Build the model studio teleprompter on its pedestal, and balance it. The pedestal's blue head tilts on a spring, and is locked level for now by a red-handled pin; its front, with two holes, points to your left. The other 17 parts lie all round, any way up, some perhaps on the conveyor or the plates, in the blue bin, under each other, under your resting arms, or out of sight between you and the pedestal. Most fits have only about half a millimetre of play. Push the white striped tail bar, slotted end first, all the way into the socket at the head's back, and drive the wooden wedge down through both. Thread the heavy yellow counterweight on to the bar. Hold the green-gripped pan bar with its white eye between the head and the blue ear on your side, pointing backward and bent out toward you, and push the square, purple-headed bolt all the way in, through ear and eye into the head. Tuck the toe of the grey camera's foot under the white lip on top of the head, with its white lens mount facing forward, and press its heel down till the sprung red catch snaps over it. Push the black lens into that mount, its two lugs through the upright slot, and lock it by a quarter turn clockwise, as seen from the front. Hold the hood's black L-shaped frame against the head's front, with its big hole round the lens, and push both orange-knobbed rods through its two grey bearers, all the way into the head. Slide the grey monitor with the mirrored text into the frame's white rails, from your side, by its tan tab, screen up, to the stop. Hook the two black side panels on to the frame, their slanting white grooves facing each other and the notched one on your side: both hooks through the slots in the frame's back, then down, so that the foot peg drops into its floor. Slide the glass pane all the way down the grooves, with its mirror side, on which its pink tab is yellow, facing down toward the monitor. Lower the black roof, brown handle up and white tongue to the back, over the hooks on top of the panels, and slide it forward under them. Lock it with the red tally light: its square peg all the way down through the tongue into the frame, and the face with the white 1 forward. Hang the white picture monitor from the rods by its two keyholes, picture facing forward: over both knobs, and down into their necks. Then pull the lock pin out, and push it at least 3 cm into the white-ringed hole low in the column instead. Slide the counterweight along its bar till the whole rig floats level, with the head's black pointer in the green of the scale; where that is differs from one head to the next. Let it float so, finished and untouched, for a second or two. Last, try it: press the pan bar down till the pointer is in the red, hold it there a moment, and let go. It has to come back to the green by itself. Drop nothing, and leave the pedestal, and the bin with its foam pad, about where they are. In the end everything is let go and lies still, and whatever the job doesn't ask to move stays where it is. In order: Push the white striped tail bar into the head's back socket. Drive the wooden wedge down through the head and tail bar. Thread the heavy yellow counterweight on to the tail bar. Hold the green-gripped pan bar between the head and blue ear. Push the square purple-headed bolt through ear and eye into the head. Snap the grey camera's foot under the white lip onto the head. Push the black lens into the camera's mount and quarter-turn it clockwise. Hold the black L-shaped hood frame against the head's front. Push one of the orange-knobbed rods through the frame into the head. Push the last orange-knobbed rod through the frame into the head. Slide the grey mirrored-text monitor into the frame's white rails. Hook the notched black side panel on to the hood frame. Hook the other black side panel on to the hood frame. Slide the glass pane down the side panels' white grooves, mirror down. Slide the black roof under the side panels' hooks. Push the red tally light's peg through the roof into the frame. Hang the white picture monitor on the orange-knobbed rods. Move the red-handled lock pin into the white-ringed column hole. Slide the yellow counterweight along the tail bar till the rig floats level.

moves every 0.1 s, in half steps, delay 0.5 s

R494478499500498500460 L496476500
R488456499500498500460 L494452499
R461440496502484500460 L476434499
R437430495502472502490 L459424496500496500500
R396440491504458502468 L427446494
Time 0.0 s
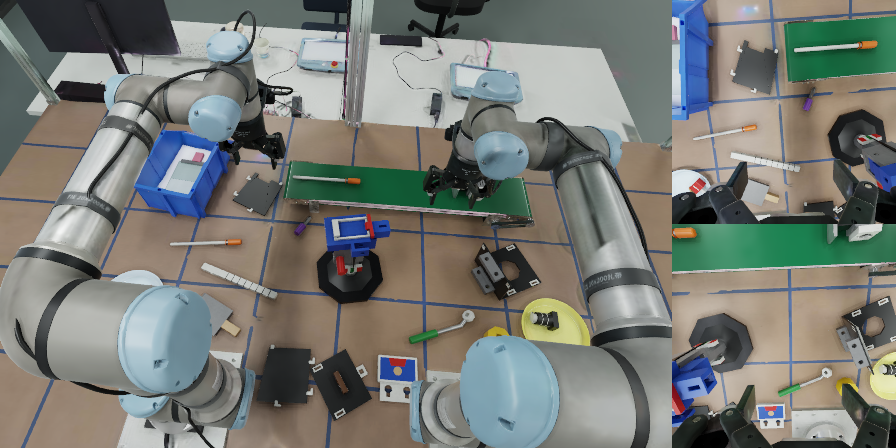C559 R568693379498599488599500488087 L452687405500600499599499484087

R362452487504448504483 L400468491502494500500
R331472484504444504495 L368504488502492500500
R311490481504442504494 L343534485502492500500
R296508478504444504500 L325552483502492500500
R290520479504446504500 L315562482502492502500
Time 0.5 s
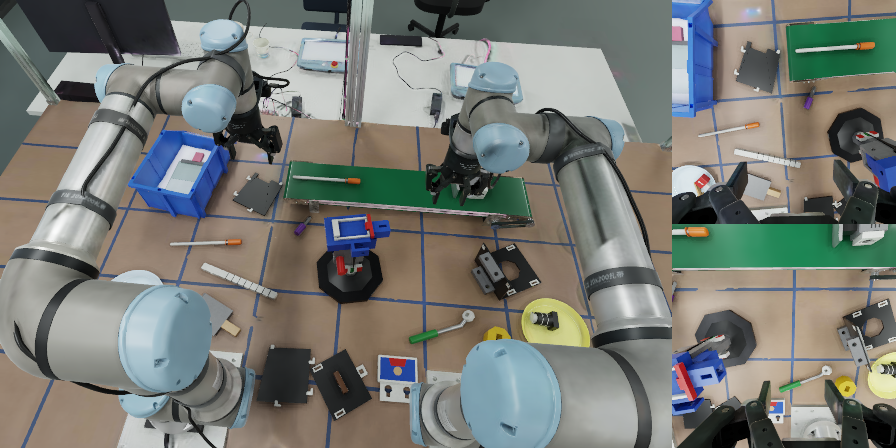C559 R564687379499599488600501494053 L450681404500600499599499485087

R288532479506450503500 L319556482502494502500
R288540479504452504500 L327548483
R290550477504454504500 L353534484
R290558477504454502500 L376522488
R294566476504456502500 L415512491
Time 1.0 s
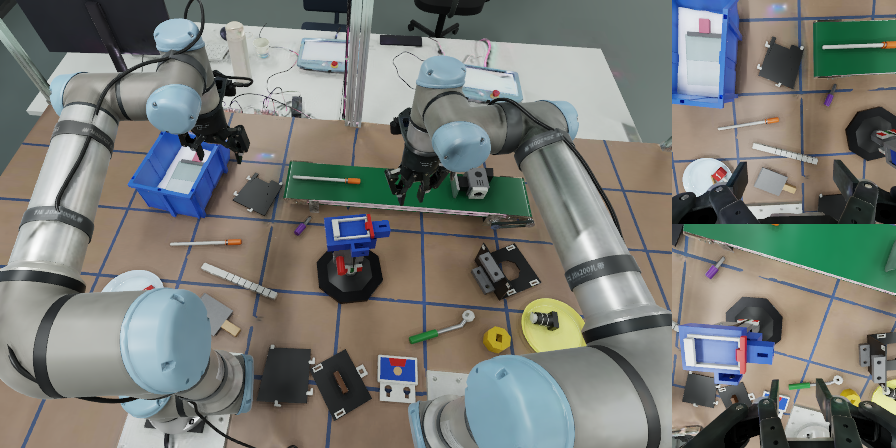C559 R536684376500600490597502525042 L427683402500600499599499489087

R294572478504456502500 L445506494
R299580480504456502500 L469502495
R301586480504456504500 L486500498
R305596479504456504500 L492500499
R309602479504458504500
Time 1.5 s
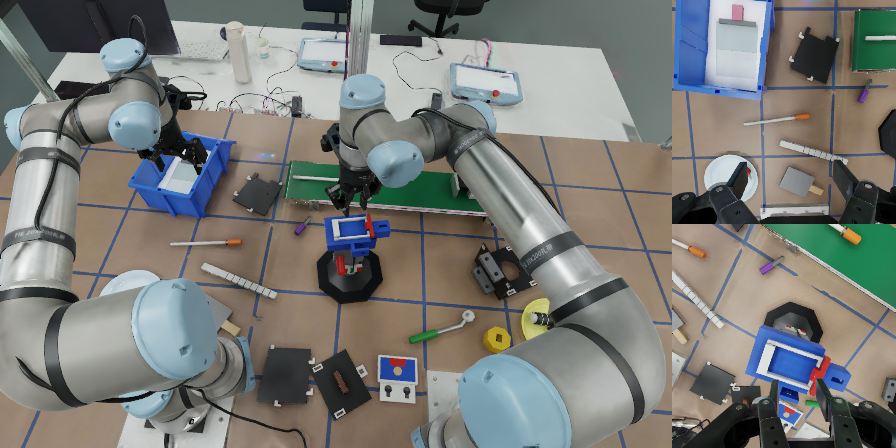C559 R504691373501600493588503548042 L404689400500600500600500491087

R315612480504458504500
R319618480504456502500
R327628481504456502500
R333636482504454502500
R343648483504452504500
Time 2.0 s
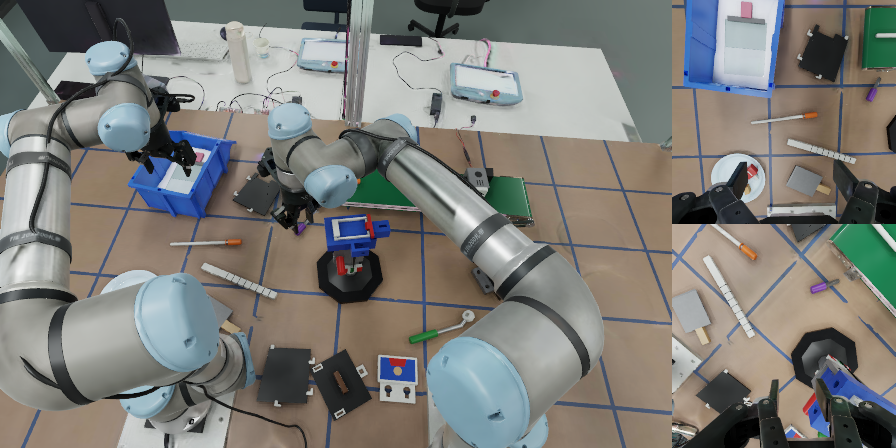C559 R475704370501600495574502567042 L401689400500600500600500491087

R353656484504450504500
R376656488504458504500
R396654489504464502500
R427636492502476502500
R449618494502486500500
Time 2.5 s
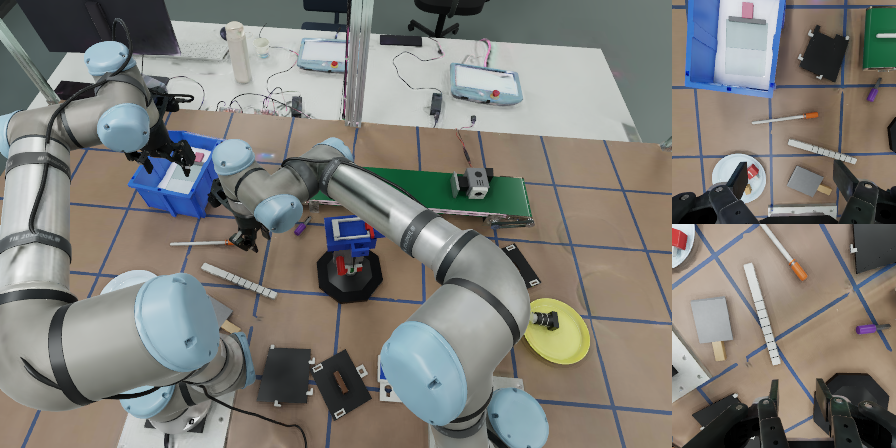C559 R448723368501600497557502582042 L400689400500600500600500491087

R469582495500492500500
R484552498
R492530499
R496516498
R498508498
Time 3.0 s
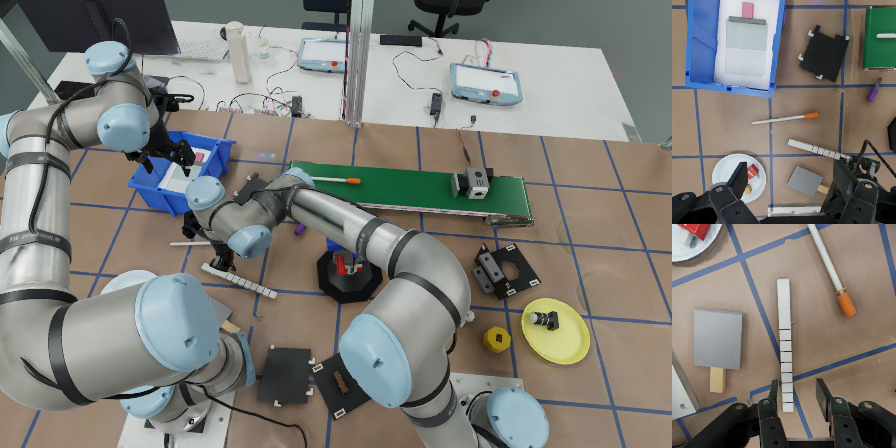C559 R432745366500600499540501591042 L400689400500600500600500491087

R498504498
hold
hold
hold
hold
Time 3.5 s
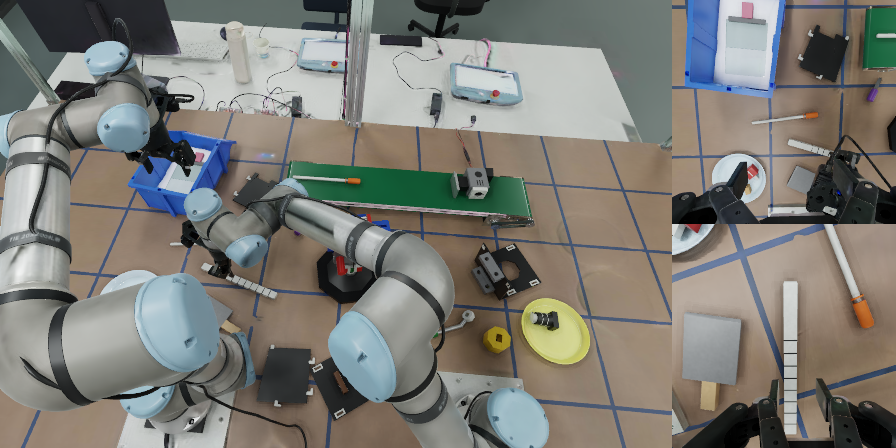C559 R430752366501600499539501592042 L400689400500600500600500491087

hold
R502518498502502502500
R502540496
R504560496
R503576494
R504580496
R502578498
R502558498
R502540500
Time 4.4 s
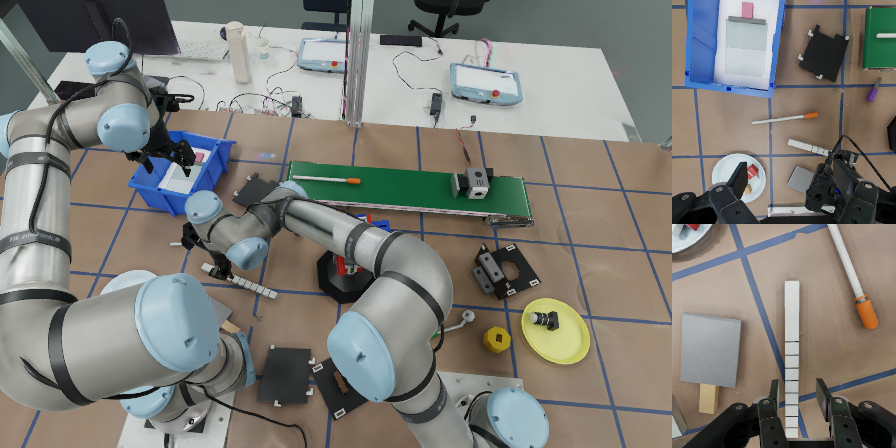C559 R430754365500600500539500592042 L400689400500600500600500491087

R502524500
R502512500
R502508500
hold
hold
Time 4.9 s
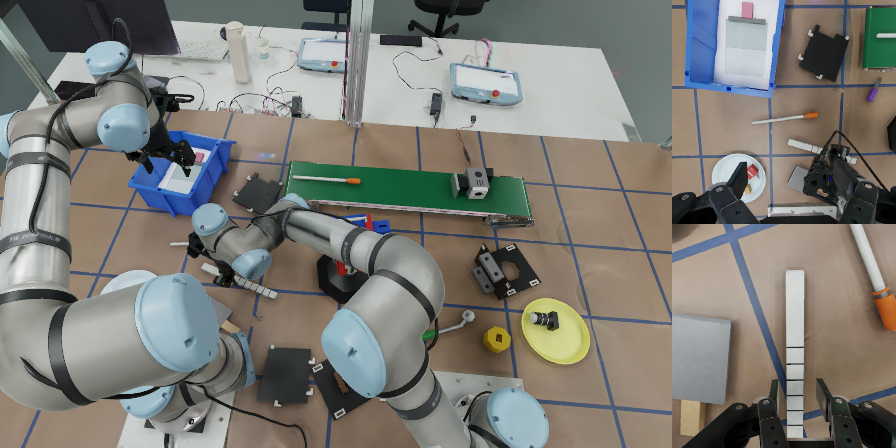C559 R430765365500600500539500592042 L400689400500600500600500491087

hold
hold
hold
hold
R500504500
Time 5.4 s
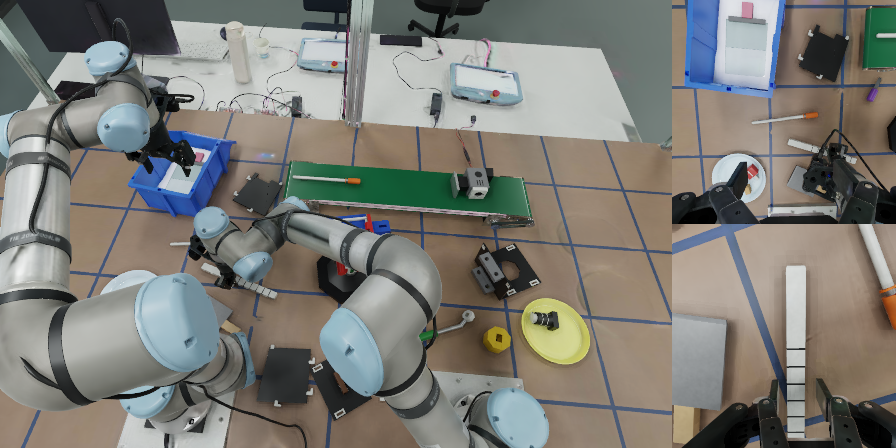C559 R430767365500600500540500592042 L400689400500600500600500491087

R500512500
R500520500
R498526500
R498520500
R500514500
R500508500
R500504500
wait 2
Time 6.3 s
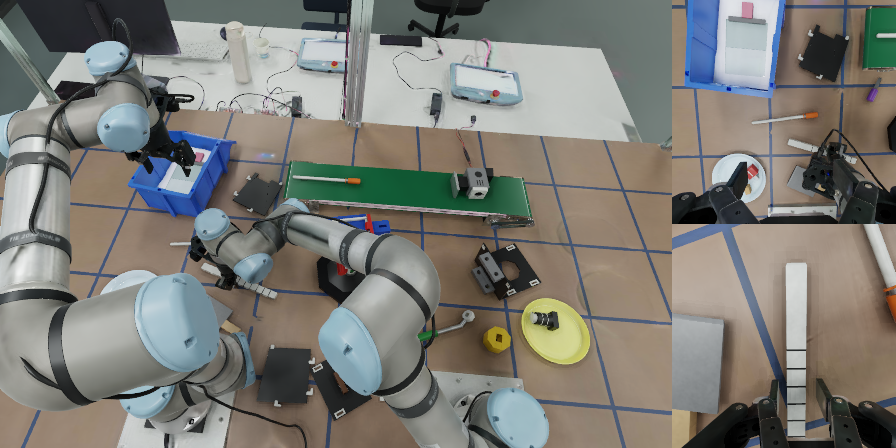C559 R430769365500600500540500592042 L400689400500600500600500491087

hold
R500502500502500500460
R500500500502500500460
R500500500500500500460
hold
R500500500500500500472
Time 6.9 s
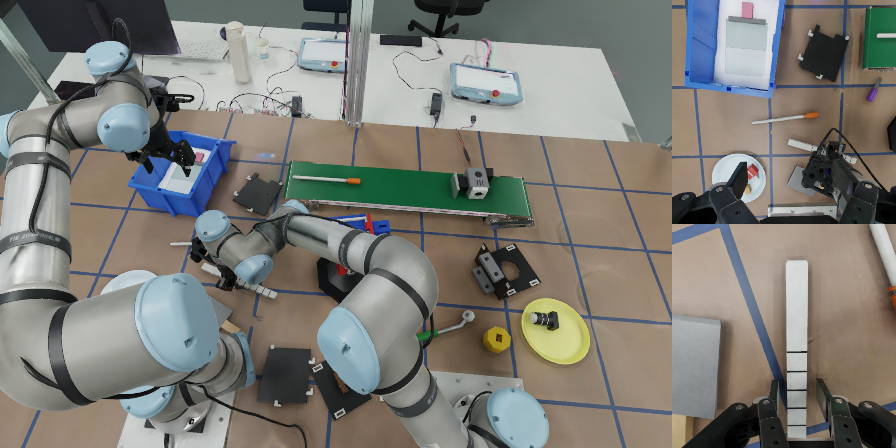C559 R430770365500600500540500592042 L400689400500600500600500491087

R500500500500500500480
R500500500500500500480
R500500500500500500480
hold
hold
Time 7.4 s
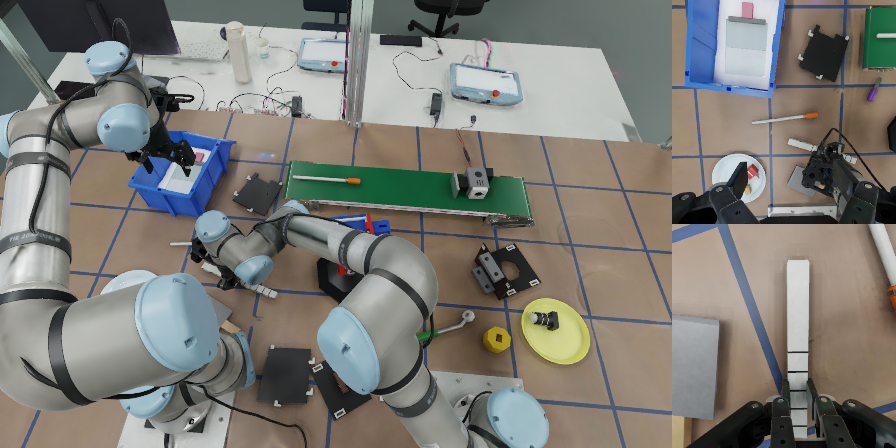C559 R431770365500600500540500592020 L400689400500600500600500491087

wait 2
R500486500
R500474500
R500446500
R498418500
R496406502
R498404500
R498426500
R498448500
R498468502
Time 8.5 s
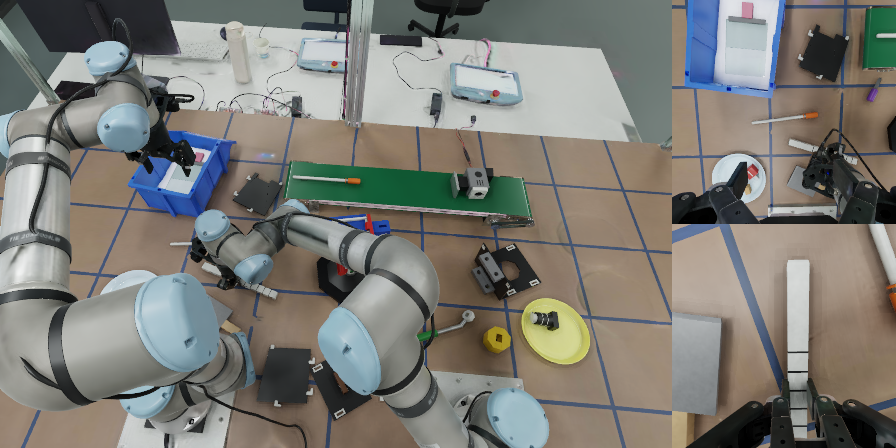C559 R431767364500600500540500592020 L400689400500600500600500491087

R498480502
R498488502
R498496502
hold
hold
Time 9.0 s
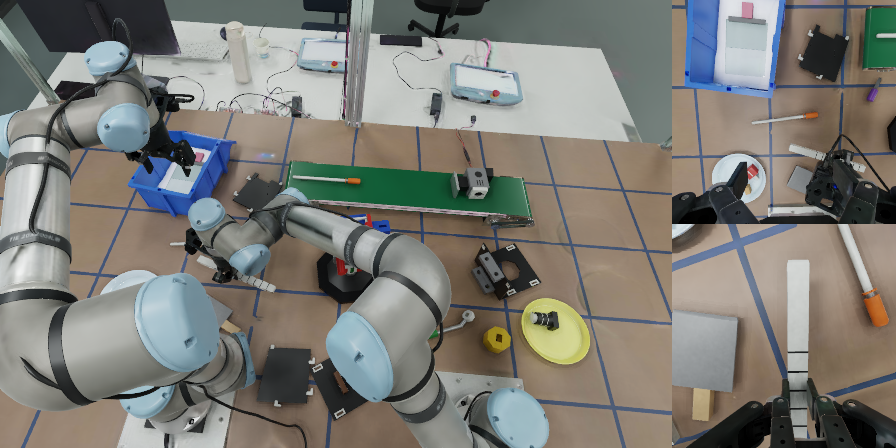C559 R431757364500600500540500592020 L400689400500600500600500491087

R500504500
R500504500
R500506500
R502506498
R502506498
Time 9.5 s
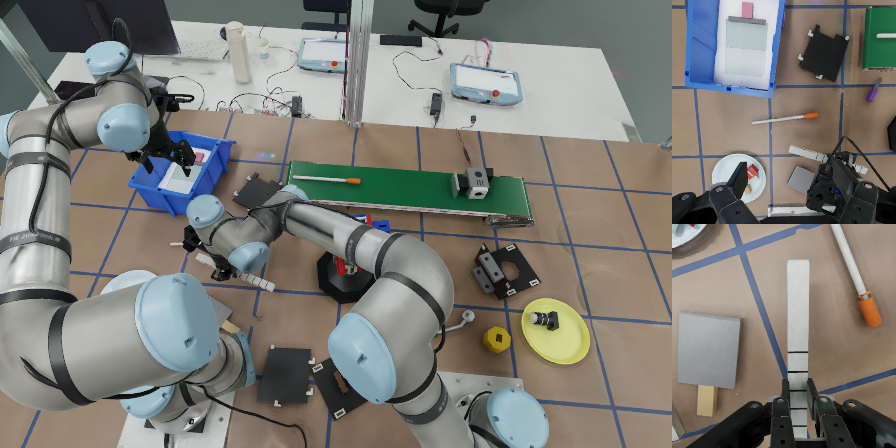C559 R430754365500600501540500592020 L400689400500600500600500491087

R502506498
R502504498
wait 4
R504474500
R508450501
R523408504492498501490
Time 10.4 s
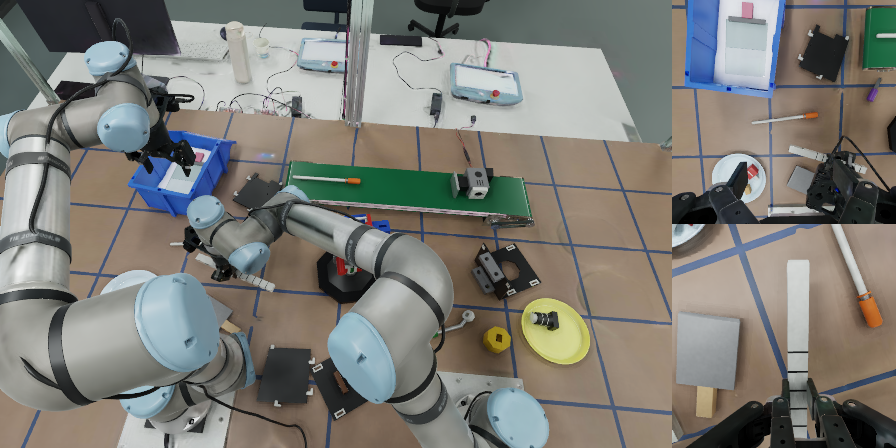C559 R431755364500600500540500592020 L400689400500600500600500491087

R537368506482496504490
R557342510472494505490
R574324510465492508490
R590318510461490508490
R602316511459490509490
R612318512459490509490
R620322511461490508490
R630328512461490508490
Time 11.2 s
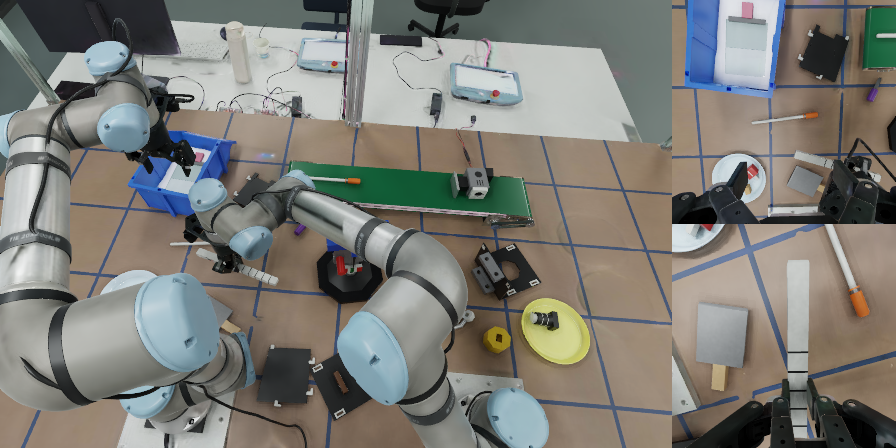C559 R436740365500600491538508592020 L400689400500600500600500491087

R636334513461490508490
R644342514461490508490
R653348515461490508490
R661358514461490508490
R667366516460490506490
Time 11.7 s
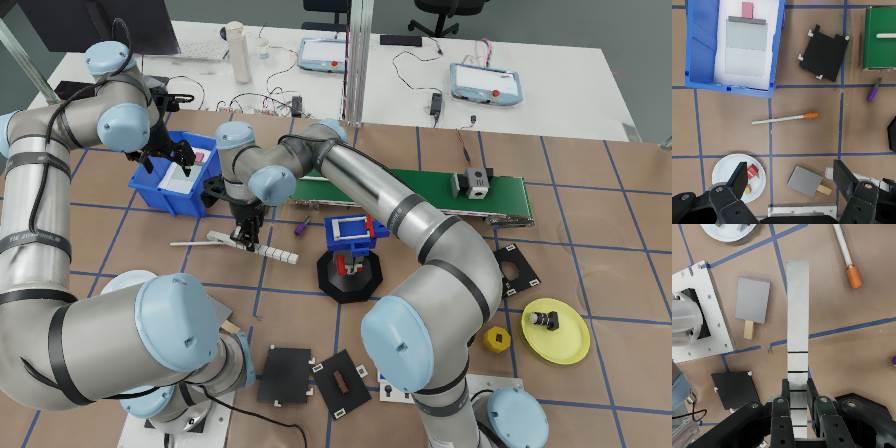C559 R452714366497595470532530590020 L400689400500600500600500491087

R675380517458490507490
R681390516458490507490
R689410517457488509490
R695424519455488509490
R699444520453488509490
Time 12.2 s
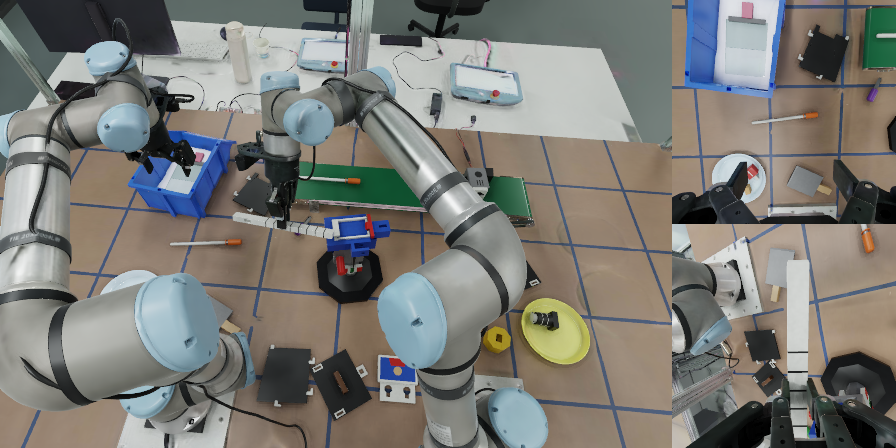C559 R475692368496586450526549583020 L400689400500600500600500491087

R703460520453488507490
R704482522453488507490
R706498522451488507490
R704520522451488509490
R701536520449488510490
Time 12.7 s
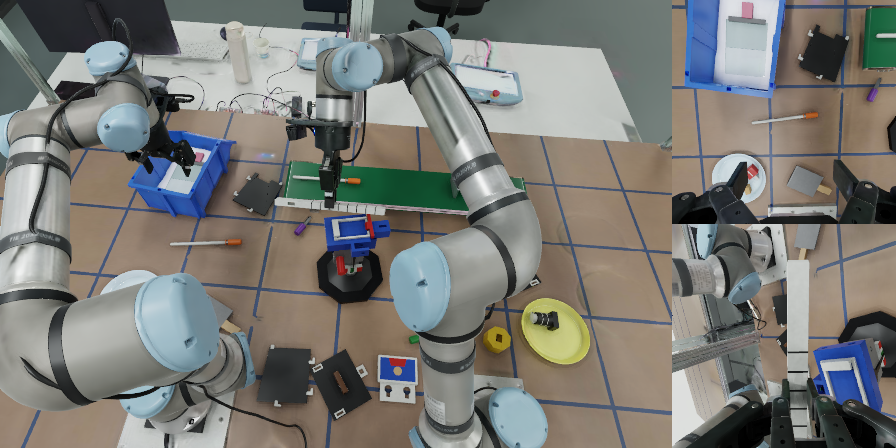C559 R503678371497573431519568571020 L400689400500600500600500491087

R695560519449488510490
R689576519447486510490
R679596518445486508490
R671612517443486508490
R646620514441484509490
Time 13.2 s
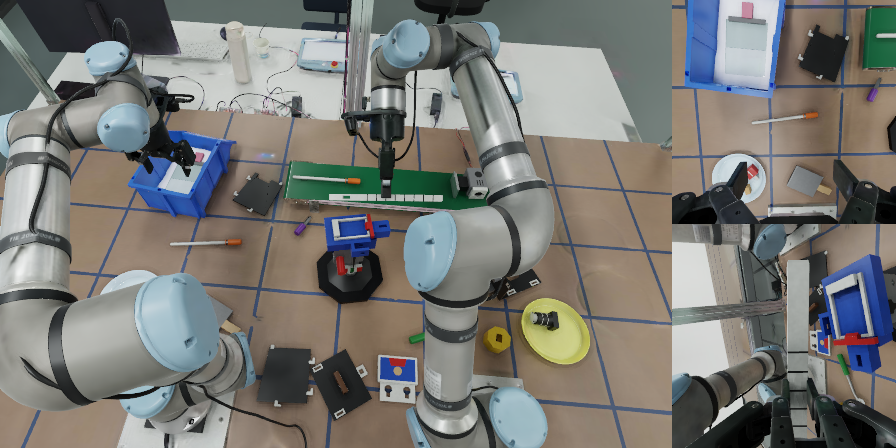C559 R533677374500553415513584552020 L400689400500600500600500491087

R626626512439484511490
R587618508445486510490
R557610506451488507490
R516586502466492506490
R486564498478496504490
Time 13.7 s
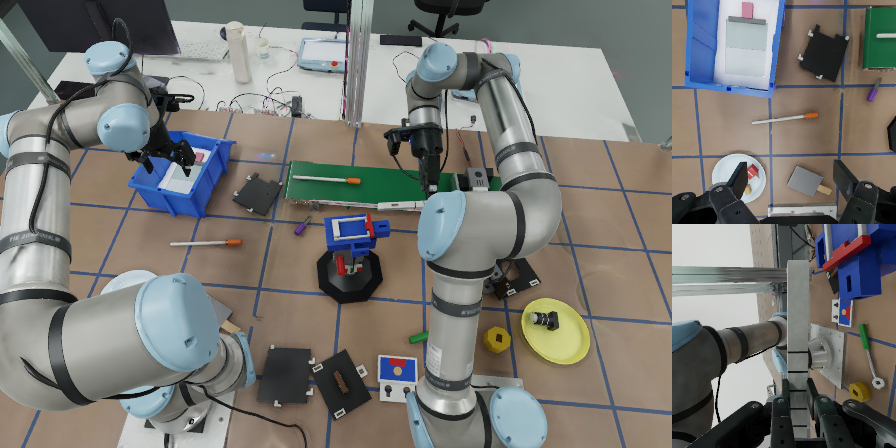C559 R560690377505526404506596527020 L400689400500600500600500491087

R480540498488498501490
R480524498494498501490
R488514499
R494506499
R496504500
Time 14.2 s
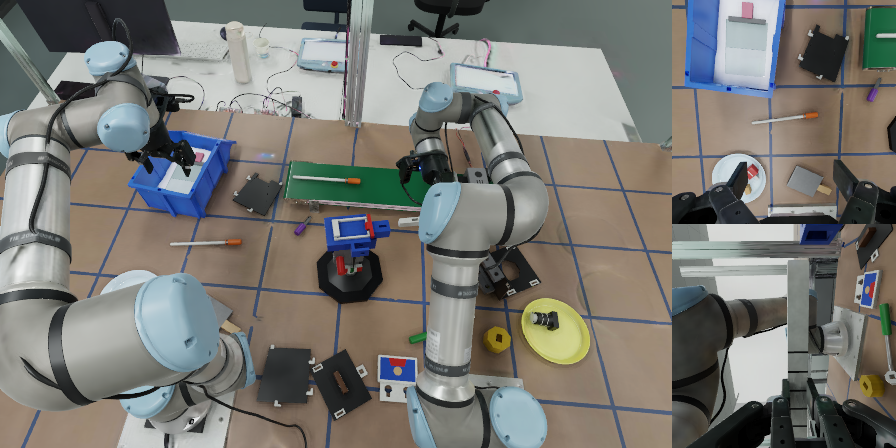C559 R570706378510502401501600502020 L400689400500600500600500491087

hold
hold
hold
hold
hold
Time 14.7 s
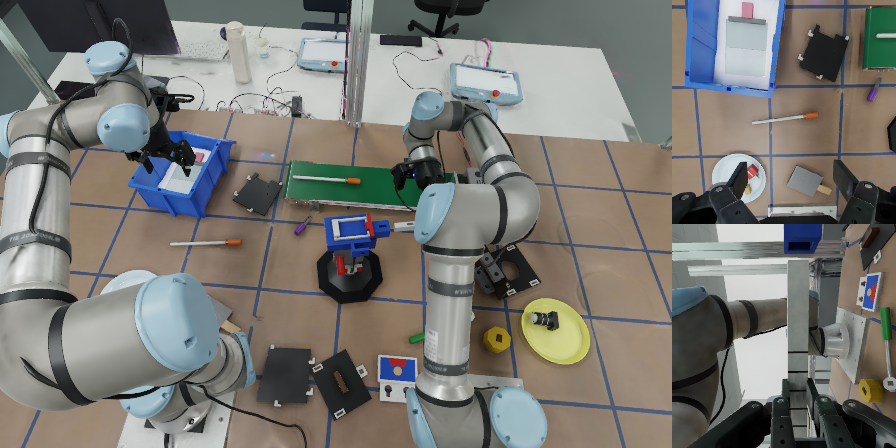C559 R568709378511499401501600500020 L400689400500600500600500491087

hold
R498498498
R494500499
R490500497
R488500497
R487500495500502502490
R492500497
R492500497
R492498497
R492498497
R492498497
R492498497
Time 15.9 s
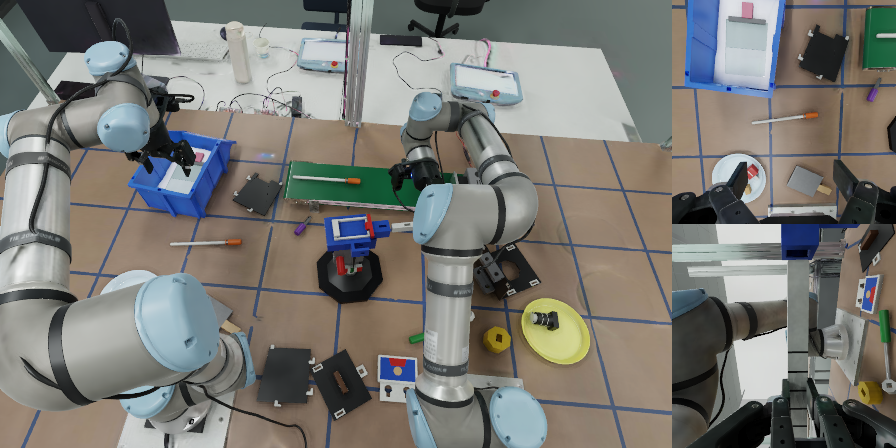C559 R566710378511500401501600500020 L400689400500600500600500491087

R492498497
R492498497
R492498497
R494498499
R494498499
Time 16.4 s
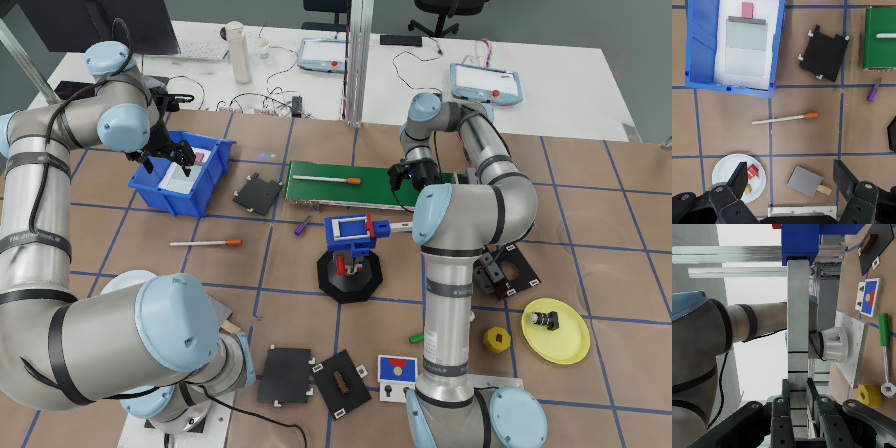C559 R565710378510500401500600500020 L400689400500600500600500491087

R494498499
R494498499
R492498499
R494498499
R496498498
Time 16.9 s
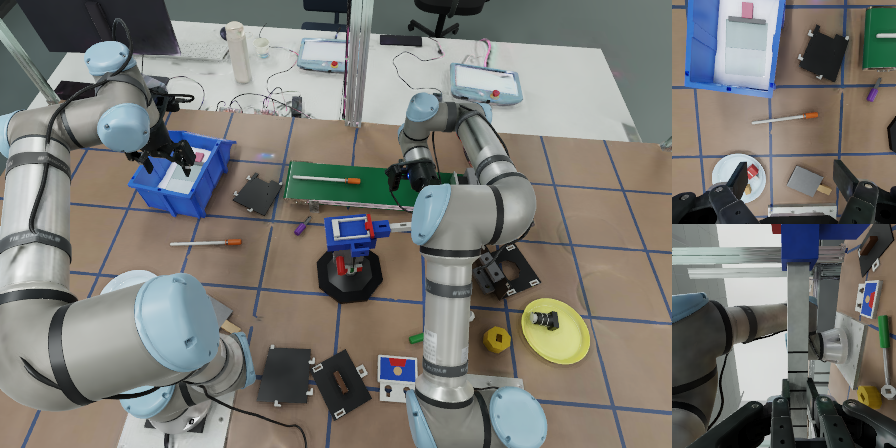C559 R564710378510500401500600500020 L400689400500600500600500491087

R496498498
hold
hold
hold
hold
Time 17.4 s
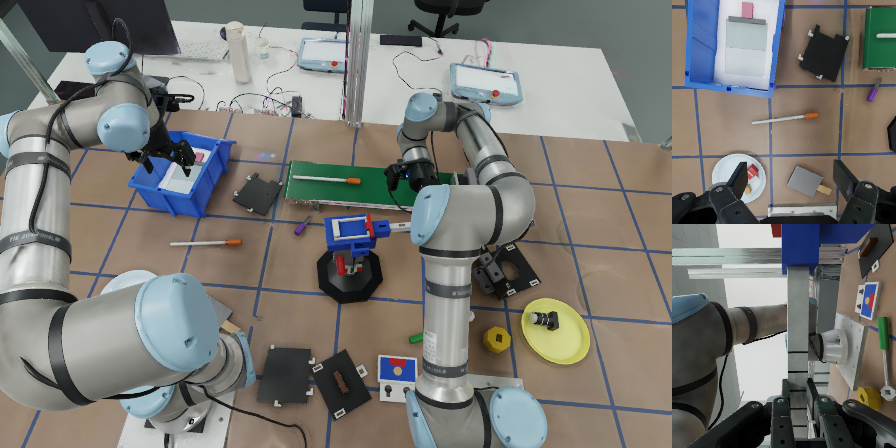C559 R563710377510500401500600500020 L400689400500600500600500491087

hold
R484498498
R467498496
R453500495
R443500494
R445502496
R453502497
R462502498
R470502497
R480502498
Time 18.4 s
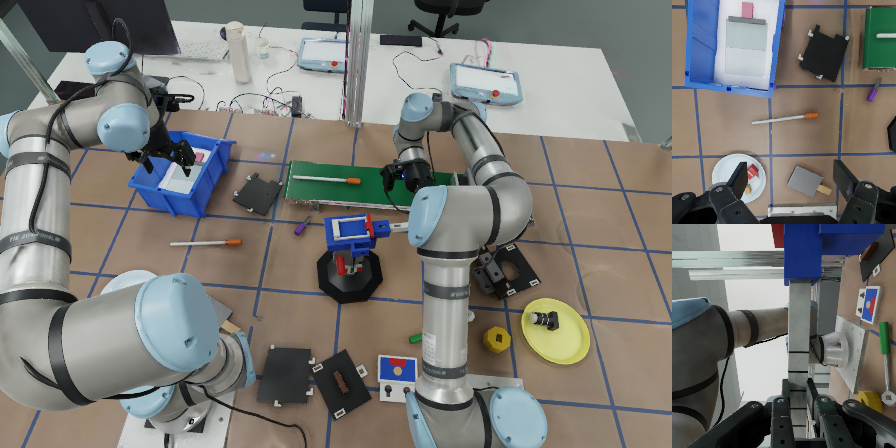C559 R558709377510500401500600500020 L400689400500600500600500491087

R486502500
R492502499
R496502500
hold
hold
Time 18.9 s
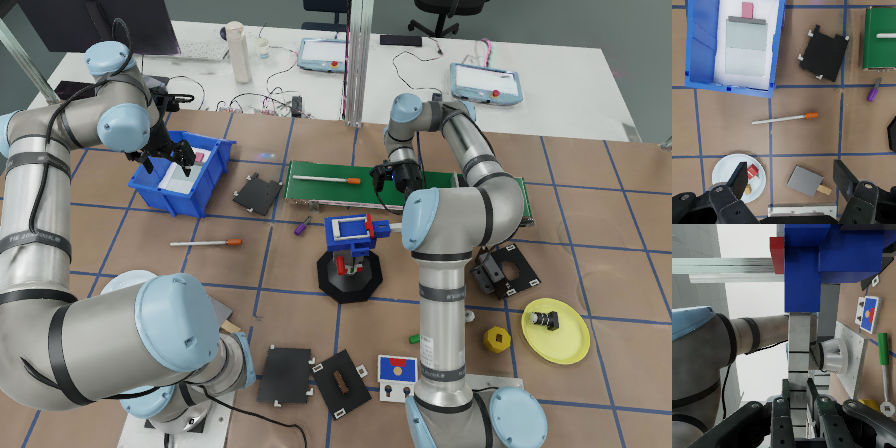C559 R552709376510500401500600500020 L400689400500600500600500491087

hold
R500502500500500498514 L500500500500500500460
R500502500500500498514 L500500500500500500460
R500502500500500500514 L500500500500500500460
R500500500500500500513
R500500500500500500510 L500500500500500500460
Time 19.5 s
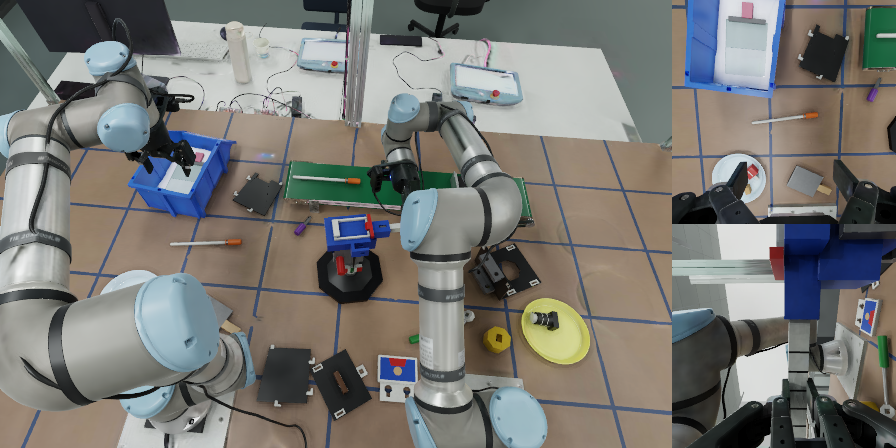C559 R551709376510500401500600500020 L400689400500600500600500491087

L500500500500500500469
L500500500500500500484
L500500500500500500486
L500500500500500500489
hold
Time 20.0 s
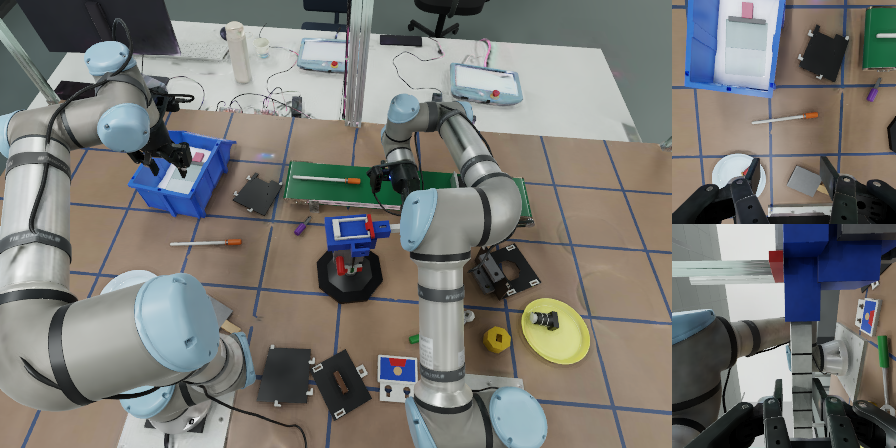C559 R551710376510499401501600500034 L400689400500600500600500491049

hold
hold
hold
hold
hold
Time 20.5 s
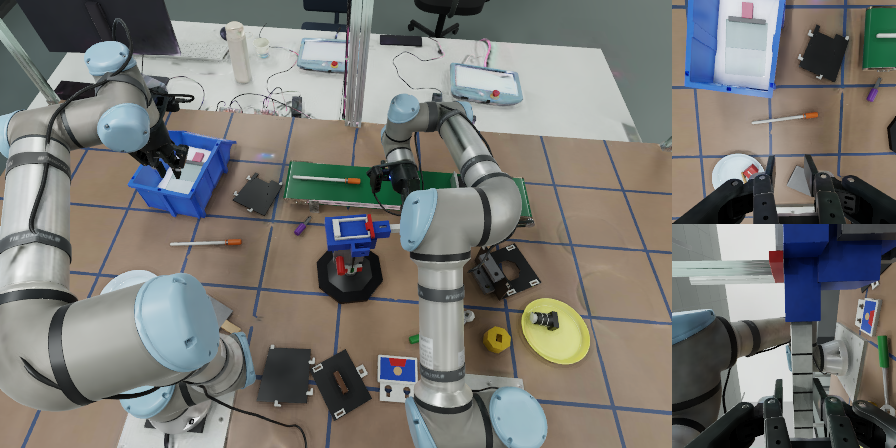C559 R551710376510499401501600499034 L400689400500600500600500491034

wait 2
R498500520 L498478496
R496500541 L495456492500498500500
R495500565 L485444477500494500500
R493500583 L476438462500492500500
R514500575 L459464434500488500500
R535500563 L444490412500484500500
R557500544509510491500 L429530389500484500500
R572498528518518482500 L419564372500482498500
R584494517531534468500 L417590364500484498500
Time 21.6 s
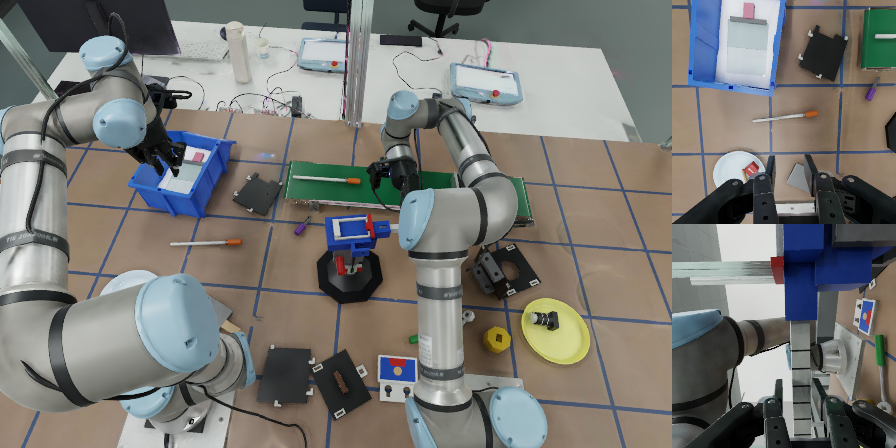C559 R551710382510500400500600500034 L399685398500600500600500492034

R591490508542546459500 L414608361500484498500
R591484500551554450500 L416622360500484500500
R590482494556560445500 L416630362500486500500
R583480489558564443500 L419638366500486500500
R579478485560566441500 L421642370500486500500
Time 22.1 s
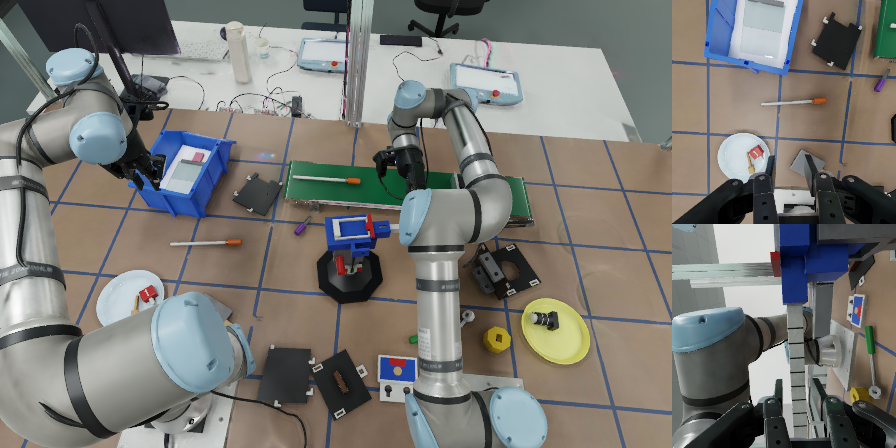C559 R558710390505504400505600504034 L389687383500600500600500500034

R574476482560566441500 L424648376500486500500
R570474478560566441500 L428654379500486500500
R568470476560566441500 L433660389500484500500
R566468475560566441500 L438666396500484500500
R565468473560566441500 L450664413500486500500
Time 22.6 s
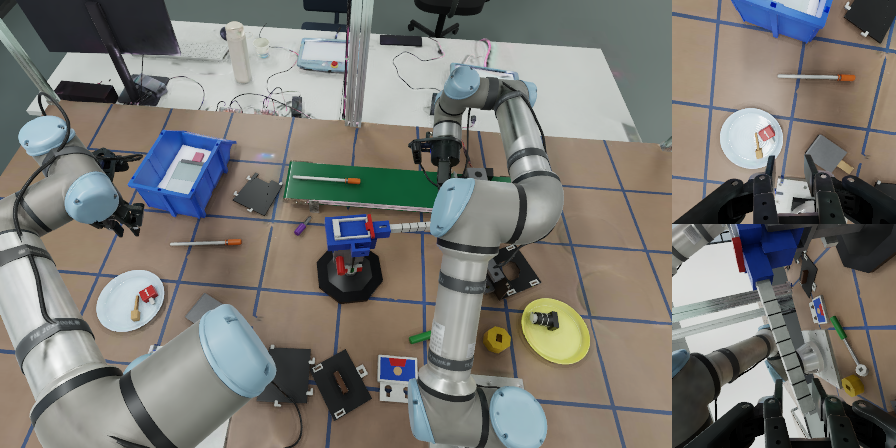C559 R571708389482533407536590525034 L376706362500600500600500508034

R565466473562566441500 L460658430500488500500
R570464474562566441500 L474636451500492500500
R572464474562566441500 L484618468
R578462477562566441500 L492582481
R584460477562566441500 L497552488
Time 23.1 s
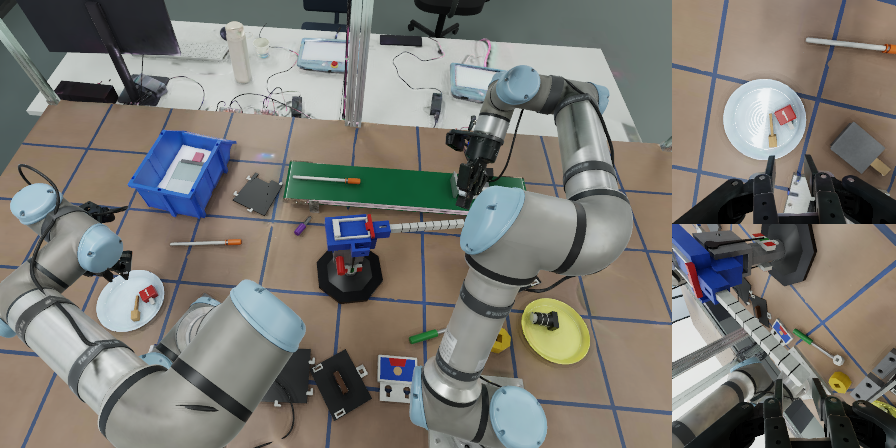C559 R582704386469567432570564531034 L366730345501600500599500516034

R586458480558564443500 L497528494
R589458484556560445500 L500514496
R591458488547550455500 L500506498
R593460490538542464500
R588462492526528477500
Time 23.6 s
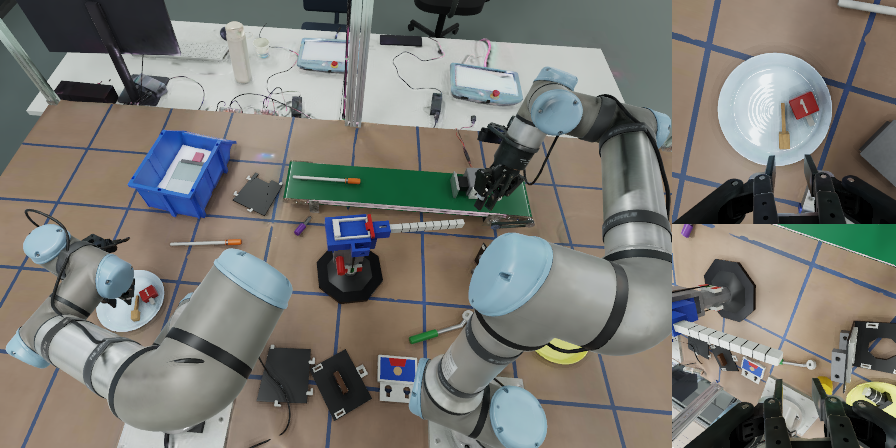C559 R593699382477592468594529518034 L362747339500600500598500519034

R584466495517518486500
R560476497509510493500
R540484498504504496500
R522490500
R512492501
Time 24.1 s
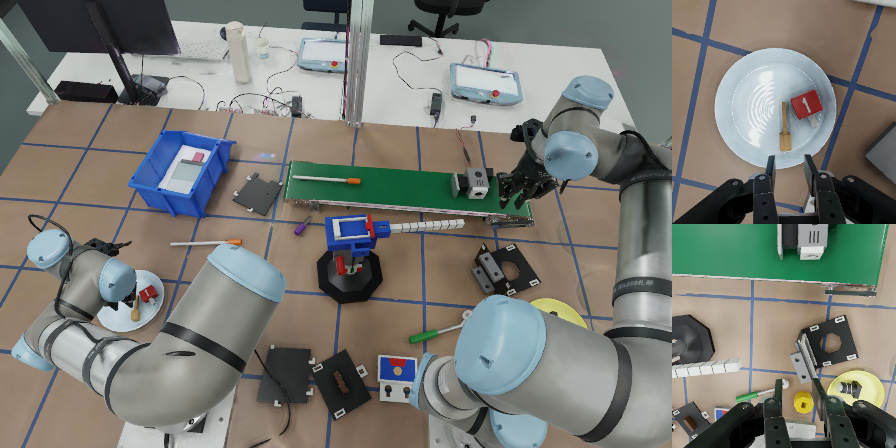C559 R607693381496600496600503495034 L362749339500600500598500519034

R506494499
R502496500
hold
hold
hold
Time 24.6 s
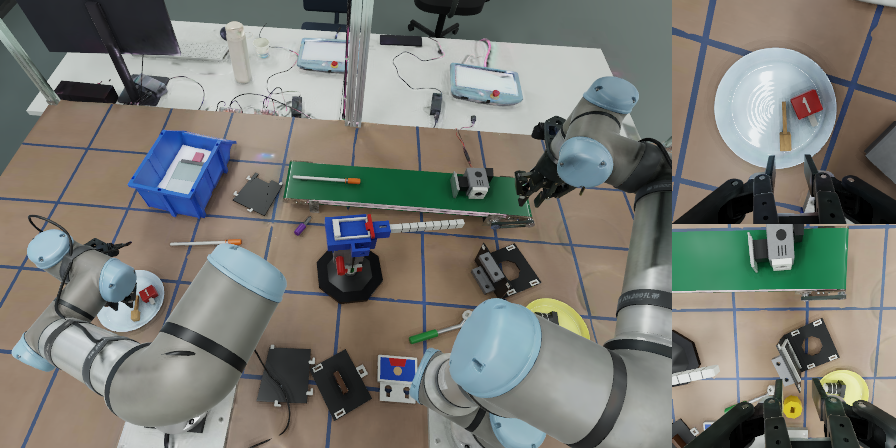C559 R614690380500600500600500491034 L362749339501600500598500519034

hold
L498520500496498500500
L496540500494496501500
L496560498492496501500
L498574496492494501500
L500576496494496501500
L502574496
L502554496
L502536498
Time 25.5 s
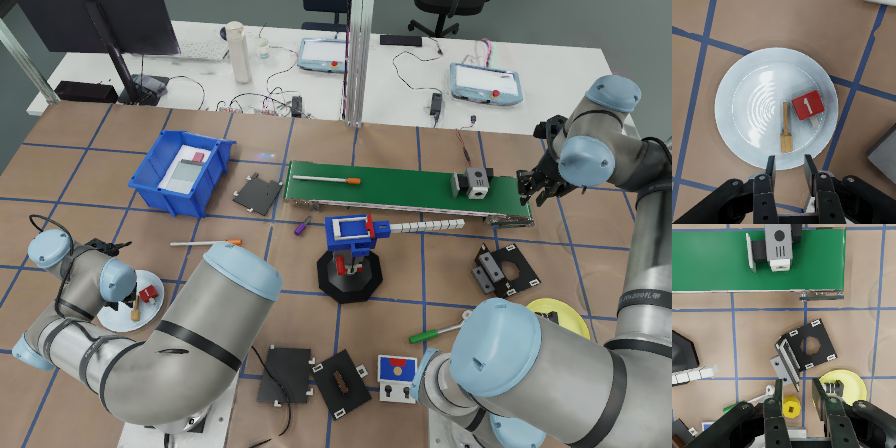C559 R615689380500600500600500491034 L362752339500600498598500520034

L502522498
L502512498
L504506498
L504504498
L502502498
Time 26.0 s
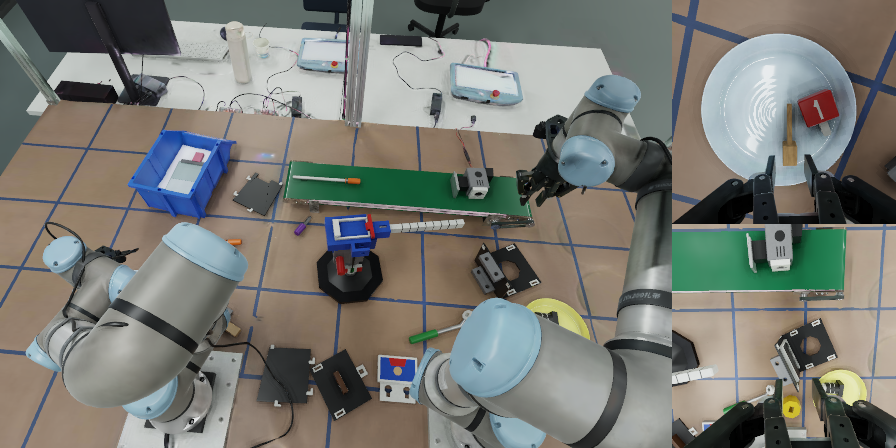C559 R615689380500600500600500491034 L361761339500600496598501522034

hold
hold
hold
hold
L500508500
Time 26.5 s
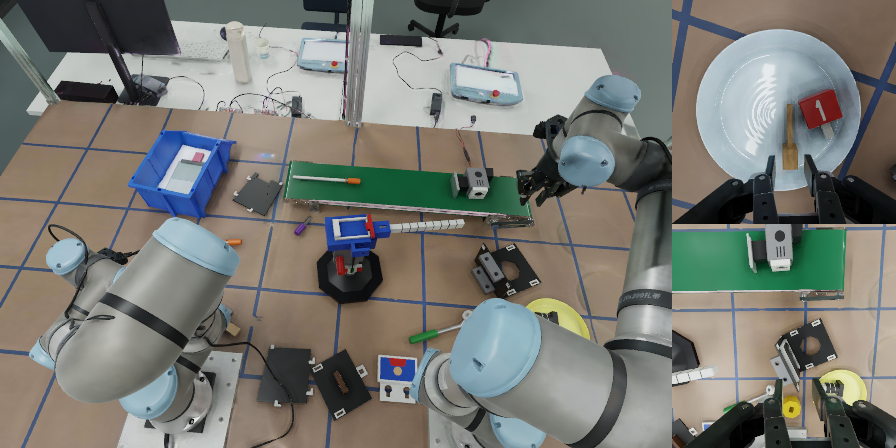C559 R614689380500600500600500491034 L362763339500600496598501522034

L500518500
L500524500
L500526500
L500526500
L500526500
L500520500
L500512500
L500508500
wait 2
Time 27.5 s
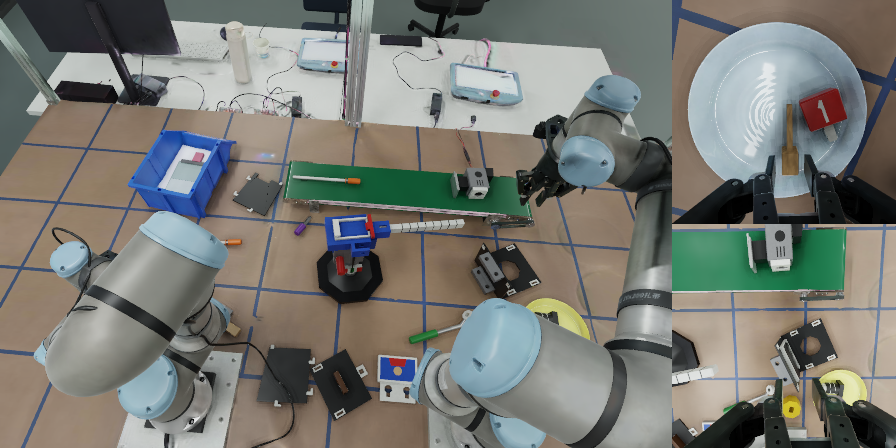C559 R614689380500600500600500491034 L362767339500600496598501522034

hold
hold
hold
L500498500500500500466
L500498500500500500466
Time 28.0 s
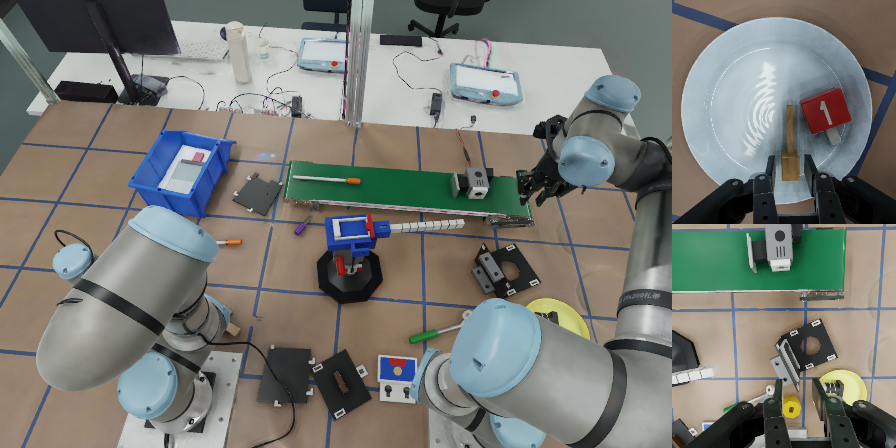C559 R614689380500600500600500491034 L362768338500600496598501522034

L500498500500500500466
hold
L498500500500500500473
L498500500500500500482
L498500500500500500482
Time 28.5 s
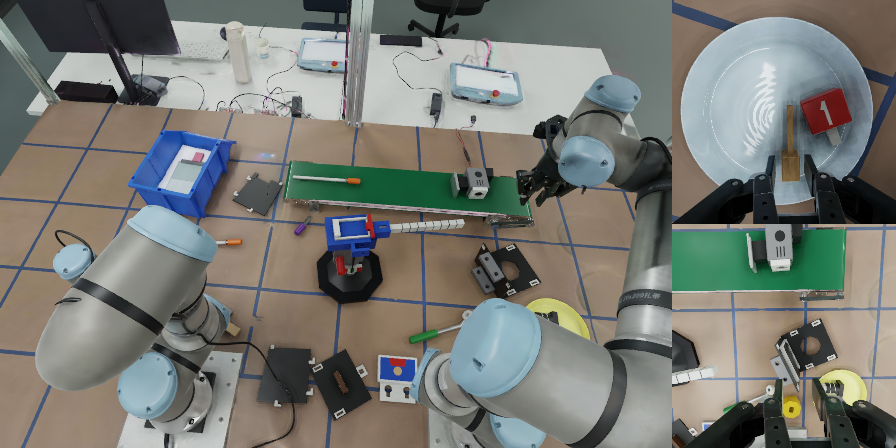C559 R614689380500600500600500491034 L362768338500600496598501522034

L498500500500500500482
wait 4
L500486500
L500474500
L502446500
L502422500
L502414500
L502412500
L502434500
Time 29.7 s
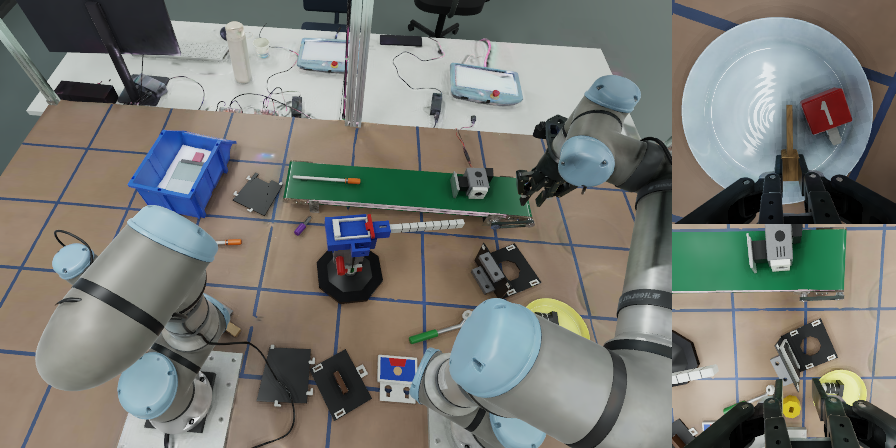C559 R614689380500600500600500491034 L362768338500600495598501522018

L502456500
L502474500
L500486500
L500494500
hold
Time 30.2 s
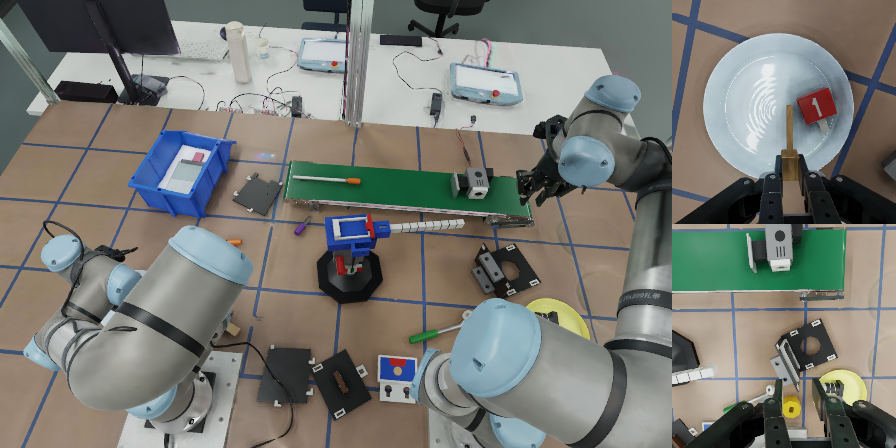C559 R614689380500600500600500491034 L362756339500600496598501522018

hold
L500506500
L500506500
L500506500
L502504500
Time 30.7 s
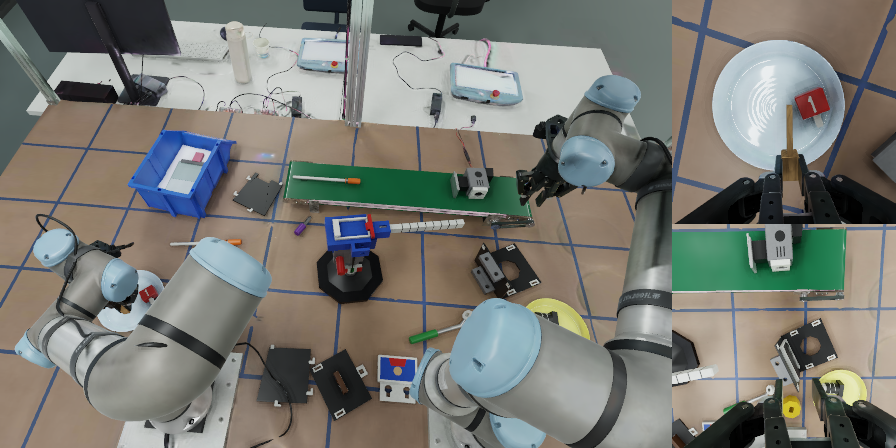C559 R614689380500600500600500491034 L362753338500600496598501522018

hold
hold
hold
hold
L504474502
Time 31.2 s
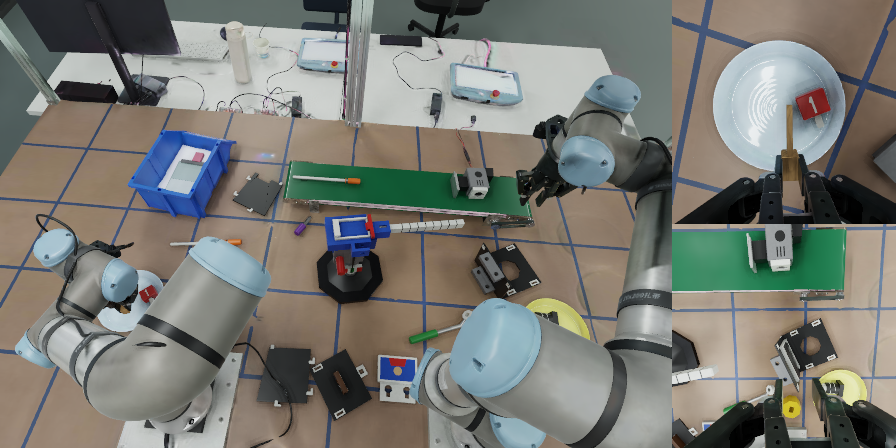C559 R614689380500600500600500491034 L362753339500600496598501522018

L506450503500498500490
L524422513502488500490
L539404522502480502490
L569408539502470502490
L592416550502464502490
L620436565502460500490
L639452577502458500490
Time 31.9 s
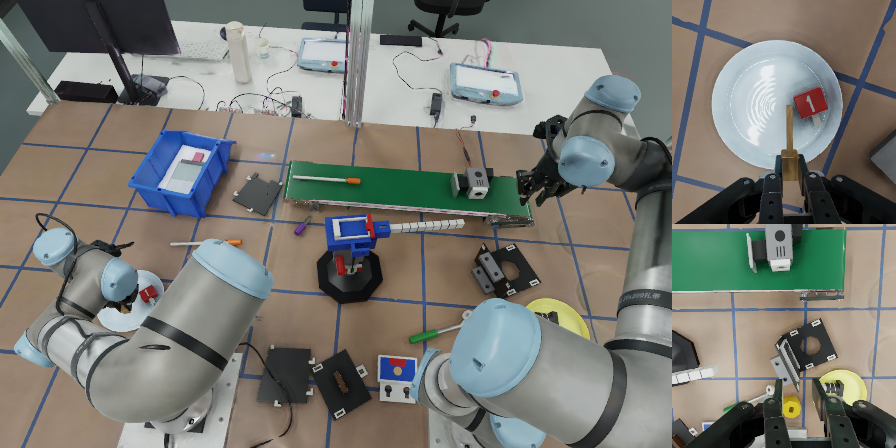C559 R614689380500600500600500491034 L363750339501600495597501522018

L658474585502456500490
L671492592500454500490
L678512595500454500490
L680528597500452502490
L669546590502454502490
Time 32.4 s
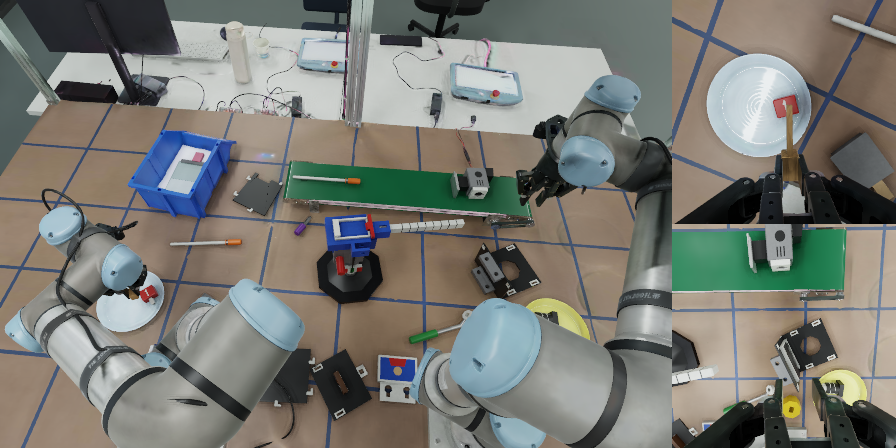C559 R614689380500600500600500491034 L375738346501600496592501539018

L660560585502454502490
L639578573502458500490
L620590563502462500490
L594606550502468500490
L572618536500474500490
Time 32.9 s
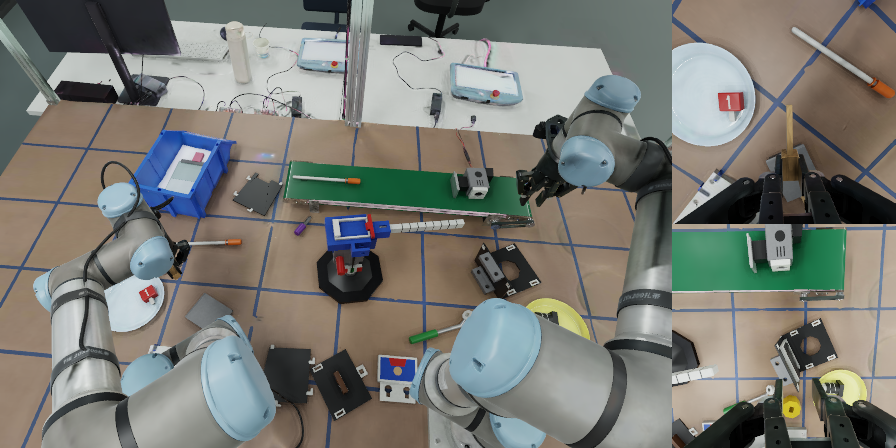C559 R614689380500600500600500491034 L401739360501600497580501560018

L549614523500484500490
L530606513500490500490
L517584506
L508566503
L504548502
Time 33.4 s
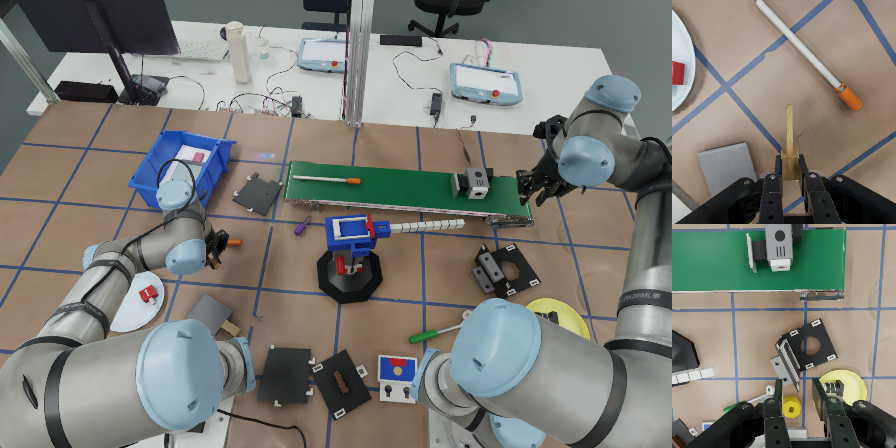C559 R614689380500600500600500491034 L419752370502600498566501575018

L502538502
L502524500
L502516500
L502508500
hold
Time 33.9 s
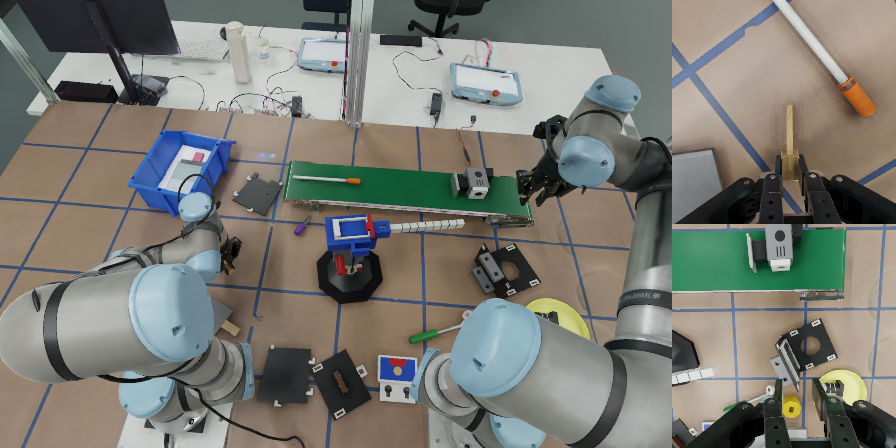C559 R614689380500600500600500491034 L423766371502600498563501577018

hold
hold
hold
L500500502500500500516
L500500500500500500516
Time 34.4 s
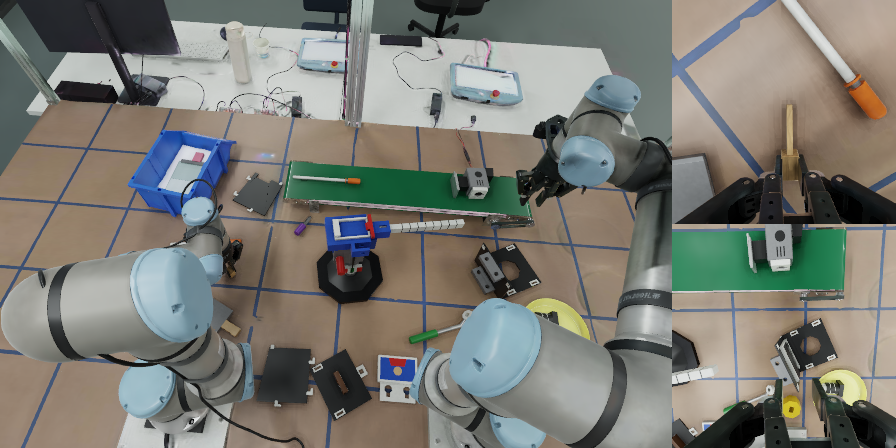C559 R614689380500600500600500491034 L423769371502600498563501578018

L500500500500500500516
L498500502500500500516
L498500502500500500516
L498500500
L498498502
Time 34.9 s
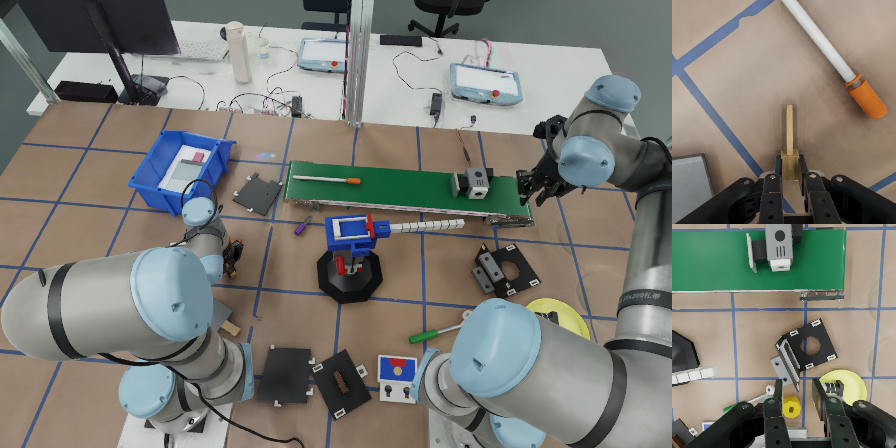C559 R614689380500600500600500491034 L423769371502600498563501578018

hold
hold
hold
hold
hold
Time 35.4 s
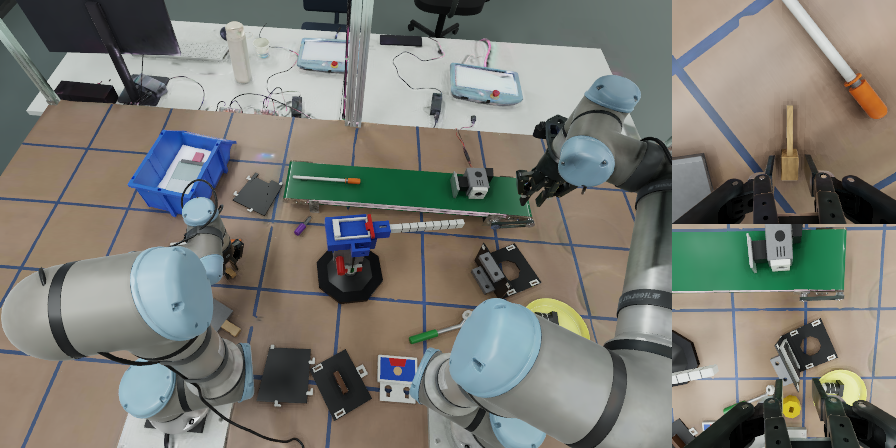C559 R614689380500600500600500491034 L423769372502600498563501578034

hold
L500500500511500513500
L500500500521500524500
L500500498535502542500
L500498498546502555500
L500496498555502564500
L500496496560502570500
L502494496562502572500
L502494496562502572500
L502494496555502562500
L501494494548502555500
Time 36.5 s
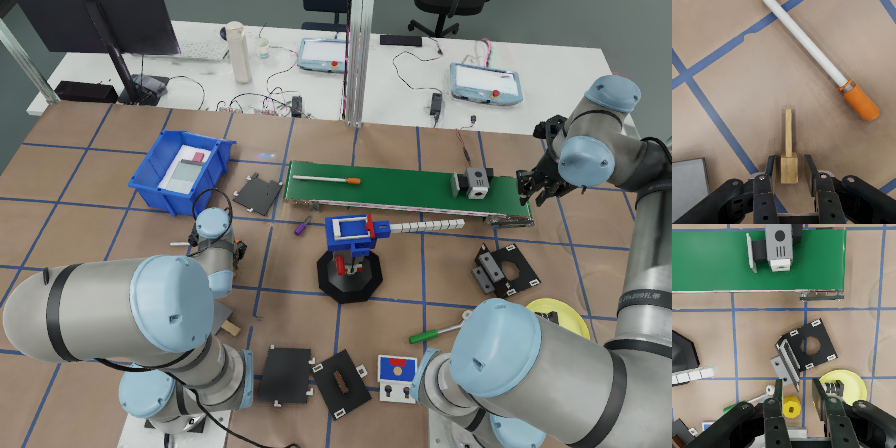C559 R614689380500600500600500491034 L423769372483598513564501577034

L501496494534502538500
L501498494523502524500
L502500496513502513500
L502500496507500507500
hold
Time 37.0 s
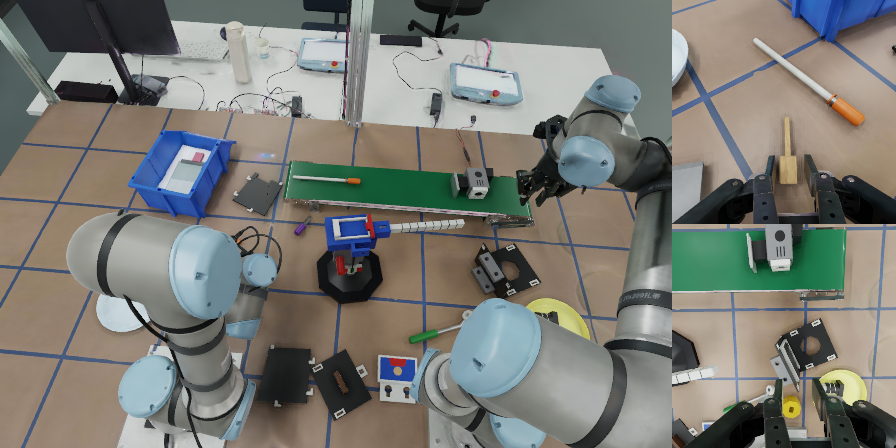C559 R614689380500600500600500491034 L422768372451577541564501577034

hold
hold
hold
hold
hold
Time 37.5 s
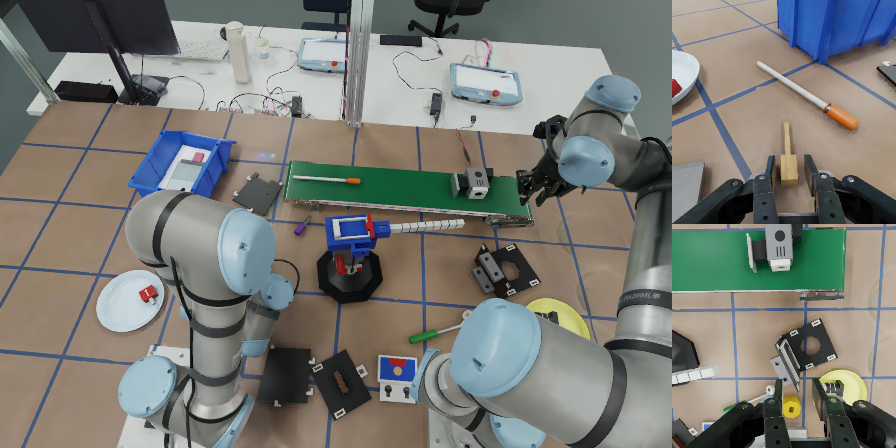C559 R614689380500600500600500491034 L423768372444567548565500576034

hold
L500504500
L500506498502500500500
L500506498
L500504498
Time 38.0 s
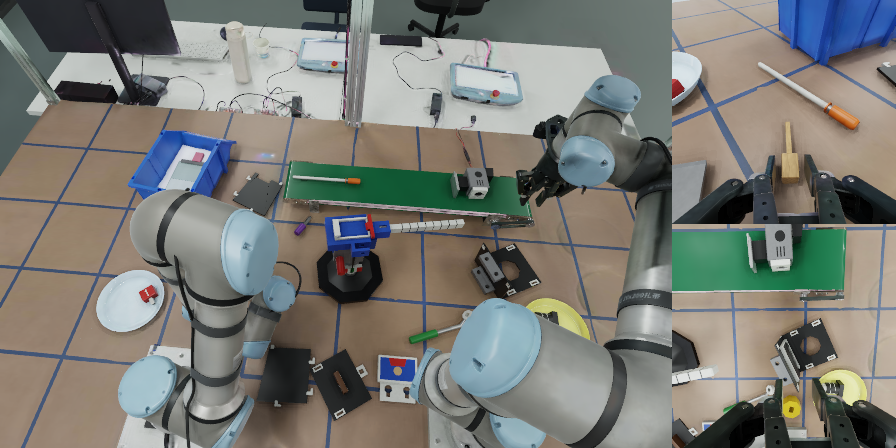C559 R614689380500600500600500491034 L423768372443567548565500576034

hold
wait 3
L500500500500500500466
L500500500500500500466
L500500500500500500466
hold
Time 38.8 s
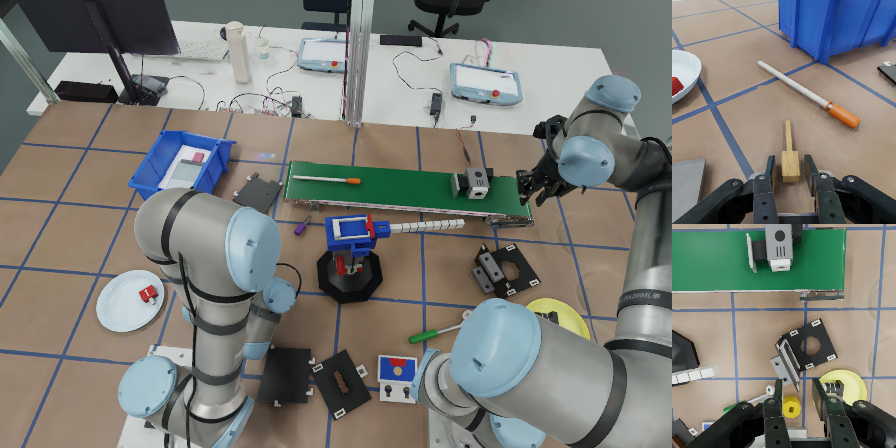C559 R614689380500600500600500491034 L423769371443566549565499576034

L500500500500500500474
L500500500500500500481
L500500500500500500481
L500500500500500500481
hold
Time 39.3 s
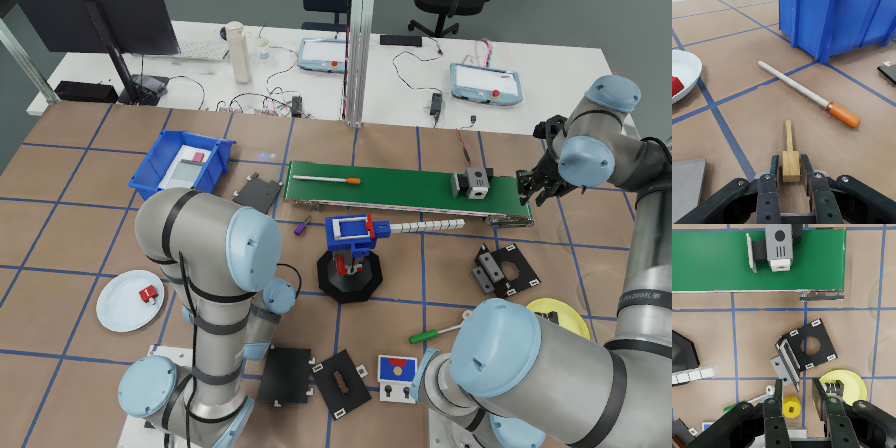C559 R614689380500600500600500491034 L423769371443566549565499576018

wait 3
L500488500
L500474500
L500446500
L500422500
L500414500
L500412500
L500434500
L500454500
L500474502
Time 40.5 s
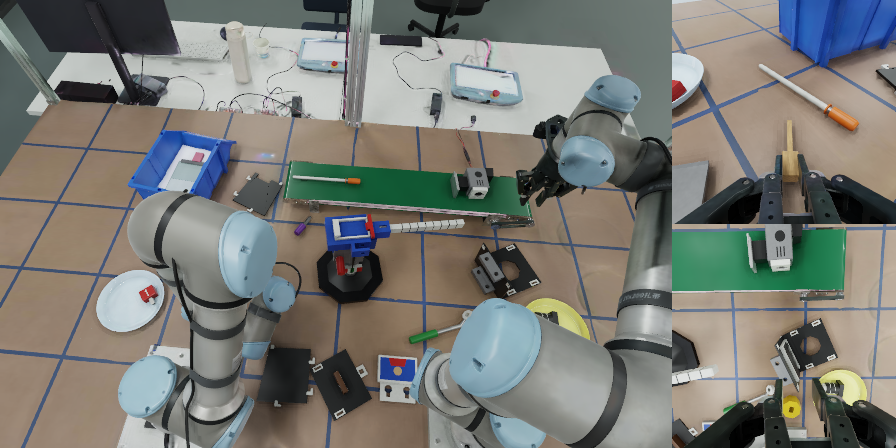C559 R614689380500600500600500491034 L423765371443566549565500576018

L500486502
L500492502
L500494502
hold
hold
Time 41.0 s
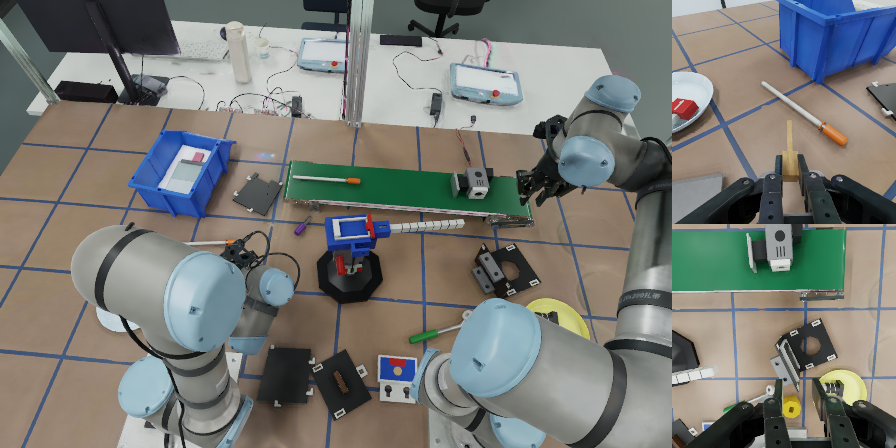C559 R614689380500600500600500491034 L423755371443566549565500576018

hold
hold
hold
hold
L504478500
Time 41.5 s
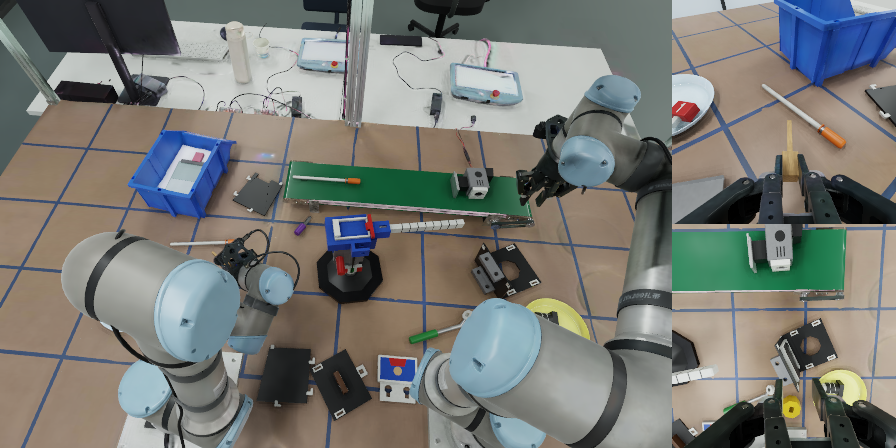C559 R614689380500600500600500491034 L423754371443566549565499576018

L506454499
L520414500497494488490
L534384500491490477490
L558358500488484461490
L574338498485480451490
L592330494482476446490
L604326493482476444490
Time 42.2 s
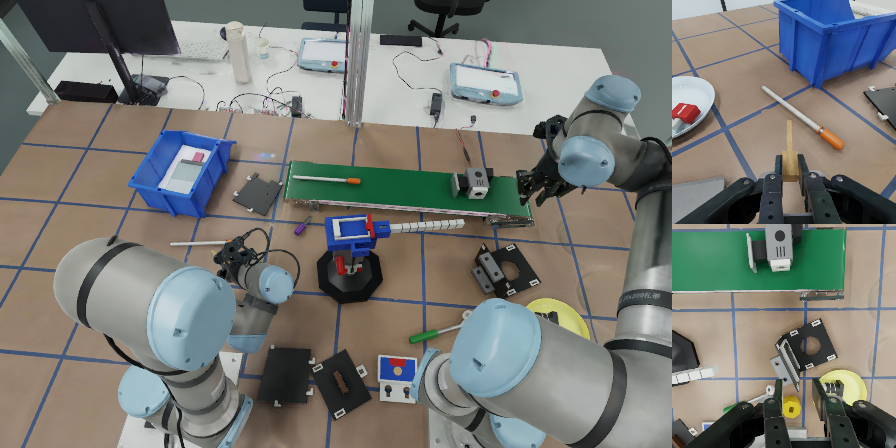C559 R614689380500600500600500491034 L423750371443566548564499577018

L618330491481474442490
L628334492481474442490
L638342493481474442490
L648350494481476442490
L658360495481476442490
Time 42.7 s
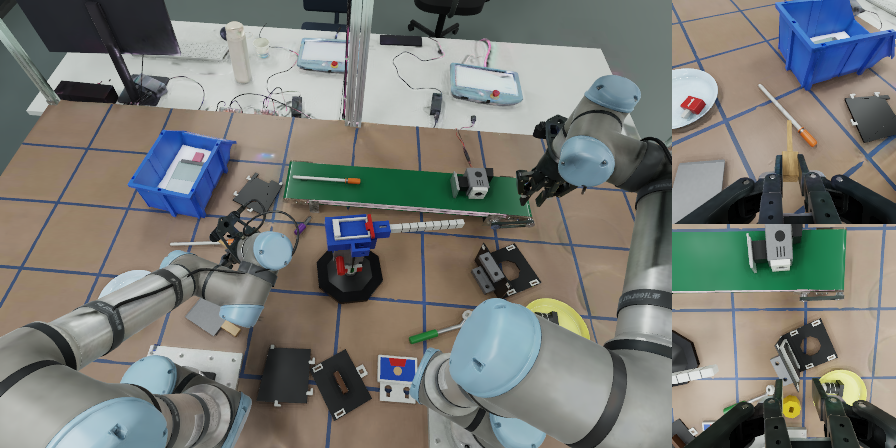C559 R614689380500600500600500491034 L434729373455581539556492582018

L667368498481476440490
L675378499479474440490
L679386500479474438490
L687398501479474436490
L691406501477472436490
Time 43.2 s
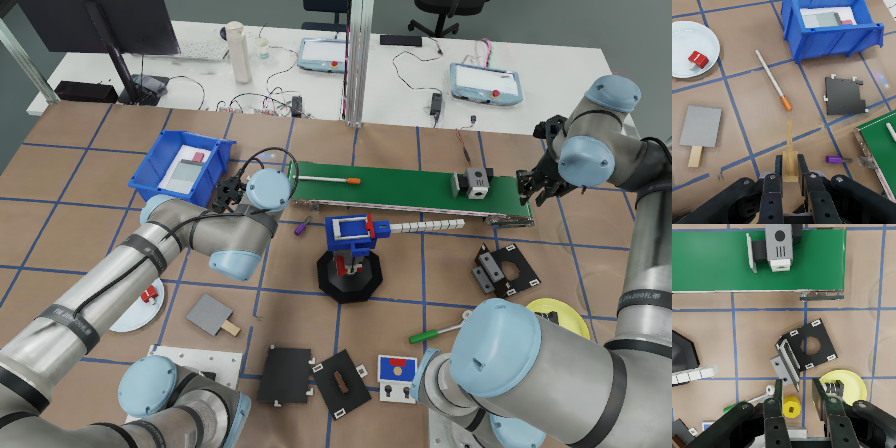C559 R614689380500600500600500491034 L454705372478594526541485590018

L697420502476472432490
L703428502476470428490
L701446502474468424490
L700460504473468420490
L677484503473468422490
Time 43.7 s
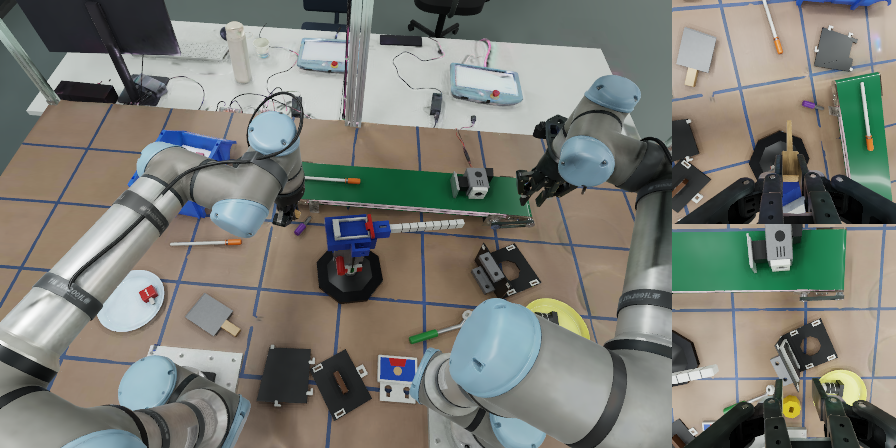C559 R614689380500600500600500491034 L481687373507599515523483596018

L655502503476470426490
L623526499479474438490
L595542500482480450490
L564556499488486467490
L544566499492492479490
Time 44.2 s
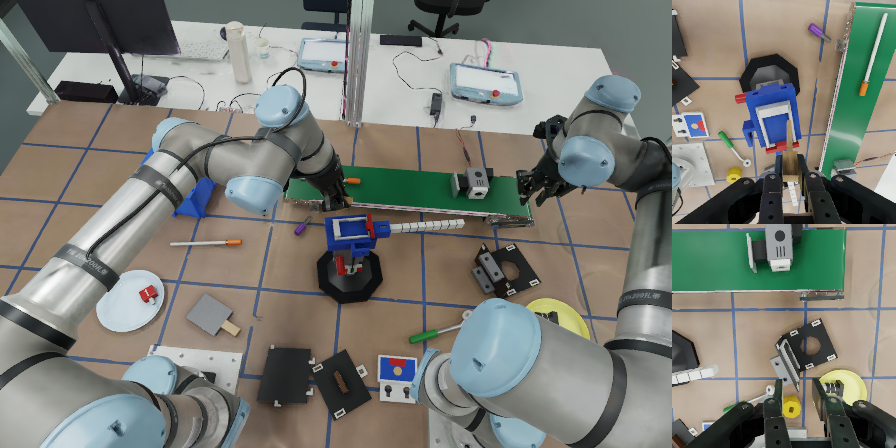C559 R614689380500600500600500491034 L511679374543590508501491600018

L526554497495496489490
L516538496497498494490
L510524495
L506514495
L504508498
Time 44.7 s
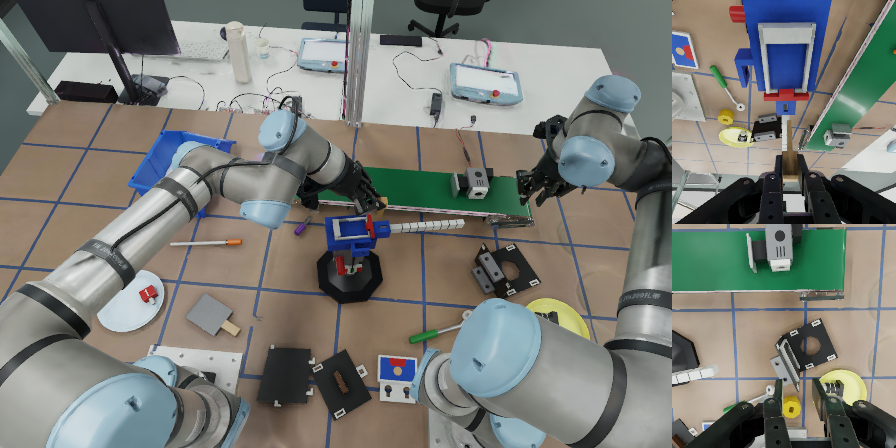C559 R614689380500600500600500491034 L526684374565576506489501599018

L502506498
L502504498
hold
hold
hold
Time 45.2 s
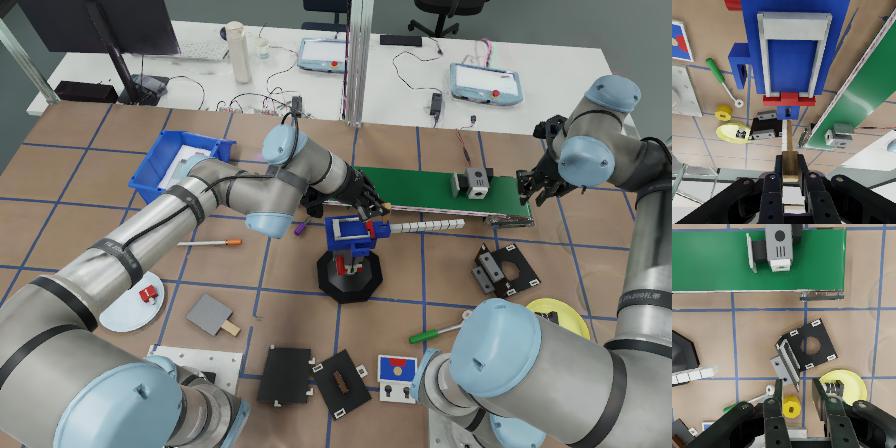C559 R614689380500600500600500491034 L528688374567574507488502599018

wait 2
L500502500
L500506500500502502490
L500510502
L500514502500502504490
L500514502
L500512502
L500510502
L500508502
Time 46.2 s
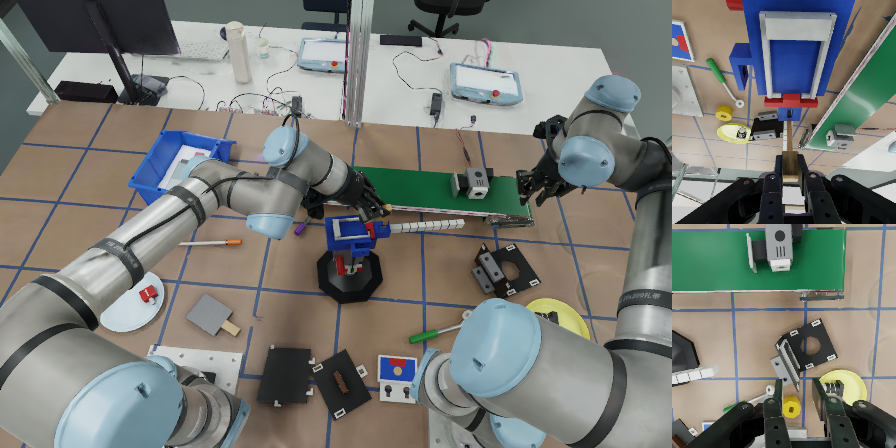C559 R614689380500600500600500491034 L528689374567574506488503599018

L500508502
L500510500
L500510500
L500508500
L498510500
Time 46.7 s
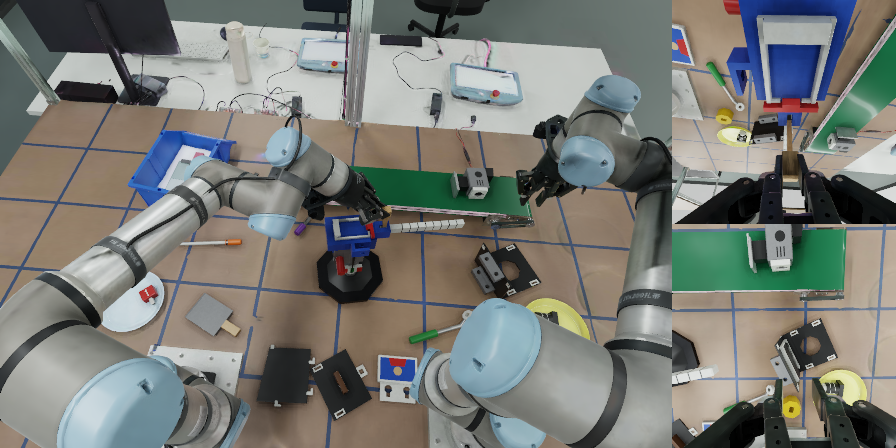C559 R614689380500600500600500491034 L529691374566575505489503599018

L500508500
L498510500
L500510500
L500510500
L500510500
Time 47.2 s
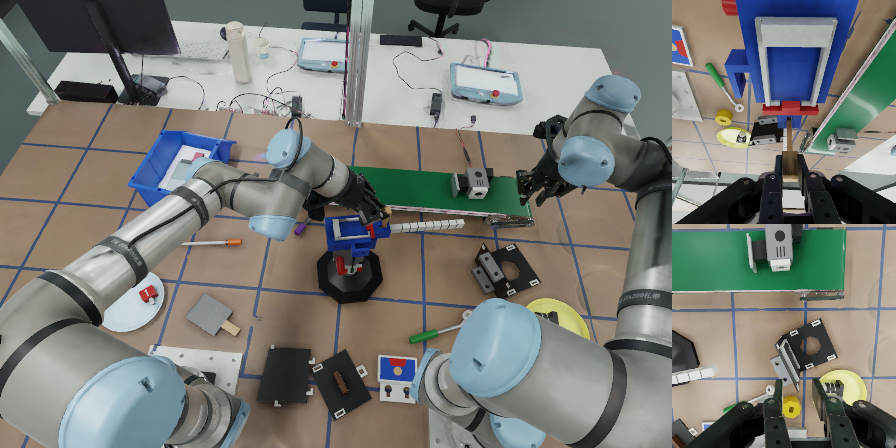C559 R614689380500600500600500491034 L529692374566575506489502599018

L498508500
L498506500
hold
hold
hold
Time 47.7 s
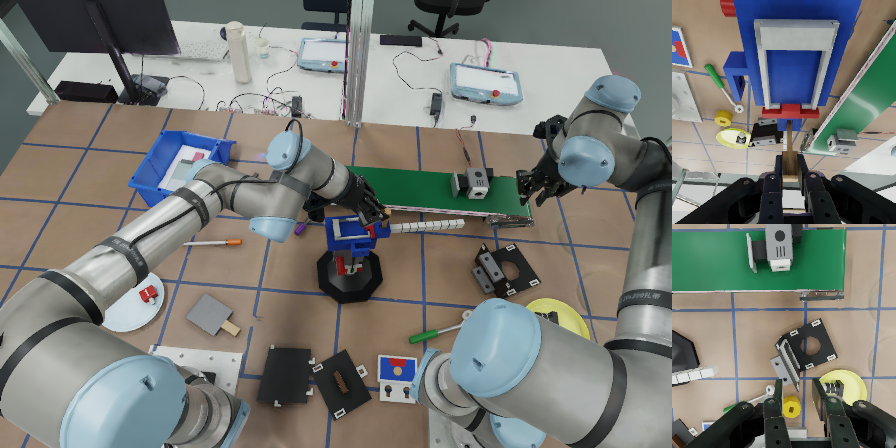C559 R614689380500600500600500491034 L529693374566575506489502599018

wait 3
L500508500
L500514500
L502520502
L502518502
L502518502
L502516500
L502516500
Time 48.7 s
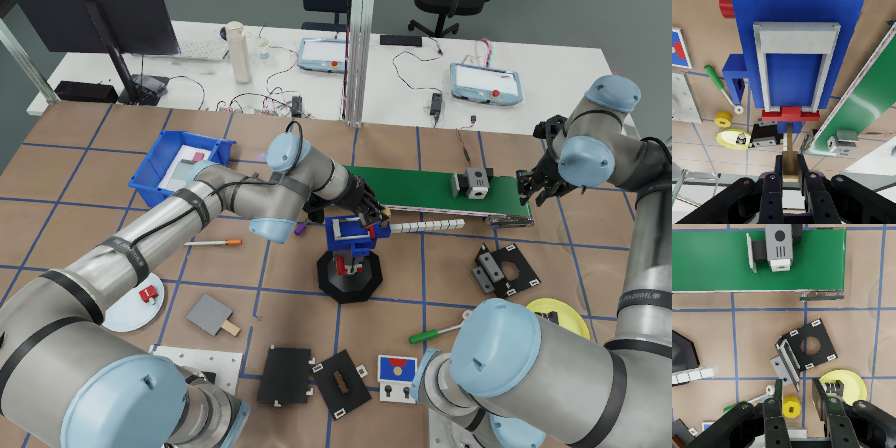C559 R614689380500600500600500491034 L528694374566575506489502599018

L502516500
L502516500
L500512500
L500510500
L500510500
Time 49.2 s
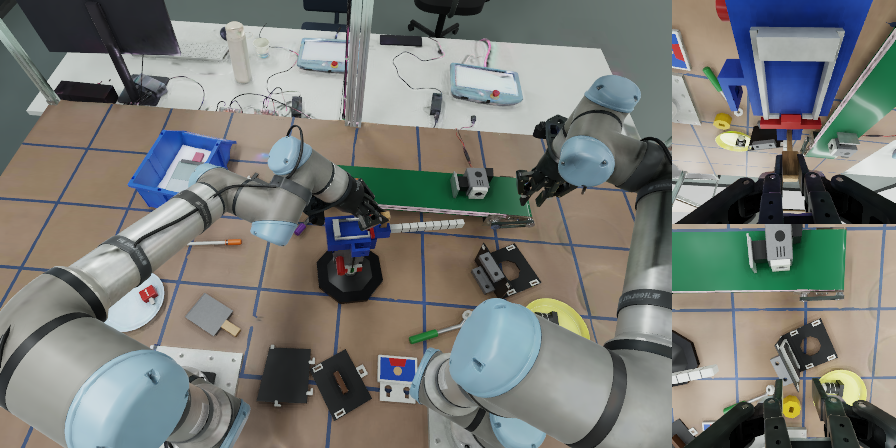C559 R614689380500600500600500491034 L529697374566575505489502599018

L500510500
L500510500
L500510500
L502510500
L502508500
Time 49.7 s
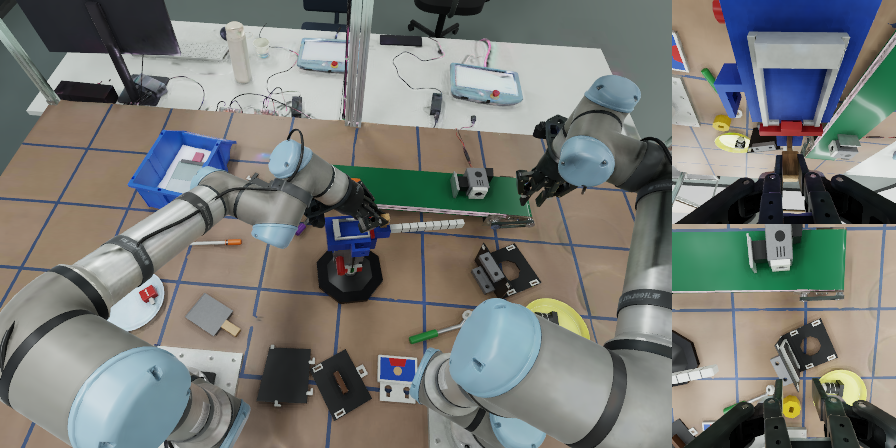C559 R614689380500600500600500491034 L529699374566575506489502599018

L500508500
L500508500
L500508500
L500508500
L500508500
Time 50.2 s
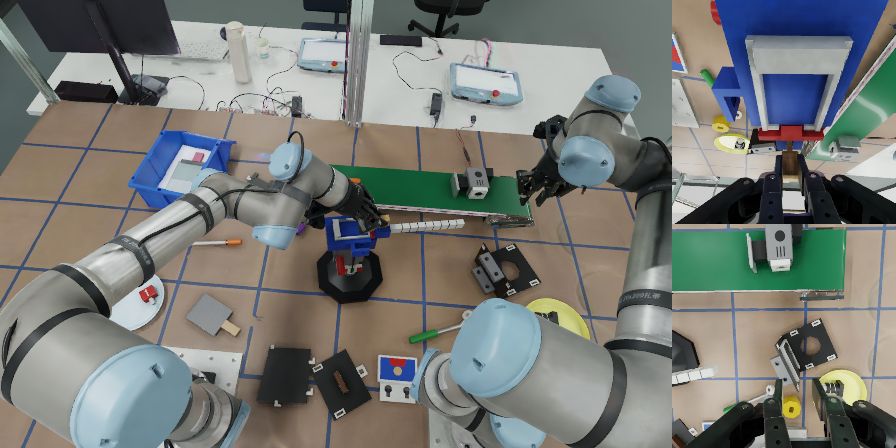C559 R614689380500600500600500491034 L529700374566575506489502599018

L500510500
L500510500
L500510500
L500510500
L498508500
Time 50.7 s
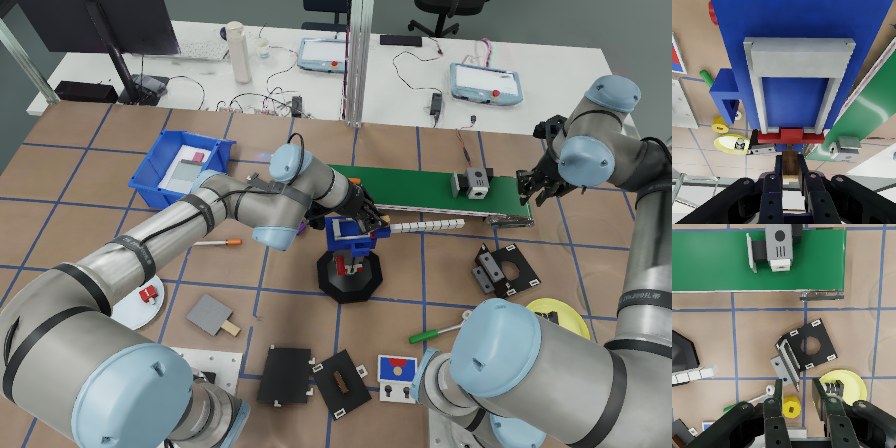C559 R614689380500600500600500491034 L529701374566575506489502599018

L498506500
L498506500
L498506500
L498506498
L498506498
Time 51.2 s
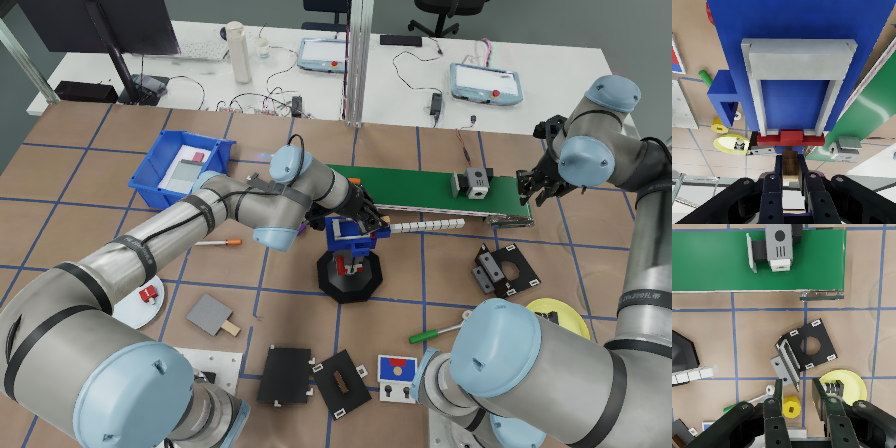C559 R614689380500600500600500491034 L529702374566575506489502599018

L498506498
L498506500
L498504500
L498504500
L498504500
L498504500
R500500500500500500540 L498504500498500502514
R500500500500500500540 L498504500498500502513
R500500500500500500540 L498506500500500502513
R500500500500500500540 L498506500500500502513
R500500500500500500534 L498504500500500502513
R500500500500500500519
R500500500500500500508
R500500500500500500508
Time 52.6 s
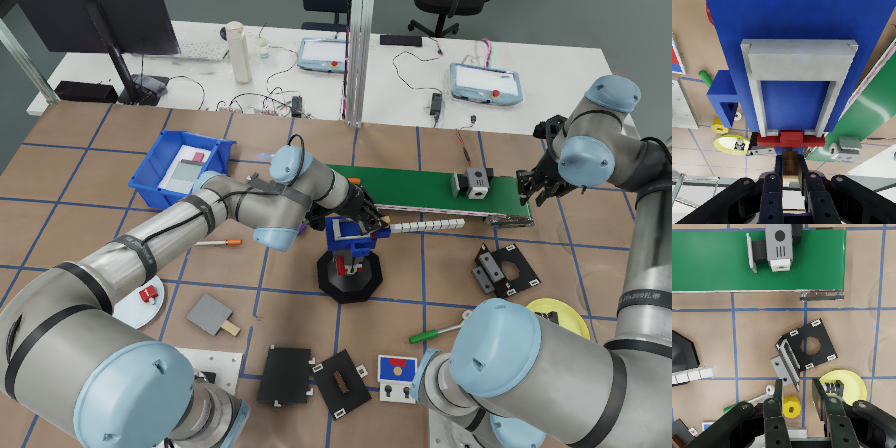C559 R614689380500600500600500491047 L529702374566575506489502599018

hold
hold
hold
hold
hold
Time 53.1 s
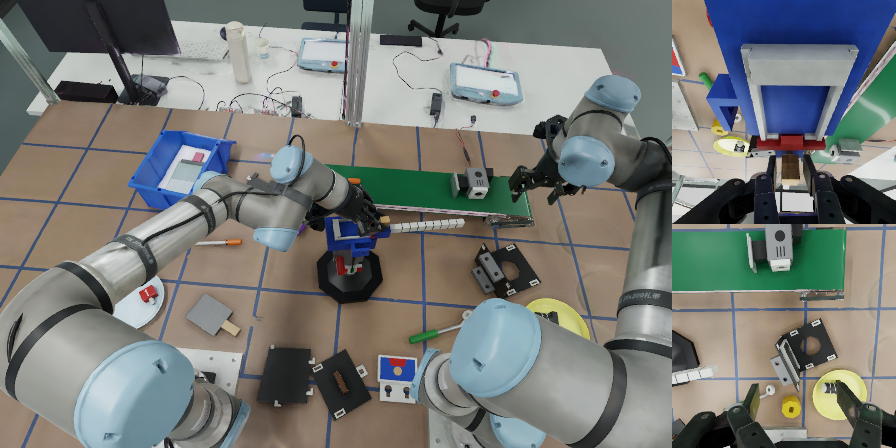C559 R614689380500600500600500491081 L529703374565576506489502599031

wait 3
R500478498 L486484498
R497456494 L472468497
R492440485491484495500 L447440496
R487430475485472490500 L427418494
R475440454474454483500 L411412496502508502500
R463456438468442479500 L403412499505516506500
R450488415461430474500 L382422505513538513500
R440516396457424473500 L366430509520556518500
R432552381457422471500 L339444518527574523500
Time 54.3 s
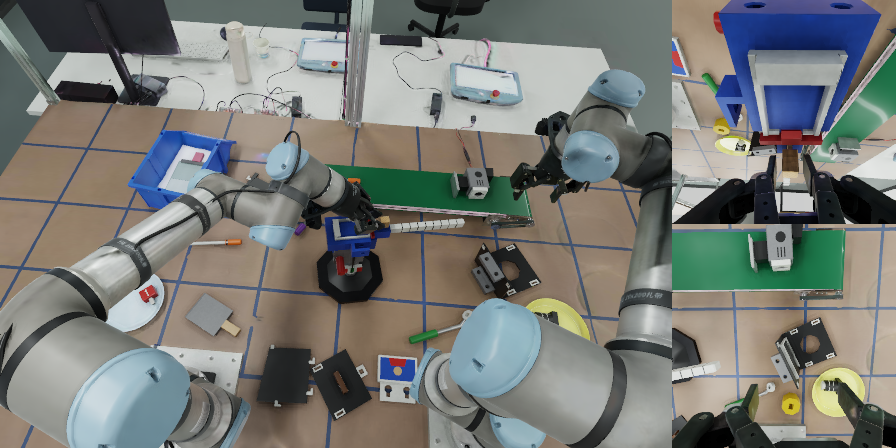C559 R614685379501600498600499494081 L525698374565576505489502599031

R429584371455422471500 L320458526529586529500
R432610373457426473500 L303474534532592531500
R436630376459428474500 L293486539532596531500
R445646385463434476500 L289500543532596531500
R452656391465438478500 L286510546530594531500
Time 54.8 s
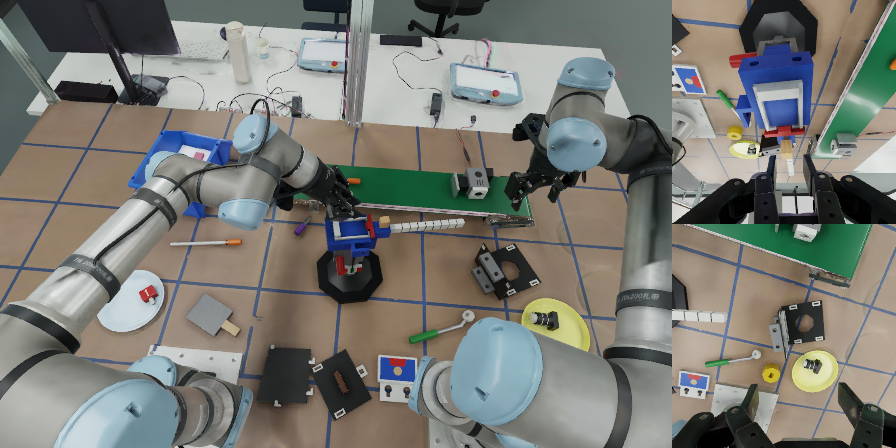C559 R607682368516597482595489528081 L508686375561579499506496600031

R461666398468442479500 L286518550530592531500
R467672405468444479500 L286522552530592531500
R478678410470446481500 L287524554529590529500
R485682415470448481500 L285526554529590529500
R497684422470448481500 L285526556530590531500
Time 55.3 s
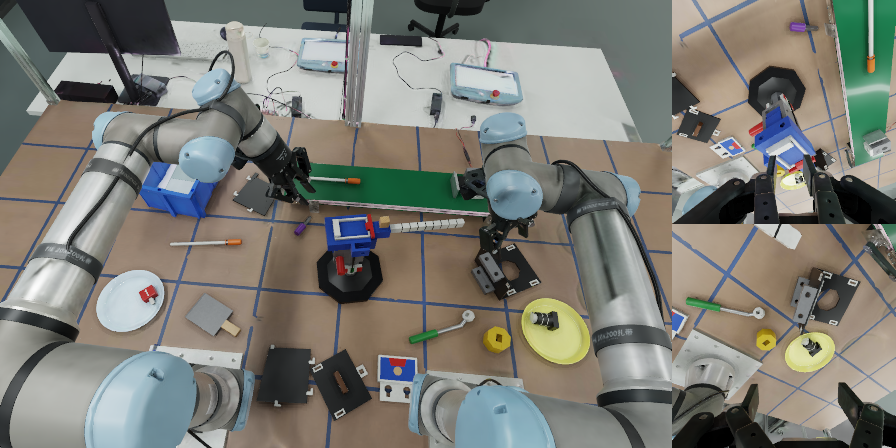C559 R597700349538588472576487563081 L478683381544589488554484583031

R506684425470448481500 L285524556530590531500
R521670433476458485500 L289520556530590531500
R530658440481466488500 L292518551528590531500
R537628452487478491500 L310512545523576528500
R540604459491486495500 L327506539519562522500
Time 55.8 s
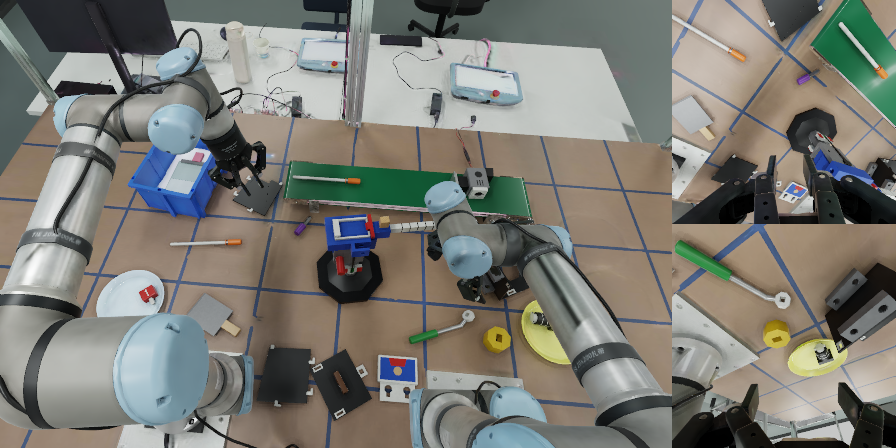C559 R593727336555579472554493584081 L446687389523597488588485546031

R531570472496492496500 L357502532512540515500
R522542481 L380498525507524509500
R513522489 L417498515505512506500
R505512493 L447500510502506502500
R504506498 L468500506
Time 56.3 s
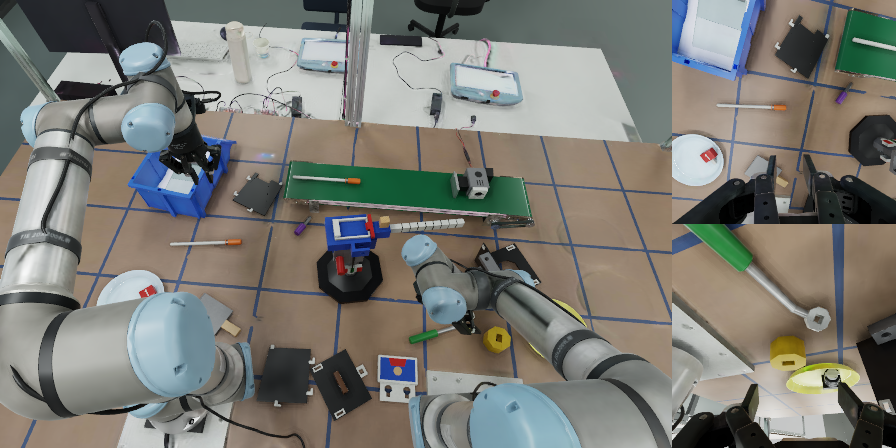C559 R597751327565572475537499593081 L416689397504600497600496501031

L482500504
L490500503
L494502503
L498502502
hold
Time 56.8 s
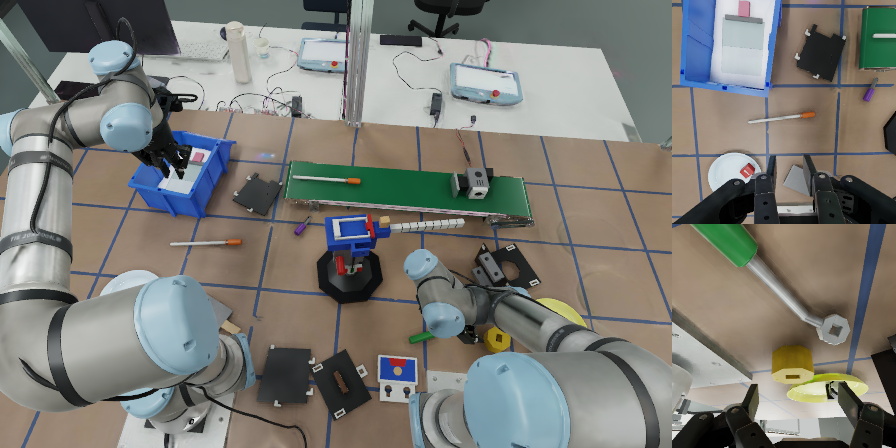C559 R600756325566571475535500594081 L402689400500600500600500491031

hold
hold
hold
R507510493500494500500
R515522488500488500500
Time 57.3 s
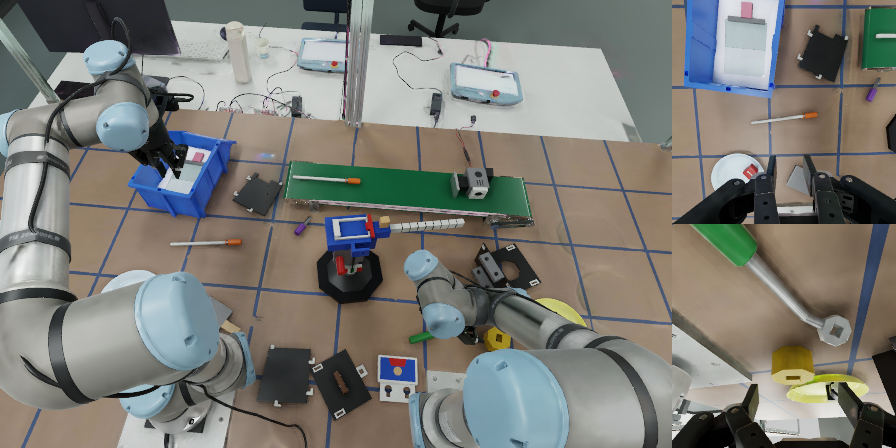C559 R600756325566571475535500594081 L400689400500600500600500491031

R525530485500488500500
R530536485500490500500
R525528487500494500500
R517520492
R510510495
R506506497
R502502498
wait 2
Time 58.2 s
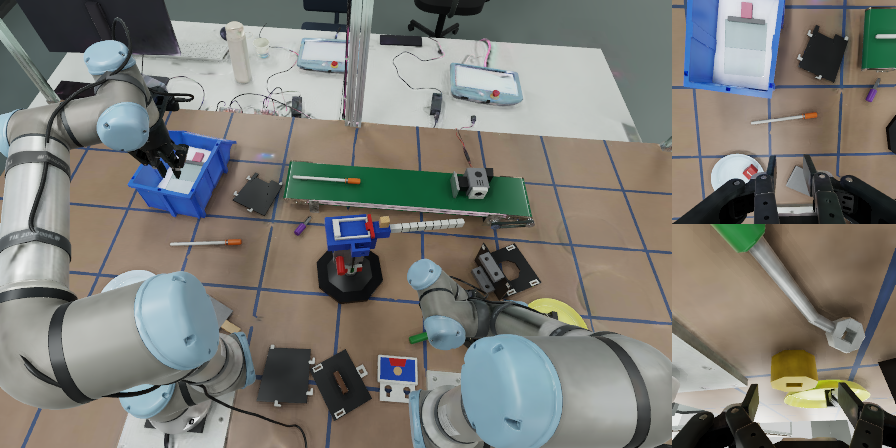C559 R603760323567571479530500595081 L401689400500600500600500491031

hold
hold
R508508499
R516516496
R521522494
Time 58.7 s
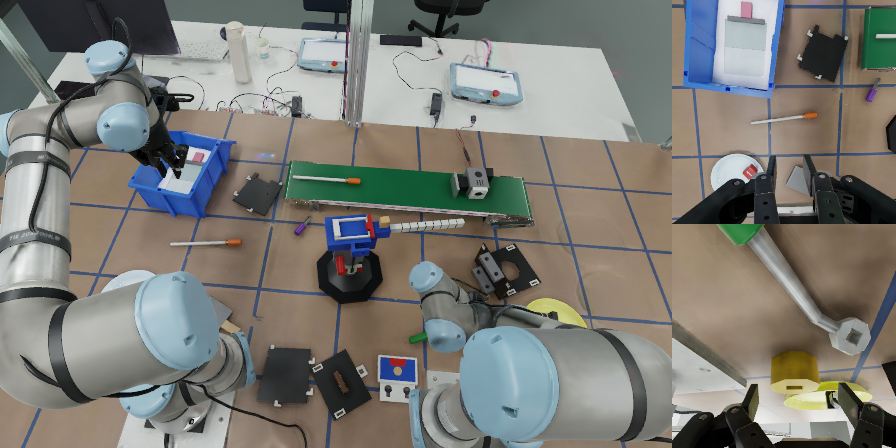C559 R604761323567571479530500595081 L401689400500600500600500491031

R527528491
R527530491
R529530491
R527528491
R523524493
R521522494
R519520494
R514514496
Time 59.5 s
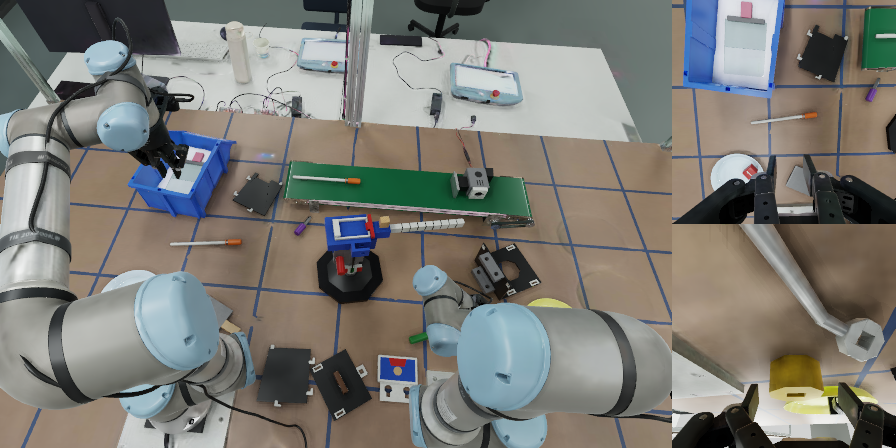C559 R607765322567571479530500595081 L401689400500600500600500491031

R510510497
R506506499
hold
hold
hold
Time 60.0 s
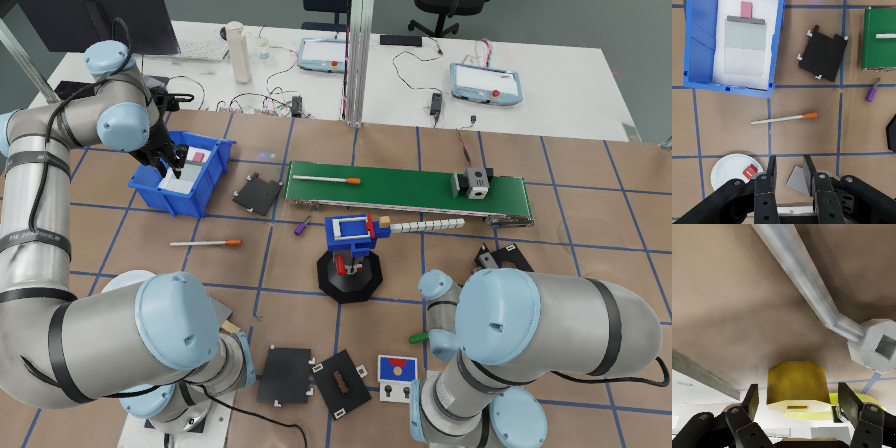C559 R611768320567571479530500595081 L401689400500600500600500491031

hold
hold
hold
R500498500500500500460
R500498500500500500460
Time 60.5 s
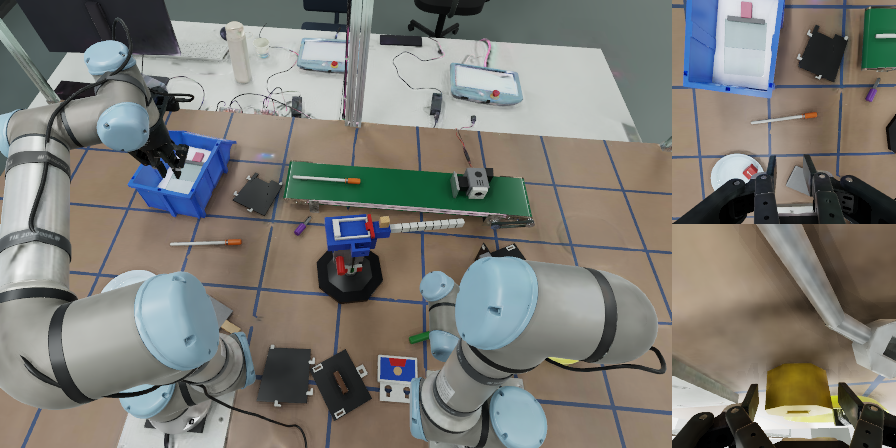C559 R612769320567571479530500595081 L401689400500600500600500491031

R500498500500500500460
R500498500
R500500500500500500460
R500500500500500500460
R500500500500500500460
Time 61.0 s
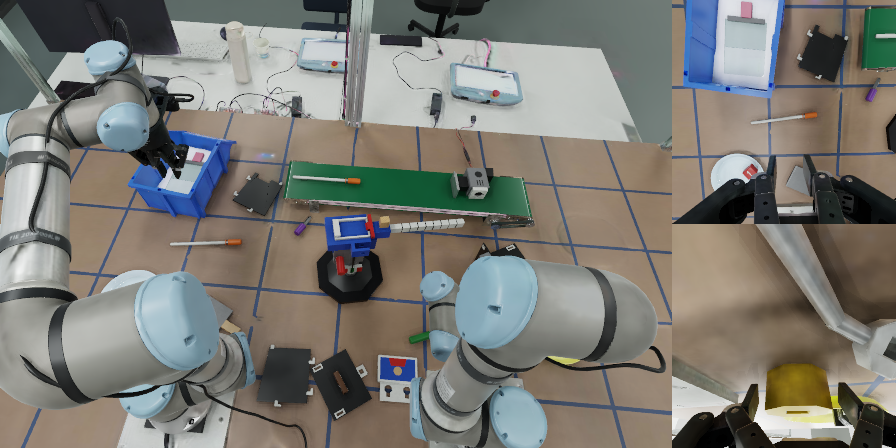C559 R612769320567571479530500595081 L401689400500600500600500491031

R500500500500500500460
hold
hold
hold
hold
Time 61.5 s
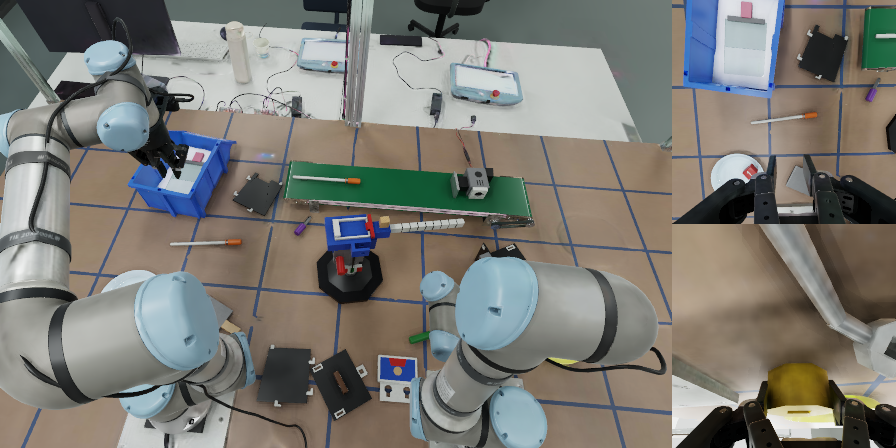C559 R612769320567571479530500595061 L401689400500600500600500491031

R500488500
R500474500
R500446500
R500422502
R500414502
R500412502
R500434500
R500456500
R498474500
R498486502
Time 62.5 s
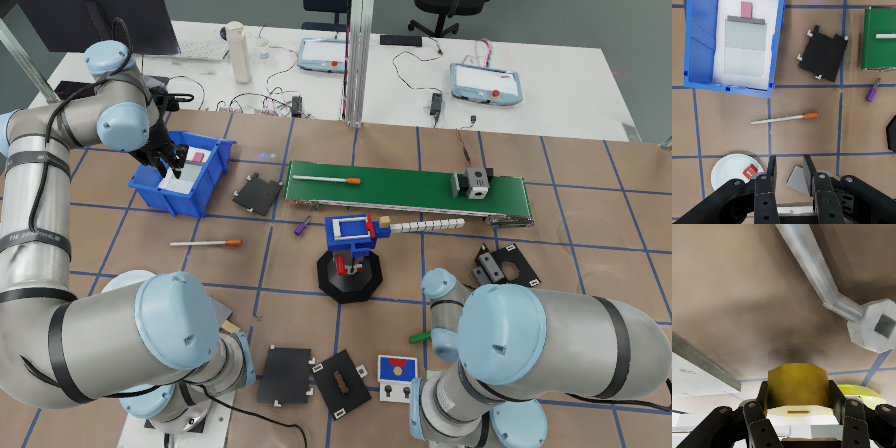C559 R612762320567571479530500595061 L401689400500600500600500491031

R500494502
R500496502
hold
hold
hold
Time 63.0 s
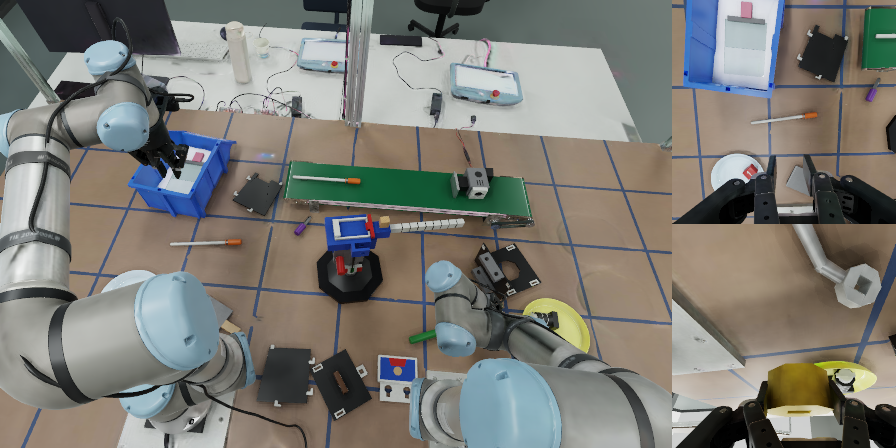C559 R612754320567571479530500595061 L401689400500600500600500491031

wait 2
R500476502
R501450506
R500416514487510513490
R499390524479518526490
R497364545465530544490
R497344561454540557490
R495338583445546566490
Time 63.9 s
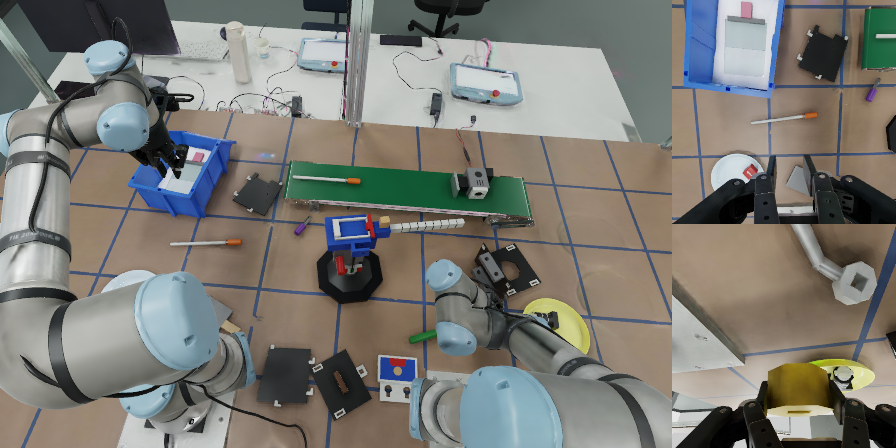C559 R612753320567571479530500595061 L401689400500600500600500491031

R493340599442552573490
R491356616440554575490
R490372630438554575490
R487396640438554575490
R486414648438554577490
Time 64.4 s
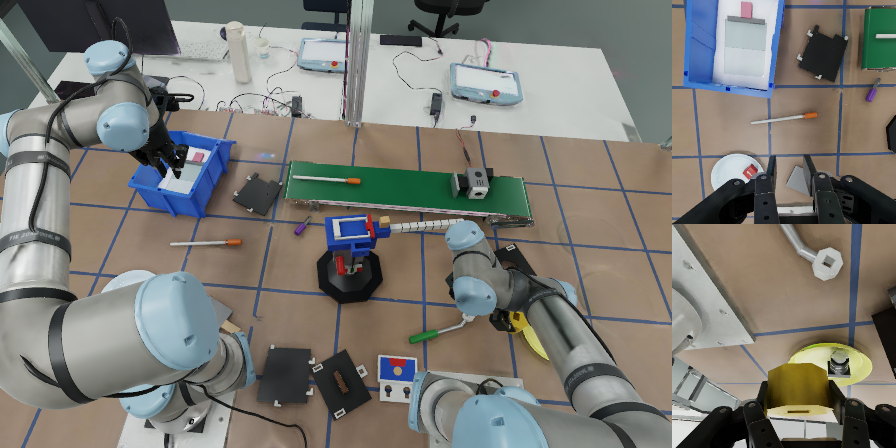C559 R611735327549577459540522589061 L401689400500600500600500491031

R480438651436556577490
R476456651436556577490
R466474645436556577490
R457488638436556575490
R443498621438554573490
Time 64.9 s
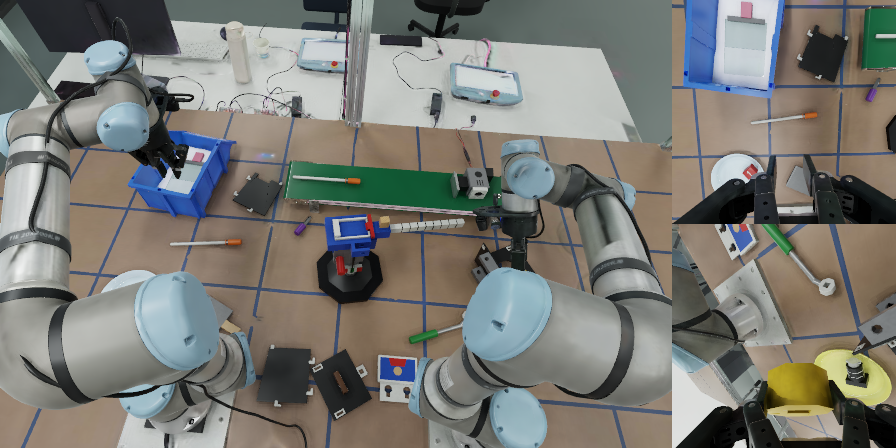C559 R610715346504569428544564563061 L401689400500600500600500491031

R433504606441550571490
R422506581450544560490
R414508564457536551490
R412506542469526534490
R412504526480516520490
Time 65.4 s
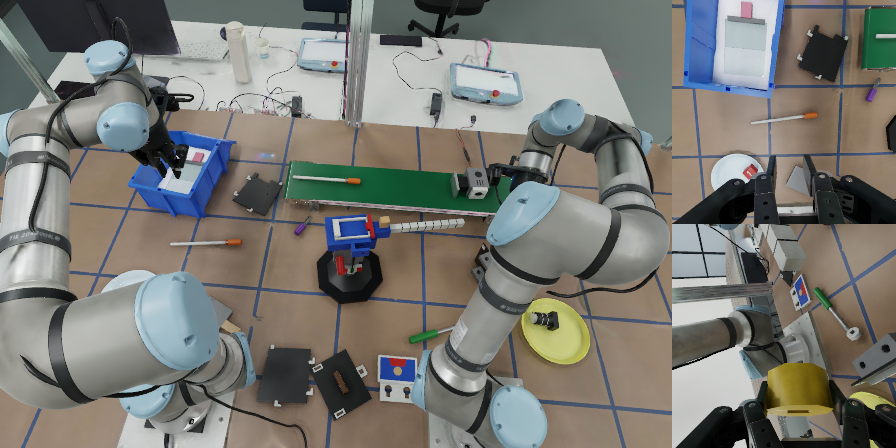C559 R605710368459534416524593526061 L401689400500600500600500491031

R433502513489508511490
R452500505495504507490
R472500501
R484500500
R492500499
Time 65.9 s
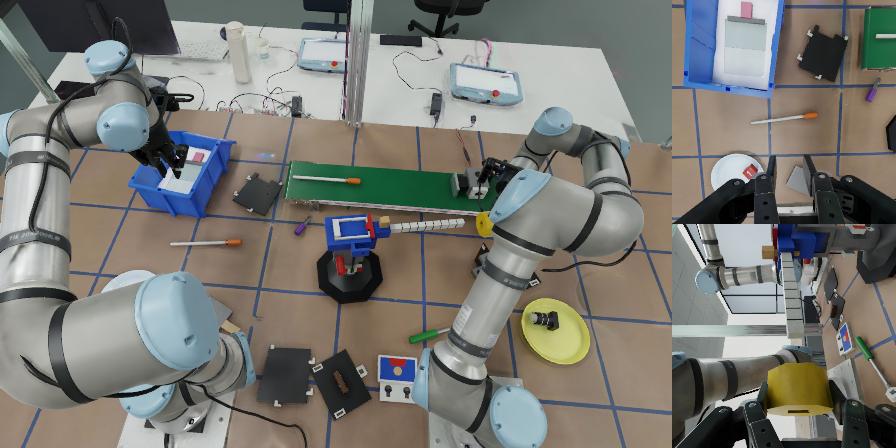C559 R593711378438502422501600502061 L401689400500600500600500491031

R496500498
hold
hold
hold
hold
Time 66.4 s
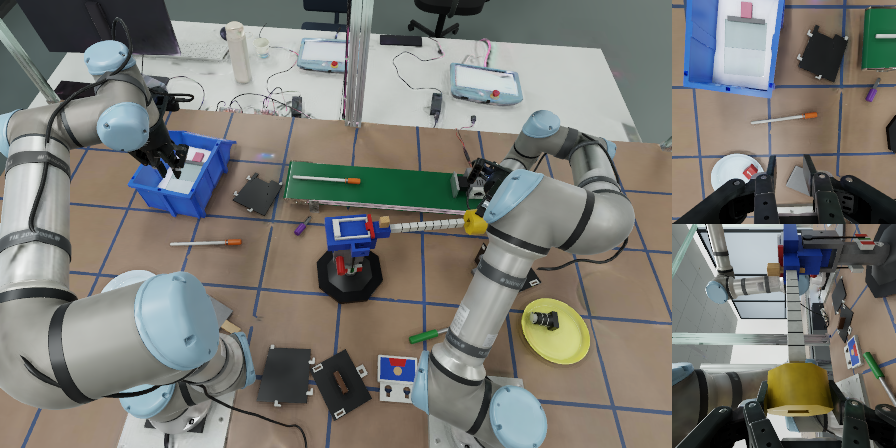C559 R588711379437499423498600500061 L401689400500600500600500491031

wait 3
R496500500
R492502501
R490502501500500498490
R488502501
R488502501
R488502499
R488500499
R488500499
R490498499
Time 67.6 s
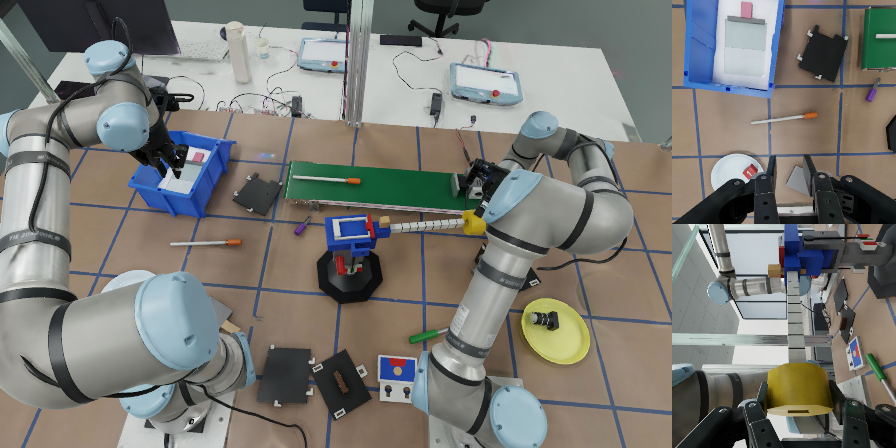C559 R586711379436498423498600499061 L401689400500600500600500491031

R490498499
R492498499
R492498499
R492498499
R492498499
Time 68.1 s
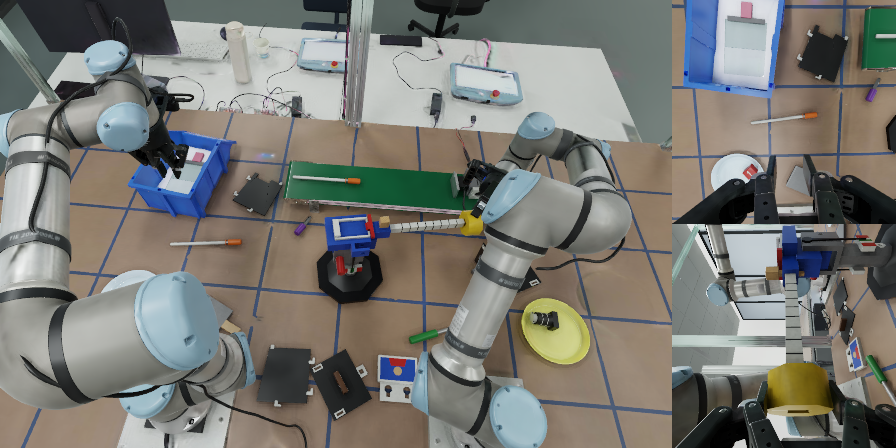C559 R585712379436498423498600499061 L401689400500600500600500491031

R490498499
R492498499
R490498499
R490498499
R492498501
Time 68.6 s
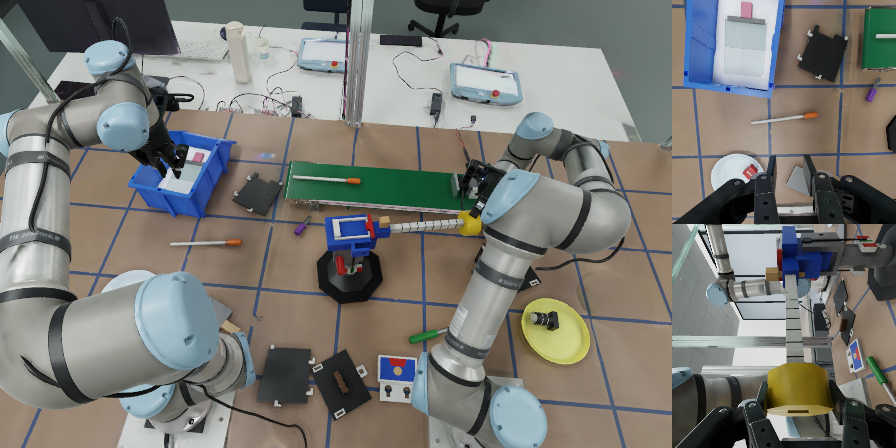C559 R584712379436498423498600499061 L401689400500600500600500491031

R494498501
R496498500
hold
hold
hold
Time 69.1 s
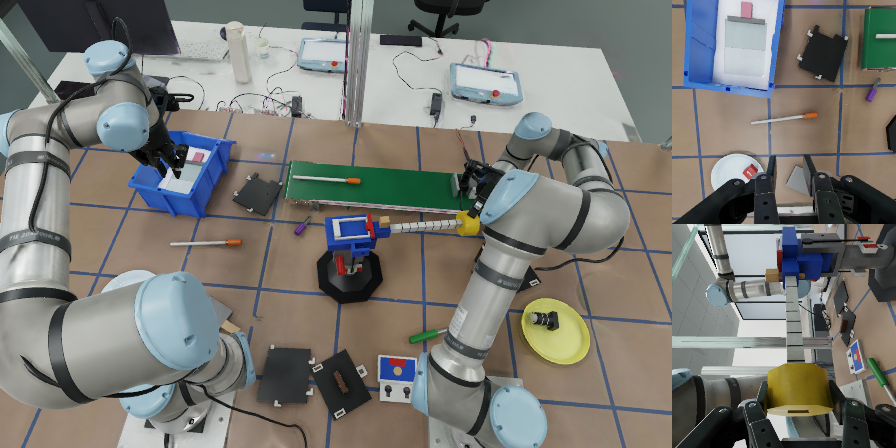C559 R583712379436498423498600499061 L401689400500600500600500491031

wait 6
R486500500
R472500497
R457500497
R449500494
R431500494
R417498491
R402498491
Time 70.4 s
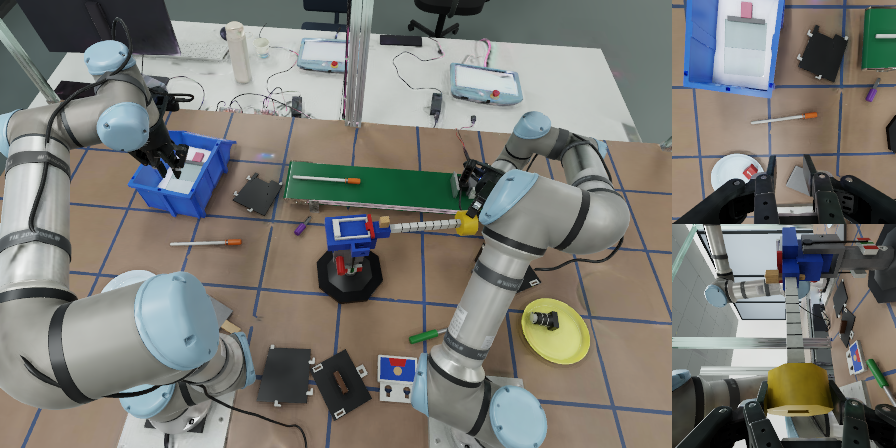C559 R581711379436499423499600499061 L401689400500600500600500491031

R394498490
R398498489
R404500488
R429500492
R453500495
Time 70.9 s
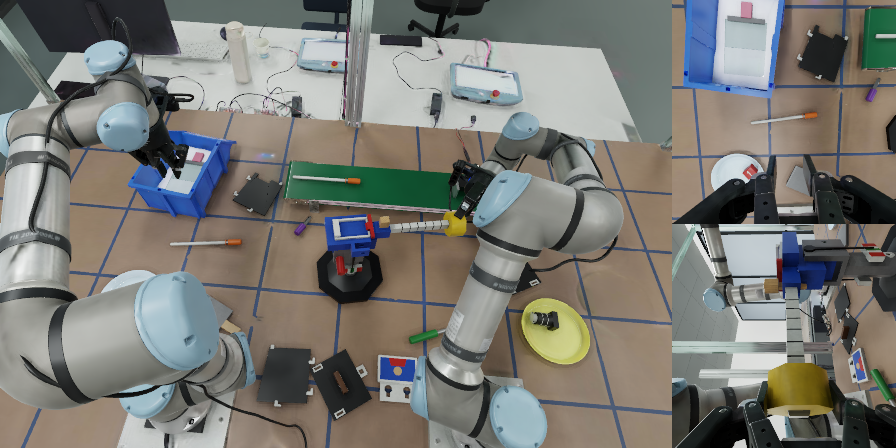C559 R572711378436499423499600499061 L401689400500600500600500491031

R473500497
R488500499
R494500499
hold
hold
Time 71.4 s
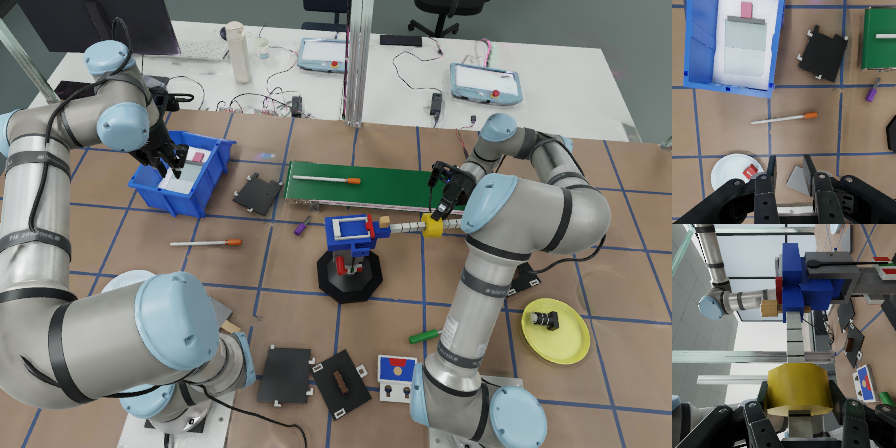C559 R558711376436499423499600499061 L401689400500600500600500491031

hold
hold
hold
R502500502500500498514
R502500502500500498513
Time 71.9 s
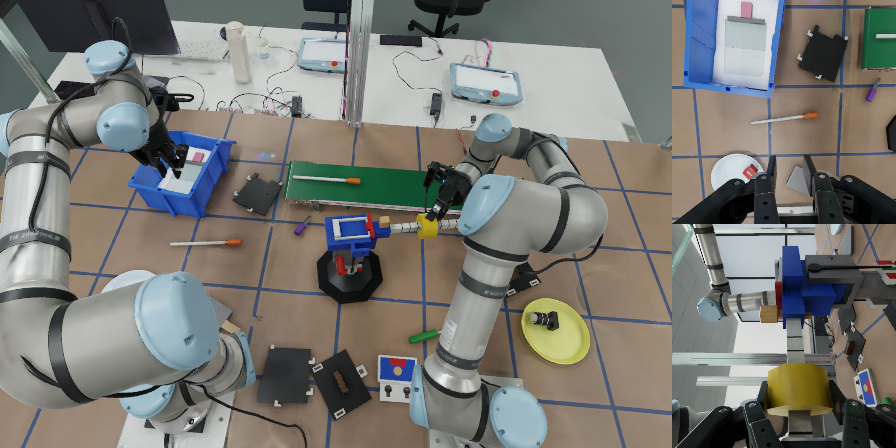C559 R556711376436499423499600499061 L401689400500600500600500491031

R502500502500500500513
R500500500500500500513
R500500500500500500511
hold
hold
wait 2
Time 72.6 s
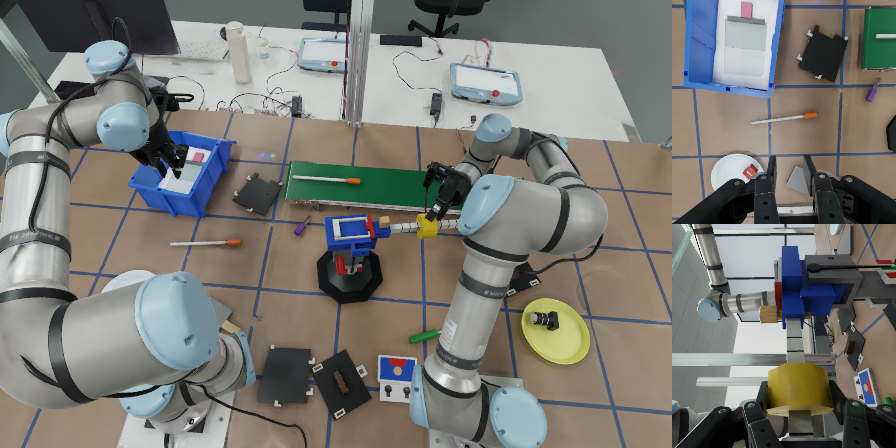C559 R556711376436499423499600499075 L401689400500600500600500491031

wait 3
R514502517
R528502535
R549500559
R565502579
R569494579497496494500
R568486573497494488500
R558472554494488466500
R548460537492484447500
R538444514492482424500
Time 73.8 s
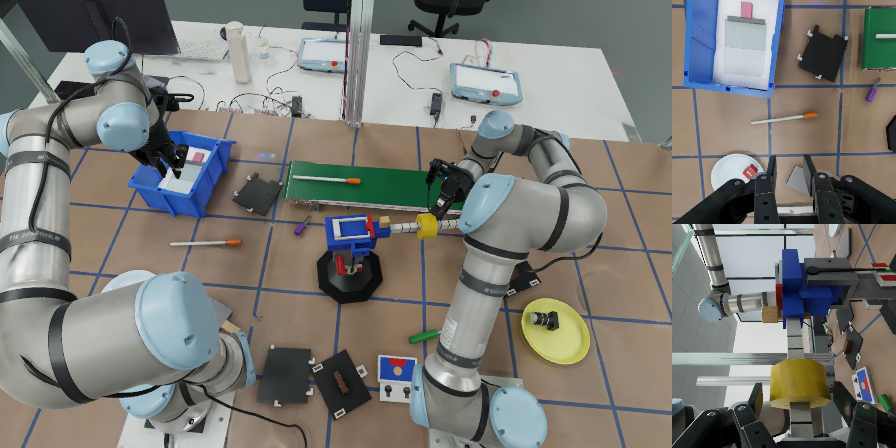C559 R560711381436499423499600500074 L401689400500600500600500491031

R530430497492482408500
R519418476497484398500
R514412460500488391500
R504414443504496389500
R499416432508502386500
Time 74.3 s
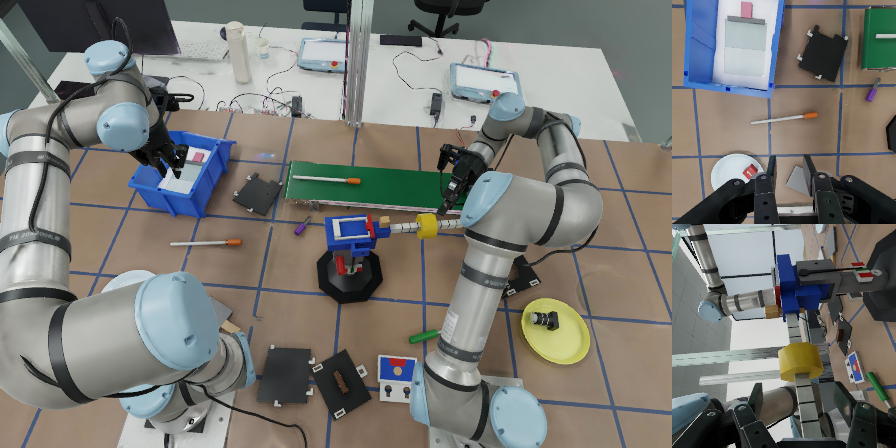C559 R569707390441507419515599497074 L401689400500600500600500491031

R491428418512510388500
R488438409514516390500
R483456401520522391500
R480470396524528393500
R476492390529534396500
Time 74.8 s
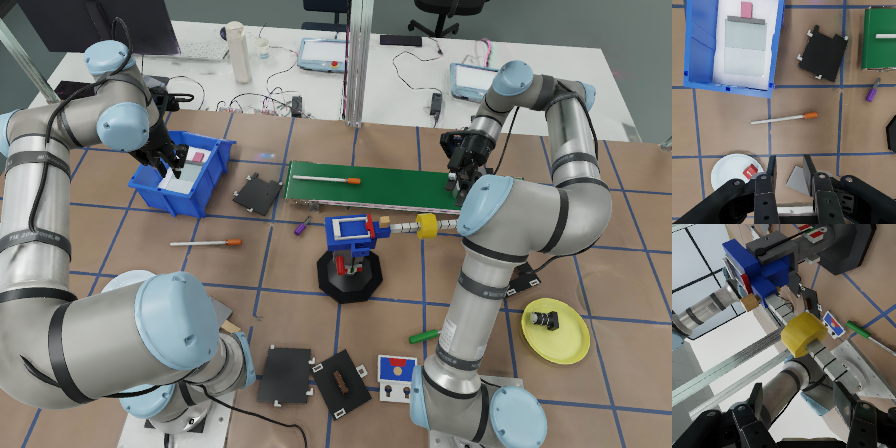C559 R572695385458534416564576499074 L401689400500600500600500491031

R473508386533540400500
R473532384538546405500
R473550384542550409500
R473574384545556415500
R473590386549560418500
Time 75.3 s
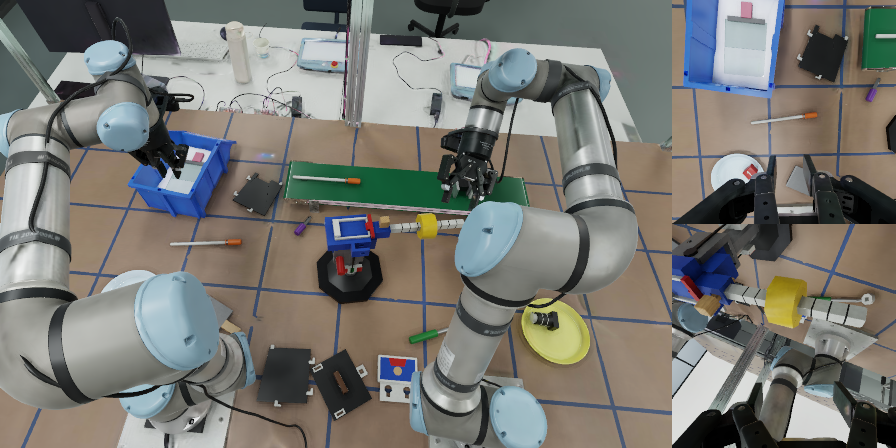C559 R569687370478560423596529495074 L401689400500600500600500491031

R474612390552566426500
R474628392557568429500
R477644400559572437500
R479654404562576443500
R484664411565578451500
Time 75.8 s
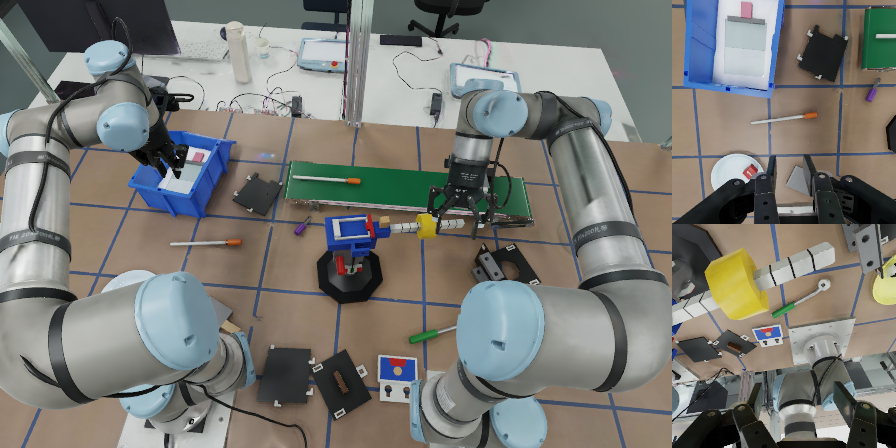C559 R565693353496581442595484472074 L401689400500600500600500491031

R487670419568580456500
R492666430567578466500
R495660440563574473500
R499648452552560482500
R502640460539546488500
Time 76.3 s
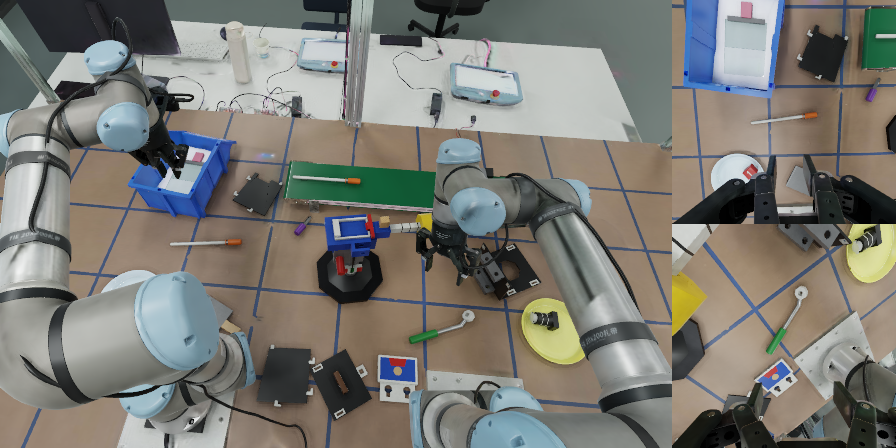C559 R562713338511594468568469433074 L401689400500600500600500491031

R505624469525528493500
R507610475514516496500
R508578483508508497500
R505552487
R503530492
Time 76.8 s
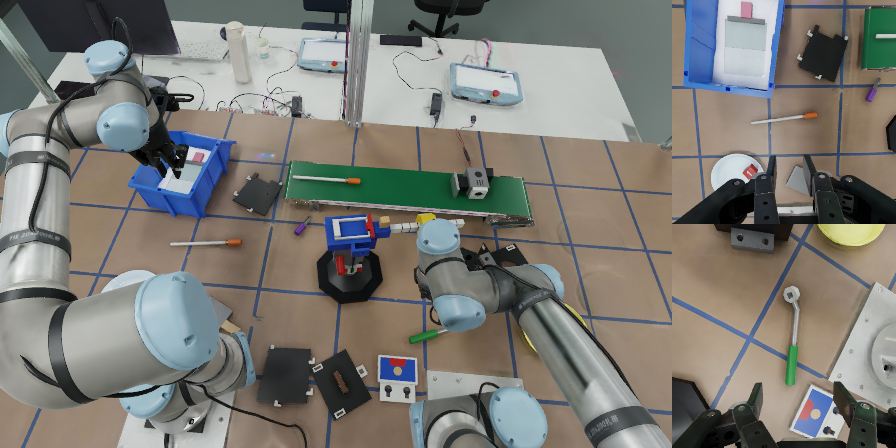C559 R561737329519598493533487407074 L401689400500600500600500491031

R502516496
R502508496
R500506498
R500504498
hold
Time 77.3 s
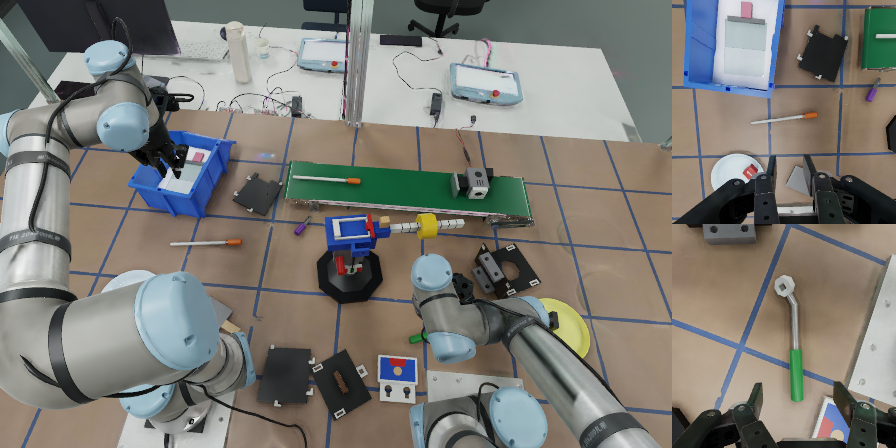C559 R561750326520598498527493404074 L401689400500600500600500491031

hold
hold
hold
hold
R506512497498498500468
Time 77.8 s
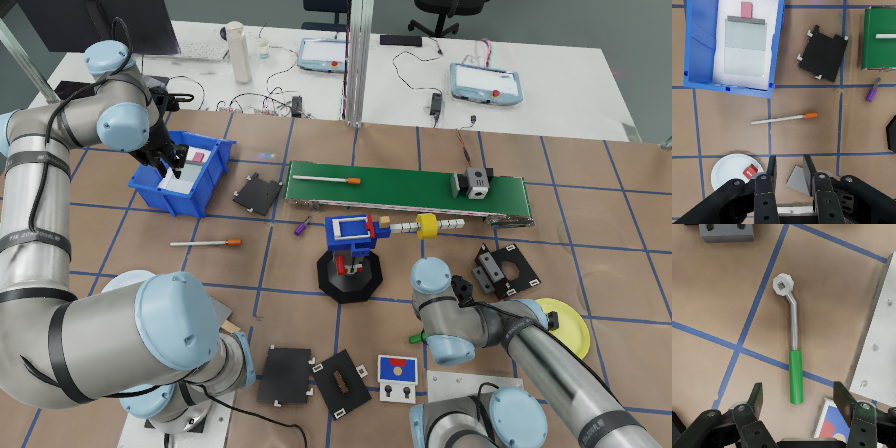C559 R562751326521598499526493404074 L401689400500600500600500491031

R510526497496498500468
R513540494496498500468
R513550494
R514552496498498500481
R512552497
R510540499
R506526499
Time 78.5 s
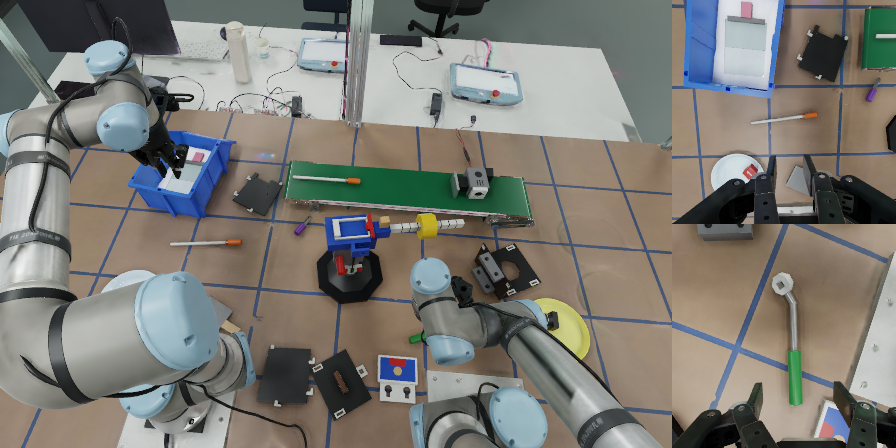C559 R562753325521598498527492404060 L401689400500600500600500491031

R504516500
R502508500
R502504500
hold
hold
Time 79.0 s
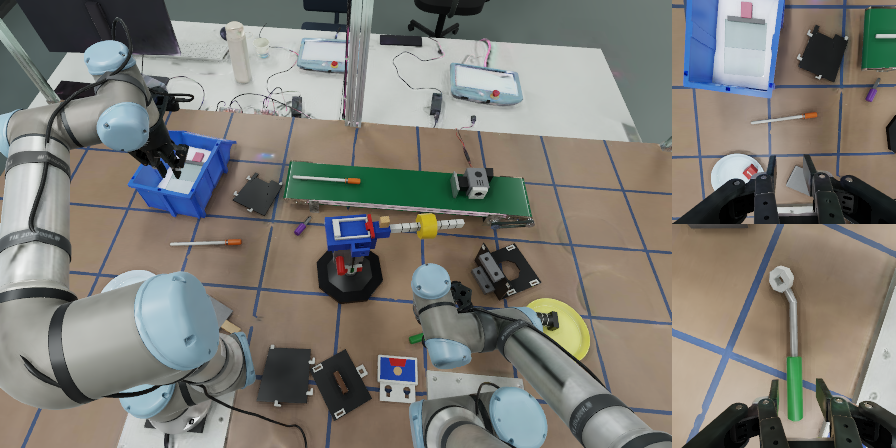C559 R564760325521598497528491404041 L401689400500600500600500491031

hold
hold
R502510500
R504520500
R506530499
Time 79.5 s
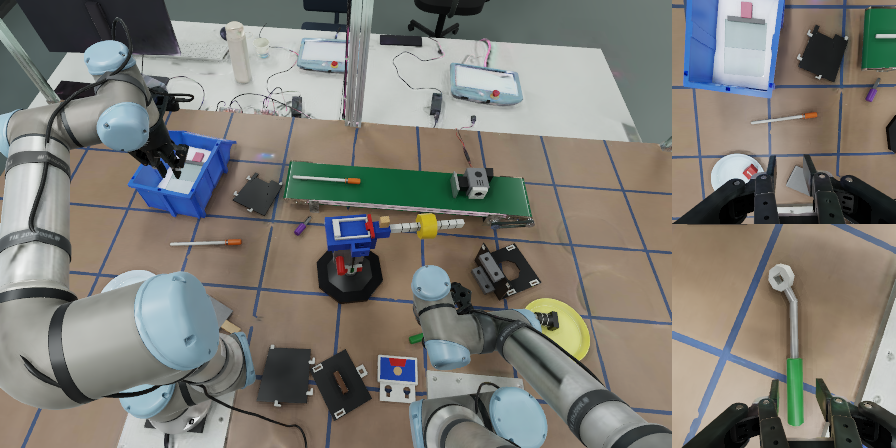C559 R564761325521598497528491404041 L401689400500600500600500491031

R508536499
R508536499
R508534499
R506532499
R506528499
R504520500
R502514500
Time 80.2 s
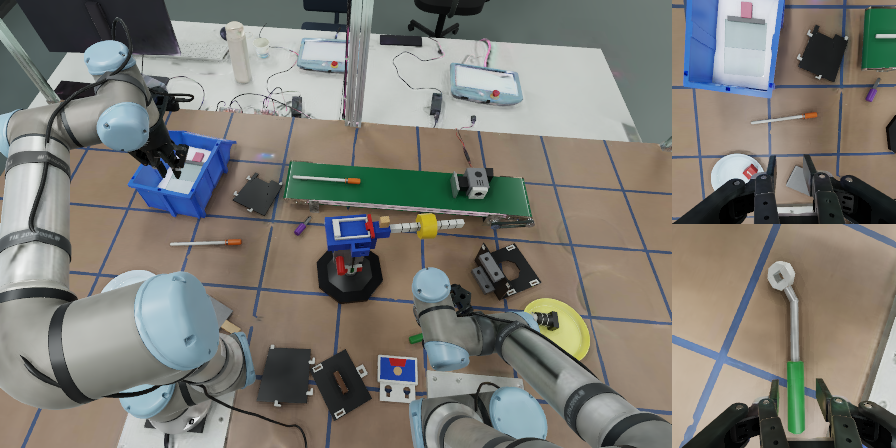C559 R565765325521598497528491404041 L401689400500600500600500491031

R502508500
hold
hold
hold
hold
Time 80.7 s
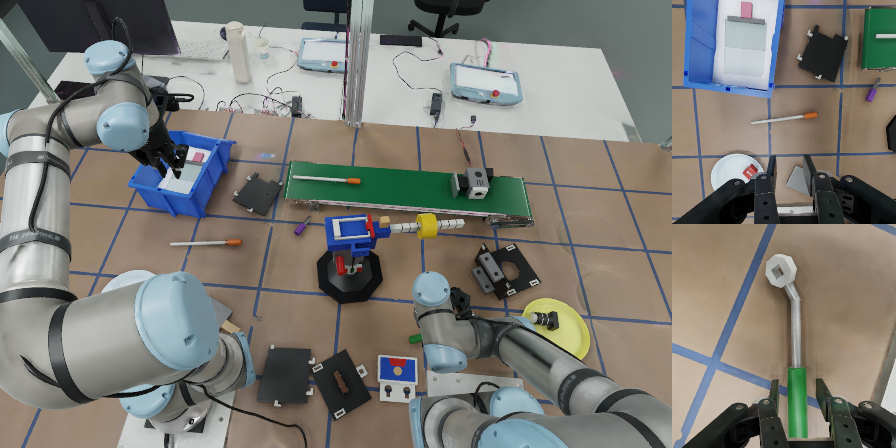C559 R566769325521598497528491404041 L401689400500600500600500491031

hold
R500500498500500500460
R500500498500500500460
R500500500500500500460
R500498500
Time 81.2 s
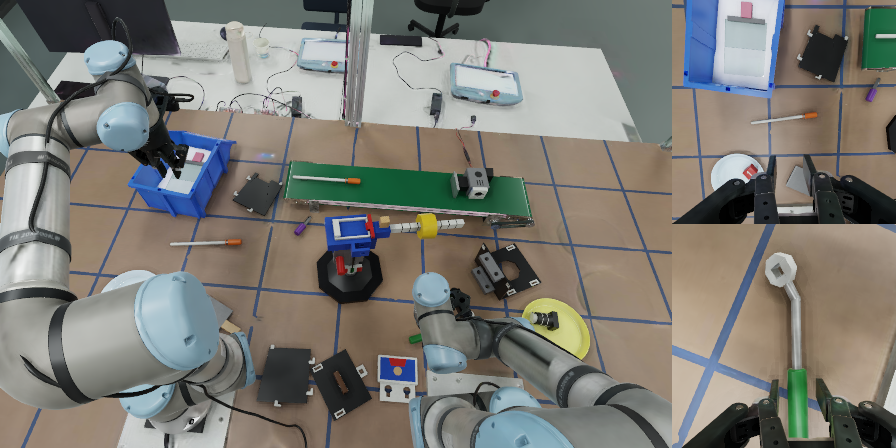C559 R566770325521598497528491404041 L401689400500600500600500491031

R498498500500500500472
R498498500500500500480
R498498500500500500480
R500500502500500500480
R500500502
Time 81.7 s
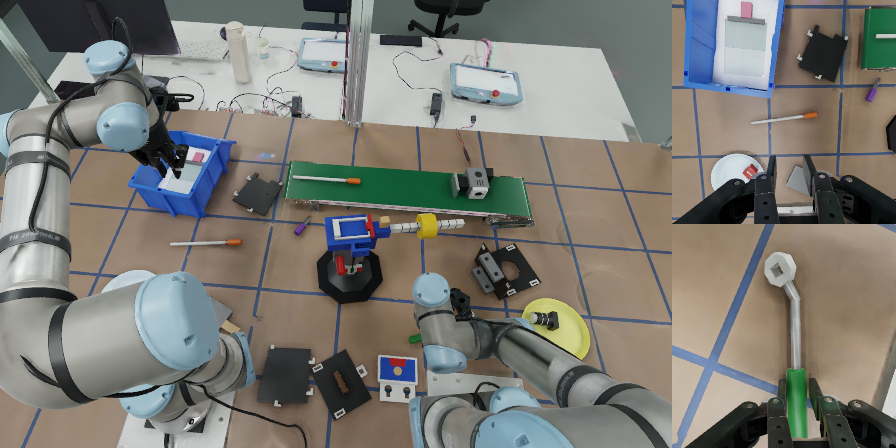C559 R566770324521598497528491404020 L401689400500600500600500491031

hold
hold
hold
R500488500
R500474500
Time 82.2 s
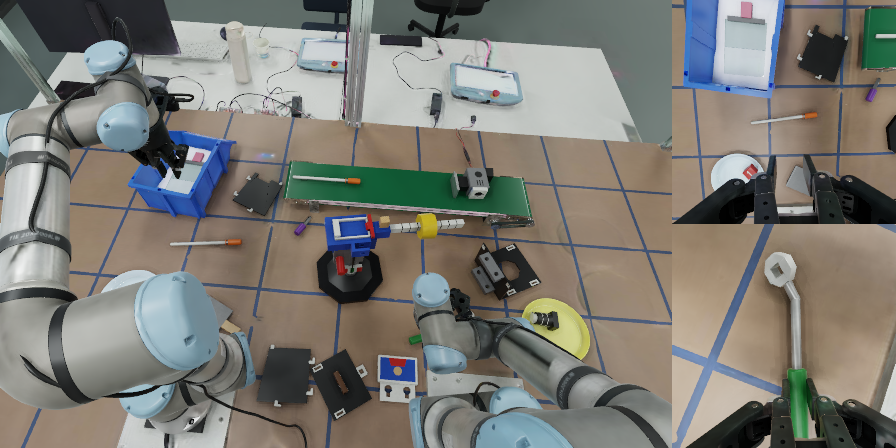C559 R566770324521598497528491404020 L401689400500600500600500491031

R500446500
R500422500
R500414500
R500412498
R500434498
R500456498
R500474498
R500486498
R500494498
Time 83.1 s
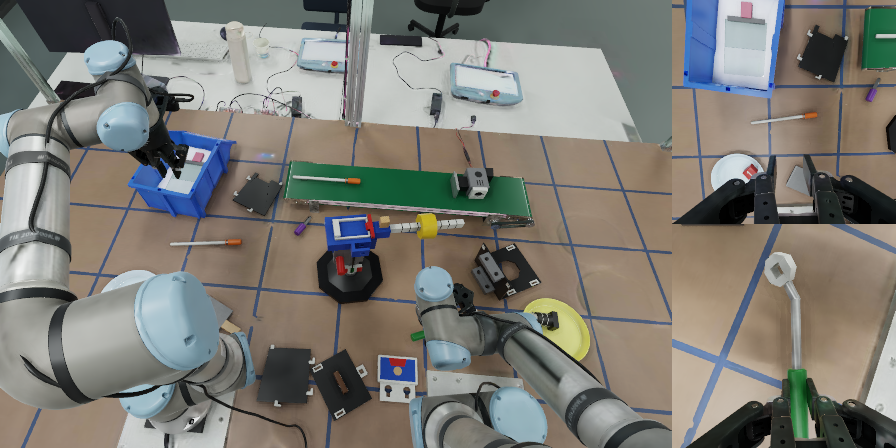C559 R566760325521598497528491404020 L401689400500600500600500491031

hold
hold
hold
hold
hold
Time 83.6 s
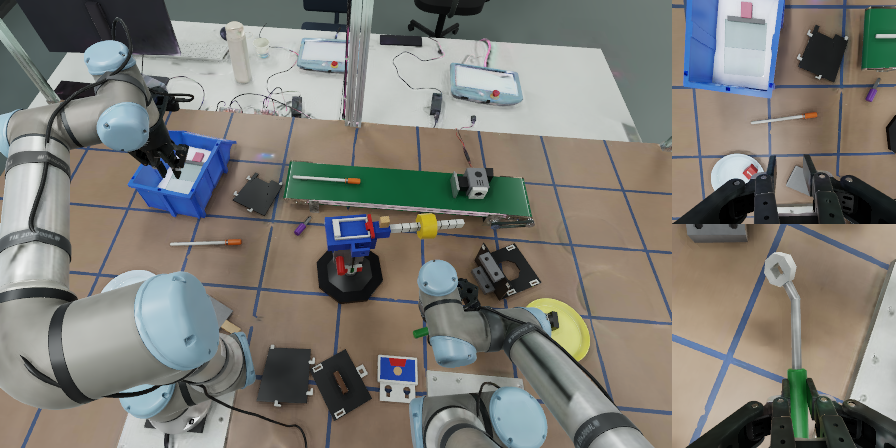C559 R566755324521598497528491404020 L401689400500600500600500491031

R498478502
R498452502500498498490
R496422504503480490490
R495400511504464483490
R492376517507440473490
R487360524508424467490
R481348530508412461490
R476344535510406459490
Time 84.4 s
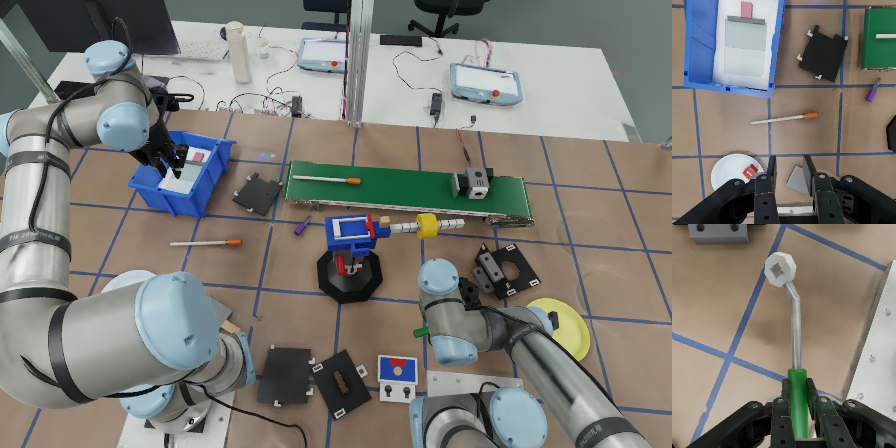C559 R566751325521598497529491405020 L401689400500600500600500491031

R472346541509402457490
R469352544509400457490
R465362548509400455490
R463370550509400455490
R460384553511400455490
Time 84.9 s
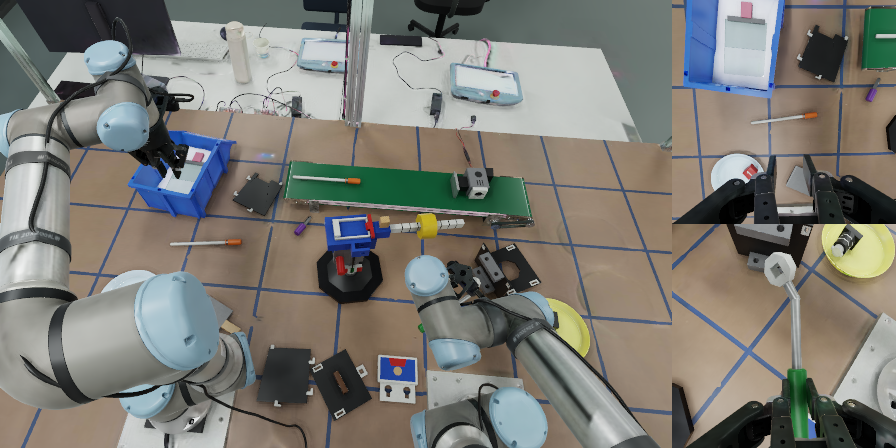C559 R564732328535593511559487420020 L401689400500600500600500491031

R458394555511400455490
R458408553511400456490
R458418553511400455490
R459436551509400455490
R461448549509400455490
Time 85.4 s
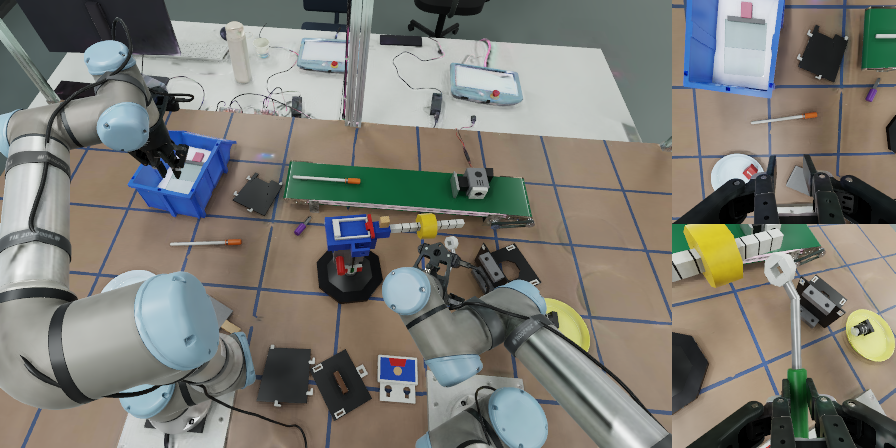C559 R559711335543583536587473459020 L401689400500600500600500491031

R463464546511400455490
R464476542511400455490
R468492538511404456490
R471504533511406456490
R477520527510418463490
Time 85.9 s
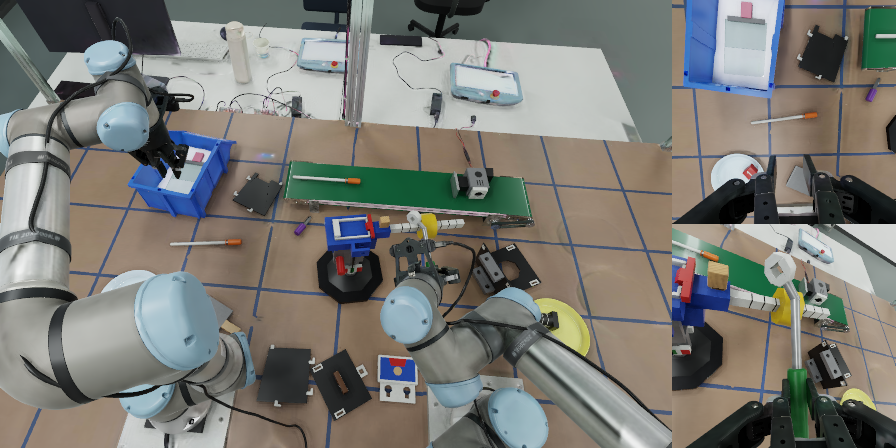C559 R552699343534571561588453505020 L401689400500600500600500491031

R480532522508428467490
R486546516508450477490
R489558511504468485490
R493548507503482492490
R496536504502492496490
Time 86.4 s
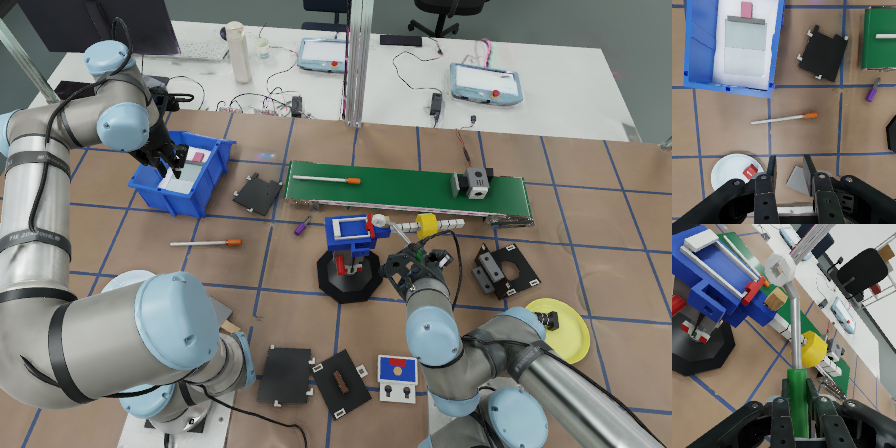C559 R547697349513563577563435542020 L401689400500600500600500491031

R498522502
R500512500
R502506500
R502504500
hold
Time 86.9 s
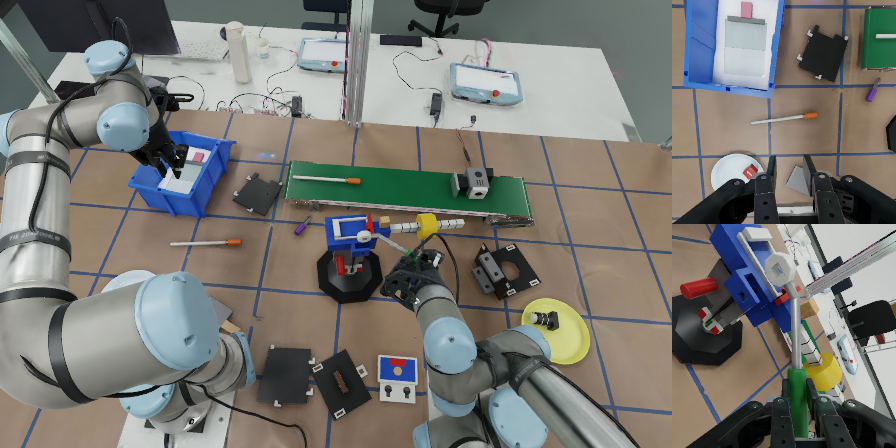C559 R545704351502559580547428552020 L401689400500600500600500491031

hold
hold
hold
hold
L504478500500500500510
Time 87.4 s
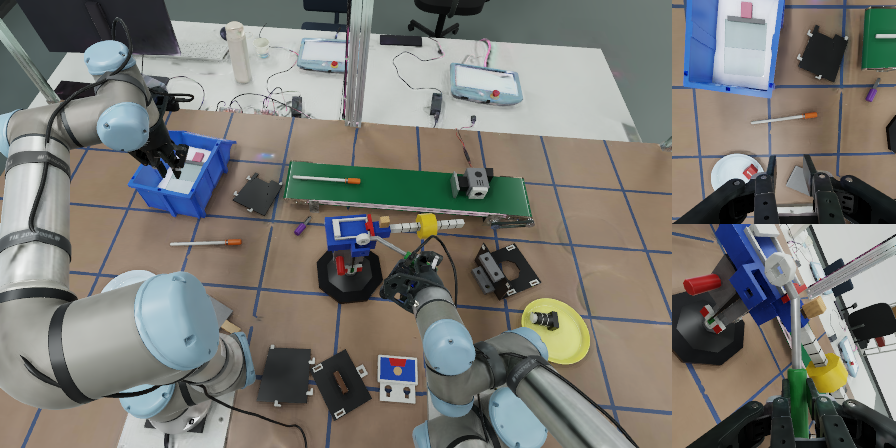C559 R545705351501559581546428552020 L401689400500600500600500491031

L508458501498502500510
L525446507494506503510
L544442511490512503510
L573466520487518506506
L600490527483522506500
L627526534481524506500
L645554538479524506500
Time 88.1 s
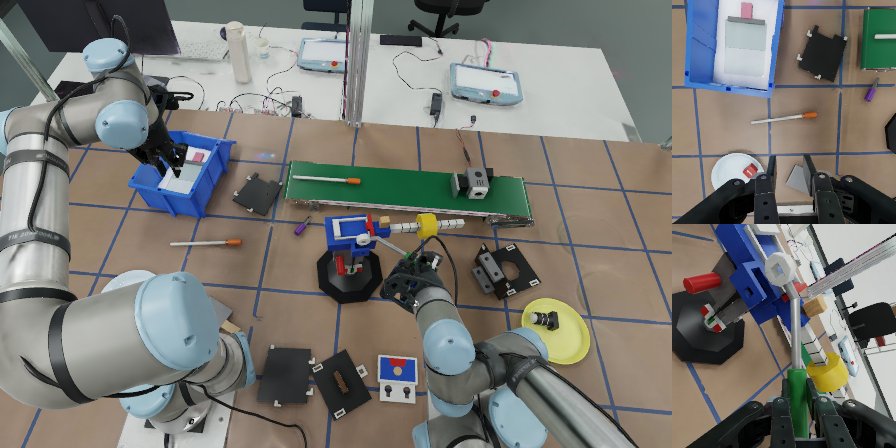C559 R545706351502559580546428552020 L401686400500600499600500490035

L655578541479524506500
L660594543481524506500
L659608541483522506500
L659616541483522506500
L657622539483522506500
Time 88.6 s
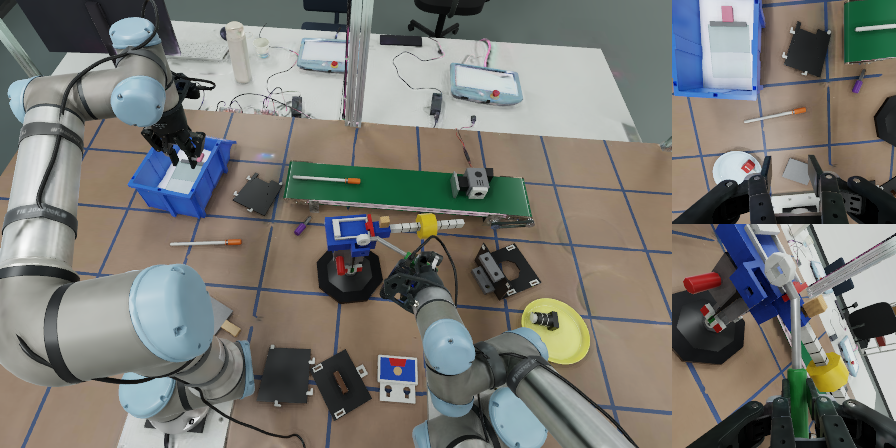C559 R545706351502560580546428552020 L415684404497600491598501480041

L655626537483522506500
L651632536483522506500
L646636532485520506500
L640644529483520506500
L636650525483522506500
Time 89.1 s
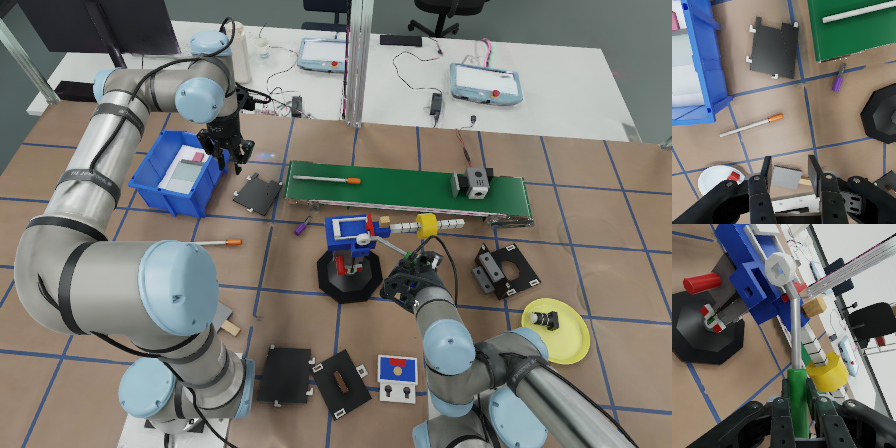C559 R545706351502559580546428552020 L438699410493598482595501469041

L623656519483522506500
L614660512483524506500
L589656502485520506500
L568650493487518506500
L543630485490512503500
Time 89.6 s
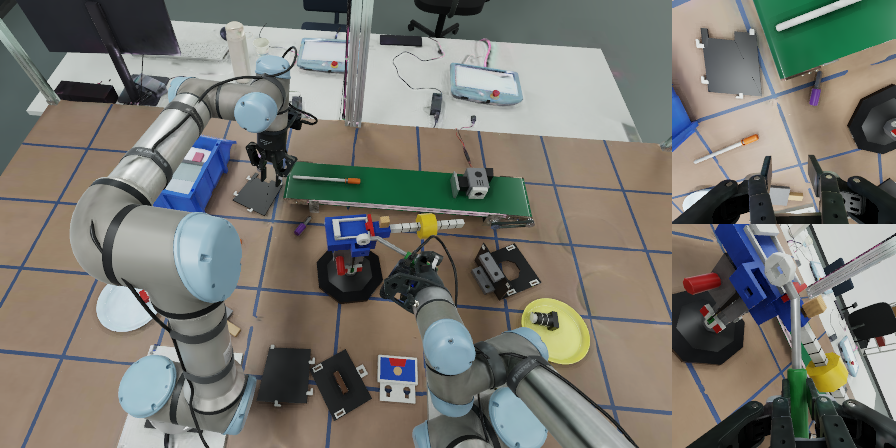C559 R545706351502559580546428552020 L460720415487596474591501458041

L524612481494508503500
L510580483
L505550487
L501528492
L502514496
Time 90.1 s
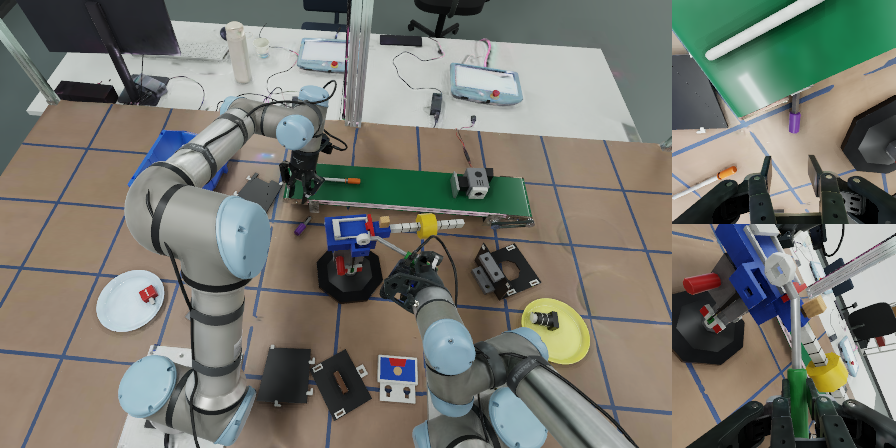C559 R545705351502559580546428552020 L474743417482593468586499449041

L500508498
L500506498
L500504498
hold
hold
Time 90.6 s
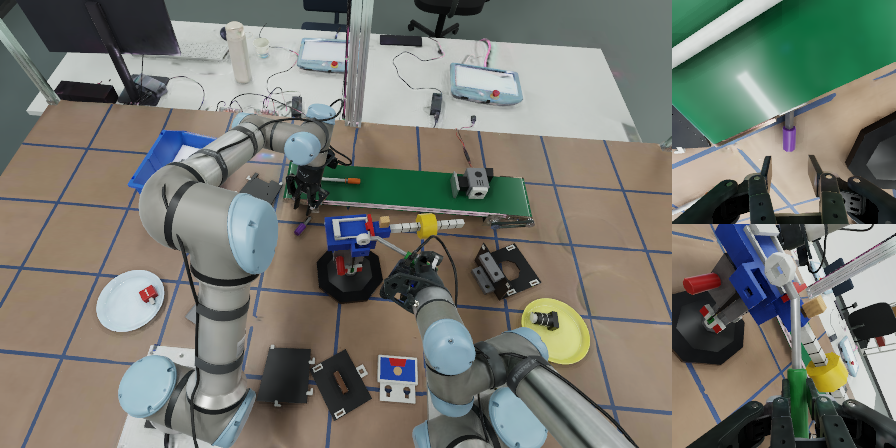C559 R545705351502559580546428552020 L476752415481592467585499447041

hold
hold
hold
L500480498506500495500
L500462496509500493500
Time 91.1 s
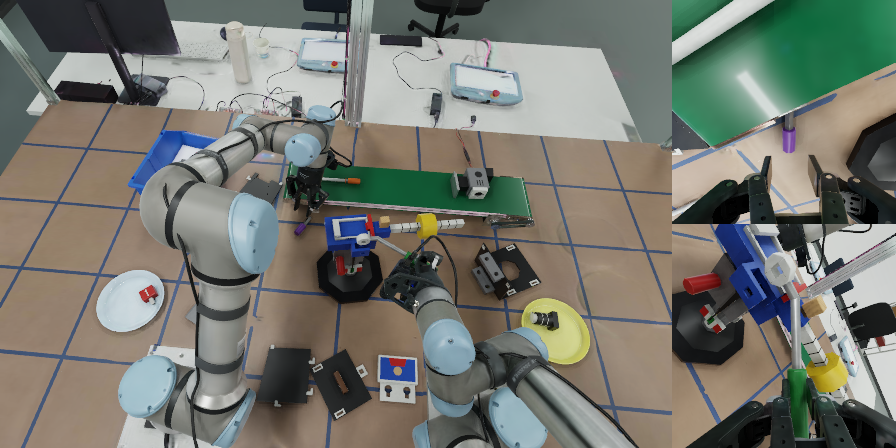C559 R545705351502559580546428552020 L476753414480592467585499447041

L496454486523500487500
L492452481532500482500
L489472475538500478500
L487492471542502475500
L487516475536502480500
L490534479530502483500
L492530485521500490500
L495522492513500492500
L496510496508500495500
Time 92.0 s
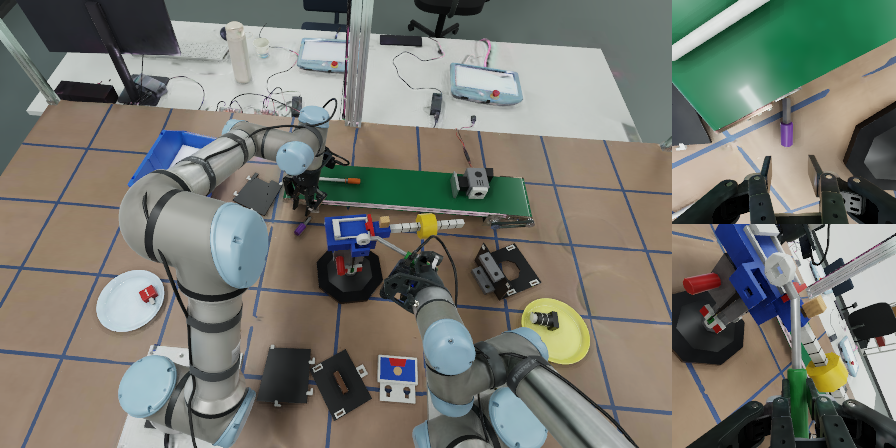C559 R545705351502559580546428552020 L475748412488597480585500447041

hold
hold
hold
hold
hold
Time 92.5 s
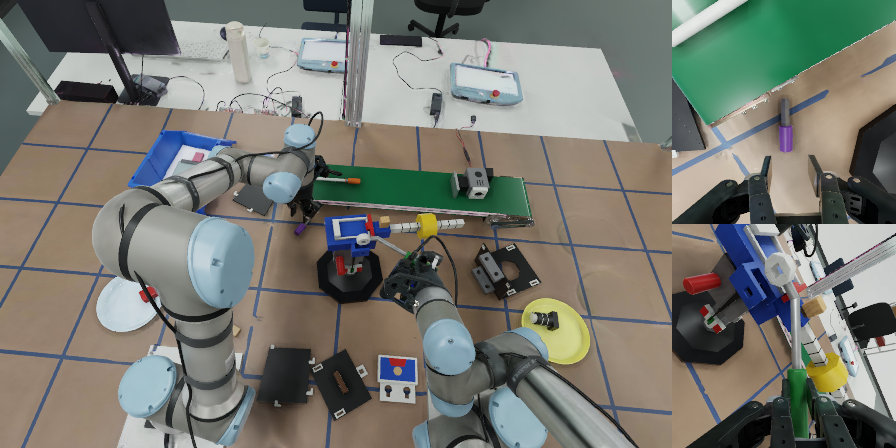C559 R545705351502559580546428552020 L474752409494600492584501446041

hold
hold
hold
hold
L498518498500498498500
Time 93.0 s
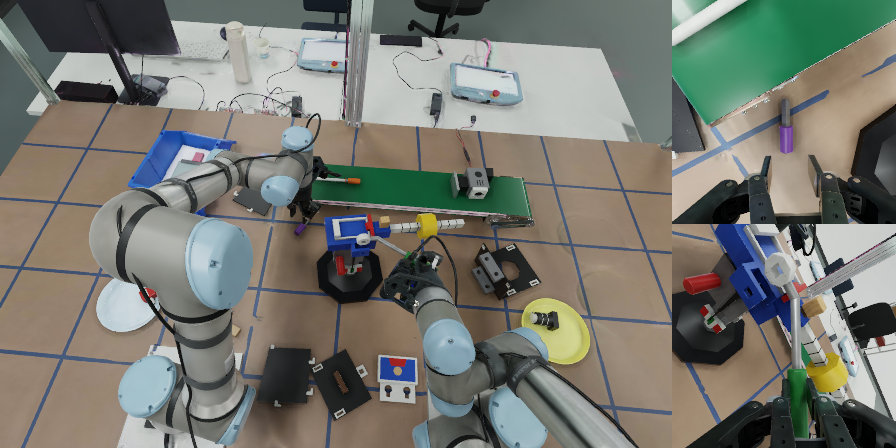C559 R545705351502559580546428552020 L473752409495600493584500446041

L496538498499496494500
L496556498499496494500
L496570496499496494500
L496572496
L497570494
L498554496
L500538496
L500524496
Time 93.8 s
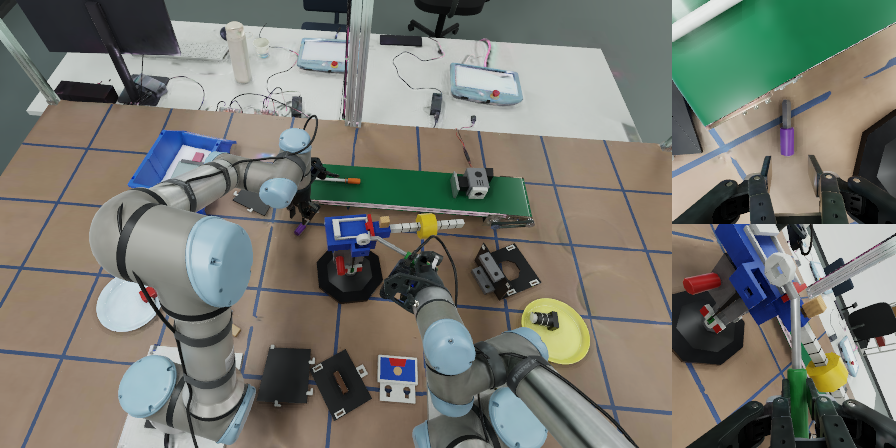C559 R545706351502559580546428552020 L473755409497600494585499447041

L500514498
L500510498
L500506498
hold
hold
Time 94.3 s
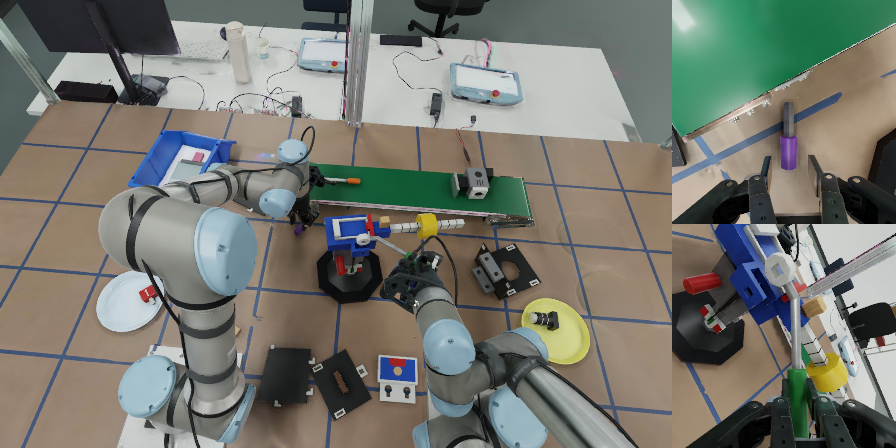C559 R545706351502559580546428552020 L473764409499600494585498448041

hold
hold
hold
L500508500
L500520498
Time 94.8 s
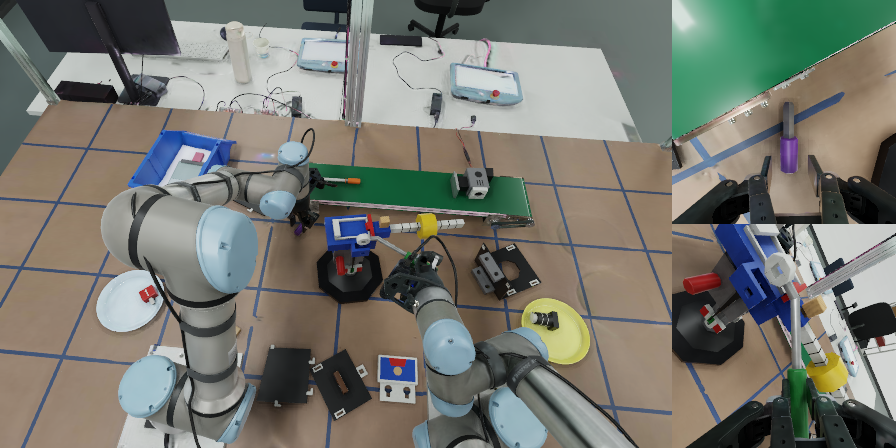C559 R545706351502559580546428552020 L473765408499600493585498448041

L500526498
L500530498
L500526498
L500522500
L500518500
L500516500
L500512500
L500508500
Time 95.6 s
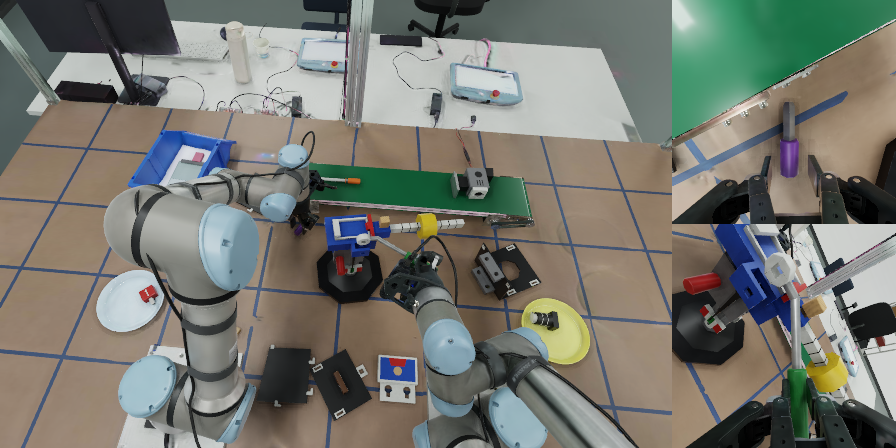C559 R545706351502559580546428552020 L473768408499600493585498448041

L500504500
hold
hold
hold
hold
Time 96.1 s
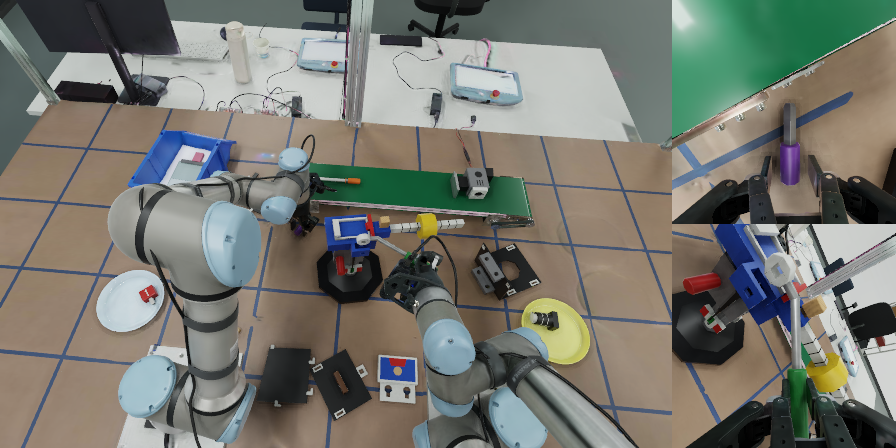C559 R545706351502559580546428552020 L473770408499600493585498448041

L500500500500500498460
L500500500500500498460
L500500500500500500460
hold
L500498500500500500466
L500498500500500500479
L500498500500500500479
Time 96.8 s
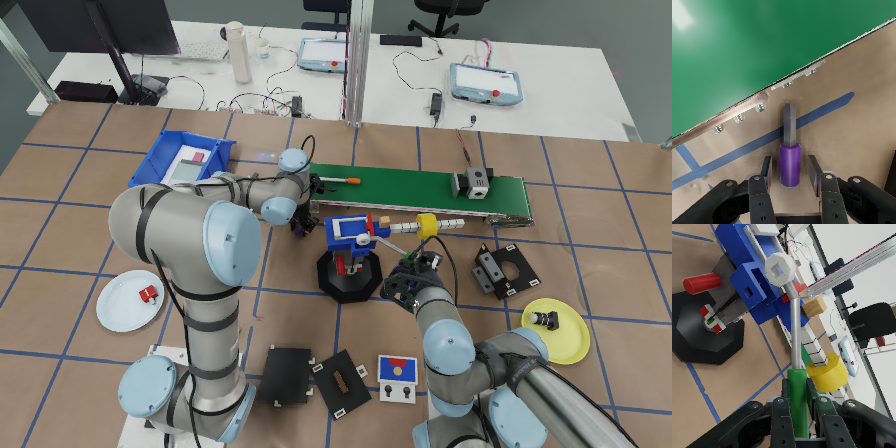C559 R545706351502559580546428552020 L473771408499600493585497448041

L500498500500500500479
hold
hold
hold
hold
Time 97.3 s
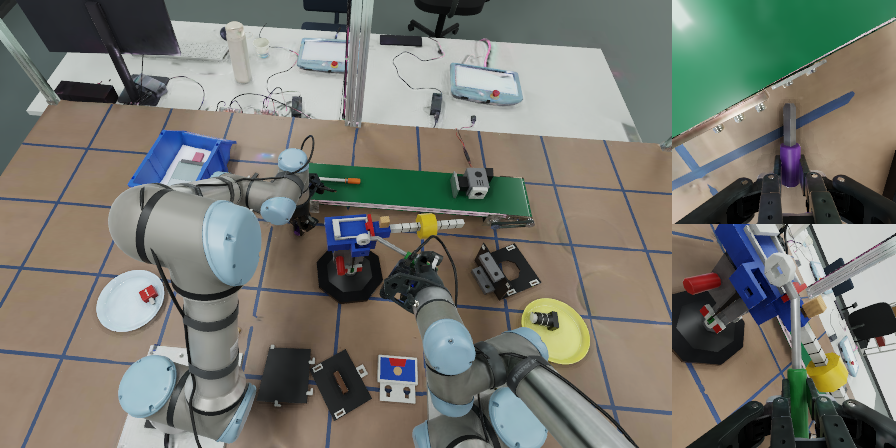C559 R545706351502559580546428552020 L473771408499600493585497448020

L500486502
L500474502
L500446502
L500424500
L500414500
L500414500
L500436500
L500458500
L500476500
L500488500
L500496500
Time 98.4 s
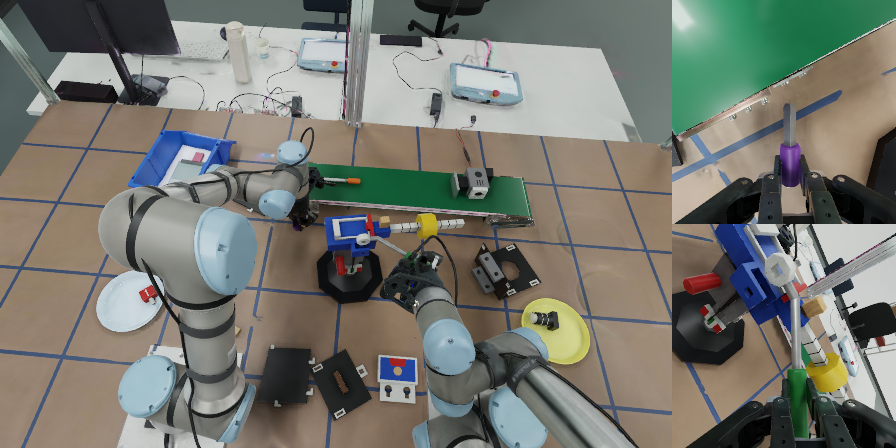C559 R545706351502559580546428552020 L473761408499600493585497448020

hold
hold
L500504500
L500504500
L500504500
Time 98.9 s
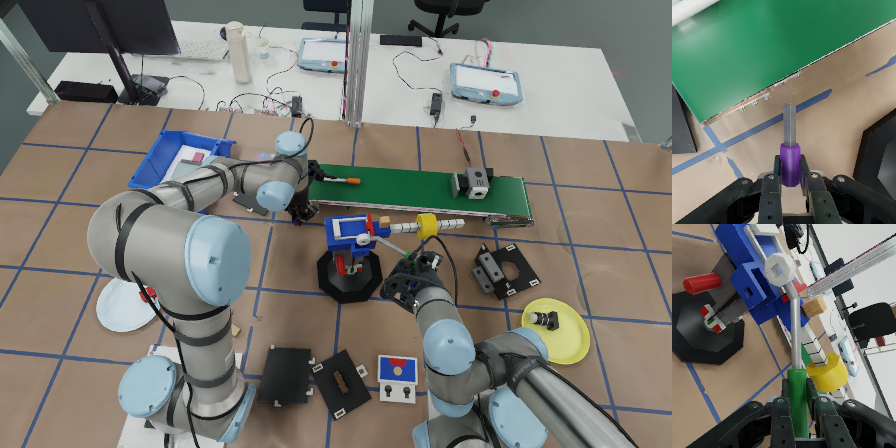C559 R545706351502559580546428552020 L473755408499600493585497448020

L500504500
L500504498
L500504498
hold
hold
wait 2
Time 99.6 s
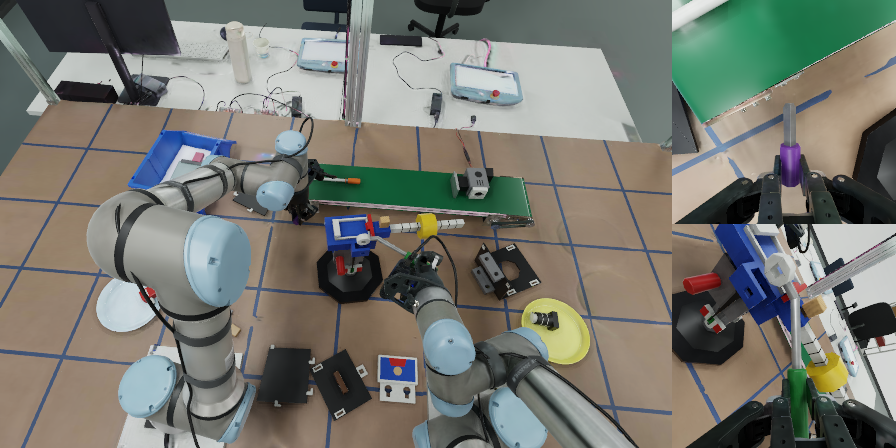C559 R545706351502559580546428552020 L473755408499600494585497448020

hold
L499476494
L499454488
L498426466499492492490
L498402446500486484490
L502392409499480476490
L501390377497474470490
L506398350496472466490
L512404332496470464490
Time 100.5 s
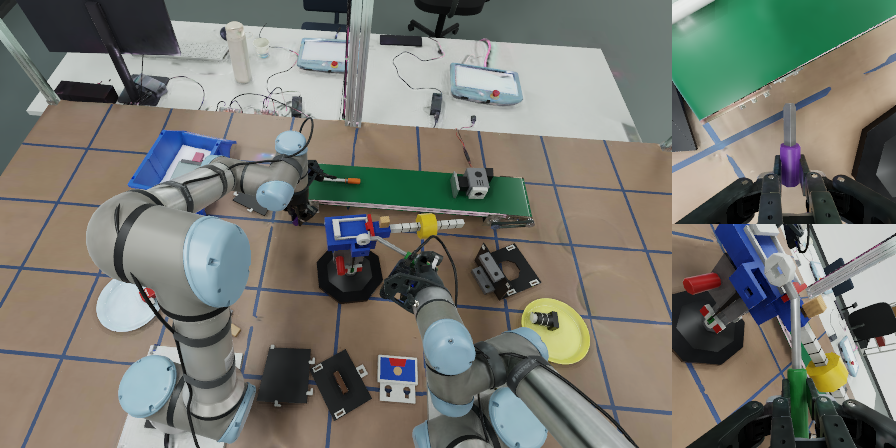C559 R545706351502559580546428552020 L472753407499600493585497448020

L520416321496470464490
L528422316496470464490
L538430313496470466490
L546436312496470466490
L560440314496470464490
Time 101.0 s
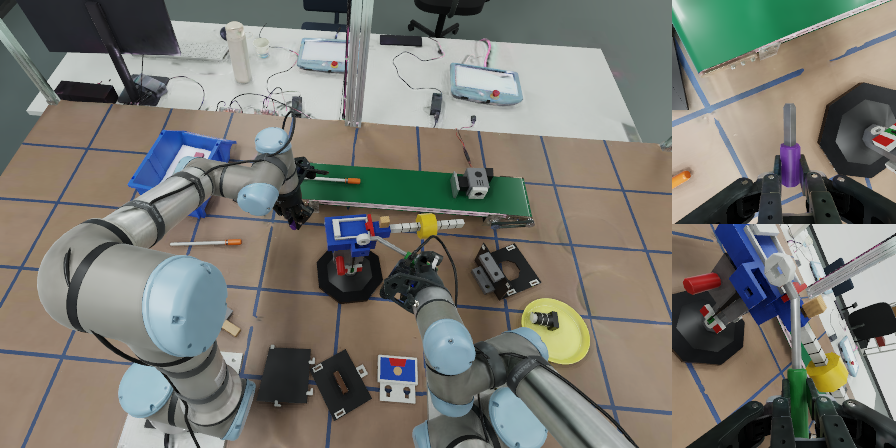C559 R545706351502559580546428552020 L473737390514599492590484459020

L570442317496470464490
L589444325494468462490
L602444334494468460490
L619446356493466458490
L631448373493464458490
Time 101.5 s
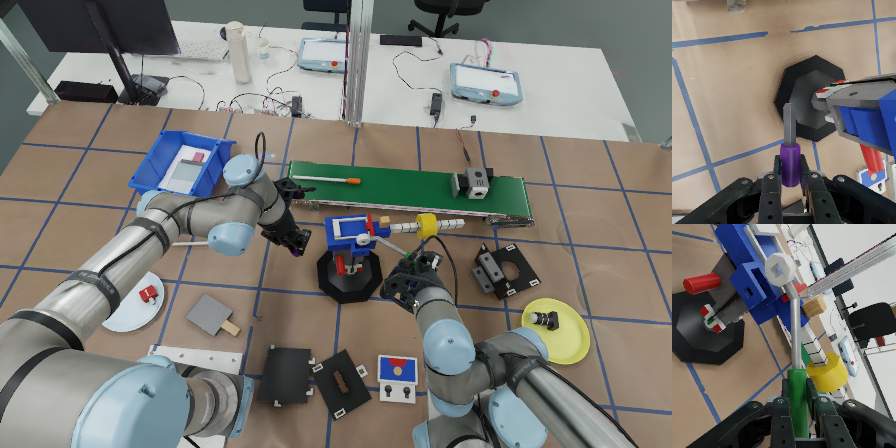C559 R545706351502559580546428552020 L478726362533594494591467474020

L639452408493464456490
L642454438493464456490
L635462479496468460490
L624468512494472466490
L598478535497482476490
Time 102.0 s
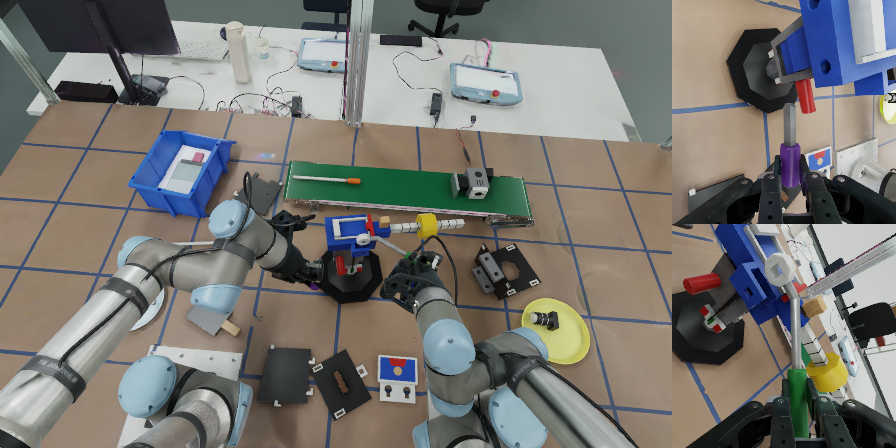C559 R545706351502559580546428552020 L493718338551586499585449490020

L578484552498488484490
L551488545499494490490
L532492533
L518494518
L509496509
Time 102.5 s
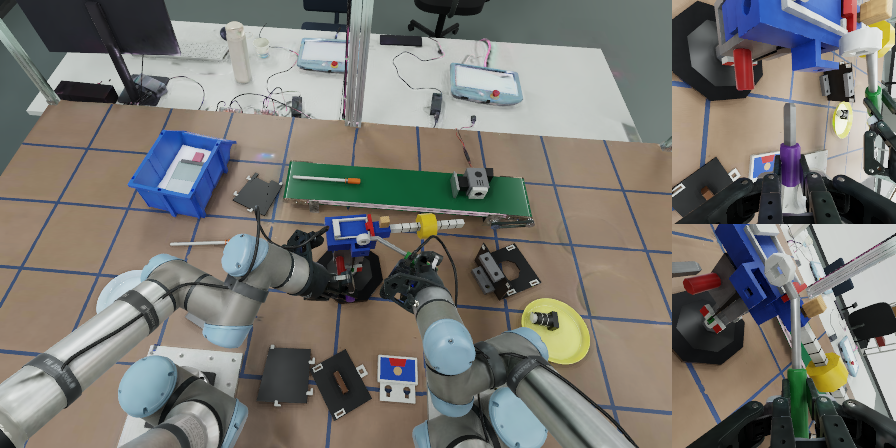C559 R545706351502559580546428552020 L513713333567574507574433506020

L507496505
L502496502
hold
hold
hold
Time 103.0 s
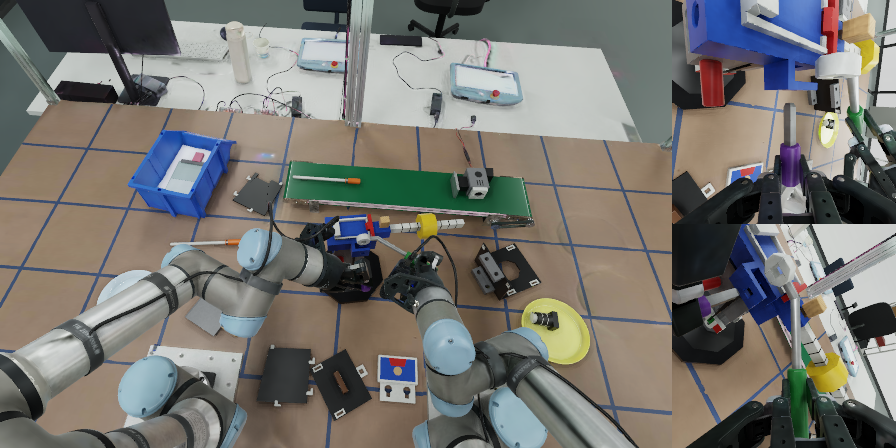C559 R545706351502559580546428552020 L519712338569572508571430508020

hold
hold
hold
hold
hold
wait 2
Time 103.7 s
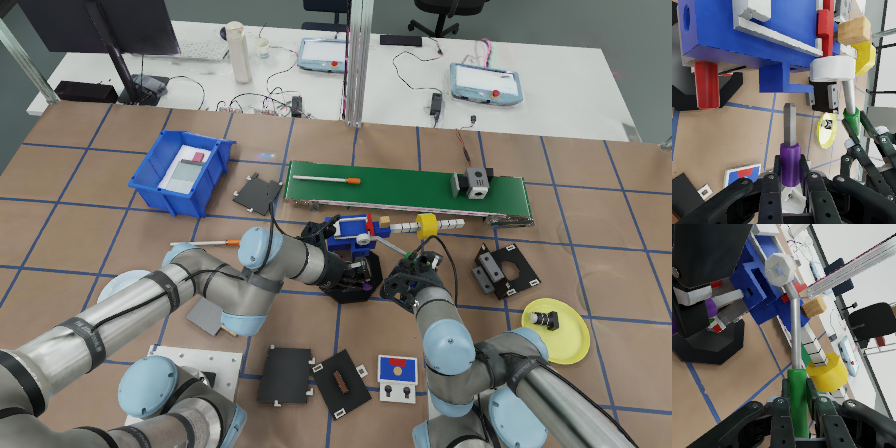C559 R545706351502559580546428552020 L519711339570571508571430508020

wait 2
R500508498496500500490
R499514494492500501490
R499518494492500501490
R500518496
R500518498
R500518500
R500522500
R500522500
R500520500
R500518500
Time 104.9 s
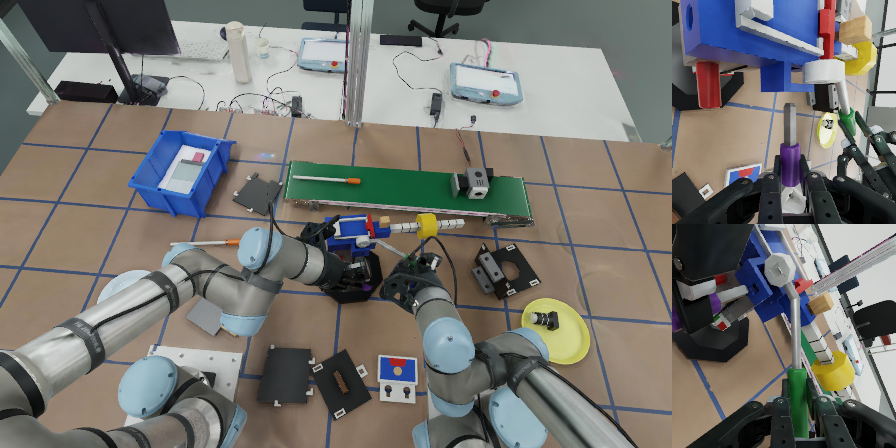C559 R545708351501562579546430554020 L519711339570571508571430508020

R500516500
R500516500
R500514498
R500514498
R500512498
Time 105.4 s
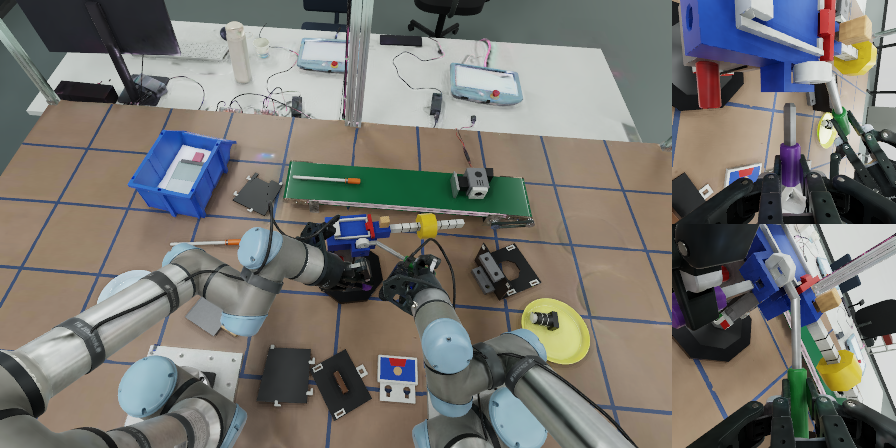C559 R545711351501562578546430555020 L519711339570571508571430508020

R500510500
R500510500
R500510500
R500510500
R500510498
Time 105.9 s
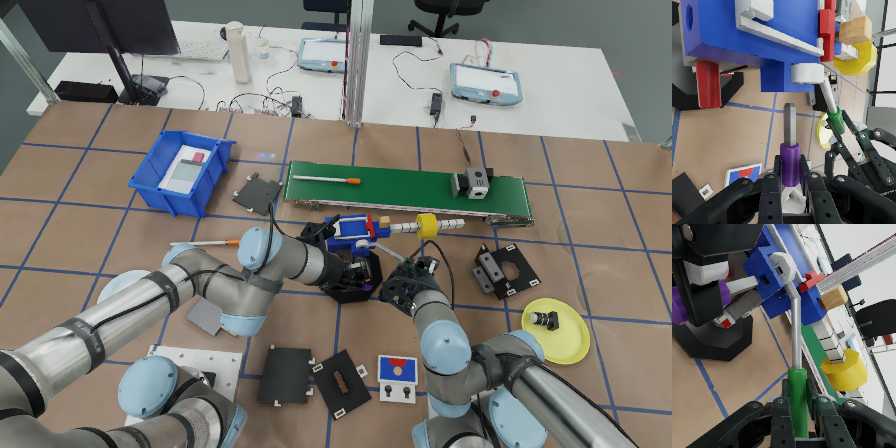C559 R545712351501562578546430555020 L519711339570571508571430508020

R500510498
R500510498
R500510498
R500510500
R500510500
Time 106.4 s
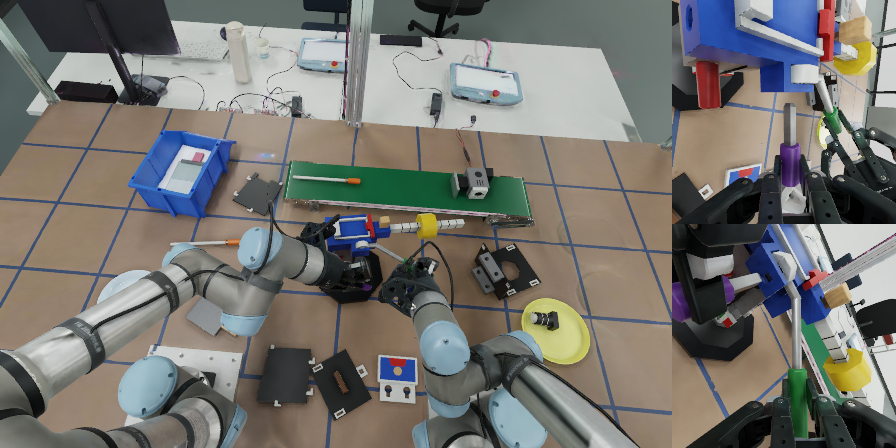C559 R545714351501562578546430554020 L519711339570571508571430508020

R500506500
R500504500
hold
hold
hold
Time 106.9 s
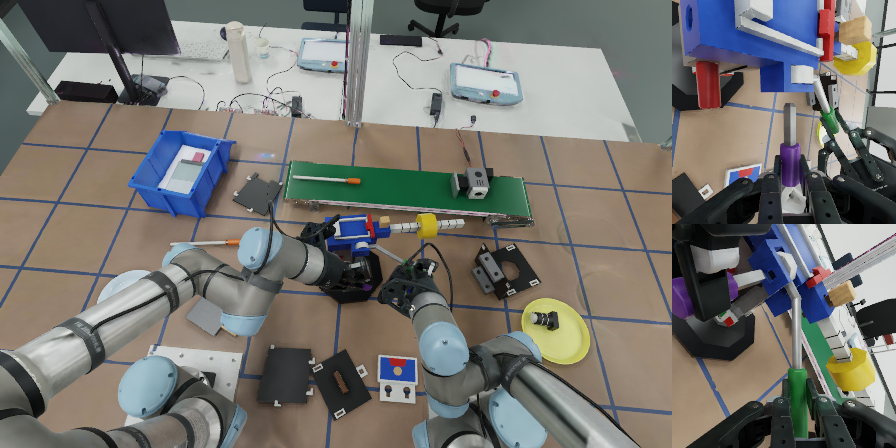C559 R545715351501562578546430555020 L519711339570571508571430508020

R500502498
R500500498502502498490
hold
hold
hold
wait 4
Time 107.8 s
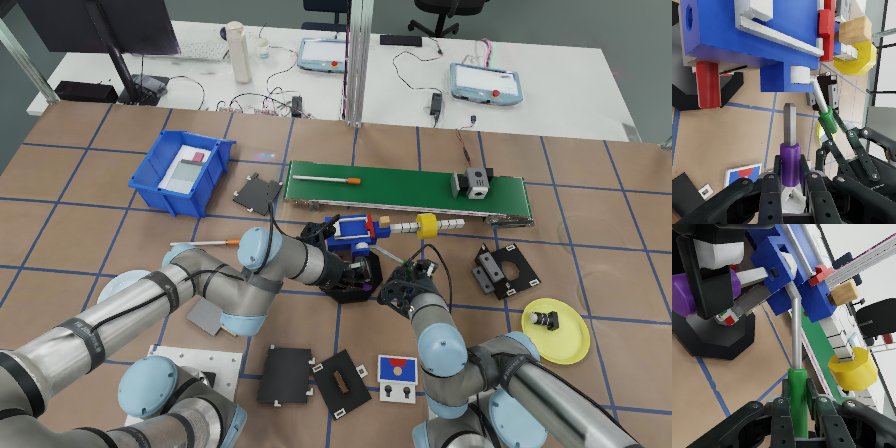C559 R545716351502562579546430554020 L519711339570571508571430508020

L502500504502500500490
L503502506504498500490
L503502508506498497490
L503502508506498497490
L503504508
L503504508504498498490
L501504506
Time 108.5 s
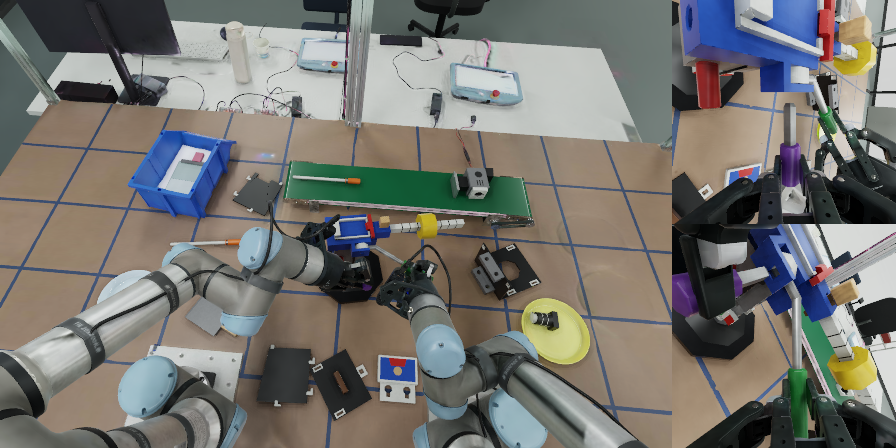C559 R545716351503561579546429554020 L519711339570571509571430508020

L501504506
L499504506
L499504508
L499504508
L499502508
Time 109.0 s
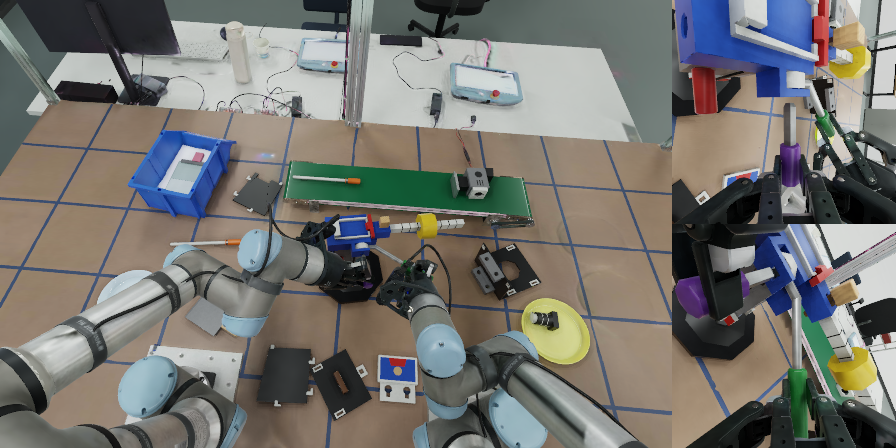C559 R545715351503562579546429554020 L520711340571570511570429507020

L499502508
L499500508
L499500508
L499500506
L500500504
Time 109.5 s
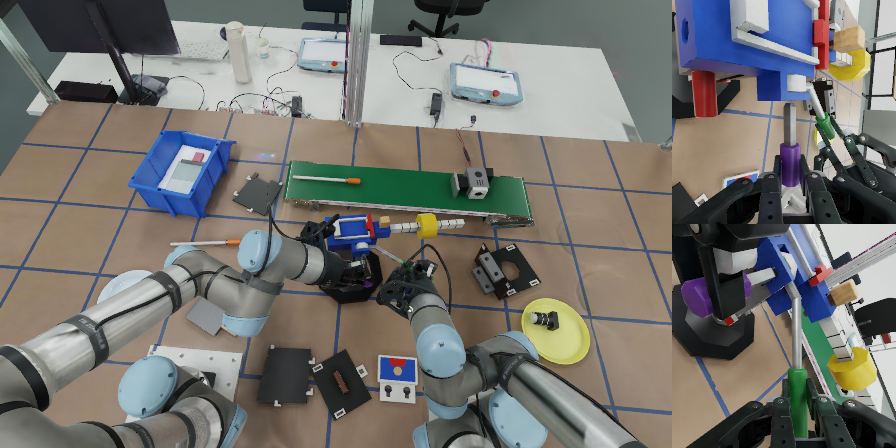C559 R545715351503562579546429554020 L520711341571570512570428507020

L500500504
hold
hold
hold
hold
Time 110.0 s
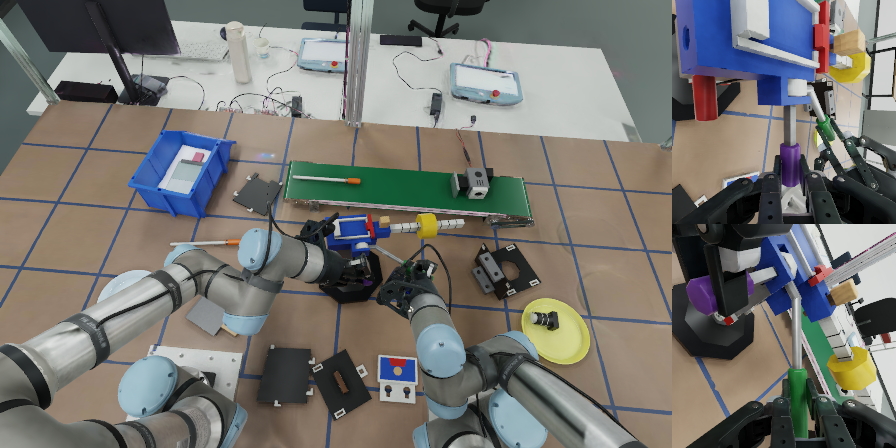C559 R545715351503561579546429554020 L519711342571570512569428507020

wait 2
L498500502
L498500504
L499500506
L499500508
L499500508
L499500508
L499500508
L499500508
L499500508
L499500508
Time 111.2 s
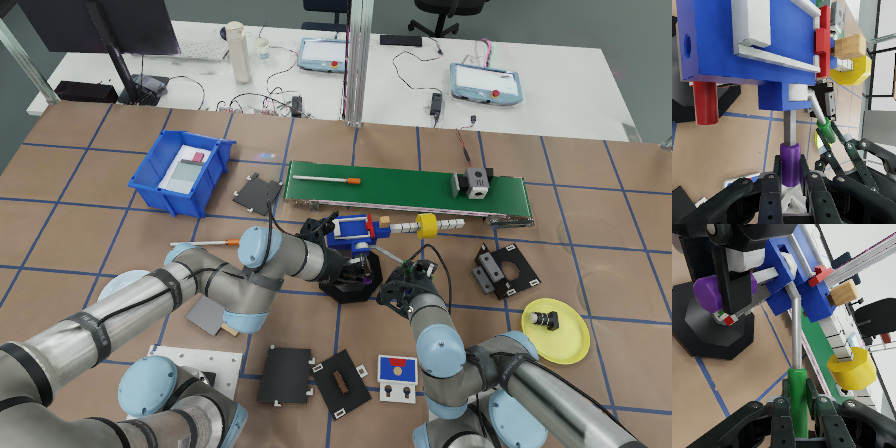C559 R545715351503561579546429554020 L519711343571570512570428507020

L499500508
L499500508
L499500508
L499500510
L499500510
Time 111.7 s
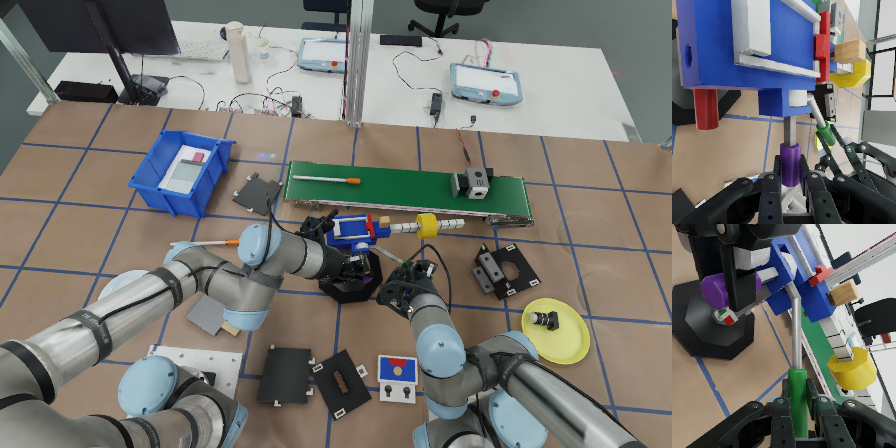C559 R545715351503562579546429554020 L519711344571570512569428507020

L499500506
L500500504
hold
hold
hold
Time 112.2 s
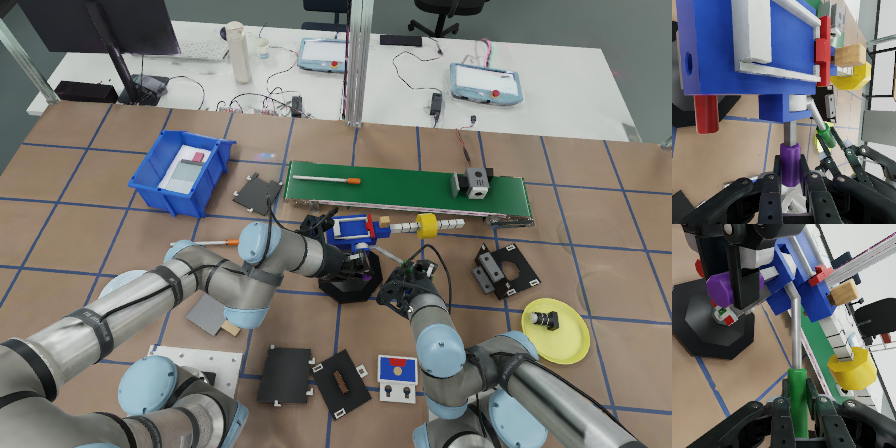C559 R545715351503562579546429554020 L519712345571570512570428507020

R500500500500500500514
R500500500500500500514
R500500500500500500514
R500500500500500500514
R500502500498500500510
hold
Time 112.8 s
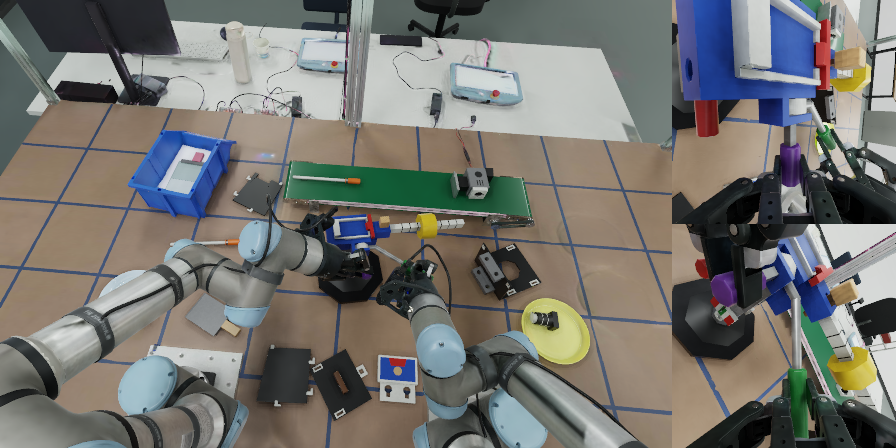C559 R545715351503562579546429554020 L519712346571570512570428507020

hold
hold
hold
hold
hold
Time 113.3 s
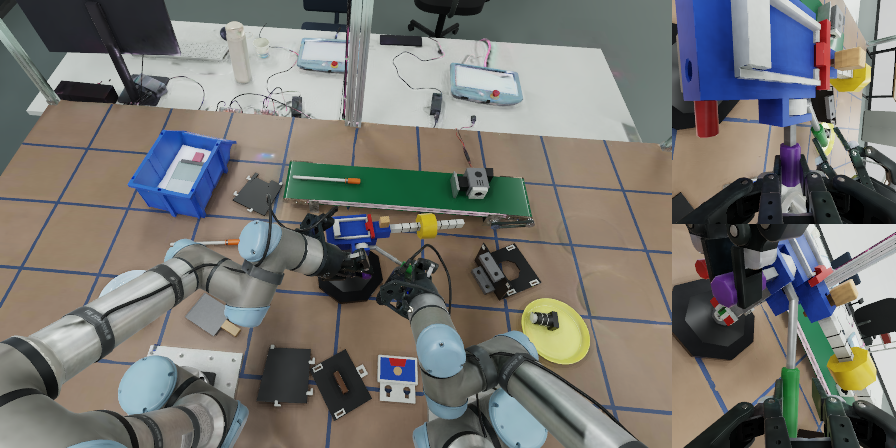C559 R545716351503562579546429554034 L519712346571570512570428507020

hold
R501490488
R499480476
R500468460
R498458448
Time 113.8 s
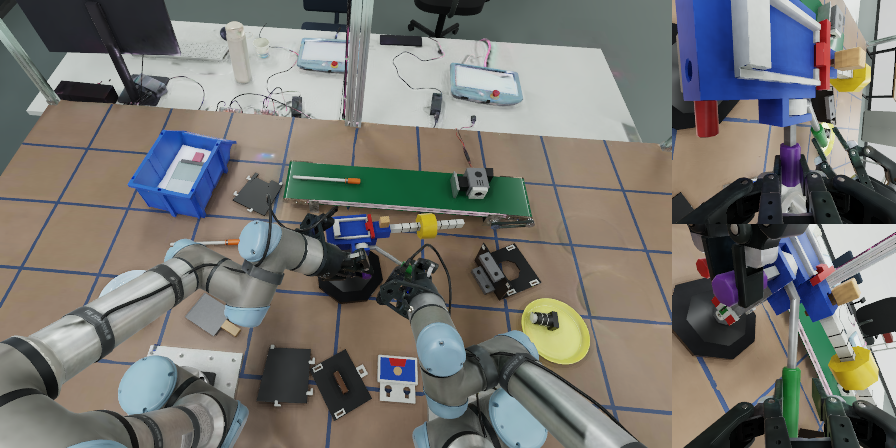C559 R545716351503562578546430554034 L519712346571570512570428507020

R498458444
R498458446
R500470460
R499480474
R500490484
R501496492
R500498496
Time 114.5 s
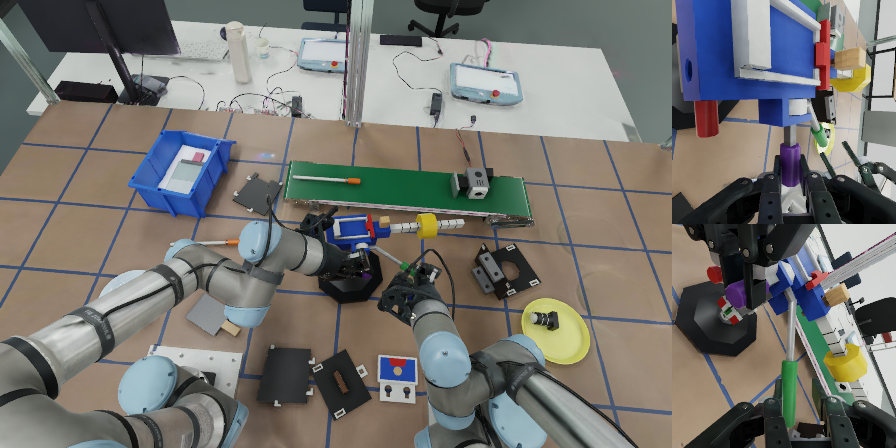C559 R545710344503562578546430554034 L519712346571570512570428507020

hold
hold
hold
L498500502
L498500504
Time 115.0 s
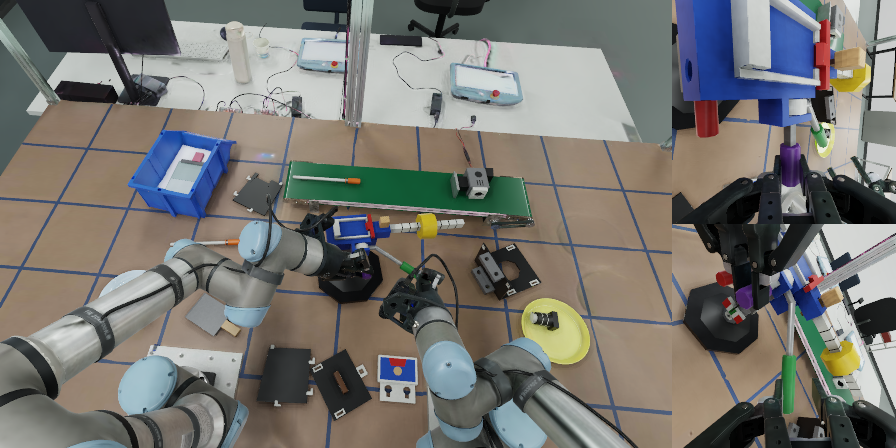C559 R545708341503562578546430554034 L519712346571570512570428507020

L499500506
L499500506
L499500508
L499500510
L499500512
L499500512
L497500512
L497500512
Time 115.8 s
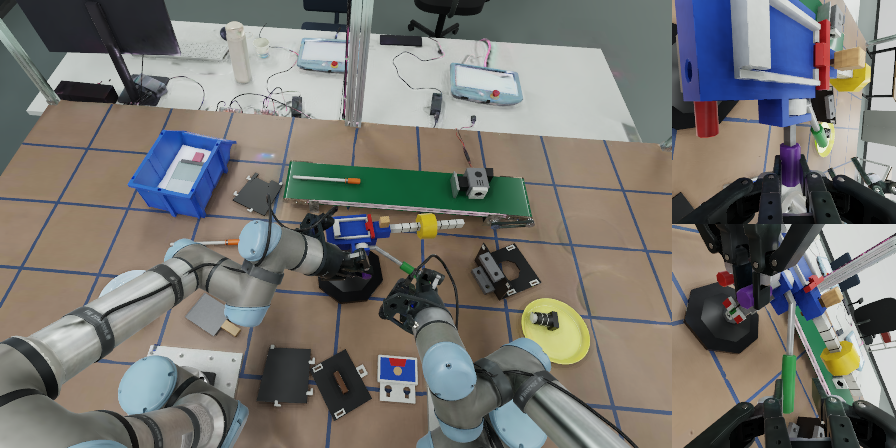C559 R545708341503562578546430554034 L519712346571570511569428507020

L497500512
L499500512
L499500510
L499500506
L499500506
L498500504
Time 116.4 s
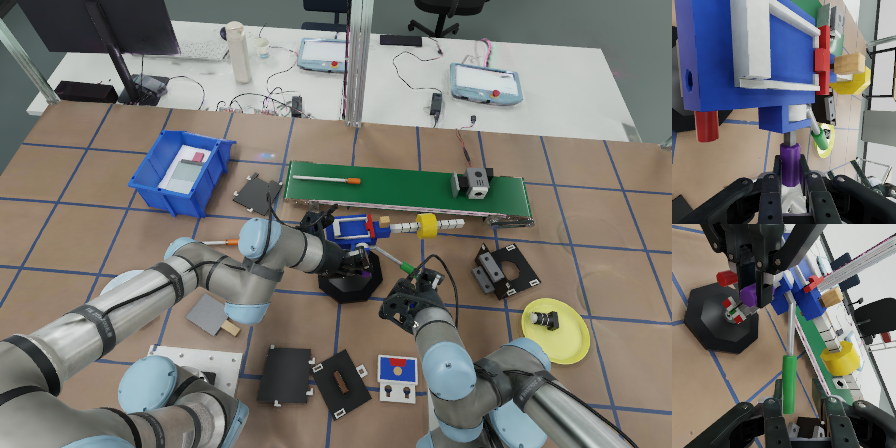C559 R545708341503562578546430554034 L519711347571570511569428507020

L498500504
hold
hold
hold
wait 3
L500500502
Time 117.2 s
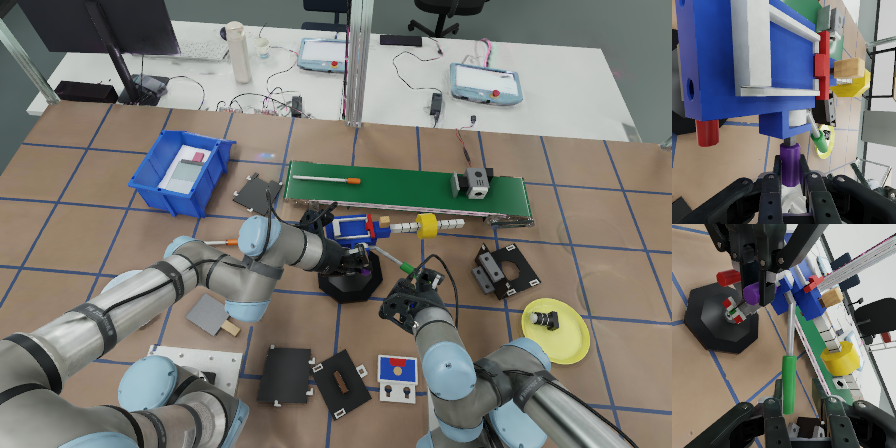C559 R545708341503562578546430554034 L519711348571570512569428507020

L500500504
L500500504
L501500506
L499500506
L499500508
L499500506
L501500506
L501500506
L501500506
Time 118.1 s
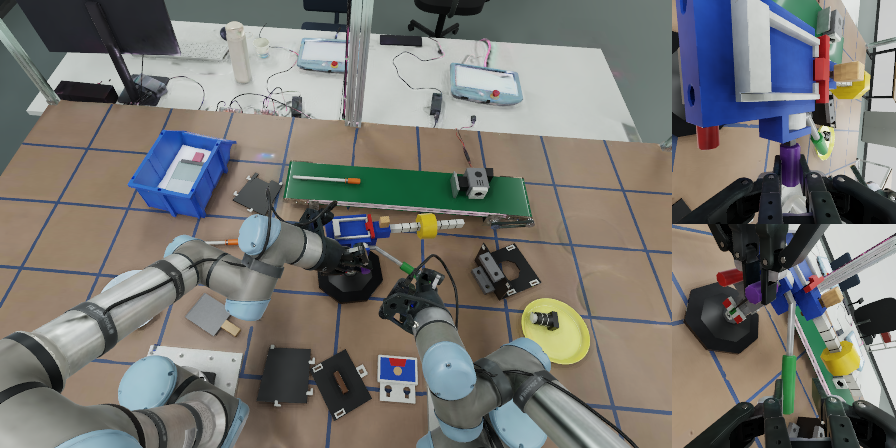C559 R545708341503562578546430554034 L519711349571570512570428507020

L500500504
L499500506
L499500506
L499500506
L500500504
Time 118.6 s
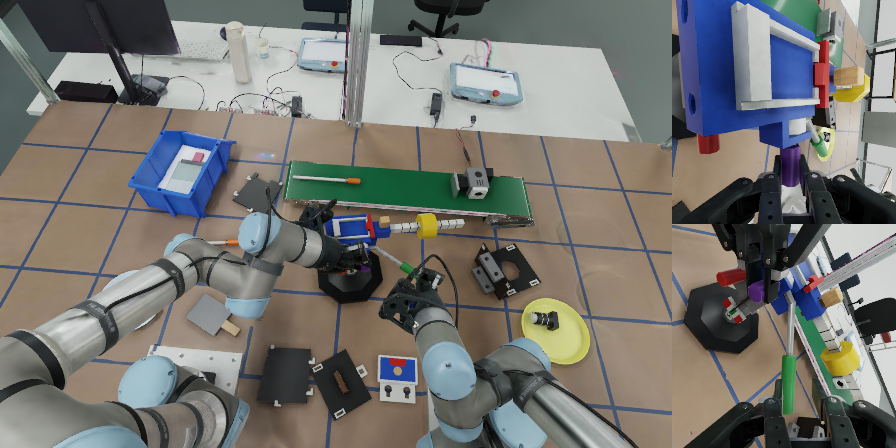C559 R545708341503562578546430554034 L519711350571570512570428507020

L500500502
hold
hold
hold
R500500500500500500518 L500500500500500500514
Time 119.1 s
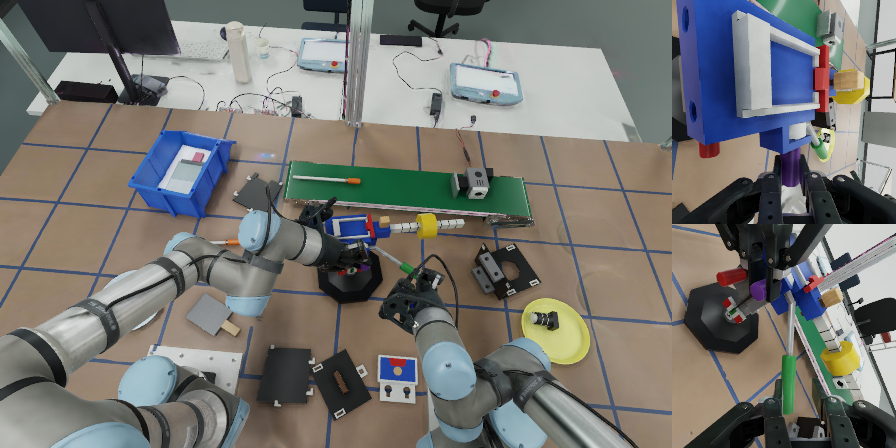C559 R545708341503562578546430554034 L518711351571570512570428506020

R500500500500500500518 L500500500502500500513
R500500500500500500518 L500500500502500500513
R500500500500500500518 L500500500502500500513
R500500500500500500505 L500500500502500500513
hold
hold
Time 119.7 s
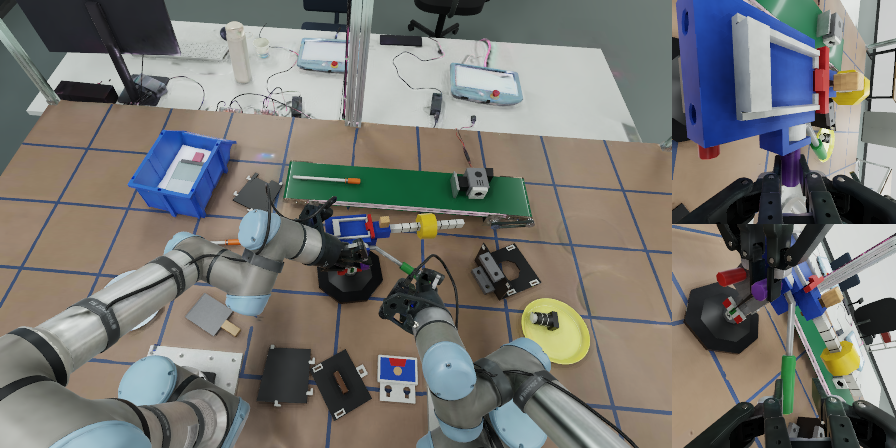C559 R545708341503562578546430554034 L518711352571570512570428507020

hold
hold
hold
hold
hold
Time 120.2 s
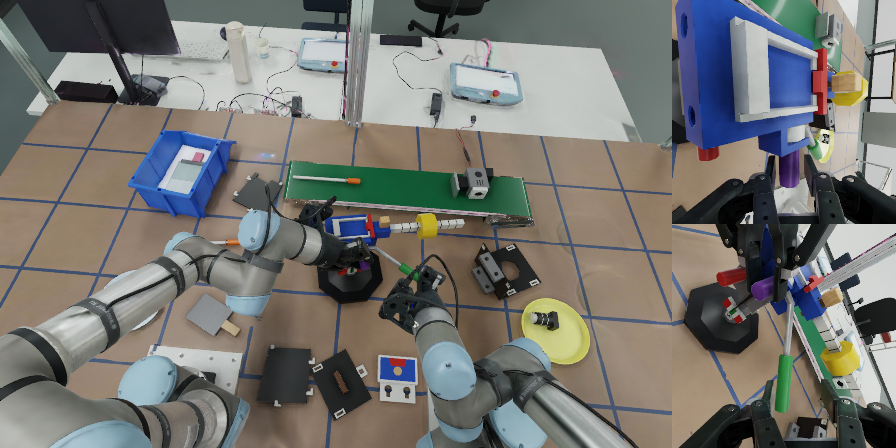C559 R545708341503562578546430554052 L518711352571570512569428506033

R505486487500498498500 L486486498
R509472475 L473472495
R523464475487494487500 L447446492
R536460482474490481500 L424426488
R561464507457482475500 L403414493498500504500
R584468531447478472500 L387408498499502508500
R610476564439472475500 L367414513498504520500
R627482591435470479500 L348422527497508530500
R639488611436470487500 L334436543498510538500
R645496627439472495500 L321450556497510543500
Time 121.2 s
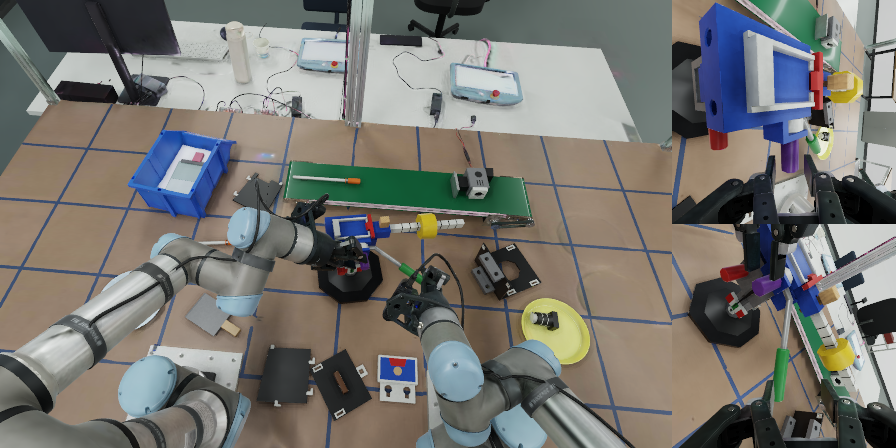C559 R548704339504567574540431560052 L511705350570570512570429506033

R648502637444474500500 L316464569497510543500
R649508643448476506500 L315474577497510543500
R647514649453476511500 L316484585497510543500
R645520651457478515500 L317490591496510541500
R644524653460480519500 L317496595496510541500
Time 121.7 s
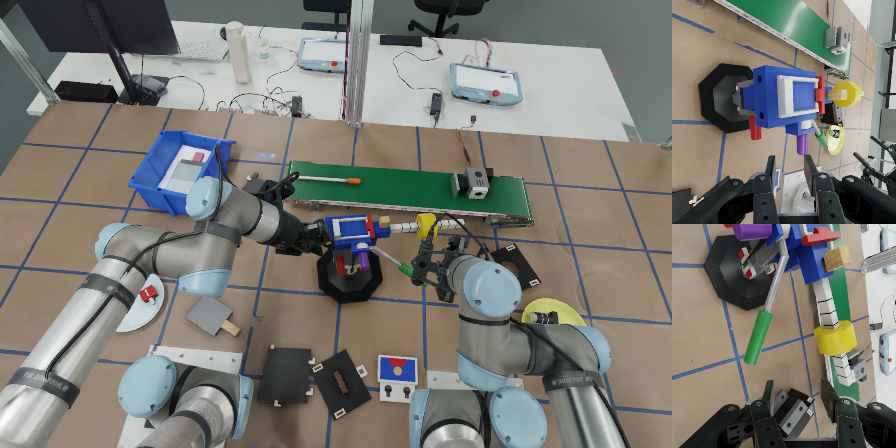C559 R565701351505587549522451584052 L490694355560579509579439504033

R642528653464480522500 L318498599496510541500
R640532654467482526500 L318500599496510541500
R638536656469484528500 L318502601496510541500
R636540656471484531500 L318500601496510541500
R634542656473486533500 L316500601496510541500
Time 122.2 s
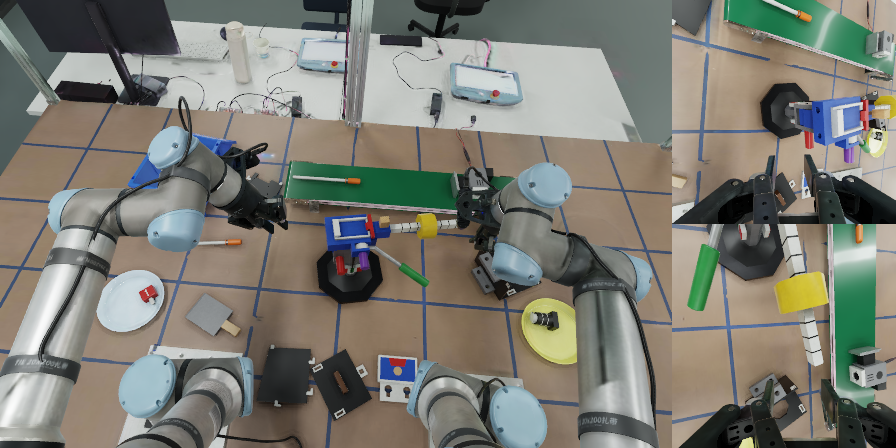C559 R587702373497597525512475596052 L463691367542591506591458500033

R630546657478488537500 L316498599497510543500
R628550659480490540500 L316494597497510543500
R626556659483492544500 L329490589498508536500
R622562660487492546500 L340488580497506530500
R616570658492496551500 L366486565498504520500
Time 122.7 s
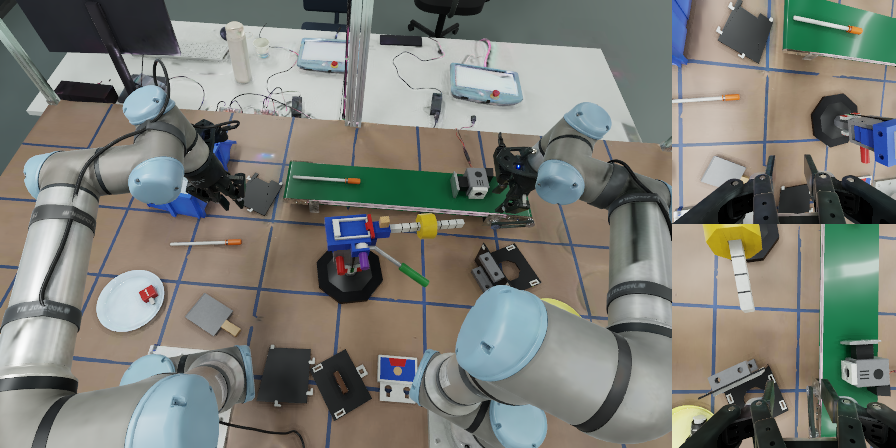C559 R608707396482598508505493600052 L436691382522598502598478496033

R610578659494498555500 L387486553499502512500
R595586650500502558500 L421490535499502506500
R580592642505506562500 L450492522
R554594621508508553500 L471496513
R531594601509508545500 L485498506
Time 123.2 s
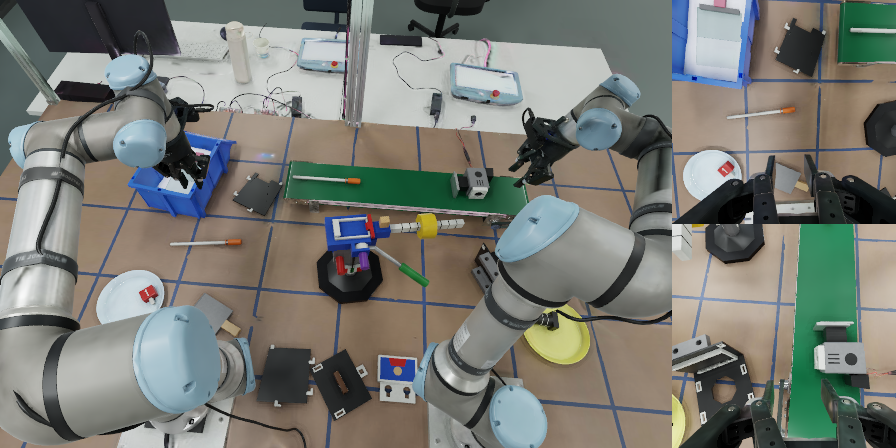C559 R626714421461592497500503600052 L410690395503600500600497491033

R506586574507506531500 L492498503
R488580552504504520500 L494498503
R483558532503504512500
R486538518501502506500
R489522509
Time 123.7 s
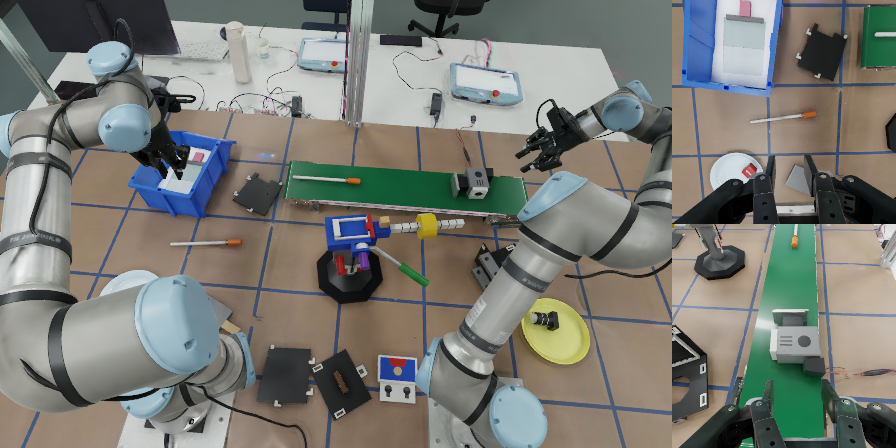C559 R638727442436577499501502600052 L401689399500600500600500491033

R492514505
R496510502
R496506500
R498504500
hold
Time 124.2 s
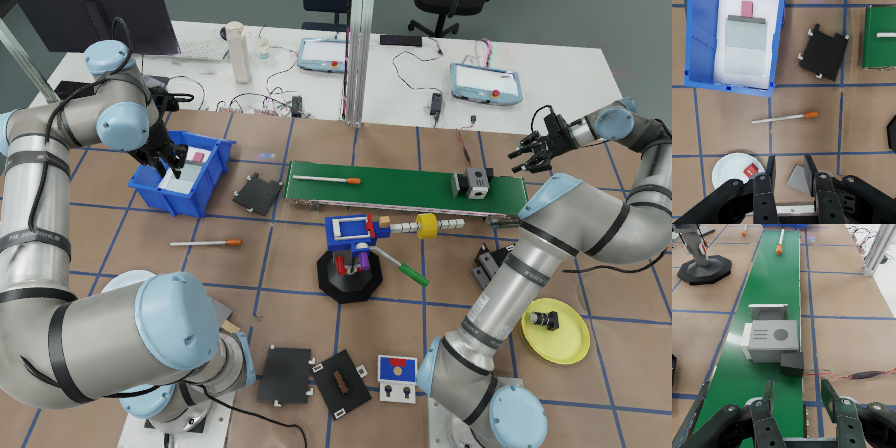C559 R637736448430571502503500600052 L400689400500600500600500491033

hold
hold
hold
hold
R490514497
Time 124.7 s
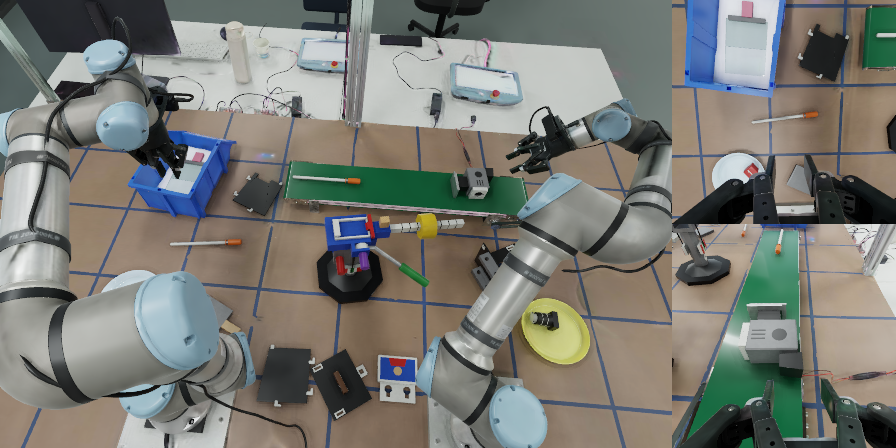C559 R637737449429571502503500600052 L400689400500600500600500491033

R477526494500500502500
R469536495
R463538496
R470526497
R480516498
R488506499
R494500501
R498496502
R500496502
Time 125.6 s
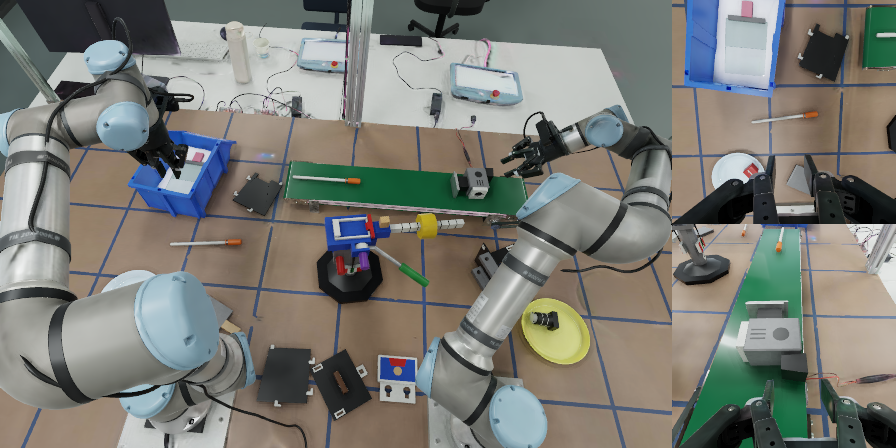C559 R634742448429570502503501600052 L400689400500600499600500491033

R500496502
R500496502
hold
hold
hold
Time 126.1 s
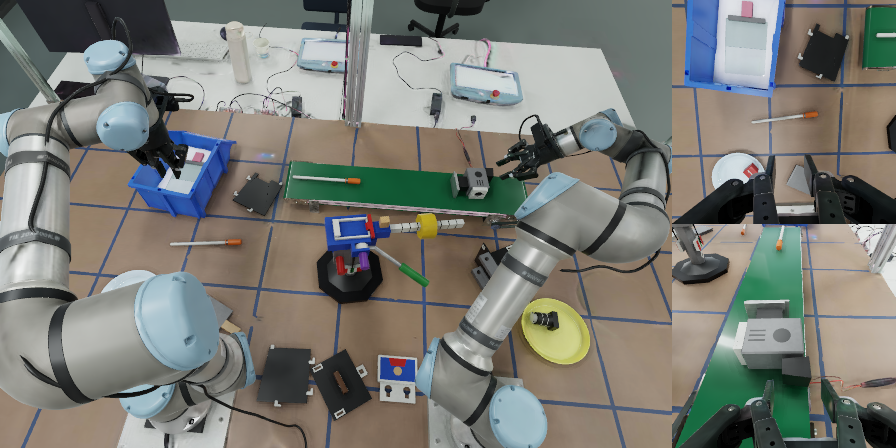C559 R631744448428570502503501600052 L400689400500600500600500491033

hold
R492508499
R486516500
R478524500
R472528499
R470530499
R470530499
R472528499
R474526501
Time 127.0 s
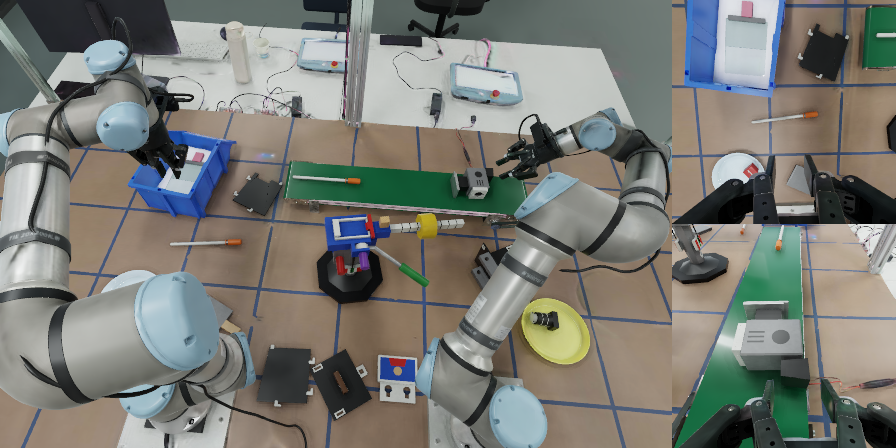C559 R630744448429570502503500600052 L400689400500600500600500491033

R476524501
R478522500
R484516500
R490512499
R494508499
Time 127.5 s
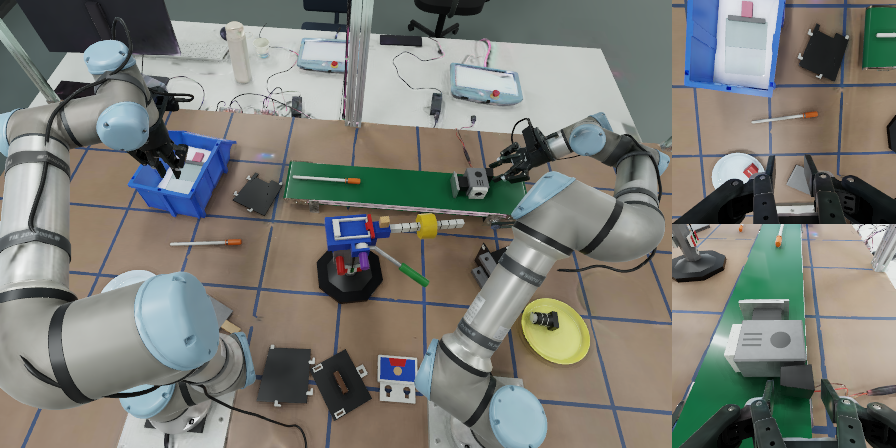C559 R626748448429570502503500600052 L400689400500600500600500491033

R498504498
hold
hold
hold
hold
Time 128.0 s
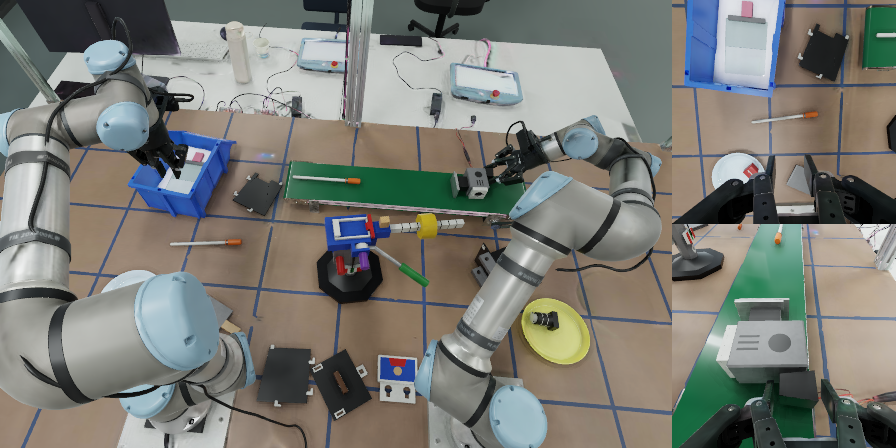C559 R624751448429570502503500600052 L400689400500600500600500491033

R500498500500500500460
R500500500500500500460
R500500500500500500460
hold
R500500500500500500462
R500500500500500500465
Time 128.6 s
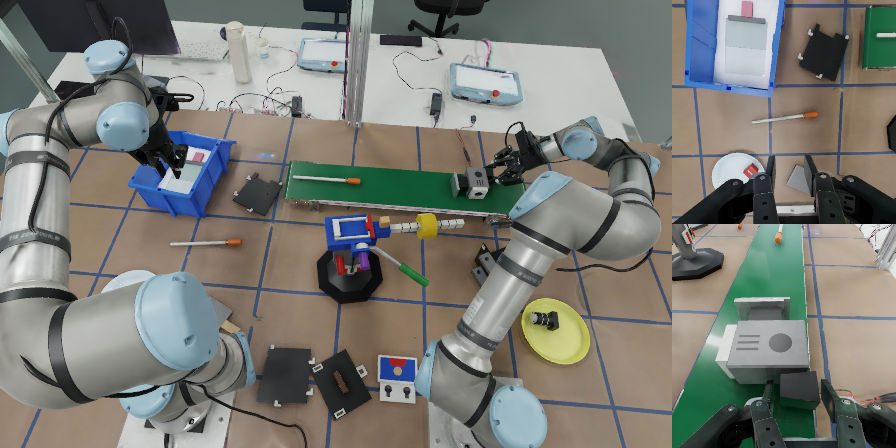C559 R623751448429570502503500600052 L400689400500600500600500491033

R500500500500500500465
R500500500500500500465
hold
hold
hold
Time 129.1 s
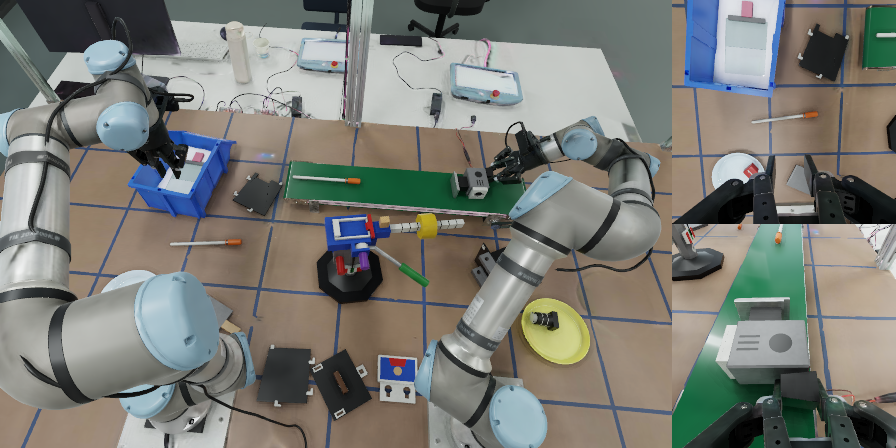C559 R623751448429570502503500600035 L400689400500600500600500491033

hold
R500486500
R500474500
R500446500
R502420502
R502412502
R502410502
R502432502
R500454500
R500474500
R500486500
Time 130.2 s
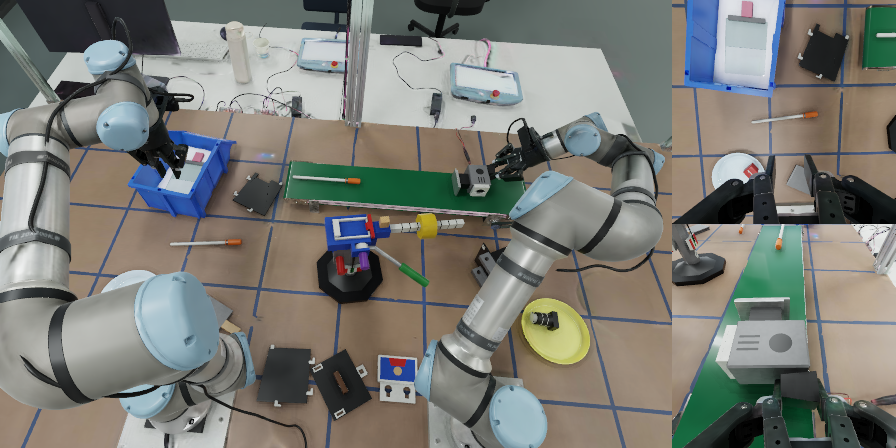C559 R623745448428570502503501600035 L400689400500600500600500491033

R502492502
R502494502
R502496502
hold
hold
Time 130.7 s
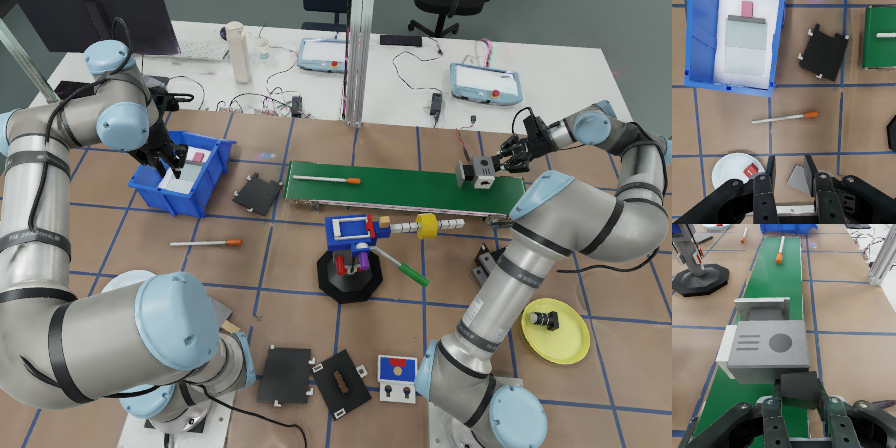C559 R623737448428570502503501600035 L400689400500600500600500491033

hold
hold
hold
R496478496
R493456495
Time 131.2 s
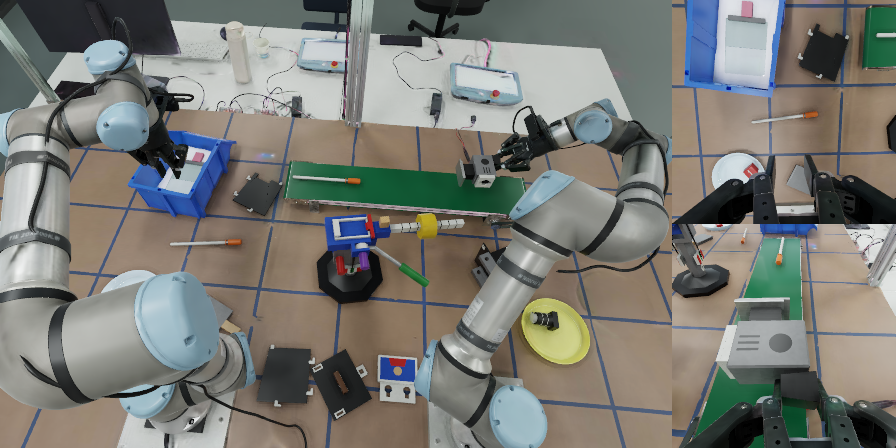C559 R624736448429570502503500600035 L400689400500600500600500491033

R484426486493506493490
R476404481488514485490
R456380465479524474490
R438364450472534463490
R421356436467540457490
R407350424465542454490
R394354415465544454490
R387358406465544454490
R378366401465542454490
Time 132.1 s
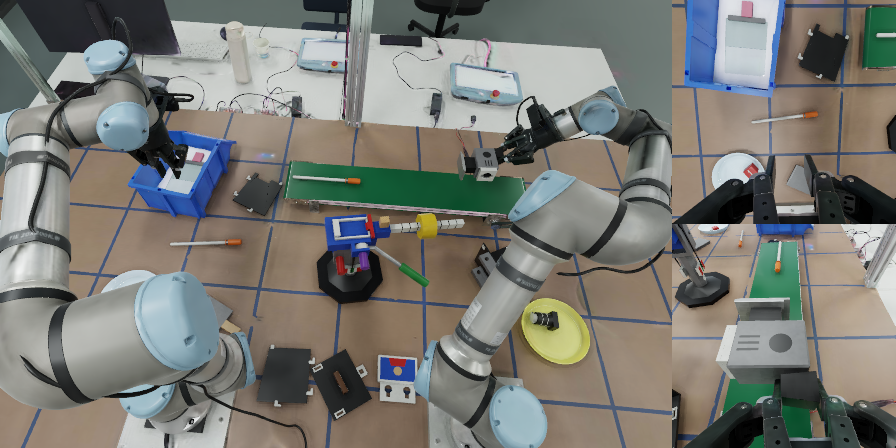C559 R620722445434575502510506599035 L400689400500600500600500491033

R374372395465542454490
R367380392467540455490
R365386386467540455490
R360394383467540455490
R358402381467540455490
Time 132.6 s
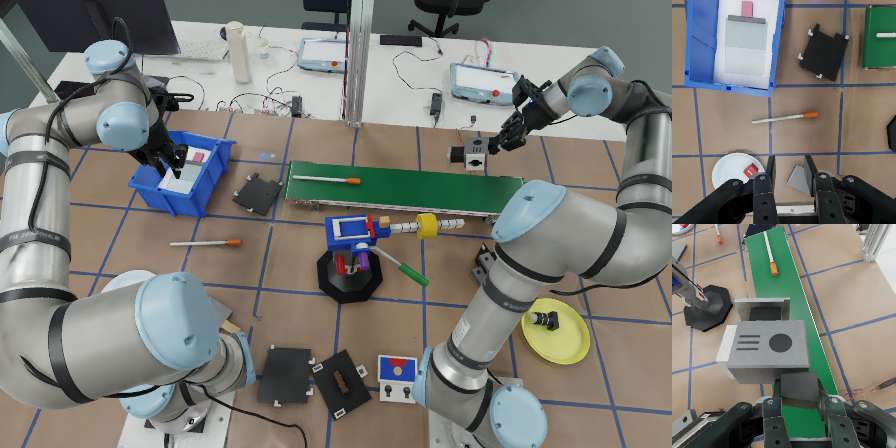C559 R605700433454589499534519592035 L400689400500600500600500491033

R354410379467542455490
R352414378467542455490
R349422376467542453490
R347428374465542454490
R343436374464542452490
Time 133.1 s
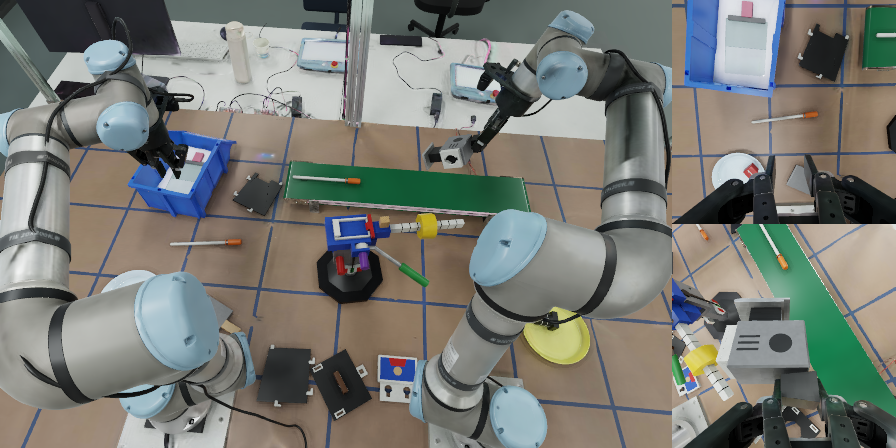C559 R585683417475596489557524578035 L400689400500600500600500491033

R341442373462544450490
R339454375460546446490
R337462375458548444490
R340474381455552441490
R342484385455554439490
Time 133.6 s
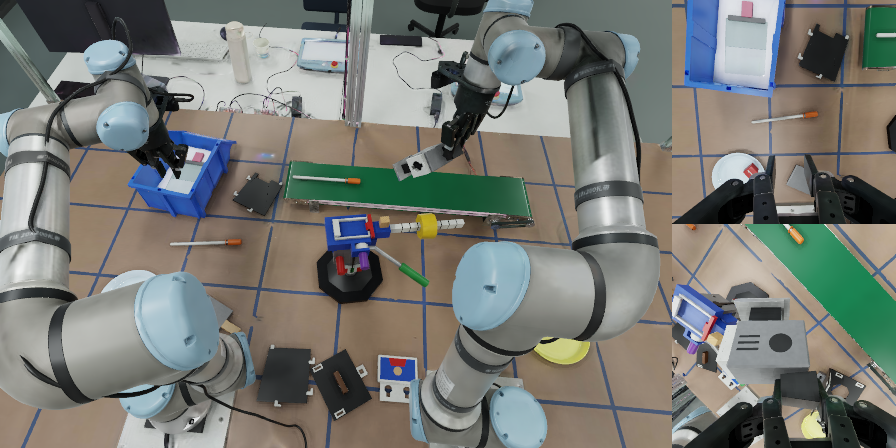C559 R562670398494597475578520559035 L400689400500600500600500491033

R361500405455552439490
R379512421457550442490
R404528446464540452490
R422540466472532461490
R444552488481522474490
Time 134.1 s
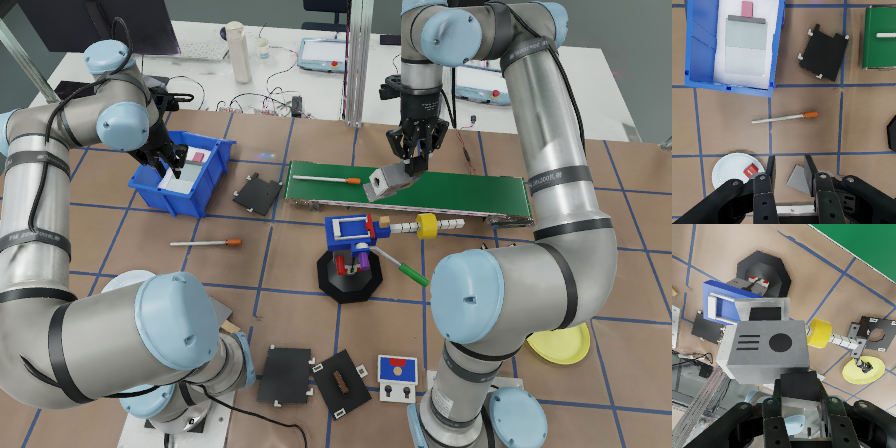C559 R538664380511588453594506534035 L400689400500600500600500491033

R460560502488514483490
R477548507493508491490
R487536508495504494490
R492524505
R494514503
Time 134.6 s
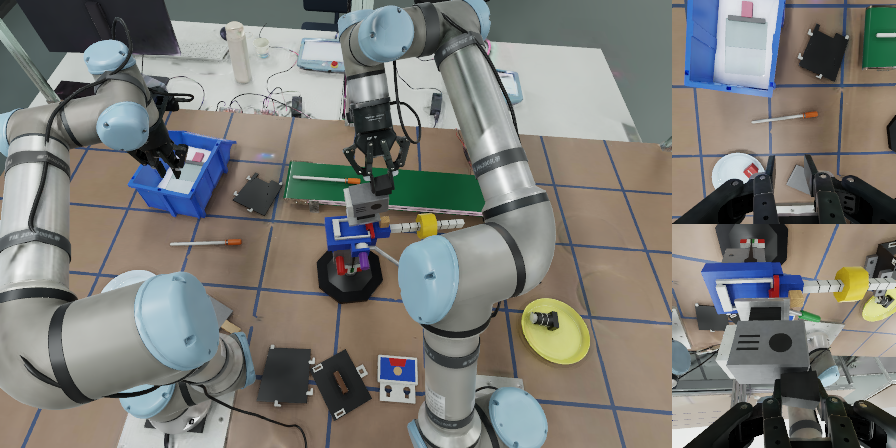C559 R522667370519573434598485513035 L400689400500600500600500491033

R496510500
R496508500
R498506500
R498504500
hold
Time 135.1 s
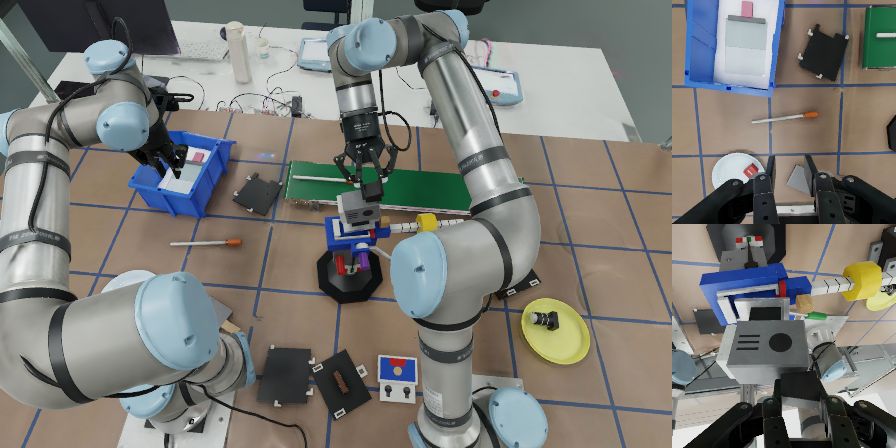C559 R520672371520570432598482510035 L400689400500600500600500491033

hold
hold
hold
hold
R500502498
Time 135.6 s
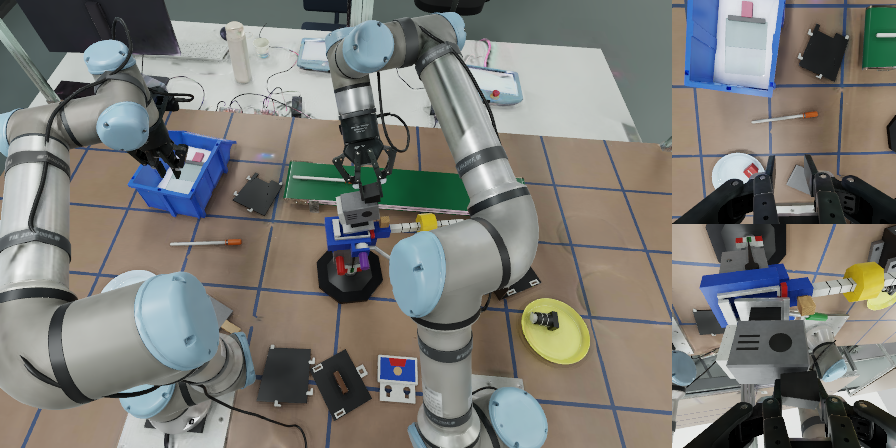C559 R519673371520570431598481510035 L400689400500600500600500491033

R500506498
R500510498
R500512496
R500510496
R498510496
R498508498
R496504498
R494502499
R492500499
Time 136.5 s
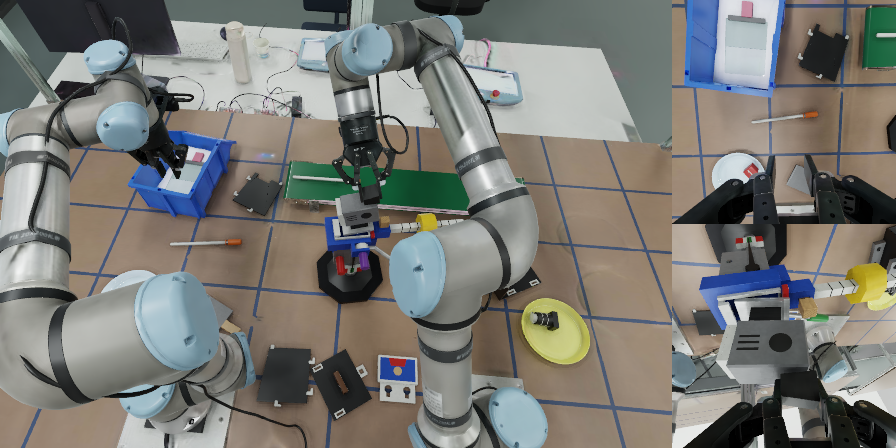C559 R519675371520569431598481510035 L400689400500600500600500491033

R492500499
R492500499
R492500499
R492500499
R492500499
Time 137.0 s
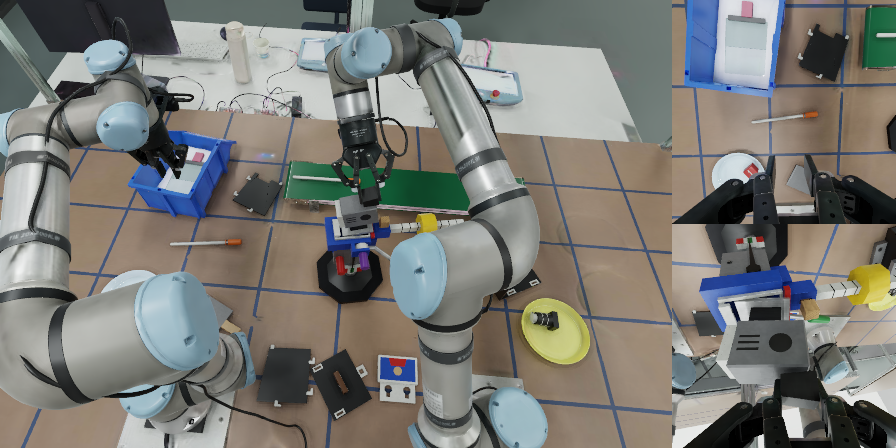C559 R519676371520570431598481510035 L400689400500600500600500491033

R492500499
R492500501
R492500501
R492500501
R492500499
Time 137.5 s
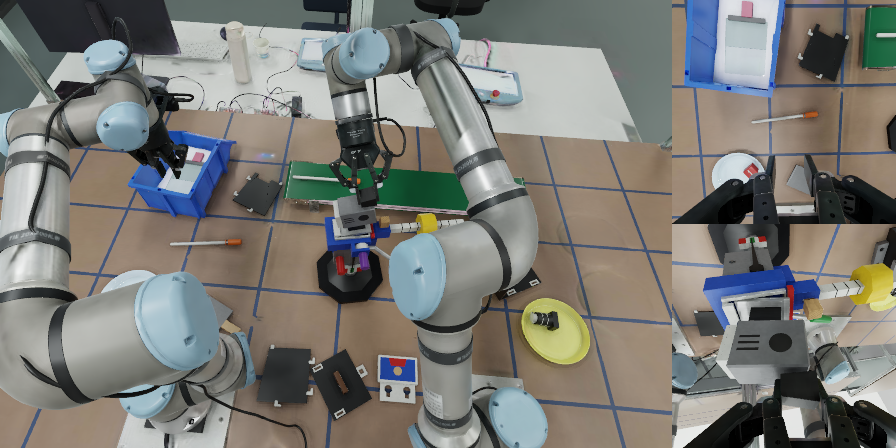C559 R517676371520570431598481510035 L400689400500600500600500491033

R494500499
R494500499
hold
hold
hold
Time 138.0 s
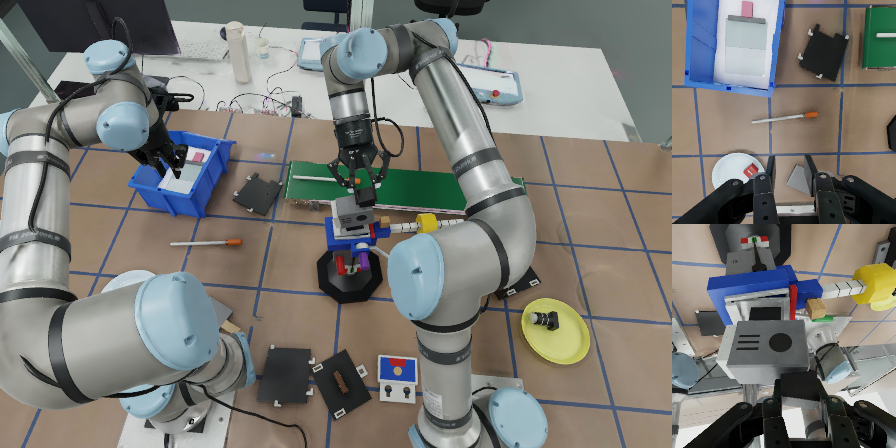C559 R516676370520570431598481510035 L400689400500600500600500491033

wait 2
R502500502500498504490
R502502502499498506490
R504502502499498508490
R506504501499500508490
R506504501501500508490
R506504501501502506490
R506504501501500506490
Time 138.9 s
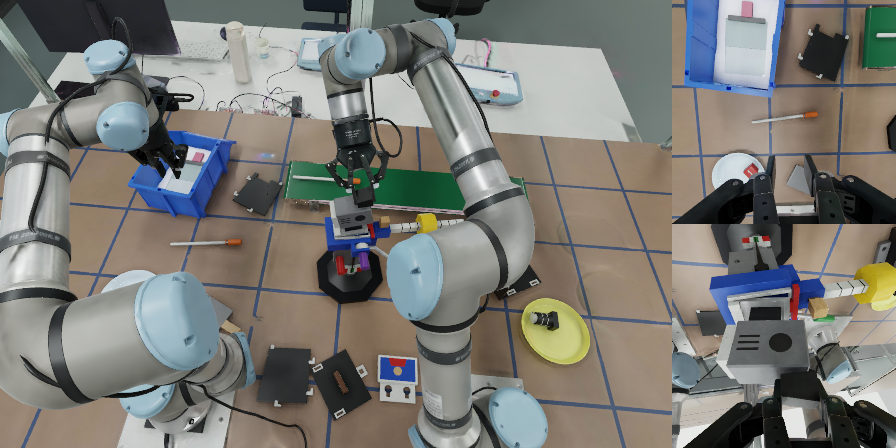C559 R516676370520570431598482511035 L400689400500600500600500491033

R506504501501500506490
R506504501501500506490
R506504501499500508490
R506504501499500506490
R506504501499500508490
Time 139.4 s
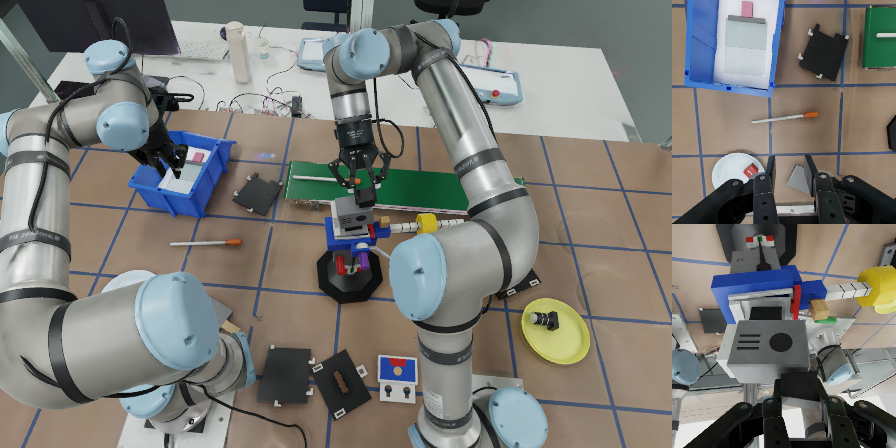C559 R517676370518570431598485511035 L400689400500600500600500491033

R506504501499500508490
R506504501501502506490
R504502502
hold
hold
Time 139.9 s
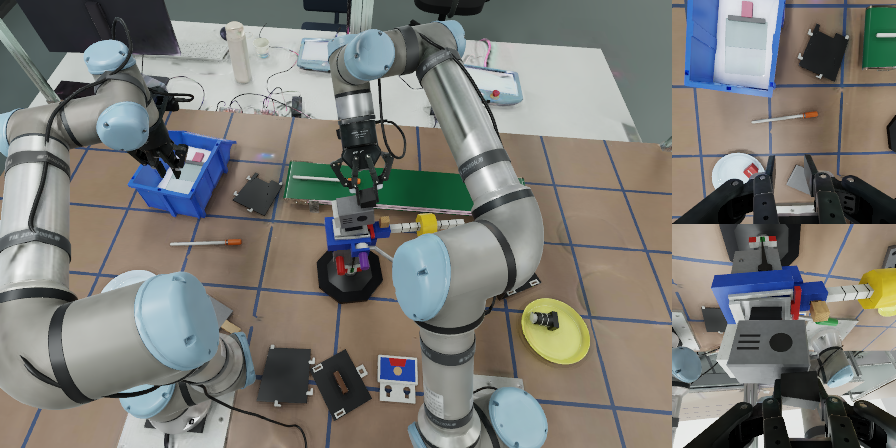C559 R517676371516570431599489511035 L400689400500600500600500491033

hold
hold
hold
R504502502500500504490
R506504501501500506490
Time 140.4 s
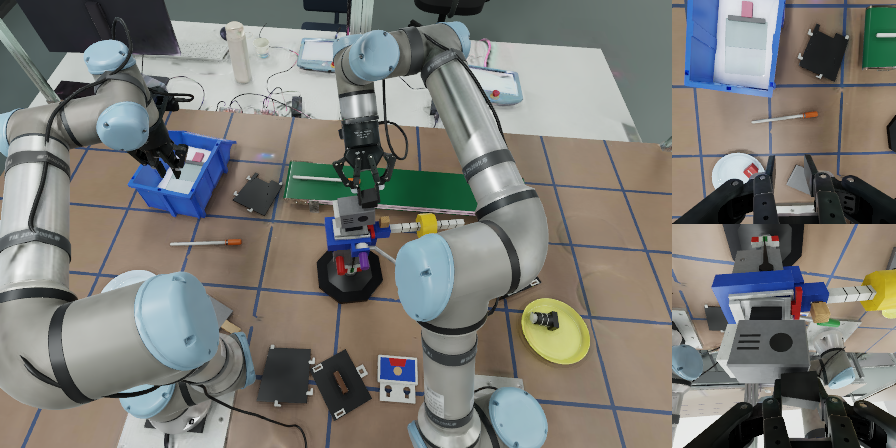C559 R518677371514571431599491511035 L400689400500600500600500491033

R508506501499500508490
R508506501499500508490
R508506501499500508490
R508506501499500508490
R506506501501500506490
R506506501501500506490
R506506501
R506506501501500506490
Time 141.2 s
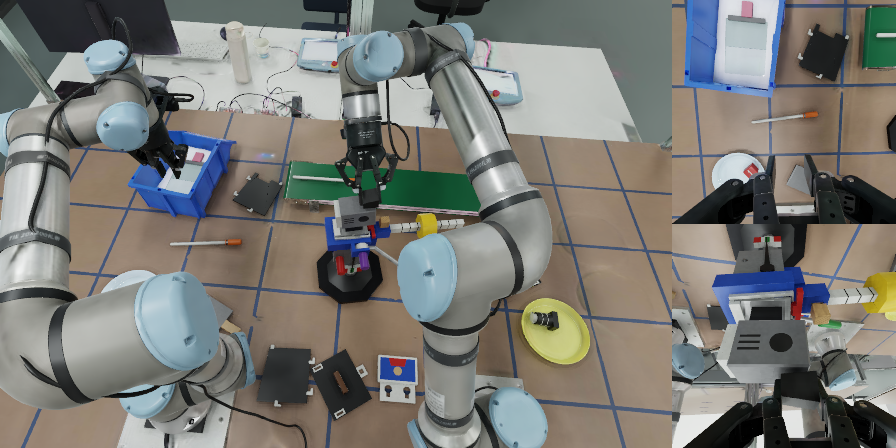C559 R519677371512571430599494511035 L400689400500600500600500491033

R506506501499500506490
R506506501499500508490
R506506501499500508490
R506506501499500508490
R506506501499500508490
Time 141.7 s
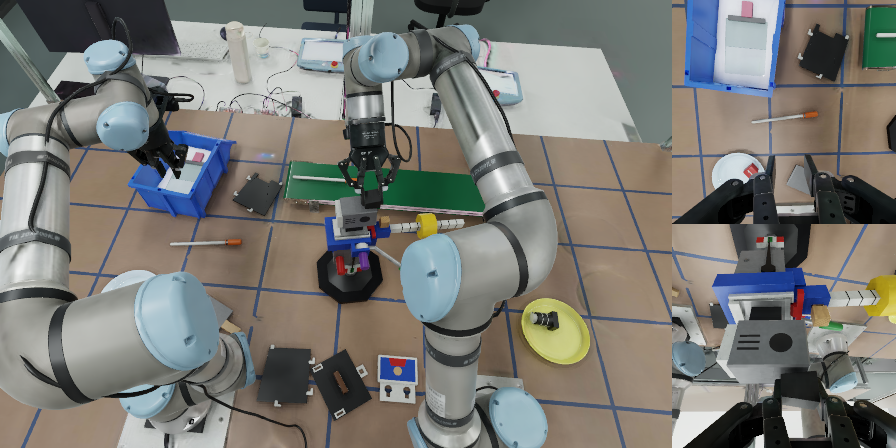C559 R520678371510571430599497511035 L400689400500600500600500491033

R504504502
R504504502
hold
hold
hold
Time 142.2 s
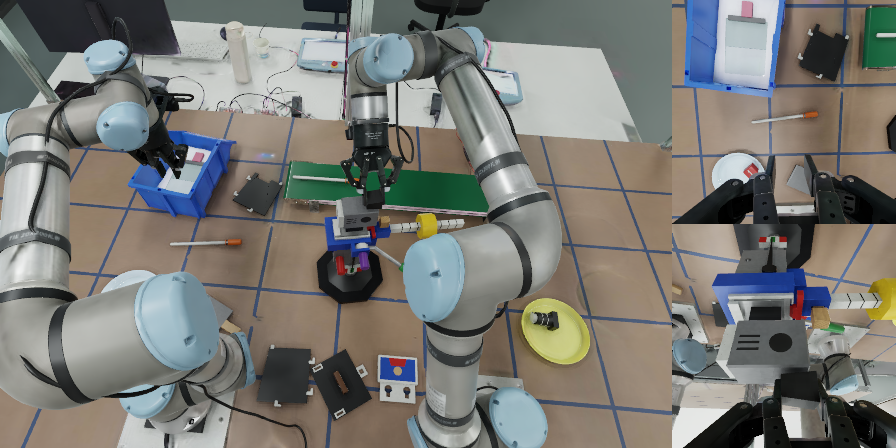C559 R521679371507571430599501511035 L400689400500600500600500491033

hold
hold
R502502500502500500532
R502502500502500500532
R502502500502500500532
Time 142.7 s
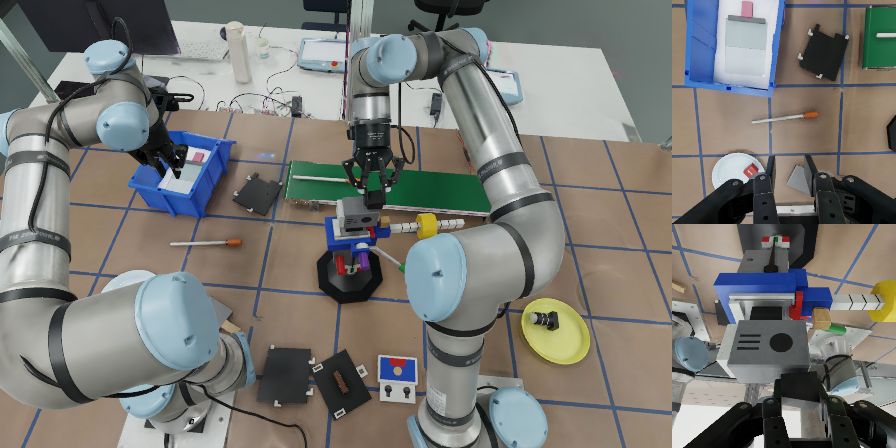C559 R521679371506571430599503511035 L400689400500600500600500491033

R502502502500500498532
R502500500500500498527
R502500500500500498512
hold
hold
hold
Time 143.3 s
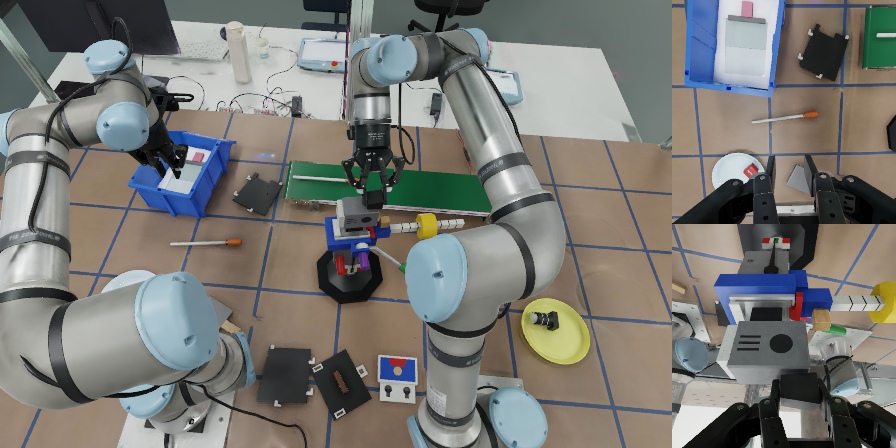C559 R521679371506571430599503511056 L400689400500600500600500491033

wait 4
R498486514
R497470528
R495452547
R497436561
R517432548
R536432532
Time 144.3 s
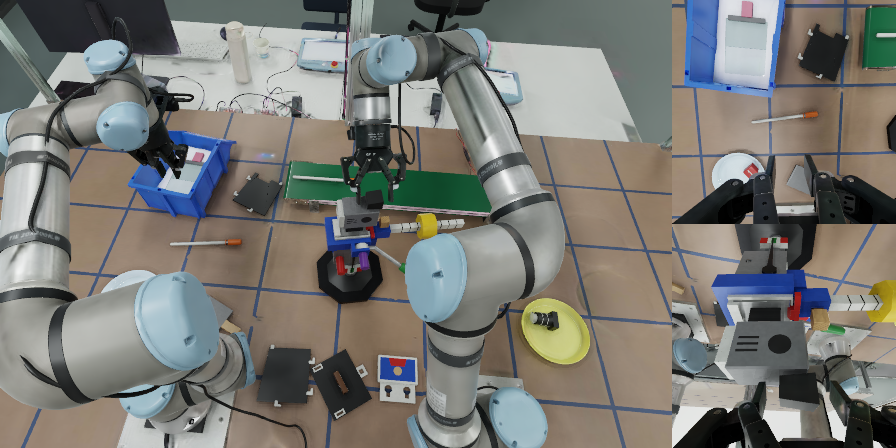C559 R521679371506571430599502511068 L400689400500600500600500491033

R571444506505488506500
R597456487509476509500
R631482469513460513500
R658502454518450514500
R673530445518446516500
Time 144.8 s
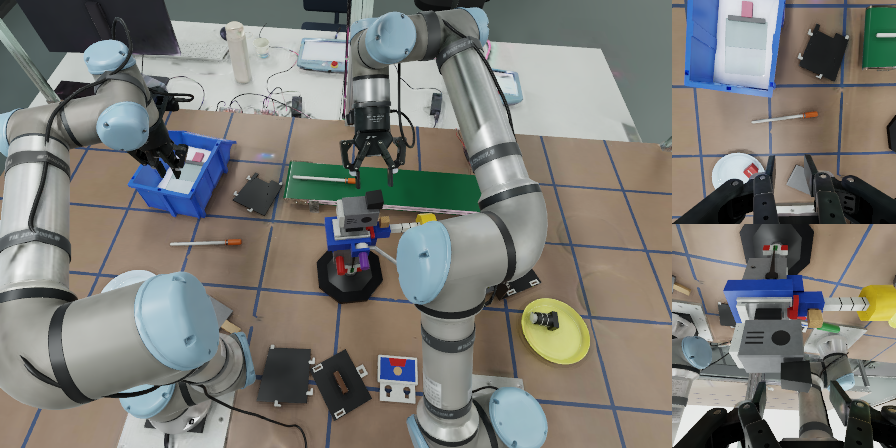C559 R522671378506571430599502511068 L400689400500600500600500491033

R682550438518446516500
R684570431518448514500
R681582430518450514500
R679592428518452514500
R675598428515454512500
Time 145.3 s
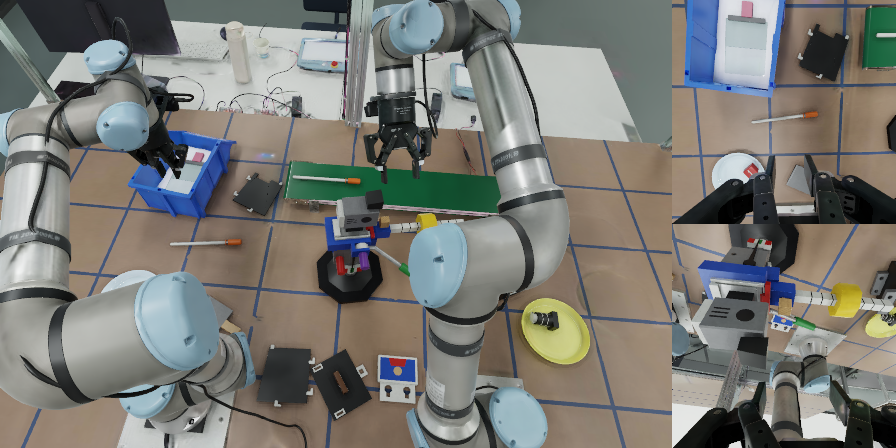C559 R539667375514576436596506528068 L400689400500600500600500491033

R673602429515454512500
R671606429515456512500
R669610429515456512500
R667612429515456512500
R665616431515456510500
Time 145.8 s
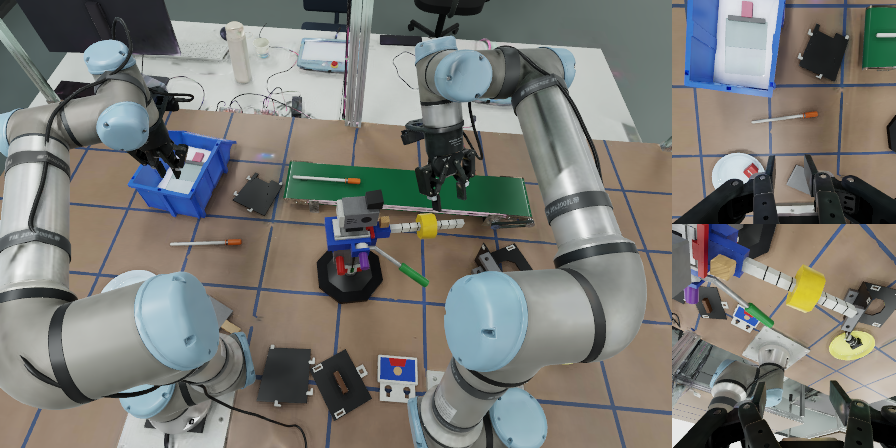C559 R564677367522582447586510551068 L400689400500600500600500491033

R663618432513458511500
R660620432513458511500
R660622432513458511500
R656624433515456512500
R654628435515454512500
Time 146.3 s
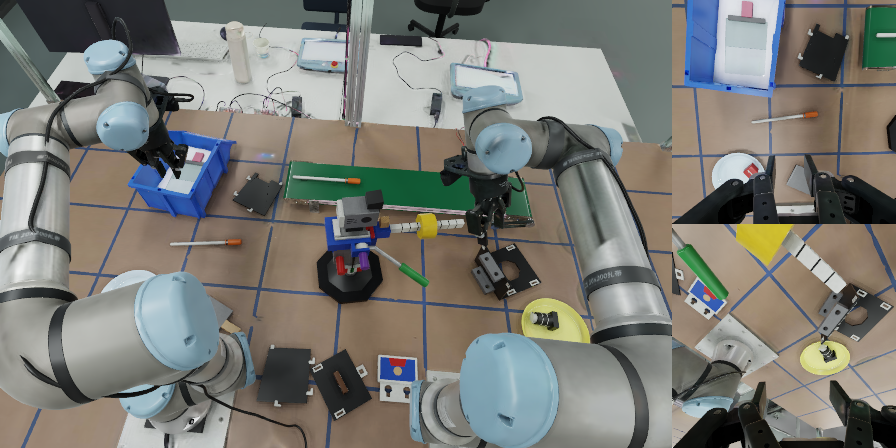C559 R593695356527588461569510572068 L400689400500600500600500491033

R652632435515454512500
R648636437517452512500
R641638442517450512500
R633642445517450512500
R614636453515456510500
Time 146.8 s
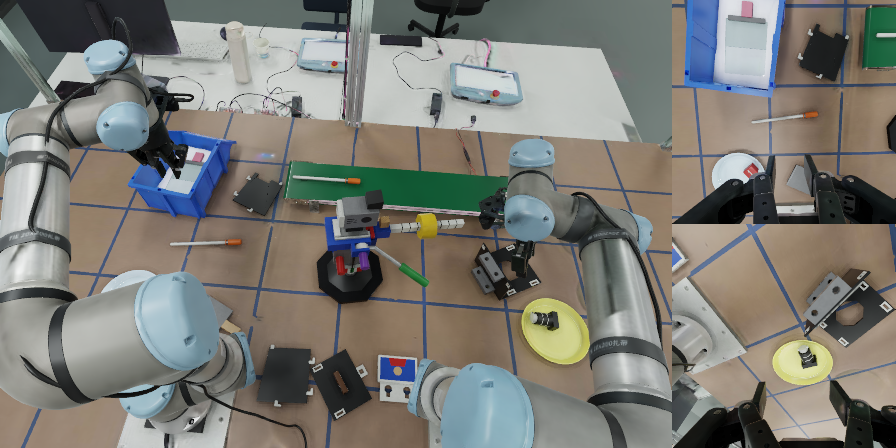C559 R617713346529592474550508586068 L400689400500600500600500491033

R598632459513464509500
R575616470509476505500
R556602478504486504500
R535572486502492502500
R519546492
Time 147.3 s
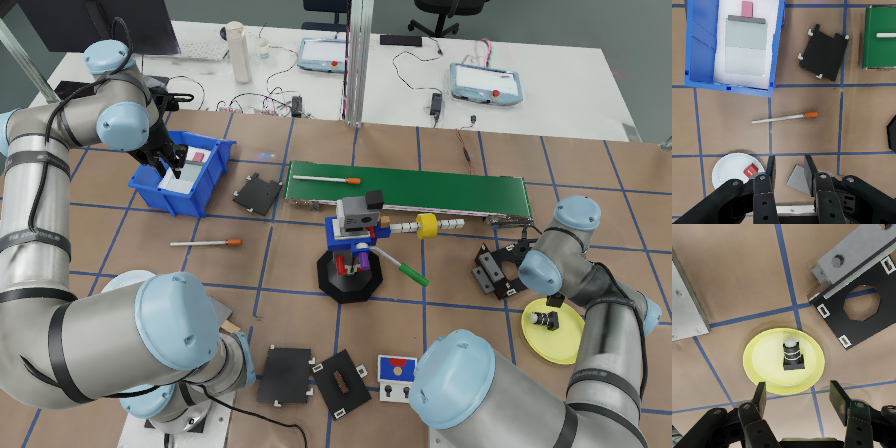C559 R639734338526596490527503596068 L400689400500600500600500491033

R510526495
R504512496
R502506498
R500504498
hold
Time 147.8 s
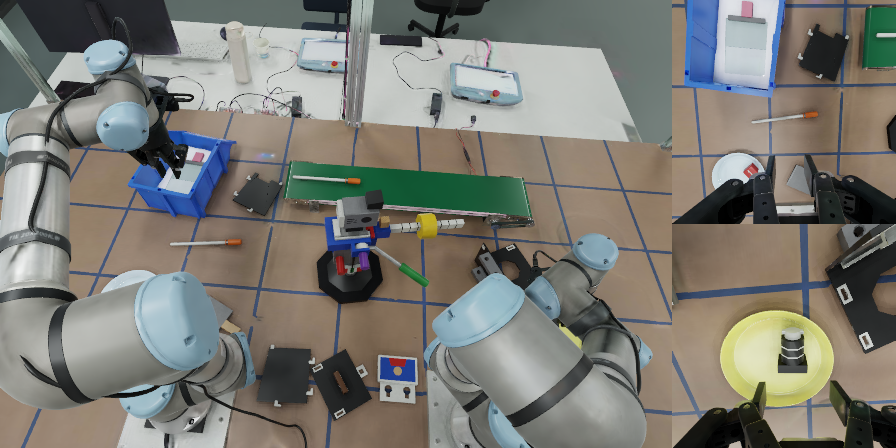C559 R648749334525597495517500599068 L400689400500600500600500491033

hold
hold
hold
hold
R506514499502502504500
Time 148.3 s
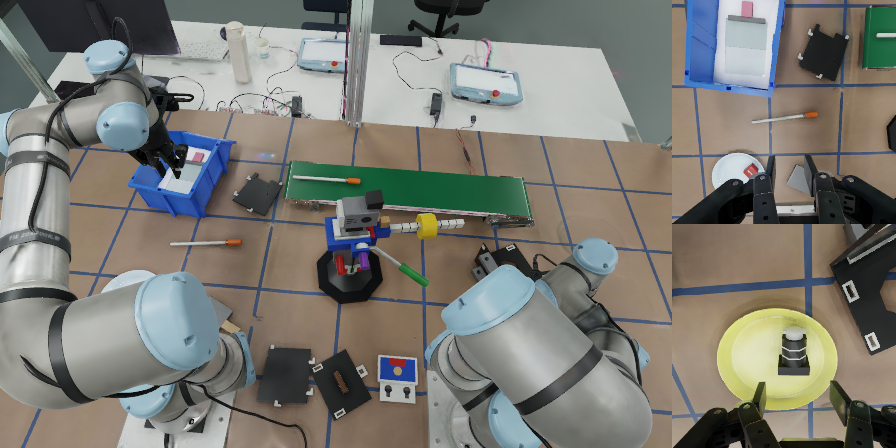C559 R649751334525597496516500599068 L400689400500600500600500491033

R510530499505502508500
R516546498505502508500
R518558498505502508500
R516560498503500506500
R514560496
R510544497
R506530499
R504518500
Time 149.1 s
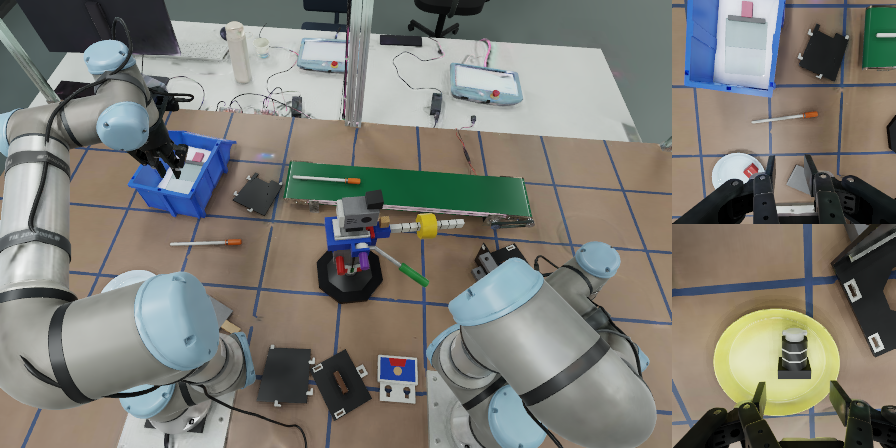C559 R650755334522597497517499599068 L400689400500600500600500491033

R502508500
R502504500
hold
hold
hold
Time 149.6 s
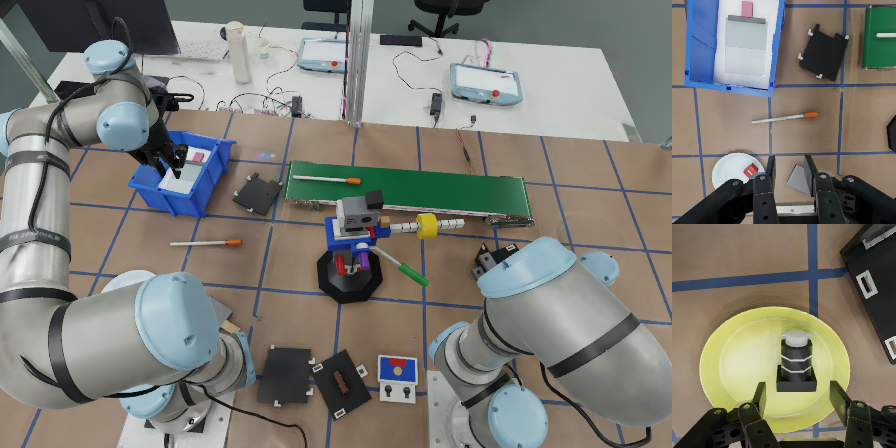C559 R652762333520598498517499599068 L400689400500600500600500491033

hold
R502510500
R504520500
R506528499
R506532499
R506532499
R506530499
R506528499
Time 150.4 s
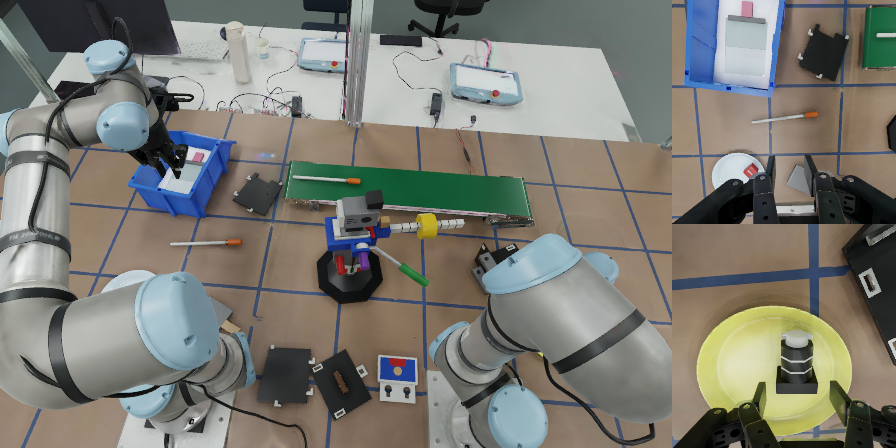C559 R652763333520598498517499599068 L400689400500600500600500491033

R504526500
R504520500
R502512500
R500506500
hold
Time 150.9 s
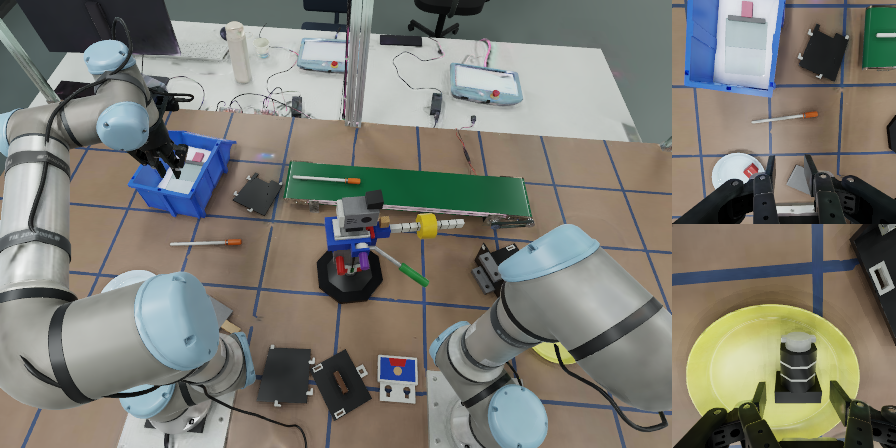C559 R653767333520598498517499599068 L400689400500600500600500491033

hold
hold
R500500500500500500460
R500500500500500500460
R500500500500500500460
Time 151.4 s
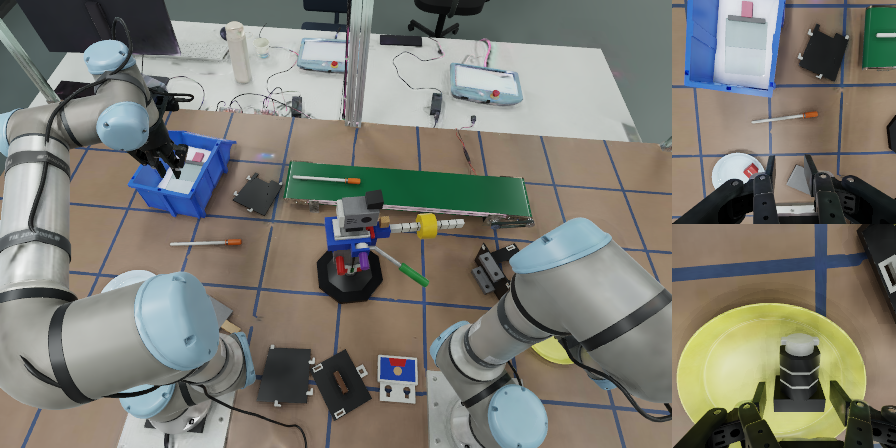C559 R653770333520598498517499599068 L400689400500600500600500491033

hold
R500500500500500500460
R500500500500500500460
R500500500500500500460
R500500500500500500460
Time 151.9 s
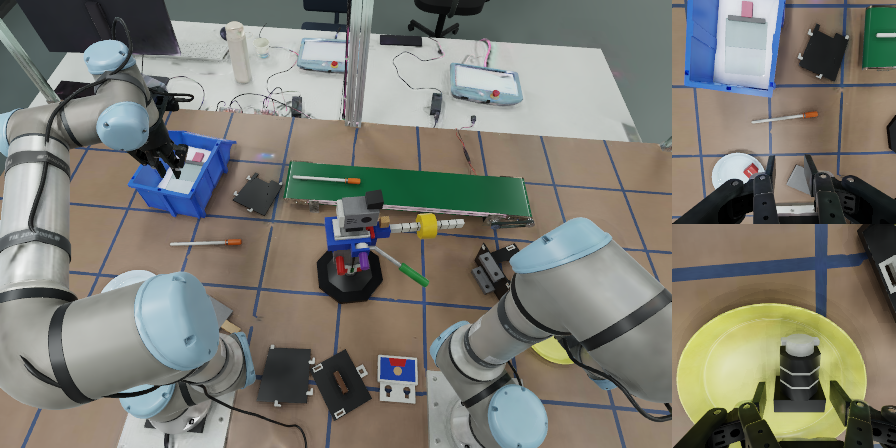C559 R653770333520598498517499599054 L400689400500600500600500491033

hold
hold
hold
hold
R500488500
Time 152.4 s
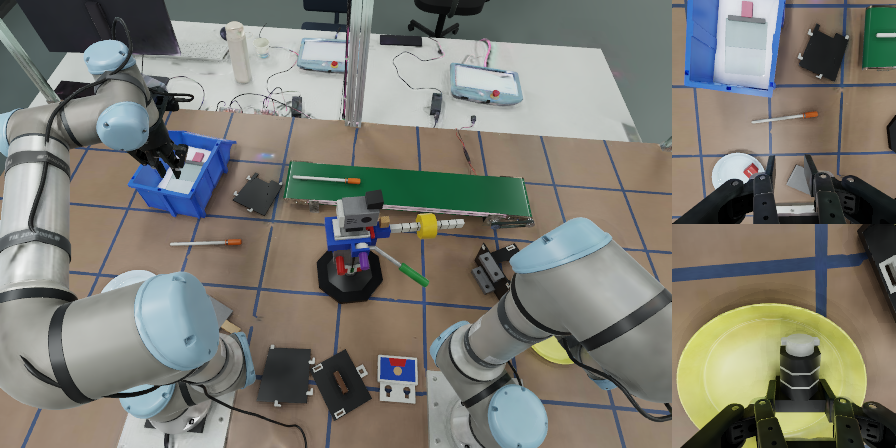C559 R653770333520598498517499599047 L400689400500600500600500491033

R500474500
R500446500
R502420502
R502412502
R502410502
R502432500
R502454500
R502472500
R502484500
R502492502
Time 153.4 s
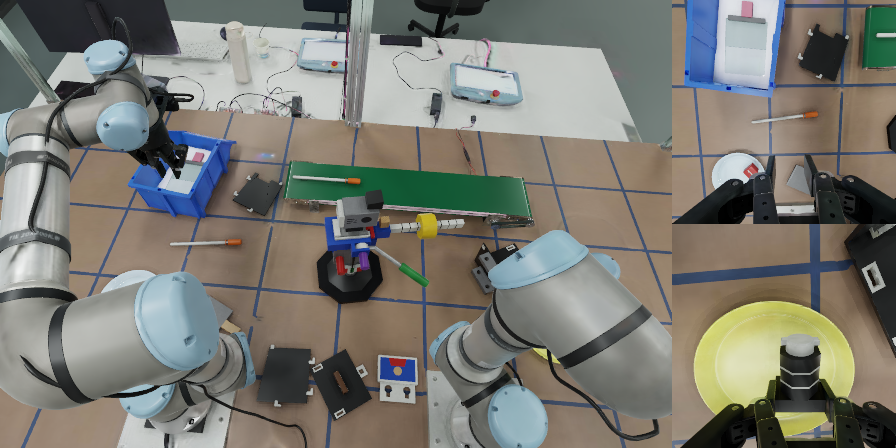C559 R653761333520598498517499599047 L400689400500600500600500491033

R502494502
R502498502
hold
hold
hold
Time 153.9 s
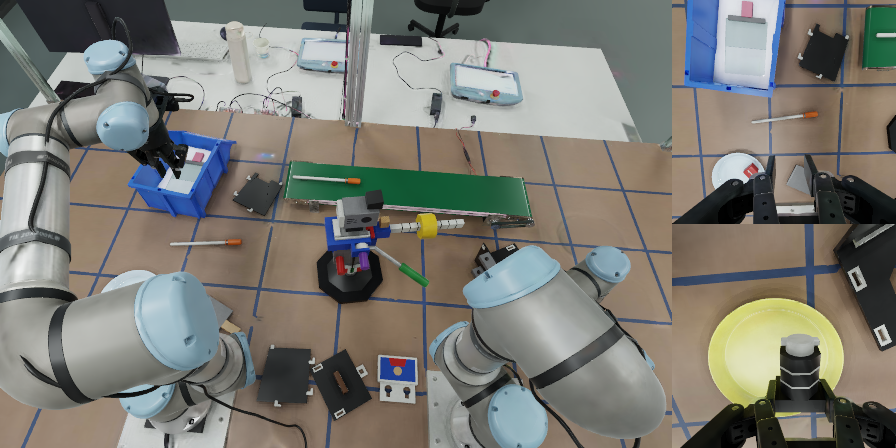C559 R653755333520598498517499599047 L400689400500600500600500491033

hold
R500478498
R500452498
R497410494501512508490
R493376493504524516490
R483342492501542526490
R473316489500554534490
R458302488494562537490
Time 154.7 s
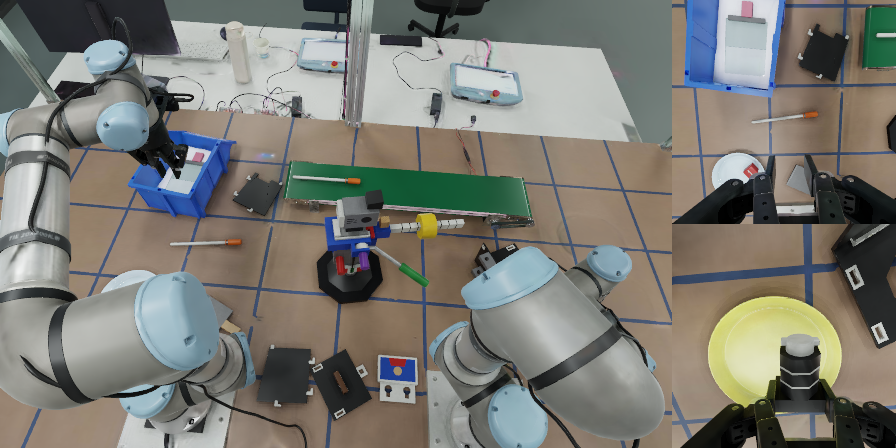C559 R653754333520598498517499599047 L400689400500600500600500491033

R444292486490566537490
R428292486486566536490
R416294485481566532490
R402300487475564529490
R390304490471562525490
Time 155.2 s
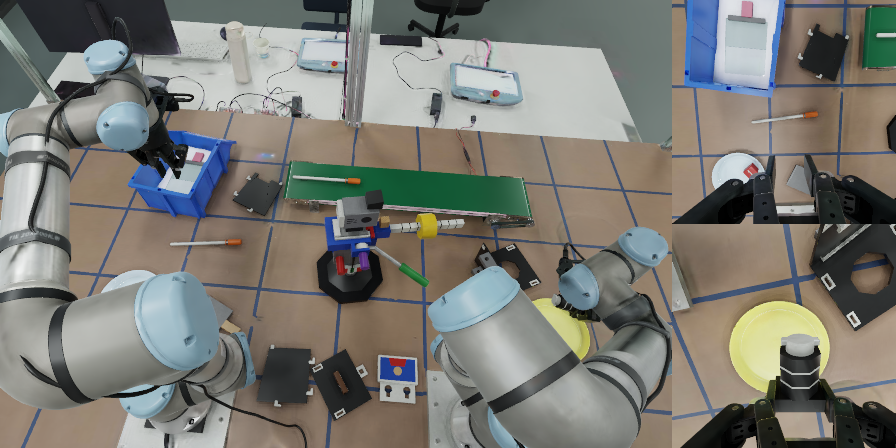C559 R652733332508600496534501594047 L400689400500600500600500491033

R376314492466560522490
R366322493464560520490
R352332494460558517490
R345342495457556513490
R333354498453554509490
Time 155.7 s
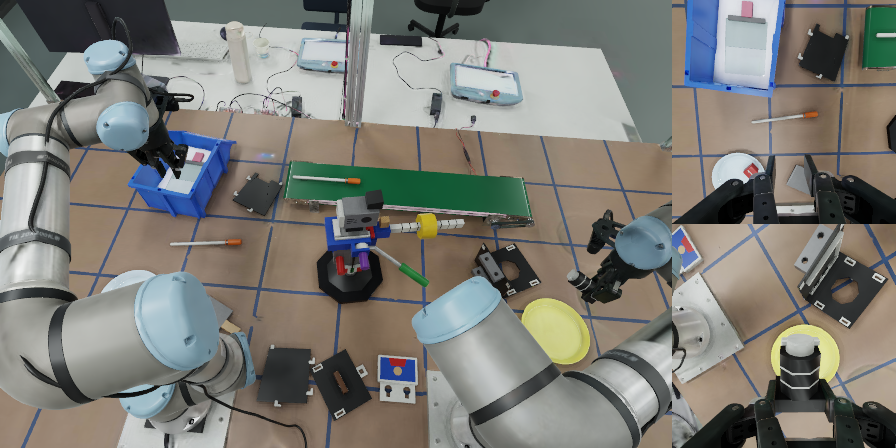C559 R641702331488598487562517576047 L400689400500600500600500491033

R327362501450554505490
R317374502448552502490
R311384505445550498490
R306398507445548494490
R300408510443548490490
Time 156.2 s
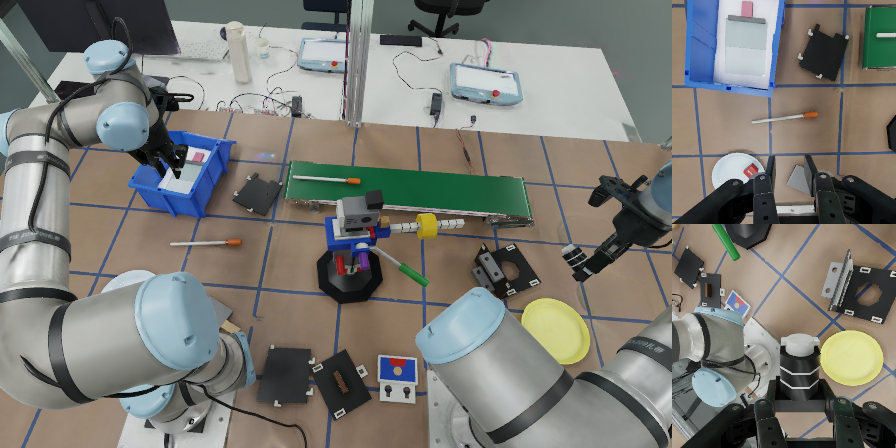C559 R620676331473593474579537549047 L400689400500600500600500491033

R296422512440546486490
R292432515440544483490
R289444517437542479490
R287454520437540475490
R285468524434538471490
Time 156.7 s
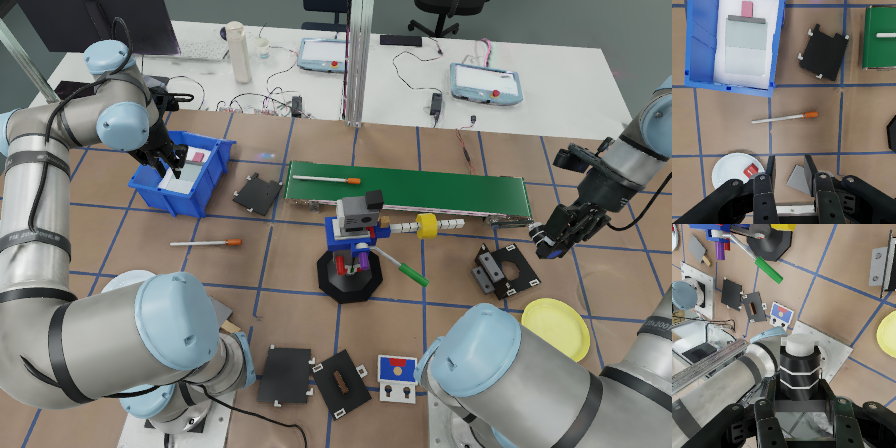C559 R592659332464583458588545514047 L400689400500600500600500491033

R286478526434538467490
R286492530433536461490
R286502532431534457490
R287516538430532451490
R289528539428530448490
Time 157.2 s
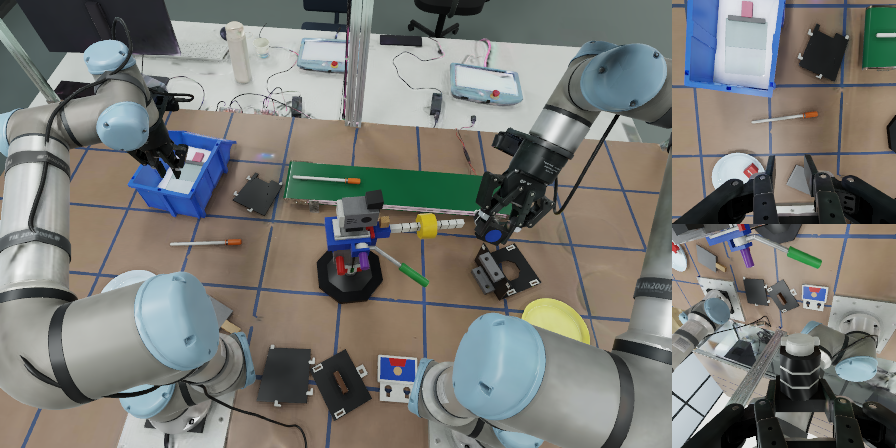C559 R561650336460571442591535480047 L400689400500600500600500491033

R294542545427528442490
R296554549426526436490
R306566552426522428490
R317576554425520424490
R335584556427516418490
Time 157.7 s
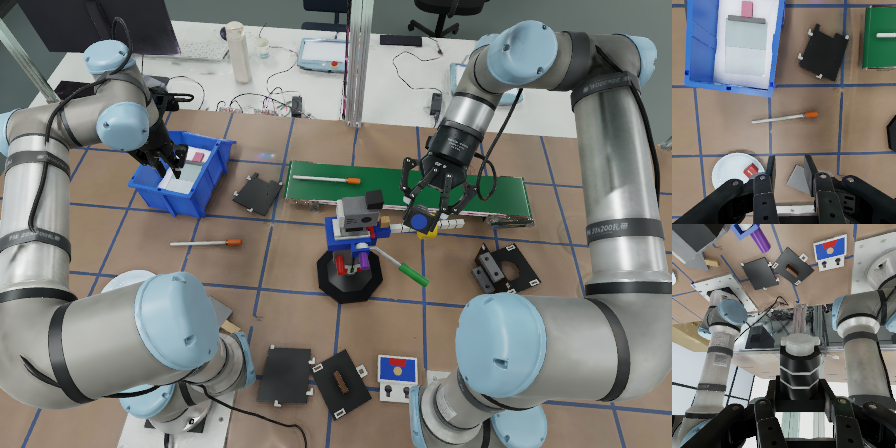C559 R529650341462556427590504456047 L400689400500600500600500491033

R349590557428514415490
R372594558430510411490
R390596556434506409490
R414596556435502407490
R431594552439498406490
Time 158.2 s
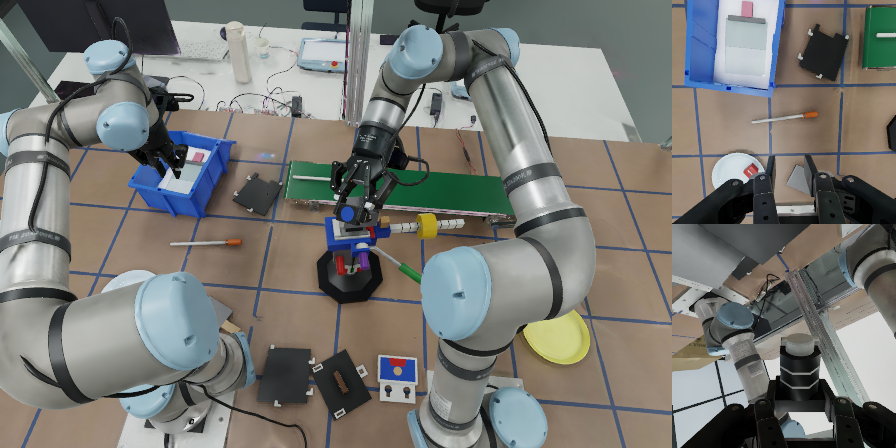C559 R499659350468537413576456453047 L400689400500600500600500491033

R453584547444494410490
R468574542450492415490
R486566538460492430490
R500562534470492443490
R519552530480494462490
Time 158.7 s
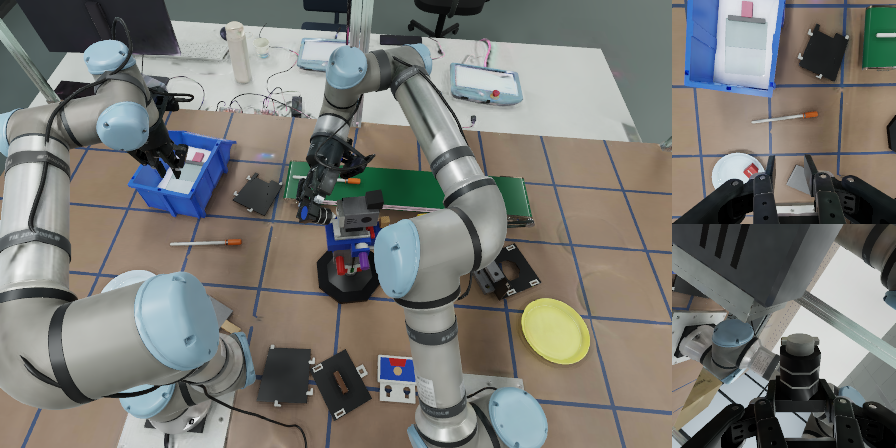C559 R482673359477517404543413474047 L400689400500600500600500491033

R535546528487496477490
R532530521492498487490
R526520513495500494490
R517512508
R510506503
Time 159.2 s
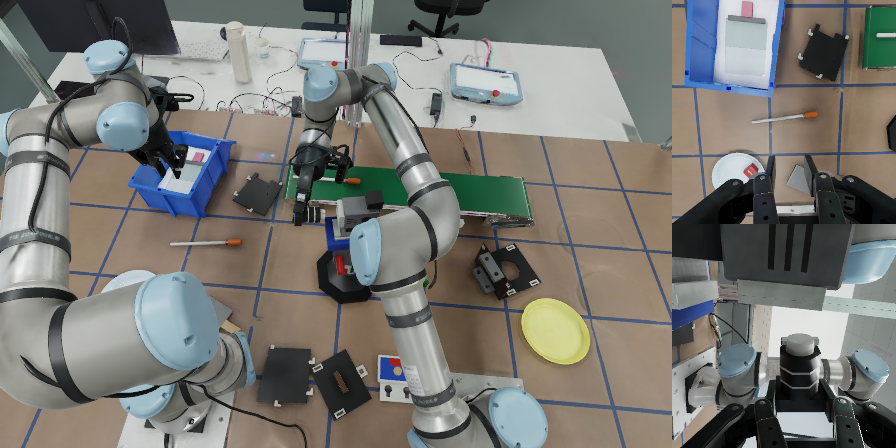C559 R479684365484503401507400496047 L400689400500600500600500491033

R506500501
R504496500
R502494500
R502496500
hold
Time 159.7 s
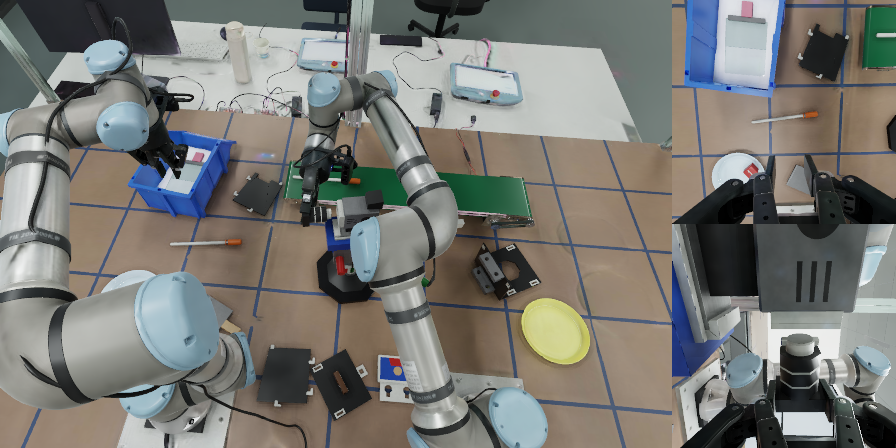C559 R482688367485501401502400499047 L400689400500600500600500491033

hold
hold
hold
hold
R504500500
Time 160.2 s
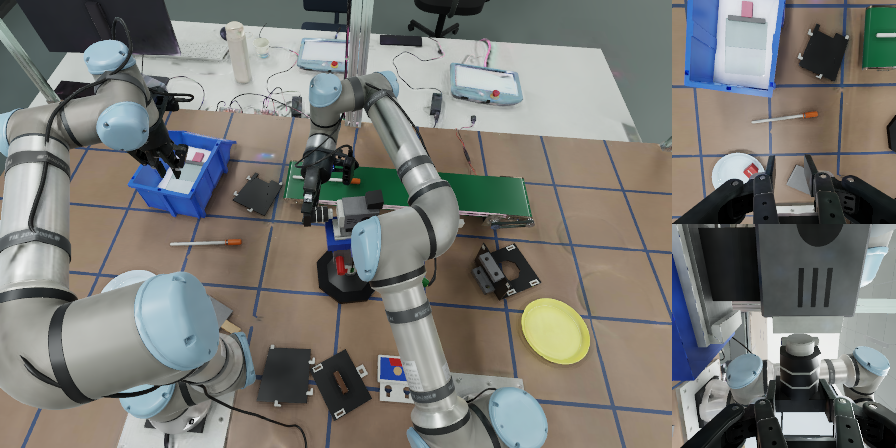C559 R483688367485500401502400499047 L400689400500600500600500491033

R508500499
R510500499
R512500499
R514500496
R512500497
R510502499
R510502499
R510502501
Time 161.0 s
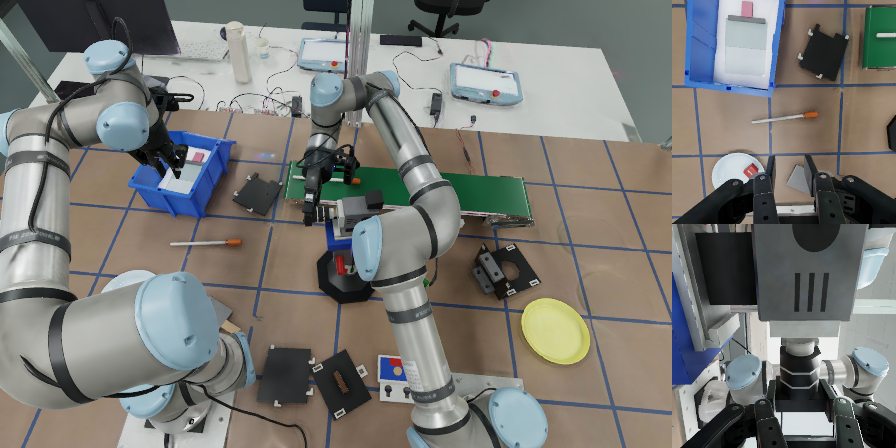C559 R484688367485500401502400500047 L400689400500600500600500491033

R508502501
R508502501
R508502501
R508502501
R508500501
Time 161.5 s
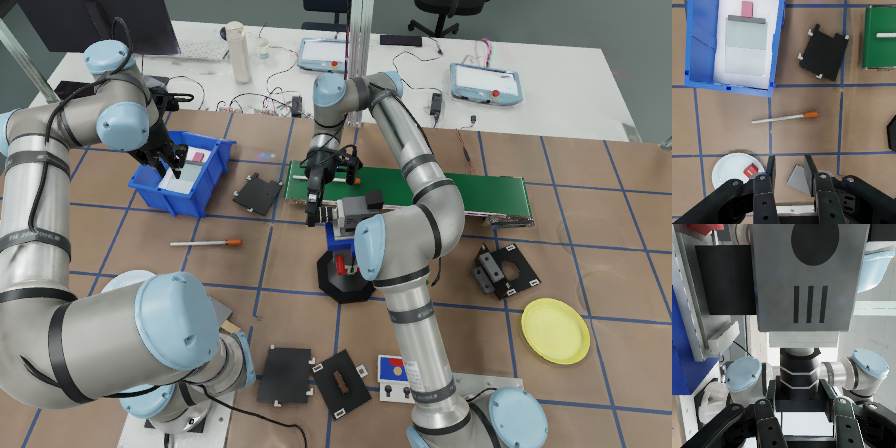C559 R486688367485500401502400500047 L400689400500600500600500491033

R508500501
R508500501
R508502501
R508502501
R508502501
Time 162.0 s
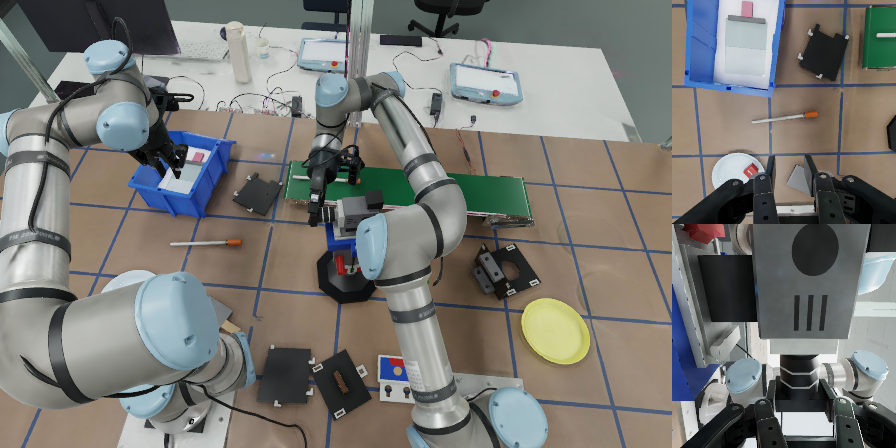C559 R487688367485500401502400500047 L400689400500600500600500491033

R506502501
R504502502
hold
hold
hold
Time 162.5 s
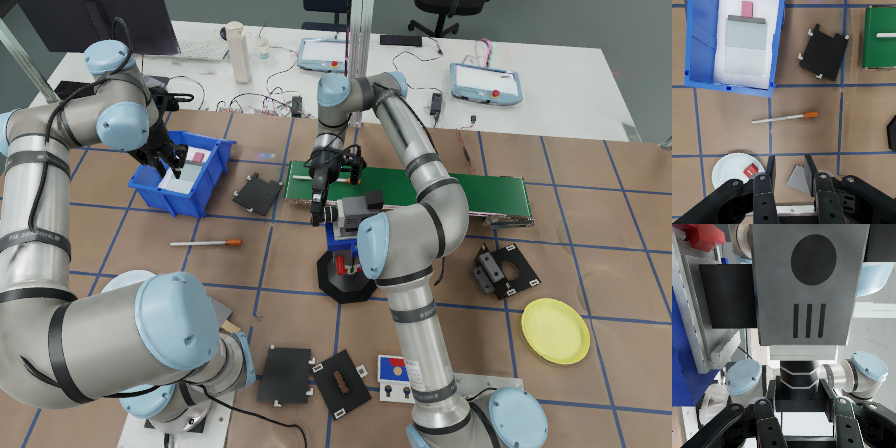C559 R488688367485500401502400500047 L400689400500600500600500491033

R500502500516500502490
R500504500533500504490
R500504502547500505490
R500506502557500506490
R500506502563500507490
R498506502565502507490
R498506504567502507490
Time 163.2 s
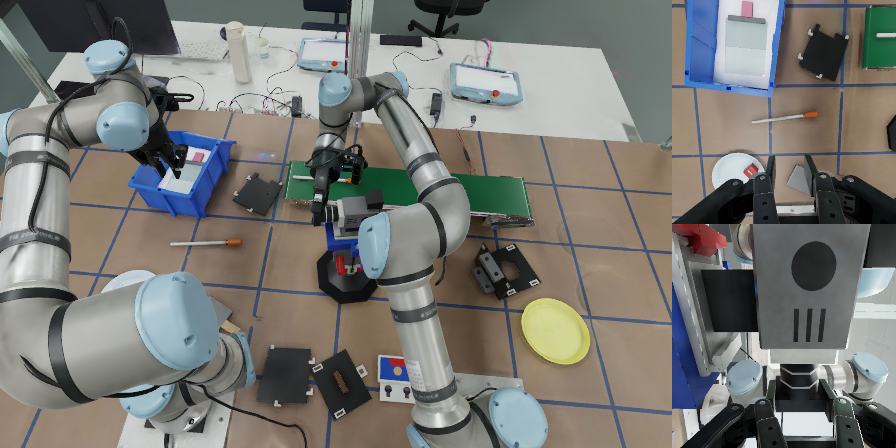C559 R489688367485503401502400496047 L400689400500600500600500491033

R498506504567502507490
R498504504567500507490
R498504504567500507490
R498504504567500507490
R498504504567500507490
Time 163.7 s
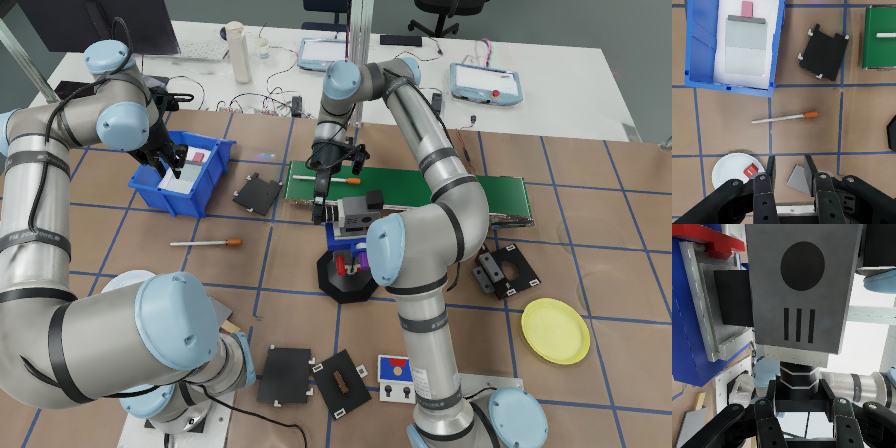C559 R489689367484533407506406466047 L400689400500600500600500491033

R498504504567502507490
R499504506567502507490
R499502506567502507490
R499502506567500507490
R499502506567500507490
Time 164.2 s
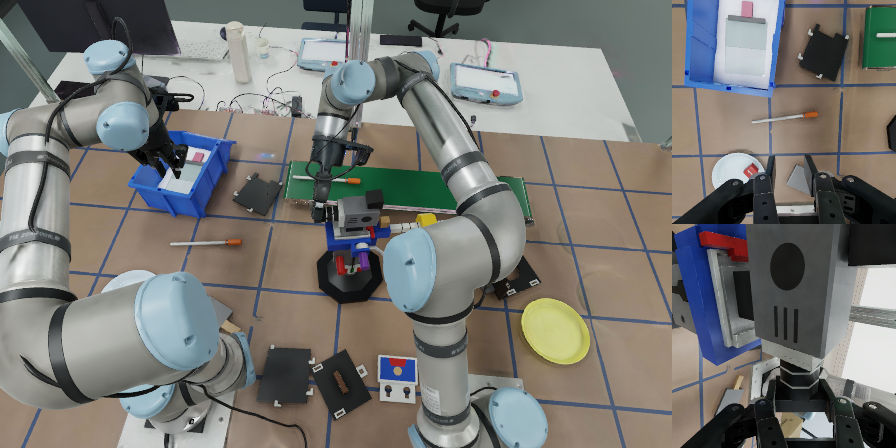C559 R489689368482563424509424435047 L400689400500600500600500491033

R499500506567500507490
R499500506565500507490
R499500506565502507490
R499498506559502508490
R498498504555502506490
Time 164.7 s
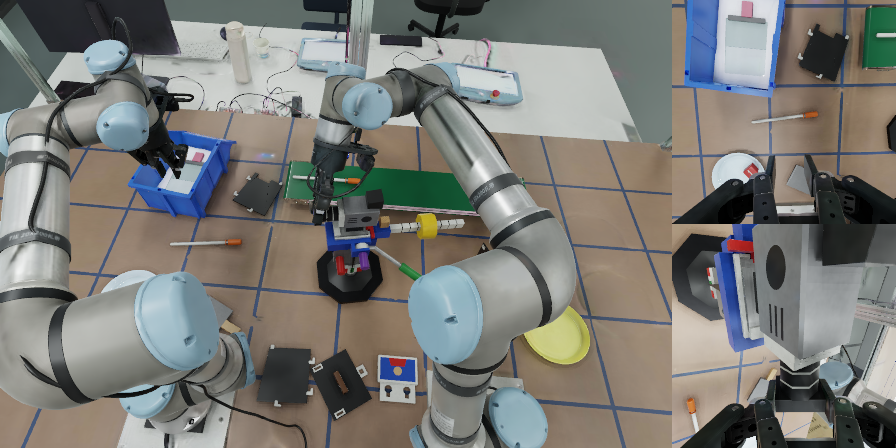C559 R489690369479584450510451413047 L400689400500600500600500491033

R498498504549500507490
R498498504547500505490
R498498502535500504490
R498498502525500503490
R498498502514500502490
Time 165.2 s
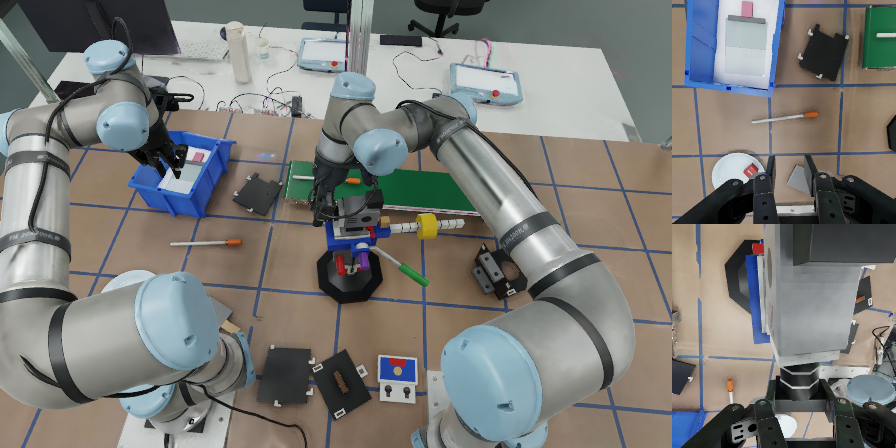C559 R488690370476595480511483402047 L400689400500600500600500491033

R498498500506500501490
hold
hold
hold
hold
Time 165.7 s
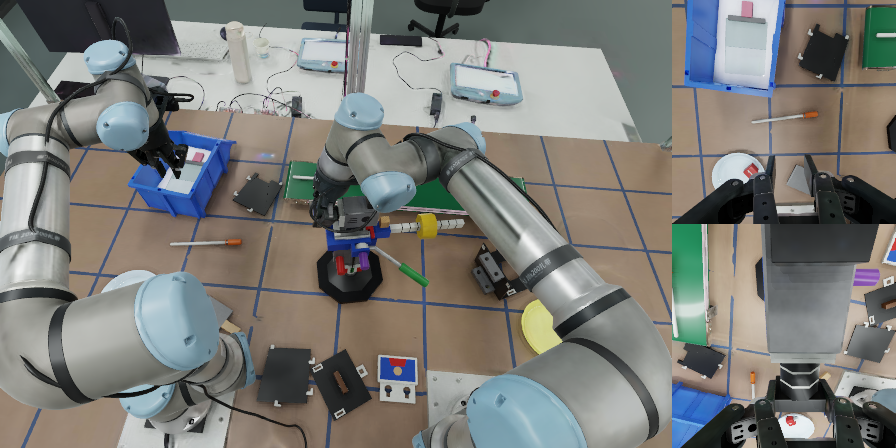C559 R488690370473596499511502401047 L400689400500600500600500491033

R498498502502500500514 L500500500500500500521
R498498502502500500513 L500500500500500500521
R498498502502500500513 L500500500500500500521
R500498502500500500513 L500500500500500500521
R500500500500500500511 L500500500500500500514
hold
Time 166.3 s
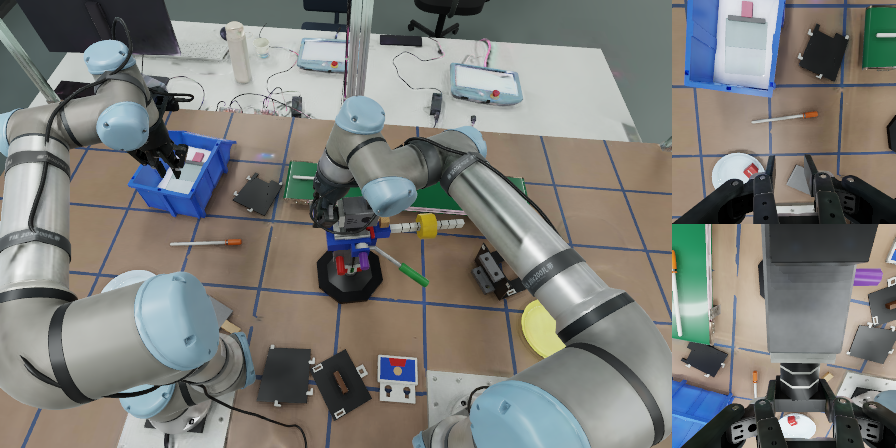C559 R488690370473596500511503401047 L400689400500600500600500491033

hold
hold
hold
hold
hold
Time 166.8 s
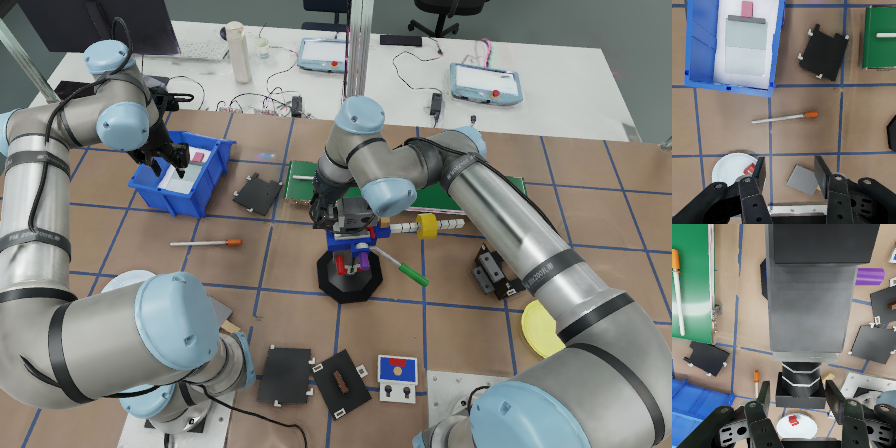C559 R488690370473596501511504401060 L400689400500600500600500491054

hold
R504482500 L511482491
R510462501 L520462484
R520428500 L550438460504496500500
R528400501 L578420439506492499500
R542390501502494500500 L606414418508490497500
R553390502502490498500 L626412400508488497500
R579404503504472496500 L639416390508488497500
R603418505505456493500 L648420383508488497500
R636442507509440491500 L654428378508488497500
R664460510511430489500 L657434376508488497500
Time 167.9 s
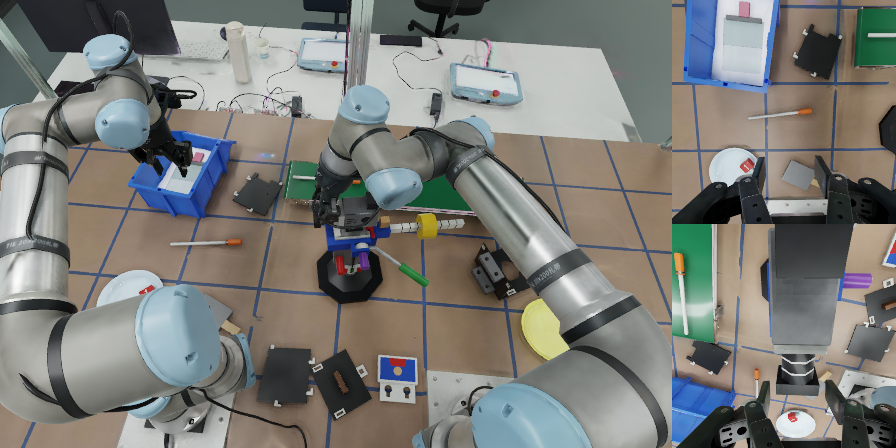C559 R491681370473596500511503401060 L407682395500600501600500493054

R682484512511428487500 L659440376508490497500
R695500513511428487500 L661446376508490497500
R701516514509430487500 L666452377506490497500
R703528514509432489500 L666458379506490497500
R703538514507434489500 L670464381506490497500
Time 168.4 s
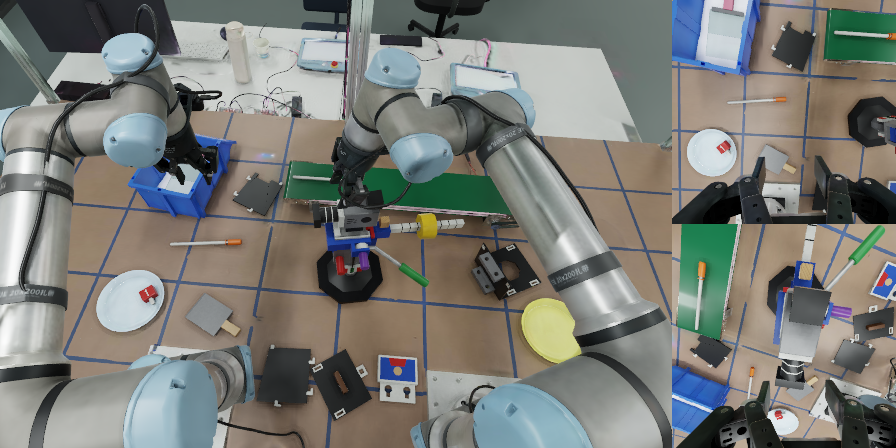C559 R505669371477597498531505405060 L429670378501600505600499499054

R703544514507436489500 L672470382506490497500
R701548514507438489500 L675478386506490497500
R701552514507438489500 L679484392506490497500
R701554514509440489500 L682494397508490497500
R699556514509440489500 L686500403508490497500
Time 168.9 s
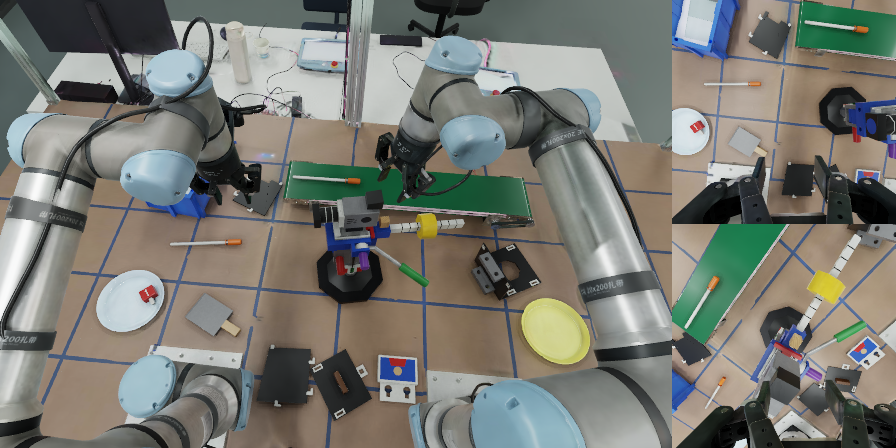C559 R535670374484599496564507423060 L454663360502600508600497504054

R699558514509438489500 L689510411508490497500
R699558514509438489500 L692518416508490497500
R697558513509438489500 L695530426508490497500
R697556513509436489500 L696540434508488497500
R682548512507446491500 L697552446508488497500
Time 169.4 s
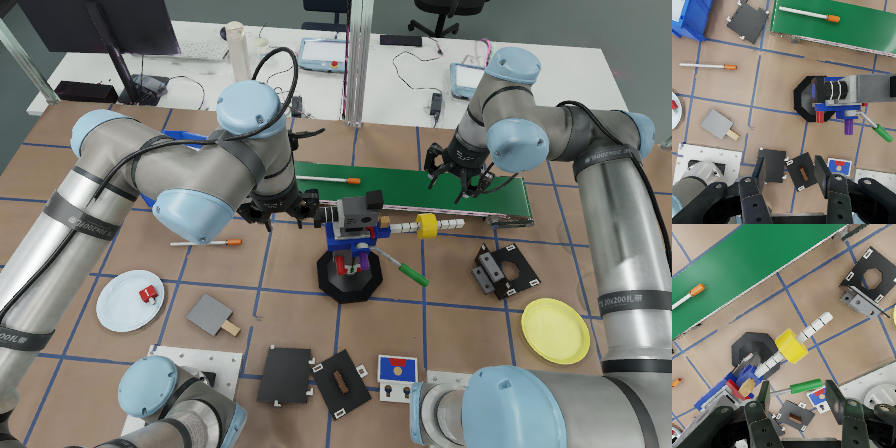C559 R565677376491600496585505448060 L480660344503599511599496509054

R670540509505456491500 L698560456508488497500
R642528508503472494500 L696570470508488497500
R619522507502484496500 L695580482506490497500
R581514505500492498500 L691588497506490497500
R553510502 L688596507506490497500
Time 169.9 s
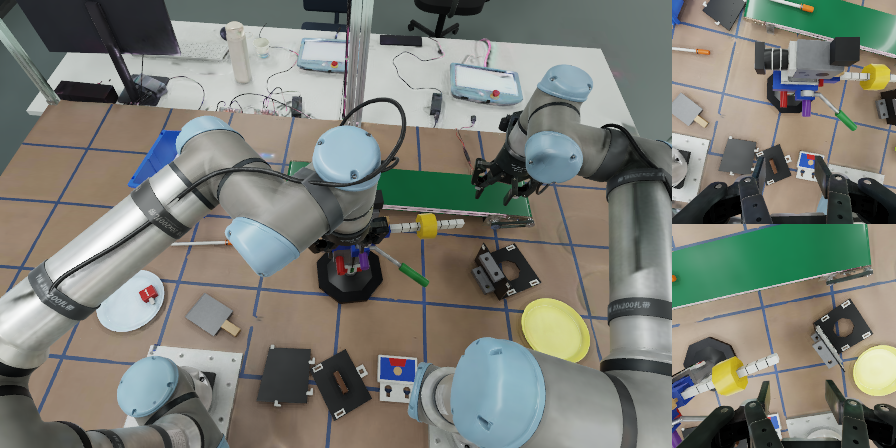C559 R594686379497600499598502479060 L509664333503599515599494515054

R528506501 L682604522508490497500
R516502502 L678610531508488497500
R508500501 L672614543508488497500
R504500502 L667618552508488497500
L662622561506490497500
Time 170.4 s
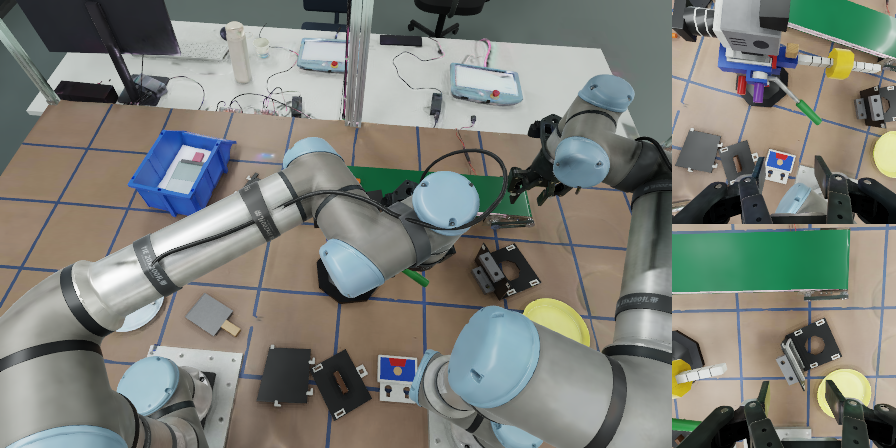C559 R613689380500600500600500491060 L539675330504598519598492520054

L656624567506490497500
L653626574506490497500
L650626580508490497500
L646626584508488497500
L642626587508488497500
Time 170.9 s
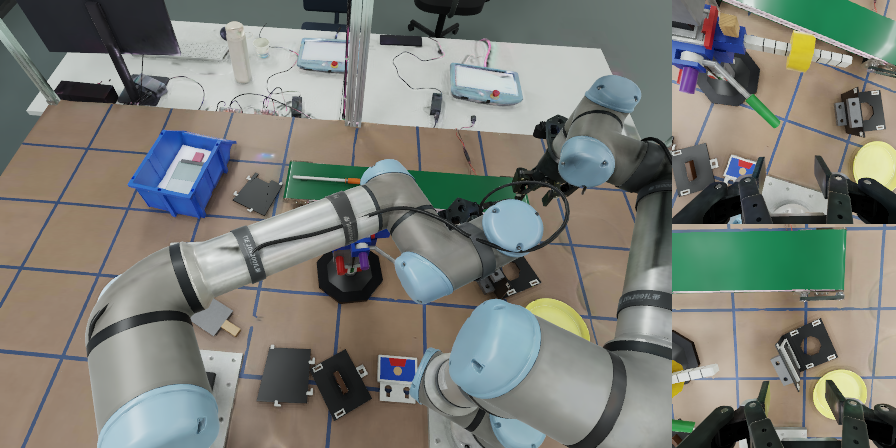C559 R614689380500600500600500491060 L565692336504597523596490526054

L634618582506490497500
L623608577506492497500
L606588563504494500500
L590570550
L562548533
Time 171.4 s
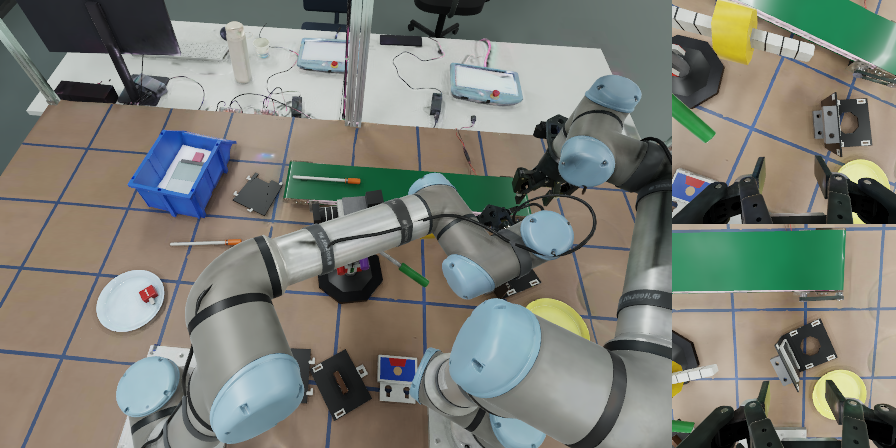C559 R615689380500600500600500491060 L587711348504596526594488531054

L538530520
L521518510
L511510505
L504506502
L502504502
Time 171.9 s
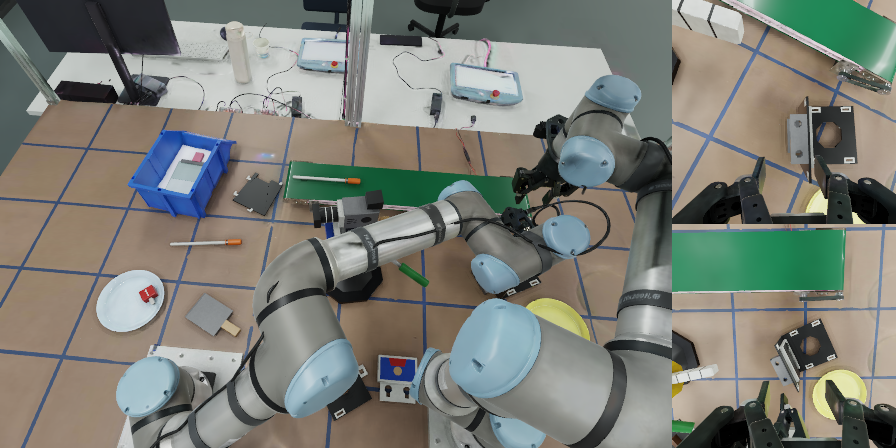C559 R614689380500600500600500491060 L604724358504596529593486534054

hold
hold
hold
hold
hold
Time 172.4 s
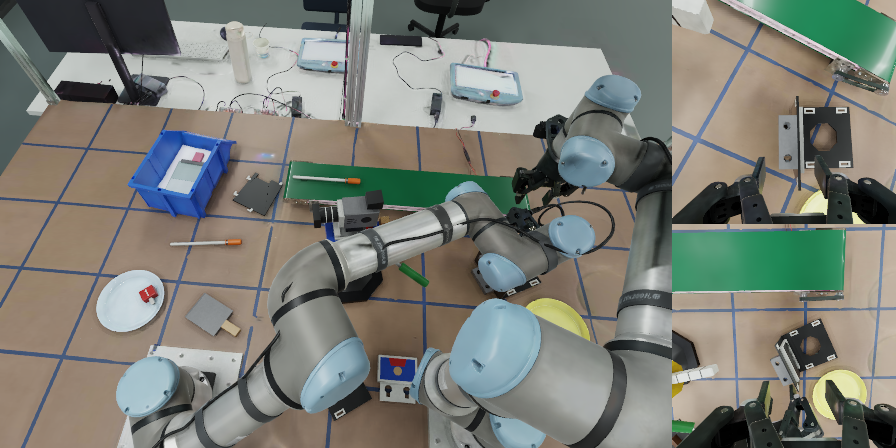C559 R614689380500600500600500491060 L607726359503596529593487534054

L500514504
L503530510
L504546516
L504558520
L504560522
L502560522
L502544516
L501530510
L501518506
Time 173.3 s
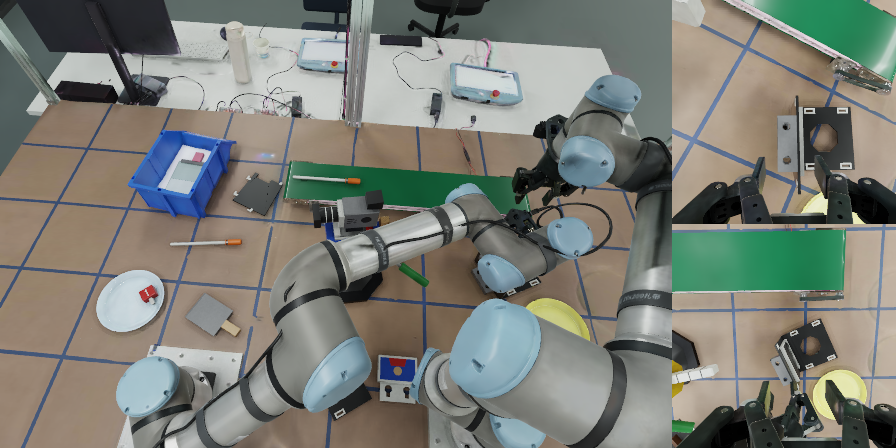C559 R614689380500600500600500491060 L607730360503596529593487534054

L500510504
L498506502
L498504502
hold
hold
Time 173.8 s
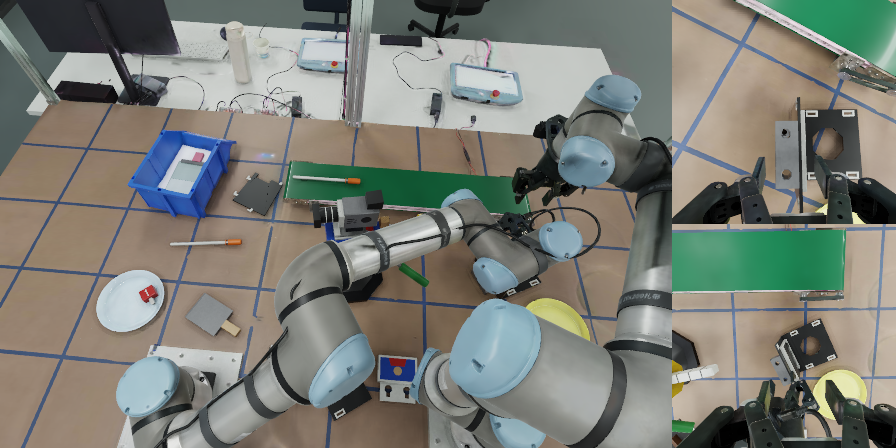C559 R614689380500600500600500491060 L608737362503596529593487534054

hold
hold
hold
L500510502
L501522506
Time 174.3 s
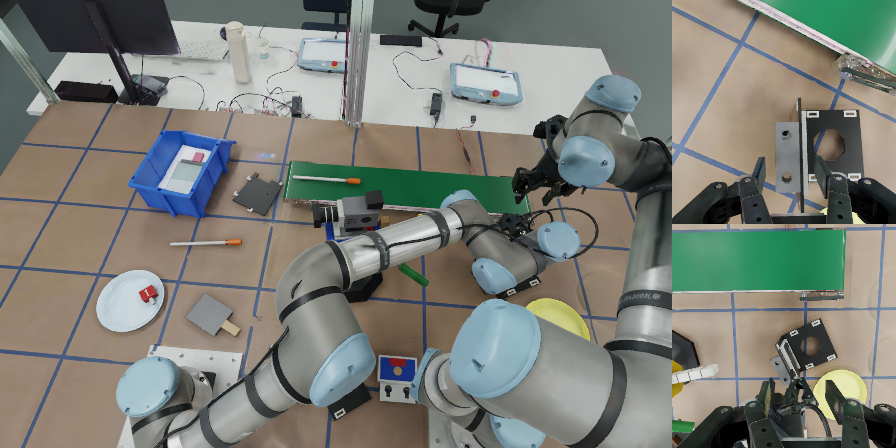C559 R614689380500600500600500491060 L608738363503596529593487534054

L503528510
L503534510
L501536510
L501534510
L501526508
L500518504
L500512502
L500508502
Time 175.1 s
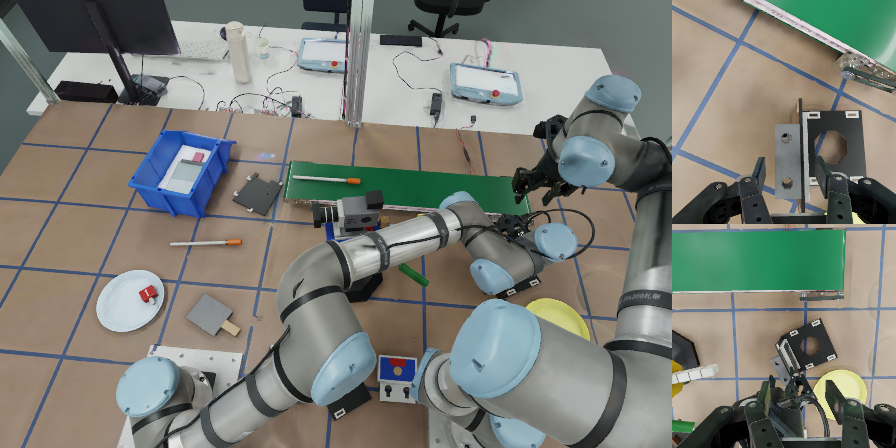C559 R614689380500600500600500491060 L608741364503596529593487534054

L500506500
L500504500
hold
hold
hold
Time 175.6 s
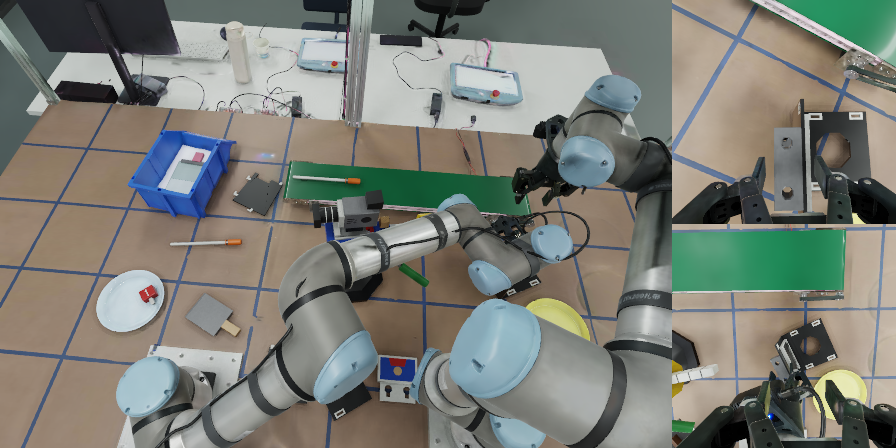C559 R614689380500600500600500491060 L608744365503596529593487534054

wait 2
L500500500500500500460
L500500500500500500460
L500500500500500500460
hold
L500500500500500500460
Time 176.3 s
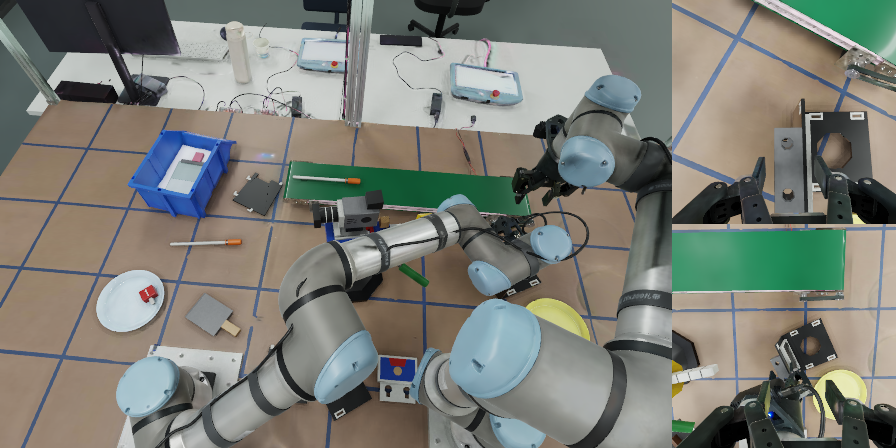C559 R614689380500600500600500491060 L608744365503596529593487534054

L500500500500500500467
L500500500500500500467
L500500500500500500467
hold
hold
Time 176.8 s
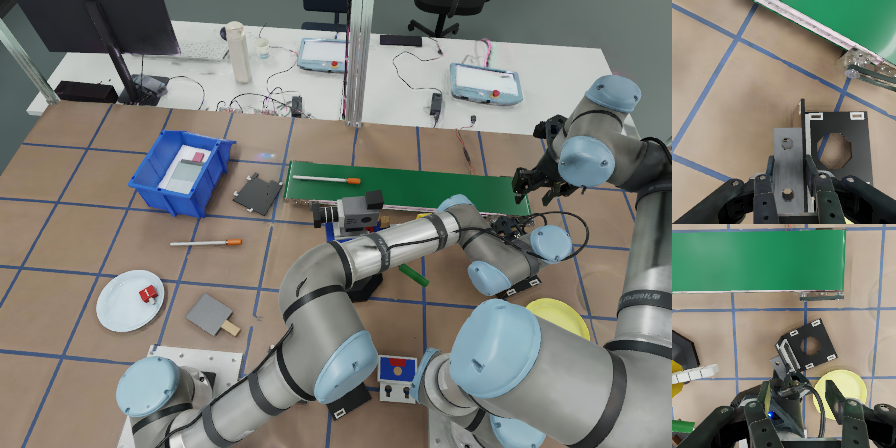C559 R614689380500600500600500491060 L608744365503596529593487534033

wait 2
L500486500
L500474500
L500446500
L502418500
L502404502
L502398502
L502420500
L502444500
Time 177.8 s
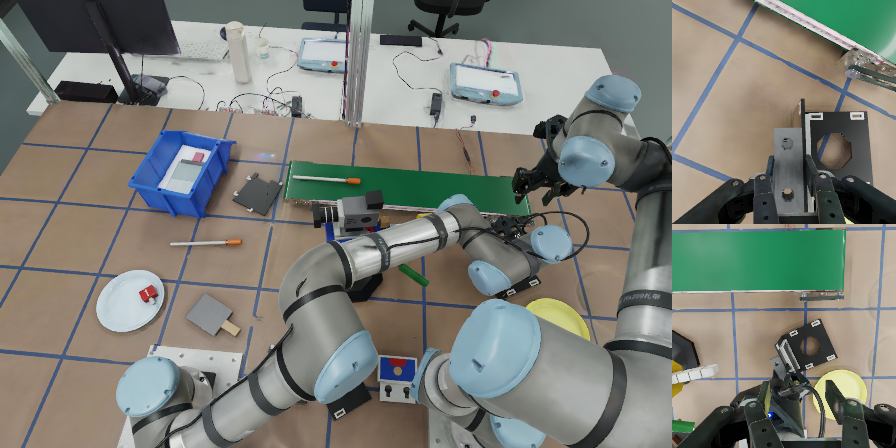C559 R614689380500600500600500491060 L608744364503596528593487534033

L502462500
L502476500
L502482500
L502484500
L502486500
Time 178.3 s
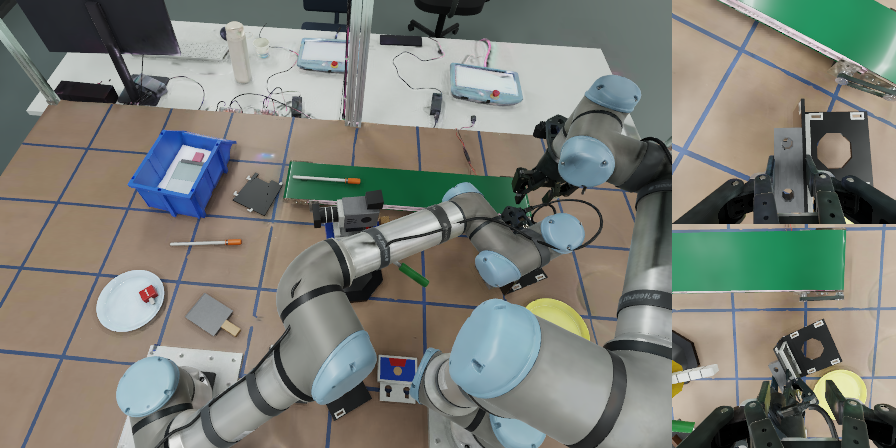C559 R614689380500600500600500491060 L608732365502596528593488534033

L500490500
L500494500
hold
hold
L500504500
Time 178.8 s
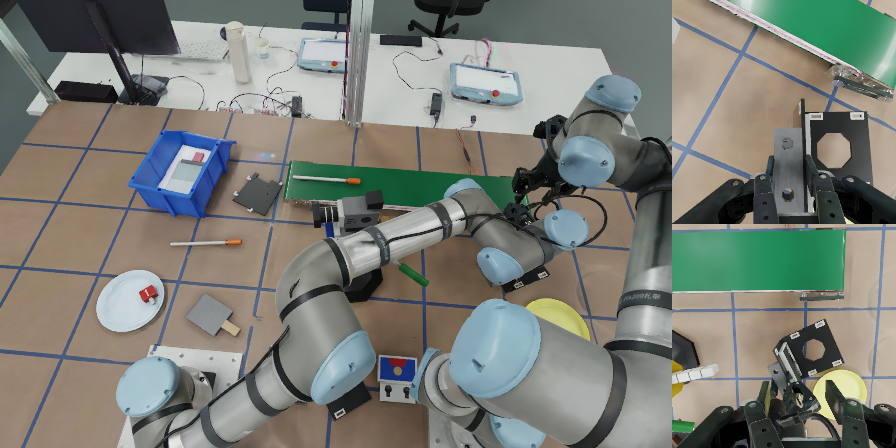C559 R614689380500600500600500491060 L608730365503596529593487534033

L500506500
L500506500
L500506500
L500504500
hold
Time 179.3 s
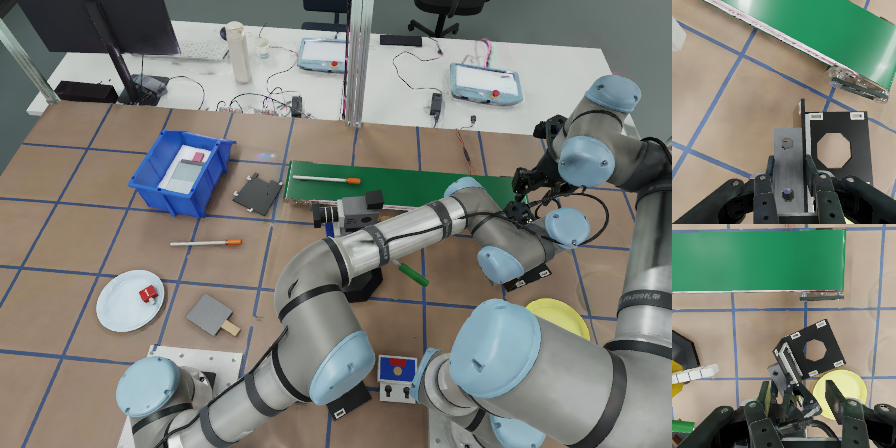C559 R614689380500600500600500491060 L608729365503596529593486534033

hold
R500500500500500500465 L480494486
R500500500500500500465 L463486472
R500500500500500500465 L428458454500500498490
L403428438501498494490
R500500500500500500479 L382402433500496486490
R500500500500500500494 L368386432500494480490
L361370441497492474490
L358360449497492472490
L357352463497490470490
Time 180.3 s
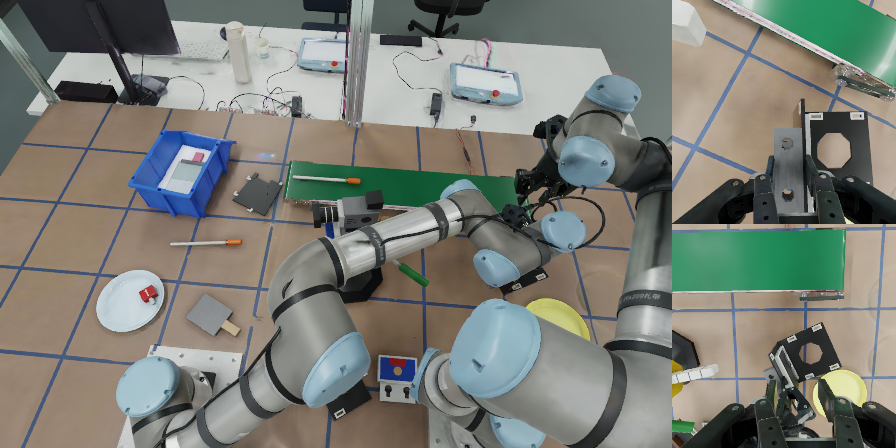C559 R614689380500600500600500491031 L603727361503596529593487534033

L358346473496490468490
L360342487496490468490
L361340497496490466490
L363340513498490466490
L364340523498490464490
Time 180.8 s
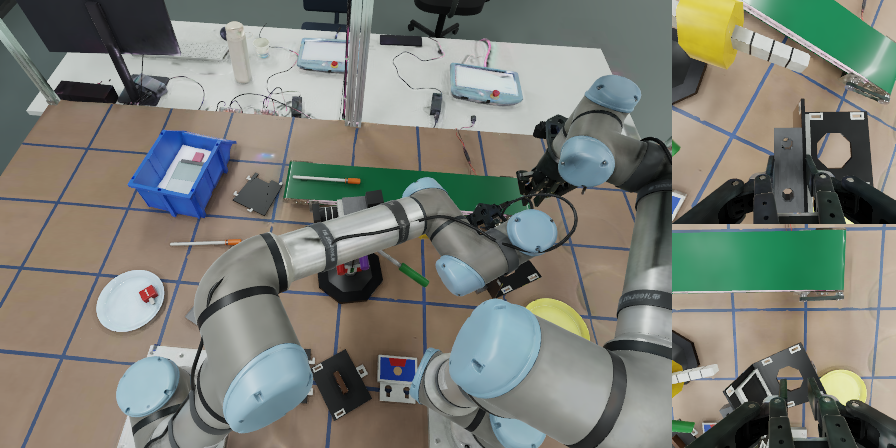C559 R614689380500600500600500491025 L583709352513595528590477537033

R498476500 L366344541498488462490
R494452501 L367348555498488460490
R478432502502512516500 L373362574495486458490
R462418506504524532500 L379378588495486458490
R431422512504540552500 L391406607495486456490
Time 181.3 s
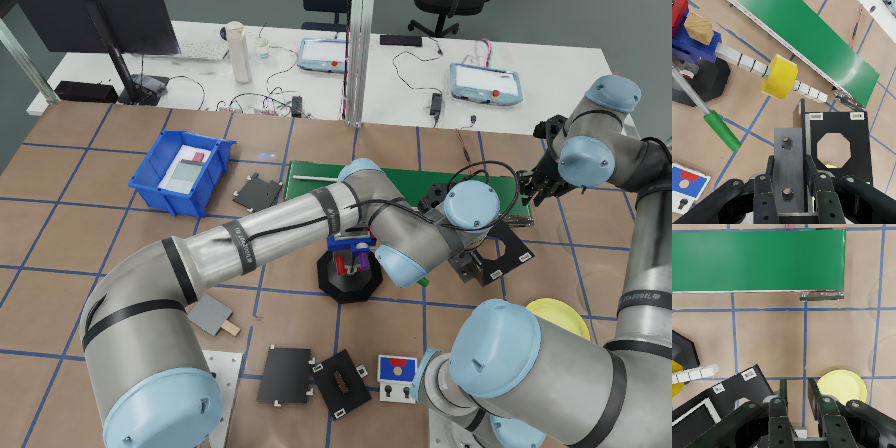C559 R614689380500600500600500491025 L562686351527592527583463542033

R405428517505552566500 L401430620497486456490
R372446522504560576500 L416468634497486454490
R346464529505564582500 L427496645497486452490
R325484533505566586500 L438536654497486452490
R309500537506566588500 L447564659497486452490
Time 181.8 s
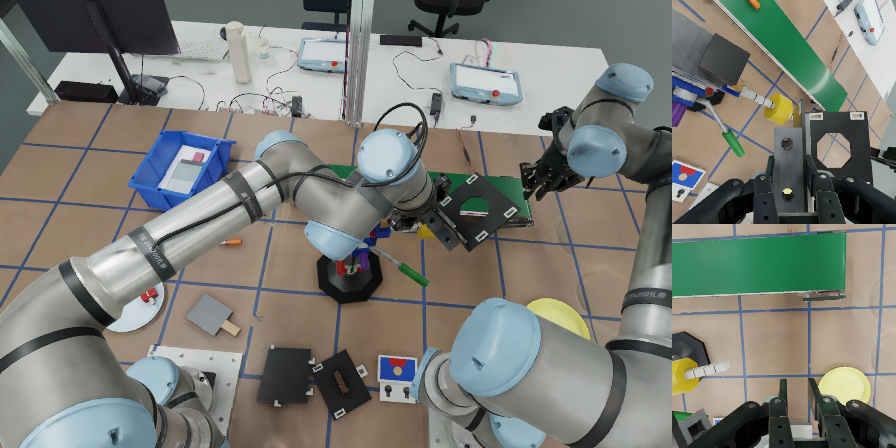C559 R611681380492600501599508485025 L543665362544586528570448549033

R299516540505566586500 L455594656497486454490
R296528545505566586500 L458616651497486454490
R294536547505564584500 L459634641497486456490
R294542551505564584500 L456644634497486456490
R307544554505560580500 L447646621495486456490
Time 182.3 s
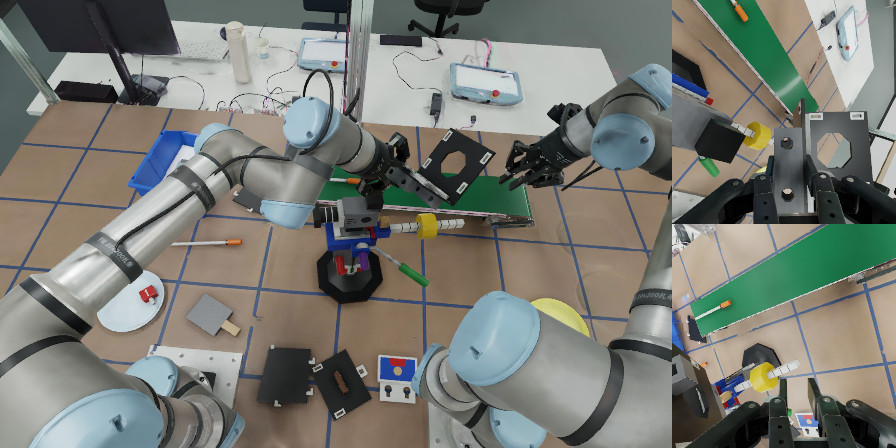C559 R590676384455588513578546457025 L532664383561573530552434555033

R347534539503546564500 L455612587496490466490
R367532537504540556500 L448610578496490466490
R390524524503530548500 L462576553497492476490
R389530534503528542500 L447570546497492476490
R386534541502526540500 L434568543497492476490
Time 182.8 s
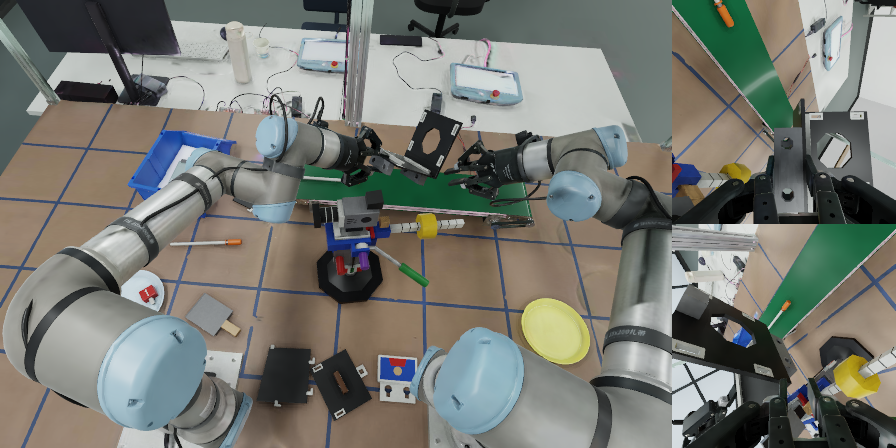C559 R559681393430561537532573439025 L527683405574558534531426559033

R392536542501518528500 L411556536498494482490
R400536543500512520500 L393548530498496486490
R423528533500508514500 L392528520499498492490
R448520522501504508500 L397514511
R471512511 L424504506
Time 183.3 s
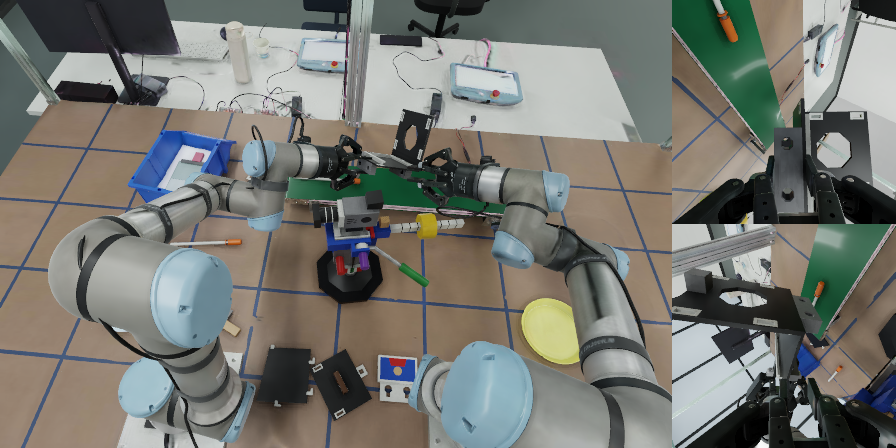C559 R541686400425541552500578438025 L519698415580547537517423562033

R487504506 L452496501
R494502503 L472494501
L486494500
L492496499
L496496498
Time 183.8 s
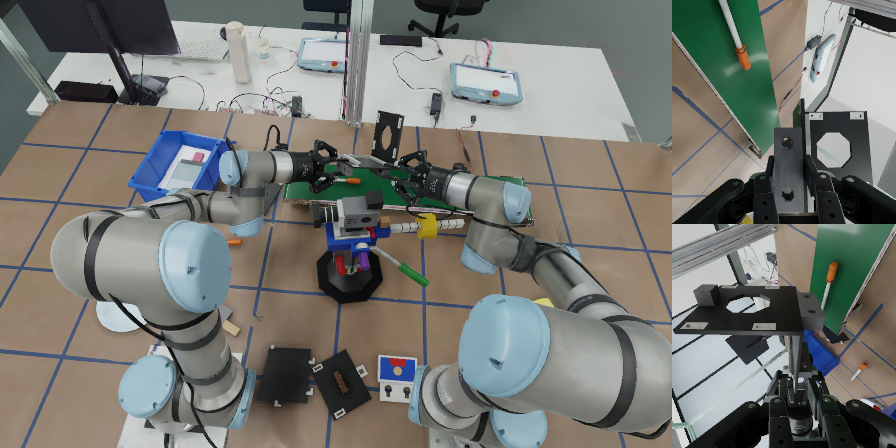C559 R530690405425535556490578438025 L505704419582543537512423563033

L498496500
hold
hold
hold
hold
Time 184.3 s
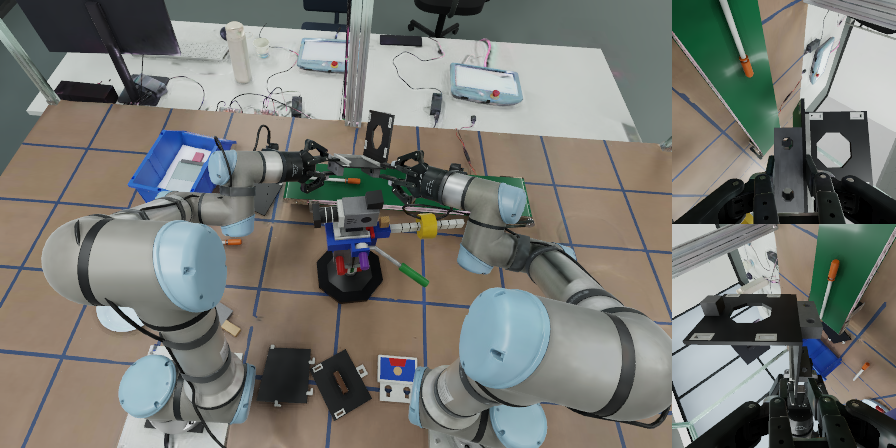C559 R529690405425534556489578438025 L501703419582543537511423563033

hold
R483510512498500500500
R464520522496500502500
R449528534
R438534541
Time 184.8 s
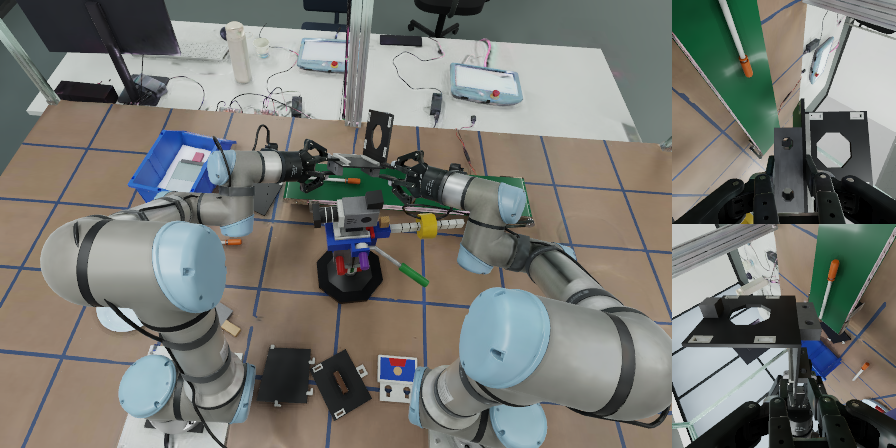C559 R529690405425534556490578438025 L501703419582543538511423563033

R444530538
R451526534
R461520526
R466518522
R476512517
R483508510
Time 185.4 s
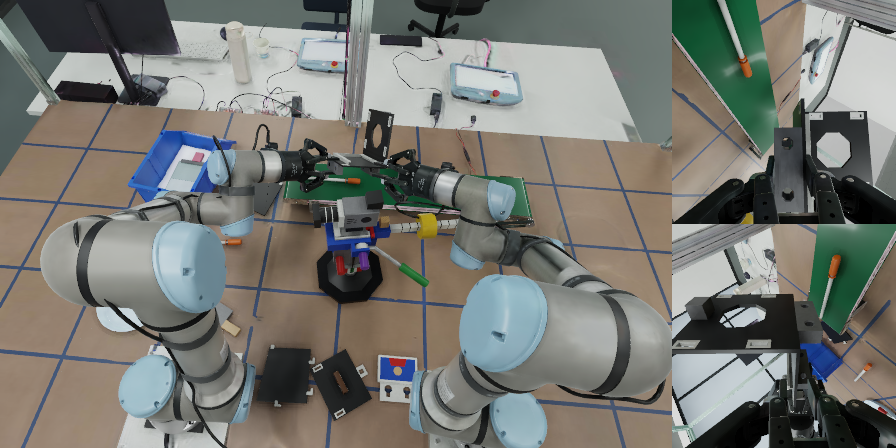C559 R523693409425535556489577437025 L501703419582542538511423562033

R491506507
R494504503
R498504502
R498502500
hold
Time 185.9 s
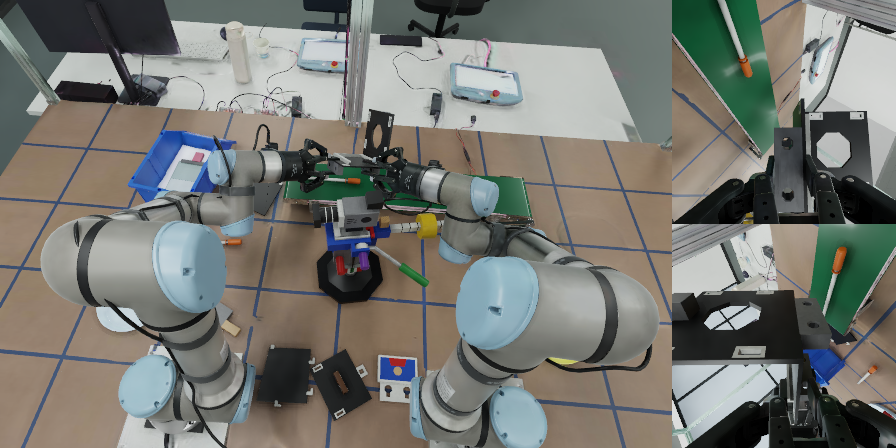C559 R518696413425535556489577437025 L501703419582543538511423562033

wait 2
R500500500500500500475
R500500500500500500475
R500500500500500500475
hold
R500500500500500500488
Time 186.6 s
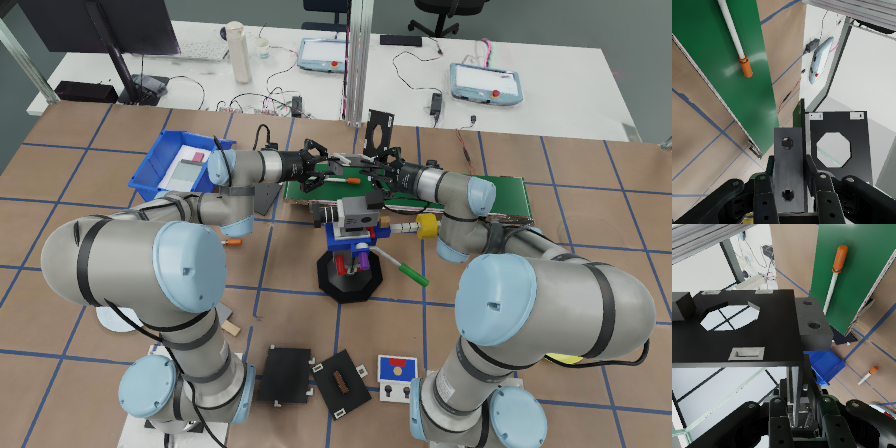C559 R517696413425535556489577437025 L501703419582543538511423563033

R500500500500500500495
R500500500500500500495
R500500500500500500495
hold
hold
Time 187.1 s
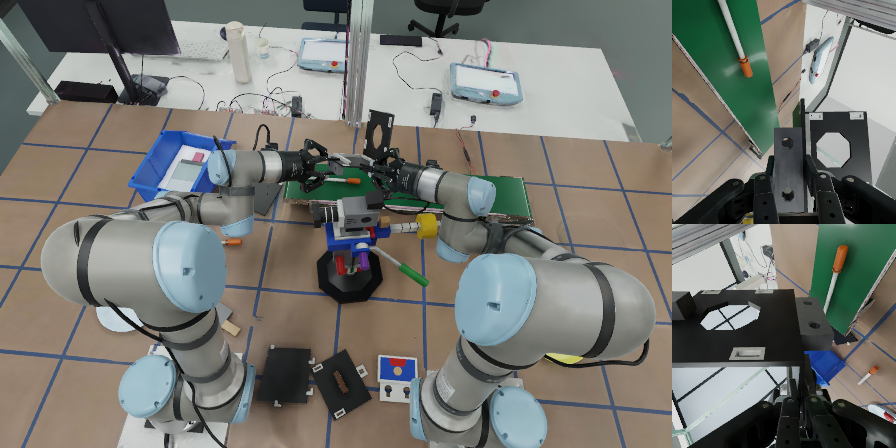C559 R517696413425535556489577437005 L501703419582543538511423563033

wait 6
L500500498500500500514
L500500498500500500514
L500500500500500500514
L500500500500500500514
L500500500502500500514
hold
hold
hold
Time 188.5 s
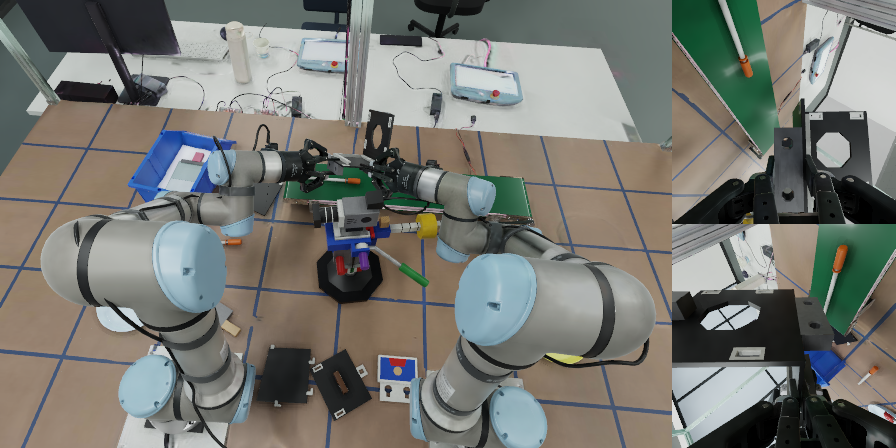C559 R517696413425535556489577437005 L501703419582543538511423563033

hold
hold
hold
hold
hold
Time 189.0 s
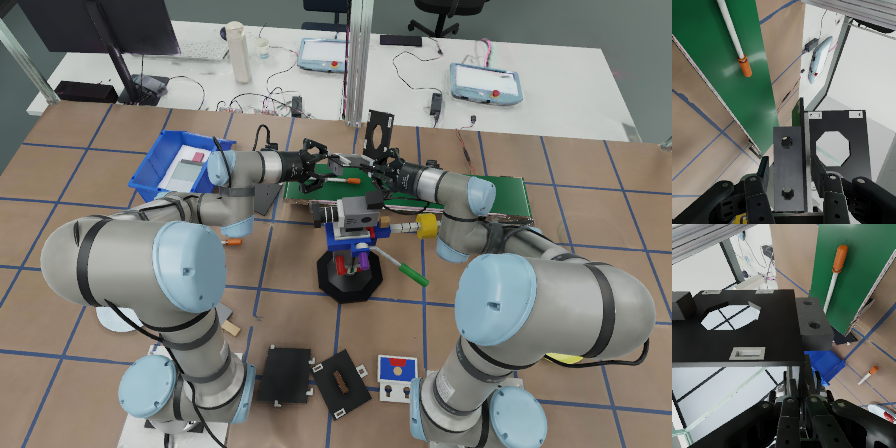C559 R517696413425535556489577437005 L501703419582542538511422562047

L483490492
L464480484
L441466472
L421456462
L419456461
L423458462
L445468472
L466478482
L481486490
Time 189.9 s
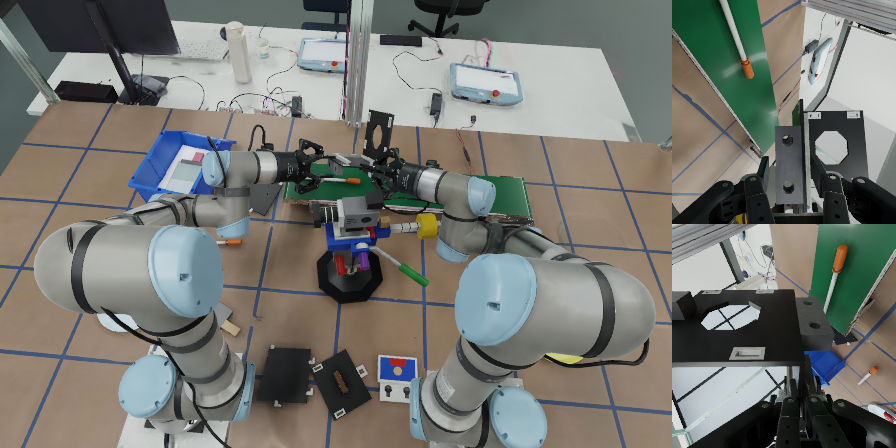C559 R517696413425535556489577437005 L496701417582542538511423562047

L491492495
L496494496
L498496498
L500496498
hold
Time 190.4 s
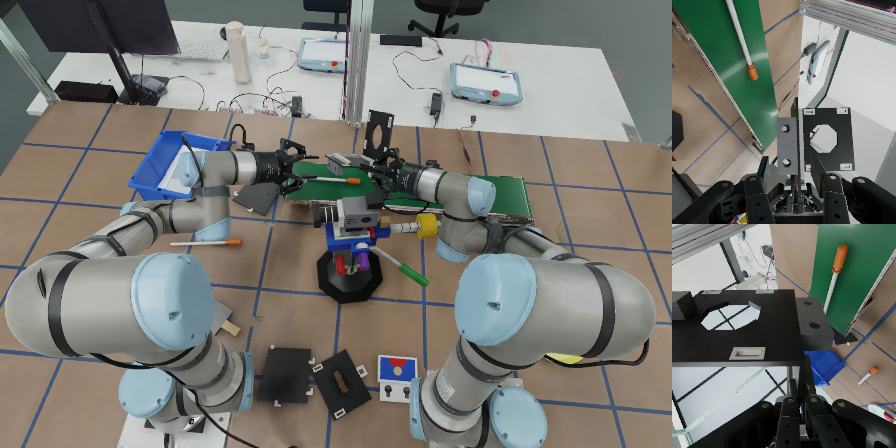C559 R517696413425535556489577437005 L487696413582542538511423562047

hold
hold
hold
hold
R526498499 L481492492
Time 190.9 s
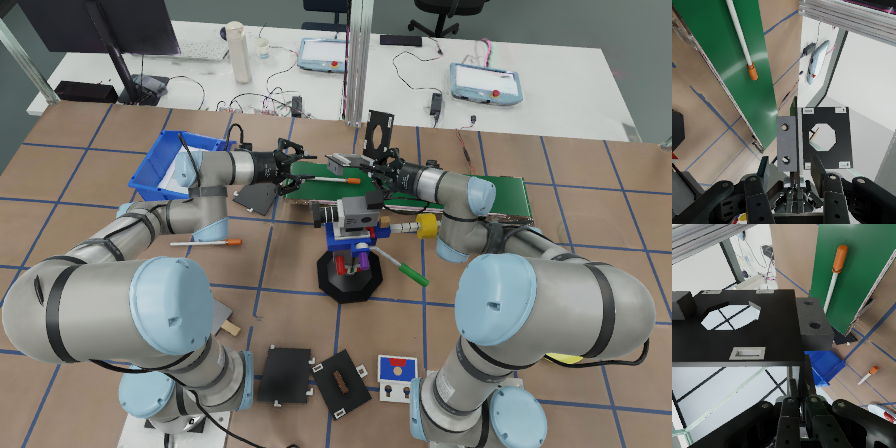C559 R517696413425535556489577437005 L487696412582542538511422562047

R552494496 L462482484
R584480499502500500495 L431474473500512514500
R609464500504502500495 L406466466501522528500
R612432508510504497495 L379466461503536546500
R608404512516504496495 L358464457507548560500
R582370513520506496495 L344472457508558570500
R558344514523506493495 L334476458509566578500
R520326502525506493495 L328482459507570582500
R489316491527506493495 L329488463507572584500
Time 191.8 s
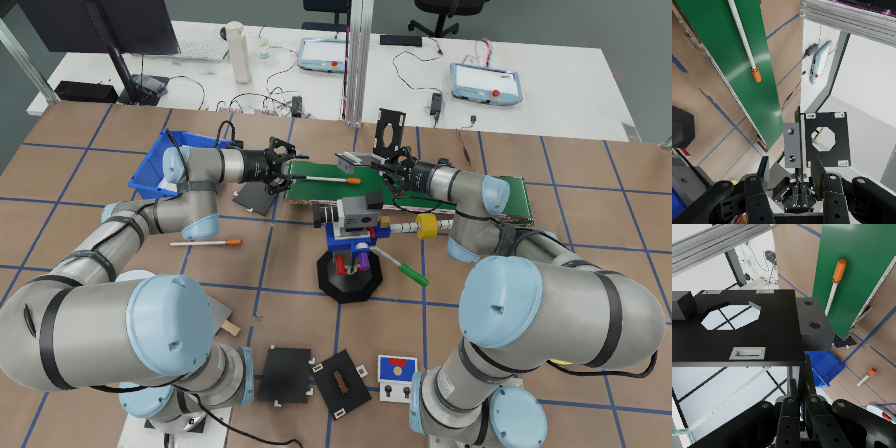C559 R528694413425534556489578438005 L478693410581548534519423561047

R453318471527506493495 L330494471505570582500
R424326452527508493495 L331500478505568582500
R396346429525508493495 L329502485505566580500
R375368411525508493495 L328502487507566580500
R360398395526506495495 L326500487507564580500
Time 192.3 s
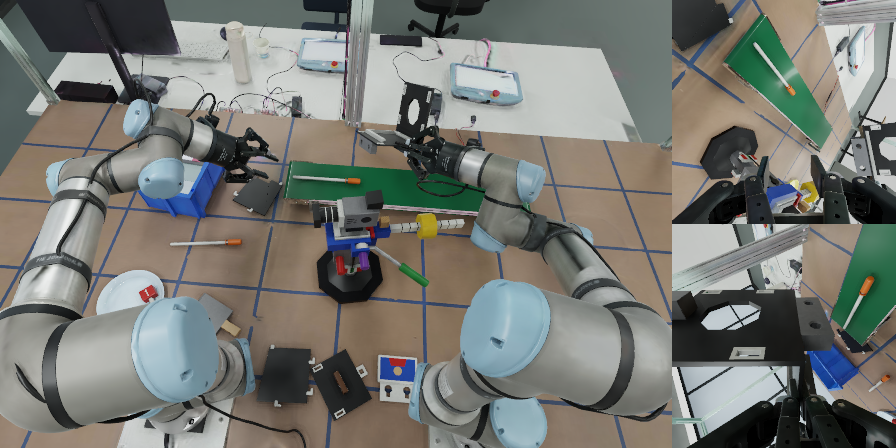C559 R537673415428530562489584447005 L455690406565575515562436546047

R348424384526506495495 L326498487507564578500
R341458375524506495495 L334496488505552566500
R339482371522506496495 L344492487504542552500
R339510369522506496495 L368492488502528534500
R339530369520506496495 L386490488502516520500
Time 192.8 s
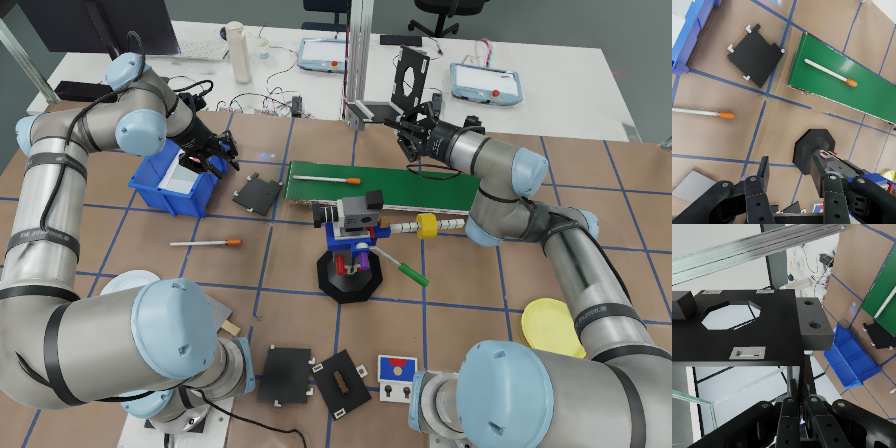C559 R524649406431524569491591459005 L430690403531595501594470516047

R343552370520506496495 L422494490501510512500
R345572374520504496495 L451496493501504506500
R350590380518504496495 L473498495
R355604385518504496495 L486498498
R361620393518504496495 L492500499
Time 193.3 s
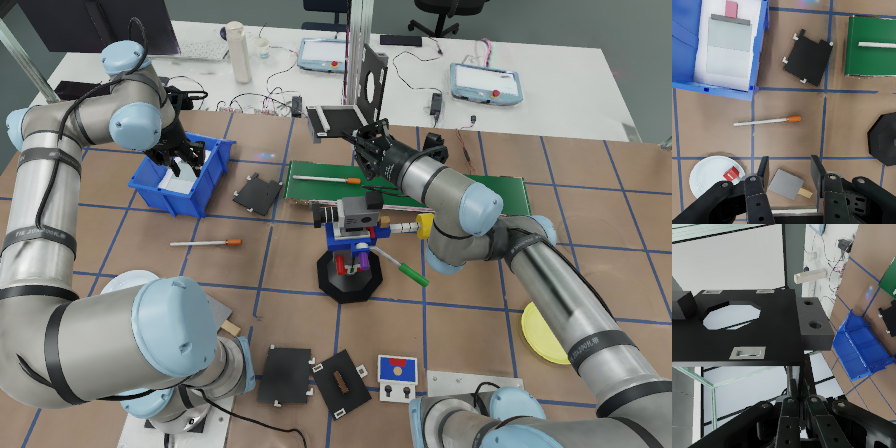C559 R499645388434517573493595471005 L407690401503600500600497493047

R368632396518506496495 L496500498
R377646405520506496495
R386658412520506496495
R405668424522506496495
R422674434521506494495
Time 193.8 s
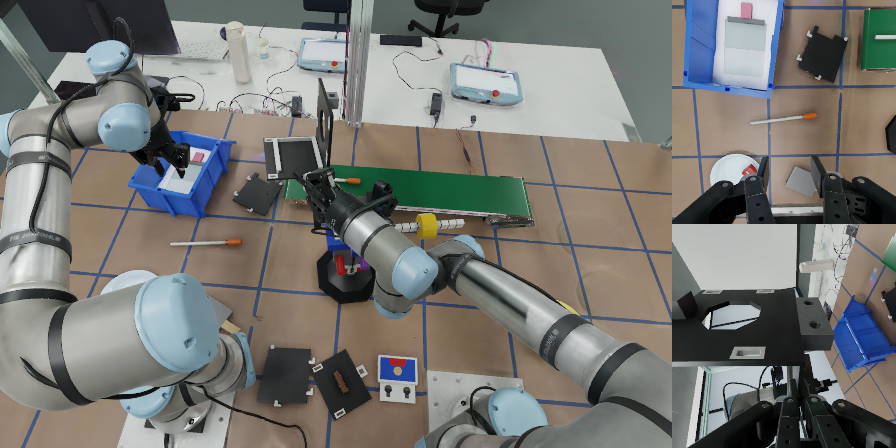C559 R476657370436512576494598481005 L401689400500600500600500491047

R454666451521506494495
R484658464521506494495
R526632479516504496495
R559610491510502497495
R576580500
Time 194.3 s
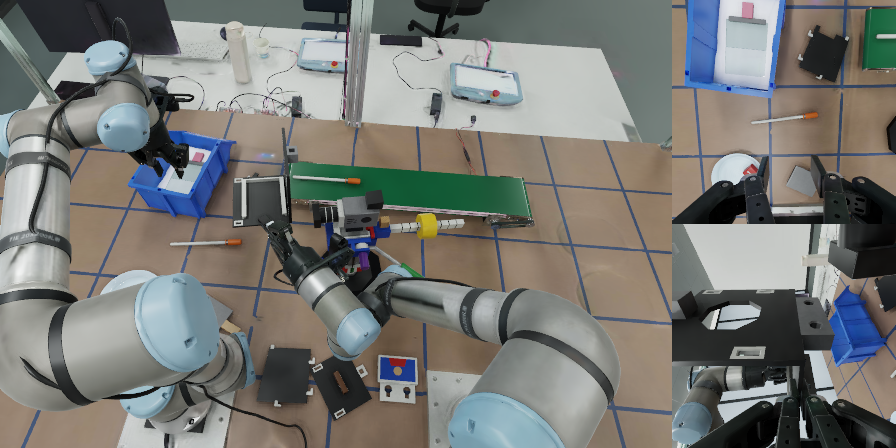C559 R459680358439505579496600491005 L401689400500600500600500491047

R585556505
R565534505
R545520503
R524510501
R512506499
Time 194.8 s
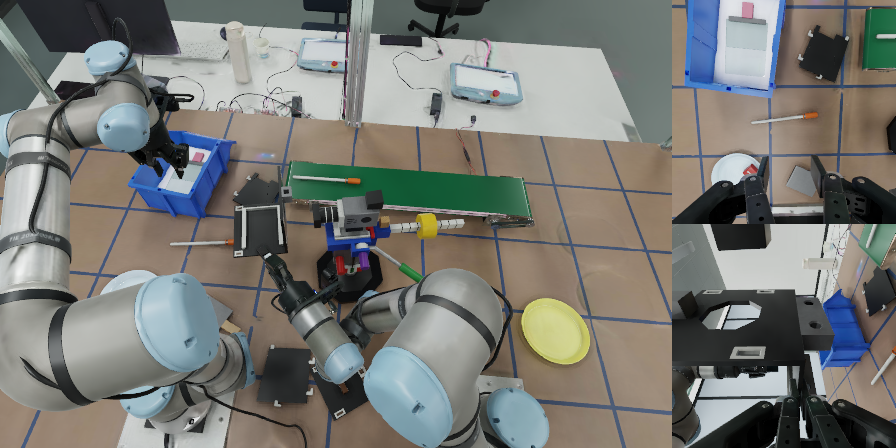C559 R460701354441499581499600500005 L401689400500600500600500491047

R504504500
hold
hold
R496498500
R496498500
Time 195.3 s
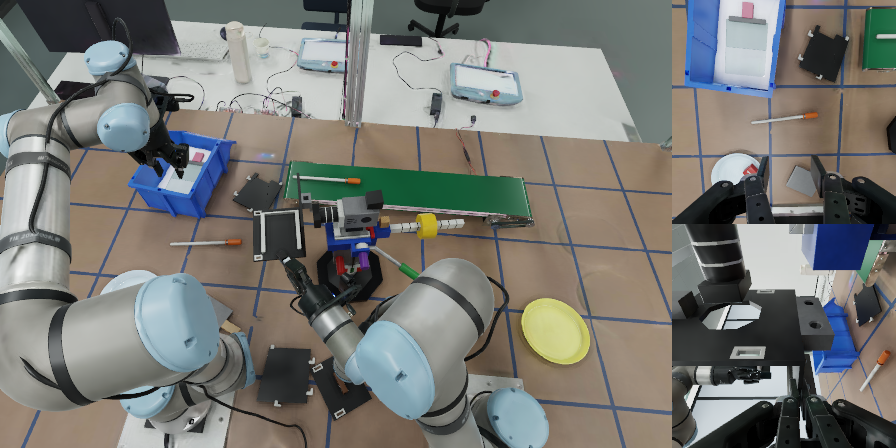C559 R468705355441499581499600500005 L401689400500600500600500491047

R496498500
R496498500
hold
hold
hold
hold
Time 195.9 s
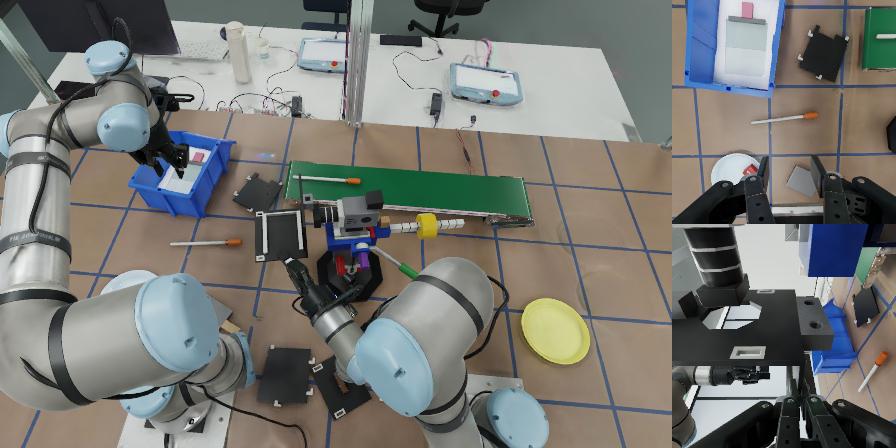C559 R468705355441500581499600500005 L401689400500600500600500491047

hold
R512500499
R520500500502502502495
R528500501
R530500501
R530502501
R528504501
R528504501
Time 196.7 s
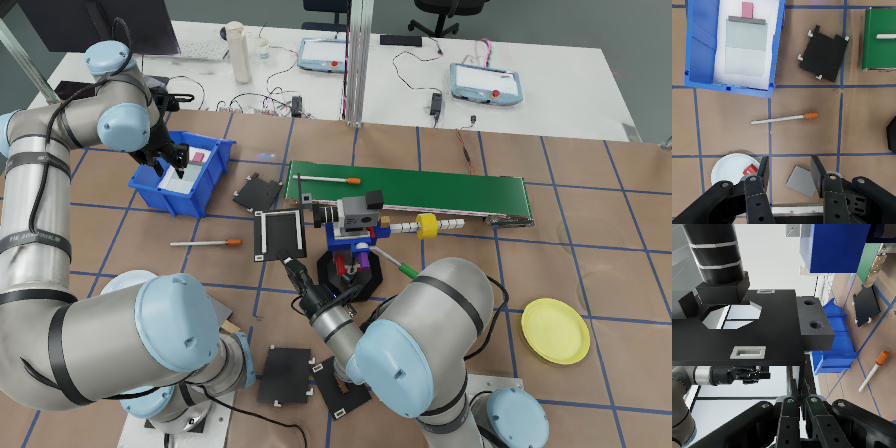C559 R468705355441500581499600500005 L401689400500600500600500491047

R526504501
R524502501
R520500502
R518500502
R516500502
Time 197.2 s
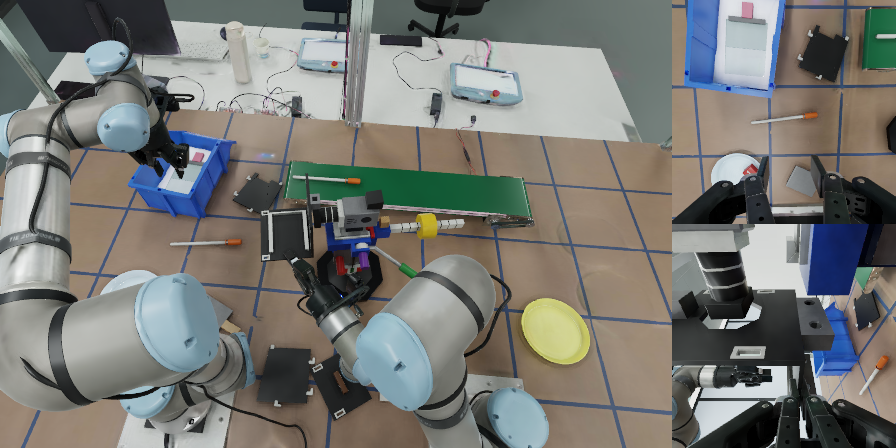C559 R473705355441498581498600501005 L401689400500600500600500491047

R514500502
R514500500
R512498501
R512498501
R512498501
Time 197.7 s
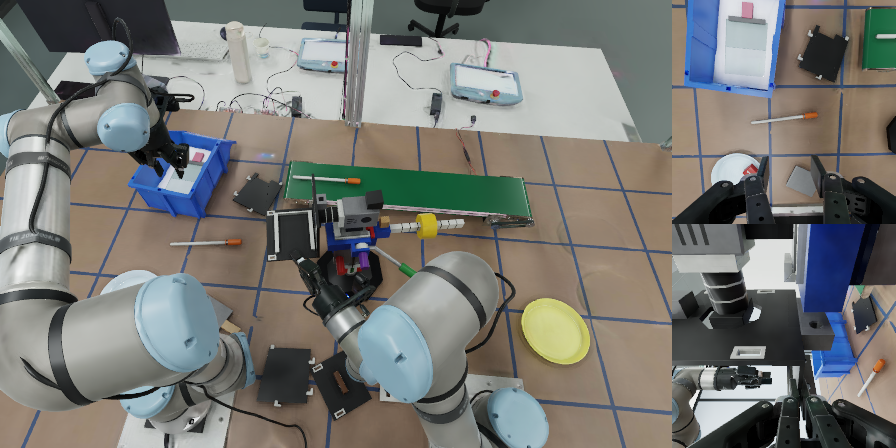C559 R476705355441498581498600501005 L401689400500600500600500491047

R510500501
R510500501
R510500501
R510500501
R508500499
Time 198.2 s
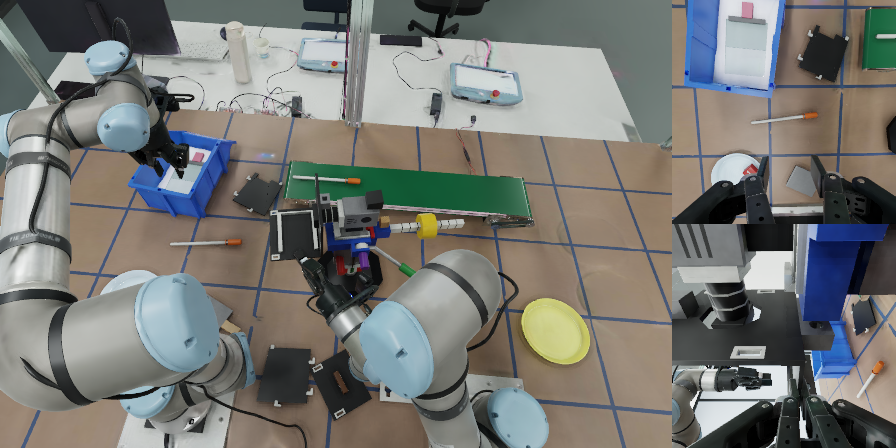C559 R478705355441498581498600501005 L401689400500600500600500491047

R508500499
R508498499
R508498501
R510498501
R508500501
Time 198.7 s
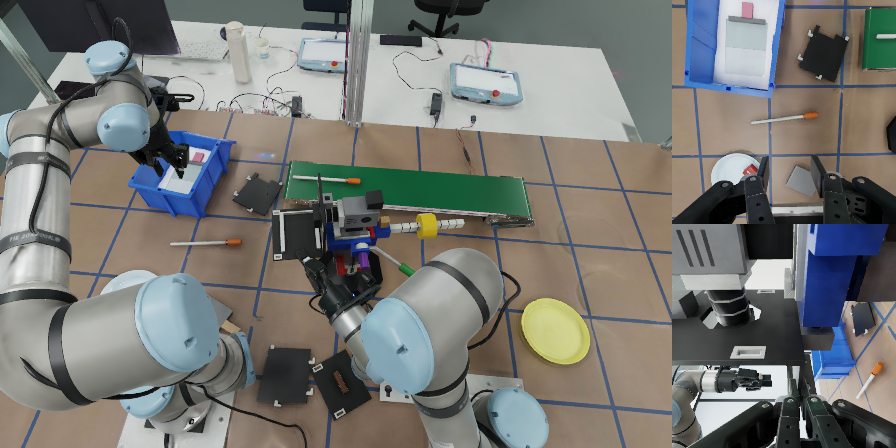C559 R479706355441498581498600501005 L401689400500600500600500491047

R506500499
R504500500
hold
hold
hold
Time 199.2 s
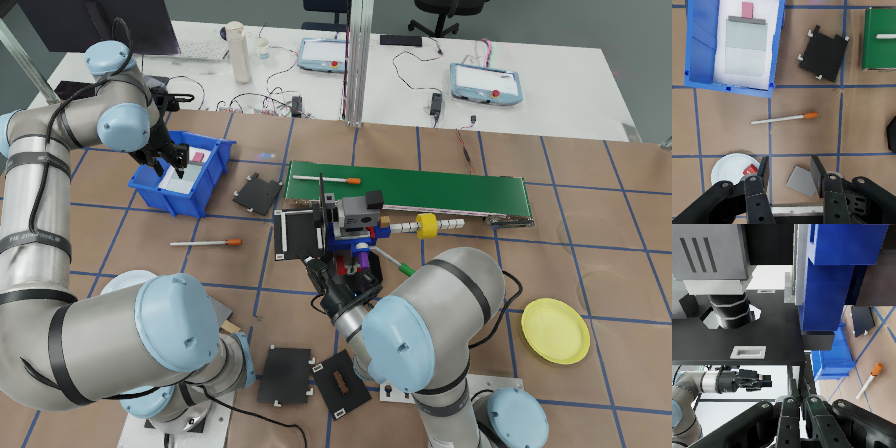C559 R480705356441498581498600501005 L401689400500600500600500491047

L502480500500500500493
L502458500500498500493
L508448501502482502493
L512444501502468504490
L524462499505448506495
L532478498507432507500
L544510497509418509500
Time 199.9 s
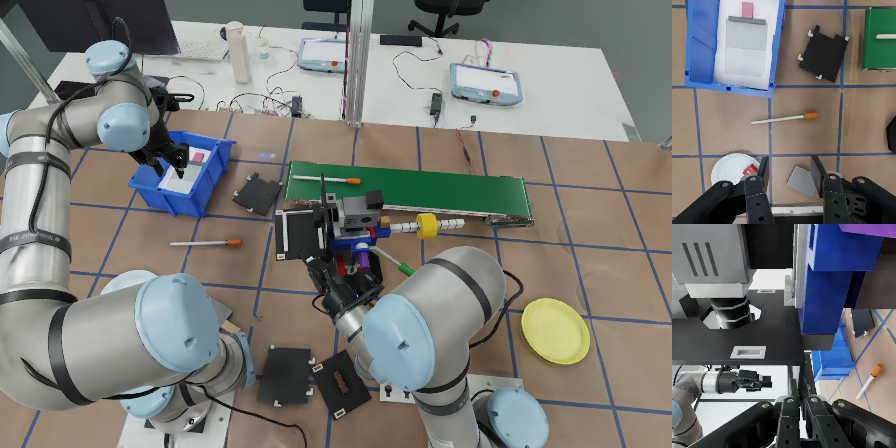C559 R480705356441498581498600501005 L401688400500600500600500491047

L554538498511410511500
L564574497511404511500
L572598496513400511500
L578624495513400511500
L580642495513398511500
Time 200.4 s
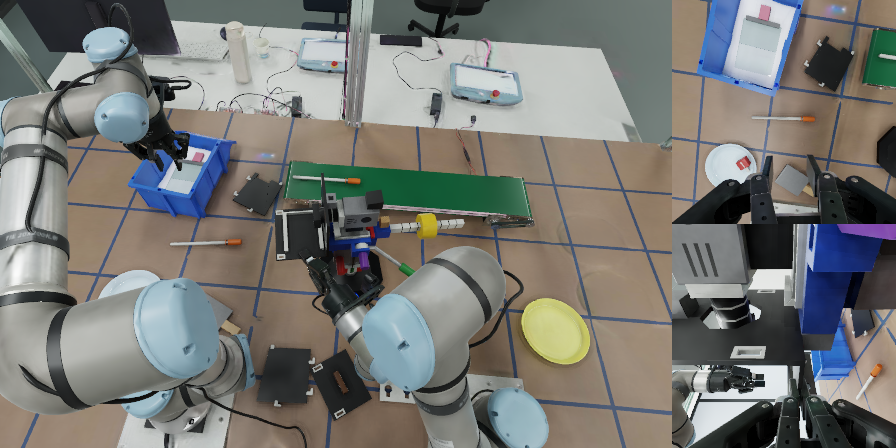C559 R481706355441498581498600501005 L404682400497600502599503515038

L580658495513398511500
L578670493511398511500
L572680494511398511500
L568686493511398511500
L555686492511400511500
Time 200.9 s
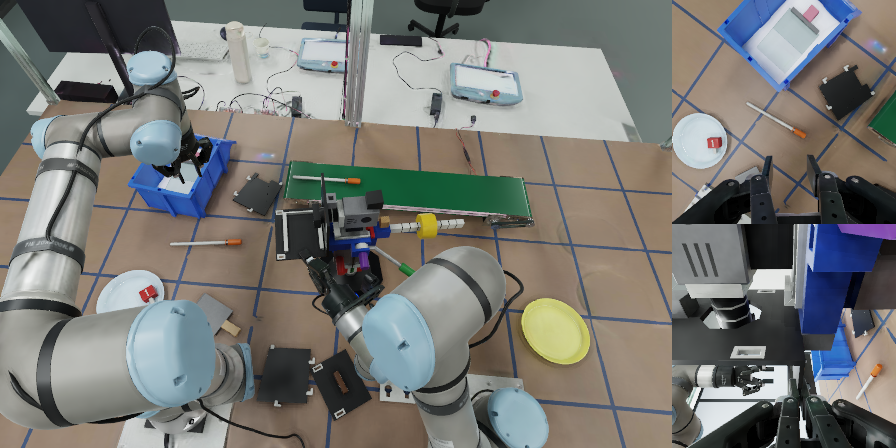C559 R481705355441498581498600501005 L414695400490599505579505561039

L546684493511402511500
L529670493509418509500
L515656494507434509500
L503632494505456506500
L497612494502474504500
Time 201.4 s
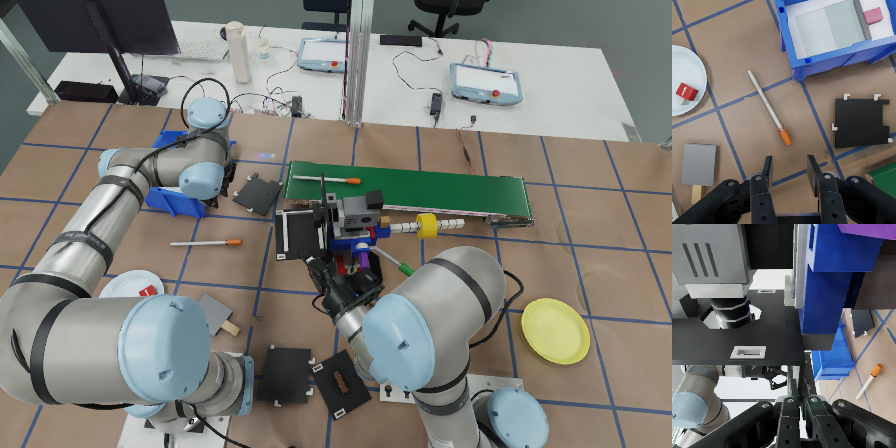C559 R481705355441498581498600501005 L425722400482598503536504593039

L495578494502486502500
L496550496500492502500
L498528496
L498514498
L498508498
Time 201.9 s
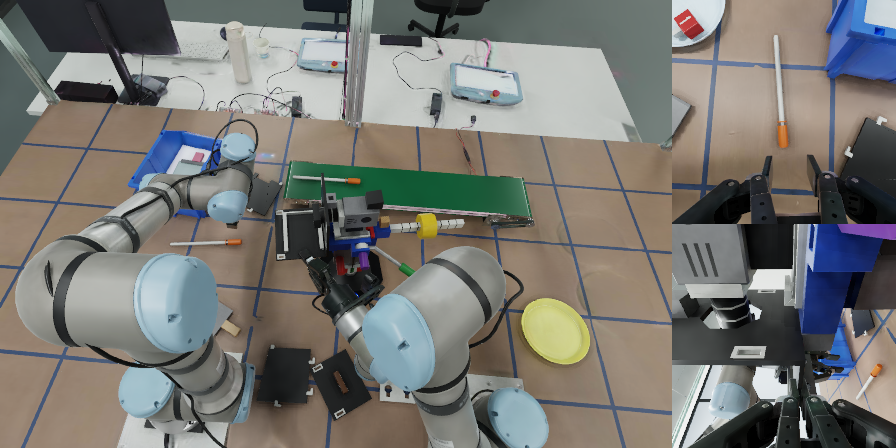C559 R481705356441498581498600501005 L428745399477597499500501600039

L500504498
hold
hold
hold
hold
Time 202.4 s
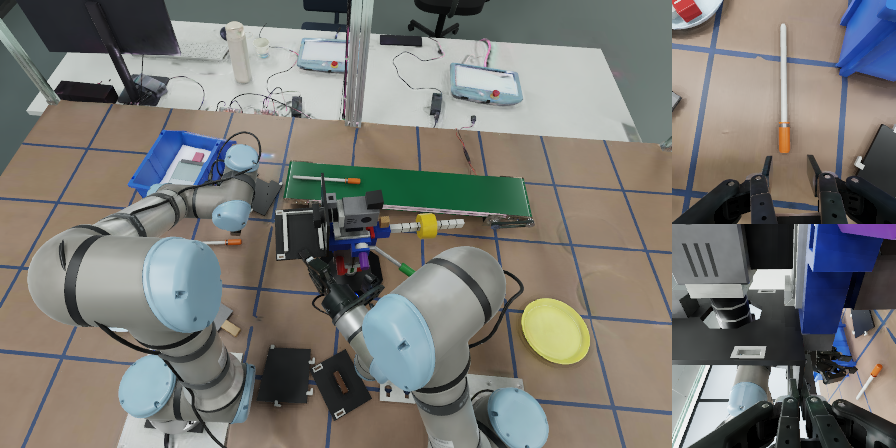C559 R481705356441498581498600501005 L427751399477597499497500600039

hold
L496518498
L489538495500502498500
L485556494
L481568494
L481570496
L482568498
L486550500
L490534499
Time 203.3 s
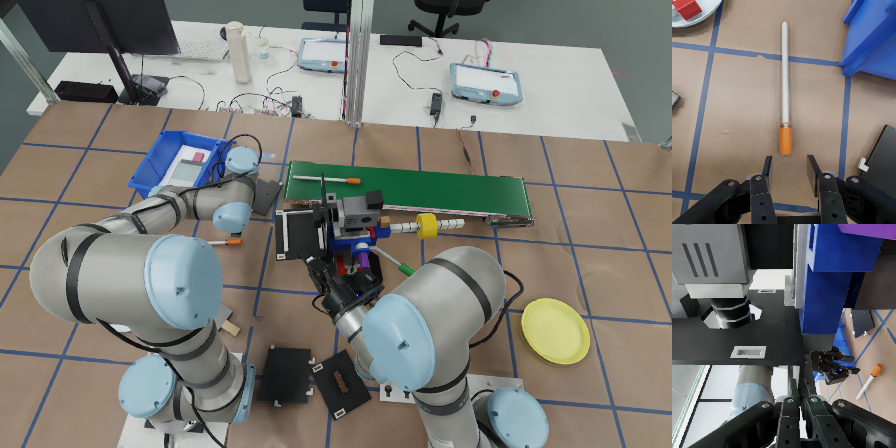C559 R481705356441498581498600501005 L427754398476597499497501600039

L494518501
L498510500
L498504500
hold
hold
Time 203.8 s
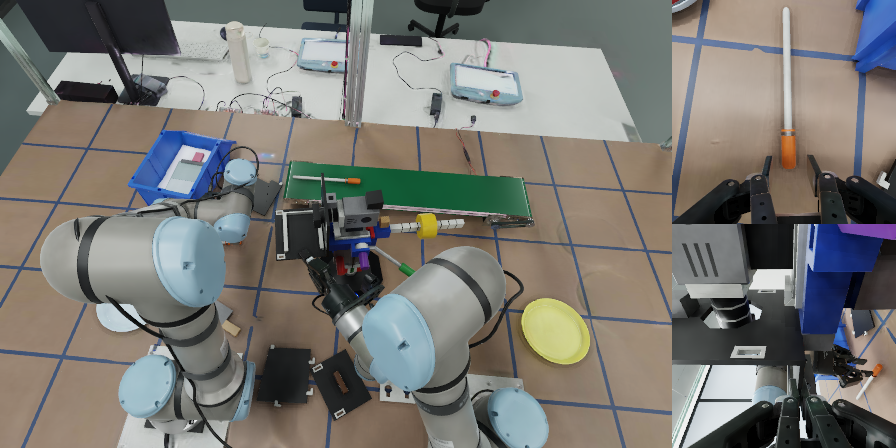C559 R481705356441498581498600501005 L424763397477597499497501600039

hold
hold
hold
hold
L498508500
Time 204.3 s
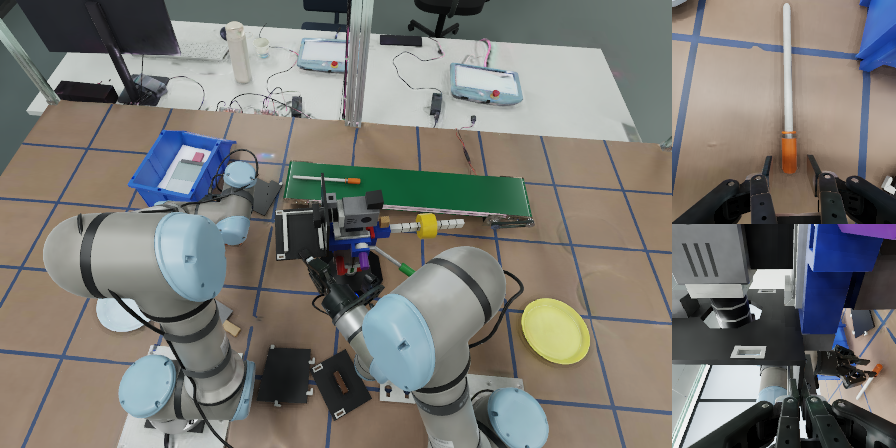C559 R481705356441498581498600501005 L424765397477597499497501600039

L496516500
L496520500
L496524500
L496524498
L494524499
L496518498
L496512500
L498508500
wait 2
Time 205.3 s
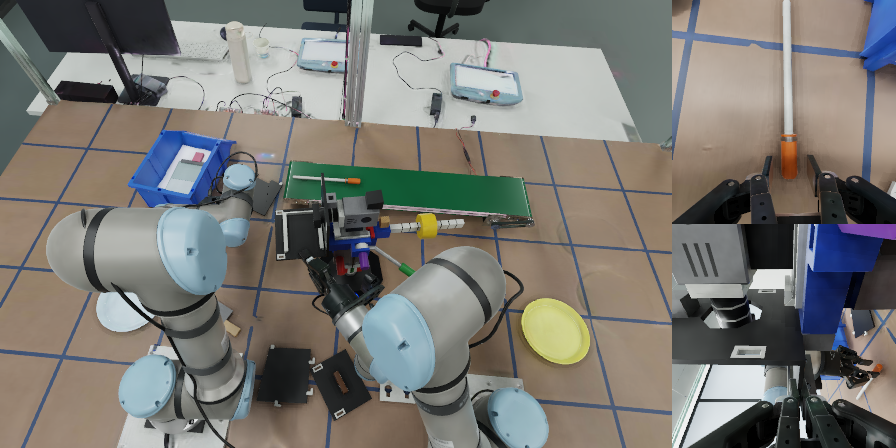C559 R481705356441498581498600501005 L423768397477597499497501600039

hold
hold
hold
L500500500500500500460
L500498500500500500460
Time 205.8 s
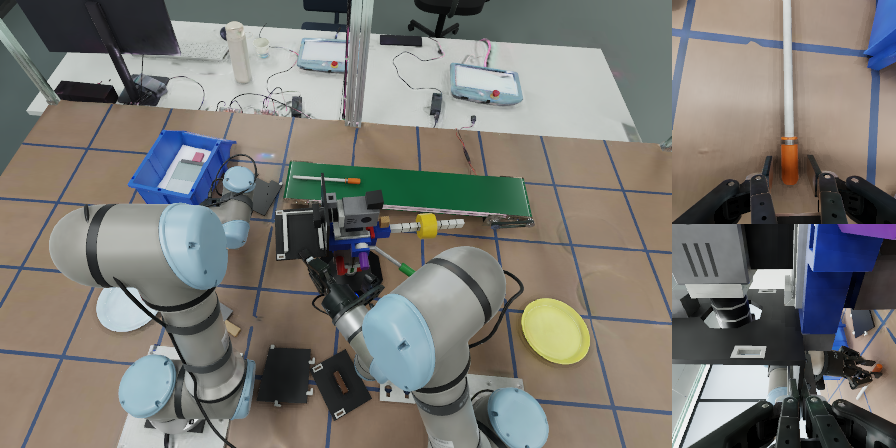C559 R481705356441498581498600501005 L423769397477597499497501600039

L500498500500500500460
hold
L500498500500500500468
L500498500500500500482
L500498500500500500482
L500498500500500500482
hold
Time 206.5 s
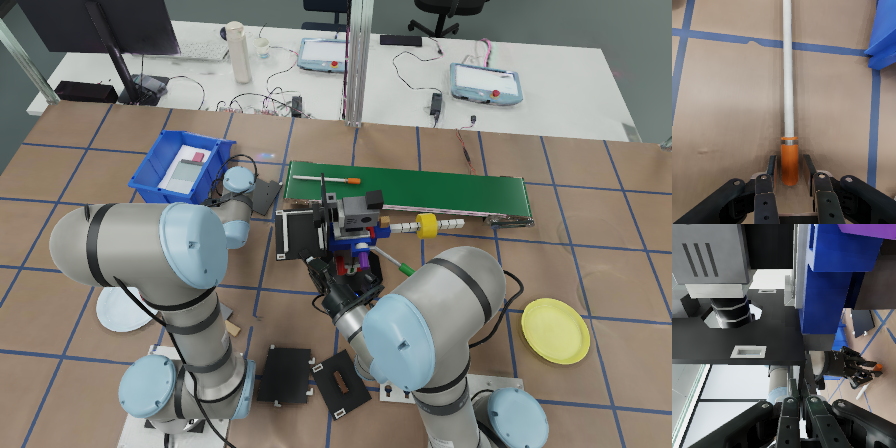C559 R481705356441498581498600501005 L423770397477597499497501600024

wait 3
L500488502
L500474502
L500448502
L500424500
L500416500
L500414500
L500434500
L500456500
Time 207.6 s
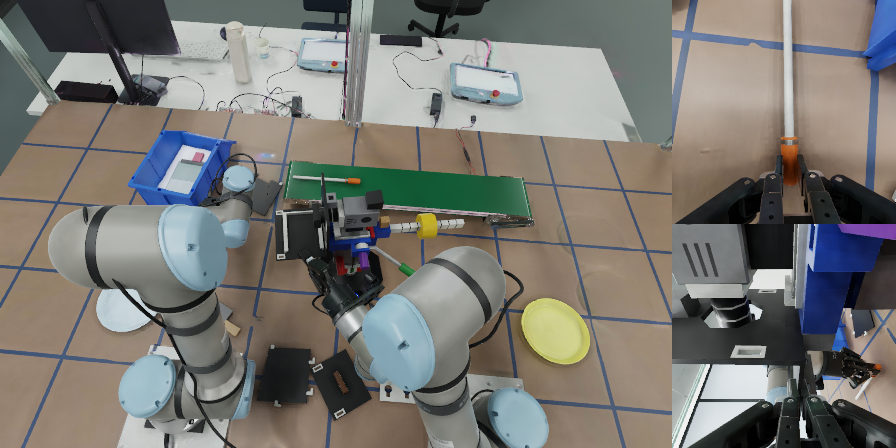C559 R481705356441498581498600501005 L423767397477597499497501600017

L500476498
L500488498
L500496498
L500498500
hold
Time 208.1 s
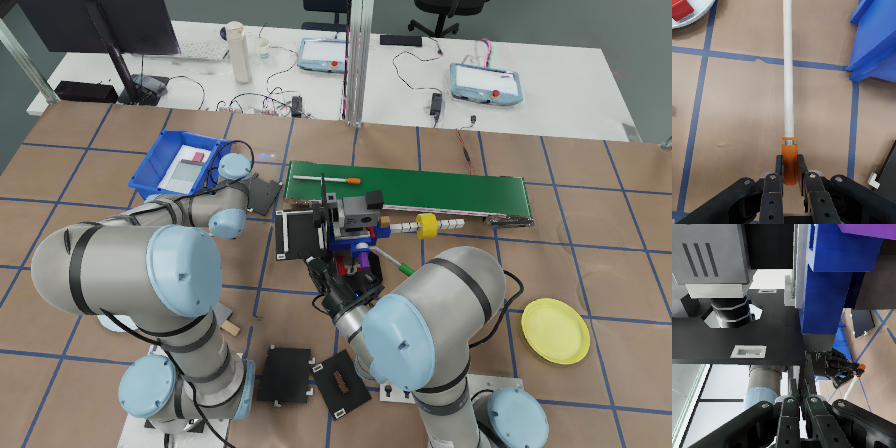C559 R481705356441498581498600501005 L423756398477597499497501600017

hold
hold
L500480498
L498460496500496500490
L495444490496478500490
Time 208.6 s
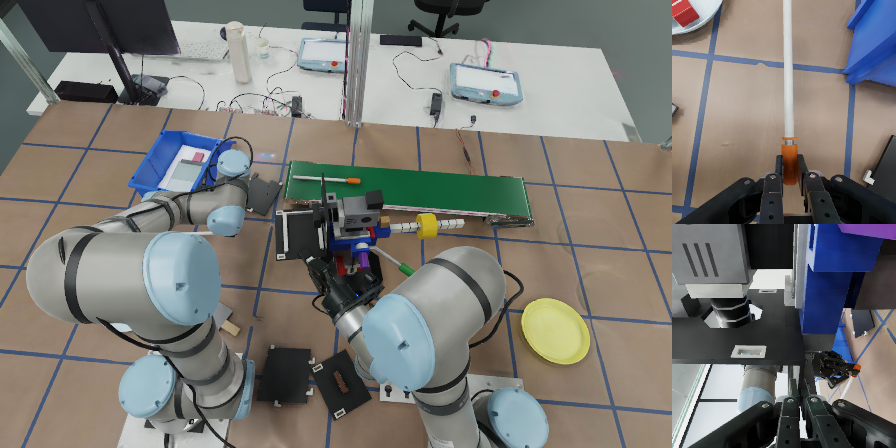C559 R481705356441498581498600501005 L423754397477597499497501600017

L493436489490458499490
L488432481484434502490
L483430476480416502490
L478432468477404507490
L476432464473398511490
L473436459471396515490
L471440455468394520490
L468442451466396524490
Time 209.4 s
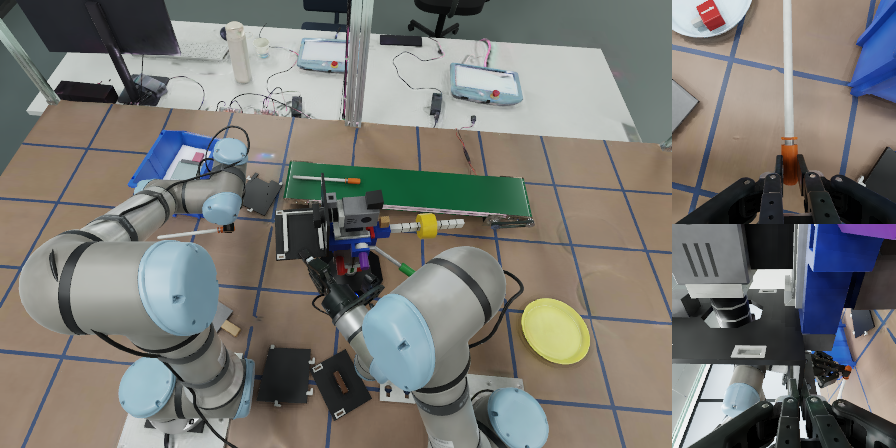C559 R481705356441498581498600501005 L422746396478597490478505597017

L466444449467396528490
L464448446465398532490
L464450444464400536490
L461452442460402541490
L461454442459404545490
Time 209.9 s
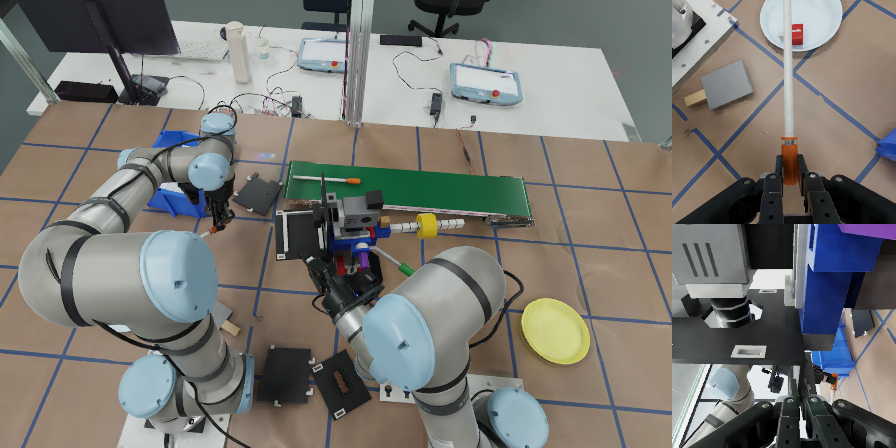C559 R481705356441498581498600501005 L418736390484592466431514571017

L461456442457406549490
L461456442455408551490
L463458442454412555490
L463458440452416558490
L465460441448420560490
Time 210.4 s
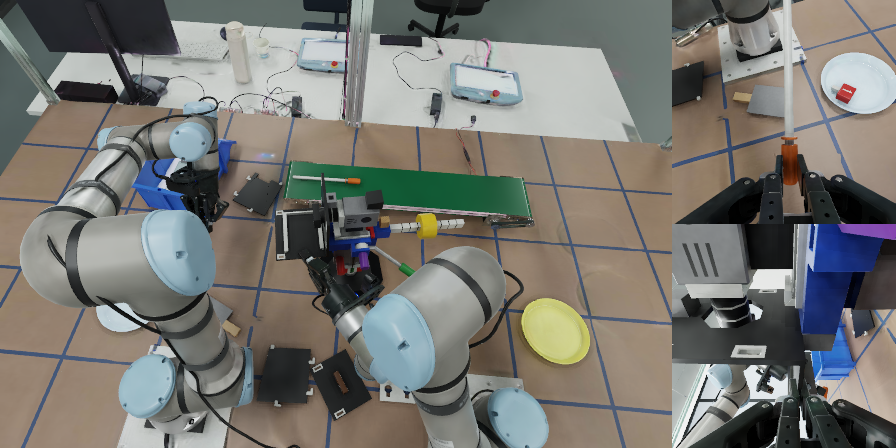C559 R481705356441498581498600501005 L412728382493581442403508523017

L467462441447422562490
L470464443445426564490
L472464445443430567490
L476466446439434571490
L480466450437438571490
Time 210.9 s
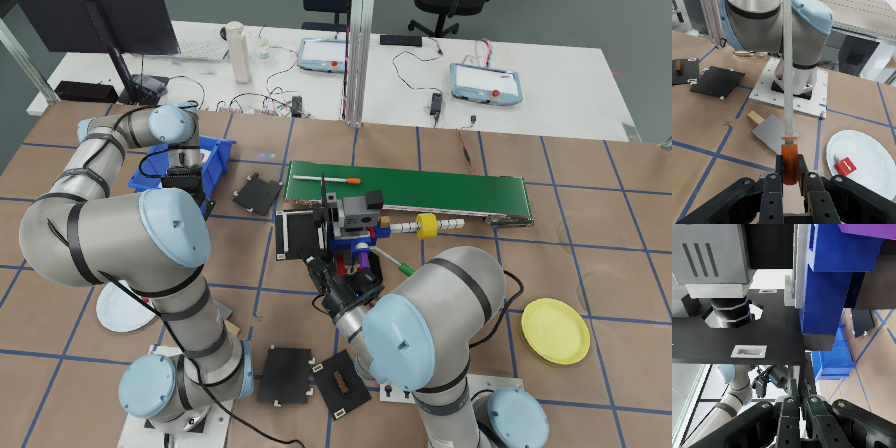C559 R481705356441498581498600501005 L406721373504565424405480478017

L487468453434444574490
L491470455432448574490
L500472460430454574490
L506474463428458576490
L515476468429464572490
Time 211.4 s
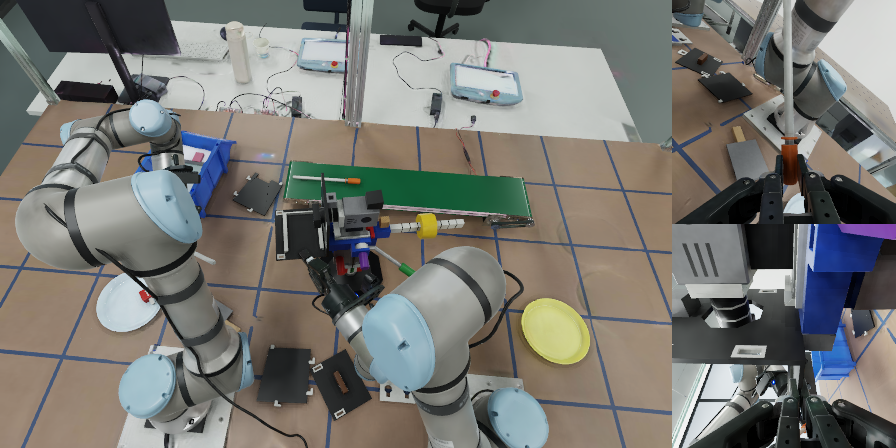C559 R481705356441498581498600501005 L402716365515546412428444458017

L519480474431468570490
L528484479440476559490
L534486484447482550490
L547490489464488534490
L560494493476492521490
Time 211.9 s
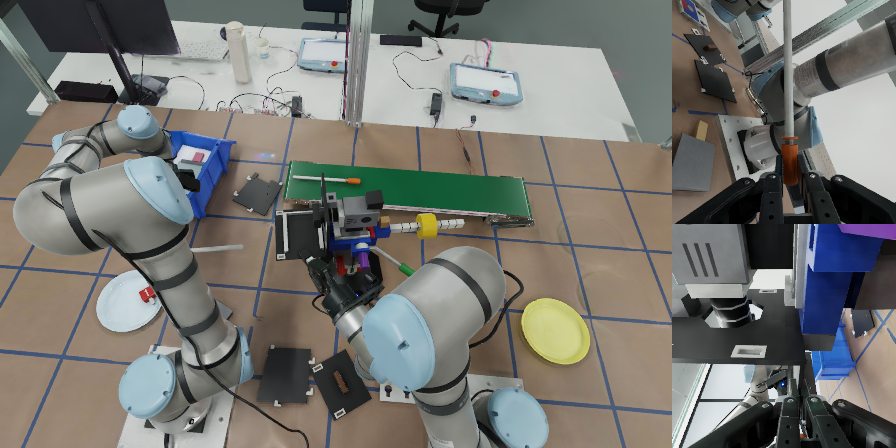C559 R481705356441498581498600501005 L401711358528519406472408473017

L550496496487496511490
L538498498492498505490
L522500500
L512500499
L506500499
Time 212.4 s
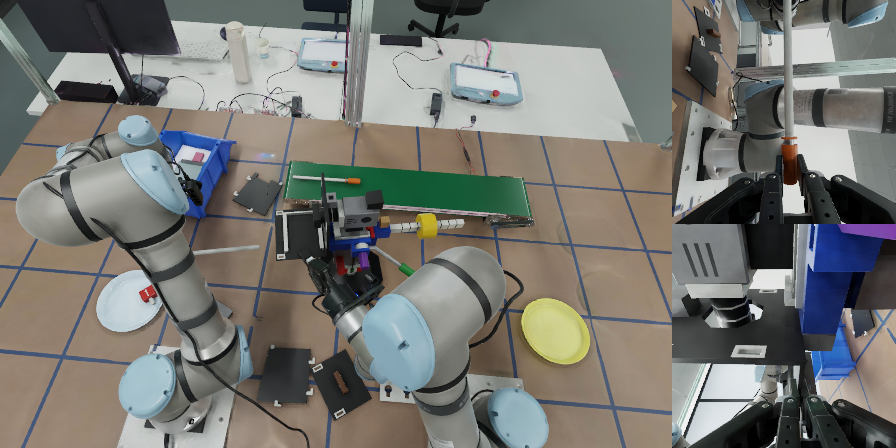C559 R481705356441498581498600501005 L406709355535503407500400497017

L504500500
hold
hold
hold
hold
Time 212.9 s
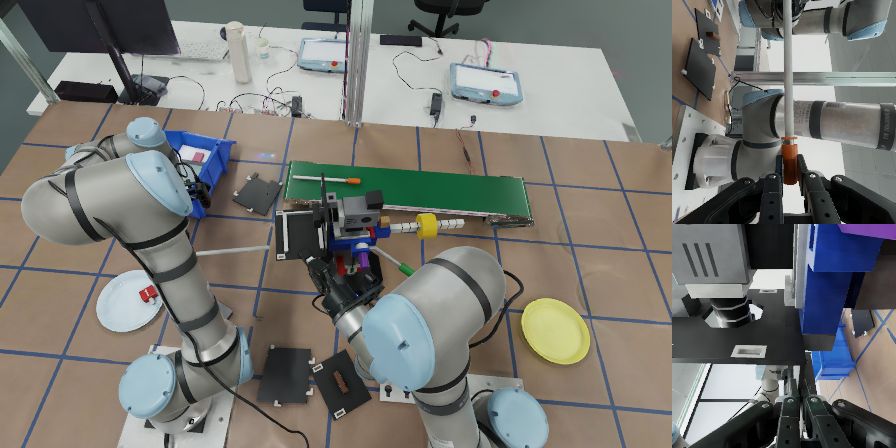C559 R481705356441498581498600501005 L411709355536501407502400500017

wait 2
L504500500
L508498501
L510498503
L512496503
L512496503500502500490
L510496503
L510498503
L508498503
L508500503
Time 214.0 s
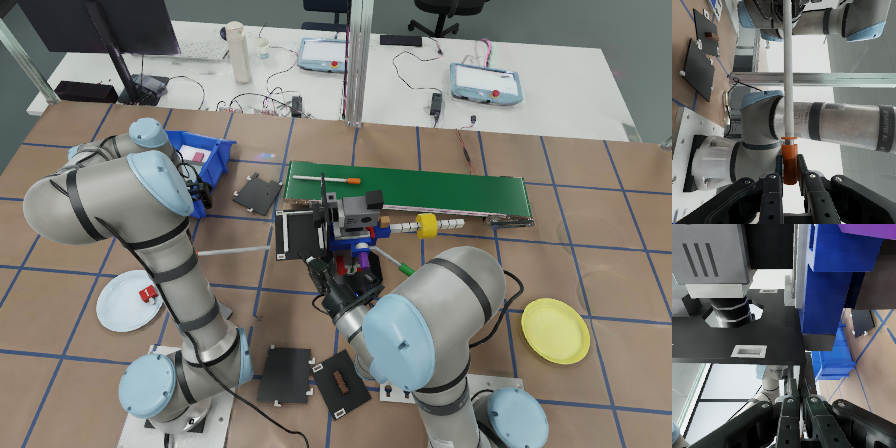C559 R481705356441498581498600501005 L412709355536500407502400501017

L508500503
L508500503
L508500503
L508500501
L508500501
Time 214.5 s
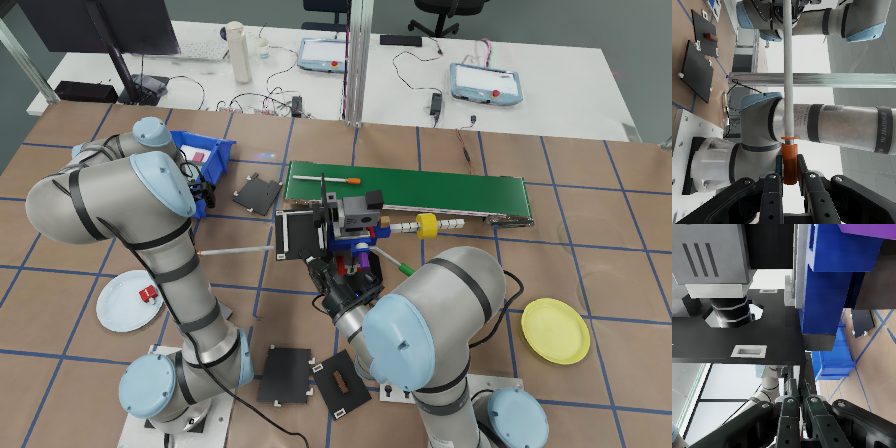C559 R481705356441498581498600501005 L414708356535500406502400501017

L508500501
L508500501
L510500503
L512500503
L514500502
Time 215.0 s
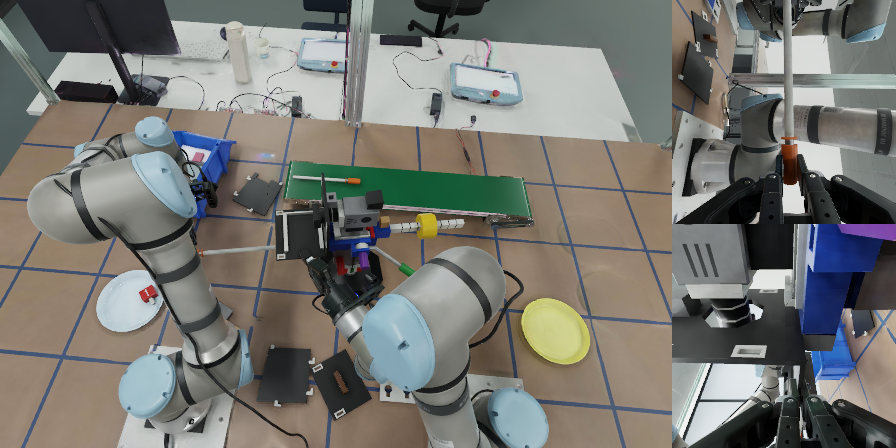C559 R481705356442498581498600501005 L415708356535500406502400501017

L512500503
L512500503
L512500503
L512500503
L512500503
L512500503
L512500503
L512500503
L512500503
L510500503
L510500503
L510500503
L510500503
L510500503
L508500503
L506500503
L504502504
L504502504
L502502504498500500490
L500502504
L498502504
L496500502
L496500502
L494502503
L492502503500502500490
L492502503
L492502503
L494500501
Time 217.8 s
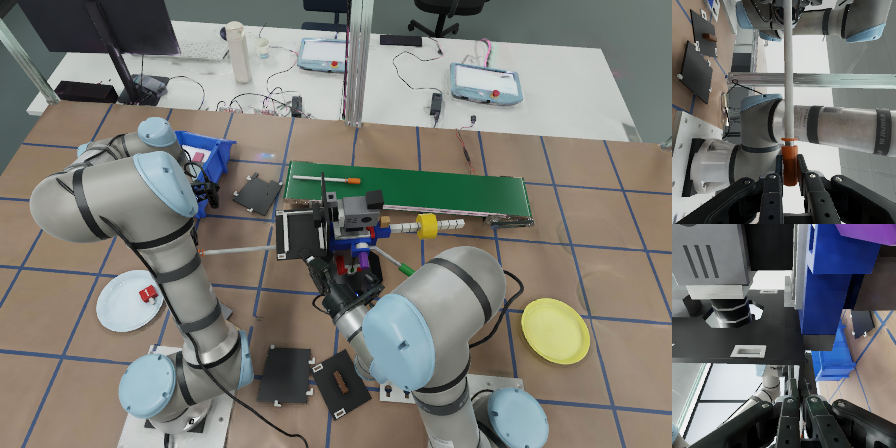C559 R481705356441498581498600501005 L415709356534499406502400502017

hold
hold
hold
hold
hold
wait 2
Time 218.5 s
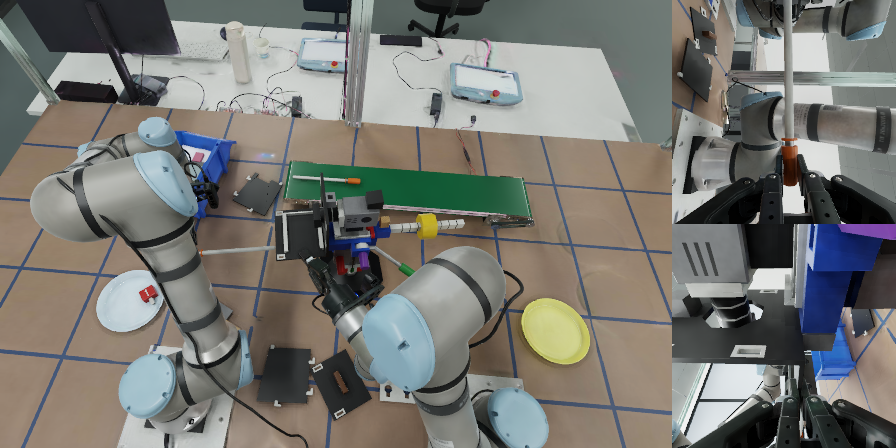C559 R480705356441498581498600501005 L414709356533499406502400502017

L504500502
L506502501502498500490
L506502501
L508502501
L508500501
L510500499
L508500499
L508500499
L508500499
L510500499
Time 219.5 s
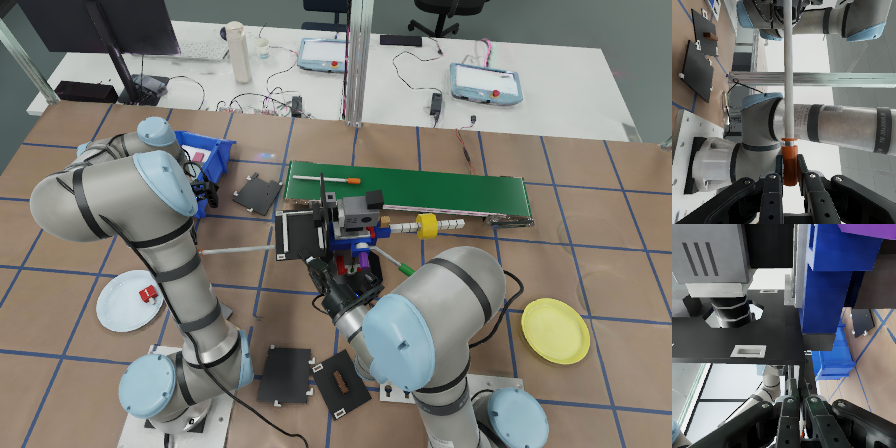C559 R480705356441498581498600501005 L414709357534499406502400501017

L508500499
L510500499
L510500501
L510500501
L508500501
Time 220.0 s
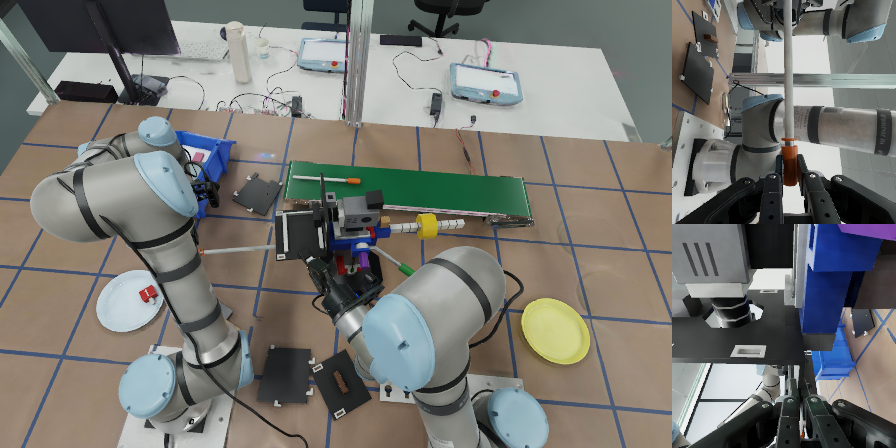C559 R481705356441498581498600501005 L415709357534500406502400501017

L506500499
L504500500
hold
hold
hold
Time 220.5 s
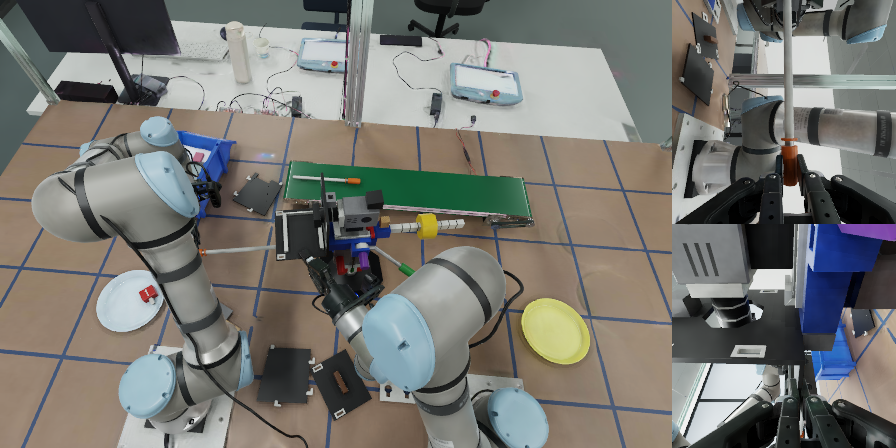C559 R481705356441498581498600501005 L416709357534500406502400501017

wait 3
L522500502
L543500503
L573502506
L596502510
L610502510
L616502511
L608502510
L596502510
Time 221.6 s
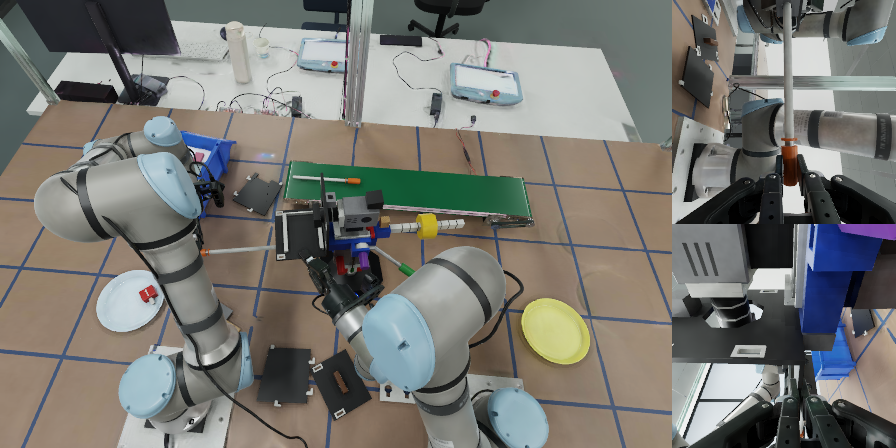C559 R480705356441498581498600501005 L420709357534500406502400501017

L580502509
L565502507
L551502506
L541502506
L533502504
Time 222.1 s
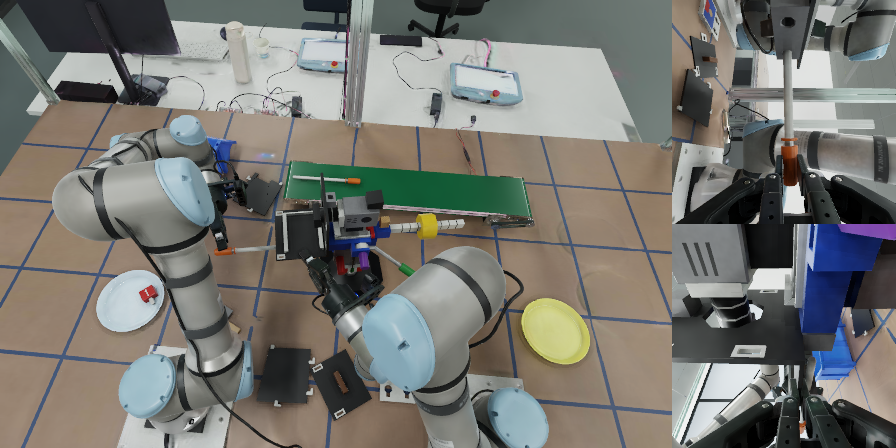C559 R480705356441498581498600501005 L435709358534500406502400501017

L529502505
L521502504
L515502504
L508502503
L504502502
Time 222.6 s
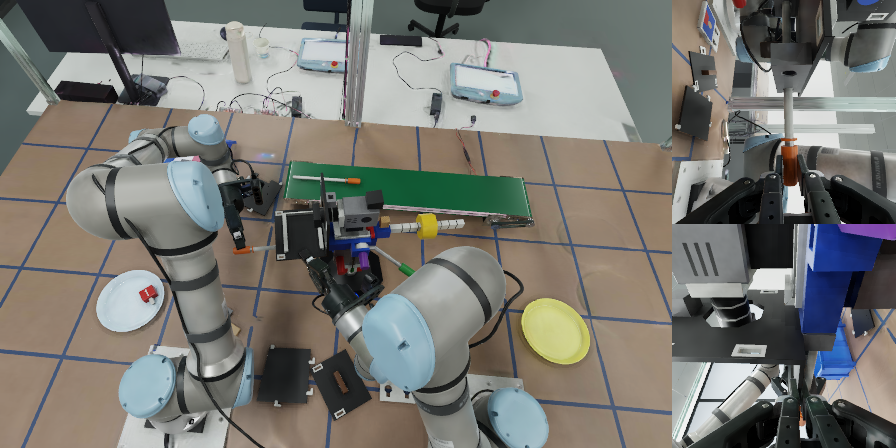C559 R480705356441498581498600501005 L445709359534500406501400501017

hold
hold
hold
hold
hold
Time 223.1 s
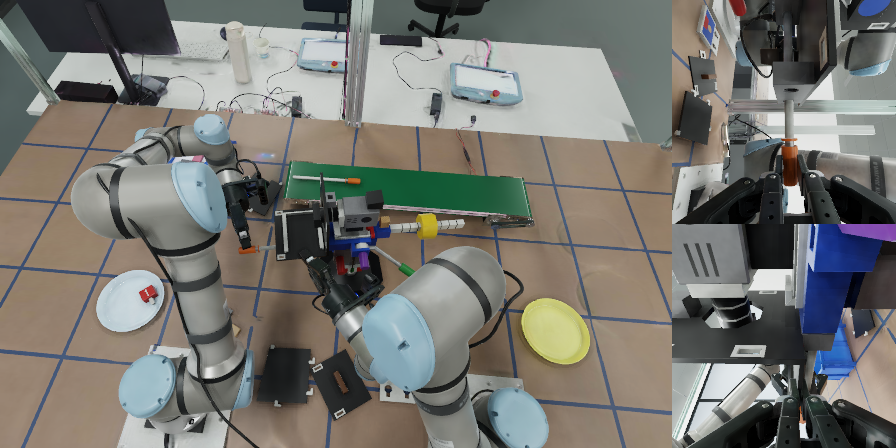C559 R481705356442498581498600501005 L447709359534500406501400501017

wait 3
L502500502
L506500501
L508500501
L510500501
L510500501
L508500501
L506500501
L506500501
L506500499
L508500499
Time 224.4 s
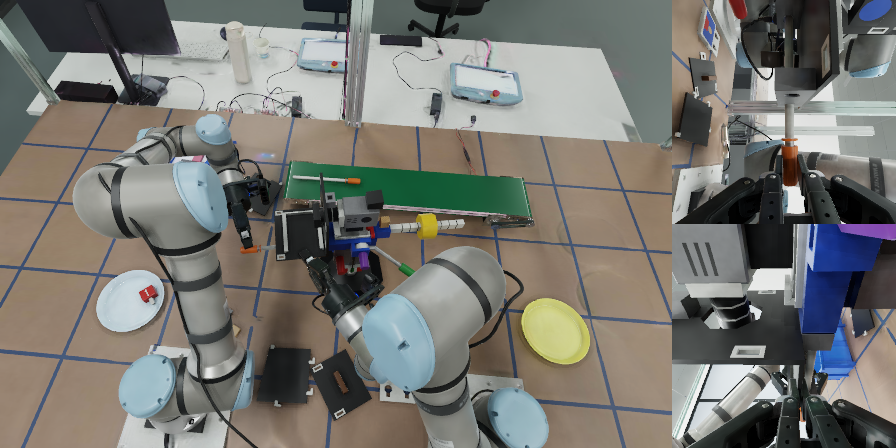C559 R480706356441498581498600501005 L449710360534500406502400501018

L508500499
L508500499
L506500499
L506500501
L506500501
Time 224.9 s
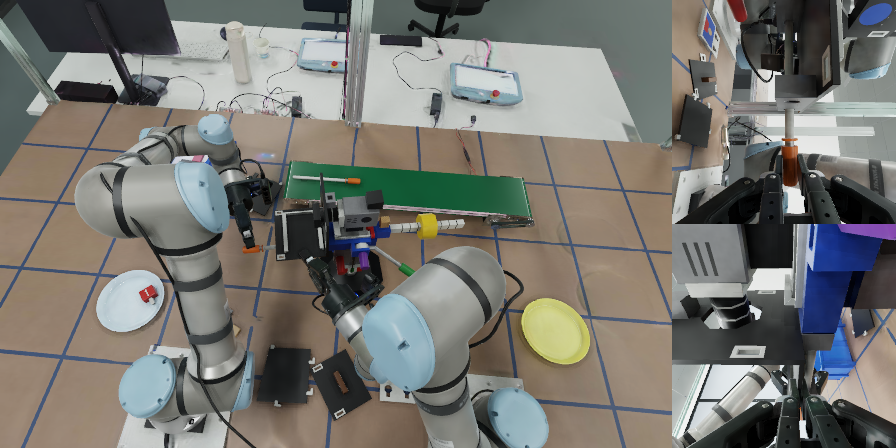C559 R480706356441498581498600501005 L450710360534500406502400501018

L504500500
hold
hold
hold
hold
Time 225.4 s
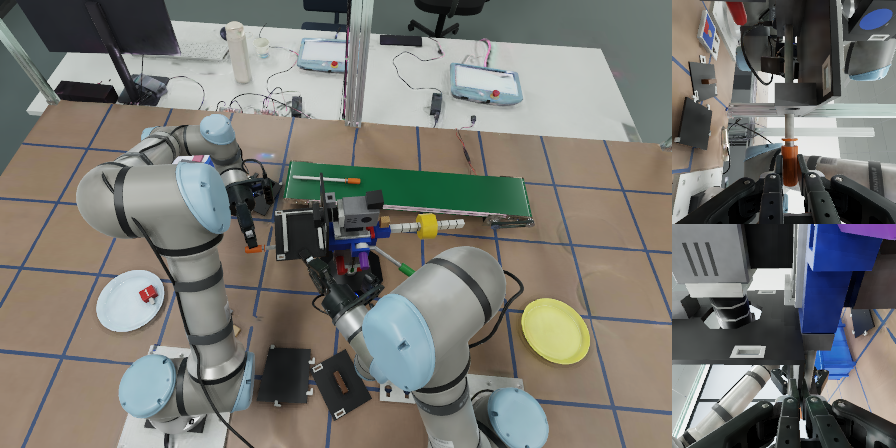C559 R480705356441498581498600501005 L451710360534500406502400501017

L504500500
L508500501
L512500501
L516500502
L516500502
L516500502
L514500502
L512500501
L512500501
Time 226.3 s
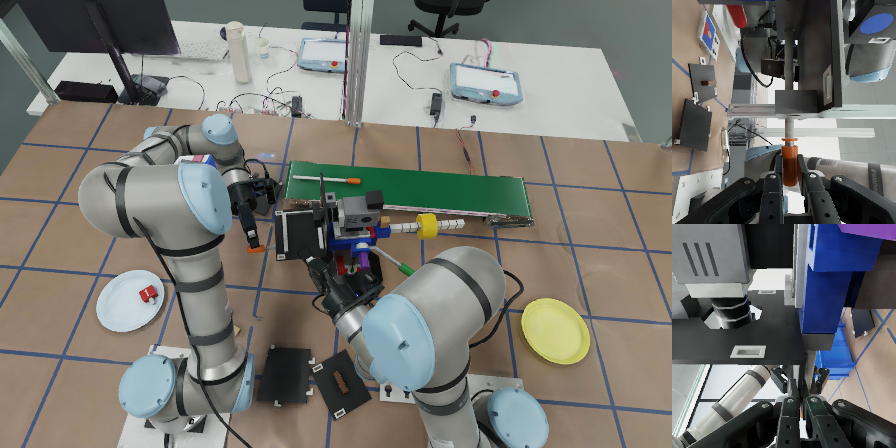C559 R481705356441498581498600501005 L453710360534500406502400501018

L510500501
L510500501
L510500501
L510500501
L510500501
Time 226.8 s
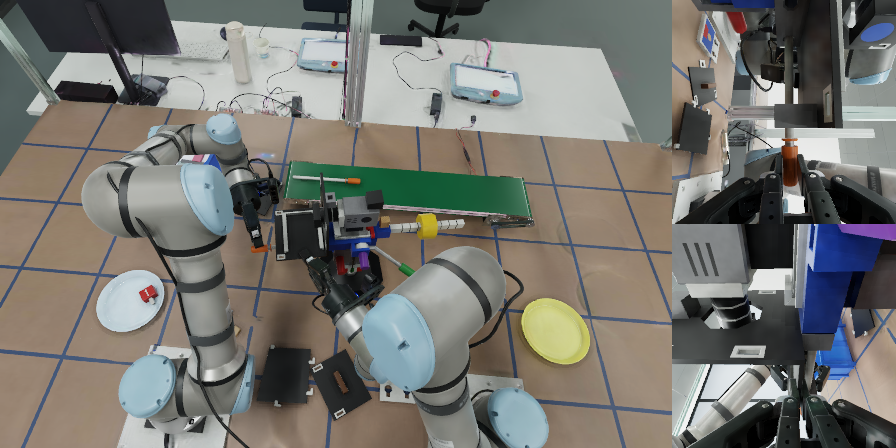C559 R481705356441498581498600501005 L455710360534500406502400501017

L510500501
L508500501
L510500501
L510500501
L510500501
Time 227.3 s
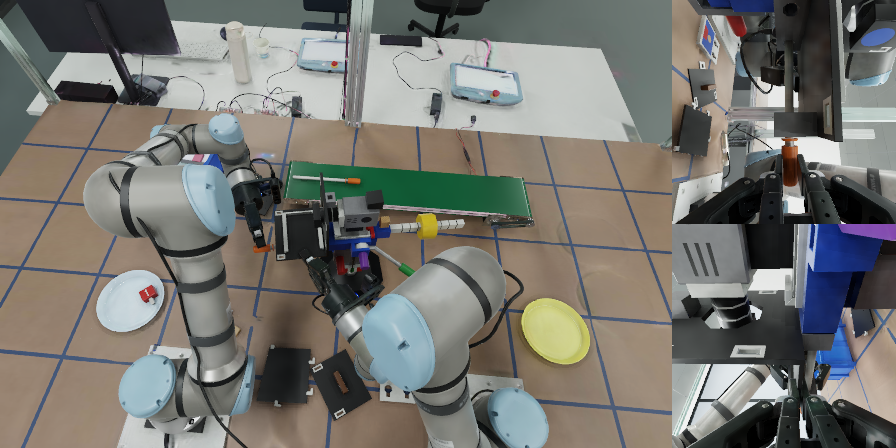C559 R481705356441498581498600501005 L456710360534500406502400501018

L510500501
L508500501
L506500501
L506500501
L506500501
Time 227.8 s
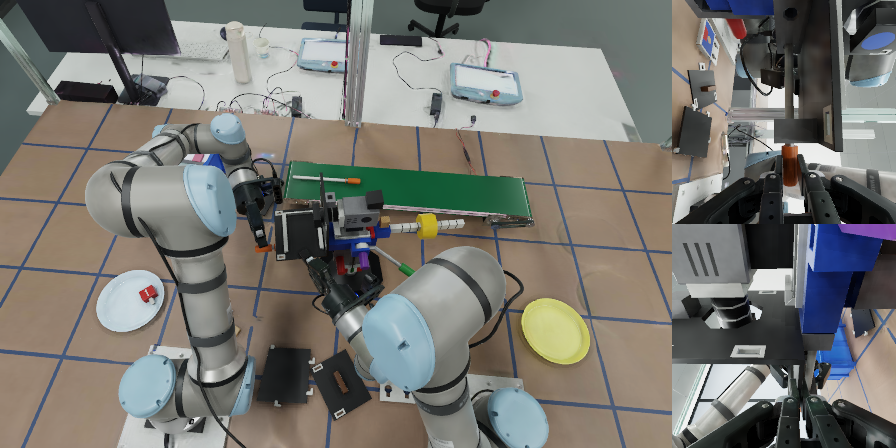C559 R481705356441498581498600501005 L457710360534500406502400501018

L506500501
L504500500
L504500500
L504500500
L504500500
L504500500
L504500500
L504500500
L504500500
L504500500500498502522
L504500500500498502522
L504500500500498500522
L504500500500498500522
L504500500500498500521
L500500500500500500506
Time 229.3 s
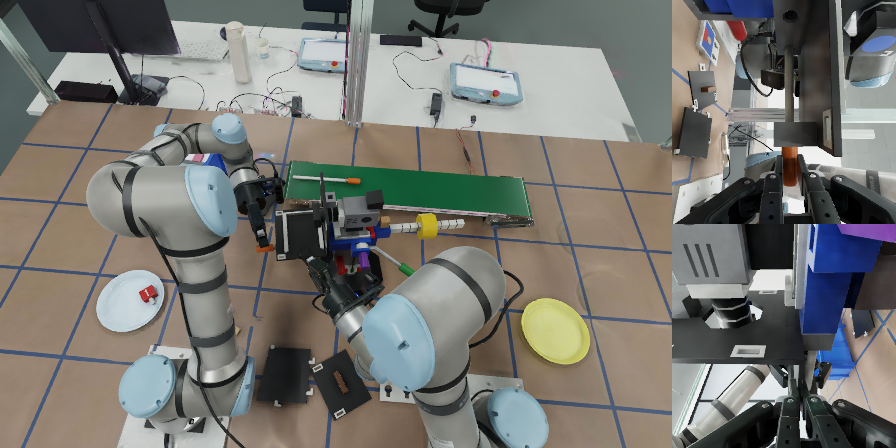C559 R481705356442498581498600501005 L458710361534500406502400501018

hold
hold
hold
hold
hold
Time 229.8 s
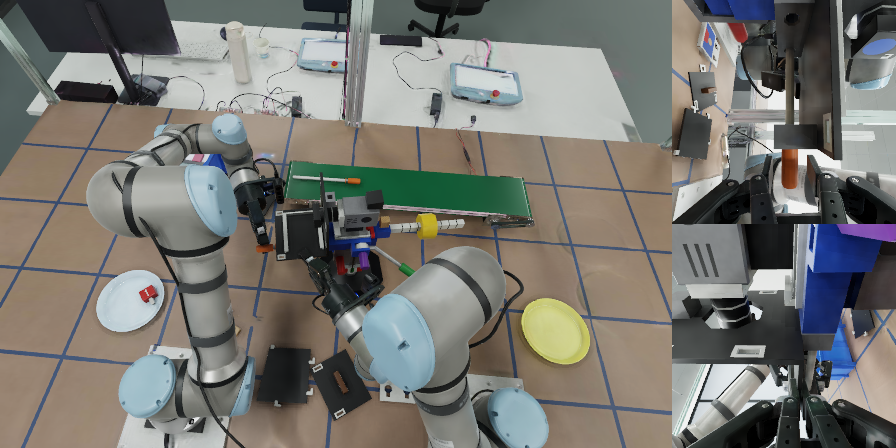C559 R481705356442498581498600501005 L458710361535500406502400501039

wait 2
L492498521
L486498540
L472498576
L459500605
L448494614504502496500
L440488615509504489500
L435478602523512473500
L431472590536520460500
L428462578548530444500
L428454572555536436500
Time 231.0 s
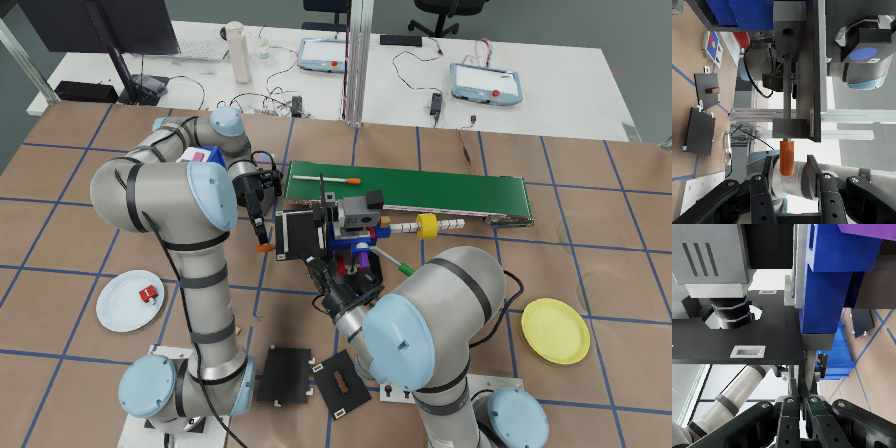C559 R481705356441498581498600501005 L455709370534500406502400500039

L431448566558542427500
L436442561558548425500
L448438558558554423500
L460434553556558421500
L475436551554562422500
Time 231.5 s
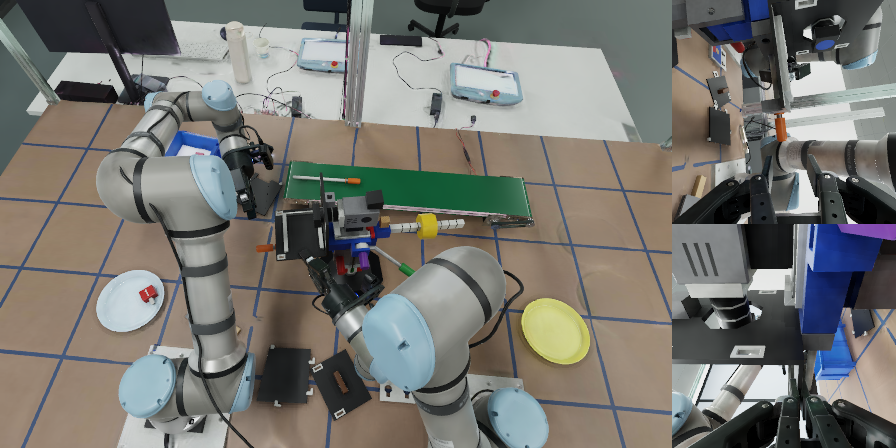C559 R481705356441498581498600501005 L445705384526511404483403484039

L490440551552564424500
L510446551548568424500
L526450551546570426500
L546458553544574429500
L562466553542578429500
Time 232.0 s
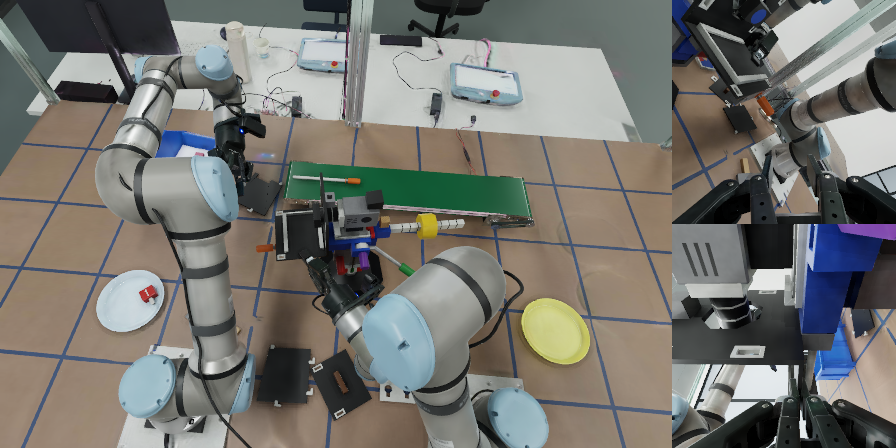C559 R481705356441498581498600501005 L437696393510533406441426468039

L583476557539582433500
L599484559537584436500
L618496563535588438500
L632508568534590440500
L649524574532592442500
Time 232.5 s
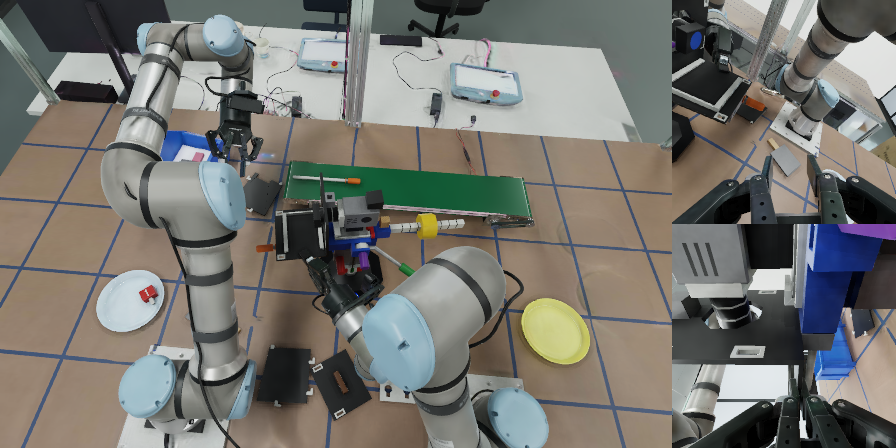C559 R481705356441498581498600501005 L440689401495555417409464482039

L659534577530594446500
L670546580529596451500
L678556583527598453500
L680568585527600457500
L683578586526602461500
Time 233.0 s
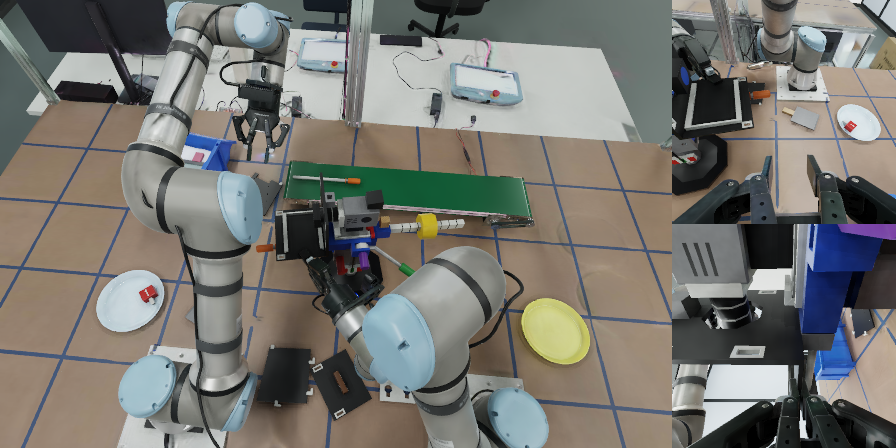C559 R481705356441498581498600501005 L456687411483574435402496522039

L681590587526602465500
L679598587525604469500
L670610584525604473500
L662618583526606477500
L641620575524602481500
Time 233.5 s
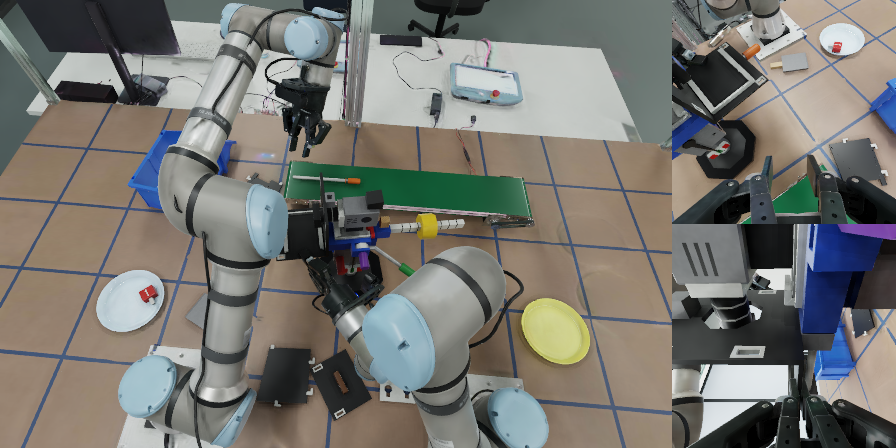C559 R481705356441498581498600501005 L482695423476588458427512567039

L622622567525598485500
L595624556519576490500
L576626548513558494500
L548618535508536497500
L529610525504520500500
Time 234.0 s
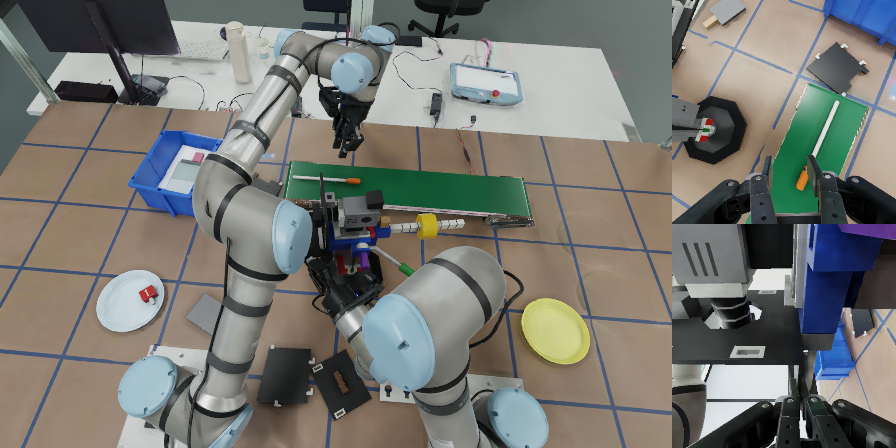C559 R481705356441498581498600501005 L507710436475596485474508596039

L514582515502510500500
L507558507
L502536502
L502522500
L500516500
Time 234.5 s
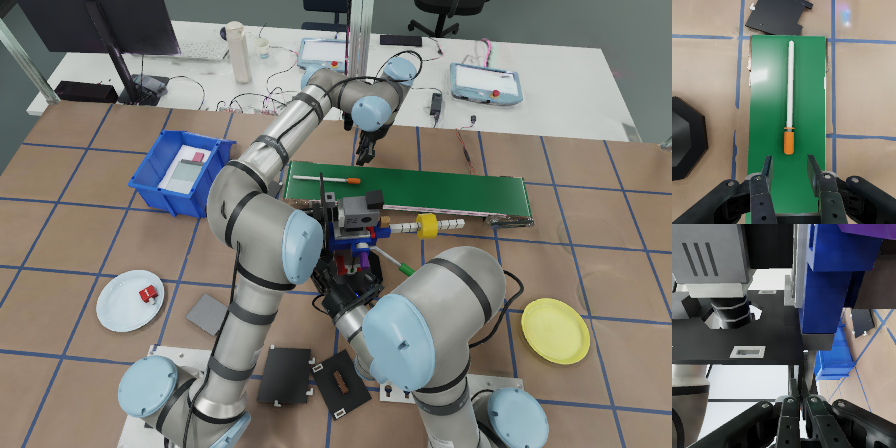C559 R481705356441498581498600501005 L520727444477597502508500600039

L500512498
L500510498
L500506498
hold
hold
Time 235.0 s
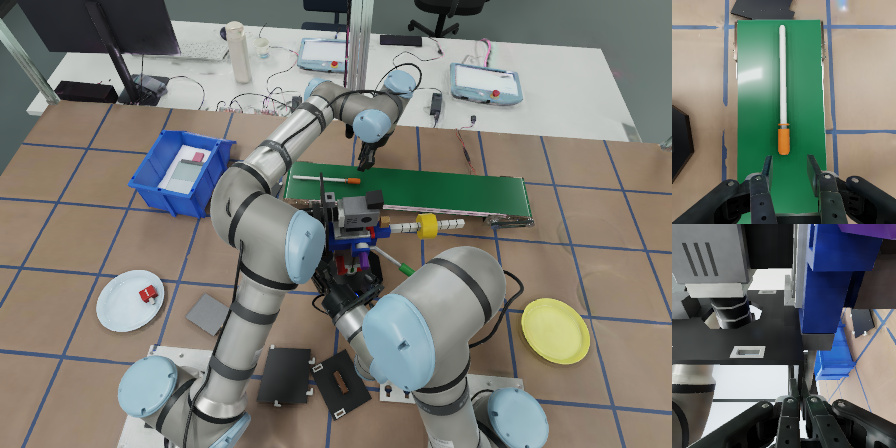C559 R481706356441498581498600501005 L520733445477597503510499600039

hold
hold
hold
L496516498
L492532497
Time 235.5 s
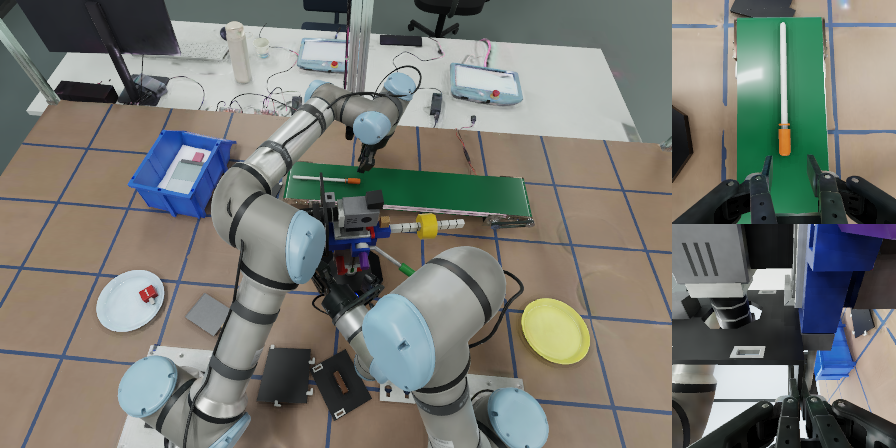C559 R481706356441498581498600501005 L520734445477597502510500600039

L488550497
L486560498
L484560500
L482556502
L486540502
L490524503
L492512503
L496504502
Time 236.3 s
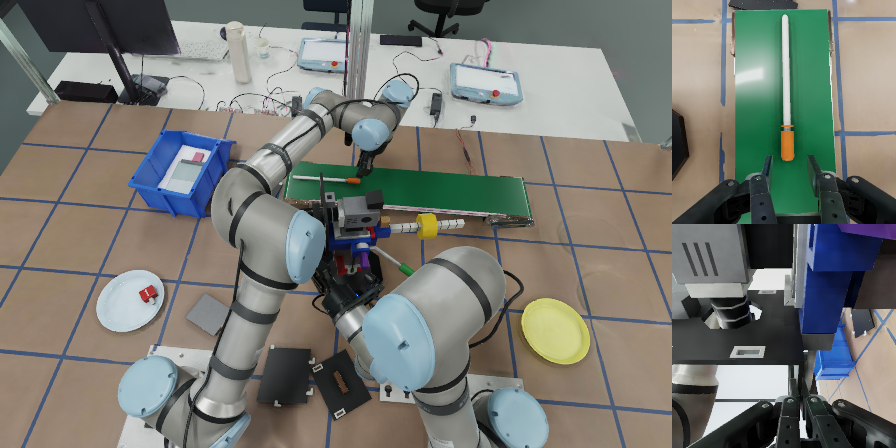C559 R481706356441498581498600501005 L519742444477597502510500600039

L496500502
L496498502
L498496502
L498494502
L500494502
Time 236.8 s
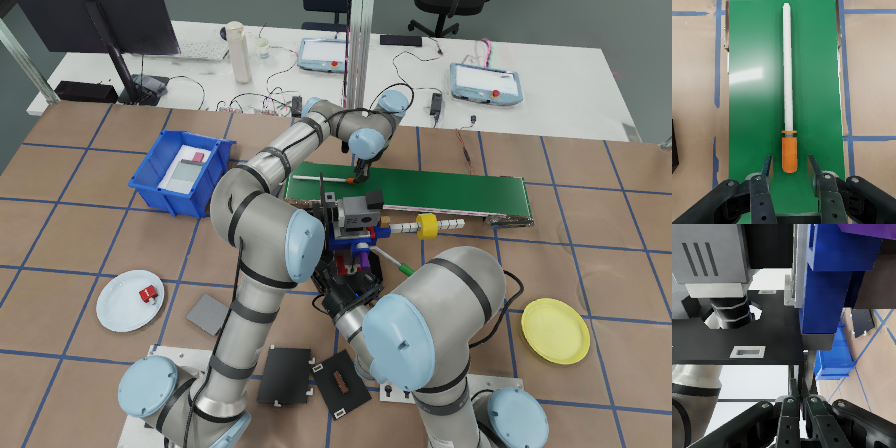C559 R481706356441498581498600501005 L518747444477597502510500600039

hold
hold
hold
hold
hold
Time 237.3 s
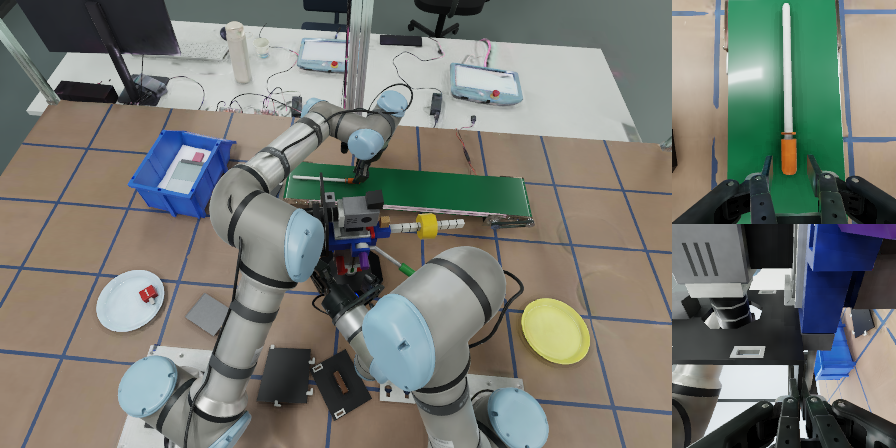C559 R480706356441498581498600501005 L517747444477597502510500600039

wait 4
L498514500
L494524501
L494530501
L492534499
L490536499
L490534499
L492528499
L494520501
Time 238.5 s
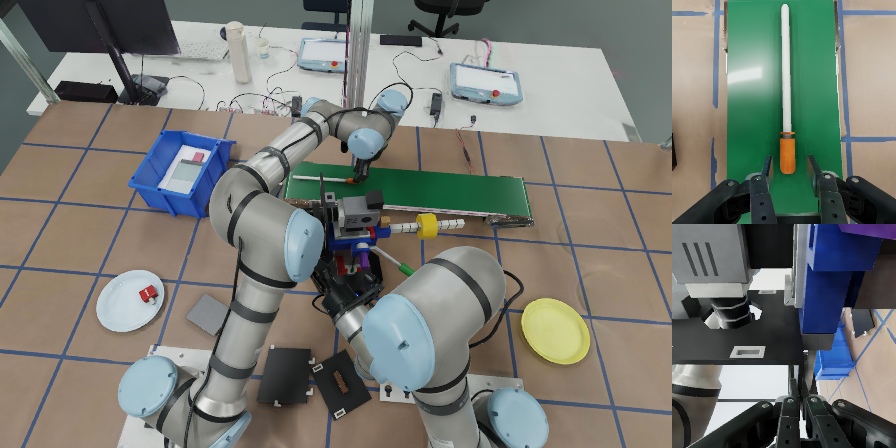C559 R481705356441498581498600501005 L517747444477597503510499600039

L496514500
L498510500
L498508500
L498508500
L498506500
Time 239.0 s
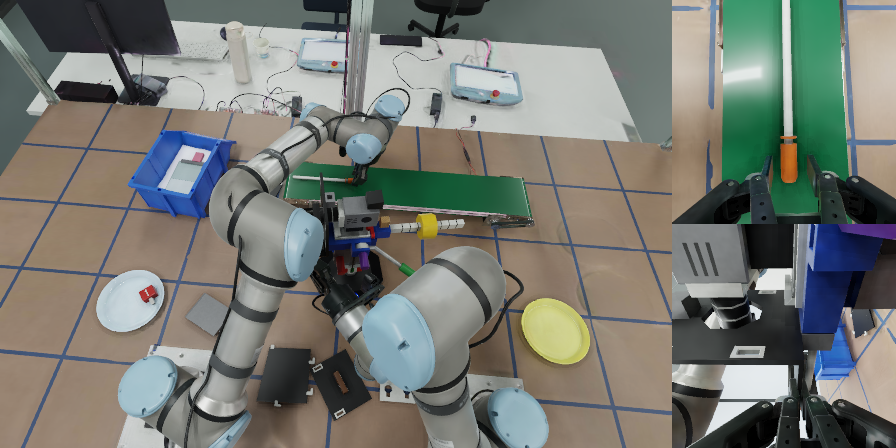C559 R481705356441498581498600501005 L516751444477597503510499600039

L498504500
hold
hold
hold
hold
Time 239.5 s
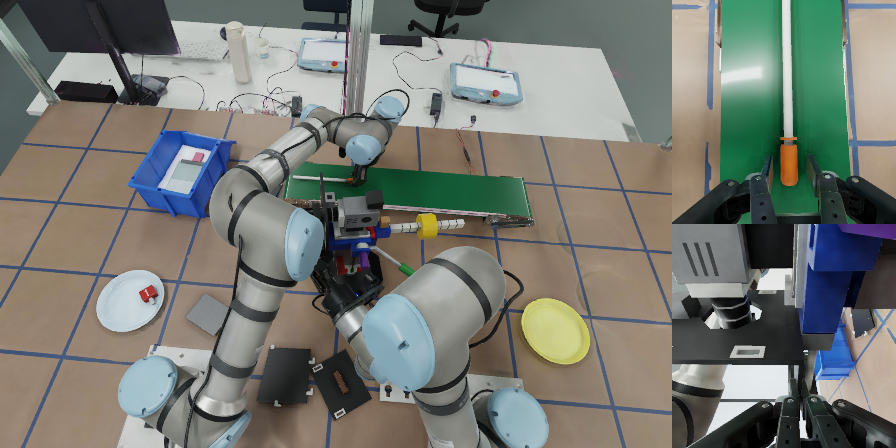C559 R481705356441498581498600501005 L516752444477597503510500600039

hold
L500500500498500500460
L500500500498500500460
L500500500498500500460
hold
L502498500500500500468
L502498500500500500482
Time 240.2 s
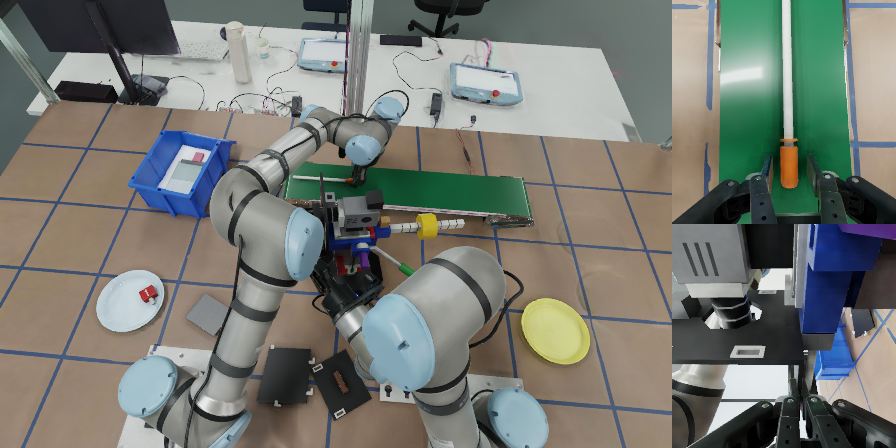C559 R481705356441498581498600501005 L516752444477597502510500600039

L502500500502500500482
L500500500502500500482
hold
hold
hold
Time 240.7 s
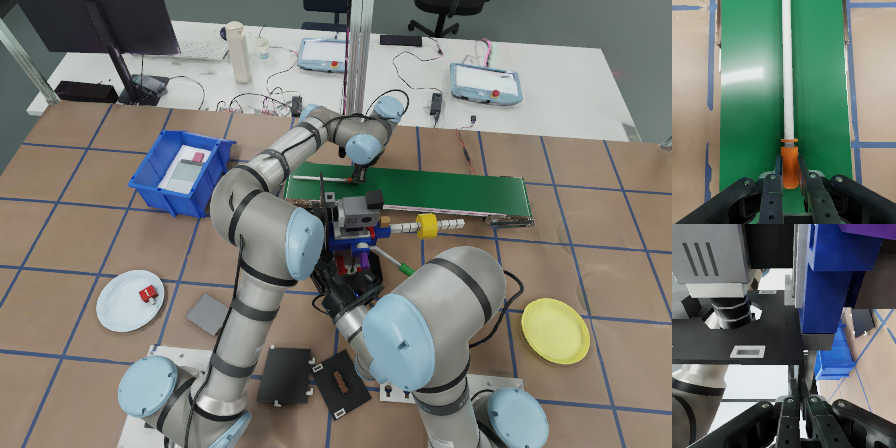C559 R481705356441498581498600501005 L516752444477597502510501600018

hold
L500484498
L500472498
L500444498
L502416500
L502406500
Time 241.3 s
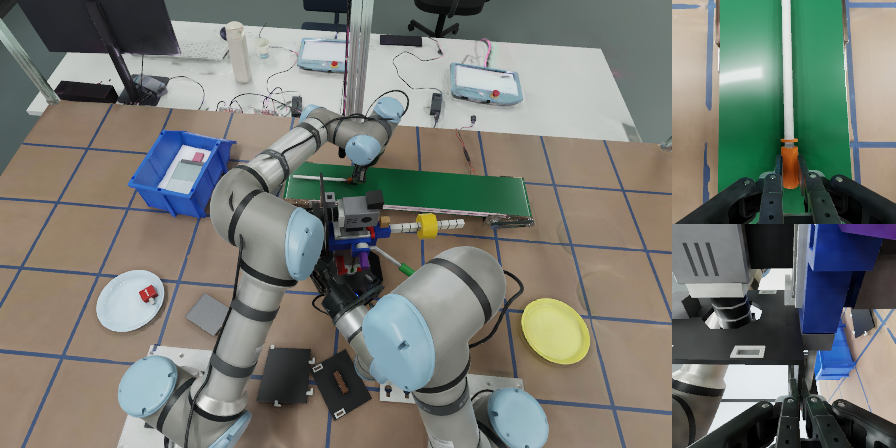C559 R481705356441498581498600501005 L516753445477597502510500600018

L502406500
L502428500
L502450500
L500468502
L500480502
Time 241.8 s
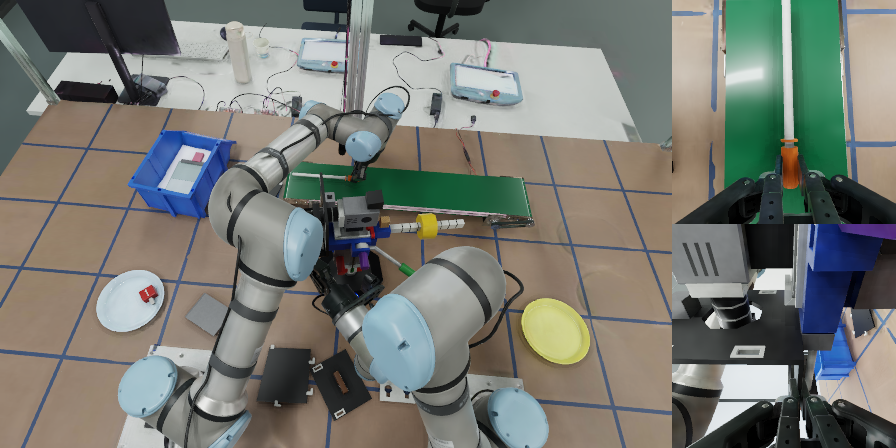C559 R481705356441498581498600501005 L516746444477597502510500600018

L500488502
L500496500
hold
hold
L500506500
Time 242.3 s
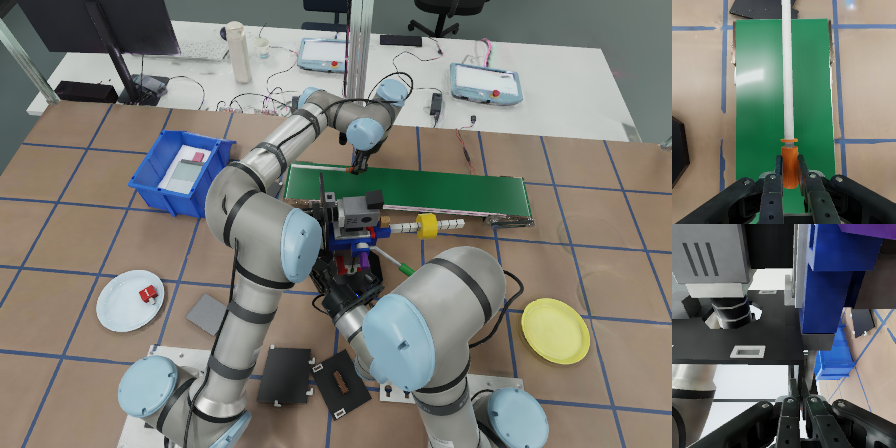C559 R481705356441498581498600501005 L516738444477597502510500600018

L500506500
L500506500
L500504500
hold
hold
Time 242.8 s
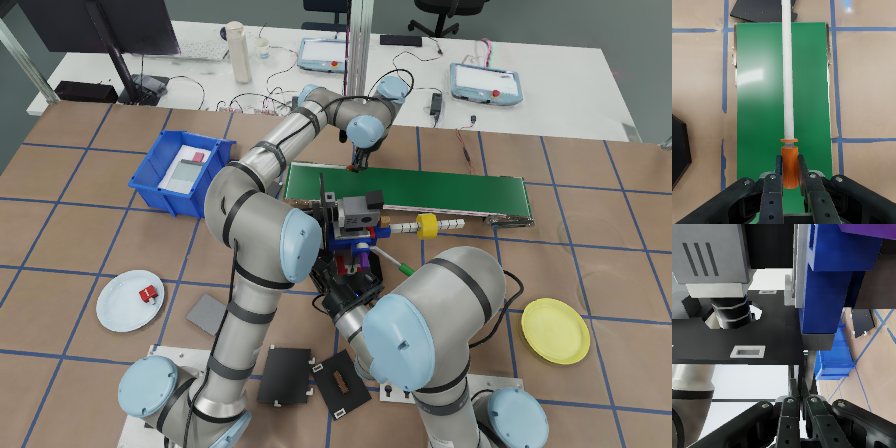C559 R481705356441498581498600501005 L516737444477597503510500600018

L496482496
L491462495
L483446490496486502490
L476432487494474503490
L461424478491450507490
L449422471487430511490
L433422459484416516490
L420428450480406520490
L405432442481400524490
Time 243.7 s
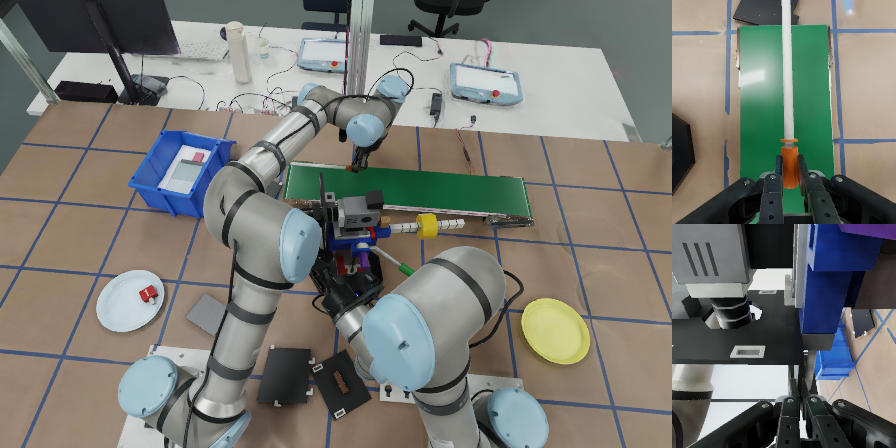C559 R481705356441498581498600501005 L515734443476597501507501600018

L394434435481398528490
L383440428481398532490
L375444423480398534490
L366444416480400538490
L362444413480402540490
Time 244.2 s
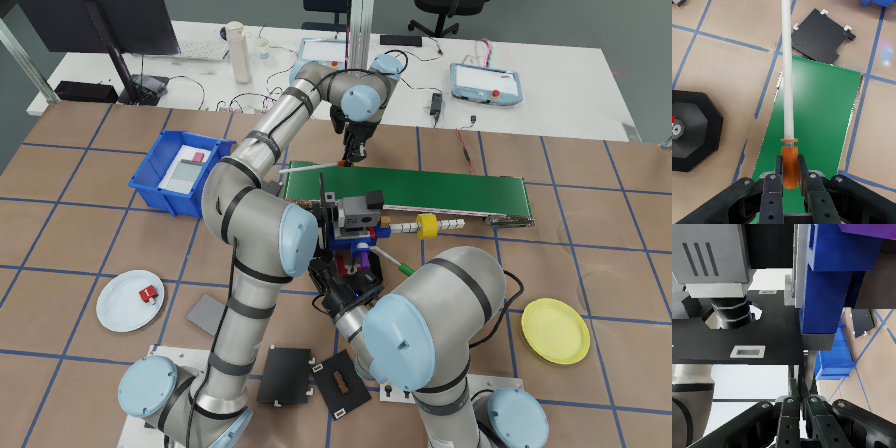C559 R481705356441498581498600501005 L506722438472595483468508594018

L355452407479402543490
L351456404479404545490
L346462400477406549490
L342466399475408551490
L340470397474410555490
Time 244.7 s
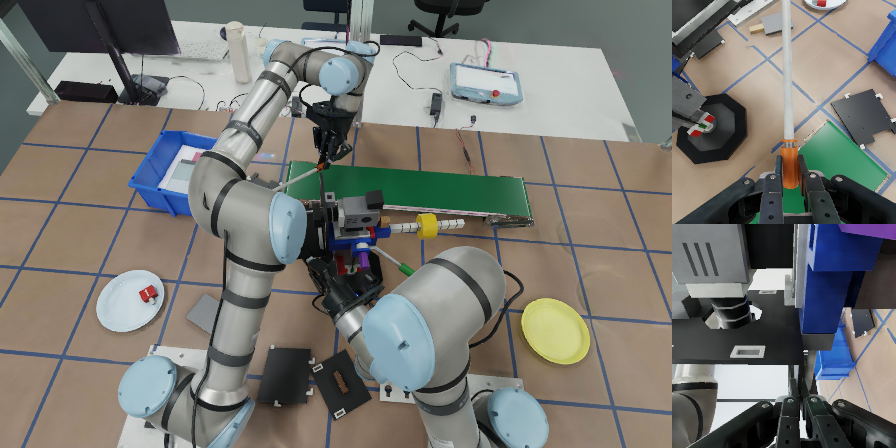C559 R481705356441498581498600501005 L487715427472586458423506564018

L340474395472412557490
L340478395470414560490
L341480395468416560490
L343484395465418562490
L345488394463420564490
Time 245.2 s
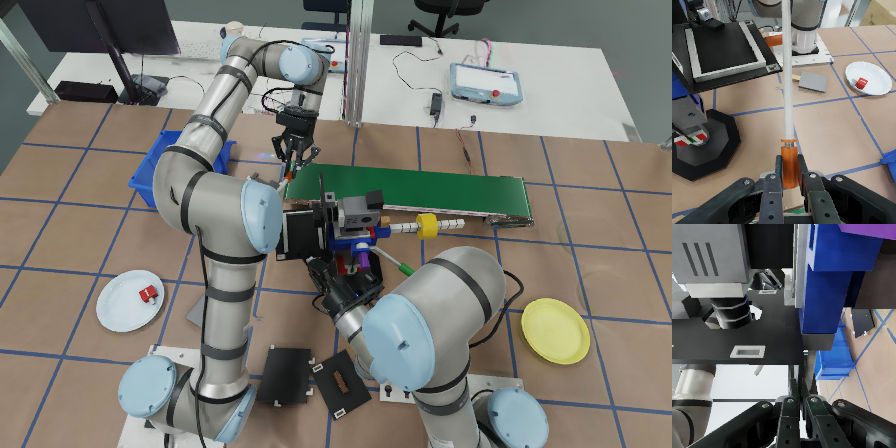C559 R481705356441498581498600501005 L464709412478573436403489520018

L352490396461424567490
L356494399457426569490
L364496402455430569490
L369498406451434570490
L381500410450438572490
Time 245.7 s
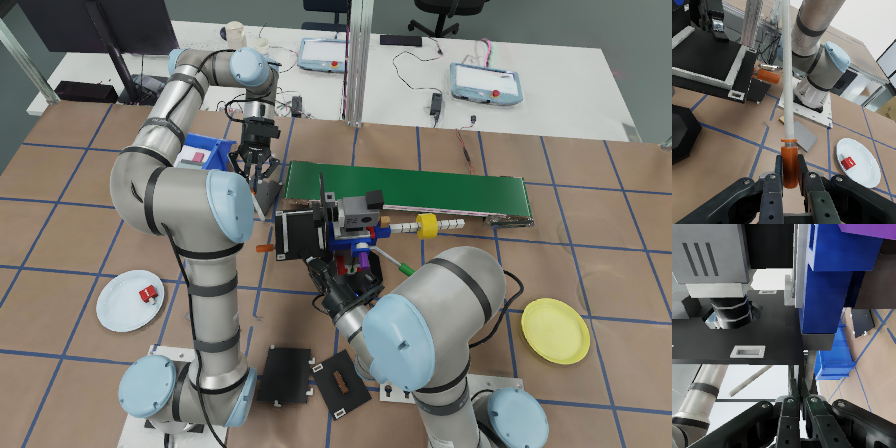C559 R481705356441498581498600501005 L440707397491556418411459482018

L392502415446440572490
L409502422442444573490
L422504428439448571490
L441504440439454567490
L458504450440460561490
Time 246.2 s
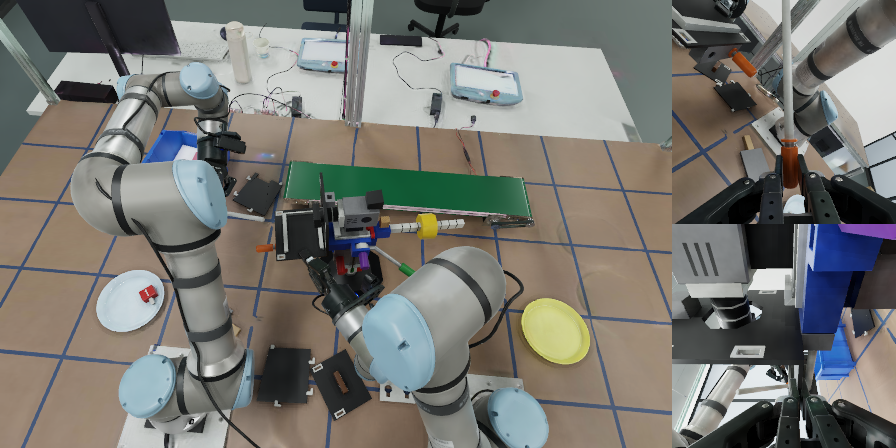C559 R481705356441498581498600501005 L419707382508535406442425468018

L480504462449468550490
L496504468458476541490
L520504478471484527490
L537504486482490516490
L535502492489494509490
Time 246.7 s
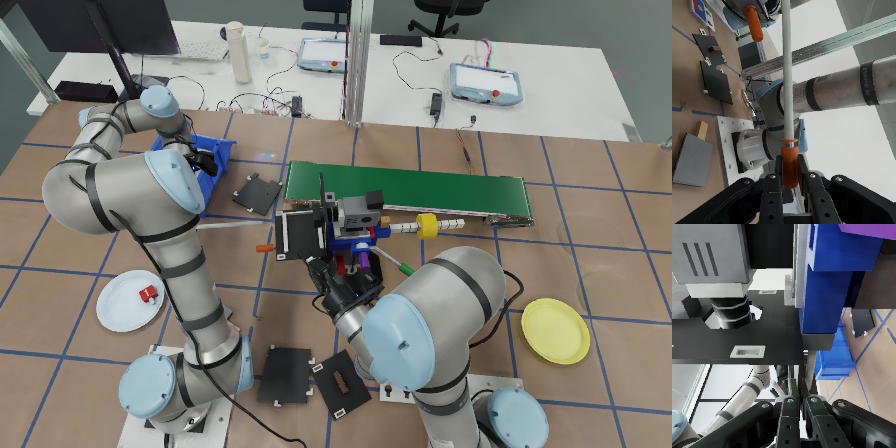C559 R481705356441498581498600501005 L407708371526512404482403484018

L528502497494498505490
L518500498
L510500499
L504500500
hold
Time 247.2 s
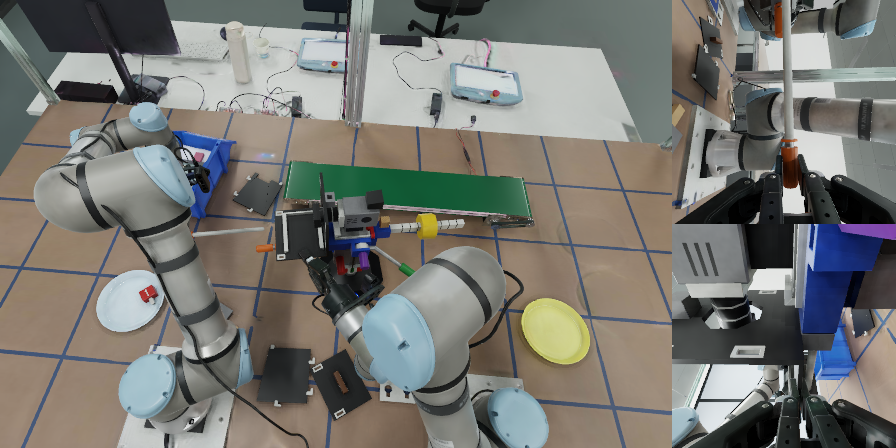C559 R481705356441498581498600501005 L408708367534500406499400499018

hold
hold
hold
R500500500502502502495
R500498502504504504495
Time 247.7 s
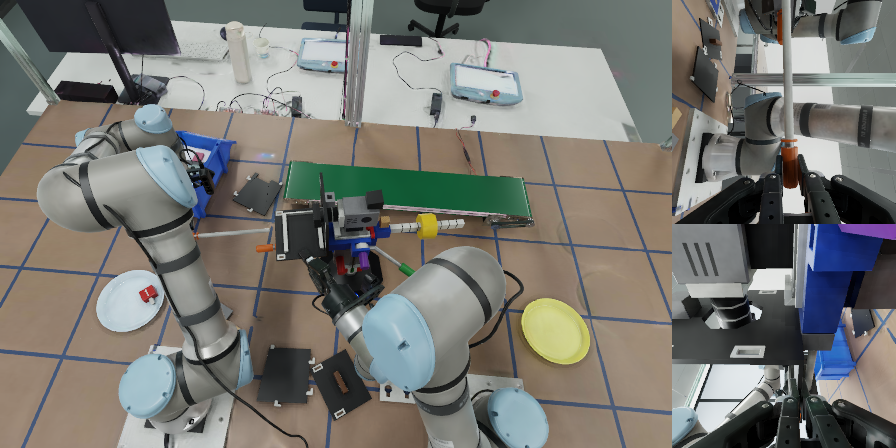C559 R481705356441498581498600501005 L410709367534499406501400501018

R500498502504504504495
hold
hold
hold
hold
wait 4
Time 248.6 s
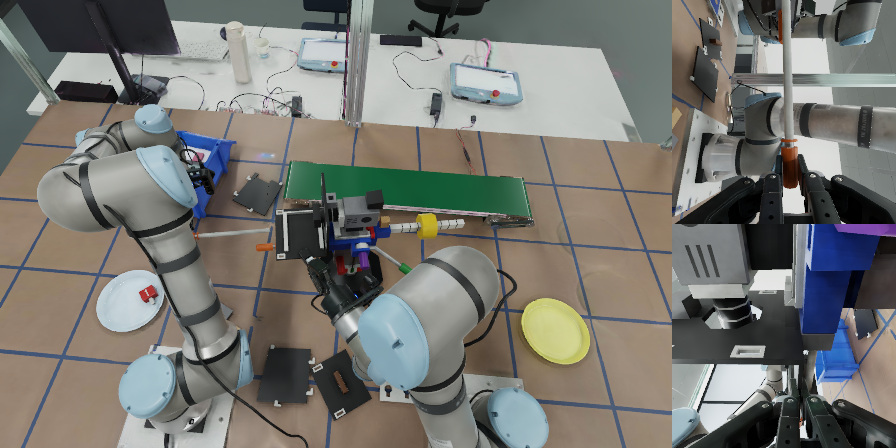C559 R481705356443496582497600503005 L410709367534499406501400501018

L504500502
L509500505
L513500507
L515498506
L517498506502502500490
L515498504
L513500505
L512500503
L512500503
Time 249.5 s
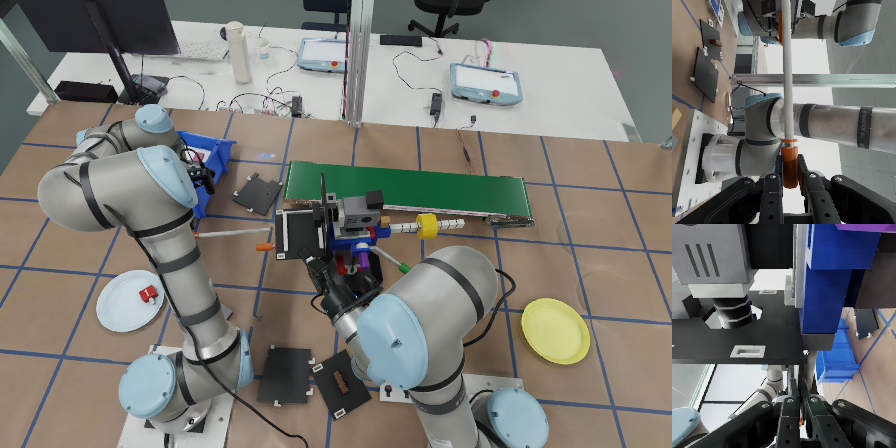C559 R480705356443496582497600503005 L411709367534499406501400501018

L512500503
L510500501
L508500501
L508500501
L508500501
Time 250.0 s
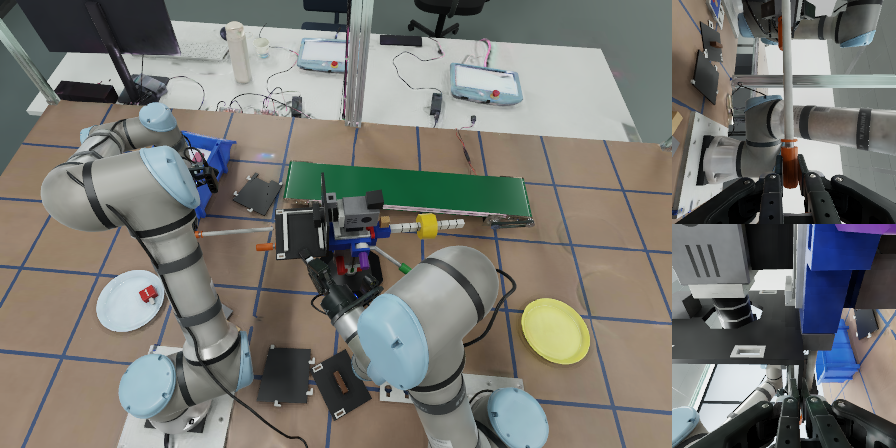C559 R481705356443496582497600503005 L413708368534500406501400500018

L510500501
L510500501
L508500501
L508500501
L508500501
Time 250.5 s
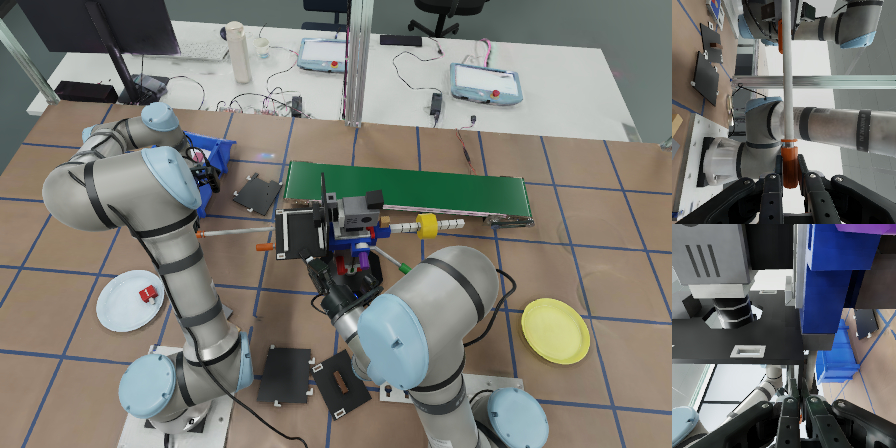C559 R481705356443496582497600503005 L414708368534500406501400500018

L510500501
L508500501
L506500501
L504500500
hold
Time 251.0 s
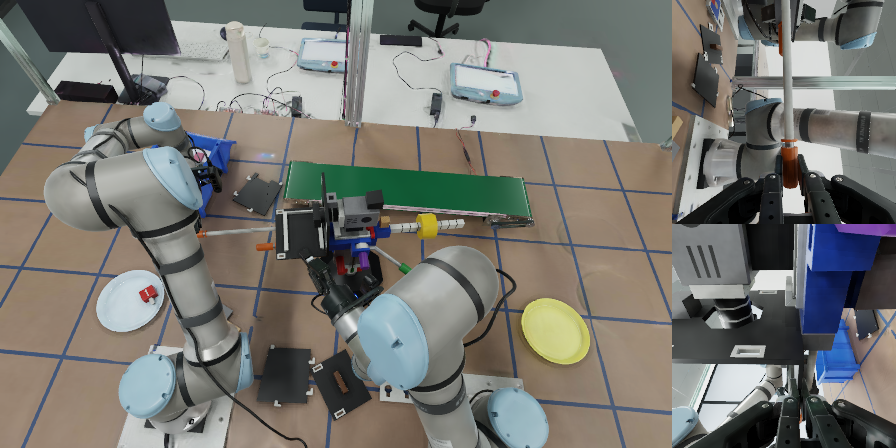C559 R481705356443496582497600503005 L415708368534500406501400500018

hold
hold
hold
L522500502
L545500503
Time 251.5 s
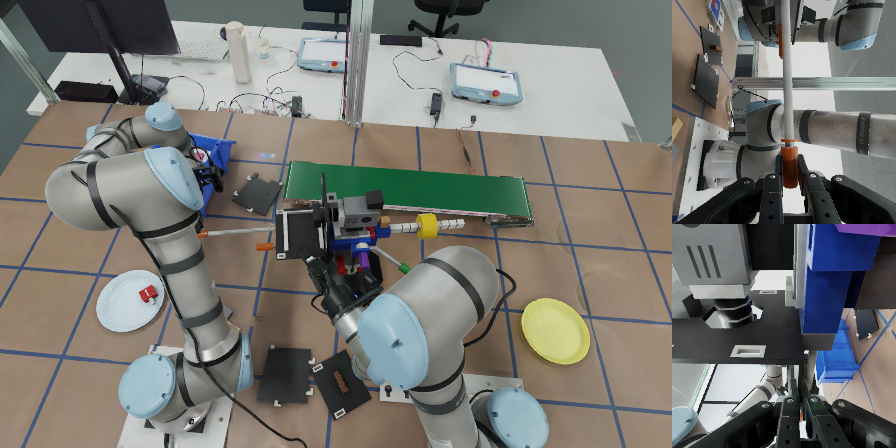C559 R481705356443496582497600503005 L416708369534500406501400500018

L573502506
L595502508
L608502510
L616502511
L608502510
L596500510
L579502507
L565502507
L549502505
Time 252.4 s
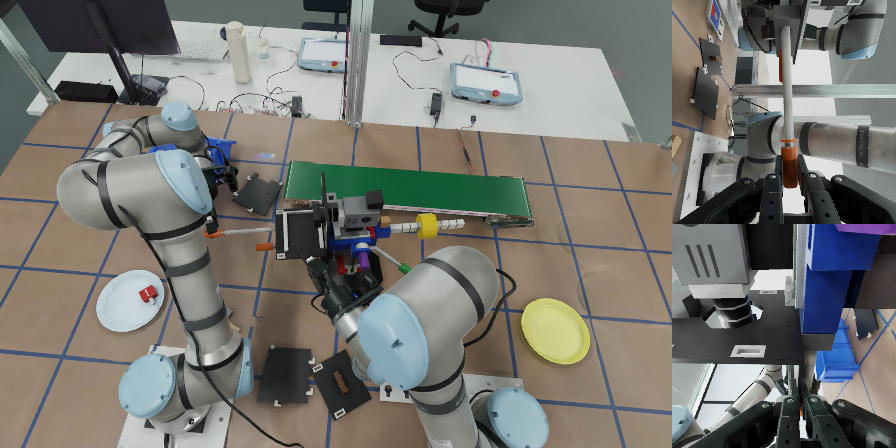C559 R481705356443496582497600503005 L429709370534500406501400500018

L539500504
L533500504
L528500503
L521500504
L514500502
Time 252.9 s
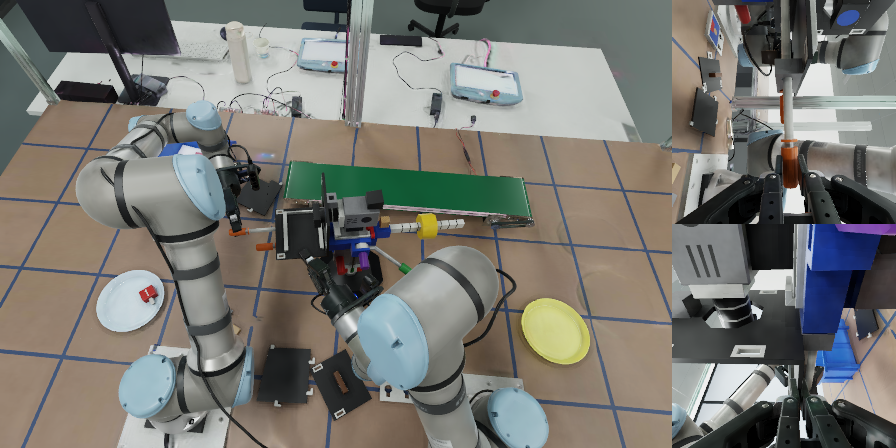C559 R481705356443496582497600503005 L442709371534500406501400500018

L508500501
hold
hold
hold
hold
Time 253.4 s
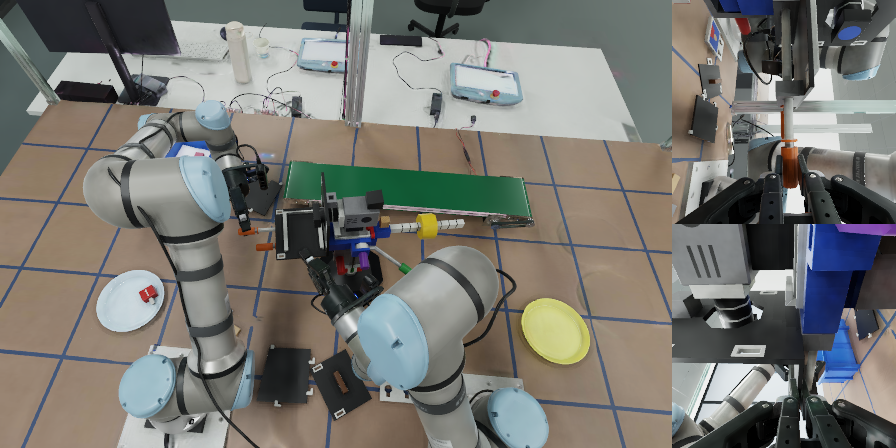C559 R481705356443496582497600503005 L446709371534500406501400500018

hold
L502500502
L504500502
L508500501
L508500501
L510500501
L510500501
L508500501
L508500501
L508500501
L508500501
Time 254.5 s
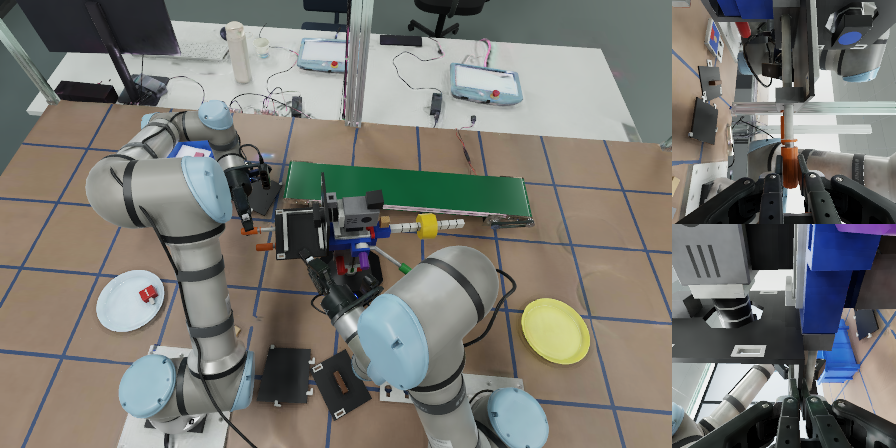C559 R481705356443496582497600503005 L448709371534500406501400500018

L508500501
L508500501
L508500501
L508500501
L508500501
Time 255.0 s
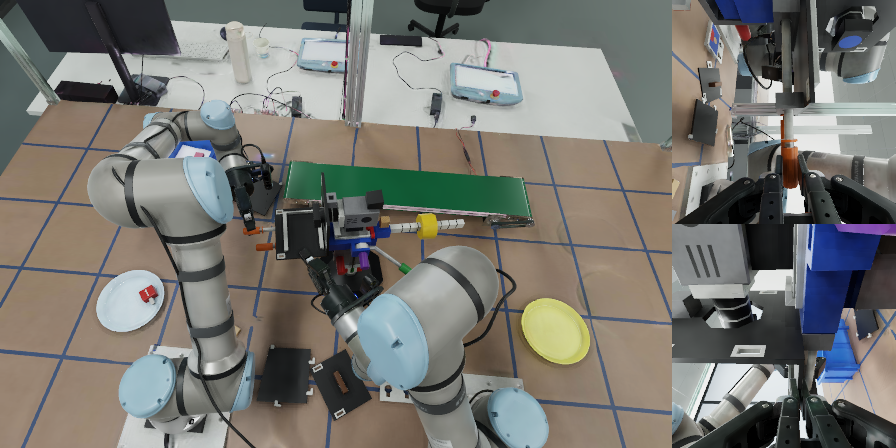C559 R481705356443496582497600503005 L449709372534500406501400500018

L506500501
L504500500
hold
hold
hold
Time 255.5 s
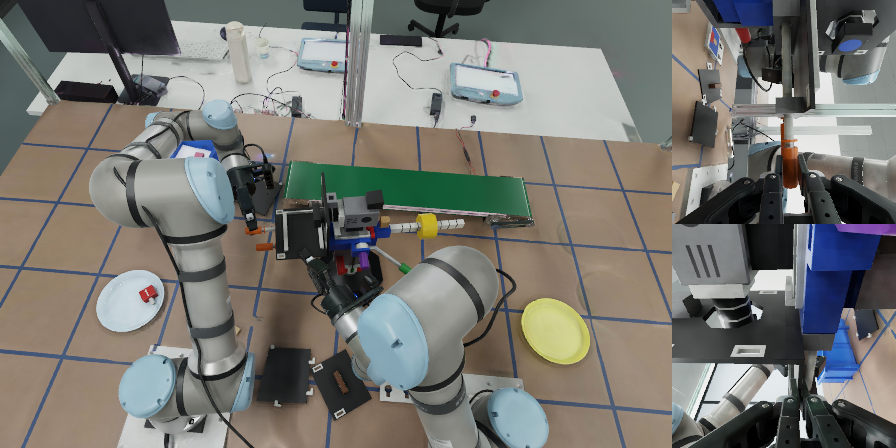C559 R481705356443496582497600503005 L450709372534500406501400500018

hold
L506500499
L510500501
L514500500
L516500502
L516500502
L514500502
L514500502
L512500503
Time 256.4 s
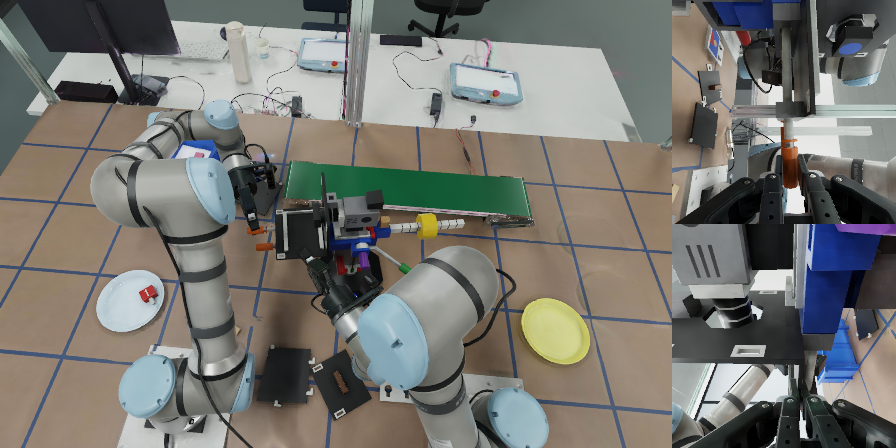C559 R481705356443496582497600503005 L452709372534500406501400500018

L510500503
L510500501
L508500501
L508500501
L508500501
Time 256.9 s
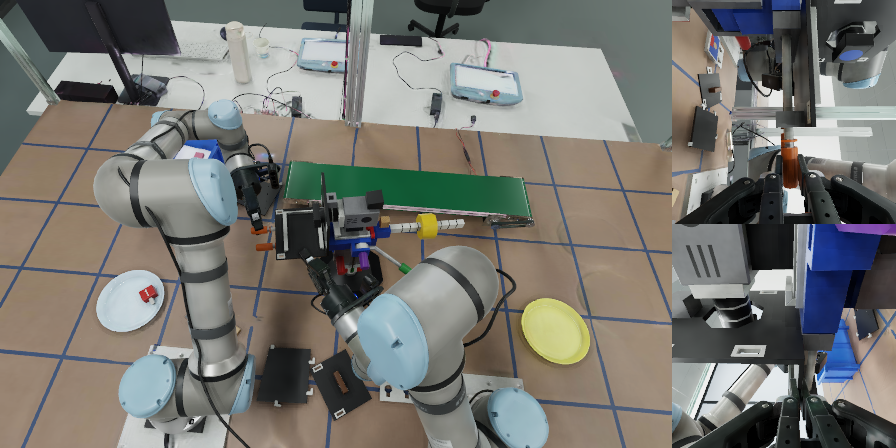C559 R481705356443496582497600503005 L454709372534500406501400500018

L508500501
L508500501
L508500501
L508500501
L508500501
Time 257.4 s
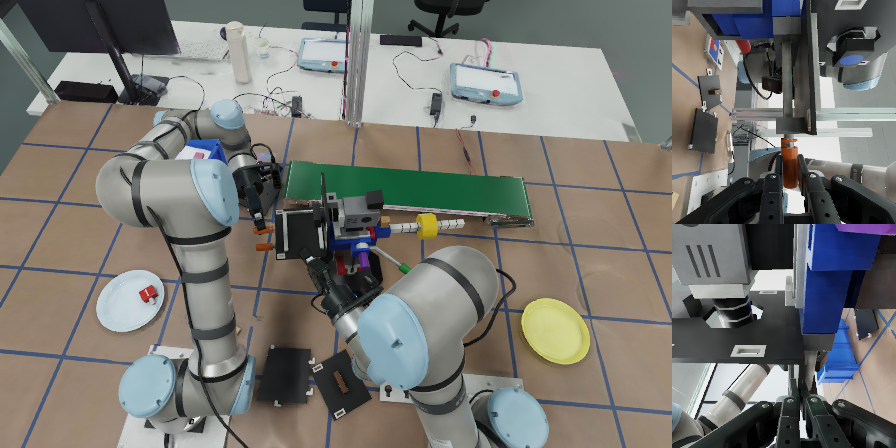C559 R481705356443496582497600503005 L455709372534500406501400500018

L508500501
L508500501
L506500501
L506500501
L506500501
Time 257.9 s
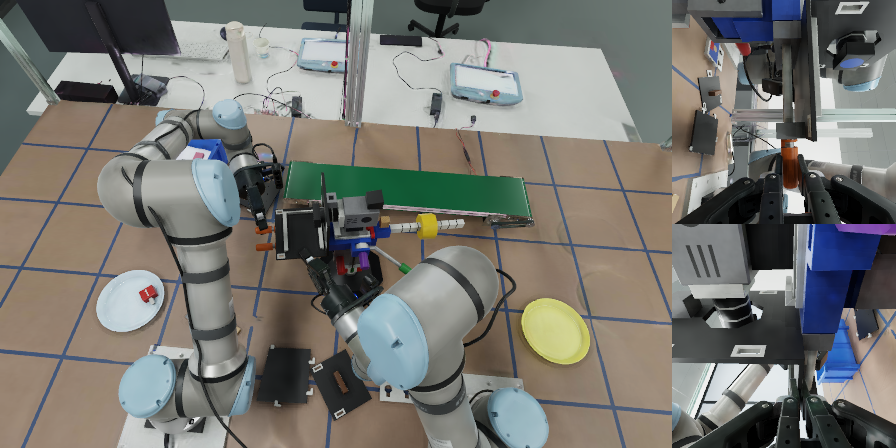C559 R481705356443496582497600503005 L457709372534500406501400500018

L506500501
L506500499
L504500500
L504500500
L504500500
L504500500
L504500500
L504500500
L504500500
L504500500
R500500498500498500514 L504500500500500500540
R500500498500498500512 L504500500500500500540
R500500498500498500512 L504500500500500500540
R500500498500500500512 L504500500500500500540
L502500500500500500540
L500500500500500500540
L500500500500500500537
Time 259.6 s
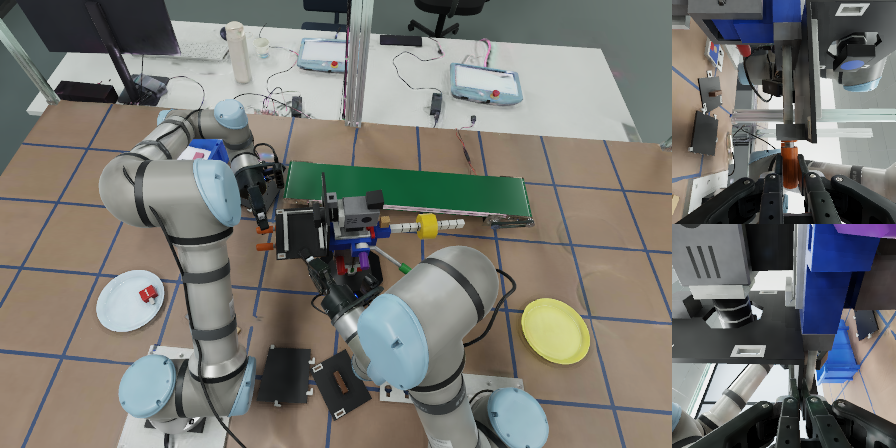C559 R481705356443496582497600503005 L457709372533500406501400500018

L500500500500500500530
L500500500500500500529
L500500500500500500522
L500500500500500500507
hold
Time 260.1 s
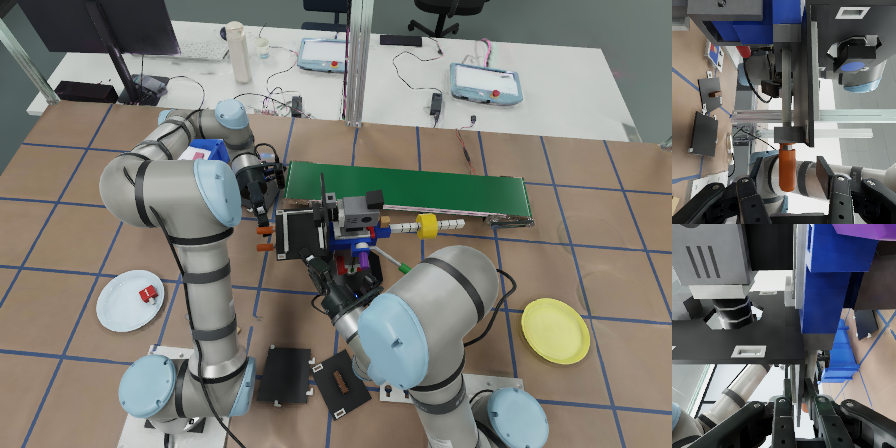C559 R481705356443496582497600503017 L458709372533500406501400500058

hold
hold
hold
hold
hold
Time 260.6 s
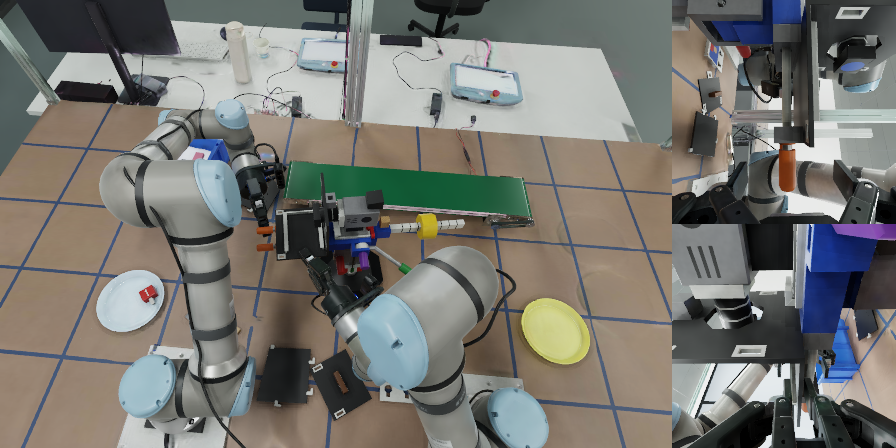C559 R481705356443496582497600503017 L458709372533500406501400500087

hold
R510500485 L492500521
R523502467 L486500540
R535504450 L474500571
R545504435 L462500597
R529504438 L455502604506502499500
R510502445 L449506602512504497500
R495502456499504492500 L439512581529510493500
R484502466500506482500 L432518560547514489500
R491500471498514462500 L418528525565520485500
R501498476496520446500 L405538496578524481500
R530494477490526429500 L392544456588526478500
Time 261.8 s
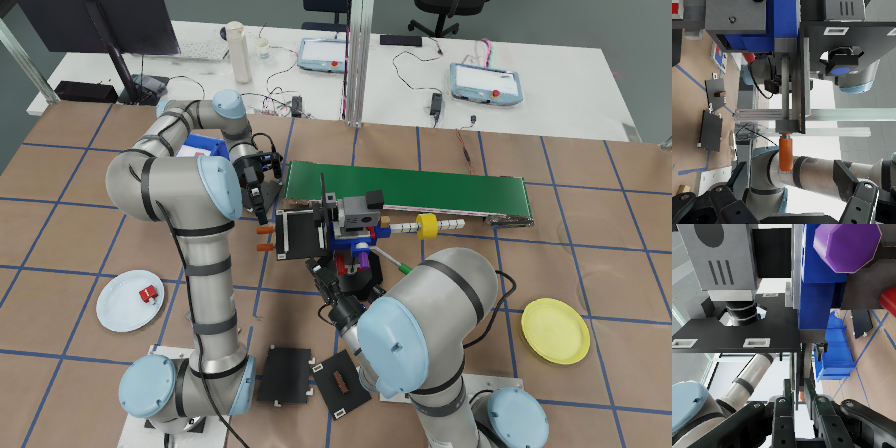C559 R485705348443496582497600503017 L453709384533501406501400499087

R554492476487528415500 L383552426594528478500
R590490476482526407500 L378560397598530477500
R618488477477524402500 L376566377600530477500
R651484485469520401500 L380574360600530477500
R676484491463516401500 L383580352598530477500
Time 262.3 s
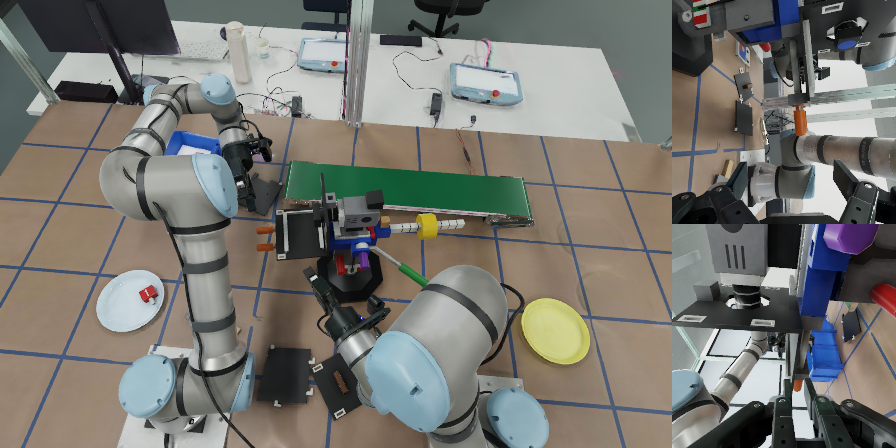C559 R484706343449506586513599501017 L442713389525527407492405470087

R695482501457510406500 L391590349598532477500
R712482509452506411500 L399598348598532479500
R723482518446502415500 L414608361598530479500
R730482525443498422500 L429616371596530479500
R731480533438494428500 L452620395583526483500
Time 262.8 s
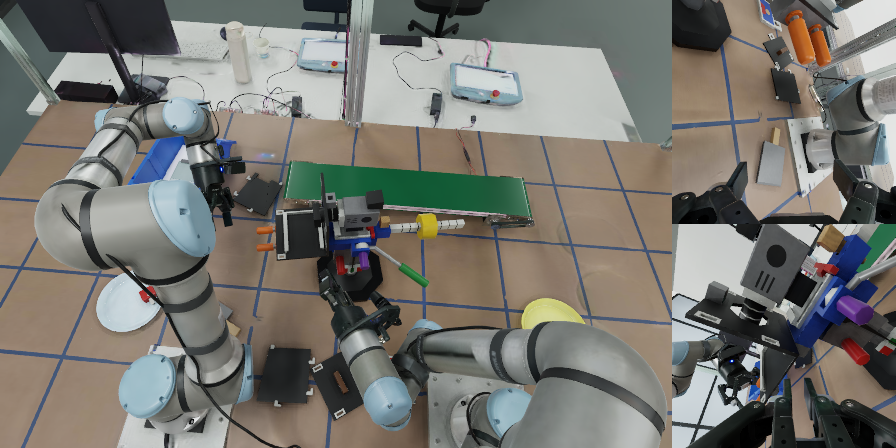C559 R498703341470536588557581487017 L423723372519568429473434430087

R730478539437492437500 L470622415569522486500
R720478544436488447500 L487612439547514493500
R709476551437486457500 L499602456530508497500
R700476558438482467500 L503572472516504498500
R693474567437480473500 L502548484508502499500
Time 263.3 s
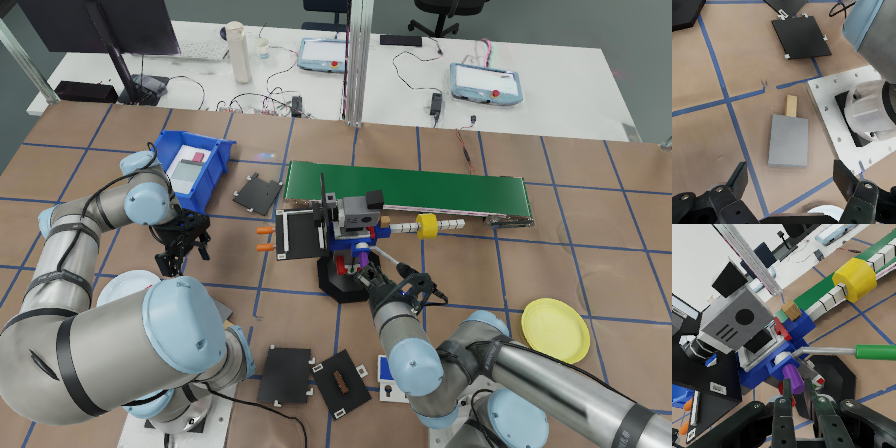C559 R527700345493563577584546470017 L410738351522592467455480413087

R687474576438478481500 L501526492
R686474582436476487500 L502512496
R683476586435474495500 L500506498
R681476591436474499500
R675478589436472507500
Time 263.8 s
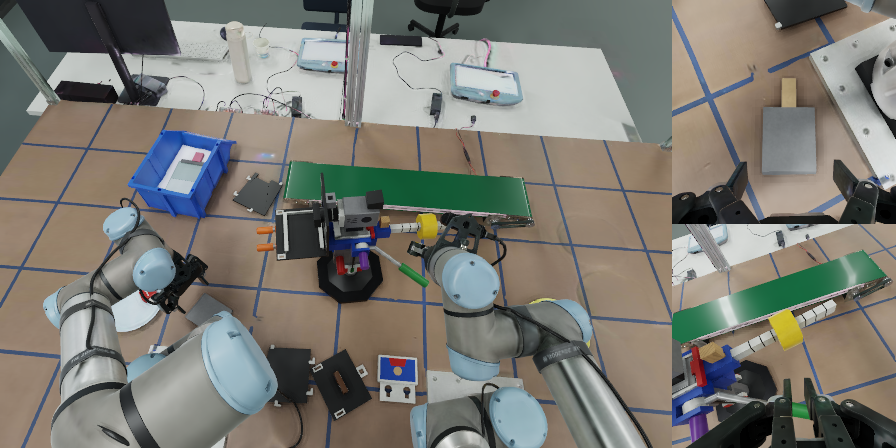C559 R560697354509585552594511467017 L408753343524596485449499414087

R669478588439470515500
R657480577451476515500
R646482568464480516500
R625486553477488511500
R605488541487492508500
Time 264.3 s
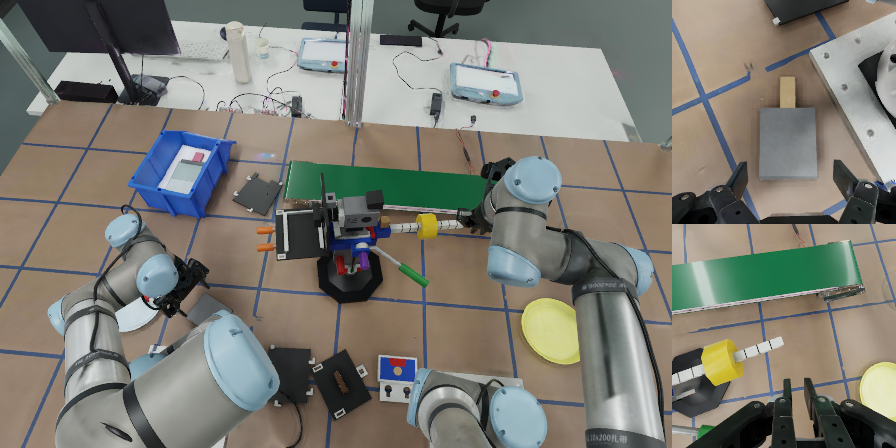C559 R587693367509597522598496479017 L408754342524596485449500414087

R573492526492496505500
R546496515
R527498509
R513500505
R506502501
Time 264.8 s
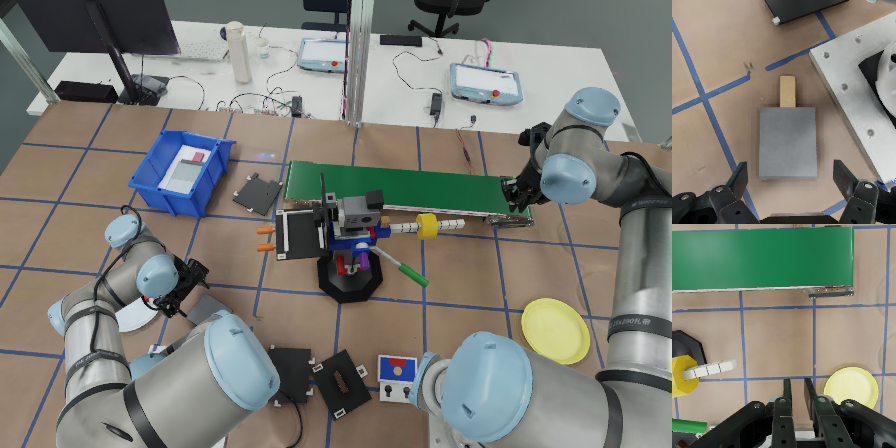C559 R609690378501600502599499490017 L408754342524596486449500414087

hold
hold
hold
hold
hold
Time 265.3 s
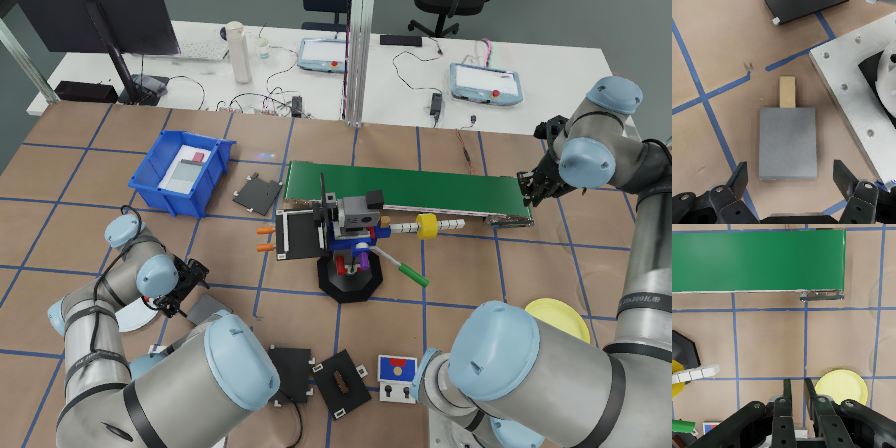C559 R614689380500600500600500491017 L408754342524596485449500414087

L506520495
L511542491502502502500
L517562488
L522576483
L522578483
L521576486
L517556488
L511538493
L508522495
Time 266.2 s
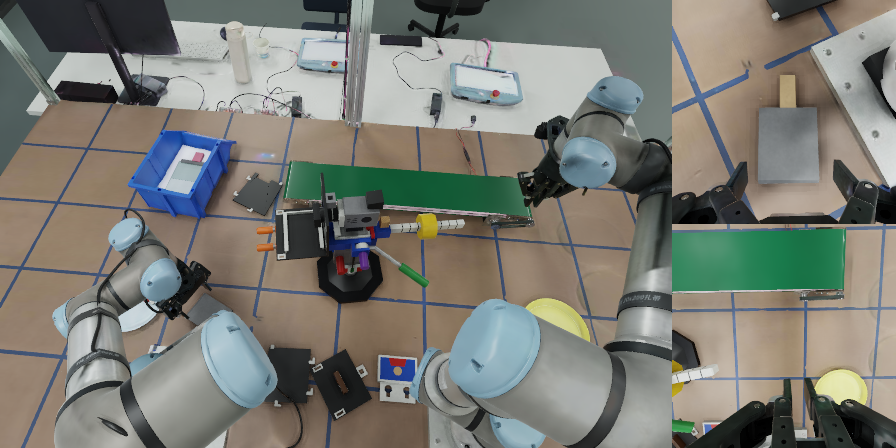C559 R615689380499600500600501491017 L409759342523596486448500414087

L504512498
L504506498
L502504498
hold
hold
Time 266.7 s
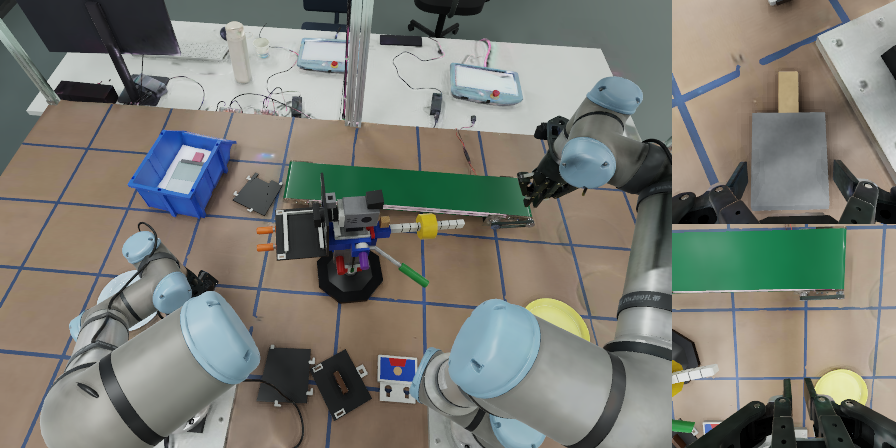C559 R615690380499600500600501491017 L412768340523596486448500414087

hold
hold
hold
L502506500
L502512498
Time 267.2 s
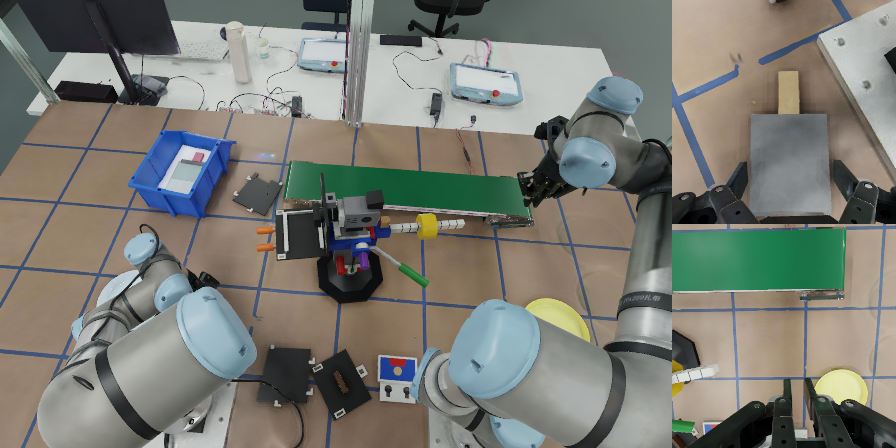C559 R615689380499600500600501491017 L412769340523596486448500414087

L504518498
L506522497
L504518498
L504514500
L502508500
L502504500
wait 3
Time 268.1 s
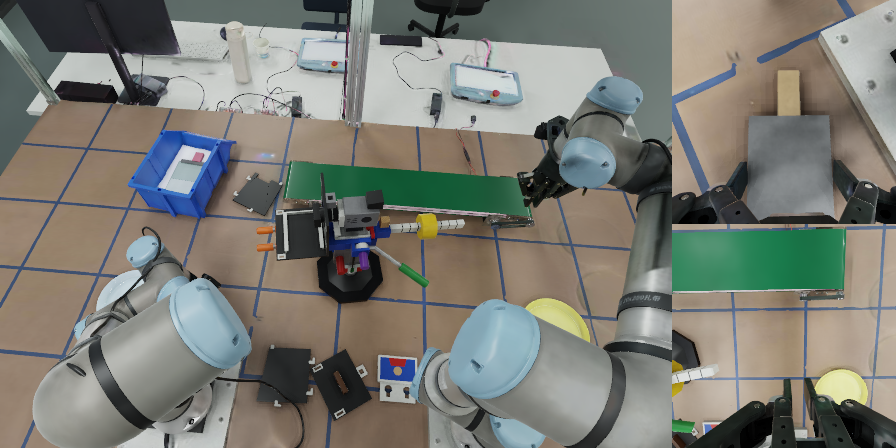C559 R615689380499600500600501491017 L413771339523596486448500414087

L500500500500500502460
L500500500500500502460
L500500500500500502460
hold
L498500500500500500460
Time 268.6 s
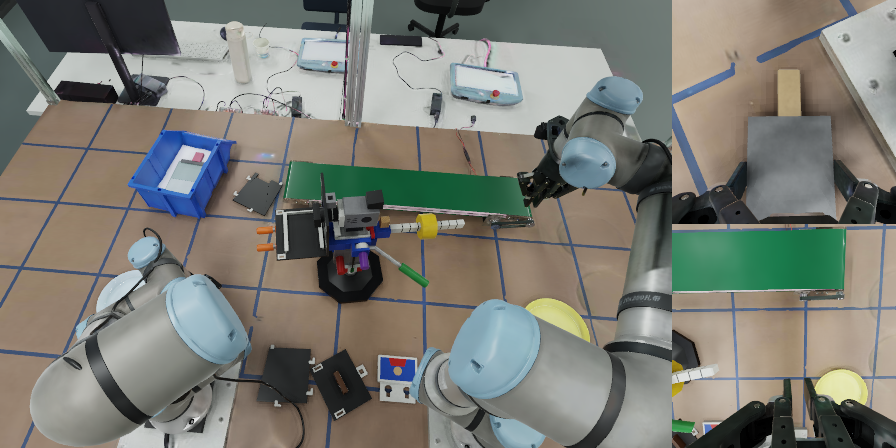C559 R615689380499600500600501491017 L413772339523596486448500414087

L498500500500500500460
L498500500500500500460
hold
hold
hold
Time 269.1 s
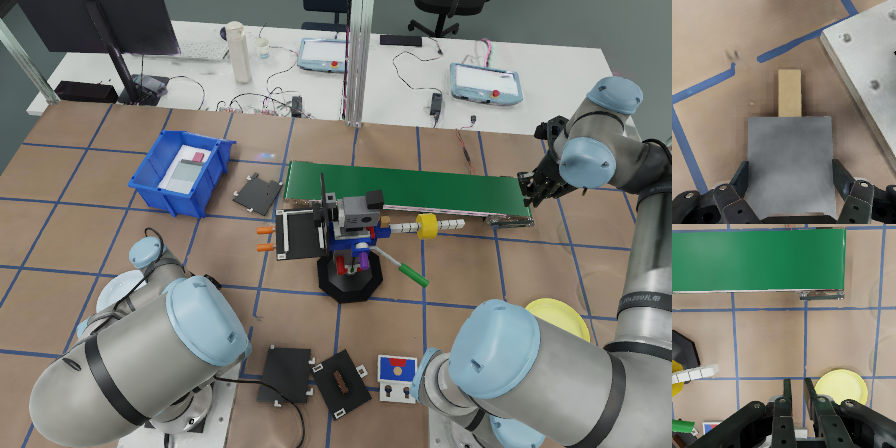C559 R615689380499600500600501491017 L413772339522597486448500414083

hold
L500486500
L500474500
L500446500
L500422502
L500412502
L502410502
L502432500
L502454500
L502474500
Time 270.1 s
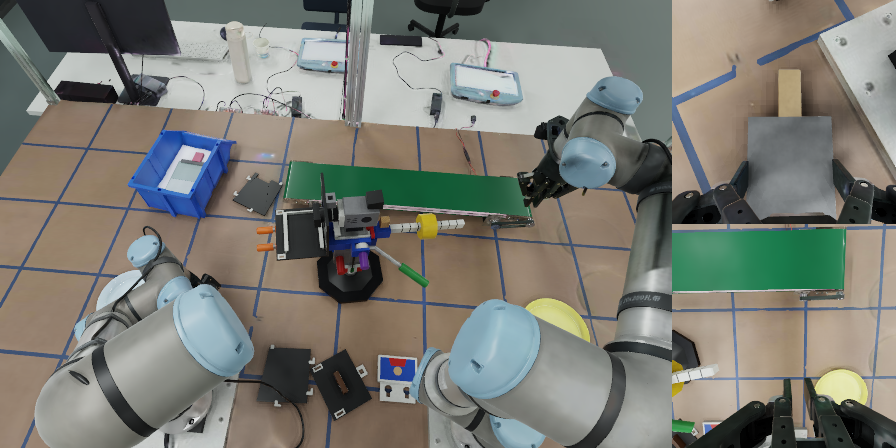C559 R615689380499600500600501491017 L413768339522597486448500414084

L502486500
L500494500
hold
hold
hold
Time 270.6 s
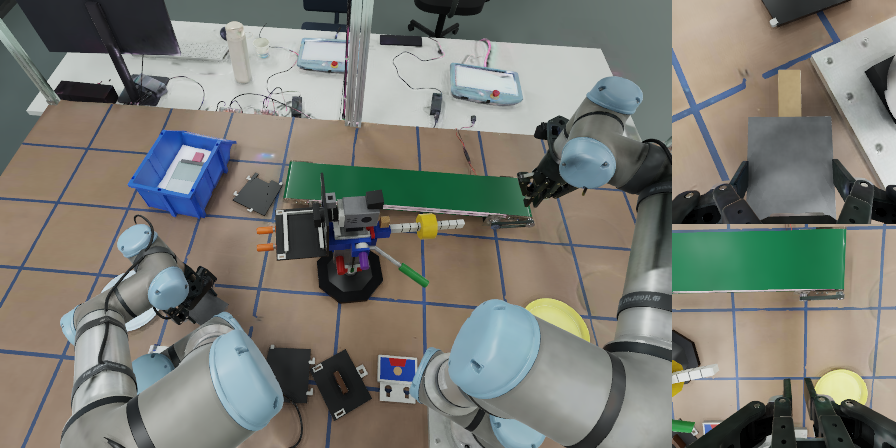C559 R615689380499600500600501491017 L413758339522597486448500414084

hold
hold
R496476500500500500529 L503480512
R490454499500500500529 L506460521
R469430495507508511529 L514428539502510486490
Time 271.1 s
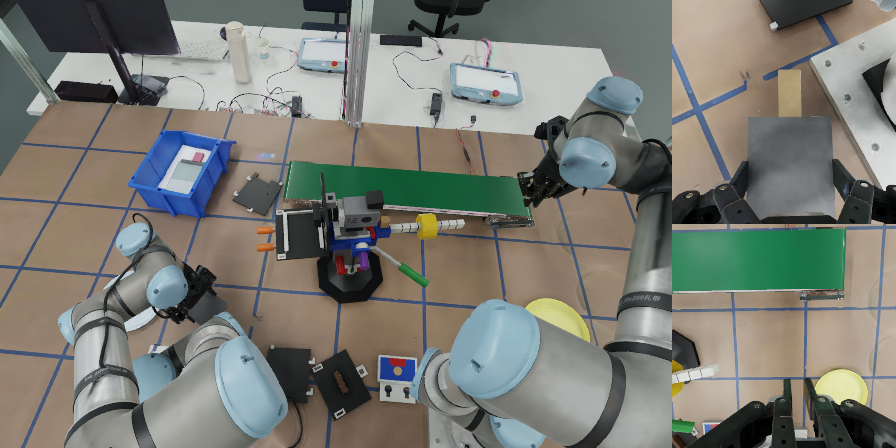C559 R615689380499600500600501491017 L413757339522597486448500414084

R449414494512516521529 L524404552507518471490
R410400488522528536515 L538376568511528455490
R377394483529536547500 L549356581516536440490
R347396477532540553500 L562340590517540432490
R324400475534542557500 L571332597518544428490
R310410471532540555500 L577330600518544426490
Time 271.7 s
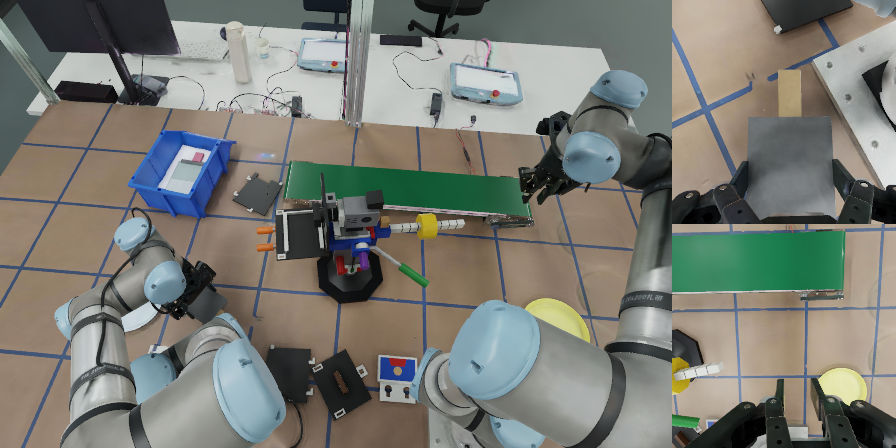C559 R612684379497600501599503489046 L414751342524596487447502415084

R301420470532538555500 L584330601518544426490
R297428468530536551500 L588332601518544428490
R293434468530536551500 L590332601518542428490
R291440469528534549500 L592334601518542430490
R291444469527534547500 L594334600518542430490
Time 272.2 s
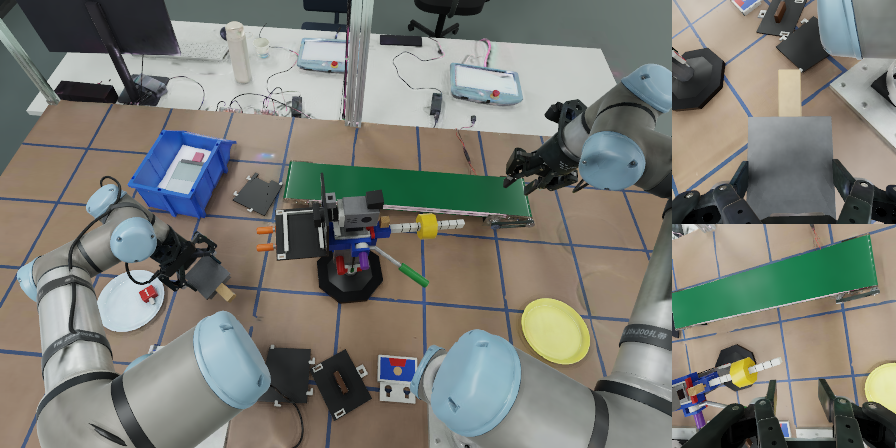C559 R592669377474595520591530473046 L422729355552584486435528429084

R289446469527532547500 L594336600516542430490
R289448467527532547500 L596336600516542430490
R287450469527532547500 L596336600516542430490
R287452469527532547500 L596336600516542428490
R286454471527532547500 L596338600518542428490
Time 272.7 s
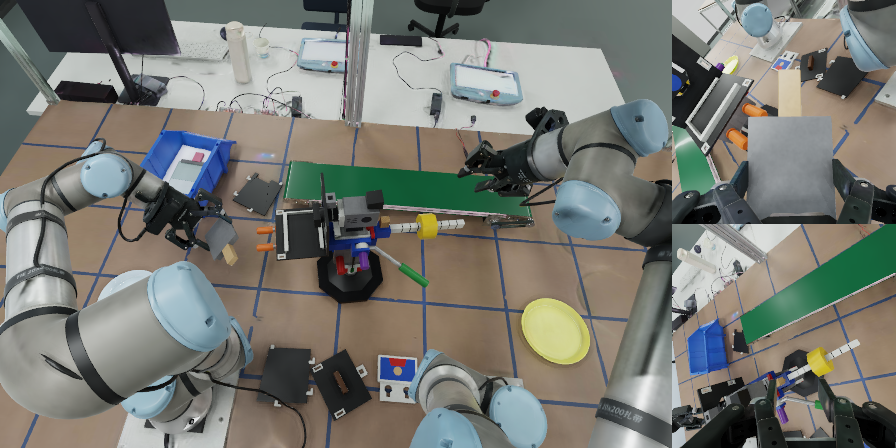C559 R561658373457581541574557464046 L435704370576561478438558448084

R286454471528532549500 L596338600518542426490
R284454478530534551500 L591342597518542426490
R283456482530534553500 L589344595516544426490
R284456490532536557500 L580358586514536440490
R284458496533538559500 L573370578511528453490
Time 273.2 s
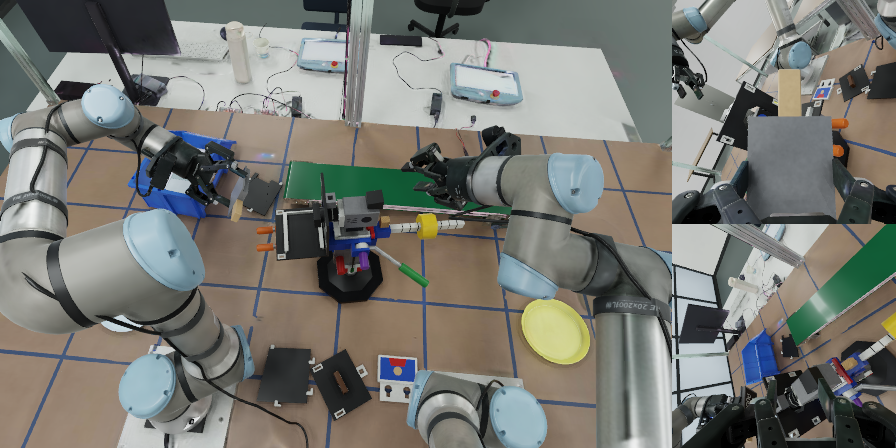C559 R529651369450563559552577463046 L449679386587533463454583467084

R295464506533538561500 L561392564507518469490
R309468515533540561500 L552410553504510481490
R334476528528534553500 L536438536501506490490
R358486540523528544500 L523462522499504494490
R389494549515518529500 L513478511
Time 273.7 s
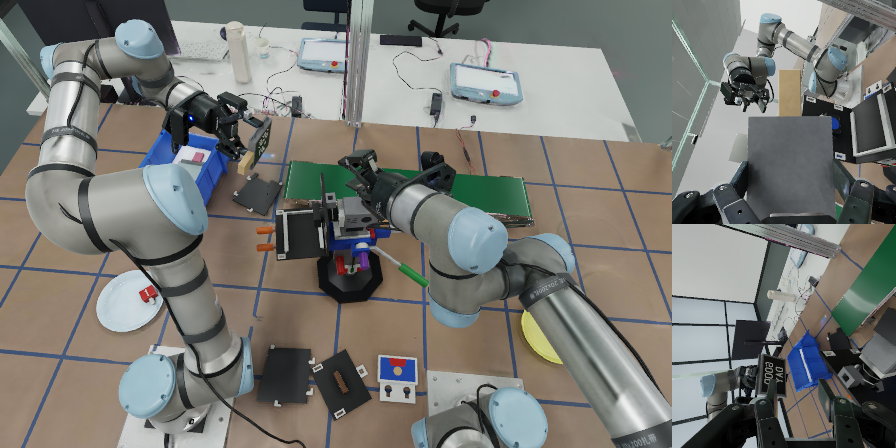C559 R497644368449539577524592470046 L462656400584506446482597482084

R414500556510512517500 L507490505
R443502545505506510500 L504494502
R465502530503502506500
R482502516
R491502507
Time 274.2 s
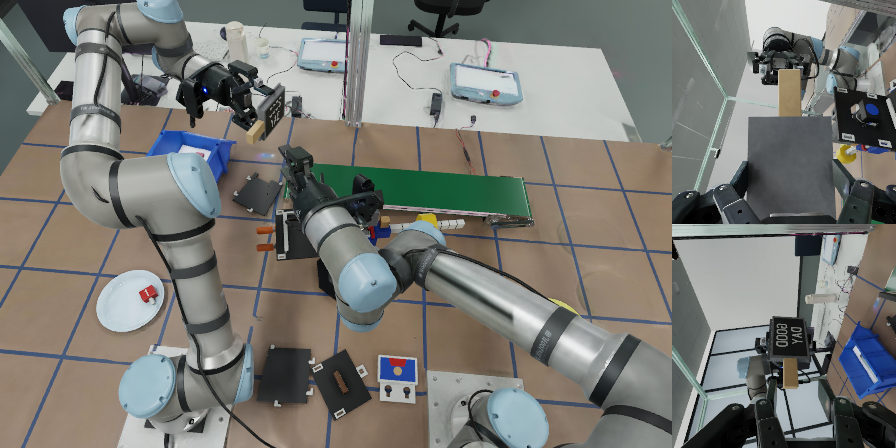C559 R471640373457514589494598482046 L468645406582500442489598484084

R496502502
hold
hold
hold
hold
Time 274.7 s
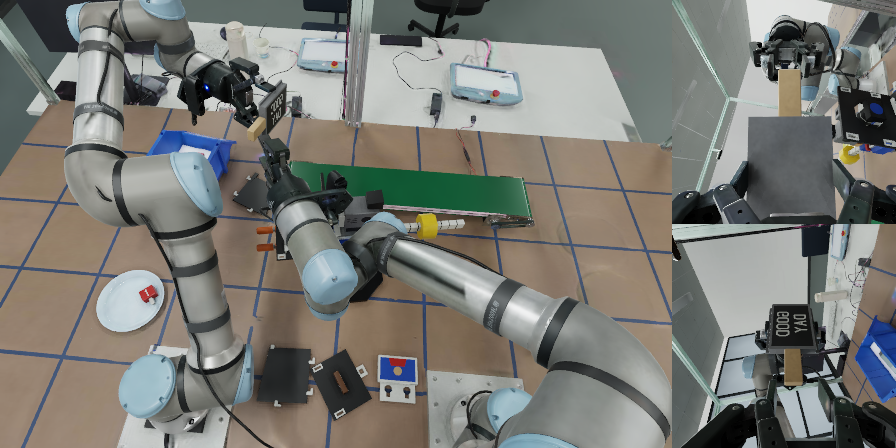C559 R465640378459510591490598485046 L468644407581499442489598484084

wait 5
R494502523
R491502543498498500500
R481504561
R474504571
R475504565
R476504555
R481502544
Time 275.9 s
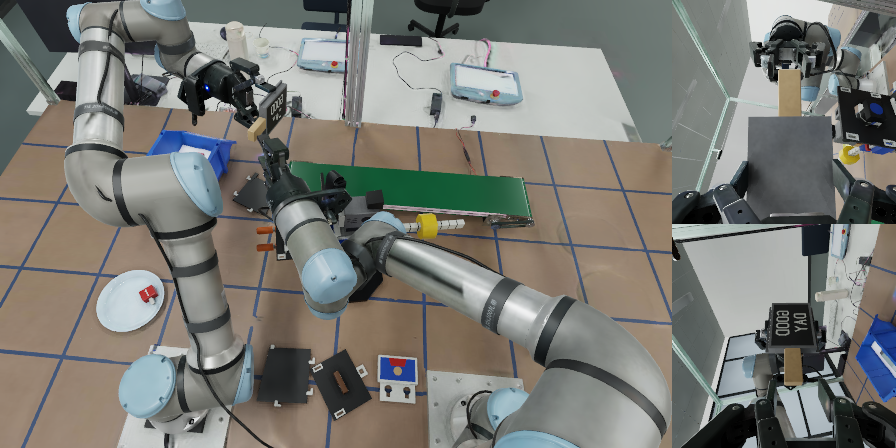C559 R464641379459510591489598485046 L469644407581499442489598484084

R482502536
R487502526
R492500517
R495500509
R496500504
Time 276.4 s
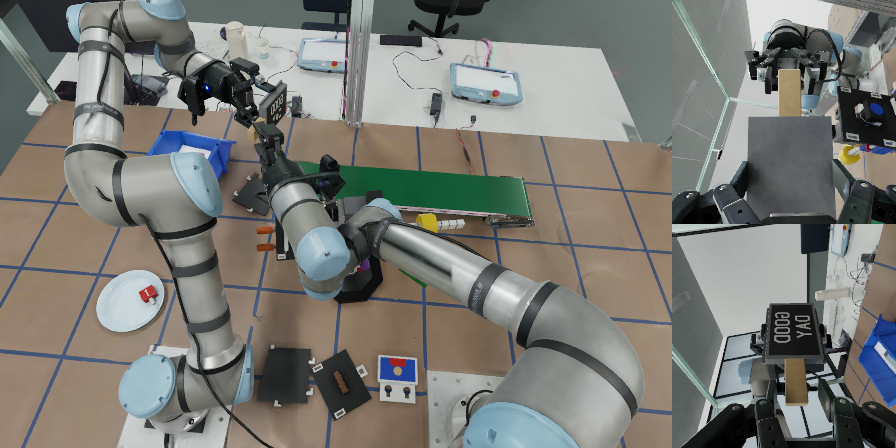C559 R461641389458510590489598484046 L468644407581499442489598484084

R498500502
R498498502
hold
R498498502500500500460
R498500500500500500460
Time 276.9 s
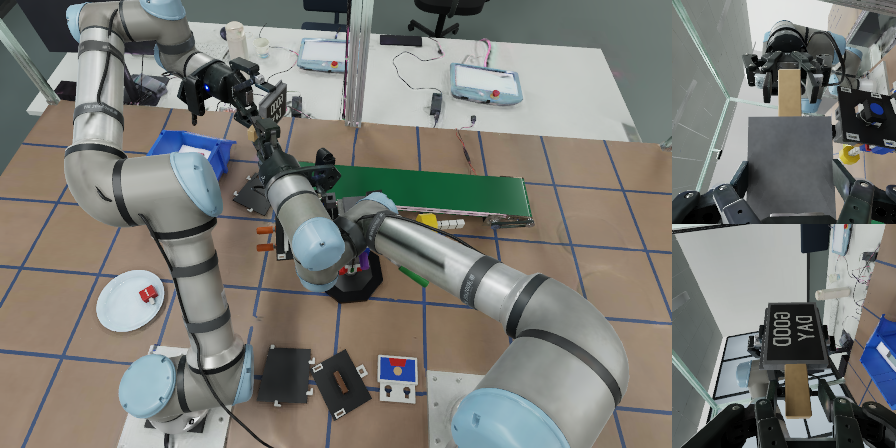C559 R460642392458510590489598484046 L468644407581499442489598484084

R500500500500500500460
hold
R500500500500500500467
R500500500500500500475
R500500500500500500475
R500500500500500500475
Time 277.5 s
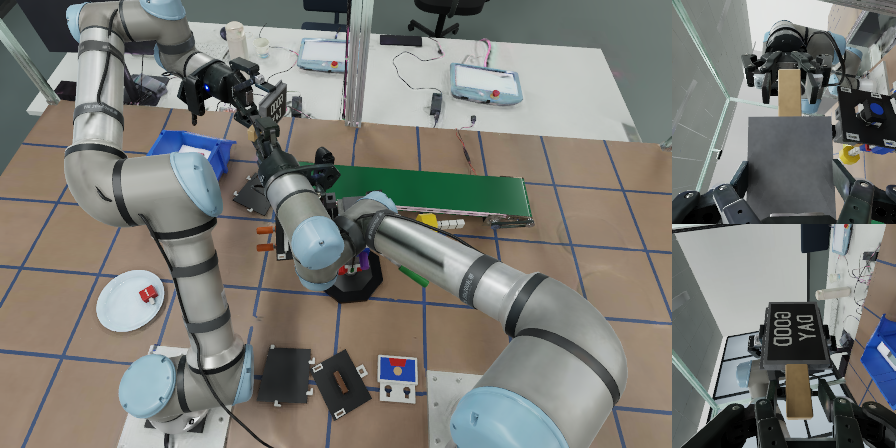C559 R459641392458510590489598484032 L468644407581499442489598484084

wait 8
L500500500500500500514
hold
hold
hold
hold
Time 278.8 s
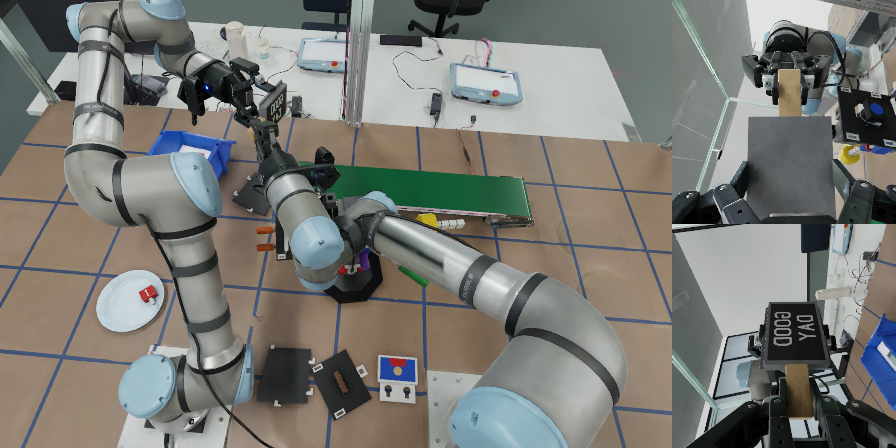C559 R459641392458510590489598484025 L468644407581499442489598484084

hold
hold
hold
hold
hold
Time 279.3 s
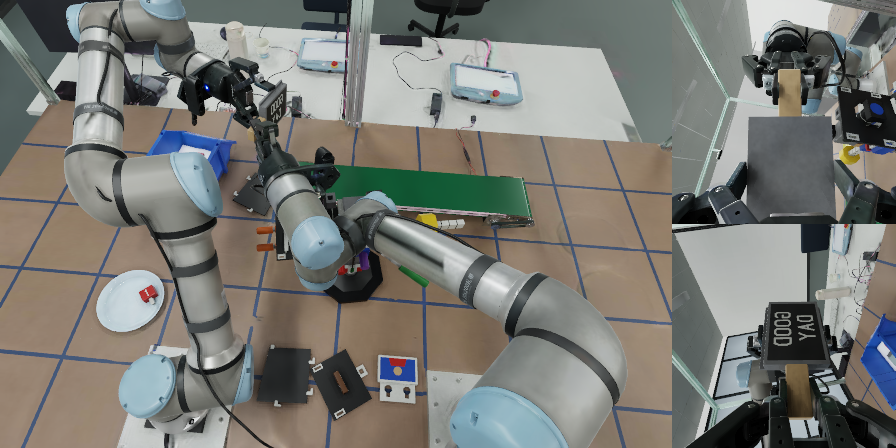C559 R459641392458510590489598484025 L468644407581499442489598484087

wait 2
L481502514
L465502526
L440502543
L422502557
L420500557
L423500553
L444500538
L462502524
L479502514
L489502507
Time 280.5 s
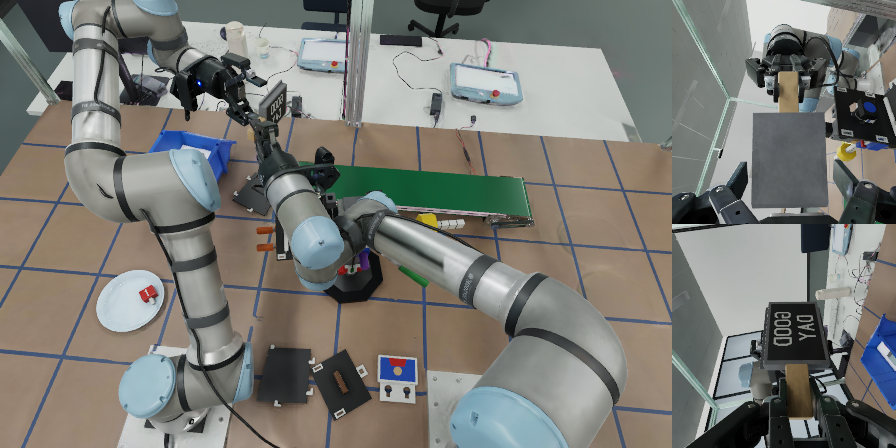C559 R459641392458510590489598484025 L461644412581500442489598484087

L494502503
L496500502
hold
hold
hold
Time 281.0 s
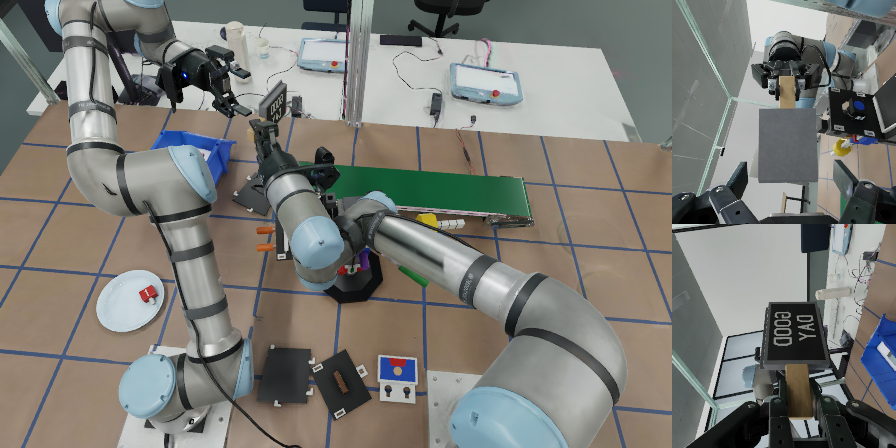C559 R459641392458510590489598484025 L455644417581500442489598484087

hold
hold
R518498478 L479500508
R534494458 L456498519
R560486427500496486490 L422494509
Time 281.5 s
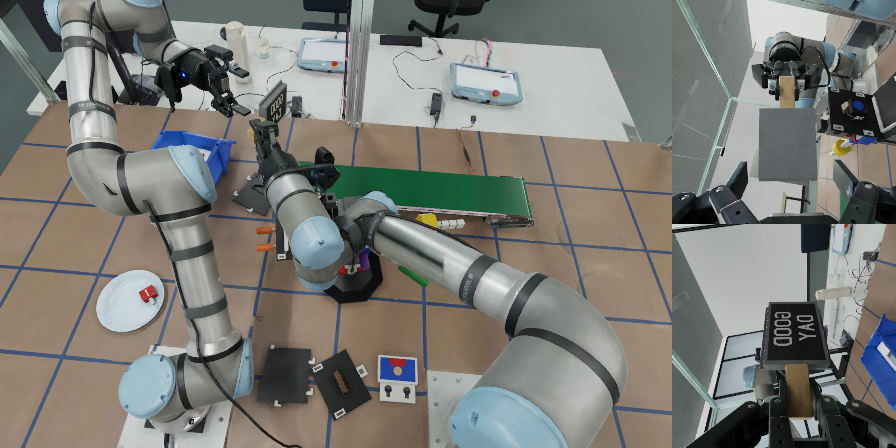C559 R459641392458510590489598484025 L454644417581499442489598484087

R582478400501492472490 L397488497
R601472374499486454490 L388486468
R615466355498482442490 L385486444
R625468341497480434490 L402488432510500499500
R630470333498478430490 L420492428518502496500
R630482327498476426490 L439498436541508489500
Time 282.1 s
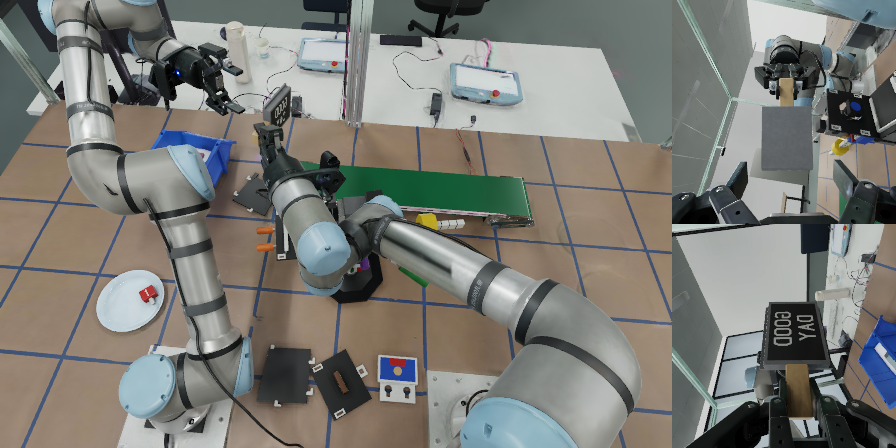C559 R464640386458512590492598484025 L448644418581499442489598484087

R629492323498476424490 L454504445563514483500
R621516322497476420490 L462508452580520479500
R615536322497474418490 L467510459592524476500
R600568334497474418490 L472514463598530475500
R587594343497474418490 L472516467602534475500
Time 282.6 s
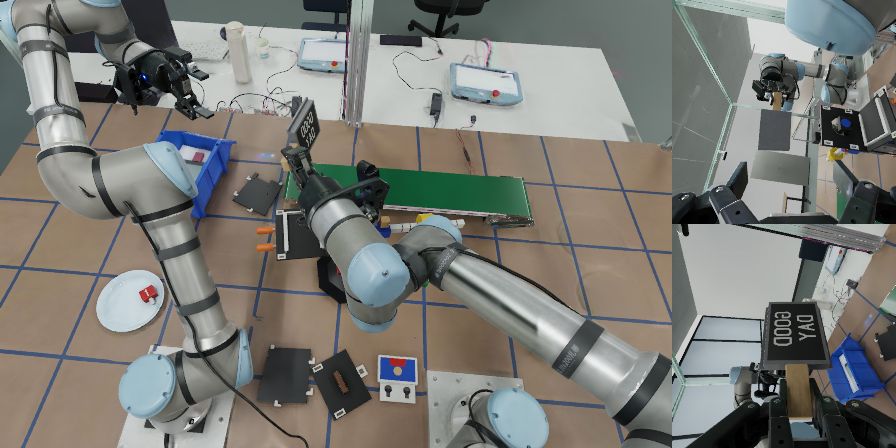C559 R481635364455527585526595484025 L433643410581501442490599488087

R567628362497474418490 L475520471602538475500
R549652376497474418490 L475522473602542475500
R527674396497476420490 L477526474600546475500
R510690412497476422490 L477528476600548477500
R490700431500476426490 L478532480598552479500
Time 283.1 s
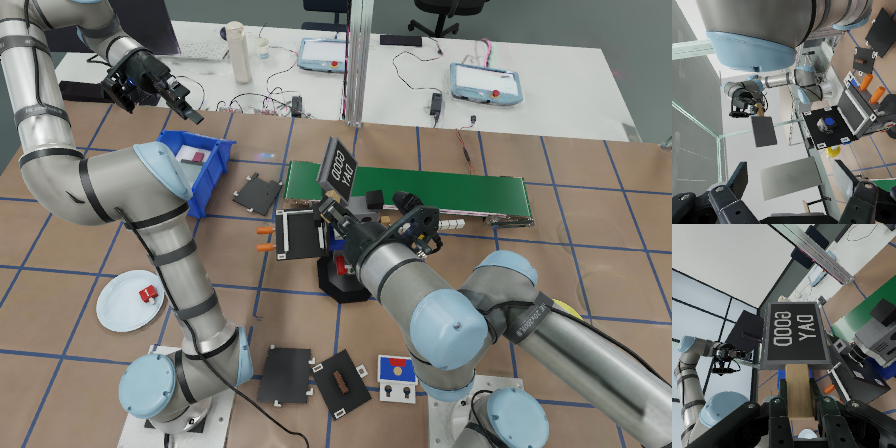C559 R498640338460546579564576488025 L427644404575519437504594533087

R476706446498478428490 L478536482597556481500
R458702462498478430490 L478540486595560483500
R447696476498478430490 L477544488593562486500
R433672491499482440490 L477548492591566490500
R424650502500484450490 L477552494590570492500
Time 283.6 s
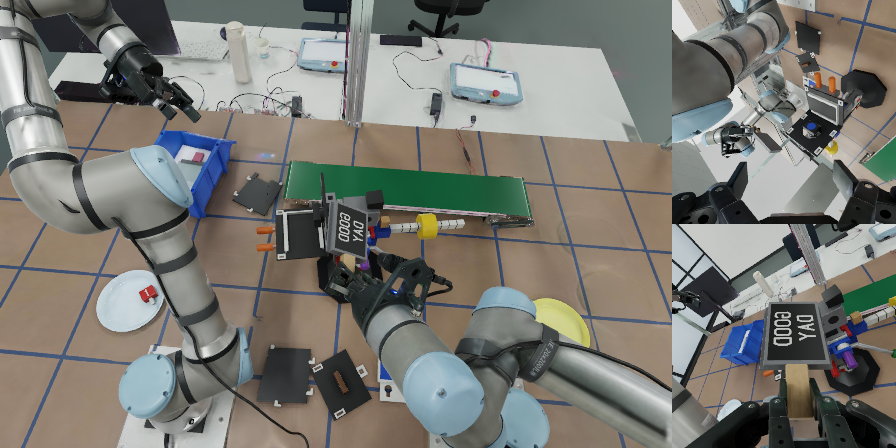C559 R503665322473562574590543497025 L423648400565544438526564572087

R423612511500490466490 L476556499586572497500
R422582519500494480490 L476560501585576501500
R441548517501496490490 L474564503581578505500
R459528513 L472566505579580507500
R477514507 L471568507576582512500
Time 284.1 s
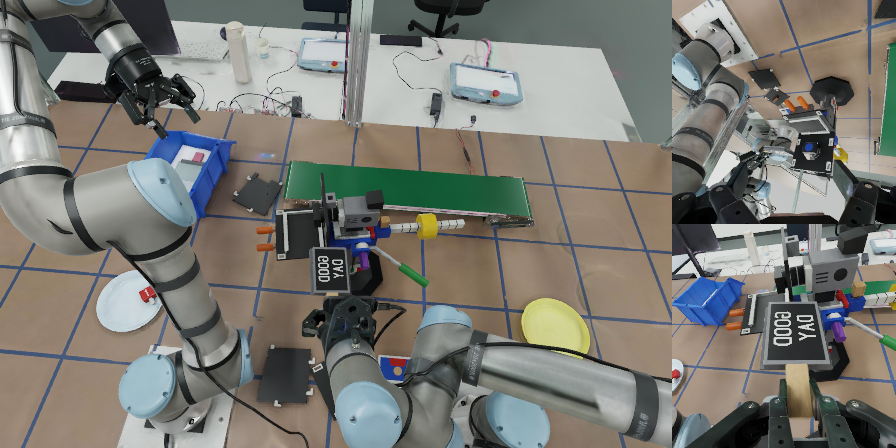C559 R495693318489570571599509507025 L419655399551568447555521581087

R488506503 L471570507574584516500
R494502501 L469572507569586523500
L467574508565586527500
L467570508558582530500
L467566508552576531500
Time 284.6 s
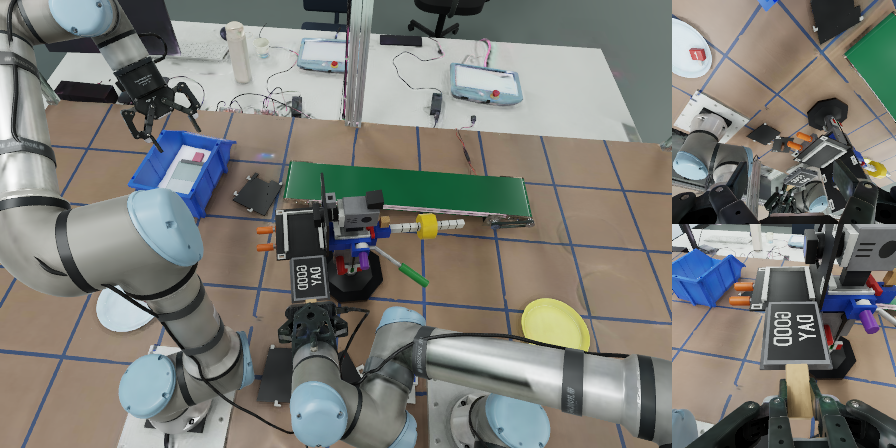C559 R486703320493570571599500510025 L415665399532588465583492555087

L460570504539558526500
L452576501528542519500
L447574496517526512500
L445570490511516507500
L457552491504508504500
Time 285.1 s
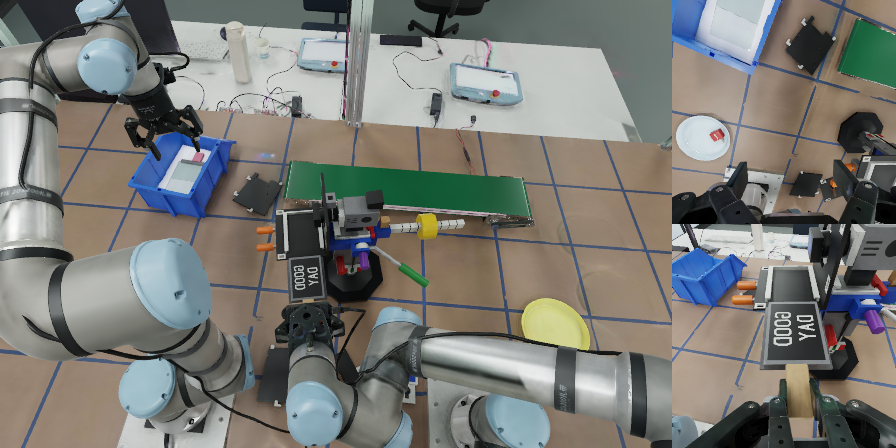C559 R485704320493570571599500510025 L410676401510599488599491510087

L471534491
L483518494
L492508497
L498504496
L500500498
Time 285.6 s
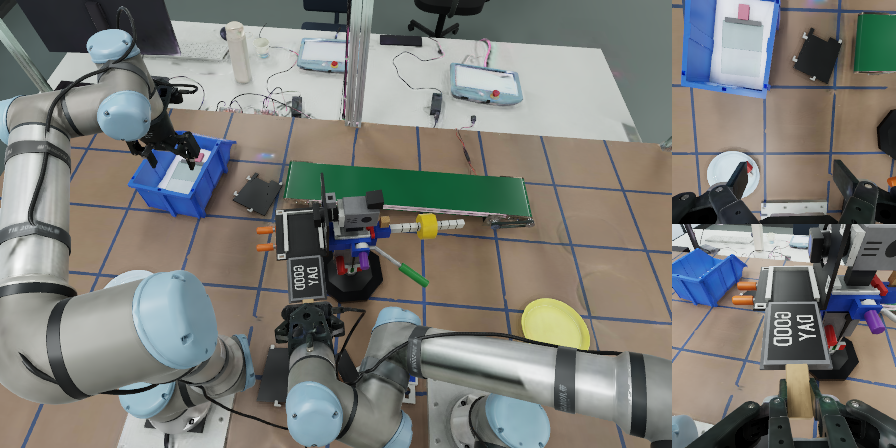C559 R485704320493570571599500510025 L403687401501600499600499492087

hold
hold
hold
hold
hold
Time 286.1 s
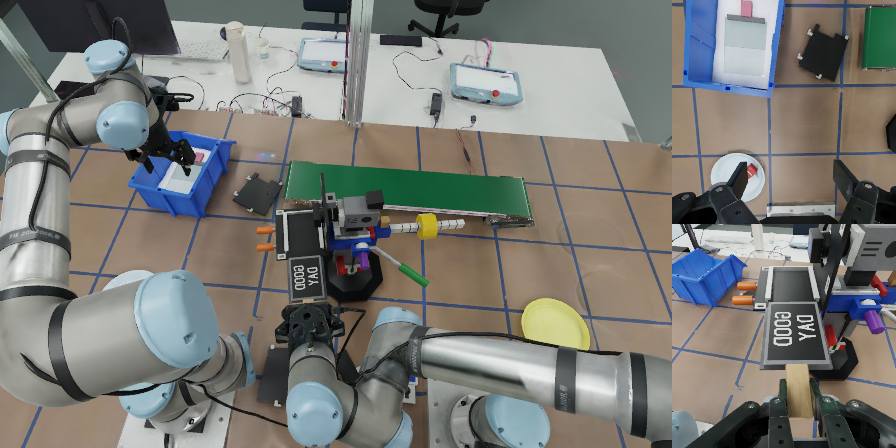C559 R485704320493570571599500510025 L400689400500600499600499491087

R499500506498500500490
R499498512496502498490
R498498516494502499490
R498498516494502499490
R498500516
R498502516
R497502512
R497504512
R497504512
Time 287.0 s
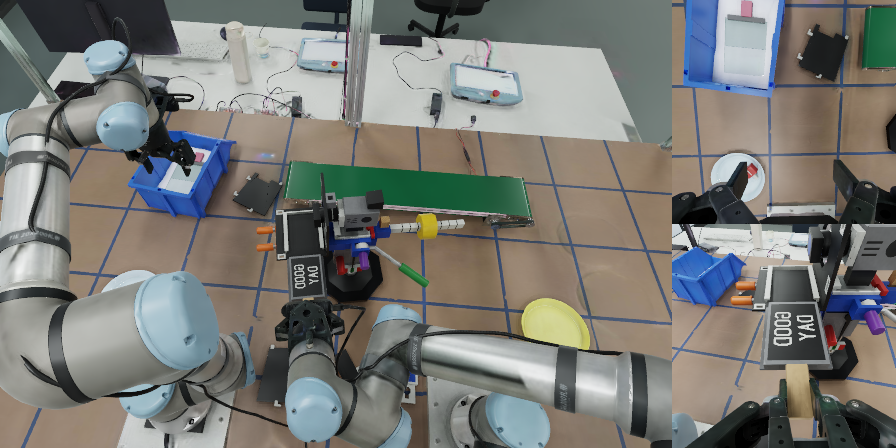C559 R485704321493571570600500510025 L400689400500600499600500491087

R497504510
R497504512
R499502510
R499502510
R499502510
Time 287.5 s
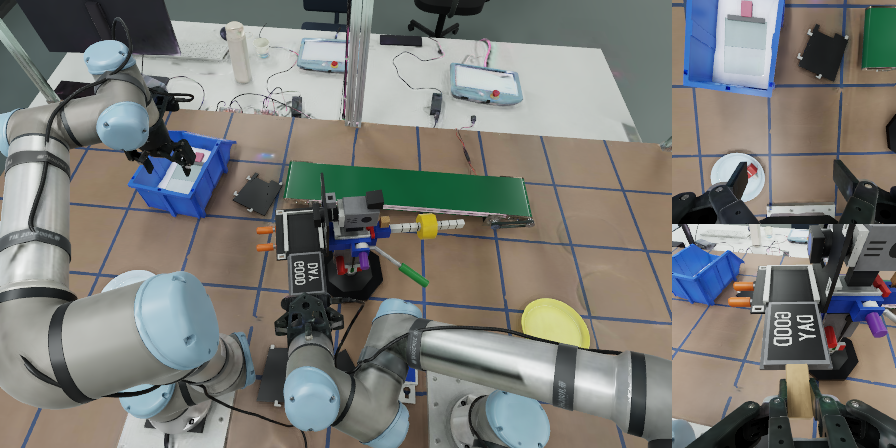C559 R485704323494572569600500509025 L401689400500600499600500491087

R499502510
R499502508
R499502508
R499502508
R499502508
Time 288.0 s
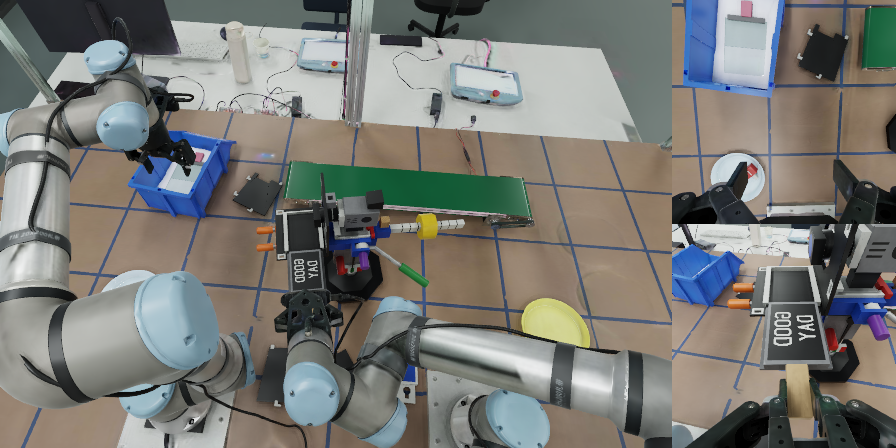C559 R485704325494572569600500509025 L401689400500600499600500491087

R499502508
R497500508
R497500508
R499500508
R499500508
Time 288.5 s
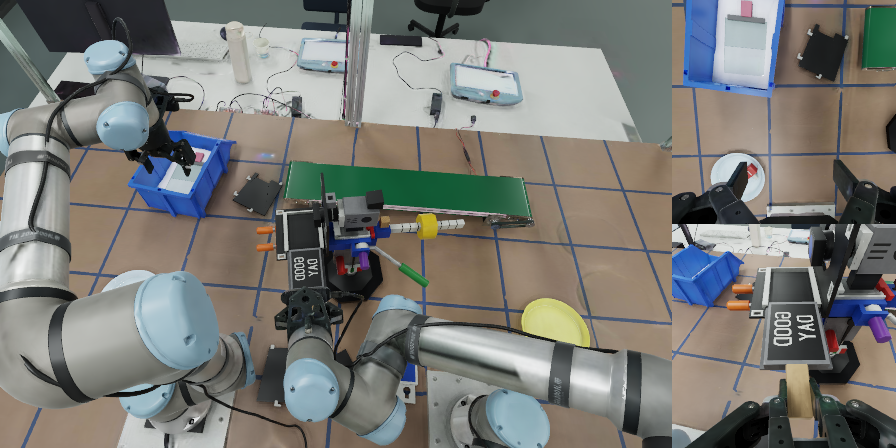C559 R485704326494572569600500509025 L401689400500600499600500491087

R499500506
R498500504
R498500504
hold
hold
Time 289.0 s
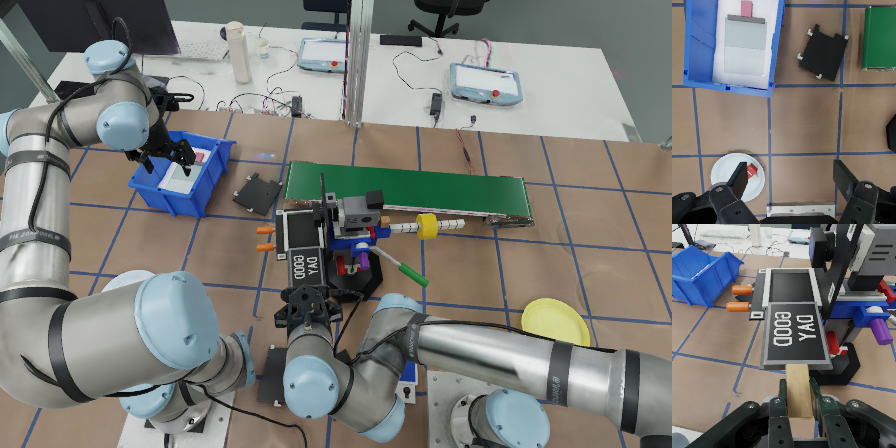C559 R485704327494572569600500509025 L401689400500600499600500491087

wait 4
R500502516502500502490
R498502532
R496504551504500502490
R495506563
R493506581
R493504597
R491502600
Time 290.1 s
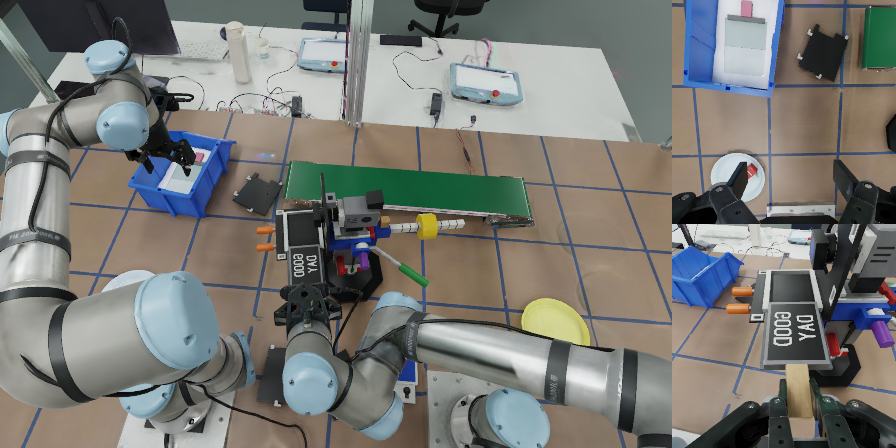C559 R484704328493572569600500509025 L401689400500600499600500491087

R493502597
R492500577
R495500561
R497500543
R498500532
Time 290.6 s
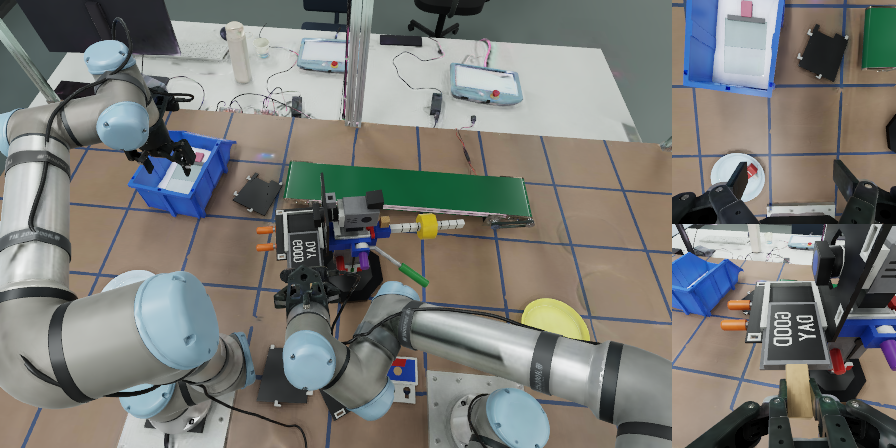C559 R483705340493571570600500509025 L401689400500600499600500491087

R498500520
R499500512
R499500506
hold
hold
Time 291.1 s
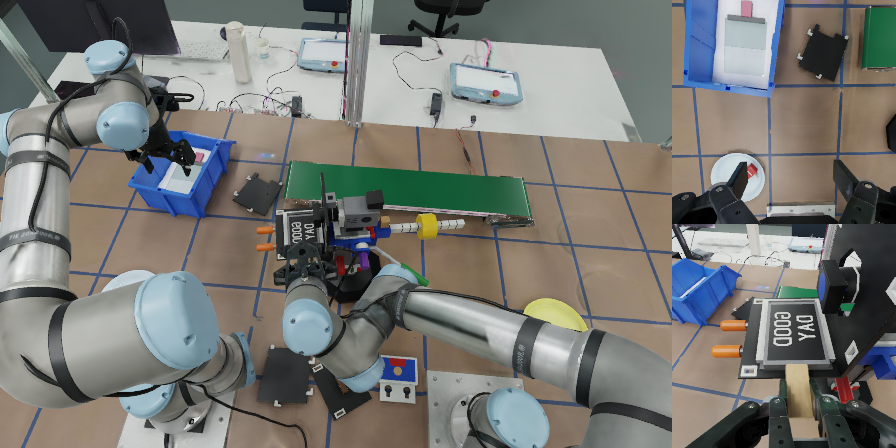C559 R483705350493571570600500509025 L401689400500600499600500491087

hold
hold
hold
hold
R500500500500500500514 L500500500500500500460
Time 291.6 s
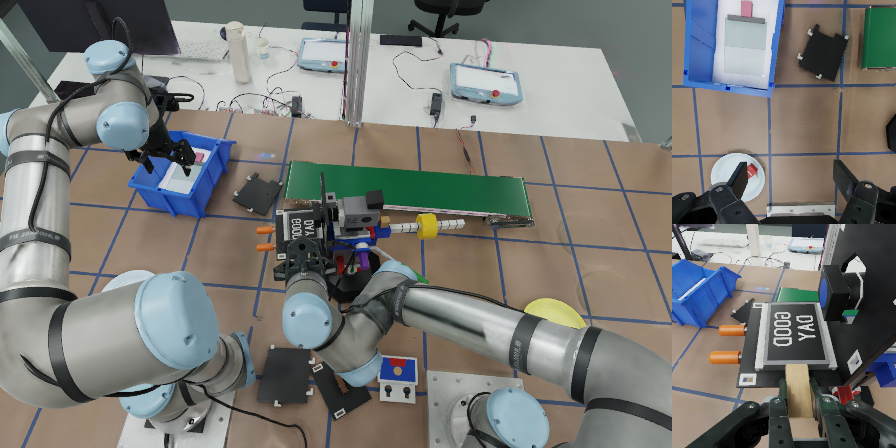C559 R482705352493571570600500509025 L401689400500600499600500491087

R500500500500500500513 L500500500500500500460
R500500500500500500513 L500500500500500500460
R500500500500500500513
R502502500500500500510 L500500500500500500460
R502502498 L500500500500500500470
L500500500500500500485
L500500500500500500487
L500500500500500500490
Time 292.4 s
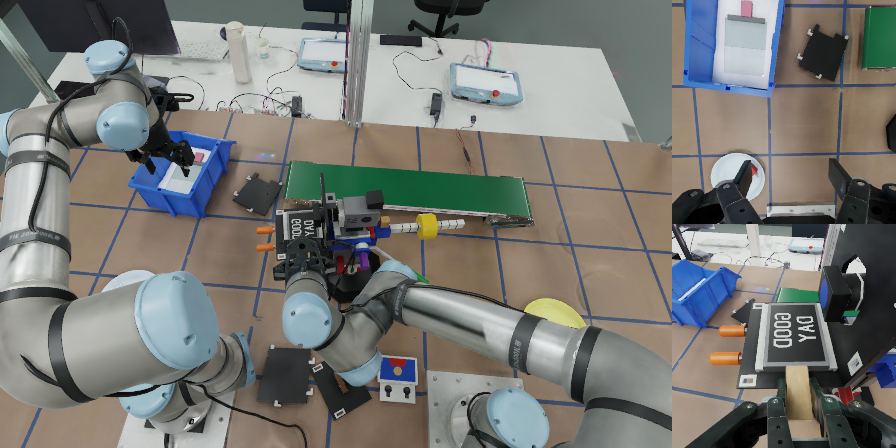C559 R482705352493571570600501509038 L401689400500600499600500491064

hold
hold
hold
hold
hold
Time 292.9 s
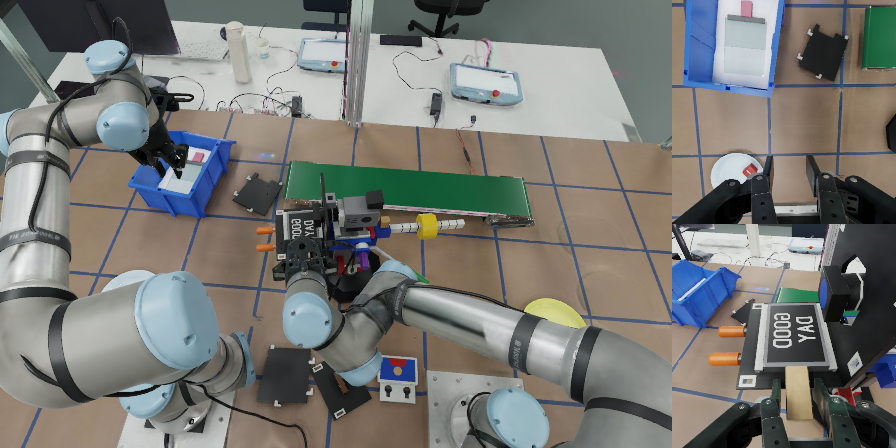C559 R482705352493571570600500509038 L401689400500600499600500491034

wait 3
R500484486 L500478500502500500500
R501470472 L502456500
R504446447 L506448501512506497500
R506424429 L510446503521510494500
R514414422496498504500 L517478506533516490500
R518412422493496511500 L523510508541520489500
R531416434485492526500 L533564508547524487500
R540422445476488539500 L540608512553526486500
R561430469468484554500 L546646513553528484500
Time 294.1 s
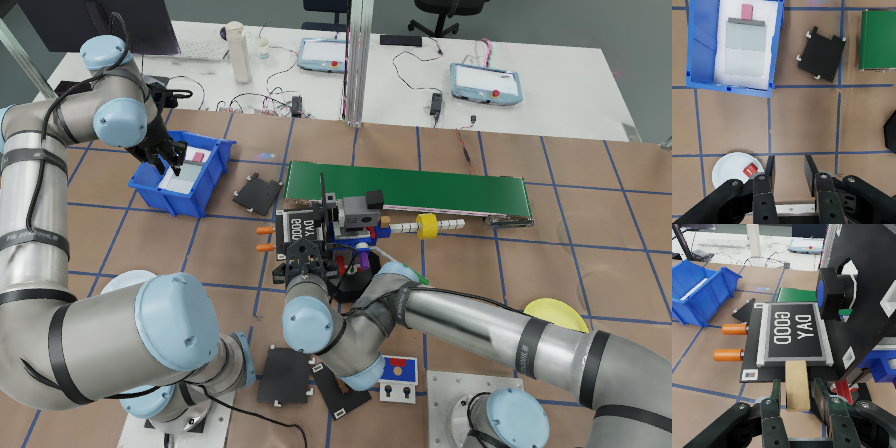C559 R483701347493571570600501509038 L401685400501600502599499490034

R577440489463480562500 L550670513553528484500
R600448517458476573500 L552684514551526484500
R617454537455474581500 L552692516549526487500
R635460560453474588500 L555694522549524487500
R647462574452474592500 L555694526547524487500
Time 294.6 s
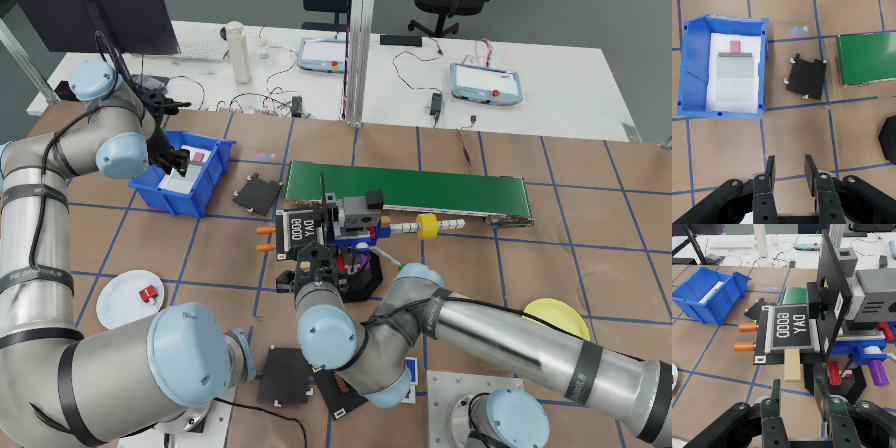C559 R487688337482575564598513512038 L405692401509597524597496478034

R652464584452474592500 L558692534547524487500
R633460578461482583500 L545644525535518490500
R636454586463484585500 L548640531535518488500
R613448576474492571500 L535596522523512491500
R623446577472492572500 L536598532521512494500
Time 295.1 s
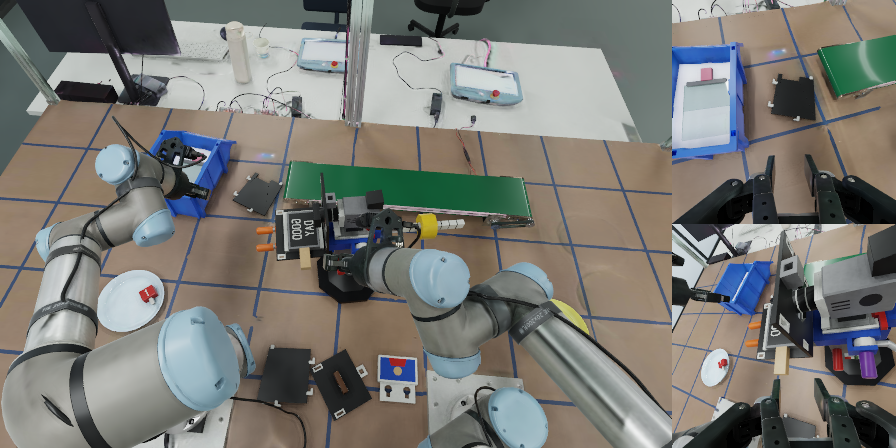C559 R503683341449576541586549516038 L413721405521586546593496464034

R599456561478494557500 L527568525513508494500
R615454562470490560500 L530578537514508496500
R621450557474490553500 L532574539510506497500
R630446552473490549500 L533574543508504497500
R619446543482492536500 L524554534
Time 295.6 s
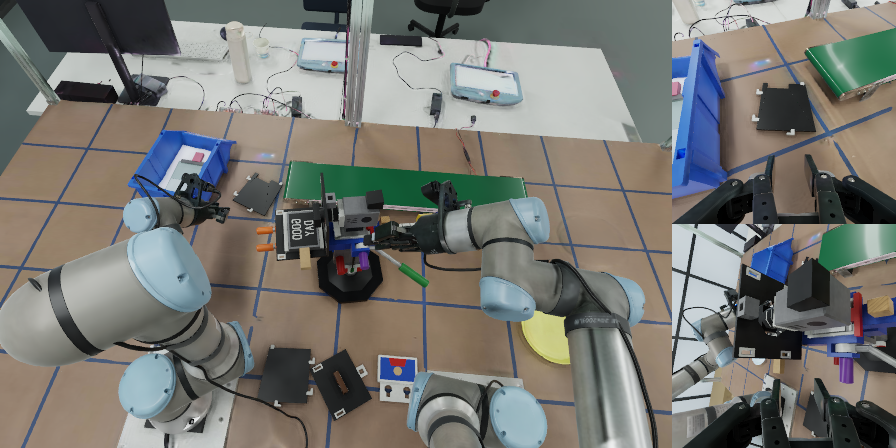C559 R521680351421558519561579510038 L420742410531575558589499455034

R606450533488496523500 L517536524
R575464522494498515500 L510520515
R550476513497498508500 L505510508
R527488507 L502506504
R515494504 L500502502
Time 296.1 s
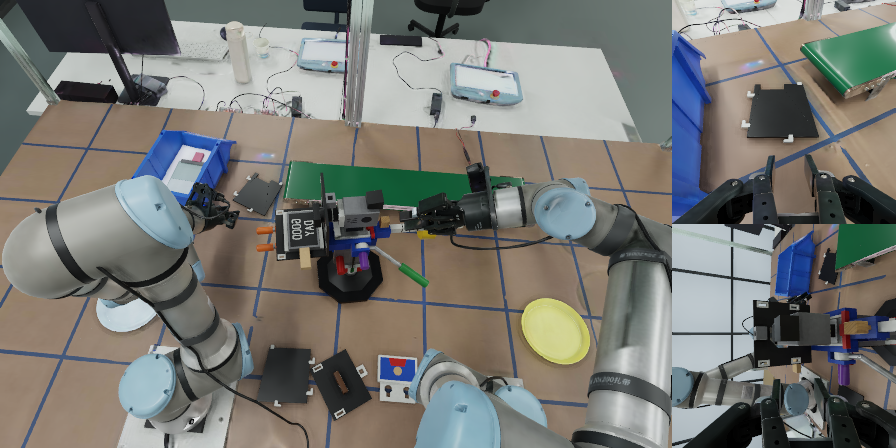C559 R538673359407536507537593500038 L424753416534571562588500452034

R508498503
R504498502
hold
hold
hold
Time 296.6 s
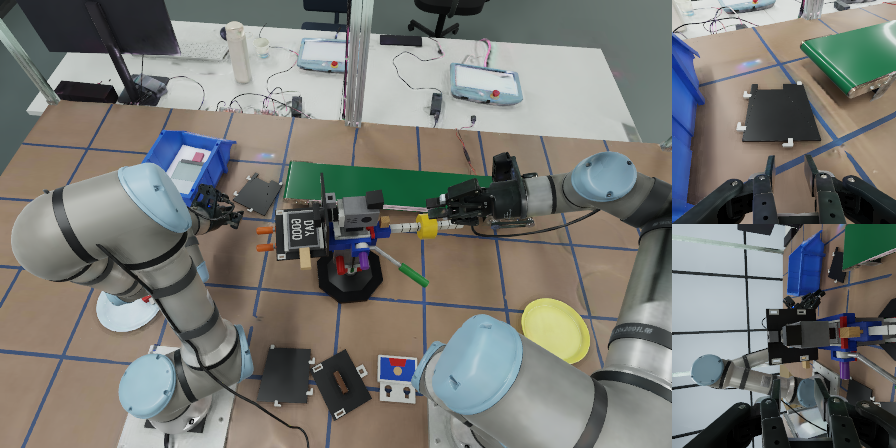C559 R547669362405531505531595498038 L425756417534571562588500452034

hold
hold
L508516513
L517532526
L524546538
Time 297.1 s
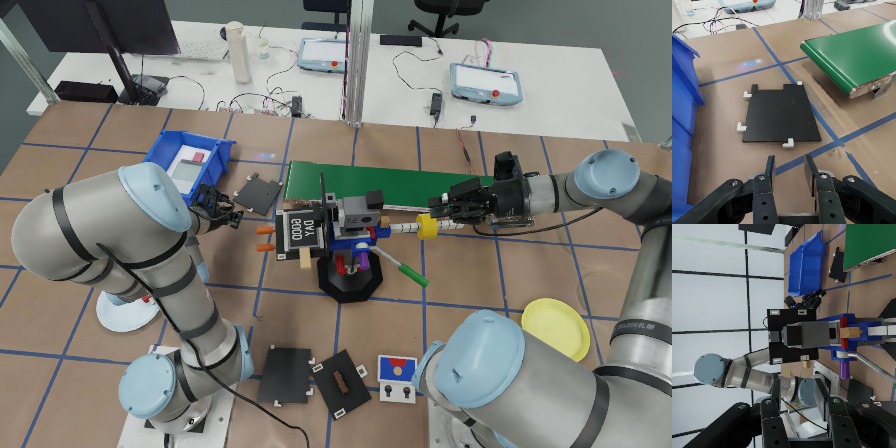C559 R548669362405530505530595498038 L425756417534571562588500452034

L529556545
L529558545
L527556545
L520542534
L515528523
L507516511
L505510506
L502506502
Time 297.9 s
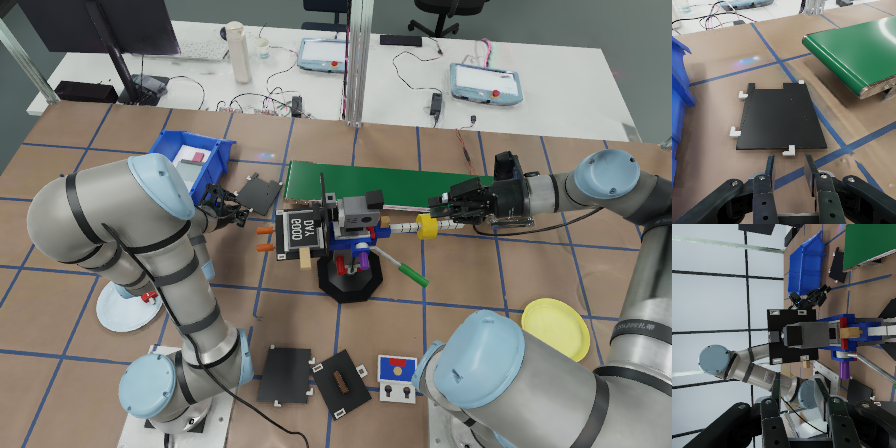C559 R548669362405531505530595498038 L429763423534571562588500452034

L502504502
hold
hold
hold
hold
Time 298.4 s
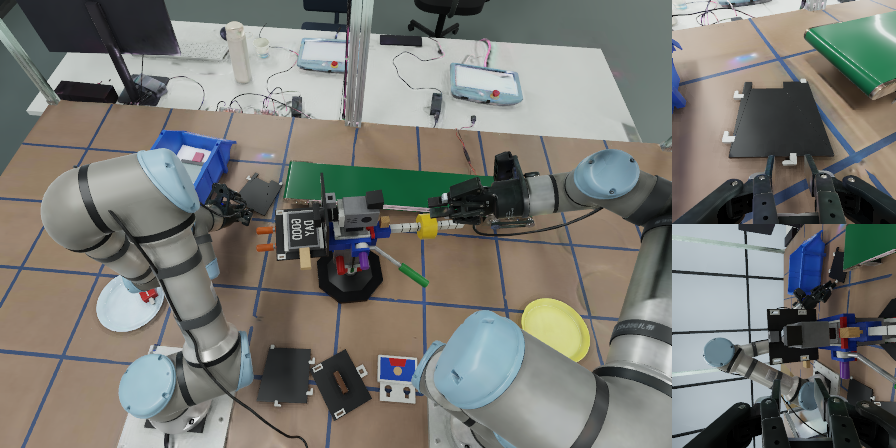C559 R548669362405530505530595498038 L430766426534571562588500452034

hold
L502504504
L505510508
L505512511
L507514511
L505512511
L505510510
L503508508
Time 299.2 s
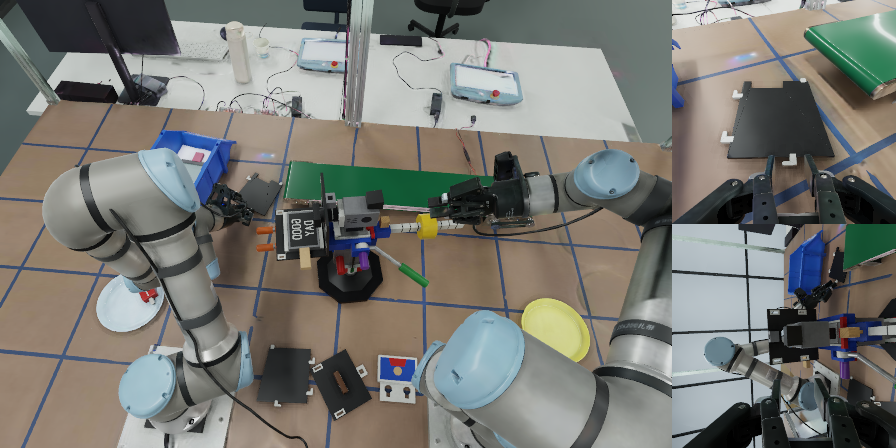C559 R548669362405530505530595498038 L431767426534571562588500452034

L502504504
L502502502
hold
hold
hold
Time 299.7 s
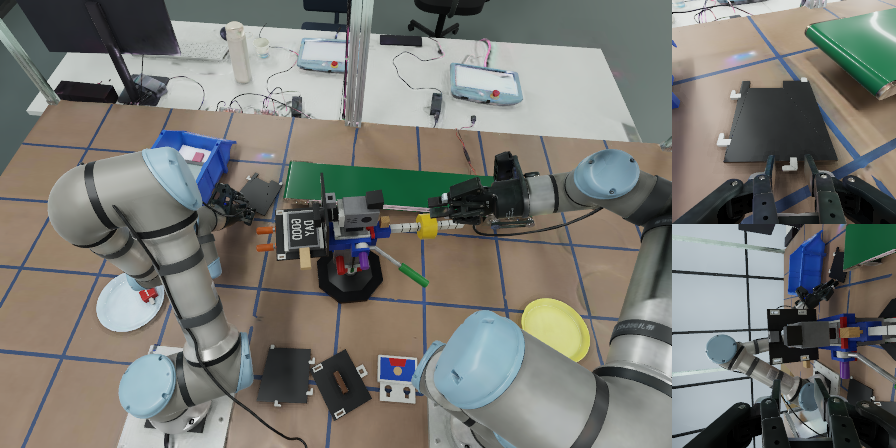C559 R548669362405530505530595498038 L431769428534571562588500452034

L500500500500500502465
L500500500500500502465
L500500500500500500465
hold
L500500500500500500473
L500500500500500500483
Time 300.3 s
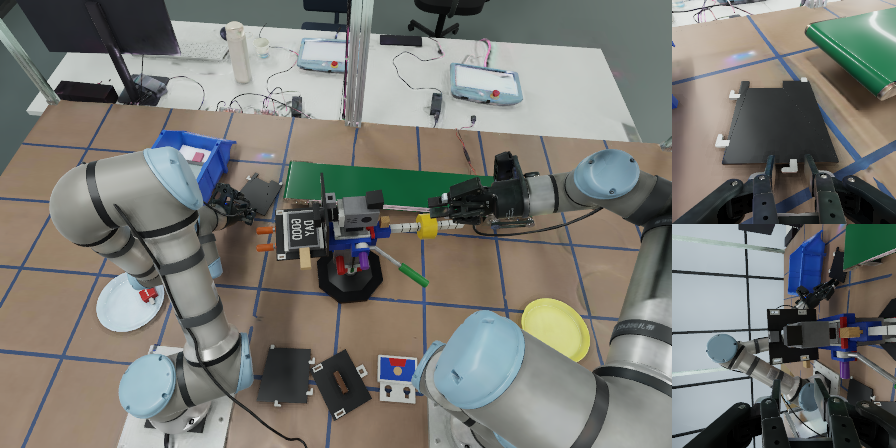C559 R548669362405530505530595498038 L432769428534571562588500452034

L498500500500500500483
L498500500500500500483
hold
hold
hold
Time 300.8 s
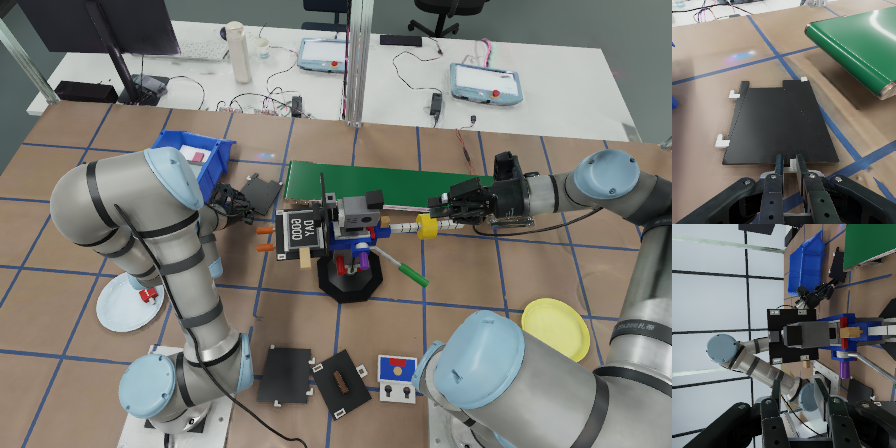C559 R548669362405530505530595498038 L432769428534571562588500452017

hold
L500494500
L500488500
L500478500
L500468500
L500458500
L502452500
L502462500
L502472500
L502484498
L502492498
L502496498
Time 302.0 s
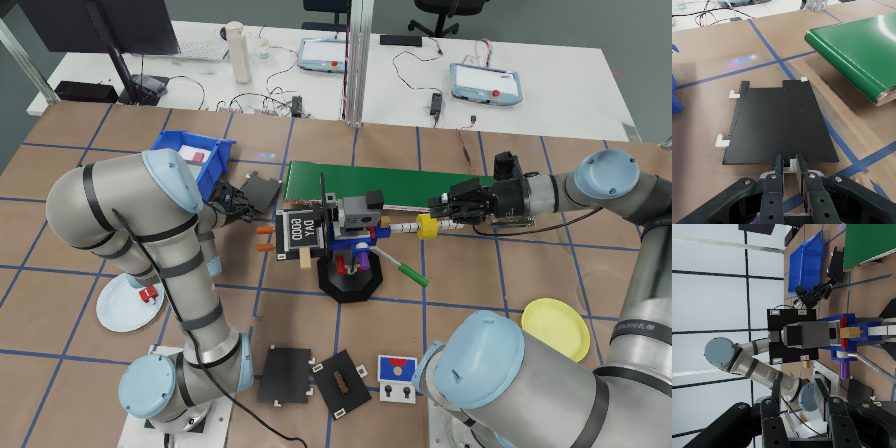C559 R548669362405530505530595498038 L431765428534571562588500452017

hold
hold
hold
hold
L502474498
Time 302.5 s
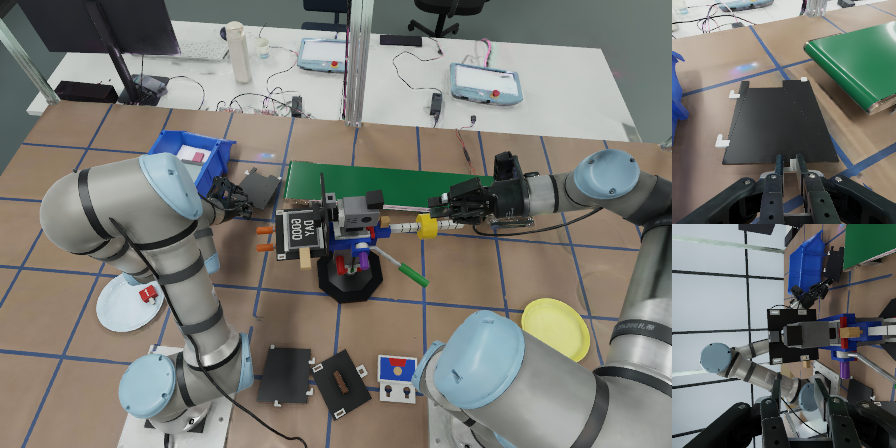C559 R548669362405530505530595498038 L431762428534571562588500452017

L502448498
L505400489
L508362483
L511330475
L514310466
L518298460
L519292456
L521294451
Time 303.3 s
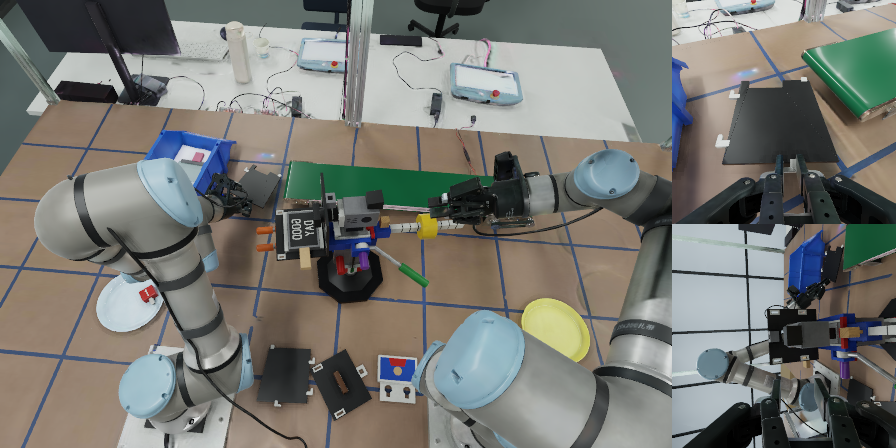C559 R548669362405530505530595498038 L432754428534571562588500452017

L522298447
L523314449503506506490
L523330449504512514490
L524332447507530531490
L526330443511546547490
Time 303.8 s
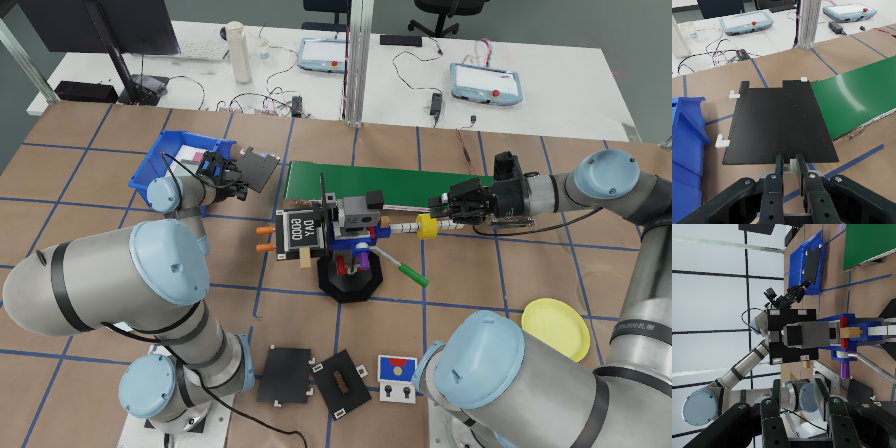C559 R548669362405530505530595498038 L434728423534571562588500452017

L527324437513560561490
L529322432516568571490
L530326428517574577490
L532330424517576579490
L532340422517578581490
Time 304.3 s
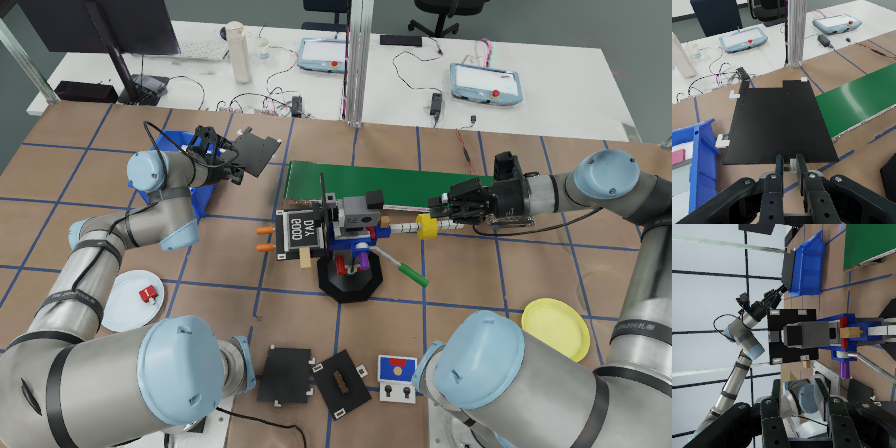C559 R548669362405530505530595498038 L438698415533572561583508445017

L533350420515578581490
L533362420515578581490
L533372420515578581490
L533386420517578581490
L533398420517578581490
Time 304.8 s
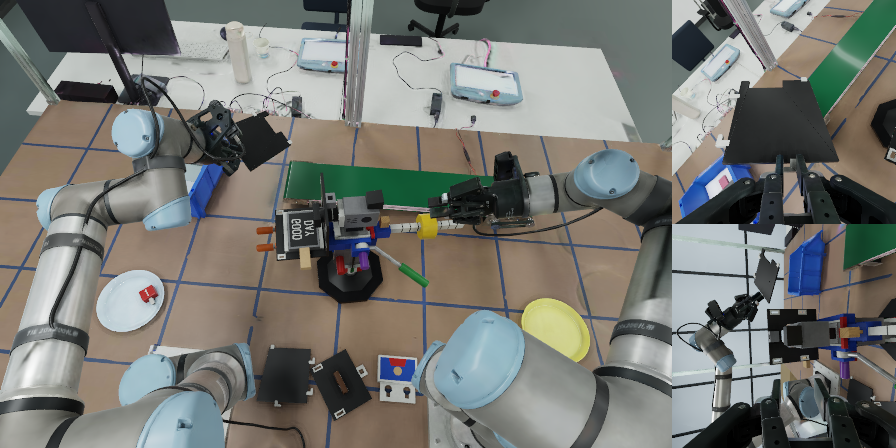C559 R548669362405530505530595498038 L443672404525579556549540422017

L534412422517578581490
L536424422517578581490
L536438424515578581490
L536448424515578581490
L536462426515578581490
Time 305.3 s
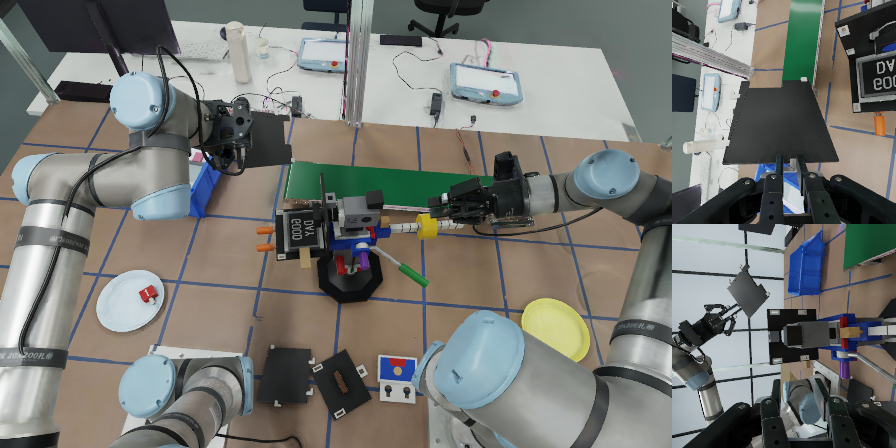C559 R548669362405530505530595498038 L448652392513583555494556417017

L536472426517578581490
L534486428517578581490
L535498430517578581490
L535508436517576579490
L534516440515574577490
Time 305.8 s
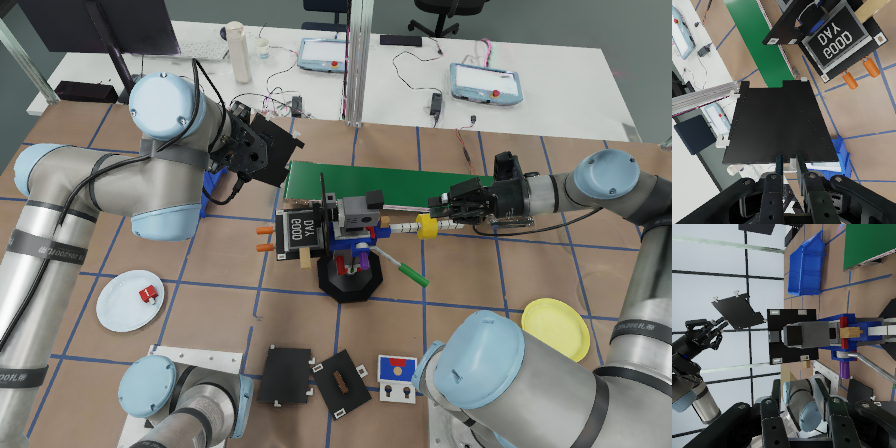C559 R548669362405530505530595498038 L453643380502581559440548436017

L534526440513560561490
L534534442509546547490
L543562433506530532490
L552588424504516518490
L554612428501508510490
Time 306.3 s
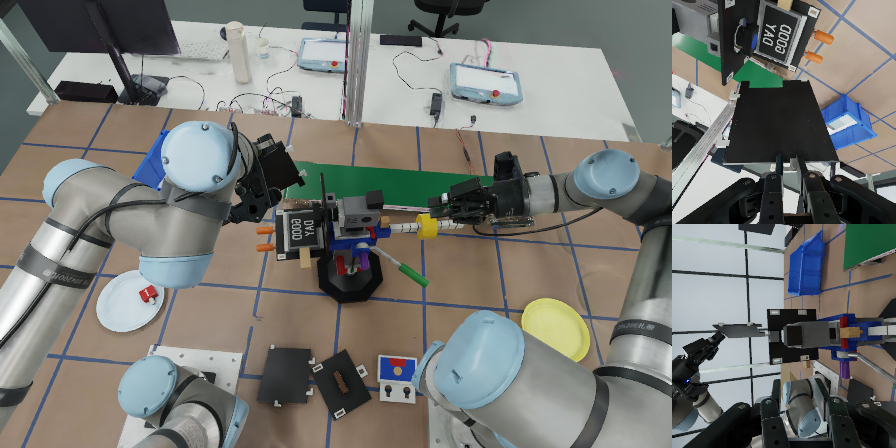C559 R548669362405530505530595498038 L459642370494574566406519471017

L555628434
L547620451
L539610468
L526578481
L517550490
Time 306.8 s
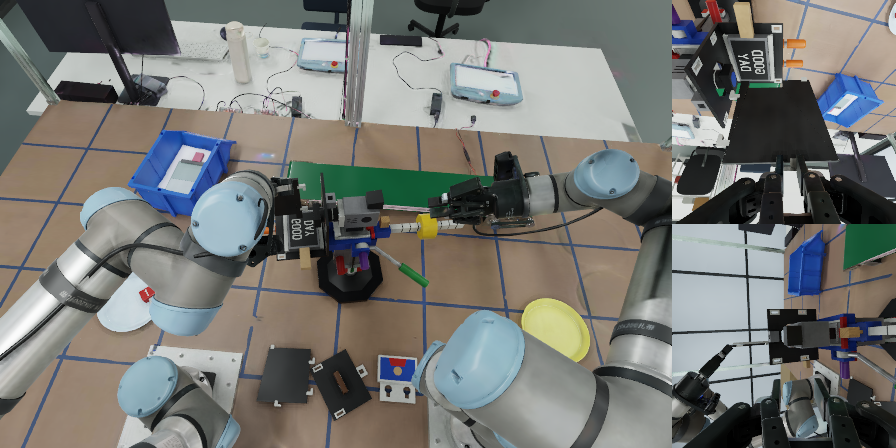C559 R548669362405530505530595498038 L465650360493571570400500490017

L510528497
L506514499
L504508502
L502504502
hold
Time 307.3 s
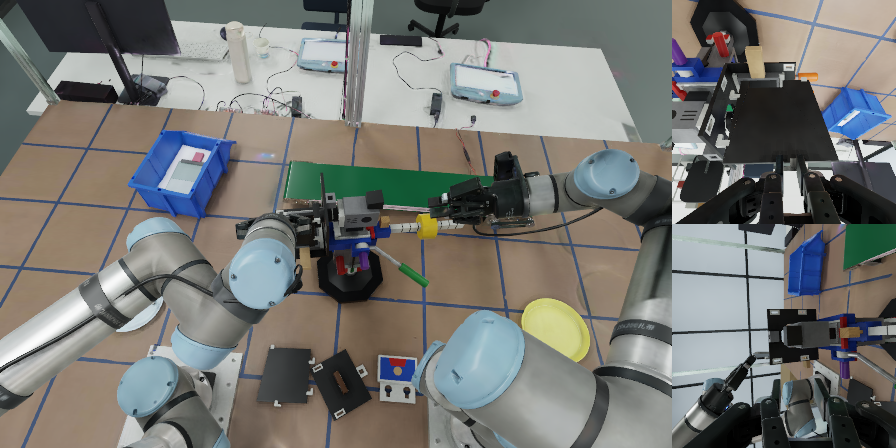C559 R548669362405530505530595498038 L471666353493571571400499491017

hold
hold
hold
L502502498
L504504496
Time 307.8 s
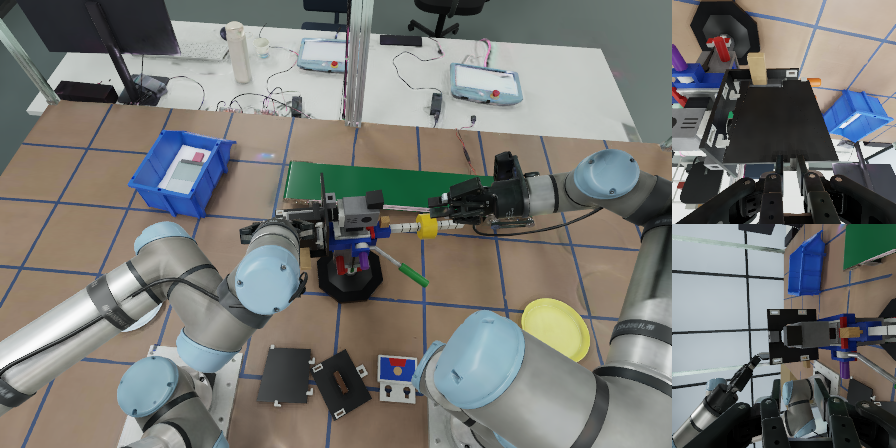C559 R548669362405530505530595498038 L471668353493571571400499491017

L506504495
L505506493
L505506493
L506506495502498500490
L506504495
L506502497
L508502499
L506500499
L506500499
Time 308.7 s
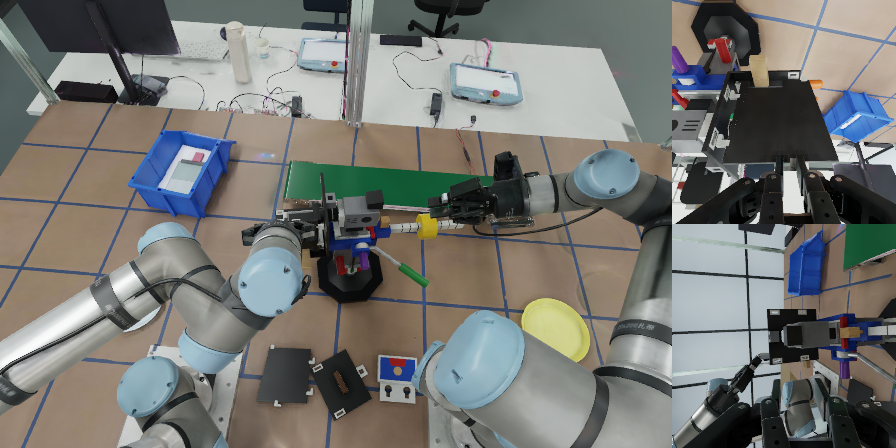C559 R548669362405530505530595498038 L472668353493571571400499491017

L506498499
L508498501
L506498501
L506498501
L508498501
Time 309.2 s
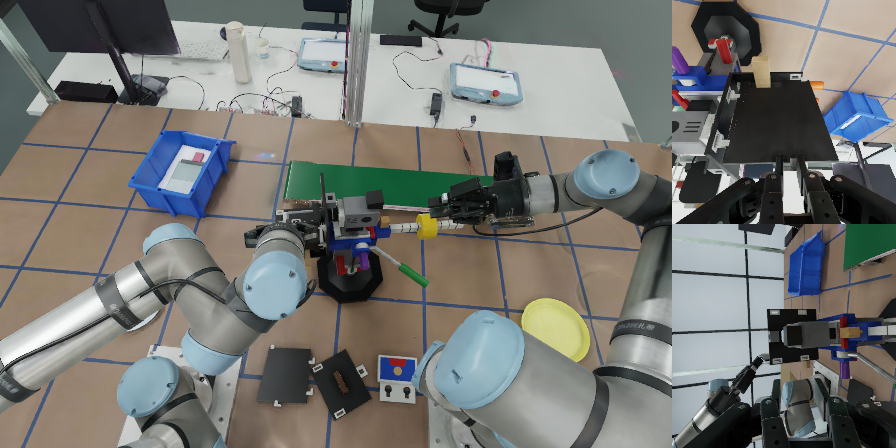C559 R548669362405530505530595498038 L473669352492570571401499490017

L508498499
L508498499
L506498499
L506498499
L504500500
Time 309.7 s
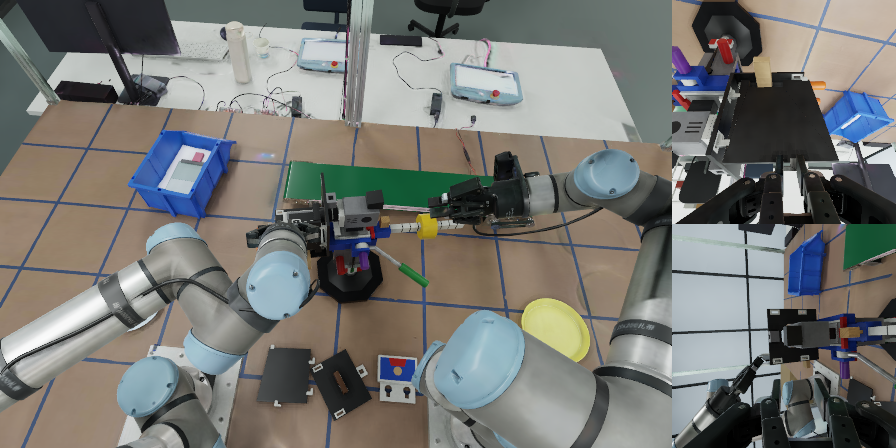C559 R548669362405530505530595498038 L474669353492570571401499490017

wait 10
L502500498
L502498498
L502498498
L502498496
L502498498
L504498498
L504498498
hold
hold
hold
hold
hold
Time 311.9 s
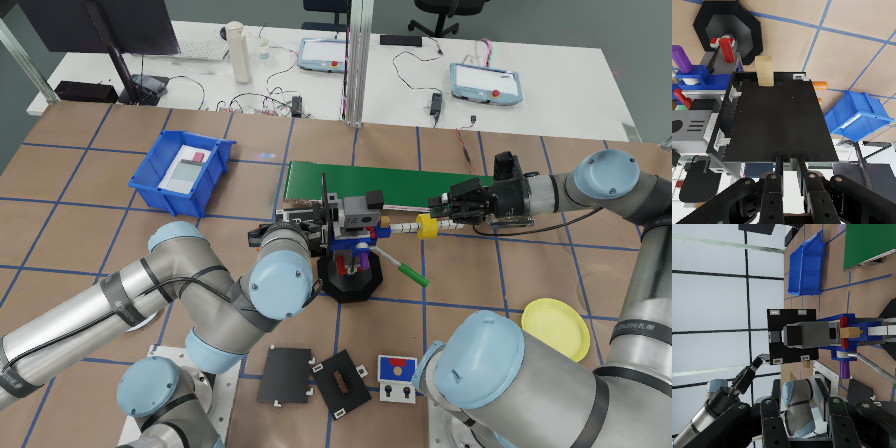C559 R548669362405530505530595498038 L475668353492570571401499490017

L500502502500500498490
L502502502
L502504502501500494490
L502504502
L504504500
L504504500
L506502499
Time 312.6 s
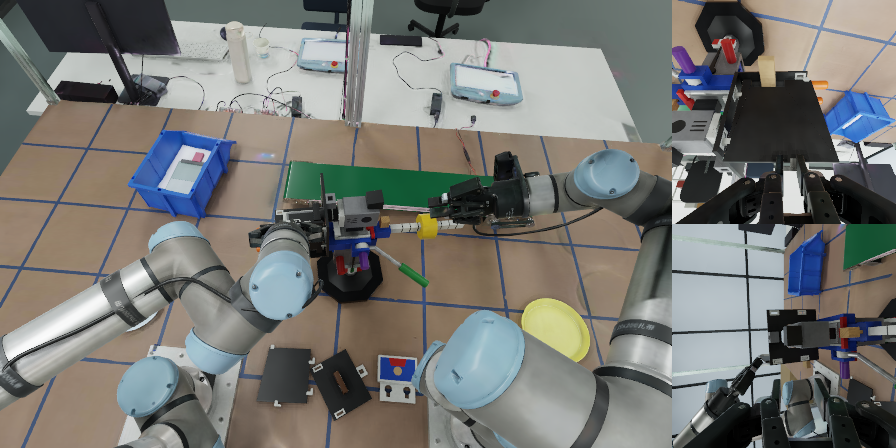C559 R548669362405530505530595498038 L475668352493570571401500490017

L506502499
L506502501
hold
hold
hold
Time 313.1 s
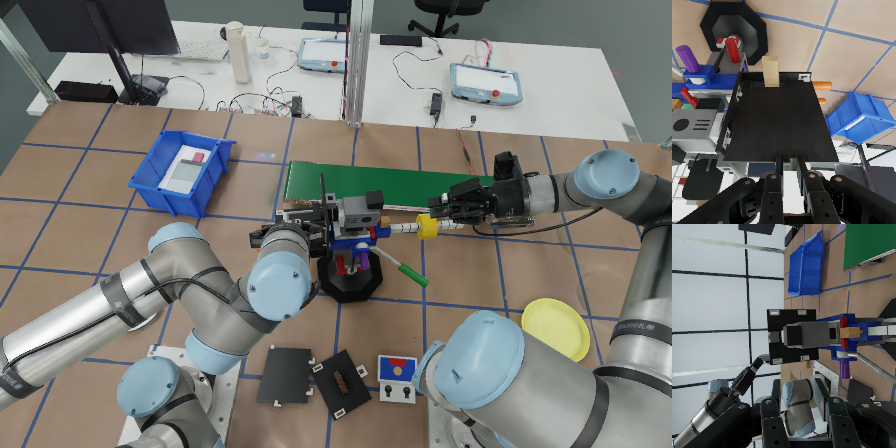C559 R548669362405530505530595498038 L476669352494570571401502490017

hold
hold
L500500500
L500502500498498500490
L500504498
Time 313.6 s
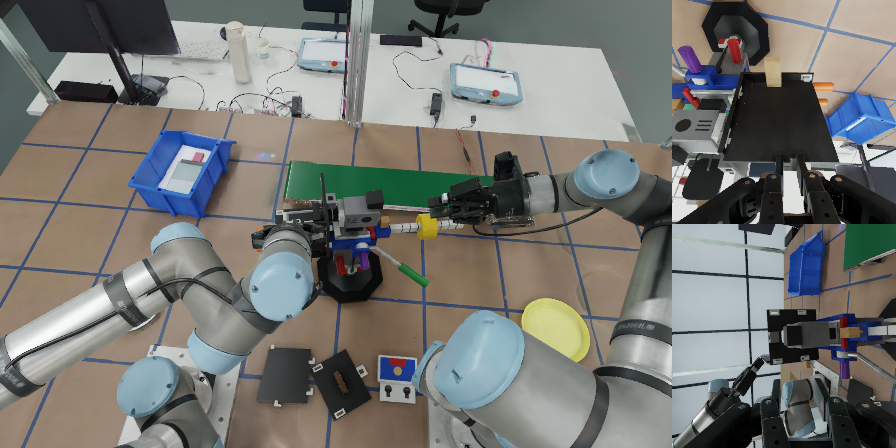C559 R548669362405530505530595498038 L477669353494570571401502490017

L500506498
L500508498
L500508500
L500508500
L500510500
L500512500
L500512500
L500510498
L500508498
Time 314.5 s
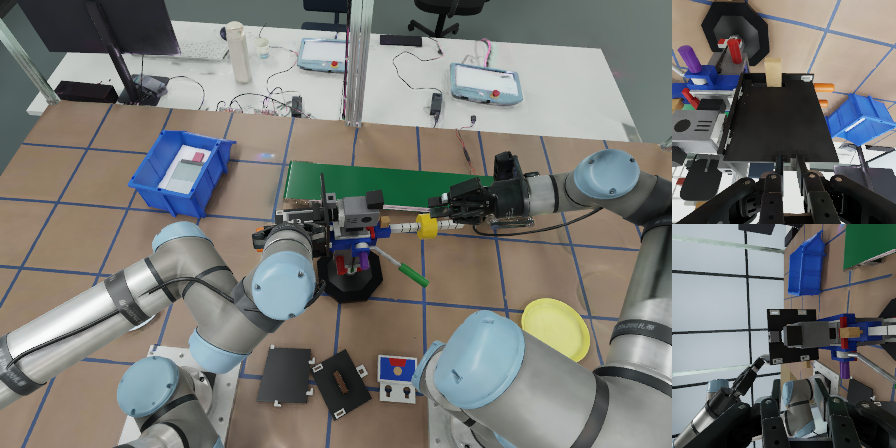C559 R548669362405530505530595498038 L477670352494570571401502489017

L500506498
L500506500
L500504500
L500504500
hold
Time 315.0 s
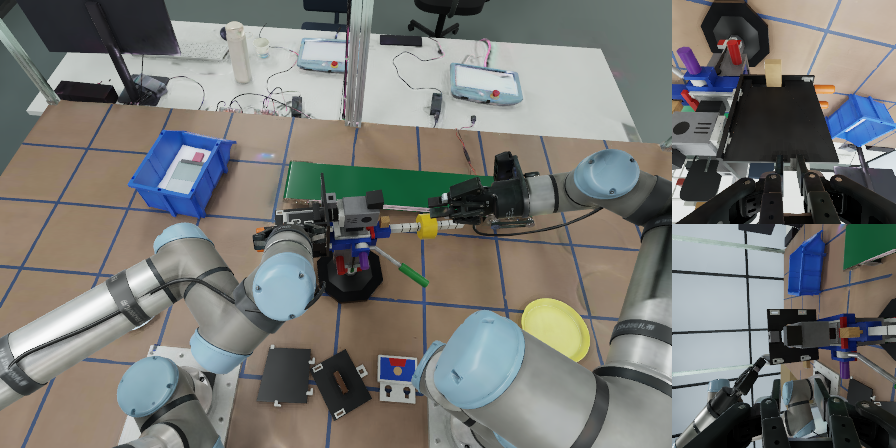C559 R548669362405530505530595498038 L477671353494570571401502489017

hold
L500502500500500500518
L500502498500500500518
L500502498500500500518
L500502498500500500518
L500502500500500500517
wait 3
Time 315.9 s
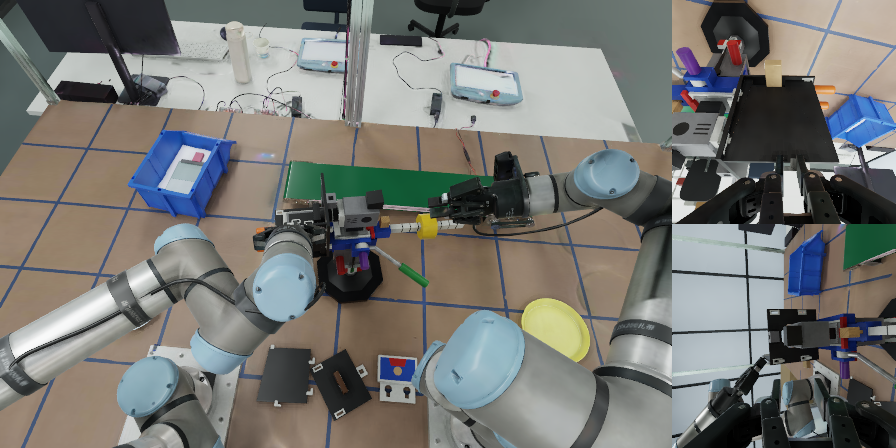C559 R548669362405530505530595498038 L477671353494570571401502489017

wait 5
L500486484
L503470470
L504448445
L506426425
L505426417500498496500
L505432415499494492500
L503450417497482476500
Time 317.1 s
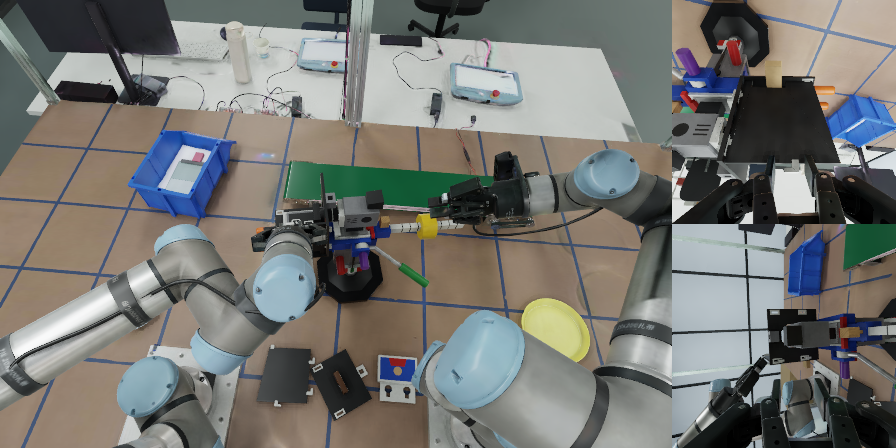C559 R548669362405530505530595498038 L477671352493570571401502489034

L501466419496468460500
L497486416492454445500
L494504412489442433500
L492524406486434427500
L487540403483428423500
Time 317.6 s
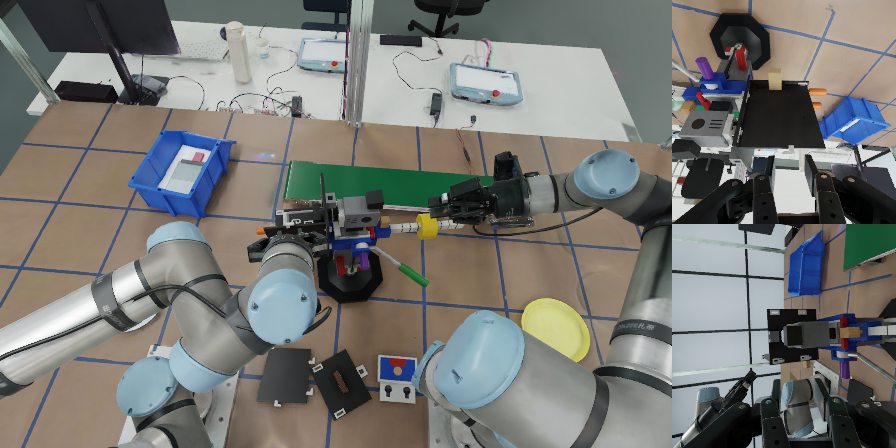C559 R548669362405530505530595498038 L478661341494571570401504487034

L485556401481424424500
L483572399480422426500
L481586399480420428500
L479596400478418430500
L477606398479416434500
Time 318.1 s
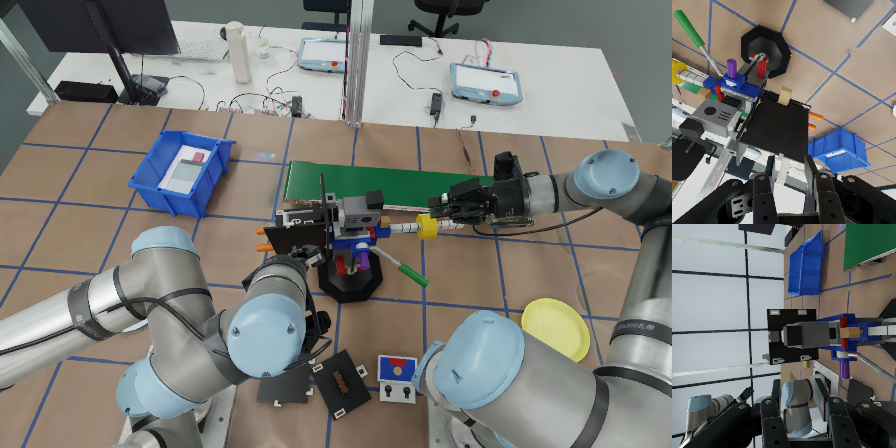C559 R548669362405530505530595498038 L477661328498575566414532460034

L477614398477414436500
L475620400477412438500
L475626400475410440500
L473630402476408442500
L473634404476406444500
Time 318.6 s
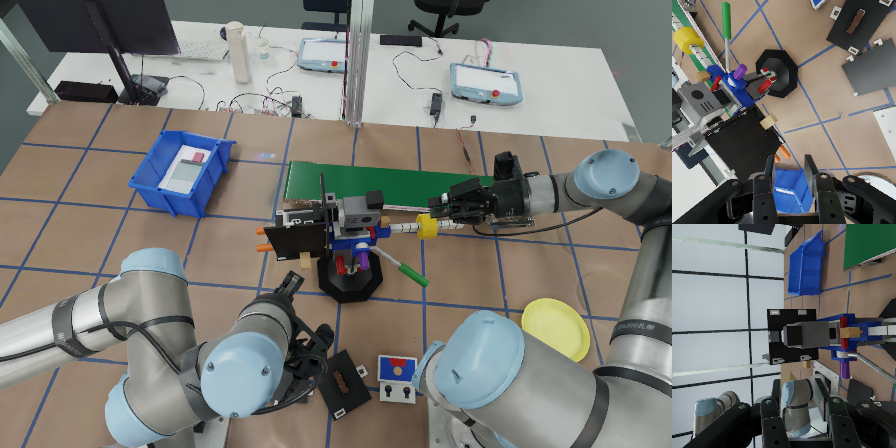C559 R548669362405530505530595498038 L474673313503582558455553428034

L474636408474406449500
L474638410474404451500
L474640414475402452500
L475642418475402454500
L475642422475400458500
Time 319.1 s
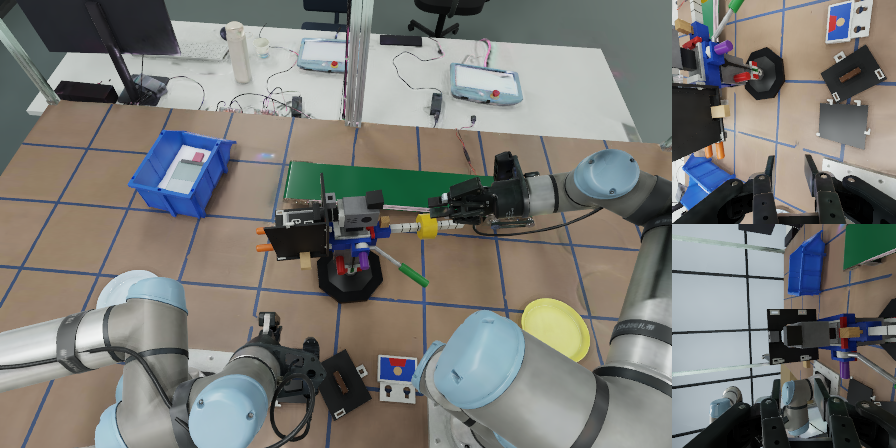C559 R548669362405530505530595498038 L471692299504587549510548413034

L476640428476400460500
L479640436478398464500
L479638442478398468500
L483630454479400472500
L484624462481404474500
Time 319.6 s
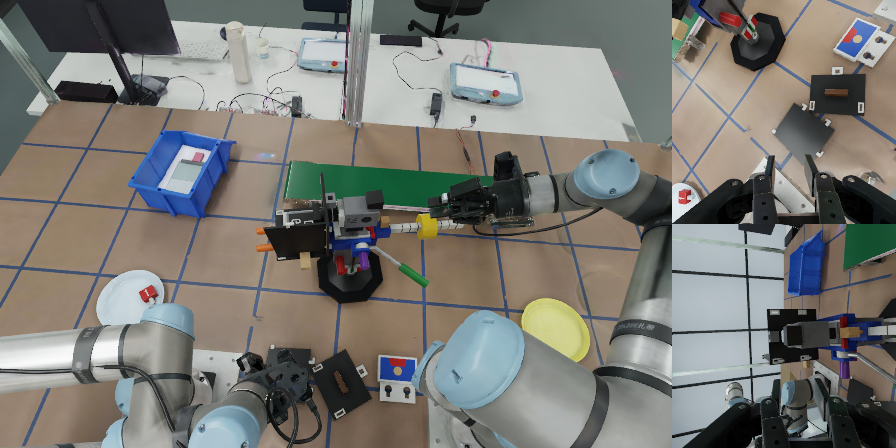C559 R548669362405530505530595498038 L467713286505592539562528427034

L487616473484422480500
L490612483488438485500
L493602493491460491500
L494594501495476494500
L496568502498486496500
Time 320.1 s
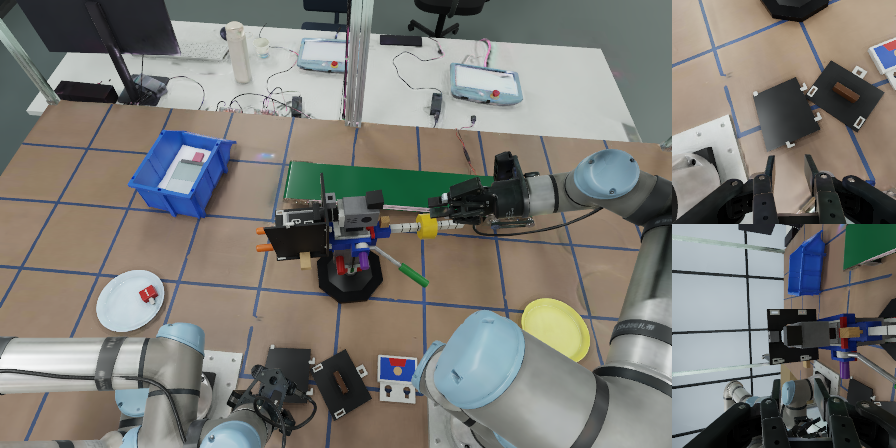C559 R548669362405530505530595498038 L464733277503595531594508468034

L496544502498494498500
L498524502
L500512500
L500506500
hold
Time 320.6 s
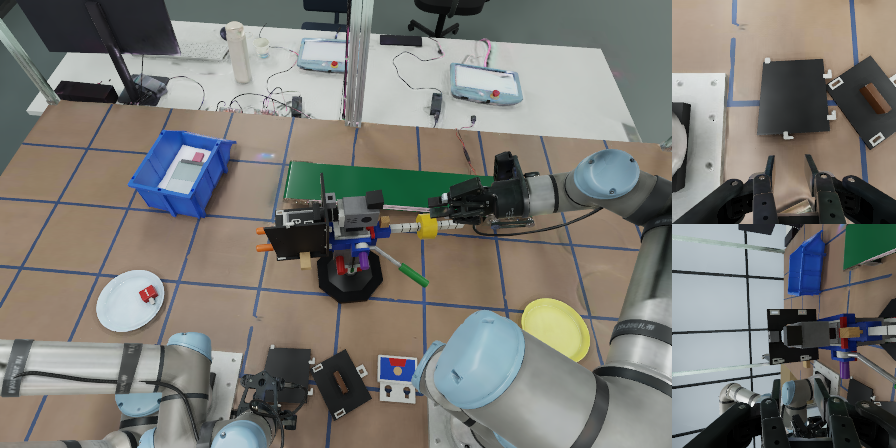C559 R548669362405530505530595498038 L463749276502596526600500493034

hold
hold
hold
hold
L502522504
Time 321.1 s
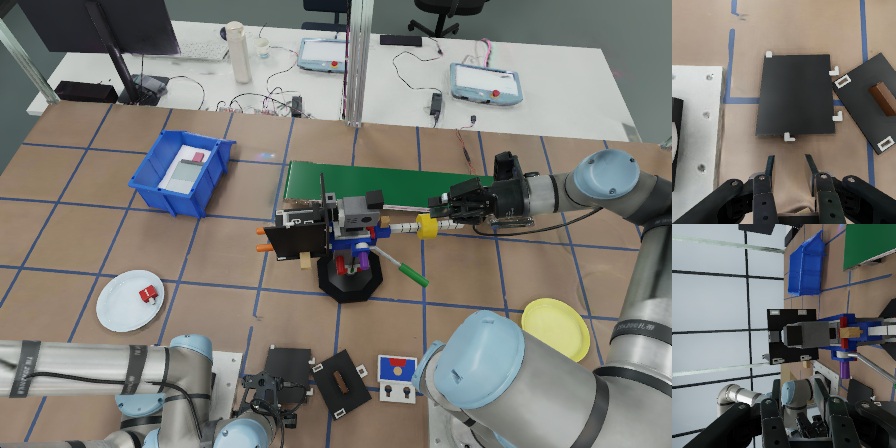C559 R548669362405530505530595498038 L463752276502597526600500494034

L507544507500498500500
L509564513
L510576515
L506576517
L504574518
L502554514
L501536508
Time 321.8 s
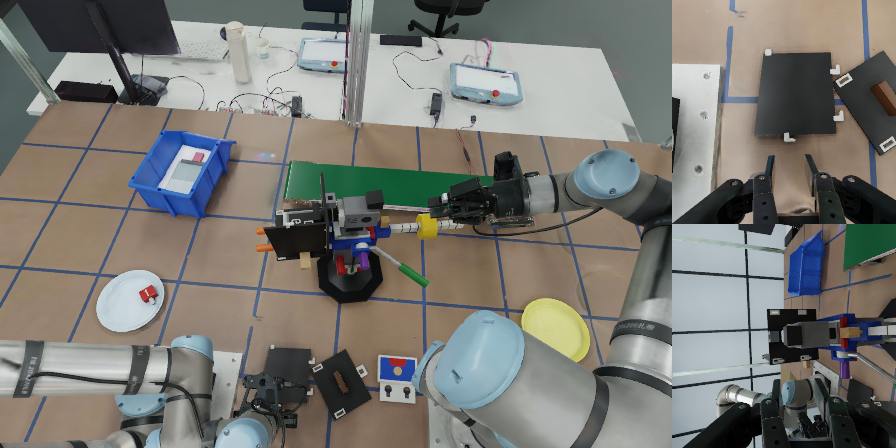C559 R548669362405530505530595498038 L463755276502597526600500494034

L500518504
L500508502
hold
hold
hold
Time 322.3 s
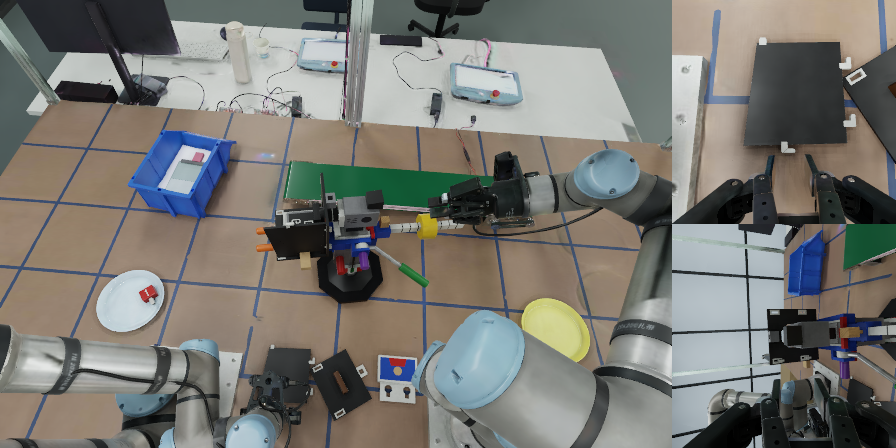C559 R548669362405530505530595498038 L464766279501597526600500495034

hold
hold
L500508502
L501514506
L501518506
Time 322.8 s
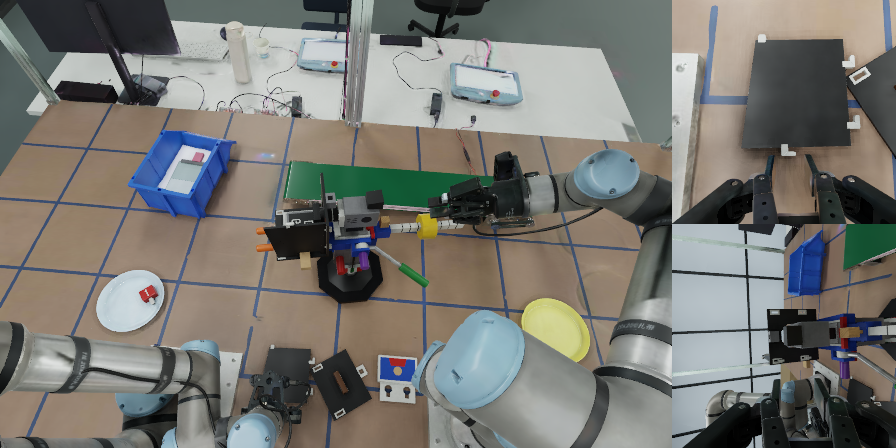C559 R548669362405530505530595498038 L464767279501597526600500495034

L499520506
L499518506
L500516504
L500510502
L500506502
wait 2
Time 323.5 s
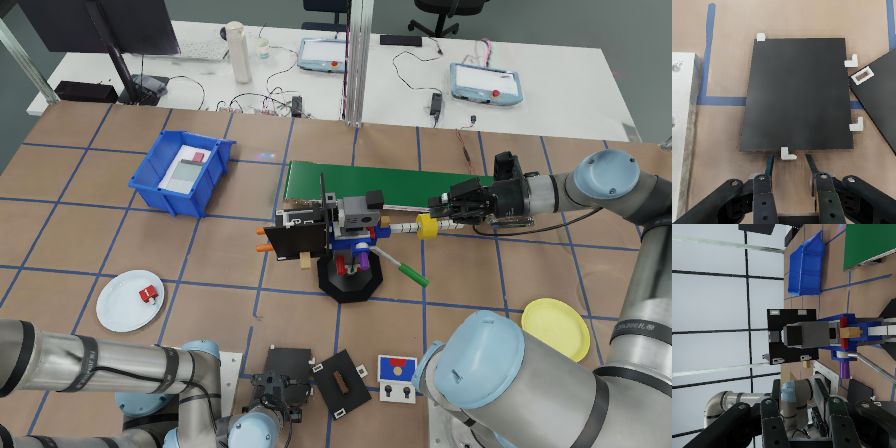C559 R548669362405530505530595498038 L464769280501597526600500495034

hold
hold
L500500500500498500466
L500500500500498500466
L500500500500498500466
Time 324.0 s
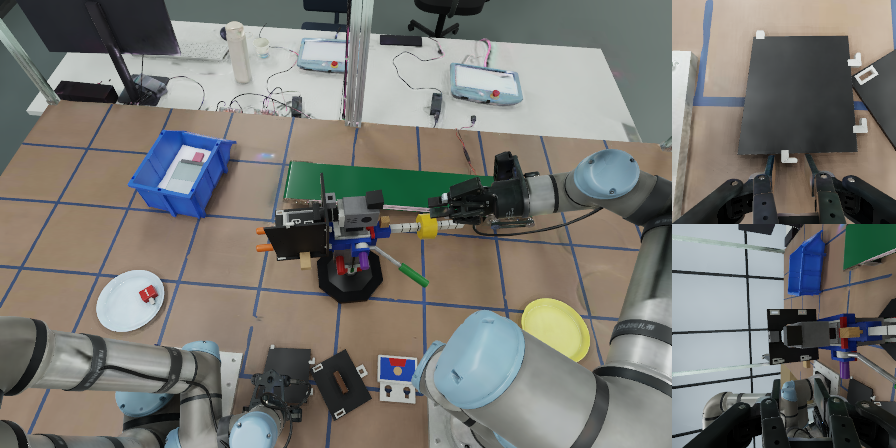C559 R548669362405530505530595498038 L464770280501597526600500495034

hold
L500500500500500500473
L502500500500500500483
L502500500500500500483
L502500500500500500483
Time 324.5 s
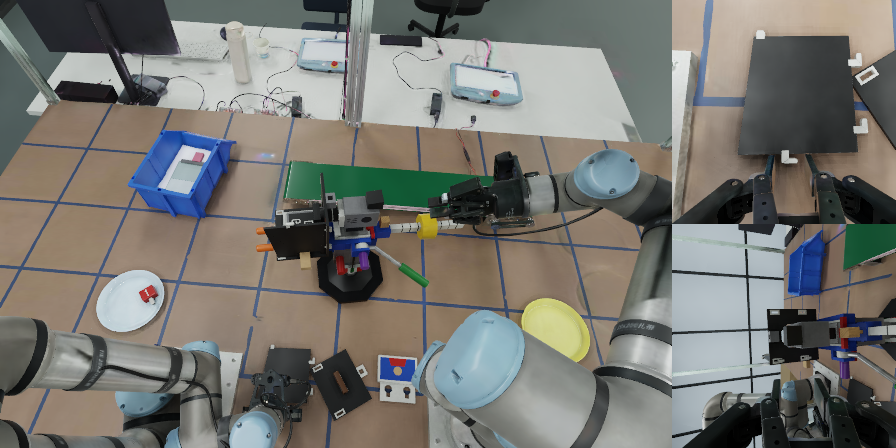C559 R548669362405530505530595498038 L464770280501597526600500495026

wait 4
L500494500
L500488500
L498476500
L498468500
L500460500
L500454500
L500462500
L500474500
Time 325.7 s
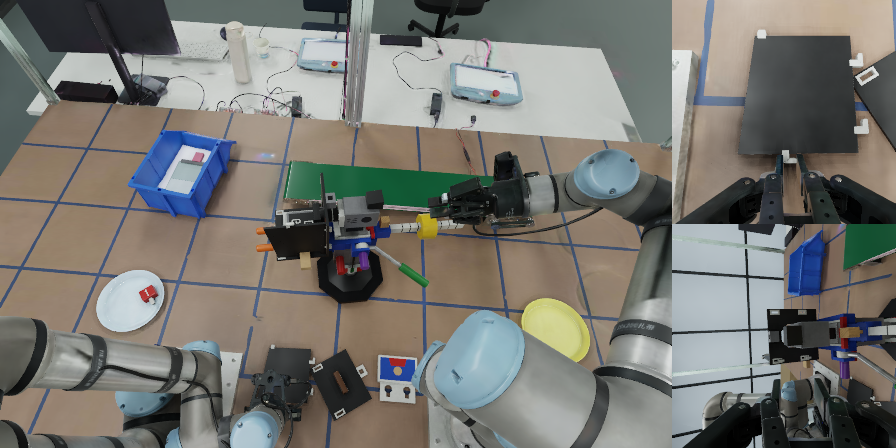C559 R548669362405530505530595498038 L464770280501597526600500496017

L500484500
L500492500
L500496500
hold
hold
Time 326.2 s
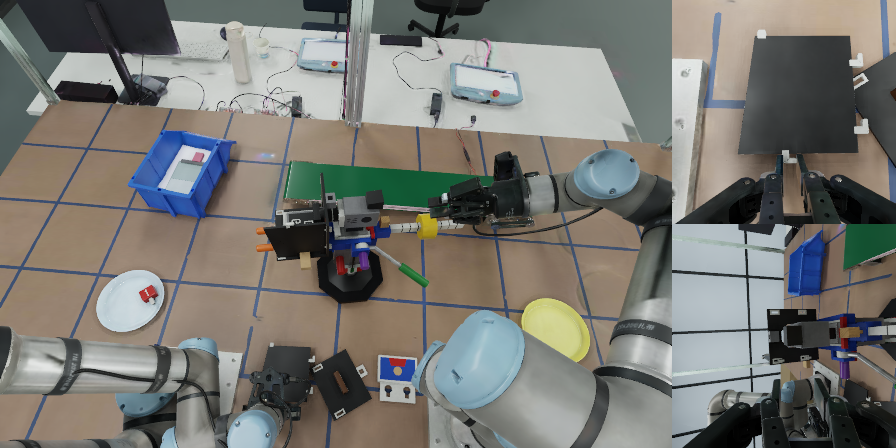C559 R548669362405530505530595498038 L464764280501597526600500496017

hold
hold
L498474502
L496450504
L489404511
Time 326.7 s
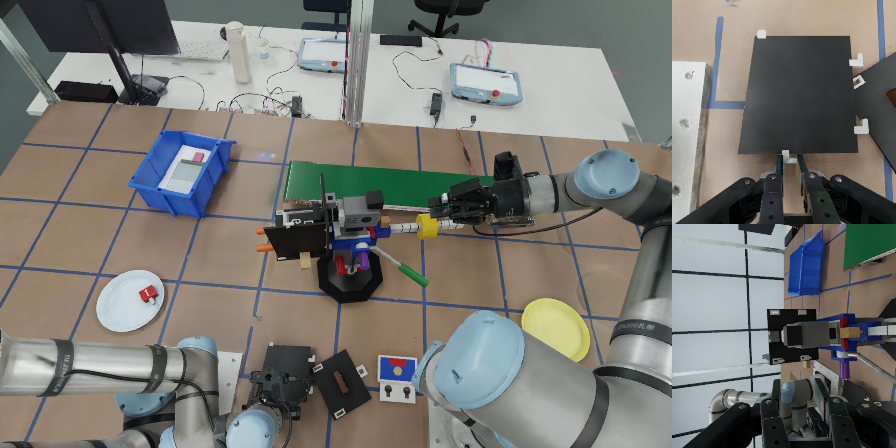C559 R548669362405530505530595498038 L464763280501597526600500496017

L482366518
L469336526
L457318531
L444310540
L437306545
L430308554
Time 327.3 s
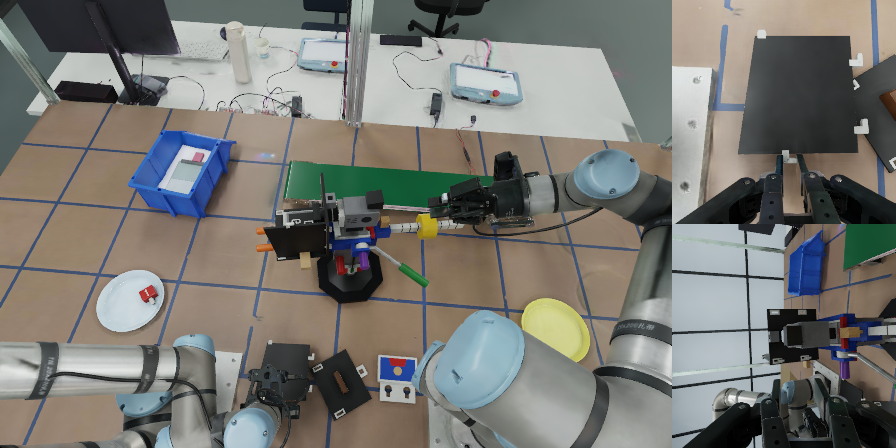C559 R548669362405530505530595498038 L464755281501597526600500496017

L426310558498500500490
L423316565488500499490
L419318571480498498490
L420324579470498497490
L421328583462498498490
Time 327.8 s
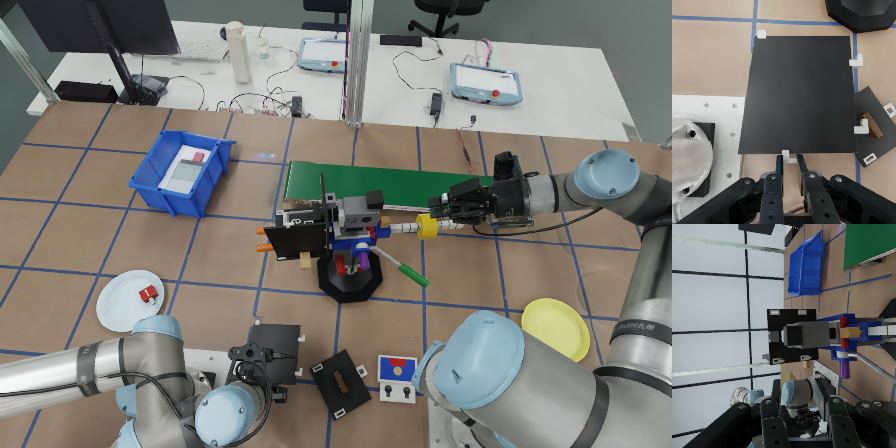C559 R548669362405530505530595498038 L457727287501597526600500496017

L424332593453496497490
L425332605445496496490
L429336623437494495490
L433340636431494494490
L440356649425494494490
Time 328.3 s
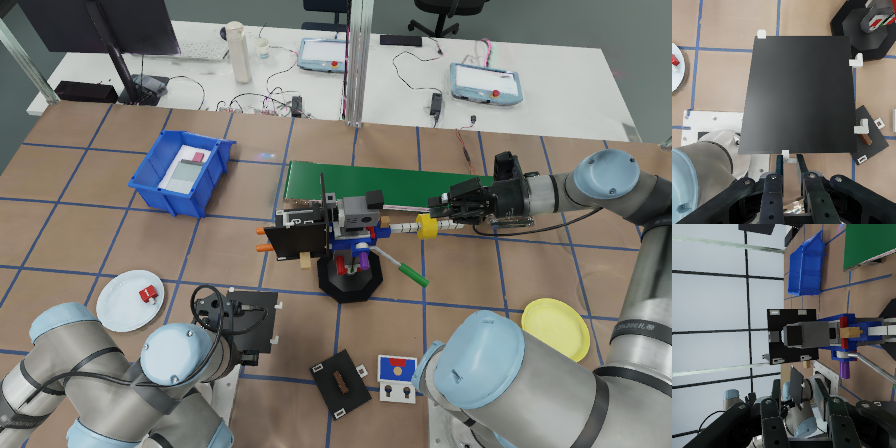C559 R548669362405530505530595498038 L446700298500599517600500496017

L449368661421494495490
L463388673415494495490
L476402684411492496490
L497424691407492496490
L516440697405492498490
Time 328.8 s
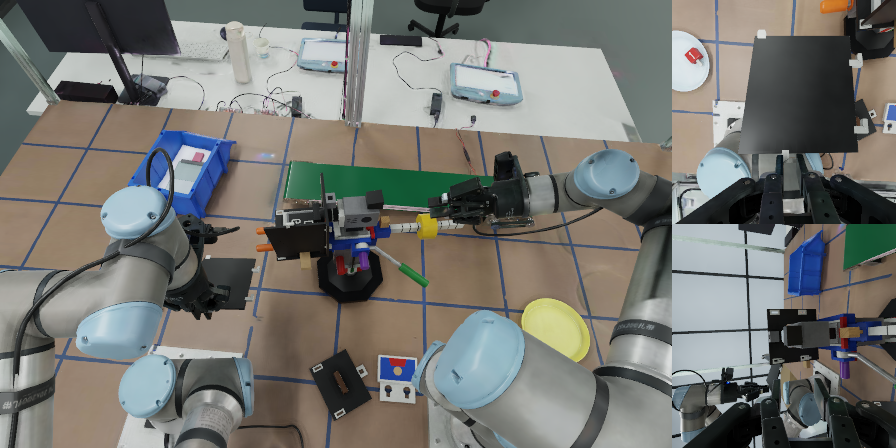C559 R548669362405530505530595498038 L436676315501599486600499499017

L540462697407494498490
L562480696407494498490
L585500688411494500490
L604516680415494499490
L624532659423494498490
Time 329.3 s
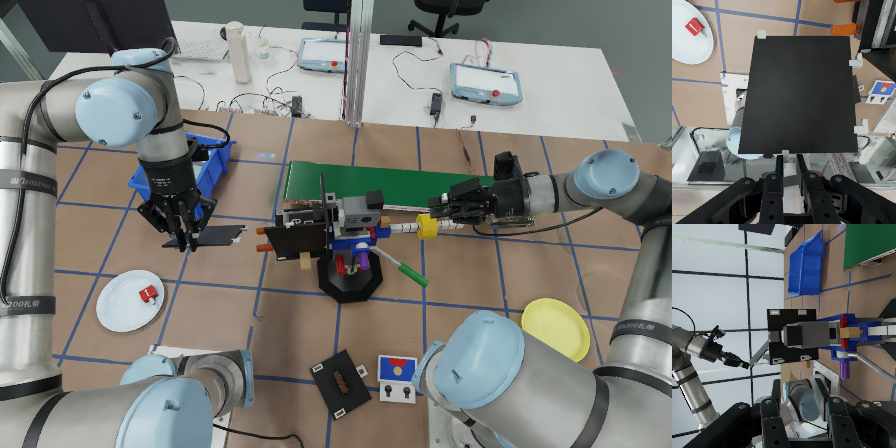C559 R548669362405530505530595498038 L432659341505583444600497504017

L637544644430494500490
L641550609446496500490
L640552581460498500490
L624546547476498501490
L607538522486498500490
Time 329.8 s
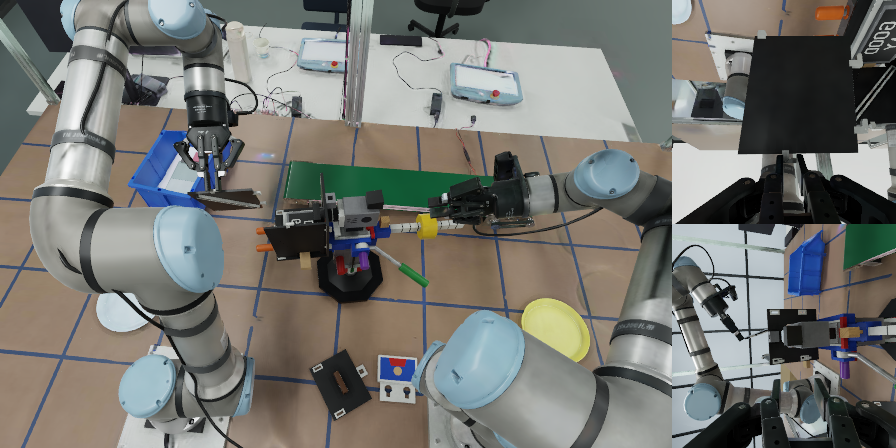C559 R548669362405530505530595498038 L443657369507548413600499508017

L575528508492500499490
L549518503
L526512501
L514508500
L506504501
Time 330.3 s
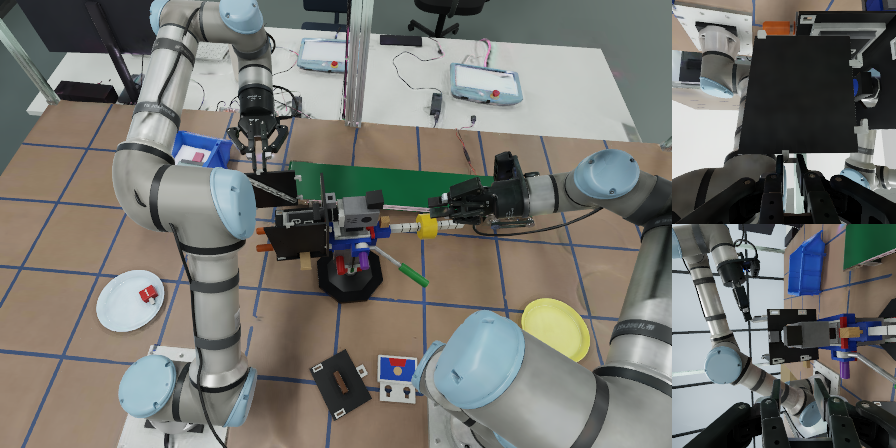C559 R548669362405530505530595498038 L463664383509527404600501509017

L504504502
hold
hold
hold
hold
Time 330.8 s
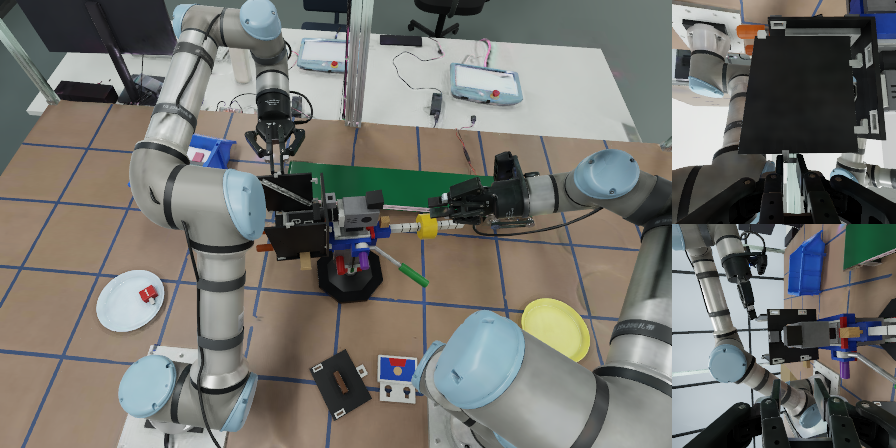C559 R548669362405530505530595498038 L468665383509525404600500509017

hold
hold
hold
L502502500502498500490
hold
L504504502
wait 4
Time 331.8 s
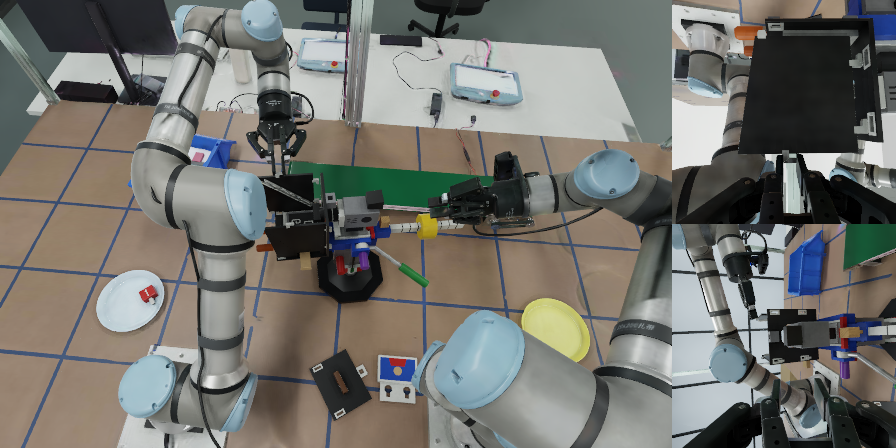C559 R548669362405530505530595498038 L469666383509525404600500509017

L502498498
L502496498
L504496500
L504498502
L506498499
L506500499
L506502501
L506502501
L506502501
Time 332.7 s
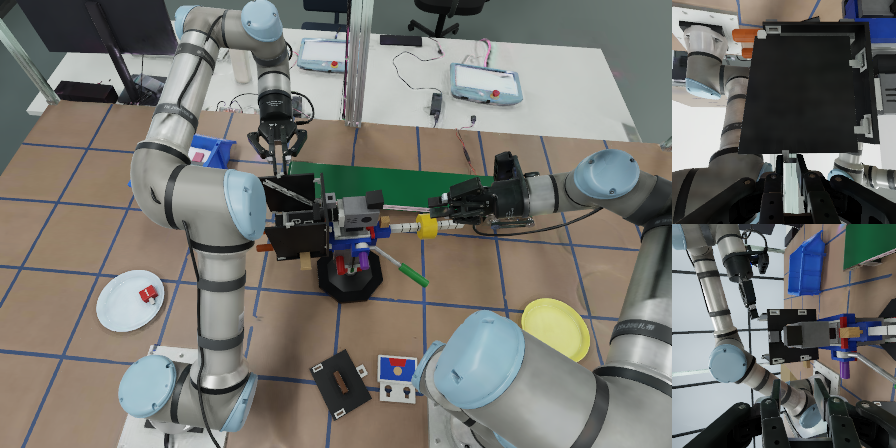C559 R548669362405530505530595498038 L470666383510526404599500510017

L508502501
L506504501
L506504501
L504504502
hold
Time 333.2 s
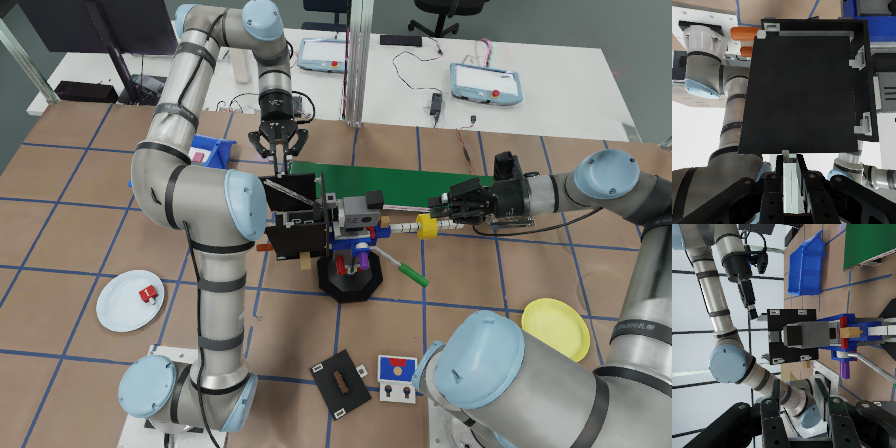C559 R548669362405530505530595498038 L470666383510526404599500510017

hold
hold
hold
hold
hold
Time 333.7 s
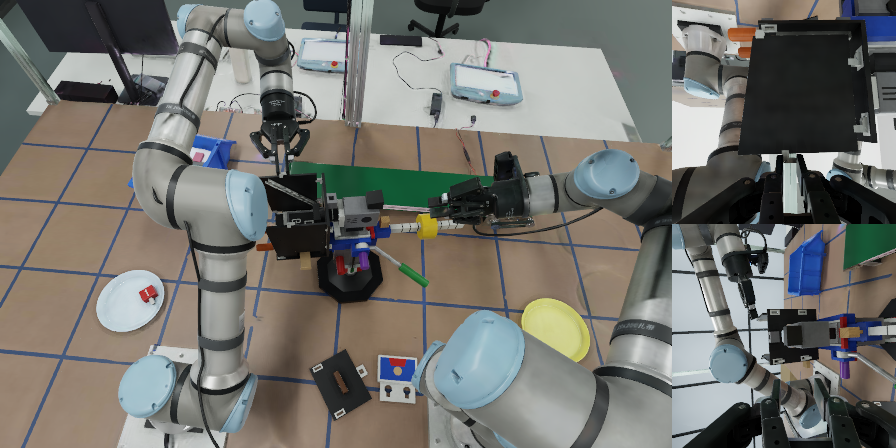C559 R548669362405530505530595498038 L471666383510526404599500510017

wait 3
L500498502
L502498502500502498490
L504498502
L506498501500502496490
L508500501
L508500501
L508500501
L510500501
L508500499
L506498499
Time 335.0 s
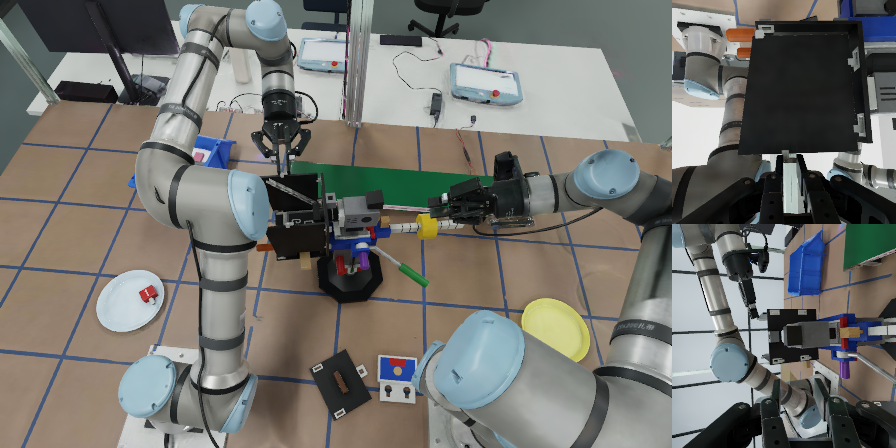C559 R548669362405530505530595498038 L472666384509526404600499509017

L504498500
hold
hold
L504500500
L504502500
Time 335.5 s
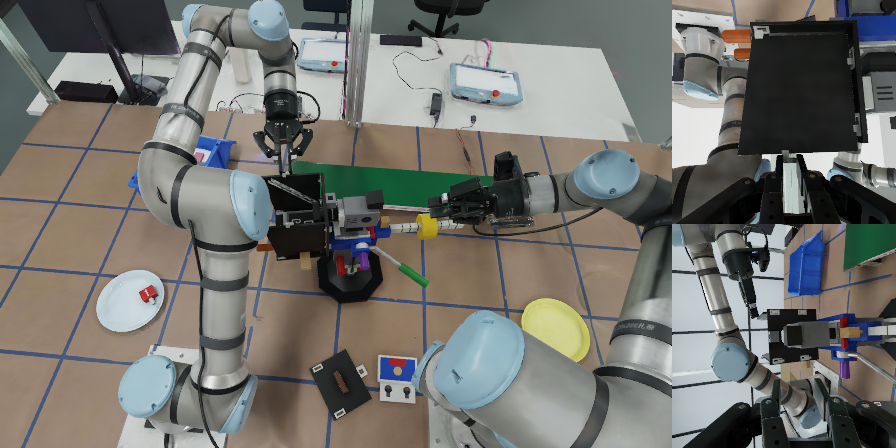C559 R548669362405530505530595498038 L473666384509526404600498509017

L504504500
L502504500
L500506500500500498490
L500508500
L498508500
L498508500
L498506500
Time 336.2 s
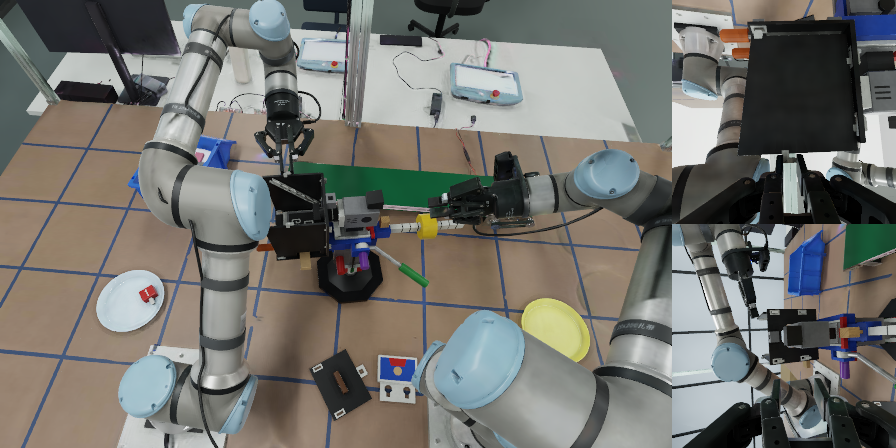C559 R548669362405530505530595498038 L473666384509526404600498509017

L498504500
hold
hold
hold
hold
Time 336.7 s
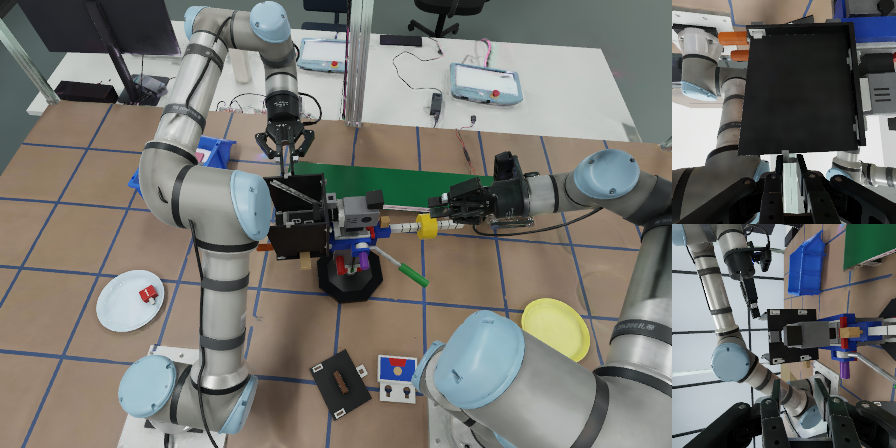C559 R548669362405530505530595498038 L473668384509525404600498509017

hold
hold
hold
hold
hold
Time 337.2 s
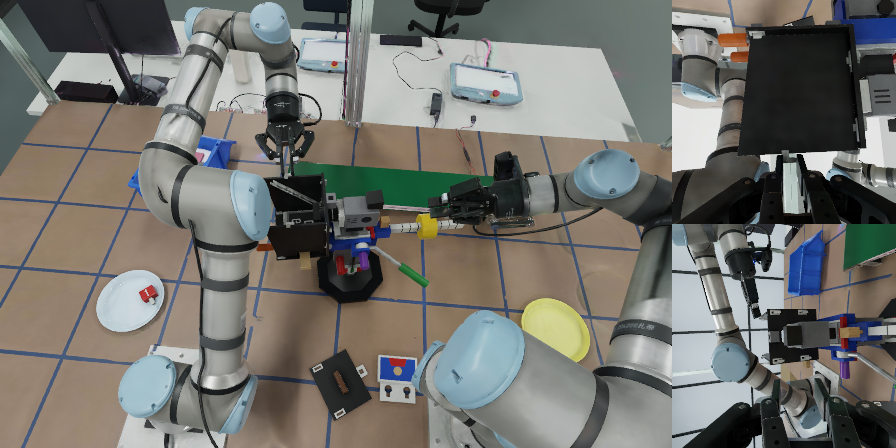C559 R548669362405530505530595498038 L473668384510525404600497509017

L500502500
L500504500
L500504500
L500506500
L500508500
L500506500
L500504500
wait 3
L502502500500500500535
L502502500500500500535
L502502500500500500535
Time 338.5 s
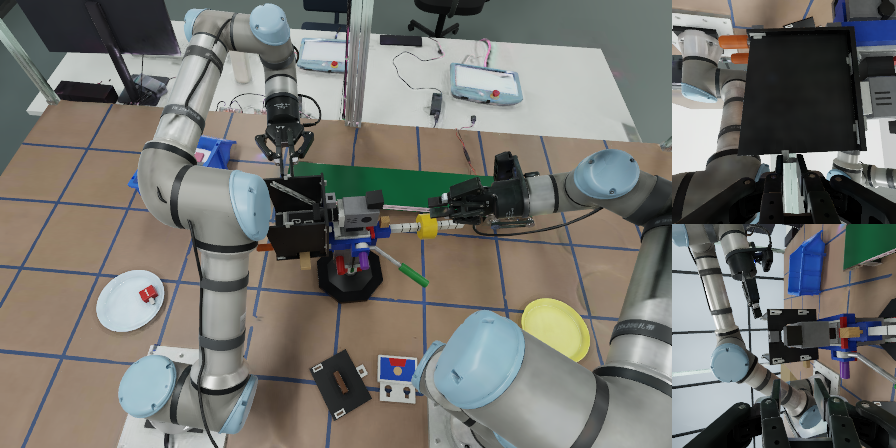C559 R548669362405530505530595498038 L473669384510525404600498509017

L500502500500500500535
L500500500500500500533
L500500500500500500517
hold
hold
hold
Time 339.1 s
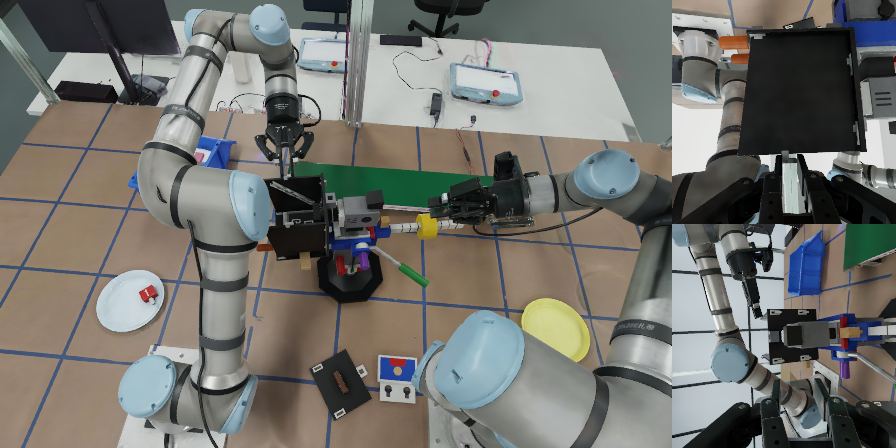C559 R548669362405530505530595498038 L473669384510525404600497509034

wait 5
L491494509
L480488520
L452490523
L426496522
L406504526503496512500
L393512530508492521500
L384518541517482542500
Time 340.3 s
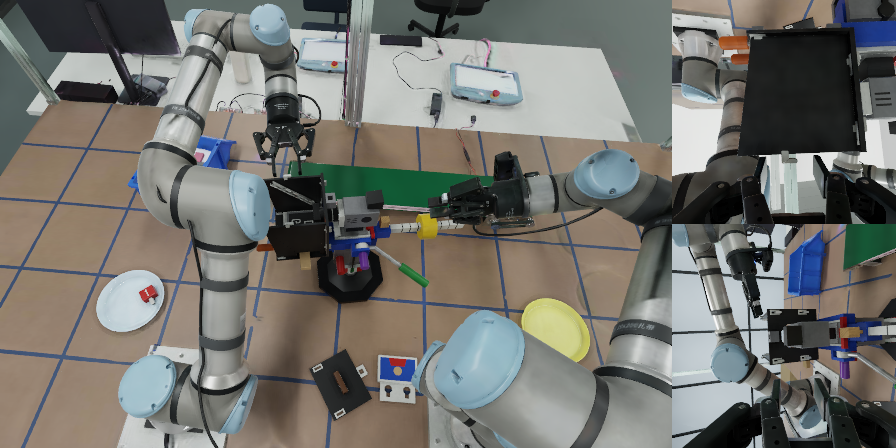C559 R548669362405530505530595498038 L473668384510526404600497509052

L375522554525472560500
L375528568530462573500
L376530576533456581500
L382532583536448585500
L387534587536444587500
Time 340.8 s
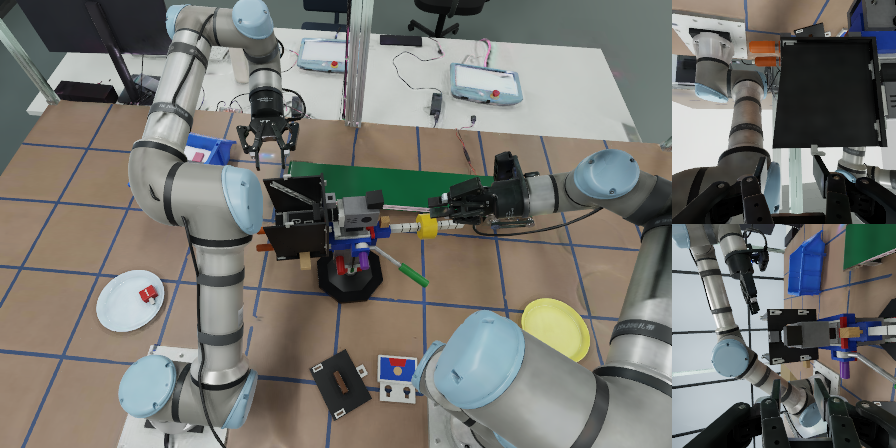C559 R548669362405530505530595498038 L461668388510528405599503511052

L393534590536440585500
L398534594535436583500
L404534595533430579500
L406534595533428577500
L410536596532424575500
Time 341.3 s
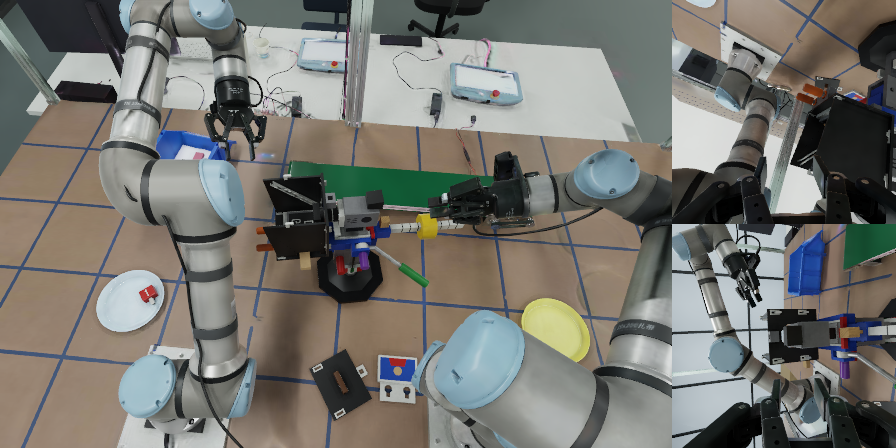C559 R548669362405530505530595498038 L443673399514548414586537535052

L412538596530420571500
L414538598532418569500
L416540598531416565500
L418542598531412561500
L420542597530410557500
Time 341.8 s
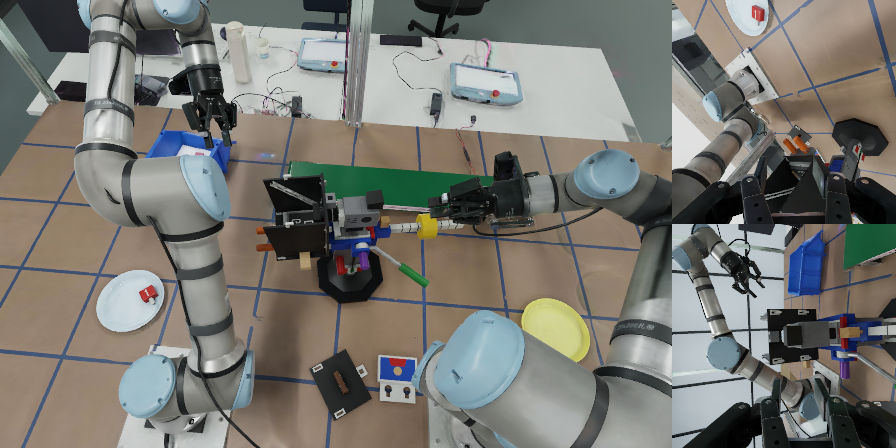C559 R548669362405530505530595498038 L428678413516569430547557567052

L420546599530408553500
L422548599530406551500
L422552599531404547500
L425554601531404545500
L425558601533402541500
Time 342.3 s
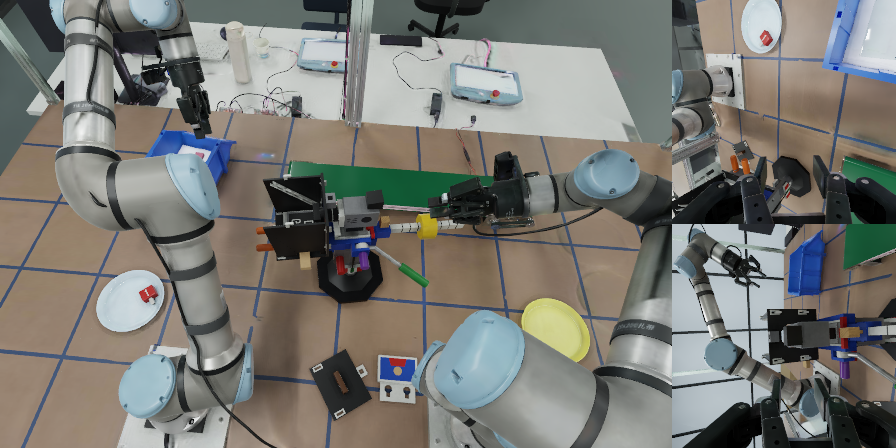C559 R548669362405530505530595498038 L416684428515585450493552585052

L425562603532402539500
L425570605534400534500
L425578607536400530500
L427588607533404527500
L429596604533410523500
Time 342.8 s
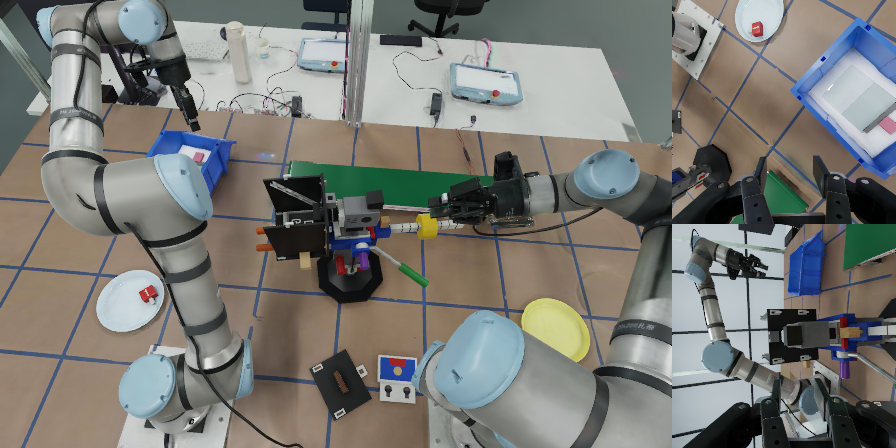C559 R548669362405530505530595498038 L404692443511595472441530575052

L433610602526432515500
L437628600517452510500
L444650591511472505500
L449668584504484504500
L461674567502492502500
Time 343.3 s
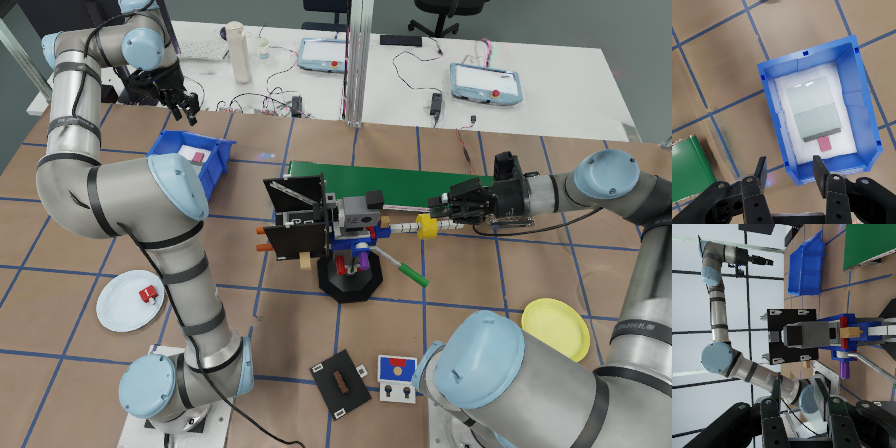C559 R548669362405530505530595498038 L393703459504600494408506539052

L469674552
L479652532
L486632520
L493594509
L496562502
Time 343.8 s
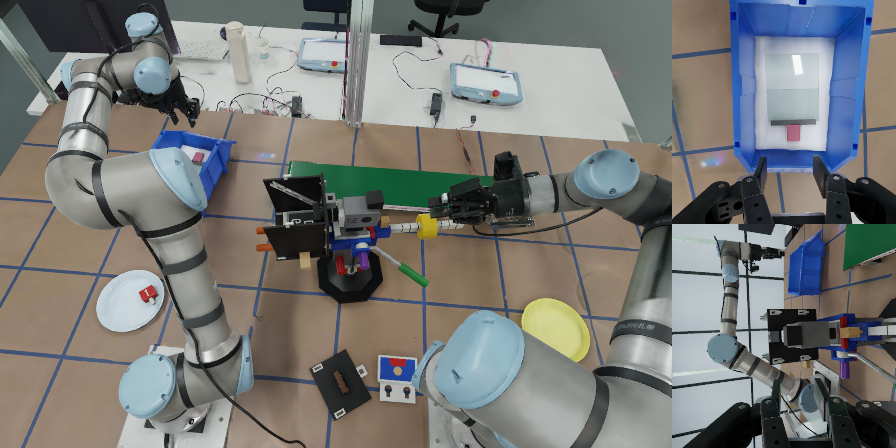C559 R548669362405530505530595498038 L385723474500600502402499520052

L498538500
L498522498
L498514498
L498510498
L498506498
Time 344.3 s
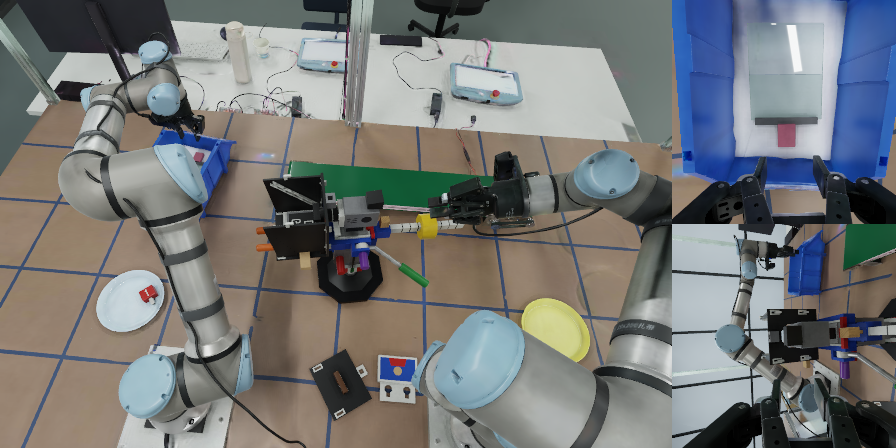C559 R548669362405530505530595498038 L383742478499600502402499519052

hold
hold
hold
hold
hold
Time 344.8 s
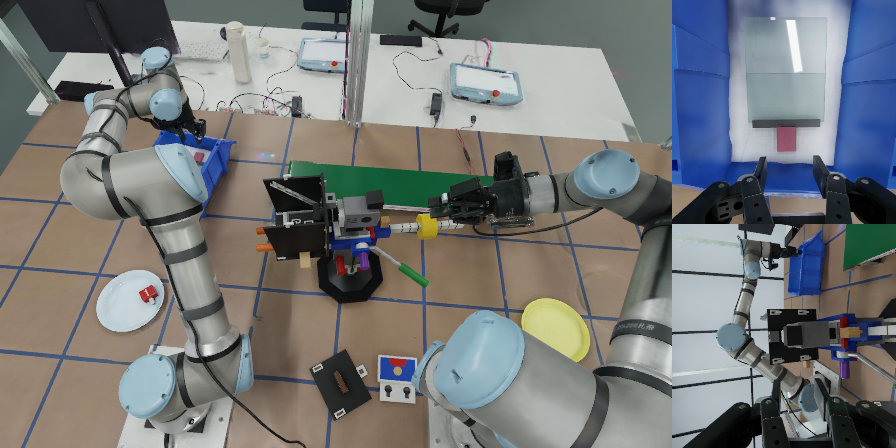C559 R548669362405530505530595498038 L383745478499600502402499519052

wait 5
L500518500
L502542498498500502500
L502564496
L501584494
L504588496
L502586496
L502566498
L502546498
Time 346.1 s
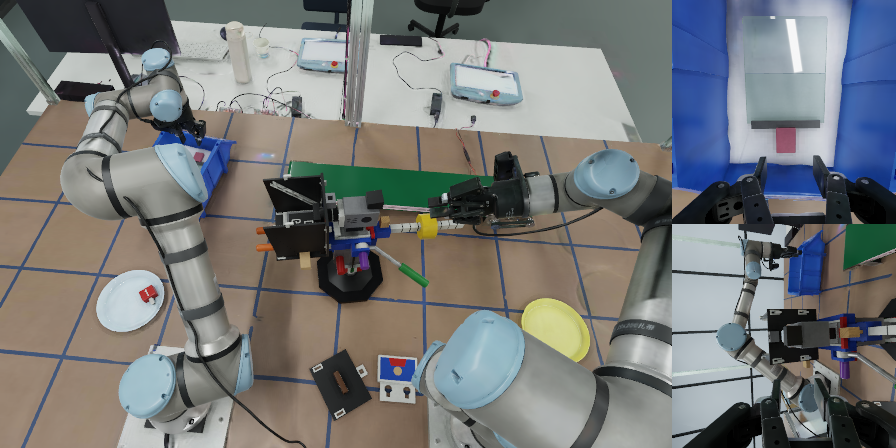C559 R548669362405530505530595498038 L382747478499600502402499519052

L504530498
L504518498
L504512498
L504508498
L502506498
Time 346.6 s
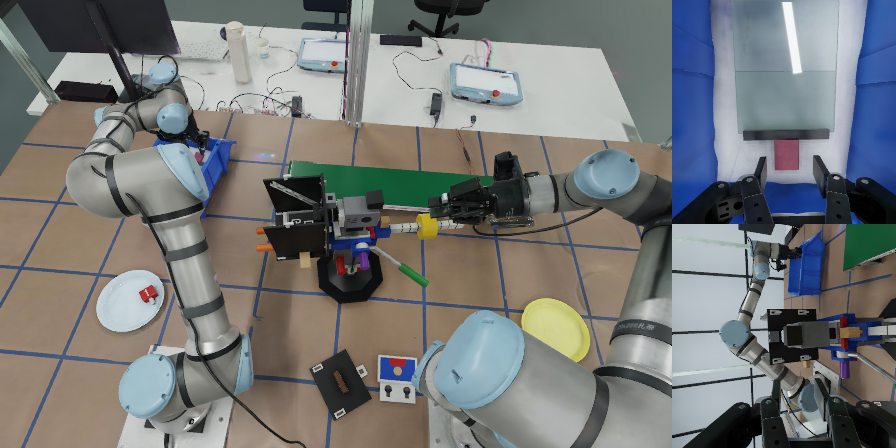C559 R548669362405530505530595498038 L382757477498600501402498519052

hold
hold
hold
hold
hold
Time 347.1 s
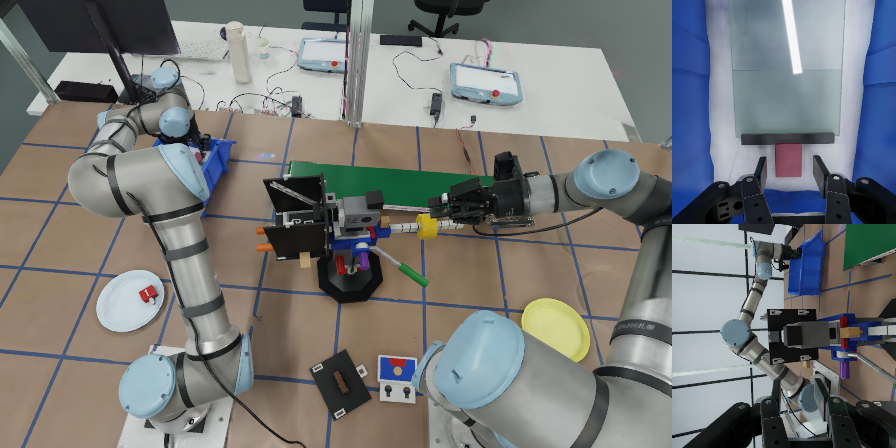C559 R548669362405530505530595498038 L382760477498600501402498519052

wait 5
L500504502
L498512502
L498518502
L498524502
L500524500
L500518498
L500514498
L500510498
L500508498
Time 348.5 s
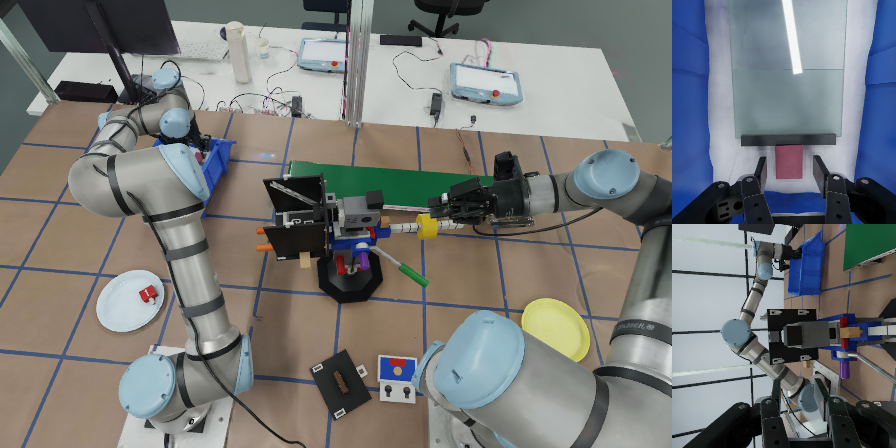C559 R548669362405530505530595498038 L382761477498600501402498519052

L500506498
L500506498
hold
hold
hold
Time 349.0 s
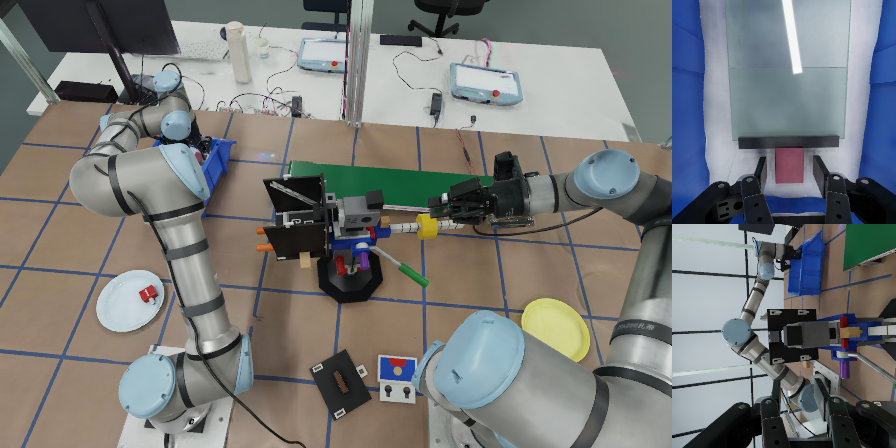C559 R548669362405530505530595498038 L382763477498600501402498519052

hold
hold
hold
L500498500500500500460
L500498500500500500460
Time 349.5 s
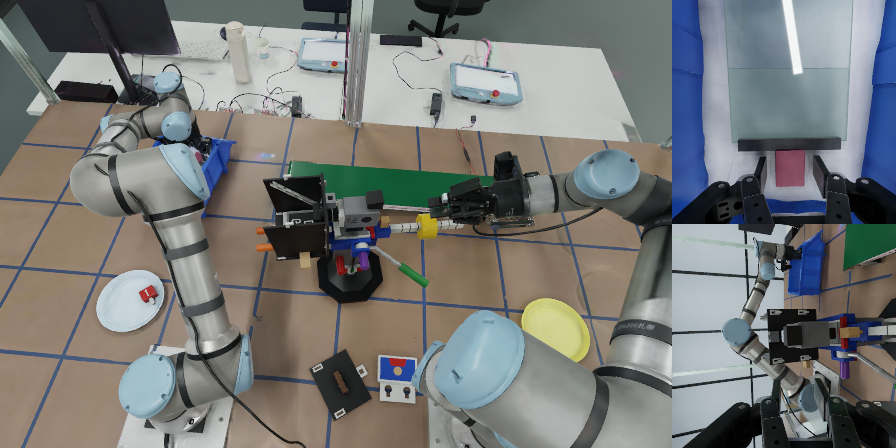C559 R548669362405530505530595498038 L382763477498600501402498519052

L500498500500500500460
hold
L500498500500500500460
L500498502500500500469
L500498502500500500469
L500498502500500500469
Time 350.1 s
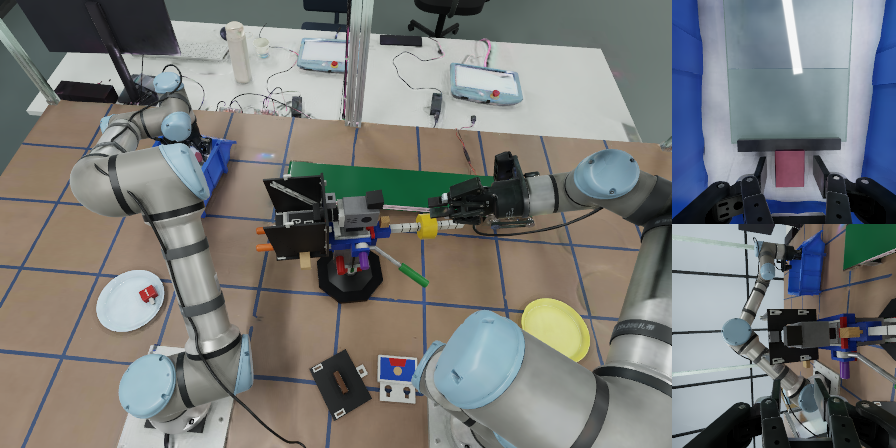C559 R548669362405530505530595498038 L382763477498600501402498519044

hold
hold
hold
hold
L500488500
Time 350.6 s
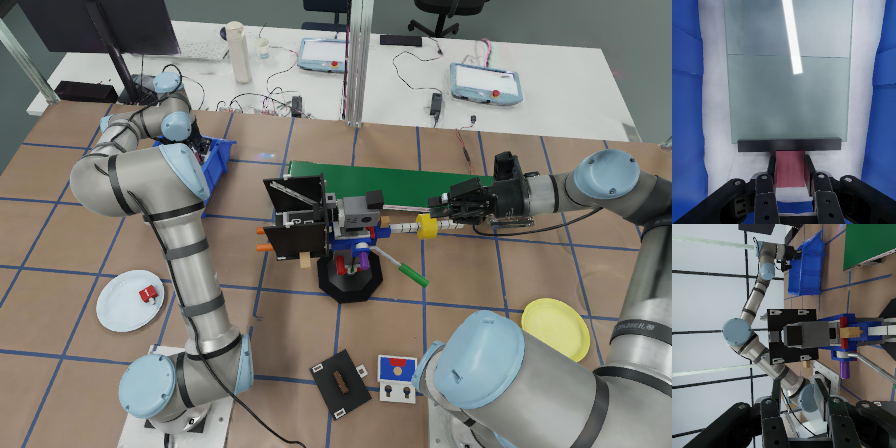C559 R548669362405530505530595498038 L382763477499600500402499519030

L502476500
L500448498
L500420500
L500406500
L500404500
L500428500
L500450500
L500468500
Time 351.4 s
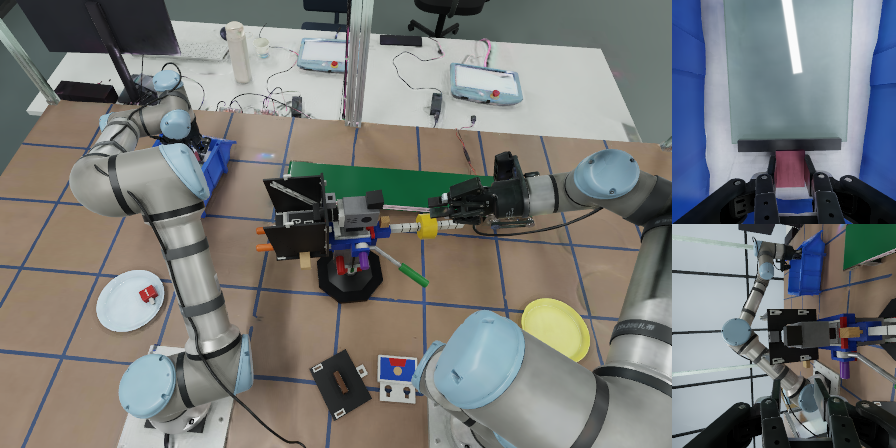C559 R548669362405530505530595498038 L382760477499600500402499519030

L500480500
L500486500
L500492502
L500496502
hold
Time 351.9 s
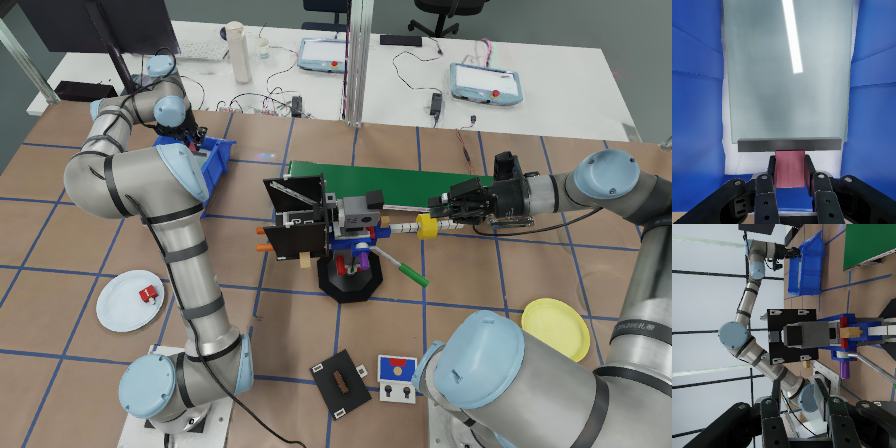C559 R548669362405530505530595498038 L382750477499600500402499519030

hold
hold
hold
L502478496
L501452494
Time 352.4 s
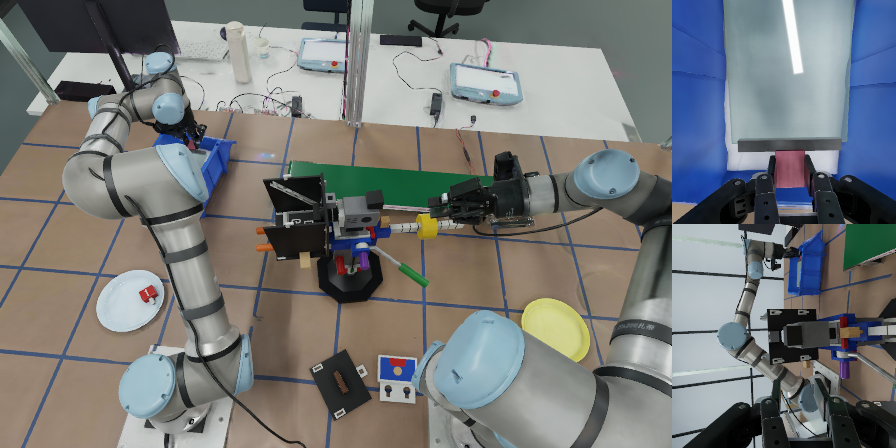C559 R548669362405530505530595498038 L382748477499600500402499519030

L506410481498490502490
L509376471495478507490
L511346456491464511490
L516326444489454513490
L519314432490450515490
L522308423490448517490
L525308415490448519490
L526308409492448521490
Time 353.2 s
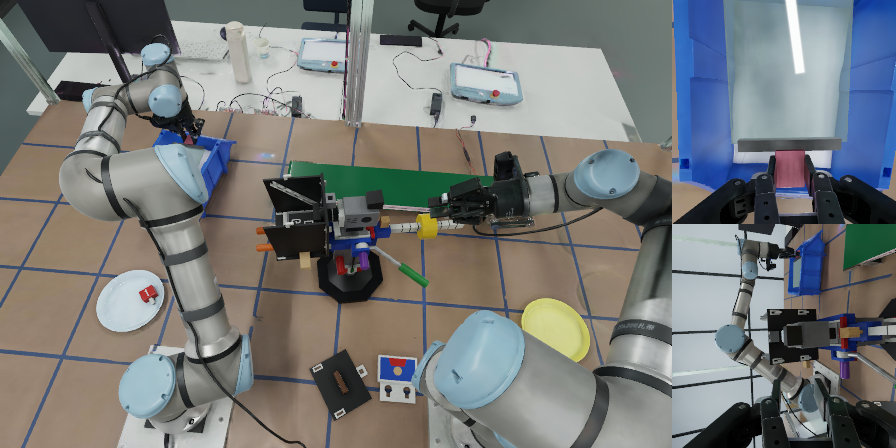C559 R548669362405530505530595498038 L383737475497600499401497513030

L527312402494448523490
L529314396494448523490
L532318390497450525490
L534322386499450524490
L535328377501450526490
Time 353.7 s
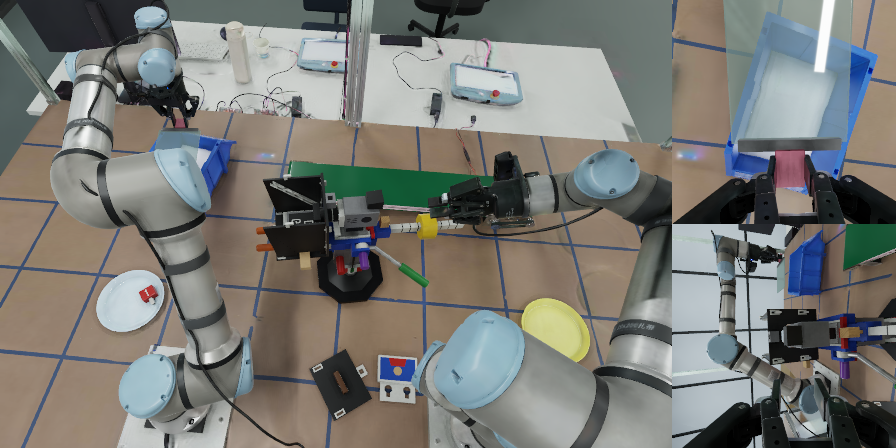C559 R548669362405530505530595498038 L386709464490599492402489487031

L536332373503450528490
L539338365505450530490
L541342361507450531490
L544350354510448533490
L546356348512448535490
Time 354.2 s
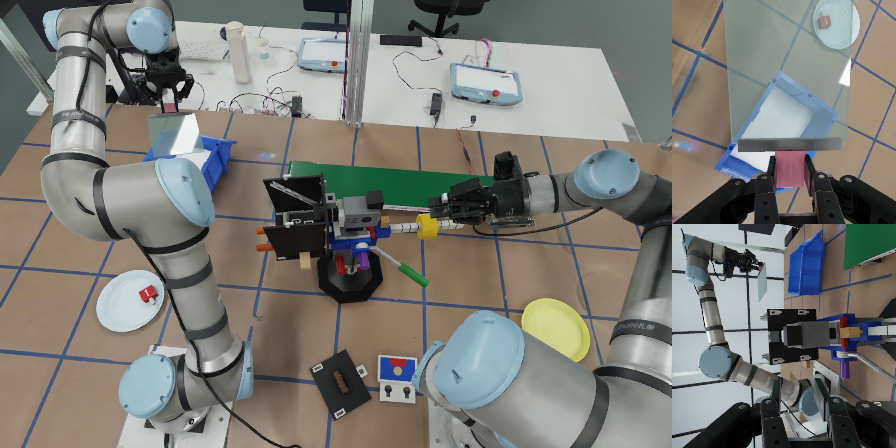C559 R548669362405530505530595498038 L391681448480597486411476462031

L549368342516446536490
L550376335518446538490
L556388329523444540490
L559400322527444541490
L564416318533442545490
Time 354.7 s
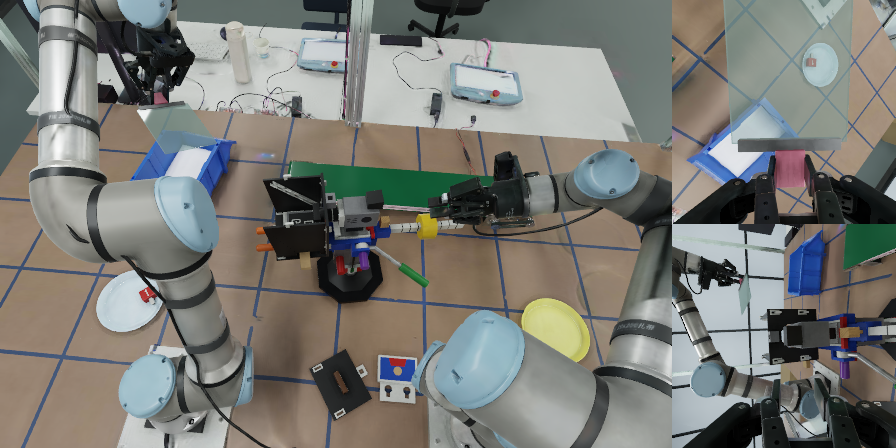C559 R548669362405530505530595498038 L397657428469593482429465439031

L568428315539442546490
L574448317548440549490
L581464318554440552490
L581486338560442550490
L581502358562448548490
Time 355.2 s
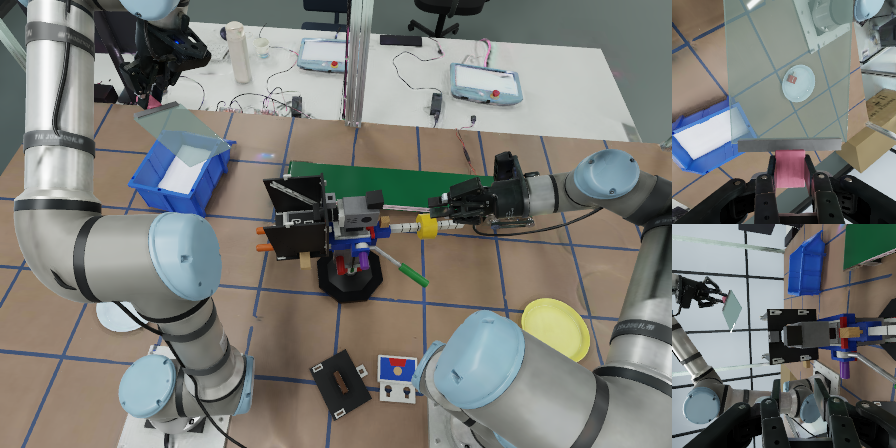C559 R548669362405530505530595498038 L405639403455588482458462418031

L578520389555458538490
L575534413545468529490
L570542442530480519490
L564548463517488512490
L546538479509494507490
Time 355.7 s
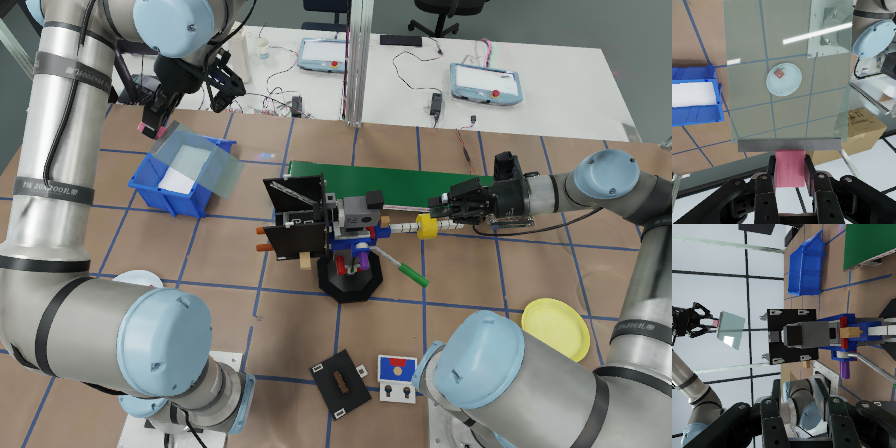C559 R548669362405530505530595498038 L417633376439578487495480402031

L531528489
L517518494
L510512497
L506508499
L502506500
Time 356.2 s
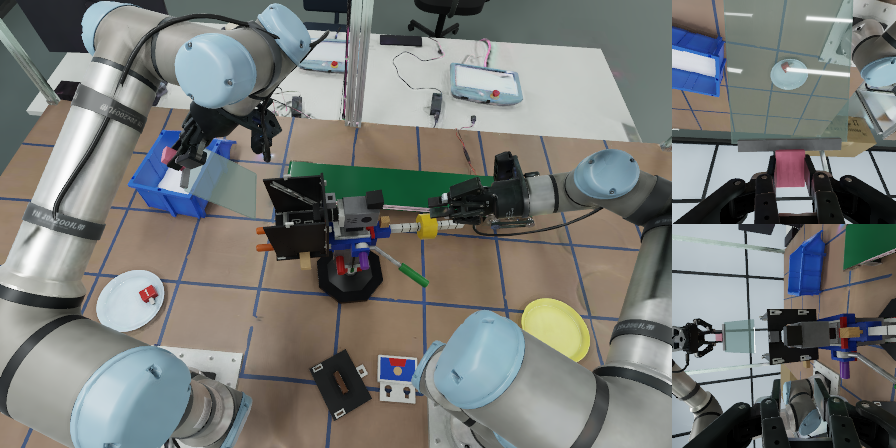C559 R548669362405530505530595498038 L428638366431572493509499400031

L502504500
hold
hold
hold
hold
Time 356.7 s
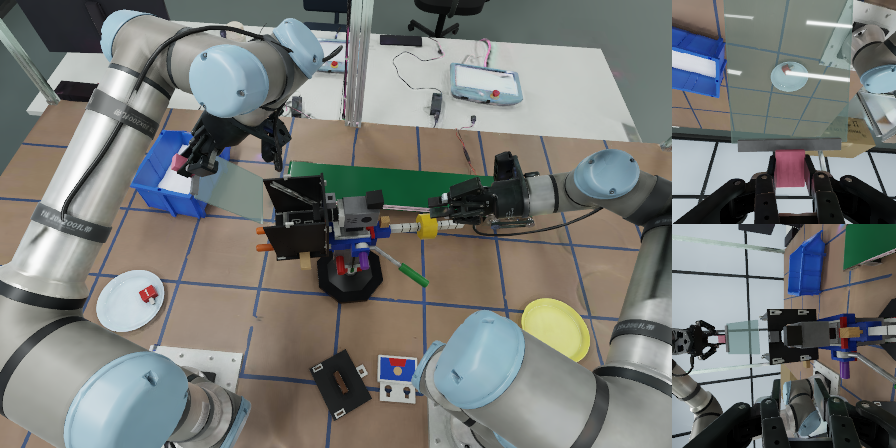C559 R548669362405530505530595498038 L430640365430571493510500400031

hold
L506502501
L510506501500498498490
L512506501
L514508500
L514508502
L514510502
L514510502
L512510503
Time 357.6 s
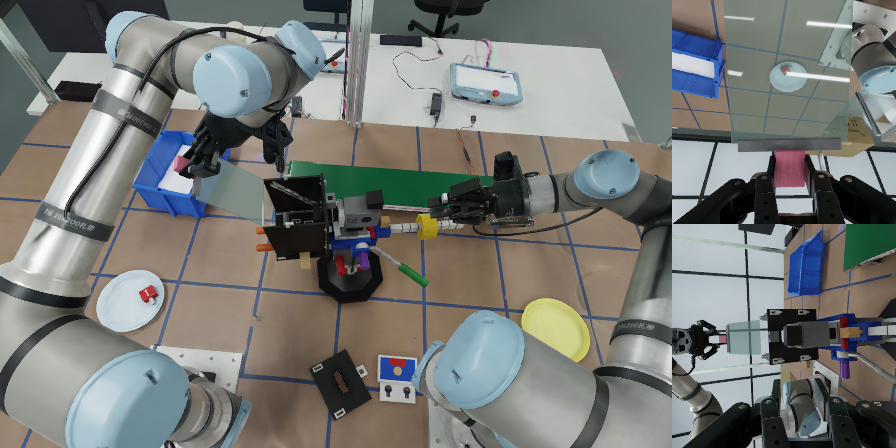C559 R548669362405530505530595498038 L431641365430571492510499401031

L510510501
L510510501
L510510501
L508510501
L508508501
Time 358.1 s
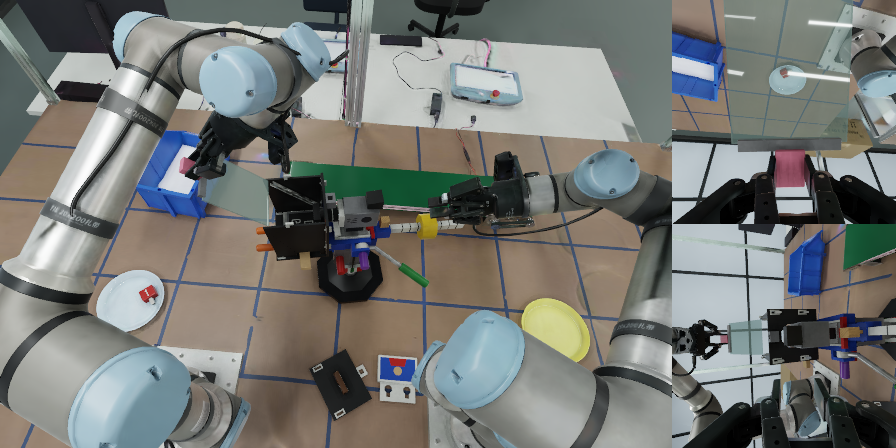C559 R548669362405530505530595498038 L433642365431572492511499401031

L508508501
L508506501
L506506501
L506506501
L506506501
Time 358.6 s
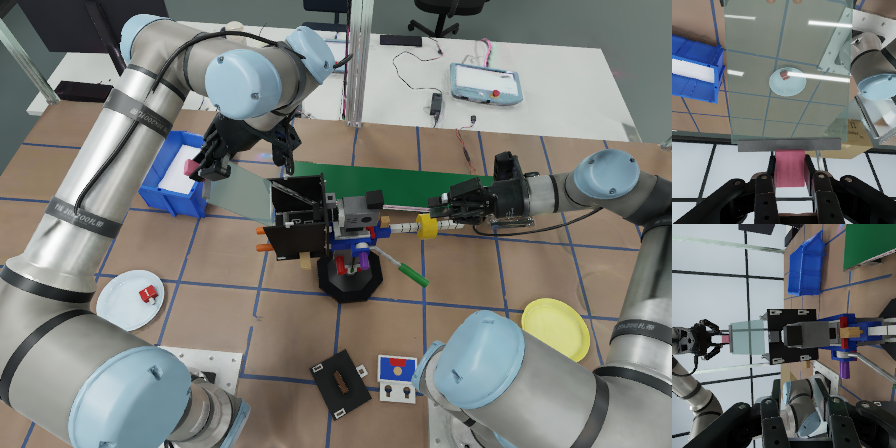C559 R548669362405530505530595498038 L434643365431572492511499401031

L506506501
L506506501
L506506501
L506506501
L506506501
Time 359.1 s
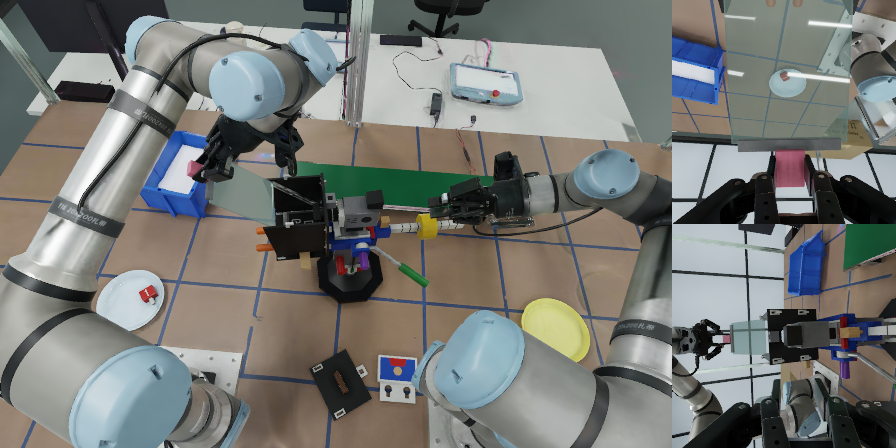C559 R548669362405530505530595498038 L435644365431572492511499401031

L506506501
L506506501
L504504500
L502504500
hold
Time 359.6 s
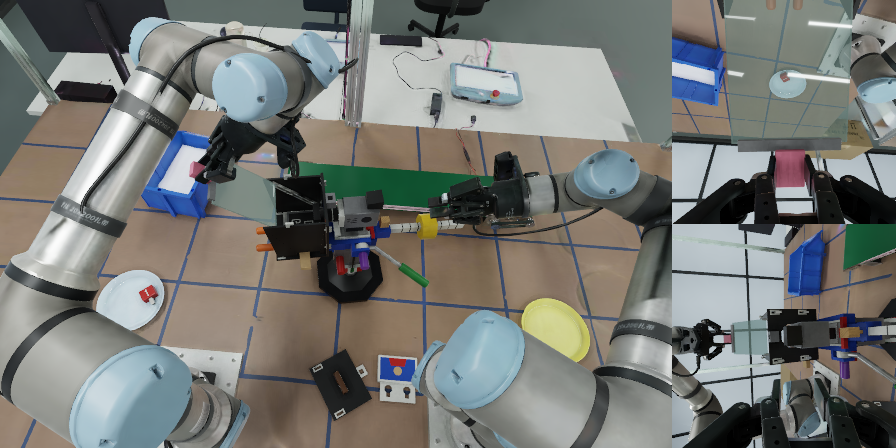C559 R548669362405530505530595498038 L436645365431572492511499401031

hold
hold
hold
hold
hold
L518516502
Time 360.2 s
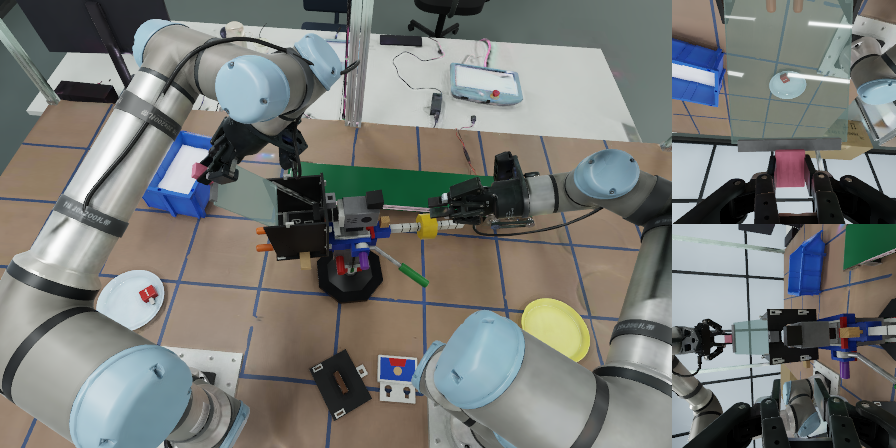C559 R548669362405530505530595498038 L437646366431572492511499401031

L536534502
L559558506
L577578508
L589590508
L596596510
L589590508
L583584509
L565566507
L549550505
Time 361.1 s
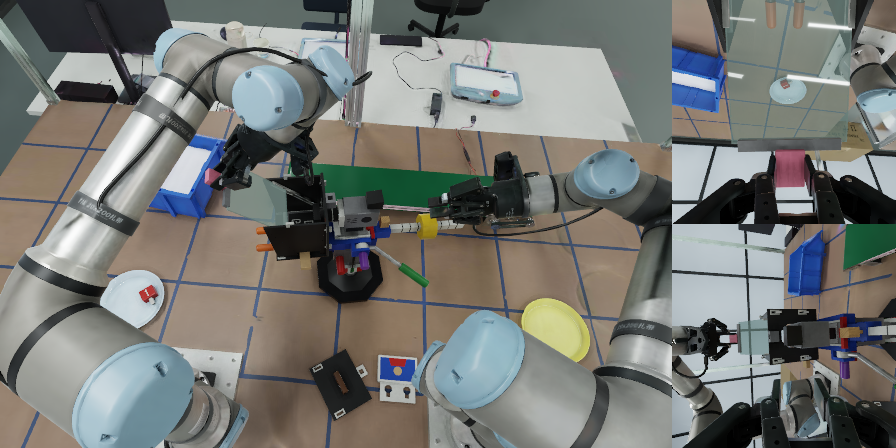C559 R548669362405530505530595498038 L444653366431572492511499401031

L535536504
L527526503
L516518502
L512512501
L506508501
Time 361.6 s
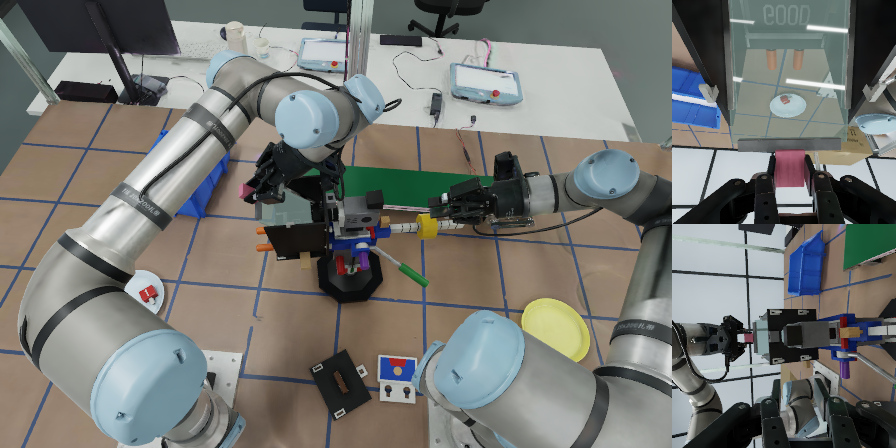C559 R548669362405530505530595498038 L456665367431572492511499401031

L504504502
L502504502
hold
hold
hold
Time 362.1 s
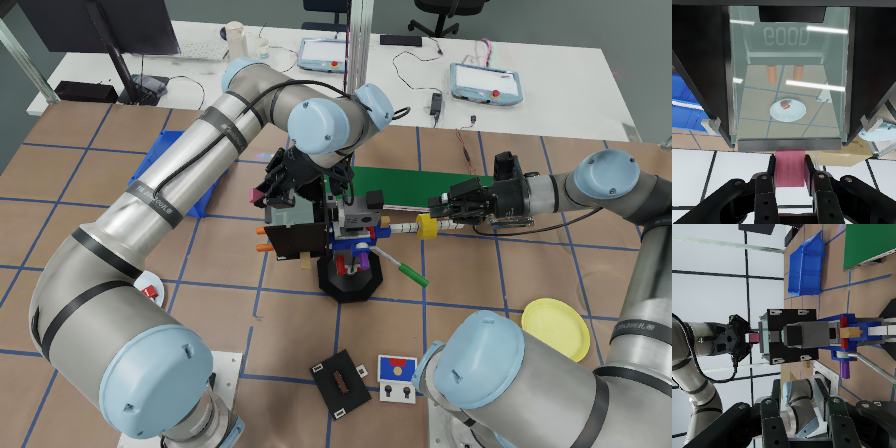C559 R548669362405530505530595498038 L459668367431572492511499401031

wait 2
R500500500500500500538 L500500500500500498519
R500500500500500500538 L500500500500500498519
R500500500500500500538 L500500500500500498519
R500500500500500500538 L500500500500500498519
R500500500500500500524 L500500500500500498519
R500500500500500500509 L498498498500500500506
hold
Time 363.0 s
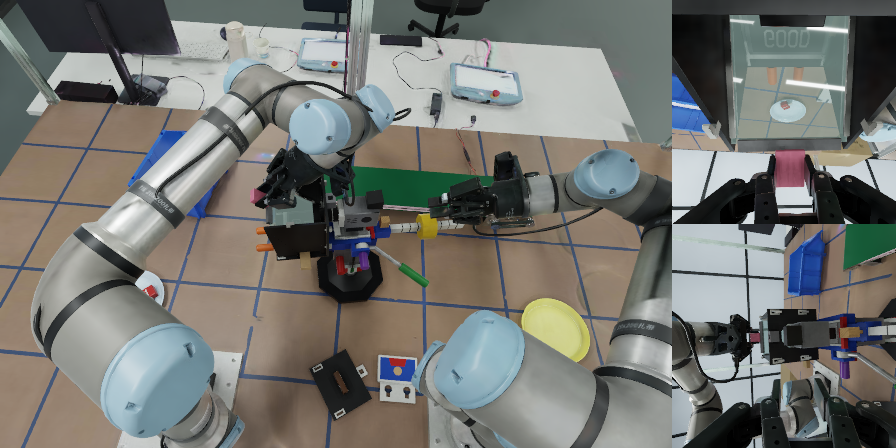C559 R548669362405530505530595498038 L460668368431572492511499401031

hold
hold
hold
hold
hold
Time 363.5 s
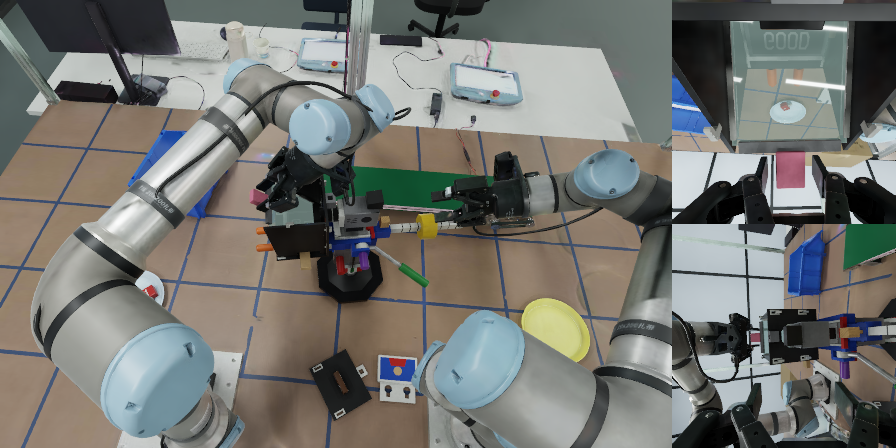C559 R548669362405530505530595498076 L459668367431572492511499401050

hold
R498482498 L514486502
R497462494502498498500 L529472505
R491454487509486493500 L551448508
R485452477519474488500 L571432508
R476468460532456480500 L571424508500502496500
R466484447541442473500 L565424507497504494500
R454514431549432468500 L543434505492514481500
R447536417553424466500 L523444506486522467500
R437566402556420464500 L486462504481530454500
R430586391556418464500 L454472503478536442500
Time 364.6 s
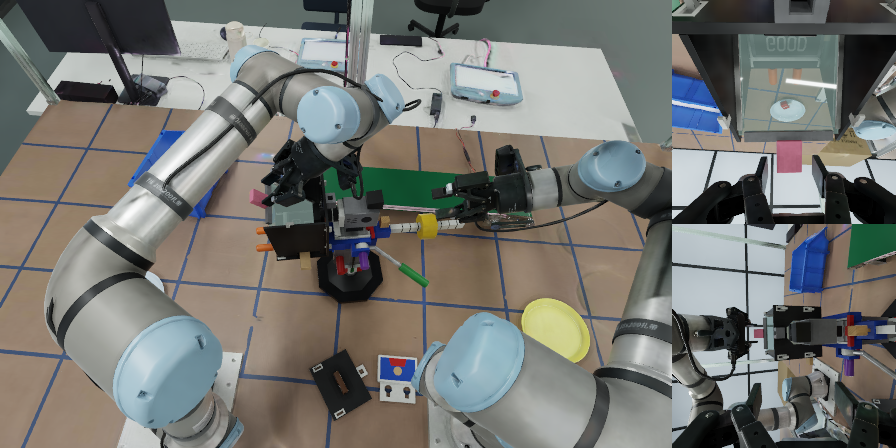C559 R546663360406534500534594505076 L465662368431572492511499401050

R425608384556418464500 L409494500475542434500
R422622378556420464500 L377514497472546429500
R422634378555422466500 L350538494472546429500
R422640378555424466500 L336558492474546430500
R422646380553426468500 L330576491477542436500
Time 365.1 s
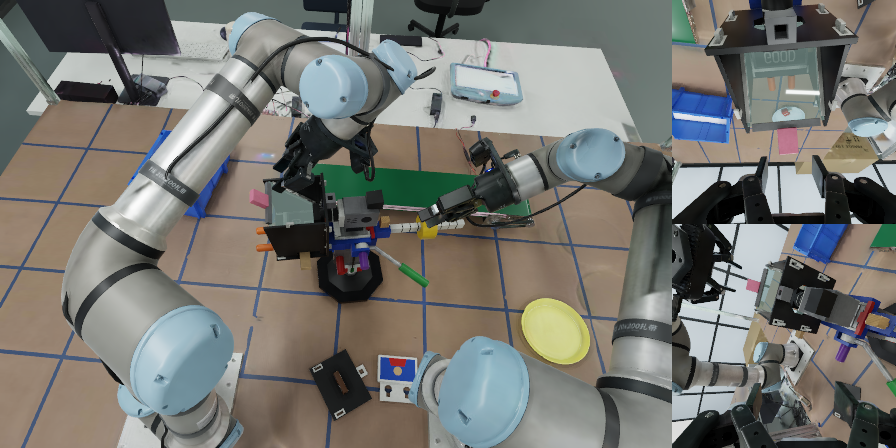C559 R538668348418552478540581542076 L469653369442581493501492400050

R423648382553426468500 L330590491477540440500
R425650384551428468500 L334604490480536444500
R425652386551428468500 L338616492480534446500
R427656389551428468500 L342626491482532450500
R428658391553426468500 L346632491483530452500
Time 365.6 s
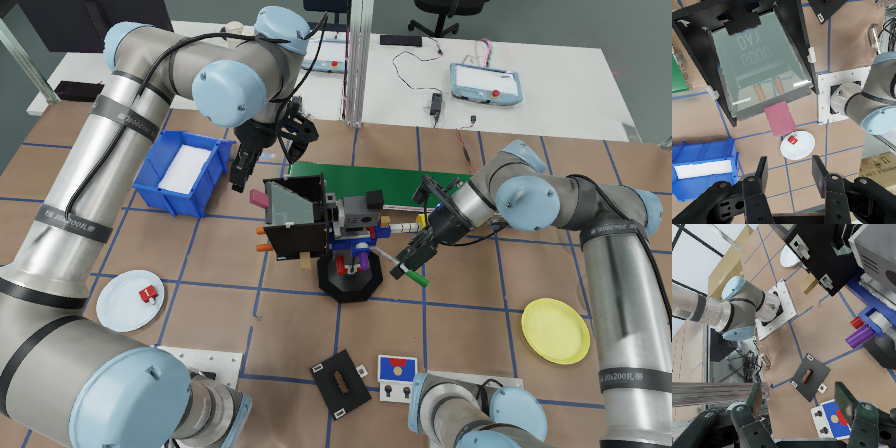C559 R526687330442574466527557577076 L448657369472595489474481405050

R432662397553424468500 L352640492485530453500
R435666401555422466500 L356644492485528455500
R442664412555424466500 L362650491485528455500
R447660421553424468500 L366654491485526457500
R459650436545438473500 L370658492483526458500
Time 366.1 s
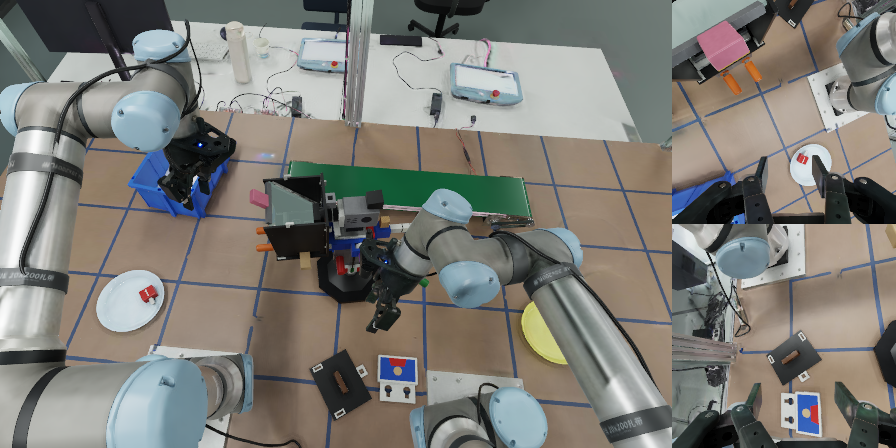C559 R515710313468590471501531595076 L423674367497598480452481415050

R466640449536450480500 L374660492483524460500
R478622464523468487500 L376664492483524460500
R485606475513480492500 L380666491485524459500
R492574485508490495500 L382670491485526459500
R497548490504496498500 L384670491485526459500
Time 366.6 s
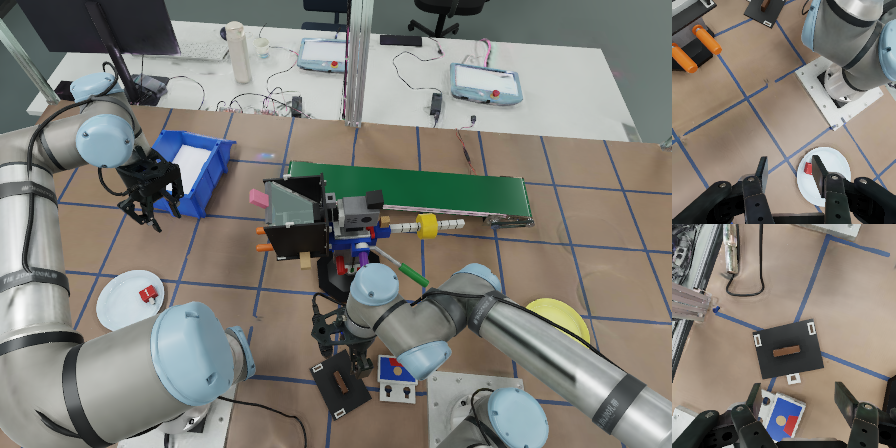C559 R506735300494599490466508594076 L401696366516594471436487424050

R499526494 L386670490483526458500
R500514496 L386668490483526458500
R500506498 L392656492486520465500
L399644495491516475500
L411618496494510485500
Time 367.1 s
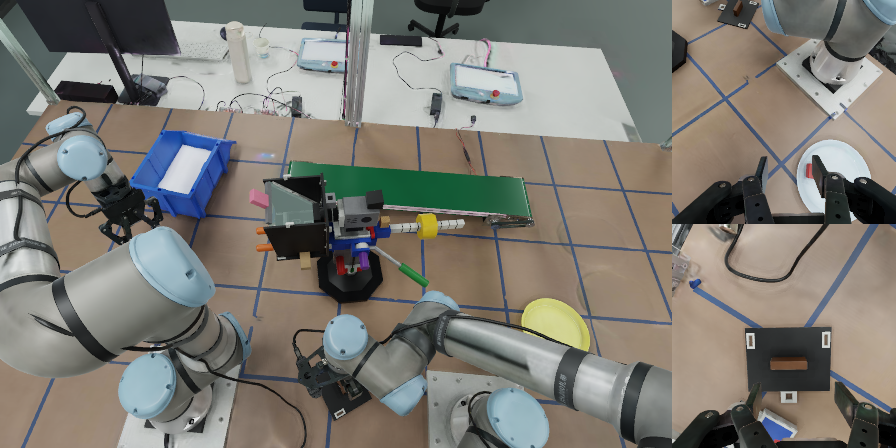C559 R503751295500600499454501589076 L383721365530587460425496434050

L423596496497506492500
L445566498
L466542500
L480524500
L490512501
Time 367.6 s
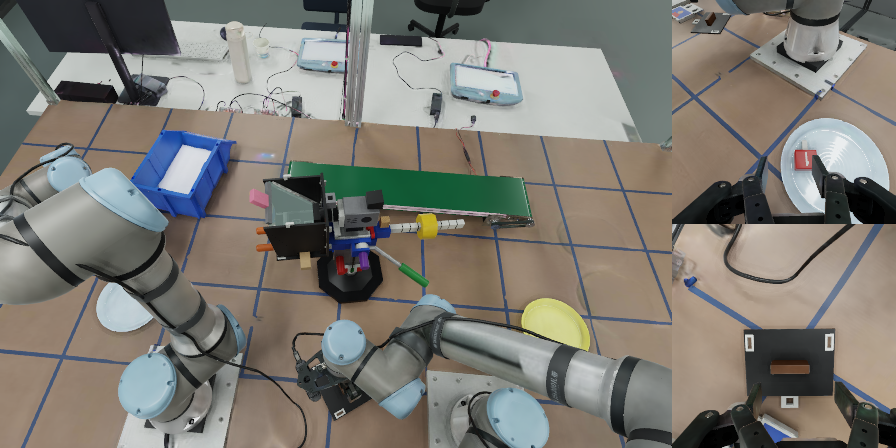C559 R503752295500600500454500589076 L367744364540577450418505442050

L494506503
L496502502
hold
hold
hold
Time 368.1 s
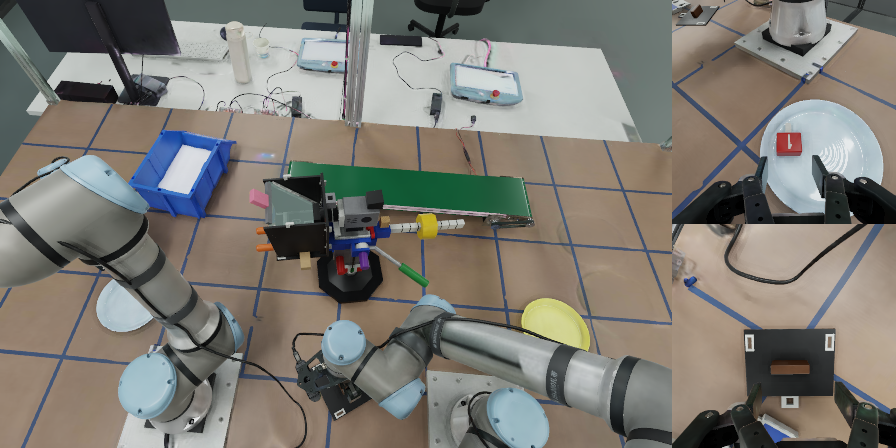C559 R503753295500600500454500589076 L360752364540576449418506443050

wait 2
R502518498
R504538496
R503556494
R505570491
R505572491
R503570494
R504554496
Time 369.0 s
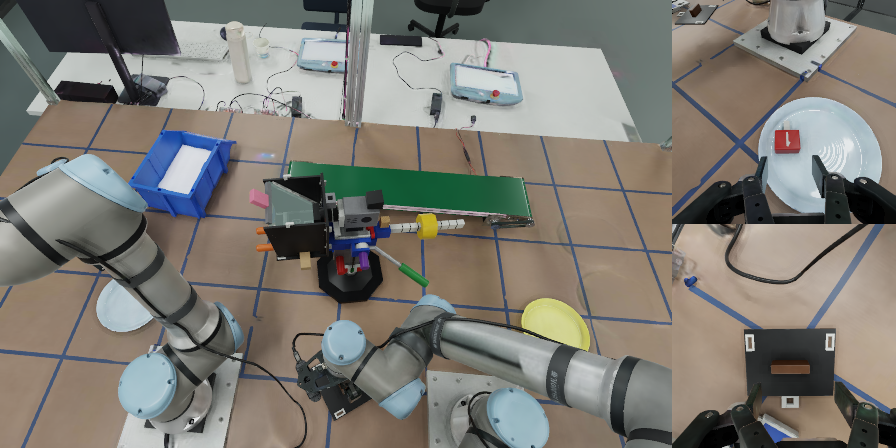C559 R503753295500600500454500589076 L360752364540576449418506444050

R502536496
R502522498
R502512498
R502508498
R502504498
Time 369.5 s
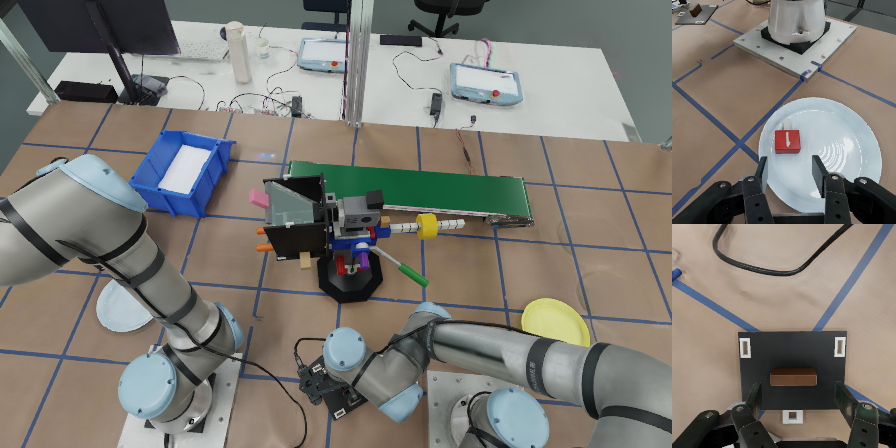C559 R503763294500600500454500589076 L360752364540576449418506444050

R502504498
hold
hold
hold
hold
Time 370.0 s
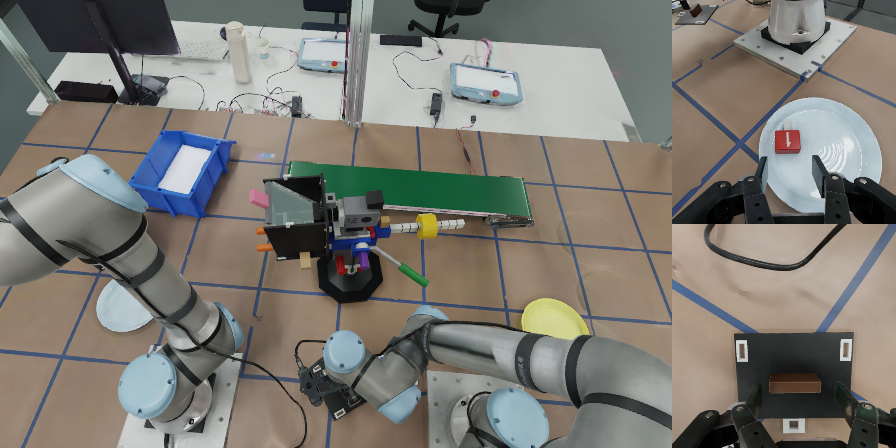C559 R503765294500600500454500589076 L360752364540576449418506444050

hold
R500508500
R500518500
R500524500
R500526500
R500526500
R500526500
R500520500
R500512500
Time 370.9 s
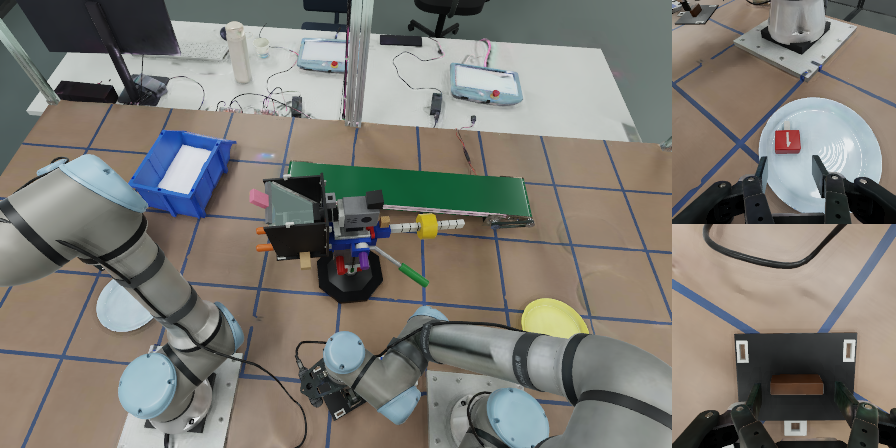C559 R504767294500600500454501589076 L360752364540576449418506444050

R500508500
hold
hold
hold
hold
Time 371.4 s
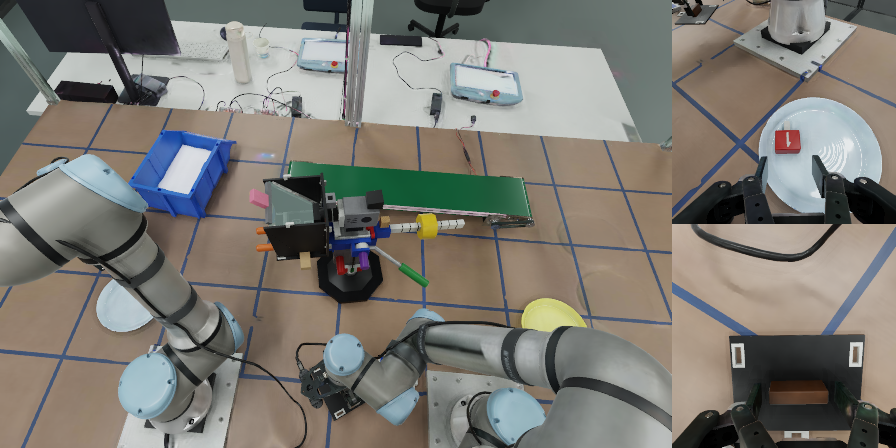C559 R504771294500600500454501589076 L360752364540576449418506444050

hold
R500500500500500500460
R500498500500500500460
R500498500500500500460
hold
R500498500500500500460
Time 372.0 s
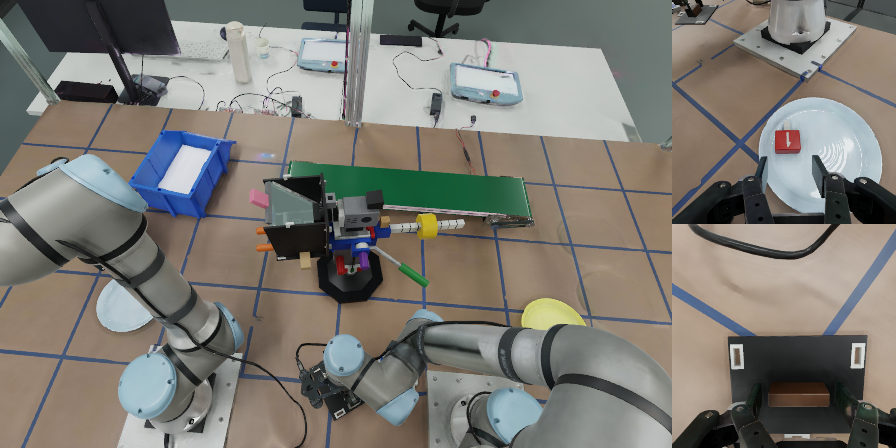C559 R504771294500600500454501589076 L360752364540576449418506444050

R500498502500500500460
R498500502500500500460
R498500502500500500460
hold
hold
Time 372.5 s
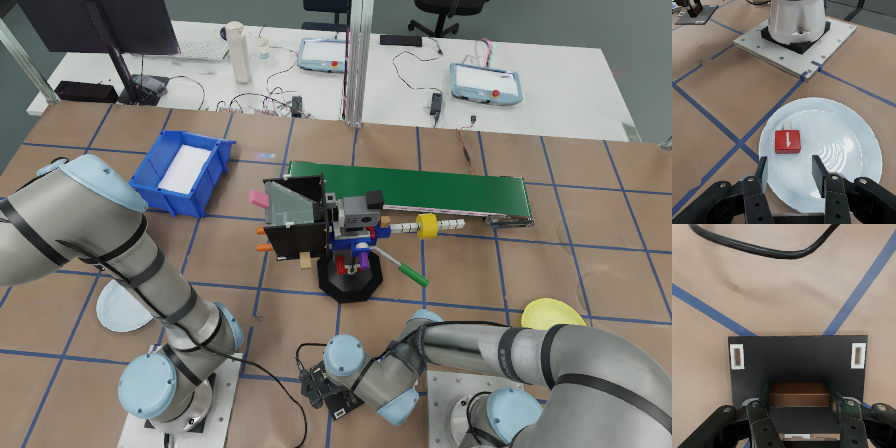C559 R504771294500600499454501589057 L360752364540576449418506444050

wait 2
R500488500
R500474500
R500446500
R500422500
R500412500
R500410498
R500432498
R500454498
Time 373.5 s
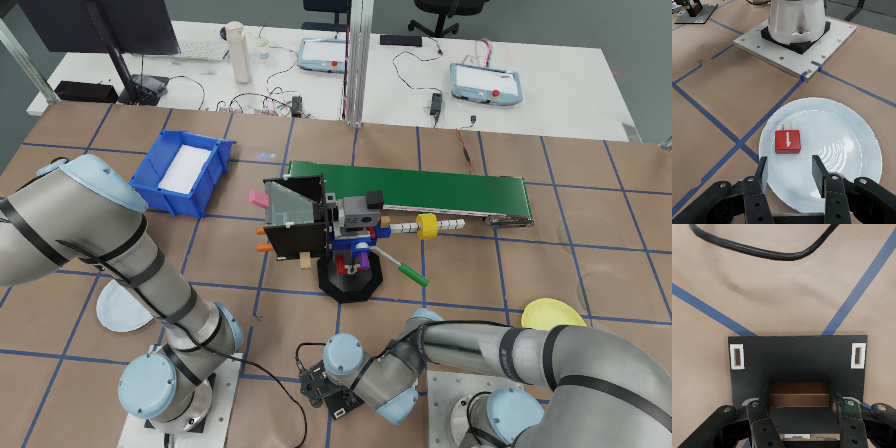C559 R504769294501600499454501589057 L360752364540576449418506444050

R500474498
R500486498
R500494498
hold
hold
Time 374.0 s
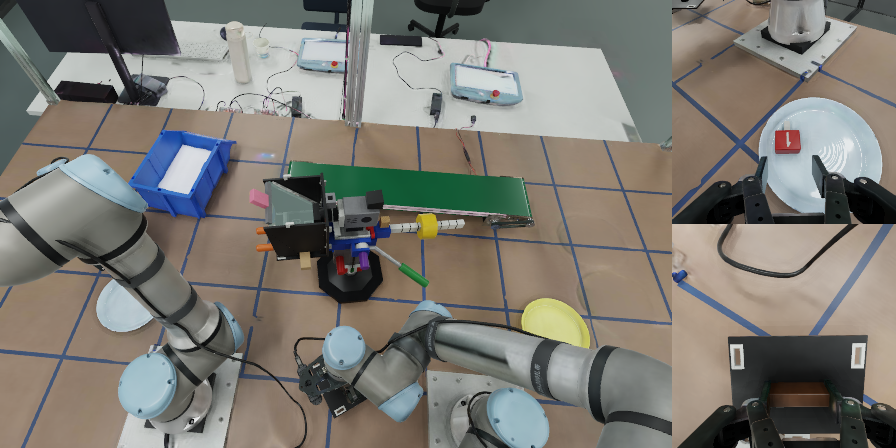C559 R504758294501600499454501589057 L360752364540576449418506444050

R500504500
R500506500
R500506500
R502506500
R502504500
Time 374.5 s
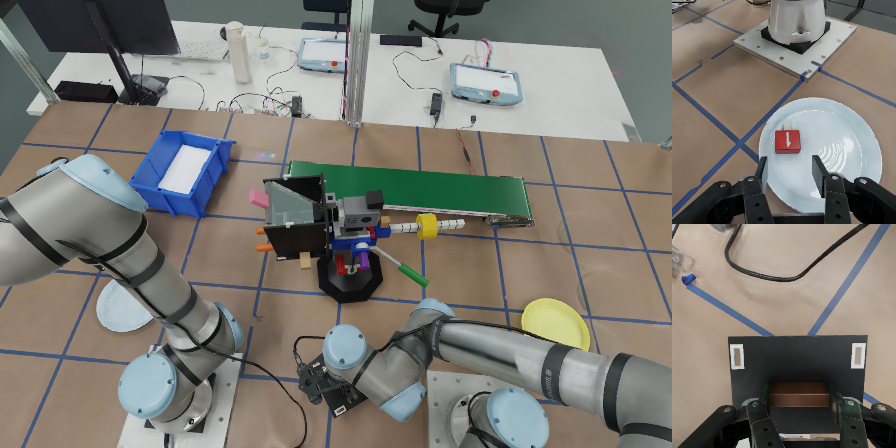C559 R504755294501600499454501589057 L360752364540576449418506444050

hold
hold
hold
hold
R500472502
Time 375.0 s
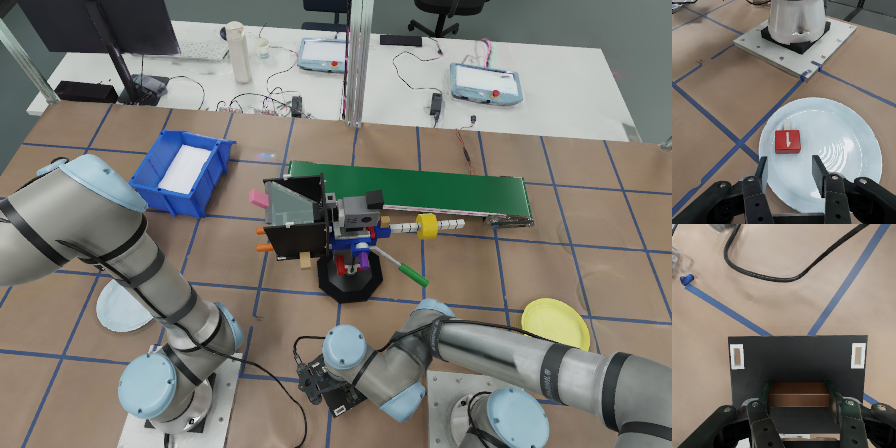C559 R503756294500600500454501589057 L360752364540576449418506444050

R498446504
R496400515500504502490
R492362523502506502490
R490330533502508502490
R488310542502510502490
R487300550500512500490
R486296556500512500490
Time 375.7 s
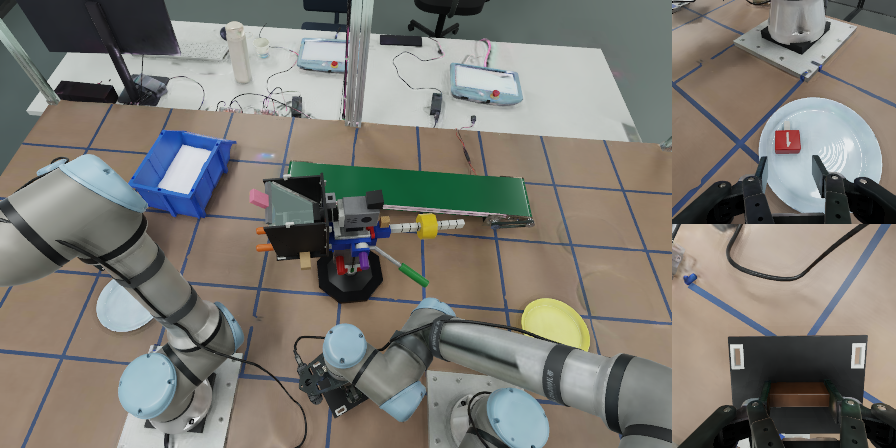C559 R504753294501600499454501589057 L360752364540576449418506444050

R485294564500512500490
R483296568500512500490
R482298574500512502490
R481300581502512502490
R478304589502512500490
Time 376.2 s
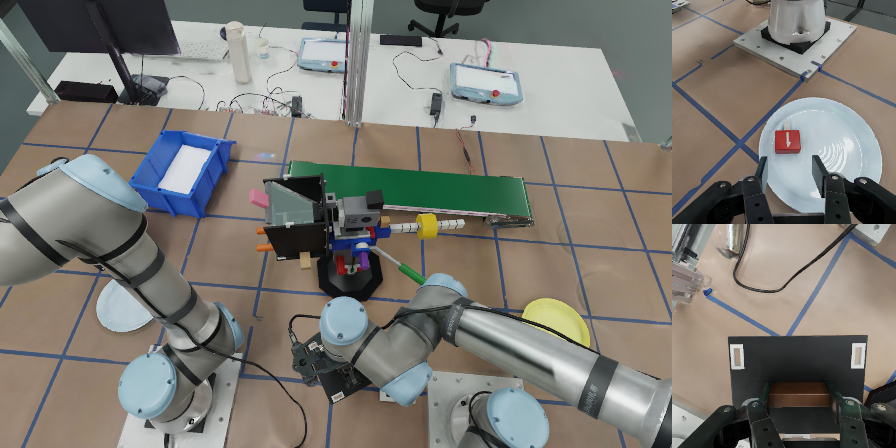C559 R502727300500600499458501591057 L360752364540576449418506444050

R476308595502512500490
R473314604500512500490
R472318610500514500490
R469328622500514500490
R466336631500516500490
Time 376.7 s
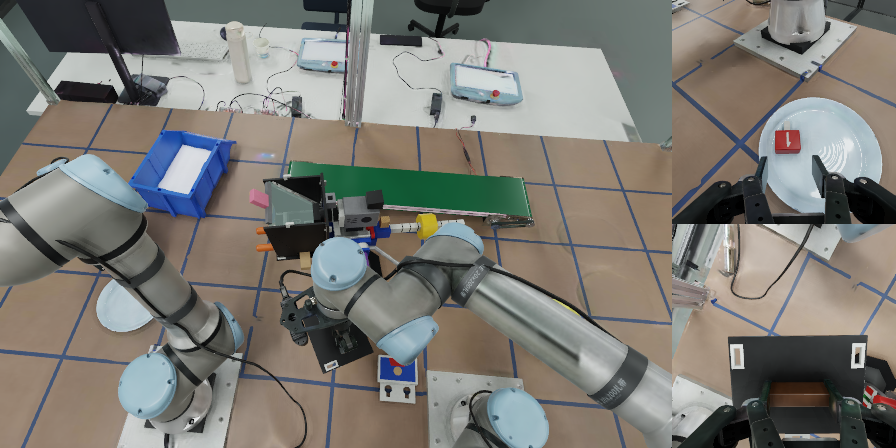C559 R499696311500600499464501593057 L360752364540576449418506444050

R462354647500518500490
R459368657500518500490
R458400666500520500490
R456426670500522500490
R459468659502522500490
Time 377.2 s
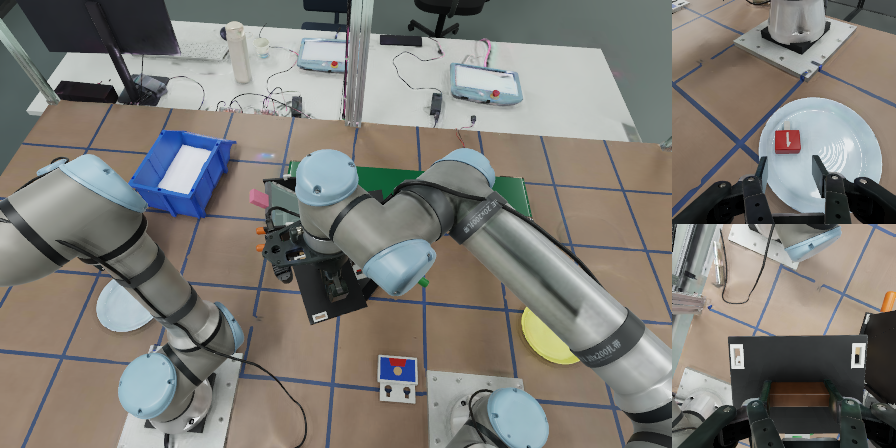C559 R494669328500600500470501596057 L360752364540576449418506444050

R462500649502524500490
R467538624502520500490
R473568604500518500490
R478580575500514500490
R486584552500508500490
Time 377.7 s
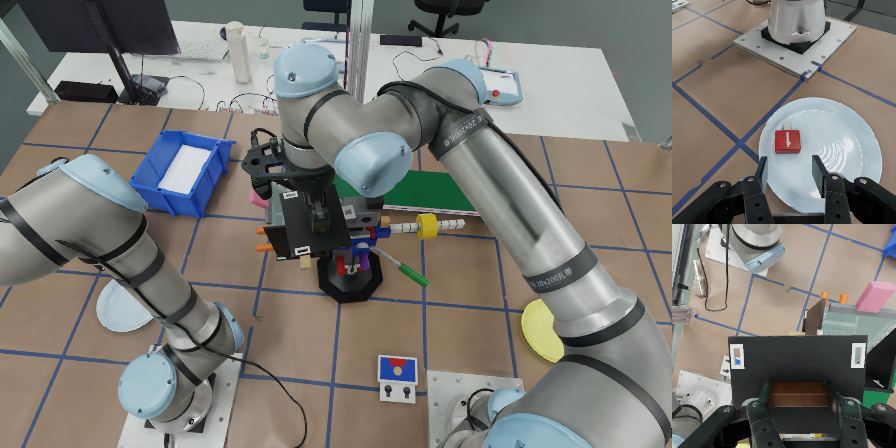C559 R488653352500600499480501598057 L360752364540576449418506444050

R491566529
R494544517
R497526508
R498514504
R498506502
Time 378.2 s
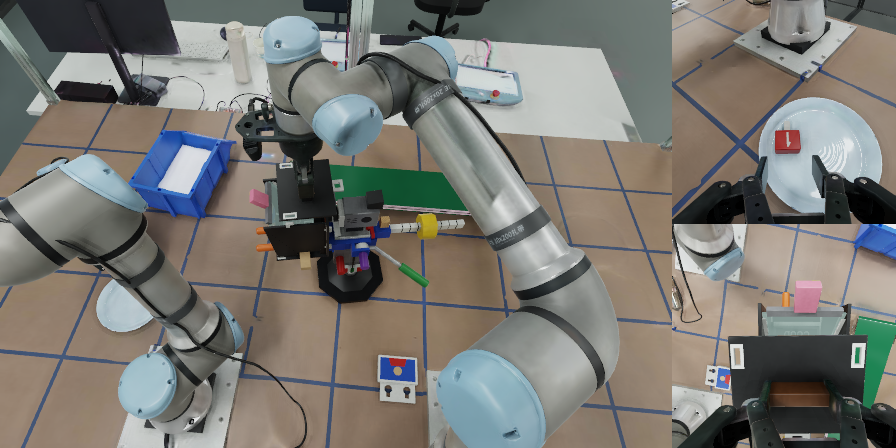C559 R484660368501600500490500599057 L360752364540576449418506444050

hold
hold
hold
hold
R500502498
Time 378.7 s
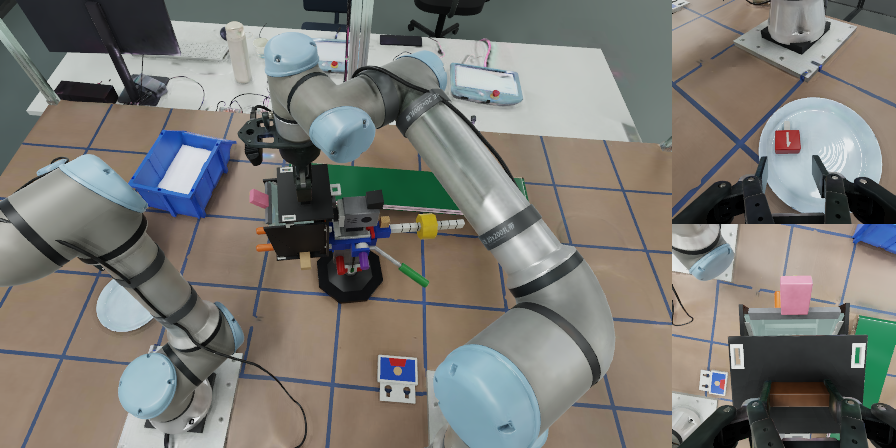C559 R483666370501600499490501600057 L360752364540576449418506444050

R500504498
R500506498
R500506496
R500506496
R500504496
R502504496
R502502496
R502502496
hold
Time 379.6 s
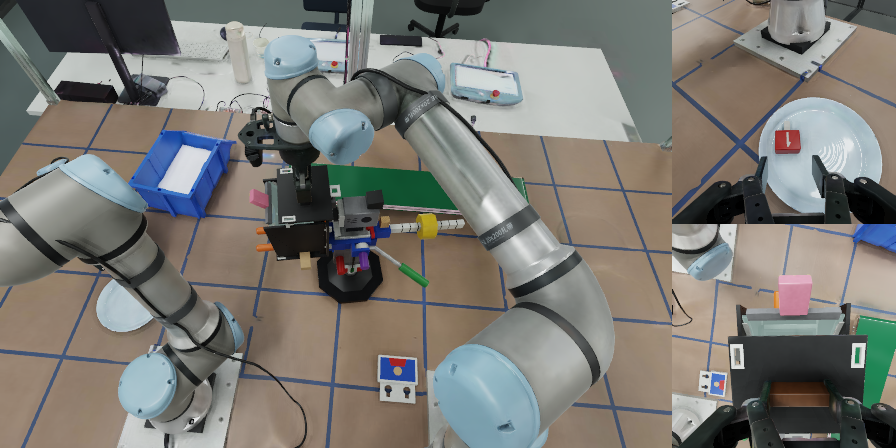C559 R483667370501600499491501600057 L360752364540576449418506444050

hold
hold
R500496498
R500496498
hold
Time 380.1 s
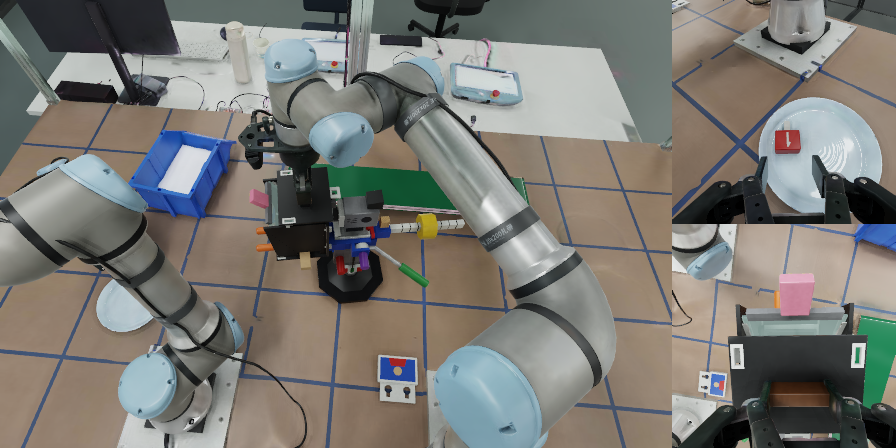C559 R483668370501600499491501600057 L360752364540576449418506444050

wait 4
R500502500
R500506500
R500508502
R500510502
R500510500
R500510500
R500510500
R500510500
R500510500
R500510500
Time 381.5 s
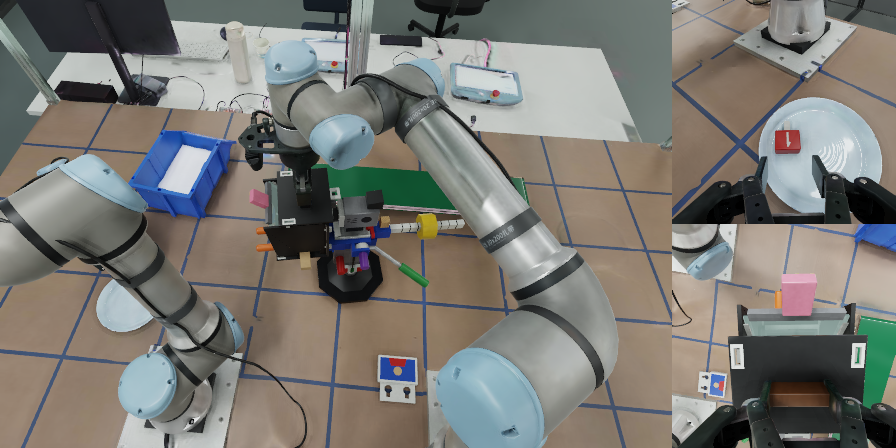C559 R483669370501600500490500600057 L360752364540576449418506444050

R500510500
R500510500
R500510500
R502510500
R502510500
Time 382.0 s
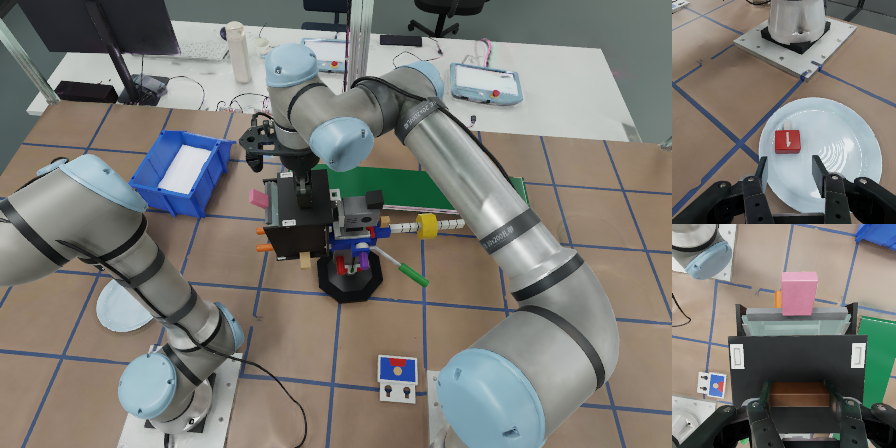C559 R483670370501600500490500600057 L360752364540576449418506444050

R502508502
R500506502
R500504502
R500504502
R500504502
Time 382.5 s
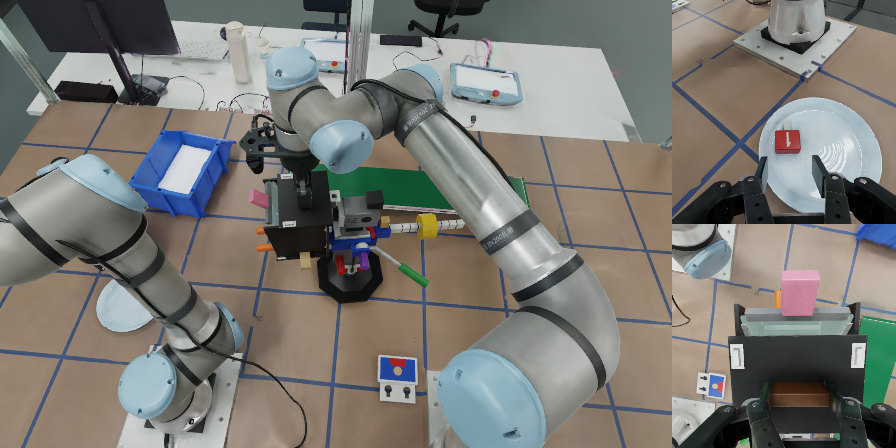C559 R483671370501600500490500600057 L360752364540576449418506444050

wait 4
R498504500
R496504498
R494506499500500496490
R492506499
R492506499
R494504499
R494504499
R492504499
R492504499
R492502499
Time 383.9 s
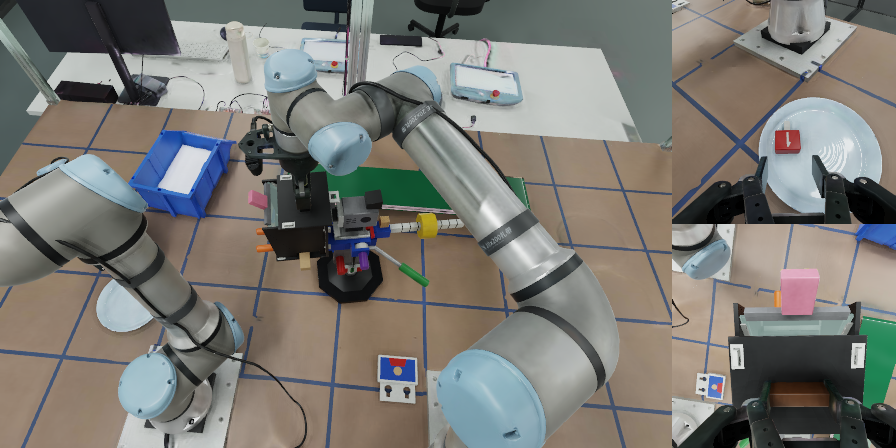C559 R482672370501600500490500600057 L360752364540576449418506444050

R490502499
R490502499
R490502499
R490502499
R490502499
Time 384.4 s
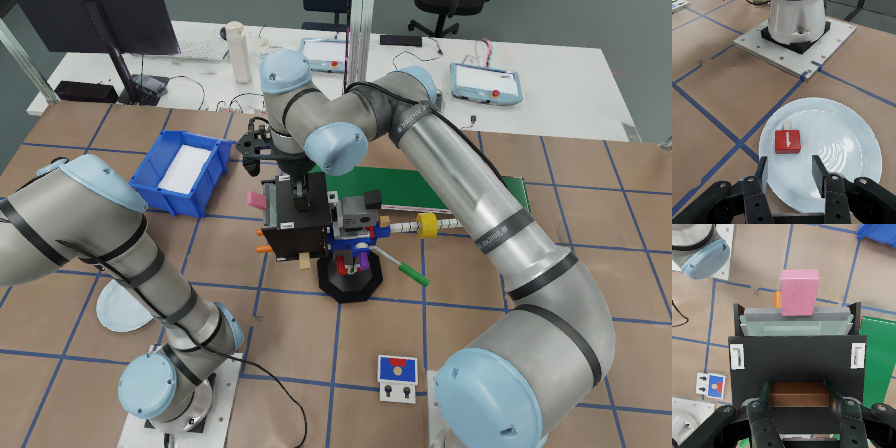C559 R482672370502600500490500600057 L360752364540576449418506444050

R490502499
R490502497
R492502499
R494502499
R496502498
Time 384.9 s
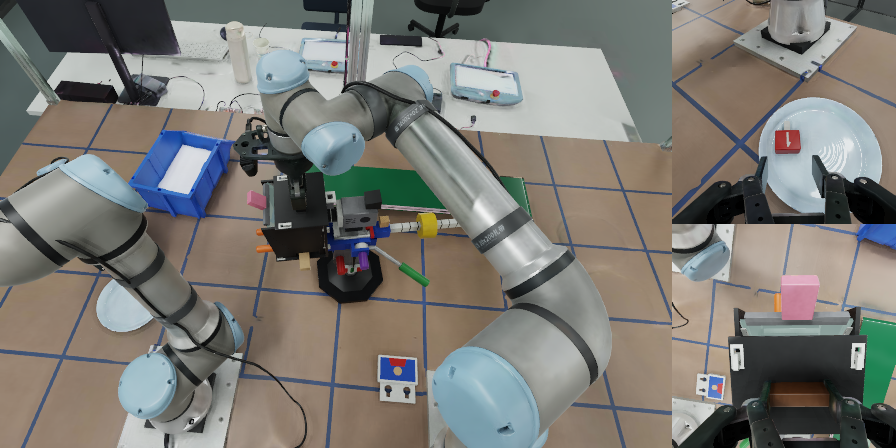C559 R480672370502600500490500600057 L360752364540576449418506444050

hold
hold
hold
hold
hold
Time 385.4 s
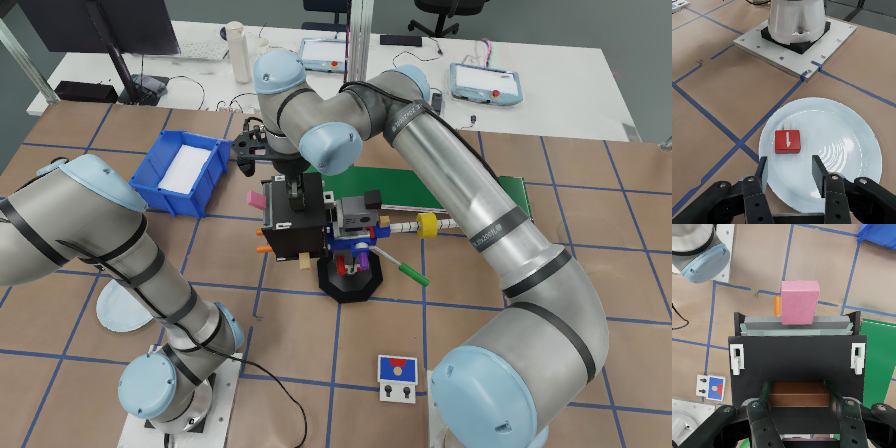C559 R480672370502600500490500600057 L360752364540576449418506444050

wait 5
L509512487504500500500
L515524474506498501500
L522536465506498501500
L526544461506498501500
L528548461
L526548465
L519536474
L512524483
L507514489
L504506496
hold
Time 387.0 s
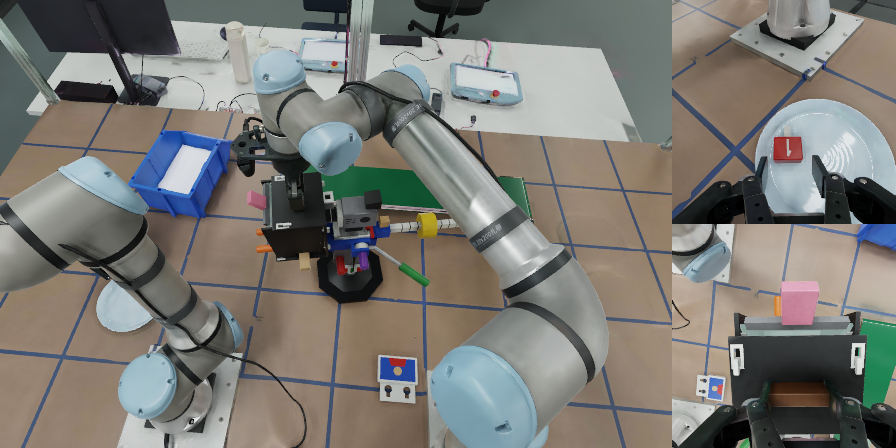C559 R480672370502600500490500600057 L363758359540578452418507443050

hold
hold
hold
hold
hold
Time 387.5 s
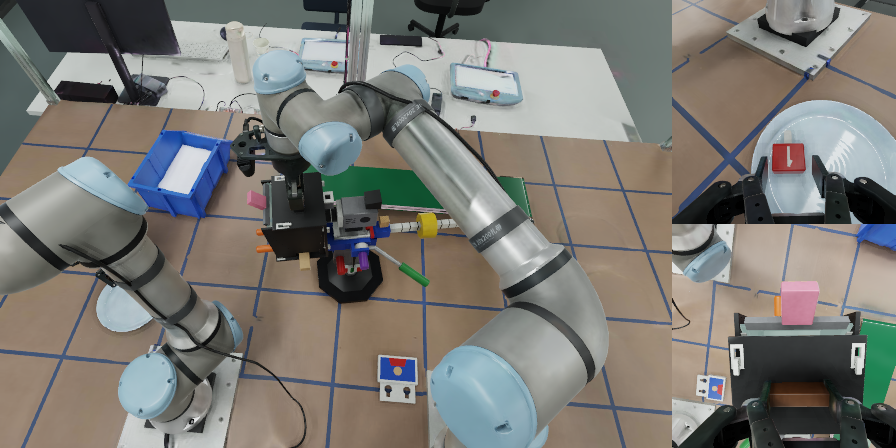C559 R480672370502600500490500600057 L365762356540578452418507443050

hold
hold
hold
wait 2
L504508496
L507514491
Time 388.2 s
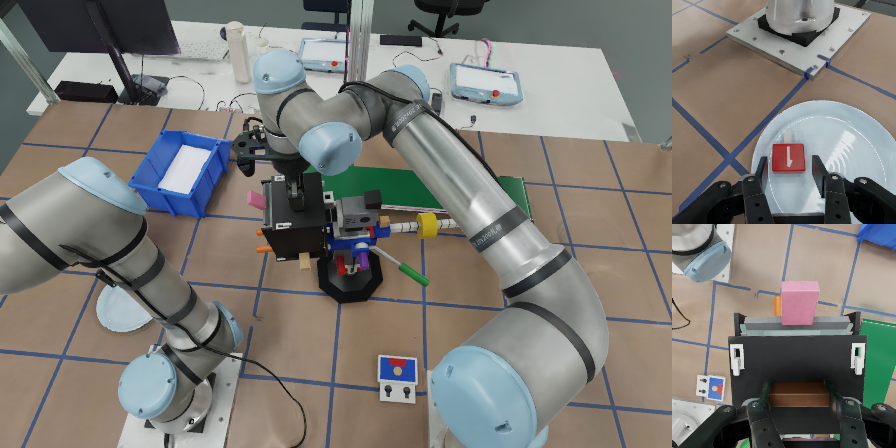C559 R480672370502600500491500600057 L365761357540578452418507443050

L511520489
L512524485
L513524487
L511522487
L509518487
L507516489
L505512491
L503510494
L504506496
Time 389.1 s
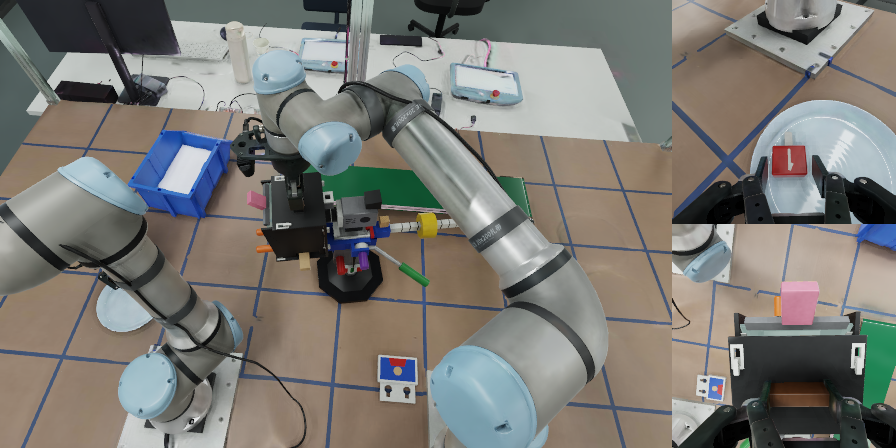C559 R479672370502600500491500600057 L366764355540578452418507443050

L502504496
L502504496
L502504496
L502502496
hold
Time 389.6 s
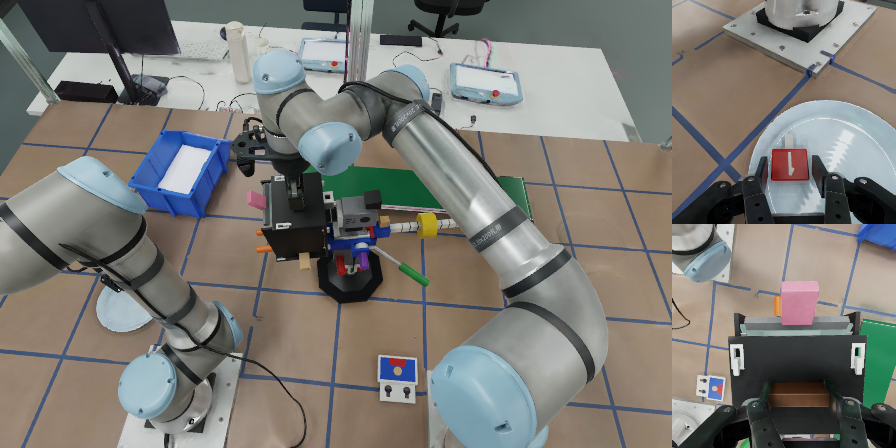C559 R479672370502600500491500600057 L367766354540578452418507443050

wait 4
L498502500
hold
L498506500
L498506500
L498504500
hold
hold
hold
L500502500500500500460
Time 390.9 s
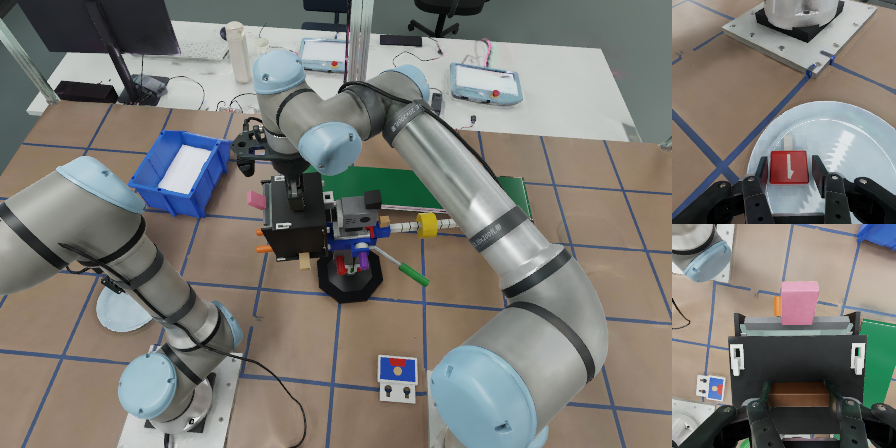C559 R479672370502600500491500600057 L367766354540578452418507443050

L500502500500500500460
L500502500500500500460
hold
L500500500500500500460
L500500500500500500460
L500500500500500500460
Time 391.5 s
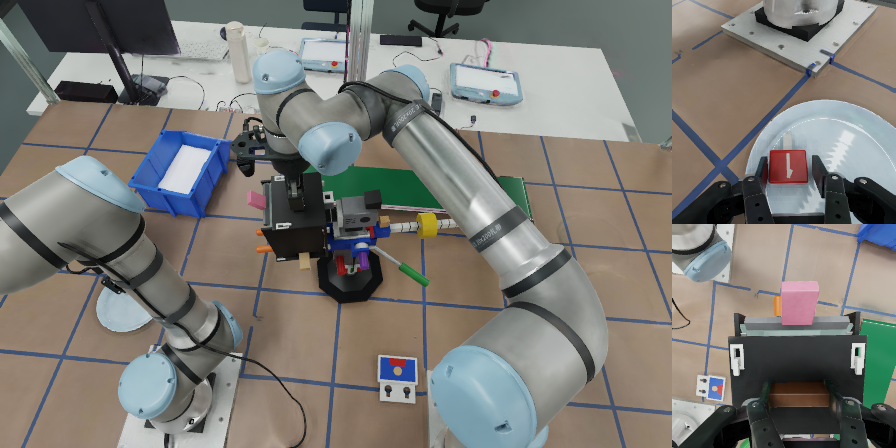C559 R479672370502600500491500600057 L367767354540578452418507443050

L500500500500500500460
hold
hold
hold
hold
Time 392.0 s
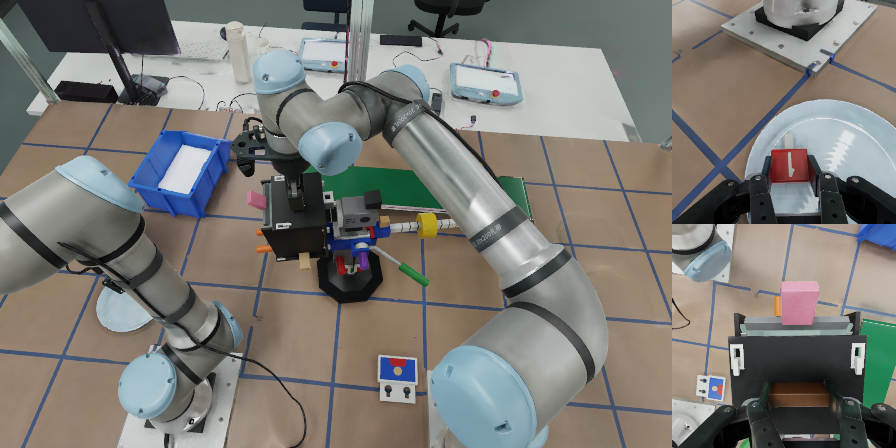C559 R479672370502600500491500600057 L367767354540578452418507443040

L500492500
L500486500
L500474500
L498462500
L498450502
L498440502
L498436502
L498436502
L498450500
L498466500
L498480500
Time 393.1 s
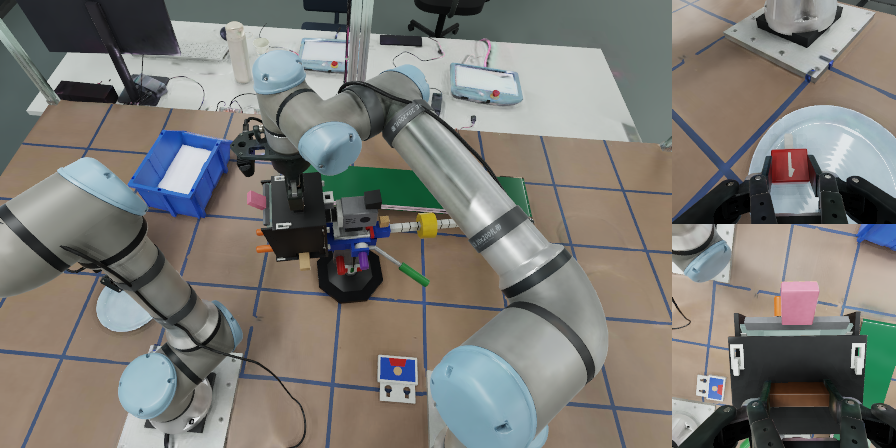C559 R479672370502600500491500600057 L367762353541578452418507443040

L498488502
L498492502
L498496502
hold
hold
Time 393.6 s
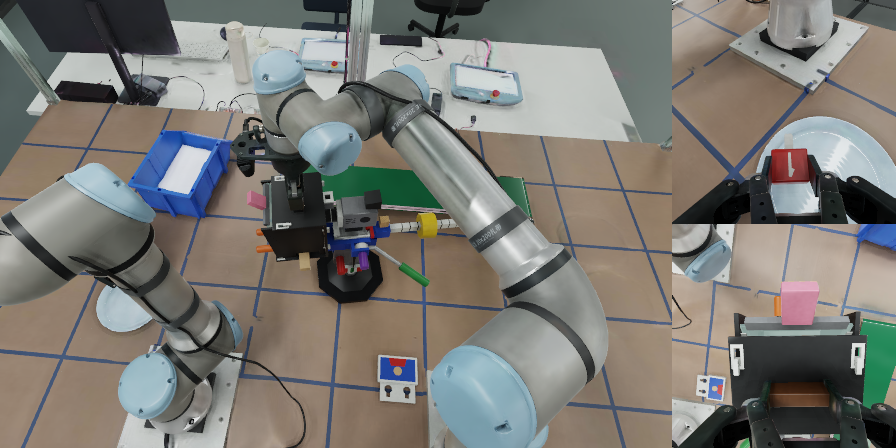C559 R479672370502600500491500600057 L367755353541578452418507443040

hold
hold
R498502498500500498514
R498502498500500498511
R498502498500500498511
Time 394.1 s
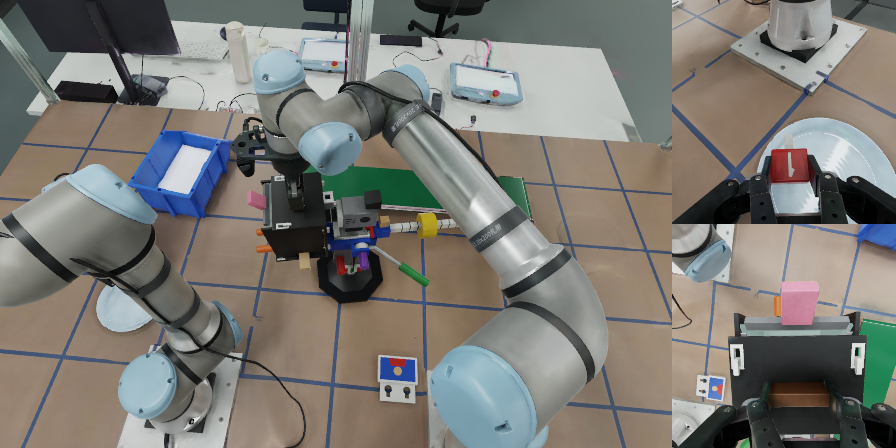C559 R479672370502600500491500600057 L367754353540578452418507443040

R500502500500500498511
R500502500500500498509
hold
hold
hold
hold
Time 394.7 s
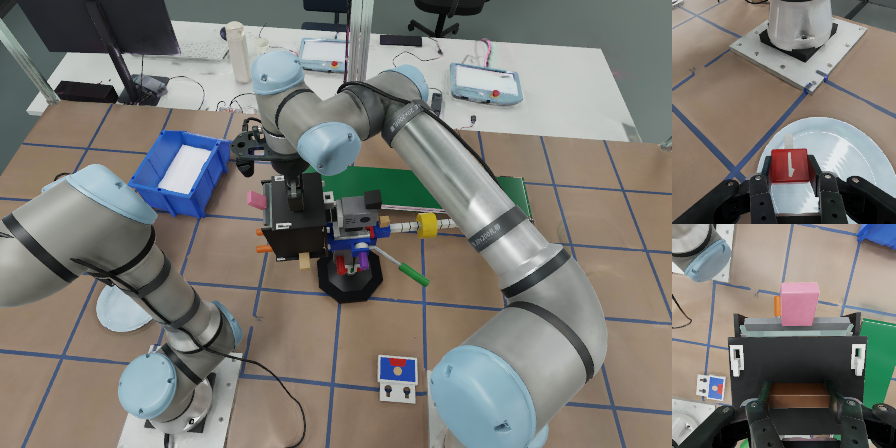C559 R479672369503600500491501600069 L367754354540578452418507443040

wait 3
R498480500 L504474500
R498458500 L506450501
R498426500 L514416502508508497490
R498398500 L523386506515514494490
R510394497500504502500 L537358508527524489490
R521398494500508502500 L549336509537532486490
R543416489500526502500 L564324511542536483490
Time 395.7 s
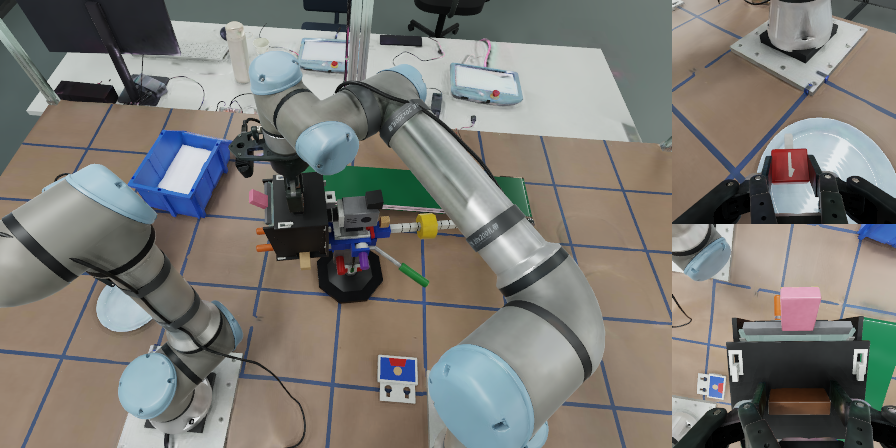C559 R479671369503600500491501600068 L367753353541577452418507443040

R561432485500544500500 L574316512546540483490
R596448477500564500500 L584314513546540483490
R627458470502580500500 L592314512546540483490
R659476462502586500500 L598318513544540483490
R680490456502590500500 L604320513544540483490
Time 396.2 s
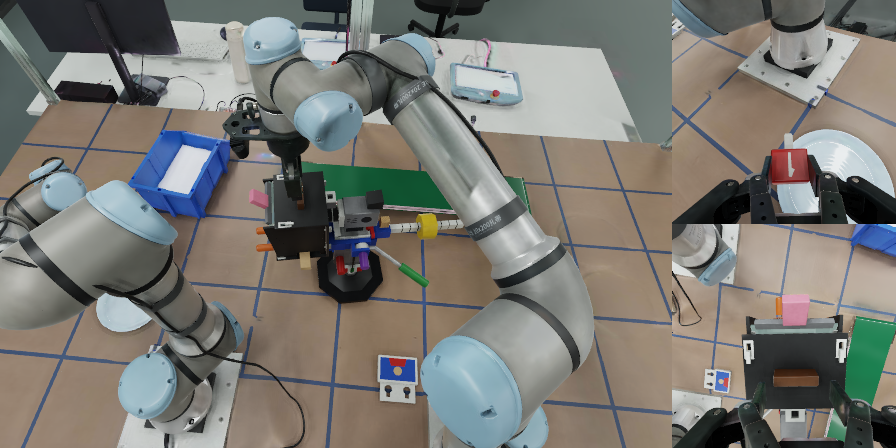C559 R481657369503600500493500600068 L372734354540581457413518453040

R692504453502588502500 L612324514544540483490
R698514452502584502500 L616326515544540483490
R700522450502580502500 L625332516544540483490
R702528450502576502500 L629336516544540481490
R702534450502572500500 L637342517546540481490
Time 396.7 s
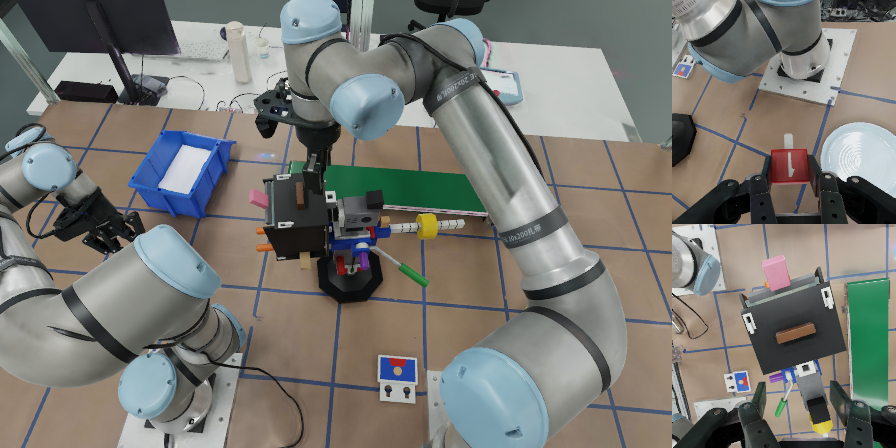C559 R498651365503600499529500596068 L386707356540586468409535478040

R702536450502570500500 L643346516546542481490
R700540450502568500500 L649354518548542481490
R700542450502566500500 L655360519550544480490
R700544450502564500500 L663368520552546480490
R700544450500564502500 L669376522554546478490
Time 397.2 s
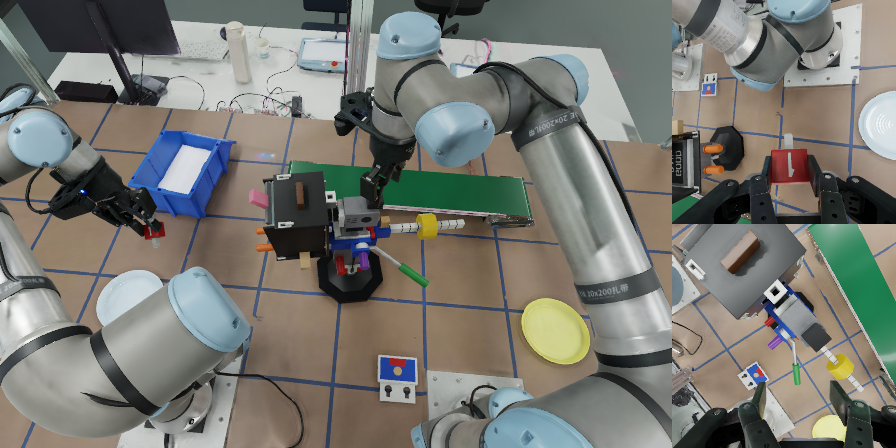C559 R528653358502600499566499575068 L404681359543588480411545506040

R698546450500562502500 L677388521556550478490
R698546450502562502500 L684398522558550476490
R698548450502562500500 L689414521560554475490
R698548450502562500500 L694426523564556475490
R698548450502562500500 L700444522567560472490
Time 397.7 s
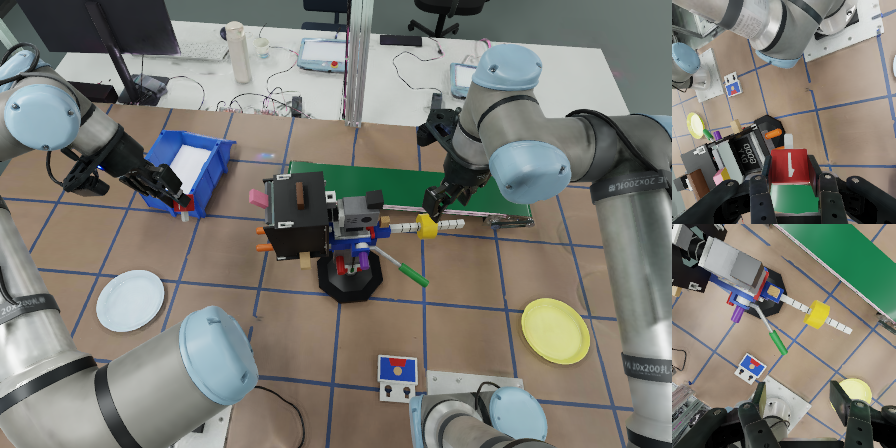C559 R559659351502600499588499547068 L427661362549587492421548538040

R698550450502562500500 L702460522571564470490
R698550450502562500500 L693484521571566470490
R698550450502562500500 L685502518573566470490
R698548450502562500500 L659520515569562470490
R698548450500564500500 L634534511565558473490
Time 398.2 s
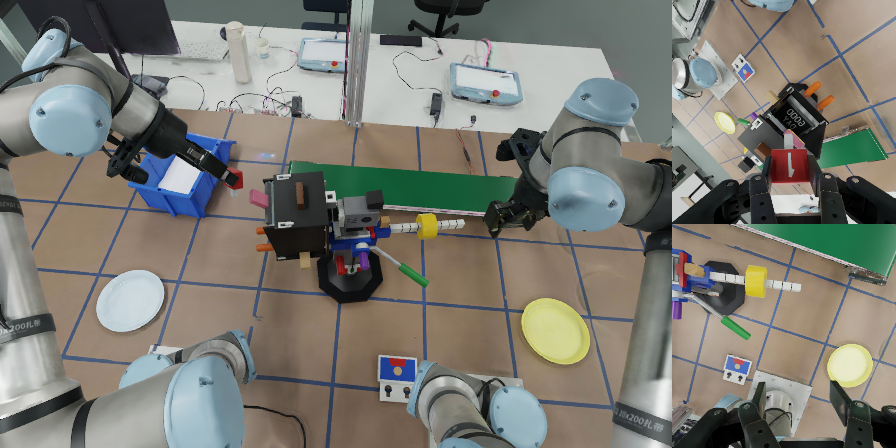C559 R589666344501600499599499517068 L455647366559581503442540571040

R698548450500564500500 L605546506552546478490
R700550450500566500500 L583556505540536483490
R700550450502568500500 L559564504527524489490
R700548450502570500500 L541568504515514492490
R700548450502574500500 L524554501510508495490
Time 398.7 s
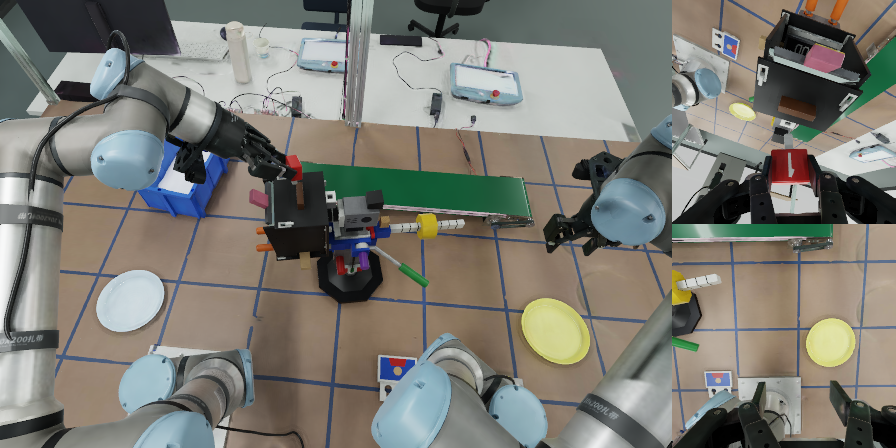C559 R619673338501600499599499484068 L482647370573568508475516596040

R702546450502576500500 L514536500504504498490
R696542450502578500500 L506520499
R690538453502580500500 L504510500
R672534457502564500500 L502504500
R659530460502546500500
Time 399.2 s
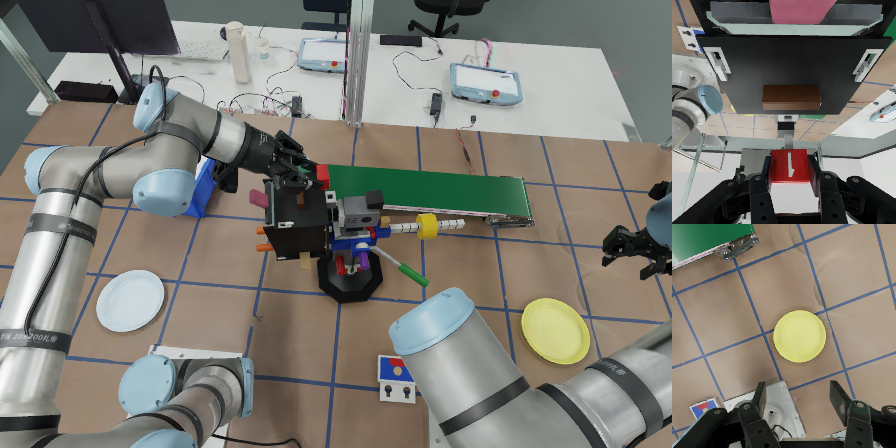C559 R649681331500600499587499451068 L492656371579561507490500600040

R633522467500528500500
R612516474500516500500
R578510481500508500500
R551506488
R527502493
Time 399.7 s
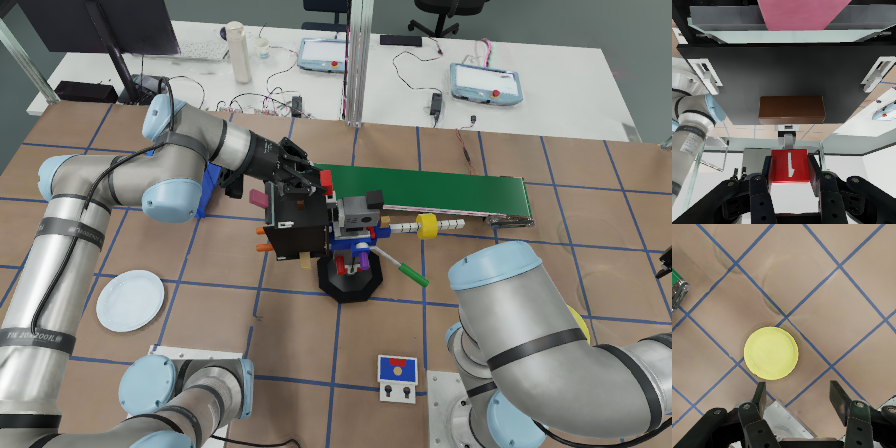C559 R678687324500600500562500422068 L493659371579561507491500600040

R514502496
R508500497
R504500498
hold
hold
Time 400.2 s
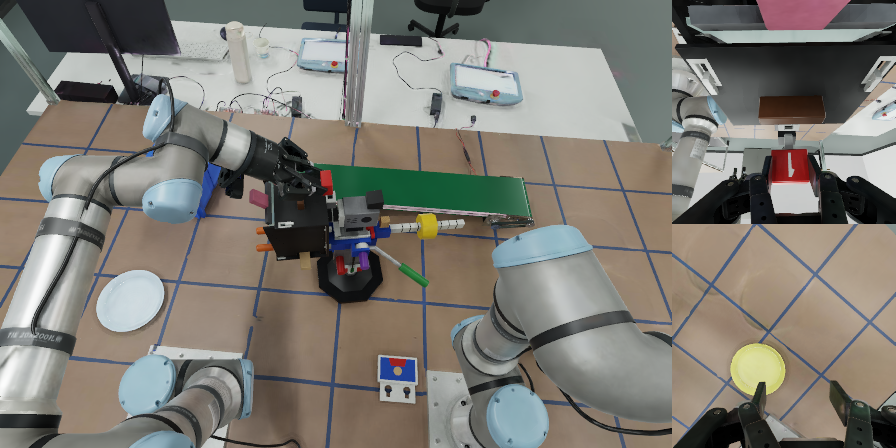C559 R691689321500600500557500418068 L493659371579561507491500600040

hold
hold
hold
L500502502
L502504502
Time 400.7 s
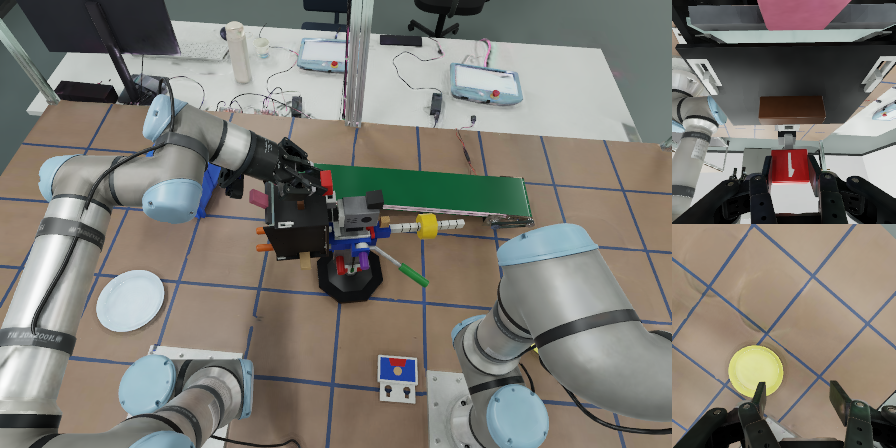C559 R692689320500600500557500418068 L493659371579561507491500600040

L502506502
L504506502
L504508500500500502490
L504508500
L504508500
L504510502
L504510502
L504510502
L504510500
L504508500
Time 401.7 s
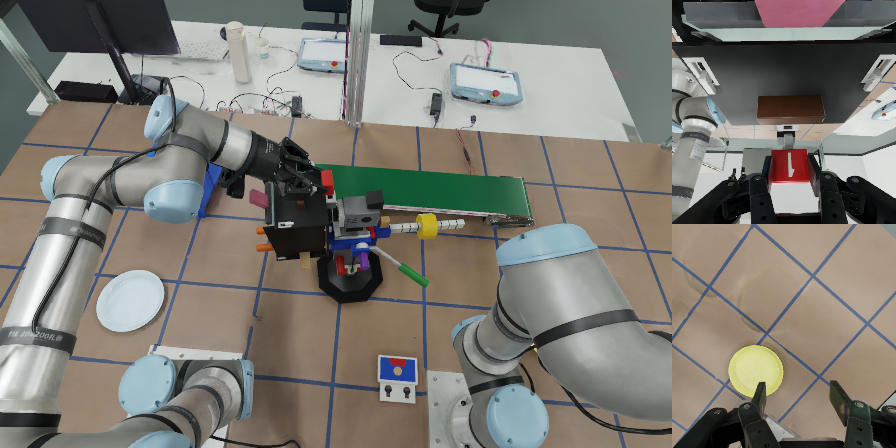C559 R692689320500600500557500418068 L494659371579561507491499600040

L504508500
L502506500
L502504500
L500504500
hold
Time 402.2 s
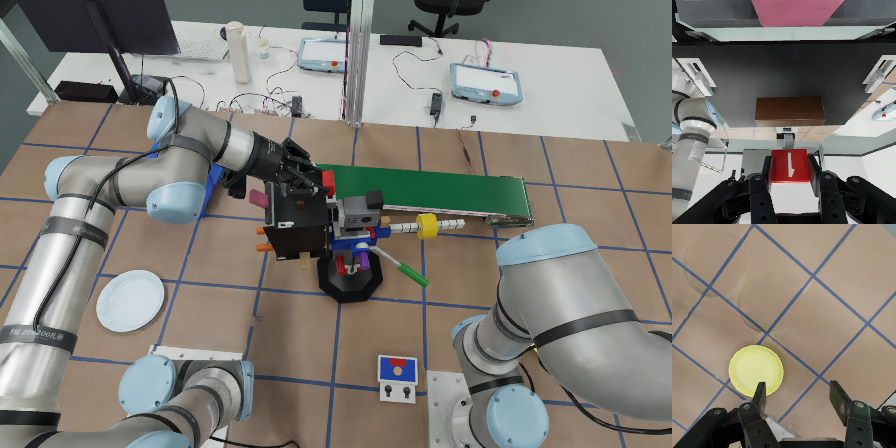C559 R692689320500600500557500418068 L494660371579561508491499600040

hold
hold
hold
hold
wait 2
L502502500500500504490
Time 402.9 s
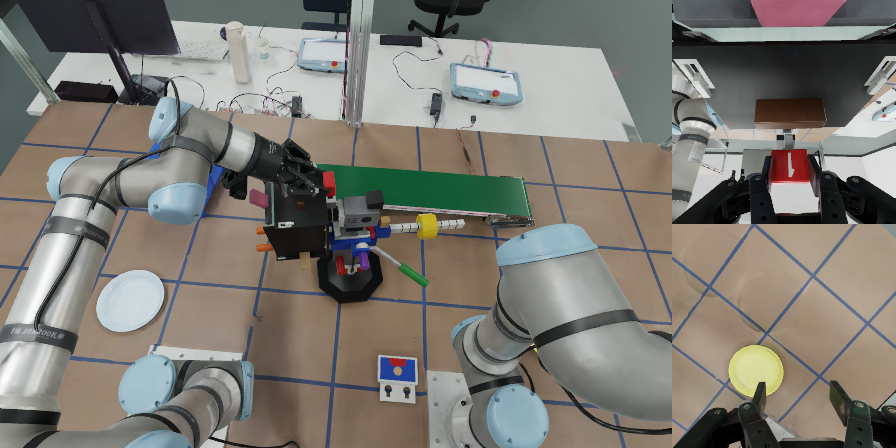C559 R692689320500600500557500418068 L495661371579561507491499600040

L502502500501500506490
L504502500501500506490
L502502500
L502504500
hold
L500504500
L500506500
L500506500
L500508500
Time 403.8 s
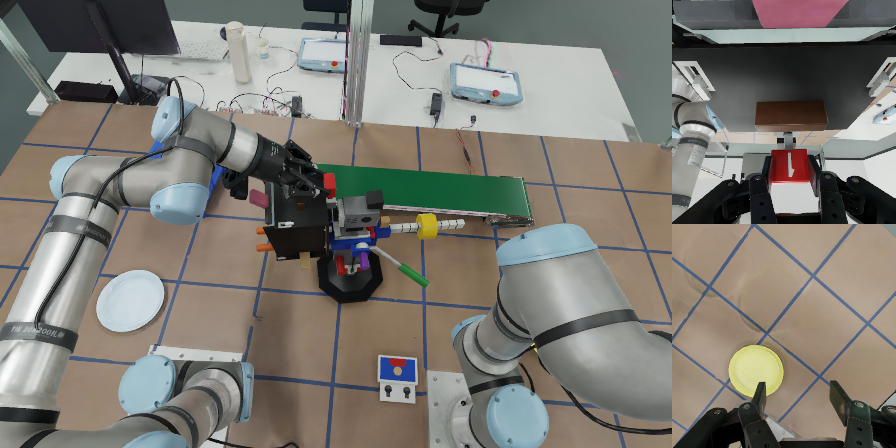C559 R692689320500600500557500418068 L495662371577563507491499600040

L500508500
L500506500
L500504500
hold
hold
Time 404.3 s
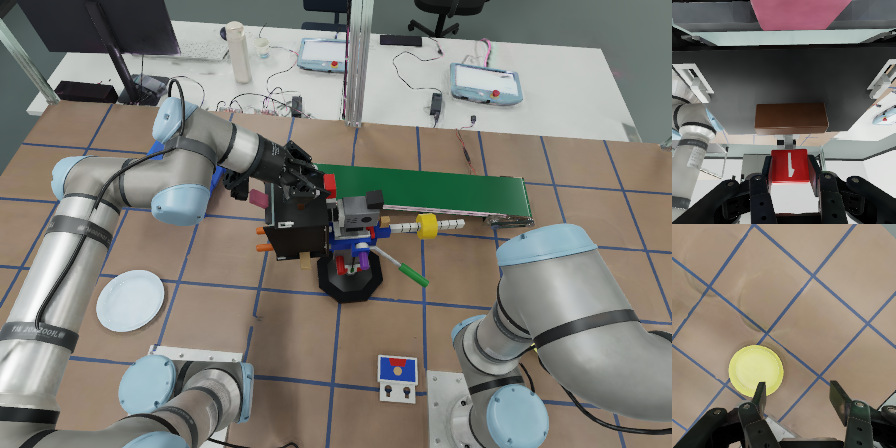C559 R692689320500600500557500418068 L495662371577564507491499600040

hold
hold
L500502500
L500506500
L500508500
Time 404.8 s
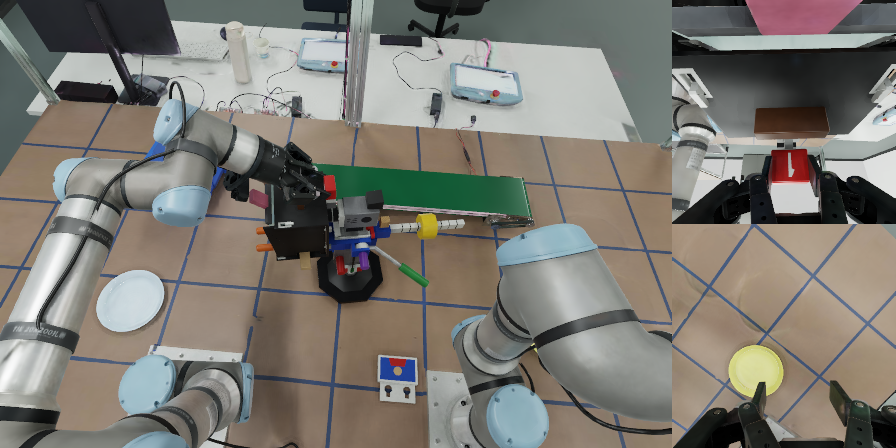C559 R692689320500600500557500418068 L495663371577564507491499600040

L500508500
L500508500
L500508500
L500508500
L500508500
L500508500
L500508500
L500508500
L500508500
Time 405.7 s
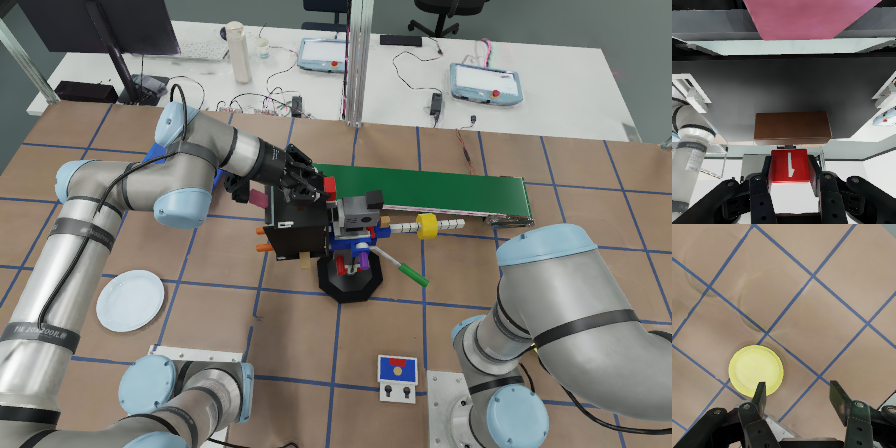C559 R692689320500600500557500418068 L495665371577564507491499600040

L500508500
L500508500
L500508500
L500506500
hold
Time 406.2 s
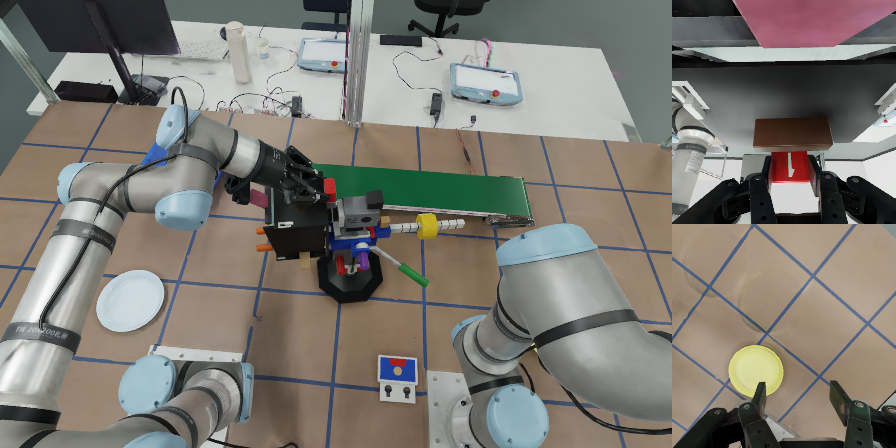C559 R692689320500600500557500418068 L495666371577564507491499600040

hold
hold
L500502500498500500540
L498502500498500500540
L500502500498500500540
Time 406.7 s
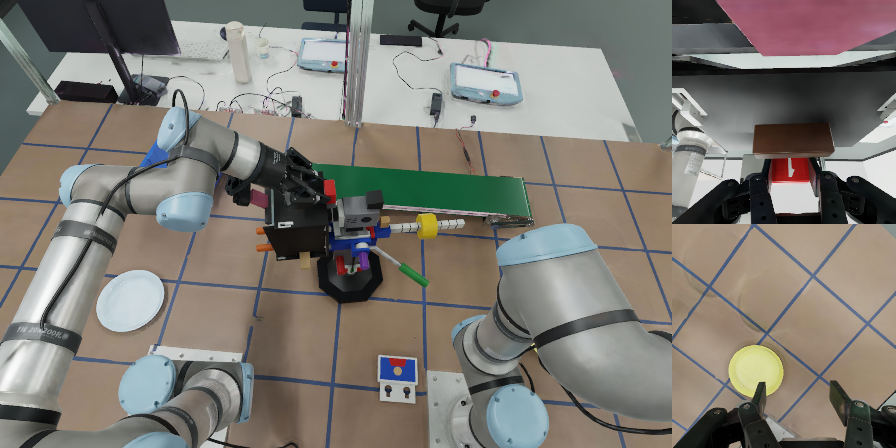C559 R692689320500600500557500418068 L495667371577564508491499600040

L498502500500500500540
L498500502500500500540
L500500502500500500533
L500500502500500500518
L500500502500500500508
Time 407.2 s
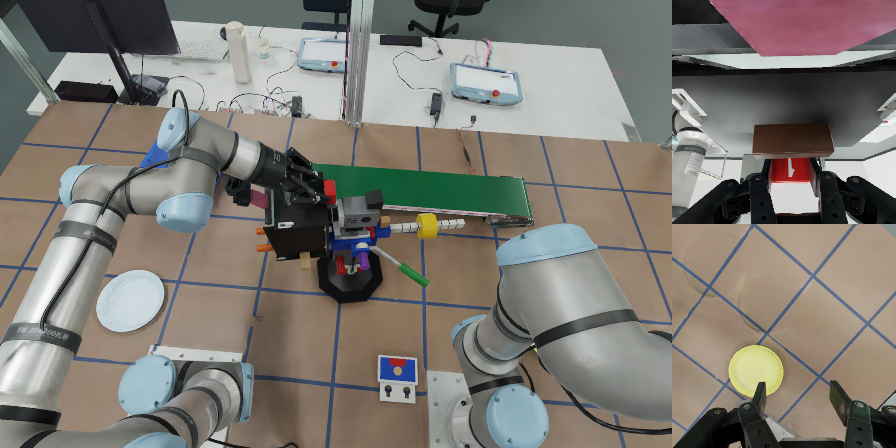C559 R692689320500600500557500418068 L495667371577563507491499600040

L500498502500500500508
L500498500
hold
hold
hold
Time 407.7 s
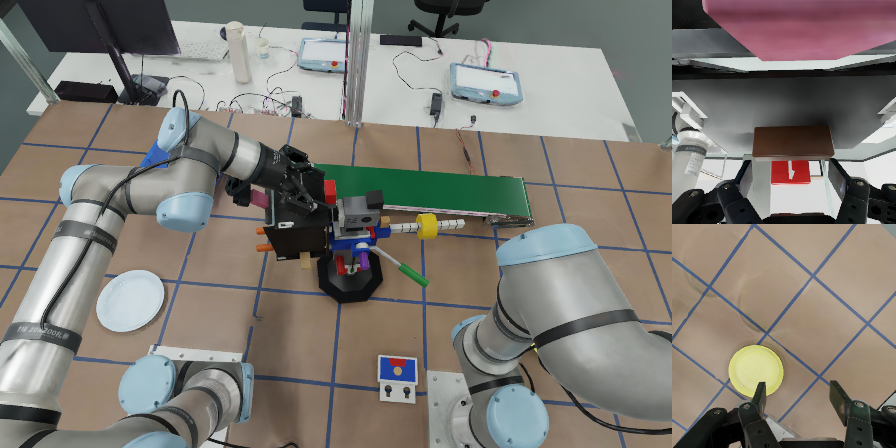C559 R692689320500600500557500418068 L495667371577564507491499600083

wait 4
L484486498
L466474498
L439450495
L419432493
L418420483501502506500
L423414474501502512500
L453418455501504524500
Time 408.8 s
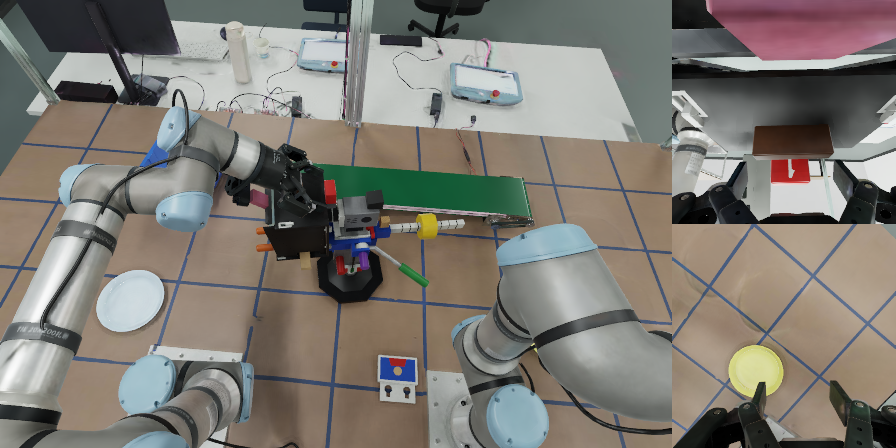C559 R692689320500600500557500418068 L494666371577564507491499600087

L481424438500506534500
L523442417499508542500
L557460401499508546500
L592494387499510548500
L616522381500508550500
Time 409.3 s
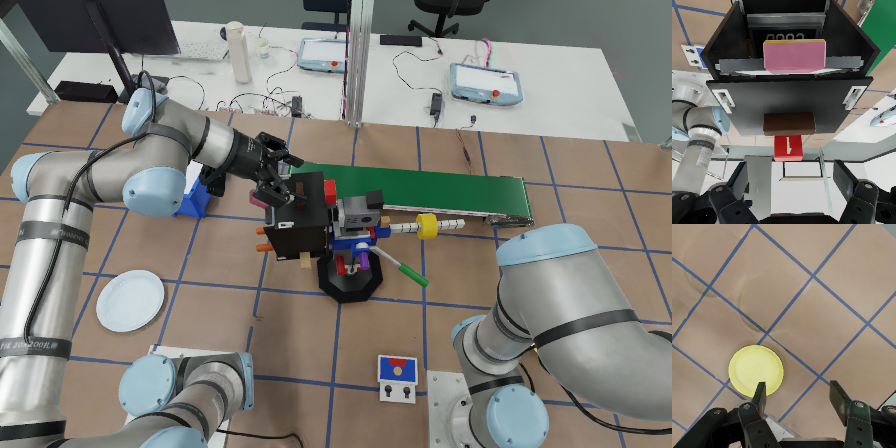C559 R692689320500600500557500418068 L483656369575566507492499600087

L628558379501508546500
L634584381501508544500
L632610387502506540500
L629630391500506538500
L622646398500506534500
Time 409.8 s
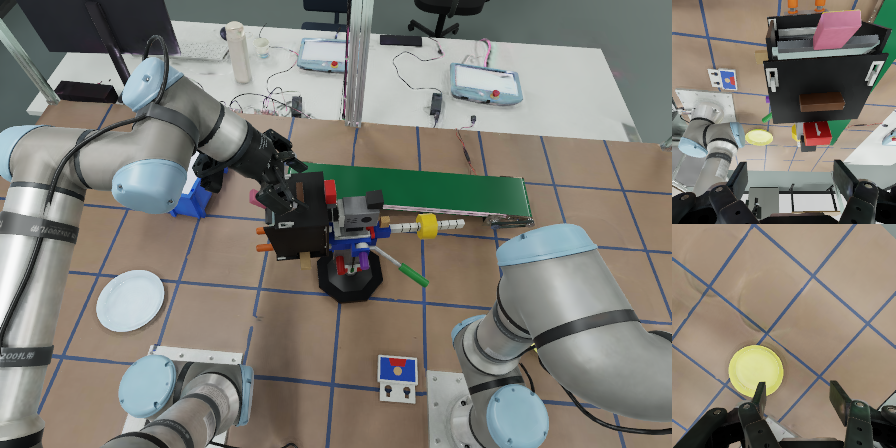C559 R692689320500600500557500418068 L489650355558582503497499600087

L614658403500506532500
L607670408501506530500
L599678413501506530500
L591684417501506528500
L586688420501504528500
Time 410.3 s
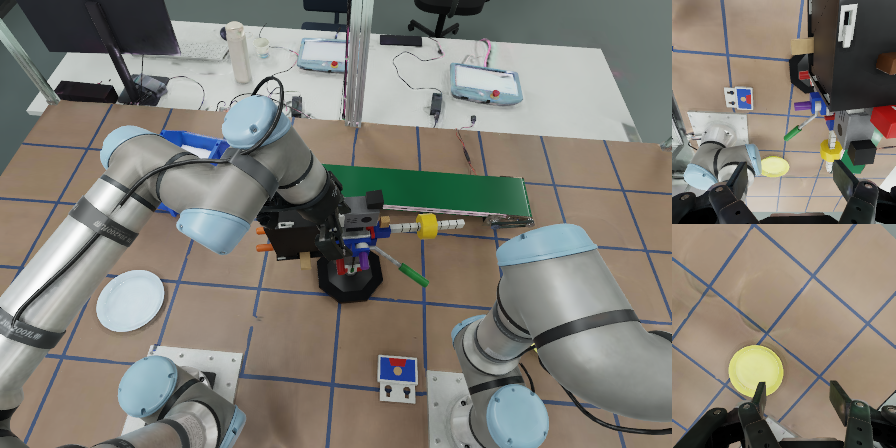C559 R692689320500600500557500418068 L509664338538592501501498600087

L578692423499504526500
L572696426499504526500
L567700428499504526500
L561702431499506526500
L555704432501506526500
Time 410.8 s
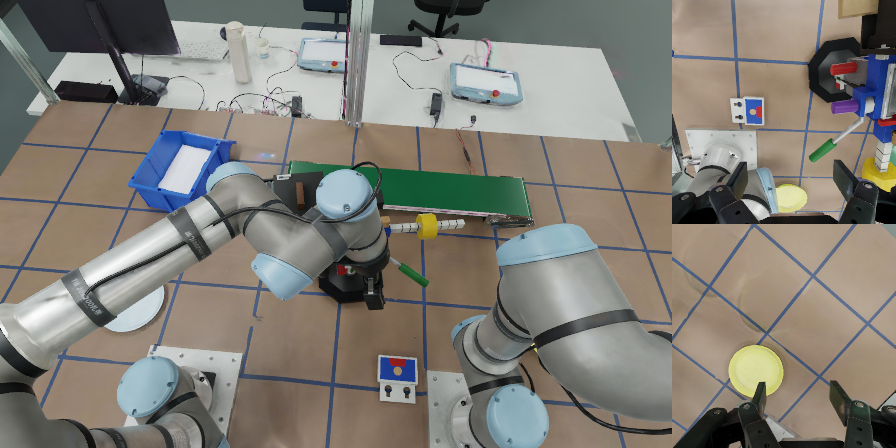C559 R692689320500600500557500418068 L524690325524597500504499600087

L549704432501506528500
L539694435500504522500
L531682436500504518500
L522654443499502512500
L515628450501502506500
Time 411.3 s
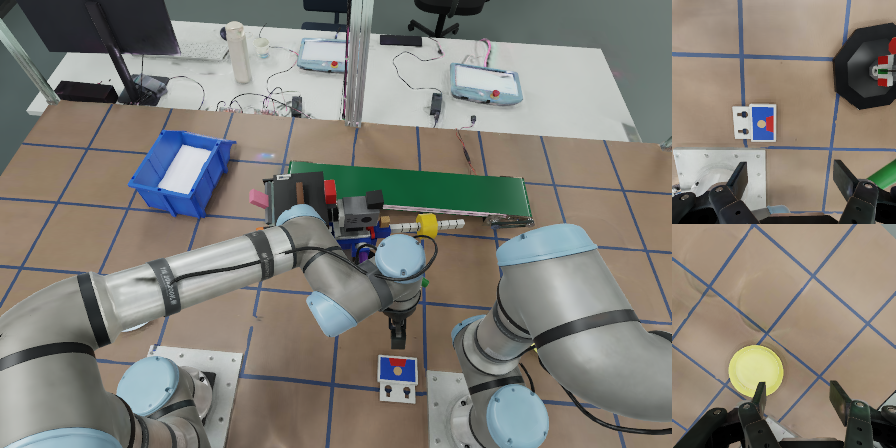C559 R692689320500600500557500418068 L535719315510599500507500600087

L508590465
L504558477
L500534486
L499518492
L497510494
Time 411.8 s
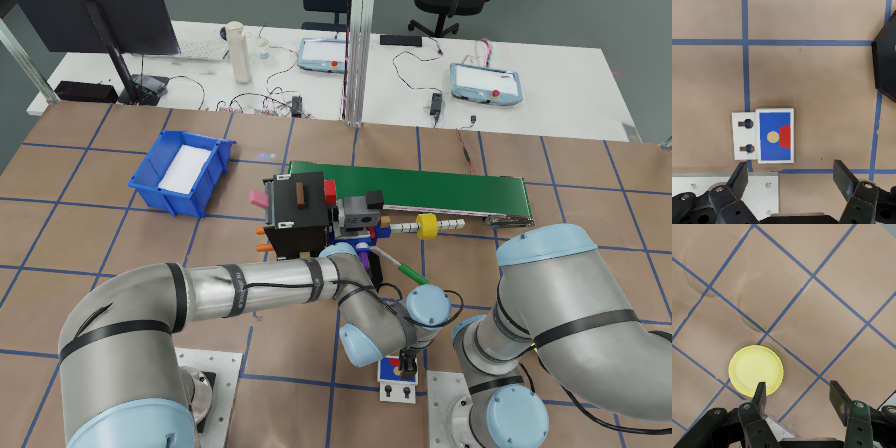C559 R692689320500600500557500418068 L541745306501600500509500600087

L498506496
hold
hold
hold
hold
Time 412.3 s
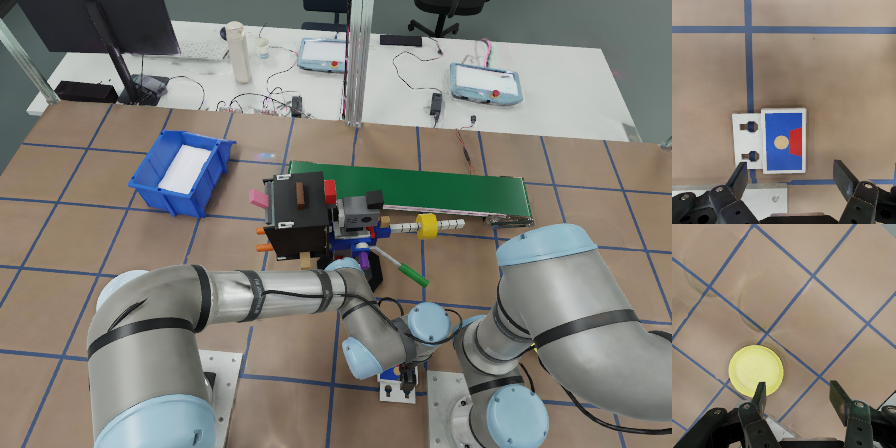C559 R692689320500600500557500418068 L541752303500600500509500600087

hold
L502520500
L504540500498498500500
L504562498
L504578498
L502580498
L502578498
L500558498
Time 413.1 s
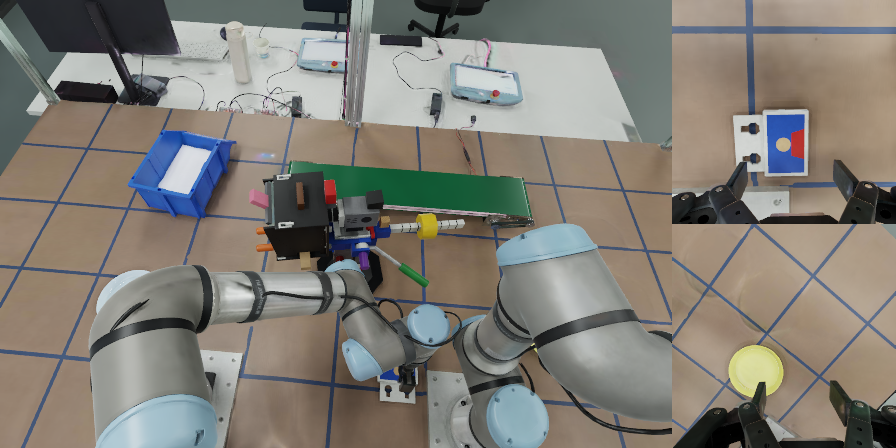C559 R692689320500600500557500418068 L541754303500600500509500600087

L500538500
L500522500
L500512500
L500506500
hold
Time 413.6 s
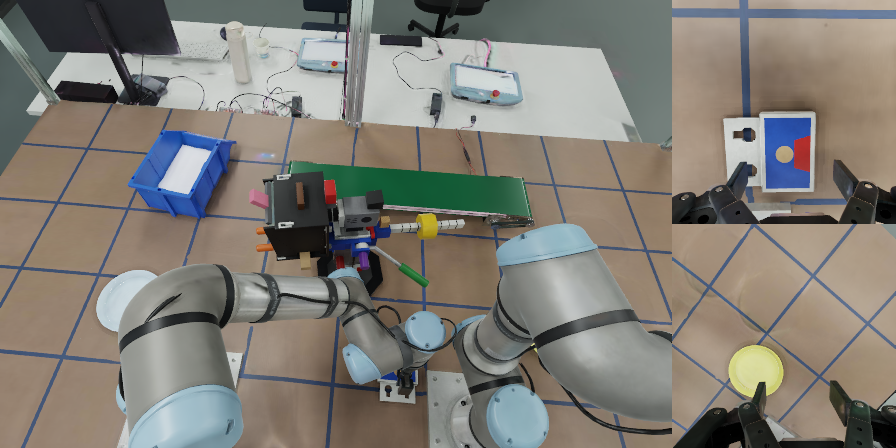C559 R692689320500600500557500418068 L541765302500600499508501600087

hold
hold
hold
hold
L500506500
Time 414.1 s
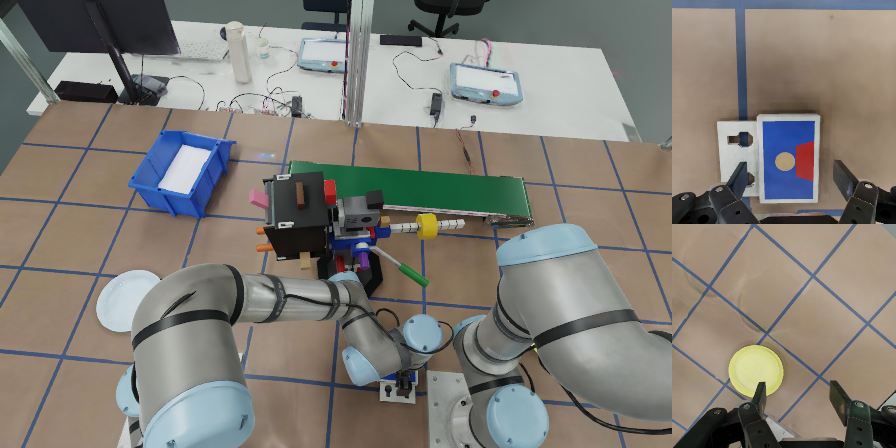C559 R692689320500600500557500418068 L541767302500600499508501600087

L500512500
L500516500
L500516500
L500516500
L500514500
L500510500
L500506500
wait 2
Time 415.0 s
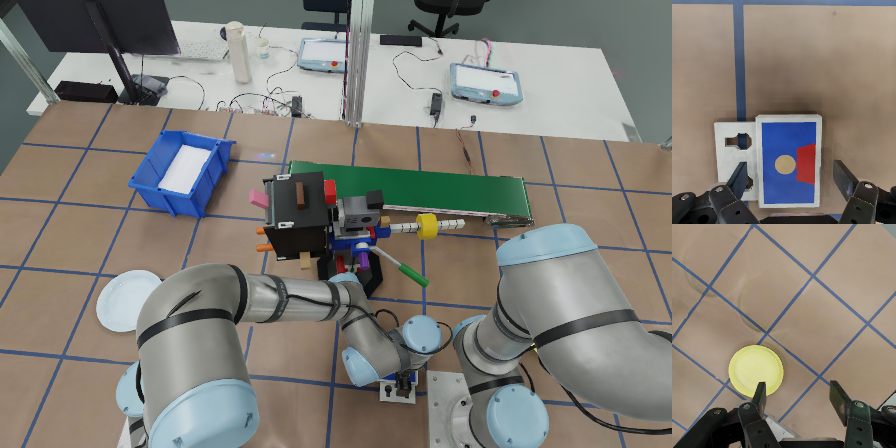C559 R692689320500600500557500418068 L541769302500600499508501600087

hold
hold
L500500500500500502460
L500500500500500502460
L500500500500500502460
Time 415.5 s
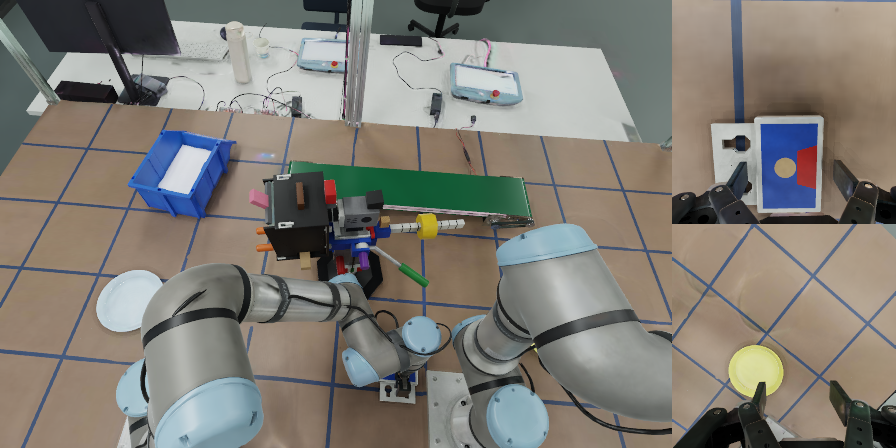C559 R692689320500600500557500418068 L541771302500600499508501600087

hold
L502498500500500500460
L502498498500500500460
L502500500500500500460
L500500500500500500460
hold
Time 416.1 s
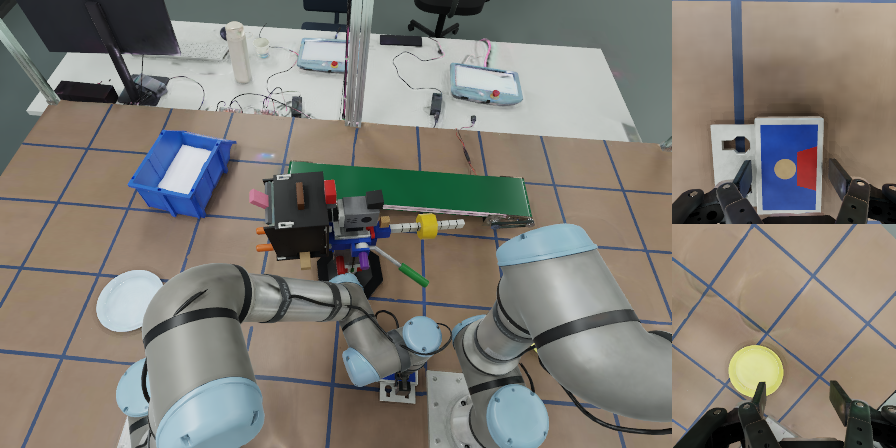C559 R692689320500600500557500418068 L541771302499600499508501600068

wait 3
L500488500
L500474500
L500446500
L502418500
L502410502
L502408500
L502430500
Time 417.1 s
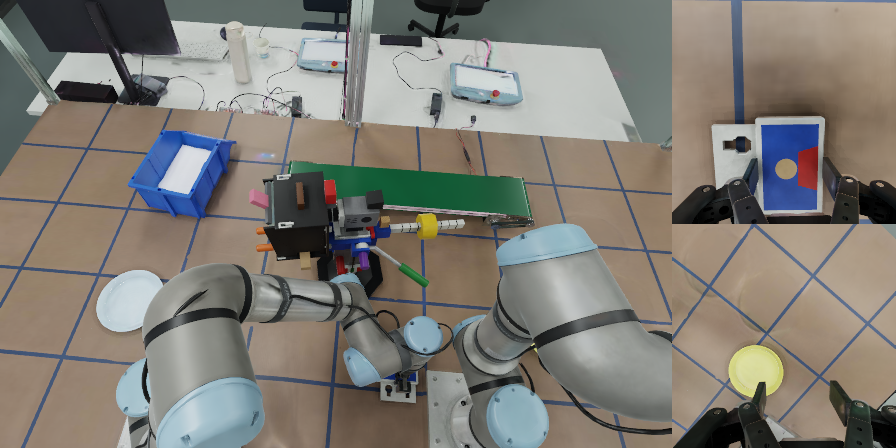C559 R692689320500600500557500418068 L541770302499600499508501600068

L502452500
L502472500
L502484500
L502492500
hold
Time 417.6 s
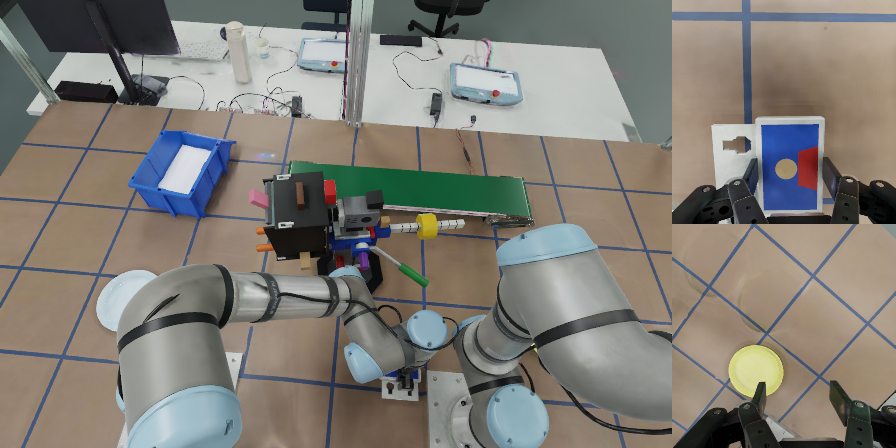C559 R692689320500600500557500418068 L541759302499600499508501600068

hold
hold
L500504500
L500504500
L498504500
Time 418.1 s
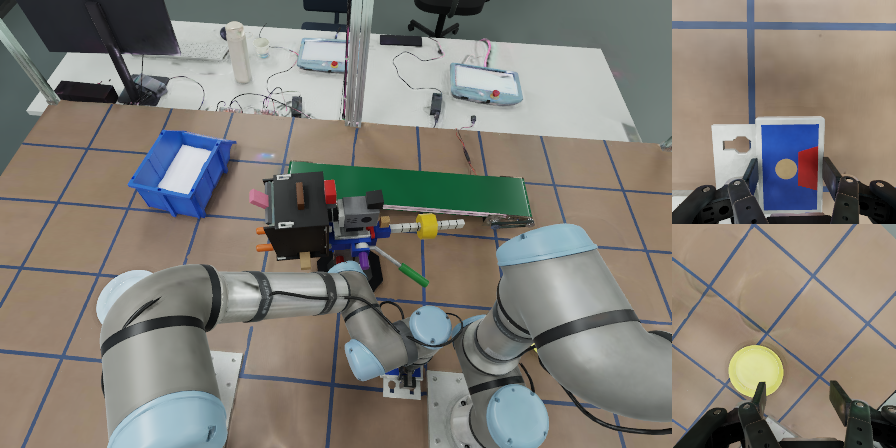C559 R692689320500600500557500418068 L542755302499600499508501600068

L498504500
L496504500
L498504500
hold
hold
hold
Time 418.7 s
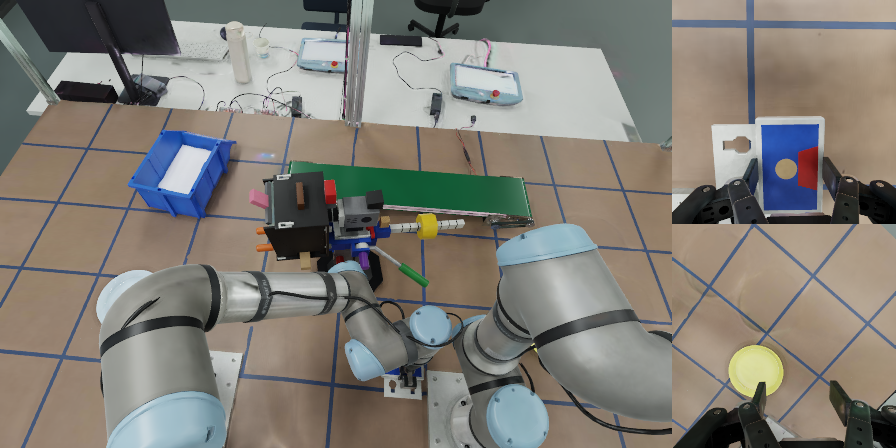C559 R692689320500600500557500418068 L542755302499600499508501600068

hold
hold
L494474503
L489448505498498498490
L467414512496496496490
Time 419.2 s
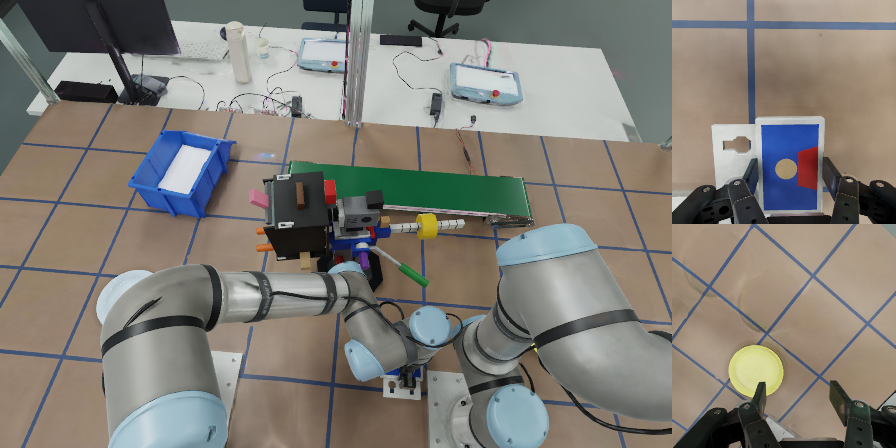C559 R692689320500600500557500418068 L541756302499600499508501600068

L450384518491494493490
L418368523487490491490
L392360526485488490490
L368362527483486488490
L352366526480484486490
L337378522480482484490
L327388517480480482490
L318404514482478482490
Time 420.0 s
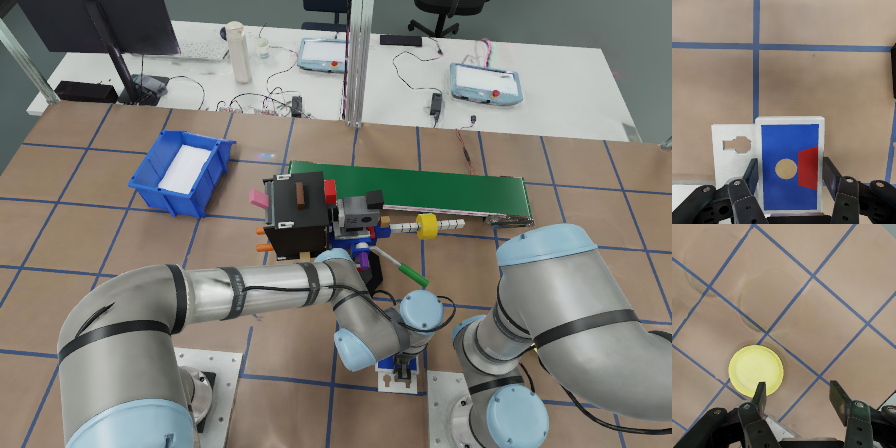C559 R692689320500600500557500418068 L534741305501600495505505600068

L312414513482476482490
L309428517484474484490
L305438522485472488490
L304450532483470492490
L305458538481470496490
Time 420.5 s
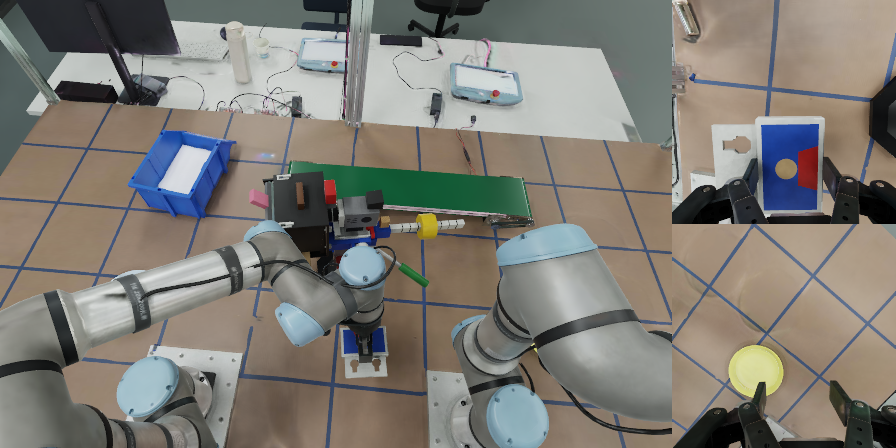C559 R692689320500600500557500418068 L510722309510598485497515599068

L306466548470464499490
L309472553460462498490
L323480560445454490490
L337486568434448481490
L359494572430442467490
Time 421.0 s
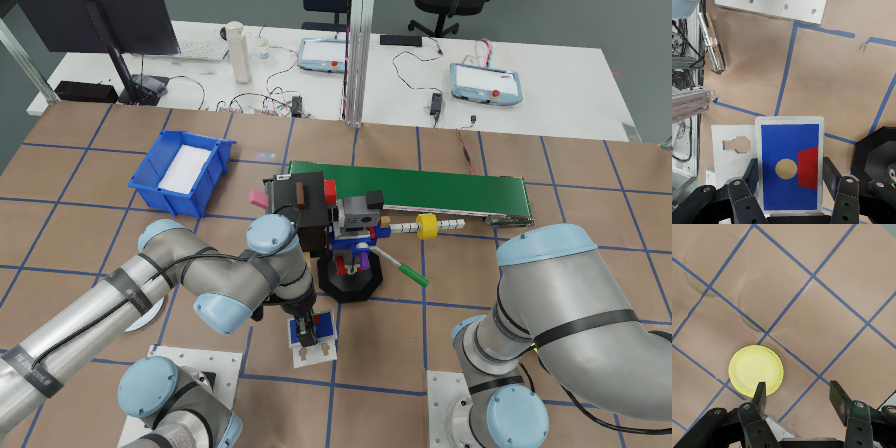C559 R692689320500600500557500418068 L481712314519596479484524596068

L378500576429438458490
L398504582432436447490
L413508584437432441490
L426512591445430436490
L436516594450428433490
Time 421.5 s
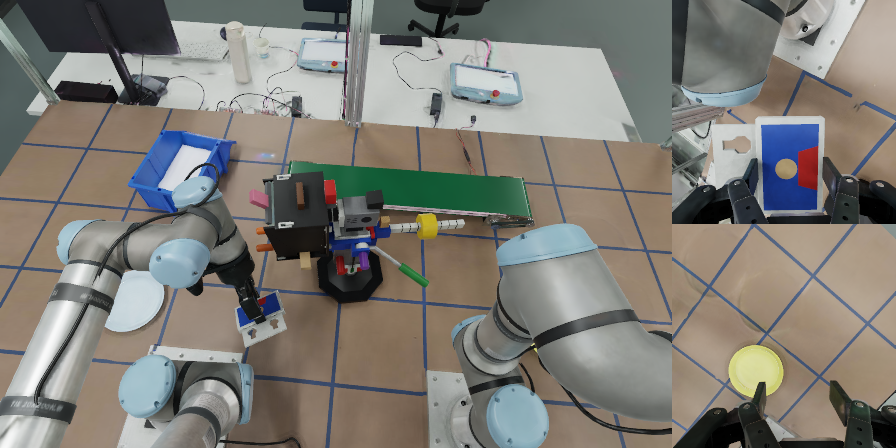C559 R692689320500600500557500418068 L453709323529587460465549580068

L449522600456424432490
L461528603460422432490
L478534611464418433490
L493538617468416433490
L515542619471418441490
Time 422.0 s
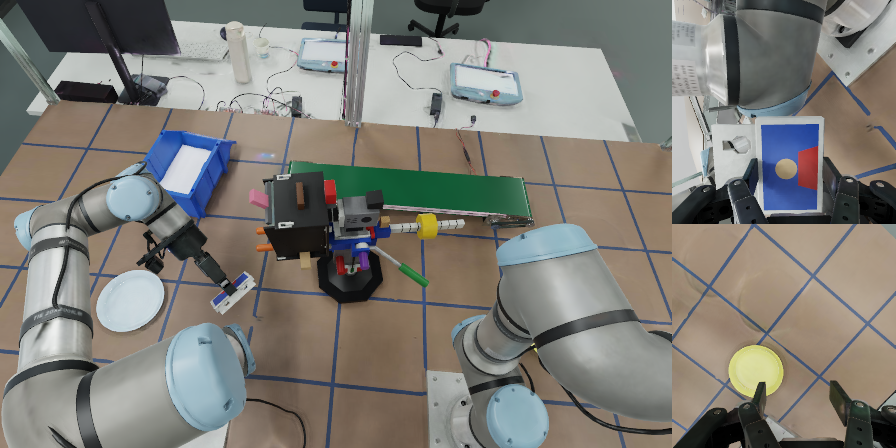C559 R692689320500600500557500418068 L439711336566557451462582544068

L535542617472422447490
L553538601477434458490
L568534585480448468490
L571526561486464479490
L573520540491476487490
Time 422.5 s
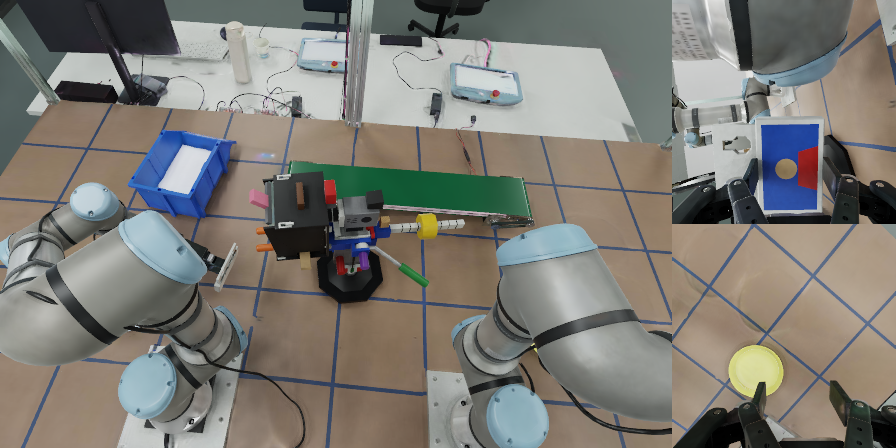C559 R692689320500600500557500418068 L436715352595520478483597514068

L555512522493486493490
L538506512496492496490
L523504506
L512502503
L506500501
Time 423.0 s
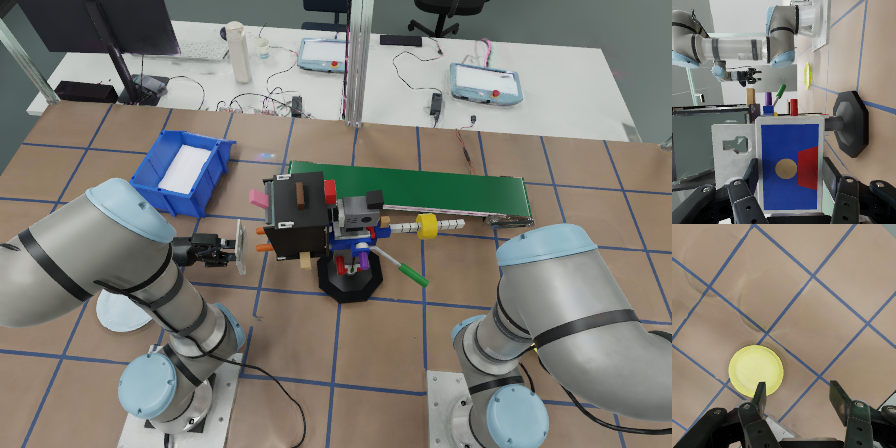C559 R692689320500600500557500418068 L444721366600501506499600501068

L504500500
hold
hold
hold
hold
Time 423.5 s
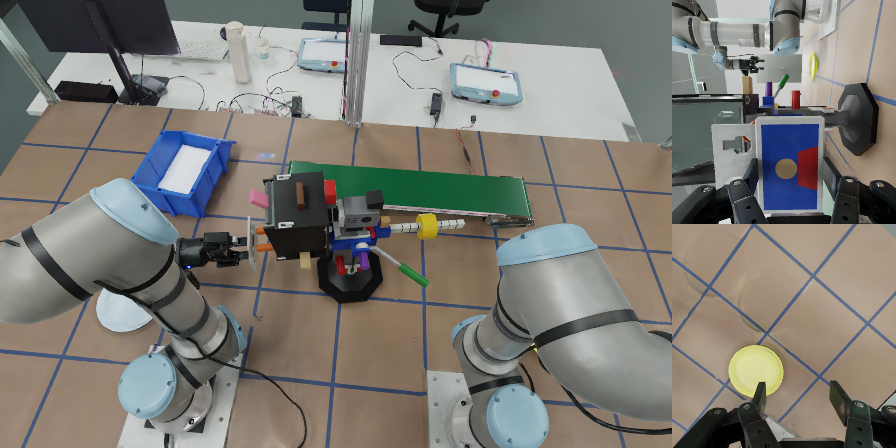C559 R692689320500600500557500418068 L449721367600499509501600499068

hold
L502500500
L504502500
L506502499
L506502499
L506502499
L506502497
L506502497
L508502497
L508502499502500498490
L508502499
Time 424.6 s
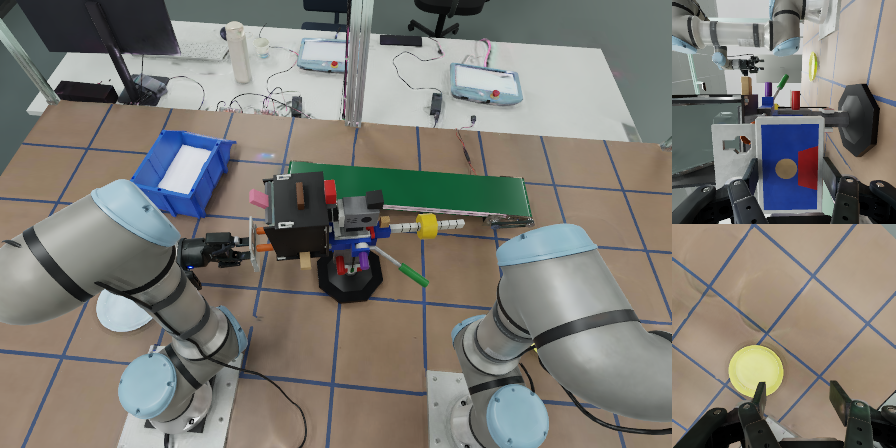C559 R692689320500600500557500418068 L450722367600500509500600499068

L506502499
hold
hold
hold
hold
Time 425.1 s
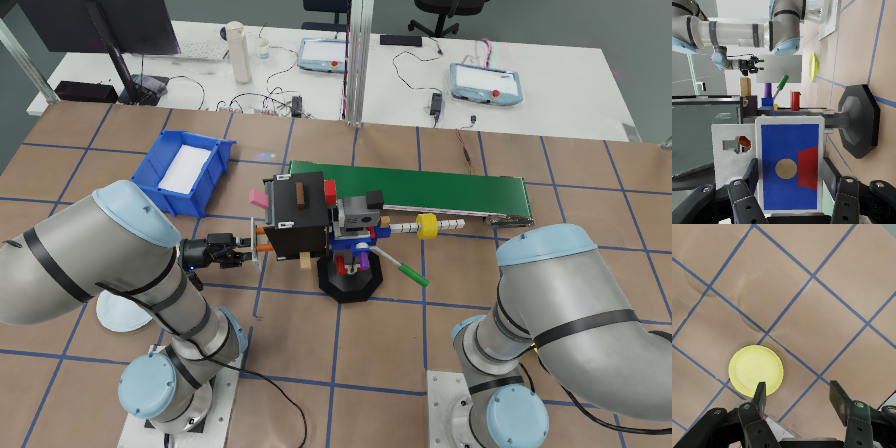C559 R692689320500600500557500418068 L451722367600499509501600500068

hold
hold
hold
hold
L502500500
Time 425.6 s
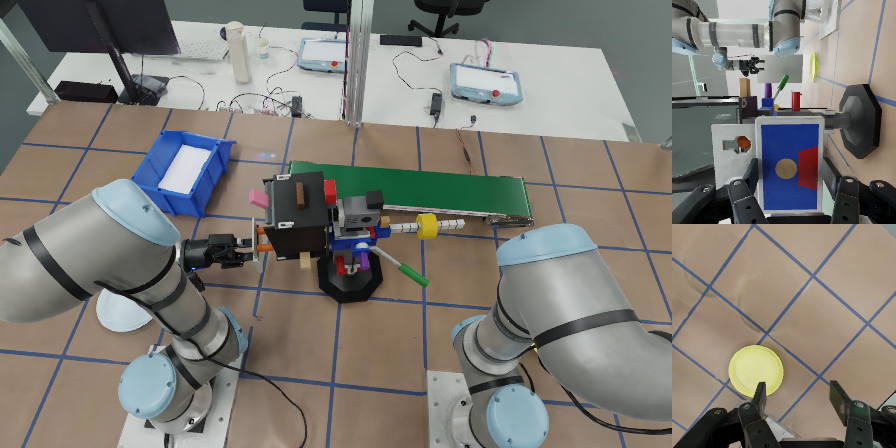C559 R692689320500600500557500418068 L452722366600498509502600500068

L504498502
L506498501
L506498501
L508500501
L508500501
L508500501
L508500501
L506500501
L508500499
L508500499
L508500499
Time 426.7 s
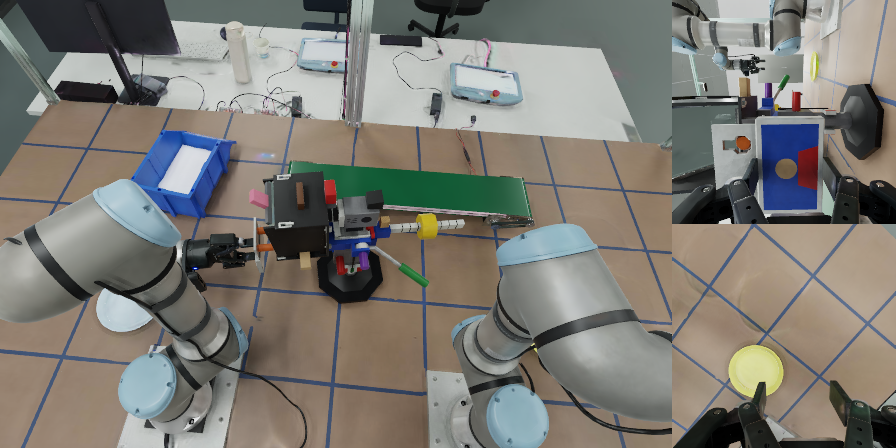C559 R692689320500600500557500418068 L453722367600498509502600500068

L508500501
L506498501
L504498502
hold
hold
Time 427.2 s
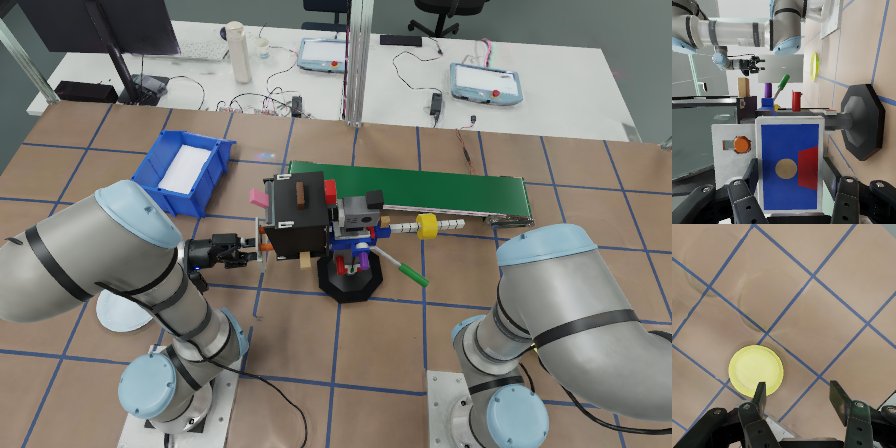C559 R692689320500600500557500418068 L454722367600498509502600500068

hold
hold
L510500501
L518500502
L526500501
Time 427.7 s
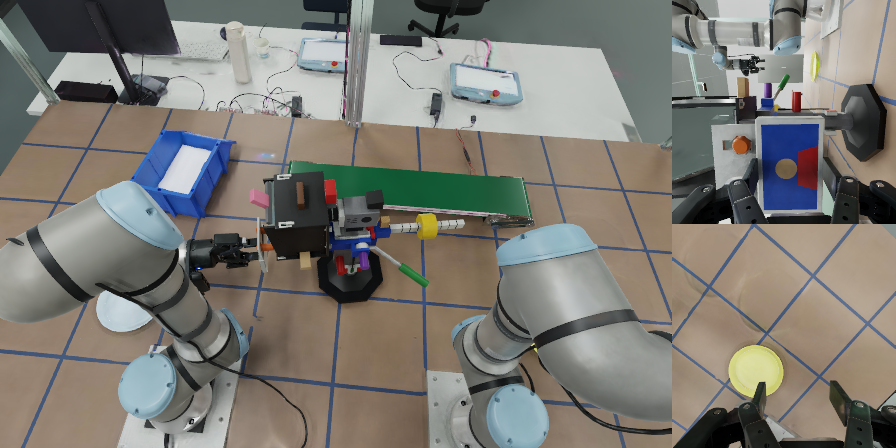C559 R692689320500600500557500418068 L455722367600498509502600500068

L528500503
L526502501
L524502501
L522502502
L522504502
L522504500
L516504500
L514504500
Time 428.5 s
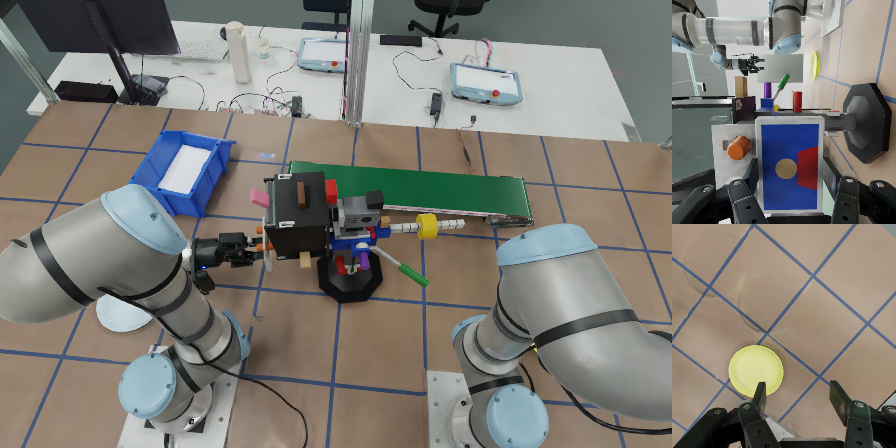C559 R692689320500600500557500418068 L459722367600499509501600500068

L514504500
L510504499
L510504499
L510504499
L508502499
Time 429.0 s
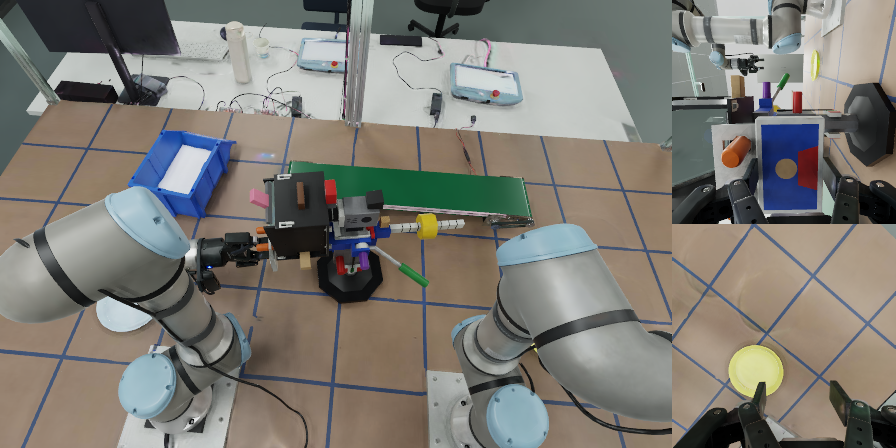C559 R692689320500600500557500418068 L461722368600499509501600500068

L508504499
L506506499
L504508500
L502510500
L502510500
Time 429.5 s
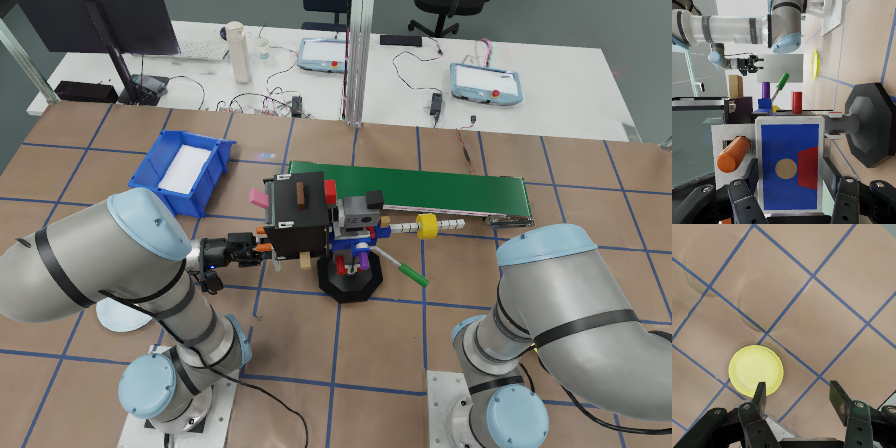C559 R692689320500600500557500418068 L463722368600499509501600500068

L500510500
L500510500
L500510500
L500510500
L500512500
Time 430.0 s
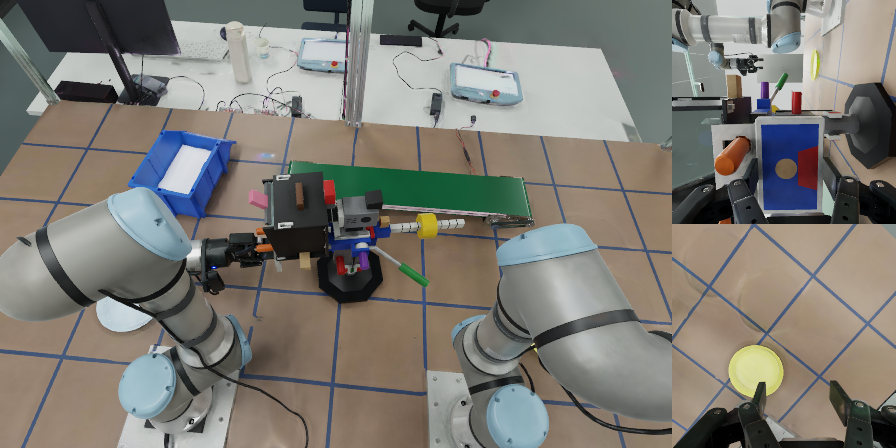C559 R692689320500600500557500418068 L464723368600499509501600500068

L500512500
L498514500
L498516500
L498516500
L498516500
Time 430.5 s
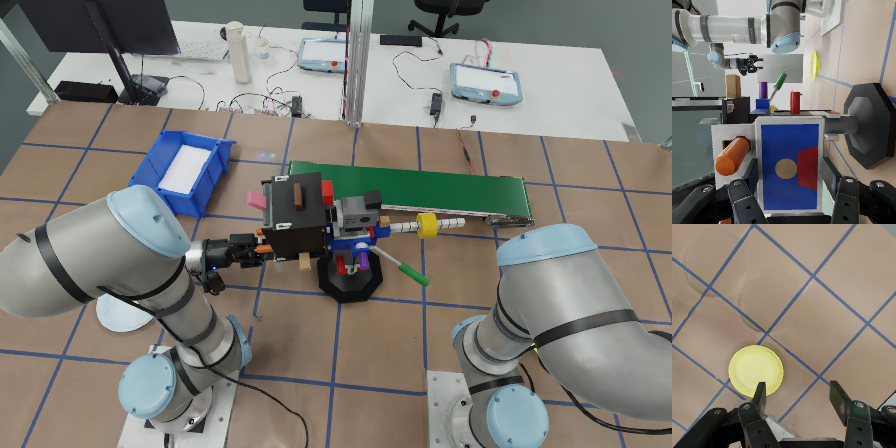C559 R692689320500600500557500418068 L464724368600498509502600500068

L500500500
L500500500500500500460
L500500500500500500460
L496494498500500500460
L498496498500500500460
L498500498500500500460
L492496497500500500460
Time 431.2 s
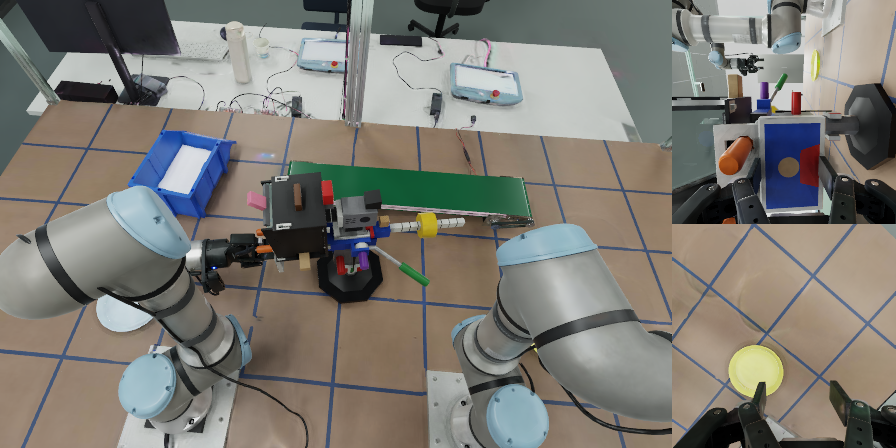C559 R692689320500600500557500418068 L464723368600498509502600500062

L494498497500500500460
L490492497500500500460
L492496497500500500463
L494498499500500500476
L494504499500500500484
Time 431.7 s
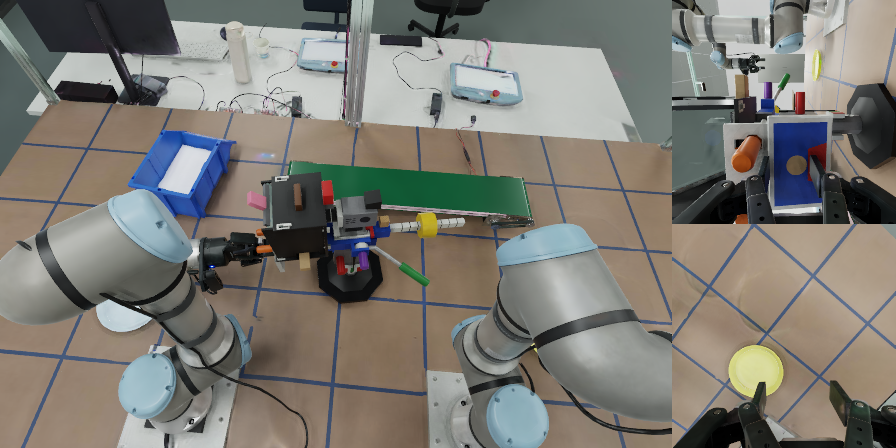C559 R692689320500600500557500418068 L463721367600498509502600500041

L494510499500500500491
L489504495
L489504495
L492504497
L494502499
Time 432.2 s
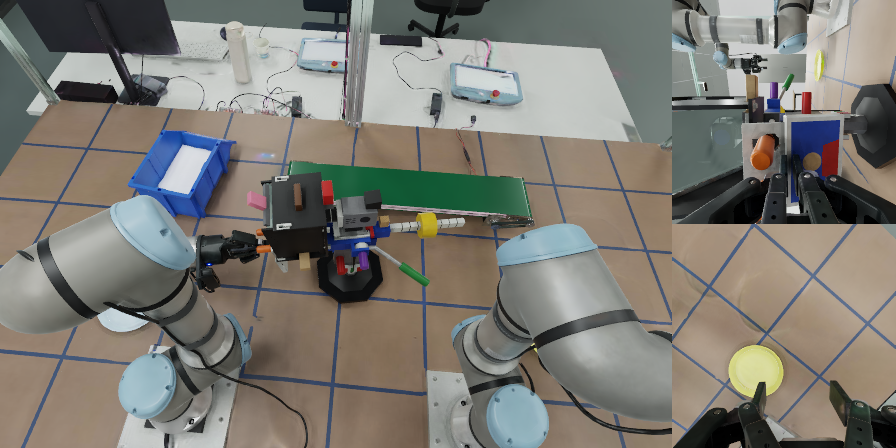C559 R692689320500600500557500418068 L462717367600498509502600499001

L496502498
hold
hold
hold
hold
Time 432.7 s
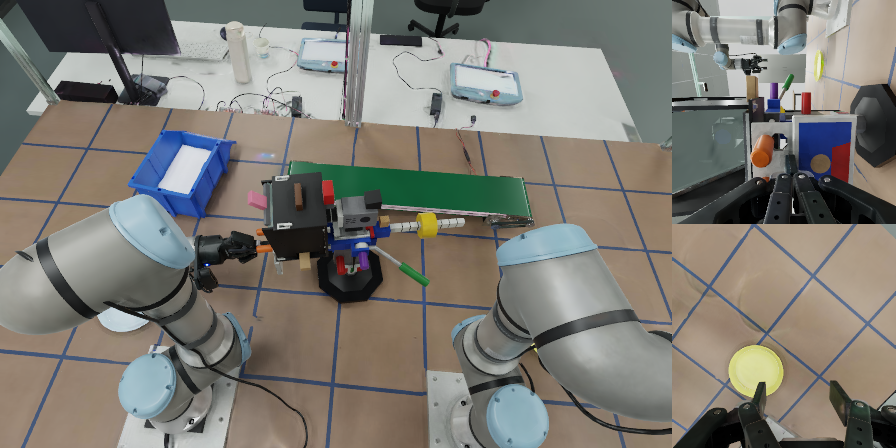C559 R692689320500600500557500418068 L461718367600498509502600500000

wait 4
R475500507491500495474 L486500500
R451500515485500490474 L470500497
R410498522471500477474 L441500494
R379498530462500468490 L417500493
R346496531461502454488 L396500491
R324496531459500442500 L382502491
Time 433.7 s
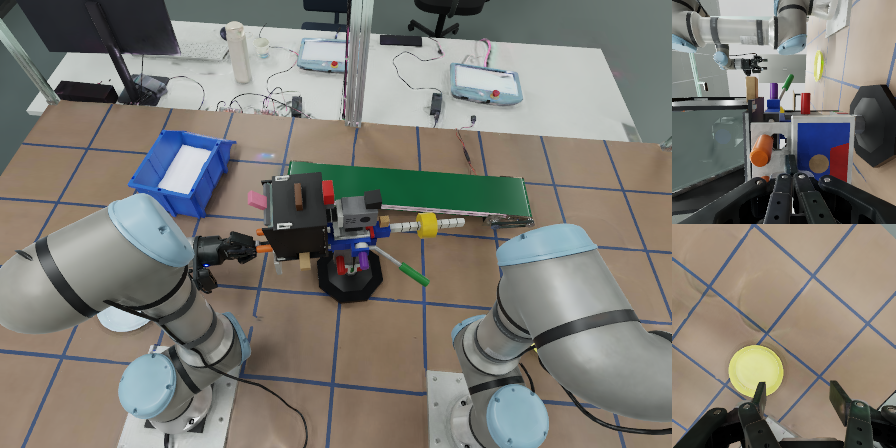C559 R691689320500600500557500418068 L460718367600498509502600499000

R312496533472500429500 L378502489
R305496534483496419500 L380502489
R303498536505494415500 L394502490
R299498536523488415500 L409502492
R299502538548484422500 L435500493
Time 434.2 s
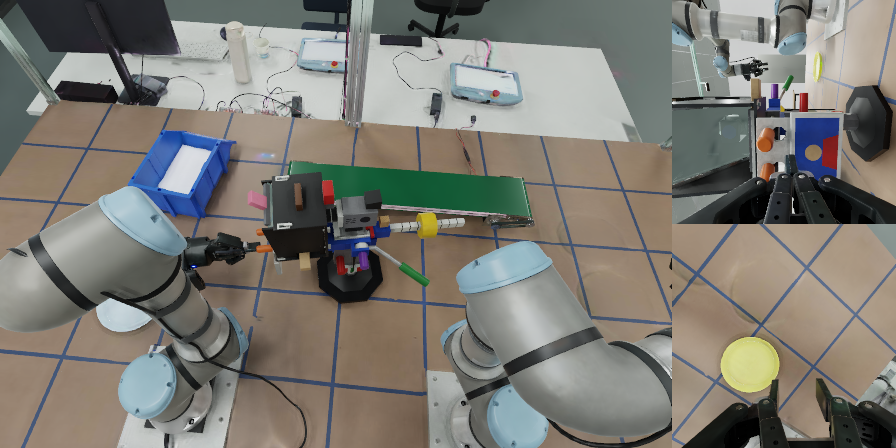C559 R675689325515597482555477420042 L449718366600498509502600499000

R297504537567480430500 L457500497
R300506532585476446500 L476500499
R302508528596470459500 L488500499
R305508522602466477500 L494500501
R307510515604462491500
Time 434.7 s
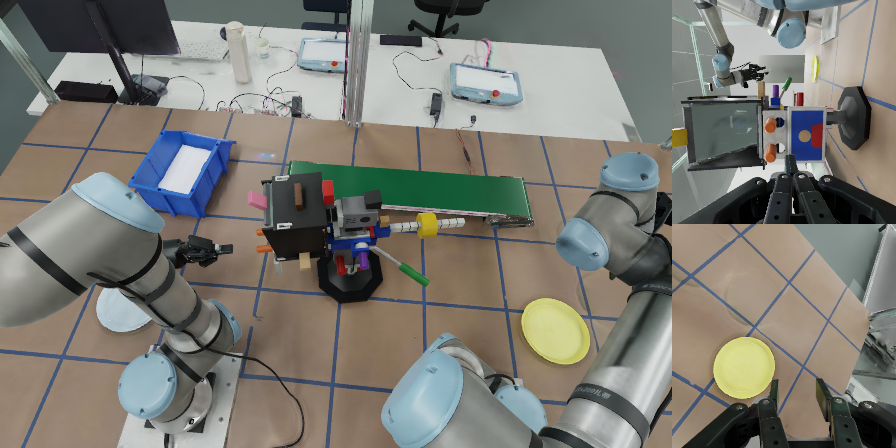C559 R645688331554582481542454422042 L433718364600498509502600500000

R308510507601456507500
R307510501598450517500
R300510494590442530500
R295510486583436537500
R289508483566430537500
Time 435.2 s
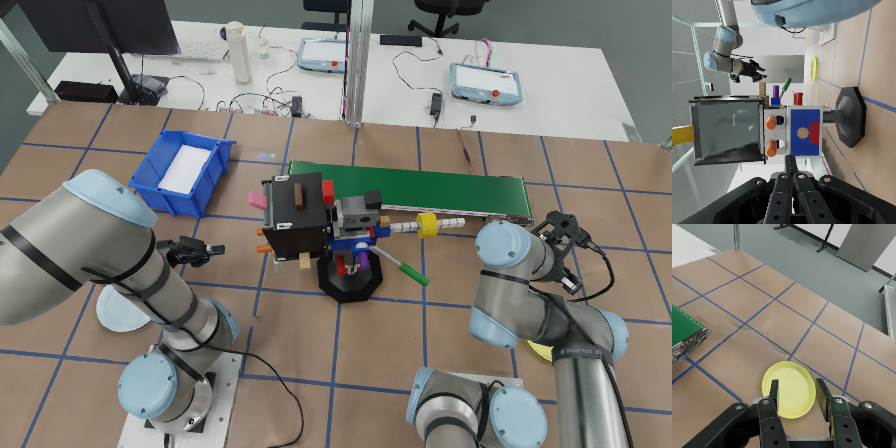C559 R615689336572565525546482413042 L431718364600498509502600500000

R286508479554424534500
R285510484535424522500
R283516488519422510500
R284526496506426495500
R285536502496430482500
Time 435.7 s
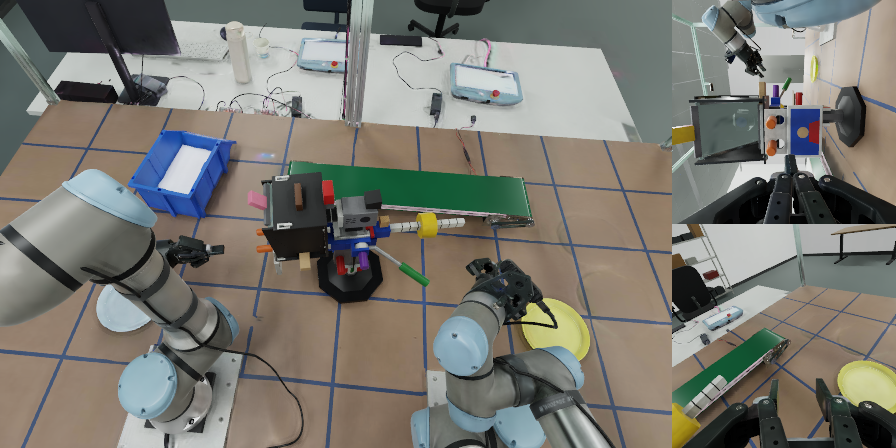C559 R584691336551548571568528432042 L430718364600498509502600500000

R290552507491434469500
R292562511488438461500
R298582514487444453500
R305596518487448451500
R325608521489454451500
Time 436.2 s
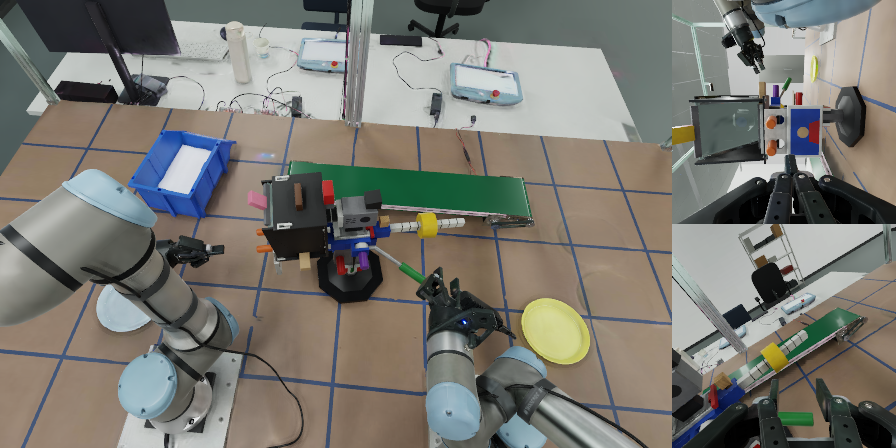C559 R552693335515540590586541468042 L430718364600498509502600500000

R342614526489458453500
R375610534492468461500
R400604541493474469500
R435576533496482478500
R460550524496490486500
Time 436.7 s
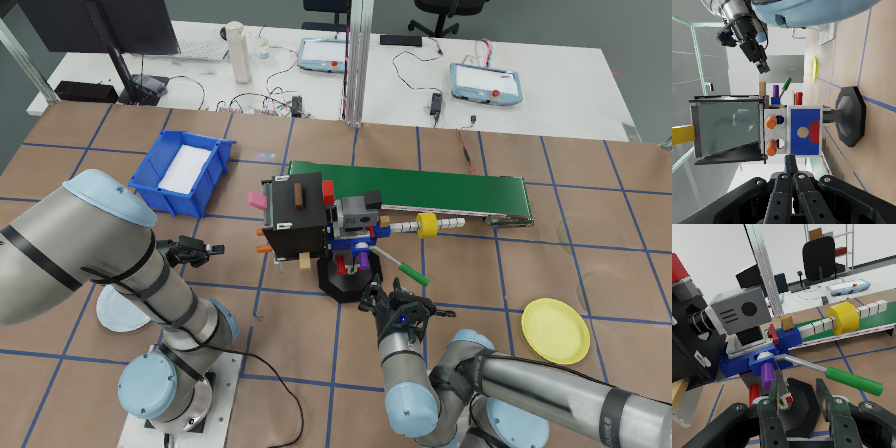C559 R522704338497545589598519494042 L430718364600498509502600500000

R480528516499494492500
R489514509
R494506505
R496502502
hold
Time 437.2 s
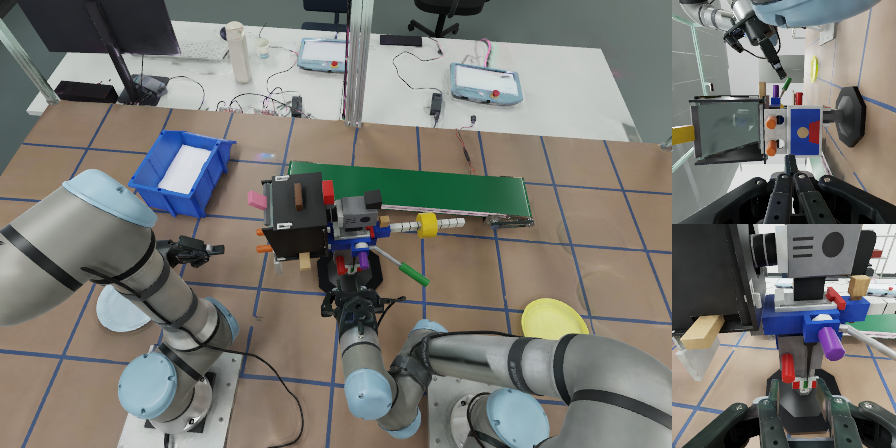C559 R506719343492550586600501508042 L430718364600498509502600500000

hold
hold
hold
hold
R502510518
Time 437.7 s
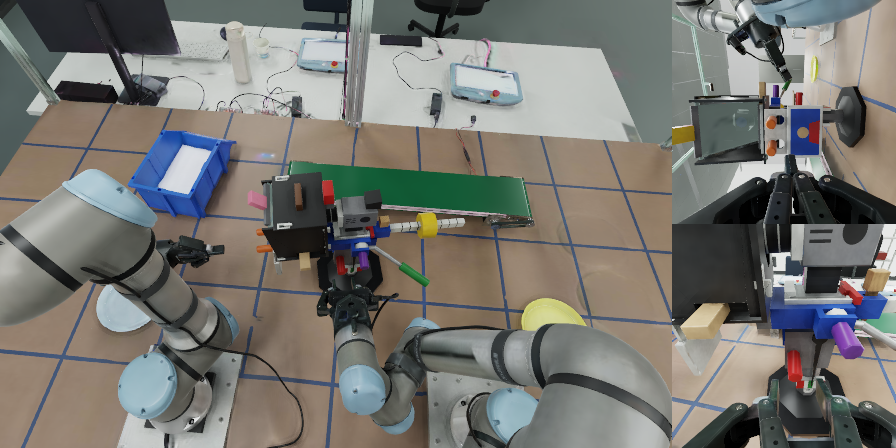C559 R505720344492550586600499510042 L430718364600498509502600500000

R500520536498500502500
R500532556 L523488491
R498540569 L547476485
R498540569 L572464476
R497538565 L591456470
R496532553 L592460474
R497526543 L584468481
R498522534 L575480488
R497518528 L568488495
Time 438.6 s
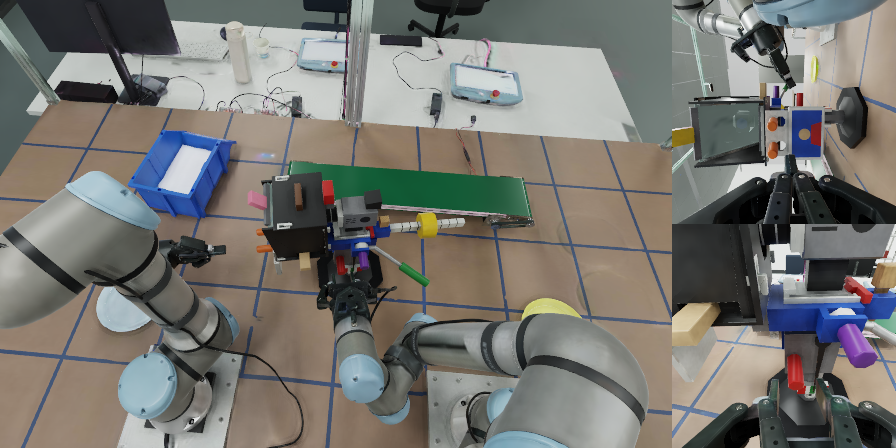C559 R504724351492550586600500510042 L434717363600498509502600500000

R498512520 L548494499
R499508512 L532496500
R499504508 L518498500
R500504504 L510498501
L506500499
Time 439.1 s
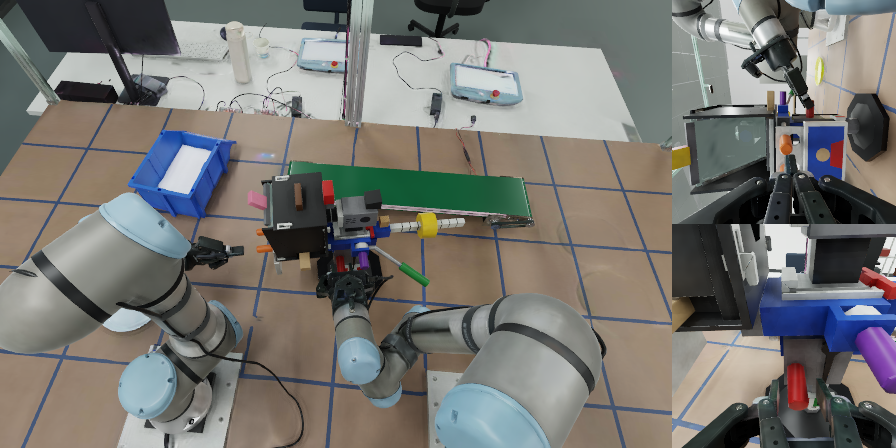C559 R504728358492550586600500510042 L446712360600498509502600500000

hold
hold
hold
hold
hold
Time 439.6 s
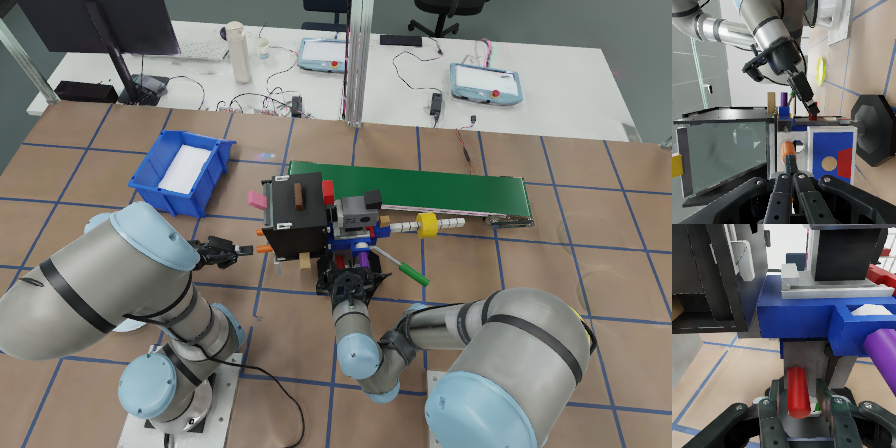C559 R504729359491550586600500510042 L450711360600498509502600500000

hold
R500500500500500502460
R500500500500500502460
R500500500500500502460
hold
R500500498498500500471
R500500498498500500479
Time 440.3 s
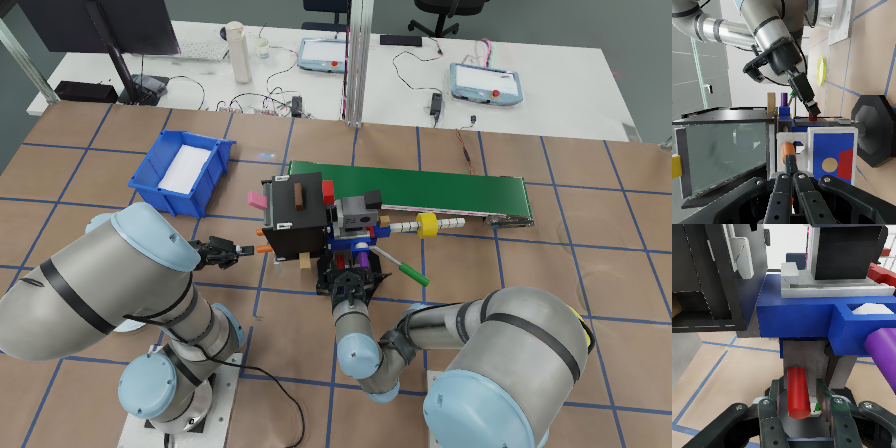C559 R504729359491550586600500510042 L451711360600498509502600500000

R500500500498500498479
R500500500500500498479
hold
hold
hold
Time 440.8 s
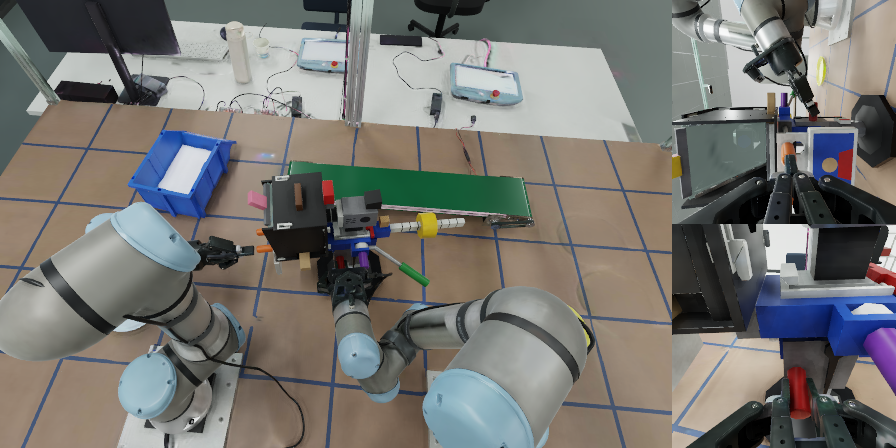C559 R504729359491550586600501510020 L451711360600498509502600500000

hold
L502500502
hold
L504500502
L506500501
L508500501
L508500501
L508500499
L508500499
L508498499
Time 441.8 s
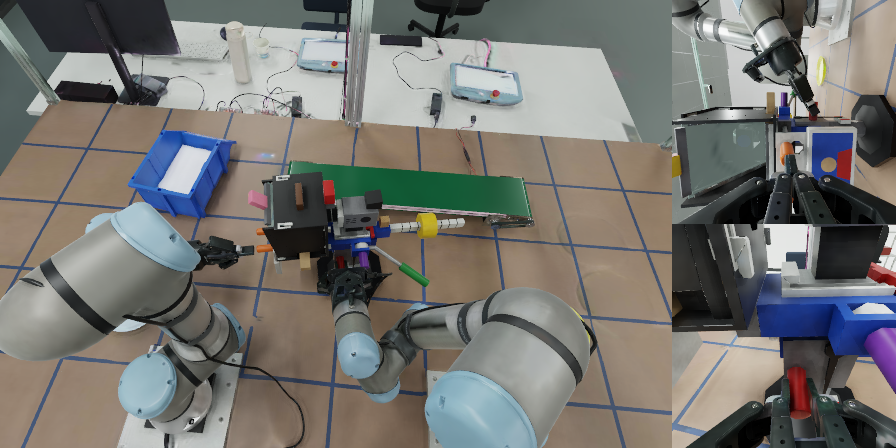C559 R504729359491551586600501510021 L451711360600498509502600500000

L508498499
L508498499
L508500499
L508500499
L506500499
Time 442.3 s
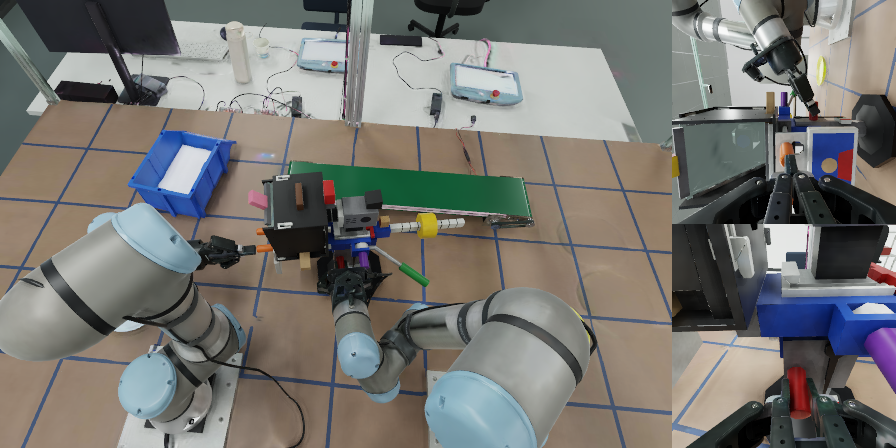C559 R504729359491551586600501510021 L452711360600498509502600500000

L506500497
L506500497
L504500498
L504500498
L504500498
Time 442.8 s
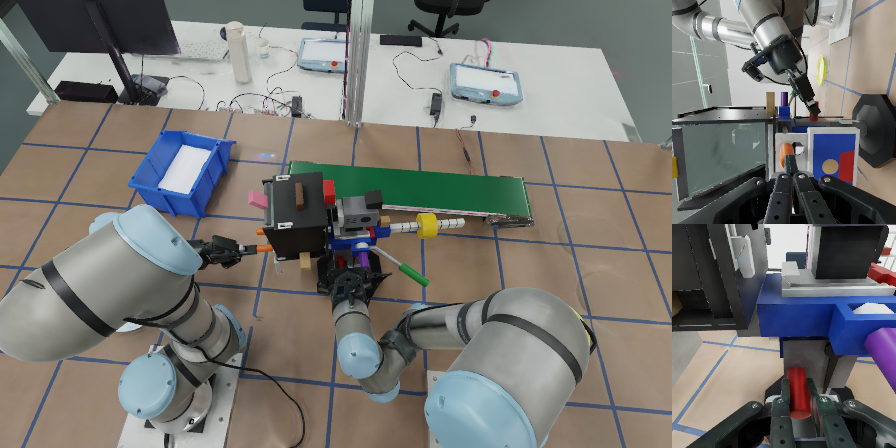C559 R504730359491551586600501510021 L452711361600498509502600500000

L504500498
L504500498
L504500498
L504500498
L504500498
L504500498
L504500498
L485500496
L467500494
R501500490 L435500491
R502500480 L406500490
R504500459 L386500488
R506500441 L376502488
R507500421 L386502488
R510500408 L398502489
R512500406 L429502492
R512500410 L455500493
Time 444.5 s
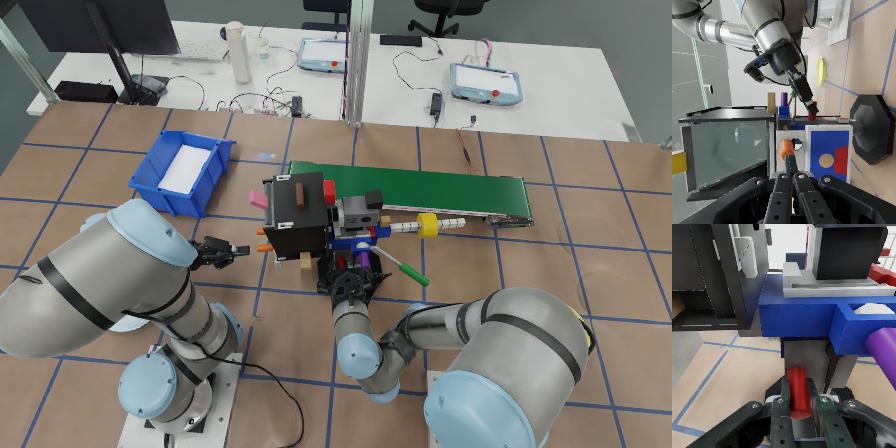C559 R504729358492550586600500510021 L445711360600498509502600500000

R511500432 L475500495
R509500457 L488500497
R507500475 L494500499
R507500487
R505500493
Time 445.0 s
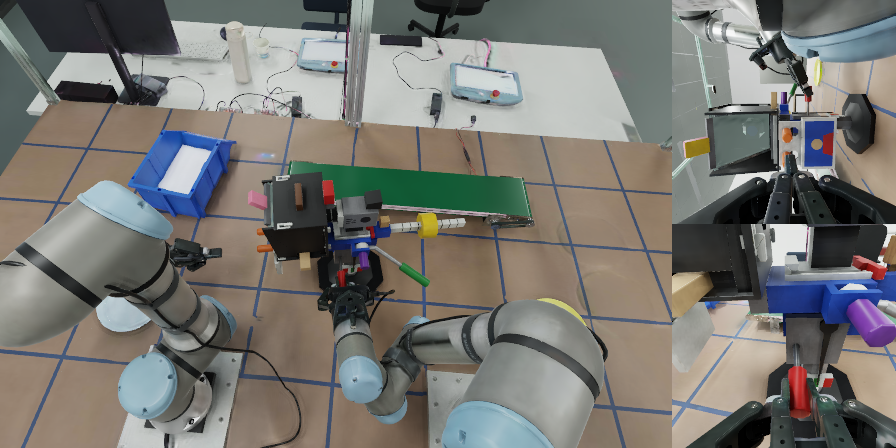C559 R504729346491550586599501510021 L430712358600498509502600500000

R506500497
R504500500
hold
hold
hold
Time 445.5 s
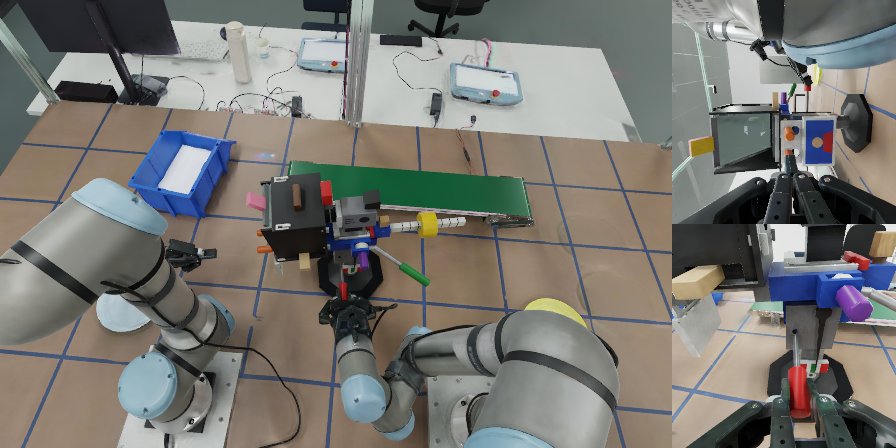C559 R505729341491550586599501510020 L428712358600498509502600500000

hold
R501524492
R502548486
R507592473
R512630460
R518646464502498500490
R525652469
R534632498502496500490
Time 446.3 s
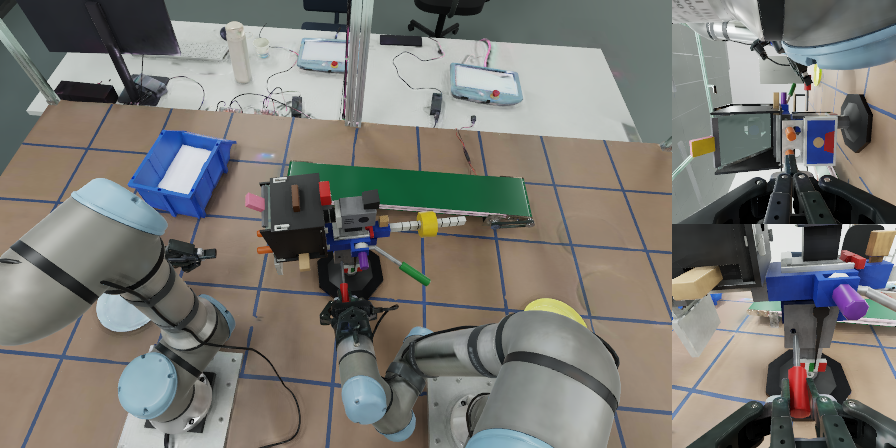C559 R506731340492550586600500510020 L428712358600498509502600500000

R541612524
R541578548
R541552562
R530530551
R520516536
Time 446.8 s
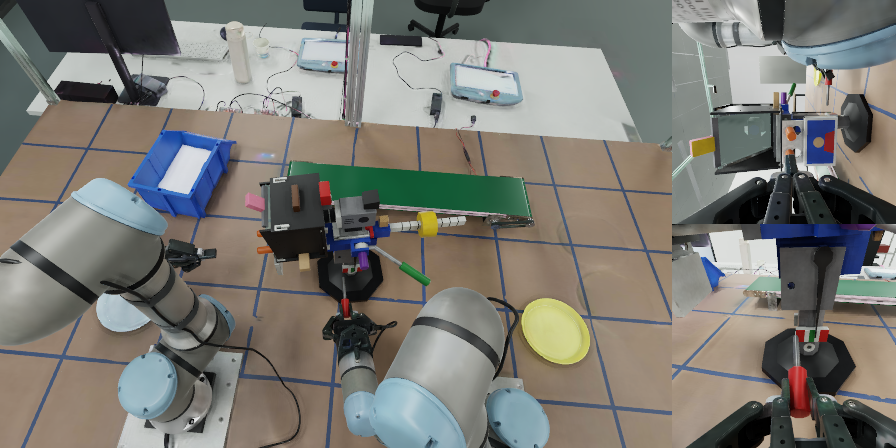C559 R508750336491550586599500510020 L428712358600498509502600500000

R510510519
R505506510
R502504504
hold
hold
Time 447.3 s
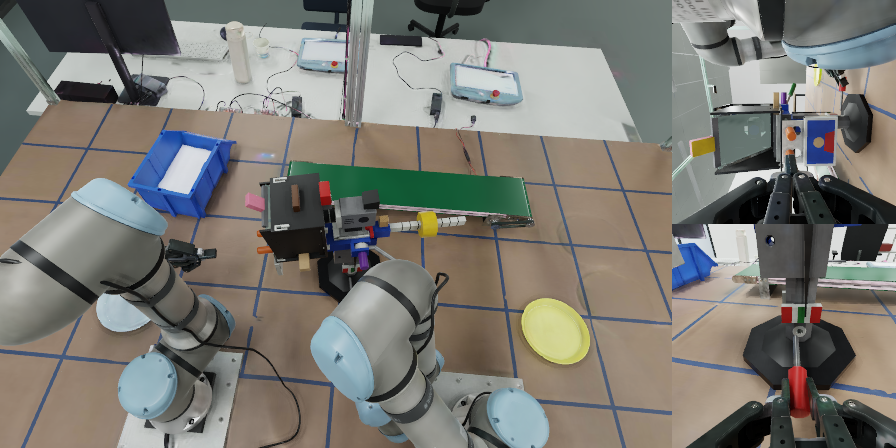C559 R513759343490550586599500511020 L428712358600498509502600500000

hold
hold
hold
R500498500
R500498502
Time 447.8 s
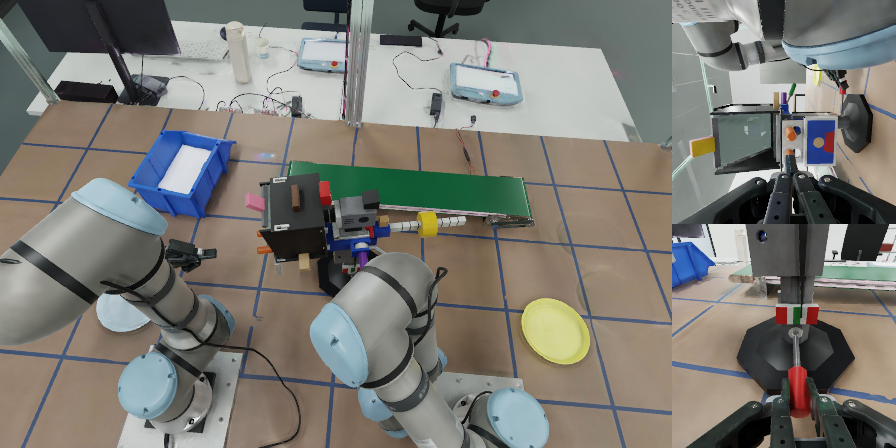C559 R514760344490550586599500511020 L428712358600498509502600500000

R501496506500498500490
R501494508
R501494510
R503494508498498500490
R501496508
R501496508
R501498508
R501498508
R499498510
R499498510
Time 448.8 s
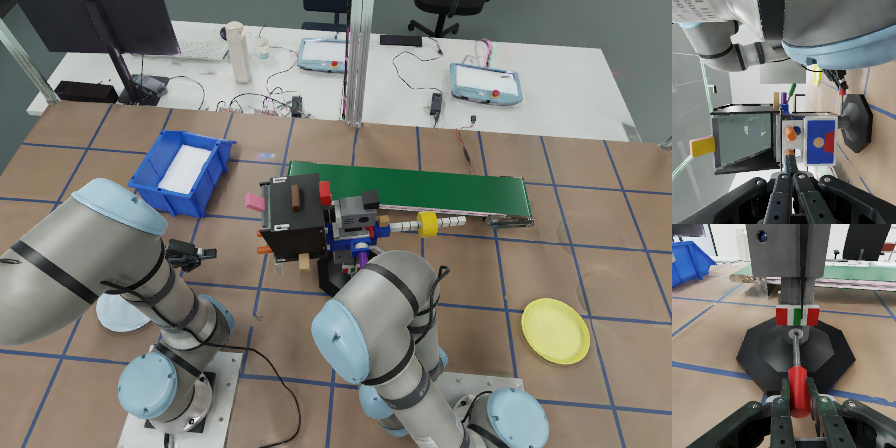C559 R514760345489550586599500512020 L428712358600498509502600500000

R499498510
R499498510
R499498508
R499498506
R498498504
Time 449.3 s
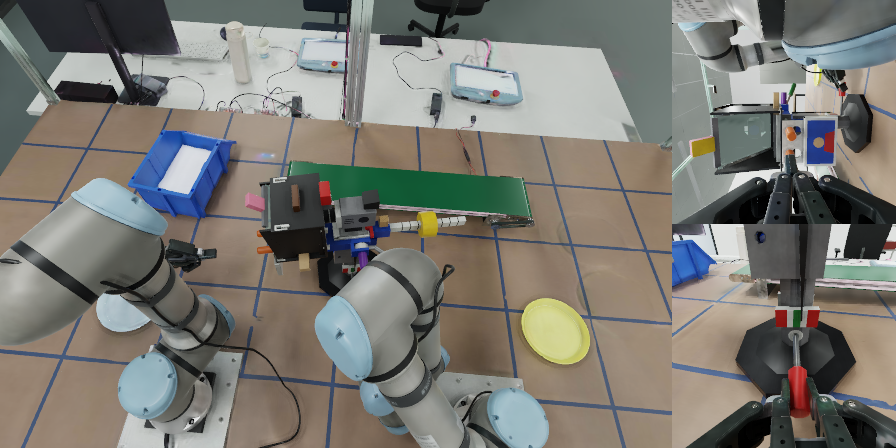C559 R514760346489551585599500513020 L428712358600498509502600500000

R498498504
hold
hold
hold
hold
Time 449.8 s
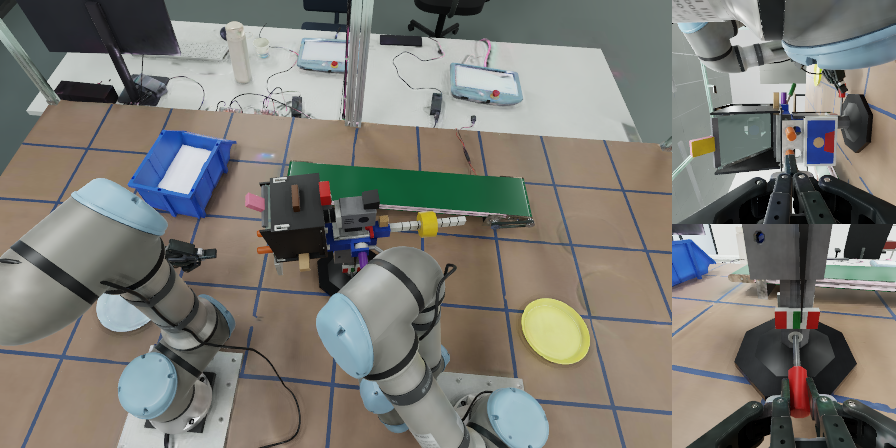C559 R514760347489551585599500513020 L428712358600498509502600500000

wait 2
R501500506
R499500512
R500500514
R500500516
R498500518
R498502518
R498502518
R498502516
R500502516
R499502512
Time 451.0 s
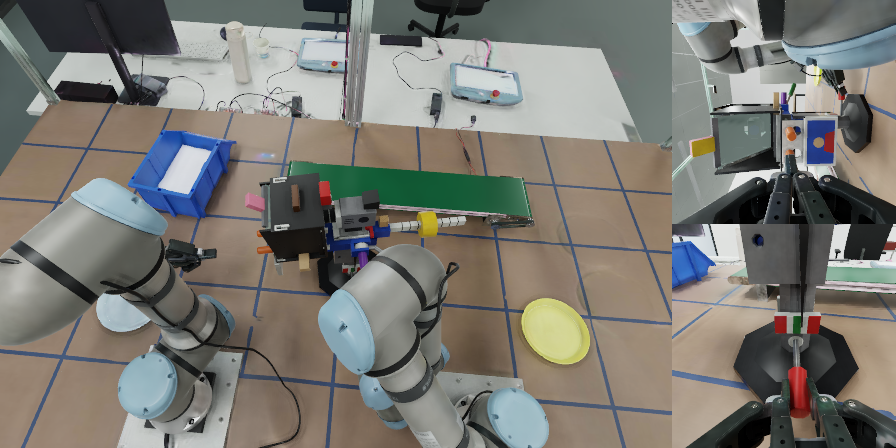C559 R514759349489550586599500513020 L428712358600498509502600500000

R499502512
R499502510
R499502510
R499502510
R499502508
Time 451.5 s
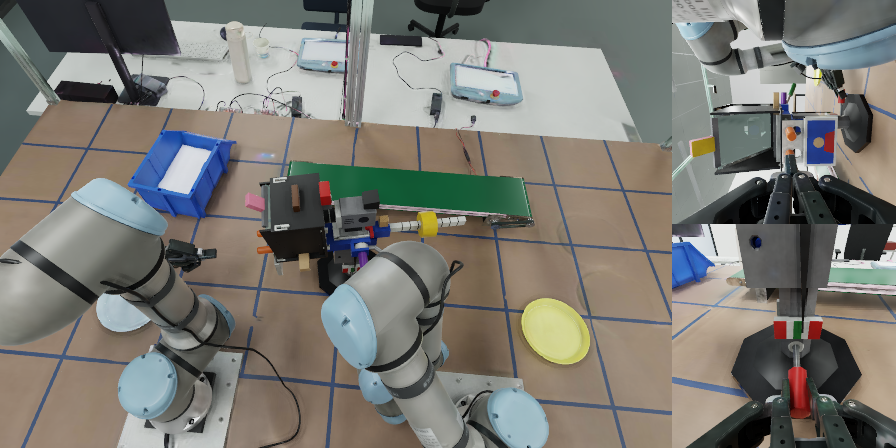C559 R514759352489550586599500513020 L428712358600498509502600500000

R499502508
R499502508
R501500508
R501500508
R501500508
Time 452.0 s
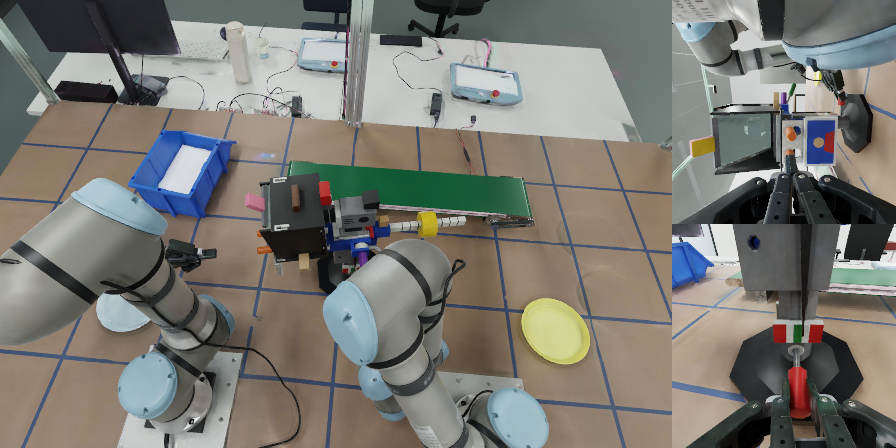C559 R514759354489550586599500513020 L428712358600498509502600500000

R499500508
R499500510
R499500510
R499500508
R501500506
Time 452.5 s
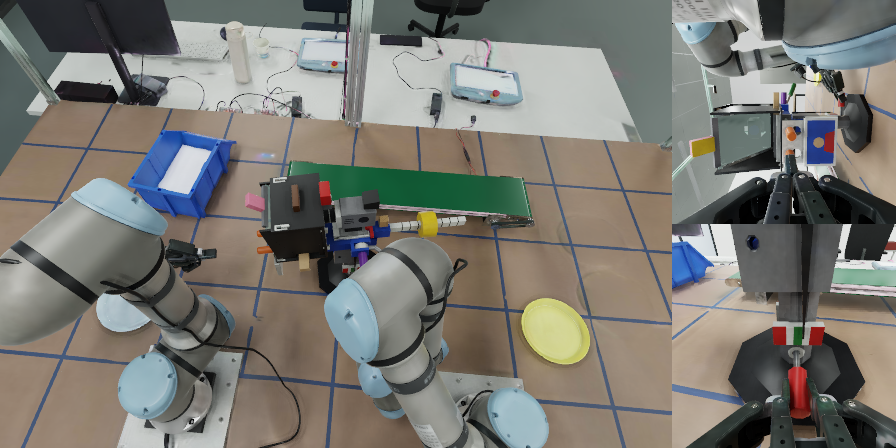C559 R514760355489551586599500513020 L428712358600498509502600500000

hold
hold
hold
hold
hold
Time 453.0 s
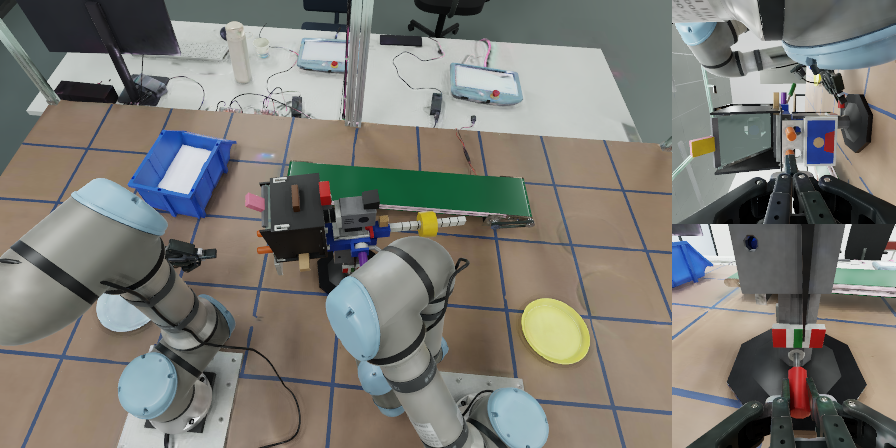C559 R513760356489551585599500513020 L428712358600498509502600500000

R500500500500500500540
R500500500500500500540
R500500500500500500540
R500500500500500500540
R500502500500500500540
R500502500500500500535
R500502500500500500520
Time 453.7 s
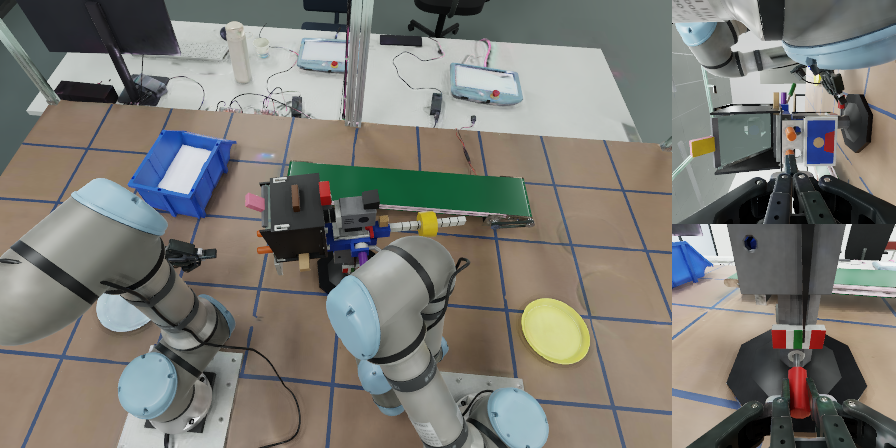C559 R513760356489551585599500513020 L428712358600498509502600500000

R500502498500500500519
R500502498500500498512
hold
hold
hold
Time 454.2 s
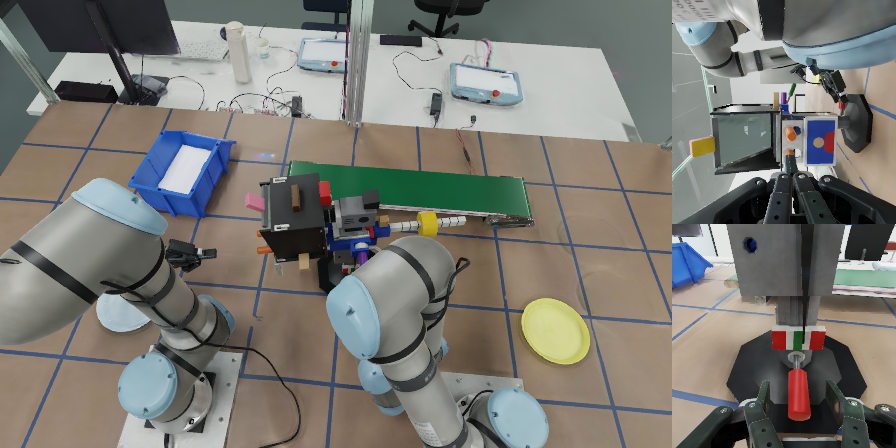C559 R513759356489550586599501513068 L428712358600498509502600500000

hold
hold
hold
hold
hold
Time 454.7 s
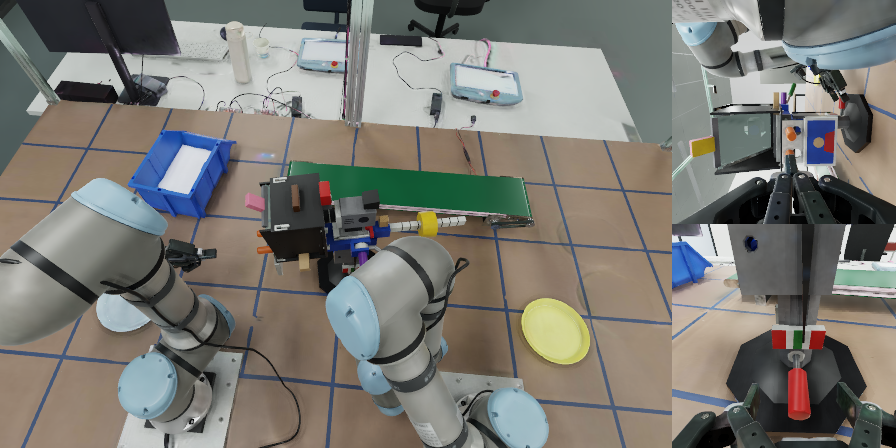C559 R513760356489550586599500513080 L428712358600498509502600500000

R502488484
R506476463
R511458432
R514442408
R518420405498496498500
R520404409495490494500
R528372426488478485500
R534348442481466476500
R536336464477460472500
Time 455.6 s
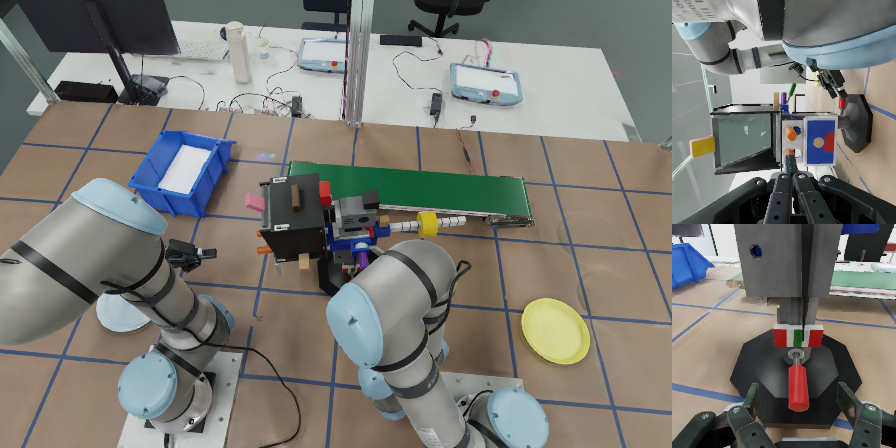C559 R514756351489550586599500513080 L428712358600498509502600500000

R536364476479464476500
R539358486479462474500
R533390488484470480500
R536370500481466478500
R541352510479462476500
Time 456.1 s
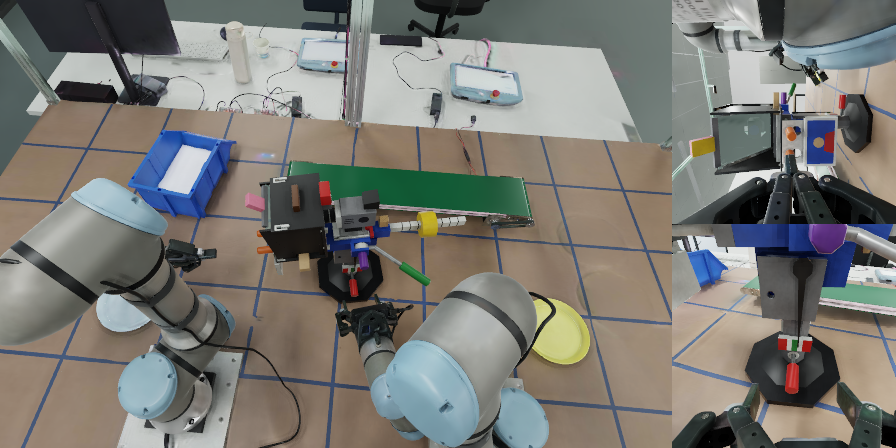C559 R517738340485556582597494522080 L428712358600498509502600500000

R551330525475456471500
R558314536472450469500
R570310547470444465500
R575308558468440461500
R585322573465434458500
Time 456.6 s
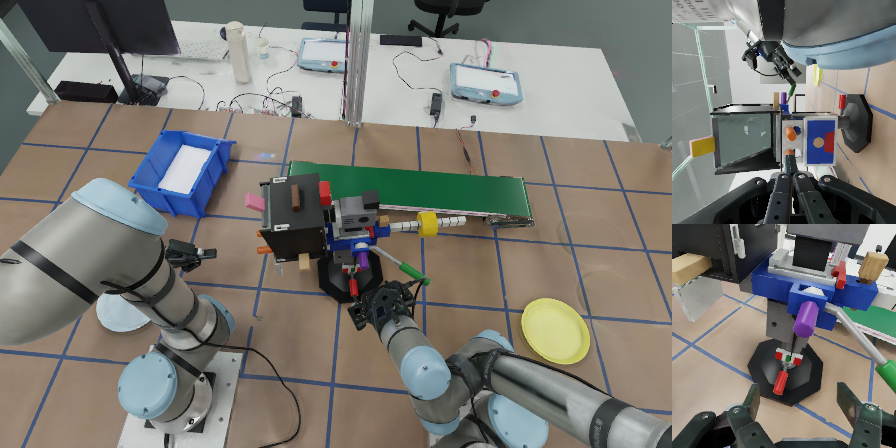C559 R522719340478566572590485541080 L428712358600498509502600500000

R590336587463430456500
R596374600459424452500
R599408610456422450500
R599456614454418449500
R597496614454416447500
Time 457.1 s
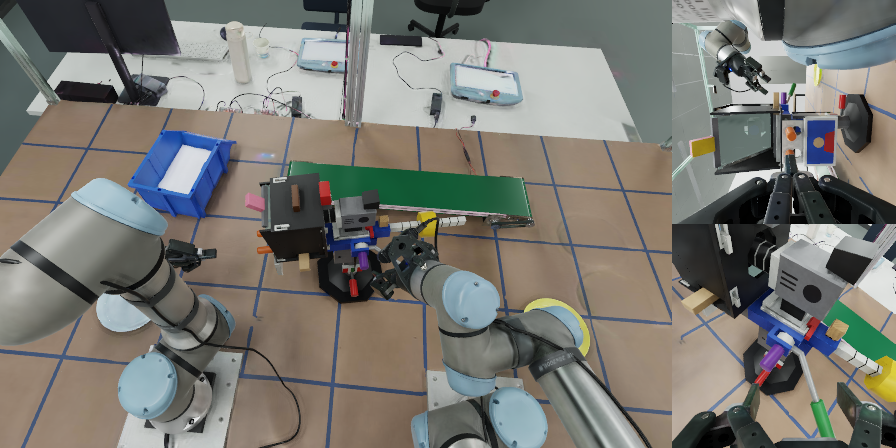C559 R531691348475581554571478566080 L428712358600498509502600500000

R588538603454420449500
R578568590456422449500
R562588572463436458500
R548598555470448465500
R532598537479464478500
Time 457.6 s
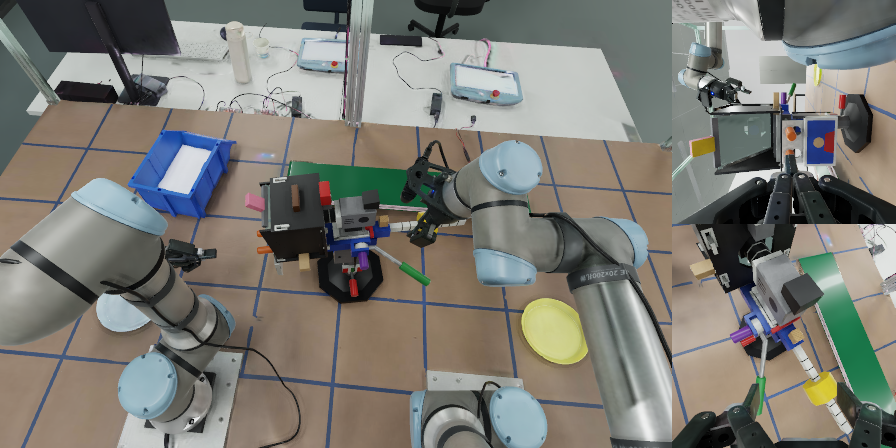C559 R545676363483595525533481593080 L428712358600498509502600500000

R523594524489478487500
R514572515493488493500
R507550507496494496500
R504530504
R502518502
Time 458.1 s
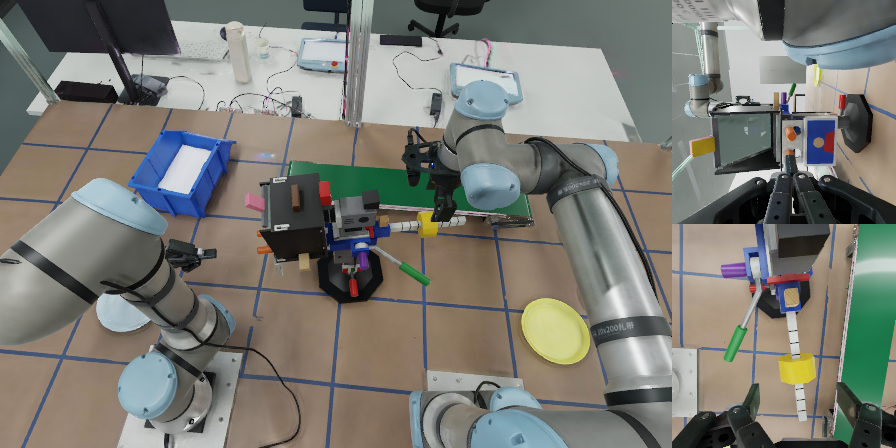C559 R555687375501600503496497600080 L428712358600498509502600500000

R500510502
R500508502
R500504502
hold
hold
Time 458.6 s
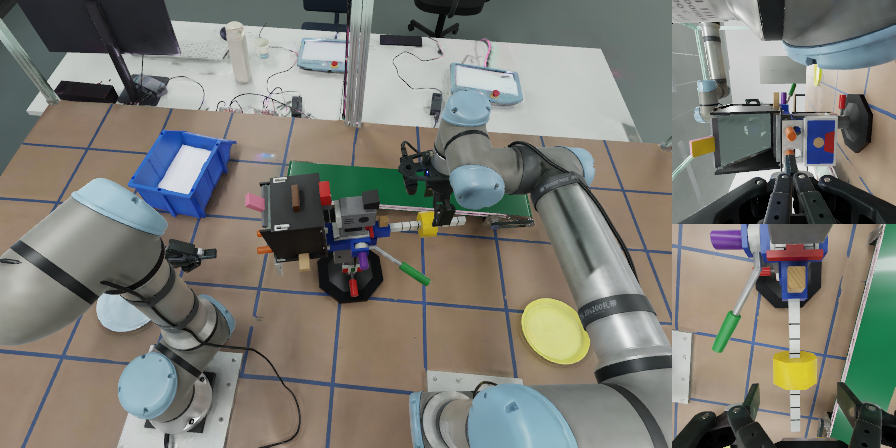C559 R557695377504600500491500600080 L428712358600498509502600500000

hold
hold
hold
R500522500
R500546500
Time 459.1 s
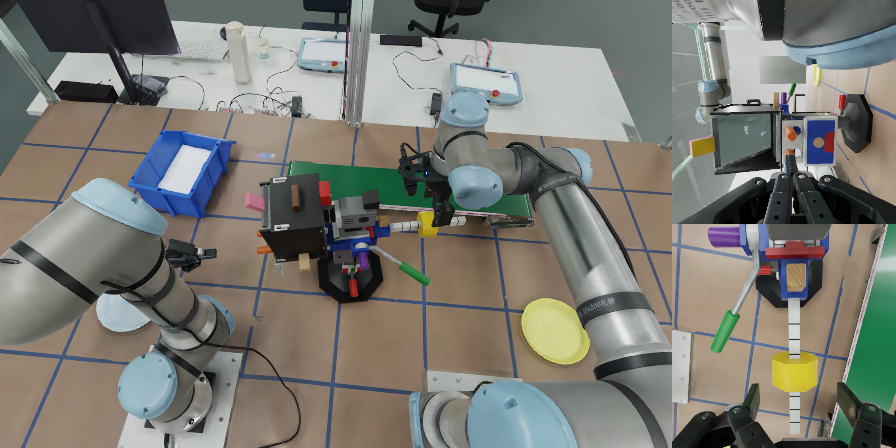C559 R557696377504600500491501600080 L428712358600498509502600500000

R500564500
R500576500
R502578500
R502578500
R502560500
R502540500
R502524500
R502512500
R502506500
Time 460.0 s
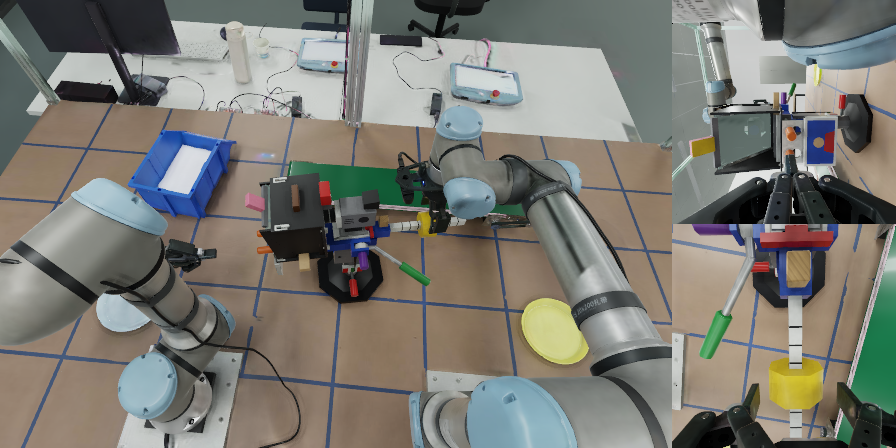C559 R557706377504600500491501600080 L428712358600498509502600500000

hold
hold
hold
hold
R500500500500500500460
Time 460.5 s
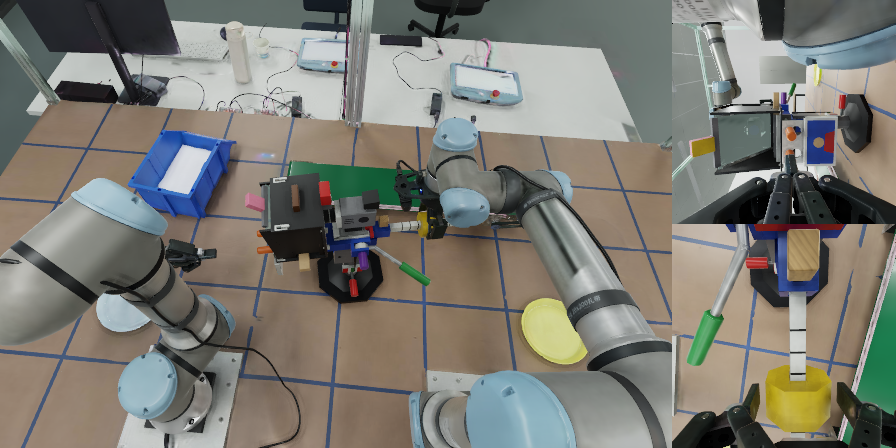C559 R557711377504600500491501600080 L428712358600498509502600500000

R500500500500500500460
R498500500500500500460
hold
R498500500500500500460
R500500500500500500460
R500500500502500500460
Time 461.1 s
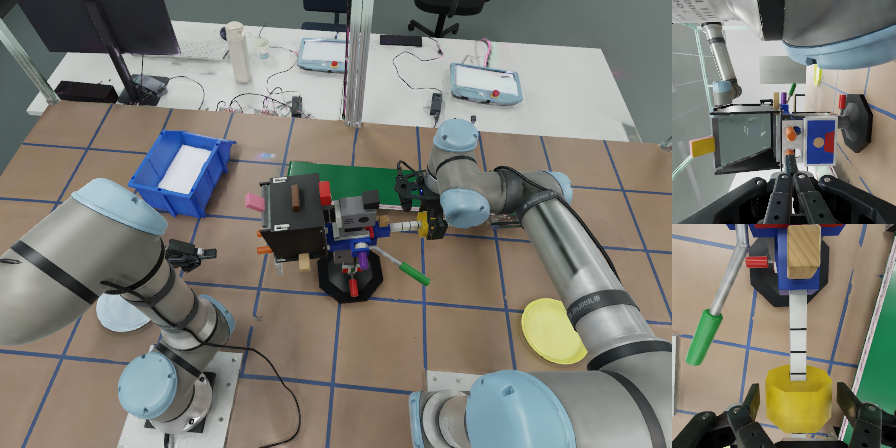C559 R557711377504600500491501600080 L428712358600498509502600500000

R500498500502500500460
R500498500
R498498500
hold
hold
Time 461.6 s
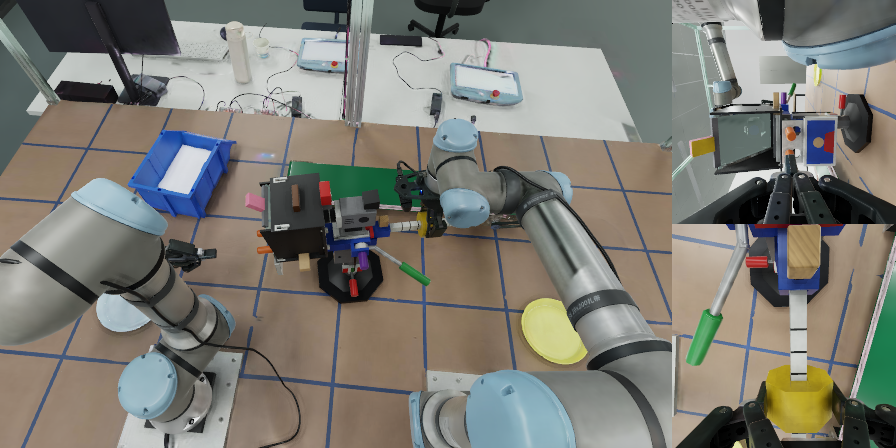C559 R557711377504600500491501600061 L428712358600498509502600500000

R506502499500500504490
R512506501499500506490
R518510500499500508490
R522514502499500508490
R518512502499500506490
R514508500
R510504501
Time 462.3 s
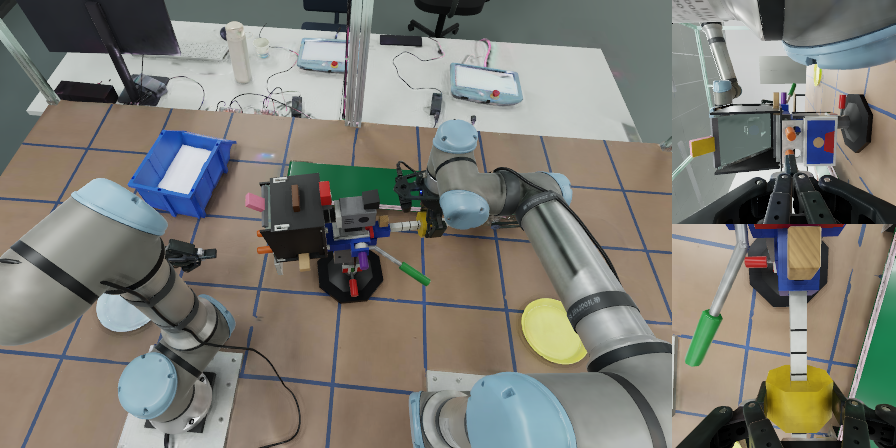C559 R557711377503600501491500600061 L428712358600498509502600500000

R506502499
R504500500
hold
hold
hold
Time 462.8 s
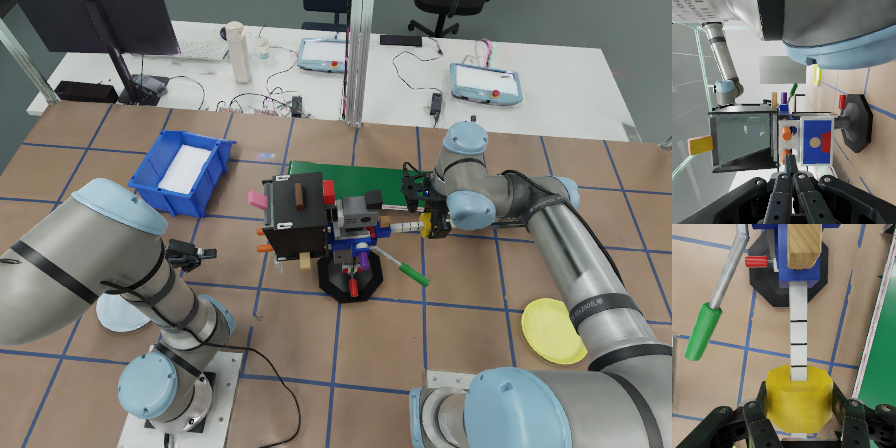C559 R560713377500600500491500600061 L428712358600498509502600500000

hold
R500500500500500500519
R500500500500500500519
R500500500500500500519
R500500500500500500519
R500500500500500500516
hold
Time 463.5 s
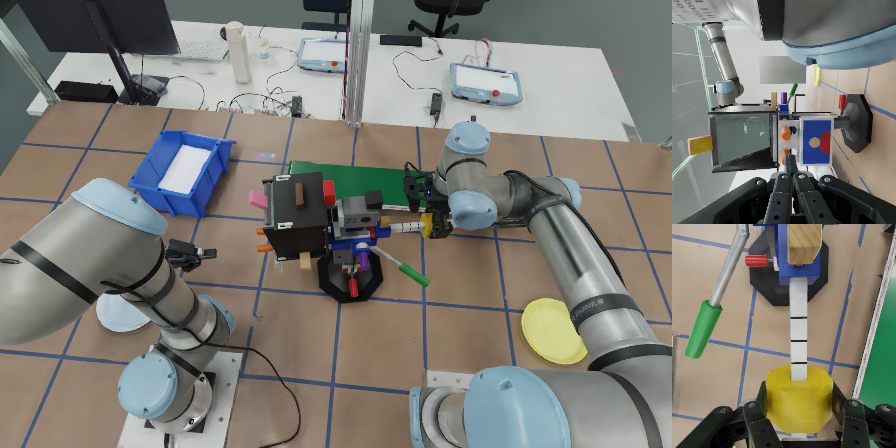C559 R560713377500600500491500600061 L428712358600498509502600500000

hold
hold
hold
hold
hold
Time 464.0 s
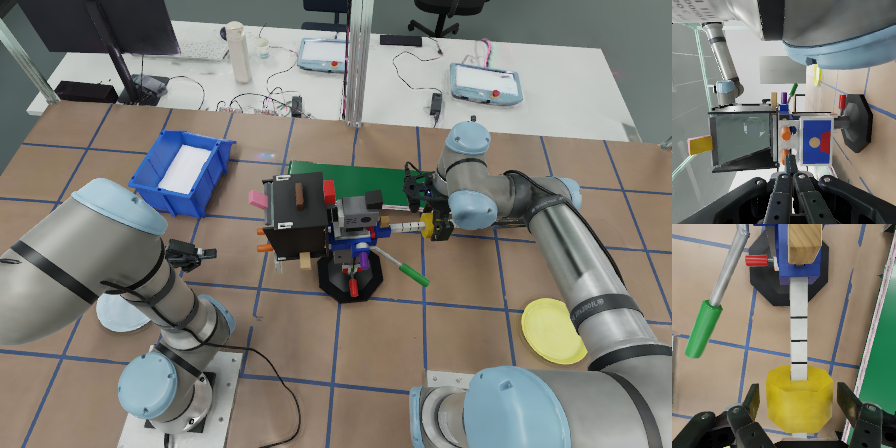C559 R560713377500600500491500600080 L428712358600498509502600500000

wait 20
R500482500
R500464500
R500438500
R500418500
R500414500
R500416500
R500438500
R500460500
R500476500
R500488500
R500494500
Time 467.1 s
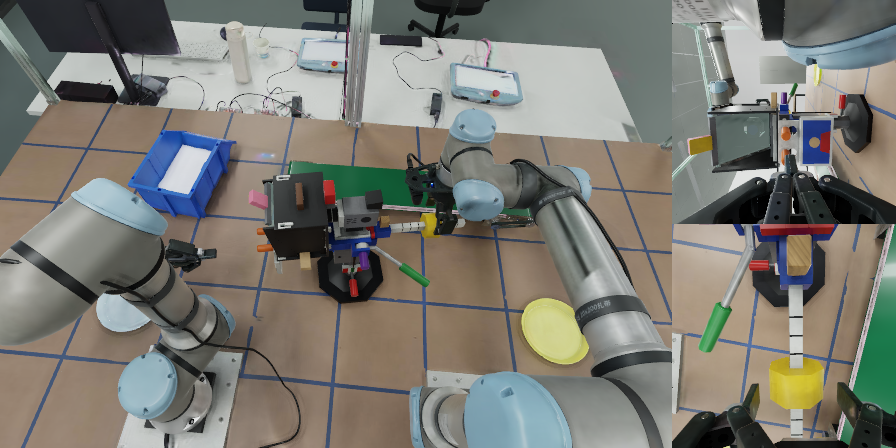C559 R560703377500600500491500600080 L428712358600498509502600500000

R500496500
hold
hold
hold
hold
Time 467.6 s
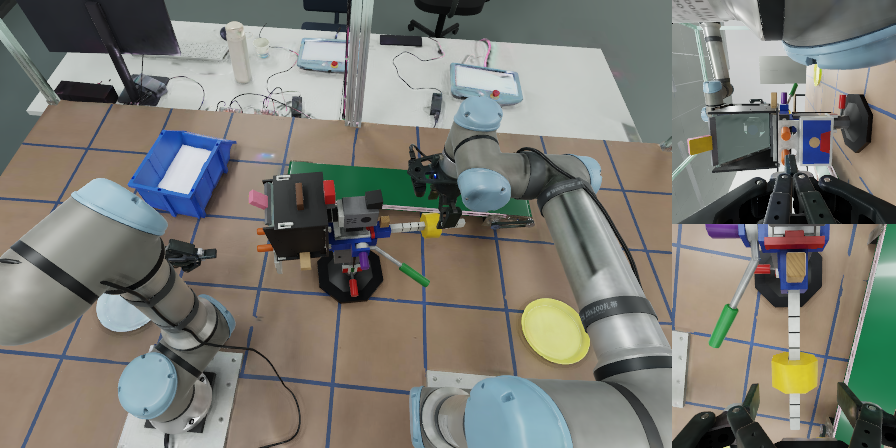C559 R560698377500600500491500600080 L428712358600498509502600500000

R497478494500498500460
R497458490500496500460
R491442471500488500460
R485434451500482500490
R474446414500472500460
R465462383500464500460
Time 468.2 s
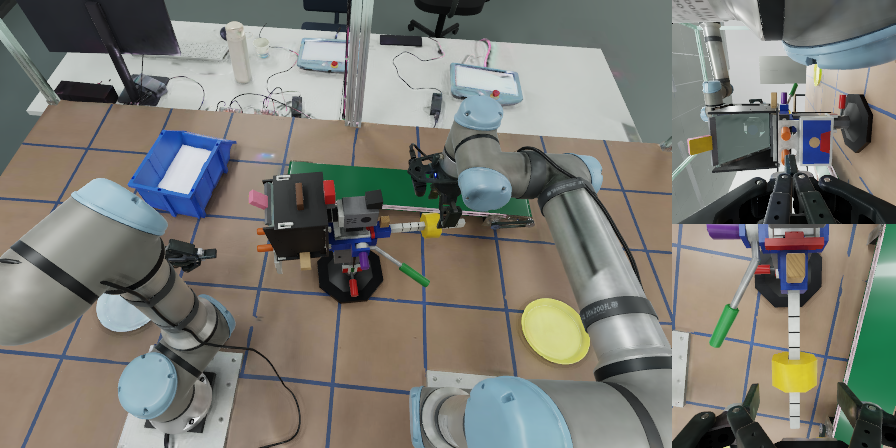C559 R560698377500600500491500600080 L428712358600498509502600500000

R459492362500460500460
R455520348500458500460
R459552366500460500471
R465574385500464500486
R475582418500474500500
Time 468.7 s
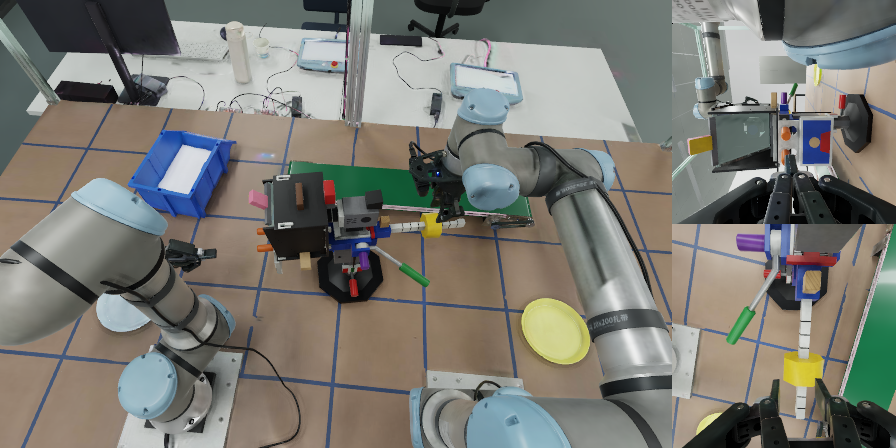C559 R558689370500600500482500598040 L428712358600498509502600500000

R484584443500482500500
R490564467500490500500
R494544481500494500500
R497526490
R499514494
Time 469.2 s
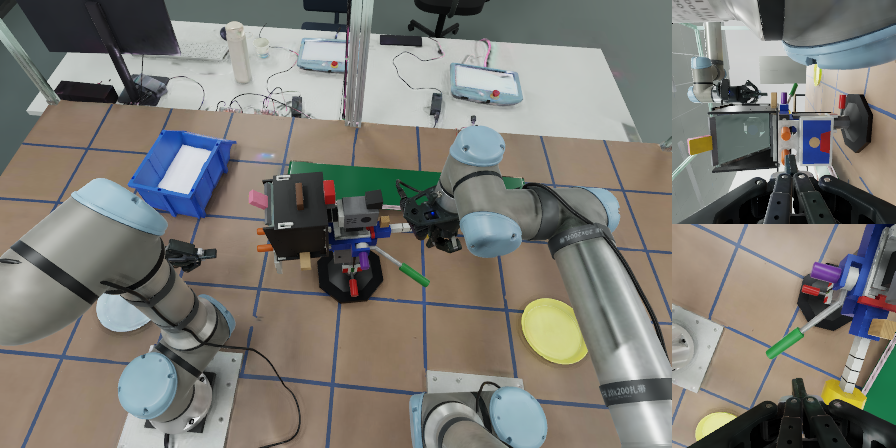C559 R552694350500600500463500593000 L428712358600498509502600500000

R500508498
R500504498
hold
hold
hold
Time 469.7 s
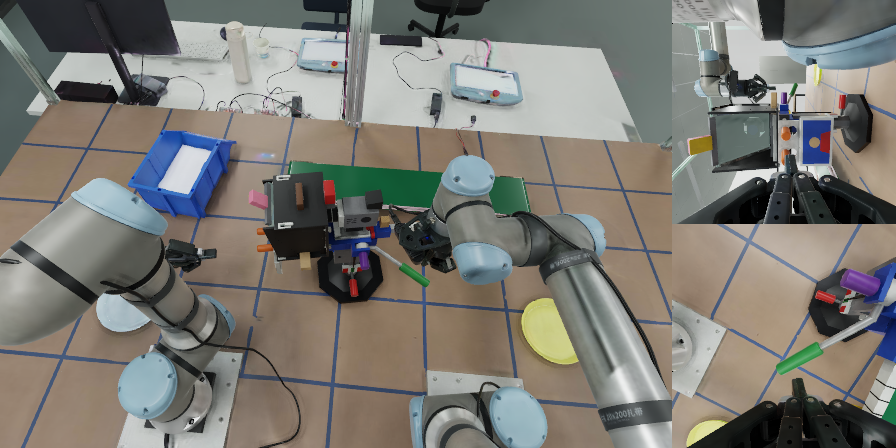C559 R551702346500600500458500591000 L428712358600498509502600500000

hold
hold
hold
hold
hold
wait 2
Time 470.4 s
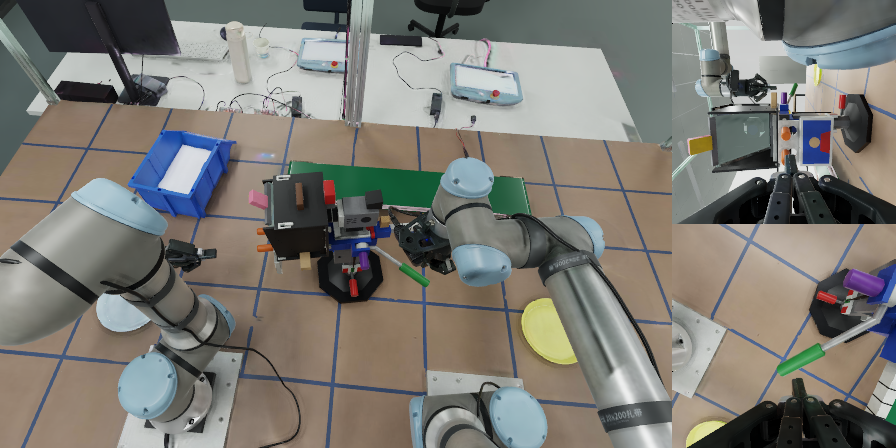C559 R551702346500600500458500591000 L428712358600498509502600500000

hold
hold
hold
hold
hold
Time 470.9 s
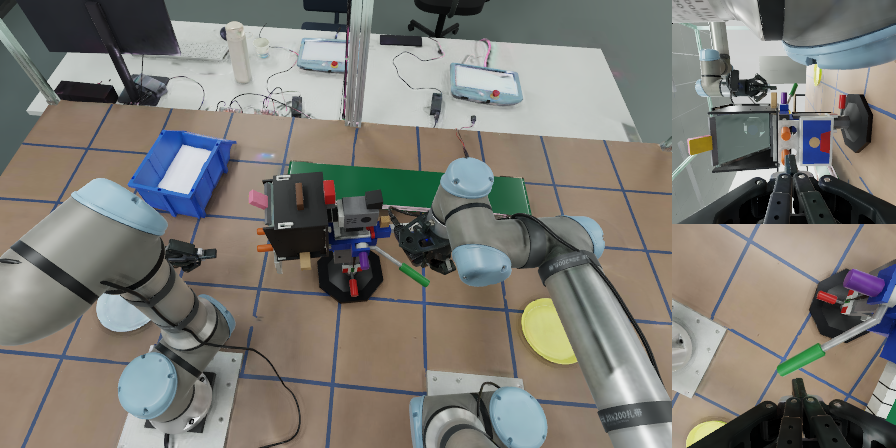C559 R551702346500600500458500591000 L428712358600498509502600500000

R500522500
R500544500
R500566500
R500584500
R502580498
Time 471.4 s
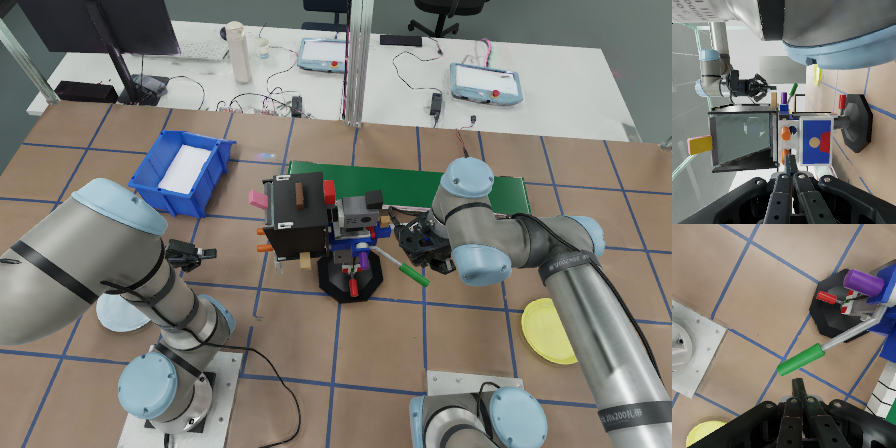C559 R551702346500600500458500591000 L428712358600498509502600500000

R502570498
R502558498
R502550498
R500542500
R498536500
R498532500
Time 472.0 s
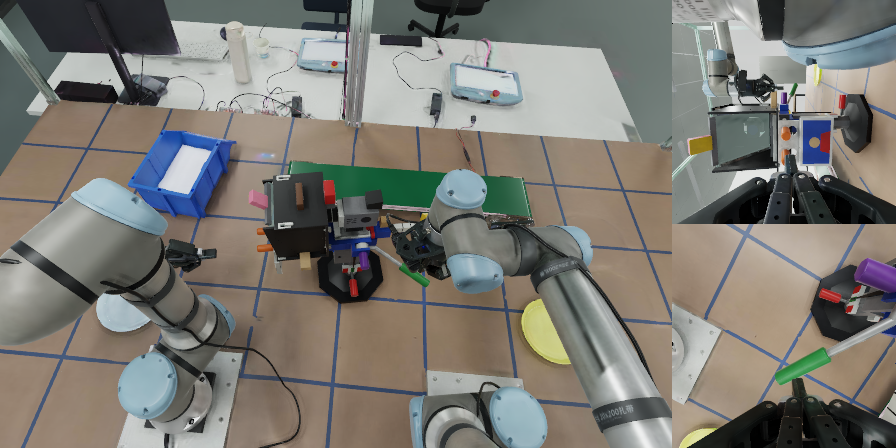C559 R551712346500600500458499591000 L428712358600498509502600500000

R498530498
R498530498
R496530498
R498522498
R498516498
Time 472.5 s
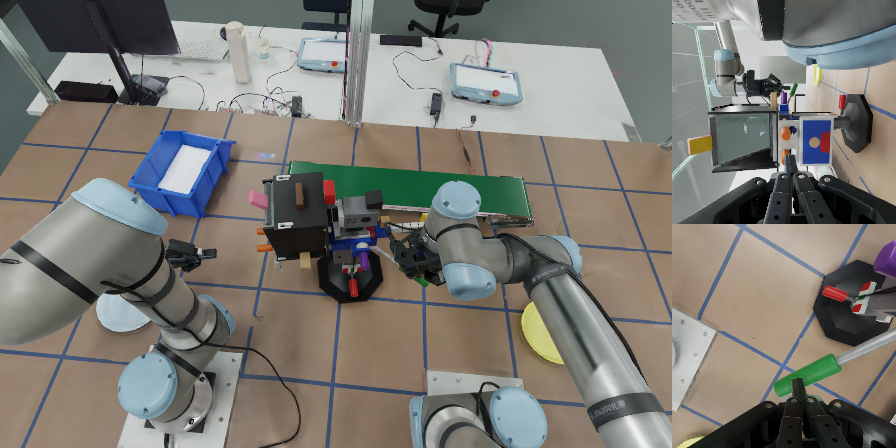C559 R551718346500600500458499591000 L428712358600498509502600500000

R498510498
R500508498
R500506498
R500504498
hold
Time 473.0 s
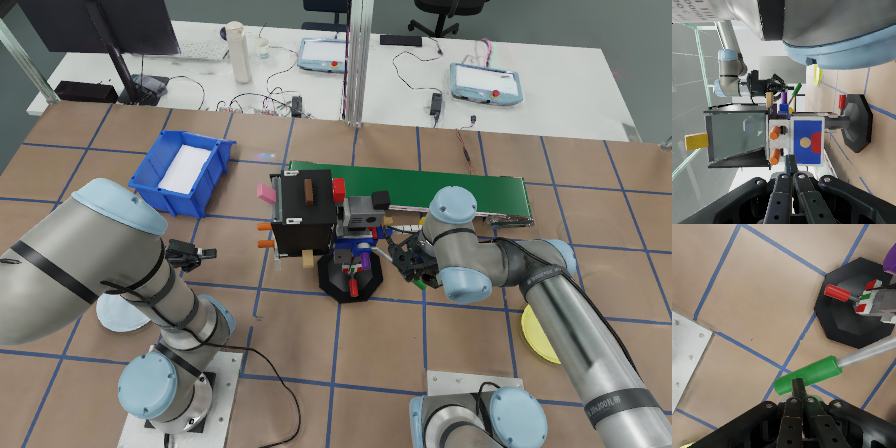C559 R550722346500600501458499591000 L428712358600498509502600500000

hold
hold
hold
hold
hold
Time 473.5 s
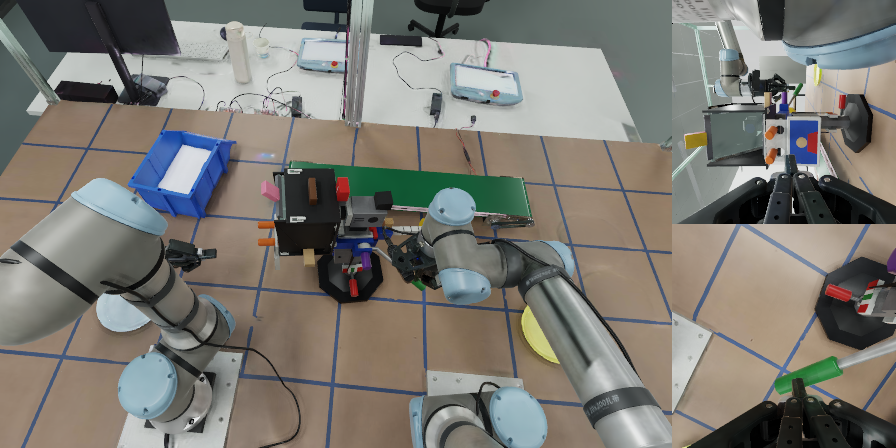C559 R550723346500600500458500591000 L428712358600498509502600500000

hold
hold
hold
hold
hold
hold
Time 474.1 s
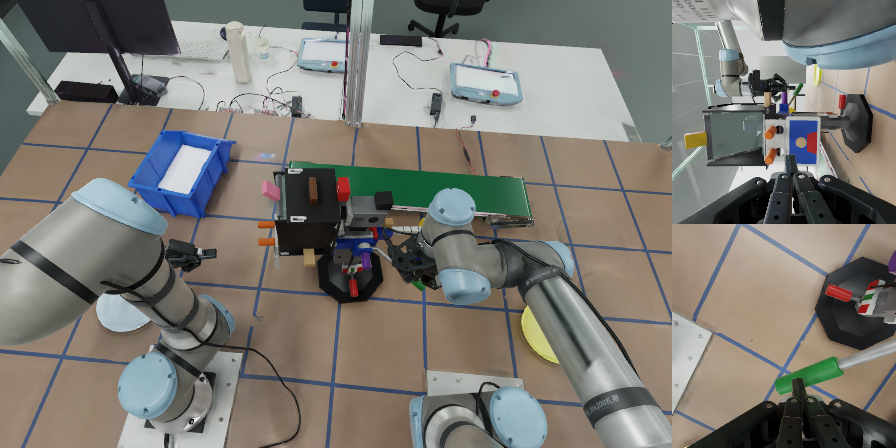C559 R550723346500600500458500591000 L428712358600498509502600500000

hold
hold
hold
R500476500 L500500500500500500540
R500452500 L500500500500500500540
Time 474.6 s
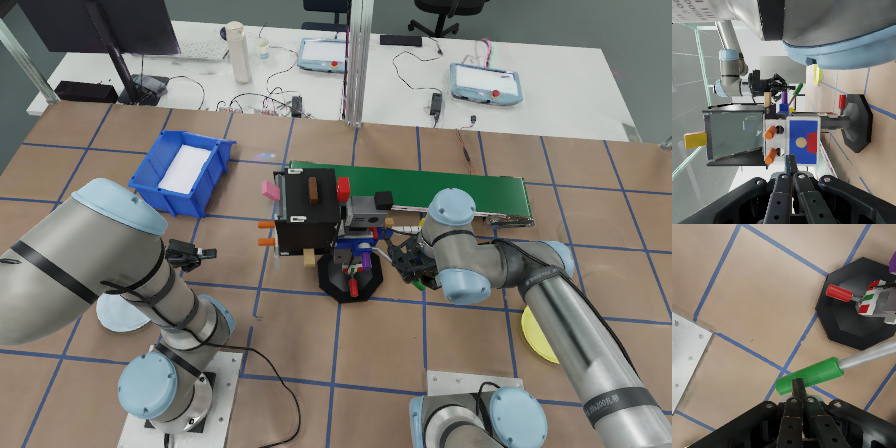C559 R550723346500600500458500591000 L428712358600498509502600500000

R502410500 L500500500500500500540
R502374500 L500500500500500500540
R502358500 L500500500500500500540
R504350500 L500500500500500500537
R504366500 L500500500500500500522
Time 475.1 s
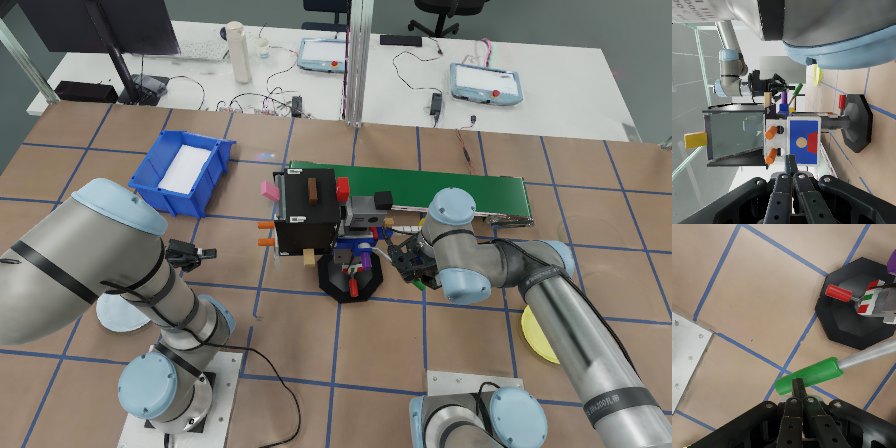C559 R550721346500600500458500591000 L428712358600498509502600500000

R504384500 L500500500500500500520
R502420498 L500500500500500500517
R502450498 L500500500500500500507
R502474498
R500488500
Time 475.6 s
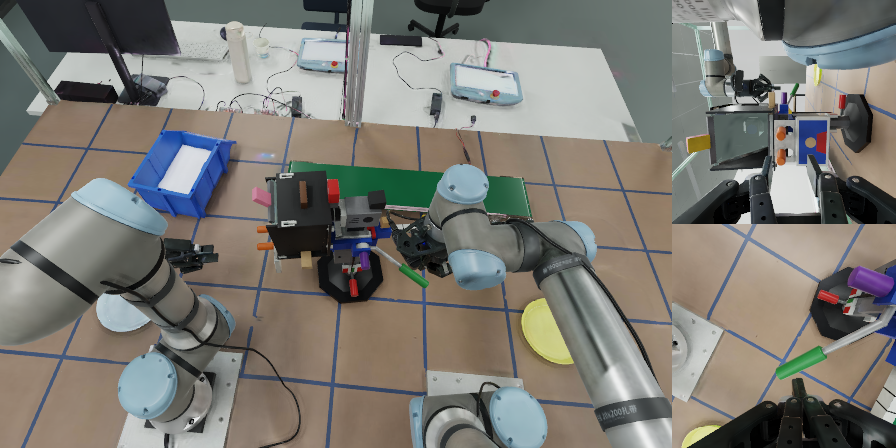C559 R550702346500600500458500591000 L428712358600498509502600500043

R500494500
hold
hold
hold
hold
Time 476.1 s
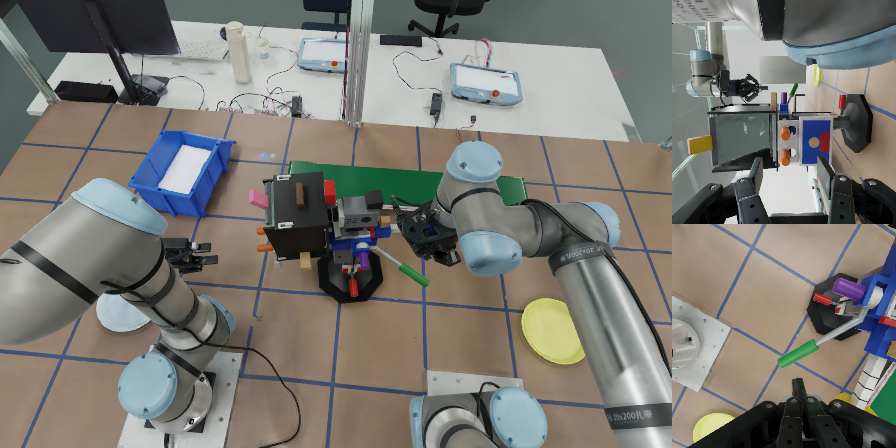C559 R551692346500600500458500591000 L428712358600498509502600500060

hold
R500502500500500498540
R500502500500500498540
R500502500500500500540
R500500500500500500540
R500500500500500500540
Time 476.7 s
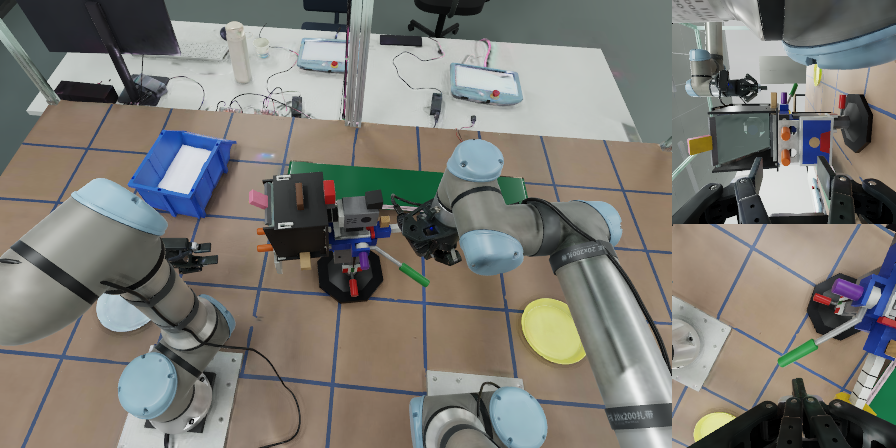C559 R551692346500600500458500591000 L428712358600498509502600500060

R500500500500500500531
R500500500500500500519
R500500500500500500520
R500500500500500500509
hold
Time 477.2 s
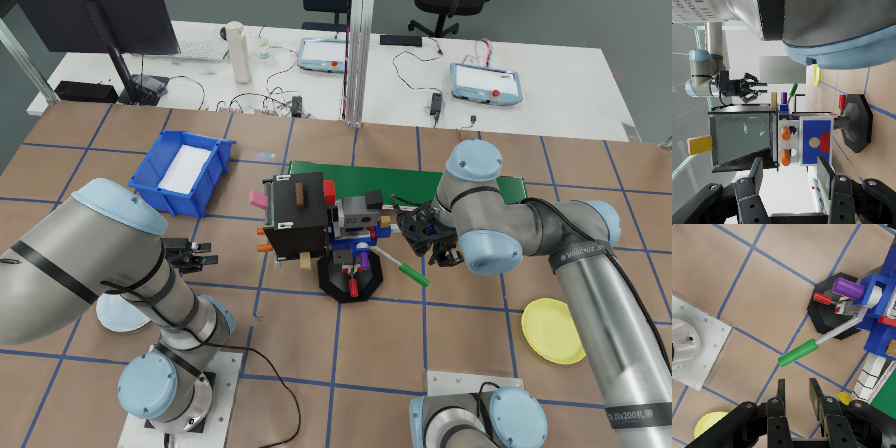C559 R551692346500600500458500591040 L428712358600498509502600500060

hold
hold
hold
hold
hold
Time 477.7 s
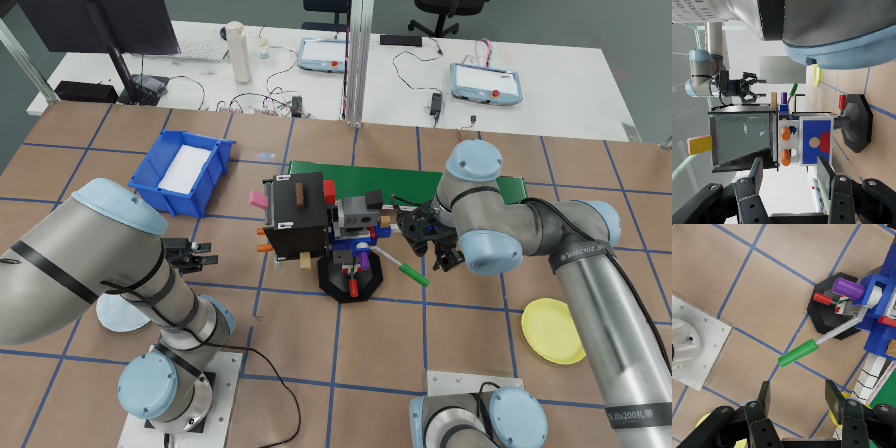C559 R551692346500600500458500591060 L428712358600498509502600500060

hold
hold
hold
hold
hold
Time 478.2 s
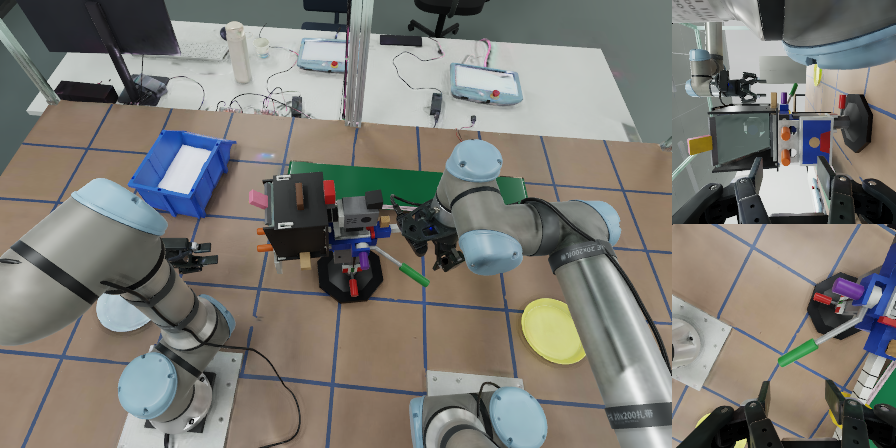C559 R551692346500600500458500591060 L428712358600498509502600500060

hold
hold
hold
hold
hold
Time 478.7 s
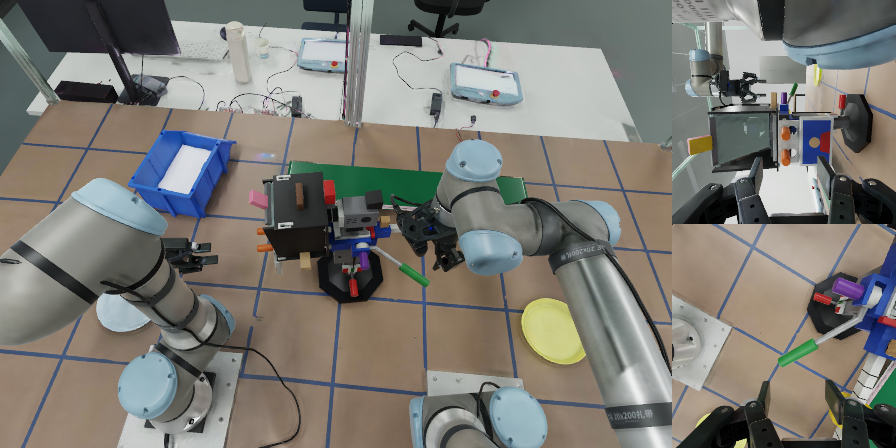C559 R551692346500600500458500591060 L428712358600498509502600500060

hold
hold
hold
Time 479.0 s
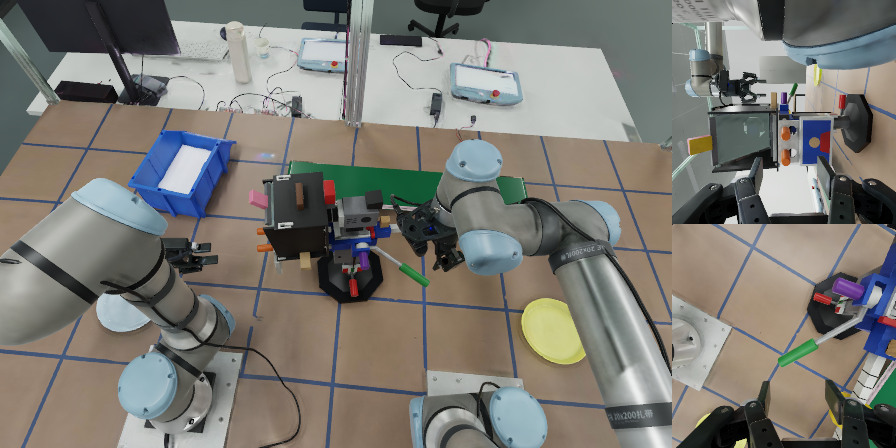C559 R551692346500600500458500591060 L428712358600498509502600500060

hold
hold
hold
hold
hold
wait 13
done
